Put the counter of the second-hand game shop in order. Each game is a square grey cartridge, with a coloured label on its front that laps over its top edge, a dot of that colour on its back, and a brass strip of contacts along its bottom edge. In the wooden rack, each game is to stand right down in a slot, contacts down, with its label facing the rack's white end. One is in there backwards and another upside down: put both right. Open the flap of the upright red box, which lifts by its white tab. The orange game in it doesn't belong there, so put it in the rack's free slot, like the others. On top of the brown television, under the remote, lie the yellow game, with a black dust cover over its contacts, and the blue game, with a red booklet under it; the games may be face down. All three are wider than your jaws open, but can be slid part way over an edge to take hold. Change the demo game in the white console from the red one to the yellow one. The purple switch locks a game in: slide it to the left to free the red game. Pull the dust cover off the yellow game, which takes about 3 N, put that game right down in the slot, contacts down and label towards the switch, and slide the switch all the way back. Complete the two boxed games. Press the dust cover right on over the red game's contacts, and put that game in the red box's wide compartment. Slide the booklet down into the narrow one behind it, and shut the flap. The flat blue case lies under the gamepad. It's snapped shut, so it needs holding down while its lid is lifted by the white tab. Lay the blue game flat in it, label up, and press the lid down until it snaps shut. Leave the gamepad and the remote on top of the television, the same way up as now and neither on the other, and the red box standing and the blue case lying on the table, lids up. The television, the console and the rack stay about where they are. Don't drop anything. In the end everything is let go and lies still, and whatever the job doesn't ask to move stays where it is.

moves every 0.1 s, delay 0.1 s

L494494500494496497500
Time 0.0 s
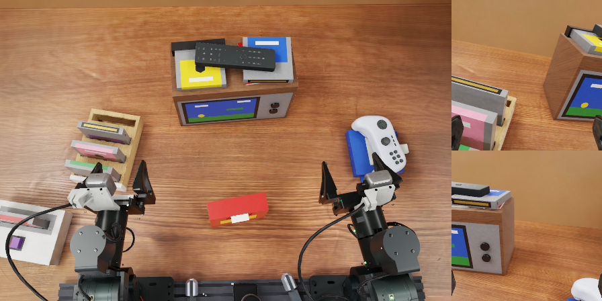C571 R561675312477503597597497523093 L448686306502509600598481500094

L488488500488492494500
L484477500486488492500
L481463501490486491500
L480467501490484491500
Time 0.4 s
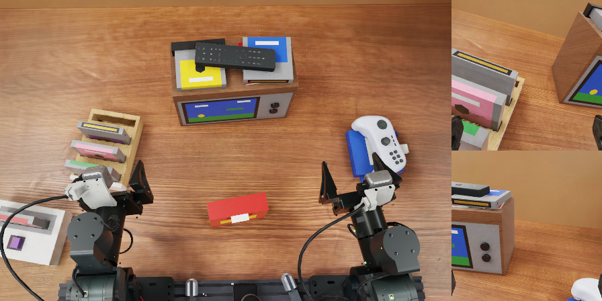C571 R561675312477503597597497523093 L446687305497528596596476510094

L480472502489484490500
L480476502489483490493
L481478503489484490493
L481480503489483490488
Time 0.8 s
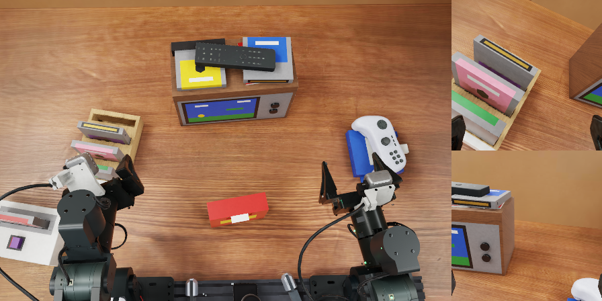C571 R561675312477503597597497523093 L442684303488548587591471529089

L481481504489483490491
L481482505490483490487
L481483506490482491491
L482484506490483491486
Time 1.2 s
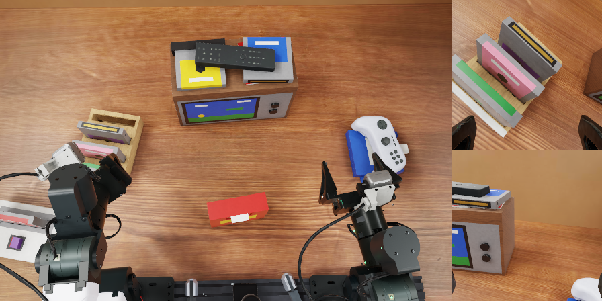C571 R561675312477503597597497523093 L438684302481567572582470549072

L482484506490483491490
L482485506490483491486
L483486507490483491491
L484488508490483491487
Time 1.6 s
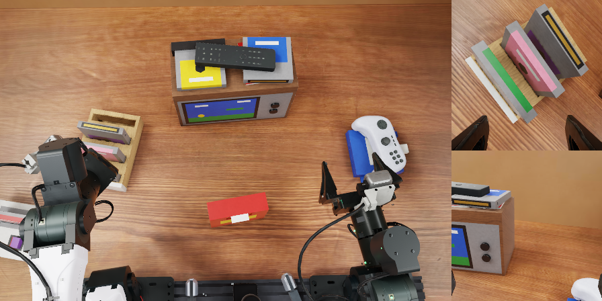C571 R561675312477503597597497523093 L435684302479582553569474567054

L485490509490484491491
L486491509491484490489
L486493510491484489493
L488497511491484488494
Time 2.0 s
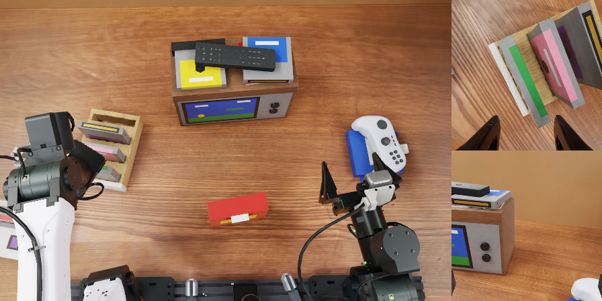C571 R561675312477503597597497523093 L431685302481593531554484582039

L489499512491485488500
L491501512491485487500
L491502512491485487500
L492502513491485487500
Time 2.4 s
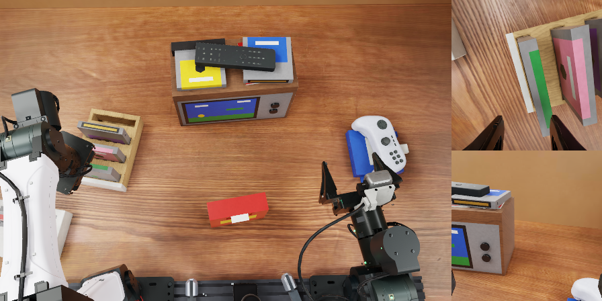C571 R561675312477503597597497523093 L428687302489599512539493592035

L493502512491485488500
L494499512496489492500
L496499511500492495500
L497499509501494497500
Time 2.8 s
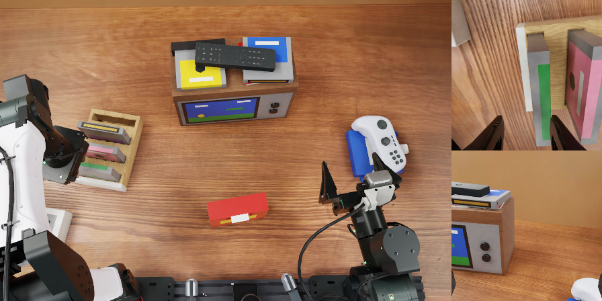C571 R561675312477503597597497523093 L427690304500600498526502596035

L497500509501495497500
L496502509500496497500
L496502508500496497500
L496500508501496498500
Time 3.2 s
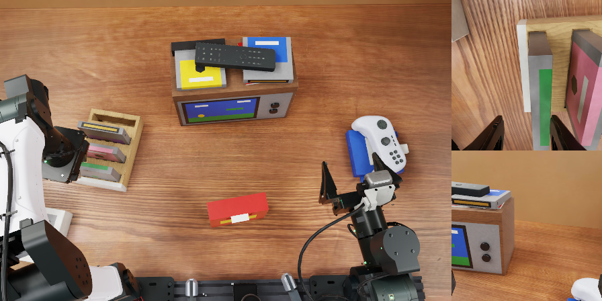C571 R561675312477503597597497523093 L427692304503600495523504597035

L496497508502497499500
L496495508503498500500
L495495508503498500500
L495495508503498500500
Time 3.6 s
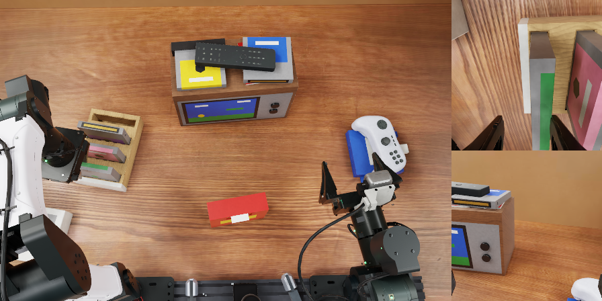C571 R561675312477503597597497523093 L427693304504600494522505597035

L496495508503498500500
L497496507
L498497505
L499499502
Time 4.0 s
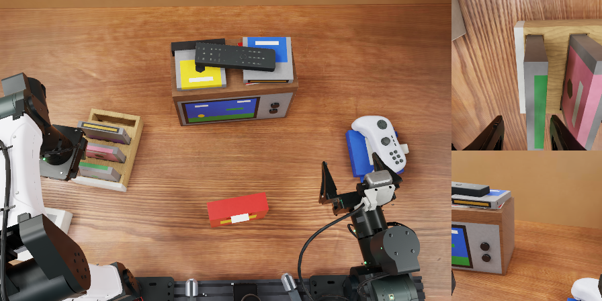C571 R561675312477503597597497523093 L426692306504600496520503598035

hold
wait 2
L497503503501499501500
L495507505503498502500
L496513505502498502500
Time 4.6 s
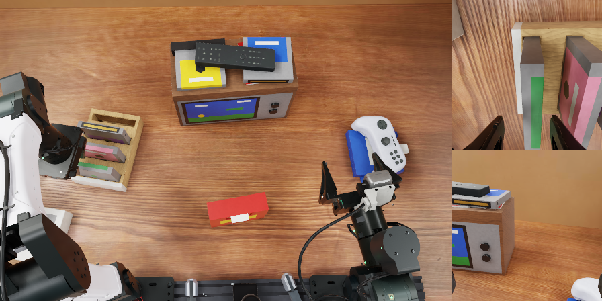C571 R561675312477503597597497523093 L426692307504600498520501598035

L499517498
L503520493496500500500
L503519492496500499500
L503517492497500500500
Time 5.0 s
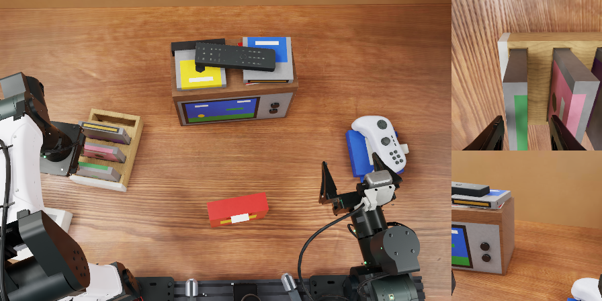C571 R561675312477503597597497523093 L425694309502600501518498598035

L503517492497501500500
L503516492497501500500
L503516493497501499500
L504514493497501499500
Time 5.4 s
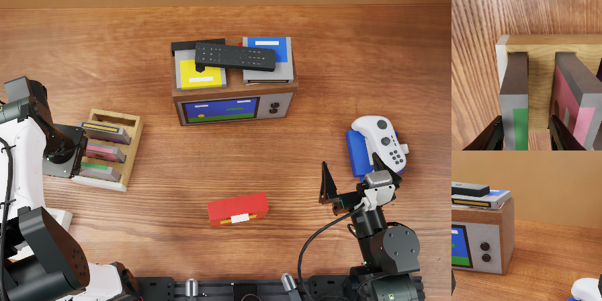C571 R561675312477503597597497523093 L425698309502600502518498598035

L504511492496501499500
L503509492497501500500
L503508493497500500500
L503508493497501500500
L503508493
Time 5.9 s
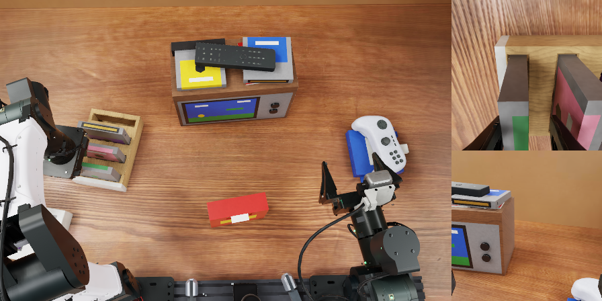C571 R561675312477503597597497523093 L425699309502600501518499598035

L503506494
L502503497
hold
hold
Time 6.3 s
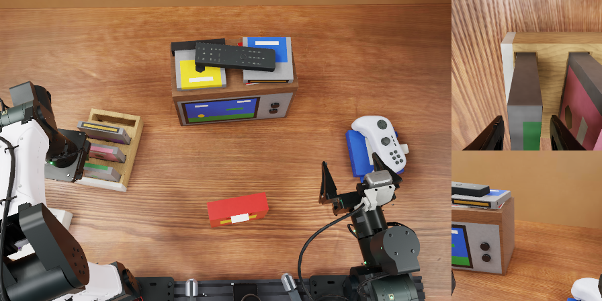C571 R561675312477503597597497523093 L425701308503600499518501598035

hold
L500500499500500500465
L500500500500500500465
L499500500500500500484
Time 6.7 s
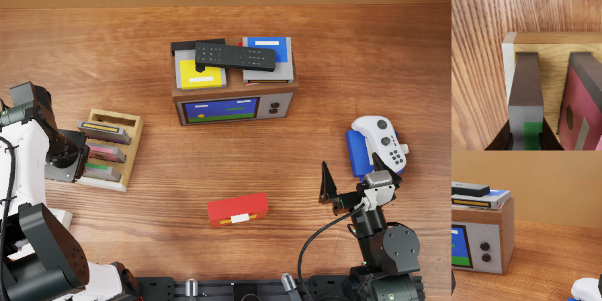C571 R561675312477503597597497523093 L426701307503600498518501598016

L500500500500500500484
L500500501500500500484
L499496503501500500490
L497492506503500501490
L498486505
L499480505502500500490
L499476504
L499474504502500500490
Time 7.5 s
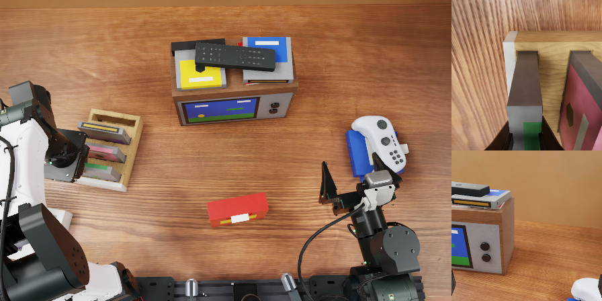C571 R561675312477503597597497523093 L426699307503600498518502598016

L499479504
L499483505503500501490
L499487504503500501490
L499488504503499501490
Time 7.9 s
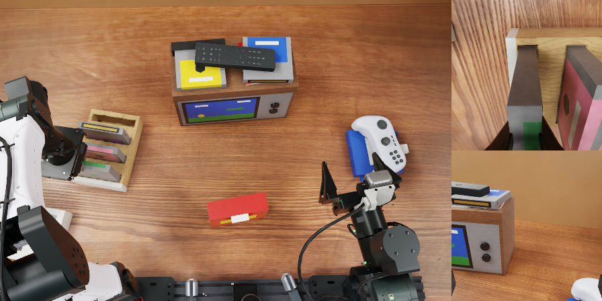C571 R561675312477503597597497523093 L426696307504600497518502598016

L498488504503499501490
L498488504503499501490
L498489504503500501490
L499492504503500501490
L499493503
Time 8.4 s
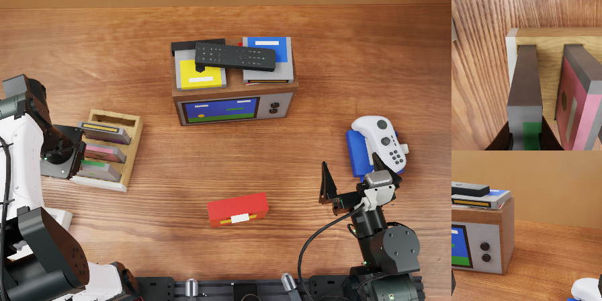C571 R561675312477503597597497523093 L425695307504600497518502598016

L499495503
L499496503
L500498502
L500499502
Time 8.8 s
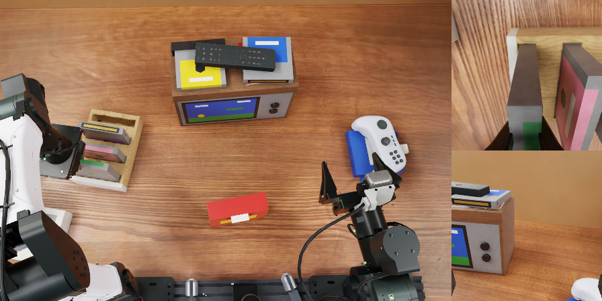C571 R561676312477503597597497523093 L425694307503600498518501598016

L500499502
L500499502
L499499501
L499499501
L499499501
L500499501
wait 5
L499497502
L499495502
L500483500
L502473498
L502457496504500501490
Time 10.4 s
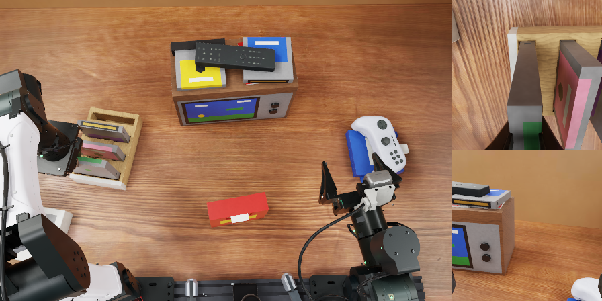C571 R561676312477503597597497523093 L425689309502600500518499598016

L503448492506500502490
L503441491511500503490
L503438493515500504490
L504463494509523506490
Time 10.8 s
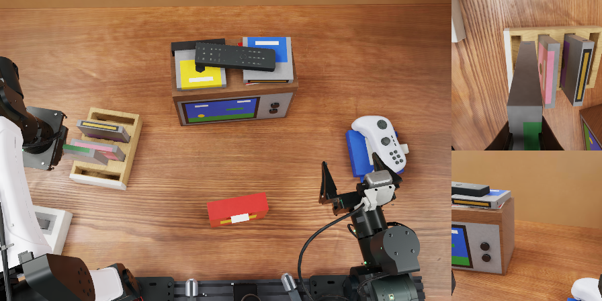C571 R561676312477503597597497523093 L425669308497599514519487597016

L503488495502546509490
L502509496494565513490
L502515496491574515490
L502515496491578517490
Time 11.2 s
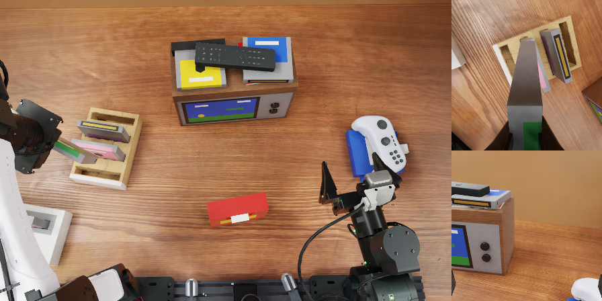C571 R561676312477503597597497523093 L424659307493597525557483581016

L501515496491581517490
L501515496491582517490
L501515496491582518490
L501515497492582518490
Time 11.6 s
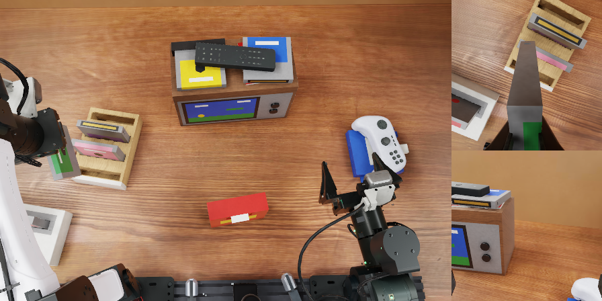C571 R561676312477503597597497523093 L422659307493596527598501519016

L501515497492583518490
L501515497491583518490
L501515497491583518490
L504513492492566516490
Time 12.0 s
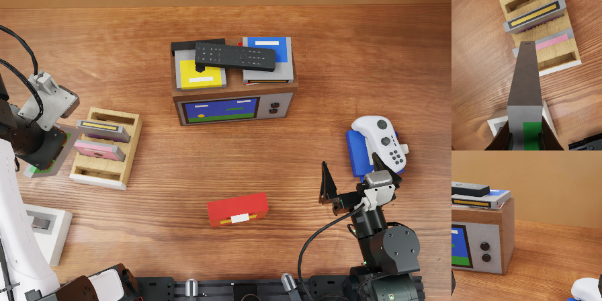C571 R561676312477503597597497523093 L421659309496596529580520444016

L508511486494549515490
L510512482495536514490
L512514480495529514490
L510521483494526513490
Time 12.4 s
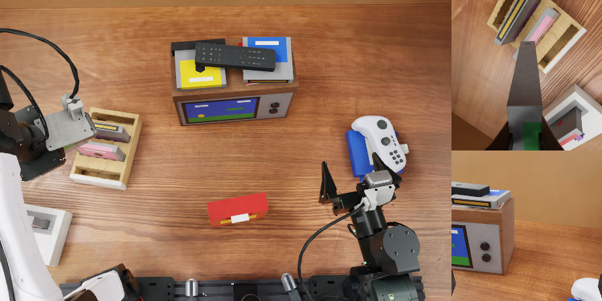C571 R561676312477503597597497523093 L424657308493594532540532414016

L509527485493524513490
L508532487492523514490
L508534487492522514490
L506536488492521515490
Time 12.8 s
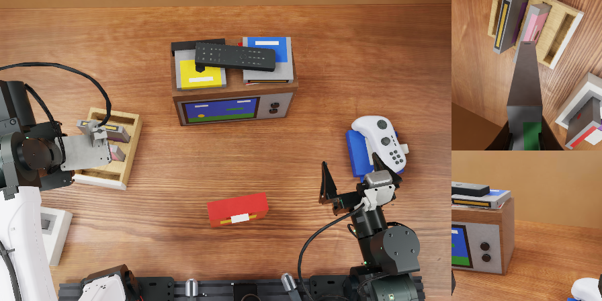C571 R561676312477503597597497523093 L427658306488592537517539409016

L505538489492521515490
L504543494492518513490
L503549497491515511490
L502551500490509507490
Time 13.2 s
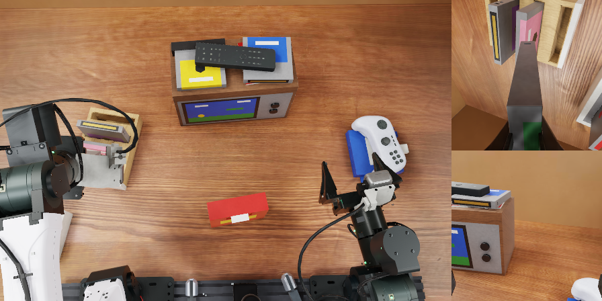C571 R561676312477503597597497523093 L431665306483588544490543410016

L502549499489505504490
L501543499490503502490
L501540497490502501490
L501536495489502501490
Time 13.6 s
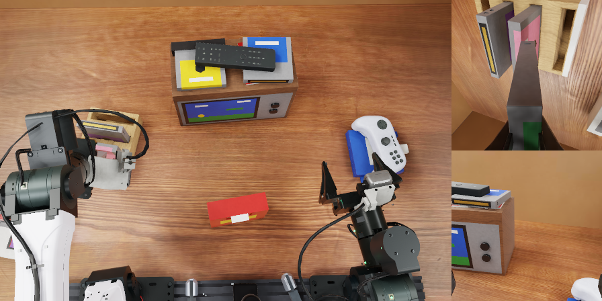C571 R561676312477503597597497523093 L431673309481587545484543411016

L502535492489502501490
L502534491490501501490
L501534490490501501490
L501532489491501501490
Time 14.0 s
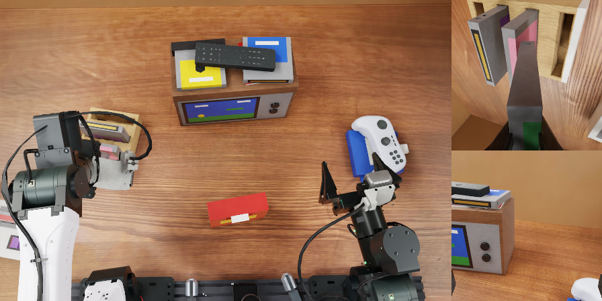C571 R561676312477503597597497523093 L432677309481588544483541410016

L501531489491501501490
L502530488491501500490
L502527489492501500490
L501524489492501500490
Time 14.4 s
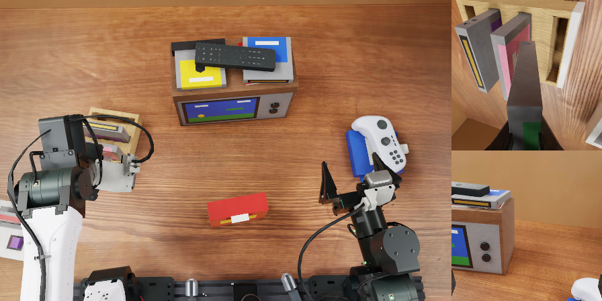C571 R561676312477503597597497523093 L432681309481588543483540410016

L501521490492501500490
L501521490492501500490
L501521490492501500490
L501521490492501500490
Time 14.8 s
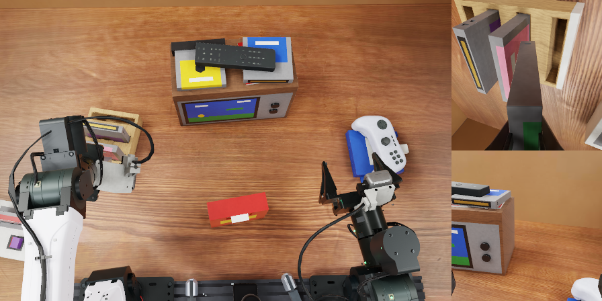C571 R561676312477503597597497523093 L432682308481589542483540410016

L501517492493501501490
L501511495495501501490
L500507497497500501490
L500504498
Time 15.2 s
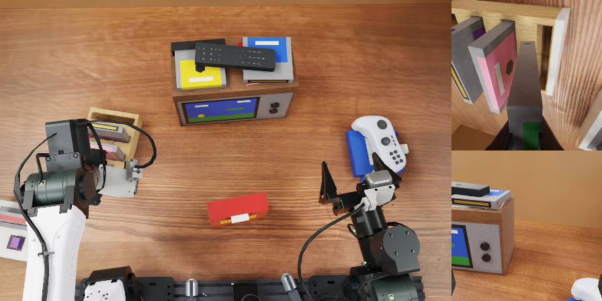C571 R561676312477503597597497523093 L432685307481590538483535408016

L500503498
hold
hold
hold
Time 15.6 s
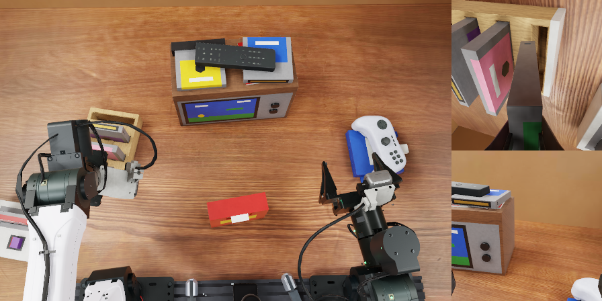C571 R561676312477503597597497523093 L432686306481591537482534408016

hold
L500504500499501498490
L501507500498501496490
L502508498498501496490
L502508497499501496490
L502506496500501497490
L502504495
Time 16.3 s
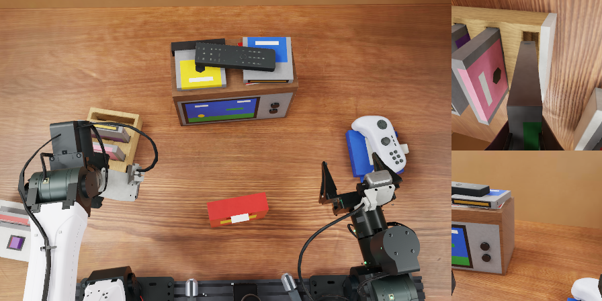C571 R561676312477503597597497523093 L432689305482592534482531407016

L502501497502500498490
L503501495
L504502493
L503502493
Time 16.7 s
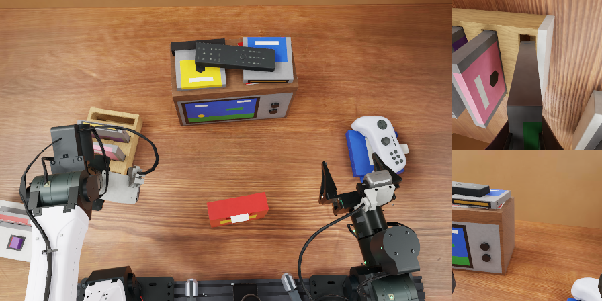C571 R561676312477503597597497523093 L433690304482592535482532407016

L503502494
L502502495
L502502495
L502503495
L502503496
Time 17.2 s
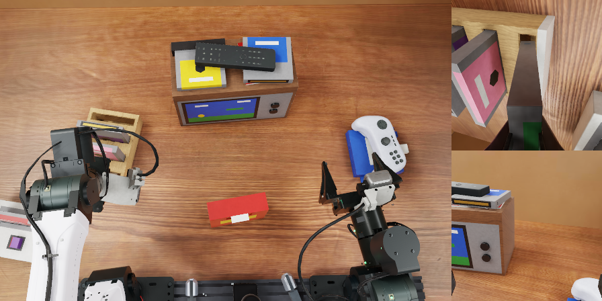C571 R561676312477503597597497523093 L433690304482592536482533407016

L503502497
L503502498
L502502498
L502502499
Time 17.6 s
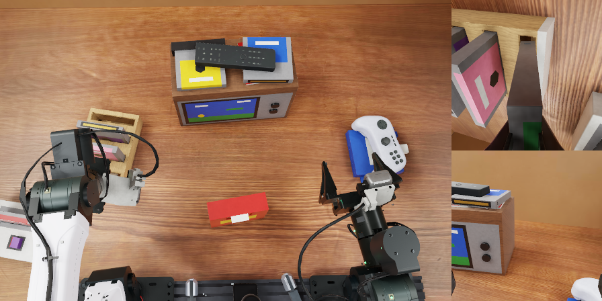C571 R561676312477503597597497523093 L433690303483592536482533407016

L501501499
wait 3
L502501499
L505502499498500500490
L505502501495500501490
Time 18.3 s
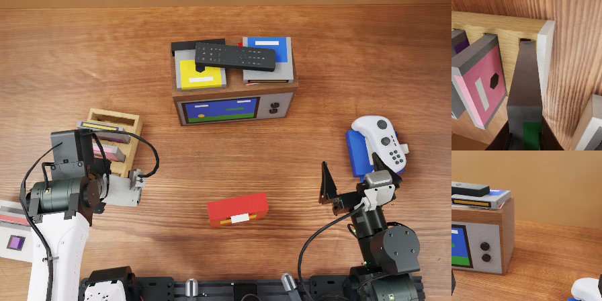C571 R561676312477503597597497523093 L434690303484592536483534407016

L504502504491500502490
L503502510486500502490
L503502514483500503490
L500502517483501500490
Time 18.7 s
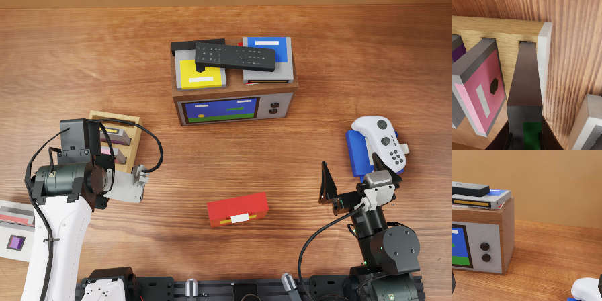C571 R561676312477503597597497523093 L435691305482595526482523404016

L498504518484502497490
L495504517488502493490
L493504516492502491490
L495500514497502493490
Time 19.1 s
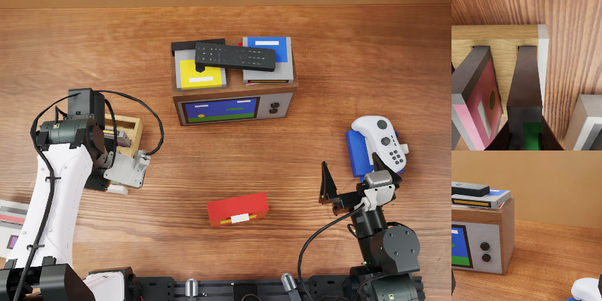C571 R561676312477503597597497523093 L434695308486599506483503402016

L495501513500502495490
L496500513502502497490
L496500513503502498490
L497501513503502498490
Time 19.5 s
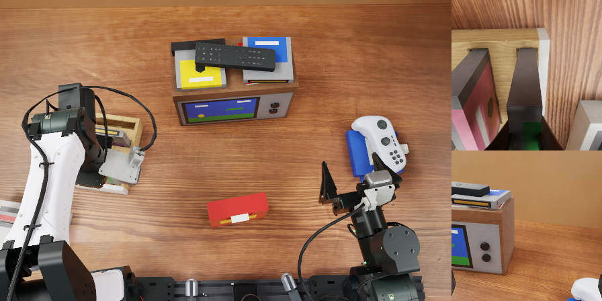C571 R561676312477503597597497523093 L433697309492600502483500401016

L497502512503502499490
L497505511503502499490
L497506510503502499490
L497504510503502499490
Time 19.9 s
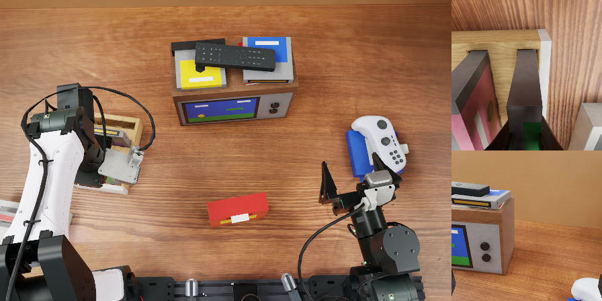C571 R561676312477503597597497523093 L433699310493600501483500401016

L497502510502502499490
L497500510503502500490
L498499510503502500490
L498499510503501500490
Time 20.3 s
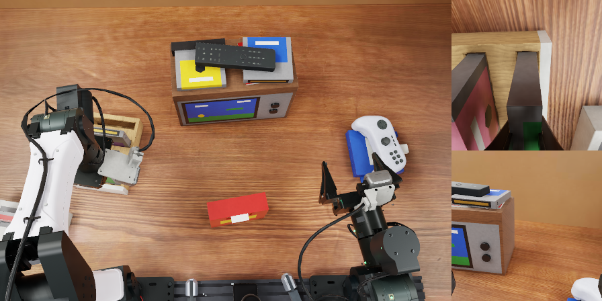C571 R561676312477503597597497523093 L433700310494600501482499402016

L498499510503501500490
L498499509503501500490
L498497509503502500490
L499497508503502500490
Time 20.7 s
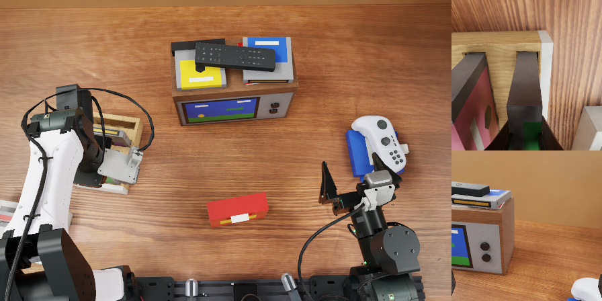C571 R561676312477503597597497523093 L432700310494600500483499402016

L499497507
L500496506
L500496505
L500496505
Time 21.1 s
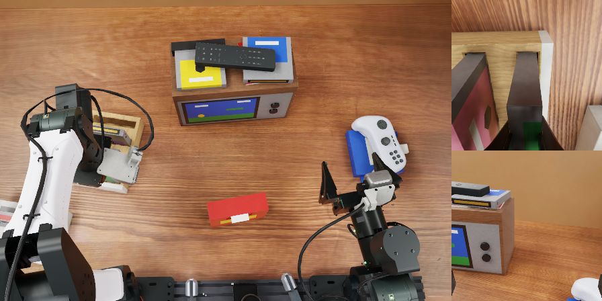C571 R561676312477503597597497523093 L432700311494600501481500402016

L500497504
L500497503
L500498502
hold
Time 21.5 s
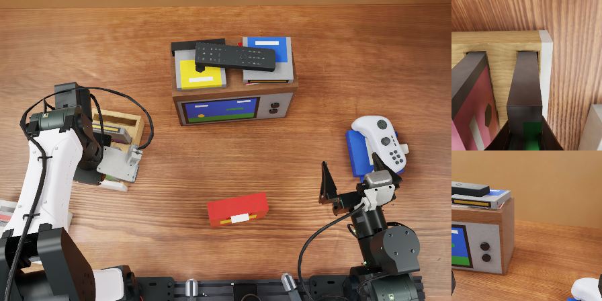C571 R561676312477503597597497523093 L432700312494600503480502402016

hold
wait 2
R485499502498494498500 L500499499500499501518
R469499505495488497500 L500499500500499501518
R466498505495487496500 L500500499500499500515
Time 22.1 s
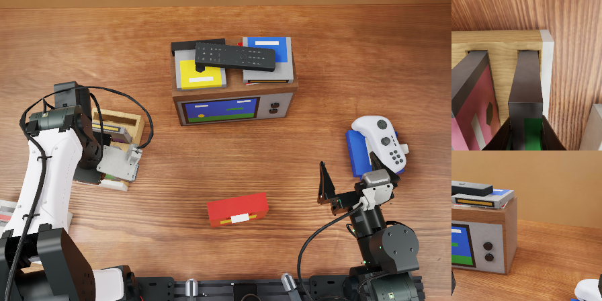C571 R558676313472505596596497528093 L432699313494600505480503402025

R466492505496488495500 L501494493
R465487505498488495500 L501485492497499500500
R464487506498488495500 L501479495
R463489506498489495493 L498477496503497501500
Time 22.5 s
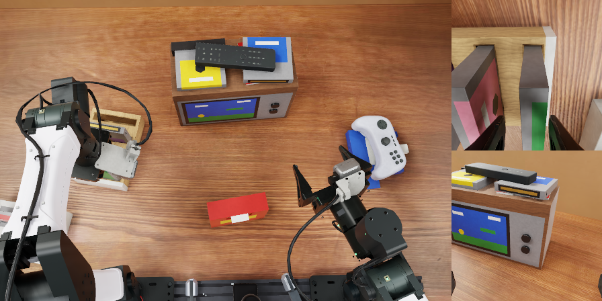C571 R544678314456515588589496545093 L432696313494600504481503402033

R461489507498489496493 L496476493505495502500
R459488507498488496500 L495474491506494502500
R474488506500493497500 L495481493505494502500
R472488505501493497486 L491483491505493502500
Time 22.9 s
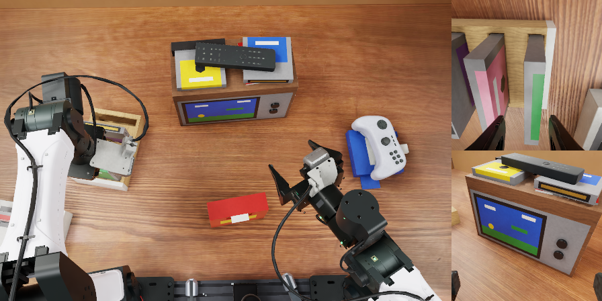C571 R530679315444524580581496558087 L431688313493599510484509402033

R466490505500491497486 L488483488506491503500
R457486507500488498494 L485479486508489504500
R469490506500491498500 L489483487506491503500
R467492504500490498487 L488485486505491503500
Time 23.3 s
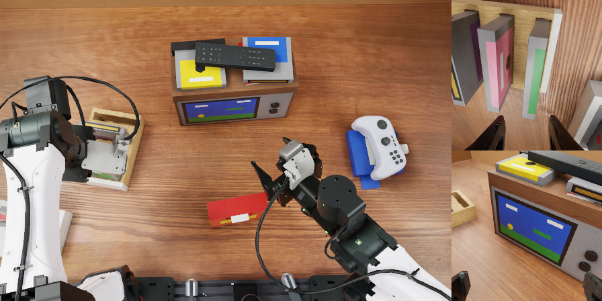C571 R520680317438530573575495566073 L429682311491598519491518402033

R460488503501489499487 L485485484505490504500
R452490503500486498494 L483481483507489504500
R464491501500489499500 L486485485505492504500
R464491501500489499487 L486486485504491504500
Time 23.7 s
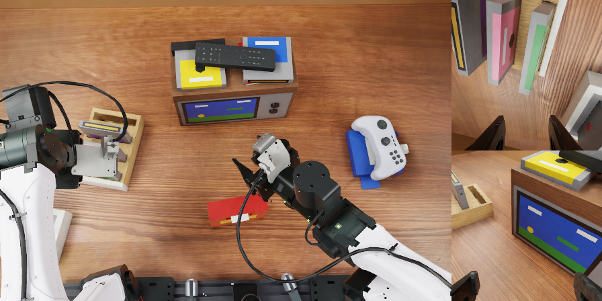C571 R508682318433536565568495573061 L425676308487596526500526403033

R459491501500488499487 L485485484505490504500
R451494502499485498494 L483481483507489505500
R463494500500488499500 L486484485506491504500
R463496499500488499488 L486485486505491504500
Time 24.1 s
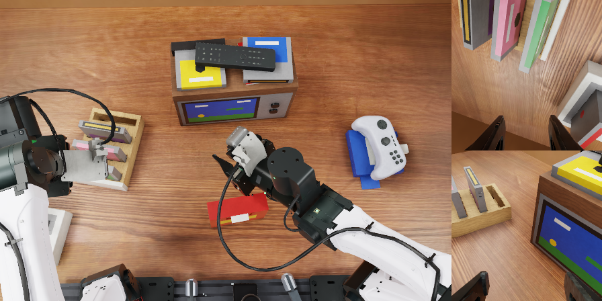C571 R496682319427539556560496580048 L421670304482593533507534406033

R459497498499487499488 L485484485505490504500
R451500499498485498495 L483481483507489504500
R463498498499488499500 L487485486506491504500
R463499498499488499500 L488485486506491504500
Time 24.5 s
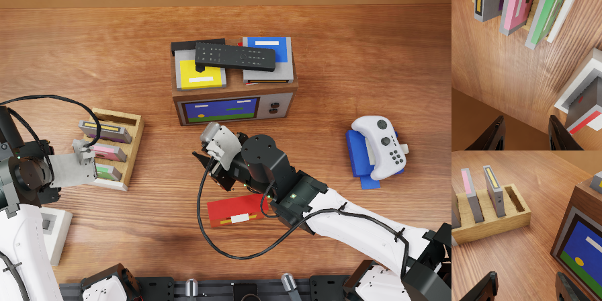C571 R484684320423543547550497586037 L417664301476589538514542411033

R459500499499487498500 L487485486506491503500
R451502500499486498500 L484481485508489504500
R463501497500488499500 L489484488506492503500
R464502500500488499500 L495492493503495501500
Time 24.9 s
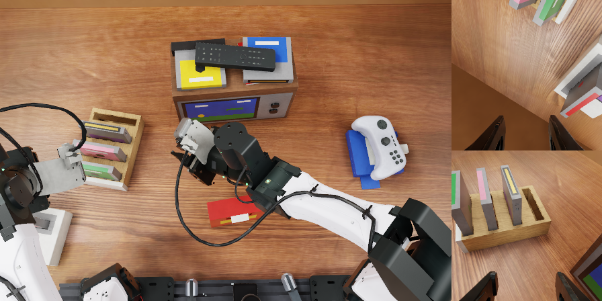C571 R472687320420547537541499591037 L413659296469585543520550416033

R462504504499488499500 L498499496
R455507507499487499500 L499502497
R466506502499489499500 L499502497
R468507506499488500500 L499502497
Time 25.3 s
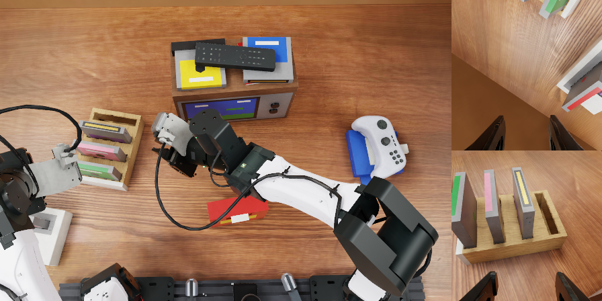C571 R462691323418550528533500594037 L412657296467584544521552417033

R468507511500487501500 L499502497
R468509515500487501500 L500502498
R474511512500488500500 L500502498
R485504509500491501500 L500502498
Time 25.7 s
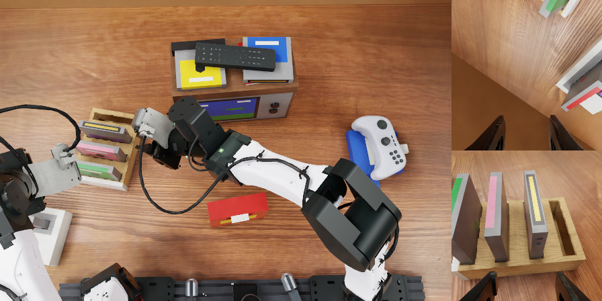C571 R452695326416551518522502597037 L412657296467584544523552418033

R487501509501493502500 L500501498
R488501509501494502500
R487504509501495501500
R490506508500495500500
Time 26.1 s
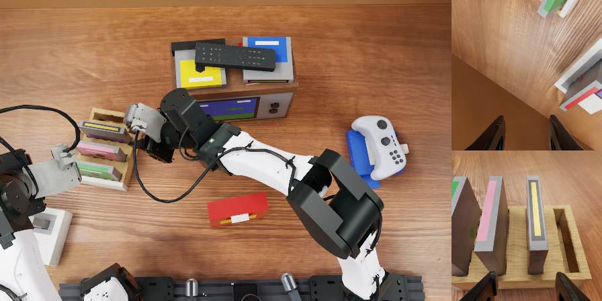C571 R447697328415551513517502599037 L412657295467584543523552417033

R491504508500496501500
R492502508500496501500
R492502508500496501500
R492503508501497501500
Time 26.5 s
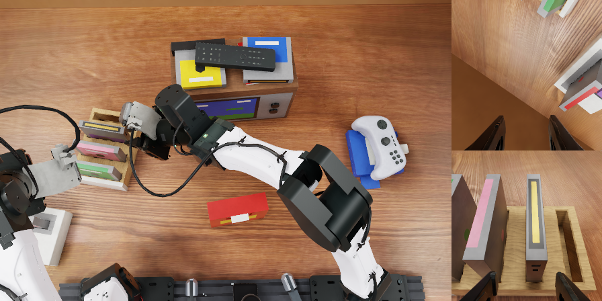C571 R445699329415551510514503599037 L412657295467584543523551417033

R493503507501497501500
R496502505
R497500504
R498499504
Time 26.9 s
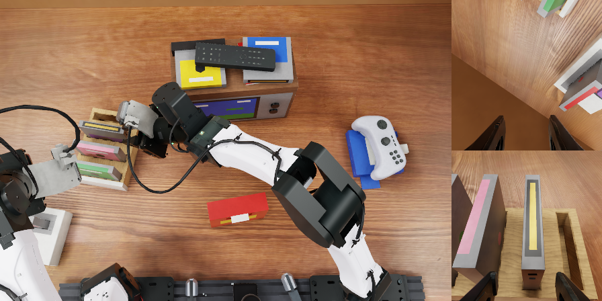C571 R443700330414551509512503599037 L412657295467584543523551417033

R499499504
R499500503
R500501503
hold
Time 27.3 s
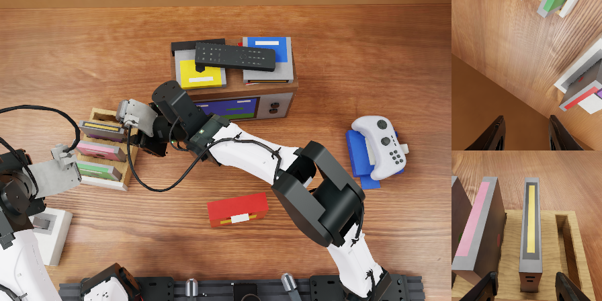C571 R443699331414551508511503599037 L412657295467584543523551417033

hold
hold
hold
hold
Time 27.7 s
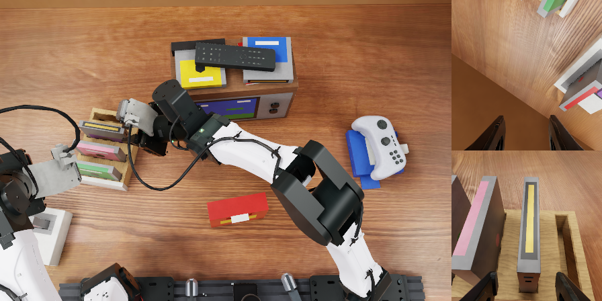C571 R443700331414550508511503599037 L412657295467584543523551417033

hold
R497504501501502500500
R494508502501503500500
R489510503501503500500
R487510504501503500500
R487506504501503500500
R487503501
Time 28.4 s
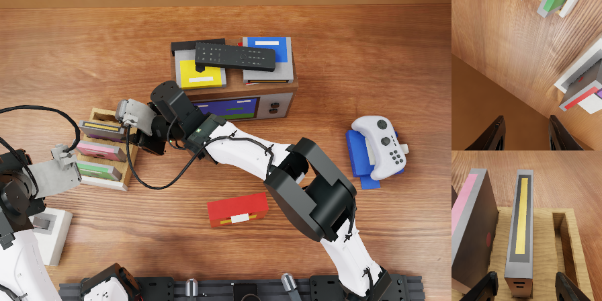C571 R441703333414550509511502599037 L412657295467584543523552417033

R487502499
R487503497
R487505496
R487505496
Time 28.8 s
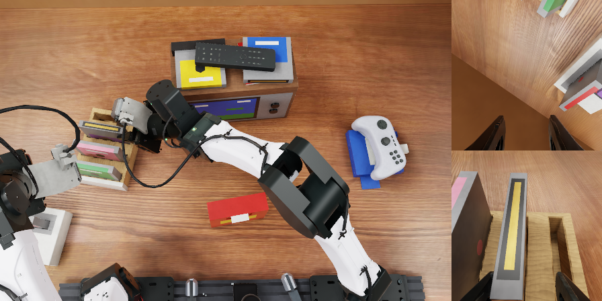C571 R438704335414550510512501599037 L412657295467584543523552417033

R489503496
R492501496
R494501495
R494500495
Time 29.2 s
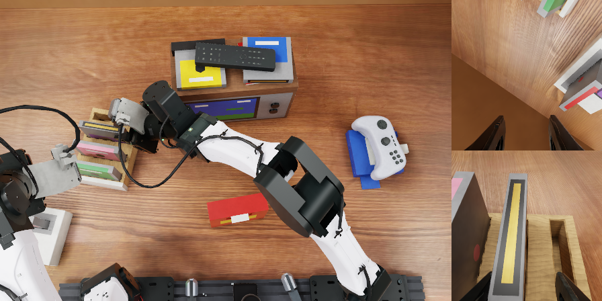C571 R437705335414550510512501599037 L412657295467584543523552417033

R495501495
R495501495
R495501495
R497501498
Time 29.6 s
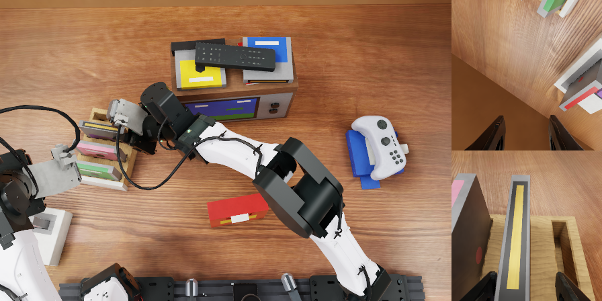C571 R436705334414550510513501599037 L412657295467584543523552417033

hold
hold
hold
hold
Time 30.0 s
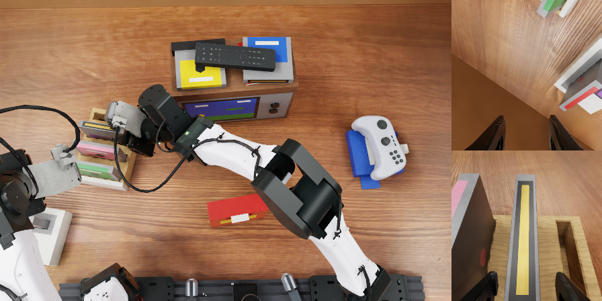C571 R435705333414550510513502599037 L412657295467584543523552417033

hold
R500499500500500501463
R500499500500500501463
R501500500500500500485
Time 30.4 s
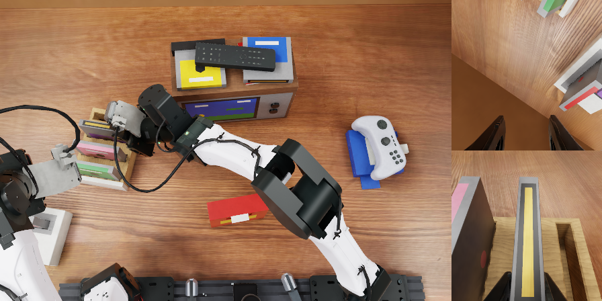C571 R435705333414550510513502599016 L412657295467584543523552417033

R502500501500500500485
R502500501500500500485
R501500500
R501499500
R502492501
R501486500
R501479500
R501473501
R501474501
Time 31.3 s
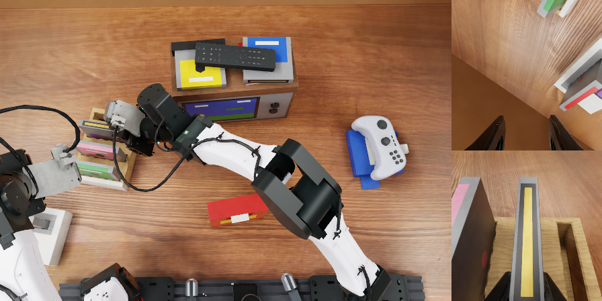C571 R435705333415551510513503599016 L412657295467584543523552417033

R501475501
R501475501
R501475501
R501476501
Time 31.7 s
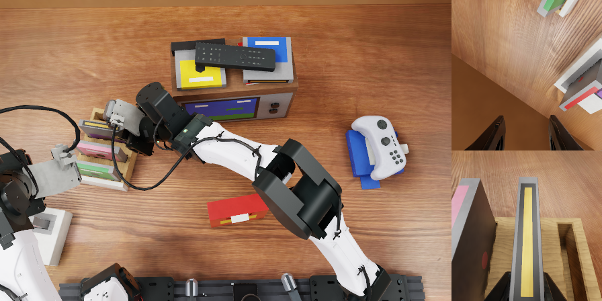C571 R435705333415552510513504599016 L412657295467584543523552417033

R499477502503500502490
R498480501502500503490
R498487502
R498495502
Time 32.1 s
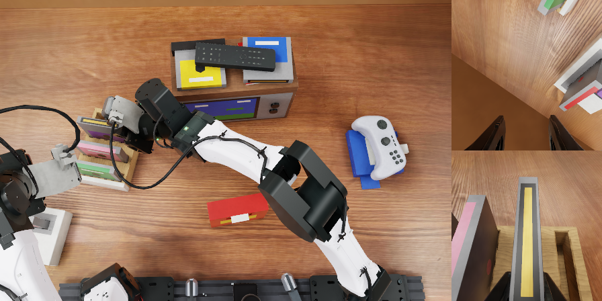C571 R436700333415552510514503599016 L412657295467584543523552417033

R498498501
R498498501
R498498501
R498498501
R498498501
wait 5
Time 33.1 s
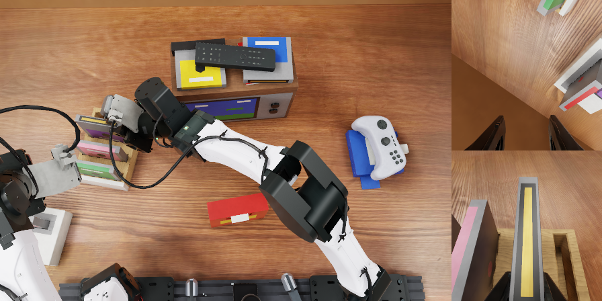C571 R435698333414551511514502599016 L412657295467584543523552417033

hold
R500503499
R500502499
R500499500 L511501499508503497500
R500496501 L523501498515505494500
R501484500 L533499499521508491500
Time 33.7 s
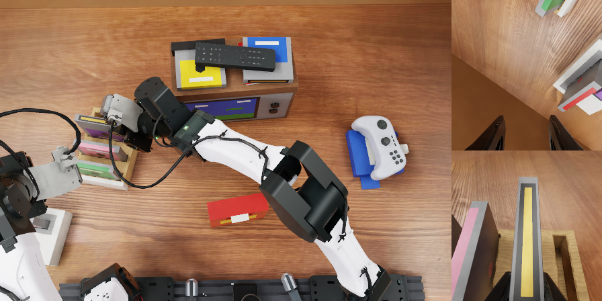C571 R435698333414550511514502599016 L413658294468583546523554419033

R502474499 L538498502523510489500
R503462500497501499490 L537500504521510488500
R504452502495503500490 L535500505519510488500
R504450503495503501490 L531499506517509489500
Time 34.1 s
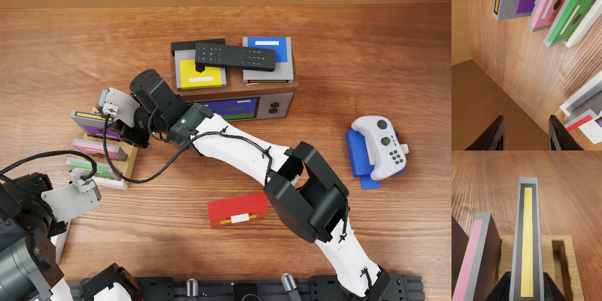C571 R434692334415552510514504599016 L422657291476572565522570432033

R506453504489505501490 L532499506518509488506
R510460507483507500490 L534498504520510488506
R510474506484506500490 L528497504516508489500
R511484504481506501490 L530496504517510489500
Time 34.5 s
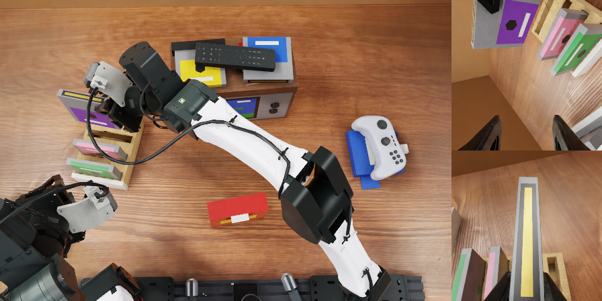C571 R435675335415552510518511598016 L429658290484562577523578442038

R513498498475505500490 L533497504519510488500
R514504494471504500490 L537497503522512487506
R514504493470504500490 L538496503523513486506
R515507490469504500490 L536497505522514485500
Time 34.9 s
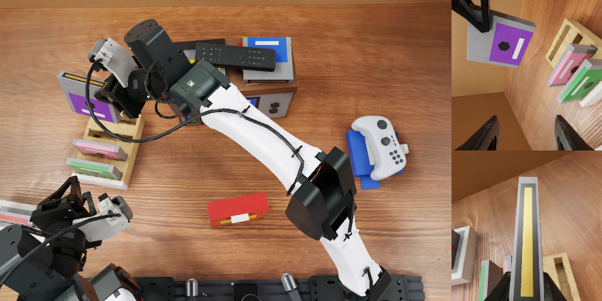C571 R438664337413549507525530592016 L437659290495543590526588459043

R514509487469503500490 L535497505522516484500
R514511485468503499490 L531497507520517484500
R515509483468503499490 L529498508519518484500
R515506482468503499490 L527499512515517485500
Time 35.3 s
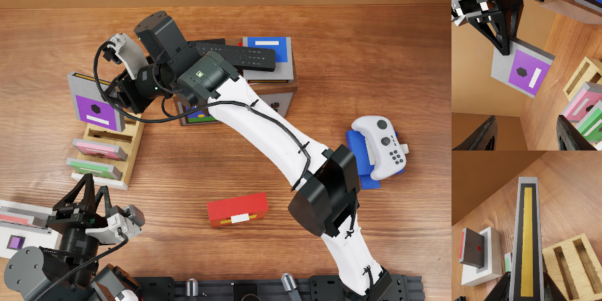C571 R442664336413549499529554579016 L444658292508519598530593480044

R515504481468502499490 L524502516510515485500
R516504480468502499490 L515504512503509487500
R516502480468502499490 L502505507498501490500
R517503479468502499490 L497502503498497494500
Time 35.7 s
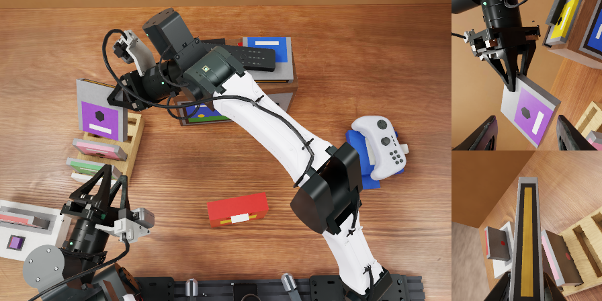C571 R445665333412547490532573560016 L451659296526505596536592486044

R517506479467502498490 L498500502500499496500
R517510478466501497490
R517512478466501496490
R517513478465501496490
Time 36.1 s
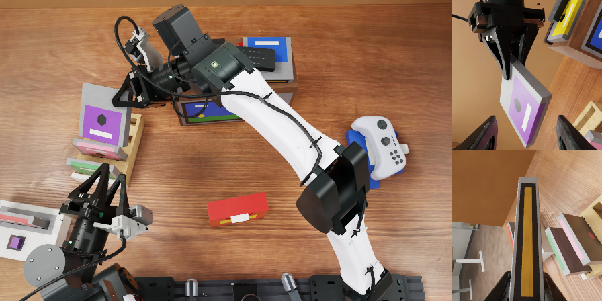C571 R448662329411542482533586538016 L450659297524504597539591486044

R517512479465501496490
R514510482473500496490
R514509482475499497490
R514509482476499497490
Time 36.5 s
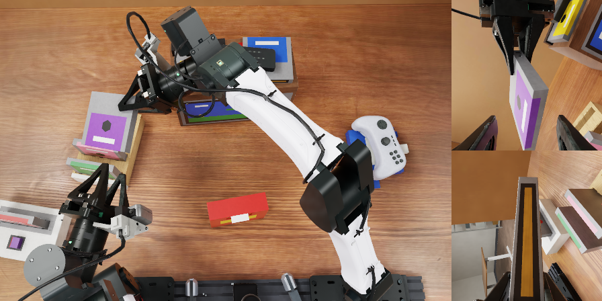C571 R451663326411538475535593515016 L450659297524504597540590486044

R514509483476499496490
R514508484475499496490
R514508483474499497490
R514509484475499497490
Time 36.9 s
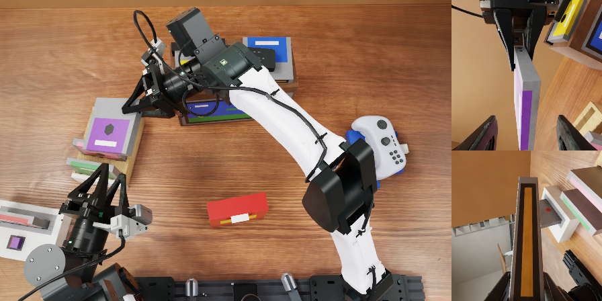C571 R453663324411534470536593499016 L450659297524504597540590486044

R512510486480499497490
R509508488486499497490
R508508489490498498490
R508507489491498498490
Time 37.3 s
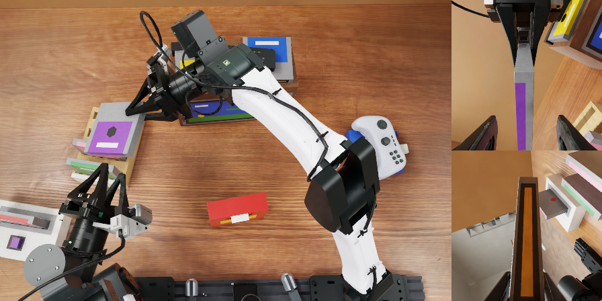C571 R454663322411531467537592487016 L450659297524504597540590486044

R508508489492498498490
R507509490492498498490
R506508492494498499490
R504506495496499499490
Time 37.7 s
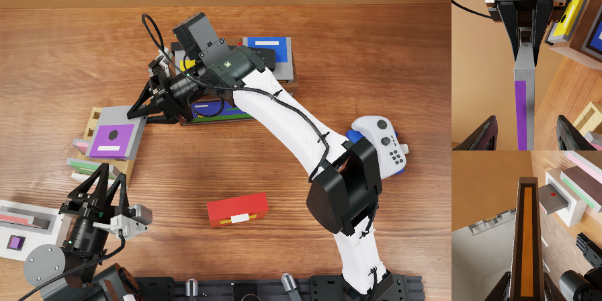C571 R455664321411530465537591483016 L450659297524504597540590486044

R503504497
R502501499
R501499499
hold
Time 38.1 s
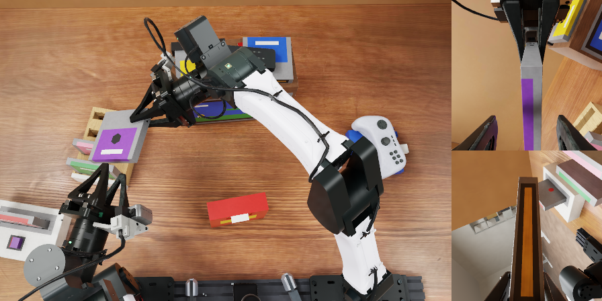C571 R456665319412529463538590481016 L450659297524504597540590486044

hold
hold
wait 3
L503501507499499500500
L504502513
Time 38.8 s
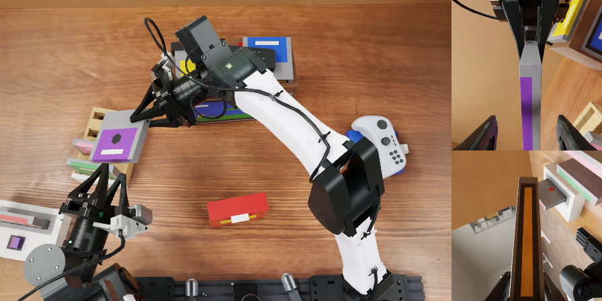C571 R456665319412529463538590481016 L451659297525504597540591486044

L501504517497496499500
L494506517496492498500
L493504514497492498500
L493503511498492498500
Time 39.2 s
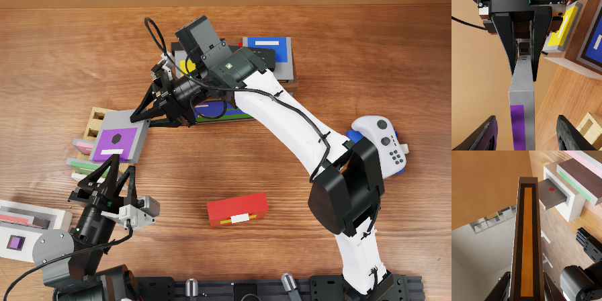C571 R456665319412529463538590481016 L454660302529506596539591483044

L494502510499494498500
L496502510499495499500
L497502509499496499500
L498502507499497499500
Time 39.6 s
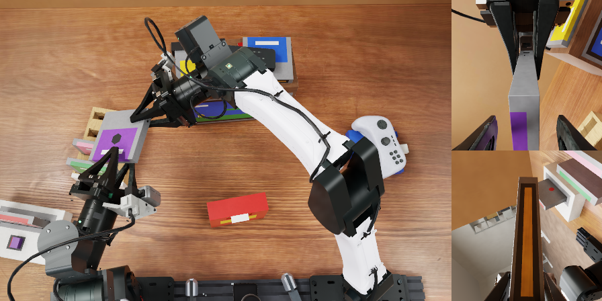C571 R456665319412529463538590481016 L453660305526506596539590483044

L497501504500497499500
L498500502500497499500
L499500500500498499460
L499499500500498498460
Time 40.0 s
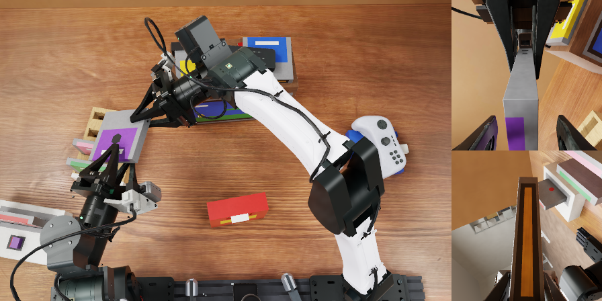C571 R456665319412529463538590481016 L453661306525507597539590483033

L499499500500498498479
L499500500500499499485
L499500500500499500485
L499500500500499500485
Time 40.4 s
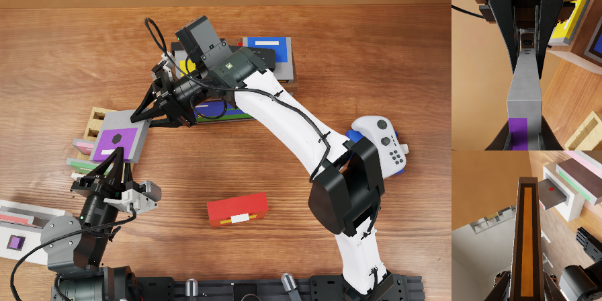C571 R456665319412529463538590480016 L453660306524507597540590484016

hold
hold
hold
hold
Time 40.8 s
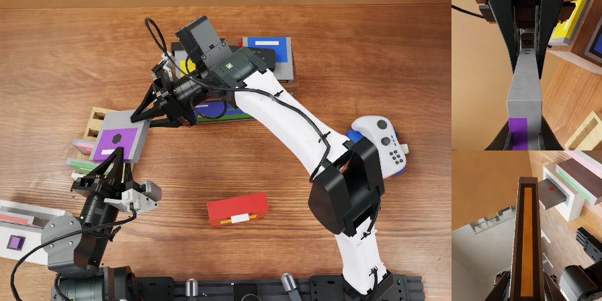C571 R456665319412529463538590480016 L453660306524507597541590484016

R499500500500500500524
R499500500500500500524
R499500501500500500518
L502494499
L503494499
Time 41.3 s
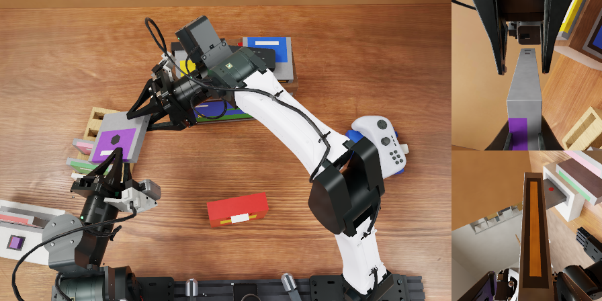C571 R456665319412529463538590480039 L452662306522508597541590483016

L503494499
L502494499
L501494499
R506497504 L501495499
R513495507 L501495499
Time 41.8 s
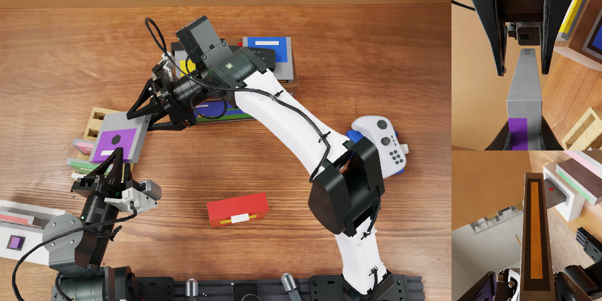C571 R457665319412529463538590480039 L452662306522508597541590483016

R525491512 L501495499
R534487518 L501495499
R526489516504499503500 L501495499
R524496510513501502500 L501495499
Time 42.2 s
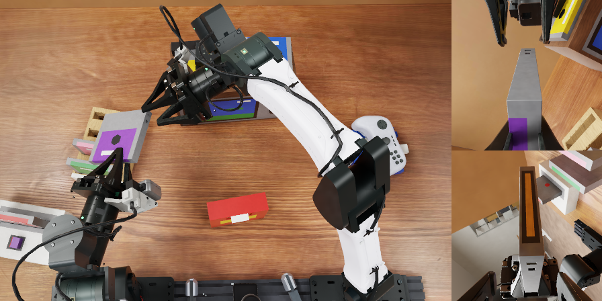C571 R465661322412531464541588477039 L452662306522508597541590483016

R526507501517503497500 L501496499
R535510495520506493500 L497494500497498493490
R540505497524509491500 L492493502492494486490
R543507500525511490500 L489495503488492481490
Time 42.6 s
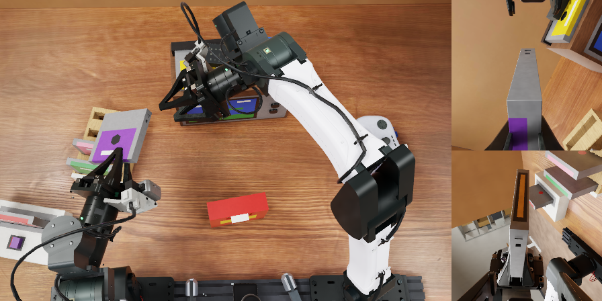C571 R474660322411537472541591490039 L453660306522508597543589483016

R543513500524512488500 L486500506485489478490
R543519500523512487500 L484501506485488477490
R543521501522512486500 L483500506485486477490
R543520502522512486500 L482500505485485477490
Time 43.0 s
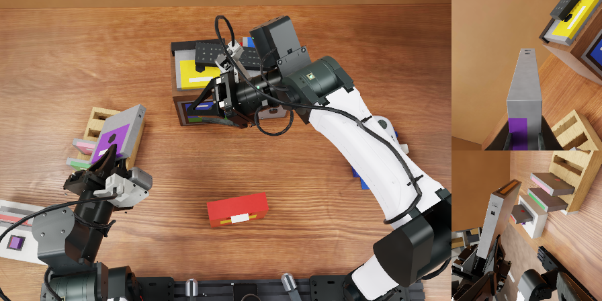C571 R486658321412547493546588510039 L451659307519517597562575475016

R544520502523513486500 L482500505485485477490
R545520502523513487500 L483500505486485477490
R545520501522513486500 L484500505486485478490
R545520501521513486500 L485501504486484478490
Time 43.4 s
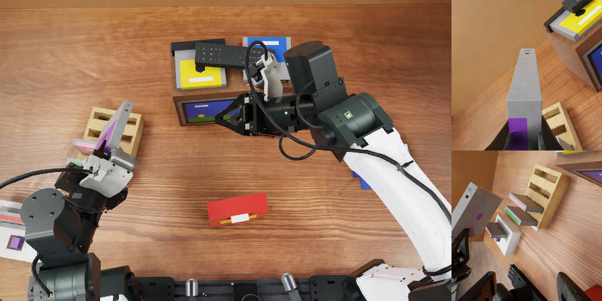C571 R499659320417553516555579526039 L447658307512529595579554473016

R545521501521514486500 L485501504486484478490
R546521502521514486500 L485501504486483478490
R546521502520514486500 L486500504486483478490
R533521504513511488500 L489502503490487485490
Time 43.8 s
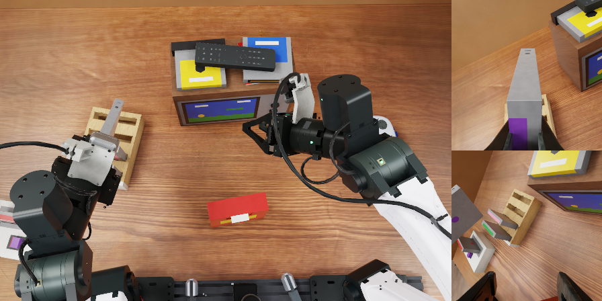C571 R512659319424552539565566538039 L445657308508541591592531477016

R530521504511510489500 L489503503491487487490
R529521504510510489500 L490504502491488487490
R531521502510510490500 L490504502490488487490
R523517503507508492500 L491504502493491491490
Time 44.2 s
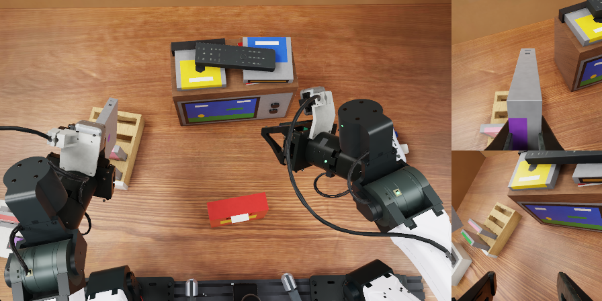C571 R521660319431549553572556542039 L444657308506548588598515485016

R520518503505507492500 L491504501494491493490
R518520503504507492500 L492504501494492494490
R518520503504507493500 L492505501494492494490
R517518503504507493500 L492505501494493495490
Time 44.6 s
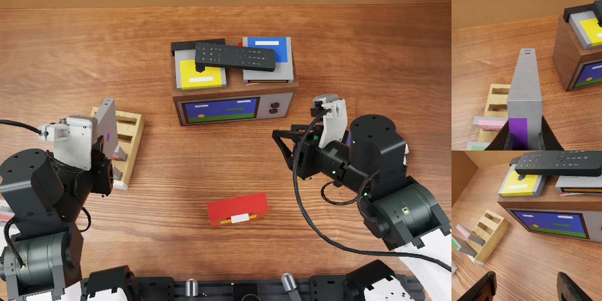C571 R525660318435546560575549544039 L443656308506551586599506490016

R517518503503507493500 L492506501494493495490
R516519503503506494500 L492505501494493496490
R516518504503506494500 L492505501494493496490
R514519504501506494500 L493505500495494497490
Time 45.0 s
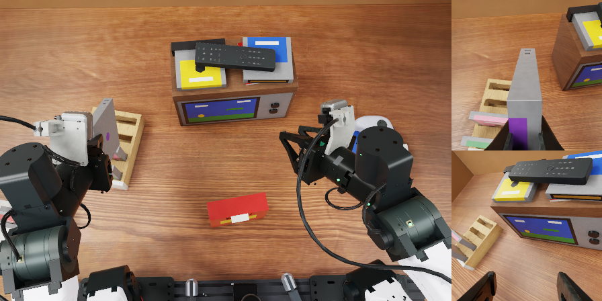C571 R528660318438543565578544545039 L443656309505554584600501493016

R511518504499505495500 L493505500496495498490
R508518504498504495500 L494505499497496499490
R507518504497504496500 L494506499497497500490
R506518504497504496500 L494505499497497501490
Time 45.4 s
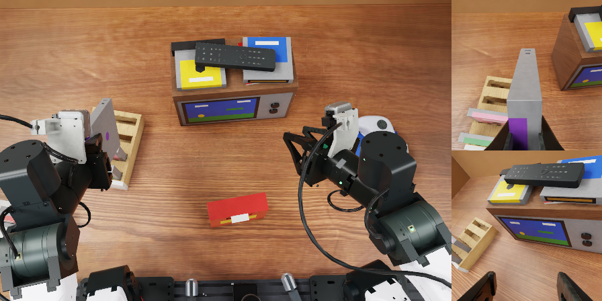C571 R530660318440542568579541545039 L443656309505556583600498496016

R506518504497503496500 L494506499497497501490
R505514503497503497500 L495504500498498501490
R503510503498502498500 L496503500
R502506502 L498502500
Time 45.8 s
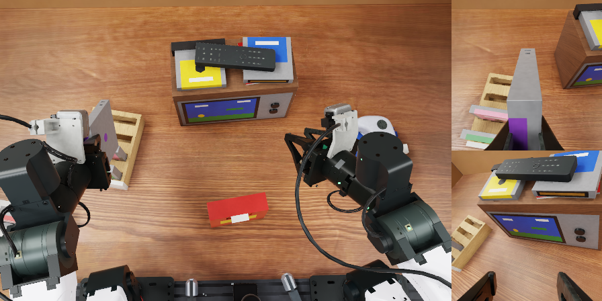C571 R532663318443545569581540542039 L442657309503557582600498498016

R501504501
hold
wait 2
R511501498507503498500 L498501501495496494490
R523501495514506495500 L497502503491491488490
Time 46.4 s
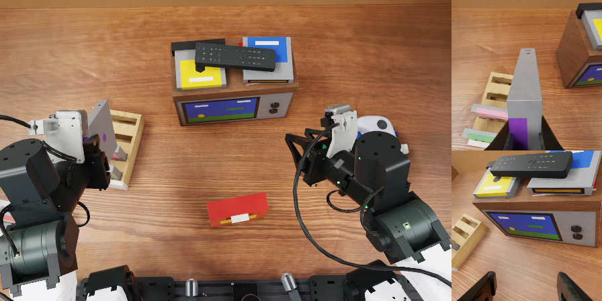C571 R532664319444546569582540541039 L441658309502557582600498499016

R533501492519509493500 L495501507490487483490
R535497492522510491500 L494499508491485481490
R535499492522511490500 L494500508490483481490
R534501493521511489500 L495499508490483480490
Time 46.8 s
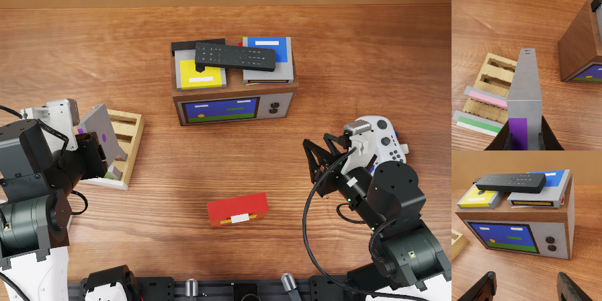C571 R543664317453532582588526540039 L440660310503569572598483512016

R533501493521512489500 L495499510491483481490
R532501492520512490500 L495501511491482481490
R531502491520512490500 L496502511490483480490
R531501492520512490500 L495502512490482480490
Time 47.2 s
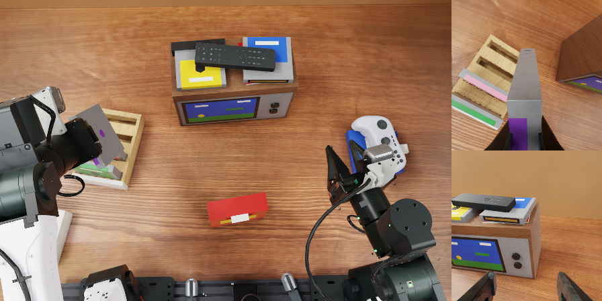C571 R554663314467513593594509532039 L438661312503578563589470533016

R519500494513508492500 L495502513490482480490
R508500497506504495500 L497503514491482480490
R501498499502501497500 L496504514490482480490
R500497499 L496505514490481481490
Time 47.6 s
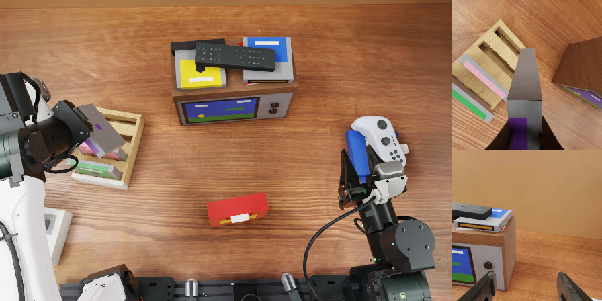C571 R561664313476502597597498524039 L435662316506585553575462554016

R499497499 L494507514489481481490
R499497498 L493508514489481482490
R499497499 L491511514489480482490
R499498499 L490513514489480483490
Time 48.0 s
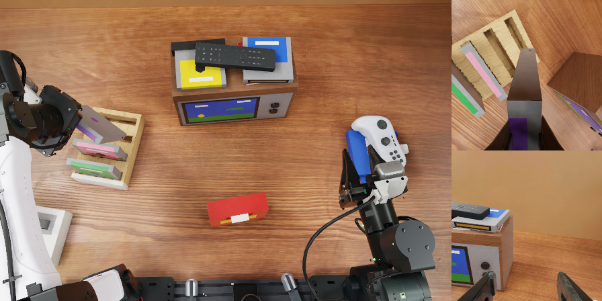C571 R561663313477502597597497523039 L432665320510590542556460573016

R499499499 L491515512488480483490
R498499499 L491516511487481484490
R498499499 L493521511488483486490
L495525512490484487490
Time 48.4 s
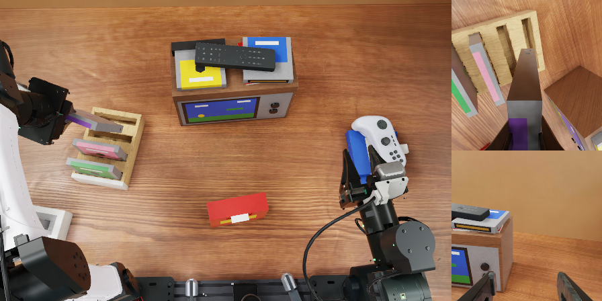C571 R561663313477501597597497523039 L428669324514594531534466588016

L500529512494489490490
L503527512497494493490
L506526508498497495490
L509529502496499494490
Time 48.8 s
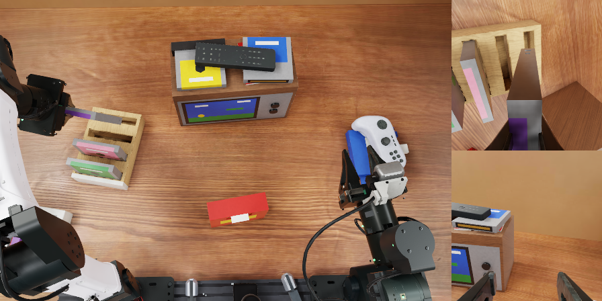C571 R561663313477501597597497523039 L425676329516594529522468592016

L510527501496500494490
L509524497496500495490
L509521496497500495490
L509520494497501495490
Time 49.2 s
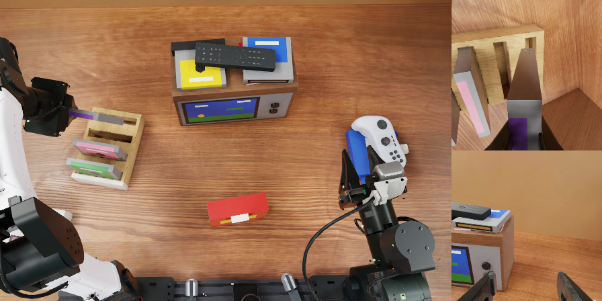C571 R561663313477501597597497523039 L425681331516595528521469593016

L508519494497501495490
L508518494498501495490
L507518494498501496490
L507515494498501496490
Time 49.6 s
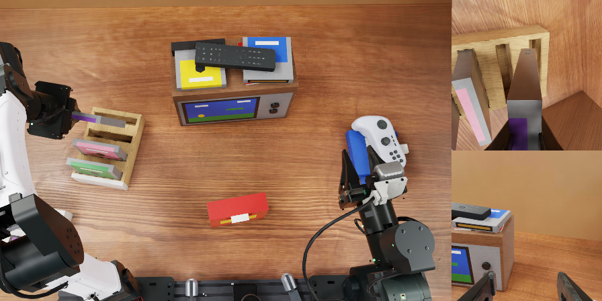C571 R561663313477501597597497523039 L425684330516595528521469593016

L507511494498501496490
L507509495498501496490
L507508495498501496490
L507508495498501496490
L507508495498501496490
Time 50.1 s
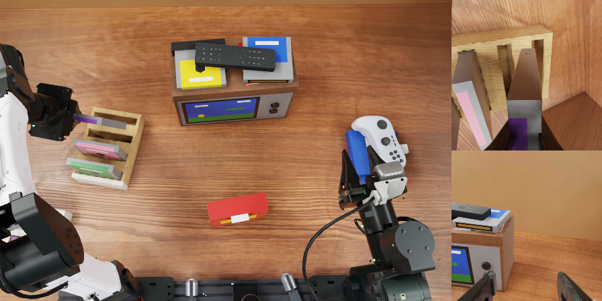C571 R561663313477501597597497523039 L425686330517595527520470593016

L506507495499501497490
L504505497
L502501499
hold
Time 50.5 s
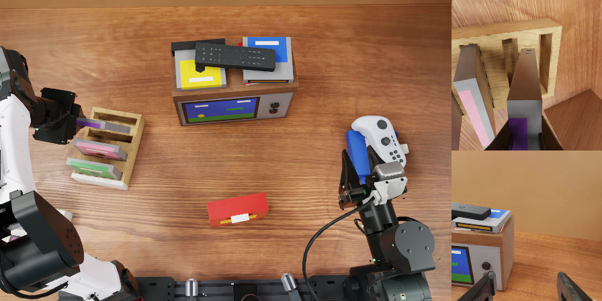C571 R561663313477501597597497523039 L427688329520595525520471594016

hold
hold
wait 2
L501500498501499501490
L502502495501498503490
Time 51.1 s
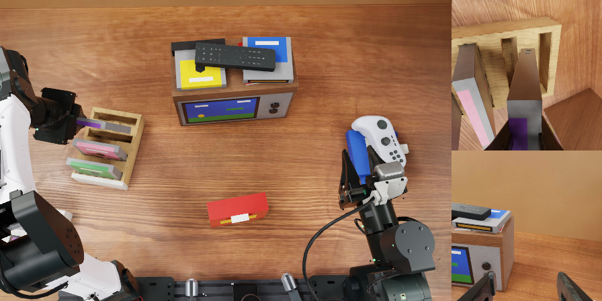C571 R561663313477501597597497523039 L427688329520595526520470593016

L503502492501498504490
L503499492501497504490
L501498495500497504490
L500498497500497503490
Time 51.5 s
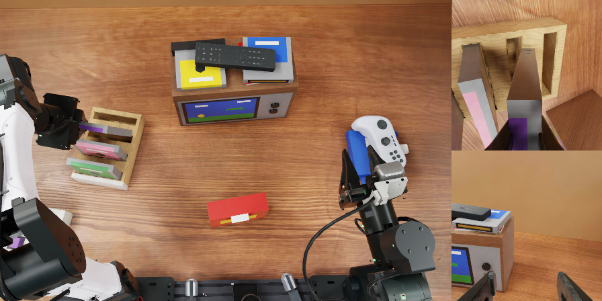C571 R561663313477501597597497523039 L427690327519594528520469593016

L500498499499498503490
L500498499499498503490
L500497499500499503490
L501497499
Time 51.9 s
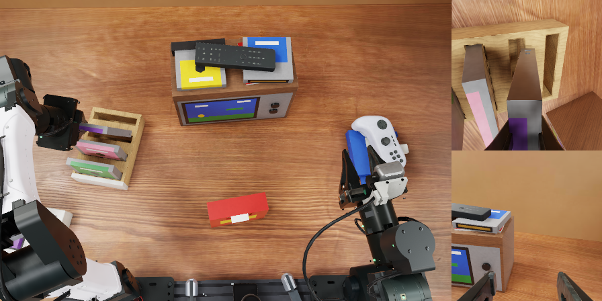C571 R561663313477501597597497523039 L427690327518595528519469593016

L501497499
hold
hold
hold
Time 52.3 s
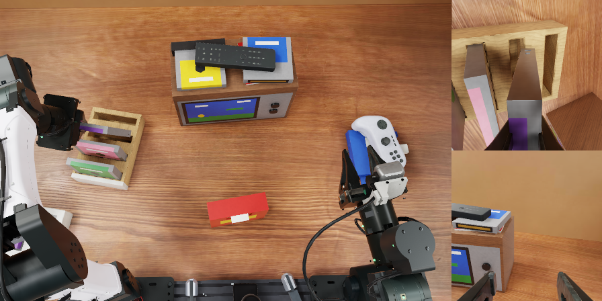C571 R561663313477501597597497523039 L427689326516595528519469593016

hold
hold
L501502500
L501505499
L500507497
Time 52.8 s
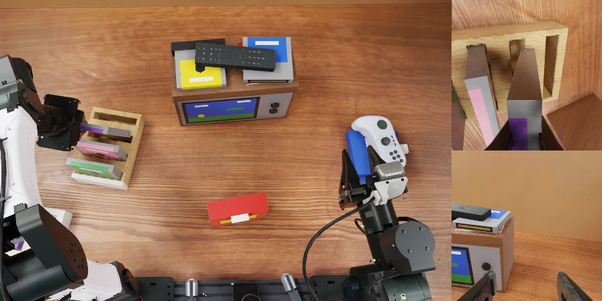C571 R561663313477501597597497523039 L427690326515595528519470593016

L498507496
L497506495
L495504495
L496502496
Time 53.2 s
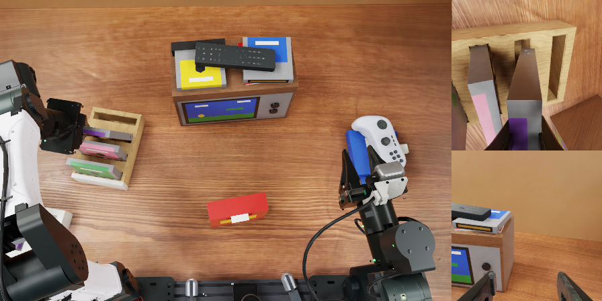C571 R561663313477501597597497523039 L428692325515595527519470594016

L493502495
L491502494
L492502495
L494501497
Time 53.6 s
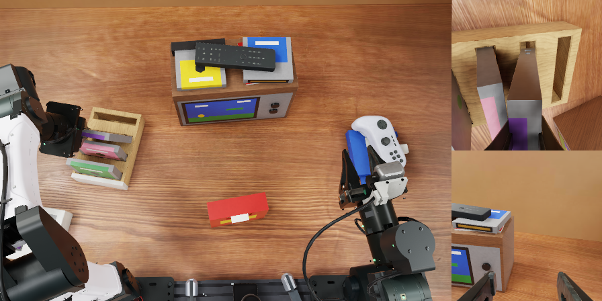C571 R561663313477501597597497523039 L427693324515595528519470593016

L496502497
L496502497
L496501497
L496501497
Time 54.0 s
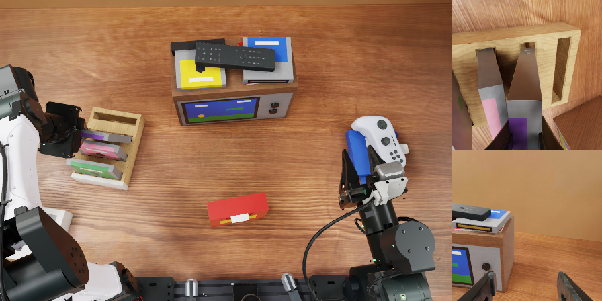C571 R561663313477501597597497523039 L427693324515595528519469593016

L496501497
L497502498
L498502498
L499502498
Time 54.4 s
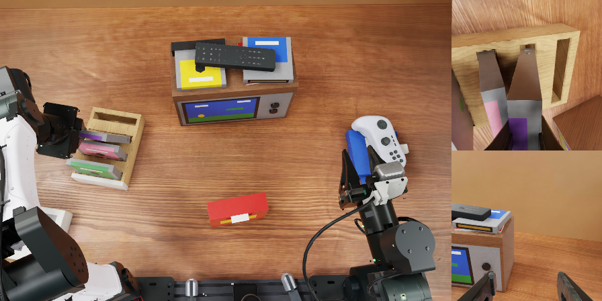C571 R561663313477501597597497523039 L426693324516594529520468593016

L499502498
L499502498
L500501499
hold
L498502500498500500490
L497503500
L497504503495500500490
L497505505493500501490
L498506509490499502490
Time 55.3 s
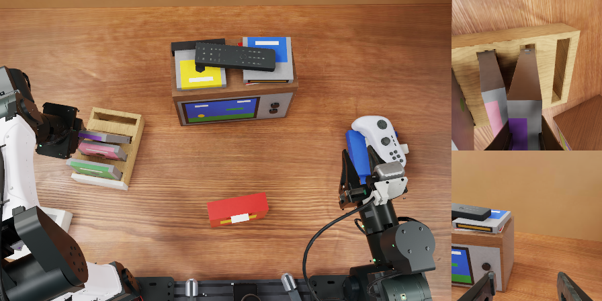C571 R561663313477501597597497523039 L426692324517595528520469593016

L499507511488499503490
L499507512486499504490
L499507512486499504490
L499507512487499504490
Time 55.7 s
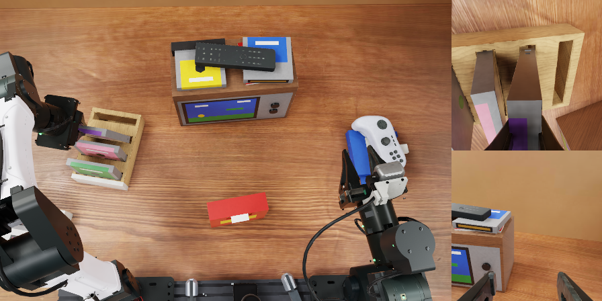C571 R561663313477501597597497523039 L426692326517597518520479596016

L499507513487498505490
L500507514487498507490
L501508514488498509490
L502508512492498510490
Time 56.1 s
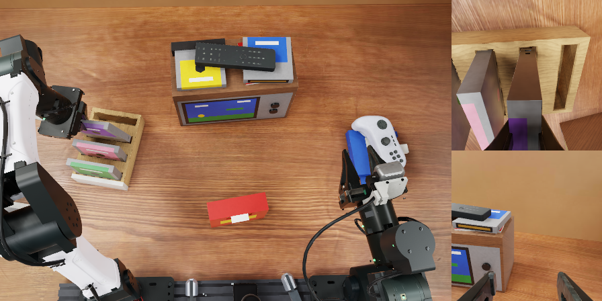C571 R561663313477501597597497523039 L426693329514599505520493598016

L502507509496498511490
L503505507499499511490
L503506504500499511490
L504509503500499509490
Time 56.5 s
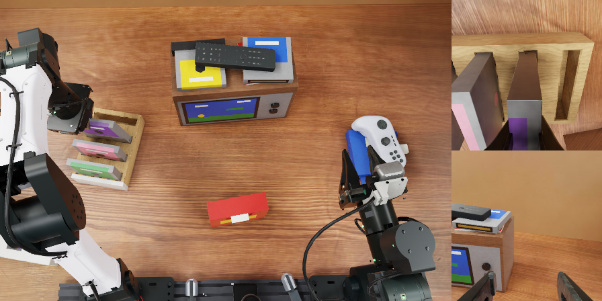C571 R561663313477501597597497523039 L428695330505600499520499598016

L504506503500499508490
L503504503500499506490
L502505503501499505490
L502506503501499504490
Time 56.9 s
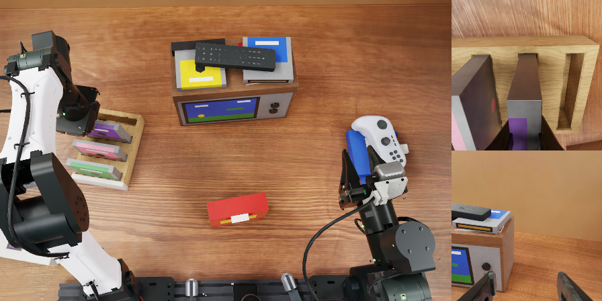C571 R561663313477501597597497523039 L429697331500600499519501598016

L502508503501500504490
L502509504500500504490
L502507503500500503490
L502505503
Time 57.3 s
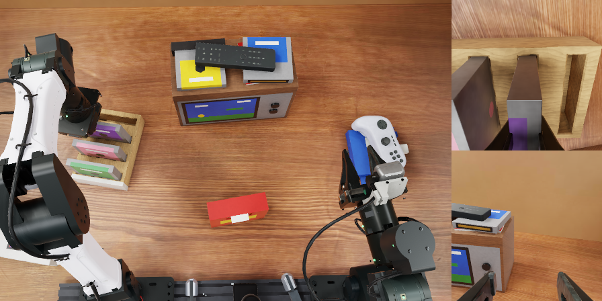C571 R561663313477501597597497523039 L429699330499600500519500598016

L501504503
L501504503
L502504503
L502504503
L501503503
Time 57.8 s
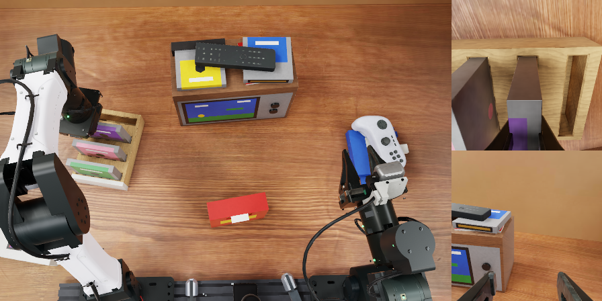C571 R561663313477501597597497523039 L429700330498600500519501598016

L501501503
L501501503
L500501503
L500501503
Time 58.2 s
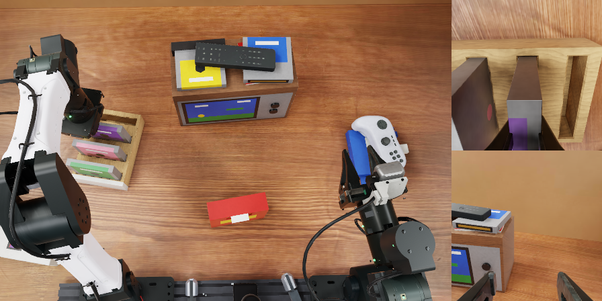C571 R561663313477501597597497523039 L429700331497600500519501598016

L500501502
L500500502
L500500502
L500499502
L500499502
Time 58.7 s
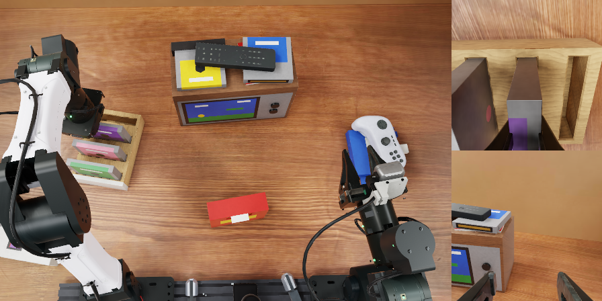C571 R561663313477501597597497523039 L429701331496600499519501598016

L500498502
L500498502
L500498502
R491497508496494495500 L500498502501500500518
R483495516492489490500 L500498502501500500518
R475493523490485485500 L500489502501500500515
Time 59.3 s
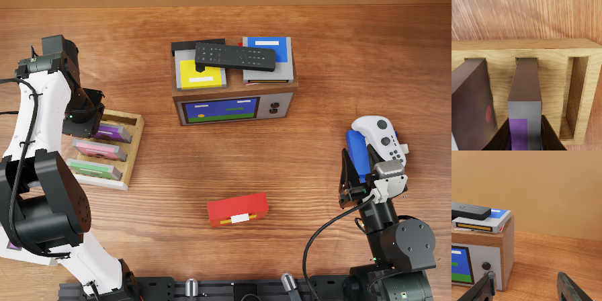C571 R560663314475505597597496525039 L429700331496600500519501598025

R472492524491483483500 L501483499
R471491524492481483500 L501477498
R470491524492480483500 L501476497
R469494525492479482508 L501483498
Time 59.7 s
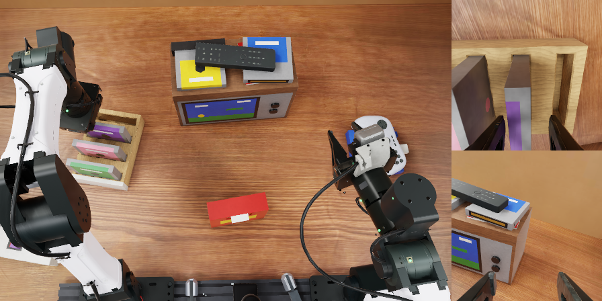C571 R552661323464522590591486540039 L429695332496600500519500598033

R469494525492478482508 L501491498
R468494525493478483510 L502496496
R468493526494477484506 L502497495
R469493526494477484509 L502497495
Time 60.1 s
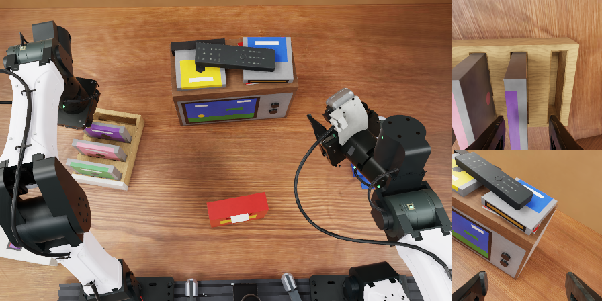C571 R543662333454543577578479559051 L429693333496600501519499598033

R469493527494477484507 L502497496
R469495527495477485510 L502497497
R469496528495477485507 L501497498
R470498529495476485509 L501497498
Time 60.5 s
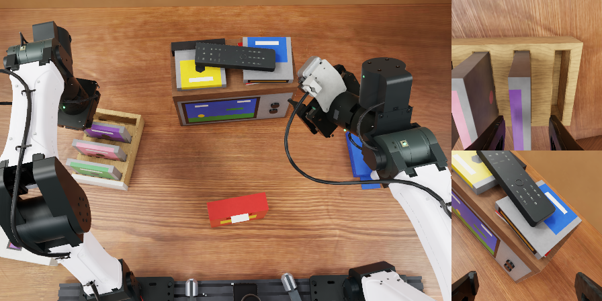C571 R534661342448560561560475576064 L429693332496600500519501598033

R470499529495476486506 L501497499
R471501529495476486500 L501497499
R471502528495477487500 L501498499
R478502520499482492500
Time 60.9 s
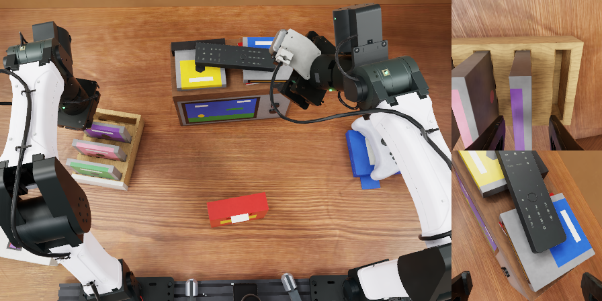C571 R526662350449575541538477590071 L429692332496600500519500598033

R481505517499483493500
R483506513497485493500
R482507516497485493500
R486510512498488495500
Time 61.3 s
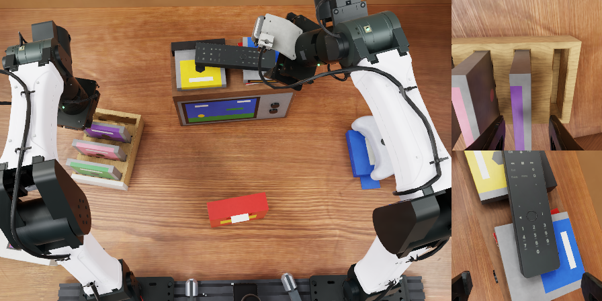C571 R520662356451581530522478595071 L429692332496600501519500598033

R489512509499491497500
R491512506499493498500
R491513505498494498500
R491515505497495498500 L500501499
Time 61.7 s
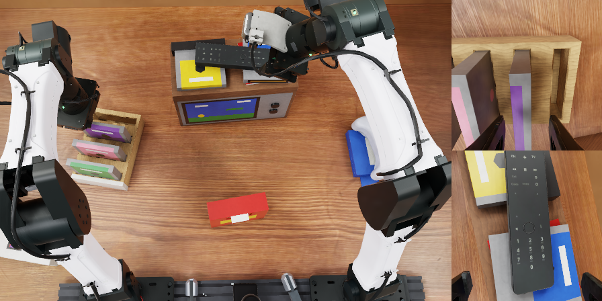C571 R517663358452583526513477596071 L429692332496600501519500598033

R492516505497495498500 L501501499
R493515505497495498500 L500501499
R494514504497496498500
R495512503498497498500
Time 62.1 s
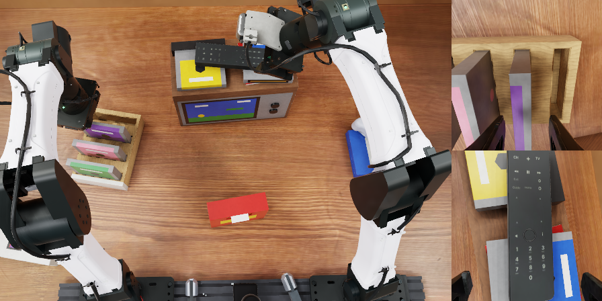C571 R516665359452585523510479597071 L429692332496600501519500598033

R496511502498498499500
R498510501
R498510501
R498510501
R498510501
R499509501
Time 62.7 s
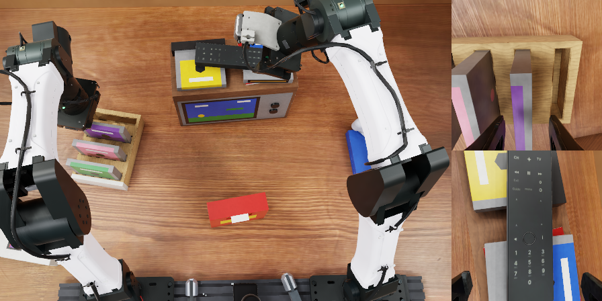C571 R515666360453585522508479597071 L429692332496600501519500598033

R499506500
R499502500
hold
hold
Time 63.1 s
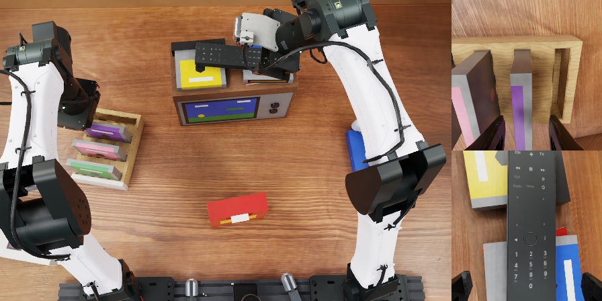C571 R515668360453586521507480598071 L429692332496600501519500598033

hold
hold
hold
hold
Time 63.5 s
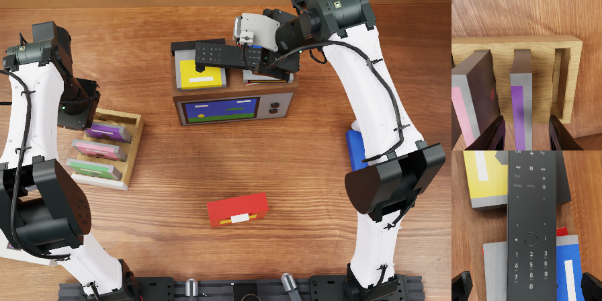C571 R515668360453586521507480598071 L429692332496600501519500598033

hold
hold
hold
R497510504499504500500
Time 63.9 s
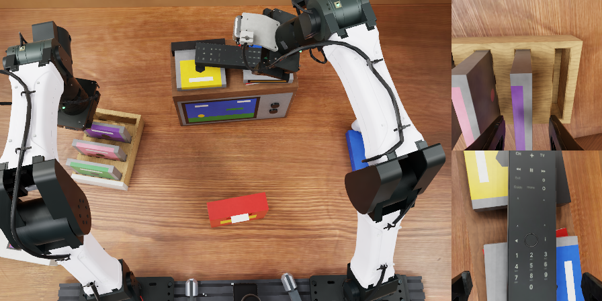C571 R514668360453586521507480598071 L429692332496600501519500598033

R495518507498508499500
R494526507497511498500
R498526502495511497500
R500523502495509497500
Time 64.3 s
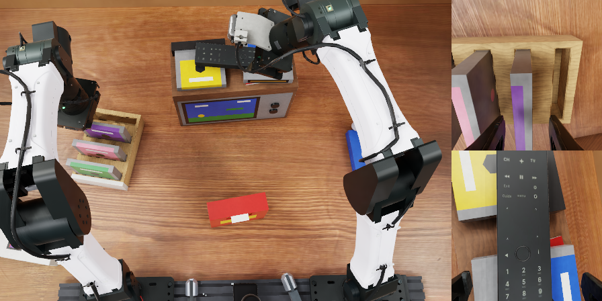C571 R512671362452585523511479597071 L429692332496600501519500598033

R501518503497507497500
R500518503498505497500
R500521502497504497500
R501520501497504497500
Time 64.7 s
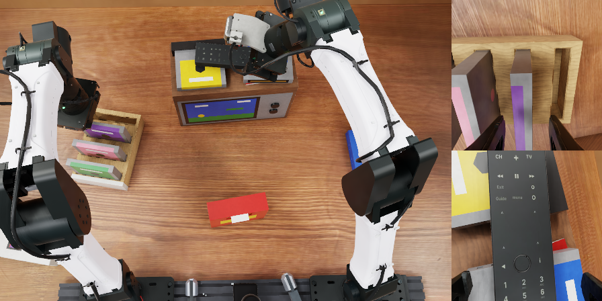C571 R510673364453585525514480597071 L429692332496600501519500598033

R500518503498504497500
R499515504499503498500
R497515505499503498500
R499514503499503498500
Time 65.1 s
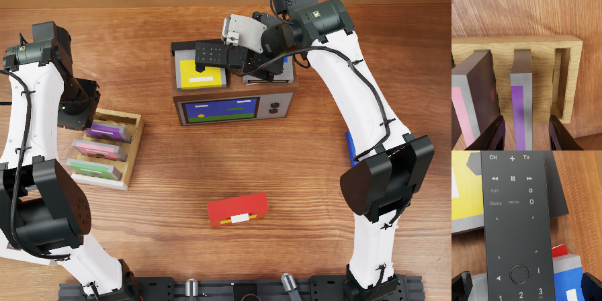C571 R509675365453585525515479597071 L429692332496600501519500598033

R501513502498503498500
R502511500498503497500
R503511500498503497500
R503510500498503497500
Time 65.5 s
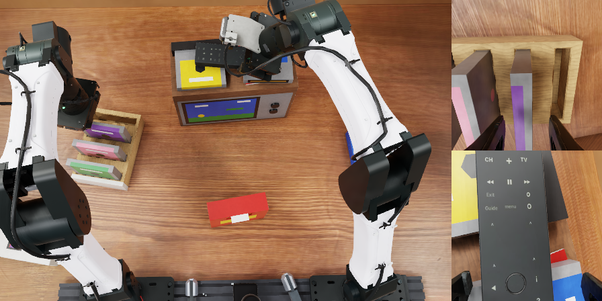C571 R508676366453584526515479597071 L429692332496600501519500598033

R503509500498503498500
R503509500498503498500
R502508499498502498500
R503507499
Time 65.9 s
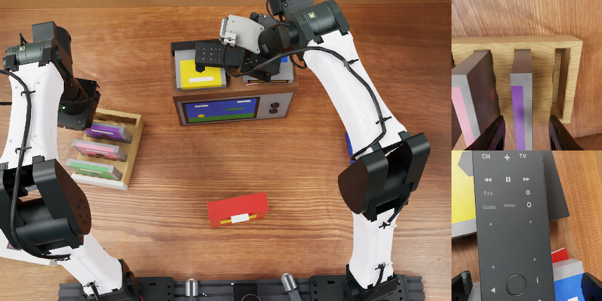C571 R508677366454585526516480597071 L429692332496600501519500598033

R503506500
R503505500
R503505500
R503505500
R503504500
R503504500
R503504500
R503504500
R503504500
R503504500
R503504500
R502504500
R502503500
R503504500
R503504500500500499460
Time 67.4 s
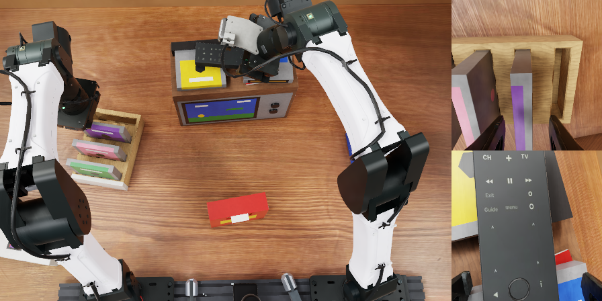C571 R508677365454585525517480597071 L429692332496600501519500598033

R502504500500500499460
R504500503501501499460
R504499502501501499460
R504499503501501499460
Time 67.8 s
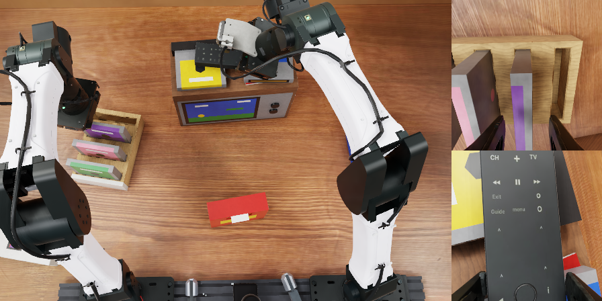C571 R507678364453585524516481597050 L429692332496600501519500598033

R504491503
R503482502
R503473504
R499464506504500502490
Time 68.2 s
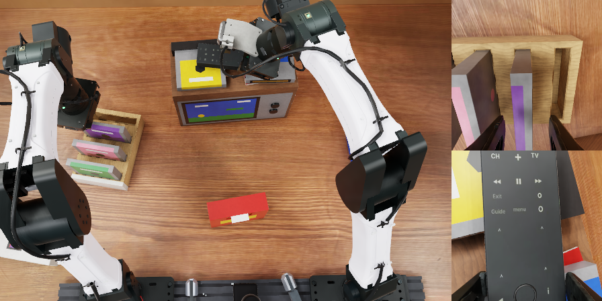C571 R509678363457588522516484597049 L429692332496600501519500598033

R496465507506500504490
R494468507507499506490
R492470505506499508490
R490470503506498508490
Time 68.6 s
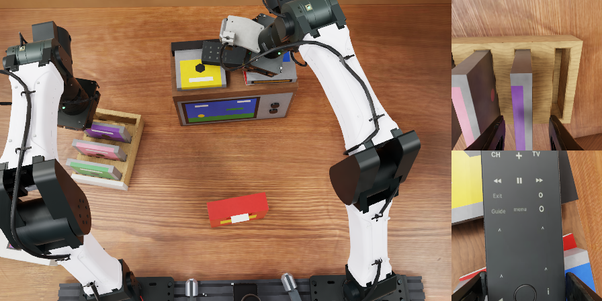C571 R511678364462590522517484597049 L429692332496600501519500598033

R490470503506498509490
R489470503506498509490
R490473501505498508490
R490479499503498508490
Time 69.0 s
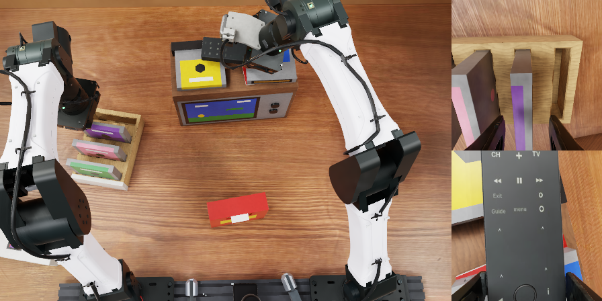C571 R511674366461589524517481597049 L429692332496600501519500598033

R492486498501498506490
R495490498501499504490
R497492499
R499497498
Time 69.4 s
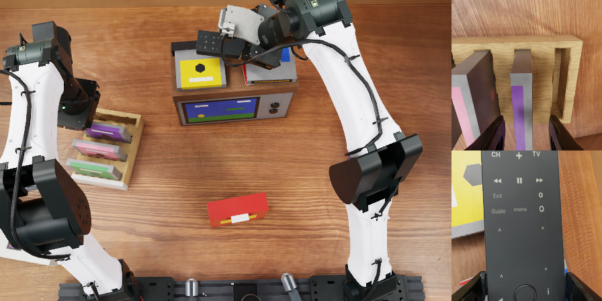C571 R509671366456586525516480597049 L429692332496600501519500598033

R500497499
R501498499
R501498499
R501498499
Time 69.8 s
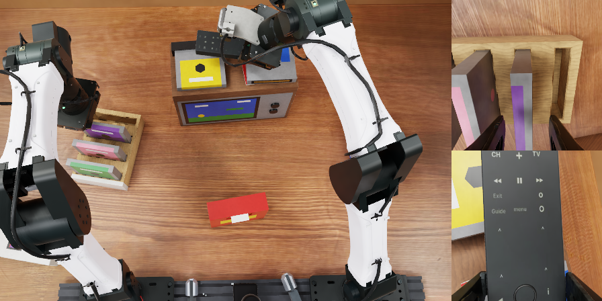C571 R508671366455586525516480597049 L429692332496600501519500598033

R501498498
R501499498
R501499498
R501499499
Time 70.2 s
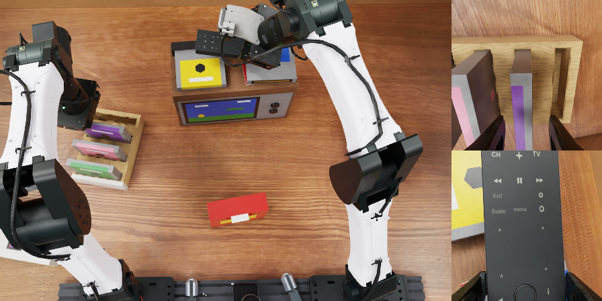C571 R508670366455586525517480597049 L429692332496600501519500598033

hold
hold
hold
R504495487500498500490
R507489473500495501490
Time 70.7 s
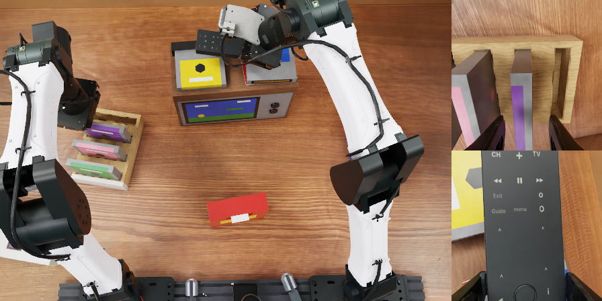C571 R509670365455586525517481597049 L429692332496600501519500598033

R509481463501493502490
R506480471502493503490
R506488470502492503490
R508500467500491502490
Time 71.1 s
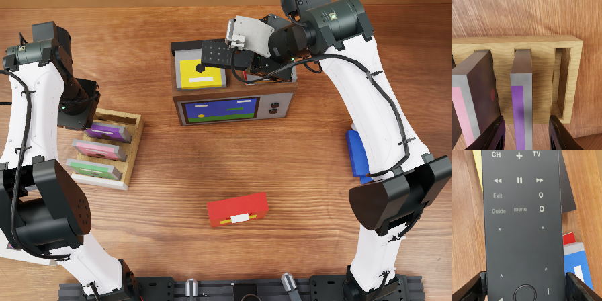C571 R512664355453585524514480597049 L429692332496600501519500598033

R512506461499490501490
R508502472500491501490
R508506473501490502490
R509516471500490502490
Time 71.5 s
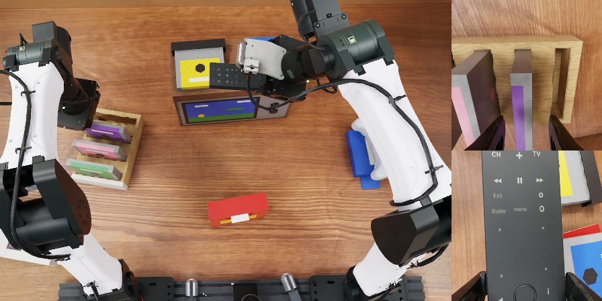C571 R515664343451584521508480598049 L429692332496600501519500598033

R513524465499489502490
R509517474500490502490
R508521480500491501490
R507529483500491501490
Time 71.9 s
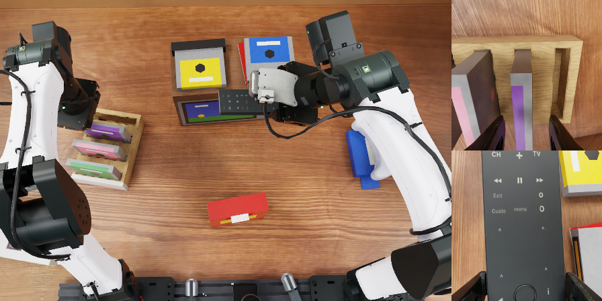C571 R520669333448584518502480598049 L429692332496600501519500598033

R511540480499491500490
R508532485499492500490
R507532488499493500490
R506534492500493500490
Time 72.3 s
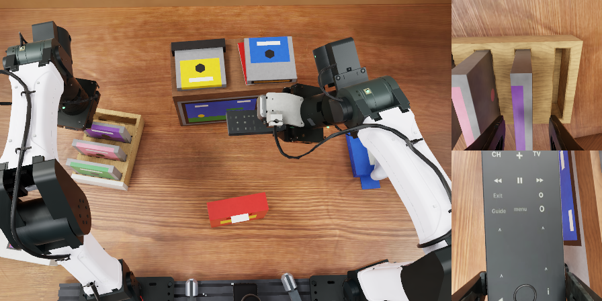C571 R524679328448584515497480598049 L429692332496600501519500598033

R509542490499492500490
R507535491498493500490
R507535492498493500490
R506537495500493500490
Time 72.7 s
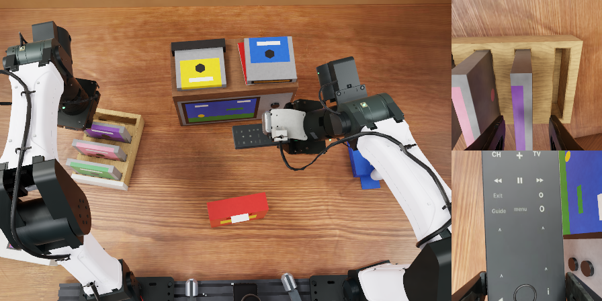C571 R527690325448584513493480598049 L429692332496600501519500598033

R508544494499493500490
R506537493497494500490
R505540493496493500490
R505546494497493500490
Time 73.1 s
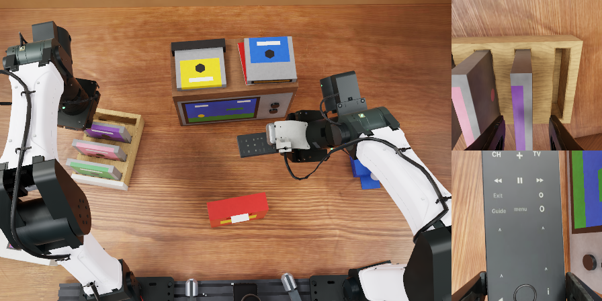C571 R530699325448584514489477597049 L429692332496600501519500598033

R506553492496493499490
R505546490495494499490
R503539492495495500490
R501534494496495500490
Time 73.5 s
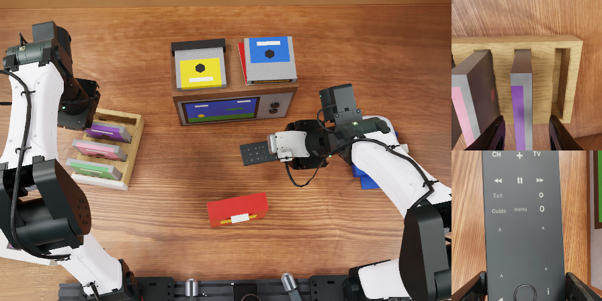C571 R532711324448585513486477596049 L429692332496600501519500598033

R500533493495496500490
R500530492495496500490
R500527492495497501490
R500524492495497501490
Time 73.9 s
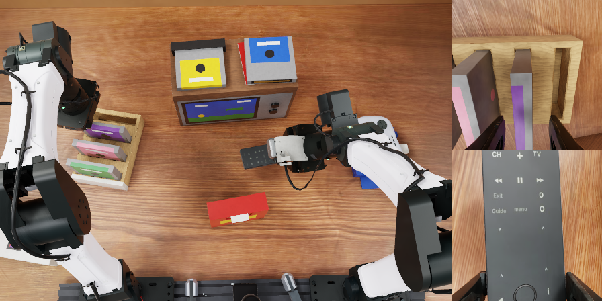C571 R532717324448585513484476596049 L429692332496600501519500598033

R500522492495497501490
R500521492495497501490
R500522492495497501490
R500523492495498501490
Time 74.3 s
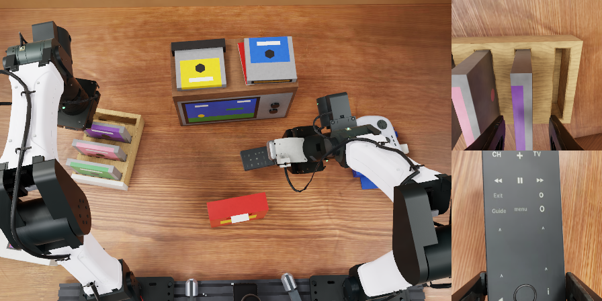C571 R532720324448585512484476596049 L429692332496600501519500598033

R499520491495498500490
R499517491495498500490
R499514492495498500490
R499514492495498500490
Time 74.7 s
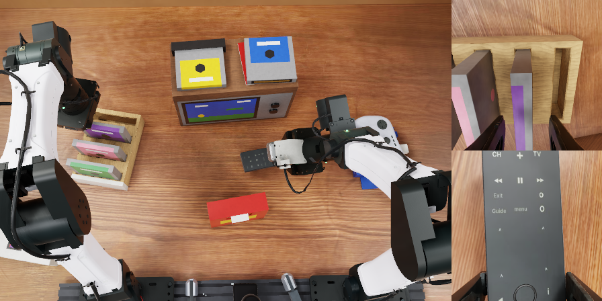C571 R532722324448585512484476596049 L429692332496600501519500598033

R499514492495498500490
R499514492495498500490
R499511493496498501490
R499506496498498501490
R499502498
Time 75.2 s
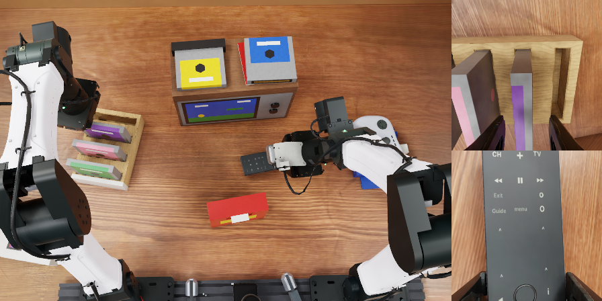C571 R532725323448585509483480596049 L429692332496600501519500598033

R500502499
R501502499
R501502499
R501502500
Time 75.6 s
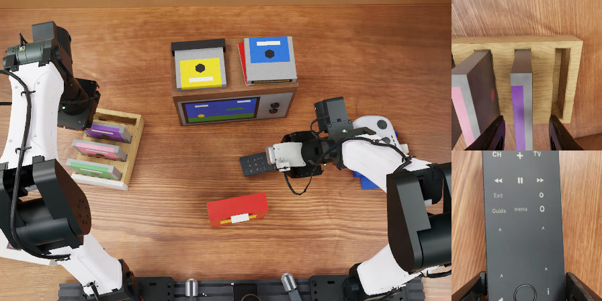C571 R532725322447584508482479596049 L429692332496600501519500598033

R501502500
R501502500
R501502500
R501502500
R501502500
R501502500
R501502500499500499524 L510495498502507504500
R501502500499500499524 L519490496503514507500
R501502499499500499520 L526484494505521510500
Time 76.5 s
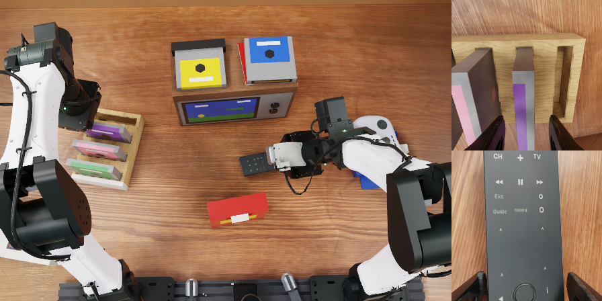C571 R531724323446584508482479596061 L431692331496600500521501598033

R503505496 L524479496507524513500
R504495495 L521480494507524514500
R506485495 L520483493506524515500
R507475497 L519485492506524515500
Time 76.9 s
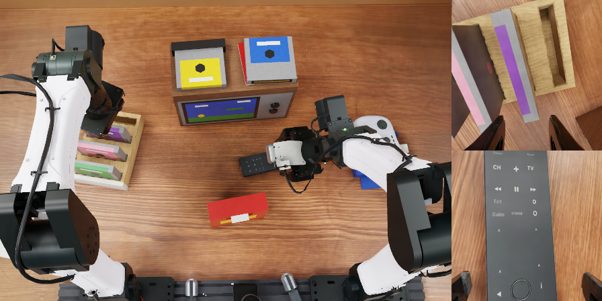C571 R532724322446584506482481597071 L441687328488599509544497590033

R507463506505500499500 L519485492506525515500
R504463514509500500500 L518486491507525515500
R501469518511500501500 L518487491507525515500
R500477515509500501500 L517488490507524515500
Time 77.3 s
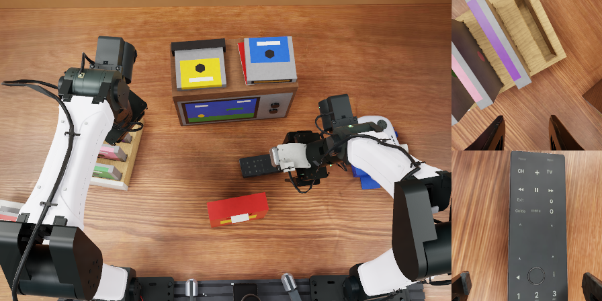C571 R534721318448585501481487597072 L449684325481596520565497576033

R500480513507501501500 L517489491507524515500
R500480513507501501500 L517490490508524515500
R500480513507501501500 L517491490508524515500
R500483511506501501500 L516491489508524516500
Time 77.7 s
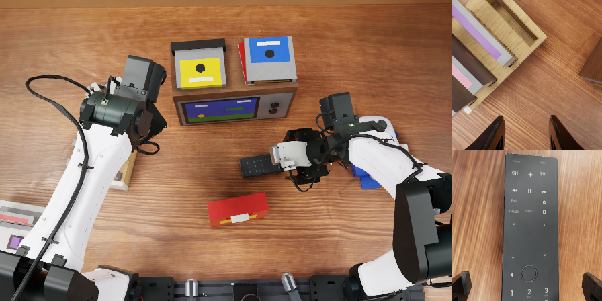C571 R534719319448585503481485597072 L457681321478592533583500556033

R500489506504500500500 L515492489508523516500
R500496502 L515493488508523515500
L515493488508523515500
L515494488509523515500
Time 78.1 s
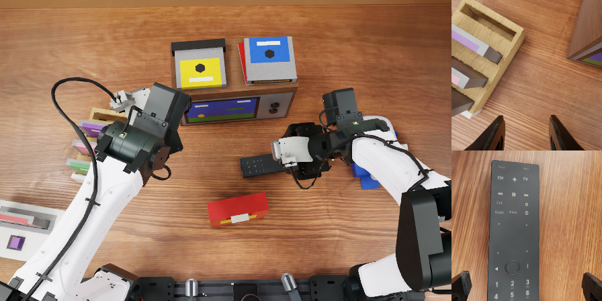C571 R534715322447585507482481596072 L463680317478586546594505534033

L516494488509523515500
L515495488509523515500
L515495488510523515500
L515495487510523515500
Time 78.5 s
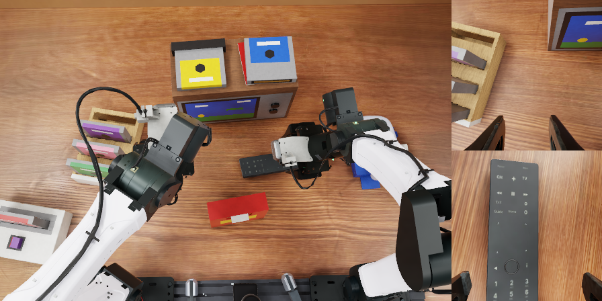C571 R534715322448585507482481596072 L470679312484579559599513509033

L515495486510523515500
L515495487510522515500
L515496487510522515500
L515496486510522515500
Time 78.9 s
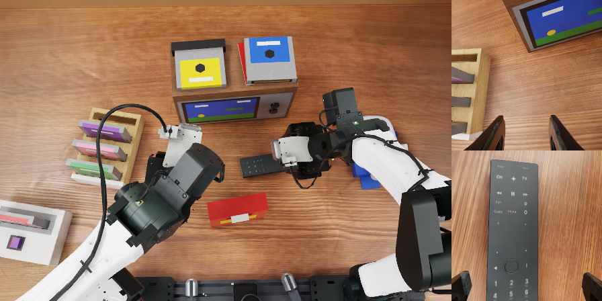C571 R534715322448585507482481596072 L477678307493572569596523485033

L516496486511522514500
L516496486511522514500
L516496485511522514500
L515497485511522514500
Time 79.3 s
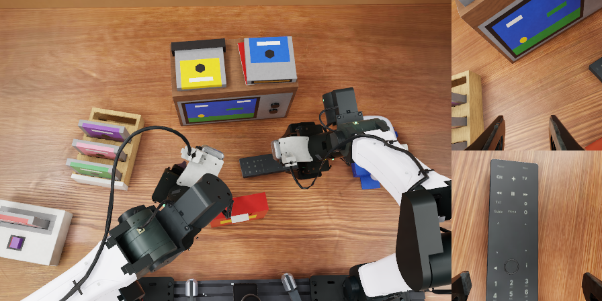C571 R534715322448585507482480596072 L483678301506565576587534464033

L516497485511522514500
L516498485511522514500
L516499484511522514500
L516499484512522513500
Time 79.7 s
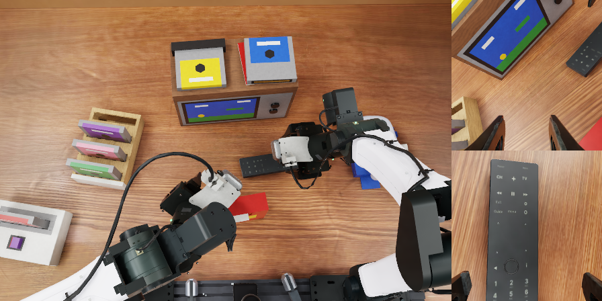C571 R534715322448585507482480596072 L490677296520559579572546448033

L516499484512522513500
L516501484512522513500
L516502484512522513500
L516506483512522514500
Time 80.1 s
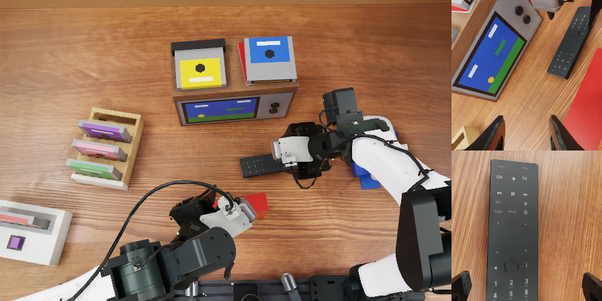C571 R534715322448585507482480596072 L496678290535553577553557437033

L516508483512522514500
L514512485511520515500
L511514488511518514500
L510514489510515513500
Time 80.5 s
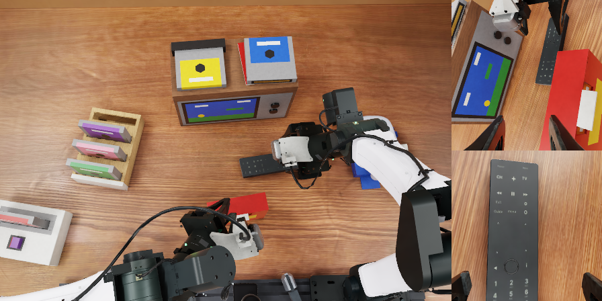C571 R534715322448585507482480596072 L501680286545550574534567434033

L506510493507510510500
L504508495505507507500
L503509498504504505500
L503511497503504504500
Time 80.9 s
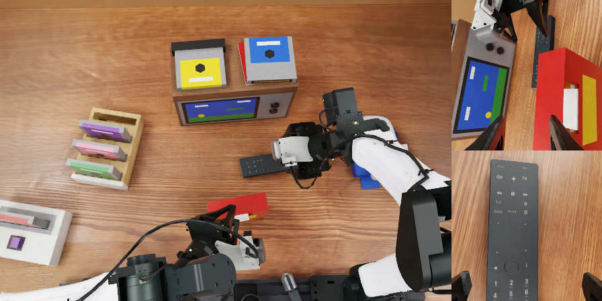C571 R534715322448585507482480596072 L503682283550549571519574435033

L503511497503503504500
L503511497503503504500
L503510498503503504500
L501509499503502504500
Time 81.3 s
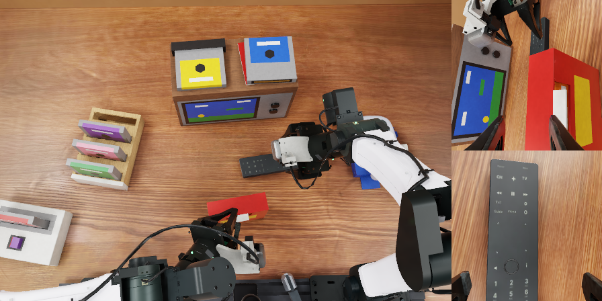C571 R534715322448585507482480596072 L504685282552549570516575436033

L501506499503502503500
L501504500502501503500
L501502500502500502500
hold
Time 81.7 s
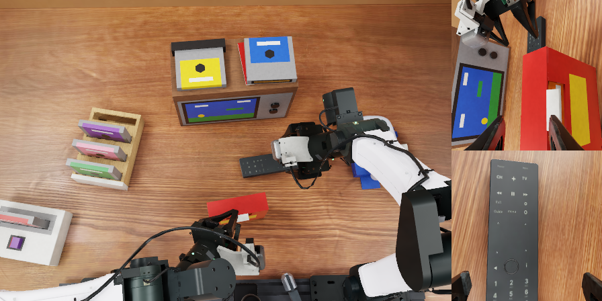C571 R534715322448585507482480596072 L505687282552549570514576437033

hold
hold
hold
hold
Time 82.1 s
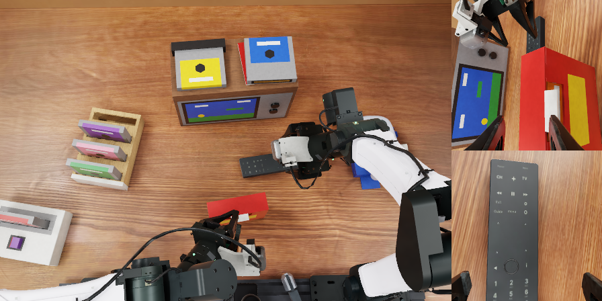C571 R534715322448585507482480596072 L505687282552549570513577437033

hold
hold
hold
hold
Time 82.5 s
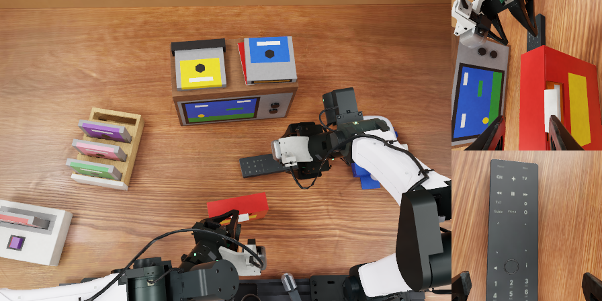C571 R534715322448585507482480596072 L505687282551549571512577438033

L503507498500501501500
L507514497
L505519497
L501522499
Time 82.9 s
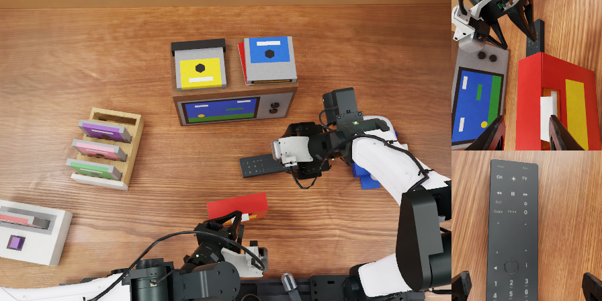C571 R534715322448585507482480596072 L507689281552548571512578438033

L498515503
L498507506
L498503509
L497503512
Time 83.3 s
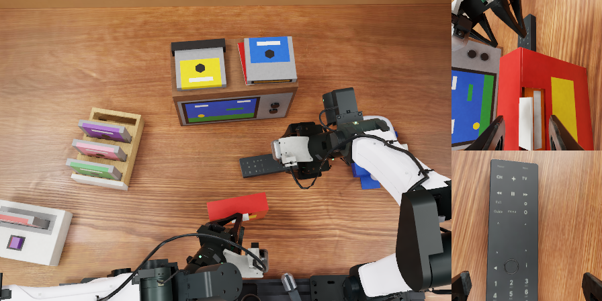C571 R534715322448585507482480596072 L507694282551548571511578439033

L498499508
L500495503498503501500
L501490501498503500500
L503483501498502498500
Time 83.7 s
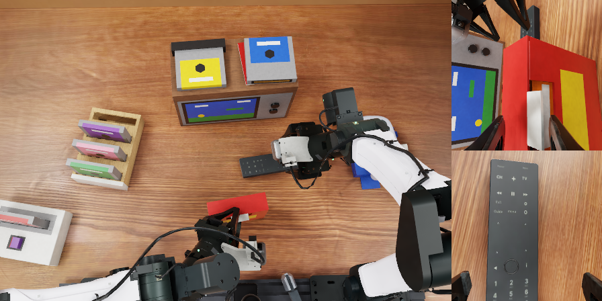C571 R534715322448585507482480596072 L505694284549550571510578439033

L504476504499502496500
L507470506499501495500
L506468508499501495500
L506469510499501495500
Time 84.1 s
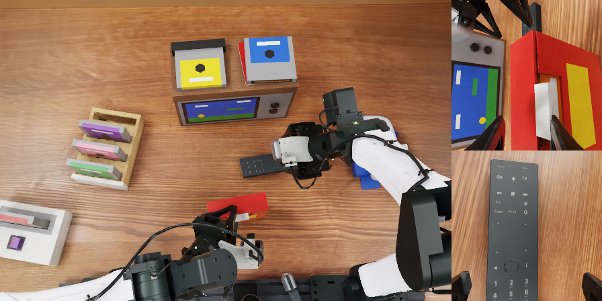C571 R534715322448585507482480596072 L504692285549551571508578438033

L507478508499501494489
L509488503499502495489
L510496501499502496487
L510501500499501497493
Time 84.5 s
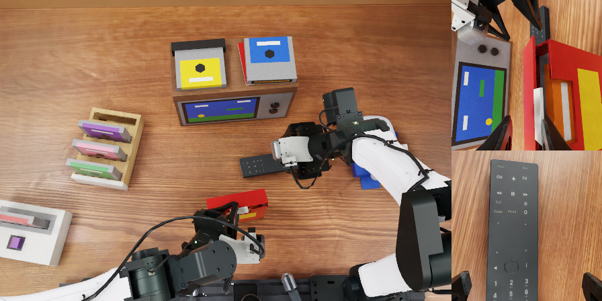C571 R534715322448585507482480596072 L505688287550550571510578438021

L507503500499501498488
L503503499499501499491
hold
hold
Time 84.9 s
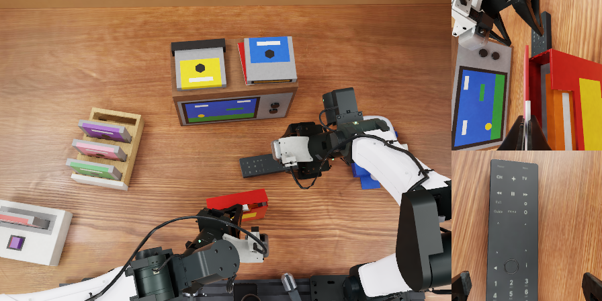C571 R534715322448585507482480596072 L506689288551549571511578438005

hold
hold
L501499501491501498500
L500497502483501496500
L503492504477501494500
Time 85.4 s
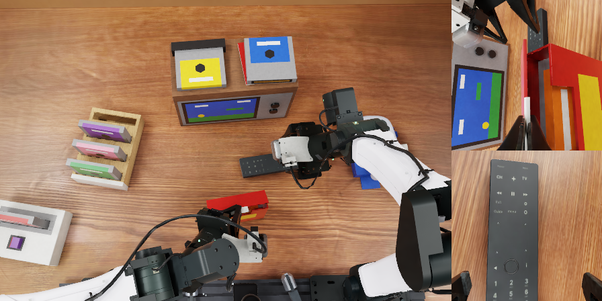C571 R534715322448585507482480596072 L506690288550552569509576436005

L505491503474502491500
L507491501473502491500
L508491499472503490500
L509492499472503490500
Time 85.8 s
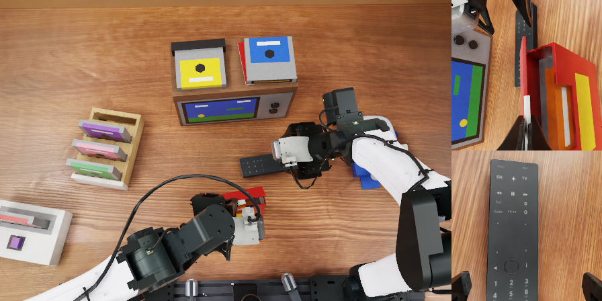C571 R534715322448585507482480596072 L504689291550566556513558420005

L509493499471504490500
L509494497471504490500
L509494496471504490500
L509495495471505490500
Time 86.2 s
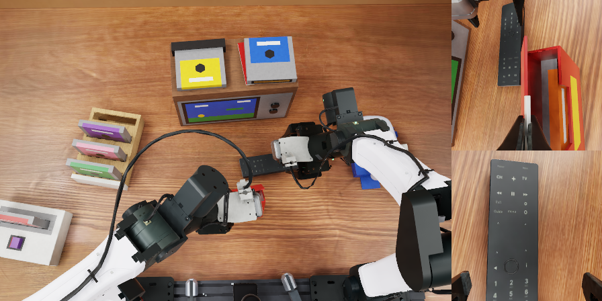C571 R534715322448585507482480596072 L503688295553576538518534408005

L509495495470505490500
L509496495470505490500
L509497495471505489500
L509495498472505489500
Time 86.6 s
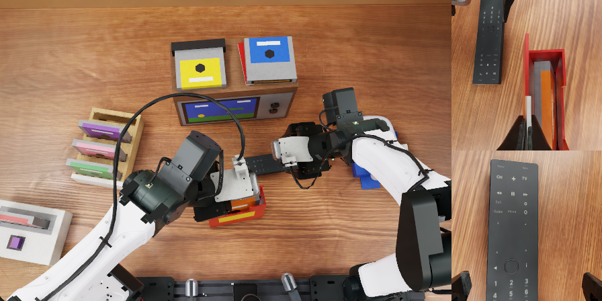C571 R534715322448585507482480596072 L503690295557581514520503402005

L510487504476504488500
L511484507478503487500
L511484507478503486500
L510485508478503486500
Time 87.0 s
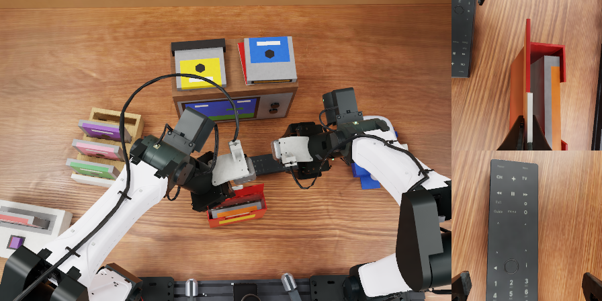C571 R534715322448585507482480596072 L502693295559580489520473406005

L510486509478502486500
L511485508487502487500
L510485507495501489500
L508484506500501491500
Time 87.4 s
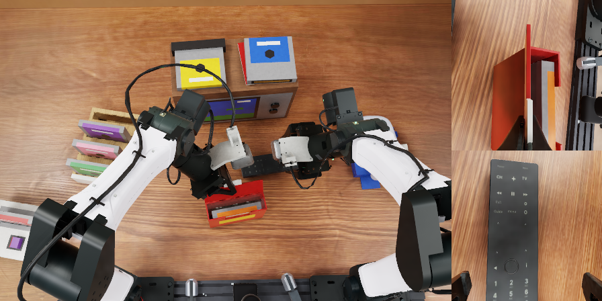C571 R534715322448585507482480596072 L503694296564572472517452414005

L506486505500500493500
L505487506500500494500
L505487506500500494500
L504490505500500495500
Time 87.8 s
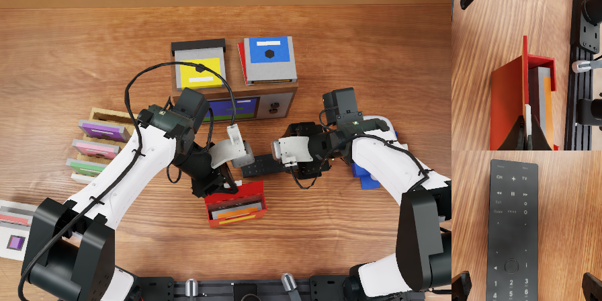C571 R534715322448585507482480596072 L504693297566570472515451414005

L503495502
L501498500
hold
hold
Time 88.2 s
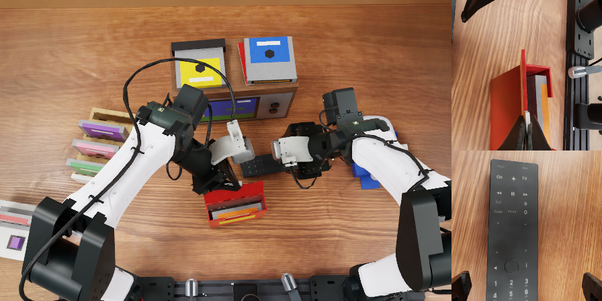C571 R534715322448585507482480596072 L505690298569567472513450414005

hold
hold
L500500500500500501520
L500500501500500501520
L500501500500500501510
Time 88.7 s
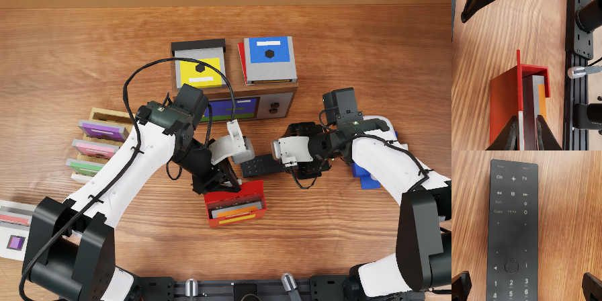C571 R534715322448585507482480596072 L505690298569567472513450414020

hold
L499502499
L499502499
L490492504
L480482508
L477471509508501506500
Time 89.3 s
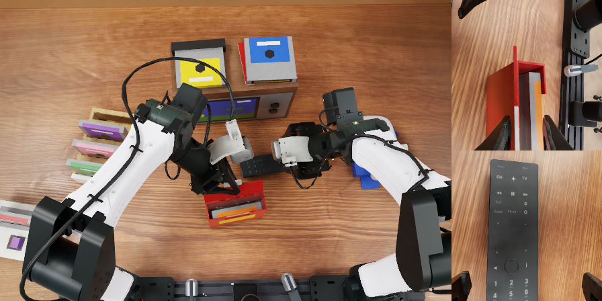C571 R534715322448585507482480596072 L503688297568567470514447416025

L479466505516503511500
L484471489519504517500
L486473478521504520500
L493486470518504523500
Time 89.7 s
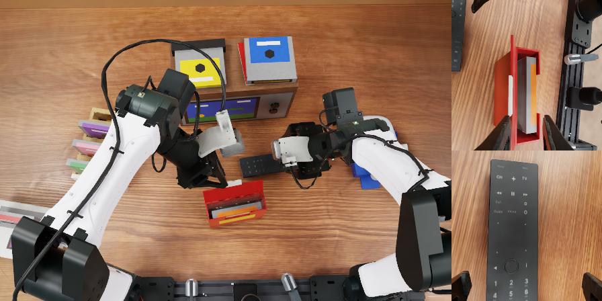C571 R534715322448585507482480596072 L498678297561576475517458411025

L496498471517502525500
L501513480516500526500
L503523487516499526500
L502530497515497524500
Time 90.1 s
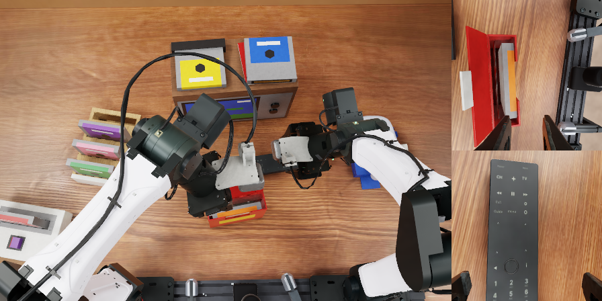C571 R534715322448585507482480596072 L501675287542590485514477404025

L498531502514496523500
L497529507512495520500
L495523507509496516500
L494520506507496512500
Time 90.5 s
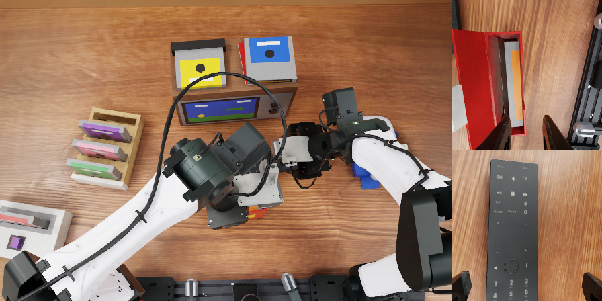C571 R534715322448585507482480596072 L504681286525597497516492402025

L494518505506497509500
L495518503505498508500
L495517502504498507500
L496516501504499507500
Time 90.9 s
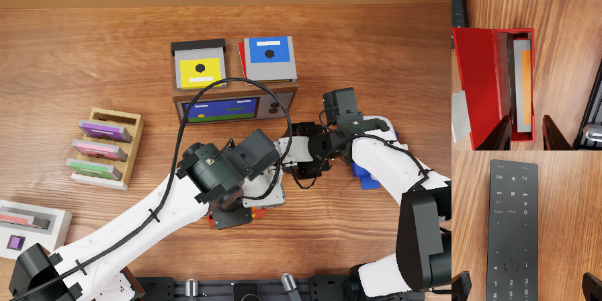C571 R534715322448585507482480596072 L505685288519598501518498402025

L496516501504499507500
L496516501503499507500
L495513501503499506500
L494510500502499505500
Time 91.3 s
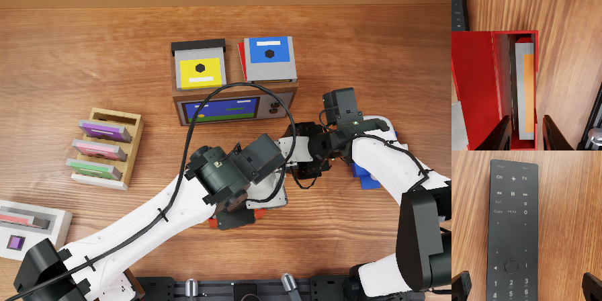C571 R534715322448585507482480596072 L505687288516599503517500402025

L494508499502499504500
L494508499502499504500
L494508499502499504500
L495507499502499503500
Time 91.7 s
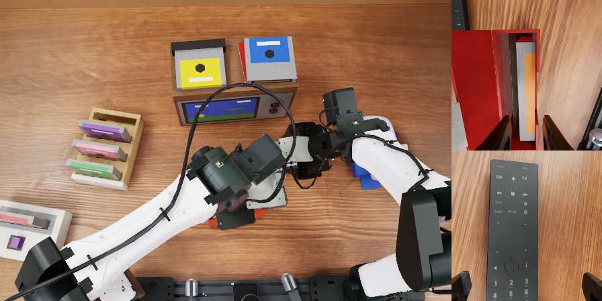C571 R534715322448585507482480596072 L505688288515599503518501402025

L496505500502499502500
L497502501
hold
hold
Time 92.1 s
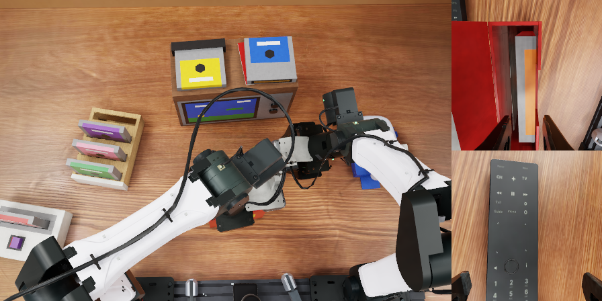C571 R534715322448585507482480596072 L504690288512599505518502402025

hold
L501498499
L501498499
L500498499
L500498500
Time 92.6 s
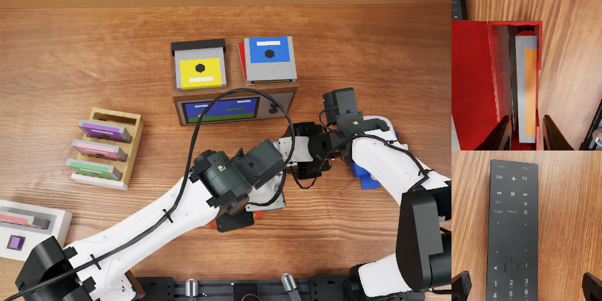C571 R534715322448585507482480596072 L504690288512599505518503402025

hold
hold
hold
L503507502498500499500
L505514503496500497500
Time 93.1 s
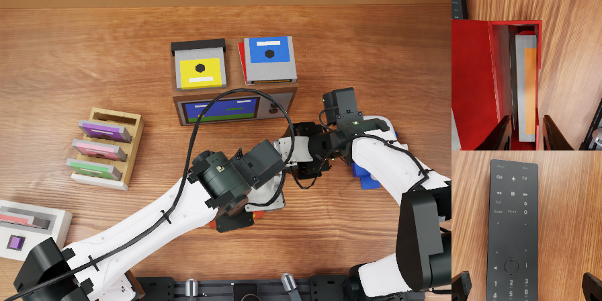C571 R534715322448585507482480596072 L504690288513599506518503402025

L503514501496500498500
L501517498495500500500
L501518498496501501500
L501519498496501501500
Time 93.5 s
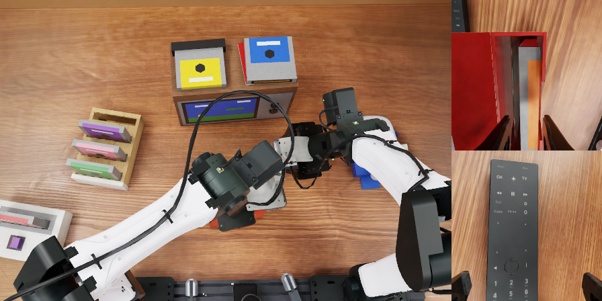C571 R534715322448585507482480596072 L506692289516599506519503402025

L501518498495501501500
L501517498495501502500
L501517498495501502500
L501517498496500501500
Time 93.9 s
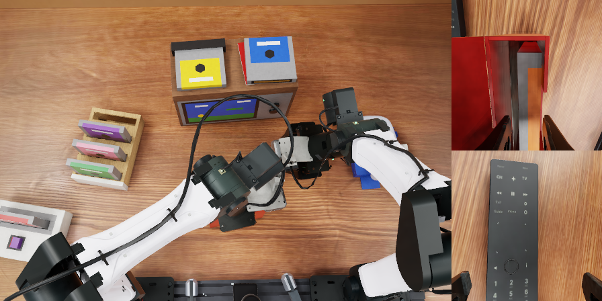C571 R534715322448585507482480596072 L506696289516599506519503402025

L500517497496500501500
L500514497496501501500
L500510497496501502500
L500509497496501502500
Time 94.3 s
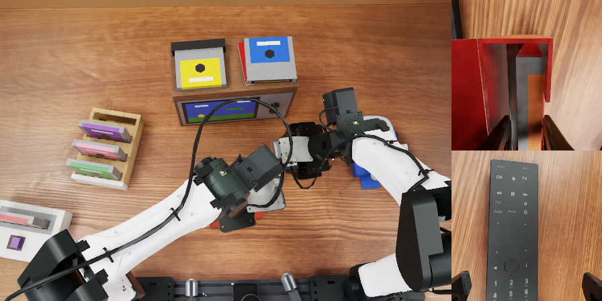C571 R534715322448585507482480596072 L506698289516599506519503402025

L500508497496500501500
L500508497496500501500
L500508497496501501500
L500506498496500501500
L500504499
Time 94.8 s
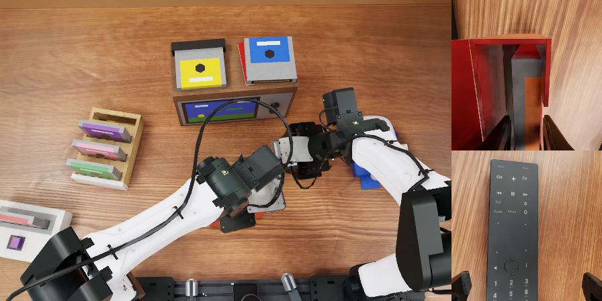C571 R534715322448585507482480596072 L506700288515599504519501402025

hold
hold
hold
hold
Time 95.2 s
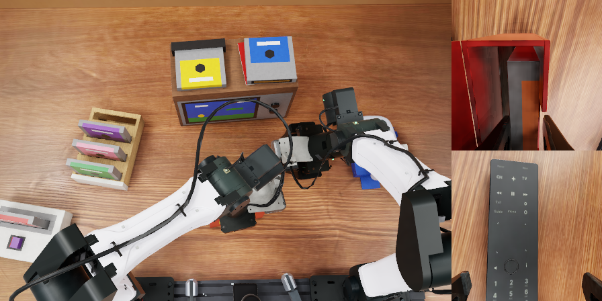C571 R534715322448585507482480596072 L506700288515599502519499402025

hold
L500499500500500500475
L500499500501500500475
L500499500500500500484
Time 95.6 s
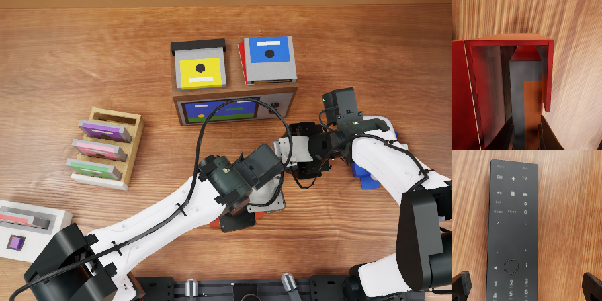C571 R534715322448585507482480596072 L506701288515599502519499402016

L500499500500500500484
L501499500500500500484
L503495501501500499490
L505491503
L505486503
L505480503
L505478503502500498490
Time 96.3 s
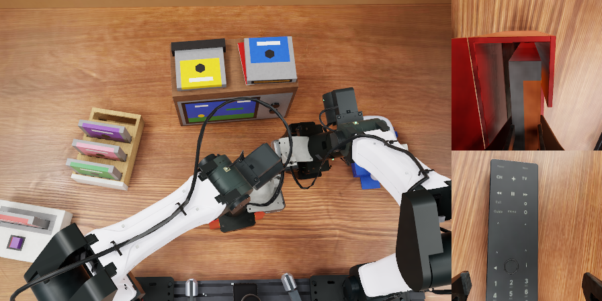C571 R534715322448585507482480596072 L506699288514599501519499402016

L505477502502500498490
L505481503503500497490
L507485504503500497490
L506488504503500497490
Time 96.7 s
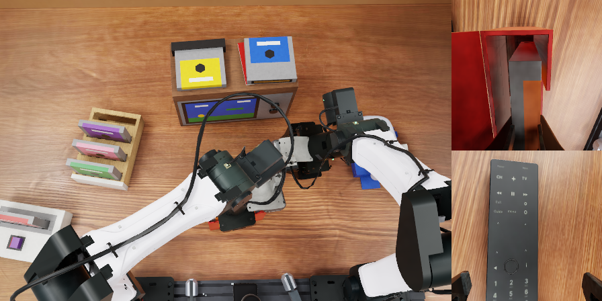C571 R534715322448585507482480596072 L505696288512599500519498402016

L507488504503500496490
L506489504503500496490
L506489503503500497490
L505490503503500497490
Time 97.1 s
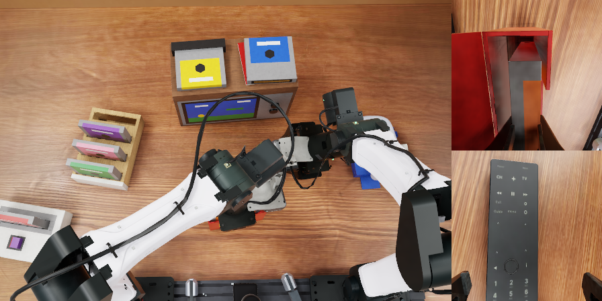C571 R534715322448585507482480596072 L505696288512599500519498402016

L503492502502499497490
L501495501
L501496501
L501498500
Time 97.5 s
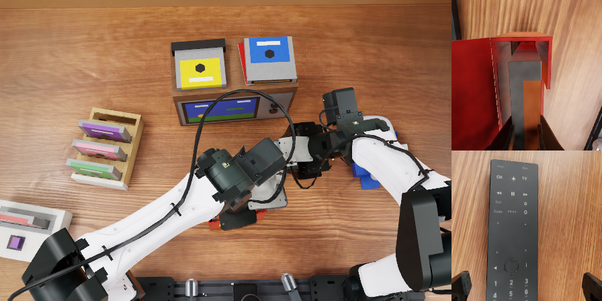C571 R534715322448585507482480596072 L506694288514599502519499402016

hold
hold
L501497501
L501495502
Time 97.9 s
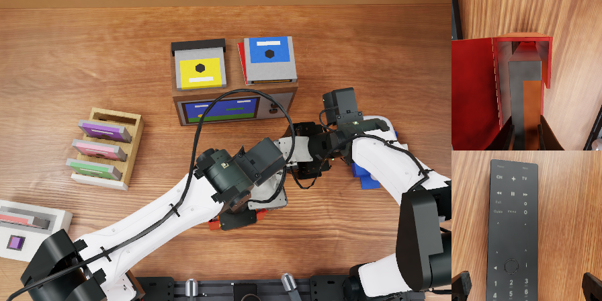C571 R534715322448585507482480596072 L506693288515599502519499402016

L501486501
L499480500
L499475500
L499474501
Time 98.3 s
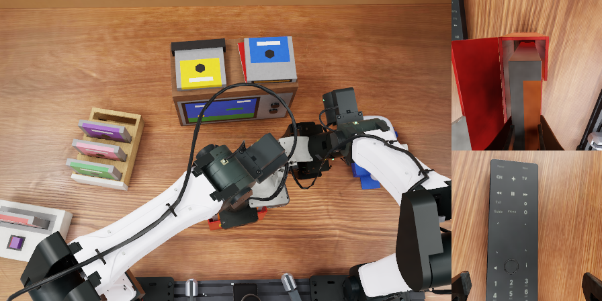C571 R534715322448585507482480596072 L506689288514599502519499402016

L499471501
L499469501
L498468502501501498490
L498469502
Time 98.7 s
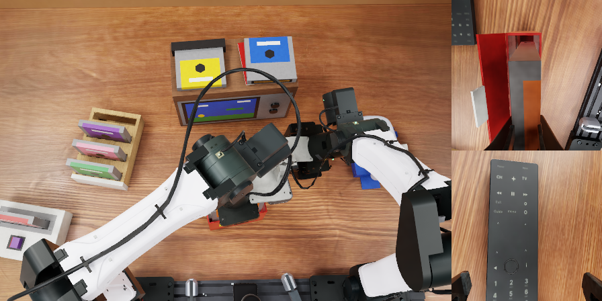C571 R534715322448585507482480596072 L506677288515599502519499402016

L490465500502501491490
L484460499504501484490
L475453496510502484490
L471448491515505487490
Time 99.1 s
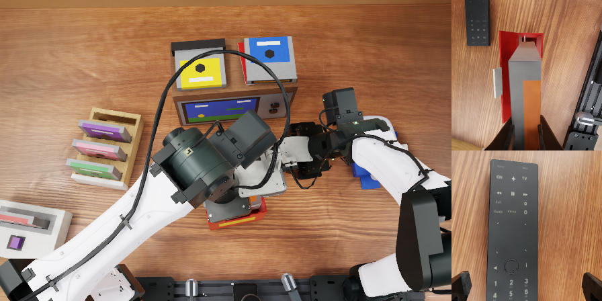C571 R534715322448585507482480596072 L502665289525596507522502402016

L469460500517506494490
L467474511517505499490
L470488517514504504490
L469500524511504508490
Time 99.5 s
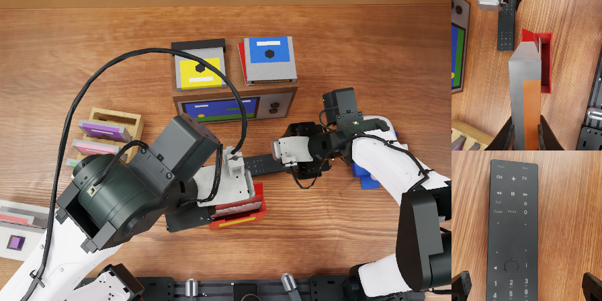C571 R534715322448585507482480596072 L491650288537590524521517404016

L467505528508505510490
L465508532507506512490
L476508522505507510490
L477511522503508511490
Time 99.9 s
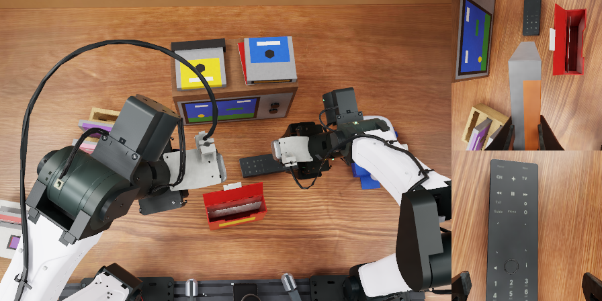C571 R534715322448585507482480596072 L481648296532589532520527406016

L475514527502508511490
L470516533501507513490
L479514524500507510490
L479513525501508510490
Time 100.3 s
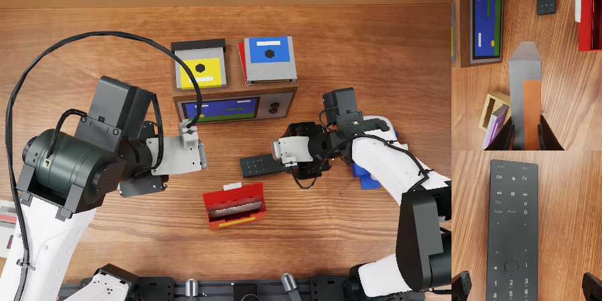C571 R534715322448585507482480596072 L473651303525591533515531406016

L474512528501508510490
L469515534501507511490
L477514526500507509490
L476513525500507510490
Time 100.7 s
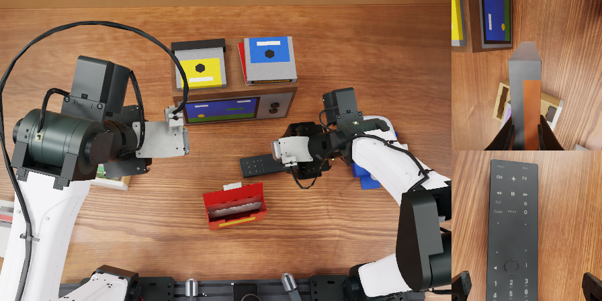C571 R534715322448585507482480596072 L465653310520592535509533406016

L472513527500507510490
L466515533501507511490
L475515524499506510490
L474515523499507510490
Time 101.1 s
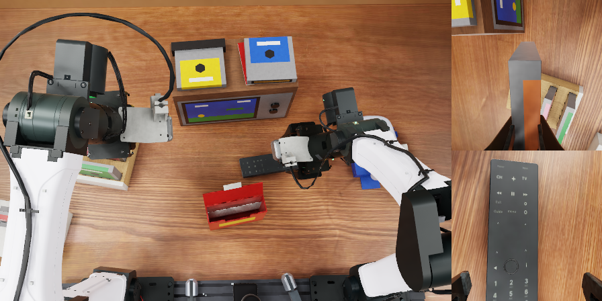C571 R534715322448585507482480596072 L457655318515592536503536407016

L471515526500506510490
L464517532500506511490
L473516522498505509490
L473518522498506509490
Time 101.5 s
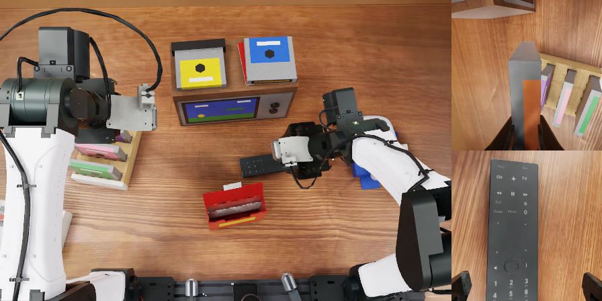C571 R534715322448585507482480596072 L449657326509592537497538407016

L470519524499506509490
L464524528499506511490
L473522519497505509490
L478529516495506508490
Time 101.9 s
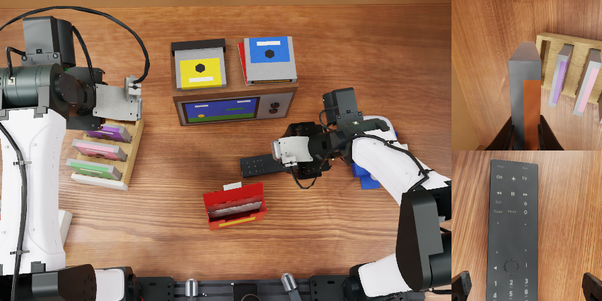C571 R534715322448585507482480596072 L441660333504592540491540409016

L480537517495506508490
L479543517495505508490
L486550509492503506490
L491548505491502504490
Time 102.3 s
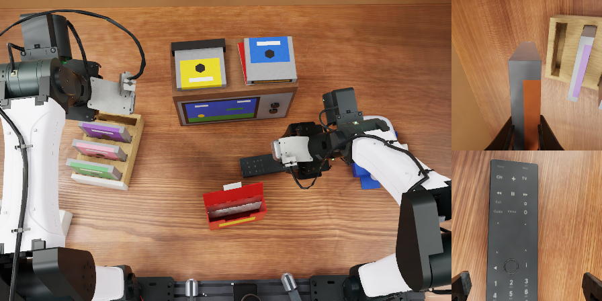C571 R534715322448585507482480596072 L436665340500590543485542411016

L495544504492501502490
L496541503492501502490
L497536500492501502490
L497534496493501502490
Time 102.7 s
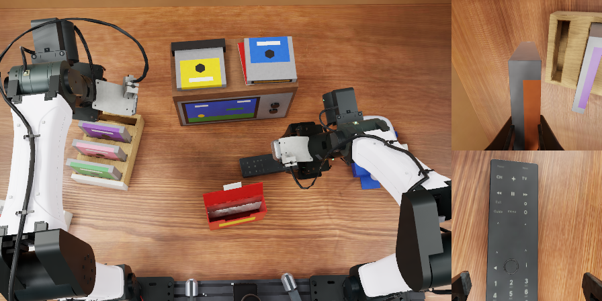C571 R534715322448585507482480596072 L436673343499591542484541410016

L498532495493501502490
L499531493493501502490
L498528493494501502490
L498528492494500501490
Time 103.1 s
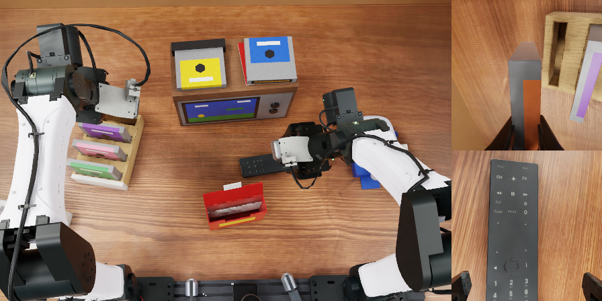C571 R534715322448585507482480596072 L435677343499591541484540410016

L498527492494500501490
L499522493495501502490
L499519493495501502490
L498517493495500502490
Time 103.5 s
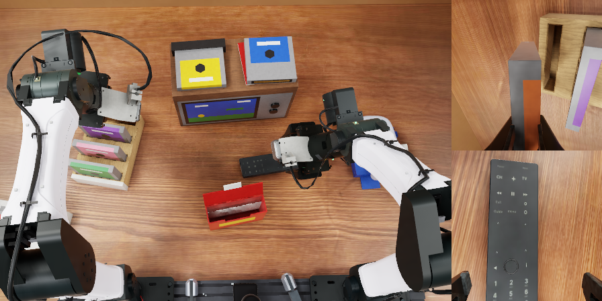C571 R534715322448585507482480596072 L435680342499592540484539409016

L498515494495500501490
L498515494496500501490
L498515494496501501490
L498513495496501501490
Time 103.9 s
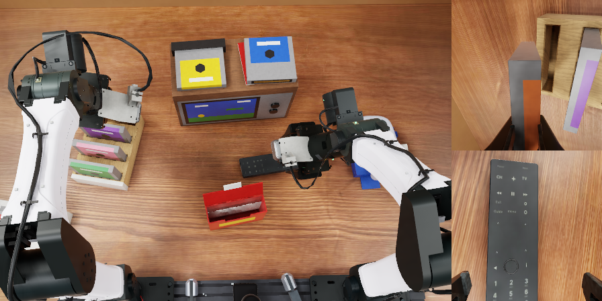C571 R534715322448585507482480596072 L435682342499592539484538409016

L499508497497501501490
L499506499
L499505499
L500505499
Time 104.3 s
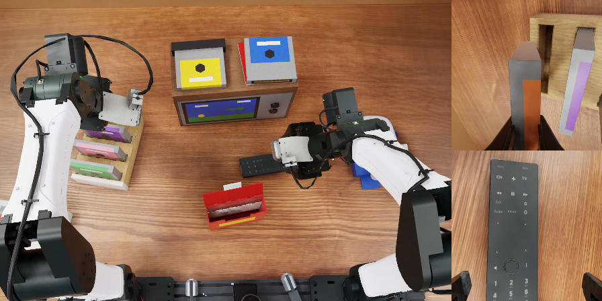C571 R534715322448585507482480596072 L435683341498593537483537409016

L500504499
L500503499
hold
hold
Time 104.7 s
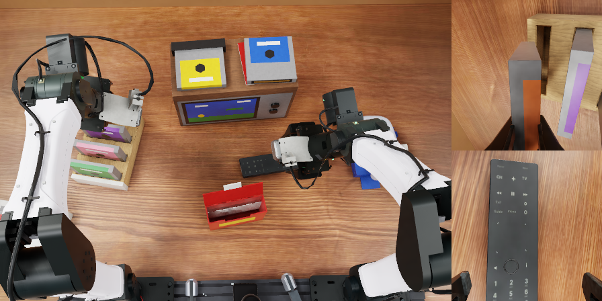C571 R534715322448585507482480596072 L435684341498593536482535408016

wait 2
L501500500498501498490
L501501500496502495490
L501498502497502496490
L500491508502501497490
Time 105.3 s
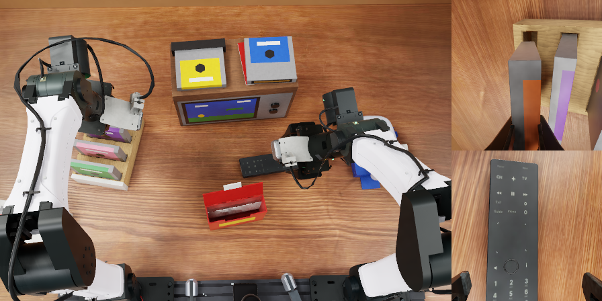C571 R534715322448585507482480596072 L435687339500595530482529406016

L500488508504501498490
L500488508504501498490
L500488508504500498490
L500488508504500498490
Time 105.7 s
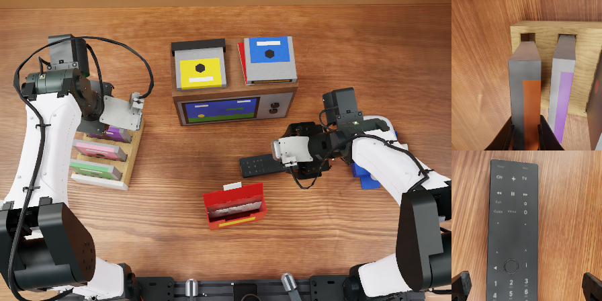C571 R534715322448585507482480596072 L435687339501596529481529406016

L500491506504500498490
L500495503
L500497502
L500497502
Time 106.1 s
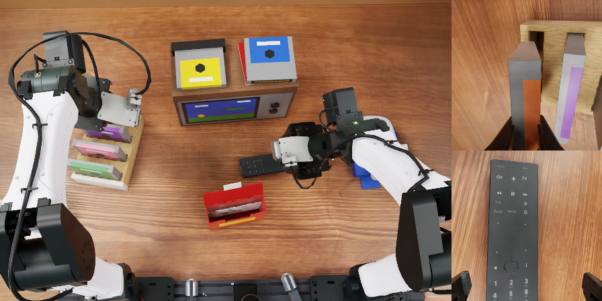C571 R534715322448585507482480596072 L435685341503595531482531407016

L500497502
L500497501
L499498501
L499498501
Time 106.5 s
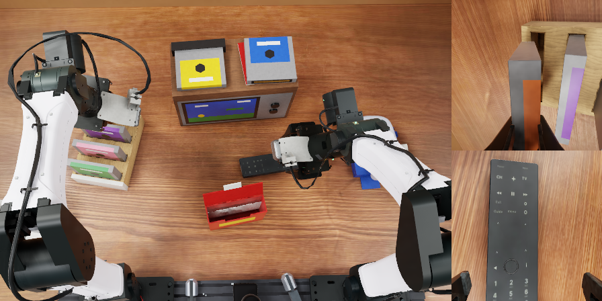C571 R534715322448585507482480596072 L435685341503595532482532407016

L500498500
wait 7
L500501498
L500504497
L501508494
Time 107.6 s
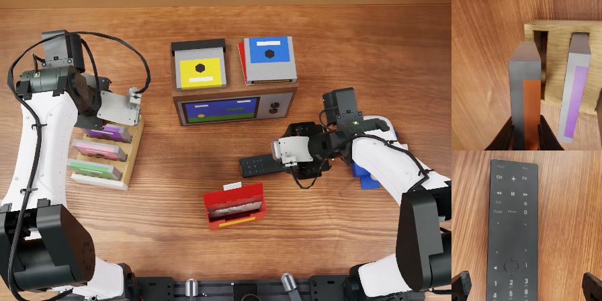C571 R534715322448585507482480596072 L435684342503594534482534408016

L502513490
L503516486496500500490
L503515486496500500490
L503512488497500500490
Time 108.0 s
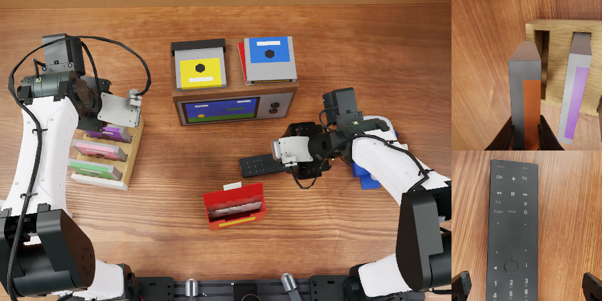C571 R534715322448585507482480596072 L435685341502594535482535408016

L503511488
L504512487497500500490
L504512488496500500490
L503511490496500500490
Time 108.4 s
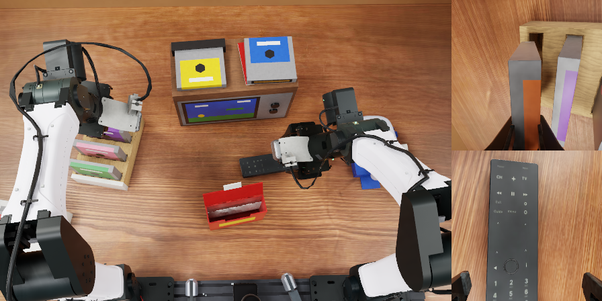C571 R534715322448585507482480596072 L436686339502593536482535408016

L503510492496499500490
L503510492497499500490
L502510492497499500490
L502510492496499500490
L502508494497499500490
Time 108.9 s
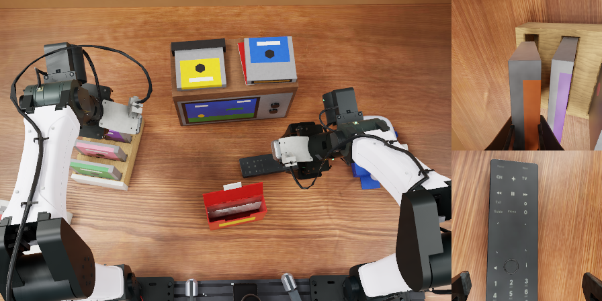C571 R534715322448585507482480596072 L436687338502594535482535408016

L501506496
L501505497
L501503498
L501503498
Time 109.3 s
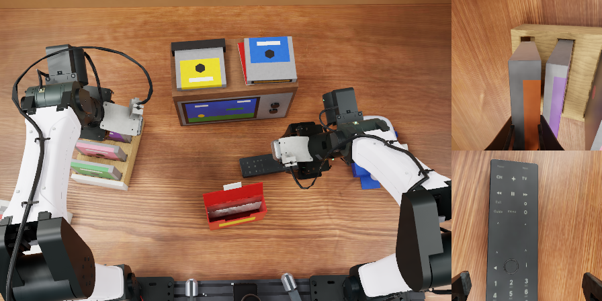C571 R534715322448585507482480596072 L436688337502594534483534408016

L500503498
L500503498
L500503498
L500503498
L500503498
L500503498
L500503498
L500503499
L500502499
L500502499
L500502500
L500502500
L500502500
L500502500
L500502500
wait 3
L502502500498501500490
L505503499
L506503503494501500490
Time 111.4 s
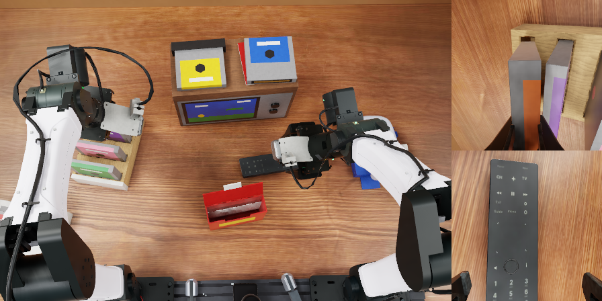C571 R534715322448585507482480596072 L436688337502594534483534408016

L506504505491500501490
L505504510486500501490
L505505513483500501490
L499504516482500499490
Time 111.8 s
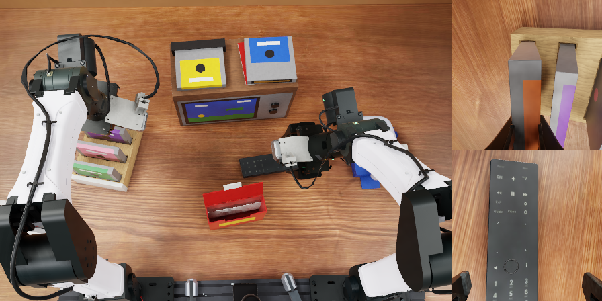C571 R534715322448585507482480596072 L438689340501597524481523405016

L497507517483499496490
L494508516487499492490
L492508514491499490490
L494503511497499490490
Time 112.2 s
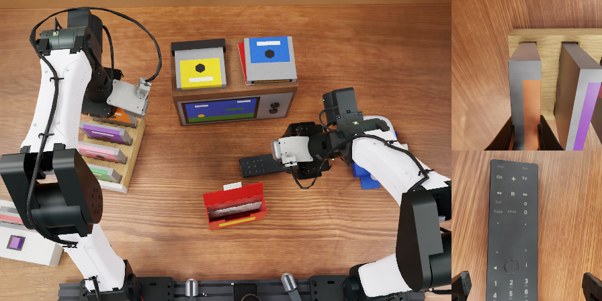C571 R534715322448585507482480596072 L438693344502600503479503402016

L495501511500498492490
L496501511502498494490
L497500511503498495490
L497501511503498495490
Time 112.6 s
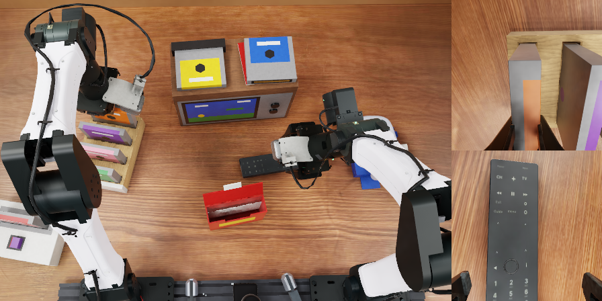C571 R534715322448585507482480596072 L436695345507600498480500402016

L497503511503498495490
L497505511503498495490
L497505511503499495490
L498503509503499496490
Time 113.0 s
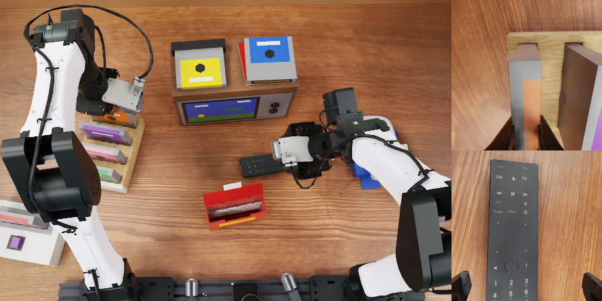C571 R534715322448585507482480596072 L436697346509600497480499402016

L498501509504499496490
L498498508504498497490
L498497508504498497490
L498496508504498497490
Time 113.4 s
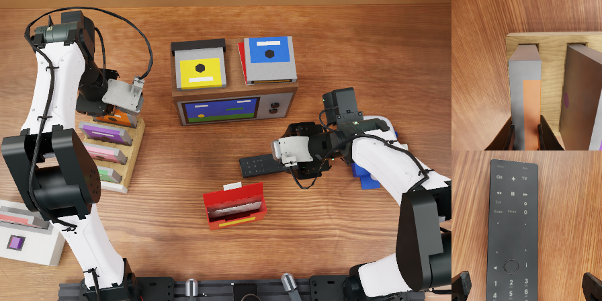C571 R534715322448585507482480596072 L436699346510599496480499402016

L498496508504498497490
L499496508504498497490
L499496507504499498490
L500496507503499499490
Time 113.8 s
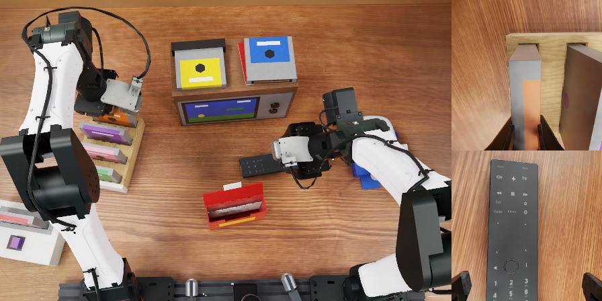C571 R534715322448585507482480596072 L435699346512599497480499402016

L500496506
L501496506
L501496506
L501496505
L501497504
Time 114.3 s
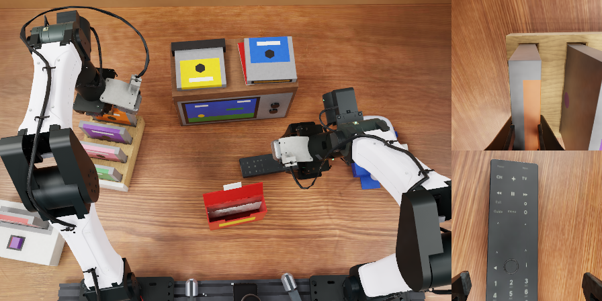C571 R534715322448585507482480596072 L435699346512599498481500402016

L501497503
L501497503
L501498502
hold
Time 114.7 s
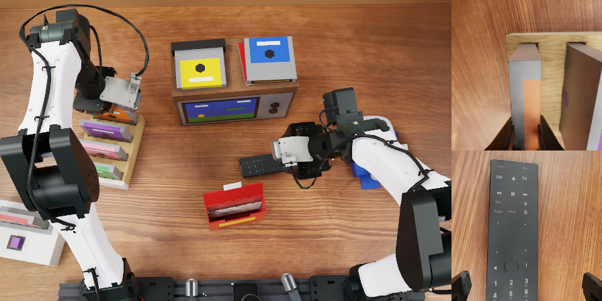C571 R534715322448585507482480596072 L435698347512599499481502402016

hold
hold
L500499499500500500518
L500499499500500500518
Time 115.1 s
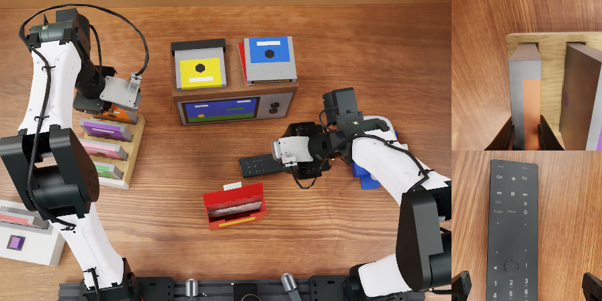C571 R534715322448585507482480596072 L435698348513599500481502402017

L500499499500500500515
L499502493
L499502493
L499503493
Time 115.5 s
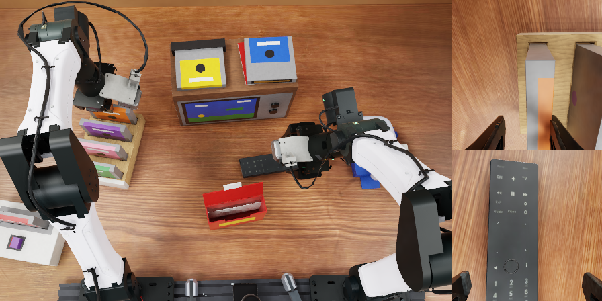C571 R534715322448585507482480596072 L435697349513599502481505402033

L499488496
L499473498
L496466501501493500500
L494472503503486500500
L492482494501479498500
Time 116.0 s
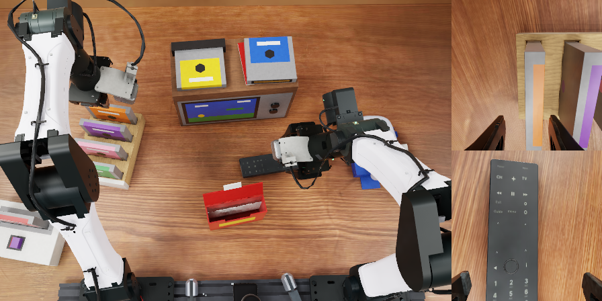C571 R534715322448585507482480596072 L435689348513599501484504401033

L490480490501474497500
L487476484502472496500
L488476478502471496500
L488480474501471495500
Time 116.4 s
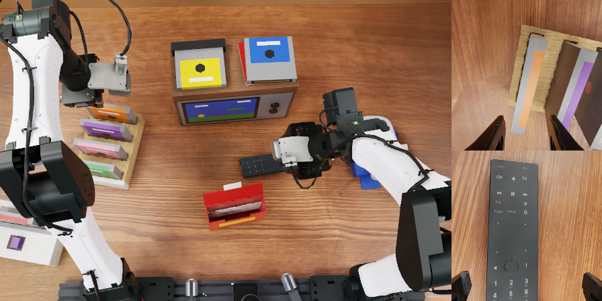C571 R534715322448585507482480596072 L431685345515599505507504400033

L488485473500471495500
L487489472499471495500
L487491472500471495500
L486491471500471495500
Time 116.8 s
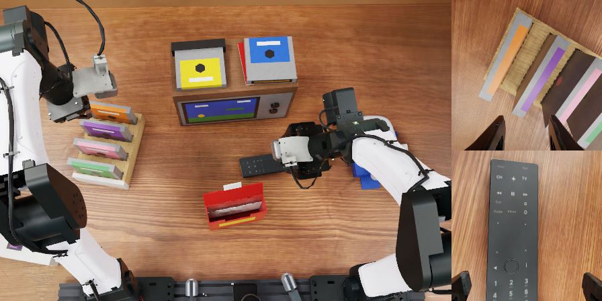C571 R534715322448585507482480596072 L427680336516598509536503407033

L486492470500471495500
L487493470500471495500
L487494470500471495500
L487495470500471495494
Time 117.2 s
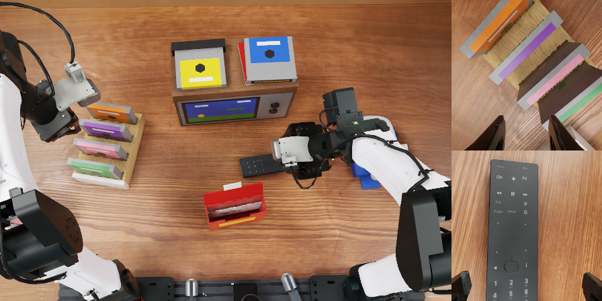C571 R534715322448585507482480596072 L421678325517598514562501421033

L487496470501471495494
L488496470501472495494
L488496469500472495500
L488497470500472495495
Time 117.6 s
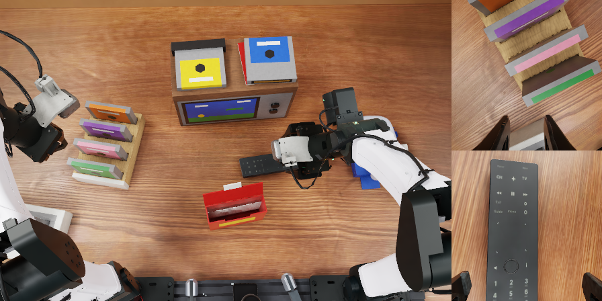C571 R534715322448585507482480596072 L416677315516597519582498443026

L488499470500472495500
L489499470500472495500
L489499470501472496500
L489500470501473496495
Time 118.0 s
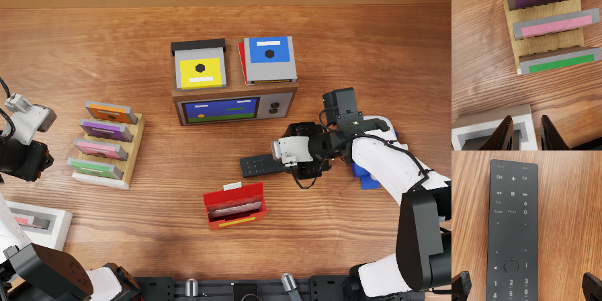C571 R534715322448585507482480596072 L412676304513596523595495469022

L489500470501473496495
L489501471500473495494
L490502471500473495500
L491503470500473495500
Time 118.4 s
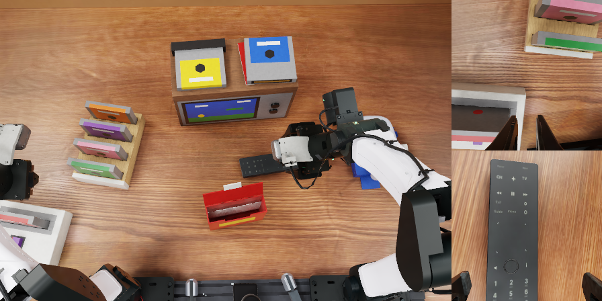C571 R534715322448585507482480596072 L407675294509596527600492498015

L492503470500473496500
L492503471501473496495
L492504472500473495495
L492506473500473495500
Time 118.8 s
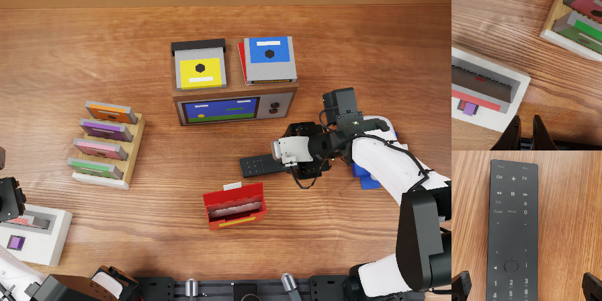C571 R534715322448585507482480596072 L405675285504596529597489523011

L492508473500473495500
L492510475501473496500
L492511476501473496500
L493515479501473495500
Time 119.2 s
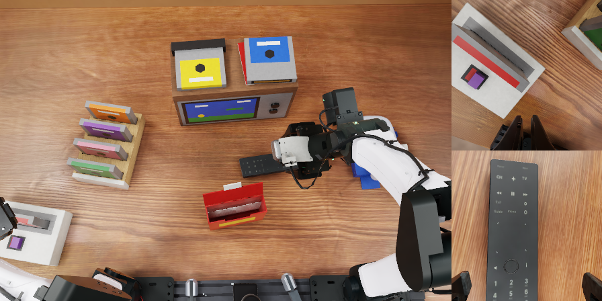C571 R534715322448585507482480596072 L401677274498595530584485553008

L493518481501473495500
L494522484501473495500
L495524486501473494500
L497527489501472494500
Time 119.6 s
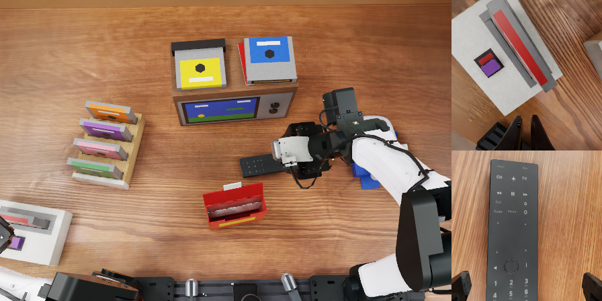C571 R534715322448585507482480596072 L399683269493595530566482573008

L497529492501471493500
L499529496501472493500
L500527498501475494500
L502524498500478494500
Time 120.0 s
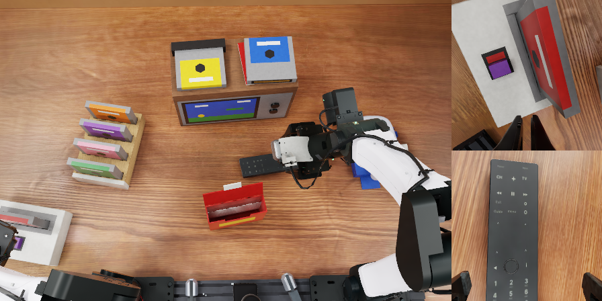C571 R534715322448585507482480596072 L397692268489595529543478588008

L503516497499485495500
L503513497499490497500
L502514498498493498500
L503515497498495498500
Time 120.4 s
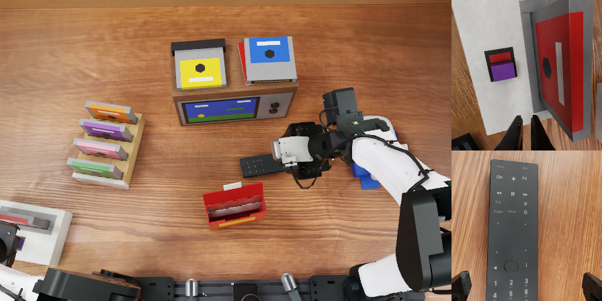C571 R534715322448585507482480596072 L397696268488595529528475593008

L503514497498496498500
L503515497497497499500
L503515497497497499500
L504515497497497498500
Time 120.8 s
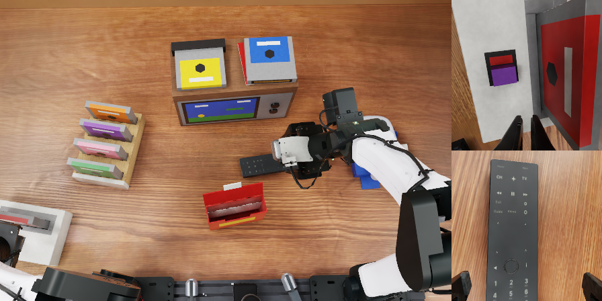C571 R534715322448585507482480596072 L397699269487595530524474593008

L504512496497498498500
L503509496497499498500
L503508496497500499500
L503508496497500499500
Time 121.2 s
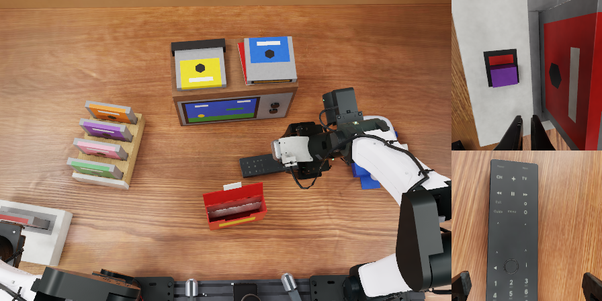C571 R534715322448585507482480596072 L398700269487595530522474594008

L503508496497500499500
L503508496497500499500
L502506497497500499500
L501504498
L501502499
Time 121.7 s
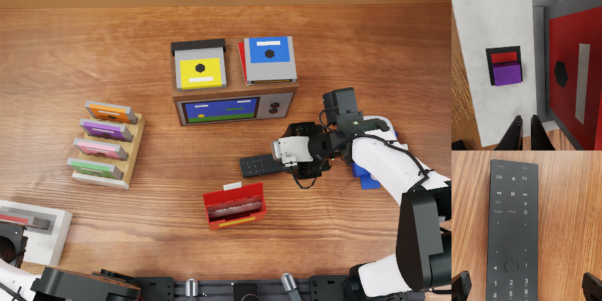C571 R534715322448585507482480596072 L398702268487595528522475594008

L500502499
hold
hold
hold
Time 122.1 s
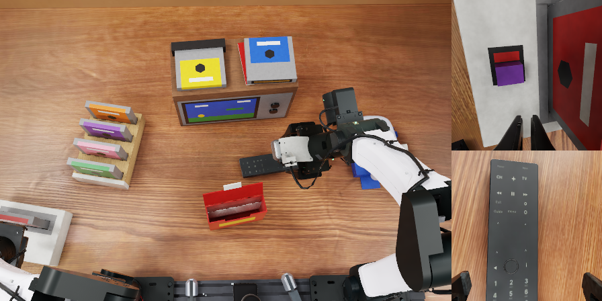C571 R534715322448585507482480596072 L398702268488596527522476595008

hold
L498506499
L496514499499499501500
L496519498
L497520496499498500500
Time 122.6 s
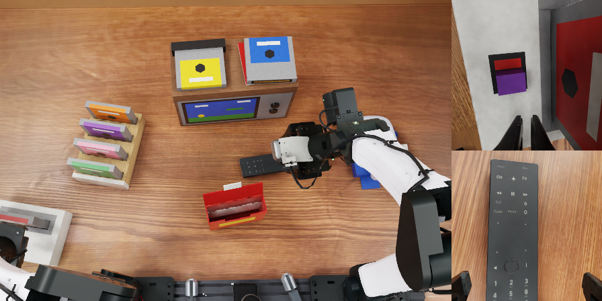C571 R534715322448585507482480596072 L397705268486595527522477595008

L497516497
L498512498
L495506499
L492502499
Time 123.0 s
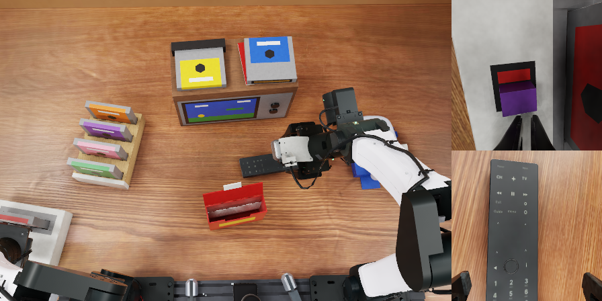C571 R534715322448585507482480596072 L396710268486596526522477595008

L489499499
L486498500
L486498500
L486498500
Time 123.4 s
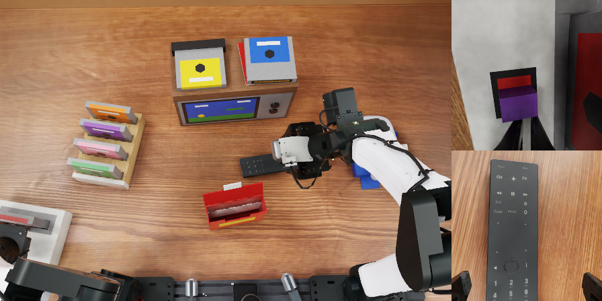C571 R534715322448585507482480596072 L395711268488596526522477595008

L487498499
L487498499
L487498498
L486498498
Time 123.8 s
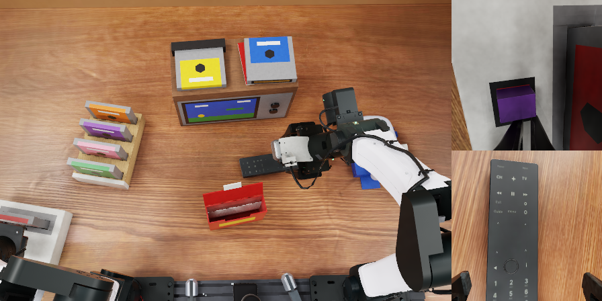C571 R534715322448585507482480596072 L394711269488596526522477595008

L488498498
L488498498
L493496497
L498494497
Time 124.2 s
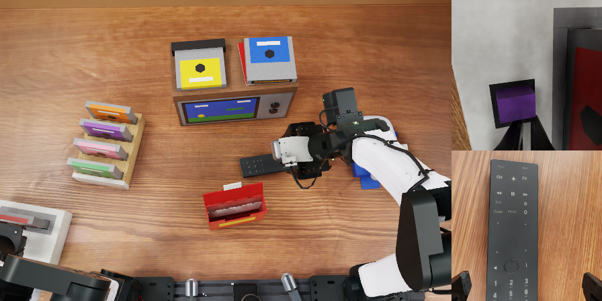C571 R534715322448585507482480596072 L393711269489596526521476595008

L500480496
L503466496
L497466498501499504500
L486472501502499508500
L489483500501499506500
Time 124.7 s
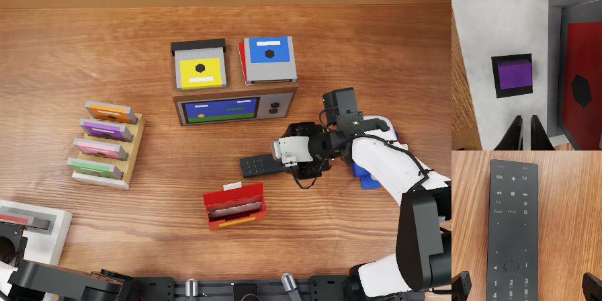C571 R534715322448585507482480596072 L396706268491596525521477595008

L492488499501499504500
L492488500501499504500
L492487500501499504500
L493489500501499504500
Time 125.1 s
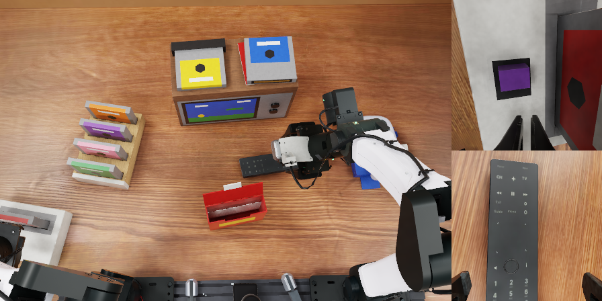C571 R534715322448585507482480596072 L395705268489596525521477595008

L495492499501499503500
L498497499
hold
hold
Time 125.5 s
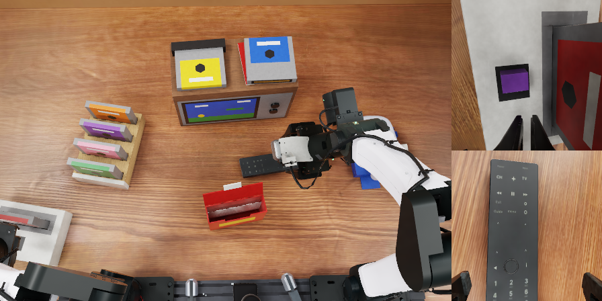C571 R534715322448585507482480596072 L394702268486596526521477595008

hold
L498481494496499500500
L496462489493498501500
L490450496490498504513
L489449503487497505513
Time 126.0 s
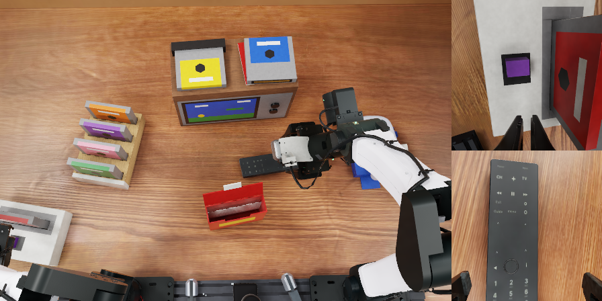C571 R534715322448585507482480596072 L394694266488597522519481596011

L492470517487498502519
L493492524487497500513
L497508523488496497507
L499510518489495497500
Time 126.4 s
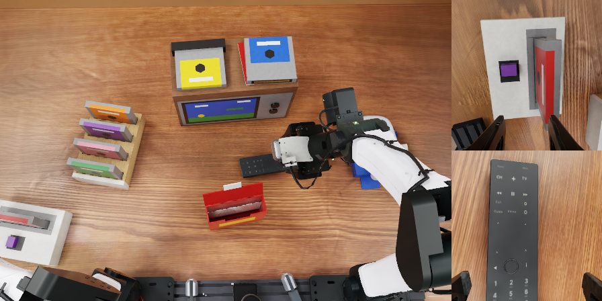C571 R534715322448585507482480596072 L392682272484598511521492597033

L498506512492496499500
L498509509494497500500
L499513506495498499500
L499515506495499499500
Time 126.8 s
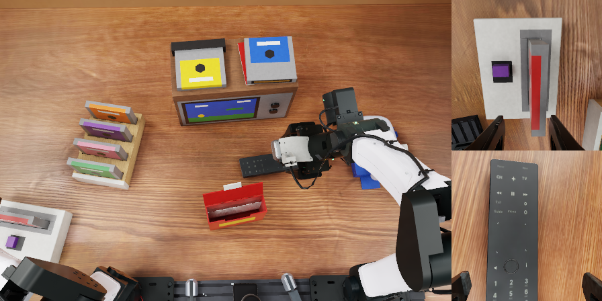C571 R534715322448585507482480596072 L392683277485599504518498598033

L499516506495499499500
L500517506495500498500
L501518506495500498500
L501518506495500497500
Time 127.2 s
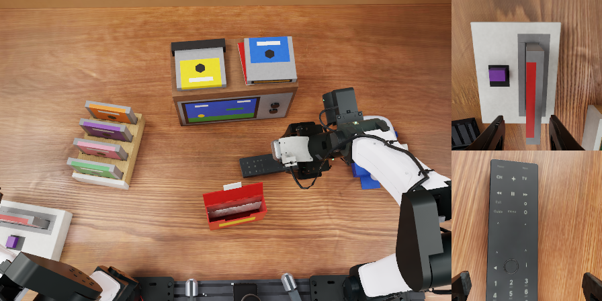C571 R534715322448585507482480596072 L391684279484599502516500599033

L502516504496501497500
L502514501496501497500
L503512501497501498500
L503512501497501498500
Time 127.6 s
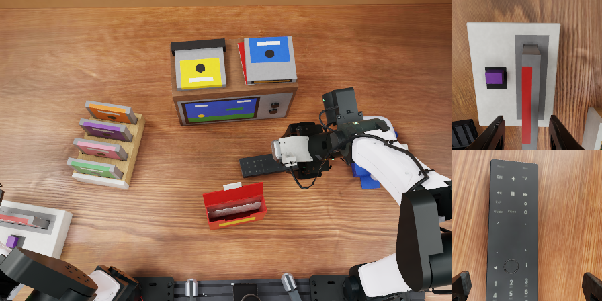C571 R534715322448585507482480596072 L391686279485599501516502599033

L503512501497501498500
L503512501497501498500
L504511500497501498500
L503509499497501498500
L502505499
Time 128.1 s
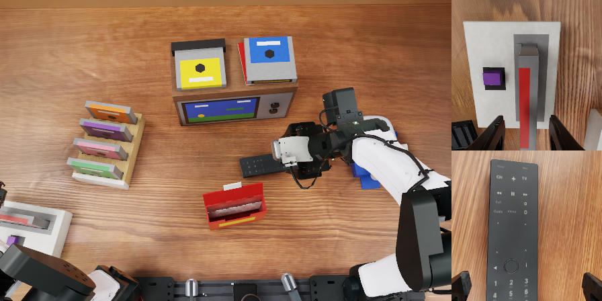C571 R534715322448585507482480596072 L391688280485599499517503599033

L501502499
hold
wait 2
L499506501502500499500
L498513502504501497500
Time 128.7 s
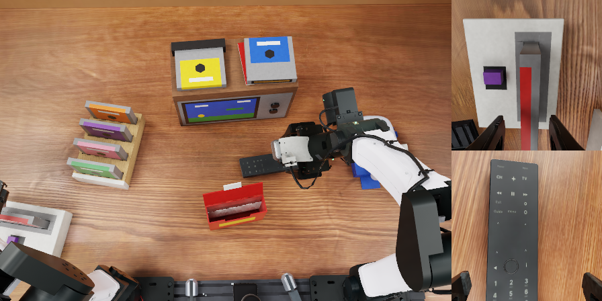C571 R534715322448585507482480596072 L391689280486599498517504598033

L498517501503501497500
L499516501502501497500
L500514500502501497500
L500511500502501498500
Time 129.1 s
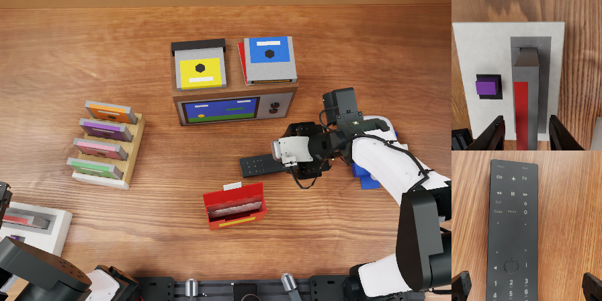C571 R534715322448585507482480596072 L390694280486599499517504598033

L500510500502501498500
L500509500502500498500
L500509500502500498500
L500509500502500498500
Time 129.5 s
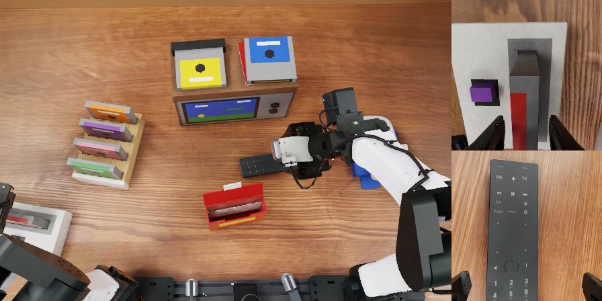C571 R534715322448585507482480596072 L390697280486599499518504598033

L500506500502500498500
L500503500502500498500
L500501500502500498500
L499501500502500498500
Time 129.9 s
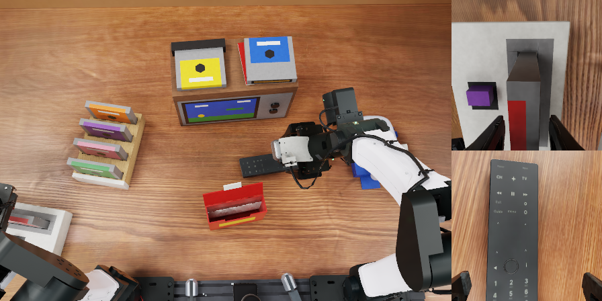C571 R534715322448585507482480596072 L390699280486599499518504598033

hold
hold
hold
L500499501501501500466
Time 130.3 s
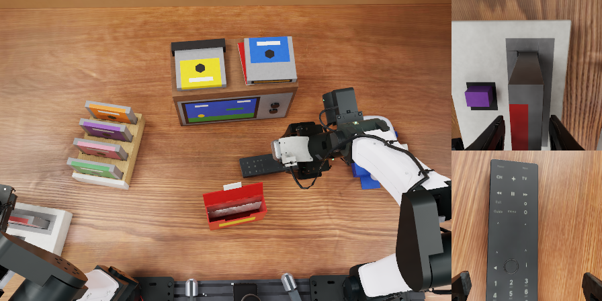C571 R534715322448585507482480596072 L390699280488599500518502598033

L499498501501500500466
L499499500500500500485
L499499501500500501485
L499499501500500501485
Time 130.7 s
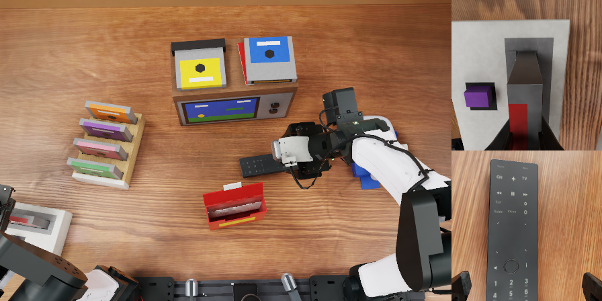C571 R534715322448585507482480596072 L390699280488599501518502598016

L497494502500500502490
L495489503499499504490
L496483502499499504490
L496478502500499503490
L497476501500499503490
L498476501500499503490
L498480501500499503490
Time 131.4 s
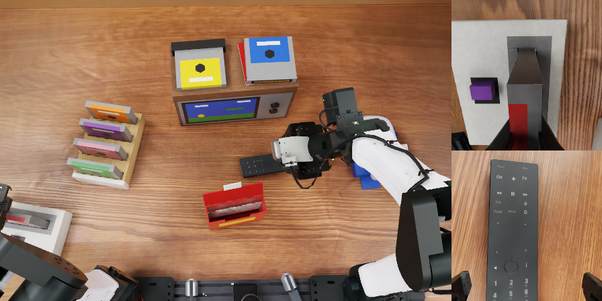C571 R534715322448585507482480596072 L390696280489599500518502598016

L497485501500499504490
L498488501500499504490
L498489501500499504490
L498489501500499504490
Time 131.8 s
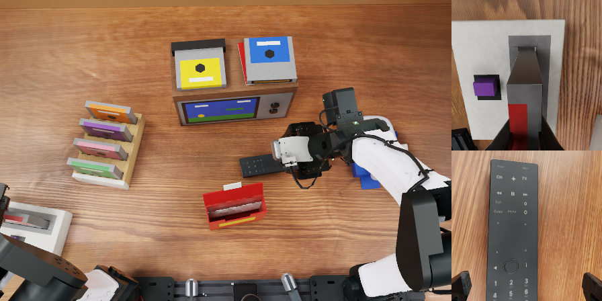C571 R534715322448585507482480596072 L390694280489599500518502598016

L498489501500499504490
L497489501500499504490
L497491501500500503490
L497494501
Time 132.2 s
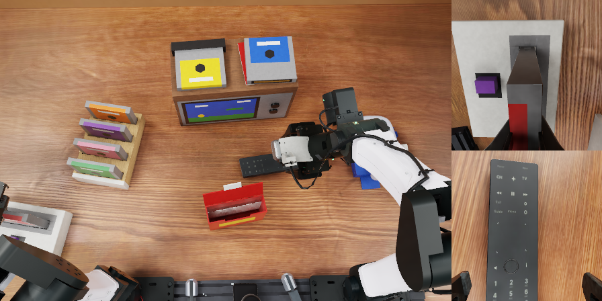C571 R534715322448585507482480596072 L390693280488599499517503598016

L498497500
hold
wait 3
L498496500
L498494501
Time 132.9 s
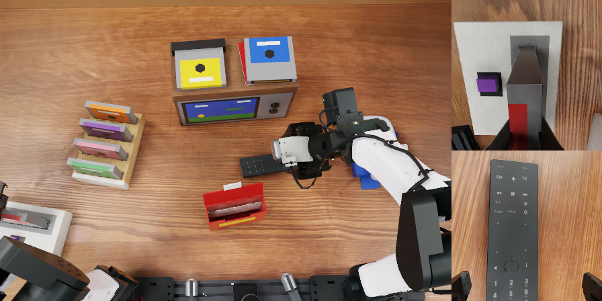C571 R534715322448585507482480596072 L390692280488599499517503598016

L499483504501500500490
L503474506
L503475520503500499490
L501482533504499499490
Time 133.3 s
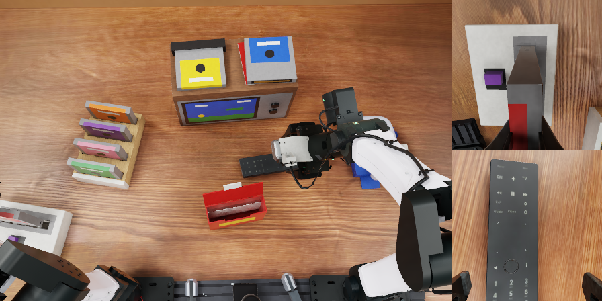C571 R534715322448585507482480596072 L390684281486599499518503598016

L501491537504499497490
L500508539502498495490
L499519540501498494490
L500523538500498494490
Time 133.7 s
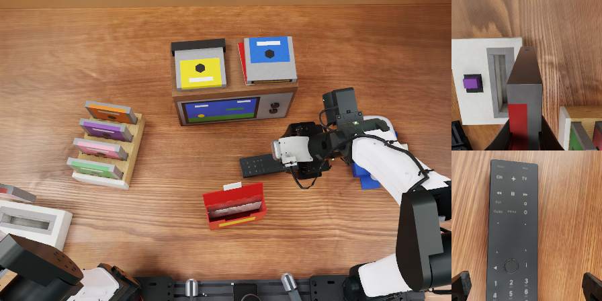C571 R534715322448585507482480596072 L389678293482598504519500598016

L502534526498498495490
L505542514496498495490
L508548504494498494490
L511546496492499492490
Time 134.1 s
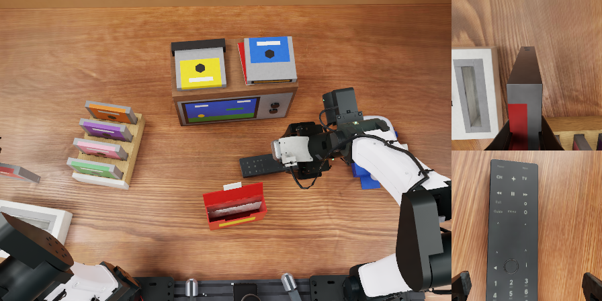C571 R534715322448585507482480596072 L388683302481598506518498598016

L510543495493499492490
L509539495494499493490
L509539495494500494490
L510539494494500493490
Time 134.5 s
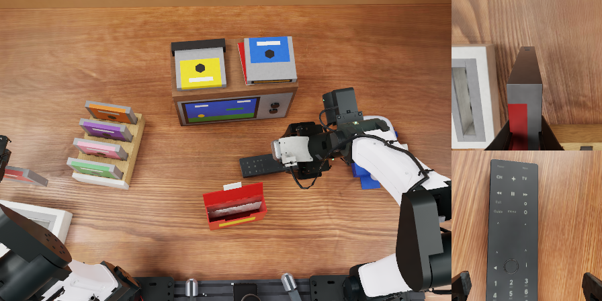C571 R534715322448585507482480596072 L388690303482598503517500599016

L510536494495500493490
L510530494495500493490
L509529494495500493490
L509529494495500494490
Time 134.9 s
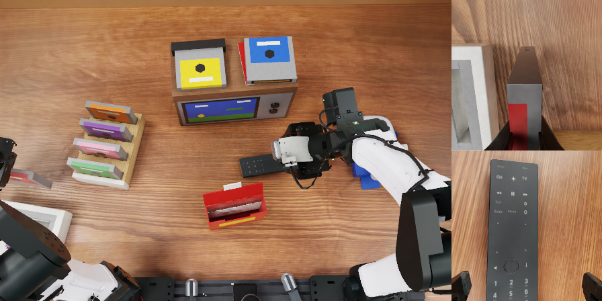C571 R534715322448585507482480596072 L389694303483598503517500599016

L509529494495500494490
L510530493495500493490
L509530494495500493490
L510529494495500493490
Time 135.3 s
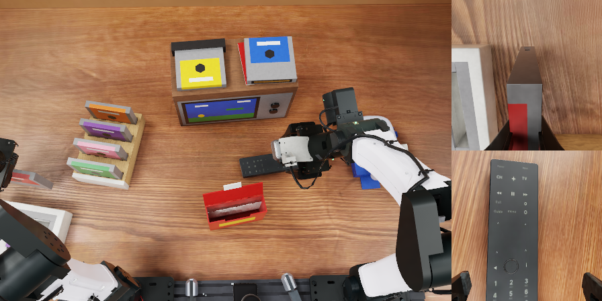C571 R534715322448585507482480596072 L388696303483598503517501599016

L510527493495500493490
L510524493496500494490
L509523494496500494490
L510522494496500494490
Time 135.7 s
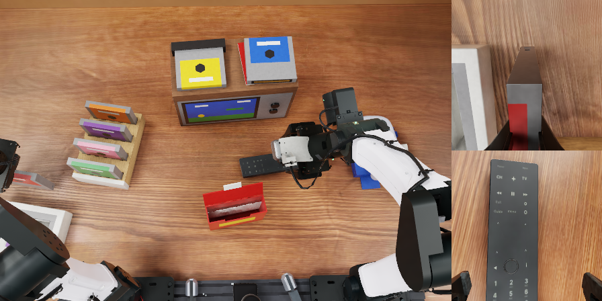C571 R534715322448585507482480596072 L388698303483598502517501599016

L510521494496500494490
L508518495496501494490
L505511498498501496490
L503505500
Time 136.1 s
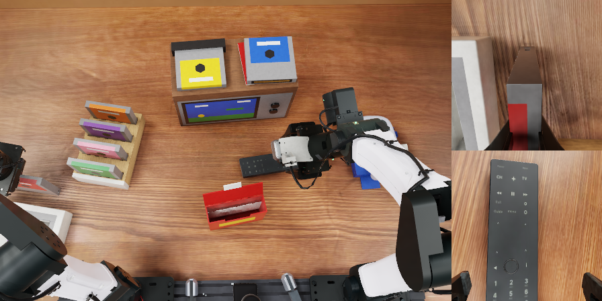C571 R534715322448585507482480596072 L390702301487599498517504598016

L503501500
L503501500
L502501500
L502501500
L502501500
L502501500
L502501500
L502501500
L502501500
L502501500
L502501500
R500486501498508502500 L502501500500500499540
R499471502497517504500 L502501500500500499540
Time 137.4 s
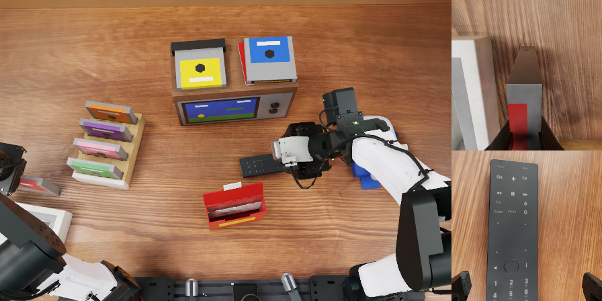C571 R534715322448585507482481596072 L390703301487599498518504598021

R497458503497524505500 L500484500500500500532
R497452505497527505500 L496466501500499502506
R495454505495529505500 L493454509505503507500
R493454507494530505500 L489447519511507513500
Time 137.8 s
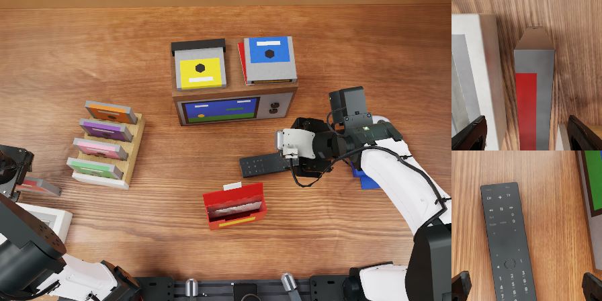C571 R533704322446583516503483599072 L393701299493600495518506598059

R491452509495531506488 L496449524514512516500
R489452510496531506488 L499451528516515517500
R486454511496532506482 L502460530517517518500
R485456513496532506488 L505470528517517517500
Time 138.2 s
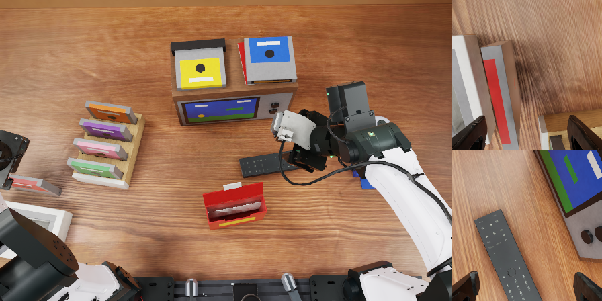C571 R530691323447581526529489595057 L394690307481598511530495595059

R483458517496533506482 L510482523515518515500
R482459521497534506487 L511488521514518514500
R480462526498534506482 L512492519514518513500
R480468530497534506487 L512493518514517513500
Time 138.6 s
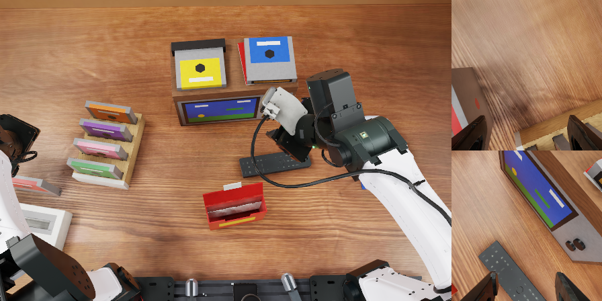C571 R522677328451579537554494584033 L396687315471590534549483586059

R490482524496526504494 L509493511509512510500
R490485527497526504487 L509492511509512510500
R487483532498526505487 L509490515511513511500
R486484529500522504493 L508489512509512510500
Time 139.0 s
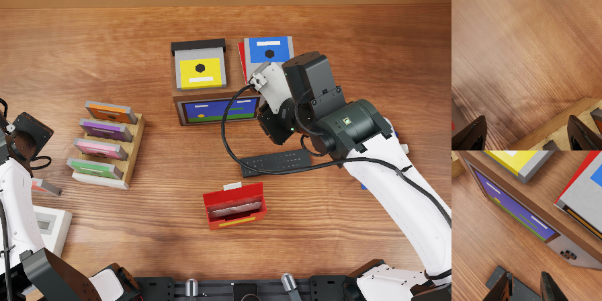C571 R517671335457579545572500569014 L400689320469582549562478575059

R487487531500522504489 L510488512509512510500
R486488535500523505489 L510486515510513512500
R485489535500521505500 L510485514509512511500
R486494536499522505500 L511484513509512511496
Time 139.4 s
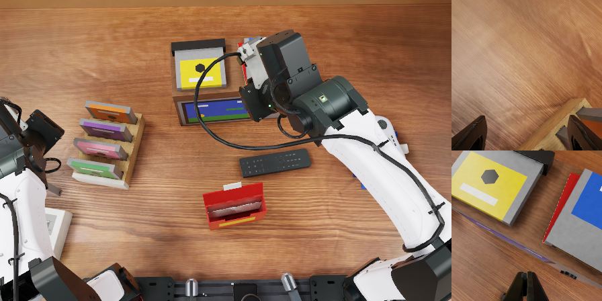C571 R512668345462577551584505554000 L403689325470574561574477564059

R485496539499523505500 L511482514510513512500
R486497538500521505500 L511482512510512511500
R487504537499522506500 L515482512510513512500
R488507537499523506500 L517482512510514513500
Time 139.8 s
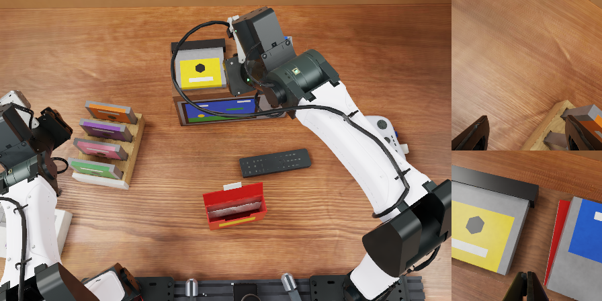C571 R507668357469577555592511537000 L407688329473564572583479551056

R489507532499521505500 L516482511508513512500
R493513523500517503500 L517484509507513512500
R495514516501514502500 L518484508508513513500
R496513514501512502500 L518485507508512512500
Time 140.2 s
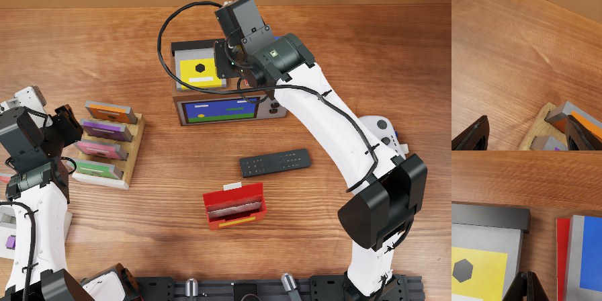C571 R504672365475578557597516521000 L412686333478556580592484536056

R497510510501509501500 L511486505506508509500
R498505508502506500500 L508486504505507508495
R498499507503504500500 L507485503505506508495
R498499505503503499500 L508485503505506508500
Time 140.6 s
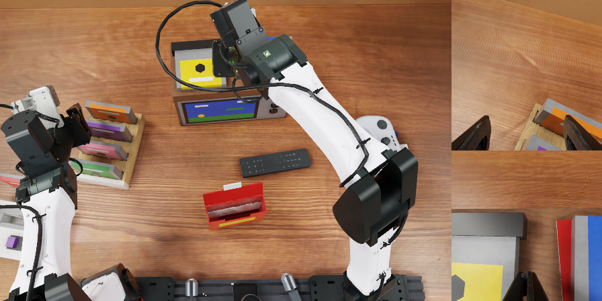C571 R504676367477578558597518515000 L417686334483551584596489526052

R498499505503503499500 L508485503505506508500
R499499505502503499500 L507485503505505508500
R499501503501503499500 L507485502505505508500
R499500503 L507485502505505507500
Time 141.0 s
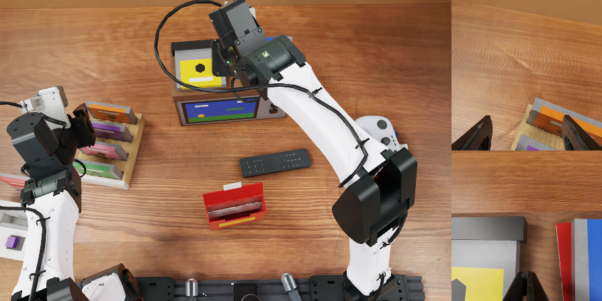C571 R504675367478577560598517513000 L420685335486549586598494519051

L504486502505503506500
R500498501 L501487502504501504500
L499487502504500503500
L498487502504500503500
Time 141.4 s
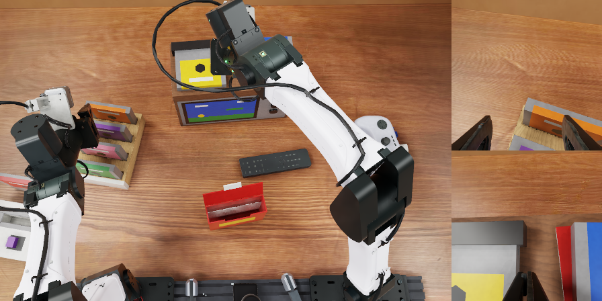C571 R504675368479577561598517512000 L422685335488547587599496515051

L498487502503500503500
L497487502503499503500
L497488502503499502500
L497490502502499502500
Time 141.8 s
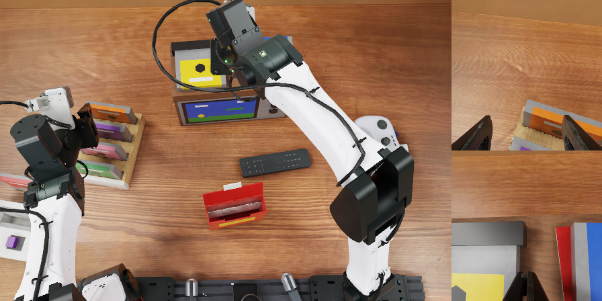C571 R504675368480577561598517512000 L422684335488546588599497515051

L497492502
L497493502
L497494502
L497494502
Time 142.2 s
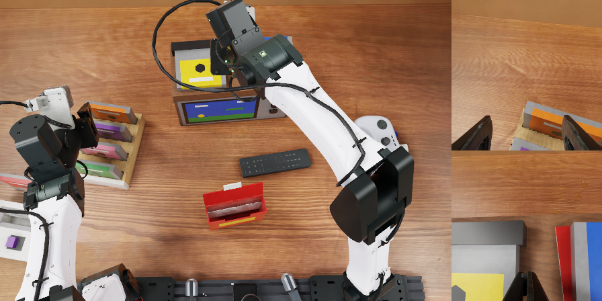C571 R504675368480577561598517512000 L422683335488545588599498514051

L498495502
L499497501
hold
hold
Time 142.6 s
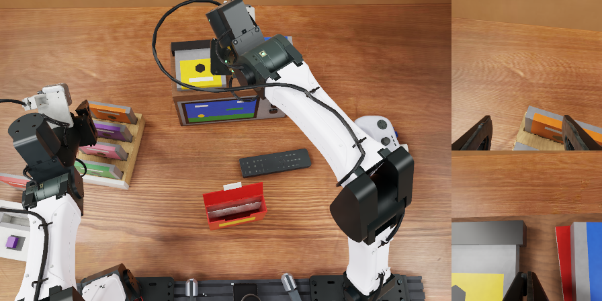C571 R504675368480577561598517512000 L421682336487544589599498515051

hold
L512497500501506505500
L524495500502512511500
L532494498503516516500
L534498495502517519500
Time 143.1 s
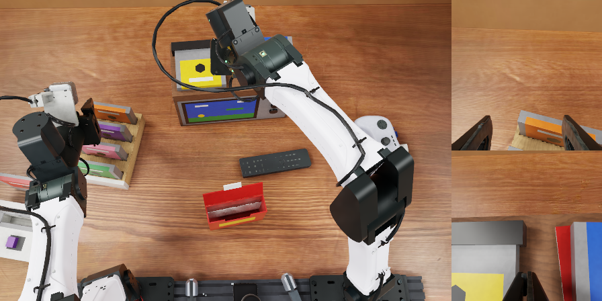C571 R504675368480577561598517512000 L425678336491541591600505508051

L533506492500516521495
L532511491499515522495
L527513491501514523500
L523512491503513524500
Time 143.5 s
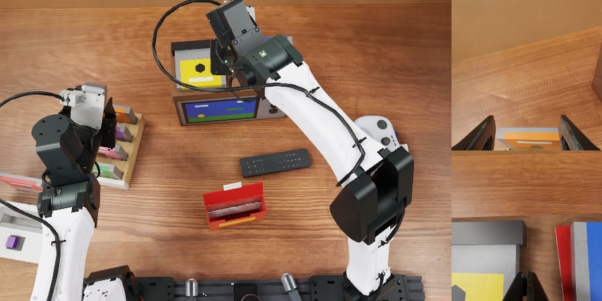C571 R504675368480577561598517512000 L437673336500535594596526490047

L521513490505512524500
L520513490505512523500
L519515491505511523500
L518516492505510524500
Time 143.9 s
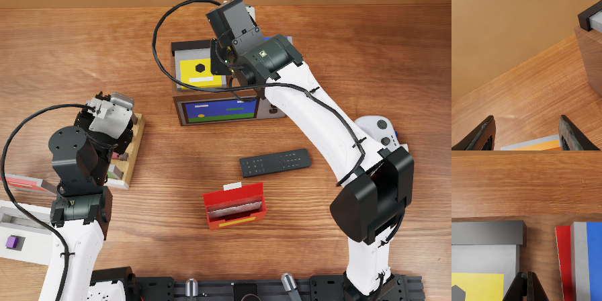C571 R504675368480577561598517512000 L444670335506525597585549482047

L517519493505510524500
L516520493505509525500
L516521494505509525500
L516524494505509525500
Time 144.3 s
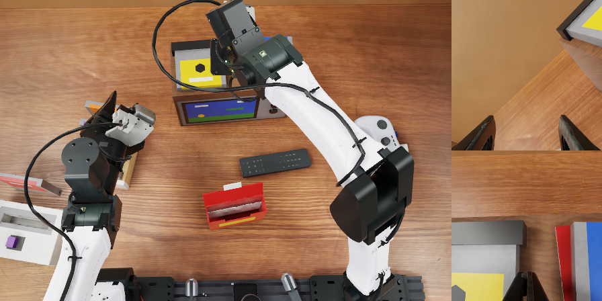C571 R504675368480577561598517512000 L450668335513514598568570481047

L514527495505508525500
L514531496504508525500
L514532497503508525500
L514532498503508525500
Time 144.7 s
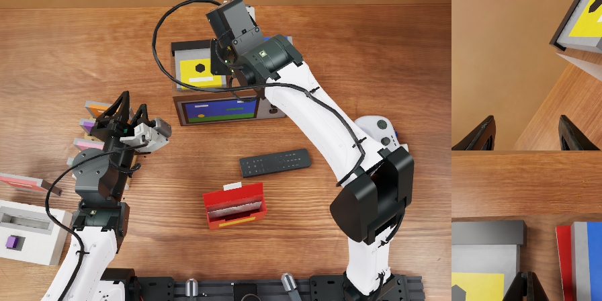C571 R504675368479577560598517512000 L455668335518504598547587488047

L513531499504509525500
L514532498504510526500
L514532498503510526500
L513531498503510526500
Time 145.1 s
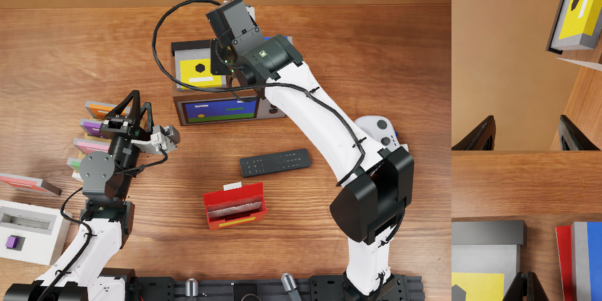C571 R504675368479577560598517512000 L458669337524497597524597497047

L511528500501509520500
L509527500499507514500
L508523501498506509500
L507519502498504507500
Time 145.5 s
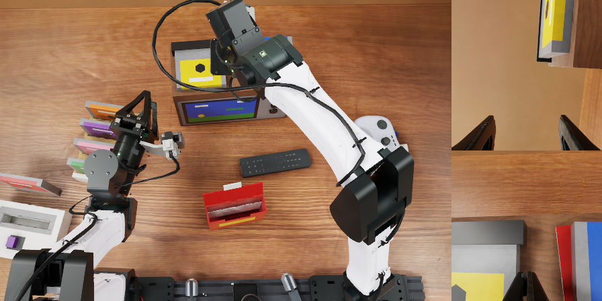C571 R504675368479577560598517512000 L462672338531497595504600502047

L506516503498504506500
L504512502498503504500
L504509501498503502500
L503508500498503500500
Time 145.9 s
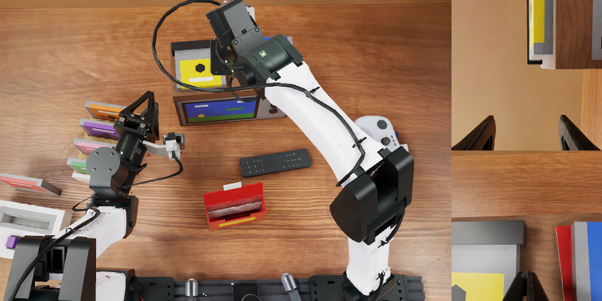C571 R504675368479577560598517512000 L462674339532499595498600502047

L503509500498503500500
L503509499498502499500
L502509499498502499500
L502508499498502499500
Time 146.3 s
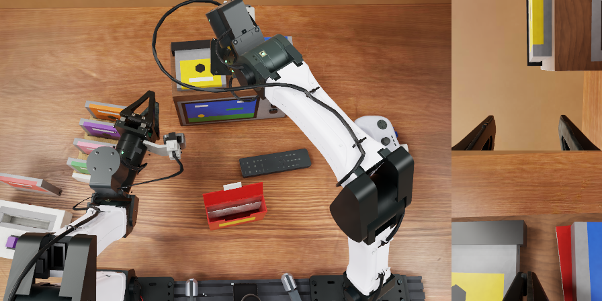C571 R504675368479577560598517512000 L463675340533498594498600502047

L501506498
L501504498
L500503498
L500503499
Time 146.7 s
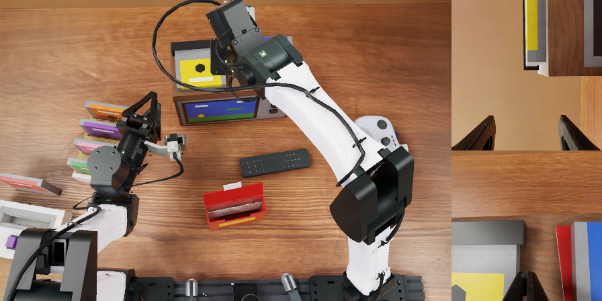C571 R504675368479577560598517512000 L464675340535499594498600502047

L499504499
L499504499
L499503499
L499503499
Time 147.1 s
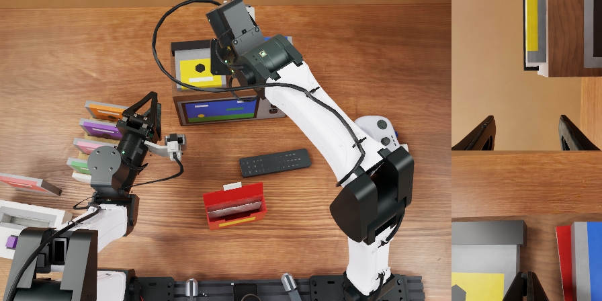C571 R504675368479577560598517512000 L464676340535499594498600502047

L499503499
L499502499
hold
hold
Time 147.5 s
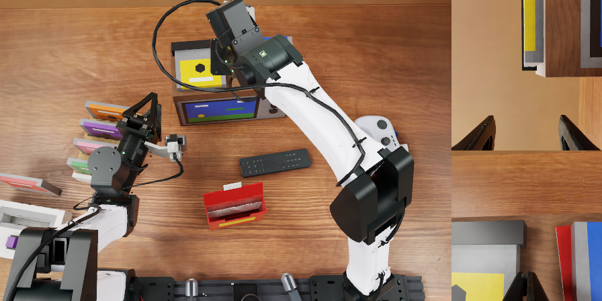C571 R504675368479577560598517512000 L464676339535500594499600501047

hold
R498509503
R497518507
R498522506
R500527501
R501524497498499498500
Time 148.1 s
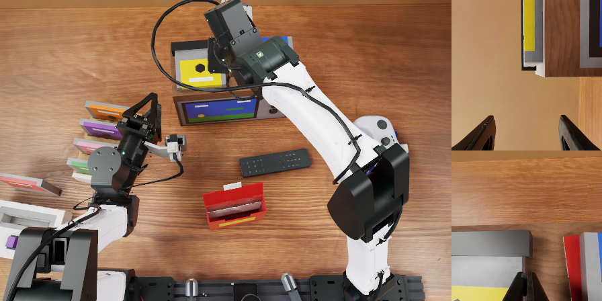C571 R502677370478575562598518512000 L464676339535500594499600501047

R500520496
R500515496498499498500
R500511496
R494510496
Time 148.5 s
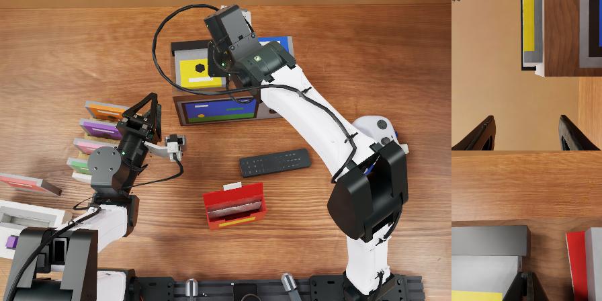C571 R502680370478576562598518512000 L464676339535500594499600501047

R488510496
R483509496
R477505495
R482501495
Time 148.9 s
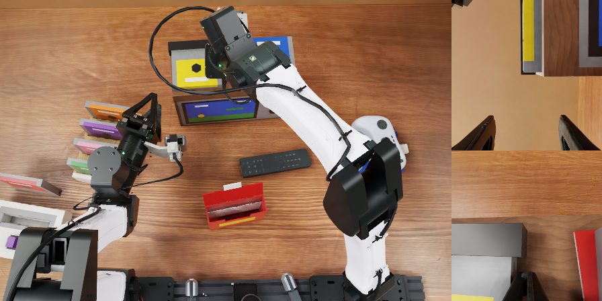C571 R500683370479577560598517512000 L464676339535500594499600501047

R484500496
R487499497
R486500498
R488500497
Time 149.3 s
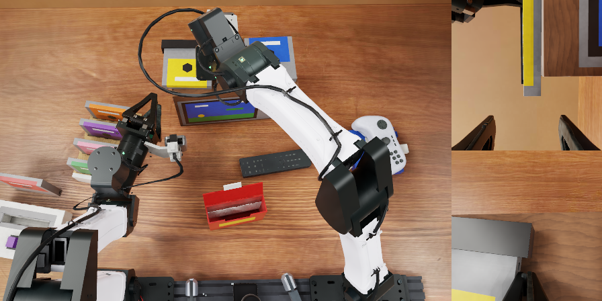C571 R495683369478577560598517513000 L464676339535500594499600501047

R489500497
R489499497
R488499498
R487499497
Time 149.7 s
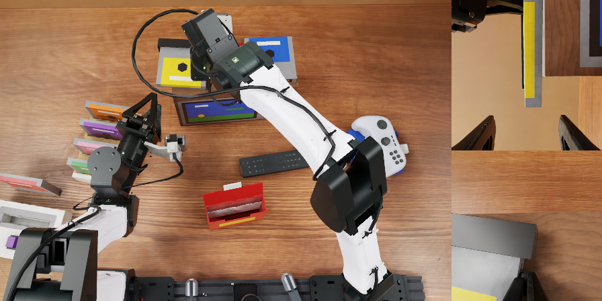C571 R493683369478577560598517513000 L464676339535500594499600501047

R490499497
R493499497
R495499498
R495499498
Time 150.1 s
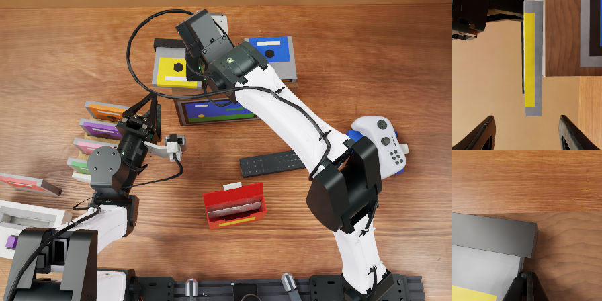C571 R491683369478577560598517513000 L464676339535500594499600501047

R495499498
R496500498
R498500499
hold
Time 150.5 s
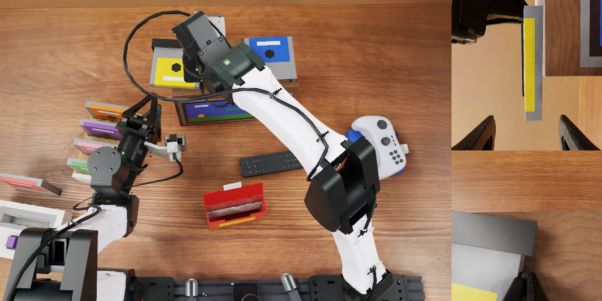C571 R490683368479577560598517513000 L464676339535500594499600501047

hold
hold
R507499501 L498502510502500500500
R513498501 L496504521503501500500
R513488501 L499507524
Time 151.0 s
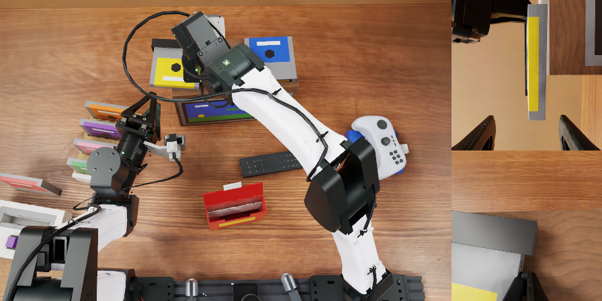C571 R490683368479577561598517513000 L463676340534498594499600503047

R514481500 L504502522
R512473500 L507494517503503500500
R509469503 L507493514503503500500
R508471505502500502500 L508495512502502500500
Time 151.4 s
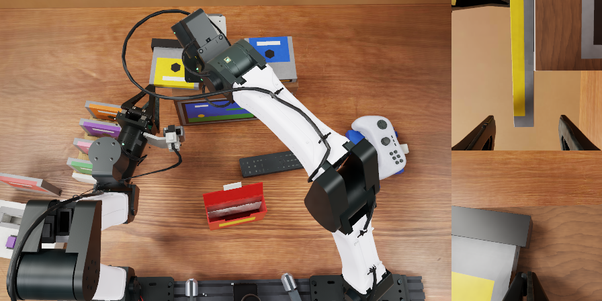C571 R491680367480578560598515512000 L462678345534499594499600502047

R509480504 L508496511502502500500
R508486505 L507497510
R508495505 L508498512
R508501505 L509496513
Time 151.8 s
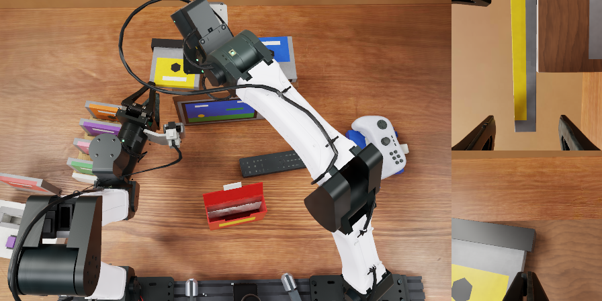C571 R491672367479576561598517513000 L462678347534498594499600502047

R508503505 L509496515
R508502505 L509497515
R509501504 L508499512
R509500504 L507499509
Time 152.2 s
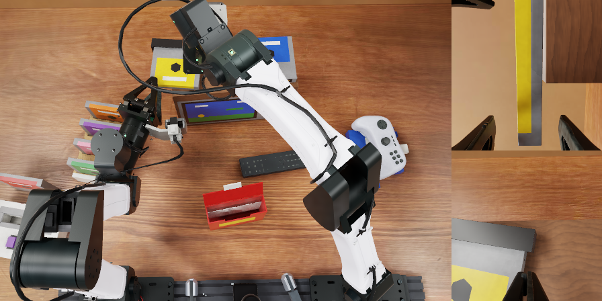C571 R491673367479576561598517513000 L463677349535497594499600503047

R507500503 L506499508
R504500501 L506499508
L506499507
L506499507
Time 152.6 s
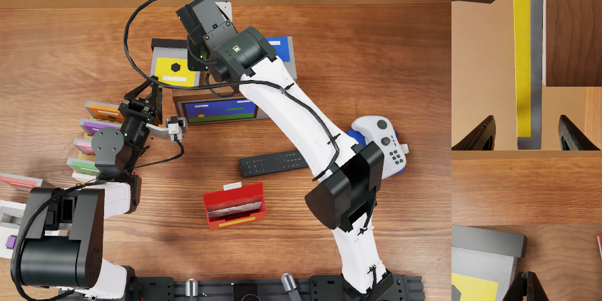C571 R493673369480577561598517512000 L464677350535497594499600503047

L504499505
L502499504
hold
hold
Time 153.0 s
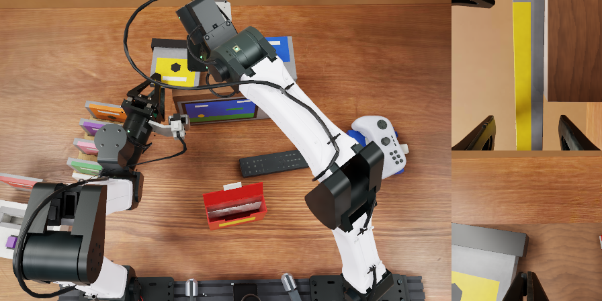C571 R493673369479577560598517513000 L465677351536497593499600504047

hold
hold
L500500500500501500460
L500500500500501500460
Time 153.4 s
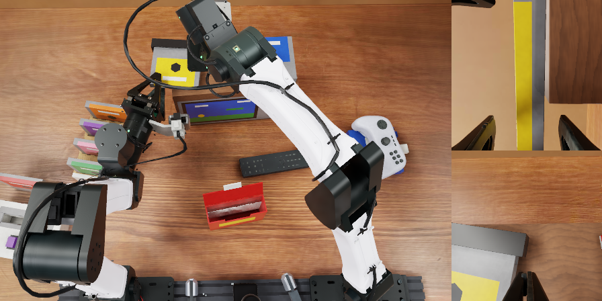C571 R493673369479577560598517513000 L465677352536497593499600504036

L500500499500501500476
L499500500500500500485
L499500500500500500485
L499500500500500500485
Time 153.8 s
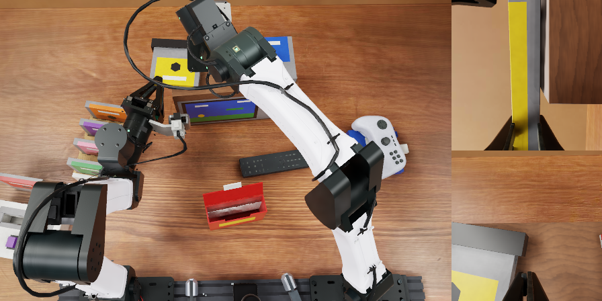C571 R493674369479577560598516513000 L465677352536497593499600504016

R501498500 L498493500
R501498500 L498485499
R500497500 L498478498
R500497500 L497472497
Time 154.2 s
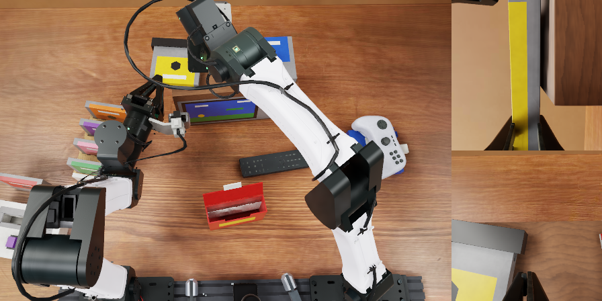C571 R493674368480577560598516513000 L465677352536499593499600501016

R500497500 L497474498504500500490
R500496500 L498476498506500499490
R500497500 L498478499506501499490
R500497500 L498479499506500499490
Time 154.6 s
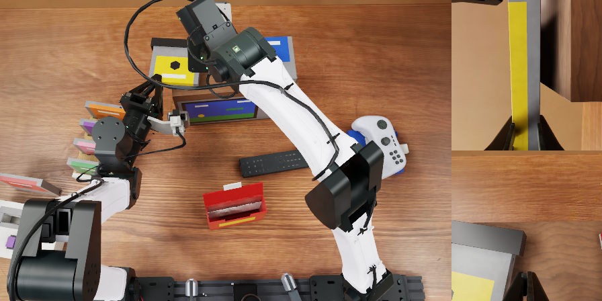C571 R493674368480577560598516512000 L465675352536502593499600498016

R500497500 L498479499506501499490
R500497500 L498479499506500499490
R500497500 L498481499505500499490
L499486499504501500490
L500493500
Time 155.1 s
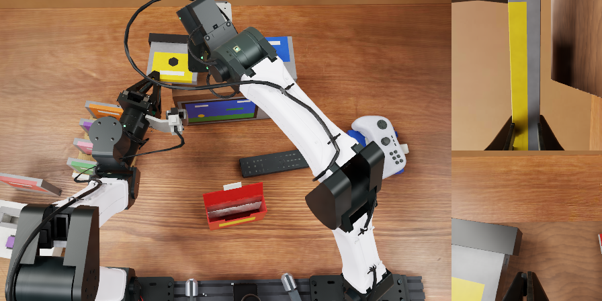C571 R493674368479577560598516513000 L464671352536498593499600502016

hold
hold
hold
hold
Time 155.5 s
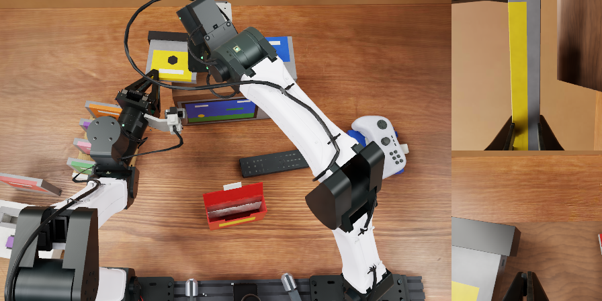C571 R493674368479577560598516513000 L464670351536497593499600503016

R493494501506493501500 L495496498496497493490
R485489502511487502500 L491491496493494486490
R481491500513481500500 L487486495491491480490
R479499497512477498500 L485484496491489477490
R477509495511475497514 L484488498490488476490
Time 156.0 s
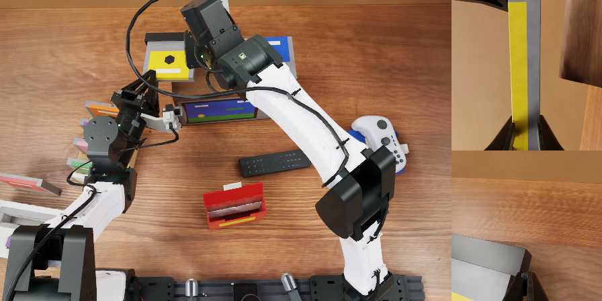C571 R489667371469566568595519525000 L462668350533500594511599496016

R476516494511474496506 L485490499490487476490
R476517493511474496505 L486491499490487475490
R477516492512474496500 L487491499490487475490
R480513491513475497510 L490491499490487475490
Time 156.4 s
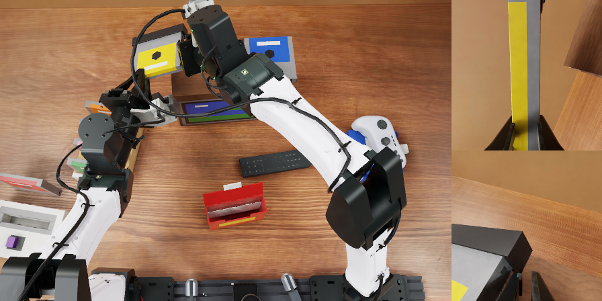C571 R481667372453554570587514548007 L458666349522506597534593486016

R482511491514475497508 L492492498490487476490
R487507488514475498512 L492492498491487476490
R490505485515475498508 L491492498491487476490
R496501481516476498511 L491492498491487476490
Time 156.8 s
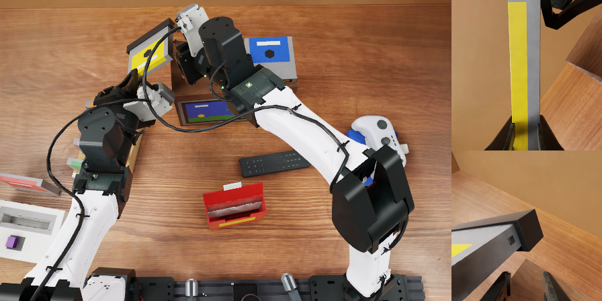C571 R476667371438542566574504567021 L455665348513515598556580480016

R499498477517476498508 L492492497491487476490
R503497473517477498510 L493492496492487476490
R505496471518477498507 L494492496492487476490
R506498468518477498510 L494492496492487476490
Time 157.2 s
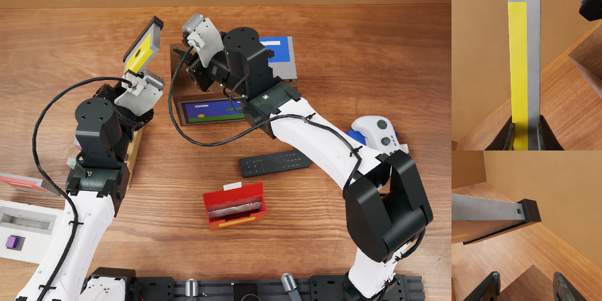C571 R477662365424528559559491580035 L453664346506525597575562479016

R507500467519477498508 L495492496492487476490
R506504464519478498508 L495492496492487476490
R505507463519478498505 L496492496492487477490
R500511460518478499500 L496492496492486477490
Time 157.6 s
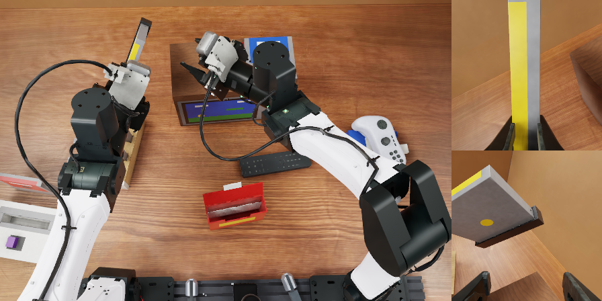C571 R481657357414514549544472585047 L451664344502536593590540483016

R497513458518478499500 L496492495492486477490
R490518457518478499500 L496493495492486477490
R485521457518479500500 L496494495492486477490
R477527465517479501500 L496495496491487478490
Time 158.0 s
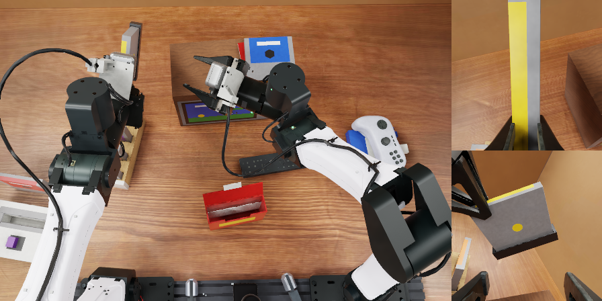C571 R481655345406501534530453583048 L451662341500546589598517492016

R471539474514479501500 L496496496491487478490
R463548484508481499500 L495498497490487478490
R460545490504484498500 L497502497489487477490
R469526493503489499500 L498504498489488477490
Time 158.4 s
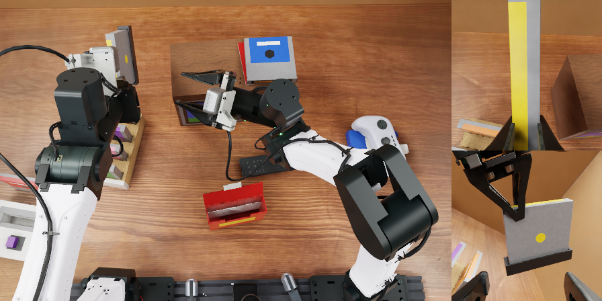C571 R474660338402491517519439577048 L450659338499554584600495505016

R480514494503493499500 L499504497488488477490
R488512495501495499500 L499504497488488477490
R490513497500496498500 L500503498489488477490
R490515497499497498500 L501503497488488477490
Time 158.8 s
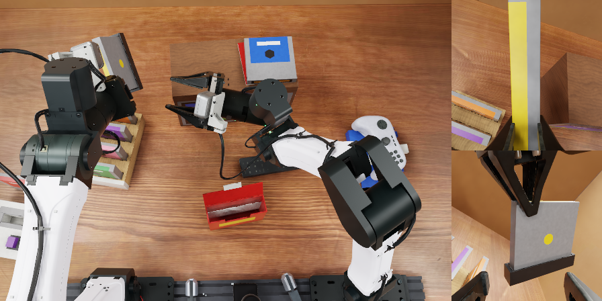C571 R470661337401490511515436576048 L449658335502564577594473520016

R490515497499497498500 L502504497488489477490
R492515497498497498500 L502504497488489477490
R495509498 L502504497488489477490
R498503499 L503504496487489477490
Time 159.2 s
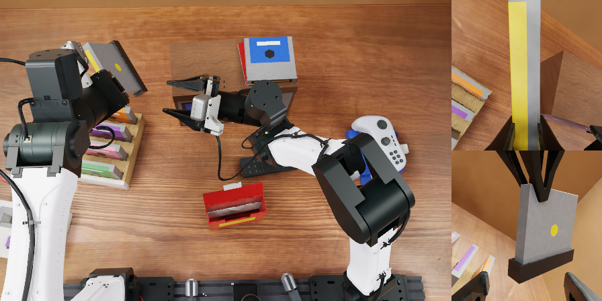C571 R468665336401492509512437577048 L450656332508570571583456535016

L503504496487489476490
L503504496487489476490
L504504496487489477490
L505503496487490477490
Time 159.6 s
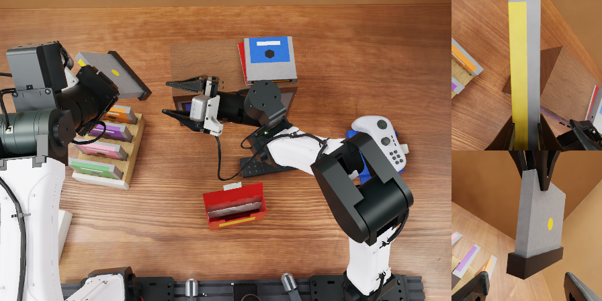C571 R468665336401492509512437577048 L450654330516575564565444551016

L505503496487490476490
L505503496486490476490
L506503496486490476490
L506503496486490476490
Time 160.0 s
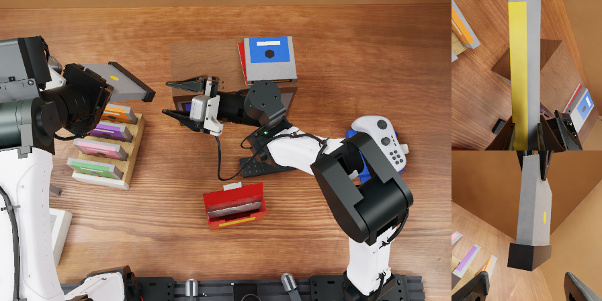C571 R468665336401492509512437577048 L450652327525578558544438565016

L506502496486490476490
L505504498490494482490
L505505500493497489490
L505507501495500493490
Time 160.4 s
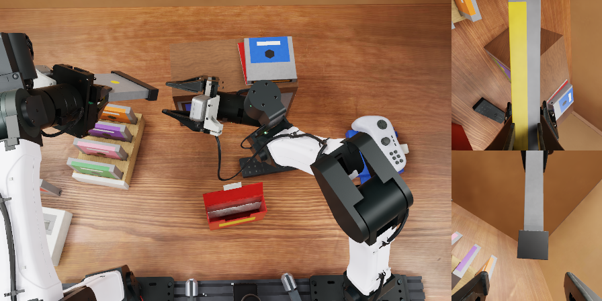C571 R468665336401492509512437577048 L451650326534577554525437574016

L504508501495501496490
L503510501495502497490
L502510501495502497490
L502509501497501498490
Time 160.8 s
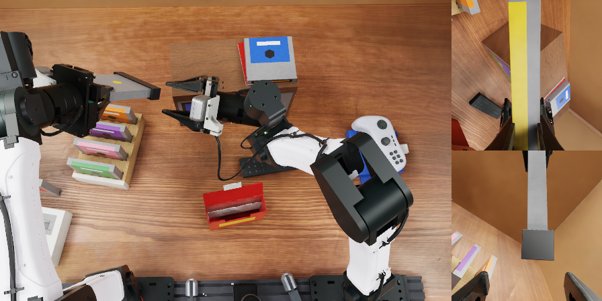C571 R468665336401492509512437577048 L452650326536577553522438575016

L501504500
L501502499
L501502499
L500502499
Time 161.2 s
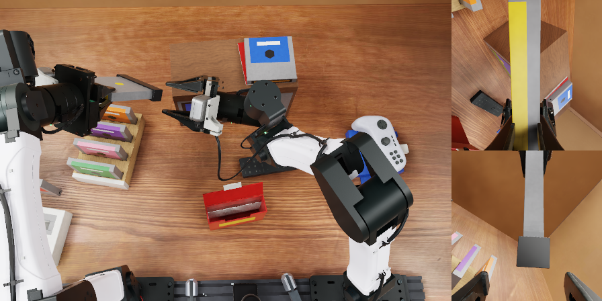C571 R468665336401492509512437577048 L452652326538577551522439576016

L500503499
L500502499
L500502499
L500503499
L500502499
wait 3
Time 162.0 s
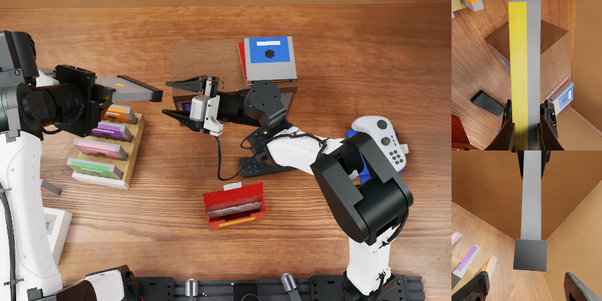C571 R468665336401492509512437577048 L452652326538578550522440577016

R493499502499499500500
R488498503498498501500
R486498503498497501500
R488499503497497500500
R490499503496498500500
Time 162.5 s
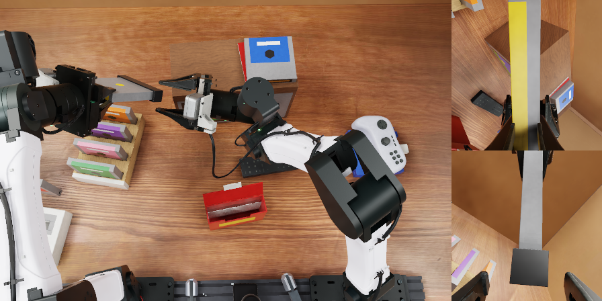C571 R464665337401492506510437577048 L452652326538578550522440577016

R493498502496498501500
R493498501497499501500
R493499501497500500500
R492499502
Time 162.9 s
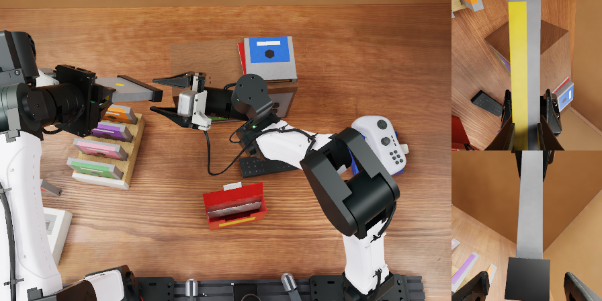C571 R462665337400491504509438578048 L452652326538578550522440577016

R493498502
R497499504
R499500505
R500499505498502500460
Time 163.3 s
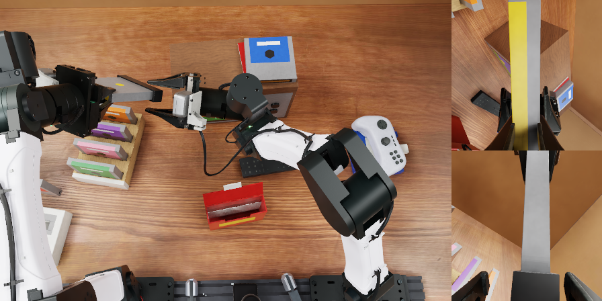C571 R460664336400492503507438578048 L452652326538577551522439576016

R500499505498502500460
R501500504498501500474
R501500502498500500479
R501500502498500500479
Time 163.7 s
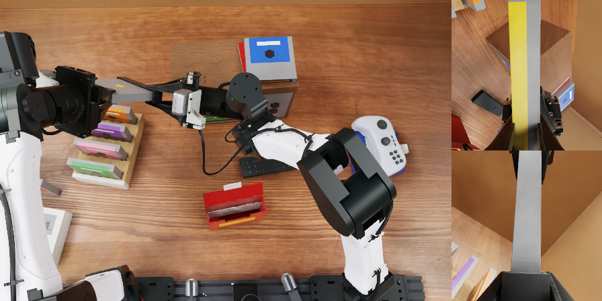C571 R460664337400492504509438578022 L452652326538578550521440577016

R501500501498500500479
R501501501
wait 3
L501499501500501500531
L501499500500501501531
L500499500500501500522
R501495500503501501490
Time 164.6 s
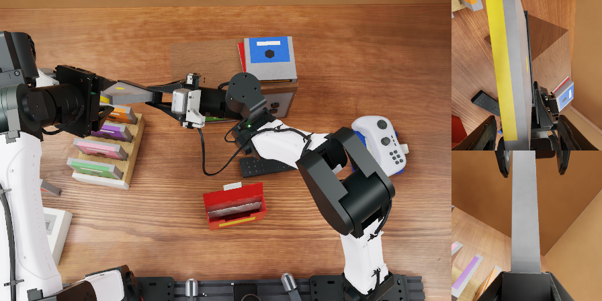C571 R459666337400493504508442581022 L452652326538577551523439576045

R501493499504501501490
R501493499504501501490
R501493500504501501490 L493505505498500498500
R501493500504501501490 L487510510497502496500
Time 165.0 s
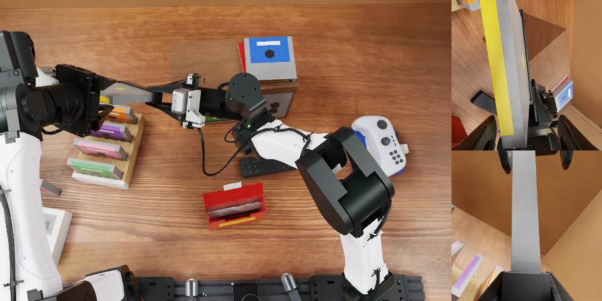C571 R459666337400493504508442581022 L452651326539577551523438575045

R501494500504501501490 L484515514497503495500
R501494500503501501490 L486518514497504495500
R501495500 L490515511498505495500
R501495500 L494509508499504496500
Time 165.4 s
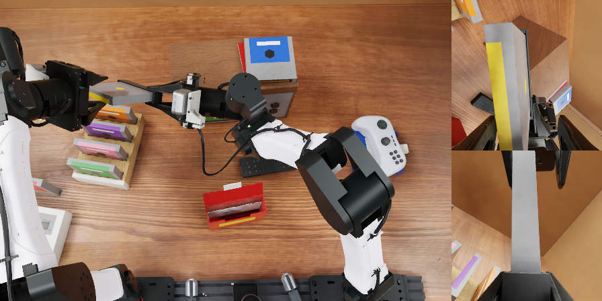C571 R459666337400492504508440580022 L447654330542576549521439576045

R501495500 L495508507499503497500
R501496500 L495508507498503497500
R501496500 L493510507497502497500
R501496500 L493511508497502497500
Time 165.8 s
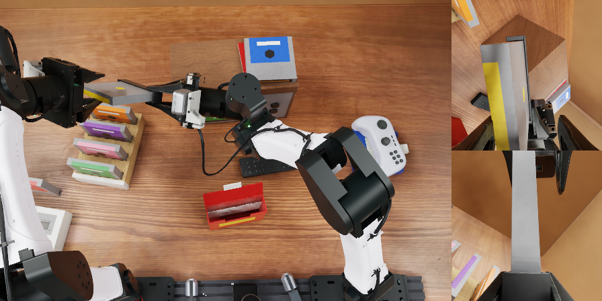C571 R459666338400492505508440580022 L446655331545575548522438575045

R501497499 L493511507498502497500
R501497499 L494511507498502497500
R501498499 L496509505498502497500
L497508503498501497500
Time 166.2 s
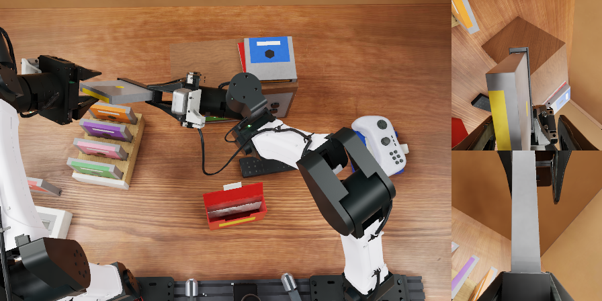C571 R460664338400492505509439579022 L444656333547574547522438575045

R500502500 L498507502498501498460
R500503500 L498507502498500498460
R500503500 L499507503498500498477
R499504498498498499490 L499507504498501499484
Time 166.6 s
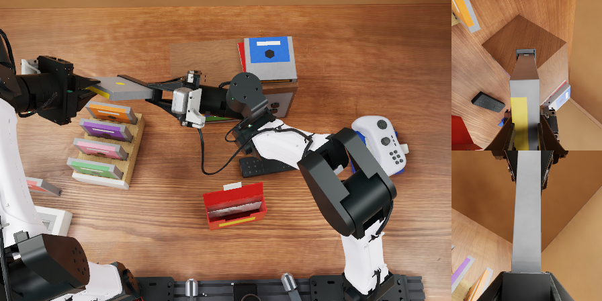C571 R460663338401491506511438578022 L443657333549574546521438576016

R499504497498498499490 L499506503499501499484
R499504497498498499490 L499505502499501500484
R499503497 L499504501
R499502496 L499503501
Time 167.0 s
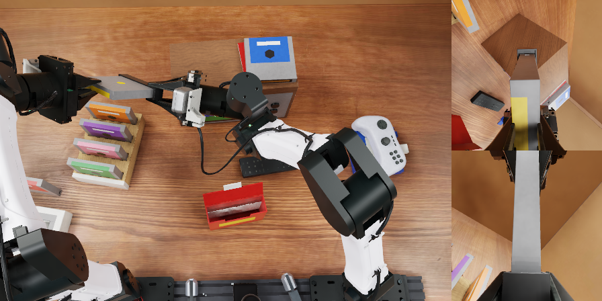C571 R460664339401491508511439578022 L443657333550574546521439576016

R499502496 L499503500
R499501496 L499502500
R499501497
R499501497
R499501496
R499501497
R499501497
R499501497
R499501497
R499501497
R499500497
R499501497
R500500498499500499490 L500499500498499502490
R500500500499502498490 L501497499497497503490
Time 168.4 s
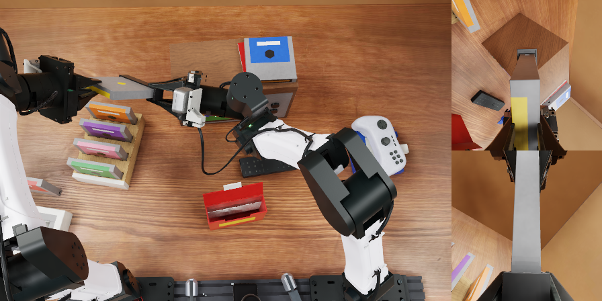C571 R460664339401492507511439579022 L443658333550574545521439577016

R501500501500503497490 L501494499498497503490
R501498503501505498490 L500491499500497504490
R502498504501506498490 L500490499501497505490
R502500505502506498490 L499490499502497505490
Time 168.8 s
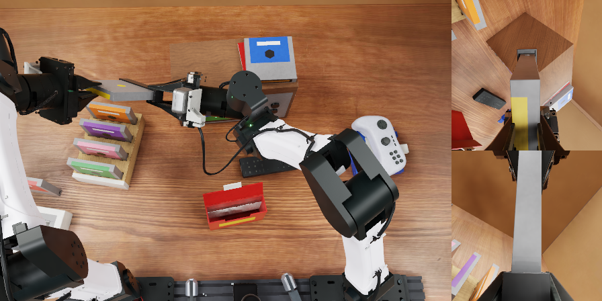C571 R460665338400494506508441580022 L443658333550575543519442579016

R503501506502507497490 L498488498503497506490
R504502507502507497490 L498486497503497506490
R504503507502507497490 L497485497503496507490
R504504508503508497490 L496484496504496507490
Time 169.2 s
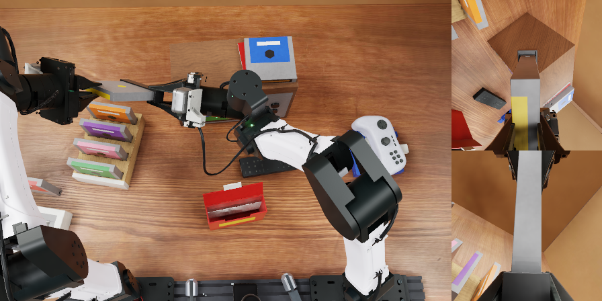C571 R460665337400496506507442581022 L444659332549576542519443580016

R505505509503508497490 L495482495504496508490
R506505510503508497490 L495480494505495508490
R506506511502508497490 L493479494505495508490
R507508512502509497490 L493479494505495508490
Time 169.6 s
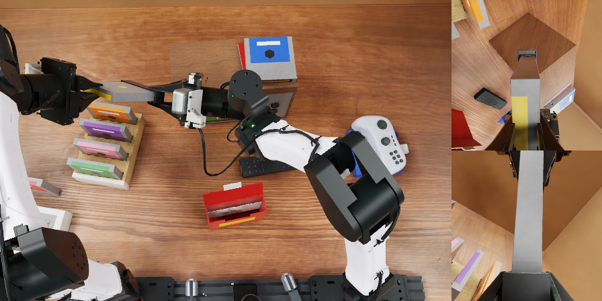C571 R461665337400497506507441581022 L444658332548577542519444581016

R508509513502509497490 L492479494505496508490
R508511514502509497490 L491479494505496507490
R509512516502509497490 L490478494505496507490
R509513516502509497490 L490478494506496507490
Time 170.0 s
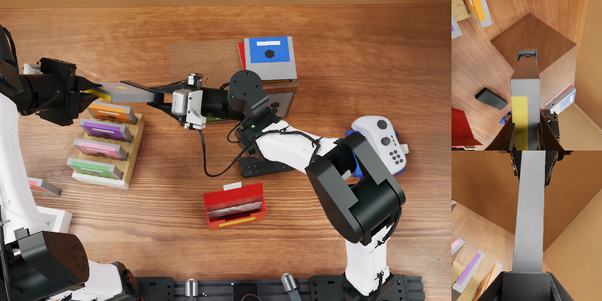C571 R460665336400497506506441580022 L444657331547578542519445581016

R509514516502509497490 L490479495506496507490
R509514517501509497490 L491479496506497506490
R509514517501509497490 L491479496506497506490
R509514517501510497490 L491480497506497506490
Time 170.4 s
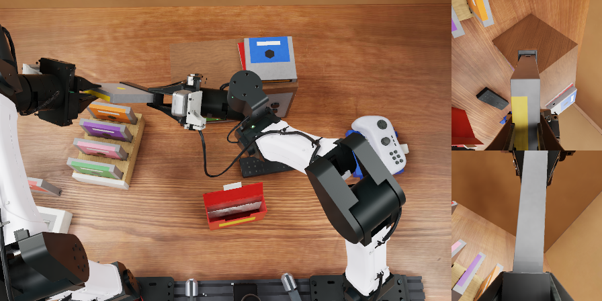C571 R460664336400496505506440580022 L444657331547578541520445581016

R509515518501510496490 L491481497507497506490
R509515518500510497490 L491482497506496505490
R508516517499509497490 L491485498505496505490
R508518518498509496490 L491487499504496505490
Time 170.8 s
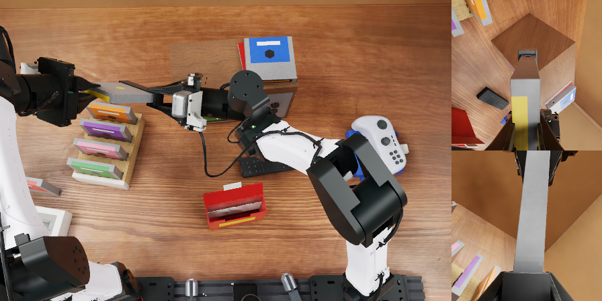C571 R460663335400496505506438578022 L444655330546578542521444580016

R508519518497509496490 L491489499504496504490
R508520518497509496490 L491490500503496504490
R508520518497509496490 L491490500503496504490
R508520518497509496490 L491491500503496504490
R508520518497509496490 L491491500503496504490
R508520518497509496490 L491491500503496504490
R508520518497509496490 L491491500503496504490
R508520518497509496490 L491491500503496504490
R508520518497509496490 L491491500503496504490
R508520518497509496490 L491491500503496504490
R508520518497509496490 L491491500503496504490
R500500500500500500490 L500500500500500500490
hold
R500502502
R500502502
R500502502 L499501498503498498490
R501502502 L499503496505496496490
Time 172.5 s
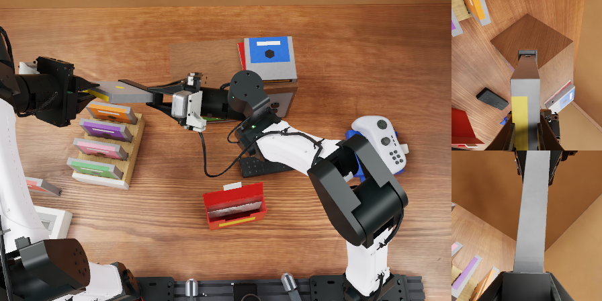C571 R460662335400495505507437577022 L444654330546578543521443580016

R501502502 L499503496504496496490
R500502502 L499503498502497497490
R500503502498503497490 L499503499500498497490
R501504503497505494490 L499504499499498497490
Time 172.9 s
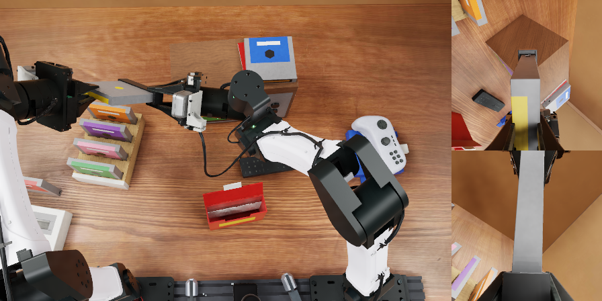C571 R461662335400495505507437577022 L444654329546575547519440577016

R501503503498505494490 L500501498500496501490
R500505503499505496490 L500499496501495504490
R500506503500504497490 L500499495501495506490
R501508504499504496490 L499500496500495506490
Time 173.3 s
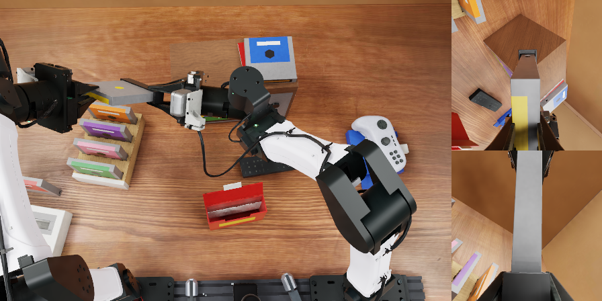C571 R461661335400499507506437577022 L444653328545574550517438577016

R501512505498505496490 L498502497499496505490
R501515507497505496490 L498503497498496504490
R502517508497506495490 L498502497499497504490
R503517508497506495490 L498501496499496505490
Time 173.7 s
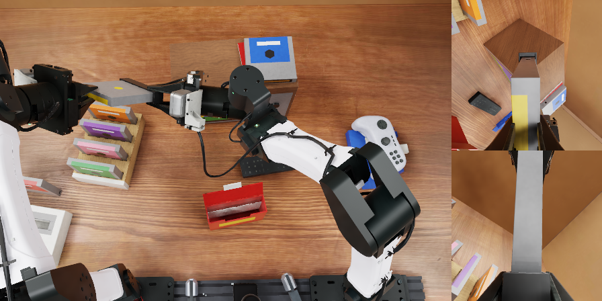C571 R461660334400500507505436577022 L444652327542575551516438577016

R504519509498506495490 L497499496499496505490
R504521510497507495490 L497498495499496505490
R505523511497507494490 L496499496499497505490
R506524513497507494490 L495497495499496505490
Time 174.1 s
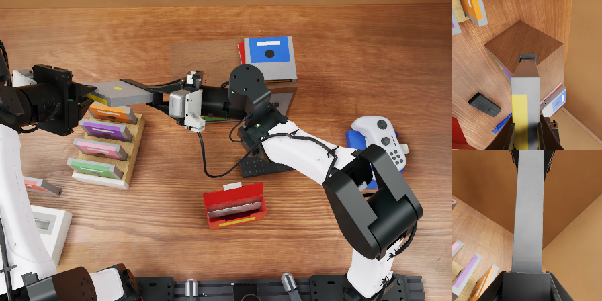C571 R461659334400501507504436577022 L444652327540576552516438577016

R507525514497507495490 L495496495500496506490
R507526515497508495490 L494494494500496506490
R508527516496508495490 L494493494500496506490
R509528517496508495490 L493493495501497505490
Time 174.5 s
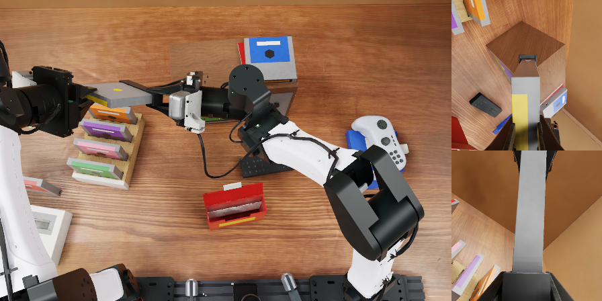C571 R461659333400502506503436577022 L444652326539576552516439578016

R510527519496509495490 L492491496501497505490
R510527519496509495490 L491490496501497505490
R510527520496509495490 L492489496502497505490
R510526521496510495490 L492489498503498505490
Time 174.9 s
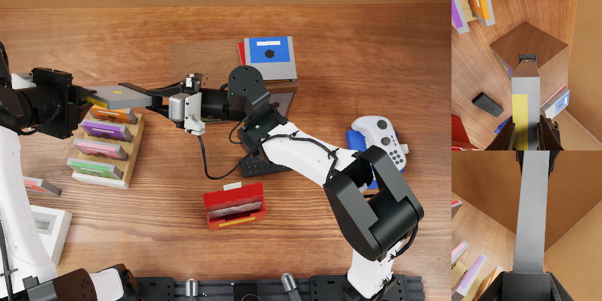C571 R461660332400502504502436577022 L444652325538577550516441579016

R510526522496510495490 L492490498503498505490
R510526522496510495490 L492490498503498504490
R510526522496510496490 L493490498503498504490
R508521519497509497490 L498491499502499502490
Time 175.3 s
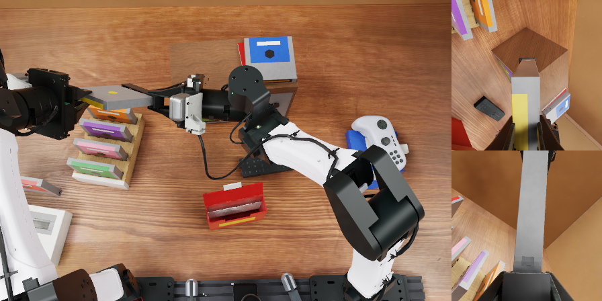C571 R461661333400504506502437578022 L442651325535578551517441579016

R500507511501505499490 L511499498498501495490
R496498504503502501490 L514506500496502493490
R496495501503501501490 L512507500496501493490
R497495501503500501490 L511507501497501493490
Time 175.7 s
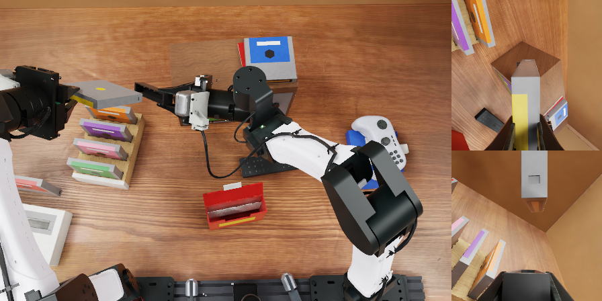C571 R465668338401508513506441580022 L439648325527578556520438576016

R498495500 L509507501497501494490
R498495500503499501490 L506507501497501495490
R498495500 L504508500497501497490
R498496499 L501507500498500498490
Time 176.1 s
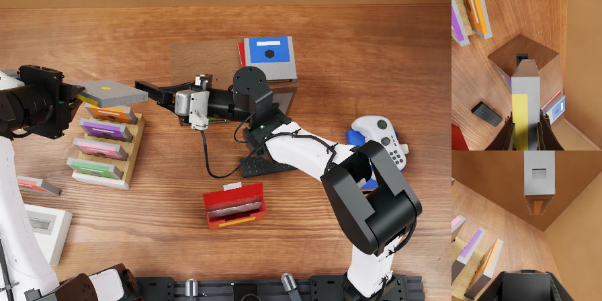C571 R465668338401508514506440580022 L441648325531577555518438577016

R498495499 L501504500
R498495499
R498496499
R499498499
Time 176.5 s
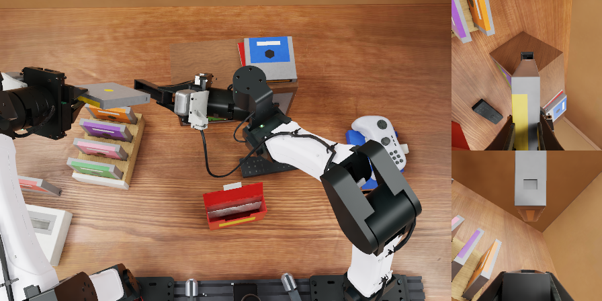C571 R464667339401507514507439579022 L442649325533578554516439578016

R499499498
hold
hold
hold
hold
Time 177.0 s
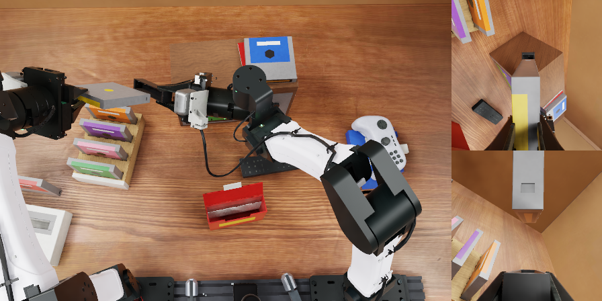C571 R464667339401507514507439579022 L441649325533578554516439578016

L489504490499499503490
L478509480497498505490
L470510472497498507490
L466508468499498510490
L467505466500499512490
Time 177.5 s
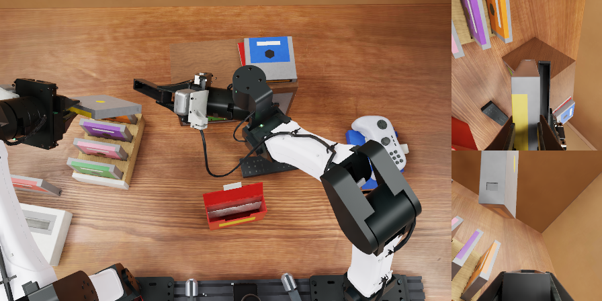C571 R464667339401507514507439579022 L436653320530581551515444581016

L468505465499499512490
L467507465498499512490
L466508465498499512490
L467509465497499512490
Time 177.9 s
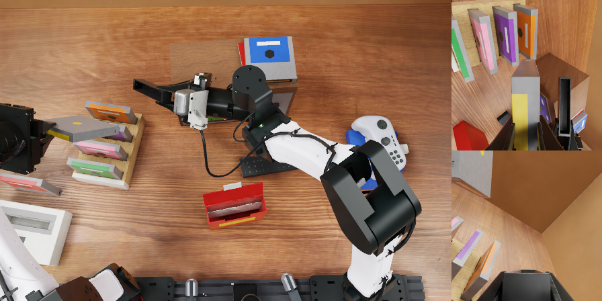C571 R464667339401507514507439579022 L426656310523584550515446583016

L468507464497500513490
L469507463496500512490
L469507463496500512490
L470507463495501512490
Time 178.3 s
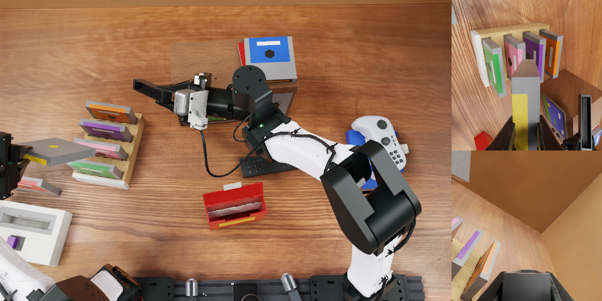C571 R464667339401507514507439579022 L415659300514587548515450585016

L470507462495501512490
L471507462494501512490
L471510462493501511490
L472512462493501510490
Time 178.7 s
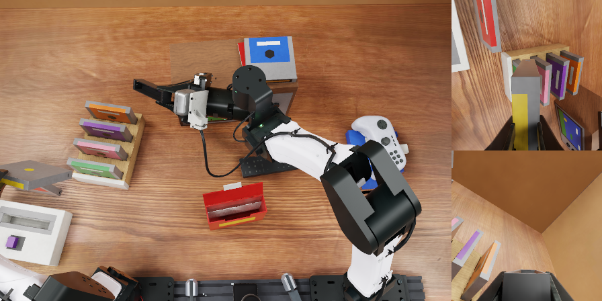C571 R464667339401507514507439579022 L405662290505589545517455587016

L472514462492500509490
L472520467491500508490
L470526471490500507490
L472530473489500505490
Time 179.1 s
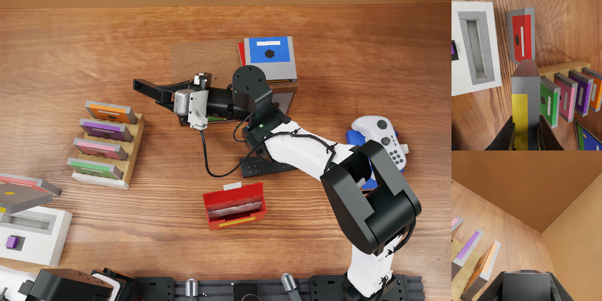C571 R464667339401507514507439579022 L397666281497591541518460590016

L477532480490500502490
L483530488491500501490
L488527493493500500490
L491523494494500499490
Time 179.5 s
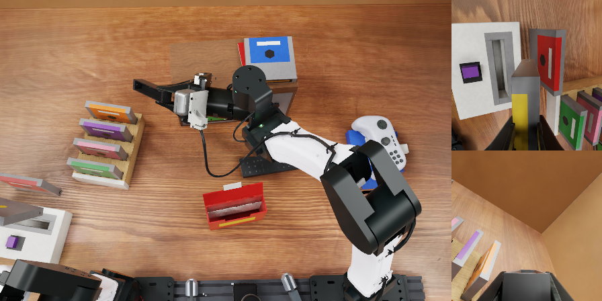C571 R464667339401507514507439579022 L390676278494593535519466592016

L494518494495500499490
L495515493495500500490
L496513492496500500490
L496512492496500500490
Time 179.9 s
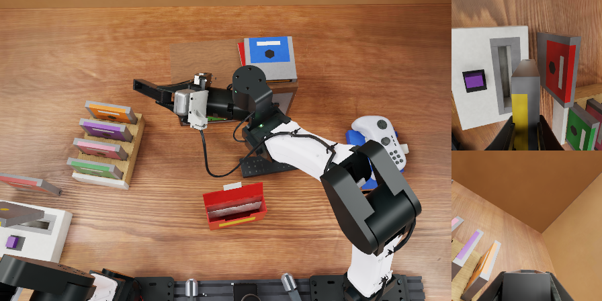C571 R464667339401507514507439579022 L388680278495594533518468593016

L496511492496500500490
L496511492497500500490
L496511491497500501490
L497509491497500500490
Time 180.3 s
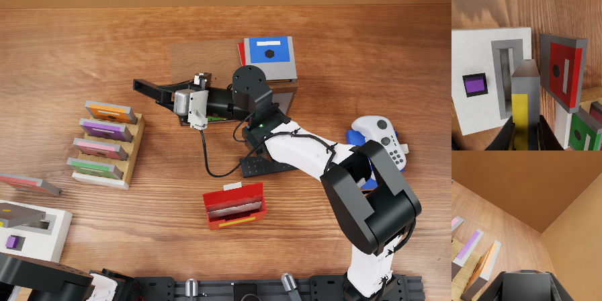C571 R464667339401507514507439579022 L387684278495594533519468593016

L497506491497500500490
L497504492497500500490
L497503492497500500490
L497503492497500500490
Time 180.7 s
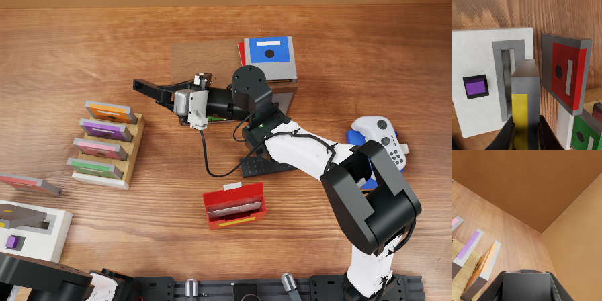C571 R464667339401507514507439579022 L387685278496594533519469593016

L497503492497500501490
L498502493
L499501495
L500501497
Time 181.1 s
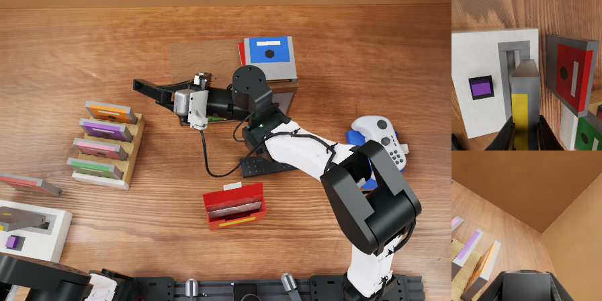C571 R464667339401507514507439579022 L387685276495595531519470594016

hold
hold
hold
hold
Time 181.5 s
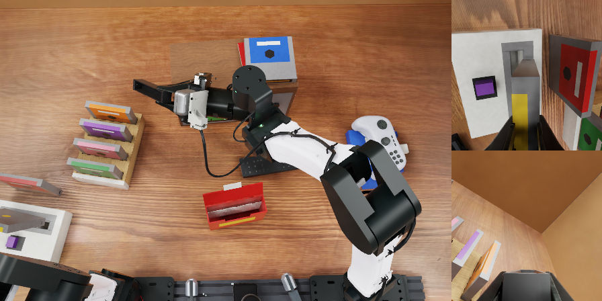C571 R464667339401507514507439579022 L386686276495595530519471594016

hold
L499504499500499500490
L498509498
L498508498
L498506498
L496506498
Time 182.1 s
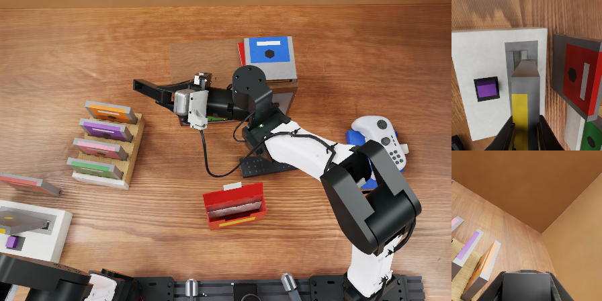C571 R464667339401507514507439579022 L387688275495595530518471594016

L495505496
L495505495
L494505495
L494504495
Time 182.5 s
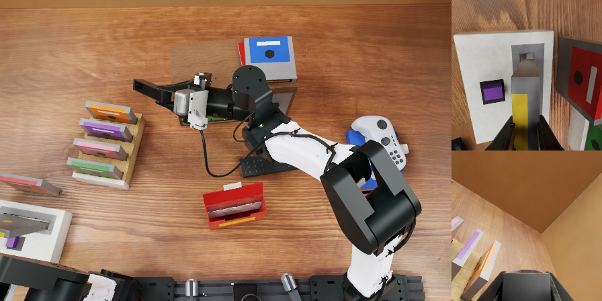C571 R464667339401507514507439579022 L386689273495595530518472594016

L495503497
L496503498
L496502498
L496502498
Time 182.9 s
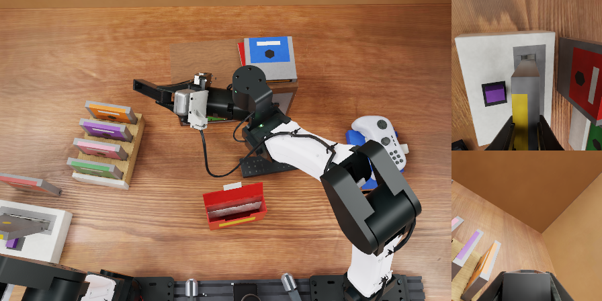C571 R464667339401507514507439579022 L385689273495595531519470594016

L496502498
L496502498
L497502498
L498500499
L498500499
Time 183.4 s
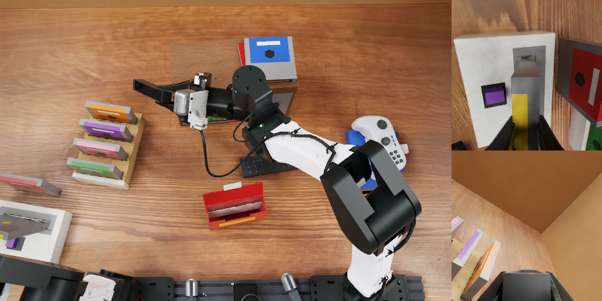C571 R464667339401507514507439579022 L385690273496595532518470593016

L498500499
L498500499
L498500499
L499500499
L499500499
L499499499
L499499499
hold
L496500499498499501490
L494501500497499501490
L494502503494499501490
L495502505490499502490
L497502509485498503490
L497504512481498504490
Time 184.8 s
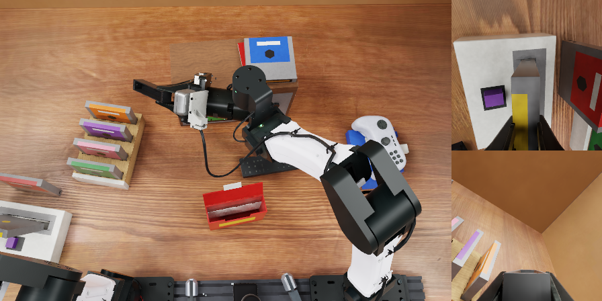C571 R464667339401507514507439579022 L384690274495596527518475595016

L500506513480497507490
L502509513482497510490
L501508508487497508490
L505509504492496508490
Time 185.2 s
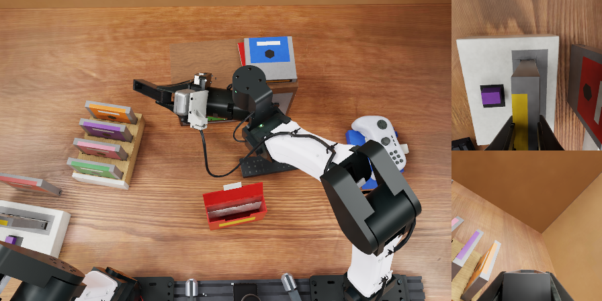C571 R464667339401507514507439579022 L385691279487599508520495598016

L508509502495497507490
L509508501496497508490
L509506500498498506490
L509506500499498504490
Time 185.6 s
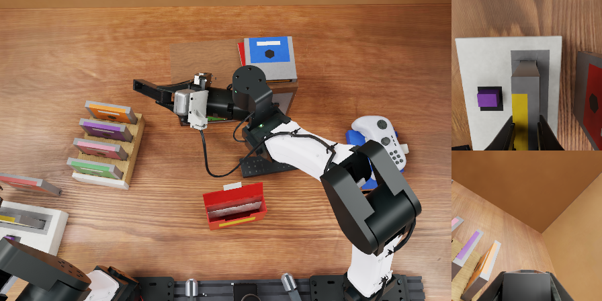C571 R464667339401507514507439579022 L386694280480598502518502598016

L509504500500499503490
L509505500
L509505500501499502490
L508503500
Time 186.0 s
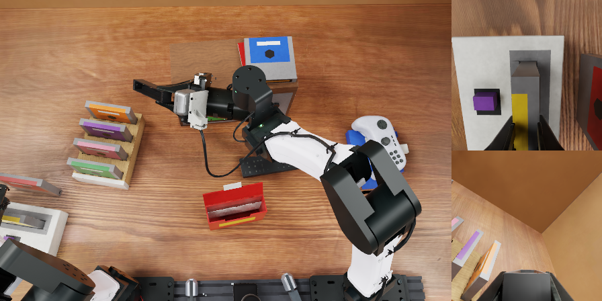C571 R464667339401507514507439579022 L386697280476597501518503598016

L508500500
L508499500
L508499500
L508499500
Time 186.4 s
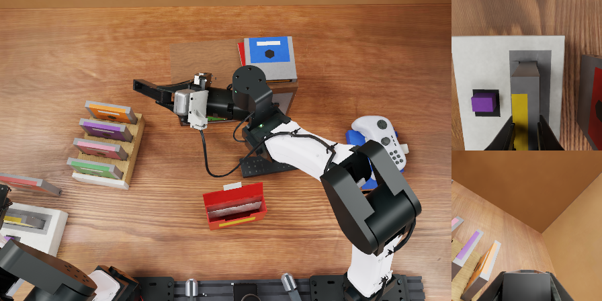C571 R464667339401507514507439579022 L386697280475597501517503598016

L507499500
L506499500
L505500501
L504500501
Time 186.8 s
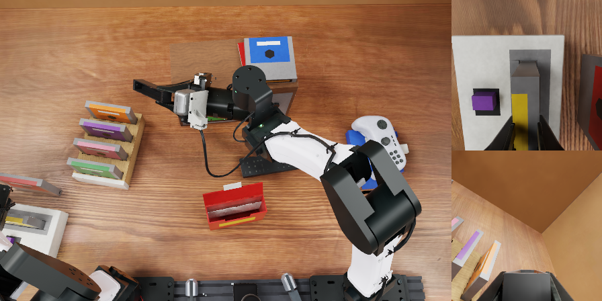C571 R464667339401507514507439579022 L387697280474596501516504599016

L503500502
L503500502
L502500502
L502501502
L502500502
L502501502
L502500501
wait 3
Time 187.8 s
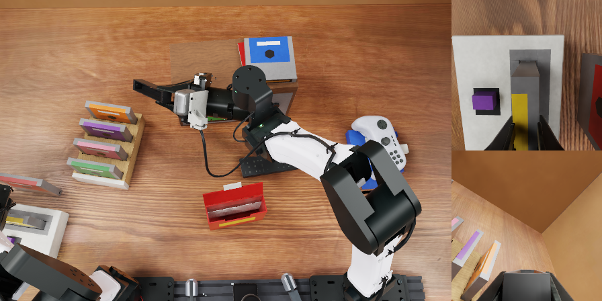C571 R464667339401507514507439579022 L387697280474596501516504599016

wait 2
L501501501500500500518
L501501501500500500518
L500500501500500500515
L496500500
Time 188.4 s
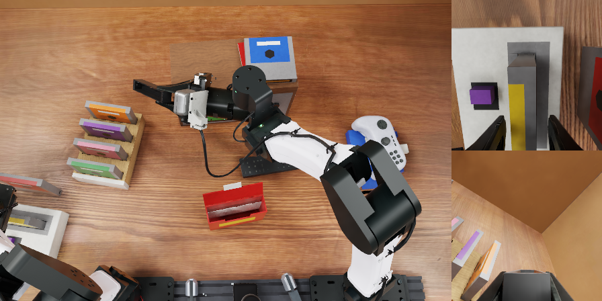C571 R464667339401507514507439579022 L389697280476597501517503598032

L495499499
L496500499
L497485499
L499471499
L493460489505500497500
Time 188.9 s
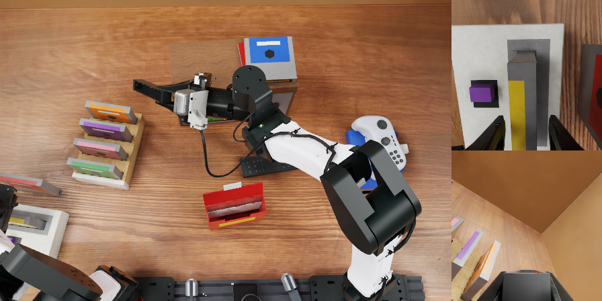C571 R464667339401507514507439579022 L390696279478598500517504598033

L486455480510500494500
L482472471513501489481
L482491471515504486481
L487502485512506488490
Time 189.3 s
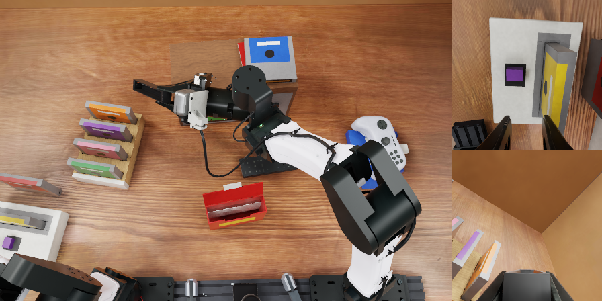C571 R464667339401507514507439579022 L388685270487599505511496599020

L490516499511508488493
L491520509511508490493
L492524508510506489500
L492520506509504491500
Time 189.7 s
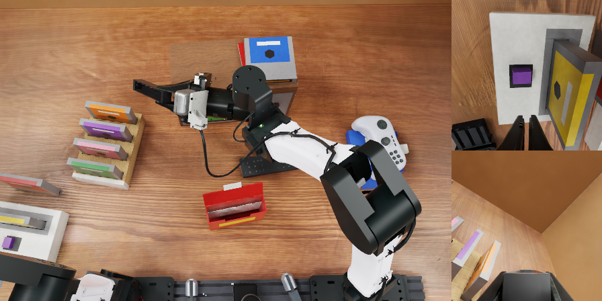C571 R464667339401507514507439579022 L386691267503599514513485598006

L493517506507503495500
L493514505506502497500
L496514504504502497500
L499516502503501496500
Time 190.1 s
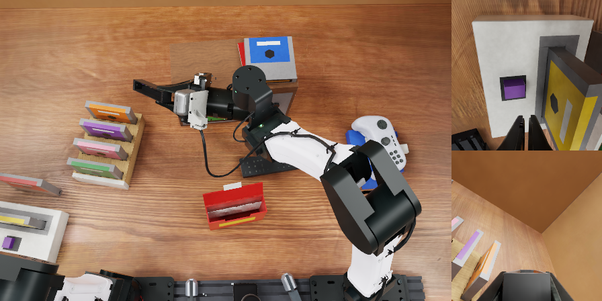C571 R464667339401507514507439579022 L384695269507598520514479597006

L500516501502501496500
L500516501502501496500
L500516500502501496500
L501516500502501495500
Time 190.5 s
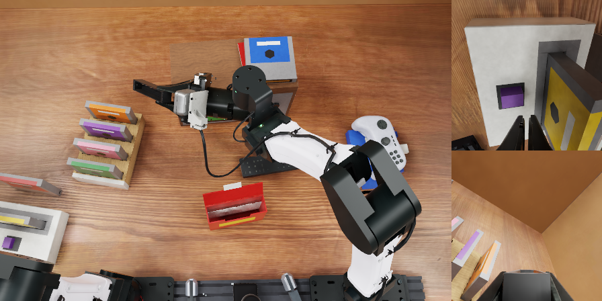C571 R464667339401507514507439579022 L383698270509597522514477596006

L501513499502501496500
L500510499502501497500
L500507499502501497500
L500507499
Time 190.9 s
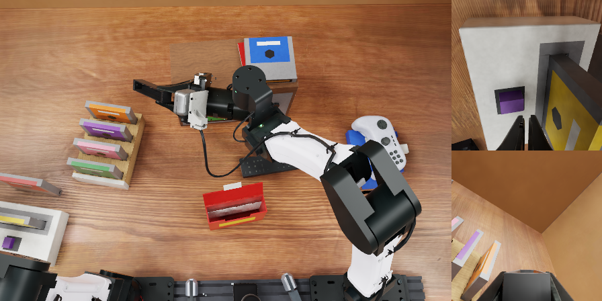C571 R464667339401507514507439579022 L383700270510597522514476596006

L500507499
L500507499
L500505499
L500503500
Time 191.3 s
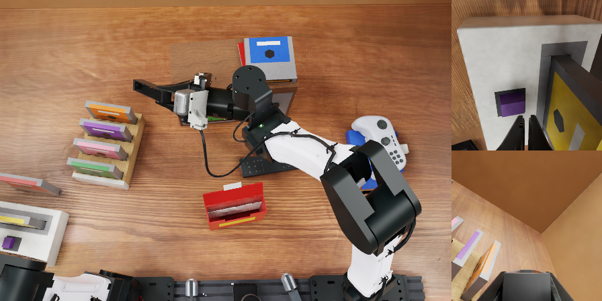C571 R464667339401507514507439579022 L383701270512597523514475596006

hold
hold
hold
hold
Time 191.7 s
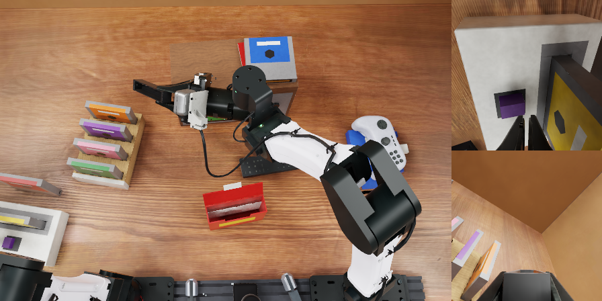C571 R464667339401507514507439579022 L383702270513596524514475596006

L495513498498499500500
L491526497497498500500
L496527496497498499500
L503519495497498498500
L506507495497499500500
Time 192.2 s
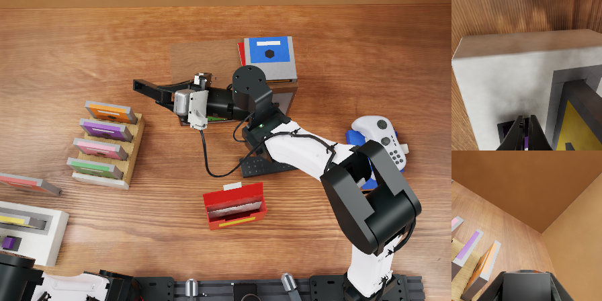C571 R464667339401507514507439579022 L381709270512596524514475596006

L507502495
L508500495
L511499495
L512499495497499500500
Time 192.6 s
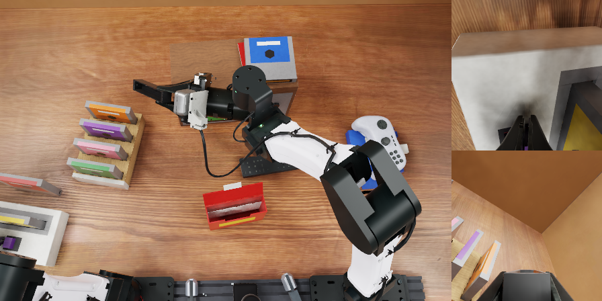C571 R464667339401507514507439579022 L382710270511596524514474596006

L511499495497499499500
L510499495497499499500
L510499496497499499500
L511499496497499499500
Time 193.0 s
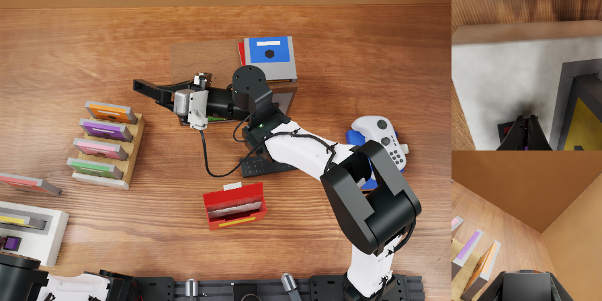C571 R464667339401507514507439579022 L384710269511596524514474596006

L511499496497499500500
L509499496497498500500
L509499496497499499500
L504497497497499498500
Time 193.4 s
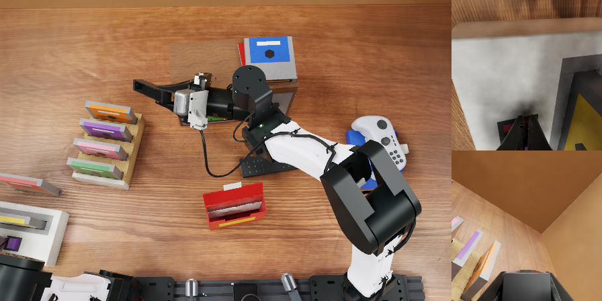C571 R464667339401507514507439579022 L384710269510596524515474596006

L499495497497499498500
L497480498497499498500
L494466498497499499500
L492471499498499502500
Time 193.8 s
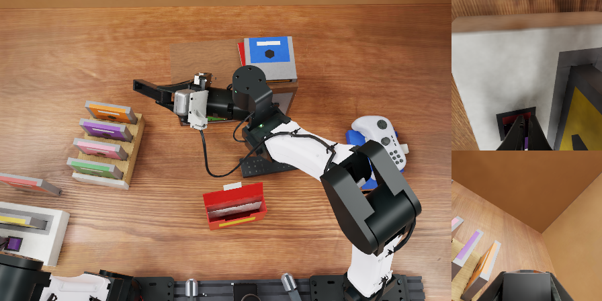C571 R464667339401507514507439579022 L386708269514596524513475596006

L489482499498499505500
L493489499498499504500
L493489498498499504500
L493489498498499504500
L493489498498499504500
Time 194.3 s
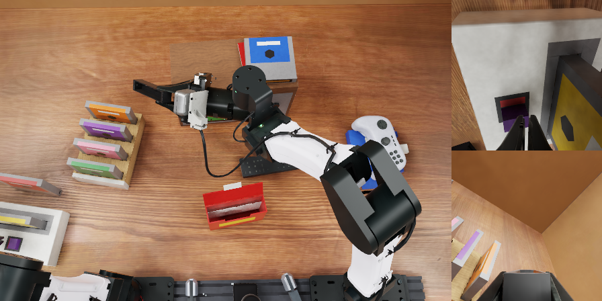C571 R464667339401507514507439579022 L385704269515596523513475596006

L494491499498499504500
L496493499499499503500
L498495500
L499497500
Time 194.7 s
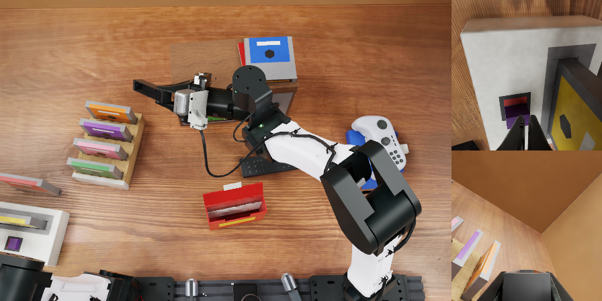C571 R464667339401507514507439579022 L384702269512597522513476596006

hold
hold
hold
L503478497498500503500
L505456493495500506500
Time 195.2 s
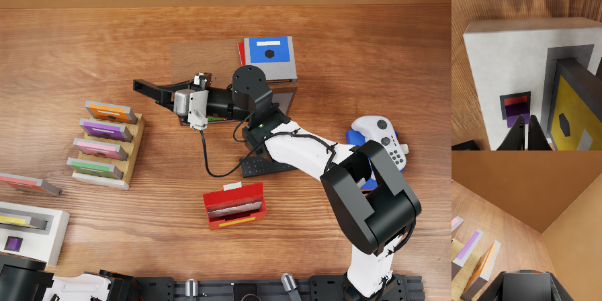C571 R464667339401507514507439579022 L384701268512597521513477596006

L504442502494500511508
L503441513493500514508
L507461526493500511518
L507478532494498508514
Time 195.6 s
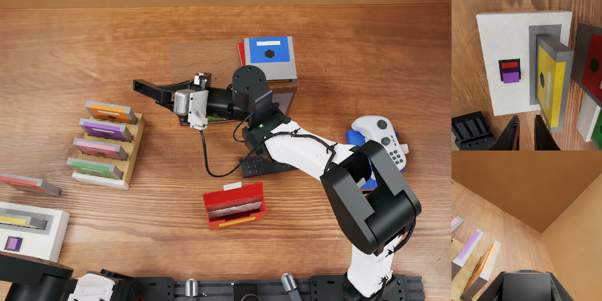C571 R464667339401507514507439579022 L386682270501599517517483597016

L507489533494497505507
L507497535494496504512
L506502537494496505512
L506507538494496504506
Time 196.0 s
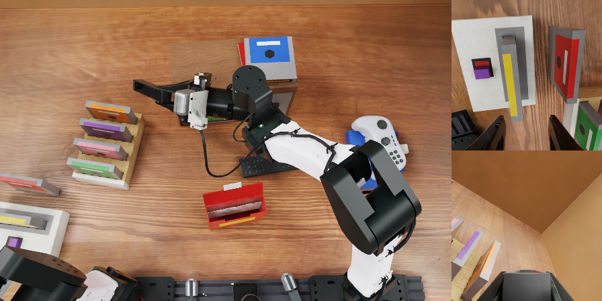C571 R464667339401507514507439579022 L390676283494599512520489597035

L502518535493495505506
L500527530493495504505
L500532523492495503500
L502533515492496501500
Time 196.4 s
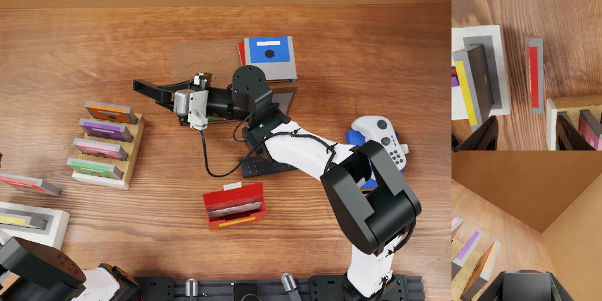C571 R464667339401507514507439579022 L392677296485598511521493598043

L502535507492497499500
L502534502492497498500
L502533499492498498500
L502531499493499498500
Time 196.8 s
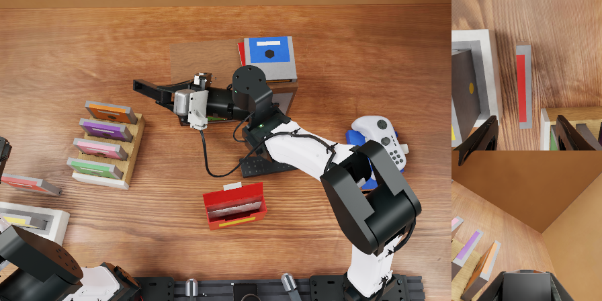C571 R464667339401507514507439579022 L392682300482598508518496598043

L502529498494500498500
L502528498494500497500
L503528498493500497500
L503528499494500497500
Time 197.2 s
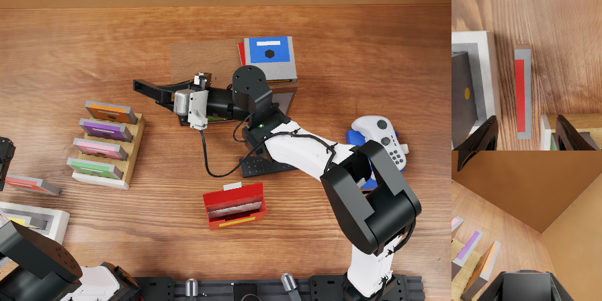C571 R464667339401507514507439579022 L392686301481598507517497598043

L504526499494501497500
L504523497494501497500
L504521497494501497500
L504521497494500497500
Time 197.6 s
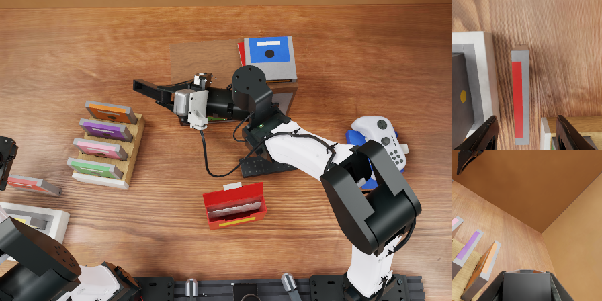C571 R464667339401507514507439579022 L392687301480598506517497598043

L504520497495500497500
L504520497495500497500
L503516496495501497500
L501509498497501499500
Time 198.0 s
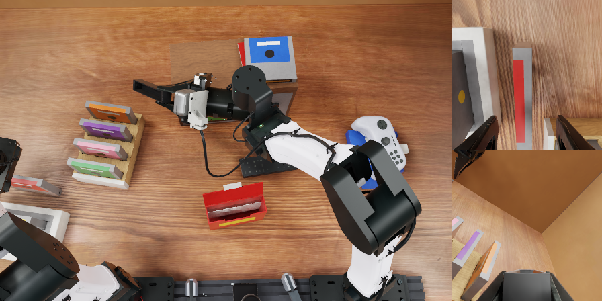C571 R464667339401507514507439579022 L392691301482598503517500599043

L500503499
hold
hold
hold
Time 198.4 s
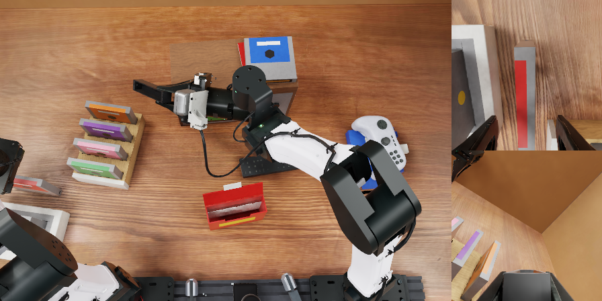C571 R464667339401507514507439579022 L393692300483598501517502598043

L503508504499499499500
L505514507498499499500
L505514506498499498500
L502514502
L498512500
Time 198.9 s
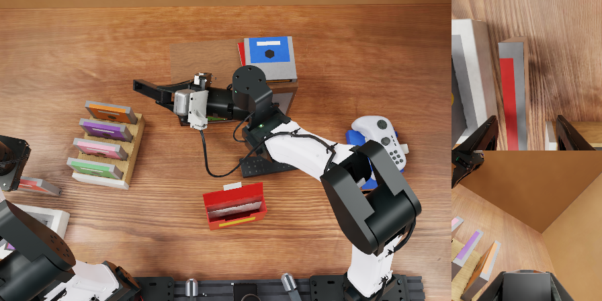C571 R464667339401507514507439579022 L394696302484599499518504598043

L498512500
L498511499
L498510499
L498509498
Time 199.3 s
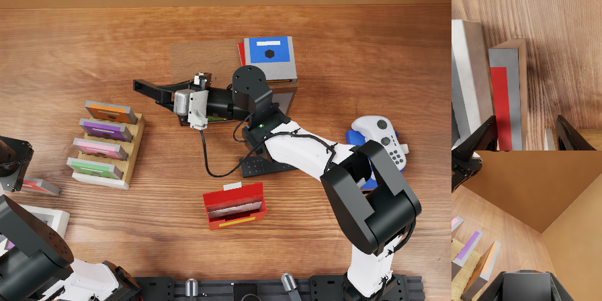C571 R464667339401507514507439579022 L393700303484599500518503598043

L498510498
L498510498
L498507498
L499503498
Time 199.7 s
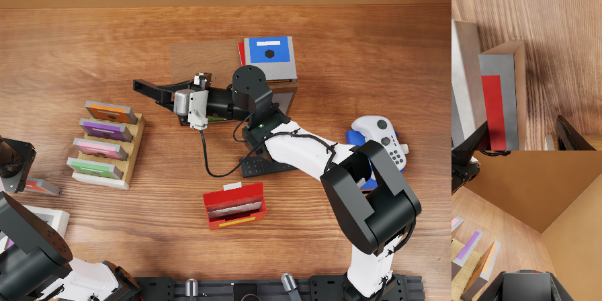C571 R464667339401507514507439579022 L393702303484599500518503598043

L498501499
L498500499
L498500499
L498500499
L498500499
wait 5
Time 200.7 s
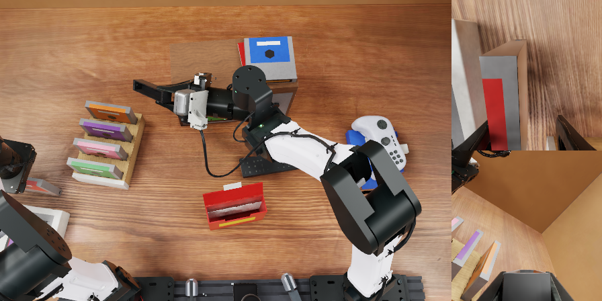C571 R464667339401507514507439579022 L393703303484599499518504598043

hold
hold
R504489491507504500490 L497499495500499500487
R507478481515508501490 L494498490500499500487
R515469475522512502490 L495498491500500500463
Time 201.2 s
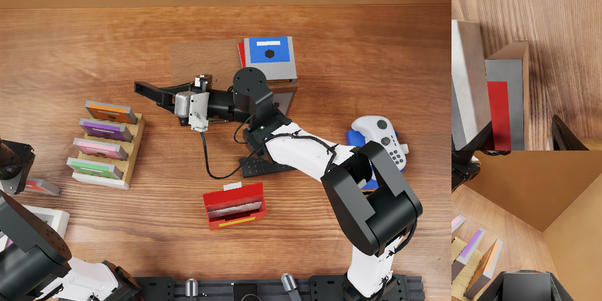C571 R465668337401508515507438578022 L392703302484599499516504599034

R522463476525514503490 L499498495500501500469
R530471480525517503490 L501494501501503501485
R533479483524518502490 L500490504502503502485
R523489491516514501490 L500490504502503502485
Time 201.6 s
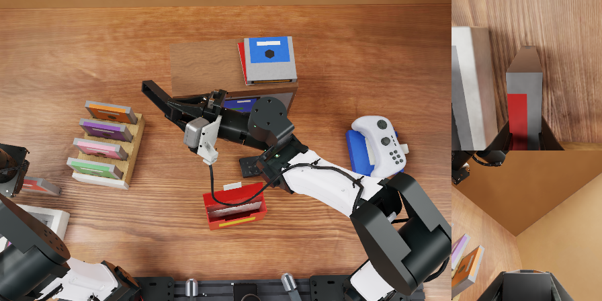C571 R472657326403498526517421558022 L391703300484599498515504599016

R522490492515513501490 L500475502502504502490
R525489488515514502490 L501460501502505502490
R524490487514512501490 L498455504504505503490
R524488487514512502490 L493448510511507507490
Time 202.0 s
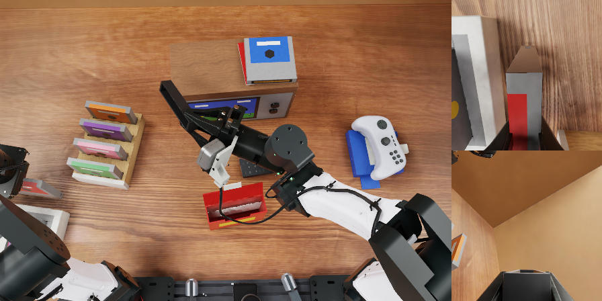C571 R480655321407492536524412542022 L392699299487599495517507598016

R525490487515513502490 L491444511516509509490
R525493485514513502490 L493442509518510508490
R517495492509510501490 L499439509520512507490
R509497500505507500490 L506440509521514505490
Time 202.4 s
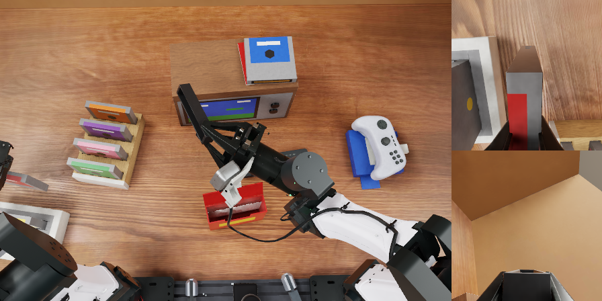C571 R487651315411483543530408526022 L389688300481598506521498598016

R504498503502505500490 L510446508520513504490
R503498502501504500490 L517447509520514503490
R503498502501503501490 L524447509520516502490
R502497502 L525450510519515502490
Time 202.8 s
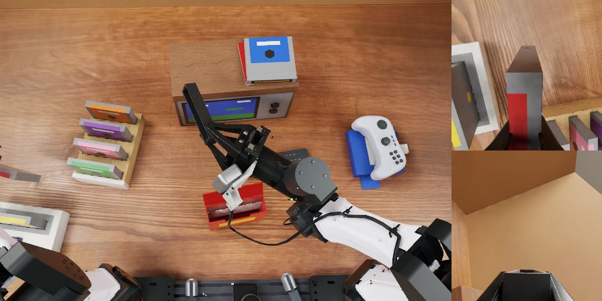C571 R489651315413482545530407522022 L391676300482596523530483594016

R501499501 L531453511520516501490
L537457511519516500490
L544459511518517499490
L534467510515513500490
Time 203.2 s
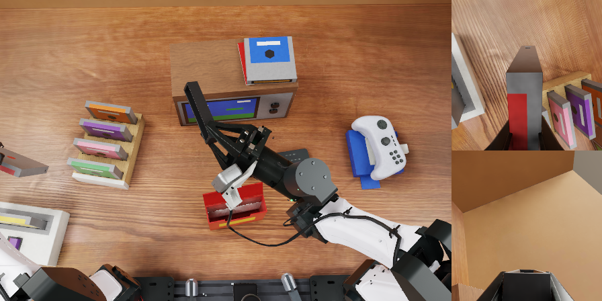C571 R489651316414482547531407521022 L399667300487592538539470587016

L538471511514514498490
L544474511513515496490
L552473511513517495490
L544474509512515497490
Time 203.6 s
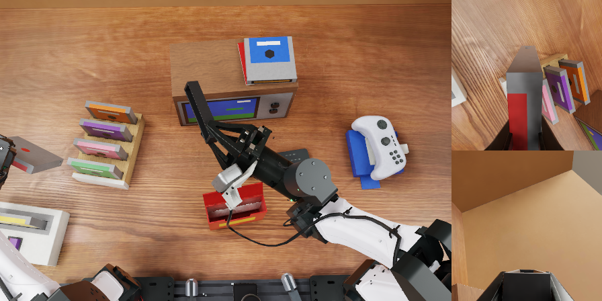C571 R489651316414481547531407521022 L408662302494588547546461580016

L544475508512515496490
L547475507511515495490
L553472508512517494490
L544473506512514495490
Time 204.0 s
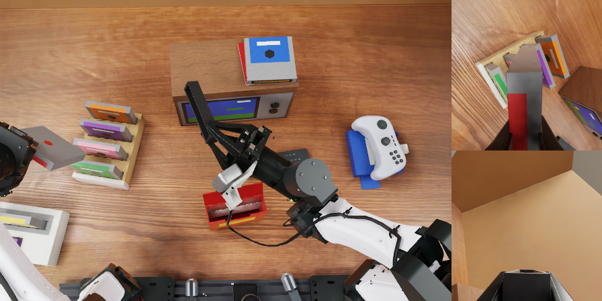C571 R489651316414481547531407521022 L419658304505586552553454571016

L543470506512513494490
L546467505511514493490
L551463506512516493490
L541466505512513494490
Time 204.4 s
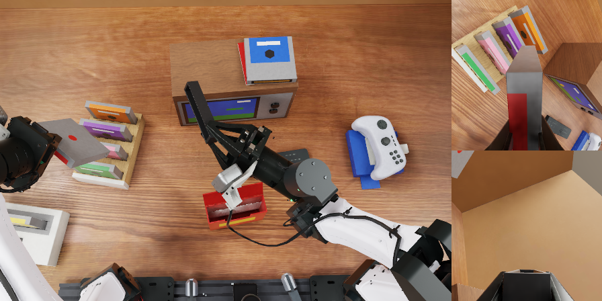C571 R489651316414481547531407521022 L430654305517583554558448562016

L542466503511513493490
L546465502510515492490
L551462503511517491490
L539469502510513492490
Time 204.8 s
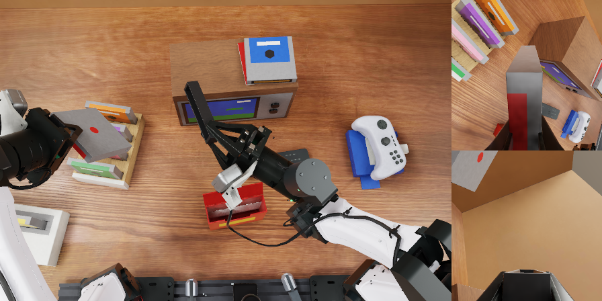C571 R489651316414481547531407521022 L441648307528579555563442552016

L540471502508514491490
L544472502507516491490
L547469503508518490490
L544475502507514491490
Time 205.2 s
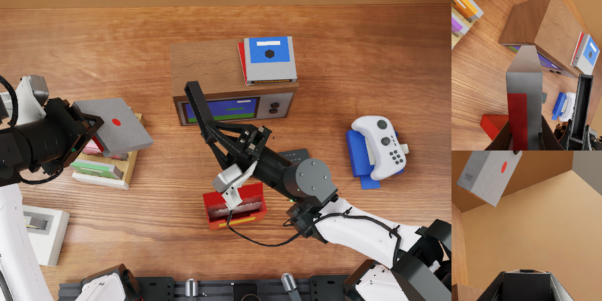C571 R489651316414481547531407521022 L451643309539575554565436541016

L539481500506511492490
L534484500505508493490
L528487498504507493490
L524489497503506494490
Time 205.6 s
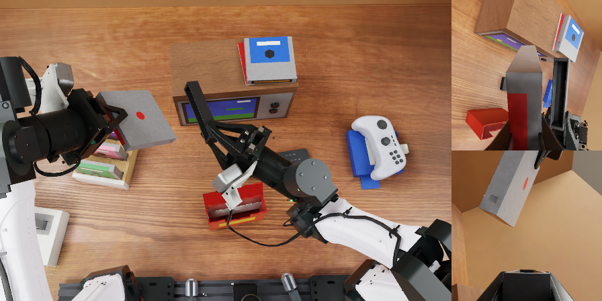C571 R489651316414481547531407521022 L460640311548571551566432533016

L521491497503505495490
L521492497503504496490
L519494497502503496490
L517496495502502497490
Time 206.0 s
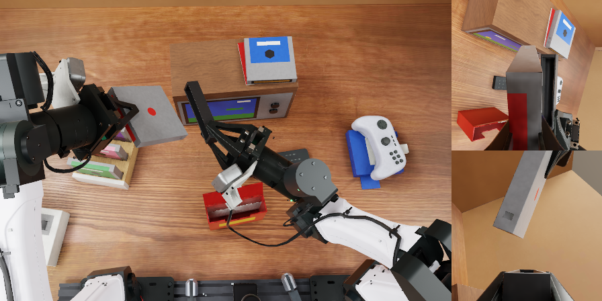C571 R489651316414481547531407521022 L465639312551570551565430530016

L515496495502502498490
L512495494502502498490
L509493493503502498490
L508493493503502498490
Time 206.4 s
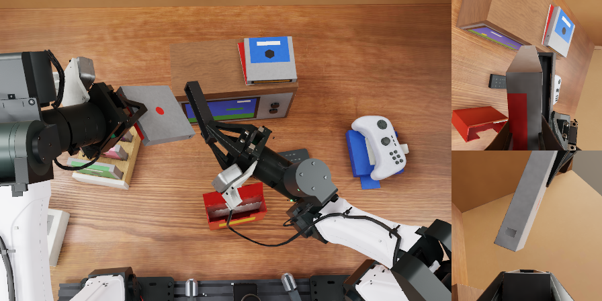C571 R489651316414481547531407521022 L467640313551570550564430532016

L508493492503503499490
L508492492504503499490
L508492492504503499490
L506493493503502499490
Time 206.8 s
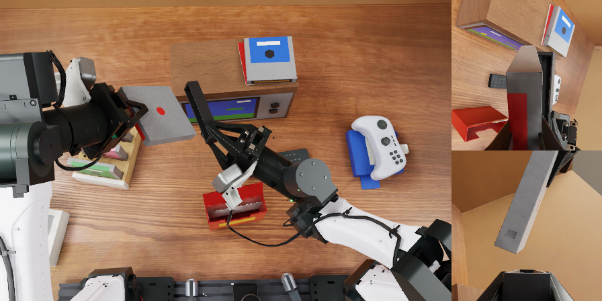C571 R489651316414481547531407521022 L468640312551569551564430531016

L504496496
L503499499
L502500500
L502500500
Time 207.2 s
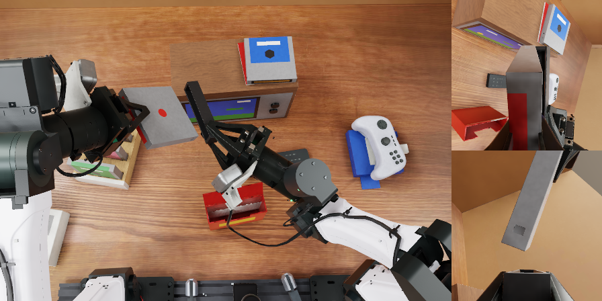C571 R489651316414481547531407521022 L469639311552568552565429529016

hold
hold
hold
hold
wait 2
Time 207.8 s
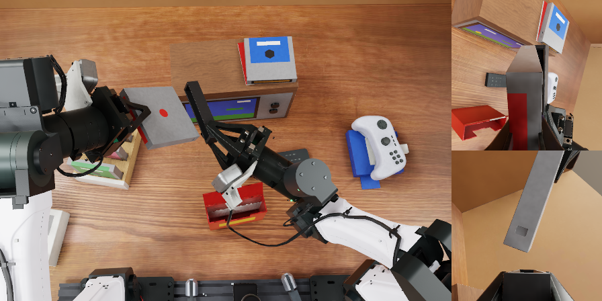C571 R489651316414481547531407521022 L469639311552568551564429529016

L498501502502499501490
L496502505503498502490
L496502502503498502490
L497501500502498502490
L497500498
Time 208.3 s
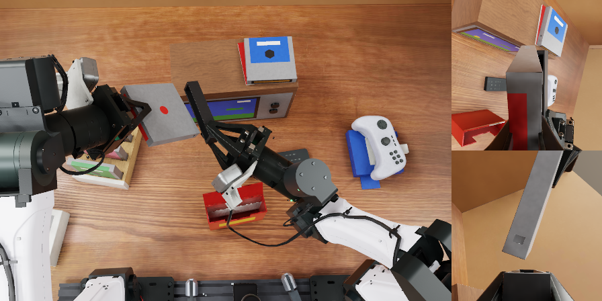C571 R489651316414481547531407521022 L469639312552567553564428527016

L497499499
L496500500
L496500500
L496500500
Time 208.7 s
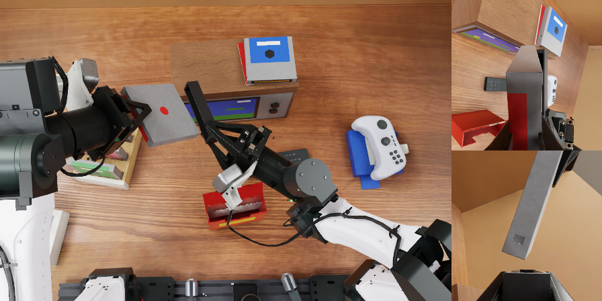C571 R489651316414481547531407521022 L469639312552567553564428527016

L497499500
L498500500
hold
hold
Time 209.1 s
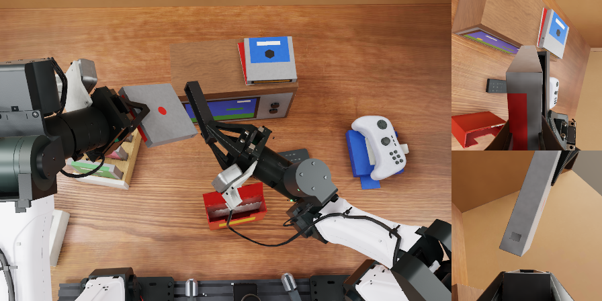C571 R489651316414481547531407521022 L468639312550567554565429527016

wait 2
L505499501500503500490
L510498503500505500490
L510498503500505500490
L510498505500503500490
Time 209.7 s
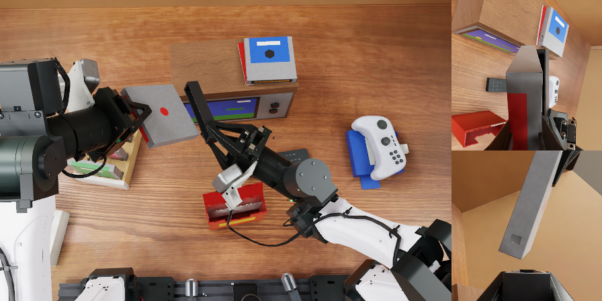C571 R489651316414481547531407521022 L469640312551567553566429526016

L509496505
L509494505
L508493505
L508491505
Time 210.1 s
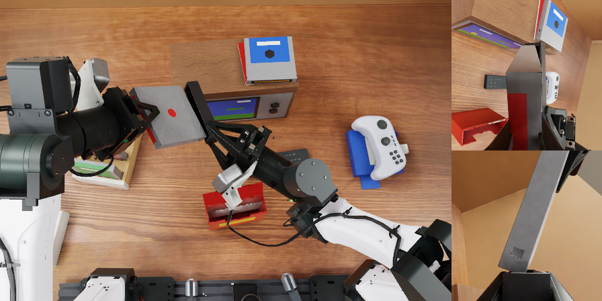C571 R489651316414481547531407521022 L472640312552568552567430525016

L509490505
L507491505
L505494505
L503495506
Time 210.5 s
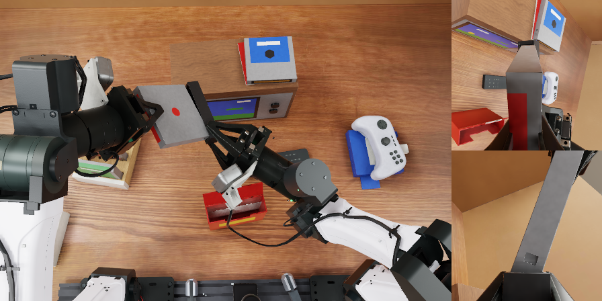C571 R489651316414482547531407521022 L474638312552568552567430525016

L503495505
L503495505
L503495505
L502495504
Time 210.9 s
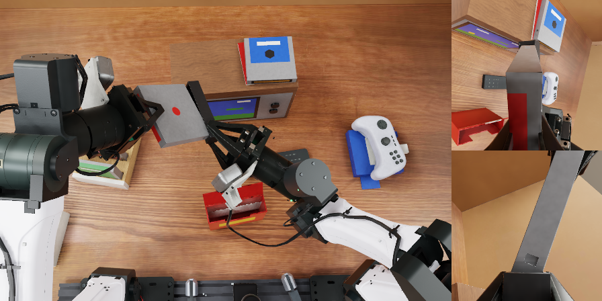C571 R489651316414481548532407521022 L474638312552568552567430526016

L502495503
L501496502
R499500498 L501496500
R499500498 L501496500
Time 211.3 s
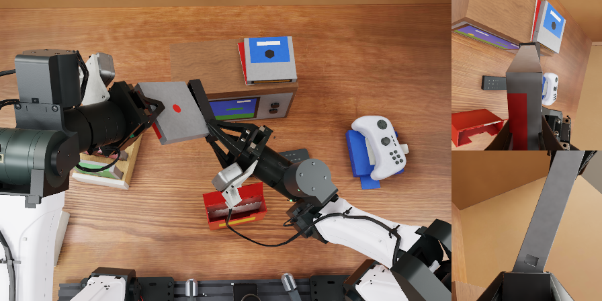C571 R490651316415481549532407520022 L474638313551568552567430526016

R499500498 L501497500
R499500498 L502497500
R499500498 L501497499
R499500498 L501497499
R499500498 L501497499
L501497499
L501497499
L501498500
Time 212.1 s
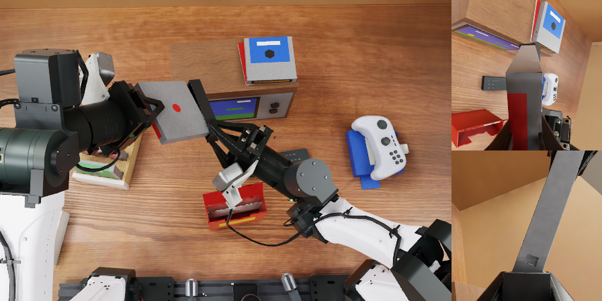C571 R490650316415481548532407520022 L474638313551568552567430525016

L501498499
R498501499 L501498499
L501498499
L501498499
L501499499
L501499499
L502499499
L502500495502500496490
L502502490504499493490
L501508487505500487490
R499503499 L501513485505501483490
R499504499 L502517485503503480490
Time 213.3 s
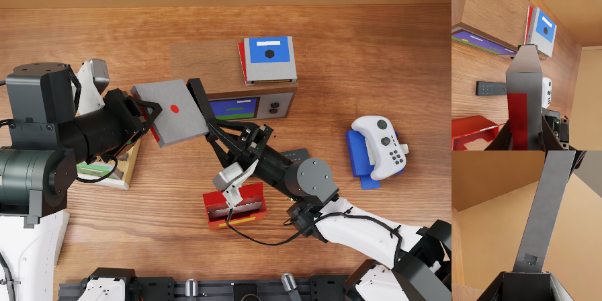C571 R490649316415480548532407519022 L473638312554561559562425521016

R499504499 L503520484502504479490
R500503500 L506520486499506482490
R500503500 L508519487496508485490
R501503501 L509516493493512489490
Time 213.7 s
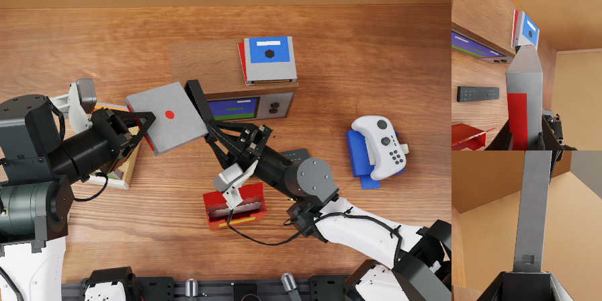C571 R489650316414481547532407520022 L471642310562546564549414515016

R501502502 L511515496492515491490
R502502503 L513513500492518492490
R502499503 L513508501494519494490
R502498503 L512505502496518495490
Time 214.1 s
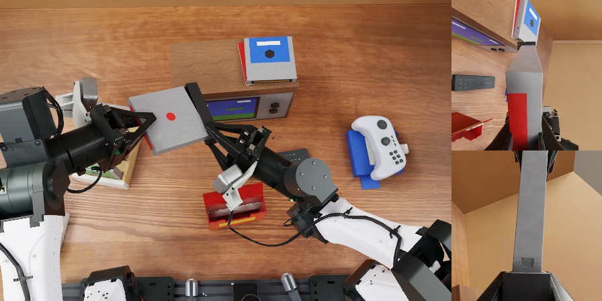C571 R489651315413482546530407521022 L471645311570547554543412520016

R502498504 L511503504499517496490
R503498505 L510503505501515497490
R503499504 L510503506501512497490
R502499503 L511504504502509498490
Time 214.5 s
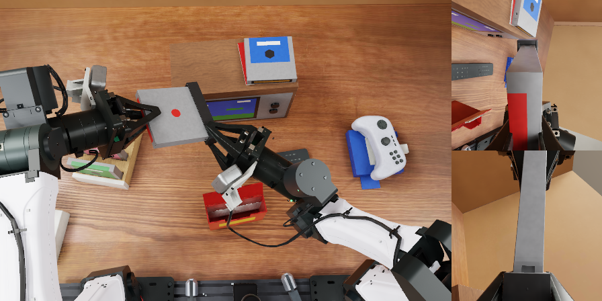C571 R489651316414481547531407521022 L472646315577547543543412519016

L512505503502507499490
L512506503502506499490
R499501498 L512508503500505499490
R497502497499497499490 L512509503499505499490
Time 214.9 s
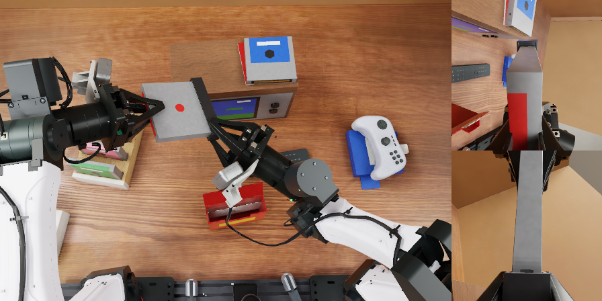C571 R490650317416480550533407519022 L474646317579545542543411516016

R496502495499496499490 L511510503499505499490
R495502494500495499490 L509510501499505499490
R494501492500495499490 L508510499499505499490
R494501492500495499490 L505508498499504500490
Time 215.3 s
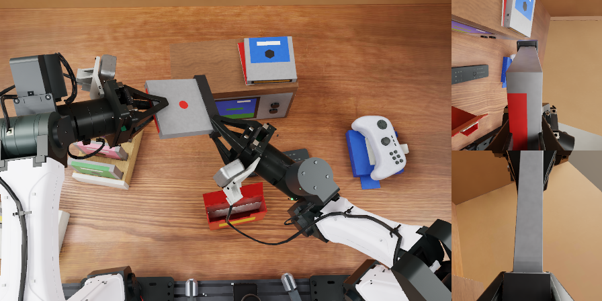C571 R491650318417480552533408519022 L475646318579545541543411516016

R494501492500495499490 L502507496500503500490
R494500492500495499490 L500505496500502500490
R495499493500496500490 L500505496
R496498493501496500490 L501504497
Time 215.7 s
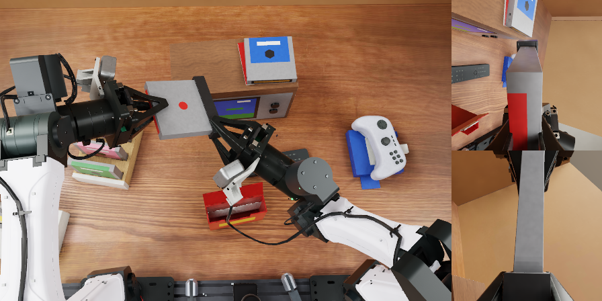C571 R491651318416481551532407519022 L475647318579546541543411517016

R496499494500497500490 L502503497502503499490
R496499494500497500490 L502504497502503499490
R496499494500497500490 L502504496502503499490
R496498494501497500490 L503504496502503499490
R496498494501497500490 L503504496502503499490
R496498494501497500490 L503502497502503500490
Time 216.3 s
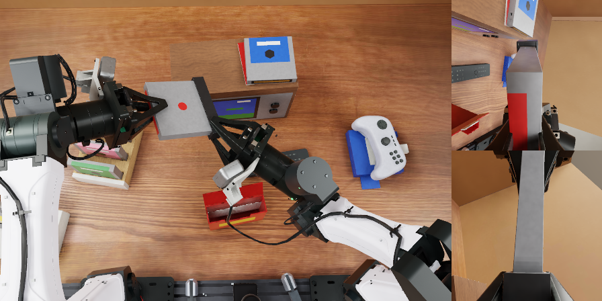C571 R491651318416482550532407520022 L475647318579546541542411517016

R497498494 L502501497
R497498495 L502501498
R497498495 L502501498
R498498496 L502501498
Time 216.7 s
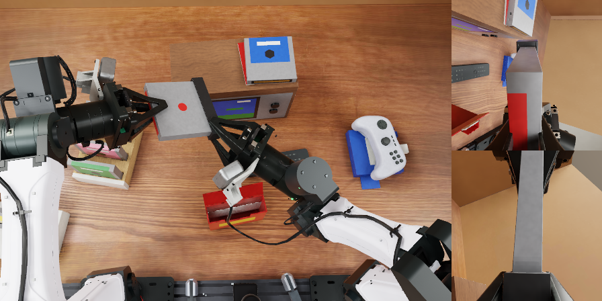C571 R491651318415482550531407520022 L475647318580545541542411517016

R498498496 L502501498
R498498496 L502501498
R498498496 L502501498
R498498496 L502501498
R498498496 L502501498
R498498496 L502501498
R498498496 L502501498
R498498496500498501540 L502501498
R498498496500498501540 L502501498
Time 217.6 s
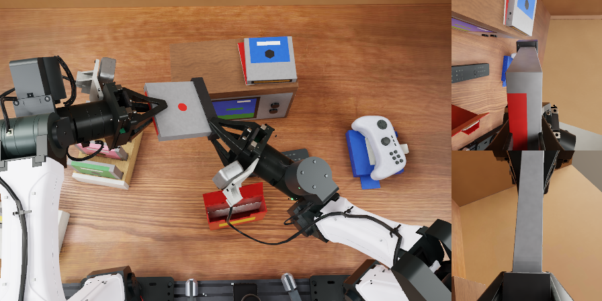C571 R490651317414482548531407520028 L475647318580544541542411515016

R502497502500501501538 L501502499
R516496522500512502511 L497506501495496501490
R518495527500516503505 L496508502493495501490
R517494527500516503500 L495508502493495502490
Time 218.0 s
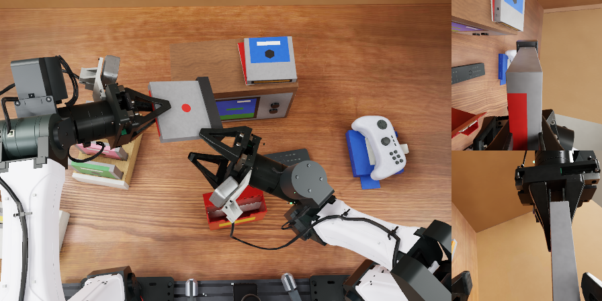C571 R485652308407484534525407525071 L476645317582541539541409508016

R516495525500516503500 L495509503494496502490
R513495521500514503500 L496508503496496502490
R510496517500512502500 L496506503497497502490
R508498514499510501500 L497505502498498501490
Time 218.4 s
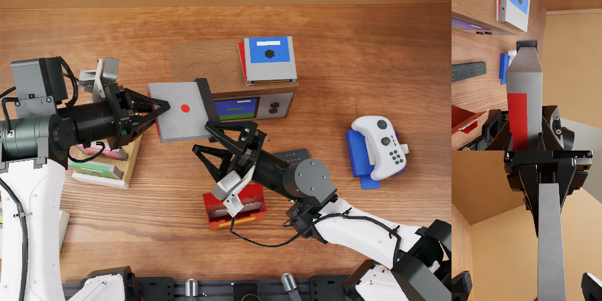C571 R487651312410482540528407523071 L476646317581543540542410513016

R513500507500507501500 L498502501
R518503499500505501500 L499502501
R515503496
R513501492
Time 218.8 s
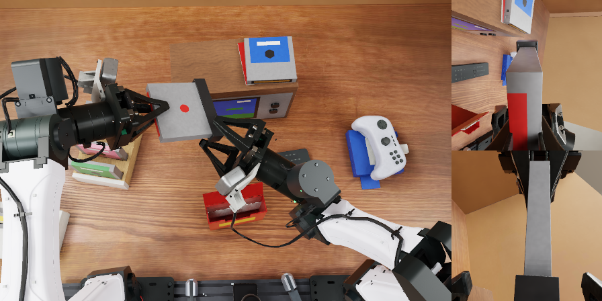C571 R491652314413482546530407522071 L475647317580544540542411514016

R513501492
R514502490
R512502490
R509502490
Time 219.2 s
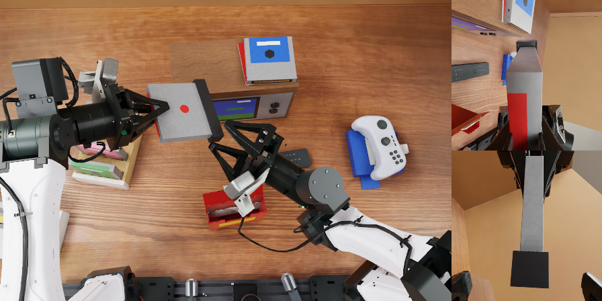C571 R495653313414482548531407521071 L475647317580544540542411515016

R508502490
R507502489
R507502489
R505501490500497500500
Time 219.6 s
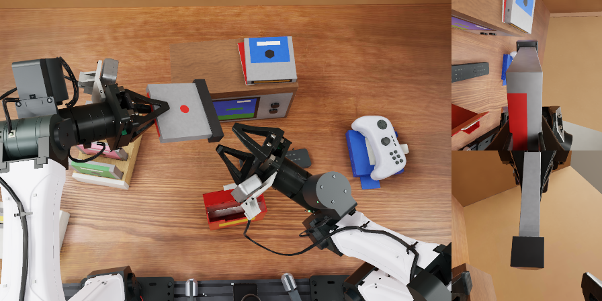C571 R498653312415482549531407520071 L475647317580544540542411515016

R502501492499497500500
R501501493499497500500
R500503494499497500500
R499504494498497500500
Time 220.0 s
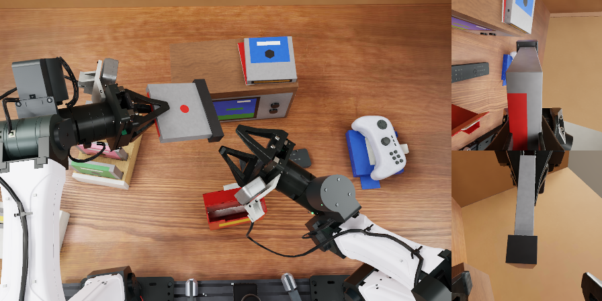C571 R499653311415481549532407519071 L475647317580544540542411515016

R499503494498497500500
R499502495499497500500
R499501496
R499501498
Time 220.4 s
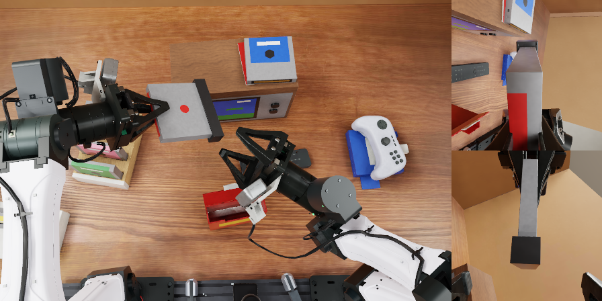C571 R499653310414481548531407520071 L475647317580544540542411515016

hold
hold
hold
hold
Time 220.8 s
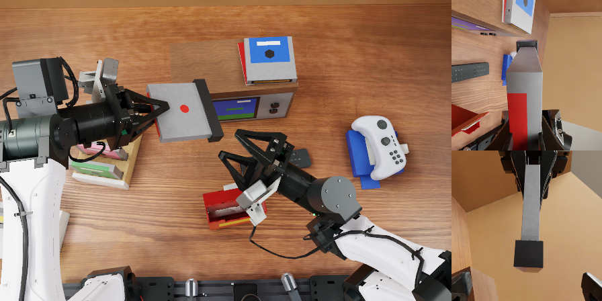C571 R499653309413481546531407521071 L475647317580544540542411515016

R515496498497503503500 L505500496502504503490
R529492496494505506500 L509501492505508506490
R539486495493507509500 L512501489507510509490
R529489497494505507500 L509497492508508508490
R530492500492506509500 L510496492511510510490
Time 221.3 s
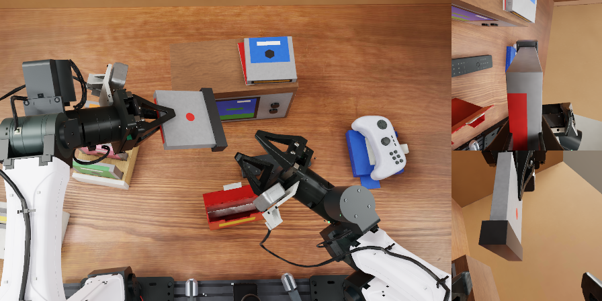C571 R508650308417479552537410523071 L478649314582547534546412511016

R534496502489508512500 L512495490512512512490
R531496502490508511500 L511494491512511511490
R534495505489510514500 L511495490514512513490
R539497509487512516500 L513496488515514514490
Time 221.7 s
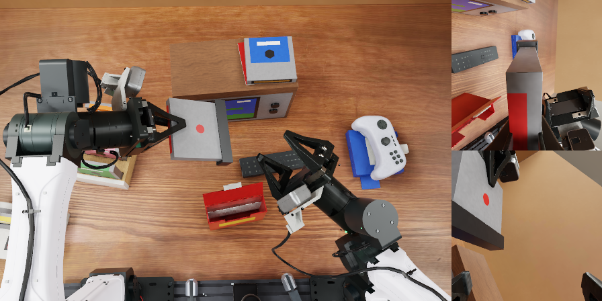C571 R519648308423476559547416527071 L482650311582551527553415499016

R530499509489510513500 L510495491513511512490
R532499509488510514500 L509495491514512512490
R536500510487512516500 L510497489514514514490
R543501512485514518500 L513497486516517516490
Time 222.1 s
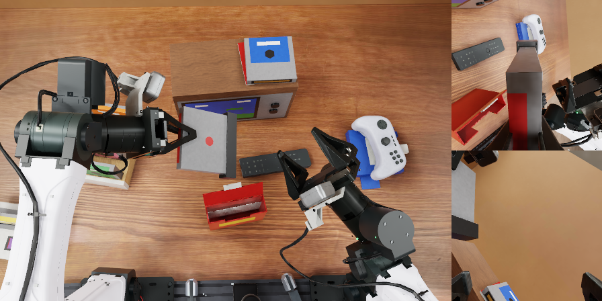C571 R529647310433474569560426531071 L486651307580557520560422483016

R545498510486515520500 L513498487517518516490
R545498510486515521500 L512498487517518517490
R545499509486515522500 L511499487517518517490
R545497508487515522500 L510499488517518516490
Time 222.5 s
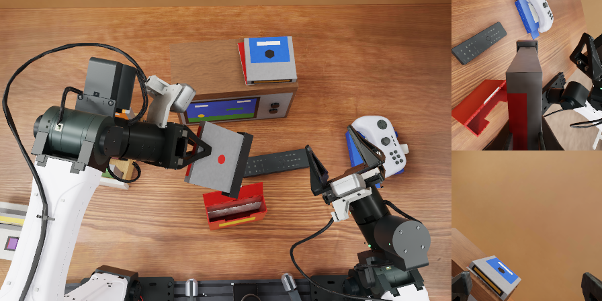C571 R544647313449475582577443530071 L492652301575566511564434461016

R545494506489515522500 L509500488517518516490
R543489504490515522500 L509500489517518516490
R542484502492515522500 L509500489517518516490
R529479500498511516500 L507501490517518516490
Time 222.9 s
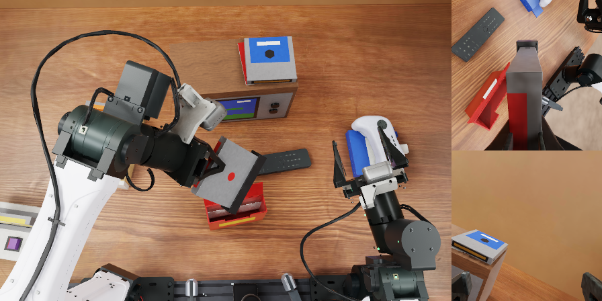C571 R559652316469483594591465524071 L497653296567574504561448440016

R516478499502506510500 L506501491517518516490
R506482499502503505500 L505502493517518517490
R504483499503503502500 L505502494518518516490
R504483499503503501500 L504503496518517516490
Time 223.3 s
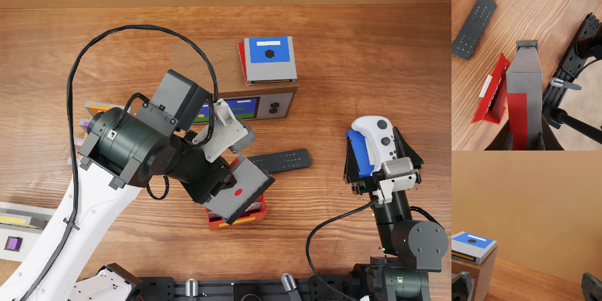C571 R564651316476484596595476520071 L501654291556583499551464422016

R504483499504503500500 L503504497518517516490
R503486499503502500500 L502504499518517516490
R501494500 L500505501518517517490
R500497500 L499505503518517517490
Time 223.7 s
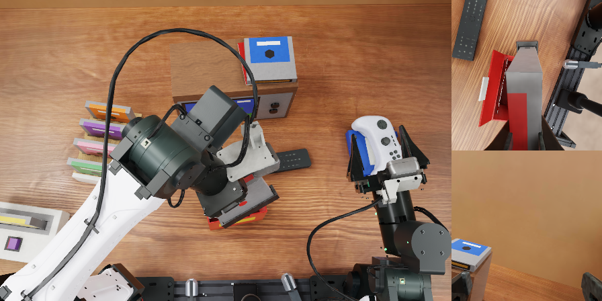C571 R565647316478481596595476517071 L505657287544590499536481409016

L498505505519517516490
L496510511515512513490
L495512515511506510490
L494515516508503508490
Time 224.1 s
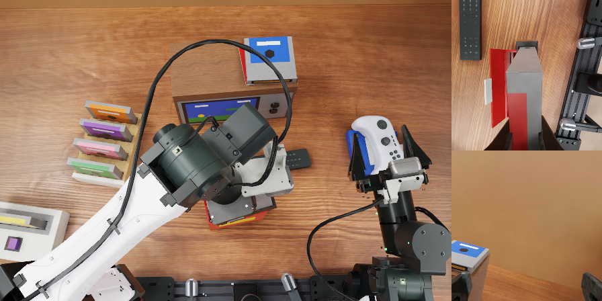C571 R566647316479480596596476516071 L507660287533595502521495402016

L494516512505501508490
L493513510504500507490
L493510509504500505490
L493510508504499504490
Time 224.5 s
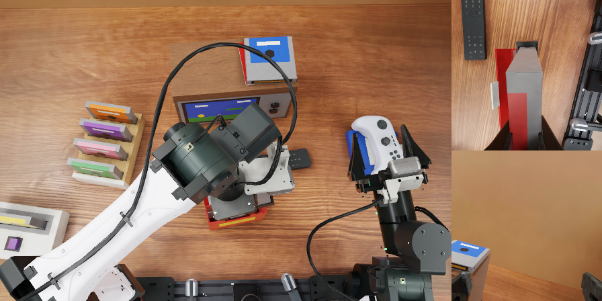C571 R566647316479481596596476516071 L507664289529596503518497402016

L492510506504499504490
L491509506504499504490
L491507506505499503490
L491503506505499503490
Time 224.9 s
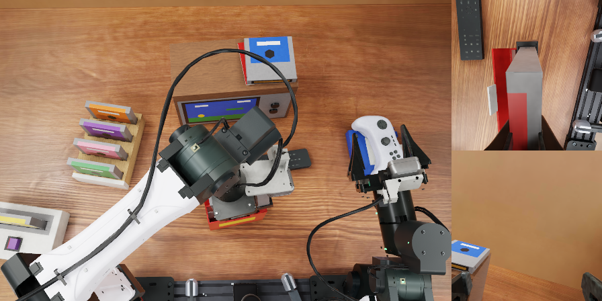C571 R565647316479481596596476516071 L507668289528596502517497402016

L490499506505498502490
L491496506506498502490
L491496506506498502490
L491495507506498502490
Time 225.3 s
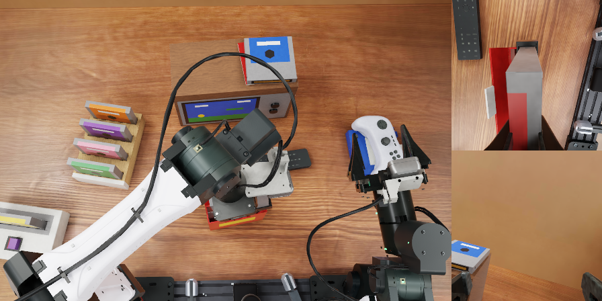C571 R565647316479481596596476516071 L507670289527596501517496401016

L491494506506498502490
L492495505505498501490
L494496504503499501490
L496499503
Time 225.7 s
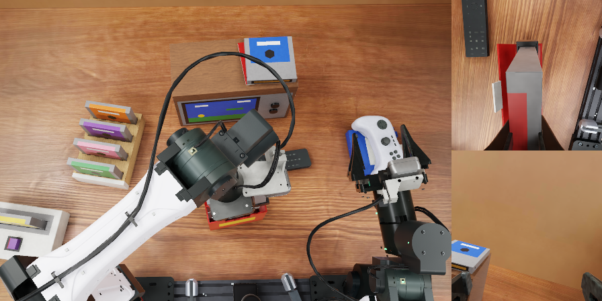C571 R565647316479481596596476516071 L506669290527596506518501402016

hold
hold
hold
hold
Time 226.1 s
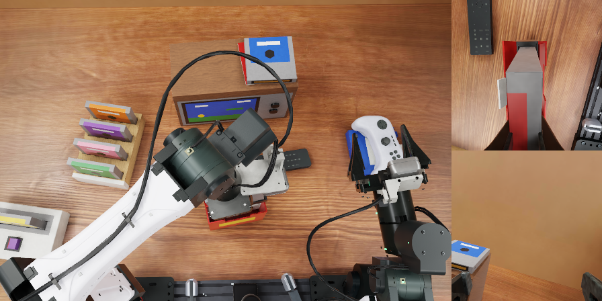C571 R565647316479481596596476516071 L505668291526596507518502402016

L501502497500500500490
L502503495502500499490
L502505492
L502503493
L503500495
L503499497
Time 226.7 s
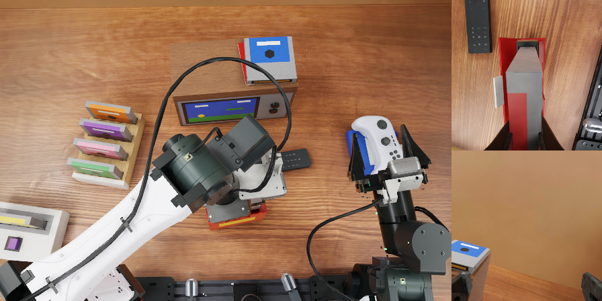C571 R565647316479481596596476516071 L504670290526596508518503402016

L503499497
L504499497
L504499497
L503499498
L501500499
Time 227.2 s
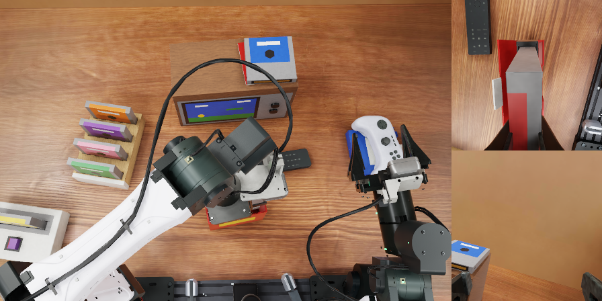C571 R565647316479481596596476516071 L505670289526596508518504402016

hold
hold
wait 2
L501504499
L502507499
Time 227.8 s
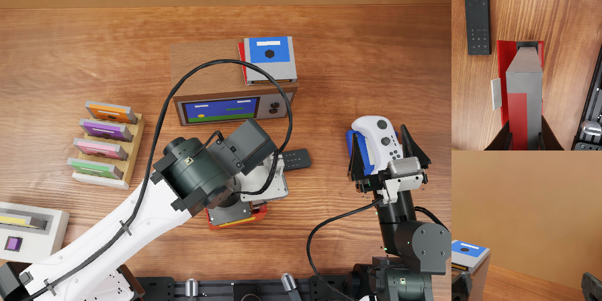C571 R565647316479481596596476516071 L505670289527596509518504402016

L500510498
L499510499
L497508499
L496506499
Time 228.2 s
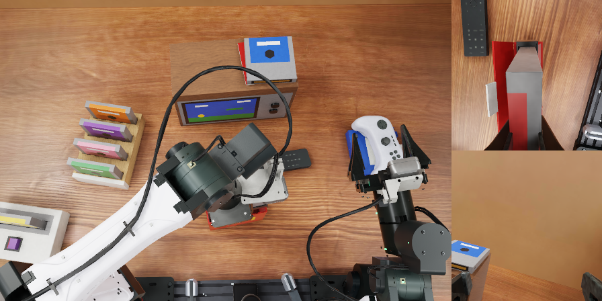C571 R565647316479481596596476516071 L505673289527596508518504402016

L495505499
L494504499
L497505500500499501490
L500506501500499503490
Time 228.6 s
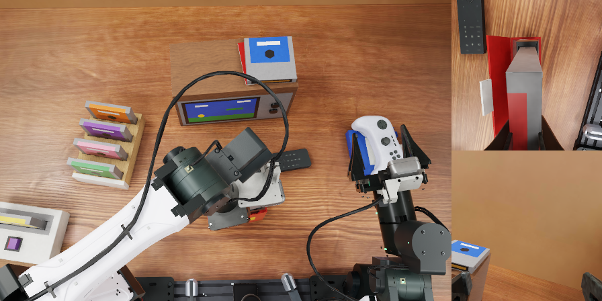C571 R565647316479481596596476516071 L504675288526596508518504402016

L501507502499499504490
L501507502499499503490
L501506502499499503490
L501506502499500503490
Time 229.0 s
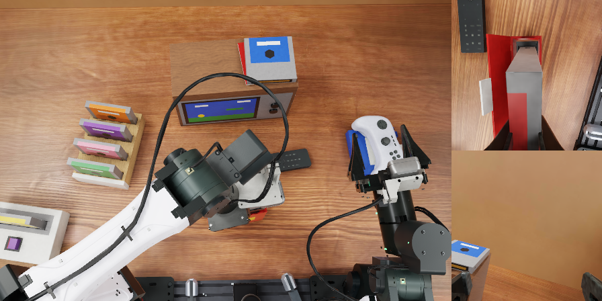C571 R565647316479481596596476516071 L504675287526596509519504402016

L501506502499500503490
L501506502499500503490
L501506502498500503490
L501505502
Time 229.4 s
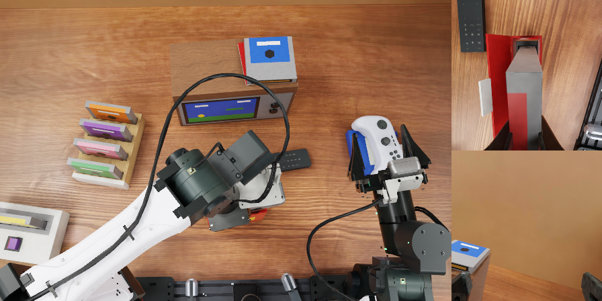C571 R565647316479481596596476516071 L504676288525597509519504402016

L500502501
L500499501
L500498501
L500498501
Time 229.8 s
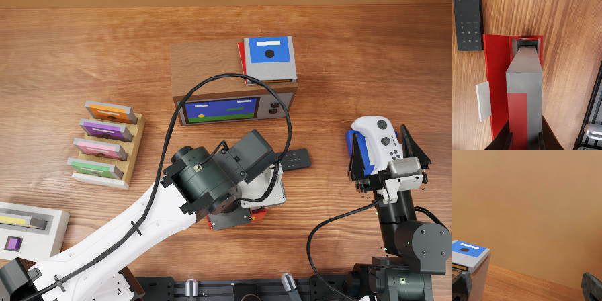C571 R565647316479481596596476516071 L504677288523597508519504402016

L500498501
L501498501
L501498501
L501498501
L501498501
L501498501
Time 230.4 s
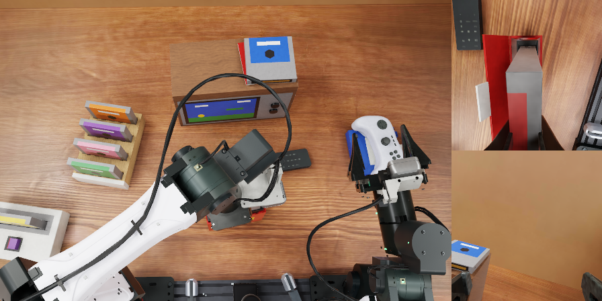C571 R565647316479481596596476516071 L504677288523597508519503402016

hold
hold
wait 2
L504503498500500502490
L508507497499500505490
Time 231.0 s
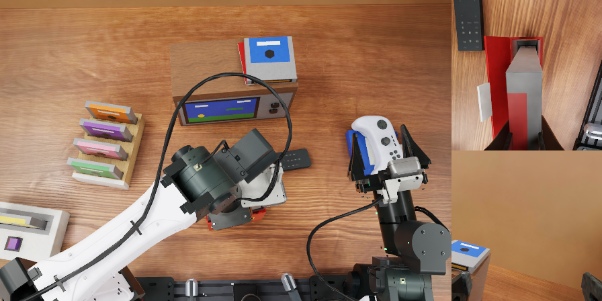C571 R565647316479481596596476516071 L505677288523597508519504402016

L508509497499500506490
L507510498499499505490
L505509499500499503490
L503509500
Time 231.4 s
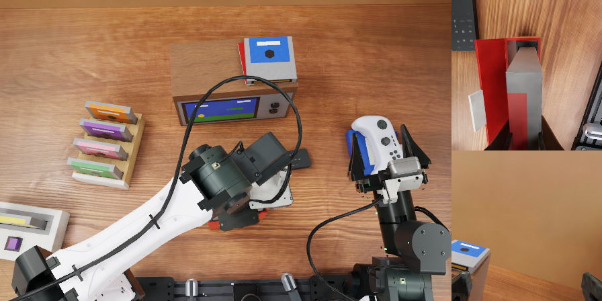C571 R565647316479481596596476516071 L507680287517598506518503402016

L503510500500499502490
L502509499
L501512499
L500512499
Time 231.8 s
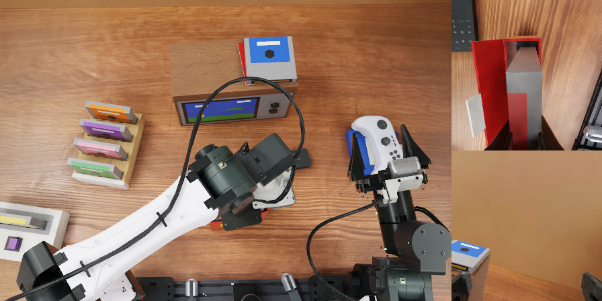C571 R565647316479481596596476516071 L508681288516598506518503402016

L499515498
L497515497
L496513496499500503490
L496513496499500503490
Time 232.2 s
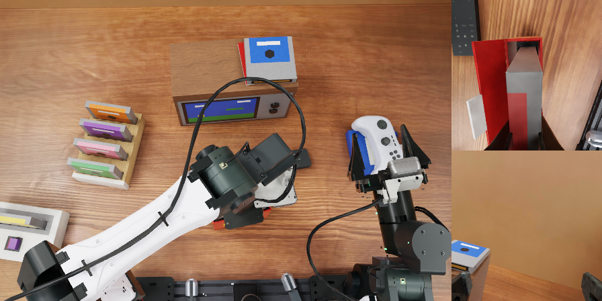C571 R565647316479481596596476516071 L509681288517598508519504402016

L496513496499500503490
L496513496499500503490
L496513496499500503490
L496513496498500503490
L496513496498500503490
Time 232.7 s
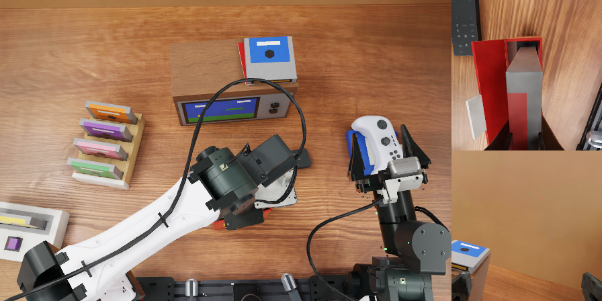C571 R565647316479481596596476516071 L509681288517598508519505402016

L496513496498500503490
L496513496498500503490
L496513496498500502490
L496513496498500502490
L496513496498500503490
L496513496497500503490
L496513496497500503490
L497506497498500502490
L498499498499500501490
L500492499
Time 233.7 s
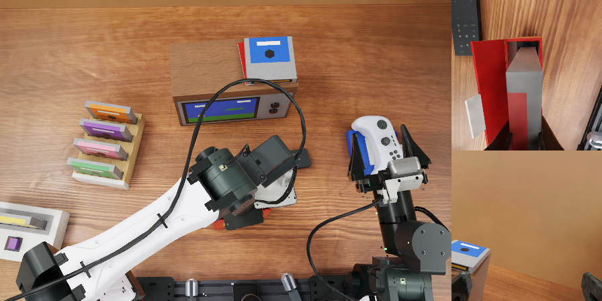C571 R565647316479481596596476516071 L509681288517598509519506402016

L501485500500500499490
L500476502501500495490
L497471502502500492490
L493468500501501490490
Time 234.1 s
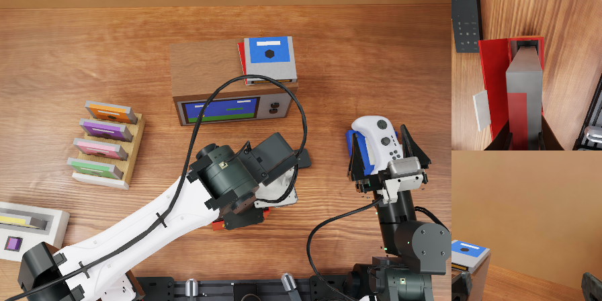C571 R565647316479481596596476516071 L508679288516598508519505402016

L491463500501501488490
L495469499502501490490
L499478498502502492490
L500487498500502495490
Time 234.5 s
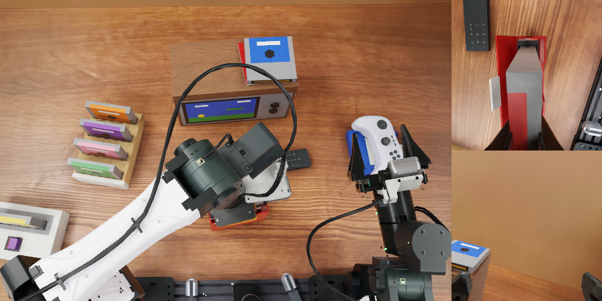C571 R565647316479481596596476516071 L506672289522597509520505402016

L500489498500502496490
L500489499500501496490
L501490499501501495490
L501491499501501496490
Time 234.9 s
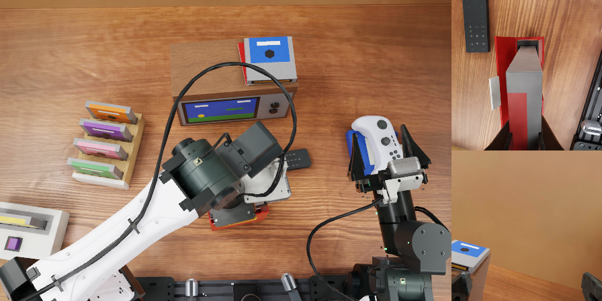C571 R565647316479481596596476516071 L506671289524597509519504402016

L500493499
L500496500
hold
hold
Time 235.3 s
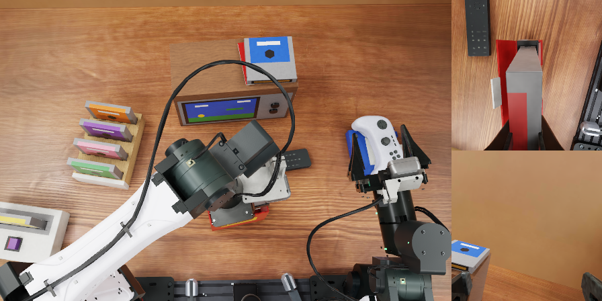C571 R565647316479481596596476516071 L506669288526596509518504402016

hold
L502501500501498502490
L504502499501497504490
L503502500501497504490
L502504501501497504490
L501507502500497504490
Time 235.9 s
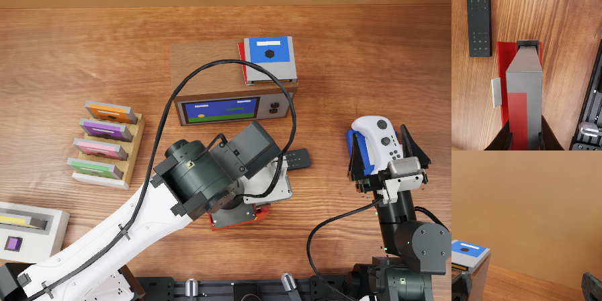C571 R565647316479481596596476516071 L506668288527596510519505402016

L501507501500498504490
L501507501500499504490
L501507501500499504490
L501507501500499503490
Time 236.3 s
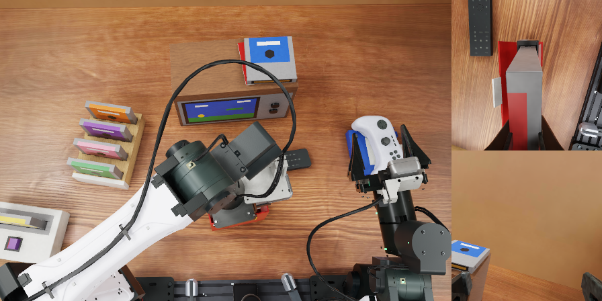C571 R565647316479481596596476516071 L506668288526596511520505402016

L501505501
L500503501
L500502500
hold
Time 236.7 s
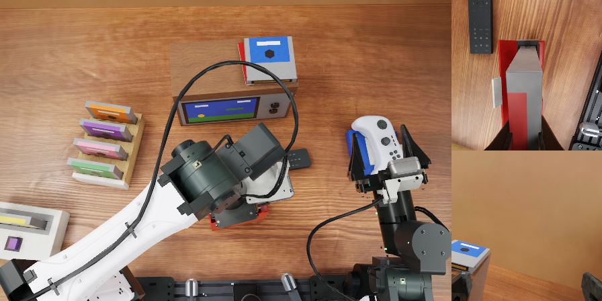C571 R565647316479481596596476516071 L506669288524596511521506402016

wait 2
L500505500499501499490
L500508500498501499490
L498512499
L497515496497501500490
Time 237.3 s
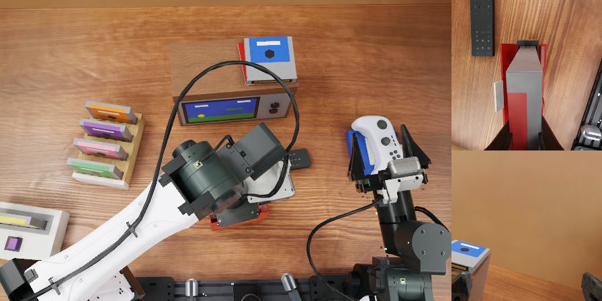C571 R565647316479481596596476516071 L507670289525596512521506403016

L495513496
L494510495
L493506495
L492504495
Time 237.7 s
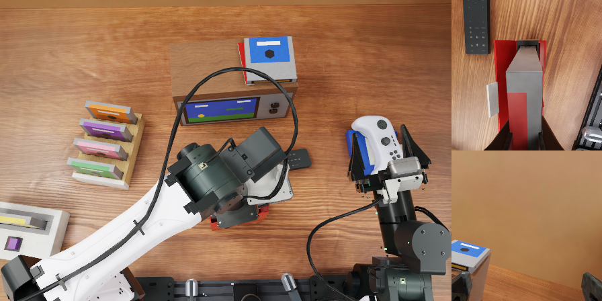C571 R565647316479481596596476516071 L507674289523597510521505402016

L494503496499501499490
L497504497499501500490
L499505497498501501490
L498505497
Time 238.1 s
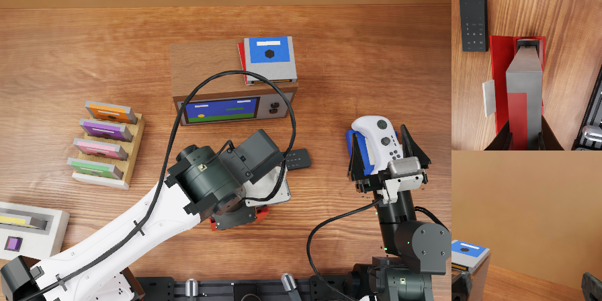C571 R565647316479481596596476516071 L506675288522597510521505402016

L498505498
L498504498
L498504498
L498504498
L498504498
L498504498
L498504498
L499503498
L500502498
L500501499
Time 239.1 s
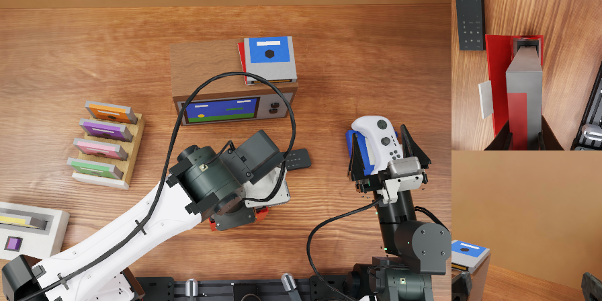C571 R565647316479481596596476516071 L506676288521597509521504402016

hold
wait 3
L504503499500500503490
L508507498499500506490
L508508499499499506490
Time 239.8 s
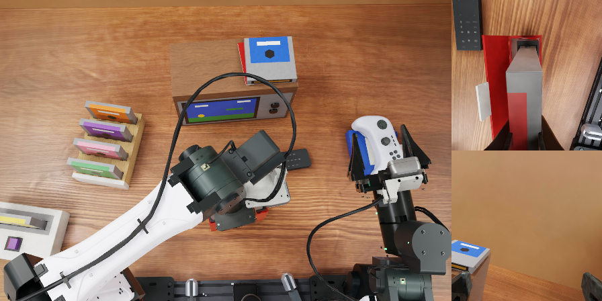C571 R565647316479481596596476516071 L506678287520598507520503402016

L508504500501499504490
L506500503503498502490
L505500504504498501490
L505501505503498501490
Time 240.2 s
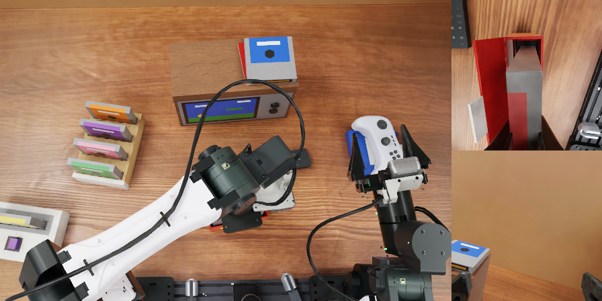C571 R565647316479481596596476516071 L507682286514599503518501402016

L504500505503498501490
L503502504503499501490
L503504504503499500490
L503506503503499500490
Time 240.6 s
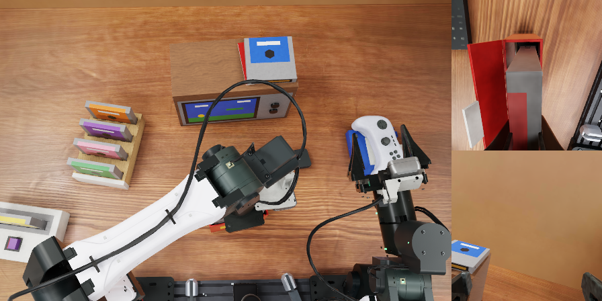C571 R565647316479481596596476516071 L508683287513599504519501402016

L501505501
hold
hold
hold
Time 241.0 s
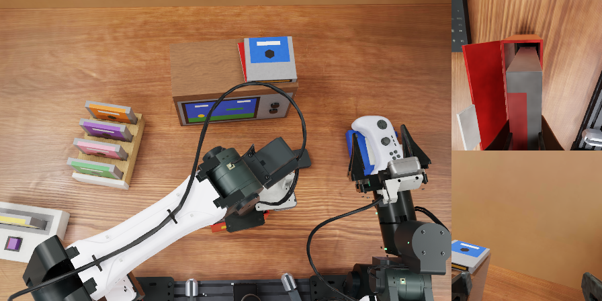C571 R565647316479481596596476516071 L508684287514599504519502402016

hold
hold
L500499502
L500499502
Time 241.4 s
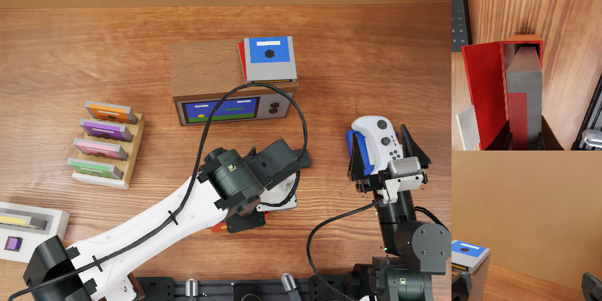C571 R565647316479481596596476516071 L509685287513599505519503402016

hold
hold
hold
hold
L500509501
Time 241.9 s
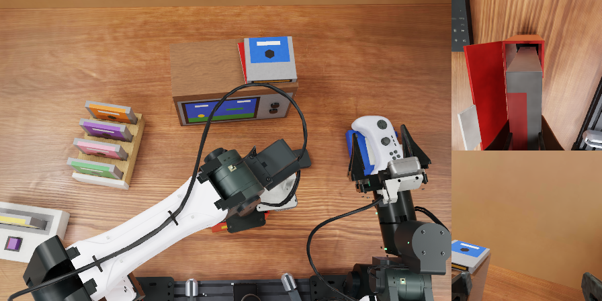C571 R565647316479481596596476516071 L509684287513599506520503402016

L501519501
L499527500
L498530499
L497531499
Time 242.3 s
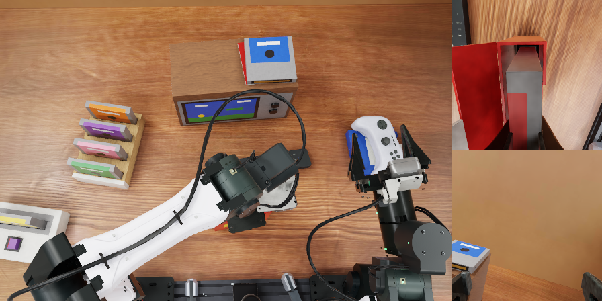C571 R565647316479481596596476516071 L510691288515599507520504402016

L497530499
L497522499
L497512499
L498505500
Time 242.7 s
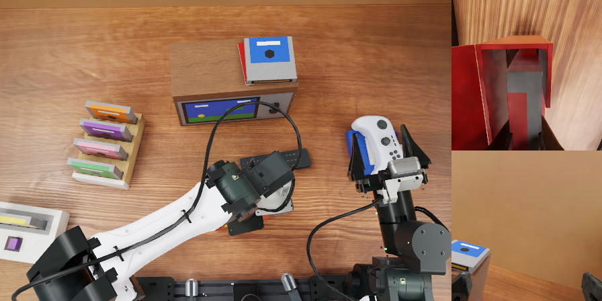C571 R565647316479481596596476516071 L509699288514599507520504402016

L498503500
L498503500
L498503500499500501514
L498503499499500501505
L498502500
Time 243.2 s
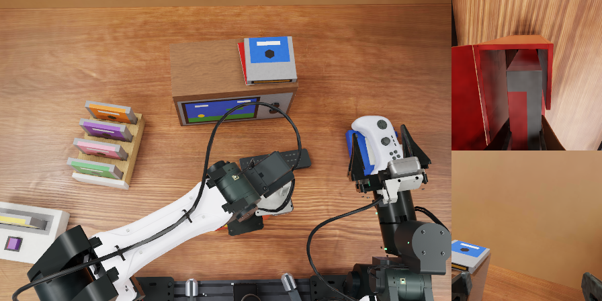C571 R565647316479481596596476516071 L509699288514599507520504402021

L498502500
L498502499
L499502499
L499502499
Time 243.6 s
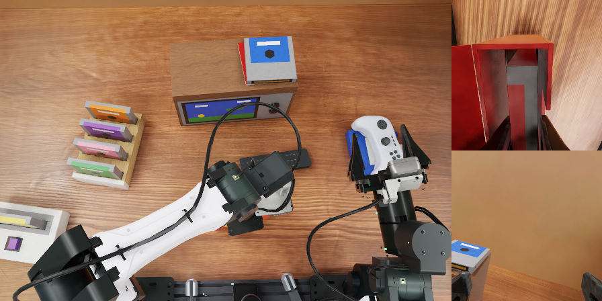C571 R565647316479481596596476516071 L509699288514599507520504402021

L499497501500500499500
L500492502501500498500
L498485501
L496478501
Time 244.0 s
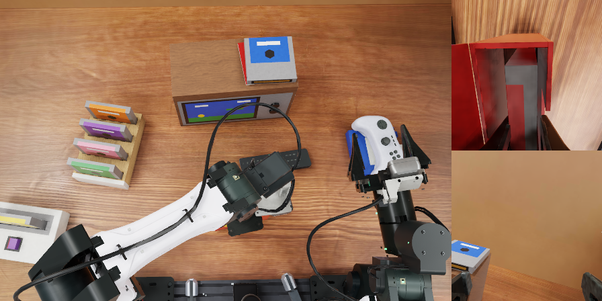C571 R565647316479481596596476516071 L509700287513599506520504402021

L497474501501500498500
L501470504503500496500
L505474506504500495500
L506478507504500495500
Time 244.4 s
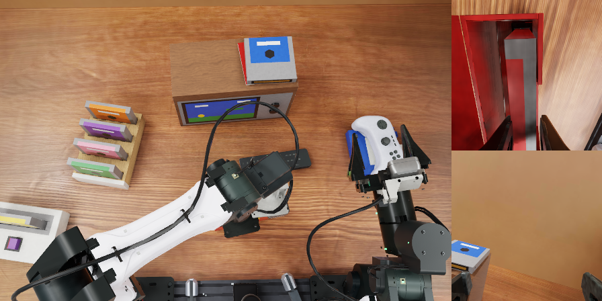C571 R565647316479481596596476516071 L506697286509599504519502402021

L506482506503500495500
L505483506503500495500
L505484506503500495500
L505484506503500495500
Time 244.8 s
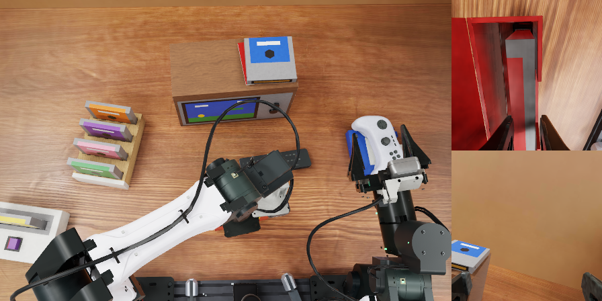C571 R565647316479481596596476516071 L507696286510599504519502402021

L504486505503500496500
L502491503502500497500
L501496501
hold
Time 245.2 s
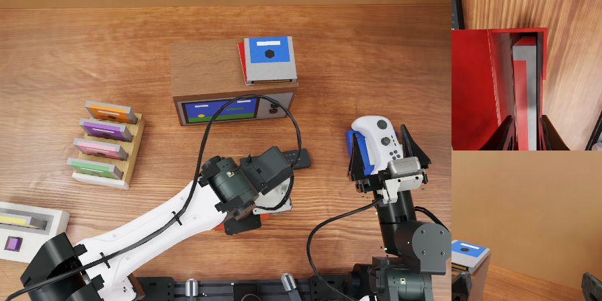C571 R565647316479481596596476516071 L508692287513599507519504402021

hold
hold
R507513505492500500500 L500486500
R514527509485501500500 L500472500
R513523508486500500500 L503473502
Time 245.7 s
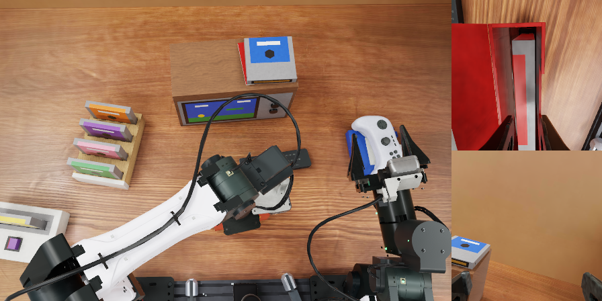C571 R567651317480487597596476517071 L507690287512599506519503402021

R512519506487499500500 L504486502
R514519505486498499500 L501497500
R512516504488498499500
R512519504487497499506
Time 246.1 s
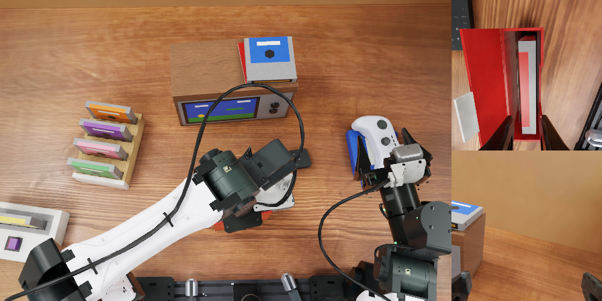C571 R573662320483507598597481518071 L507684287514599507519504402021

R513520504486497498506
R512516504488498498500
R513518503488497498507
R517520503487497497507
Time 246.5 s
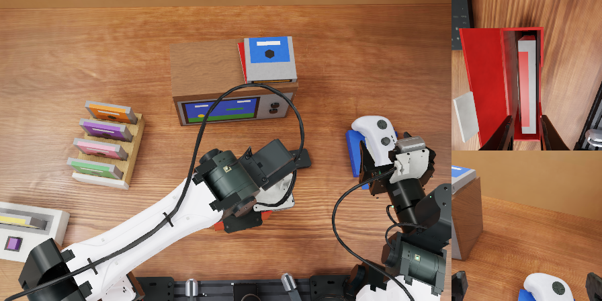C571 R578673321482525595597487522078 L507684287514599507519504402021

R516517503488497497500
R516519502488496497507
R519519502487496497507
R518516502489497497500
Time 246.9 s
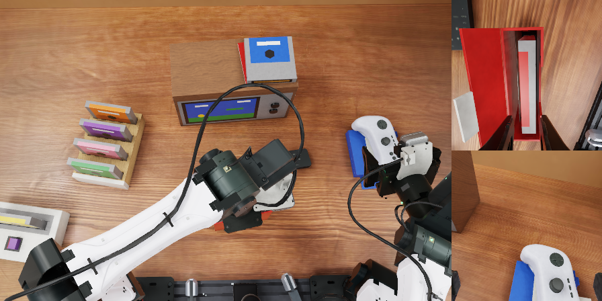C571 R584683322481543588597493524088 L507684287514599507519504402021

R519519502489497497500
R521522502487497497500
R519518502489497497500
R518517503490496496500
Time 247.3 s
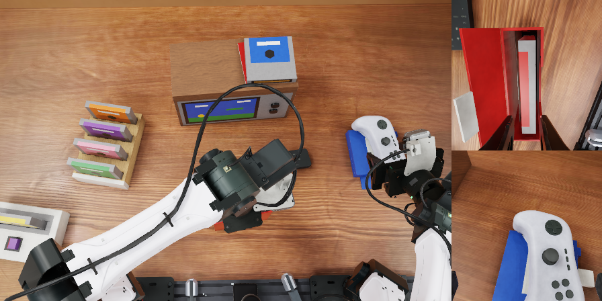C571 R589695321479559578596500526090 L507684287514599507519504402021

R517515503490497496500
R517516503490498497500
R516513501492499497500
R514511503494500496500
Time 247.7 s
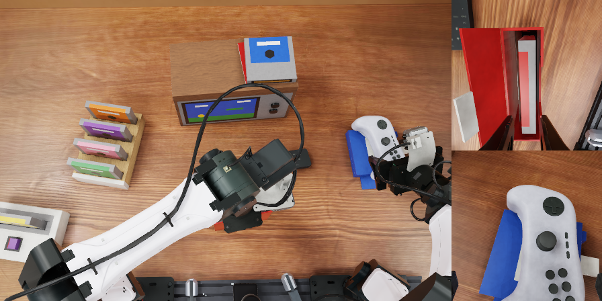C571 R592702322475569568595505530090 L507684287514599507519504402021

R511508504496500496500
R508507504497500497500
R508505505498500497500
R507504506498500498500
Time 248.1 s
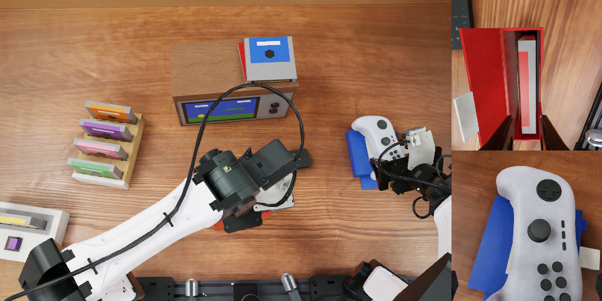C571 R594707322476573564595506529090 L507684287514599507519504402021

R506504507
R504504507499499498500
R503502506
R503500505
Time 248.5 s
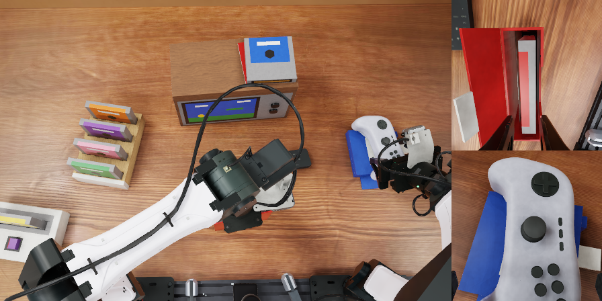C571 R595709322476575562595507529090 L507684287514599507519504402021

R503497505
R503497504
R503497504
R503496504
R502497503
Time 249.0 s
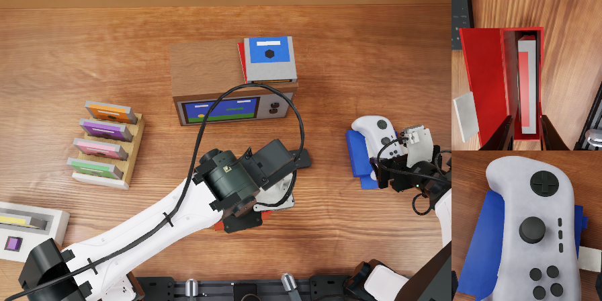C571 R595709323476575561595507529090 L507684287514599507519504402021

R501498502
hold
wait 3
R501505508
R502509514
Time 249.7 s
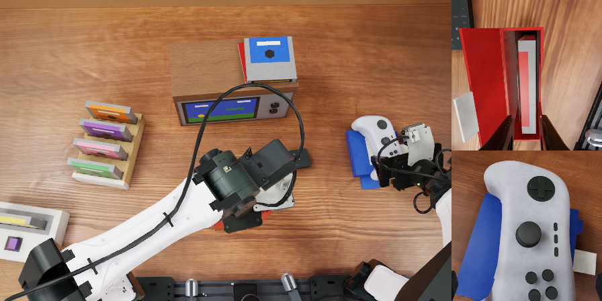C571 R596709324477575562595505530090 L507684287514599507519504402021

R501509511
R499510507498502501500
R498509507
R498510507498503502500
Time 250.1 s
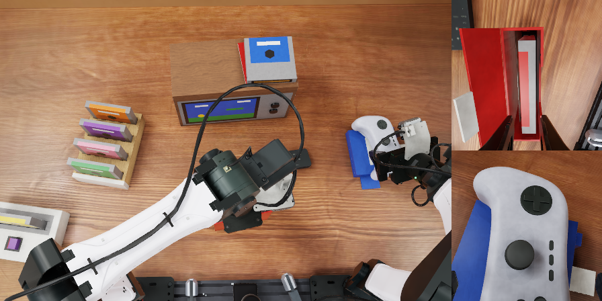C571 R596711328477575562595502532090 L507684287514599507519504402021

R498511504498503503500
R499509503498503503500
R498508503498503502500
R497509503498502502500
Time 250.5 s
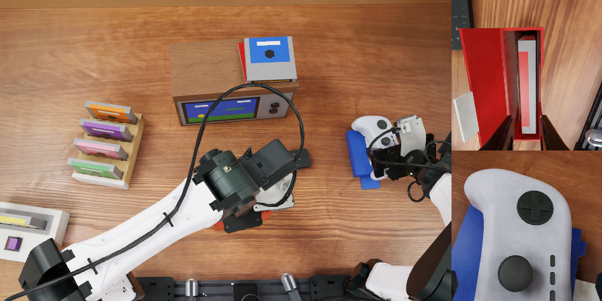C571 R596714331477575562595503532090 L507684287514599507519504402021

R498509504499502502500
R499507501498503503500
R499505499498503503500
R499503498499503502500
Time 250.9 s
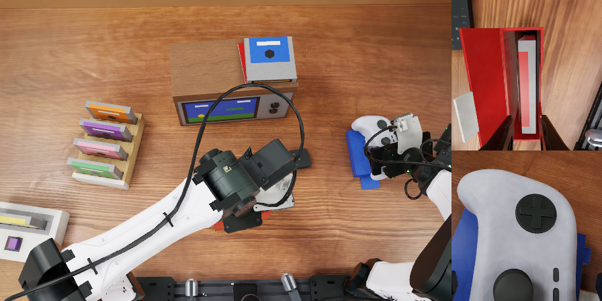C571 R595716332477575562595503532090 L507684287514599507519504402021

R499502498499502502500
R499503497498502502500
R498503497498502503500
R498503497498502502500
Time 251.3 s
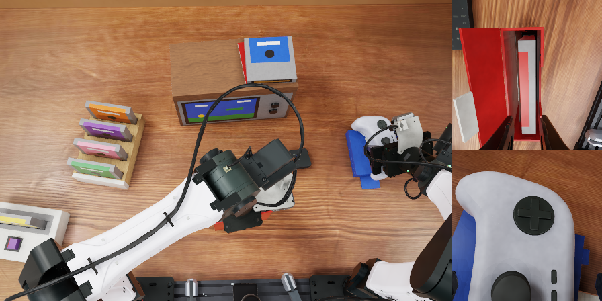C571 R596716333477575562595503531090 L507685287514599507519504402021

R499503497
R499503497
R499502497
R499502498
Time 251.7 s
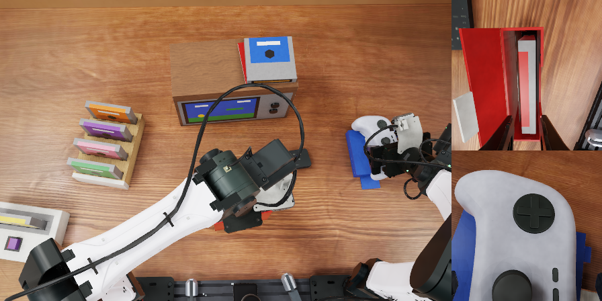C571 R595716332477575562595504530090 L507685287514599507519504402021

R499502498
R499501498
R499501498
R499501499
R499501499
R499501499
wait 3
R499501499500500500460
R499501499500500500460
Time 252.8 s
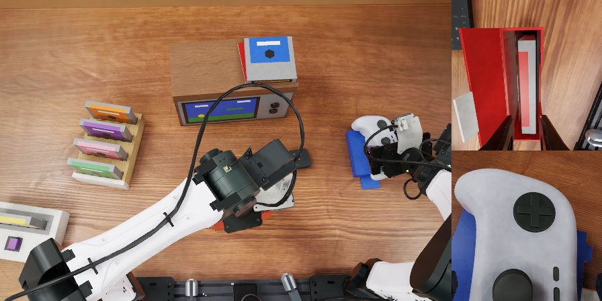C571 R595716332477576561595505530079 L507685287514599507519504402021

R500501499500500500460
R500501499500500500460
R500501499500500500460
R500501499500500500460
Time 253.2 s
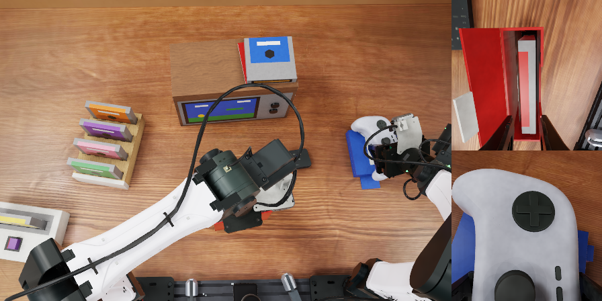C571 R595716332477575561595505530063 L507685287514599507519504402021

R500492499
R500483499
R501474500
R504466506503500498490
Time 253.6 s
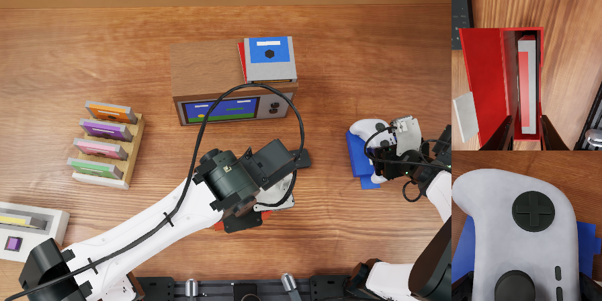C571 R594716329475577558595508529063 L507685287514599507519504402021

R508467513506499497490
R510469518509499496490
R509473517509499496490
R507476515508499497490
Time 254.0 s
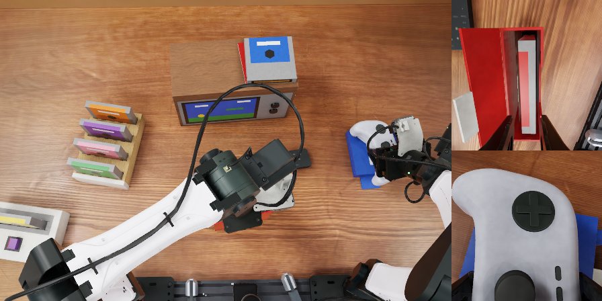C571 R593714328475579556595510529063 L507685287514599507519504402021

R507476514508499497490
R507476514508499497490
R506479512507499497490
R503487508504499499490
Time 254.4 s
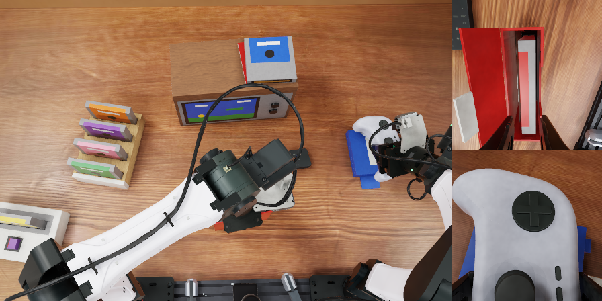C571 R595710330477577559595506529063 L507685287514599507519504402021

R500494504
R499498501
hold
hold
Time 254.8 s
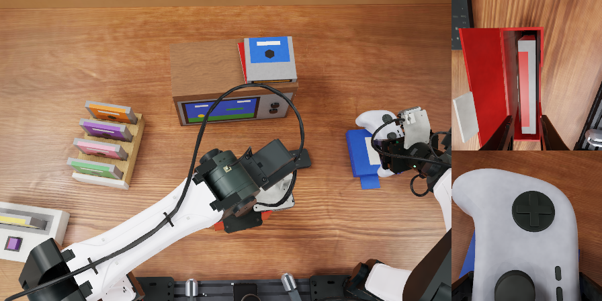C571 R595708332477576561595505530063 L507685287514599507519504402021

hold
hold
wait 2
R493490509501502499490 L494494498502497497500
R485480517502503499490 L487488496505494495500
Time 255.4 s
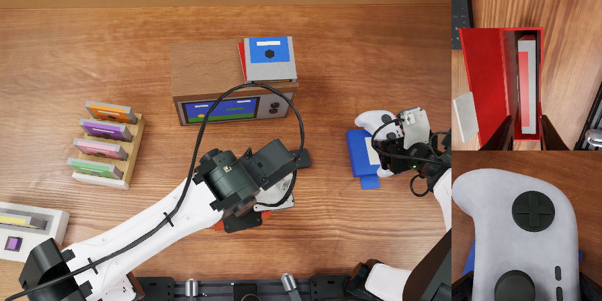C571 R595708332476575561595505531063 L507685287513599506519504402021

R480472523502505498490 L482480495508492491500
R487478518502507498490 L487477499509493491500
R489481518501509499490 L486479503509493491500
R488482520499510499490 L483485505509492493500
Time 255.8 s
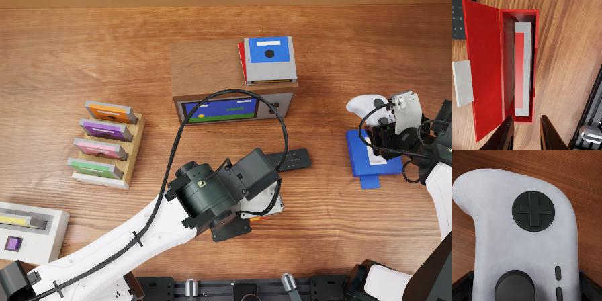C571 R588700339477573564595503532063 L503681284519597511525506403021

R483477526500510499490 L478484506510490492500
R489483520500510499490 L483484507509492493500
R490486518499511500490 L482485509510491493500
R489486518497511500490 L481488511510491493500
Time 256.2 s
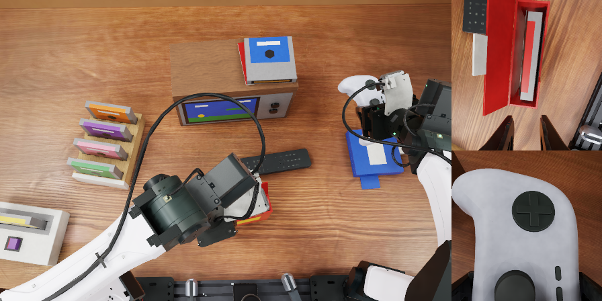C571 R581692346479572566596501529063 L497678284526595518532509406021

R484480524498511499490 L477488511511489493500
R490486520499510499490 L482488510510491494500
R490487518498510499490 L482490511510491495500
R489487518497510499490 L480491513510491494500
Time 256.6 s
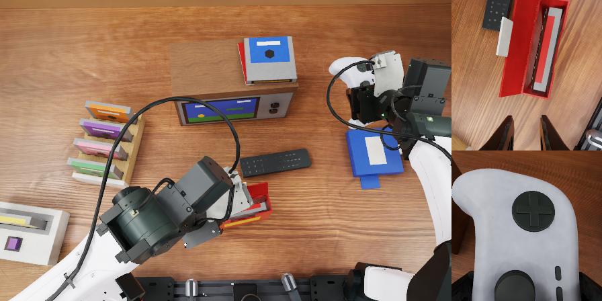C571 R574684352481571567597502526063 L492676285531591527540513409021

R484480523498510499490 L476491513511490494500
R489485518499509499490 L481491510510492495500
R489485517499510499490 L482492511510492495500
R488485517497510498490 L481494513510492495500
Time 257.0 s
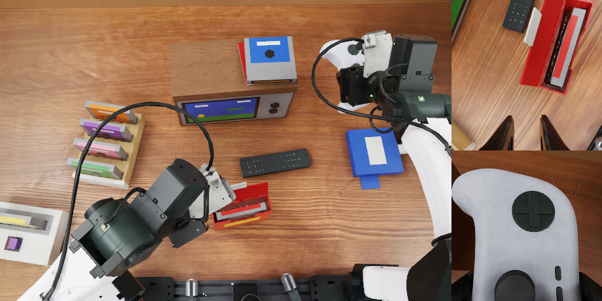C571 R568677357482572567597503523063 L487674286534587536548516414021

R482480521498509498490 L477494513511491495500
R488484518499509498490 L483493510509494496500
R487485517499509498490 L483494510510494496500
R483487517497509497490 L483495511510493496500
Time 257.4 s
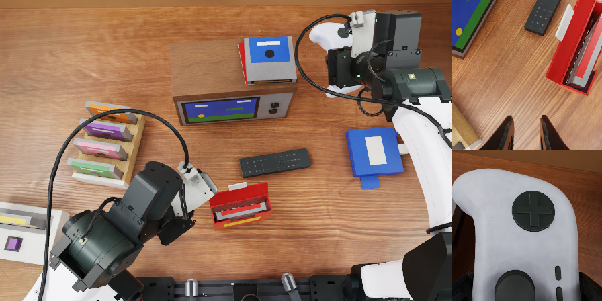C571 R561668362484573566598503520063 L480674290535581547559520422021

R476483521497508497490 L480495510511492495500
R483488517498508497490 L485494508509495496500
R482491516498508497490 L492495504506498498500
R479494515496509496490 L498495502504501499500
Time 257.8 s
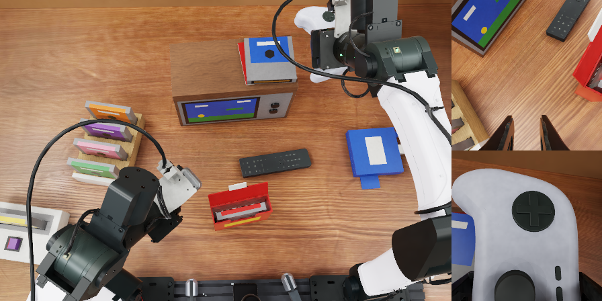C571 R552662366485576563598503519063 L475673292534575557566523429021

R470493518496508496490 L499496502503501499500
R478496516498508496490 L499496502503501499500
R478499514499508496490 L499496502503501500500
R475500512498508495490 L500496501
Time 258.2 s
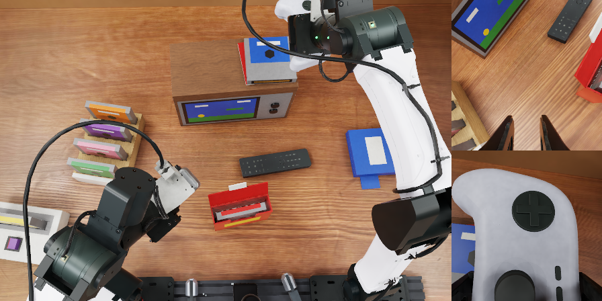C571 R542658369487579559598503518063 L475673292535574557566524429021

R466500513498507495490 L500498501
R474503512499507496490 L500498501
R474507510502507496490 L499498501
R473508507503507496490
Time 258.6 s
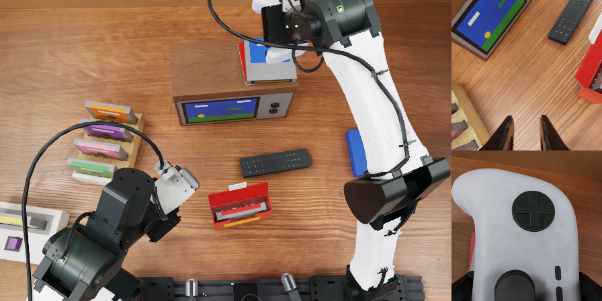C571 R530656371488581557598502518063 L475673292536573558566525429021

R466509504503505495490
R473511503502505495490
R474514503502505496490
R474515502503504496490
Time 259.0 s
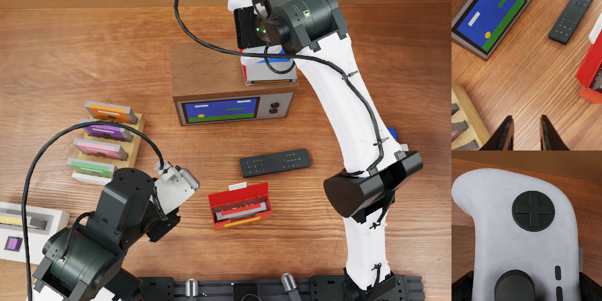C571 R518657371488580559598501520063 L474672292535573558565525429021

R467515500504503497490
R473514500504503497490
R473519500502503496490
R472525500501502495490
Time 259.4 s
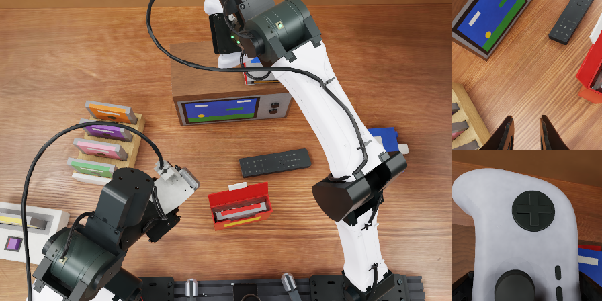C571 R507656369484577561597502523063 L474672292535573558566525429021

R466528500501501496490
R472522501502502497490
R474522501502501498490
R474525502503500499490
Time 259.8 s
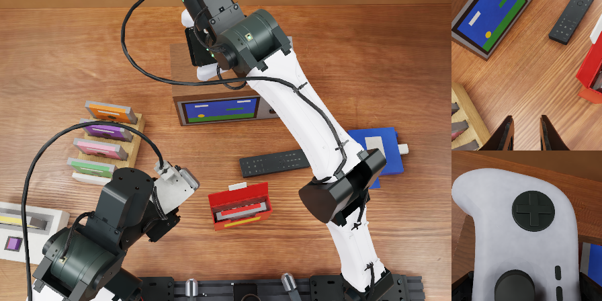C571 R495661367481578560596502528063 L474672292535573558566525429021

R473532501502498499490
R480535495498499496490
R490529495499499497490
R495526499
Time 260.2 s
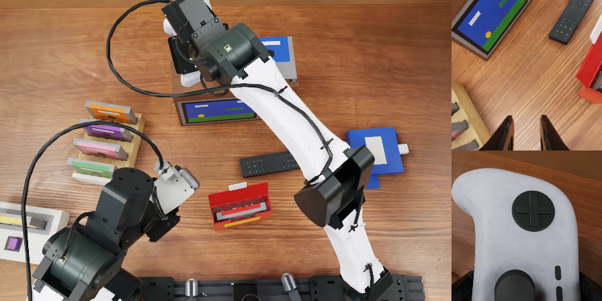C571 R486668367476576561595504532063 L474672292535573558566525429021

R501530497498501496490
R503519496499501497490
R501508498
R502505497
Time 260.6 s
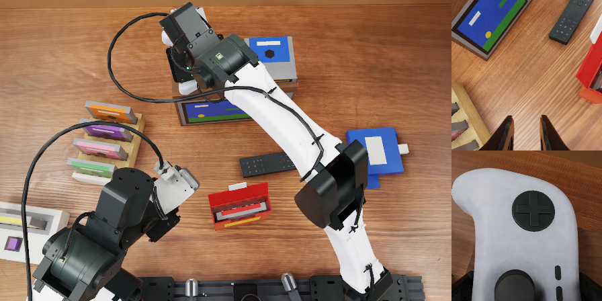C571 R485678367476578558594504533063 L474672292535573558566525429021

R503502497503501499490
R504502497503501499490
R505503496
R505505496
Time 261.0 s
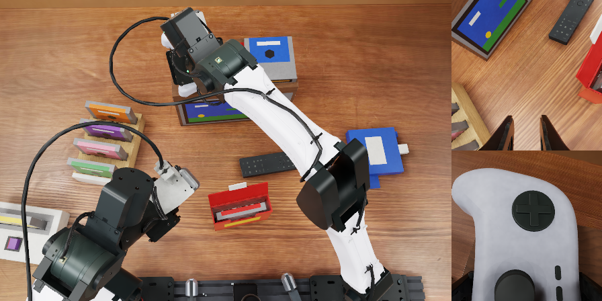C571 R484680368475577559594505533063 L474672292535573558566525429021

R505505496501501497490
R505505496501501497490
R505505496500501497490
R505505496500501497490
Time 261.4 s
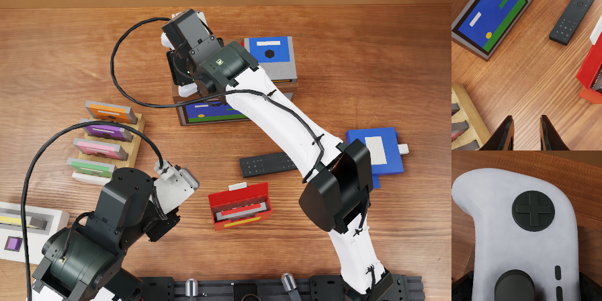C571 R484679368475576560594505534063 L474672293535573558566525429021

R505505496500501497490
R505505497500502496490
R505505497501502496490
R504505498501502497490
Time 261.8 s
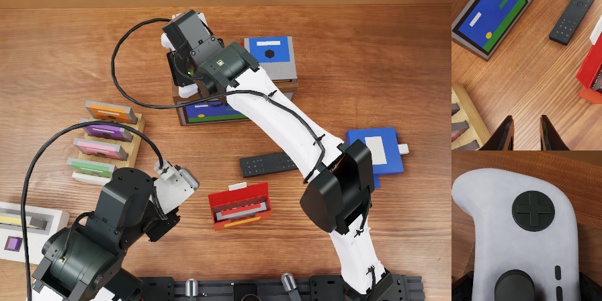C571 R484680367474576559594505534063 L474672293535573558566525429021

R504505498500501497490
R502505500
R502505501
R502505501
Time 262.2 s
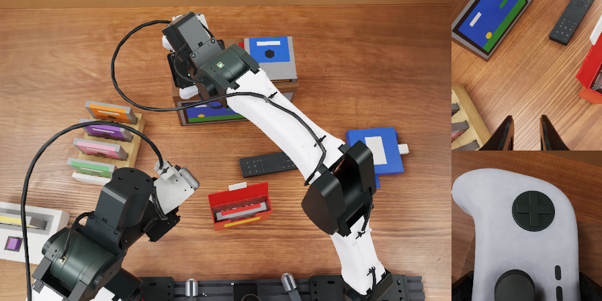C571 R485679366475576560594504533063 L474672293535573558566525429021

R501505501
R501505501
R501504501
R501504501
R501504501
R501504501
R501504501
R501504501
R501504501
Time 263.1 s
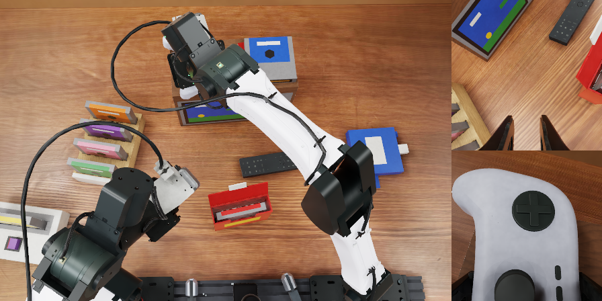C571 R485679366476576560594503533063 L474672293535573558566525429021

R500504501
R500504501
R500503501
R500503501
R500503501
R500497503
R501491504
R501492508
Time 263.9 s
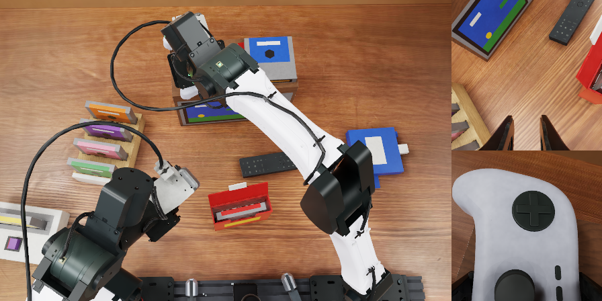C571 R485679366477577559594502533063 L474672293535573558566525429021

R501494509
R501496511
R502497510501501503490
R502500509501501503490
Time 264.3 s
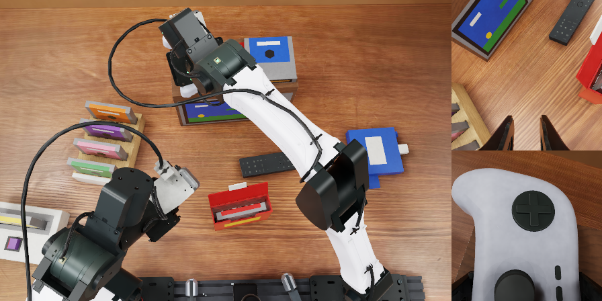C571 R485679367478577559594500534063 L474672293535573558566525429021

R502502507501501503490
R502505506500501503490
R502505505500501503490
R502505504500501503490
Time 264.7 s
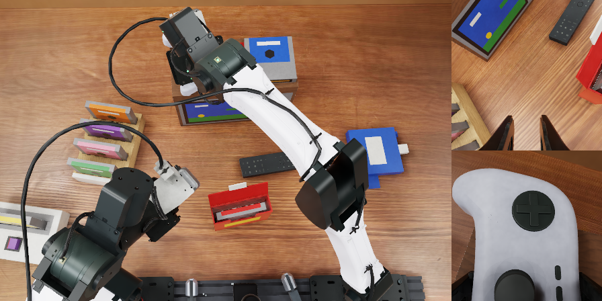C571 R485679368478577560594500535063 L474672293535573558566525429021

R503505504
R504505502
R504505502
R504505502
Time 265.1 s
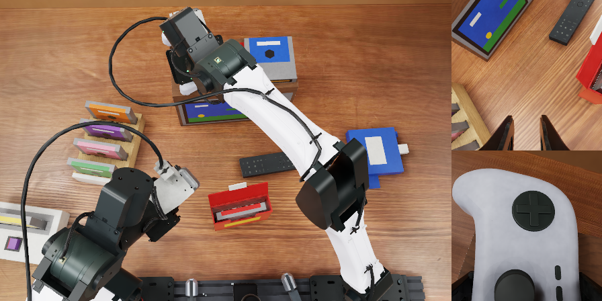C571 R485679369477576561594500535063 L474672293535573558566525429021

R504505502
R504505502
R504505502
R504505502
R504505502
R504505502
R504505502
R504505502498501502524
R504505502498501502524
R503505502499501502520
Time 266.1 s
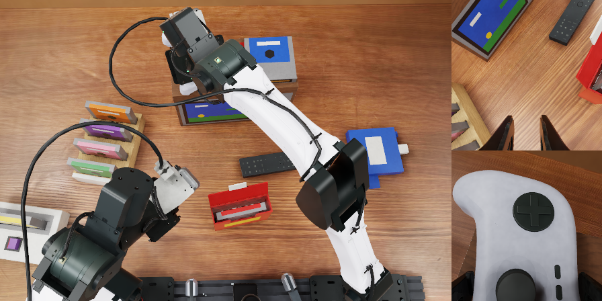C571 R485680369478577560594500534075 L474672293535573558566525429021

R500499502500501503500
R500497500
R500496499
R500496499
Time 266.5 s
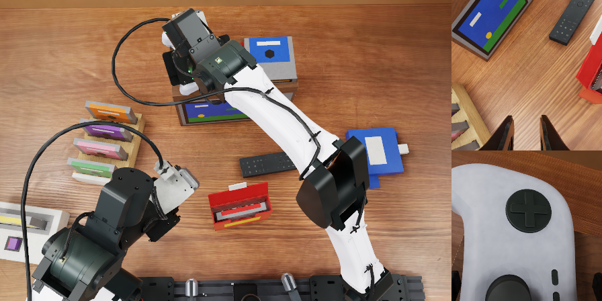C571 R486681370478577560594501534086 L474672293535573558566525429021

R500496499
R501487498 L513498507501501499500
R501478496 L527495514501503498500
R501468495 L537493518501505498500
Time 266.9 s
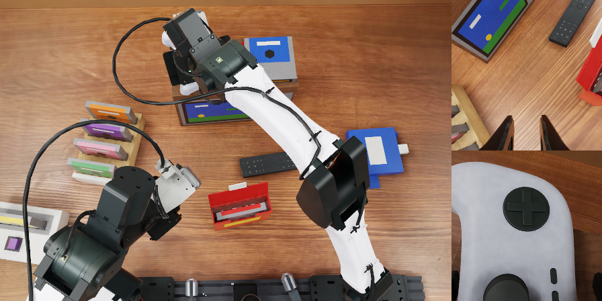C571 R486682369478578559594501533086 L477672294537572558565525428021

R496467499503499503500 L526495512501503499500
R502464501506501507500 L526494511502503498500
R512467499505503508500 L531492513503503498500
R522463496505505510500 L539490516503505497500
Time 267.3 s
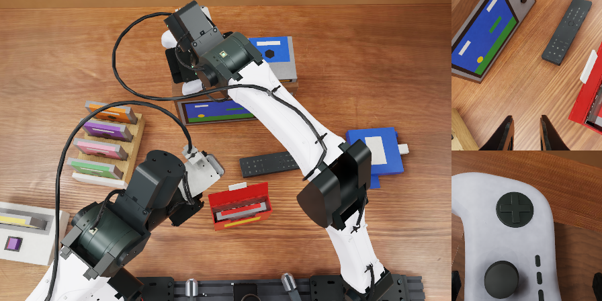C571 R489678368479579558595501532086 L487671299540572557561525425021

R518459496506504510500 L528495511502503498500
R524459496507505511500 L528499509501503499500
R530464495507506511500 L533496509503503498500
R538469493506507511500 L540496511503504498500
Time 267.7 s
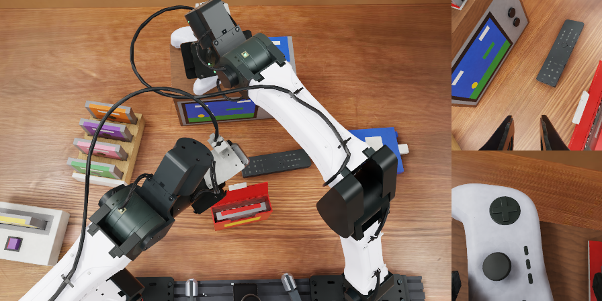C571 R497673367477576561596507527086 L497670304544570556558526423021

R530471496505506510500 L529499507502503499500
R527473494505505510500 L530500506502503499494
R527477493505504511500 L535499506503503498494
R534478492505505511500 L542501506503504499500
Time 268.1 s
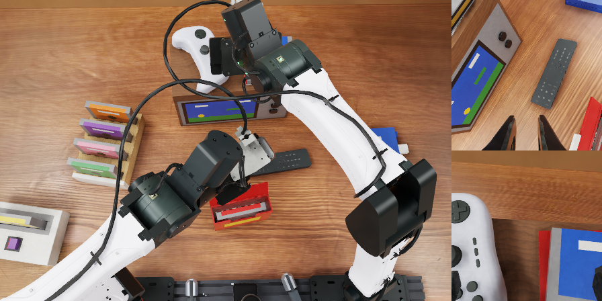C571 R510670367478573565597513519086 L508670308547569555555527421017

R526476494505504510500 L531503504502503500500
R525477493505504510500 L531504503502503500495
R527481492504504510500 L535503504503503499495
R534484491503506511500 L542505503503504499500
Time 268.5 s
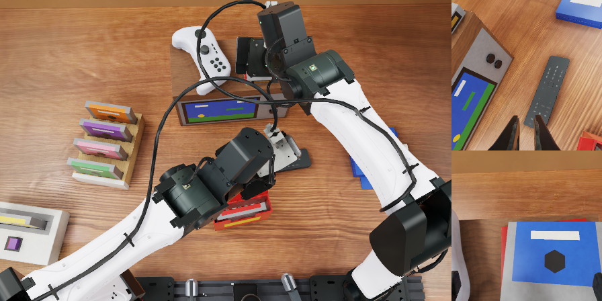C571 R522668365478570568597519512086 L520672310549568555551528419012

R525482494504505510500 L531506501502502500500
R523484493504505510493 L530509500502502500500
R525488492503505511493 L534509500503502499500
R533492490502507512500 L540513500503503499500
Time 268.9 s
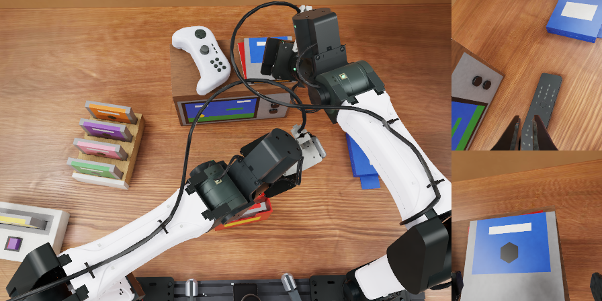C571 R534669364479569569597526503081 L531675312552566554548530418011

R523489493503505510500 L530513498
R521490492502505510494 L529515497502502500500
R521494492500506511494 L532515496503502499500
R529498491499509512500 L538519495504503499500
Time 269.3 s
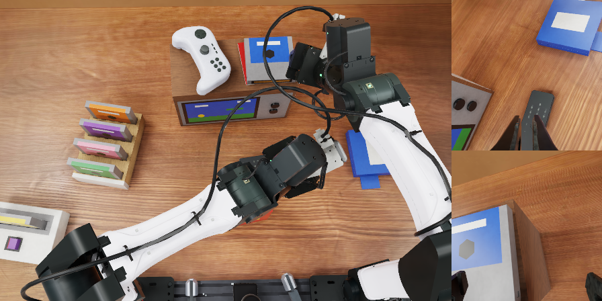C571 R546672361481570569594533493075 L541680312554565554546532417011

R520494493500506510500 L527518494502502500500
R517495492500506510493 L526519494503502500494
R517498491499506510493 L530518494504502499494
R523502489497509511500 L535524492504503500500
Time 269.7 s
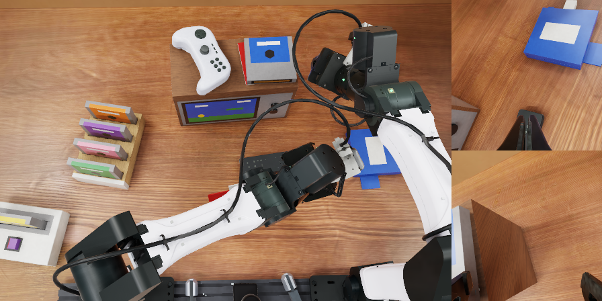C571 R557676358483572567590539480069 L551686312556562555544534417003

R515498492498506509500 L525522492502503501505
R512498492497506509494 L524522493502502501500
R513499491497506509494 L528520493504502500500
R518503489495508509500 L535526490504503500500
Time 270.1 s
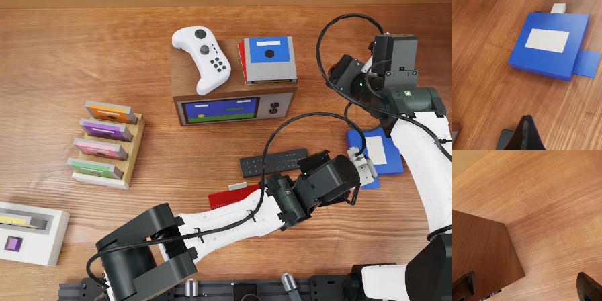C571 R565681355485576564584544468063 L560693311558561555542536416000

R512500492497506507500 L524523490503503501500
R510499493497505507494 L523524491503503501500
R512502491496506508494 L526523492504503500500
R517505489494508509500 L532529490505504501500
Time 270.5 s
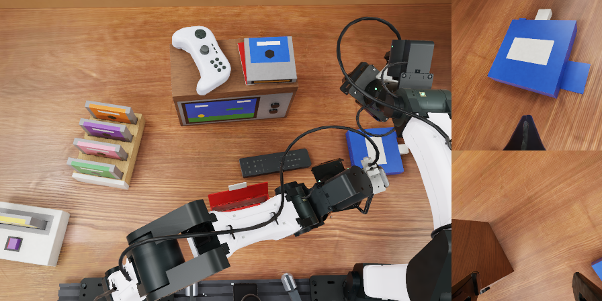C571 R572685351486580559578546457058 L569701310560559555540538416000

R510503493496506507500 L523526489504504503500
R509504493495505507494 L521527490504503503500
R511507492494506508494 L524526492505503501500
R517510490492508509500 L529531491505503500500
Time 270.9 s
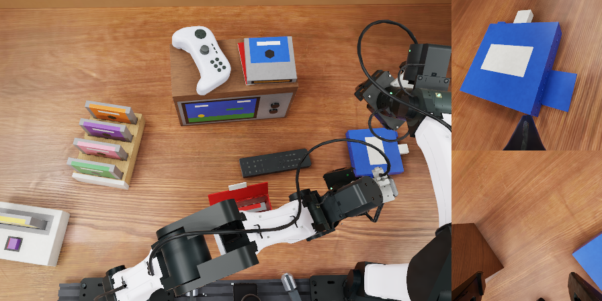C571 R579688346486583553570546446052 L577709308561557555537540417000

R510506496495505507500 L519529489504503502500
R512506494494507508495 L509519491503502503500
R517507490492509509495 L505505494502501501500
R516504494494508508500 L505498496
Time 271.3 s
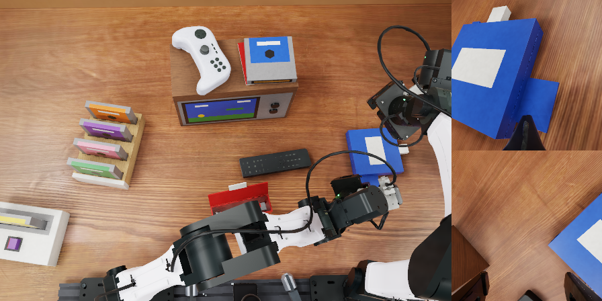C571 R585694340485588544561544434047 L582717307561557555535543417000

R518503496494509508500 L504500495
R521503495493510509500 L503502495
R517499500496508507500 L503501495
R519500502495509507500 L502502495
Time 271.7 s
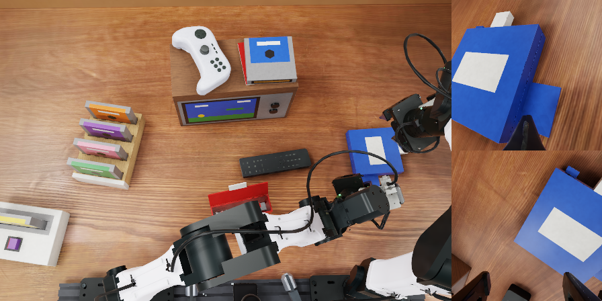C571 R593700332482593533548538420046 L582717307562556556536543417000

R521500501493510508500 L502503496
R528505500490512509500 L500503498
R529508501489513510500 L499503499
R527509504489513510500
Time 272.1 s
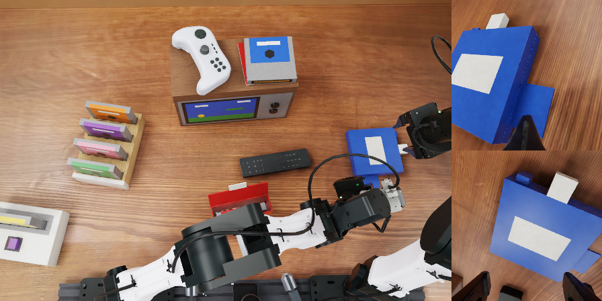C571 R600704327476595521533528410046 L583717306562555556535544417000

R524508507490512509500
R517504509494508505500
R513503511495507505500
R511503511494507505500
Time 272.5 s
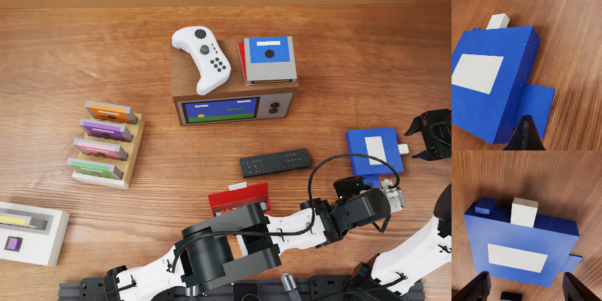C571 R607710324469595509519515403046 L583717306562555556535544417000

R512505512493508505500
R509503511496506503500
R505502512499504501500
R503501511501502500500
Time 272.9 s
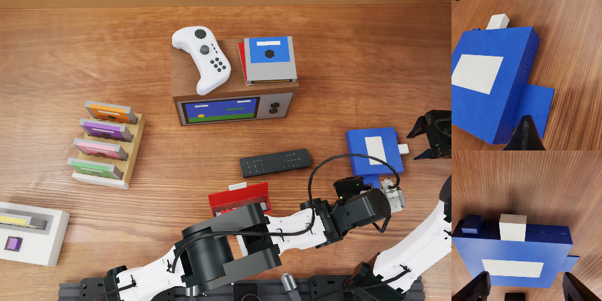C571 R609713324463593501512506401046 L583717306562555556535544417000

R502502511500502501500
R502504510500502501500
R502505510500502501500
R502504510500502501500
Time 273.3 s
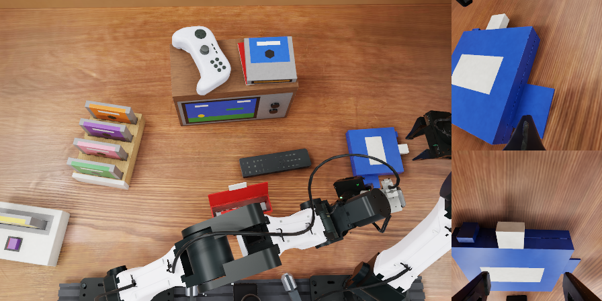C571 R609715323462593499510503400046 L583717306562555556535544417000

R502501511
R503498511
R502495511503501499500
R502495511503501499500
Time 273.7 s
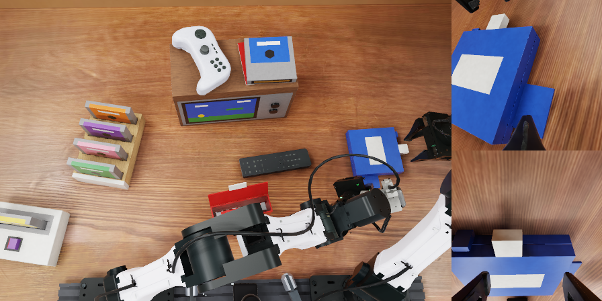C571 R609717323461592497508501400046 L583717306562555556535544417000

R502495511503500499500
R502495511503500499500
R501497509
R499499505
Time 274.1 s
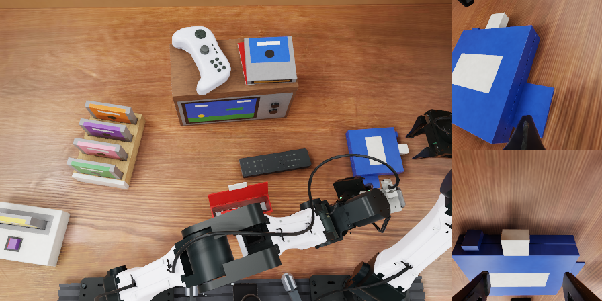C571 R610716325462593499508502400046 L583717306562555556535544417000

R498500503
R499500502
hold
hold
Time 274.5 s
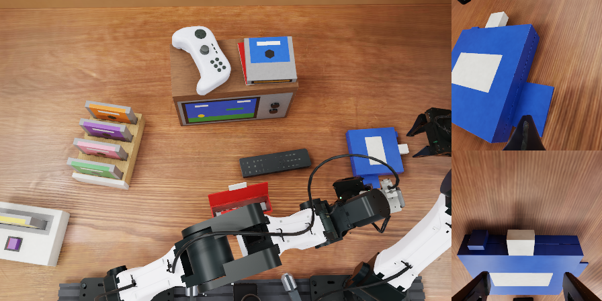C571 R610716326462592500507503400046 L583717306562555556535544417000

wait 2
R498508499 L505502504500501499500
R496515499499501500500 L509506506501502498500
R495514497 L509506506
R491516493497500502500 L511506508500502498500
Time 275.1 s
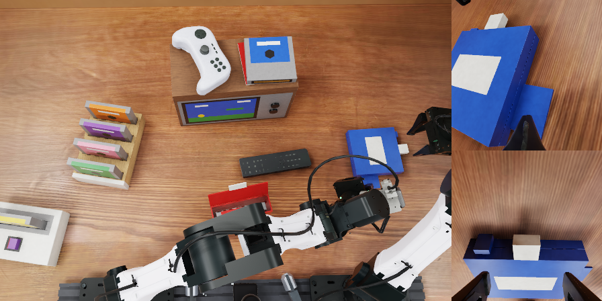C571 R611717327463593502507504400046 L583719306562555556535544417000

R490515494498500502500 L515500510500502495500
R491513495 L516495510500502494500
R490513494498499502500 L511500509500502496500
R490513495 L508502509
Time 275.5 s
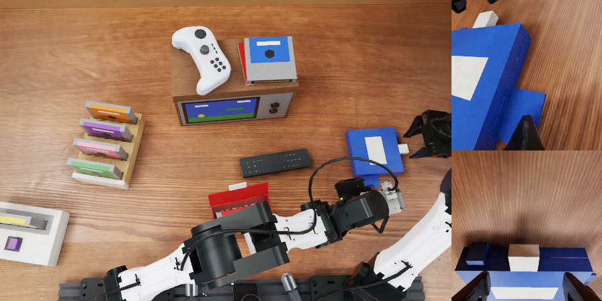C571 R610719326462593502506504400046 L585721306564553555535544417000

R490514494497499501500 L506504508
R491514496498499501500 L505507508
R492514498499500500500 L504510508
R493513499 L503513507
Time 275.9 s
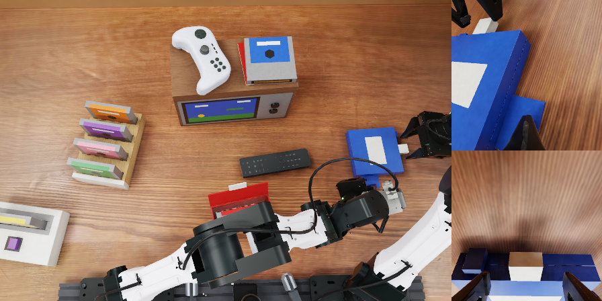C571 R609722327463593502506505400046 L587722307566551555535544417000

R493510497 L501513507
R493508496 L500513506
R494507495 L500513506498500503500
R494507495 L499513506498500503500
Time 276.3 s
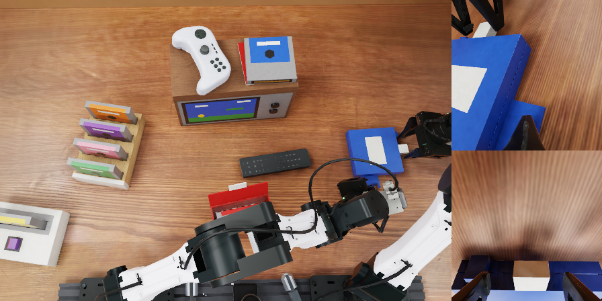C571 R609723328463593502506505400046 L588722307567550555536544418000

R494506495 L499512506498500502500
R494506495 L498512506
R495504496 L498513505498501503500
R497503498 L497512505498501503500
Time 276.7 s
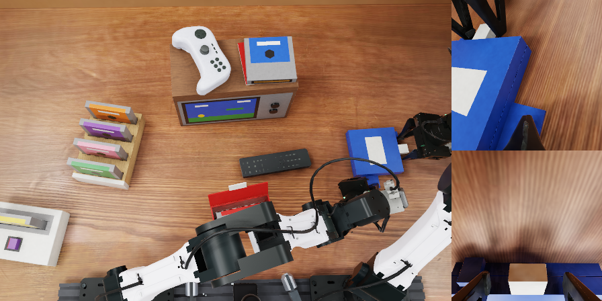C571 R608724327463593502506504400046 L588722307567550556536544418000

R497502498 L497512503
R498501499 L496512502
L495512501
L495511500
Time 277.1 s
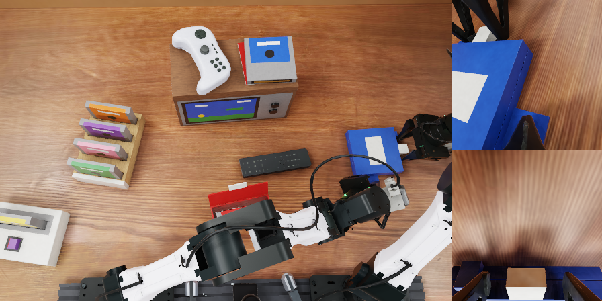C571 R608725327463593502506504400046 L589722308568550554536543417000

L495511500
L495510500
L495510500
L496510500
L495510500
L495510500
L495510500
L495510500
L495510500
R499500500501499500495 L495510500
R499500500501500500495 L495510500
R499500500501500500495 L495510500
R499499500501500501495 L495510500
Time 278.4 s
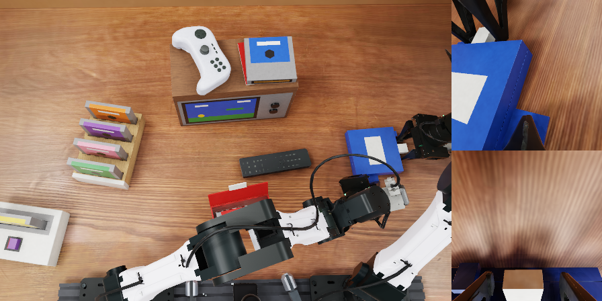C571 R608725327463593501506503400041 L589722308568550554535543417000

R500498501501500501495 L496510500
R500498501501500501495 L496510500
R500498501501500501495 L496510500
R500498501501500500495 L496510500
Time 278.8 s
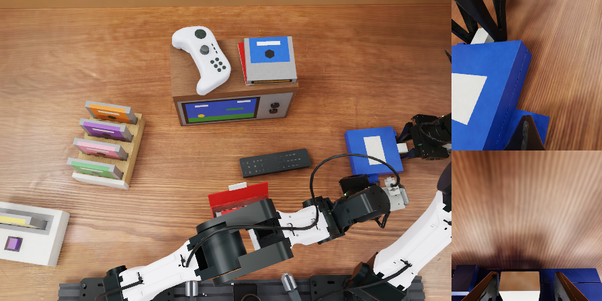C571 R608726326463593501506503400034 L589722309568550554535543417000

R500498501501500500495 L496510500
R500498501501500500495 L496509500
R500498500501500500495 L496510500
R500498499500500500495 L496510500
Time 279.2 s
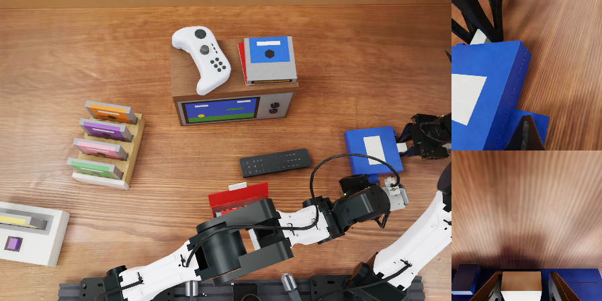C571 R608725327463593502507504400027 L589722309568550554535543417000

R501498499500500500495 L496510500
R501498498499500500495 L496510500
R501499498499500499495 L496510499
R501499498499501499495 L496510499
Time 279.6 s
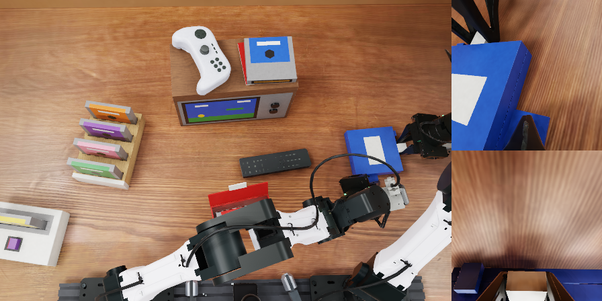C571 R608725328462593503507506400022 L589722309568550554535543417000

R501499498499501499495 L496510499
R501499498499501499495 L495510500
R501496498499501498508 L496510500
R500492498 L496510499
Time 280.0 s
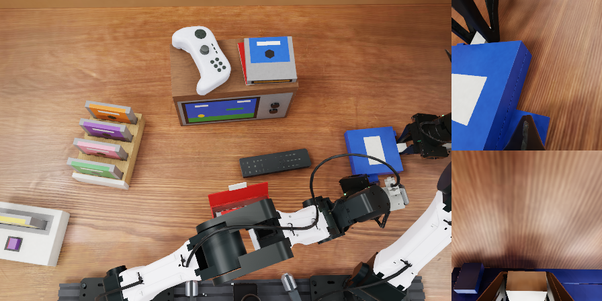C571 R608725328462593503507506400022 L589722309568550554535543417000

R500489498499501496500 L496510499
R499487498499501496500 L496510499
R492470498500500490500 L495510499
R486455498501501486500 L495510500
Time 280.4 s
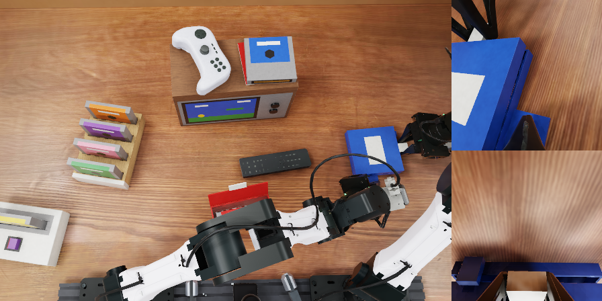C571 R608723327465594502507505400022 L589722309568550554535543417000

R476447497502501482500 L495510500
R469450496501502481500 L495510499
R463461495500503481500 L496510499
R460468495500504481500 L496510499
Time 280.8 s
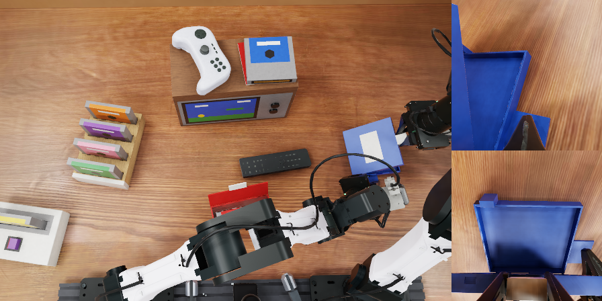C571 R600706327483599504512506401022 L589722309568550554535543417000

R461478495500506482500 L496509499
R463486495501507483500 L496509499
R472492497501507485500 L496510499
R474498498501506486500 L496509499
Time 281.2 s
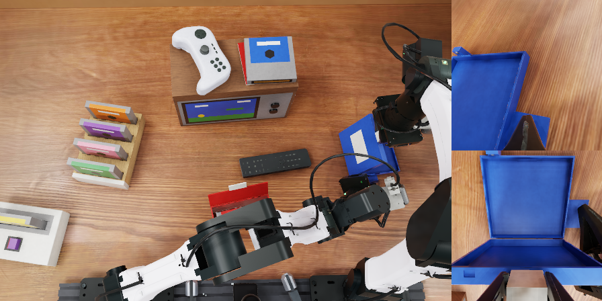C571 R585697325501600505514504401022 L589722309568550554535543417000

R476501499502506486500 L496510499
R477503500502505488500 L496510499
R483503501502505491500 L496510499
R487504502502504493500 L496510498
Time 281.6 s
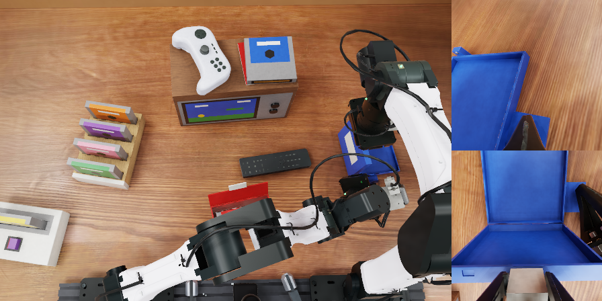C571 R576696324515599505513503401023 L589722309568550554535543417000

R488505502502504494500 L496509499
R488505503502503495500 L496510499
R489505503502503496500 L496510499
R490505504502503497500 L496510498
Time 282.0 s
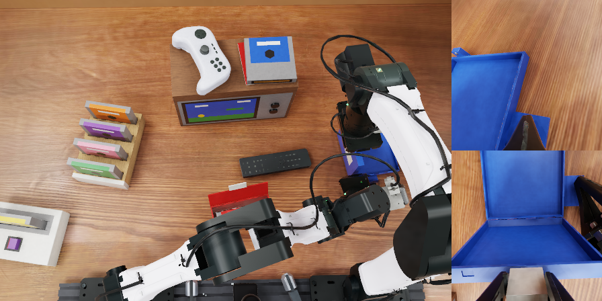C571 R573697323522597506512503401023 L589722309568550554536543417000

R490506504501502497500 L496510498
R489506505501502497500 L496510499
R489506505501502498500 L496510499
R491505505 L496510499
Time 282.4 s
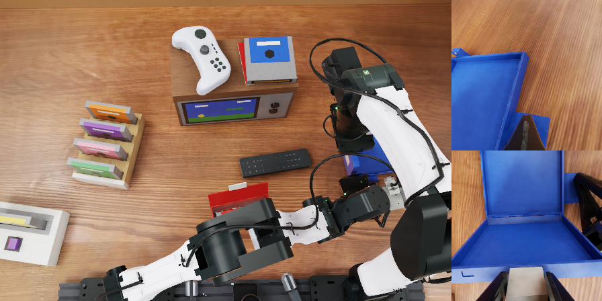C571 R571697322526596506511503401023 L589722309568550554536543417000

R493505505 L496510498
R494504505 L496509498
R494504505 L496509499
R494504505 L496510499
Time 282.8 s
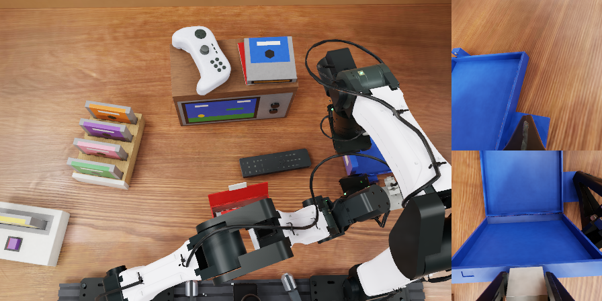C571 R570697322527596506511503401023 L589722309568550554536543417000

R495504505 L496509498
R495504505 L496510498
R496504505 L496510499
R497503505 L496510499
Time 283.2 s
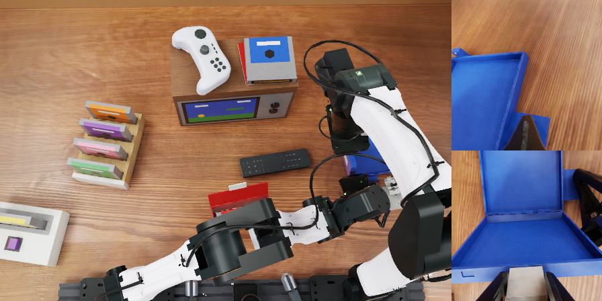C571 R569697322527596506510503401023 L589722309568550554536543417000

R498503504 L496510499
R499502504 L496509498
R499502504 L496510498
R499502504 L496509498
R500502504 L496510498
R500502504 L496510498
R500502504 L496510498
R500502504 L496510499
R500502504 L496510498
R500502504 L496510498
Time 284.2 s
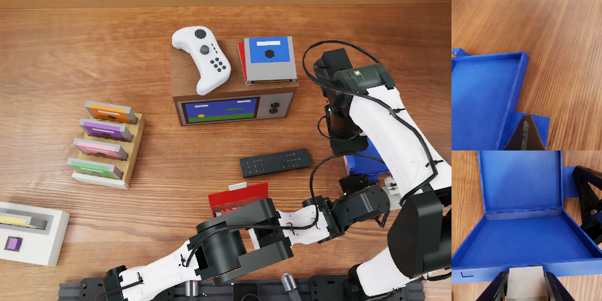C571 R569698322527596505510503401023 L589722309568550554536543417000

R500502504501500500520 L497502499500499502500
R500502504501500500520 L498495499500500501500
R499486504502498497510 L499490500
R498470504503497494500 L500486500
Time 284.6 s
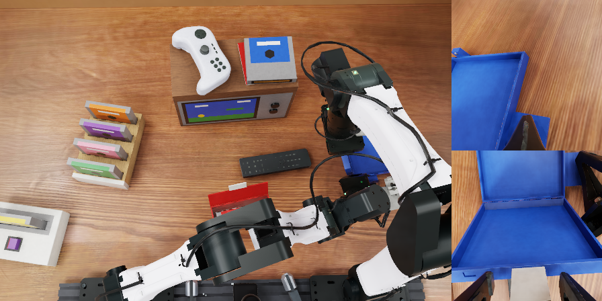C571 R566699322522597504510502400042 L589722309567550554535543417000

R495459505505496494500 L500482500500500499500
R489459509509492492500 L496471491
R486465510511488489500 L492460482
R488471509510487487500 L491454478
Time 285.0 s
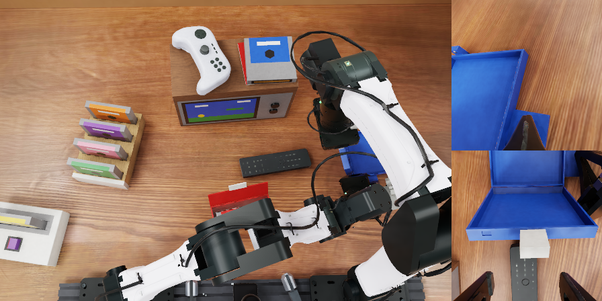C571 R559690323522597506516503401042 L588722308566553554534543416000

R487470511511486485500 L491448477497501491500
R485469513512484484500 L493441474493503484500
R490473513512487486500 L499440478493503482500
R489472514512485486495 L502432479490504477500
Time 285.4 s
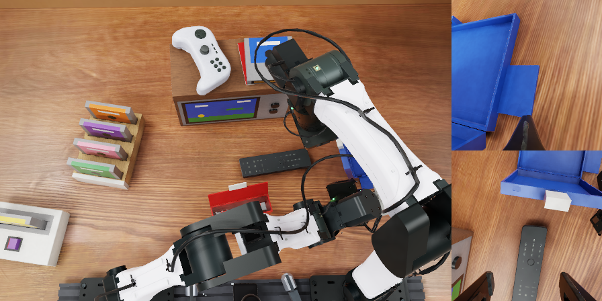C571 R549685325527595517532508406042 L579722303563560550531539413000

R487470516513483486495 L501425479487505473500
R492474514511486488500 L504428483490504476500
R502479511508491489500 L509433491494502480500
R501477514509488489492 L501432490494501478500
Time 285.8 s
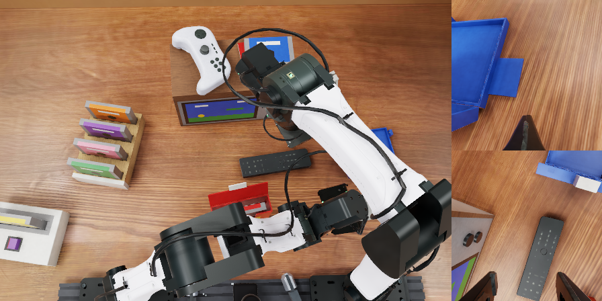C571 R541680327529592527545512412038 L576717298571558540532524408000

R490473517511482488492 L489428487491501475500
R493474514510484489500 L492429491493500477500
R500478513509489490500 L502432495496500480500
R503478515509490490493 L498431495499499480500
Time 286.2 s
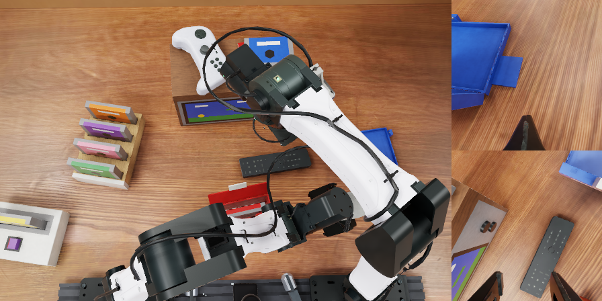C571 R536678329529590534556513418030 L571713296576555535534513407000

R497476518509487490493 L487428495499497479500
R492474519510483490500 L479419498500495477500
R498477516509487491500 L489424500501496479500
R505480512508491491500 L496435500502497482500
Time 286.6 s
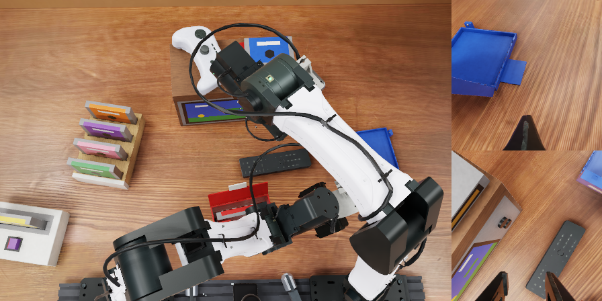C571 R532675333527588540566514426024 L565705295580548536538505408000

R504479514508490492493 L493436498504497483500
R498477518509486492493 L485430497507496483500
R500478515508488492500 L490429499508497483500
R500478515508487491500 L488423501510496482500
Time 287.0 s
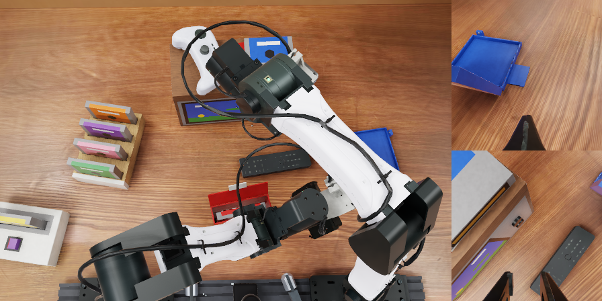C571 R529673336523586545573515434017 L561698294582544537540503408000

R503480514508490491500 L490435502508495484500
R500478517508488491493 L481433503510493483500
R499478519508486491493 L475429504512492482500
R497477522509484491500 L469425504514491481500
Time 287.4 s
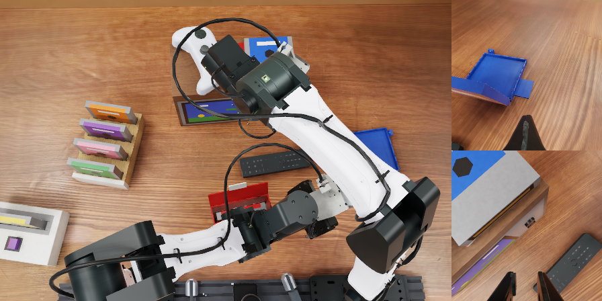C571 R525672339519585549580515442012 L557690294584536541542504410000

R501479517508487491500 L476431505512492482500
R502480517507486491500 L472437506513491483500
R500480520507484491500 L465443506513490482500
R498480523507482492500 L457441506514489481500
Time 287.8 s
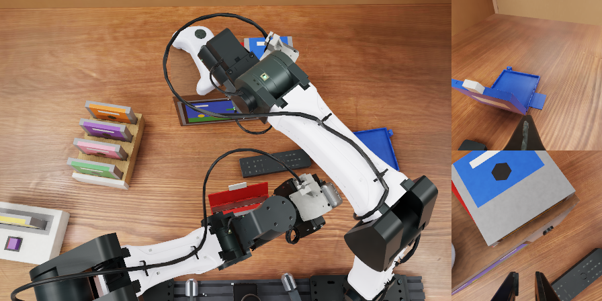C571 R521670344514583554588515455010 L549681295584524549548507413000

R503482517505487492500 L468446505512491484500
R504484516505487492500 L468449507511491485500
R505484520505487493500 L463451510511489484500
R504484523506485493500 L455450512512488483500
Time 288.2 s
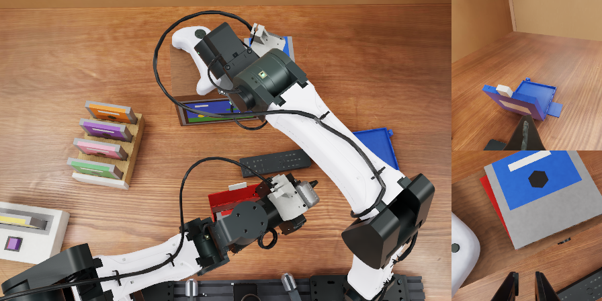C571 R516669348506581558595514470010 L540675297581513557556510418000

R507486519505488493500 L464452509511490484500
R507487519504488493490 L463456509510490485500
R505487520505487493490 L459459509509488486500
R504487524506485494500 L452459511509486485500
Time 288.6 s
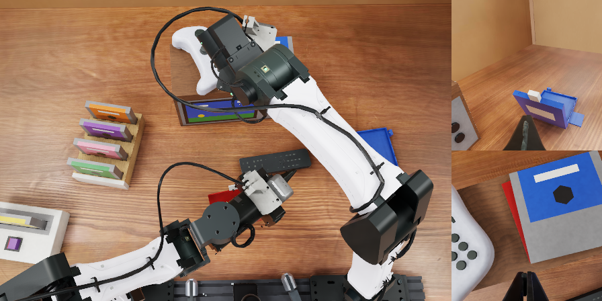C571 R513669353499581559598512484000 L529671301576503565564510424000

R507487518505488494500 L463458508509489486500
R507488517504487493500 L462464508507489487500
R505489519505486494500 L457468507506488487500
R503489522506485494500 L450469508506486486500
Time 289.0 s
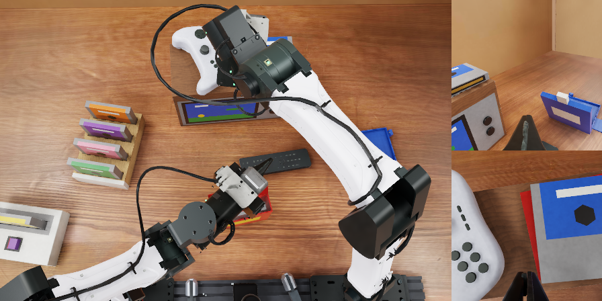C571 R511669357492580559599511498000 L518669305568498573573509432000

R507490517505488494500 L461469505506489487500
R507491515505488494500 L461473504504489487500
R506491516505487494500 L457476503503488488500
R505494517505485494500 L450476504502486487500
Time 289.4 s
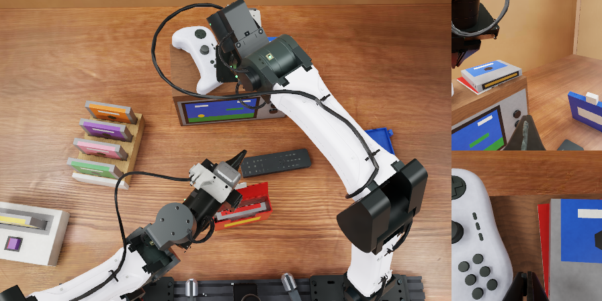C571 R508670361486580558599510511000 L508668308560495580580508440000

R507495515505488494500 L462473501504490487500
R508497512505491495500 L462474500504490487500
R510501510504493495500 L458478499502489488500
R511508508503494494500 L452478499503488488500
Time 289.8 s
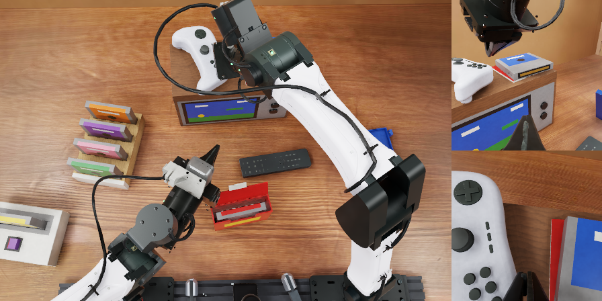C571 R505671364478579558596509526000 L494670311548498588588503452000

R514509506502496494500 L464473497505491487500
R515505505502498494500 L466475496505492488500
R516500505502500495500 L464479494504492489500
R516498505503501495500 L457479493504490489500
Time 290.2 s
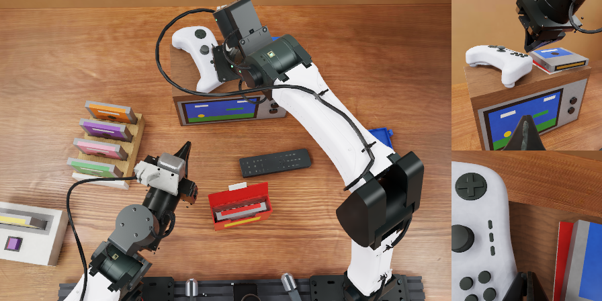C571 R504674365475579556595508531000 L480671312534501594594498466000

R516498506503502495500 L470475492506493489500
R516498505503502495500 L471475491507494489500
R515496505503502496500 L467480490505493490500
R511495503503502497500 L463478489506491490500
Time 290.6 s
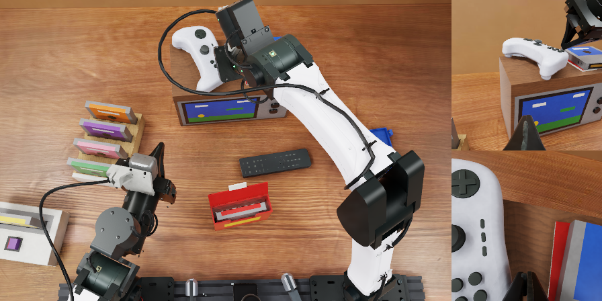C571 R506675366476579556595506532000 L467672311522504597597493478000

R507492502503502498500 L474474489508494491500
R504491500 L480473489509496492500
R502491500 L483472488509496493500
R501491499 L484470488510496493500
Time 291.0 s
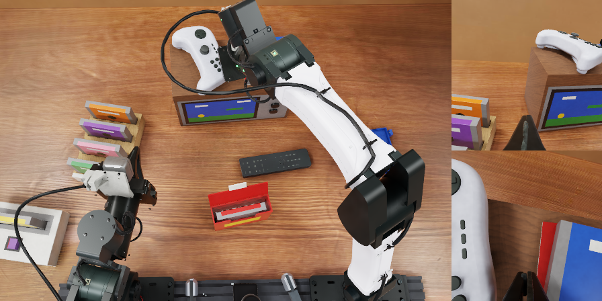C571 R508676367480579557595503530000 L456675310510509599599488491000

R500492499 L487467489511497494500
R500493499 L489465490512498494500
R499495499 L493464491513499495500
R499497499 L496462491513500496500
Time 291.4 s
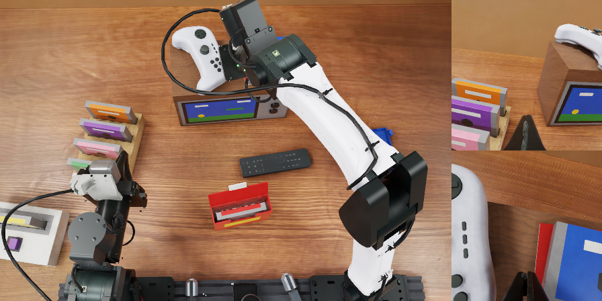C571 R508674367480579558595503530000 L451677308504512599599485498000

L496463491513500497500
L495462491513499497500
L495460491514499498500
L498460492514500498500
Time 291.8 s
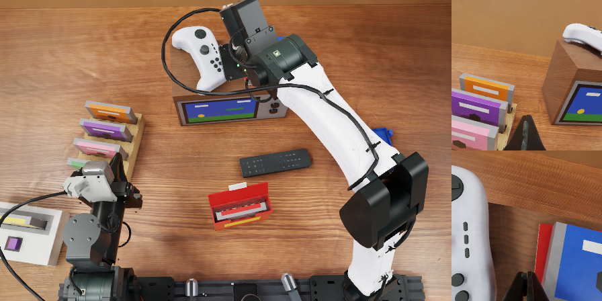C571 R508674366479578559595503530000 L448678307502514599599483501000

L501459492514501499500
L503460493514501499500
L503460493514501499500
L502460493515501499500
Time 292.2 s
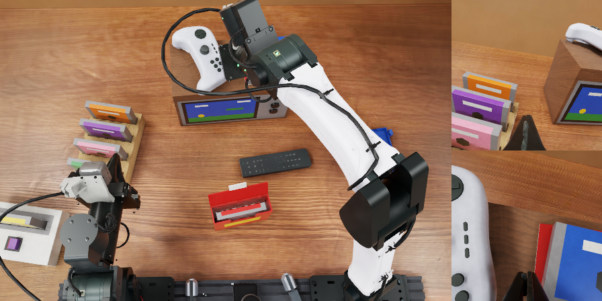C571 R508674366480578559595503530000 L447678307501514599598482501000

L502460493515501499500
L502467494512501499500
L501480496507500500500
L501491498504500500500
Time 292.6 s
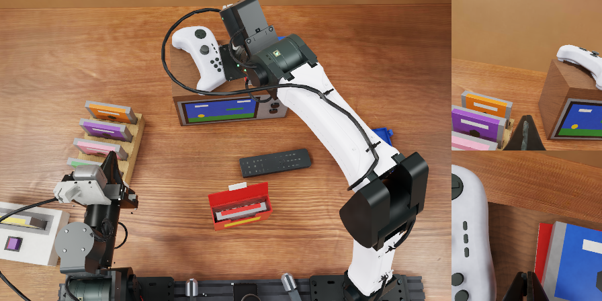C571 R508674366480579558595503530000 L448670306502504600598482499000

L500496499
hold
hold
hold
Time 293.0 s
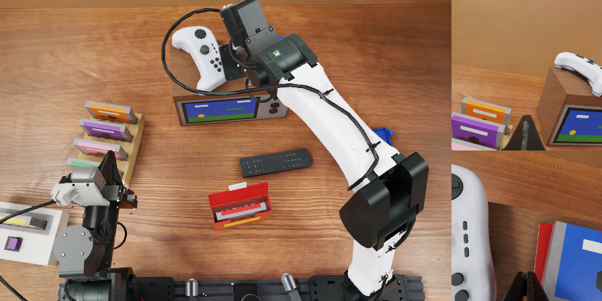C571 R508674366480578559595503530000 L448668306502501600598482498000

R501507504
R503515507
R502520506
R505528501497499499500
R505527498496499499500
R505522498496499499500
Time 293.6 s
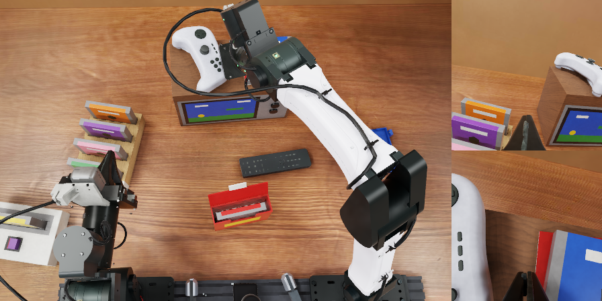C571 R508676369479577561596503529000 L448668306502501600598482498000

R505516498497499499500
R506513499
R512513499
R517511499
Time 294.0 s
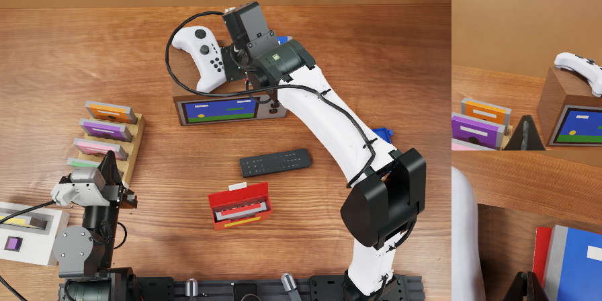C571 R509678369479577560596504529000 L448668306502501600598482498000

R520509499
R518509499
R516510499498498499500
R509512498498497499500
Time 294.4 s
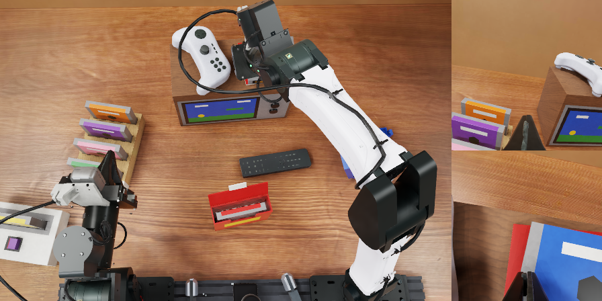C571 R515678369480577560596504528000 L448668306502501600598482498000

R507511497498497499500
R508511497498497499500
R510510498498498499500
R511510498498498499500
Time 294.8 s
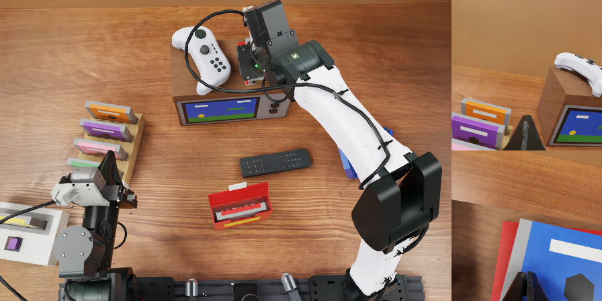C571 R517678369479577560596504528000 L448668306502501600598482498000

R509510498498498499500
R506510497498497499500
R503510497498497499500
R502510497498497499500
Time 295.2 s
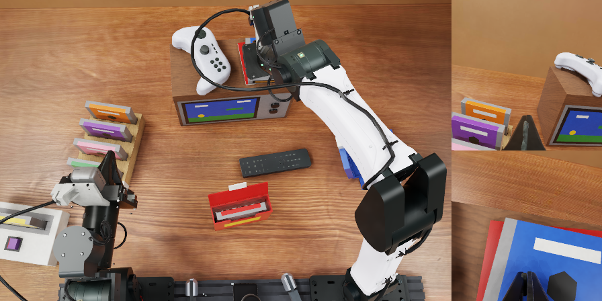C571 R519678370480577560596503528000 L448668306502501600598482498000

R502511497498498499500
R502510497
R502509497
R502509498
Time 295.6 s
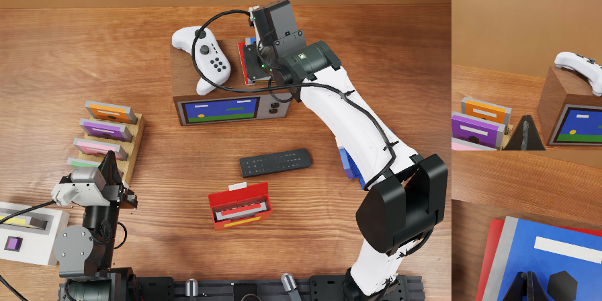C571 R519678370479577560596503529000 L448668306502501600598482498000

R502509498
R501509498
R502508498
R501508499
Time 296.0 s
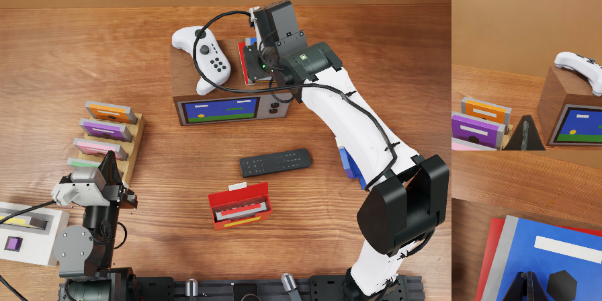C571 R519678369478577560595504530000 L448668306502501600598482498000

R501508499
R501508499
R501508499
R501508499
R501507499
R501507499
R501507499
R500507500
R500506499
R501506499
R500506500
R500506500
R500506500
R500506500
R500506500
R500506500
R500506500
R500498500
R500490500
R493488500
R484486502
R475487503503500502500
R470488503504500502500
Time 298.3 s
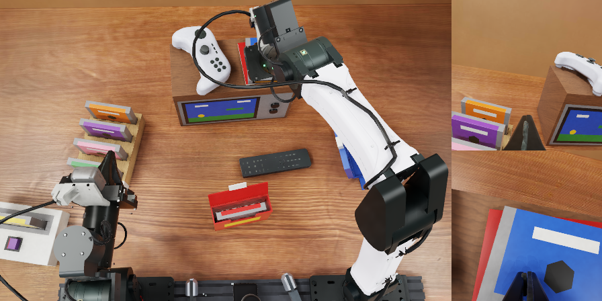C571 R520678368480580557595503530000 L448668306502501600598482498000

R465494501504500503500
R462499500504499503500
R467504500503498504500
R471508500502498504500
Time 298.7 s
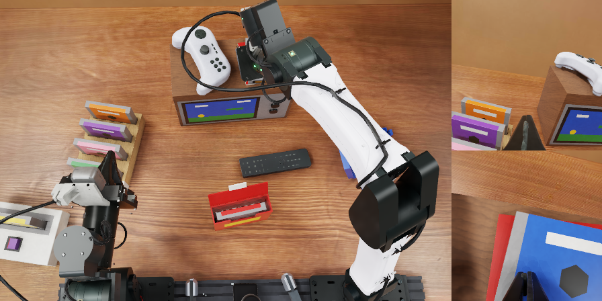C571 R517678368484579559596500527000 L448668306502501600598482498000

R478510499500498504500
R482511498499497504500
R484511497499497503500
R486511496498497502500
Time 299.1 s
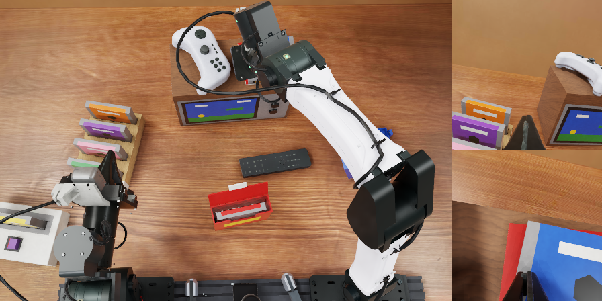C571 R515678369483577561596500527000 L448668306502501600598482498000

R492511496498497502500
R498511497497497502500
R498511497497497502500
R500511496497497502500
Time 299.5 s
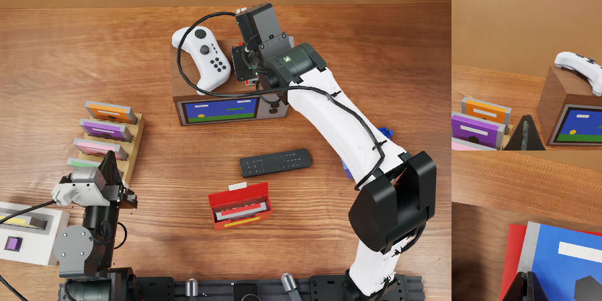C571 R515678369481576562596501527000 L448668306502501600598482498000

R504510497497497501500
R507510498497497500500
R507510498497498499500
R509510498497499498500
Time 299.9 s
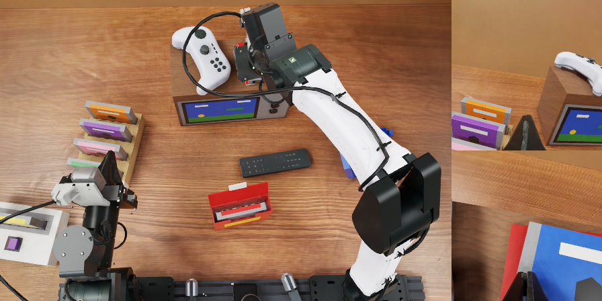C571 R515678369477575561595505530000 L448668306502501600598482498000

R512510498497500497500
R514510498497500497500
R517510499497501497500
R517510499497502496500
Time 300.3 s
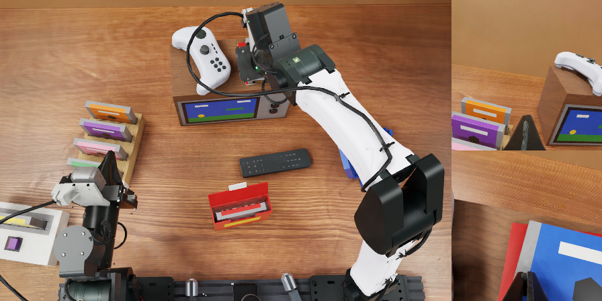C571 R515678369474575560595507532000 L448668306502501600598482498000

R515510500498502496500
R515510500498503495500
R514510500498503495500
R514510500498503495500
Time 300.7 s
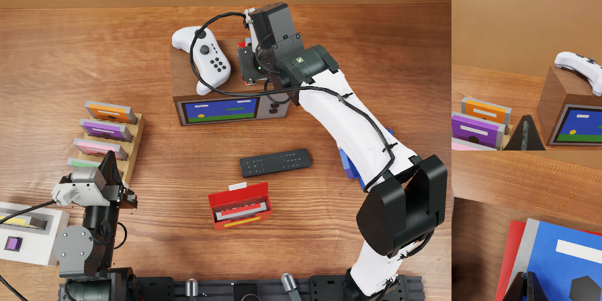C571 R515678369473575560594507533000 L448668306502501600598482498000

R514510500498503495500
R514510500498503495500
R514510500498503495500
R514510500498503495500
R514510500498504495500
R514510500498504496500
R514510500498504496500
R514510500498504495500
R514510501498504495500
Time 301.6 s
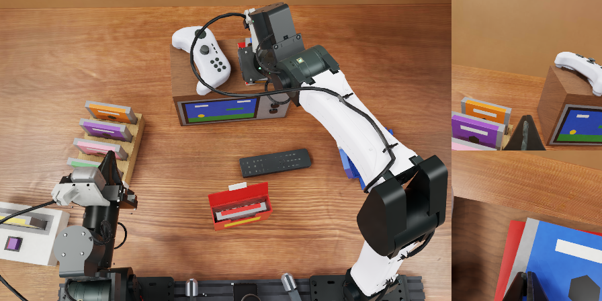C571 R516678369473575560594507533000 L448668306502501600598482498000

R514510501498504496500
R509501500498502497500
R504493500499501499500
R496489500
R486487501500501498500
R478493503501503498500
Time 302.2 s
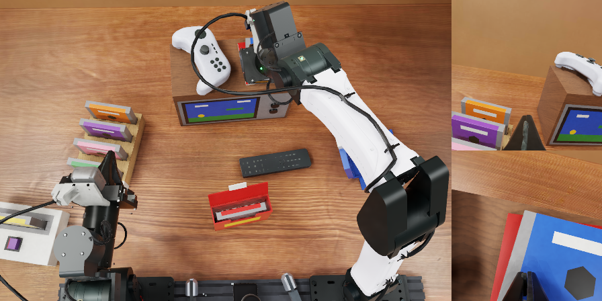C571 R517678368474578557594507533000 L448668306502501600598482498000

R473498503503504498500
R474503502503503499500
R477508502
R480509501
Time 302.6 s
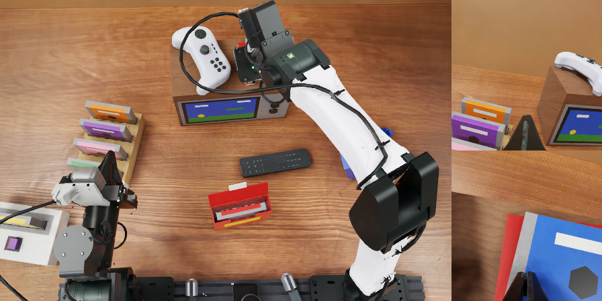C571 R516678368482579559596501528000 L448668306502501600598482498000

R481511501500498503500
R485511499499498502500
R486511498499498502500
R493511498499498502500
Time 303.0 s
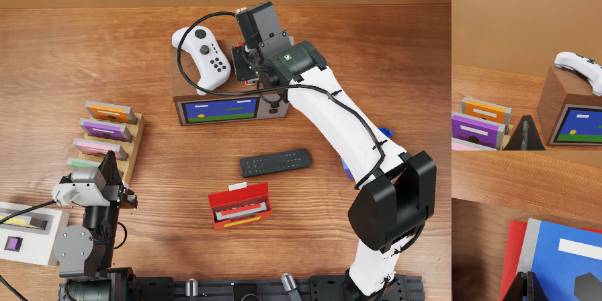C571 R515678369482577561596501528000 L448668306502501600598482498000

R499511498498498502500
R503511499497498501500
R505511498497498501500
R507510499497498500500
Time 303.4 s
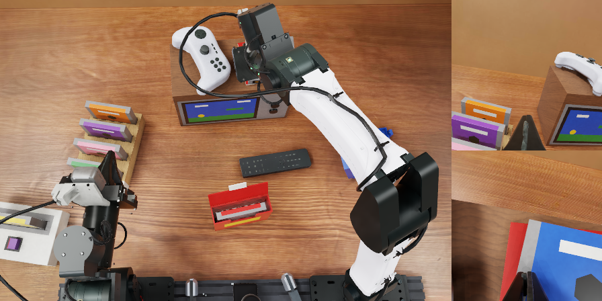C571 R515678369480576562596503528000 L448668306502501600598482498000

R507510499497498499500
R509510499497499498500
R512510499498500498500
R515510500498501497500
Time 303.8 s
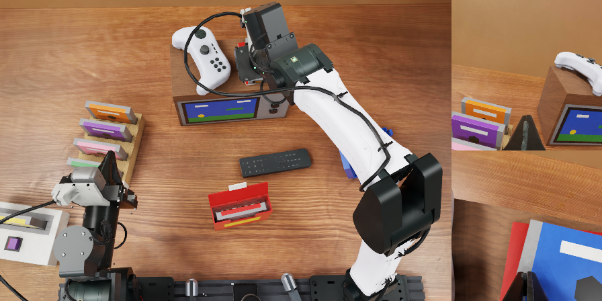C571 R515678369476576561595506531000 L448668306502501600598482498000

R517510500498501497500
R517510500498502496500
R516510500498502495500
R515510501498503495500
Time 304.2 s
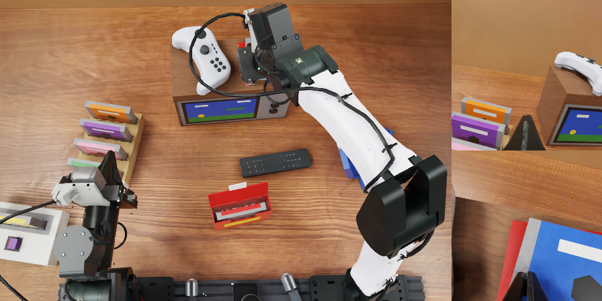C571 R515678369473575560594507533000 L448668306502501600598482498000

R515510501498503495500
R515510501498504495500
R515510501498504495500
R515510501498504495500
R515510501498504495500
R515510501498504495500
R515510501498504495500
R515510501498504495500
R515510501498504495500
R515510501498504495500
R515510501498504495500
R510501501499502497500
R504493501499501498500
R498491500
R491489502
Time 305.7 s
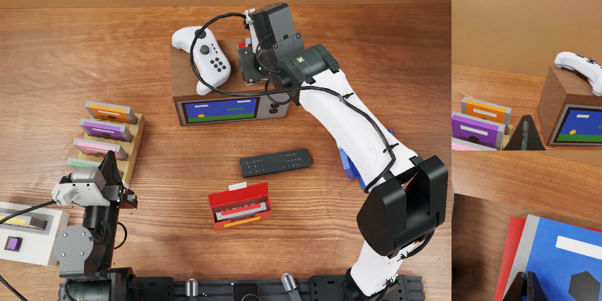C571 R516678368474577558594507533000 L448668306502501600598482498000

R485487504
R484487505503502499500
R482488504504503499500
R480489503504502500500
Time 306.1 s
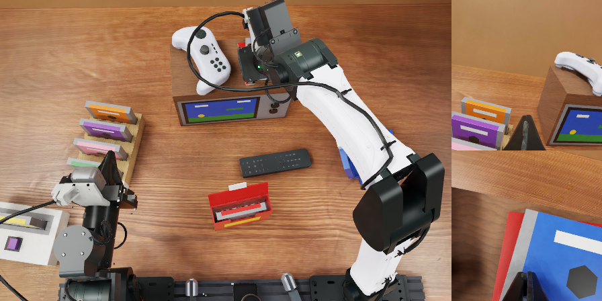C571 R516678367477579556595505532000 L448668306502501600598482498000

R477489503503501501500
R475489503503501502500
R473489503503500503500
R474489502503500503500
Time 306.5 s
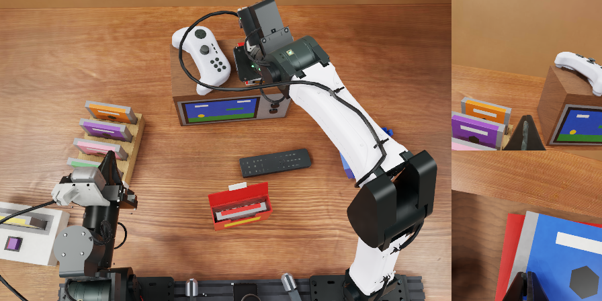C571 R516678368482580557596501529000 L448668306502501600598482498000

R477489501503499504500
R478489501504498504500
R479489501503498504500
R479489501503498504500
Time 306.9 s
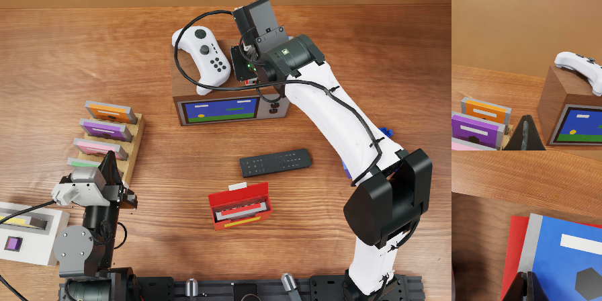C571 R515678368484580557596500527000 L448668306502501600598482498000

R479489501503498504500
R482489500503498504500
R489490501503499504500
R496486503504500503500
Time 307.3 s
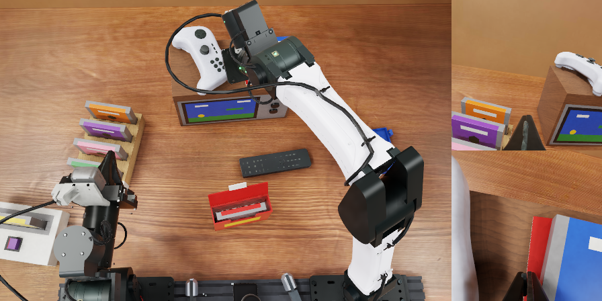C571 R509680367481581555595502530000 L448668306502501600598482498000

R503481506505501503500
R504482505505501502500
R504482504504501502500
R504484503504501501500
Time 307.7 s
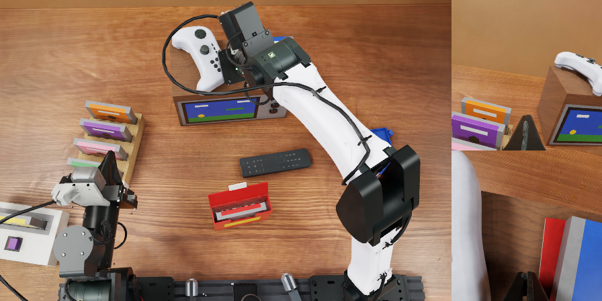C571 R508680367479580556595503531000 L448668306502501600598482498000

R504486501503501501500
R504489500
R503491500
R503495501
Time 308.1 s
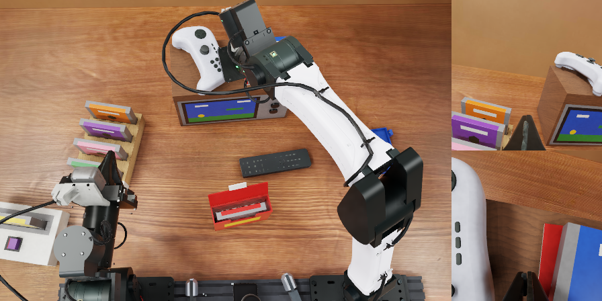C571 R507677367478579557595504531000 L448668306502501600598482498000

R503498501
R503500501
R503500501
R503500501
R502500501
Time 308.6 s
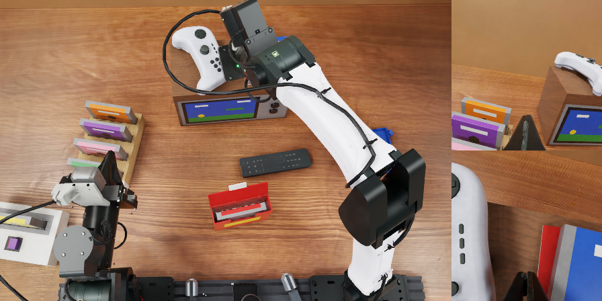C571 R508676367478578558595504531000 L448668306502501600598482498000

hold
hold
R501502499
R500502499
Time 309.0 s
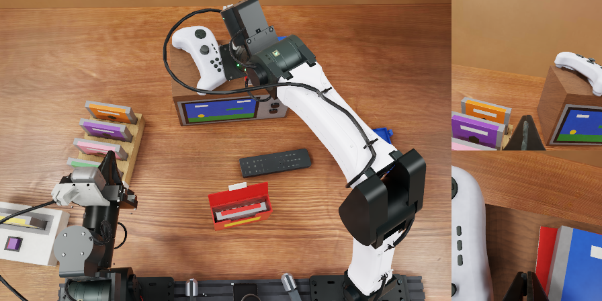C571 R508676368479578559595503530000 L448668306502501600598482498000

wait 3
R500507500
R500512501
R500517500
R502523498
R503520497
R502513497
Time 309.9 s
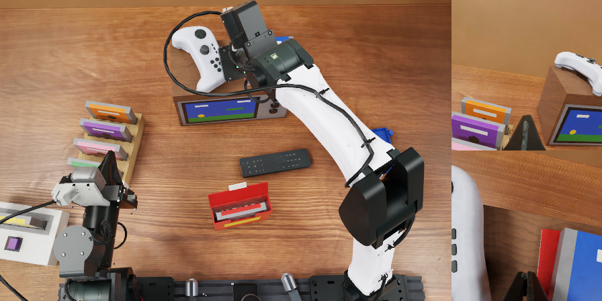C571 R508678368478578559595504530000 L448668306502501600598482498000

R507509498
R511509499
R517508499
R517508499
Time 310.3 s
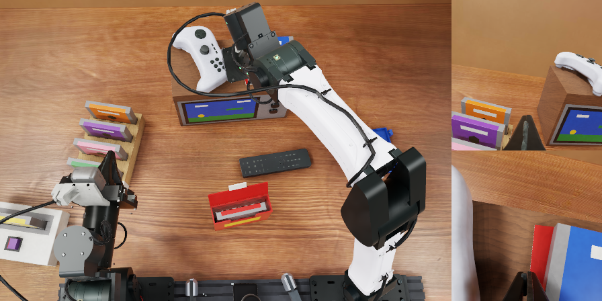C571 R510679369479578560596504529000 L448668306502501600598482498000

R510508498
R509510497498497499500
R508512497498497499500
R508511496497496500500
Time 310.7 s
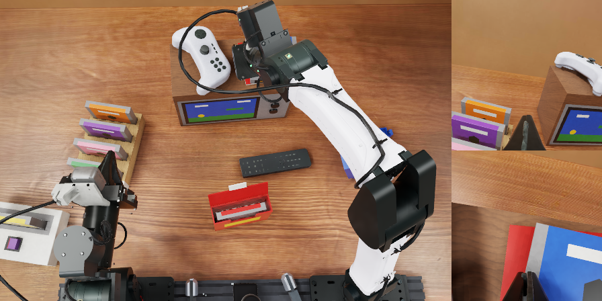C571 R515678370480577561596503527000 L448668306502501600598482498000

R505511496497496500500
R504511496497496500500
R503511495497496500500
R505511496497496500500
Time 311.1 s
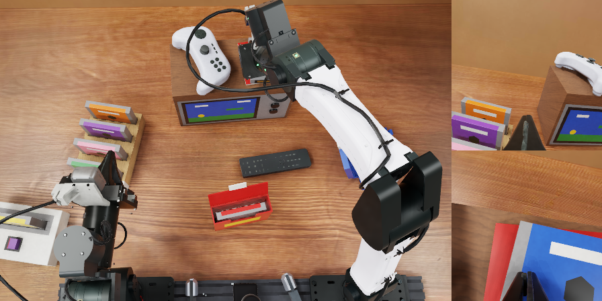C571 R518678370481577561596503527000 L448668306502501600598482498000

R506511496498496500500
R503511496498496500500
R500511495497496500500
R497511495497496500500
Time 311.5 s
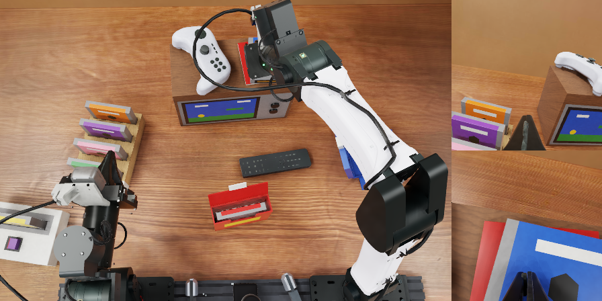C571 R521678370481577561596503527000 L448668306502501600598482498000

R497511495497497500500
R497511495497497500500
R497511495497497500500
R497510495497497500500
R497511496497497500500
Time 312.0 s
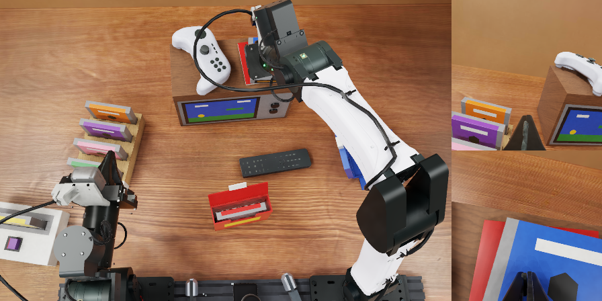C571 R521678370480577561596503528000 L448668306502501600598482498000

R497510497497498500500
R498510497
R498510497
R498510497
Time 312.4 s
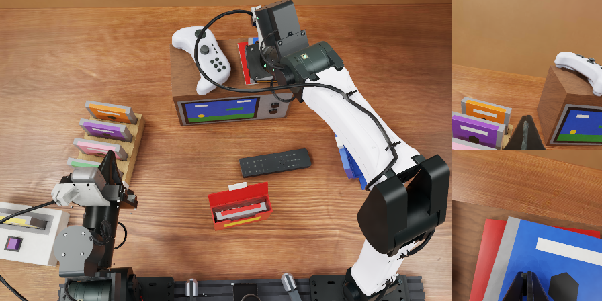C571 R521678370479577561596503529000 L448668306502501600598482498000

R498509497
R498509498
R499509498
R500509498
R500509498
R500508498
R500508499
R500508499
R500508499
R500508499
R500508499
R500508499
R499499499499500499500
R498489500500500500500
R487488499
R476487499500500500500
R476487502
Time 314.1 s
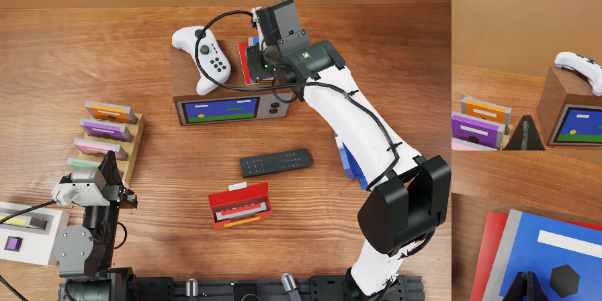C571 R520678368479579557595504530000 L448668306502501600598482498000

R472488504504501501500
R473488505504503501500
R473488505504503501500
R478488506504503501500
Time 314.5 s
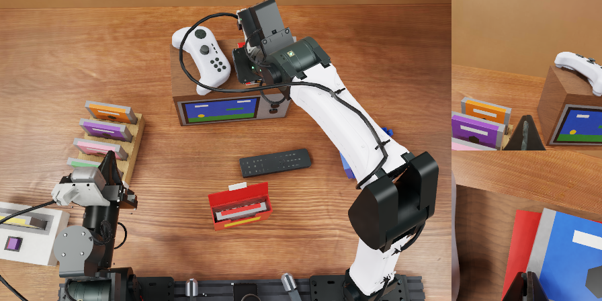C571 R513679366479581555595503532000 L448668306502501600598482498000

R486486507505504502500
R494475512508505503500
R496477513509505503500
R496480513509504503500
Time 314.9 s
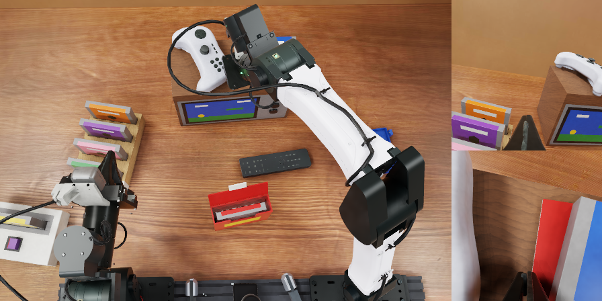C571 R510683364479583551594503533000 L448668306502501600598482498000

R496483513509504503500
R497484511508504502500
R499487509507504502500
R498489509507504502500
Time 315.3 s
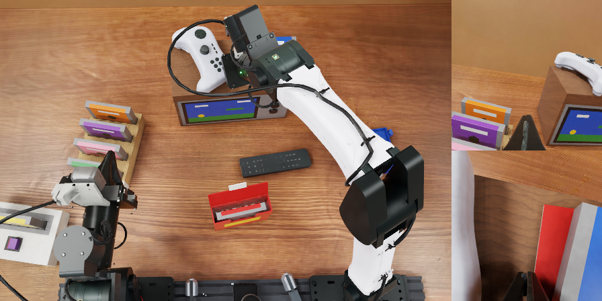C571 R509683365478582553594504533000 L448668306502501600598482498000

R499491509507504501500
R500490508507504501500
R501490507506504500500
R502490506505504500500
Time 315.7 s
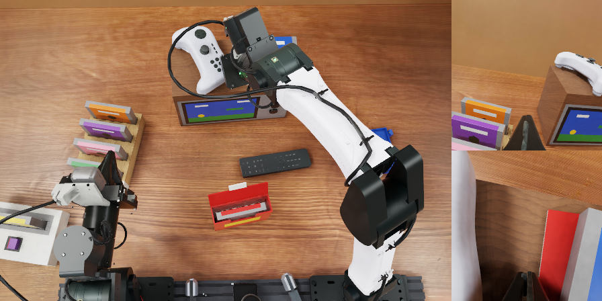C571 R508683366477581555594505533000 L448668306502501600598482498000

R502490506505504500500
R502490506505504500500
R502490506505504500500
R502491505504504500500
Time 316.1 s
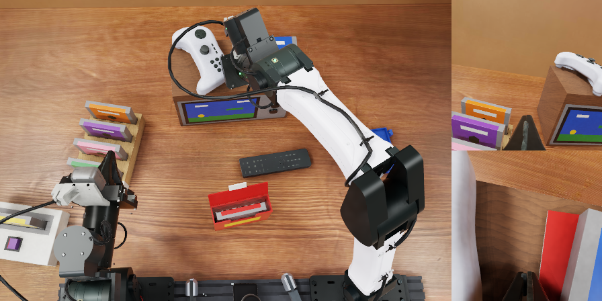C571 R508683366477580555594505533000 L448668306502501600598482498000

R502491504504504500500
R501491504503503500500
R501491503503502500500
R500491503
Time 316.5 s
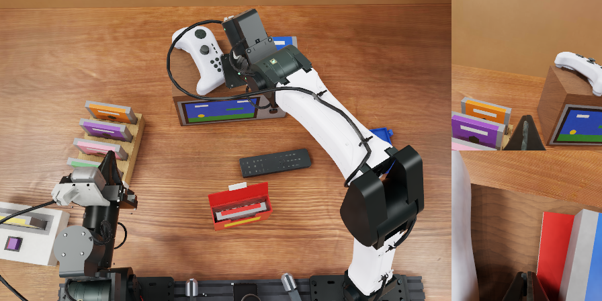C571 R509683367479580557595504530000 L448668306502501600598482498000

R500492503
R500492503
R500492503
R499492503
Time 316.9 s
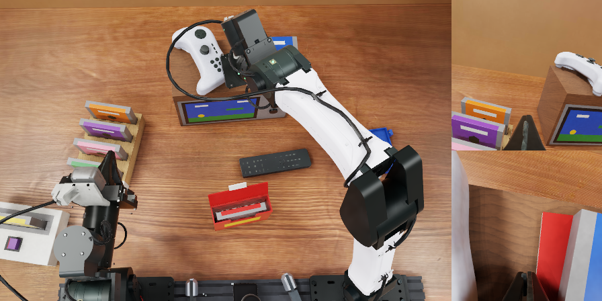C571 R509683367480579557596503529000 L448668306502501600598482498000

R499492502
R499492502
R499494502
R499495501
R499497500
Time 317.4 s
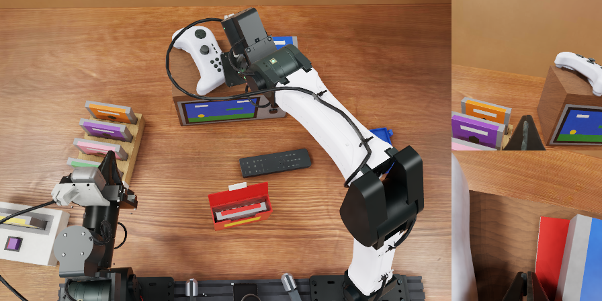C571 R509682368480579558596503529000 L448668306502501600598482498000

R499498500
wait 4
R506500500
R513501501
R516502500
R521505498
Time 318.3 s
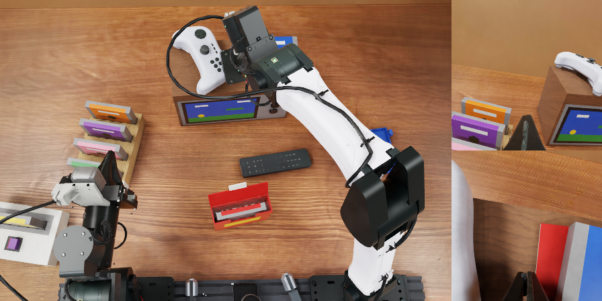C571 R509680369479577560596504529000 L448668306502501600598482498000

R516509496497498498500
R513512494496498498500
R512512494496498498500
R514512494496498498500
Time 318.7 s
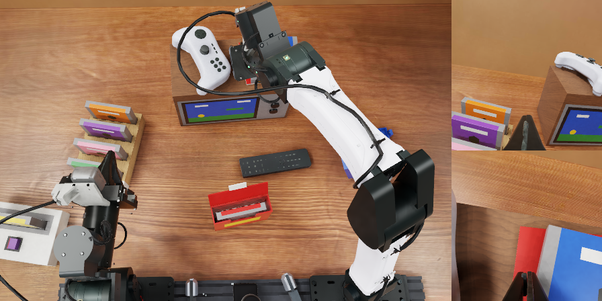C571 R513679370478576561596504529000 L448668306502501600598482498000

R516512495497499497500
R517512496497499497500
R517512496497500497500
R514512496497499498500
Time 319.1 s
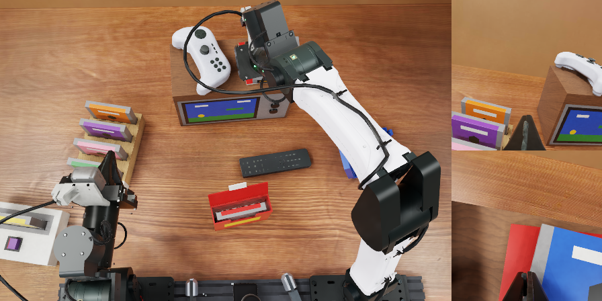C571 R516678370478576561595505529000 L448668306502501600598482498000

R510512495497499498500
R507512495497499498500
R505512494497499498500
R505512494497499498500
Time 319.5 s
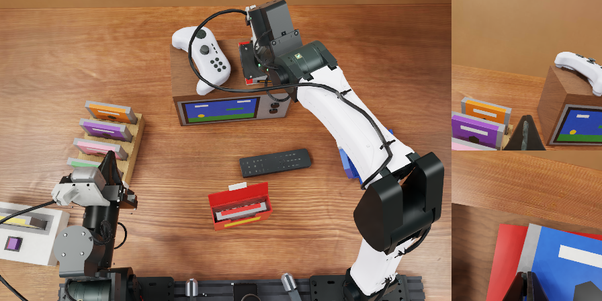C571 R518678370478576561596504529000 L448668306502501600598482498000

R505512494497499498500
R504512495497499498500
R504512496497499498500
R503511497497500498500
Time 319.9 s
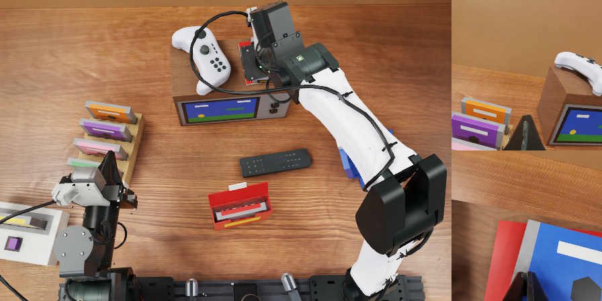C571 R518678370478576561595504530000 L448668306502501600598482498000

R503511498497500499500
R502511498497500499500
R502511498497500499500
R502510498497500498500
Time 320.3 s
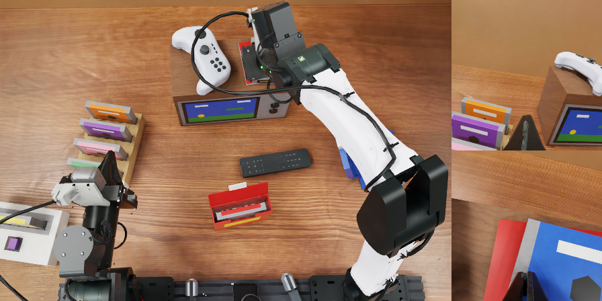C571 R518678369477576561595504530000 L448668306502501600598482498000

R501510498497500498500
R501509499
R501509499
R501509499
R501509499
R501508499
R501508499
R501508499
R501508499
R501508499
R501508499
R501508499
R501508499
R500501500
R500494500499500500500
R494492498500503498500
R487490497501506497500
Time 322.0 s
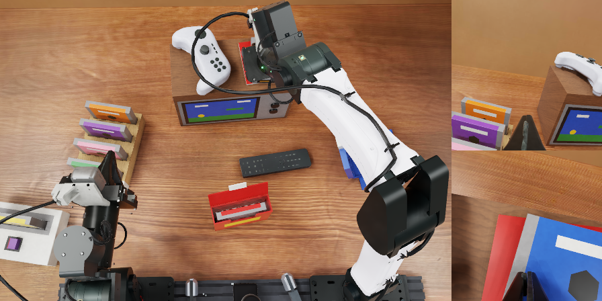C571 R519678368478578559595504531000 L448668306502501600598482498000

R481490496502509495500
R477489496503510496500
R475489497504508498500
R477489499504505502500
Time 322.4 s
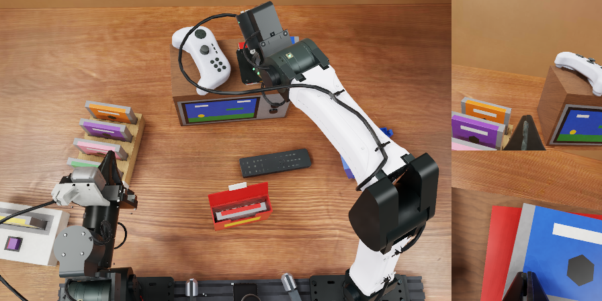C571 R519678366491580559597494522000 L448668306502501600598482498000

R478489500504502504500
R478494500504500506500
R478497500503499506500
R479500499503498506500
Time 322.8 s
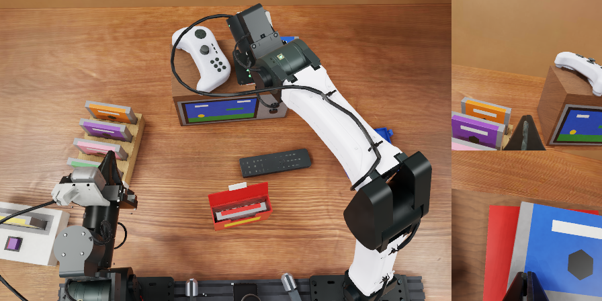C571 R519678366496580560598491518000 L448668306502501600598482498000

R479503499502498506500
R480506498501498505500
R480509498501498505500
R480510498501497505500
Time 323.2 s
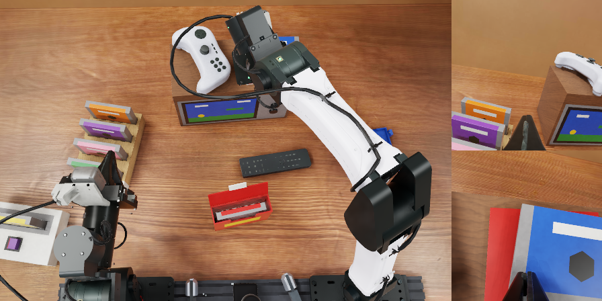C571 R519678367496579562598491517000 L448668306502501600598482498000

R480510498499497505500
R480510497498497505500
R480510497498497505500
R480510497498497505500
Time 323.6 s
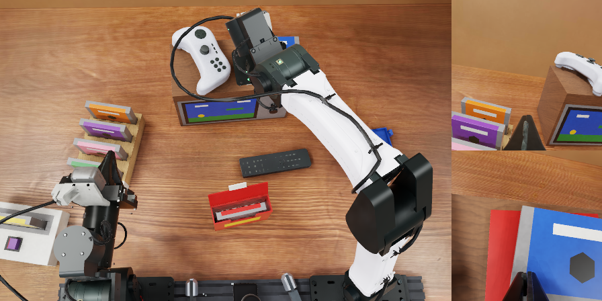C571 R519678367496578563598491517000 L448668306502501600598482498000

R480510497498497505500
R480510497498497505500
R480510497498497505500
R480510497498497505500
R480510497498497505500
R480510497498497505500
R480510497498497505500
R480510497498497505500
R480510497498497505500
R500500500500500500500
hold
R498500500
R495500500
R495492501 L511496510494501500500
R494485502502499502500 L521491520489502501500
R493479503503499503500 L523485526487501501500
R492472506504499504500 L518478527490497501500
R492464507505499505500 L519478527491496501500
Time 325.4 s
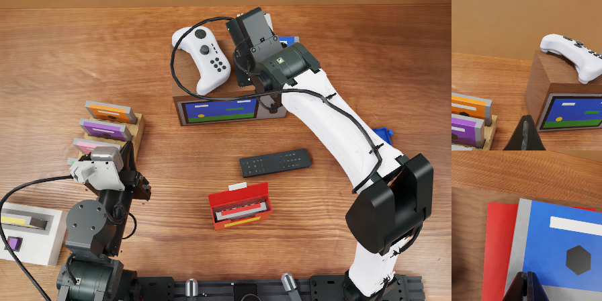C571 R520678365498580560598490517000 L456668312510516598598483493000

R492458509507499507500 L522479528490496501500
R491458511509500508500 L512484519493495500500
R494454516512500514500 L513484519494494500500
R497453518513501519500 L519486520493495500500
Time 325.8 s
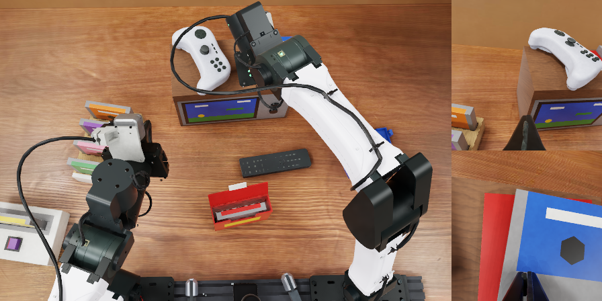C571 R521677364498583556598490518000 L464665319509530595599486495000

R501451519514502523500 L527480526493496500500
R499454511513501519500 L517486518495496499500
R500451508513501520500 L517487518496495499500
R501448510514501522500 L522484520495496499500
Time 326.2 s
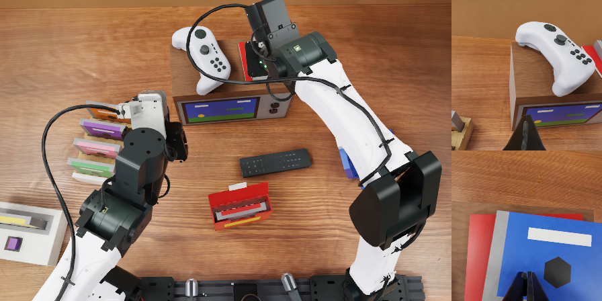C571 R523677368490581558599501516000 L473663325508540591599488497000

R507446513515502525500 L531484526493496500500
R503449509514501520500 L520488518496496499500
R503450508513500521500 L521488518497496499500
R503451510514500522500 L524488519495496500500
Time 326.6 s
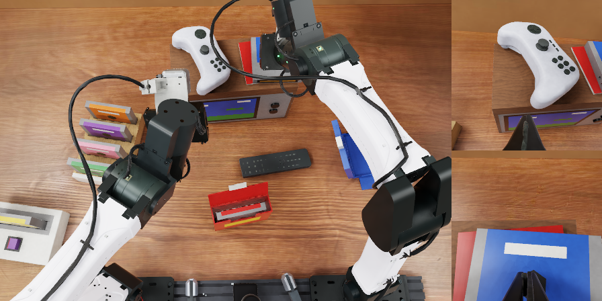C571 R528676372481577562598514512000 L481661331506548588599490499000

R508450513515501525500 L534487525494496500500
R504450509513501520500 L523490518497496499500
R503450507513500520514 L522490518497496499500
R504449509515499522506 L525491520495495500500
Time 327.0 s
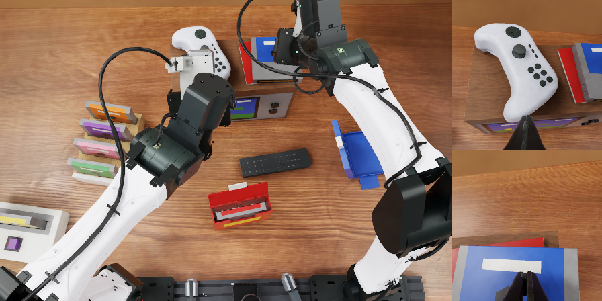C571 R533676375472571564595528510002 L490660337504555583600492500000

R510449511515500524500 L535491526494496500500
R506450508513499519500 L525495518497496499500
R504449507513498519506 L523499519497496499500
R504448508515498520506 L524501521494495501500
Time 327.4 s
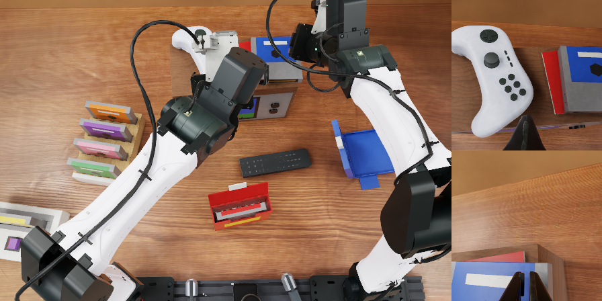C571 R538676378463564567590543508004 L500660343502562579600494502000

R510448509515499522505 L531504527493496501500
R516450509514498526507 L526517528493496501500
R518449509515497529506 L518524528493495501500
R509451504513496523500 L509517519496496500500
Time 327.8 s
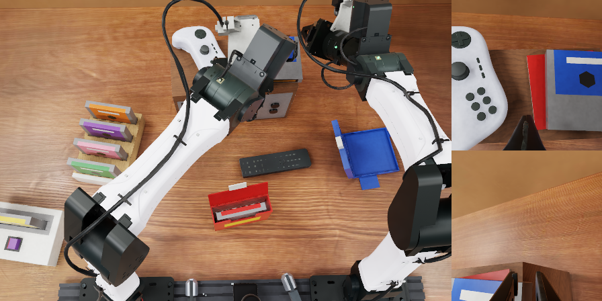C571 R545675383454552572581558509012 L508663351497569573600498506000

R506457501511495523506 L505508511499497499500
R505459502513494525506 L501498505
R508466500513494529508 L501495505
R511476496510494530505 L501495505
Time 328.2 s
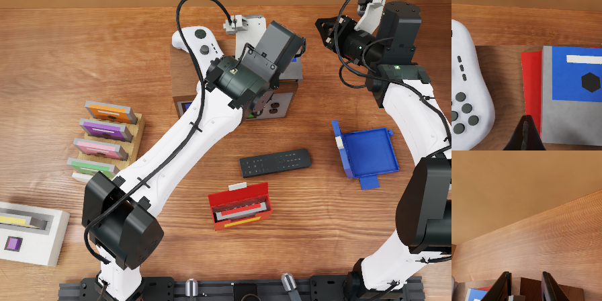C571 R552671385444534576566574515020 L510667353496571570600499507000

R507487491507493531508 L500497505
R504493487505491531506 L500500503
R503496480502490531510 L499503502
R503498474499490531507 L499502502
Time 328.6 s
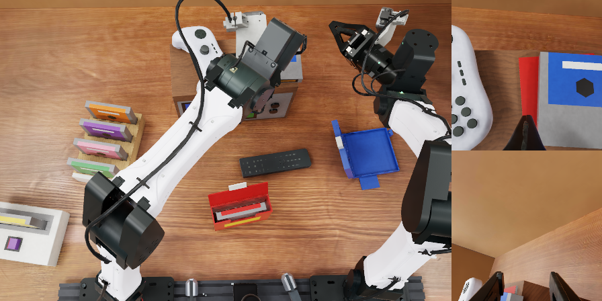C571 R558672383437509577542587525031 L511666354496570571600497508000

R498498467494490528509 L498501501
R494499463491491525507 L498500501
R492492469493492519500 L498500501
R489489472492493515500
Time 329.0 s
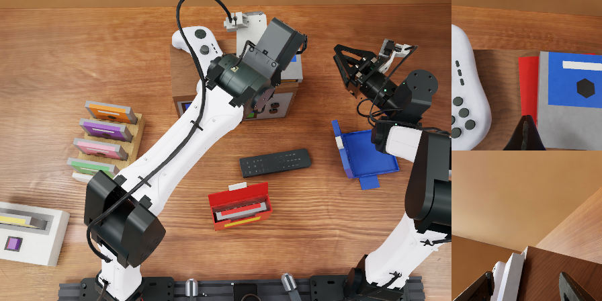C571 R559679372432497574516597519042 L511666354496570571600497508000

R488485475494494512500
R488478476497495509500
R489467481502495506500
R491462487506496503500
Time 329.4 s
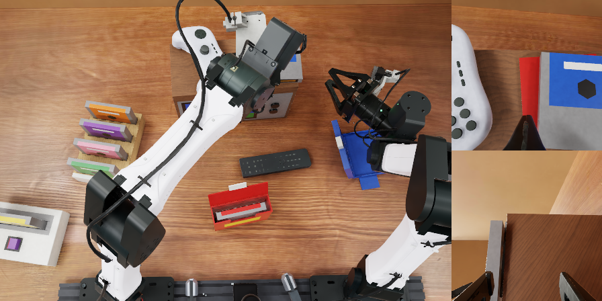C571 R556688362431501572502600501042 L510666354496570571600497508000

R489464494507496503500
R487467498508497502500
R486467501508497502500
R485466502509497502500
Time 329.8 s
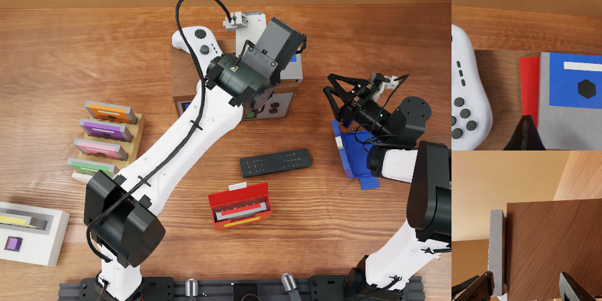C571 R555688359430502571498600496042 L510666354496570571600497508000

R483466503509497502500
R482467503508497502500
R484468504508498501500
R487468504509498501500
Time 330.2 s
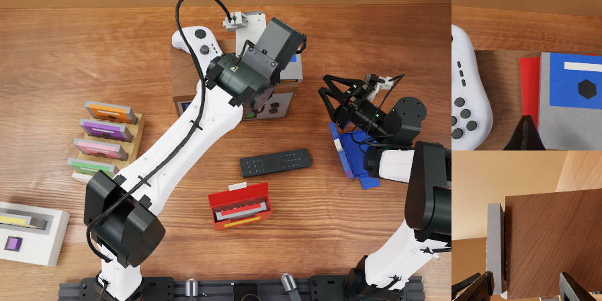C571 R552688358428502570495600493042 L510666354496570571600498509000

R490467504510499500500
R492467504511499500500
R492467504511499499500
R492466504511499499500
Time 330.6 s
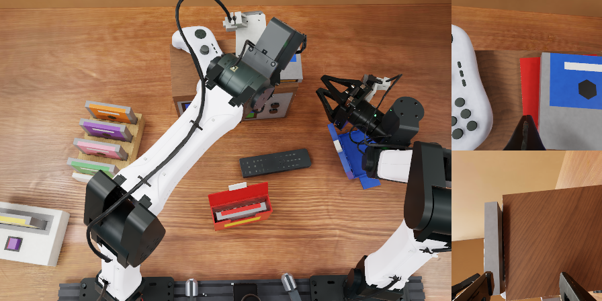C571 R552688358428502570495600492042 L510666354496570571600498509000

R492466505511499499500
R494469505510499500500
R497476505508500500500
R500485505505500500500
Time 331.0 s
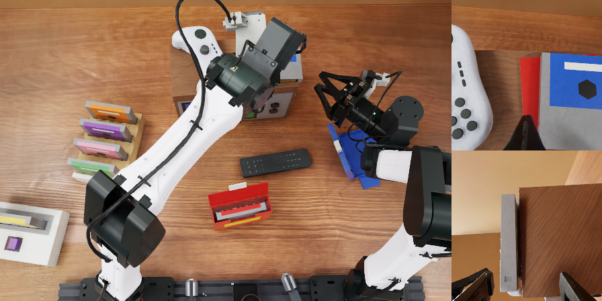C571 R549683358427498569495600498042 L510666354496570571600498509000

R501491504503500500500
R500494503
R500497501
hold
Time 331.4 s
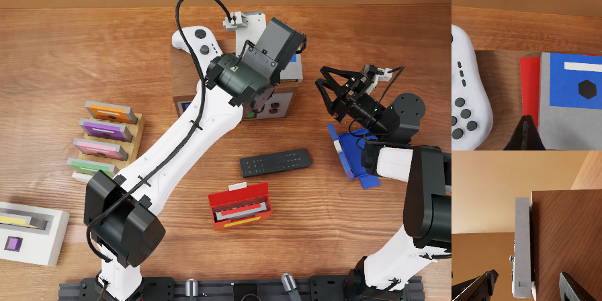C571 R549680359427496569495600501042 L510666354496570571600498509000

hold
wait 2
L499507509
L498514517
L497520524
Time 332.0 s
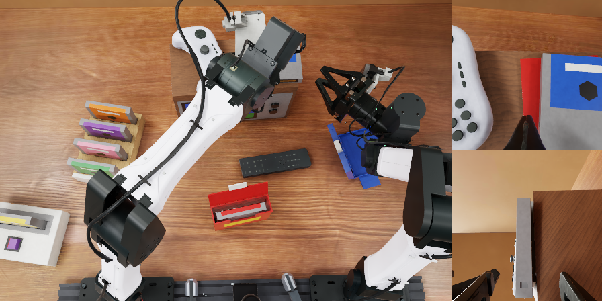C571 R549680359427495569495600501042 L510667356495570571600497509000

L498523525
L502515516498504500500
L505511507499504500500
L507507502500505499500
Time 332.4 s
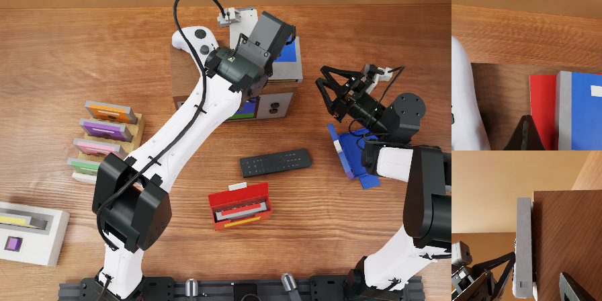C571 R549680359427495569495600501042 L507674363492571570599499512000

L509506500500504499500
L509511496498504500500
L512512496497504500500
L515512496497504500500
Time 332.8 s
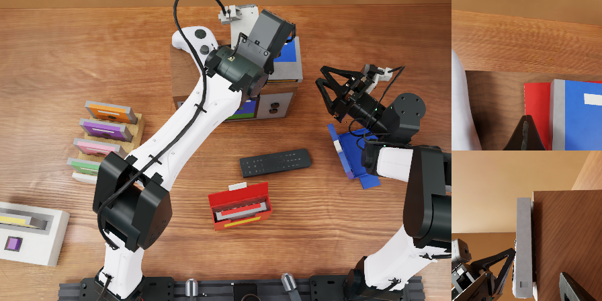C571 R549680359427495569495600501042 L508674364494569572599497512000

L518511497497503500500
L520506497498503500500
L522500497500503499500
L518497497500503498500
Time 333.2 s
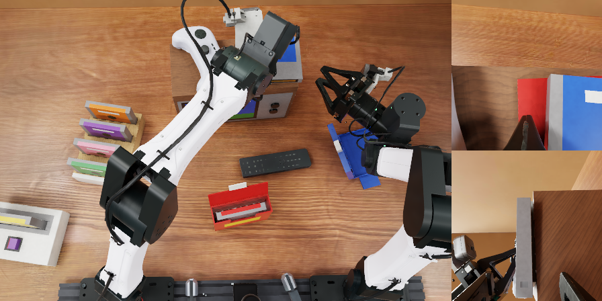C571 R549680359427495569495600501042 L511677364493571570599499511000

L515498497
L515499497
L517501497
L518501497
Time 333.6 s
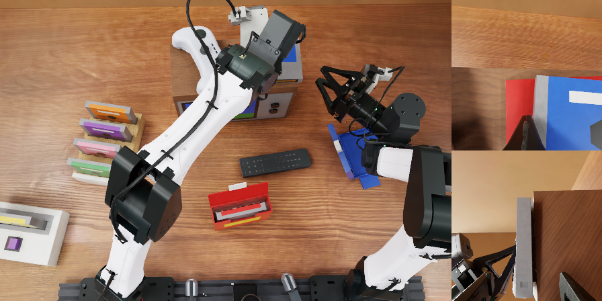C571 R549680359427495569495600501042 L513676365494571570599498510000

L516502496
L513502496
L511502495
L510502496
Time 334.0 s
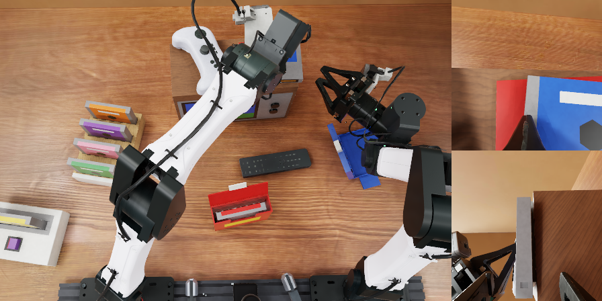C571 R549680359427495569495600501042 L515676365494571571599498510000

L510502495
L510502495
L508502496
L505502498
L502502499
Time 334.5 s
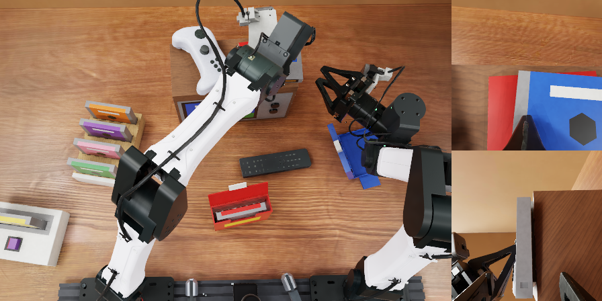C571 R549680359427495569495600501042 L517676364495571571600498509000

L502502499
L502502499
L502502499
L502502499
L501502499
L501502499
L501502499
L501502499
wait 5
L501493501501500500500
L502485502
L495484500501500498500
L487484500502499497500
L477486498503499497500
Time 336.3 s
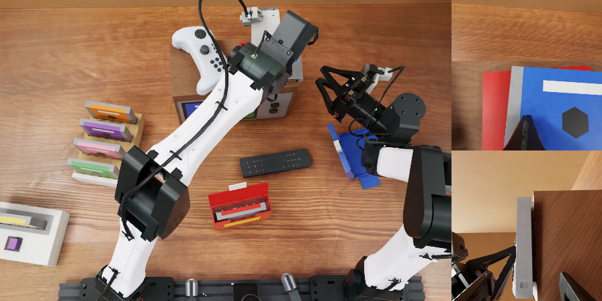C571 R549680359427495569495600501042 L518676363497572569600498507000

L472487495502499497500
L471487495
L477487498
L482487500503498500500
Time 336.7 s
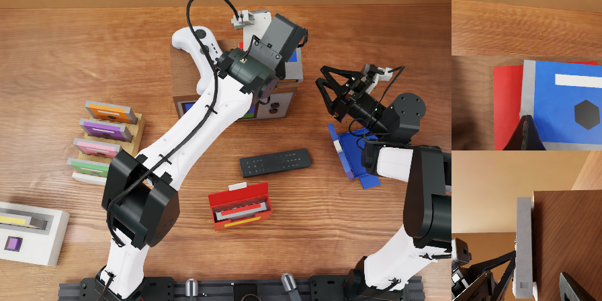C571 R549680359427495569495600501042 L515676362500572569600494507000

L484491501503498501500
L484495501502498501500
L484498501
L484499501
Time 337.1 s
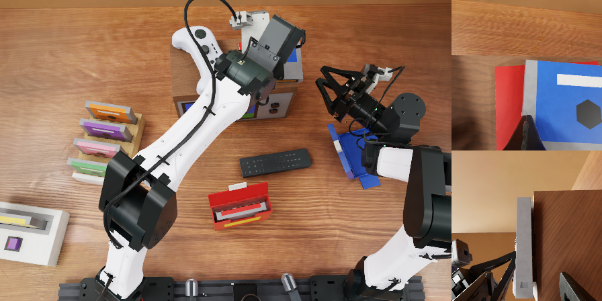C571 R549680359427495569495600501042 L515676362500572570599493507000

L484502501
L484504501
L484507501500498503500
L484510501500498503500
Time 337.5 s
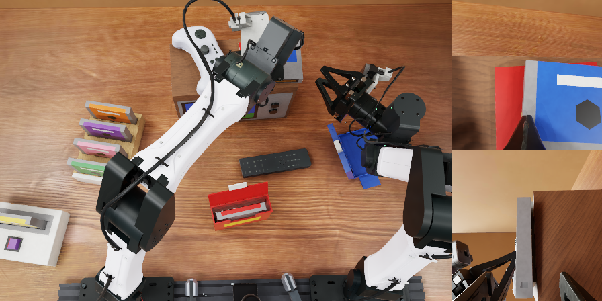C571 R549680359427495569495600501042 L515676362501570571599491507000

L484510501500498503500
L484510500499498504500
L484510500498498504500
L484510500498498504500
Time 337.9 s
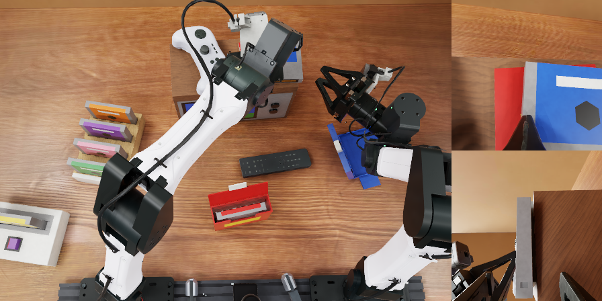C571 R549680359427495569495600501042 L515676362502569572599490507000

L484510500498498504500
L484510500498498504500
L485510500497498504500
L486510500497498504500
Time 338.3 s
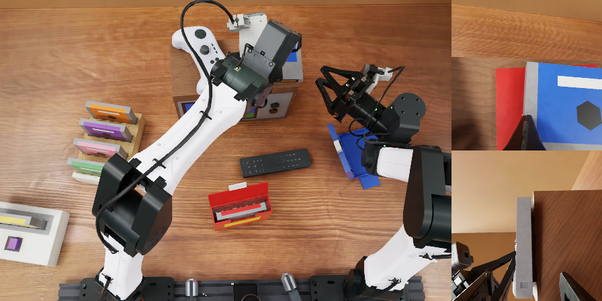C571 R549680359427495569495600501042 L514676362502569573599490507000

L487509501498498504500
L489508501498499503500
L491508501498499503500
L495506500
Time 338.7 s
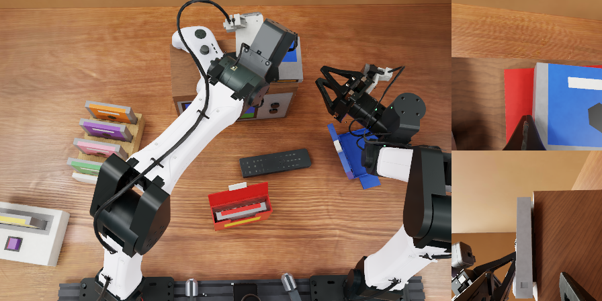C571 R549680359427495569495600501042 L511678361499571571599493508000

L505493504503500499500
L505493504503500499500
L505493504503500499500
L505493504503500499500
L505493504503500499500
L505493504503500499500
L505493504503500499500
L505493504
L505494503
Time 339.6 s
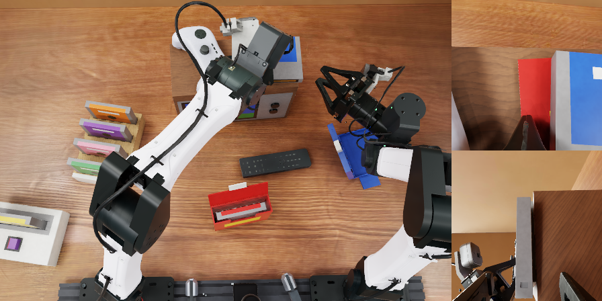C571 R549680359427495569495600501042 L510680361497572569600496508000

L505494502
L505494502
L505494501
L505494500
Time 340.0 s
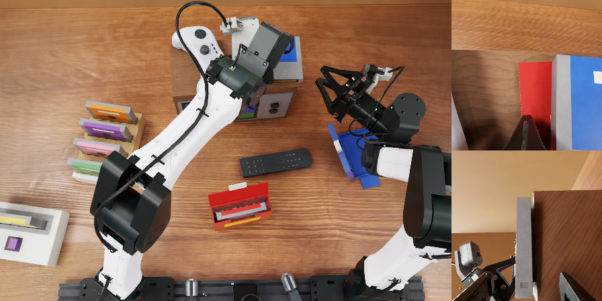C571 R549680359427495569495600501042 L509680362497571570600496509000

L504494500
L503494500
L508494501
L514495501
L517496500
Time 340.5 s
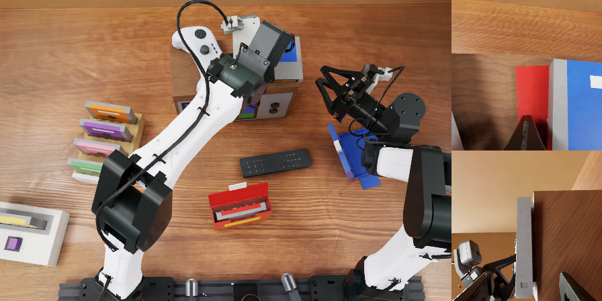C571 R549680359427495569495600501042 L510679363497571571599495509000

L516497497
L515498497
L511500496
L510501496
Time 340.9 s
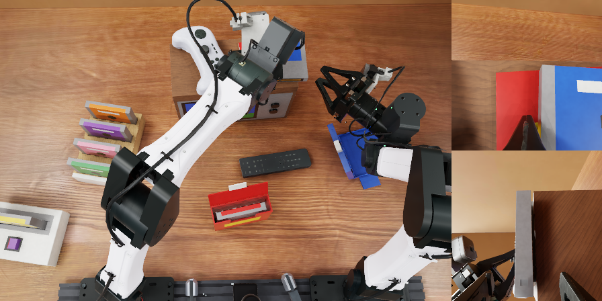C571 R549680359427495569495600501042 L514678364498570571600495508000

L510501496
L512501496
L513502496
L511503496
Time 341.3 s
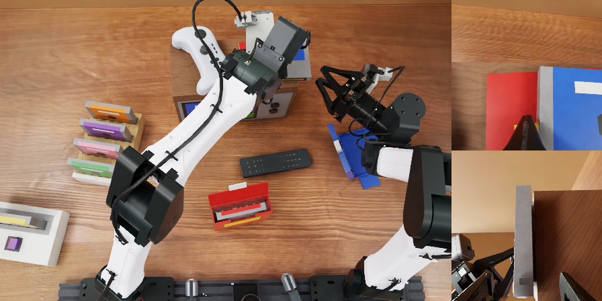C571 R549680359427495569495600501042 L516678364497570572600495508000

L508503495
L506503495
L505503494
L505503494
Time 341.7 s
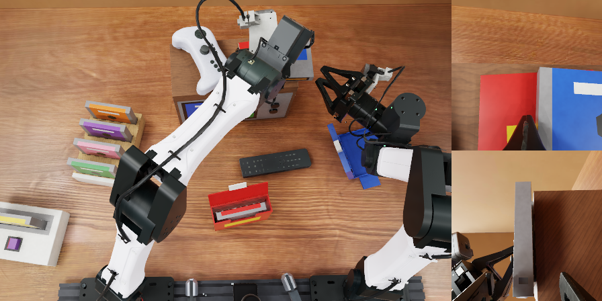C571 R549680359427495569495600501042 L518678364497570572600495508000

L505503494
L505503495
L504503496
L502502498
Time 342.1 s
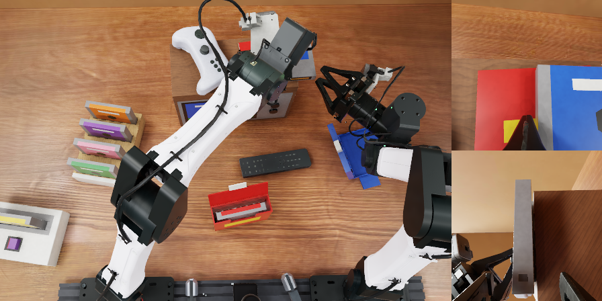C571 R549680359427495569495600501042 L518678363497570571599495509000

L501502499
hold
hold
R497497508501500499500
R494494515503500499500
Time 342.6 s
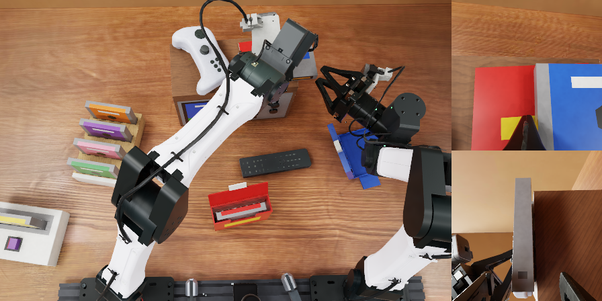C571 R549680360427495569495600501042 L519678363497570571599495509000

R491492522504500498500
R491496524503501499500
R495506519
R493510517498502500500
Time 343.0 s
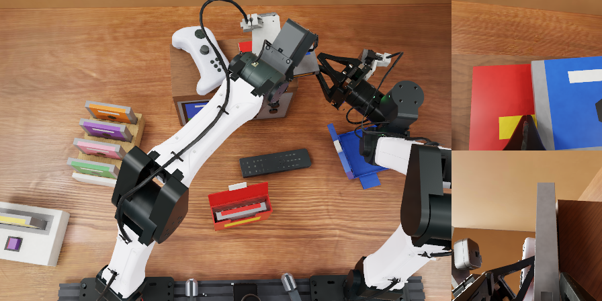C571 R547674365426492567497600508042 L519679363498571571600494508000

R492511515497502500500 L498499500
R490510515497502500500 L498499501
R492510514497502500500 L498499501
R493512512497502500500 L498499501
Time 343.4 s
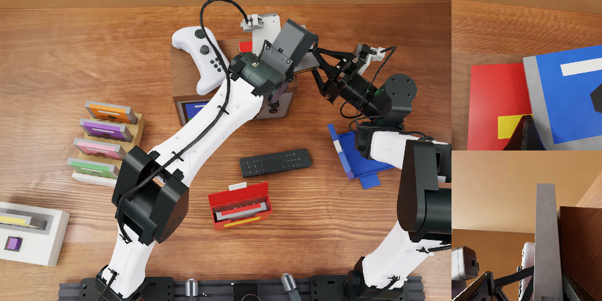C571 R544674368426492567497600508042 L519679363498571571600494508000

R494514511497502500500 L498499501
R494516509496502500500 L498499500
R493516509495502501500 L498499500
R495514508496501501500 L498499500
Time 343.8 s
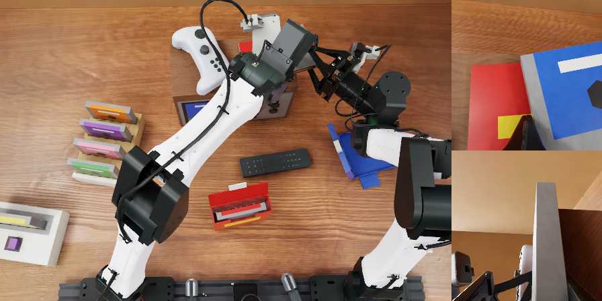C571 R542675369427493568497600507042 L519679363498571571600494508000

R497513507497501500500 L498499500
R499512507497501500500
R499512506497501500500
R499512506497501500500
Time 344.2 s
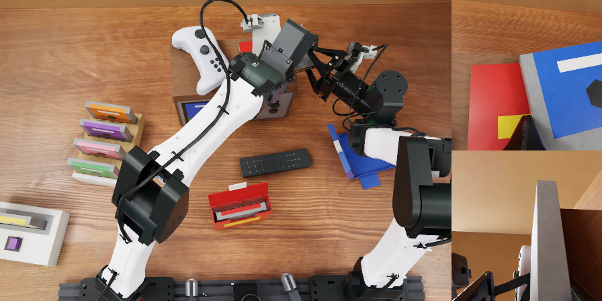C571 R541676370427493568497600507042 L519679363498571571600494508000

R499512506497501500500 L499498501
R500511504497501500500 L499498501
R501508503497501500500 L499498501
R501504501 L499498501
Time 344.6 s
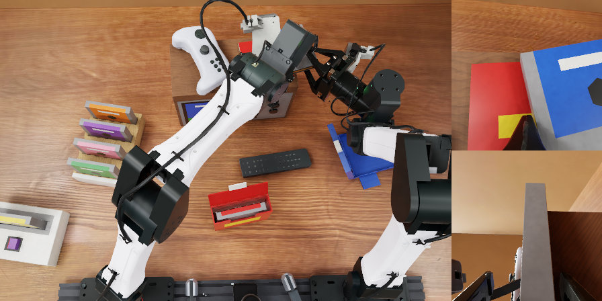C571 R541678371427495568497600505042 L519679363498571570600495508000

L499498501
L499498501
L499498501
L500498500
L500498500
R500500500500500500460 L500498500
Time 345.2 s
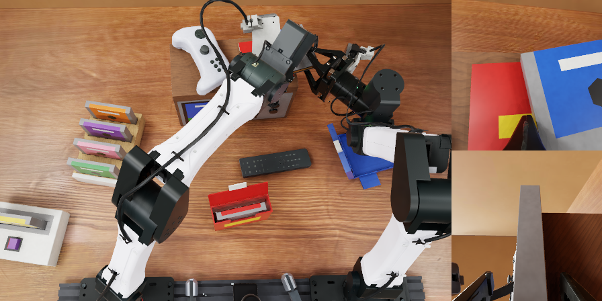C571 R541679371427495568497600504042 L519679363498571570600495508000

R500501500500500500460 L500498500
R500501500500500500483
R500500500500500500486
R500500500500500500485
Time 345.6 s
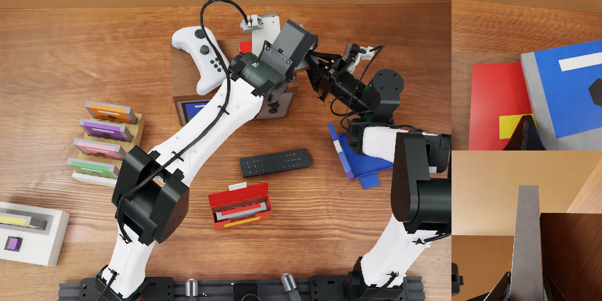C571 R541679371427495568497600504016 L519679363498571571600495508000

R500500500500500500485
R502492500 L493490500
R504484500 L486481499501500499500
R504481500 L485476495
R505479499 L484472493
R505478498503500500490 L486474492
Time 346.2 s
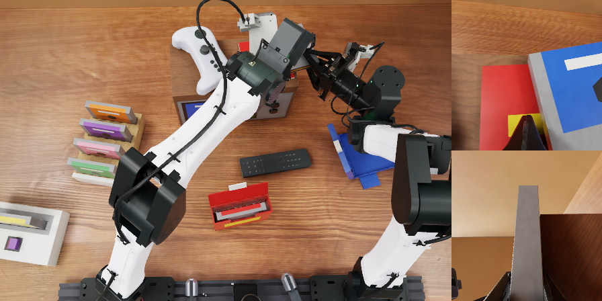C571 R541679372427497568497600501016 L517677362497571571599495509000

R505476498504500500490 L490481492
R504475497505500500490 L491488493
R504474497505500500490 L491490493
R505473497505500500490 L491489493
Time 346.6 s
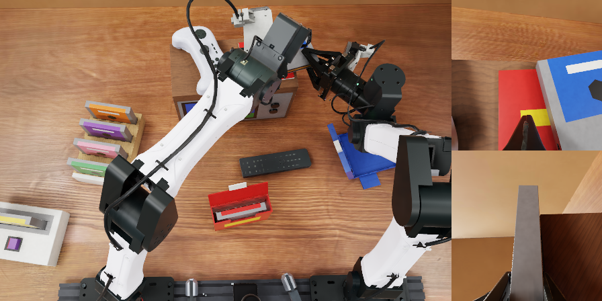C571 R541679372427499568497600499016 L515672361498570572599494509000

R505472498506500500490 L491487493
R505471498507500500490 L492486494499501500500
R505472498507500500490 L493489495
R505472498506500500490 L495491498
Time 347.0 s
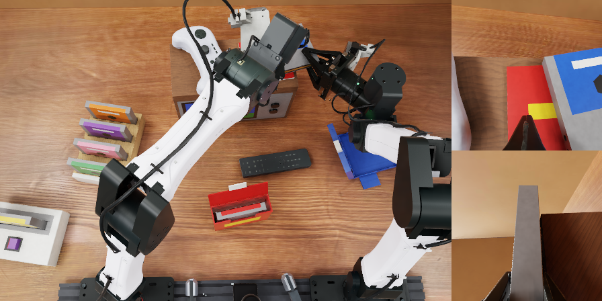C571 R541678372427499568497600498016 L513670359497571571599495510000

R505473498506500500490 L497489500
R505472498507500500490 L497489500
R505476498506500500490 L497489500
R504486499504500500490 L497489500
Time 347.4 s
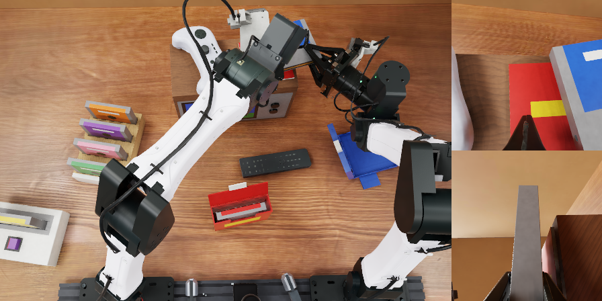C571 R542674372428497569497600502016 L513670359496571570599496510000

R501496499 L498489500
L500490500
R499502499 L502492500
L502495500
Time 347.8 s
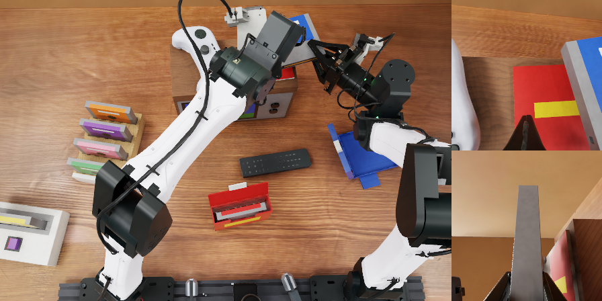C571 R542671372428495569497600504016 L512669359497571570599495509000

R500502499 L501498500
R500502500
R500502500
R500502500
R500502500
R500502500
R500502500
R512498493499500498490
R525493485499499496490
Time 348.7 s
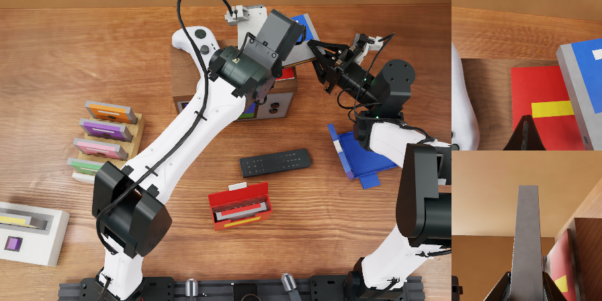C571 R543671371427495568497600504016 L512668359498571571599494509000

R534487479500499494490
R533485473503498491490
R529490469503496490490
R527495468503495490490
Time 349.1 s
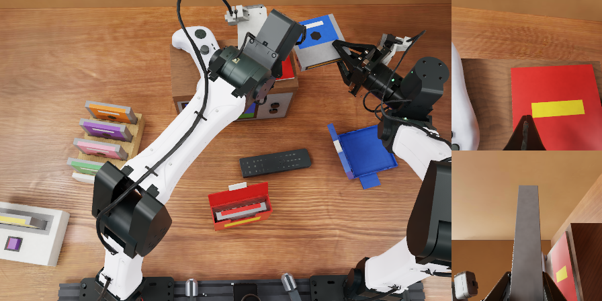C571 R555666367429500570501600502016 L512668359498571571599494509000

R527499467504495489490
R527501466504495489490
R526501466505494488490
R525505466507494488490
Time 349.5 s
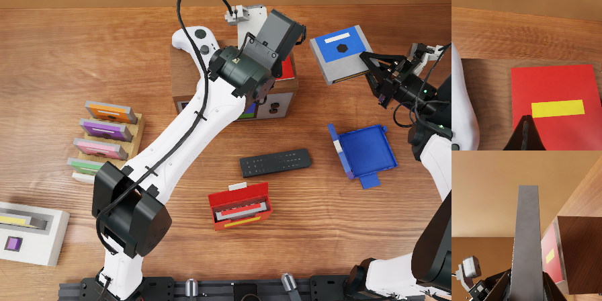C571 R568665358429507570509600499016 L512668359498571571599494509000

R524505467511494487490
R524504468513494486490
R522509469513495486490
R521511473516496486490
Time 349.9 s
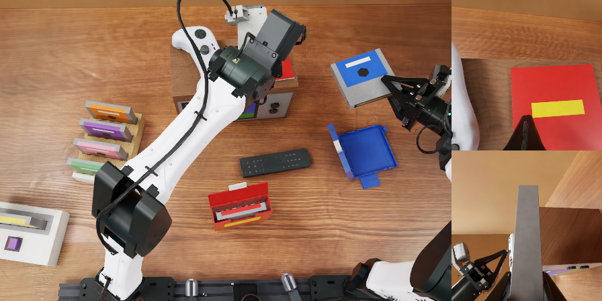C571 R577669349430513570515599497016 L512668359498571571599494509000

R521512475517497486490
R518520476514499488490
R516528477512500489490
R514536478509501491490
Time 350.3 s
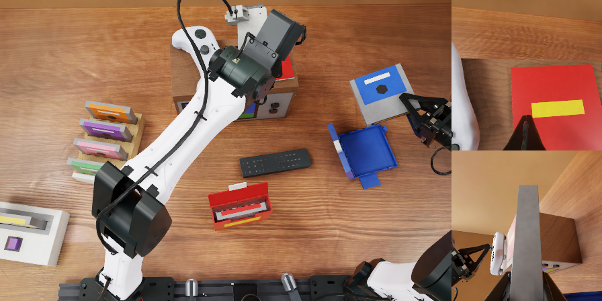C571 R588674341434515574529595507016 L512668359498571571599494509000

R510543479506500493490
R506549480503500494490
R502550481501499495490
R497548481499497497490
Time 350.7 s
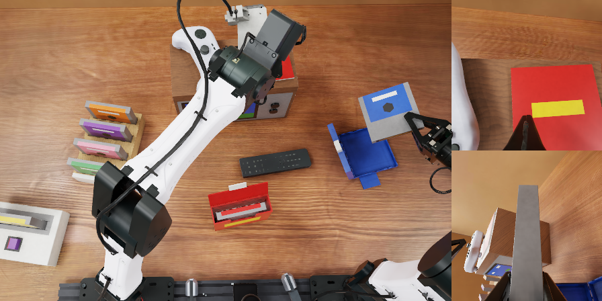C571 R594683337439516578538592511016 L512668359498571571599494509000

R494544482498496498490
R491540484499495497490
R491533486500496497490
R491528487500496498490
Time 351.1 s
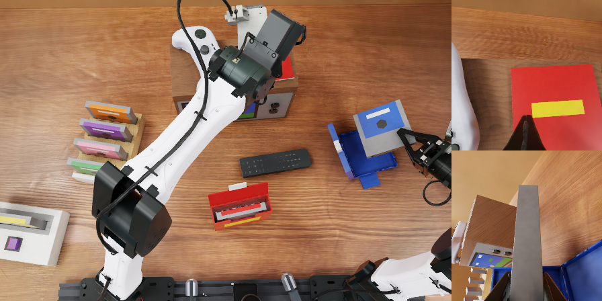C571 R595696332439521576542590509016 L512668359498571571599494509000

R490525488499497500490
R490523490
R490521491499498503490
R490520491499499504490
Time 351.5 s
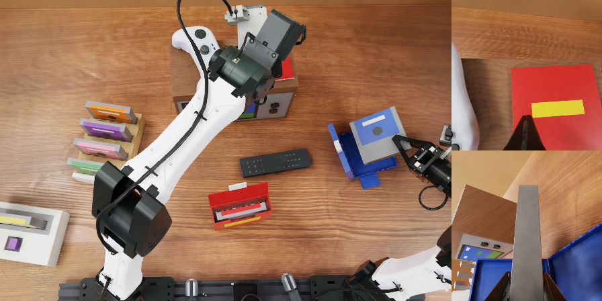C571 R594700330438523575546588511016 L512668359498571571599494509000

R490520491498499505490
R489519490497499506490
R489518491497499506490
R490514492498499505490
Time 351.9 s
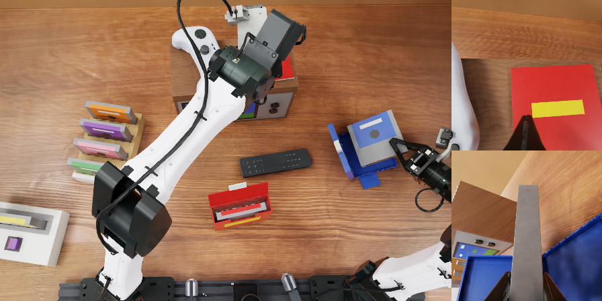C571 R594704330438523575546588511016 L512668359498571571599494509000

R490511492498499505490
R490510492498499506490
R490510492498499506490
R491510492498499505490
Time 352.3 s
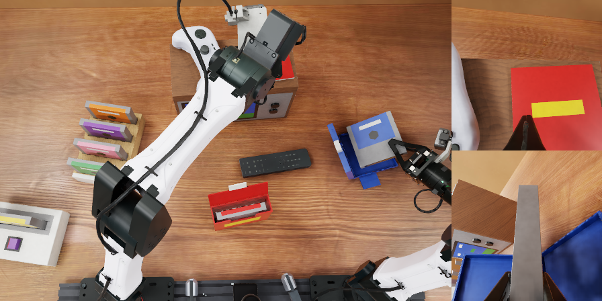C571 R594705330438523575546588511016 L512668359498571571599494509000

R492507494499499504490
R495502497500499503490
R497500498
R498499499
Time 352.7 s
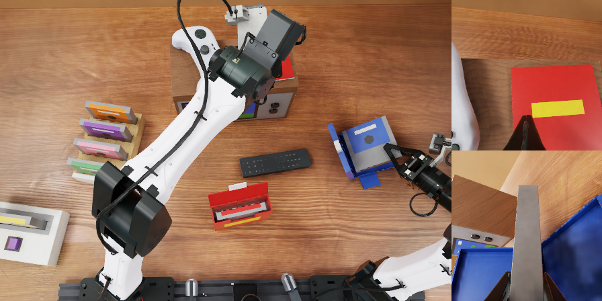C571 R592707328437523574544589509016 L512668359498571571599494509000

R499498500
R500498500
hold
hold
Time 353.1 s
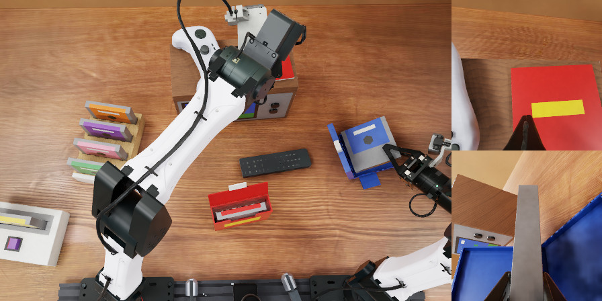C571 R591707328436522574542590510016 L512668359498571571599494509000

hold
hold
R504506502500498499490
R507511504499497499490
R510512507501496497490
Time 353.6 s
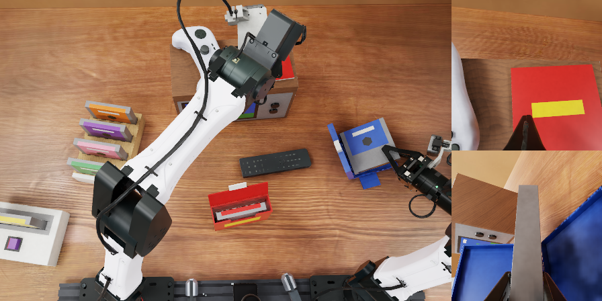C571 R591709327435522573539592508016 L512668359498571571599494509000

R511506508504496494490
R508505506505497493490
R505506505504498494490
R504505504502499496490
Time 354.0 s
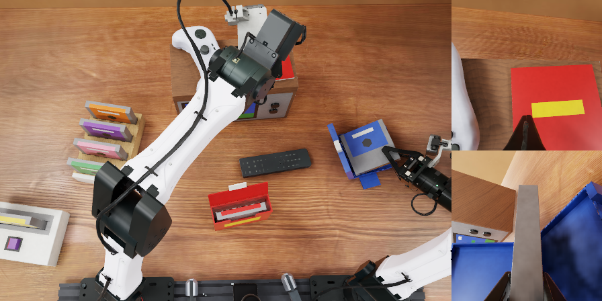C571 R592712328433522571540591509016 L512668359498571571599494509000

R502504506502499497490
R500504507503499497490
R498505505504498499490
R494506500504497503490
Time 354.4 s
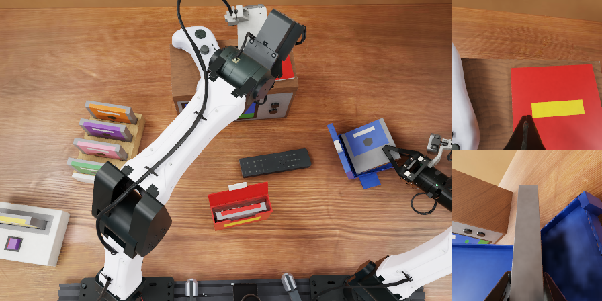C571 R593713329434522572543589513016 L512668359498571571599494509000

R494505499503497503490
R497503502503497500490
R500501504503498497490
R501501504502498497490
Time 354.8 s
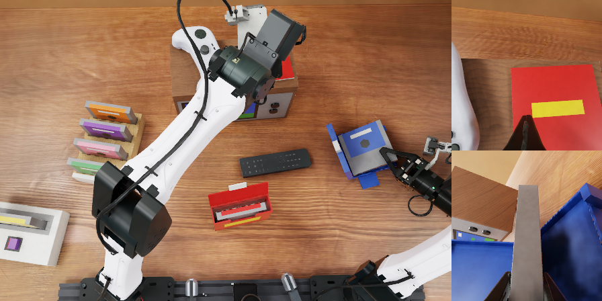C571 R592714328432517571539591516016 L512668359498571571599494509000

R500501503
R501501504501498497490
R501501503
R501501503
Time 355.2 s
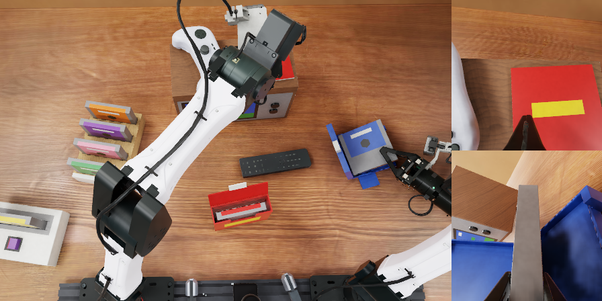C571 R592714329431516571539590518016 L512668359498571571599494509000

R499502501
R499502501
R499502501
hold
hold
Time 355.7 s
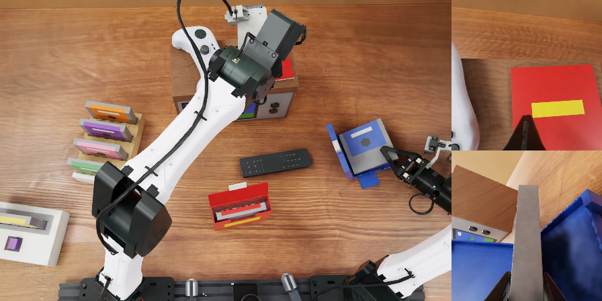C571 R592714329431516571540590518016 L512668359498571571599494509000

hold
R499502499
R500502499
hold
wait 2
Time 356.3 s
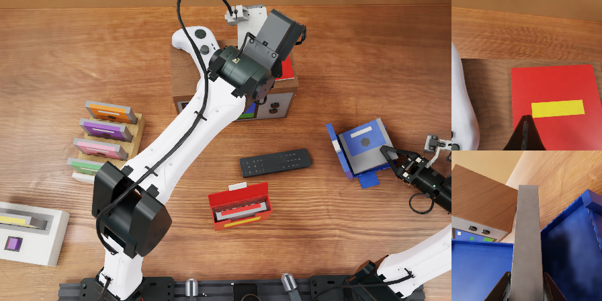C571 R592714329431517570540590518016 L512668359498571571599494509000

hold
R498504499498502504490
R497507498497503508490
R496507497497503508490
R495507495496502507490
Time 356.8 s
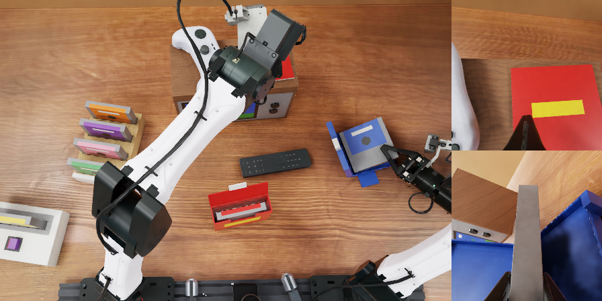C571 R593714330432515571538591518016 L512668359498571571599494509000

R498506495497501503515
R501505496498500500515
R502506497500500494517
R503503499504501488506
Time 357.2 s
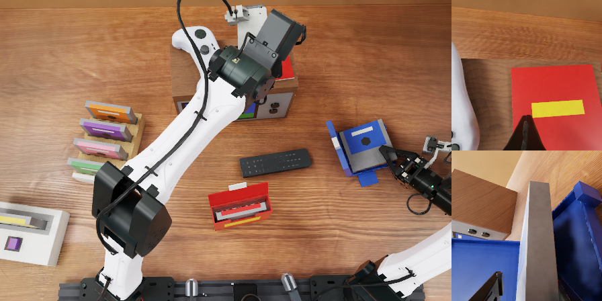C571 R592715330431515571537591516031 L512668359498571571599494509000

R502504498504501485508
R500505495501502485506
R501507496499502485506
R502508496497502485500
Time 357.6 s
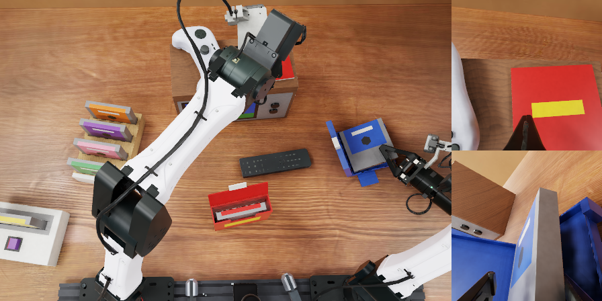C571 R593714330433517573549583526040 L512668359498571571599494509000

R503509496497503485505
R504509496498503484500
R509508497497503489500
R513508499496502493500
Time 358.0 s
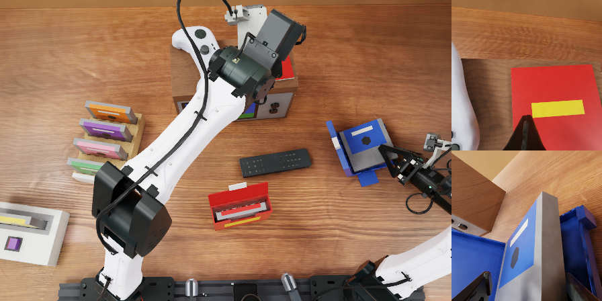C571 R594715331436524573560575528044 L512668359498571571599494509000

R513507499496502495500
R514495500497502496500
R514484500497503498500
R512482500500503499500
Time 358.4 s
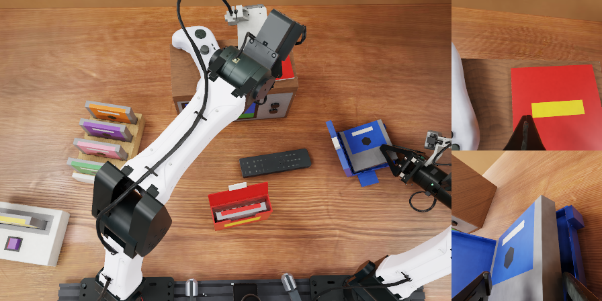C571 R596716331437530571563573525045 L512668359498571571599494509000

R511483501503503498500
R509484501504502499500
R507485500504502500500
R507485501504502500500
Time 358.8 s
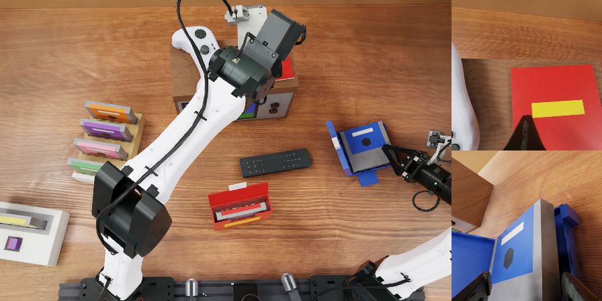C571 R597716331438533571564573523045 L512668359498571571599494509000

R507485501504502500500
R505486501504502501500
R503490500503501502500
R500495500
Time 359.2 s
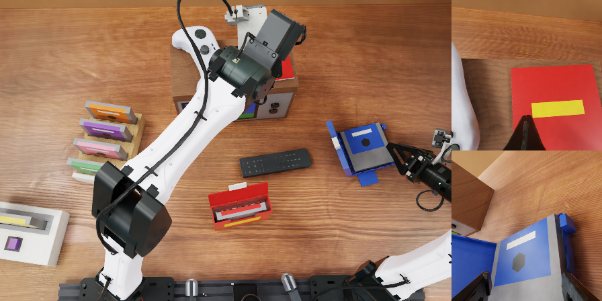C571 R598713331439532573566571524045 L512668359498571571599494509000

R499498500
hold
hold
hold
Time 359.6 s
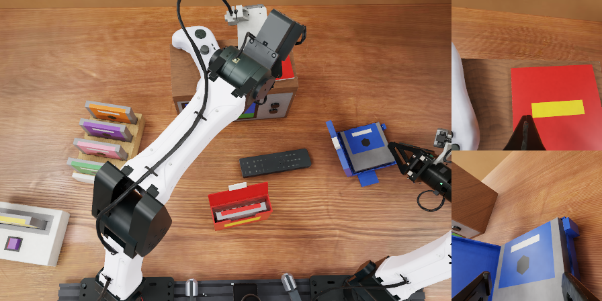C571 R599712331439530573565572525045 L512668359498571571599494509000

hold
R490488498496498492500
R480475496492497485500
R473467495490496478500
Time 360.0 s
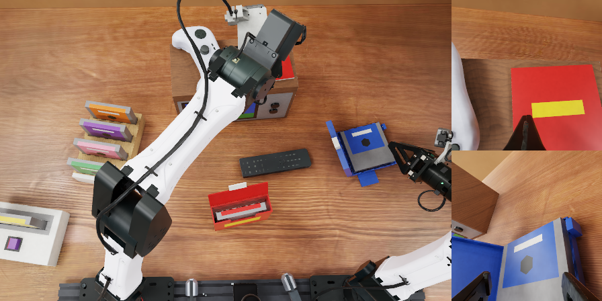C571 R598708331439532573566571524045 L512668359498571571599494509000

R468472493487495476500
R467483489484497476495
R471486489483498475500
R475484490484499473494
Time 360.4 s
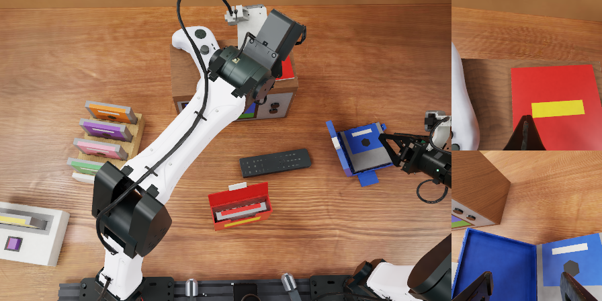C571 R586694329443551565579556525042 L512668359498571571599494509000

R479481492486500472500
R481484492487500471494
R482487491487501470495
R483498491487501470495
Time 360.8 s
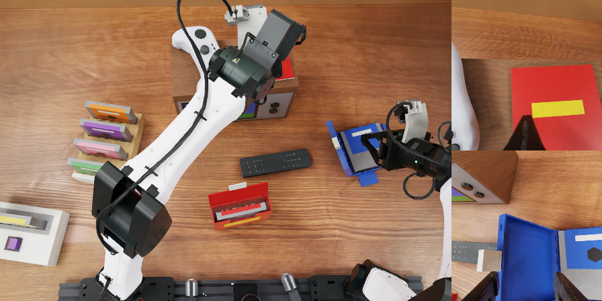C571 R573686325454571554589538526034 L512668359498571571599494509000

R485504491489502470500
R496508494492504477500
R501511496493505478500
R501512498493504479500
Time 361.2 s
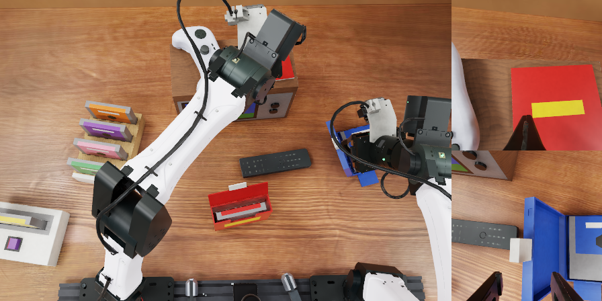C571 R565687321469584544594519529031 L512668359498571571599494509000

R497512498493503480500
R502510500495503483500
R506512502496504486500
R507512504497504488500
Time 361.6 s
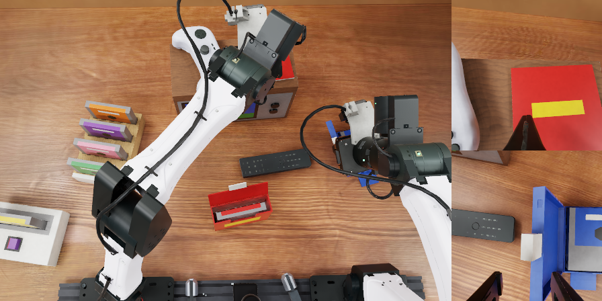C571 R562689320481590540595508529031 L512668359498571571599494509000

R505513504497503490500
R504514504497502491500
R504515503497501491500
R503516502496501491500
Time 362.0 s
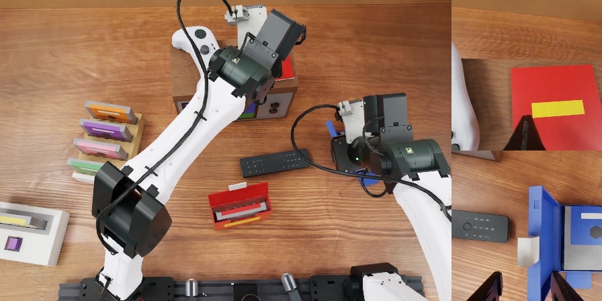C571 R562691321486591539596503528031 L512668359498571571599494509000

R503515501496501491500
R504514500497501492500
R505511500497501493500
R506511499497501494500
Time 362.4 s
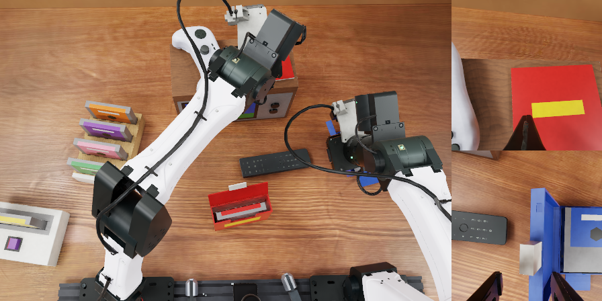C571 R561692321488592538596500528031 L512668359498571571599494509000

R505511498497501494500
R505511498497501495500
R505510498497501496500
R504508497498501497500
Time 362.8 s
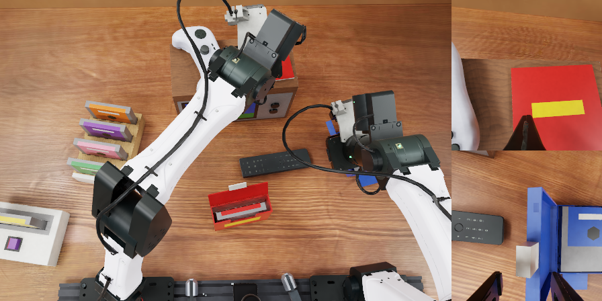C571 R562693321491592538596498528031 L512668359498571571599494509000

R502505498
R500502499
hold
hold
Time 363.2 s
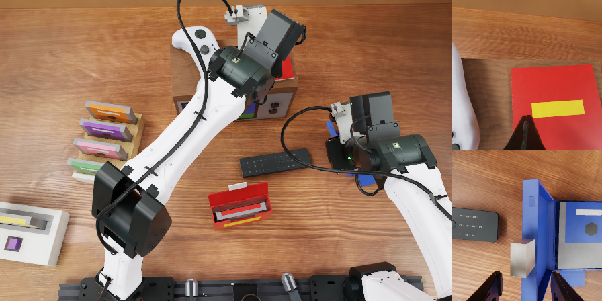C571 R563695321494593536596496527031 L512668359498571571599494509000

hold
R500507502
R500513506
R501519506500499501500
R501520506
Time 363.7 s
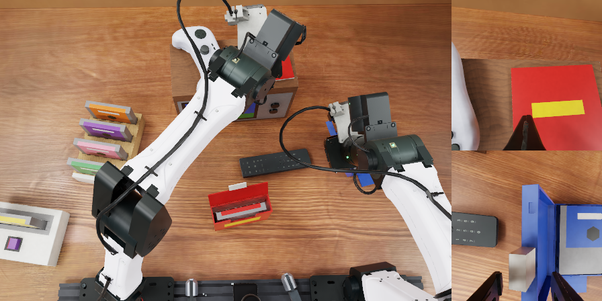C571 R563697323493592538596496527031 L512668359498571571599494509000

R514507506498499508500
R527495507496498514500
R524489507498497514500
R520483514500494518500
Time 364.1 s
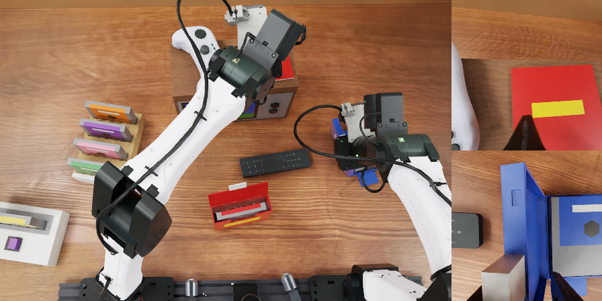C571 R570703323490594533597503522031 L512668359498571571599494509000

R522482517501493521500
R519483516502493518500
R519487517503492519500
R523489518503492521500
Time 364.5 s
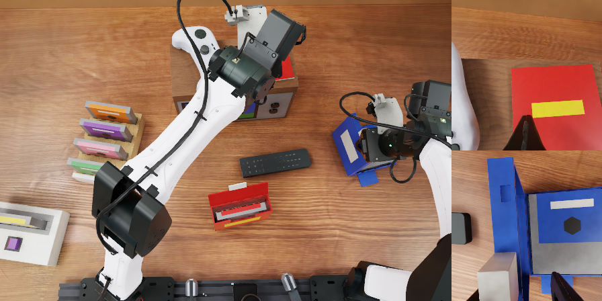C571 R578702325474593527596520520031 L512668359498571571599494509000

R521490518505494518500
R521494518506494519500
R523496518505494521500
R522497518506495517500
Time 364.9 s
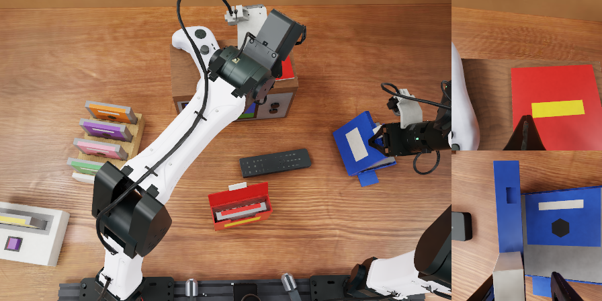C571 R586704327457587522590539519031 L512668359498571571599494509000

R522502518507495516500
R523504518507495517500
R521503517507497515500
R521510516508498511500
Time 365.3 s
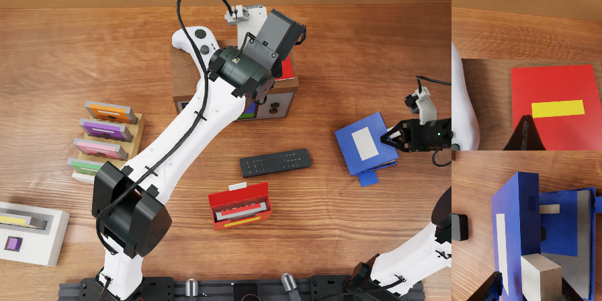C571 R593709330442580519582555518031 L512668359498571571599494509000

R521512517508498508500
R518509515508498506500
R516511512507499505500
R516513511507499502495
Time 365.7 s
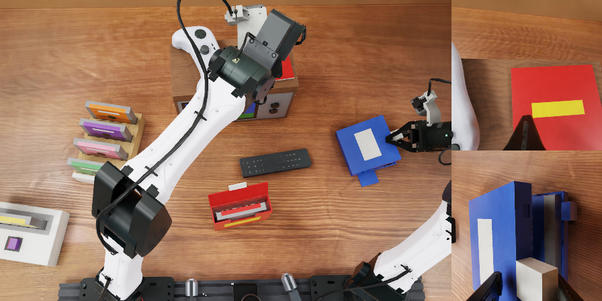C571 R598715332436574519577561519031 L512668359498571571599494509000

R516516510506499500495
R516518510506498498495
R516515510507498489514
R518514510509498480500
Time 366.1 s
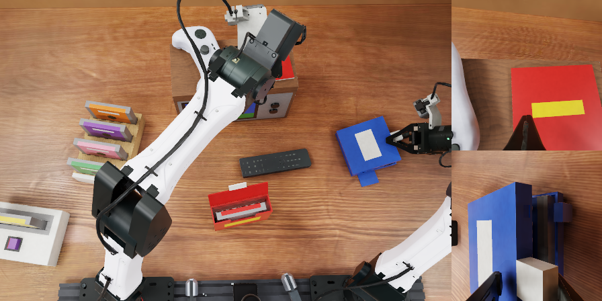C571 R598717333432570522573566519031 L512668359498571571599494509000

R509506501505499477500
R501494496504500477495
R502491498504501475500
R504494496504502475504
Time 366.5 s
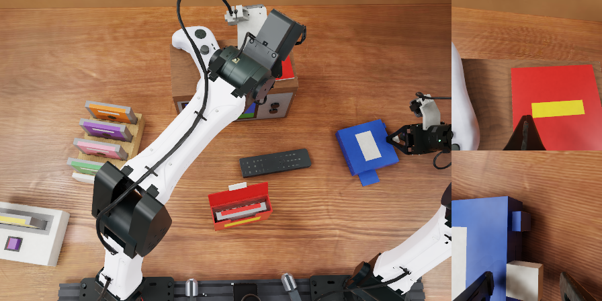C571 R604722337453583530588539528041 L512668359498571571599494509000

R505499496501502483500
R504504495498502491500
R503508495498502496500
R502511495498501497500
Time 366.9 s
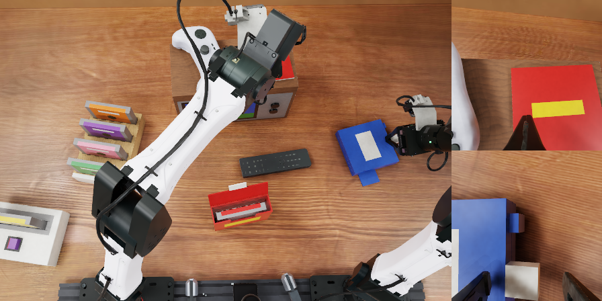C571 R605722337467588534593524528046 L512668359498571571599494509000

R502514495498500498500
R502518495497500498500
R502518494496500498500
R501518492495500498500
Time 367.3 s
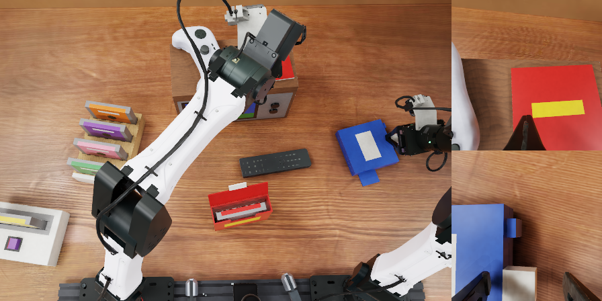C571 R605722338468587537593522529046 L512668359498571571599494509000

R501518491494500499500
R501518491494500499500
R501508491494500498500
R501499491494500498500
R504494490493500504500
R508489490493499510500
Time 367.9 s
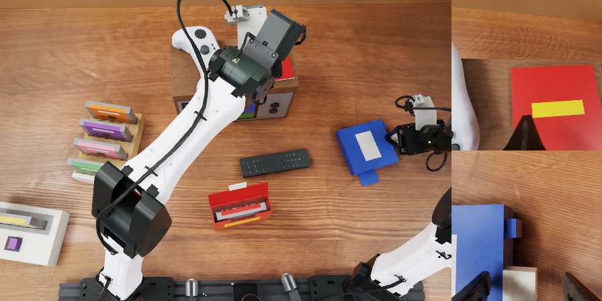C571 R605722338468587537593522528046 L512668359498571571599494509000

R514484499496499513500
R518479506501499515500
R516476509504498516500
R513476509505498518500
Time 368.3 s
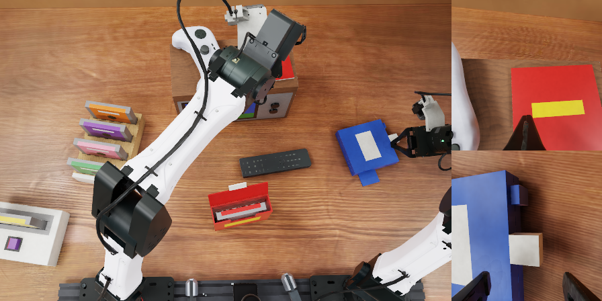C571 R606720332455587522589540522046 L512668359498571571599494509000

R510481510507498513500
R507486511509498507500
R504488510509498504500
R504489509507499503500
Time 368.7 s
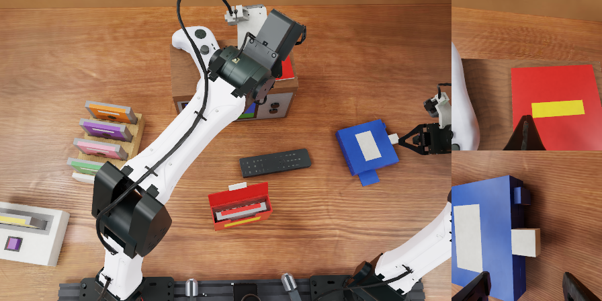C571 R608717332446581521584550522046 L512668359498571571599494509000

R504490508506500502500
R504491507506500502500
R504493505505500502500
R503495503503500502500
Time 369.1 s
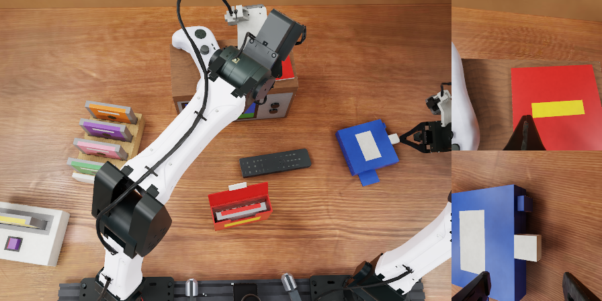C571 R608715333445580524583550525046 L512668359498571571599494509000

R501498502
hold
hold
hold
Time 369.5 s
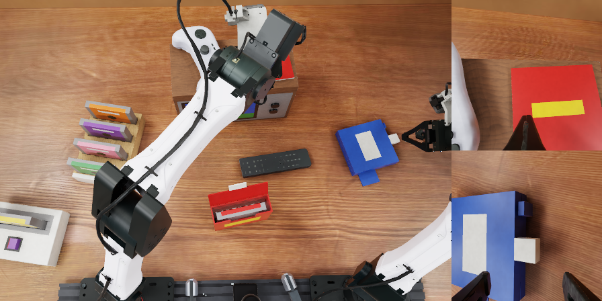C571 R609714334443578526582551526046 L512668359498571571599494509000

hold
R499494514503504503500 L497504502500498499500
R499487528507508507500 L493508504499495499500
R497484532508510509500 L491510504499494499500
R489487537509512513500 L488512507499492499500
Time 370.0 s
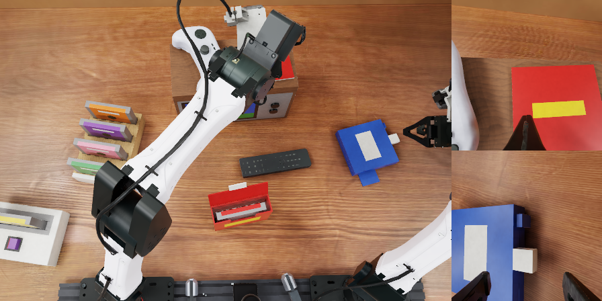C571 R609712339442576531582552525046 L512668359497571571599493510000

R480490539509513516500 L487517508499491499500
R477493531506510516500 L489515507499492499500
R467495527503509520500 L489518507498492499500
R464499526502509523500 L489520508498491499500
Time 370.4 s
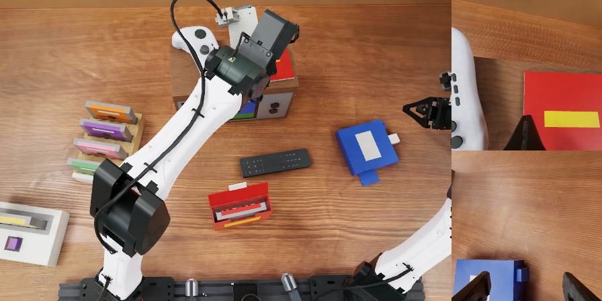C571 R608707352441565547580555525046 L509670360494571570598491518000

R466501520500508521500 L490521508498492500500
R461498518497507525495 L493520506498494501500
R459494519498507526495 L496519505497497502500
R462494516497506524500 L498519504497498502500
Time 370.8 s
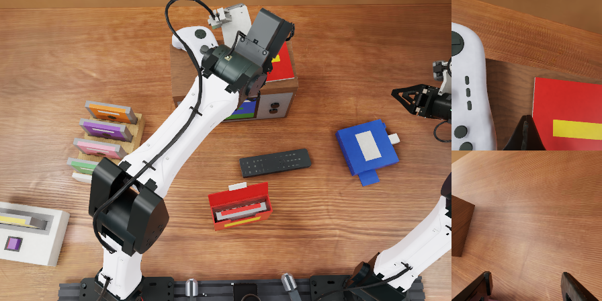C571 R601705362435551557572564525043 L506671361491571570596489524000

R457492510493504527500 L499522504497499502500
R456486509493504528500 L499525504497499503500
R461486506493503524500 L498525503497499503500
R456483499490500527493 L498525503497499503500
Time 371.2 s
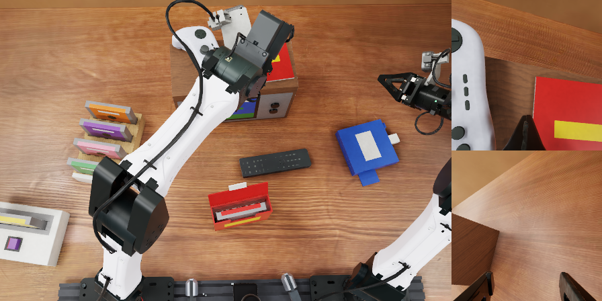C571 R592703369429535561559577524042 L506672361491571570596488524000

R454477498491499528493 L498526503497499503500
R462479496491499523500 L499523503497499502500
R459475491487496525500 L498522503497499502500
R458471490488494525500 L499521503498499502500
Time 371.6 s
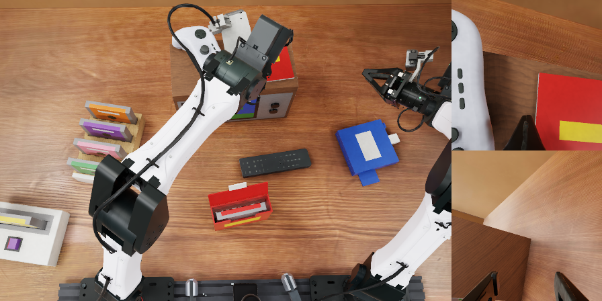C571 R581700371423521560541589522035 L506675361490571570596489525000

R453466488487491526495 L499522503497499502500
R451466485483489527495 L498521502497499502500
R464474485483492522500 L498519503498499502500
R469477484481492519500 L498518503497500503500
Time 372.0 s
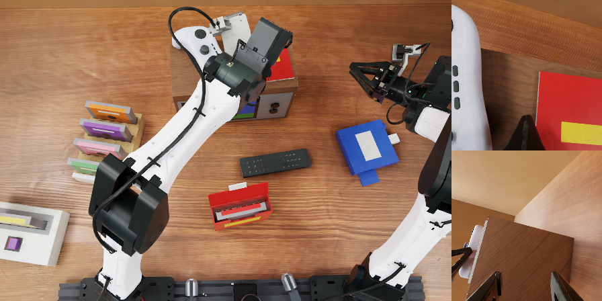C571 R569692370415506552520595522031 L506677361490571570596488525000

R473479485481492517500 L498515503497500503500
R472478487484491514500 L498514503498500502500
R475484488485492512500 L498514503498500502500
R478490491486494510500 L498514503497500503500
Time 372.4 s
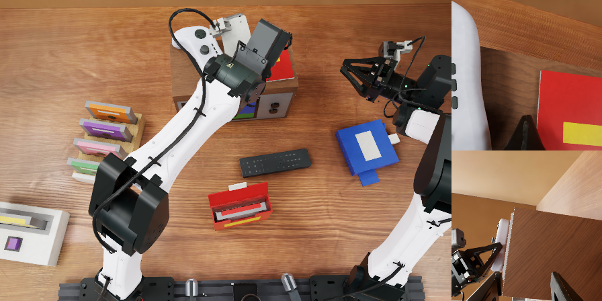C571 R563685367411499545506599514031 L506678361490571570596488525000

R480495493487496508500 L499513502497500503500
R481501495486497507500 L500510501
R482504496488498506500 L501502501
R483503497491498504500
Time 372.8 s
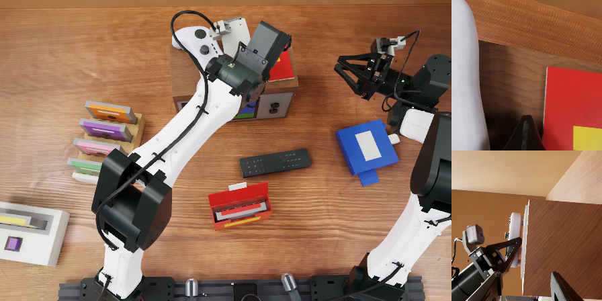C571 R558681366409496540499600508031 L506681361489572568596491526000

R484505498491498504500
R484504498492498504500
R487504499494499503500
R490504499494500503500
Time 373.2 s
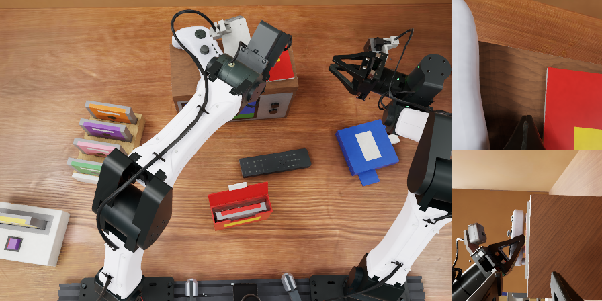C571 R555681366408496538497600504031 L506681362488572568596492526000

R492504499496500502500
R493504499496501502500
R493504499496501501500
R493503499497501501500
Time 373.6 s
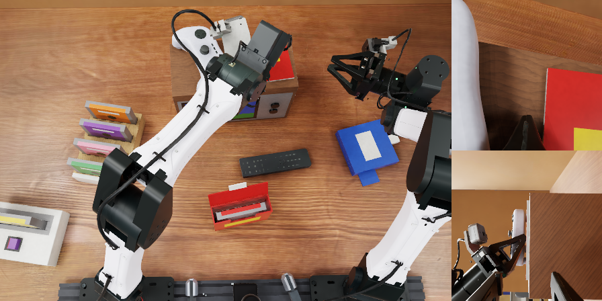C571 R555682366408495538496600501031 L506681362488572568596492526000

R494502499
R496500499
hold
R500498501
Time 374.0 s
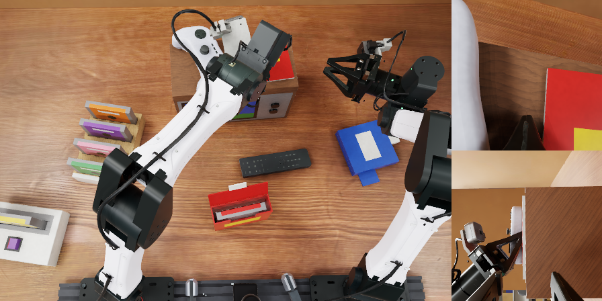C571 R553683365407496537495600499031 L506681362488572568596492526000

R501497502
R501497501
R500497500
R500497500
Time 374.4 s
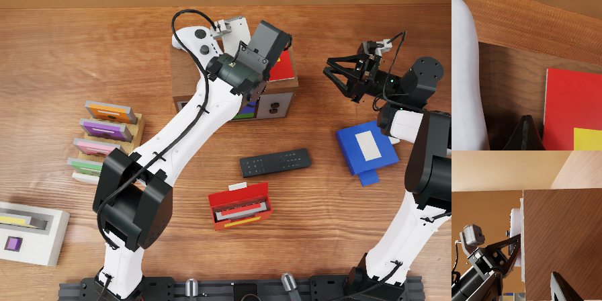C571 R553683365408496538495600499031 L506681362488572568596492526000

R500497500
R500497499
R500497499
R500497500 L506500500
R500497500 L512501500
R500497500 L517500501501502499500
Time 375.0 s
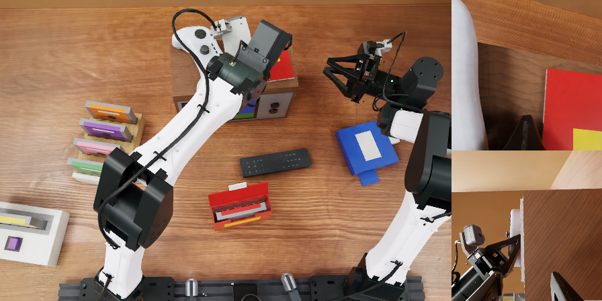C571 R553683366408496538495600499031 L506681362488572568596492526000

R500497500 L522501499501504498500
R500497500 L523501499501505498500
L523501499501506498500
L521501499501506498500
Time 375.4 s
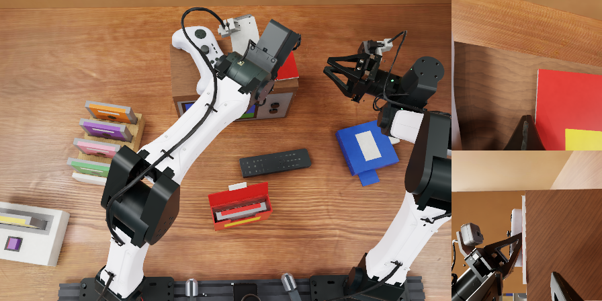C571 R553683365408496538495600499031 L510681363489571569597492523000

L516501498500505498500
L515501498500505498500
L516501499500506498500
L518501499500506498500
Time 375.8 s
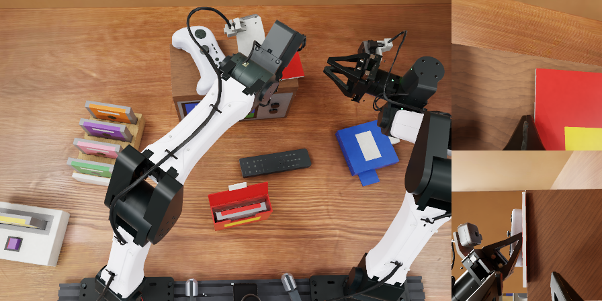C571 R553682365408496538495600500031 L513681363492571570597491521000

L519501498500506498500
L518501498500506498500
L514501498500505498500
L511501498500504499500
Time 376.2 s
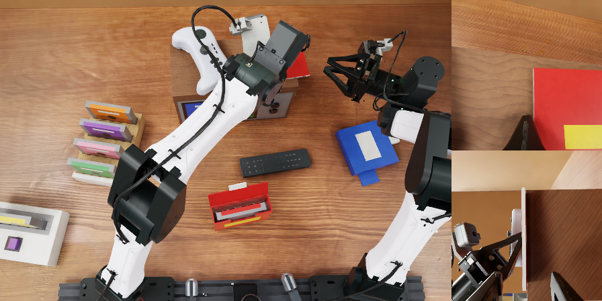C571 R553682365408496538495600500031 L516681364494571571598490517000

L510501497500503499500
L510501497500503499500
L510501497500503498500
L507501498
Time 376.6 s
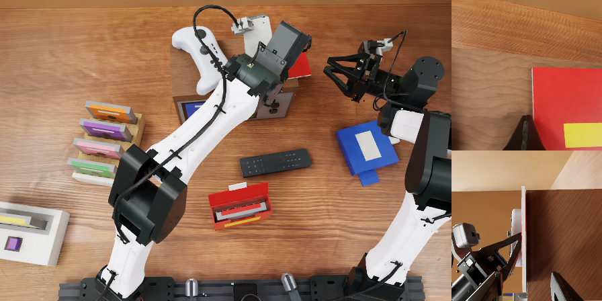C571 R553682365408496538495600499031 L517681364496570571598490516000

L503502498
L500502499
L499502499
L498502499
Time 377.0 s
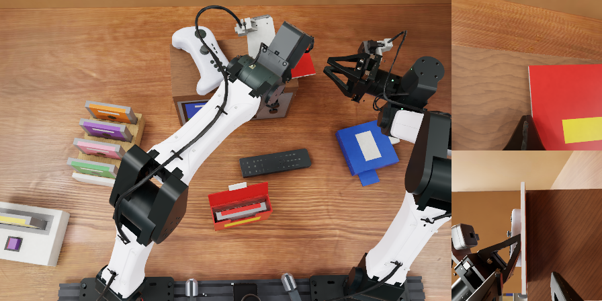C571 R553682365408496538495600499031 L519681363498571571598488514000

L498502499
L498502499
L498502499
L498502499
L498502499
L498502499
L498502499
R490499506501498501512 L498501499
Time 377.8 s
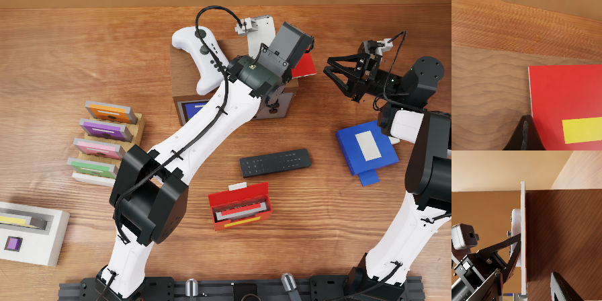C571 R553682365408496538495600499031 L519681363499570571598488514000

R483498511502497501512 L498502499
R479500515501496501505 L498501499
R487511513497498502500 L498501499
R492516511496501502500 L498501499
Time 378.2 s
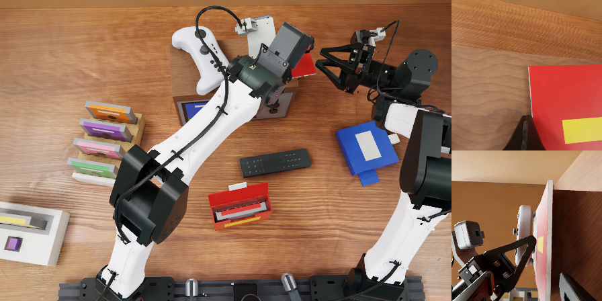C571 R547678367406494533495600505042 L519681363498570571598488514000

R494517510496503502500 L498501499
R492514511497503501500 L498501499
R491514511497502501500 L498501499
R494514510498503500500 L498501499
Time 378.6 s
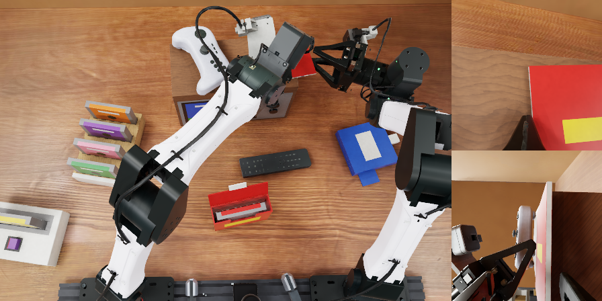C571 R544678368406493532494600503042 L519681363498570571598488514000

R496514510498503500500
R496514510499503500500
R497512509
R496512509
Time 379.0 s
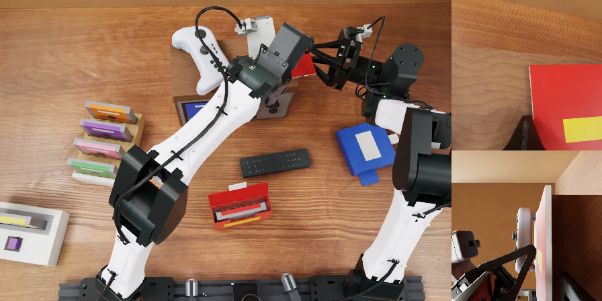C571 R541678370406494532494600502042 L519681363498570571598488514000

R496513509
R497514509
R499514508
R501515507
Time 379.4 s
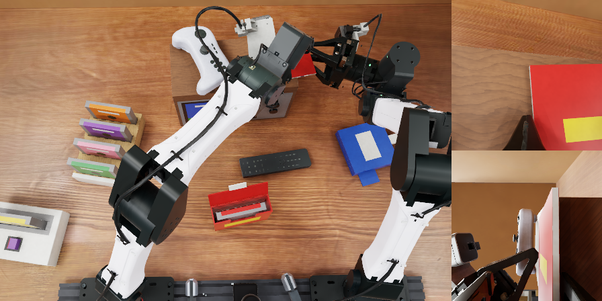C571 R540678370406493532494600502042 L519681363498570571598488514000

R502515507
R502515506
R502515506
R501513505
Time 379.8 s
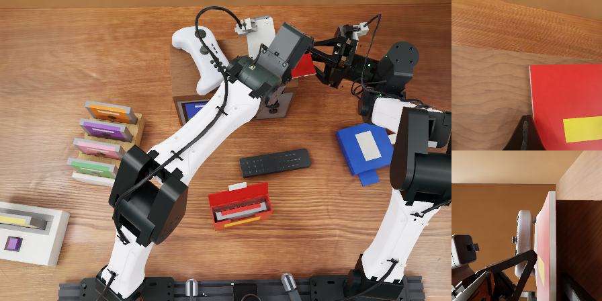C571 R540679371406494533494600502042 L519681363498570571598488514000

R501508503
R501502502
hold
hold
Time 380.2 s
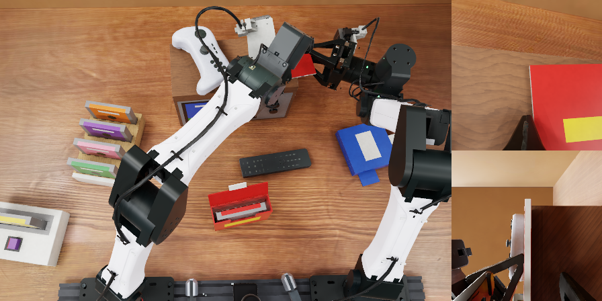C571 R540681372406494535494600502042 L519681363498570571598488514000

hold
hold
R500501500500500500460
R500501500500500500460
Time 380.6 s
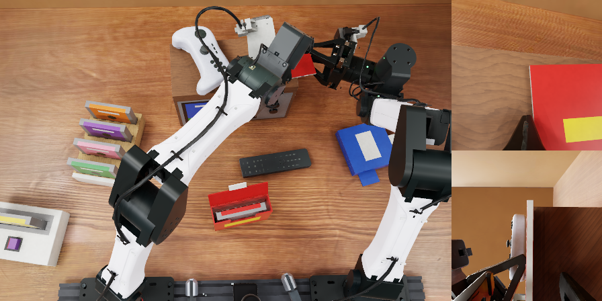C571 R540681372406494535494600502029 L519681363498570571598488514000

R500500500500500500484
hold
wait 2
R502491500 L495489498
R503483500 L490477496
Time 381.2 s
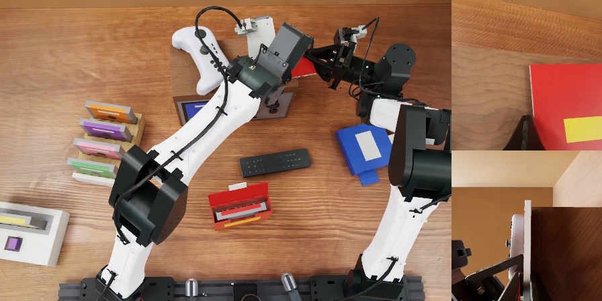C571 R540682372406494535494600501004 L519681363498570571598488514000

R503480499 L492470493
R504479498 L496465496503500498500
R504477497 L499461499505500496500
R503476497503500500497 L501458501507500495500
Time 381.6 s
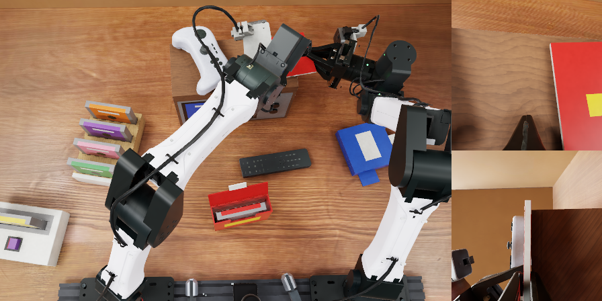C571 R540681373406495535494600498004 L515681359494575566599495514000

R503475497504500500497 L503456502508500494500
R503474497504500500497 L504453503509500493500
R503474497504500500497 L504451503509500492500
R503474497504499500497 L504448504510500492500
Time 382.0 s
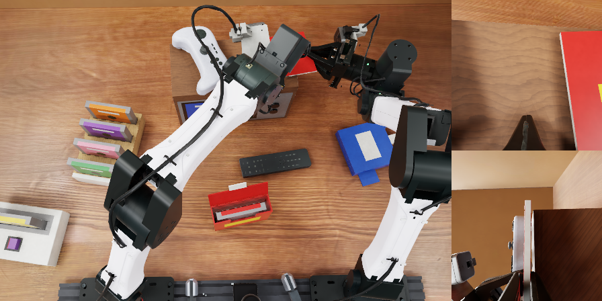C571 R540680373406495535494600498004 L513681357493577564599498514000

R504474497503499500497 L505446504511499492500
R503476497 L505448505511499491500
R503477496 L506451506511499491500
R503478495503499500497 L506453506510499492500
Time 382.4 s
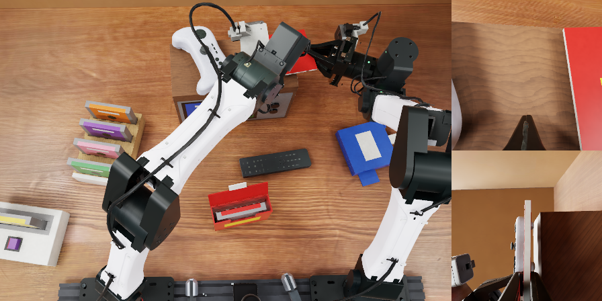C571 R540679373406495535494600499004 L513678356493577564599498514000

R503478495503499500497 L506455506510499492500
R503478495503499500497 L507456507511499492500
R503482496 L507458507510499492500
R503490498 L506462506509499493500
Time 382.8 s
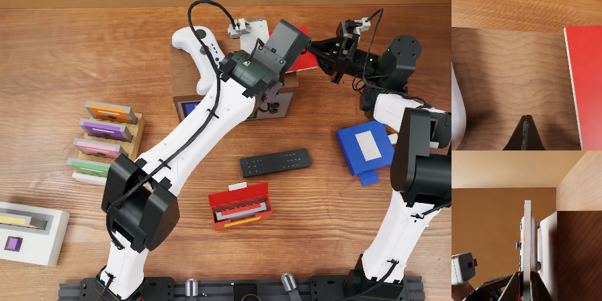C571 R540675373406494535494600501004 L513675356494576565599496514000

R503498499 L504473503507500495500
R502502499 L502488501504500498500
R500502499
L499507500
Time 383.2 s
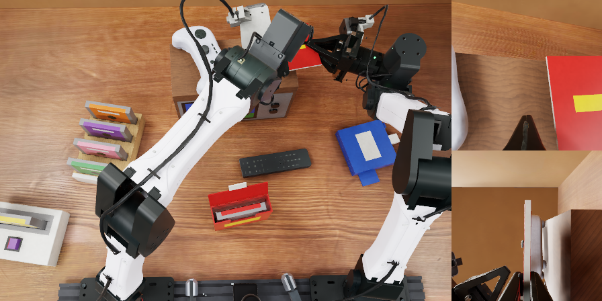C571 R541673372406493534494600502004 L515666357499570571598488513000

L499507501
L499507501
L499507501
L499507501
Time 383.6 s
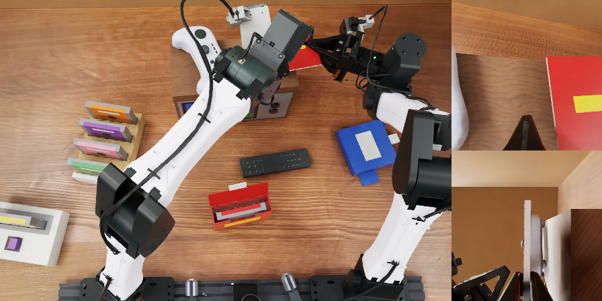C571 R541673372406493534494600502004 L515666357498570571598488514000

L499507500
L500507500
L500507500
L499507500
R496489484507497498497 L492490488504503498500
R493475469515493497497 L486471477510506496500
R489470462518491496498 L473461469511507496500
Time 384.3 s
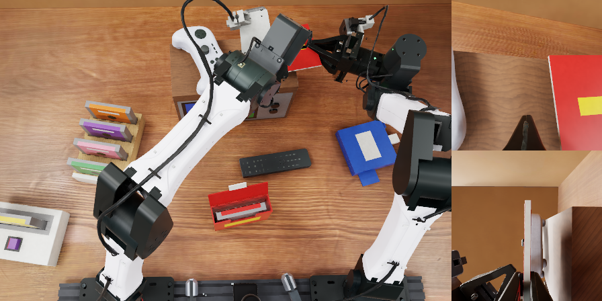C571 R541672370406493533494600505004 L514669357499569572598488513000

R486473464515491496498 L467452470512506495500
R484483468511492497498 L464463473510505496500
R487492476508493497497 L472482482505504498500
R483494476508493497497 L470492483503504499500
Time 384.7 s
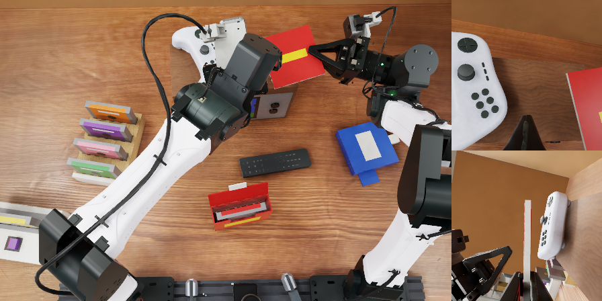C571 R538661360403491524497597524004 L504657347505559580598482507000

R479493473510493497497 L468494482504505499500
R476490469513492497497 L463490478506505498500
R480492476512493497497 L471486482506504498500
R479494476512494497497 L473488481506504498500
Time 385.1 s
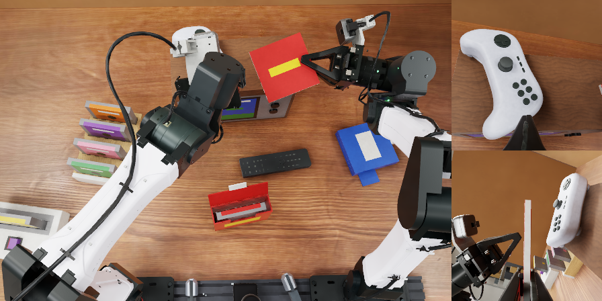C571 R533657352402492516498594534004 L493658342506556583598482505000

R477495473513494497497 L471494480506505498500
R473493468517493496497 L465497476506504499500
R478494474516494497497 L474494481505504499500
R479494473520495496497 L476494480507505499500
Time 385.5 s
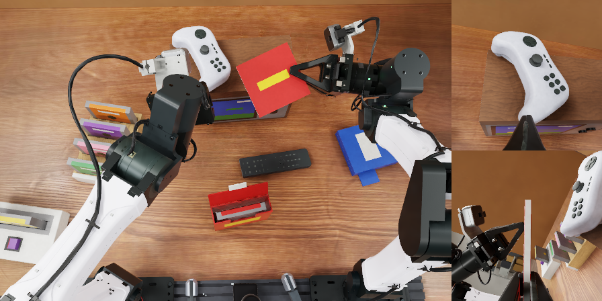C571 R526654343401494509498592540004 L482657336507550586598481504000

R478498472519495496497 L474498478508505499500
R474496467524495495497 L469502473508504499500
R479495475525496496497 L478498479507504499500
R481496477525497495497 L480500479508504500500
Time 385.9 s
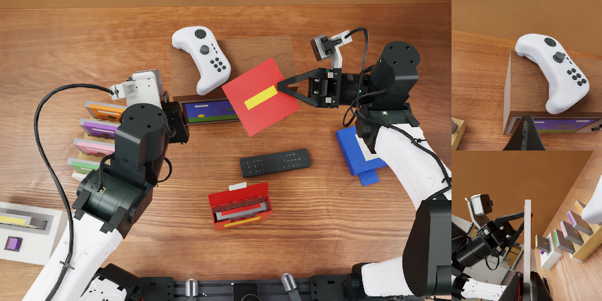C571 R520651333400497502498588547004 L472658329507542590598479502000

R482499478523498494497 L478504478509504500500
R479494475528497493497 L473507473510503501500
R483487483529497495497 L481502479509504501500
R485486483529497494497 L484504478510504501500
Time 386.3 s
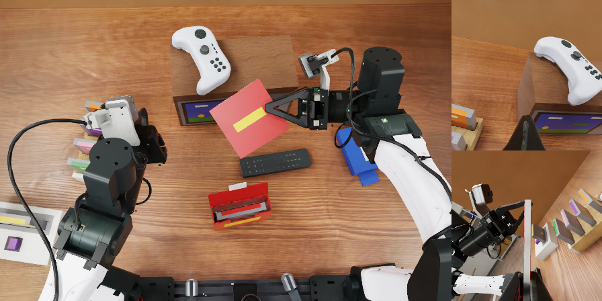C571 R514652323400503498502583556004 L462660321505533594598479502000

R486491482524496492497 L483509476512503502500
R484492477524495491497 L479513471513502502500
R488491486525496494497 L487507479510503502500
R489492484524495493497 L489508480512503503500
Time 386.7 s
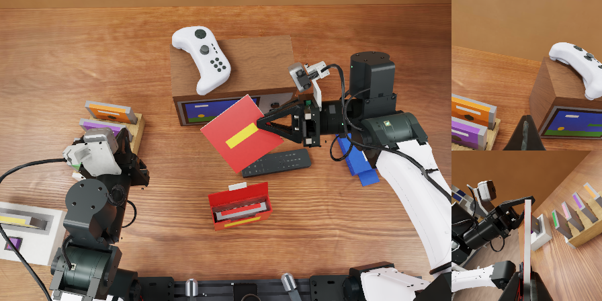C571 R511650315401512495505573568004 L453664313502519598598479502000

R490494480521494490497 L488512477514502503500
R490494480521493490497 L487515476514501503500
R491493478525491489498 L496505486510503503500
R492496475526490487497 L505499494505506502500
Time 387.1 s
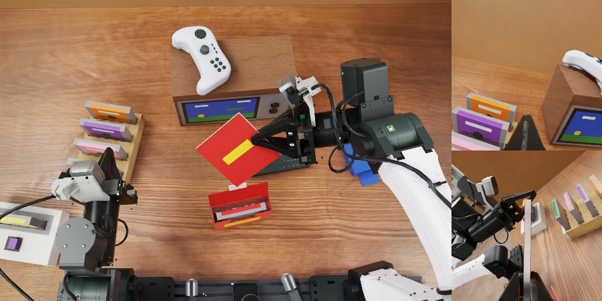C571 R508649307403523491508564577004 L446668307497505600598480504000

R493499474527488485497 L508497498502506502500
R495501476528487484497 L506497498501505501500
R497505479528487484497 L505497499501504501500
R498508481527487484497 L505497499501503501500
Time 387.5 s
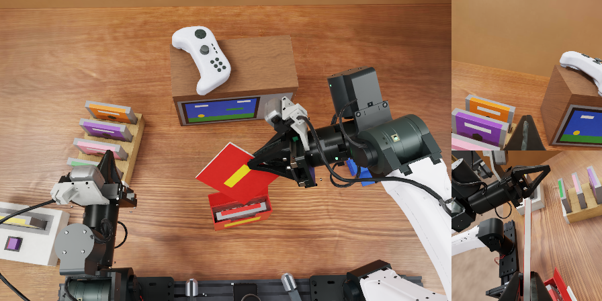C571 R507649296410540485506547588004 L447669306499503600598481501000

R500510482525487484497 L504497499501503501500
R501511484524487484497 L502498499
R501513487524487484497 L502498499
R501514489523487483497
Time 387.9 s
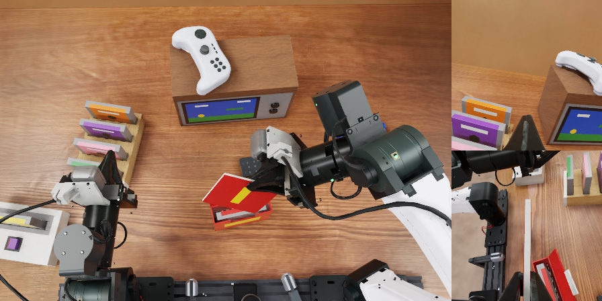C571 R507653287420558483499526596004 L448668306502502600598482498000

R501516492522487483497
R501517495522487483497
R501519498523487484497
R500519500523487485497
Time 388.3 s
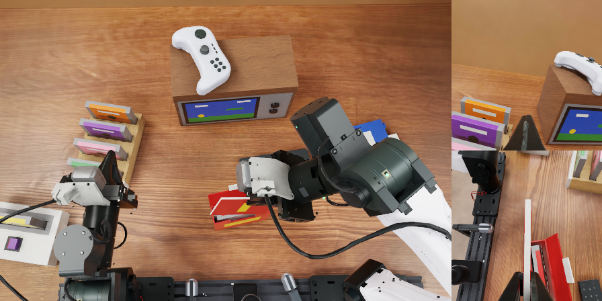C571 R508659282433573486487508599004 L448668306502502600598482498000

R500522505518491488497
R499525509512494491497
R500528508506497493497
R500526505503497494497
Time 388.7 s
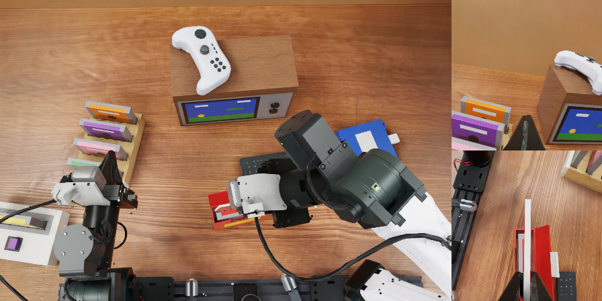C571 R508664284441581495479491597004 L448668306502502600598482498000

R499521502501497495497
R498518501501497496497
R497518501500497497497
R498519501499498497497
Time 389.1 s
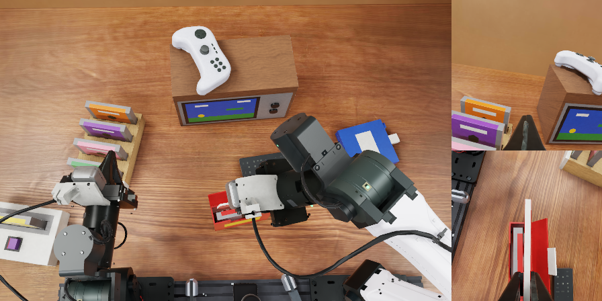C571 R508668285443582496478489597004 L448668306502502600598482498000

R498519500499498497497
R498518500499498498497
R498515500499498498497
R499512499499498498497
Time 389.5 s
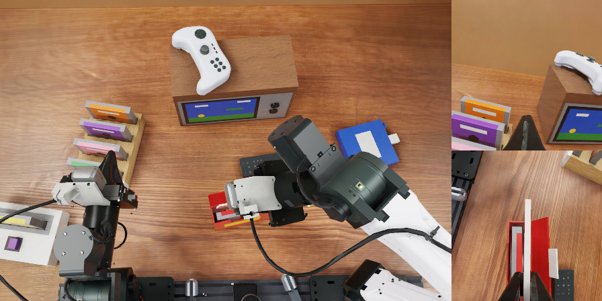C571 R508671285444582496477489597004 L448668306502502600598482498000

R499509499
R499509499
R499509499
R499509499
R499508499
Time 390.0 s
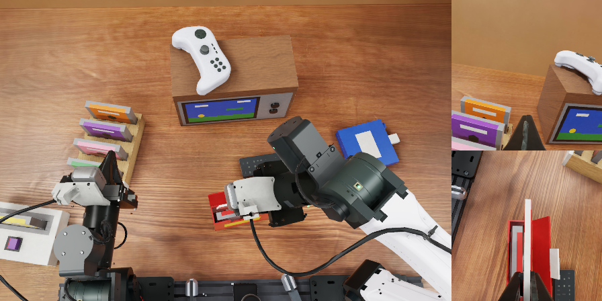C571 R508672285444583496477489597004 L448668306502502600598482498000

R499505500
R499504500
R499503500
R499502500
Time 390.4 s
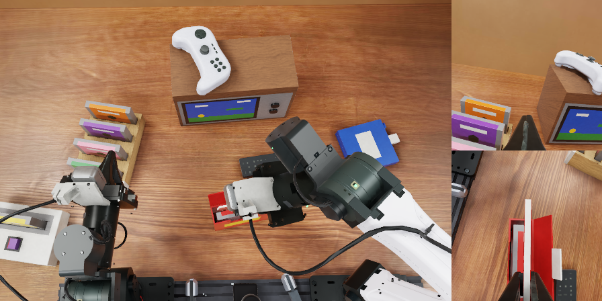C571 R508673285445583495476490597004 L448668306502502600598482498000

hold
hold
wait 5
R498504502500499502497
R497508505501499504497
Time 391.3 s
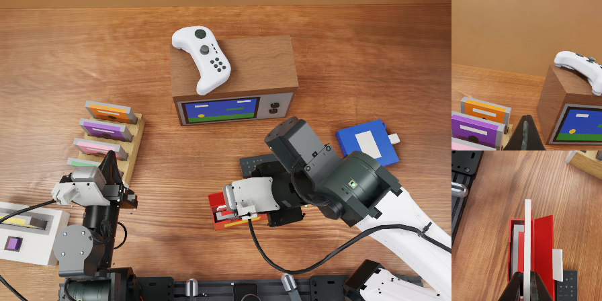C571 R507674286445583495476490596004 L448668306502502600598482498000

R499512504500499503497
R500512501
R500509503
R500506506
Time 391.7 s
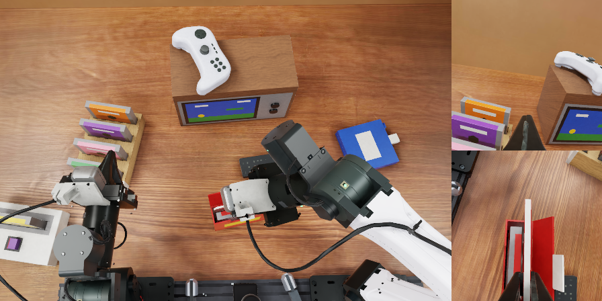C571 R506678286444582495474488596004 L448668306502502600598482498000

R501506506
R501508506
R501509505498500501497
R501510505
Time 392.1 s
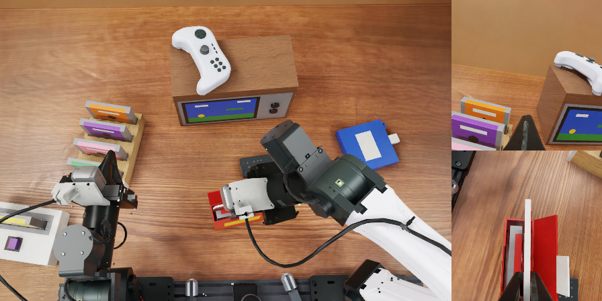C571 R506681287443582494474488596004 L448668306502502600598482498000

R501508504497501501497
R501506504497501501497
R501505505496501501497
R500506506495501501497
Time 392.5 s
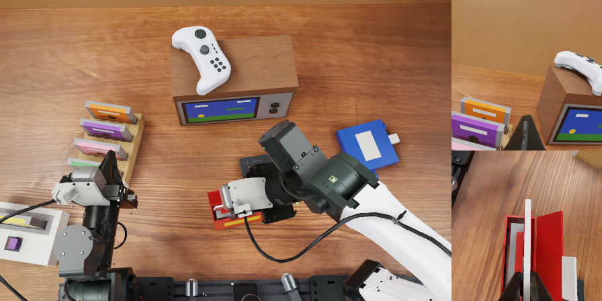C571 R506684288444583492473491596004 L448668306502502600598482498000

R500506506495501501497
R500503505496501501497
R501499504
R501497504
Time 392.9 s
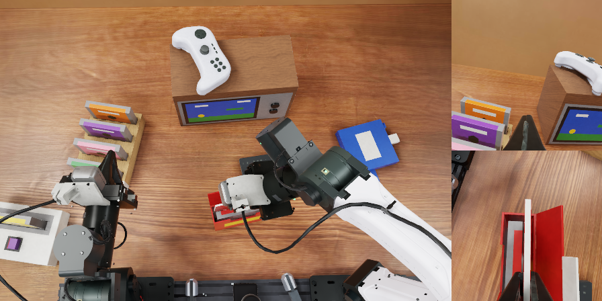C571 R506687288445583489474496596004 L448668306502502600598482498000

R501496504
R501496504
R501496504
R500496503
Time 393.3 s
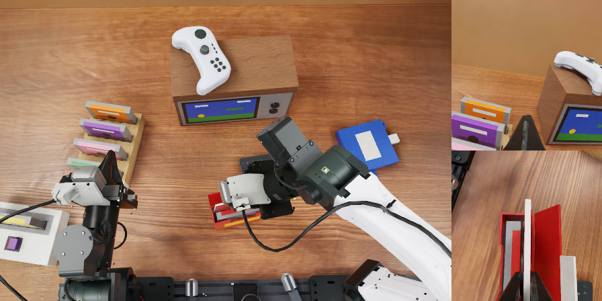C571 R506687289445582488474496596004 L448668306502502600598482498000

R500497502
R500497502
R499497502
R499497501
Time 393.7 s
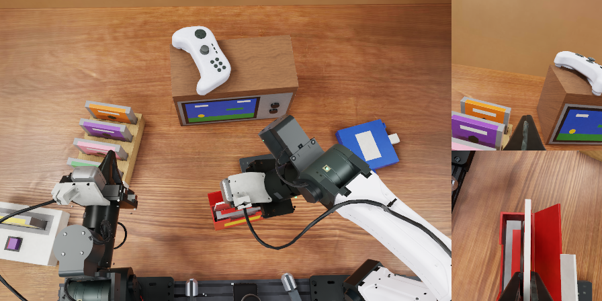C571 R506687289444582488474496597004 L448668306502502600598482498000

R499497501
R499497501
R499497501
R499497501
R499498501
R499498501
hold
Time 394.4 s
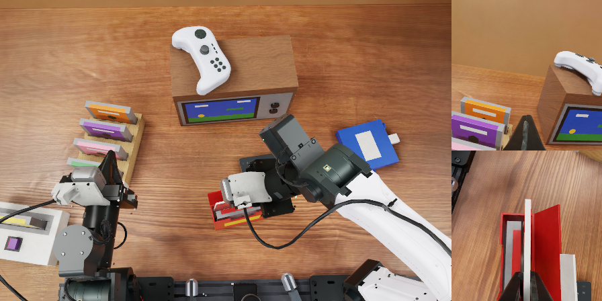C571 R506687289444582488474496597004 L448668306502502600598482498000

hold
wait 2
R500505501498500499497
R500509502495500498497
R500513502494500498497
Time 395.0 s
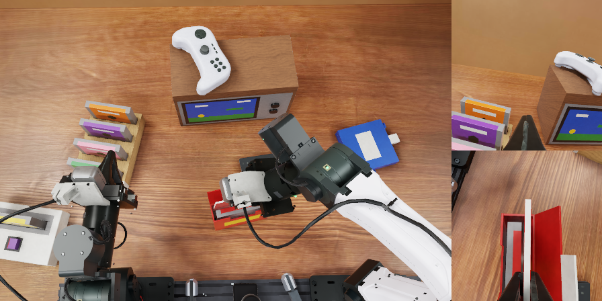C571 R506687289444582488474497597004 L448668306502502600598482498000

R500515501494500499497
R500516500497499500497
R501518499
R502521497
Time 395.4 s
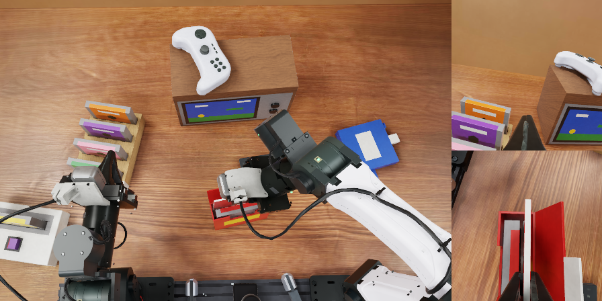C571 R505689291445582485475501597004 L448668306502502600598482498000

R504521494497499499497
R505524494497499498498
R506526494497499497498
R506528495497499497497
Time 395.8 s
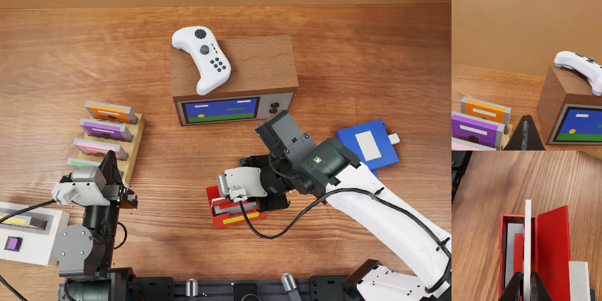C571 R504690291443581485475500597004 L448668306502502600598482498000

R507530495497499496497
R508533495498499495497
R509533494498499494498
R510532494498500493498
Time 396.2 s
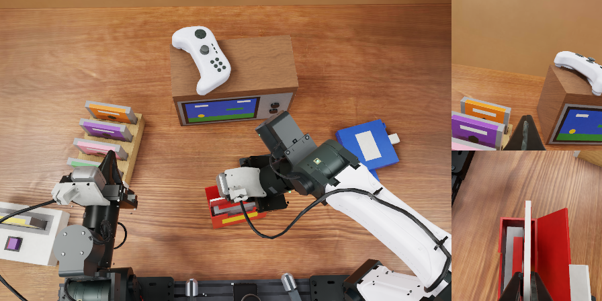C571 R503690291440579485475500597004 L448668306502502600598482498000

R511531494497500493498
R511531494497500492498
R511531494497500492498
R511531495497500492498
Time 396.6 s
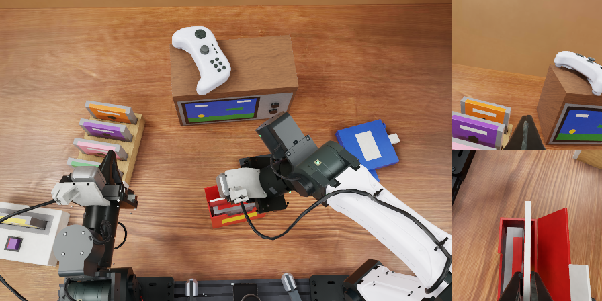C571 R503691291439578485474499597004 L448668306502502600598482498000

R511530495497500492498
R510524496498500493498
R506510497500499497497
R502504497
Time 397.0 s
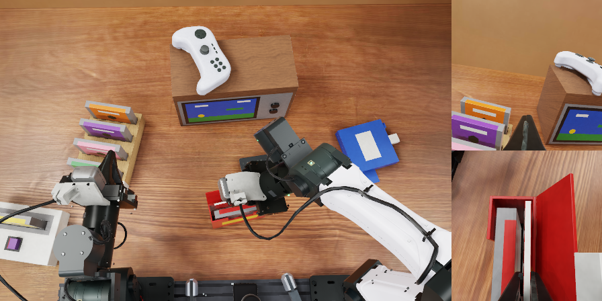C571 R505698290445582484475502597004 L448668306502502600598482498000

R501502497
R501501497
R501501497
R501501497
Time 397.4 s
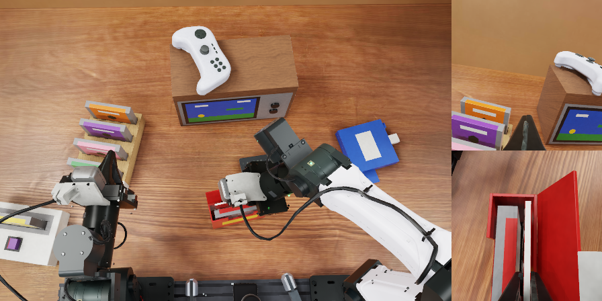C571 R505698291445582484474501597004 L448668306502502600598482498000

R501501497
R501501497
R501501497
R501501497
R501501498
R500501498
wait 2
R500501499499501499514 L515501500496503505500
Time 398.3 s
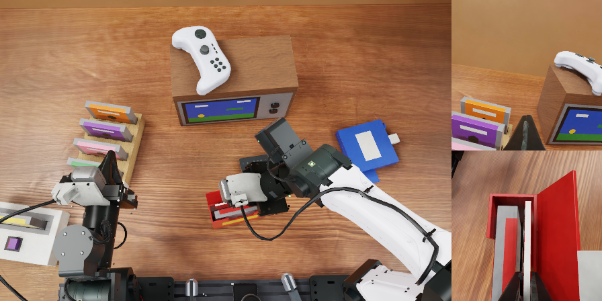C571 R505698290444582484474501596004 L448668306502502600598482498000

R500501499499501500507 L530502500492507509500
L523501501494505509500
R501488501 L517504496494502512500
R500475501 L520509489493502515500
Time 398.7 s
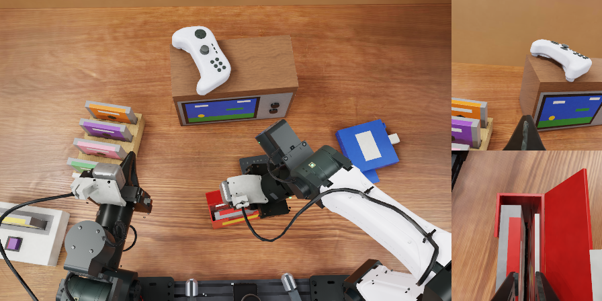C571 R506699289444581482474503596010 L458668305514509599598486488000

R498471504 L520506489495503514500
R492456513507501504500 L513505488497501514500
R491444515509501505500 L511509485496501514500
R489442516510500507500 L513509485497502513500
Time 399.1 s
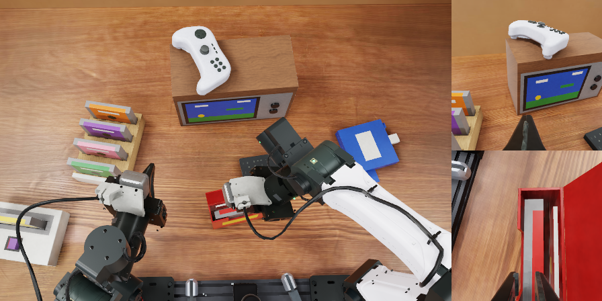C571 R509695286449583476475512596010 L467670299523518596597498477000

R487446526510501507500 L511507484498502513500
R485452535509501507500 L511508483498502513500
R484459539508500506500 L510508484498501512500
R486483539506499505491 L509508485499500510500
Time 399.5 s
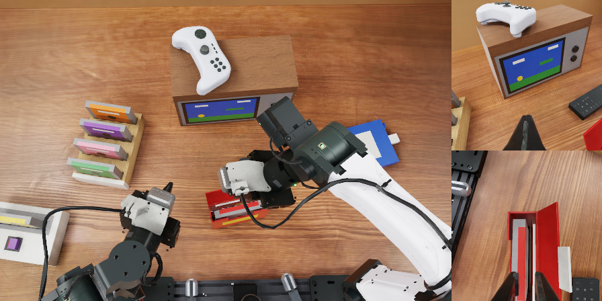C571 R506682291447582480476508597010 L475674292532527591593511464000

R487502537505498504491 L508508485499500510500
R487513537505497504500 L510508483500501509500
R488504529506497505500 L505503491501499505500
R490491519507497506500 L507504488501500504500
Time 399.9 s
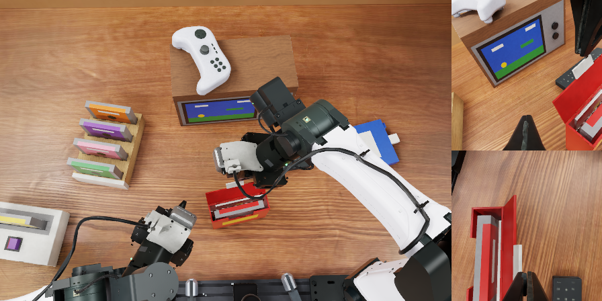C571 R504688300449583479476510597000 L480677285537534586586522454000

R491482514507498507500 L511508481500503507500
R491481513507498507500 L514508481500504506500
R491481513507499507500 L514509480501503504500
R491481513507499507500 L514510477501504504500
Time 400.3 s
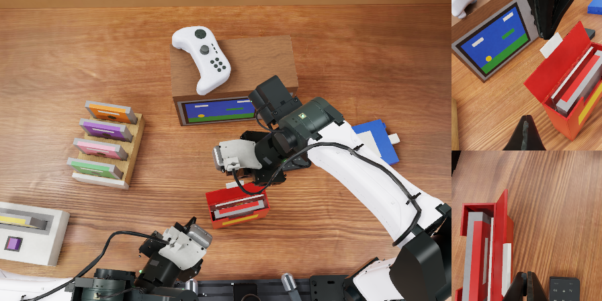C571 R504689301449583479475510596000 L484681278540540582578532446000

R493484510505499505500 L514511478501504504500
R496489505503499503500 L513517483501502503500
R498494502 L511520488501501503500
L509523491502501505500
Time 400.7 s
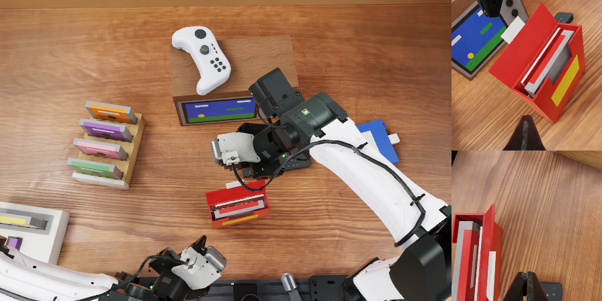C571 R502685304445582482474504596000 L489686270542545579570539440000

L506525493503501506500
L500521497503501506500
L498520503503500506500
L499519506503500505500
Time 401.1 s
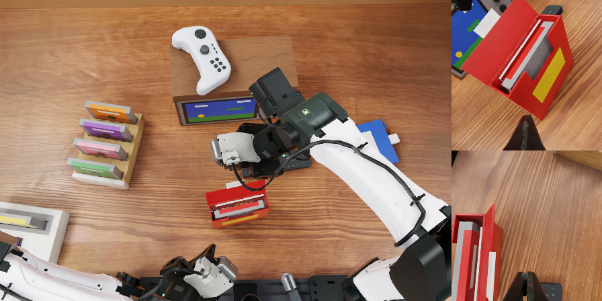C571 R502685304445581482474504596000 L492690267542546578568542439000

L498519508504500507500
L495519510505500509500
L494519509505501510500
L494519509505501510500
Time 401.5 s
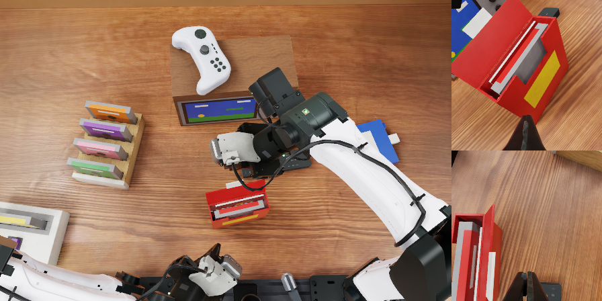C571 R502685304445581482474504596000 L495693268543545578569540440000

L494519508504501510500
L494518508504501510500
L493516507504501510500
L492514506503500509500
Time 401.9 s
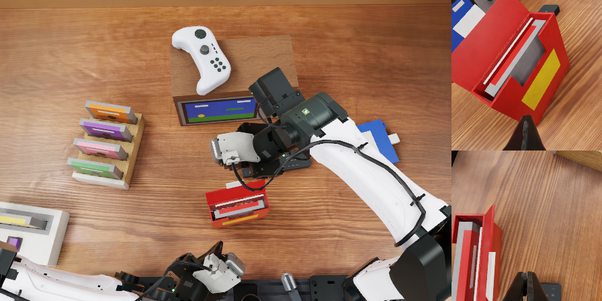C571 R502685304445581482474504596000 L496695270542545579568542440000

L491512505503500508500
L491511504503500506500
L492510504502500506500
L492511504502500506500
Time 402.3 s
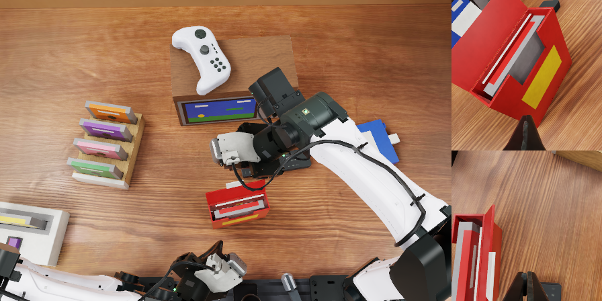C571 R502685304445581482474504596000 L495696270541546579566545440000

L493508503502500504500
L496505502
L498502501
hold
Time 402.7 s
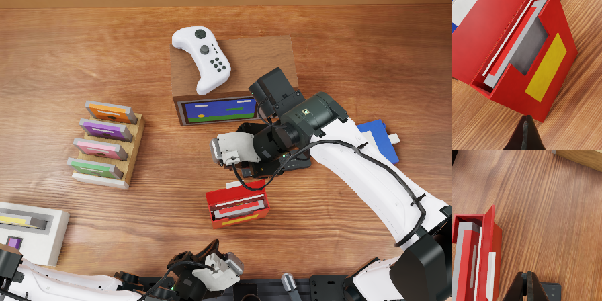C571 R502685304445581482474503596000 L494698271539546580564549440000

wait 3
R500510501 L503503507500500498500
R499520502 L506506513499500497500
R500530501 L505509518499501499500
R503540496496500497500 L505511517498504502500
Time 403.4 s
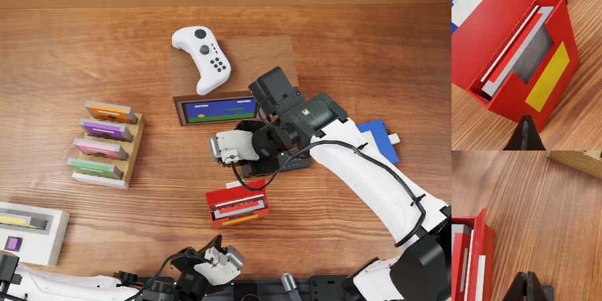C571 R500685306443581485474499596000 L495699274540544581569543442000

R504534494495500497500 L502510512499505505500
R504526495495500497500 L500508507499506507500
R506520488495500497500 L501505502499506506500
R507517480495500497500 L502502499499505503500
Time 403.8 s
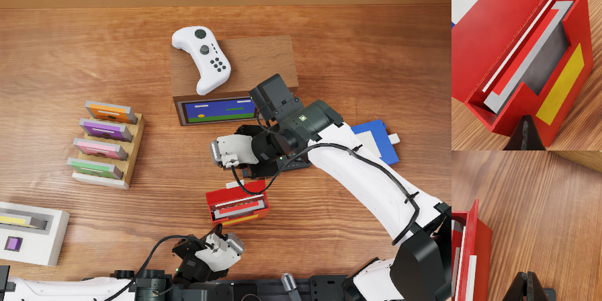C571 R501690306443581485474499597000 L495702279539545580569544442000

R508513474496500497500 L503501498499504501500
R506505473 L503501498
R505503473 L502500498
R505505471497500498500 L502500498
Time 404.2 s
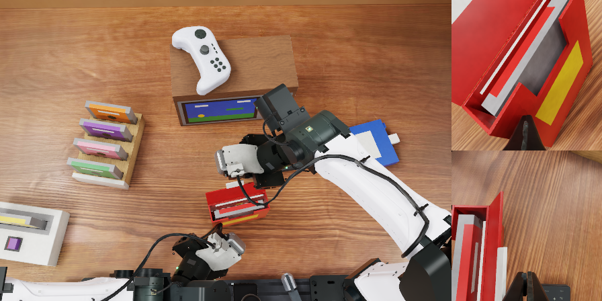C571 R503690301443581485474500597000 L495702279540545580566545441000

R506510471497500497500 L502500498
R506513470496500496500
R506519471496500496500
R506523473496500496500
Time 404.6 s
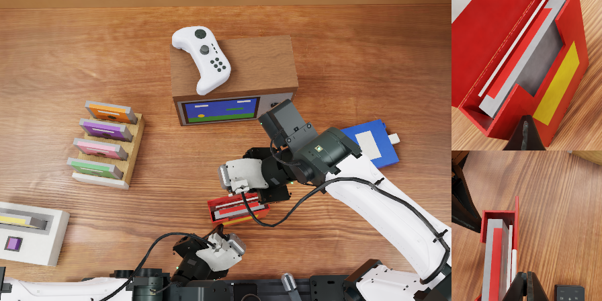C571 R505688293442580485474500597000 L496702279541546579566544439000

R505529478496500496500
R505532481496500496500
R504529487496500496500 L498497493
R504525490496500496500 L497495486
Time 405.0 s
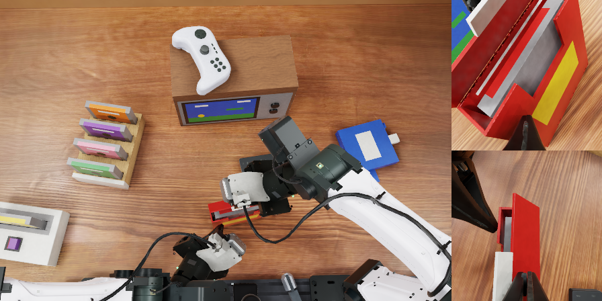C571 R505693289442580485474500597000 L495703279541547578565545439000

R502523492497500496500 L500488482500499496500
R503525492497500496500 L504479482500497491500
R504528491496500496500 L507477489501495489500
R504530490496500495500 L509480496501494488500
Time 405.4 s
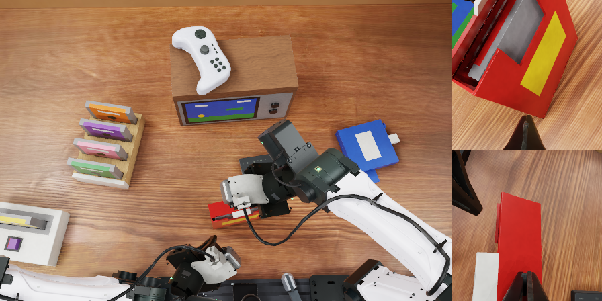C571 R505695289441580486474499597000 L492703273540551576559549436000

R504526490495500495500 L508484500501495490500
R504523490495500495500 L506486500501497493500
R504513490495499495500 L507487500502498494500
R504506490495499495500 L507487500502499495500
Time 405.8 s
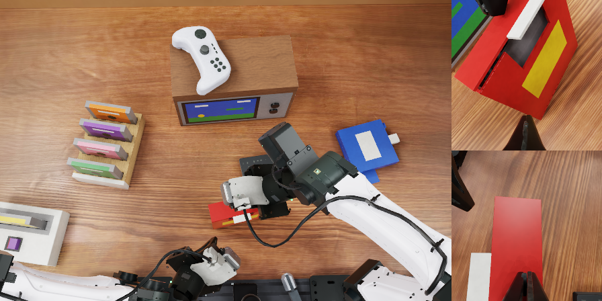C571 R505697289441579486475498597000 L493702272540549577564546438000

R503500491496499495500 L506489500502499496500
R500499495498499497500 L504494500501499497500
R498495498 L502497500
R498495497
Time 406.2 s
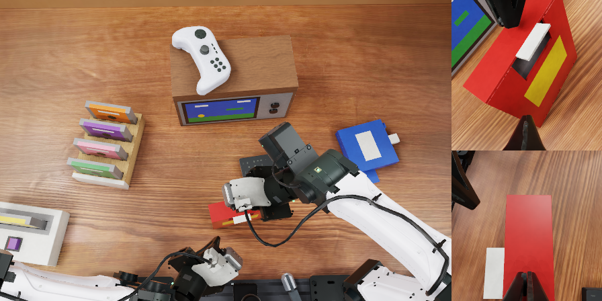C571 R507696287443581483475503597000 L494699272541546579566544439000

R498493498
R497493498
R498494498
R498494497
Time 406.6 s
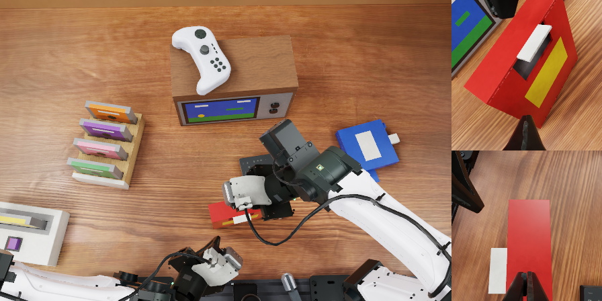C571 R507693287444581482475503597000 L494699272541546579567544440000

R498495497
R497498498
R497501498
R498503497
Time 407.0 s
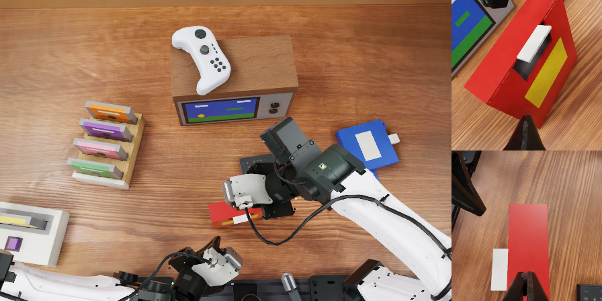C571 R507691287443581483475503597000 L494699272541546579567544440000

R498503497
R498503497
R499503498
R499503499
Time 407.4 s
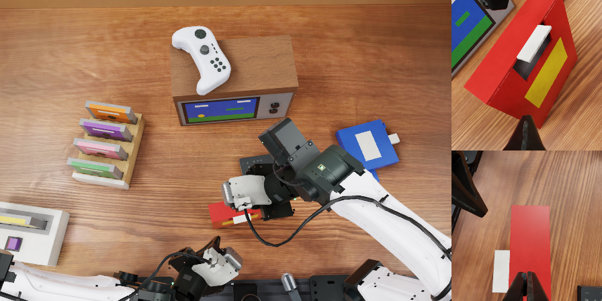C571 R506691287444581482474503596000 L494699272541546579567544440000

R500502500
R500502500
R500502500
hold
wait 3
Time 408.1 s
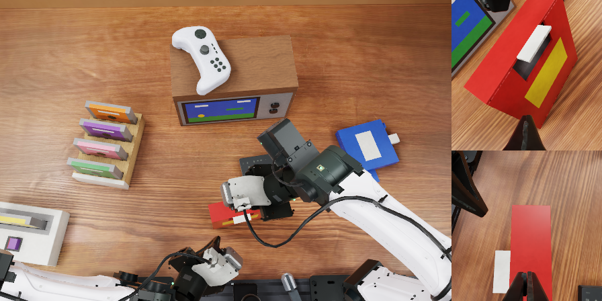C571 R506692287444581482474503596000 L494699272541546579567544440000

hold
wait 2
R513487514500502500500 L484484495497500495500
R526474528500503501500 L468467491495500490500
R532475538502502503515 L470461500495495482500
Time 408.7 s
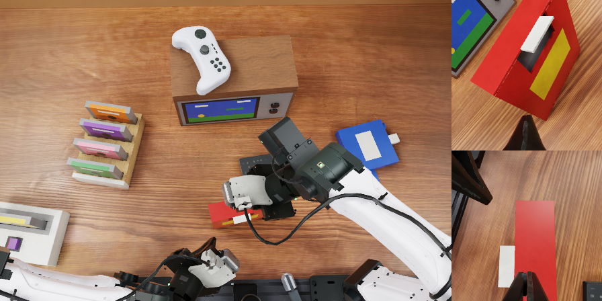C571 R509690288447582481476507597000 L490697271540548578562548438000

R531484536504499506515 L482462511496489476500
R530493529503497506510 L483469520500487480500
R520495519503496505500 L485479517502490488500
R518500519504496506528 L486483521504489492518
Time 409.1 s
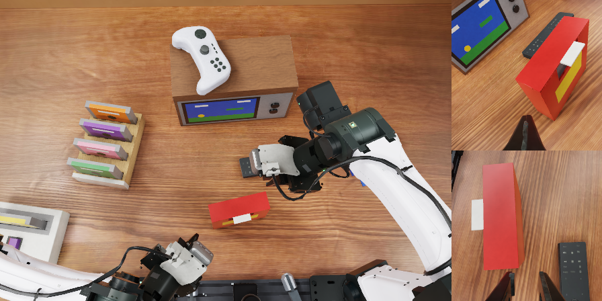C571 R520686299445582484482507598015 L484687273546543578575529440000

R521507521503496506528 L486485525505488494518
R528514525501498505513 L484484529506487494509
R519510518502497505500 L486493521506492501500
R515514516503497505526 L487501519506494505523
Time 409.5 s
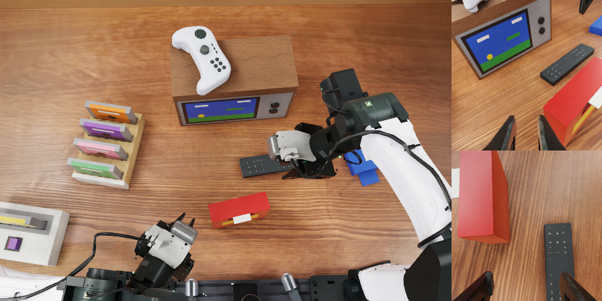C571 R528689307444581484483507598042 L481679280540534585587515453018

R513520516503497505526 L487504520505494504523
R516529519501498505512 L485504523505492503511
R512524512500498505500 L490509515503496506500
R510527509499499505506 L490510515502497506524
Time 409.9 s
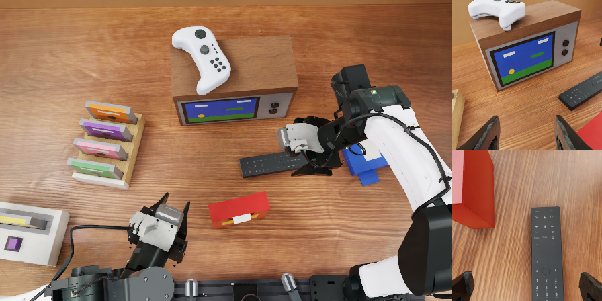C571 R533696313443580485482506598068 L477675287531526592593510466040

R509532509500499505506 L488508518502496502524
R511541509498500505500 L485505522502494499512
R509533501496500504500 L493510514
R502530498497499504500 L492509516500499501525
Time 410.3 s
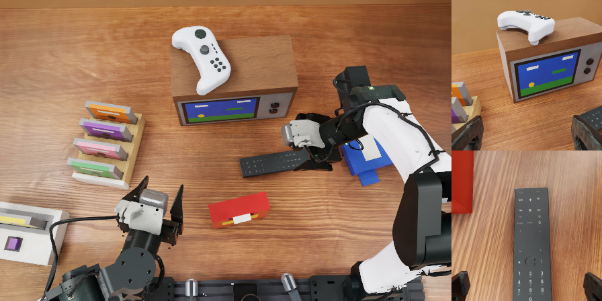C571 R536706319441580486482504598074 L471671294520520596597505478064

R496530498498499505500 L486506520502498497525
R495532497497500505500 L483505521502496496512
R496523491495500504500 L483506518502499496500
R498511490496500504500 L484507516501500495500
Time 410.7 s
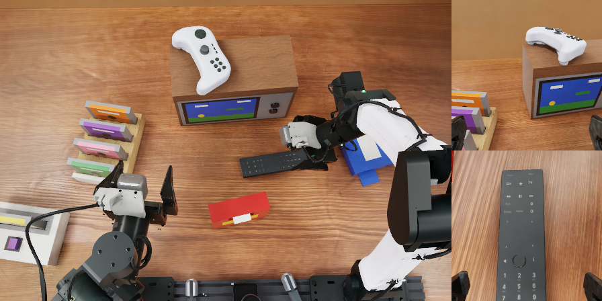C571 R536715322440579486482504598074 L462668301509512599600498491089

R498504491498500504500 L484509515501501495500
R498504492498500503500 L495511510500504496500
R499504491497500503500 L498515506499505496500
R499504491497500503500 L496517503499505496500
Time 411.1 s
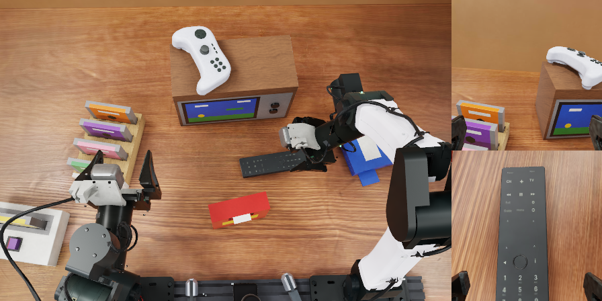C571 R535716321440578486482504598074 L454664305502506600600491498089

R499503493498500503500 L492516502499503496500
R500502496 L495513501500503496500
L499512501500504496500
L498513501499503496500
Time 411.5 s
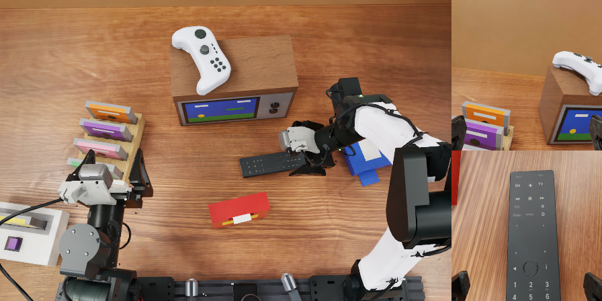C571 R535716319438576483482506598074 L450665305501503600599487499089

L497513501499502496500
L497513501499502497500
L496514501499502497500
L498514501499502497500
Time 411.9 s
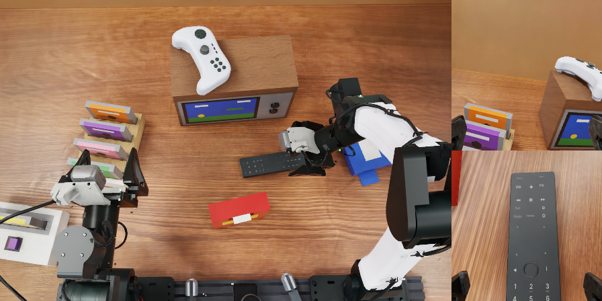C571 R534716319437576483481506598074 L448664305500501600599484500089

L502514501498503498500
L504515502498503499500
L502515502498502499500
L502515501497502499500
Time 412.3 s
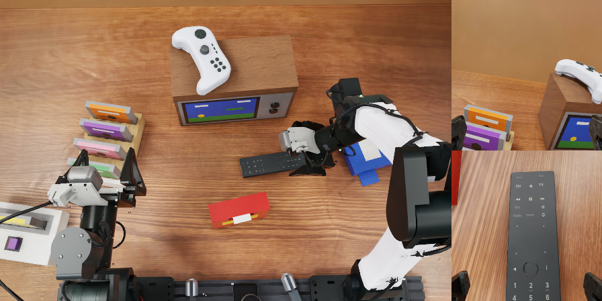C571 R535716319437576483481506598074 L447664306500499600598483500089

L502515501497502499500
L501511501
L501508501
L500504500
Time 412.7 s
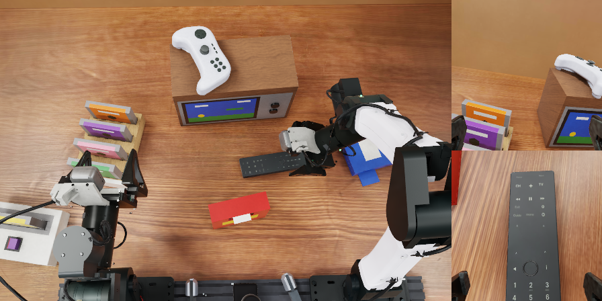C571 R535716319437576483481506598074 L448667306502501600598482499089

hold
hold
hold
hold
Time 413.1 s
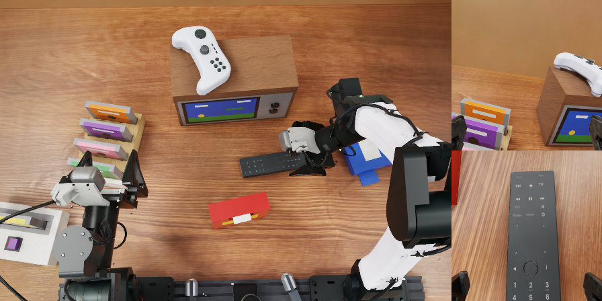C571 R535716319437576483481506598074 L448668306502501600598482498089

R495508502
R492515504
R492514501
R490512497
R487509496
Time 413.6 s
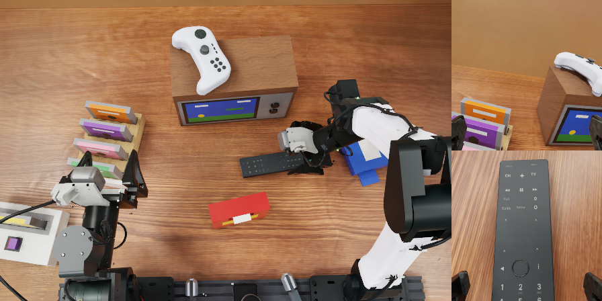C571 R535720321437576485482504598074 L448668306502501600598482498089

R486509495
R487508494497499499500
R489507495
R489506496
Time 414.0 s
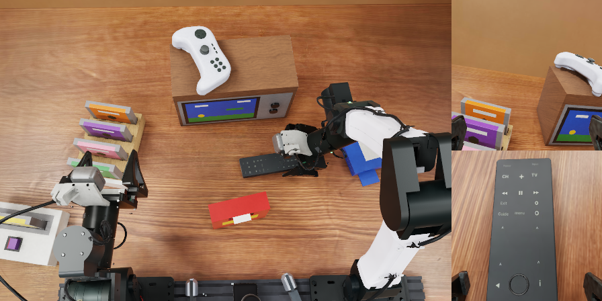C571 R532723320437576485481504598074 L448668306502501600598482498089

R490507496
R490507496
R492505496
R493502496
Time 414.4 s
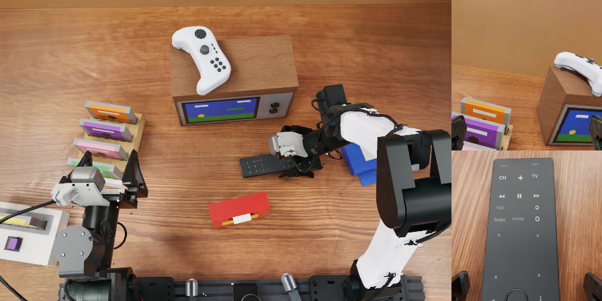C571 R530726320437576485481504598074 L448668306502501600598482498089

R494501496
R494501496
R495501496
R495501496
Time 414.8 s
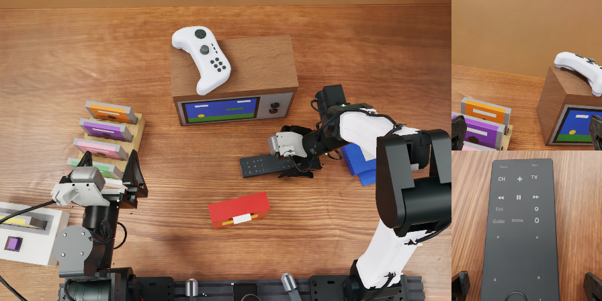C571 R530726320437576485481504598074 L448668306502501600598482498089

R496501497
R498501498
hold
hold
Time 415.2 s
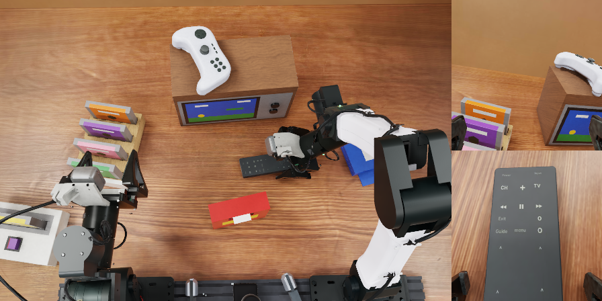C571 R528726320437576483481505598074 L448668306502501600598482498089

hold
R501502499
R501502499
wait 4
R501502499500500499460
R501501500500500499460
R502501499500500499460
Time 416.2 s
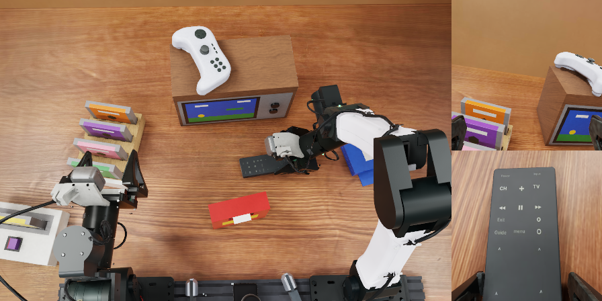C571 R528726320437576484481505598050 L448668306502501600598482498089

R502501500500500499460
R502501500500500499460
R502501500500500499460
R502492500
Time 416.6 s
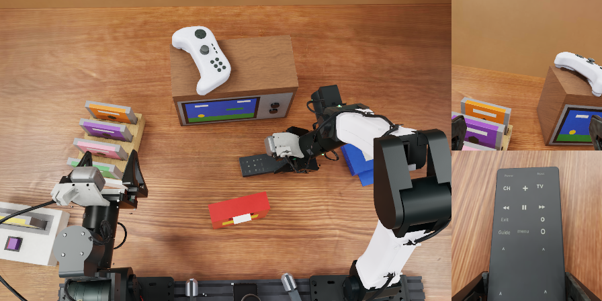C571 R528726320437576484481505598046 L448668306502501600598482498089

R501483500
R501475501
R500467507504500501490
R497469514507500502490
R495471519509500504490
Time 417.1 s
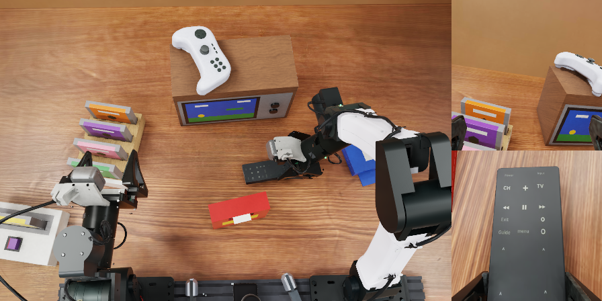C571 R530725315441577477481514597047 L448668306502501600598482498089

R493475518509500505490
R493477516508500506490
R493477515508500506490
R492476515508500506490
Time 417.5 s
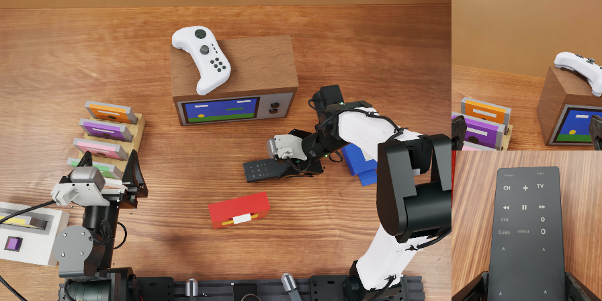C571 R530723316442578479481512597047 L448668306502501600598482498089

R493479514507500506490
R494486509504500505490
R496493503501500504490
R498498500
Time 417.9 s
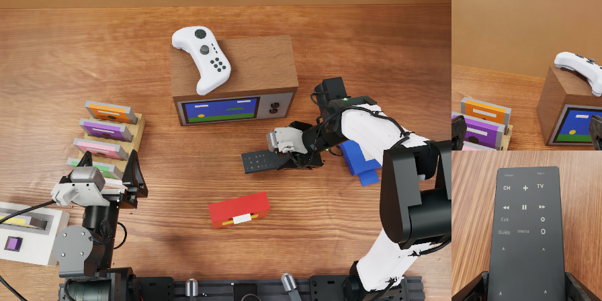C571 R529718320439578484481505598047 L448668306502501600598482498089

hold
hold
hold
hold
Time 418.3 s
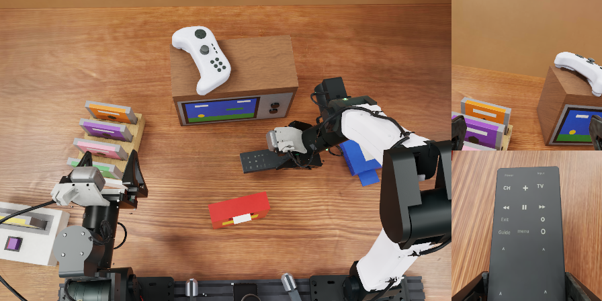C571 R528717320437576484481505598047 L448668306502501600598482498089

hold
R504476499501507502490
R506452497503513505490
R508432499504519508490
R509431499501522509490
R509438502496523509490
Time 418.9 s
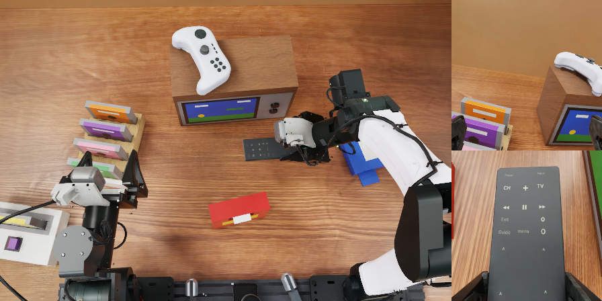C571 R529699321432574498492495600047 L448668306502501600598482498089

R509440510495524509490
R508441530496526508490
R507443542497527508490
R503463545494525505490
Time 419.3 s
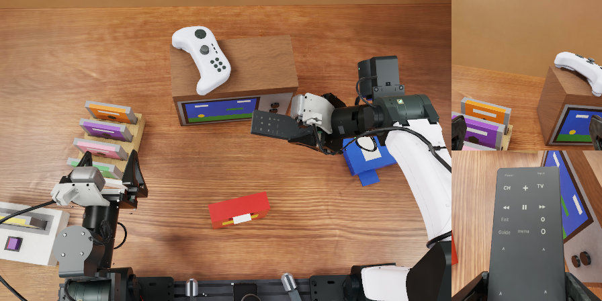C571 R532678327428568515515494599046 L448668306502501600598482498089

R501481546492523503490
R499496548489522500490
R501508537489518498490
R494511536491516497490
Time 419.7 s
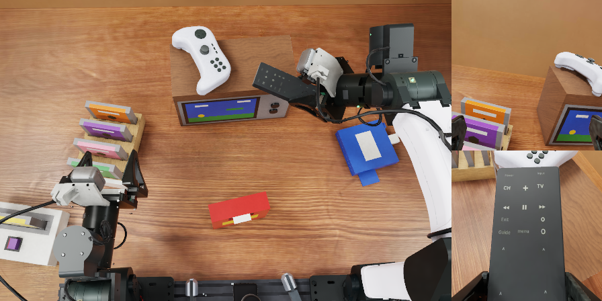C571 R532667341429564528535497594046 L448668306502501600598482498089

R488512538492515496490
R483513545492516495490
R488515536492514495490
R486518534493515494490
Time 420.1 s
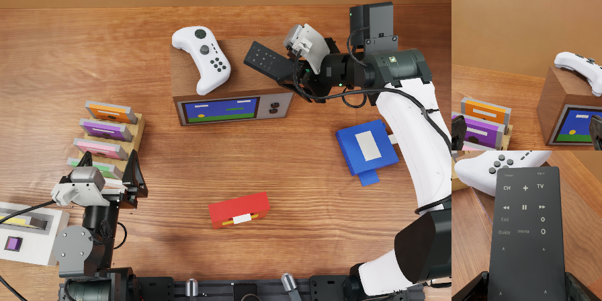C571 R527667352433567532545502589046 L448668306502501600598482498089

R483520535493516493490
R479521536493516492490
R483522532493515493490
R491527524494513493490
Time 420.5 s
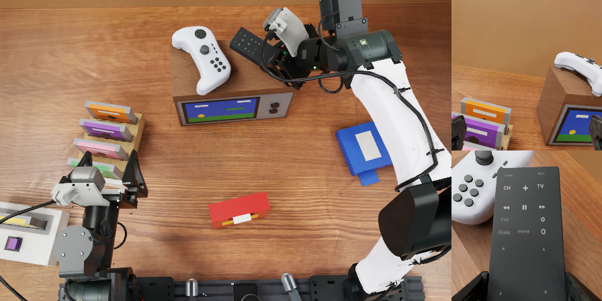C571 R520670361439571535553505584046 L448668306502501600598482498089

R497529518496511494490
R498529514497509495490
R498528512497508495490
R499531508495506495490
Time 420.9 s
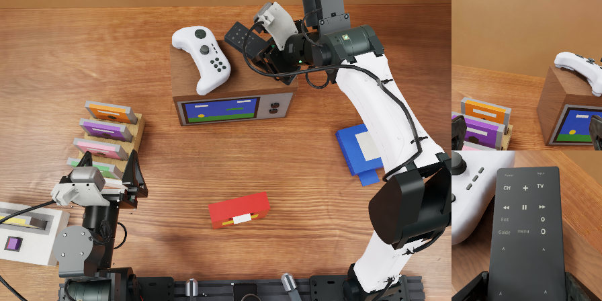C571 R518673366443573538560505580046 L448668306502501600598482498089

R499533507495505495490
R500530507496505495490
R500530505496504495490
R500532503496504495490
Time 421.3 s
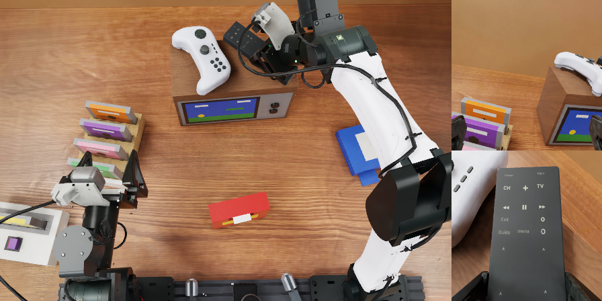C571 R517675367445574539562505579046 L448668306502501600598482498089

R501535502495503496490
R502534501495503495490
R502530501495503495490
R502527502496503496490
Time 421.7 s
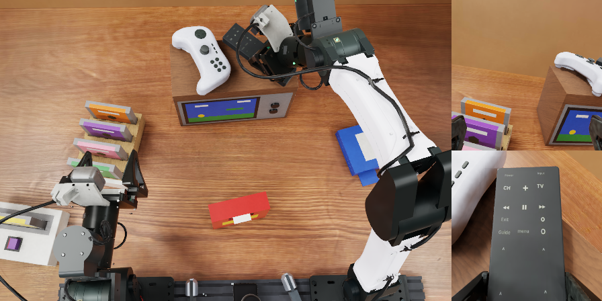C571 R517677367445574539562505579046 L448668306502501600598482498089

R502527502496503496490
R502527501496503496490
R502526501495503496490
R502522501496503496490
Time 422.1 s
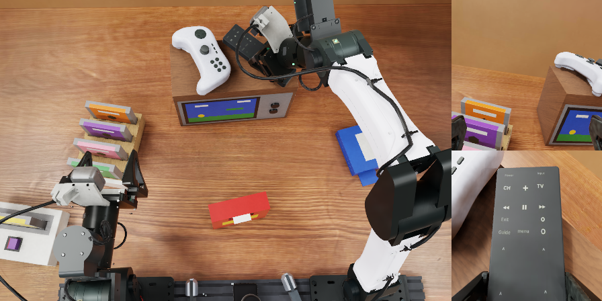C571 R517679368446575539562505578046 L448668306502501600598482498089

R501514501497502497490
R501505500
R501504500
R500503500
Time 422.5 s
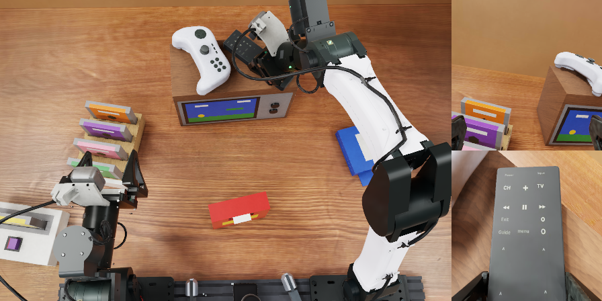C571 R517683368448577538564505577046 L448668306502501600598482498089

R500503500
R500503500
R500503500
R500503500
R500503500
R500503500
R501503500
R501503500
R501503500500500500524
R501502500500500500524
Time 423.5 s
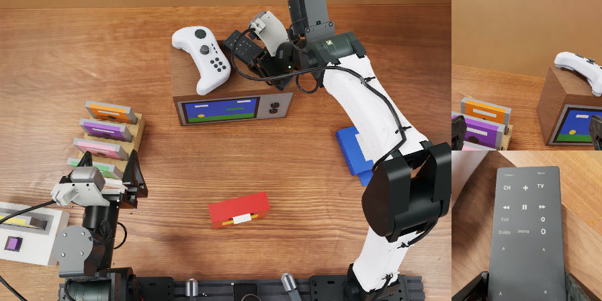C571 R517683368448577538564505577048 L448668306502501600598482498089

R501503500500500500520
R503503501
R503503501
R503503500
R503503500
R503503500
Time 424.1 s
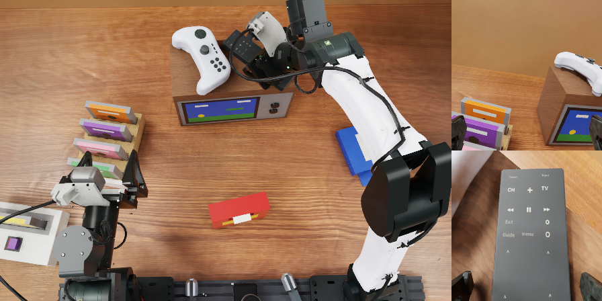C571 R516683367448577538563505577069 L448668306502501600598482498089

R503491499
R503479498
R504465498
R504453500503500501500
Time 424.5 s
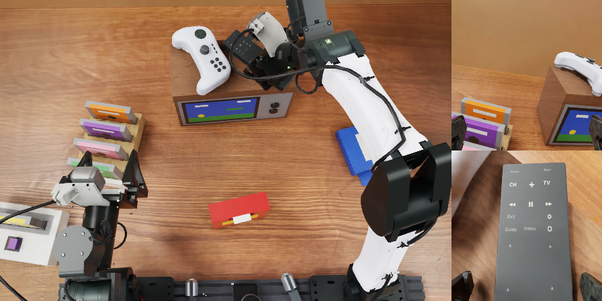C571 R517683366450579535564507577069 L448668306502501600598482498089

R507443499509502504500
R510435496514504506500
R519439483518508509500
R525440472522510511500
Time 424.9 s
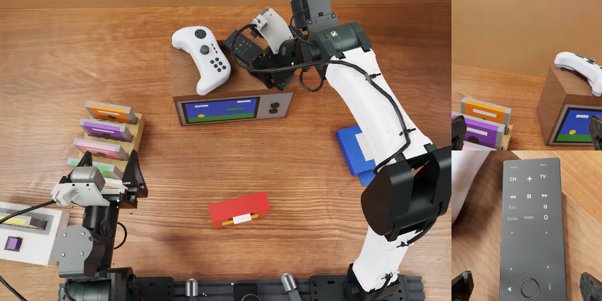C571 R519678364452580536566506575069 L448668306502501600598482498089

R524449469518510510500
R524459468516510509506
R524468468516511509506
R525472466516511509500
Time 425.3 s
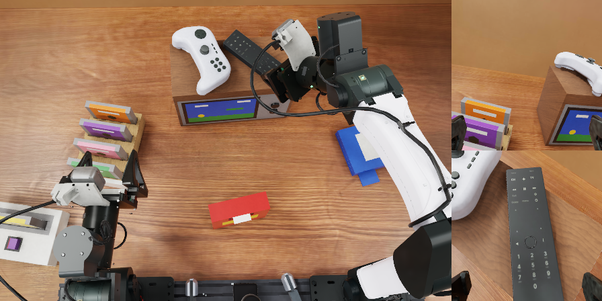C571 R527670356450569553573500569073 L448668306502501600598482498089

R526470466517511509507
R527470465518511510507
R526473467517510509500
R525475466517511509507
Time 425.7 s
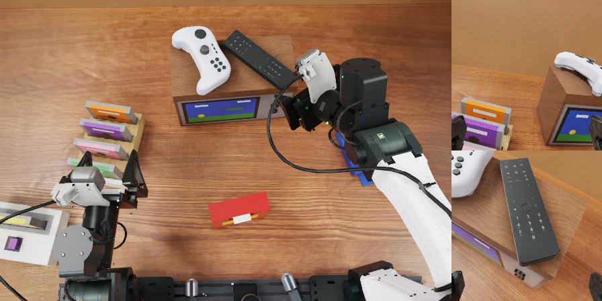C571 R535669345453557567580496560081 L448668306502501600598482498089

R525476466518511509507
R524477468517510509500
R526478468517511510506
R526480467518511510506
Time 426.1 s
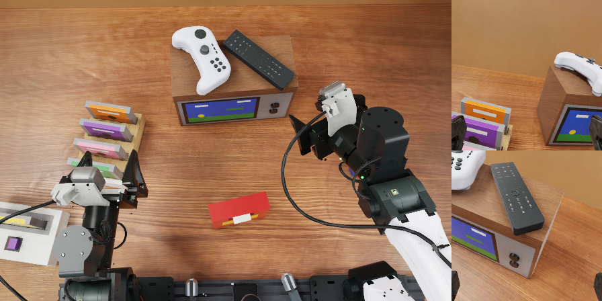C571 R543668334458543579587494550089 L448668306502501600598482498089

R523481470517510509500
R523481472518510509500
R522483473517510509500
R521485474516509508500
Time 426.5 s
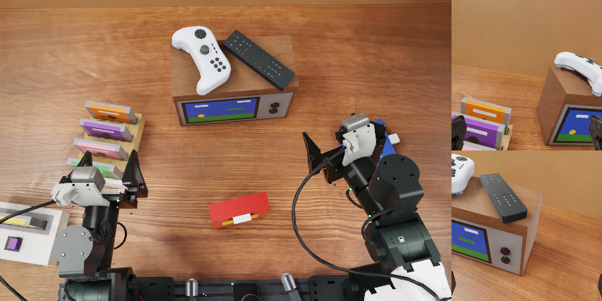C571 R550668325464529589592494539093 L448668306502501600598482498089

R515482482513506506500
R513481486513506506500
R511483486512505505500
R511484486512505505500
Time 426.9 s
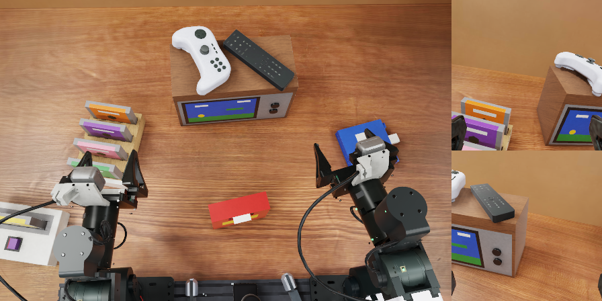C571 R555667319470518594595495532093 L448668306502501600598482498089

R510482487511504505500
R509484489510503504500
R508484489510503504500
R507486489509503504500
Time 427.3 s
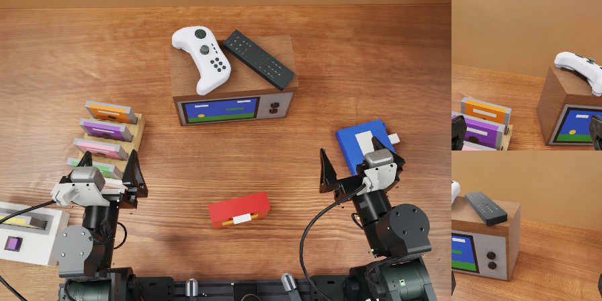C571 R558667316473510596596496527093 L448668306502501600598482498089

R507486489509503504500
R506485490508502503500
R504485493507501502500
R503484494507501502500
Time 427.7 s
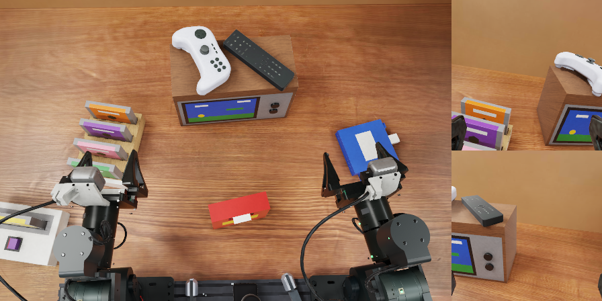C571 R560667314476507597597497525093 L448668306502501600598482498089

R502484495506500502500
R501483495506500502500
R501483495506500502500
R500483495506499501500
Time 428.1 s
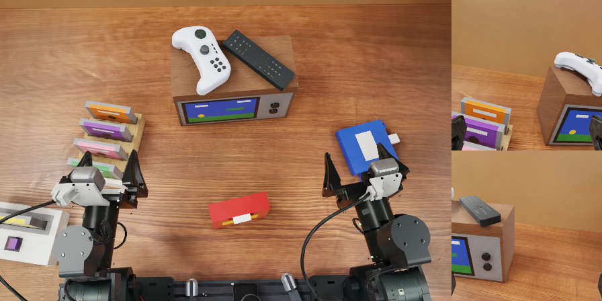C571 R561667314477506597597497524093 L448668306502501600598482498089

R500485496506499501500
R500488497504499501500
R499491498503499501500
R498492498
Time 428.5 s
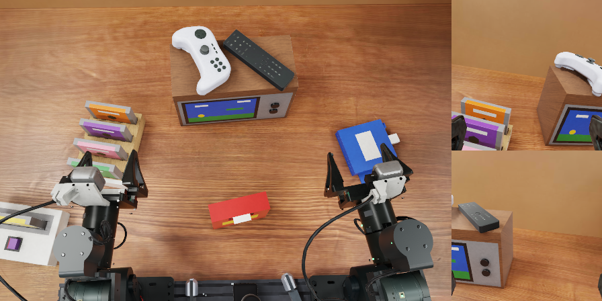C571 R561665313478503597597497523093 L448668306502501600598482498089

R498493498
R498493499
R498494499
R498495499
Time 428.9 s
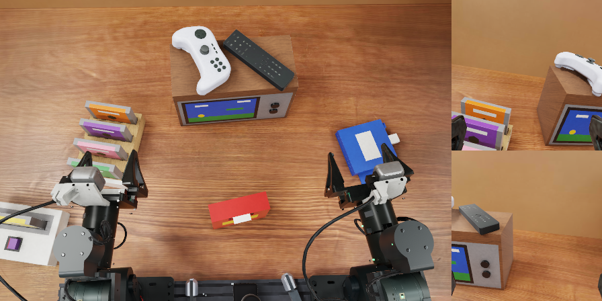C571 R561664313477502597597497523093 L448668306502501600598482498089

R499496500
R499498500
hold
hold
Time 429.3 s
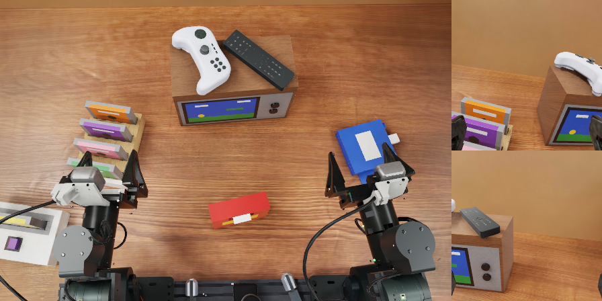C571 R561663313477501597597497523093 L448668306502501600598482498089

hold
hold
hold
hold
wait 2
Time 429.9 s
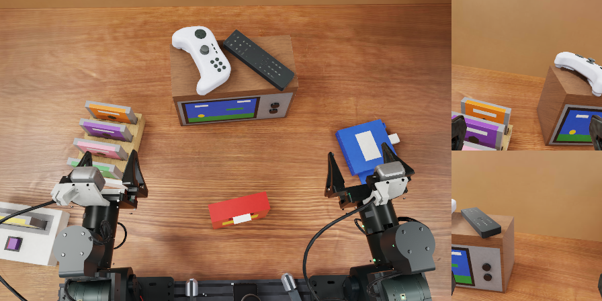C571 R561663313477501597597497523093 L448668306502501600598482498089

hold
hold
hold
hold
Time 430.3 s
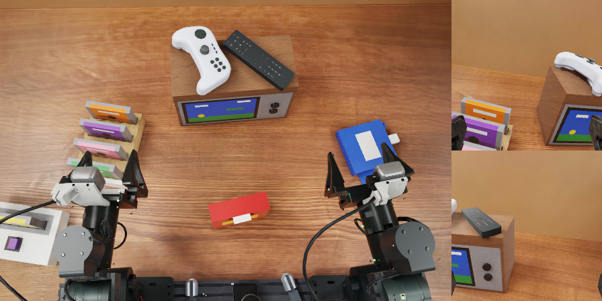C571 R561663313477501597597497523093 L448668306502501600598482498089

hold
hold
hold
hold
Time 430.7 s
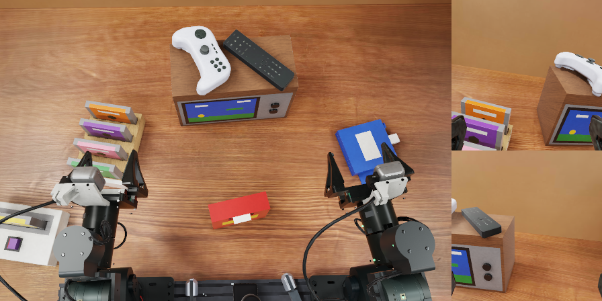C571 R561663313477501597597497523093 L448668306502501600598482498089

done
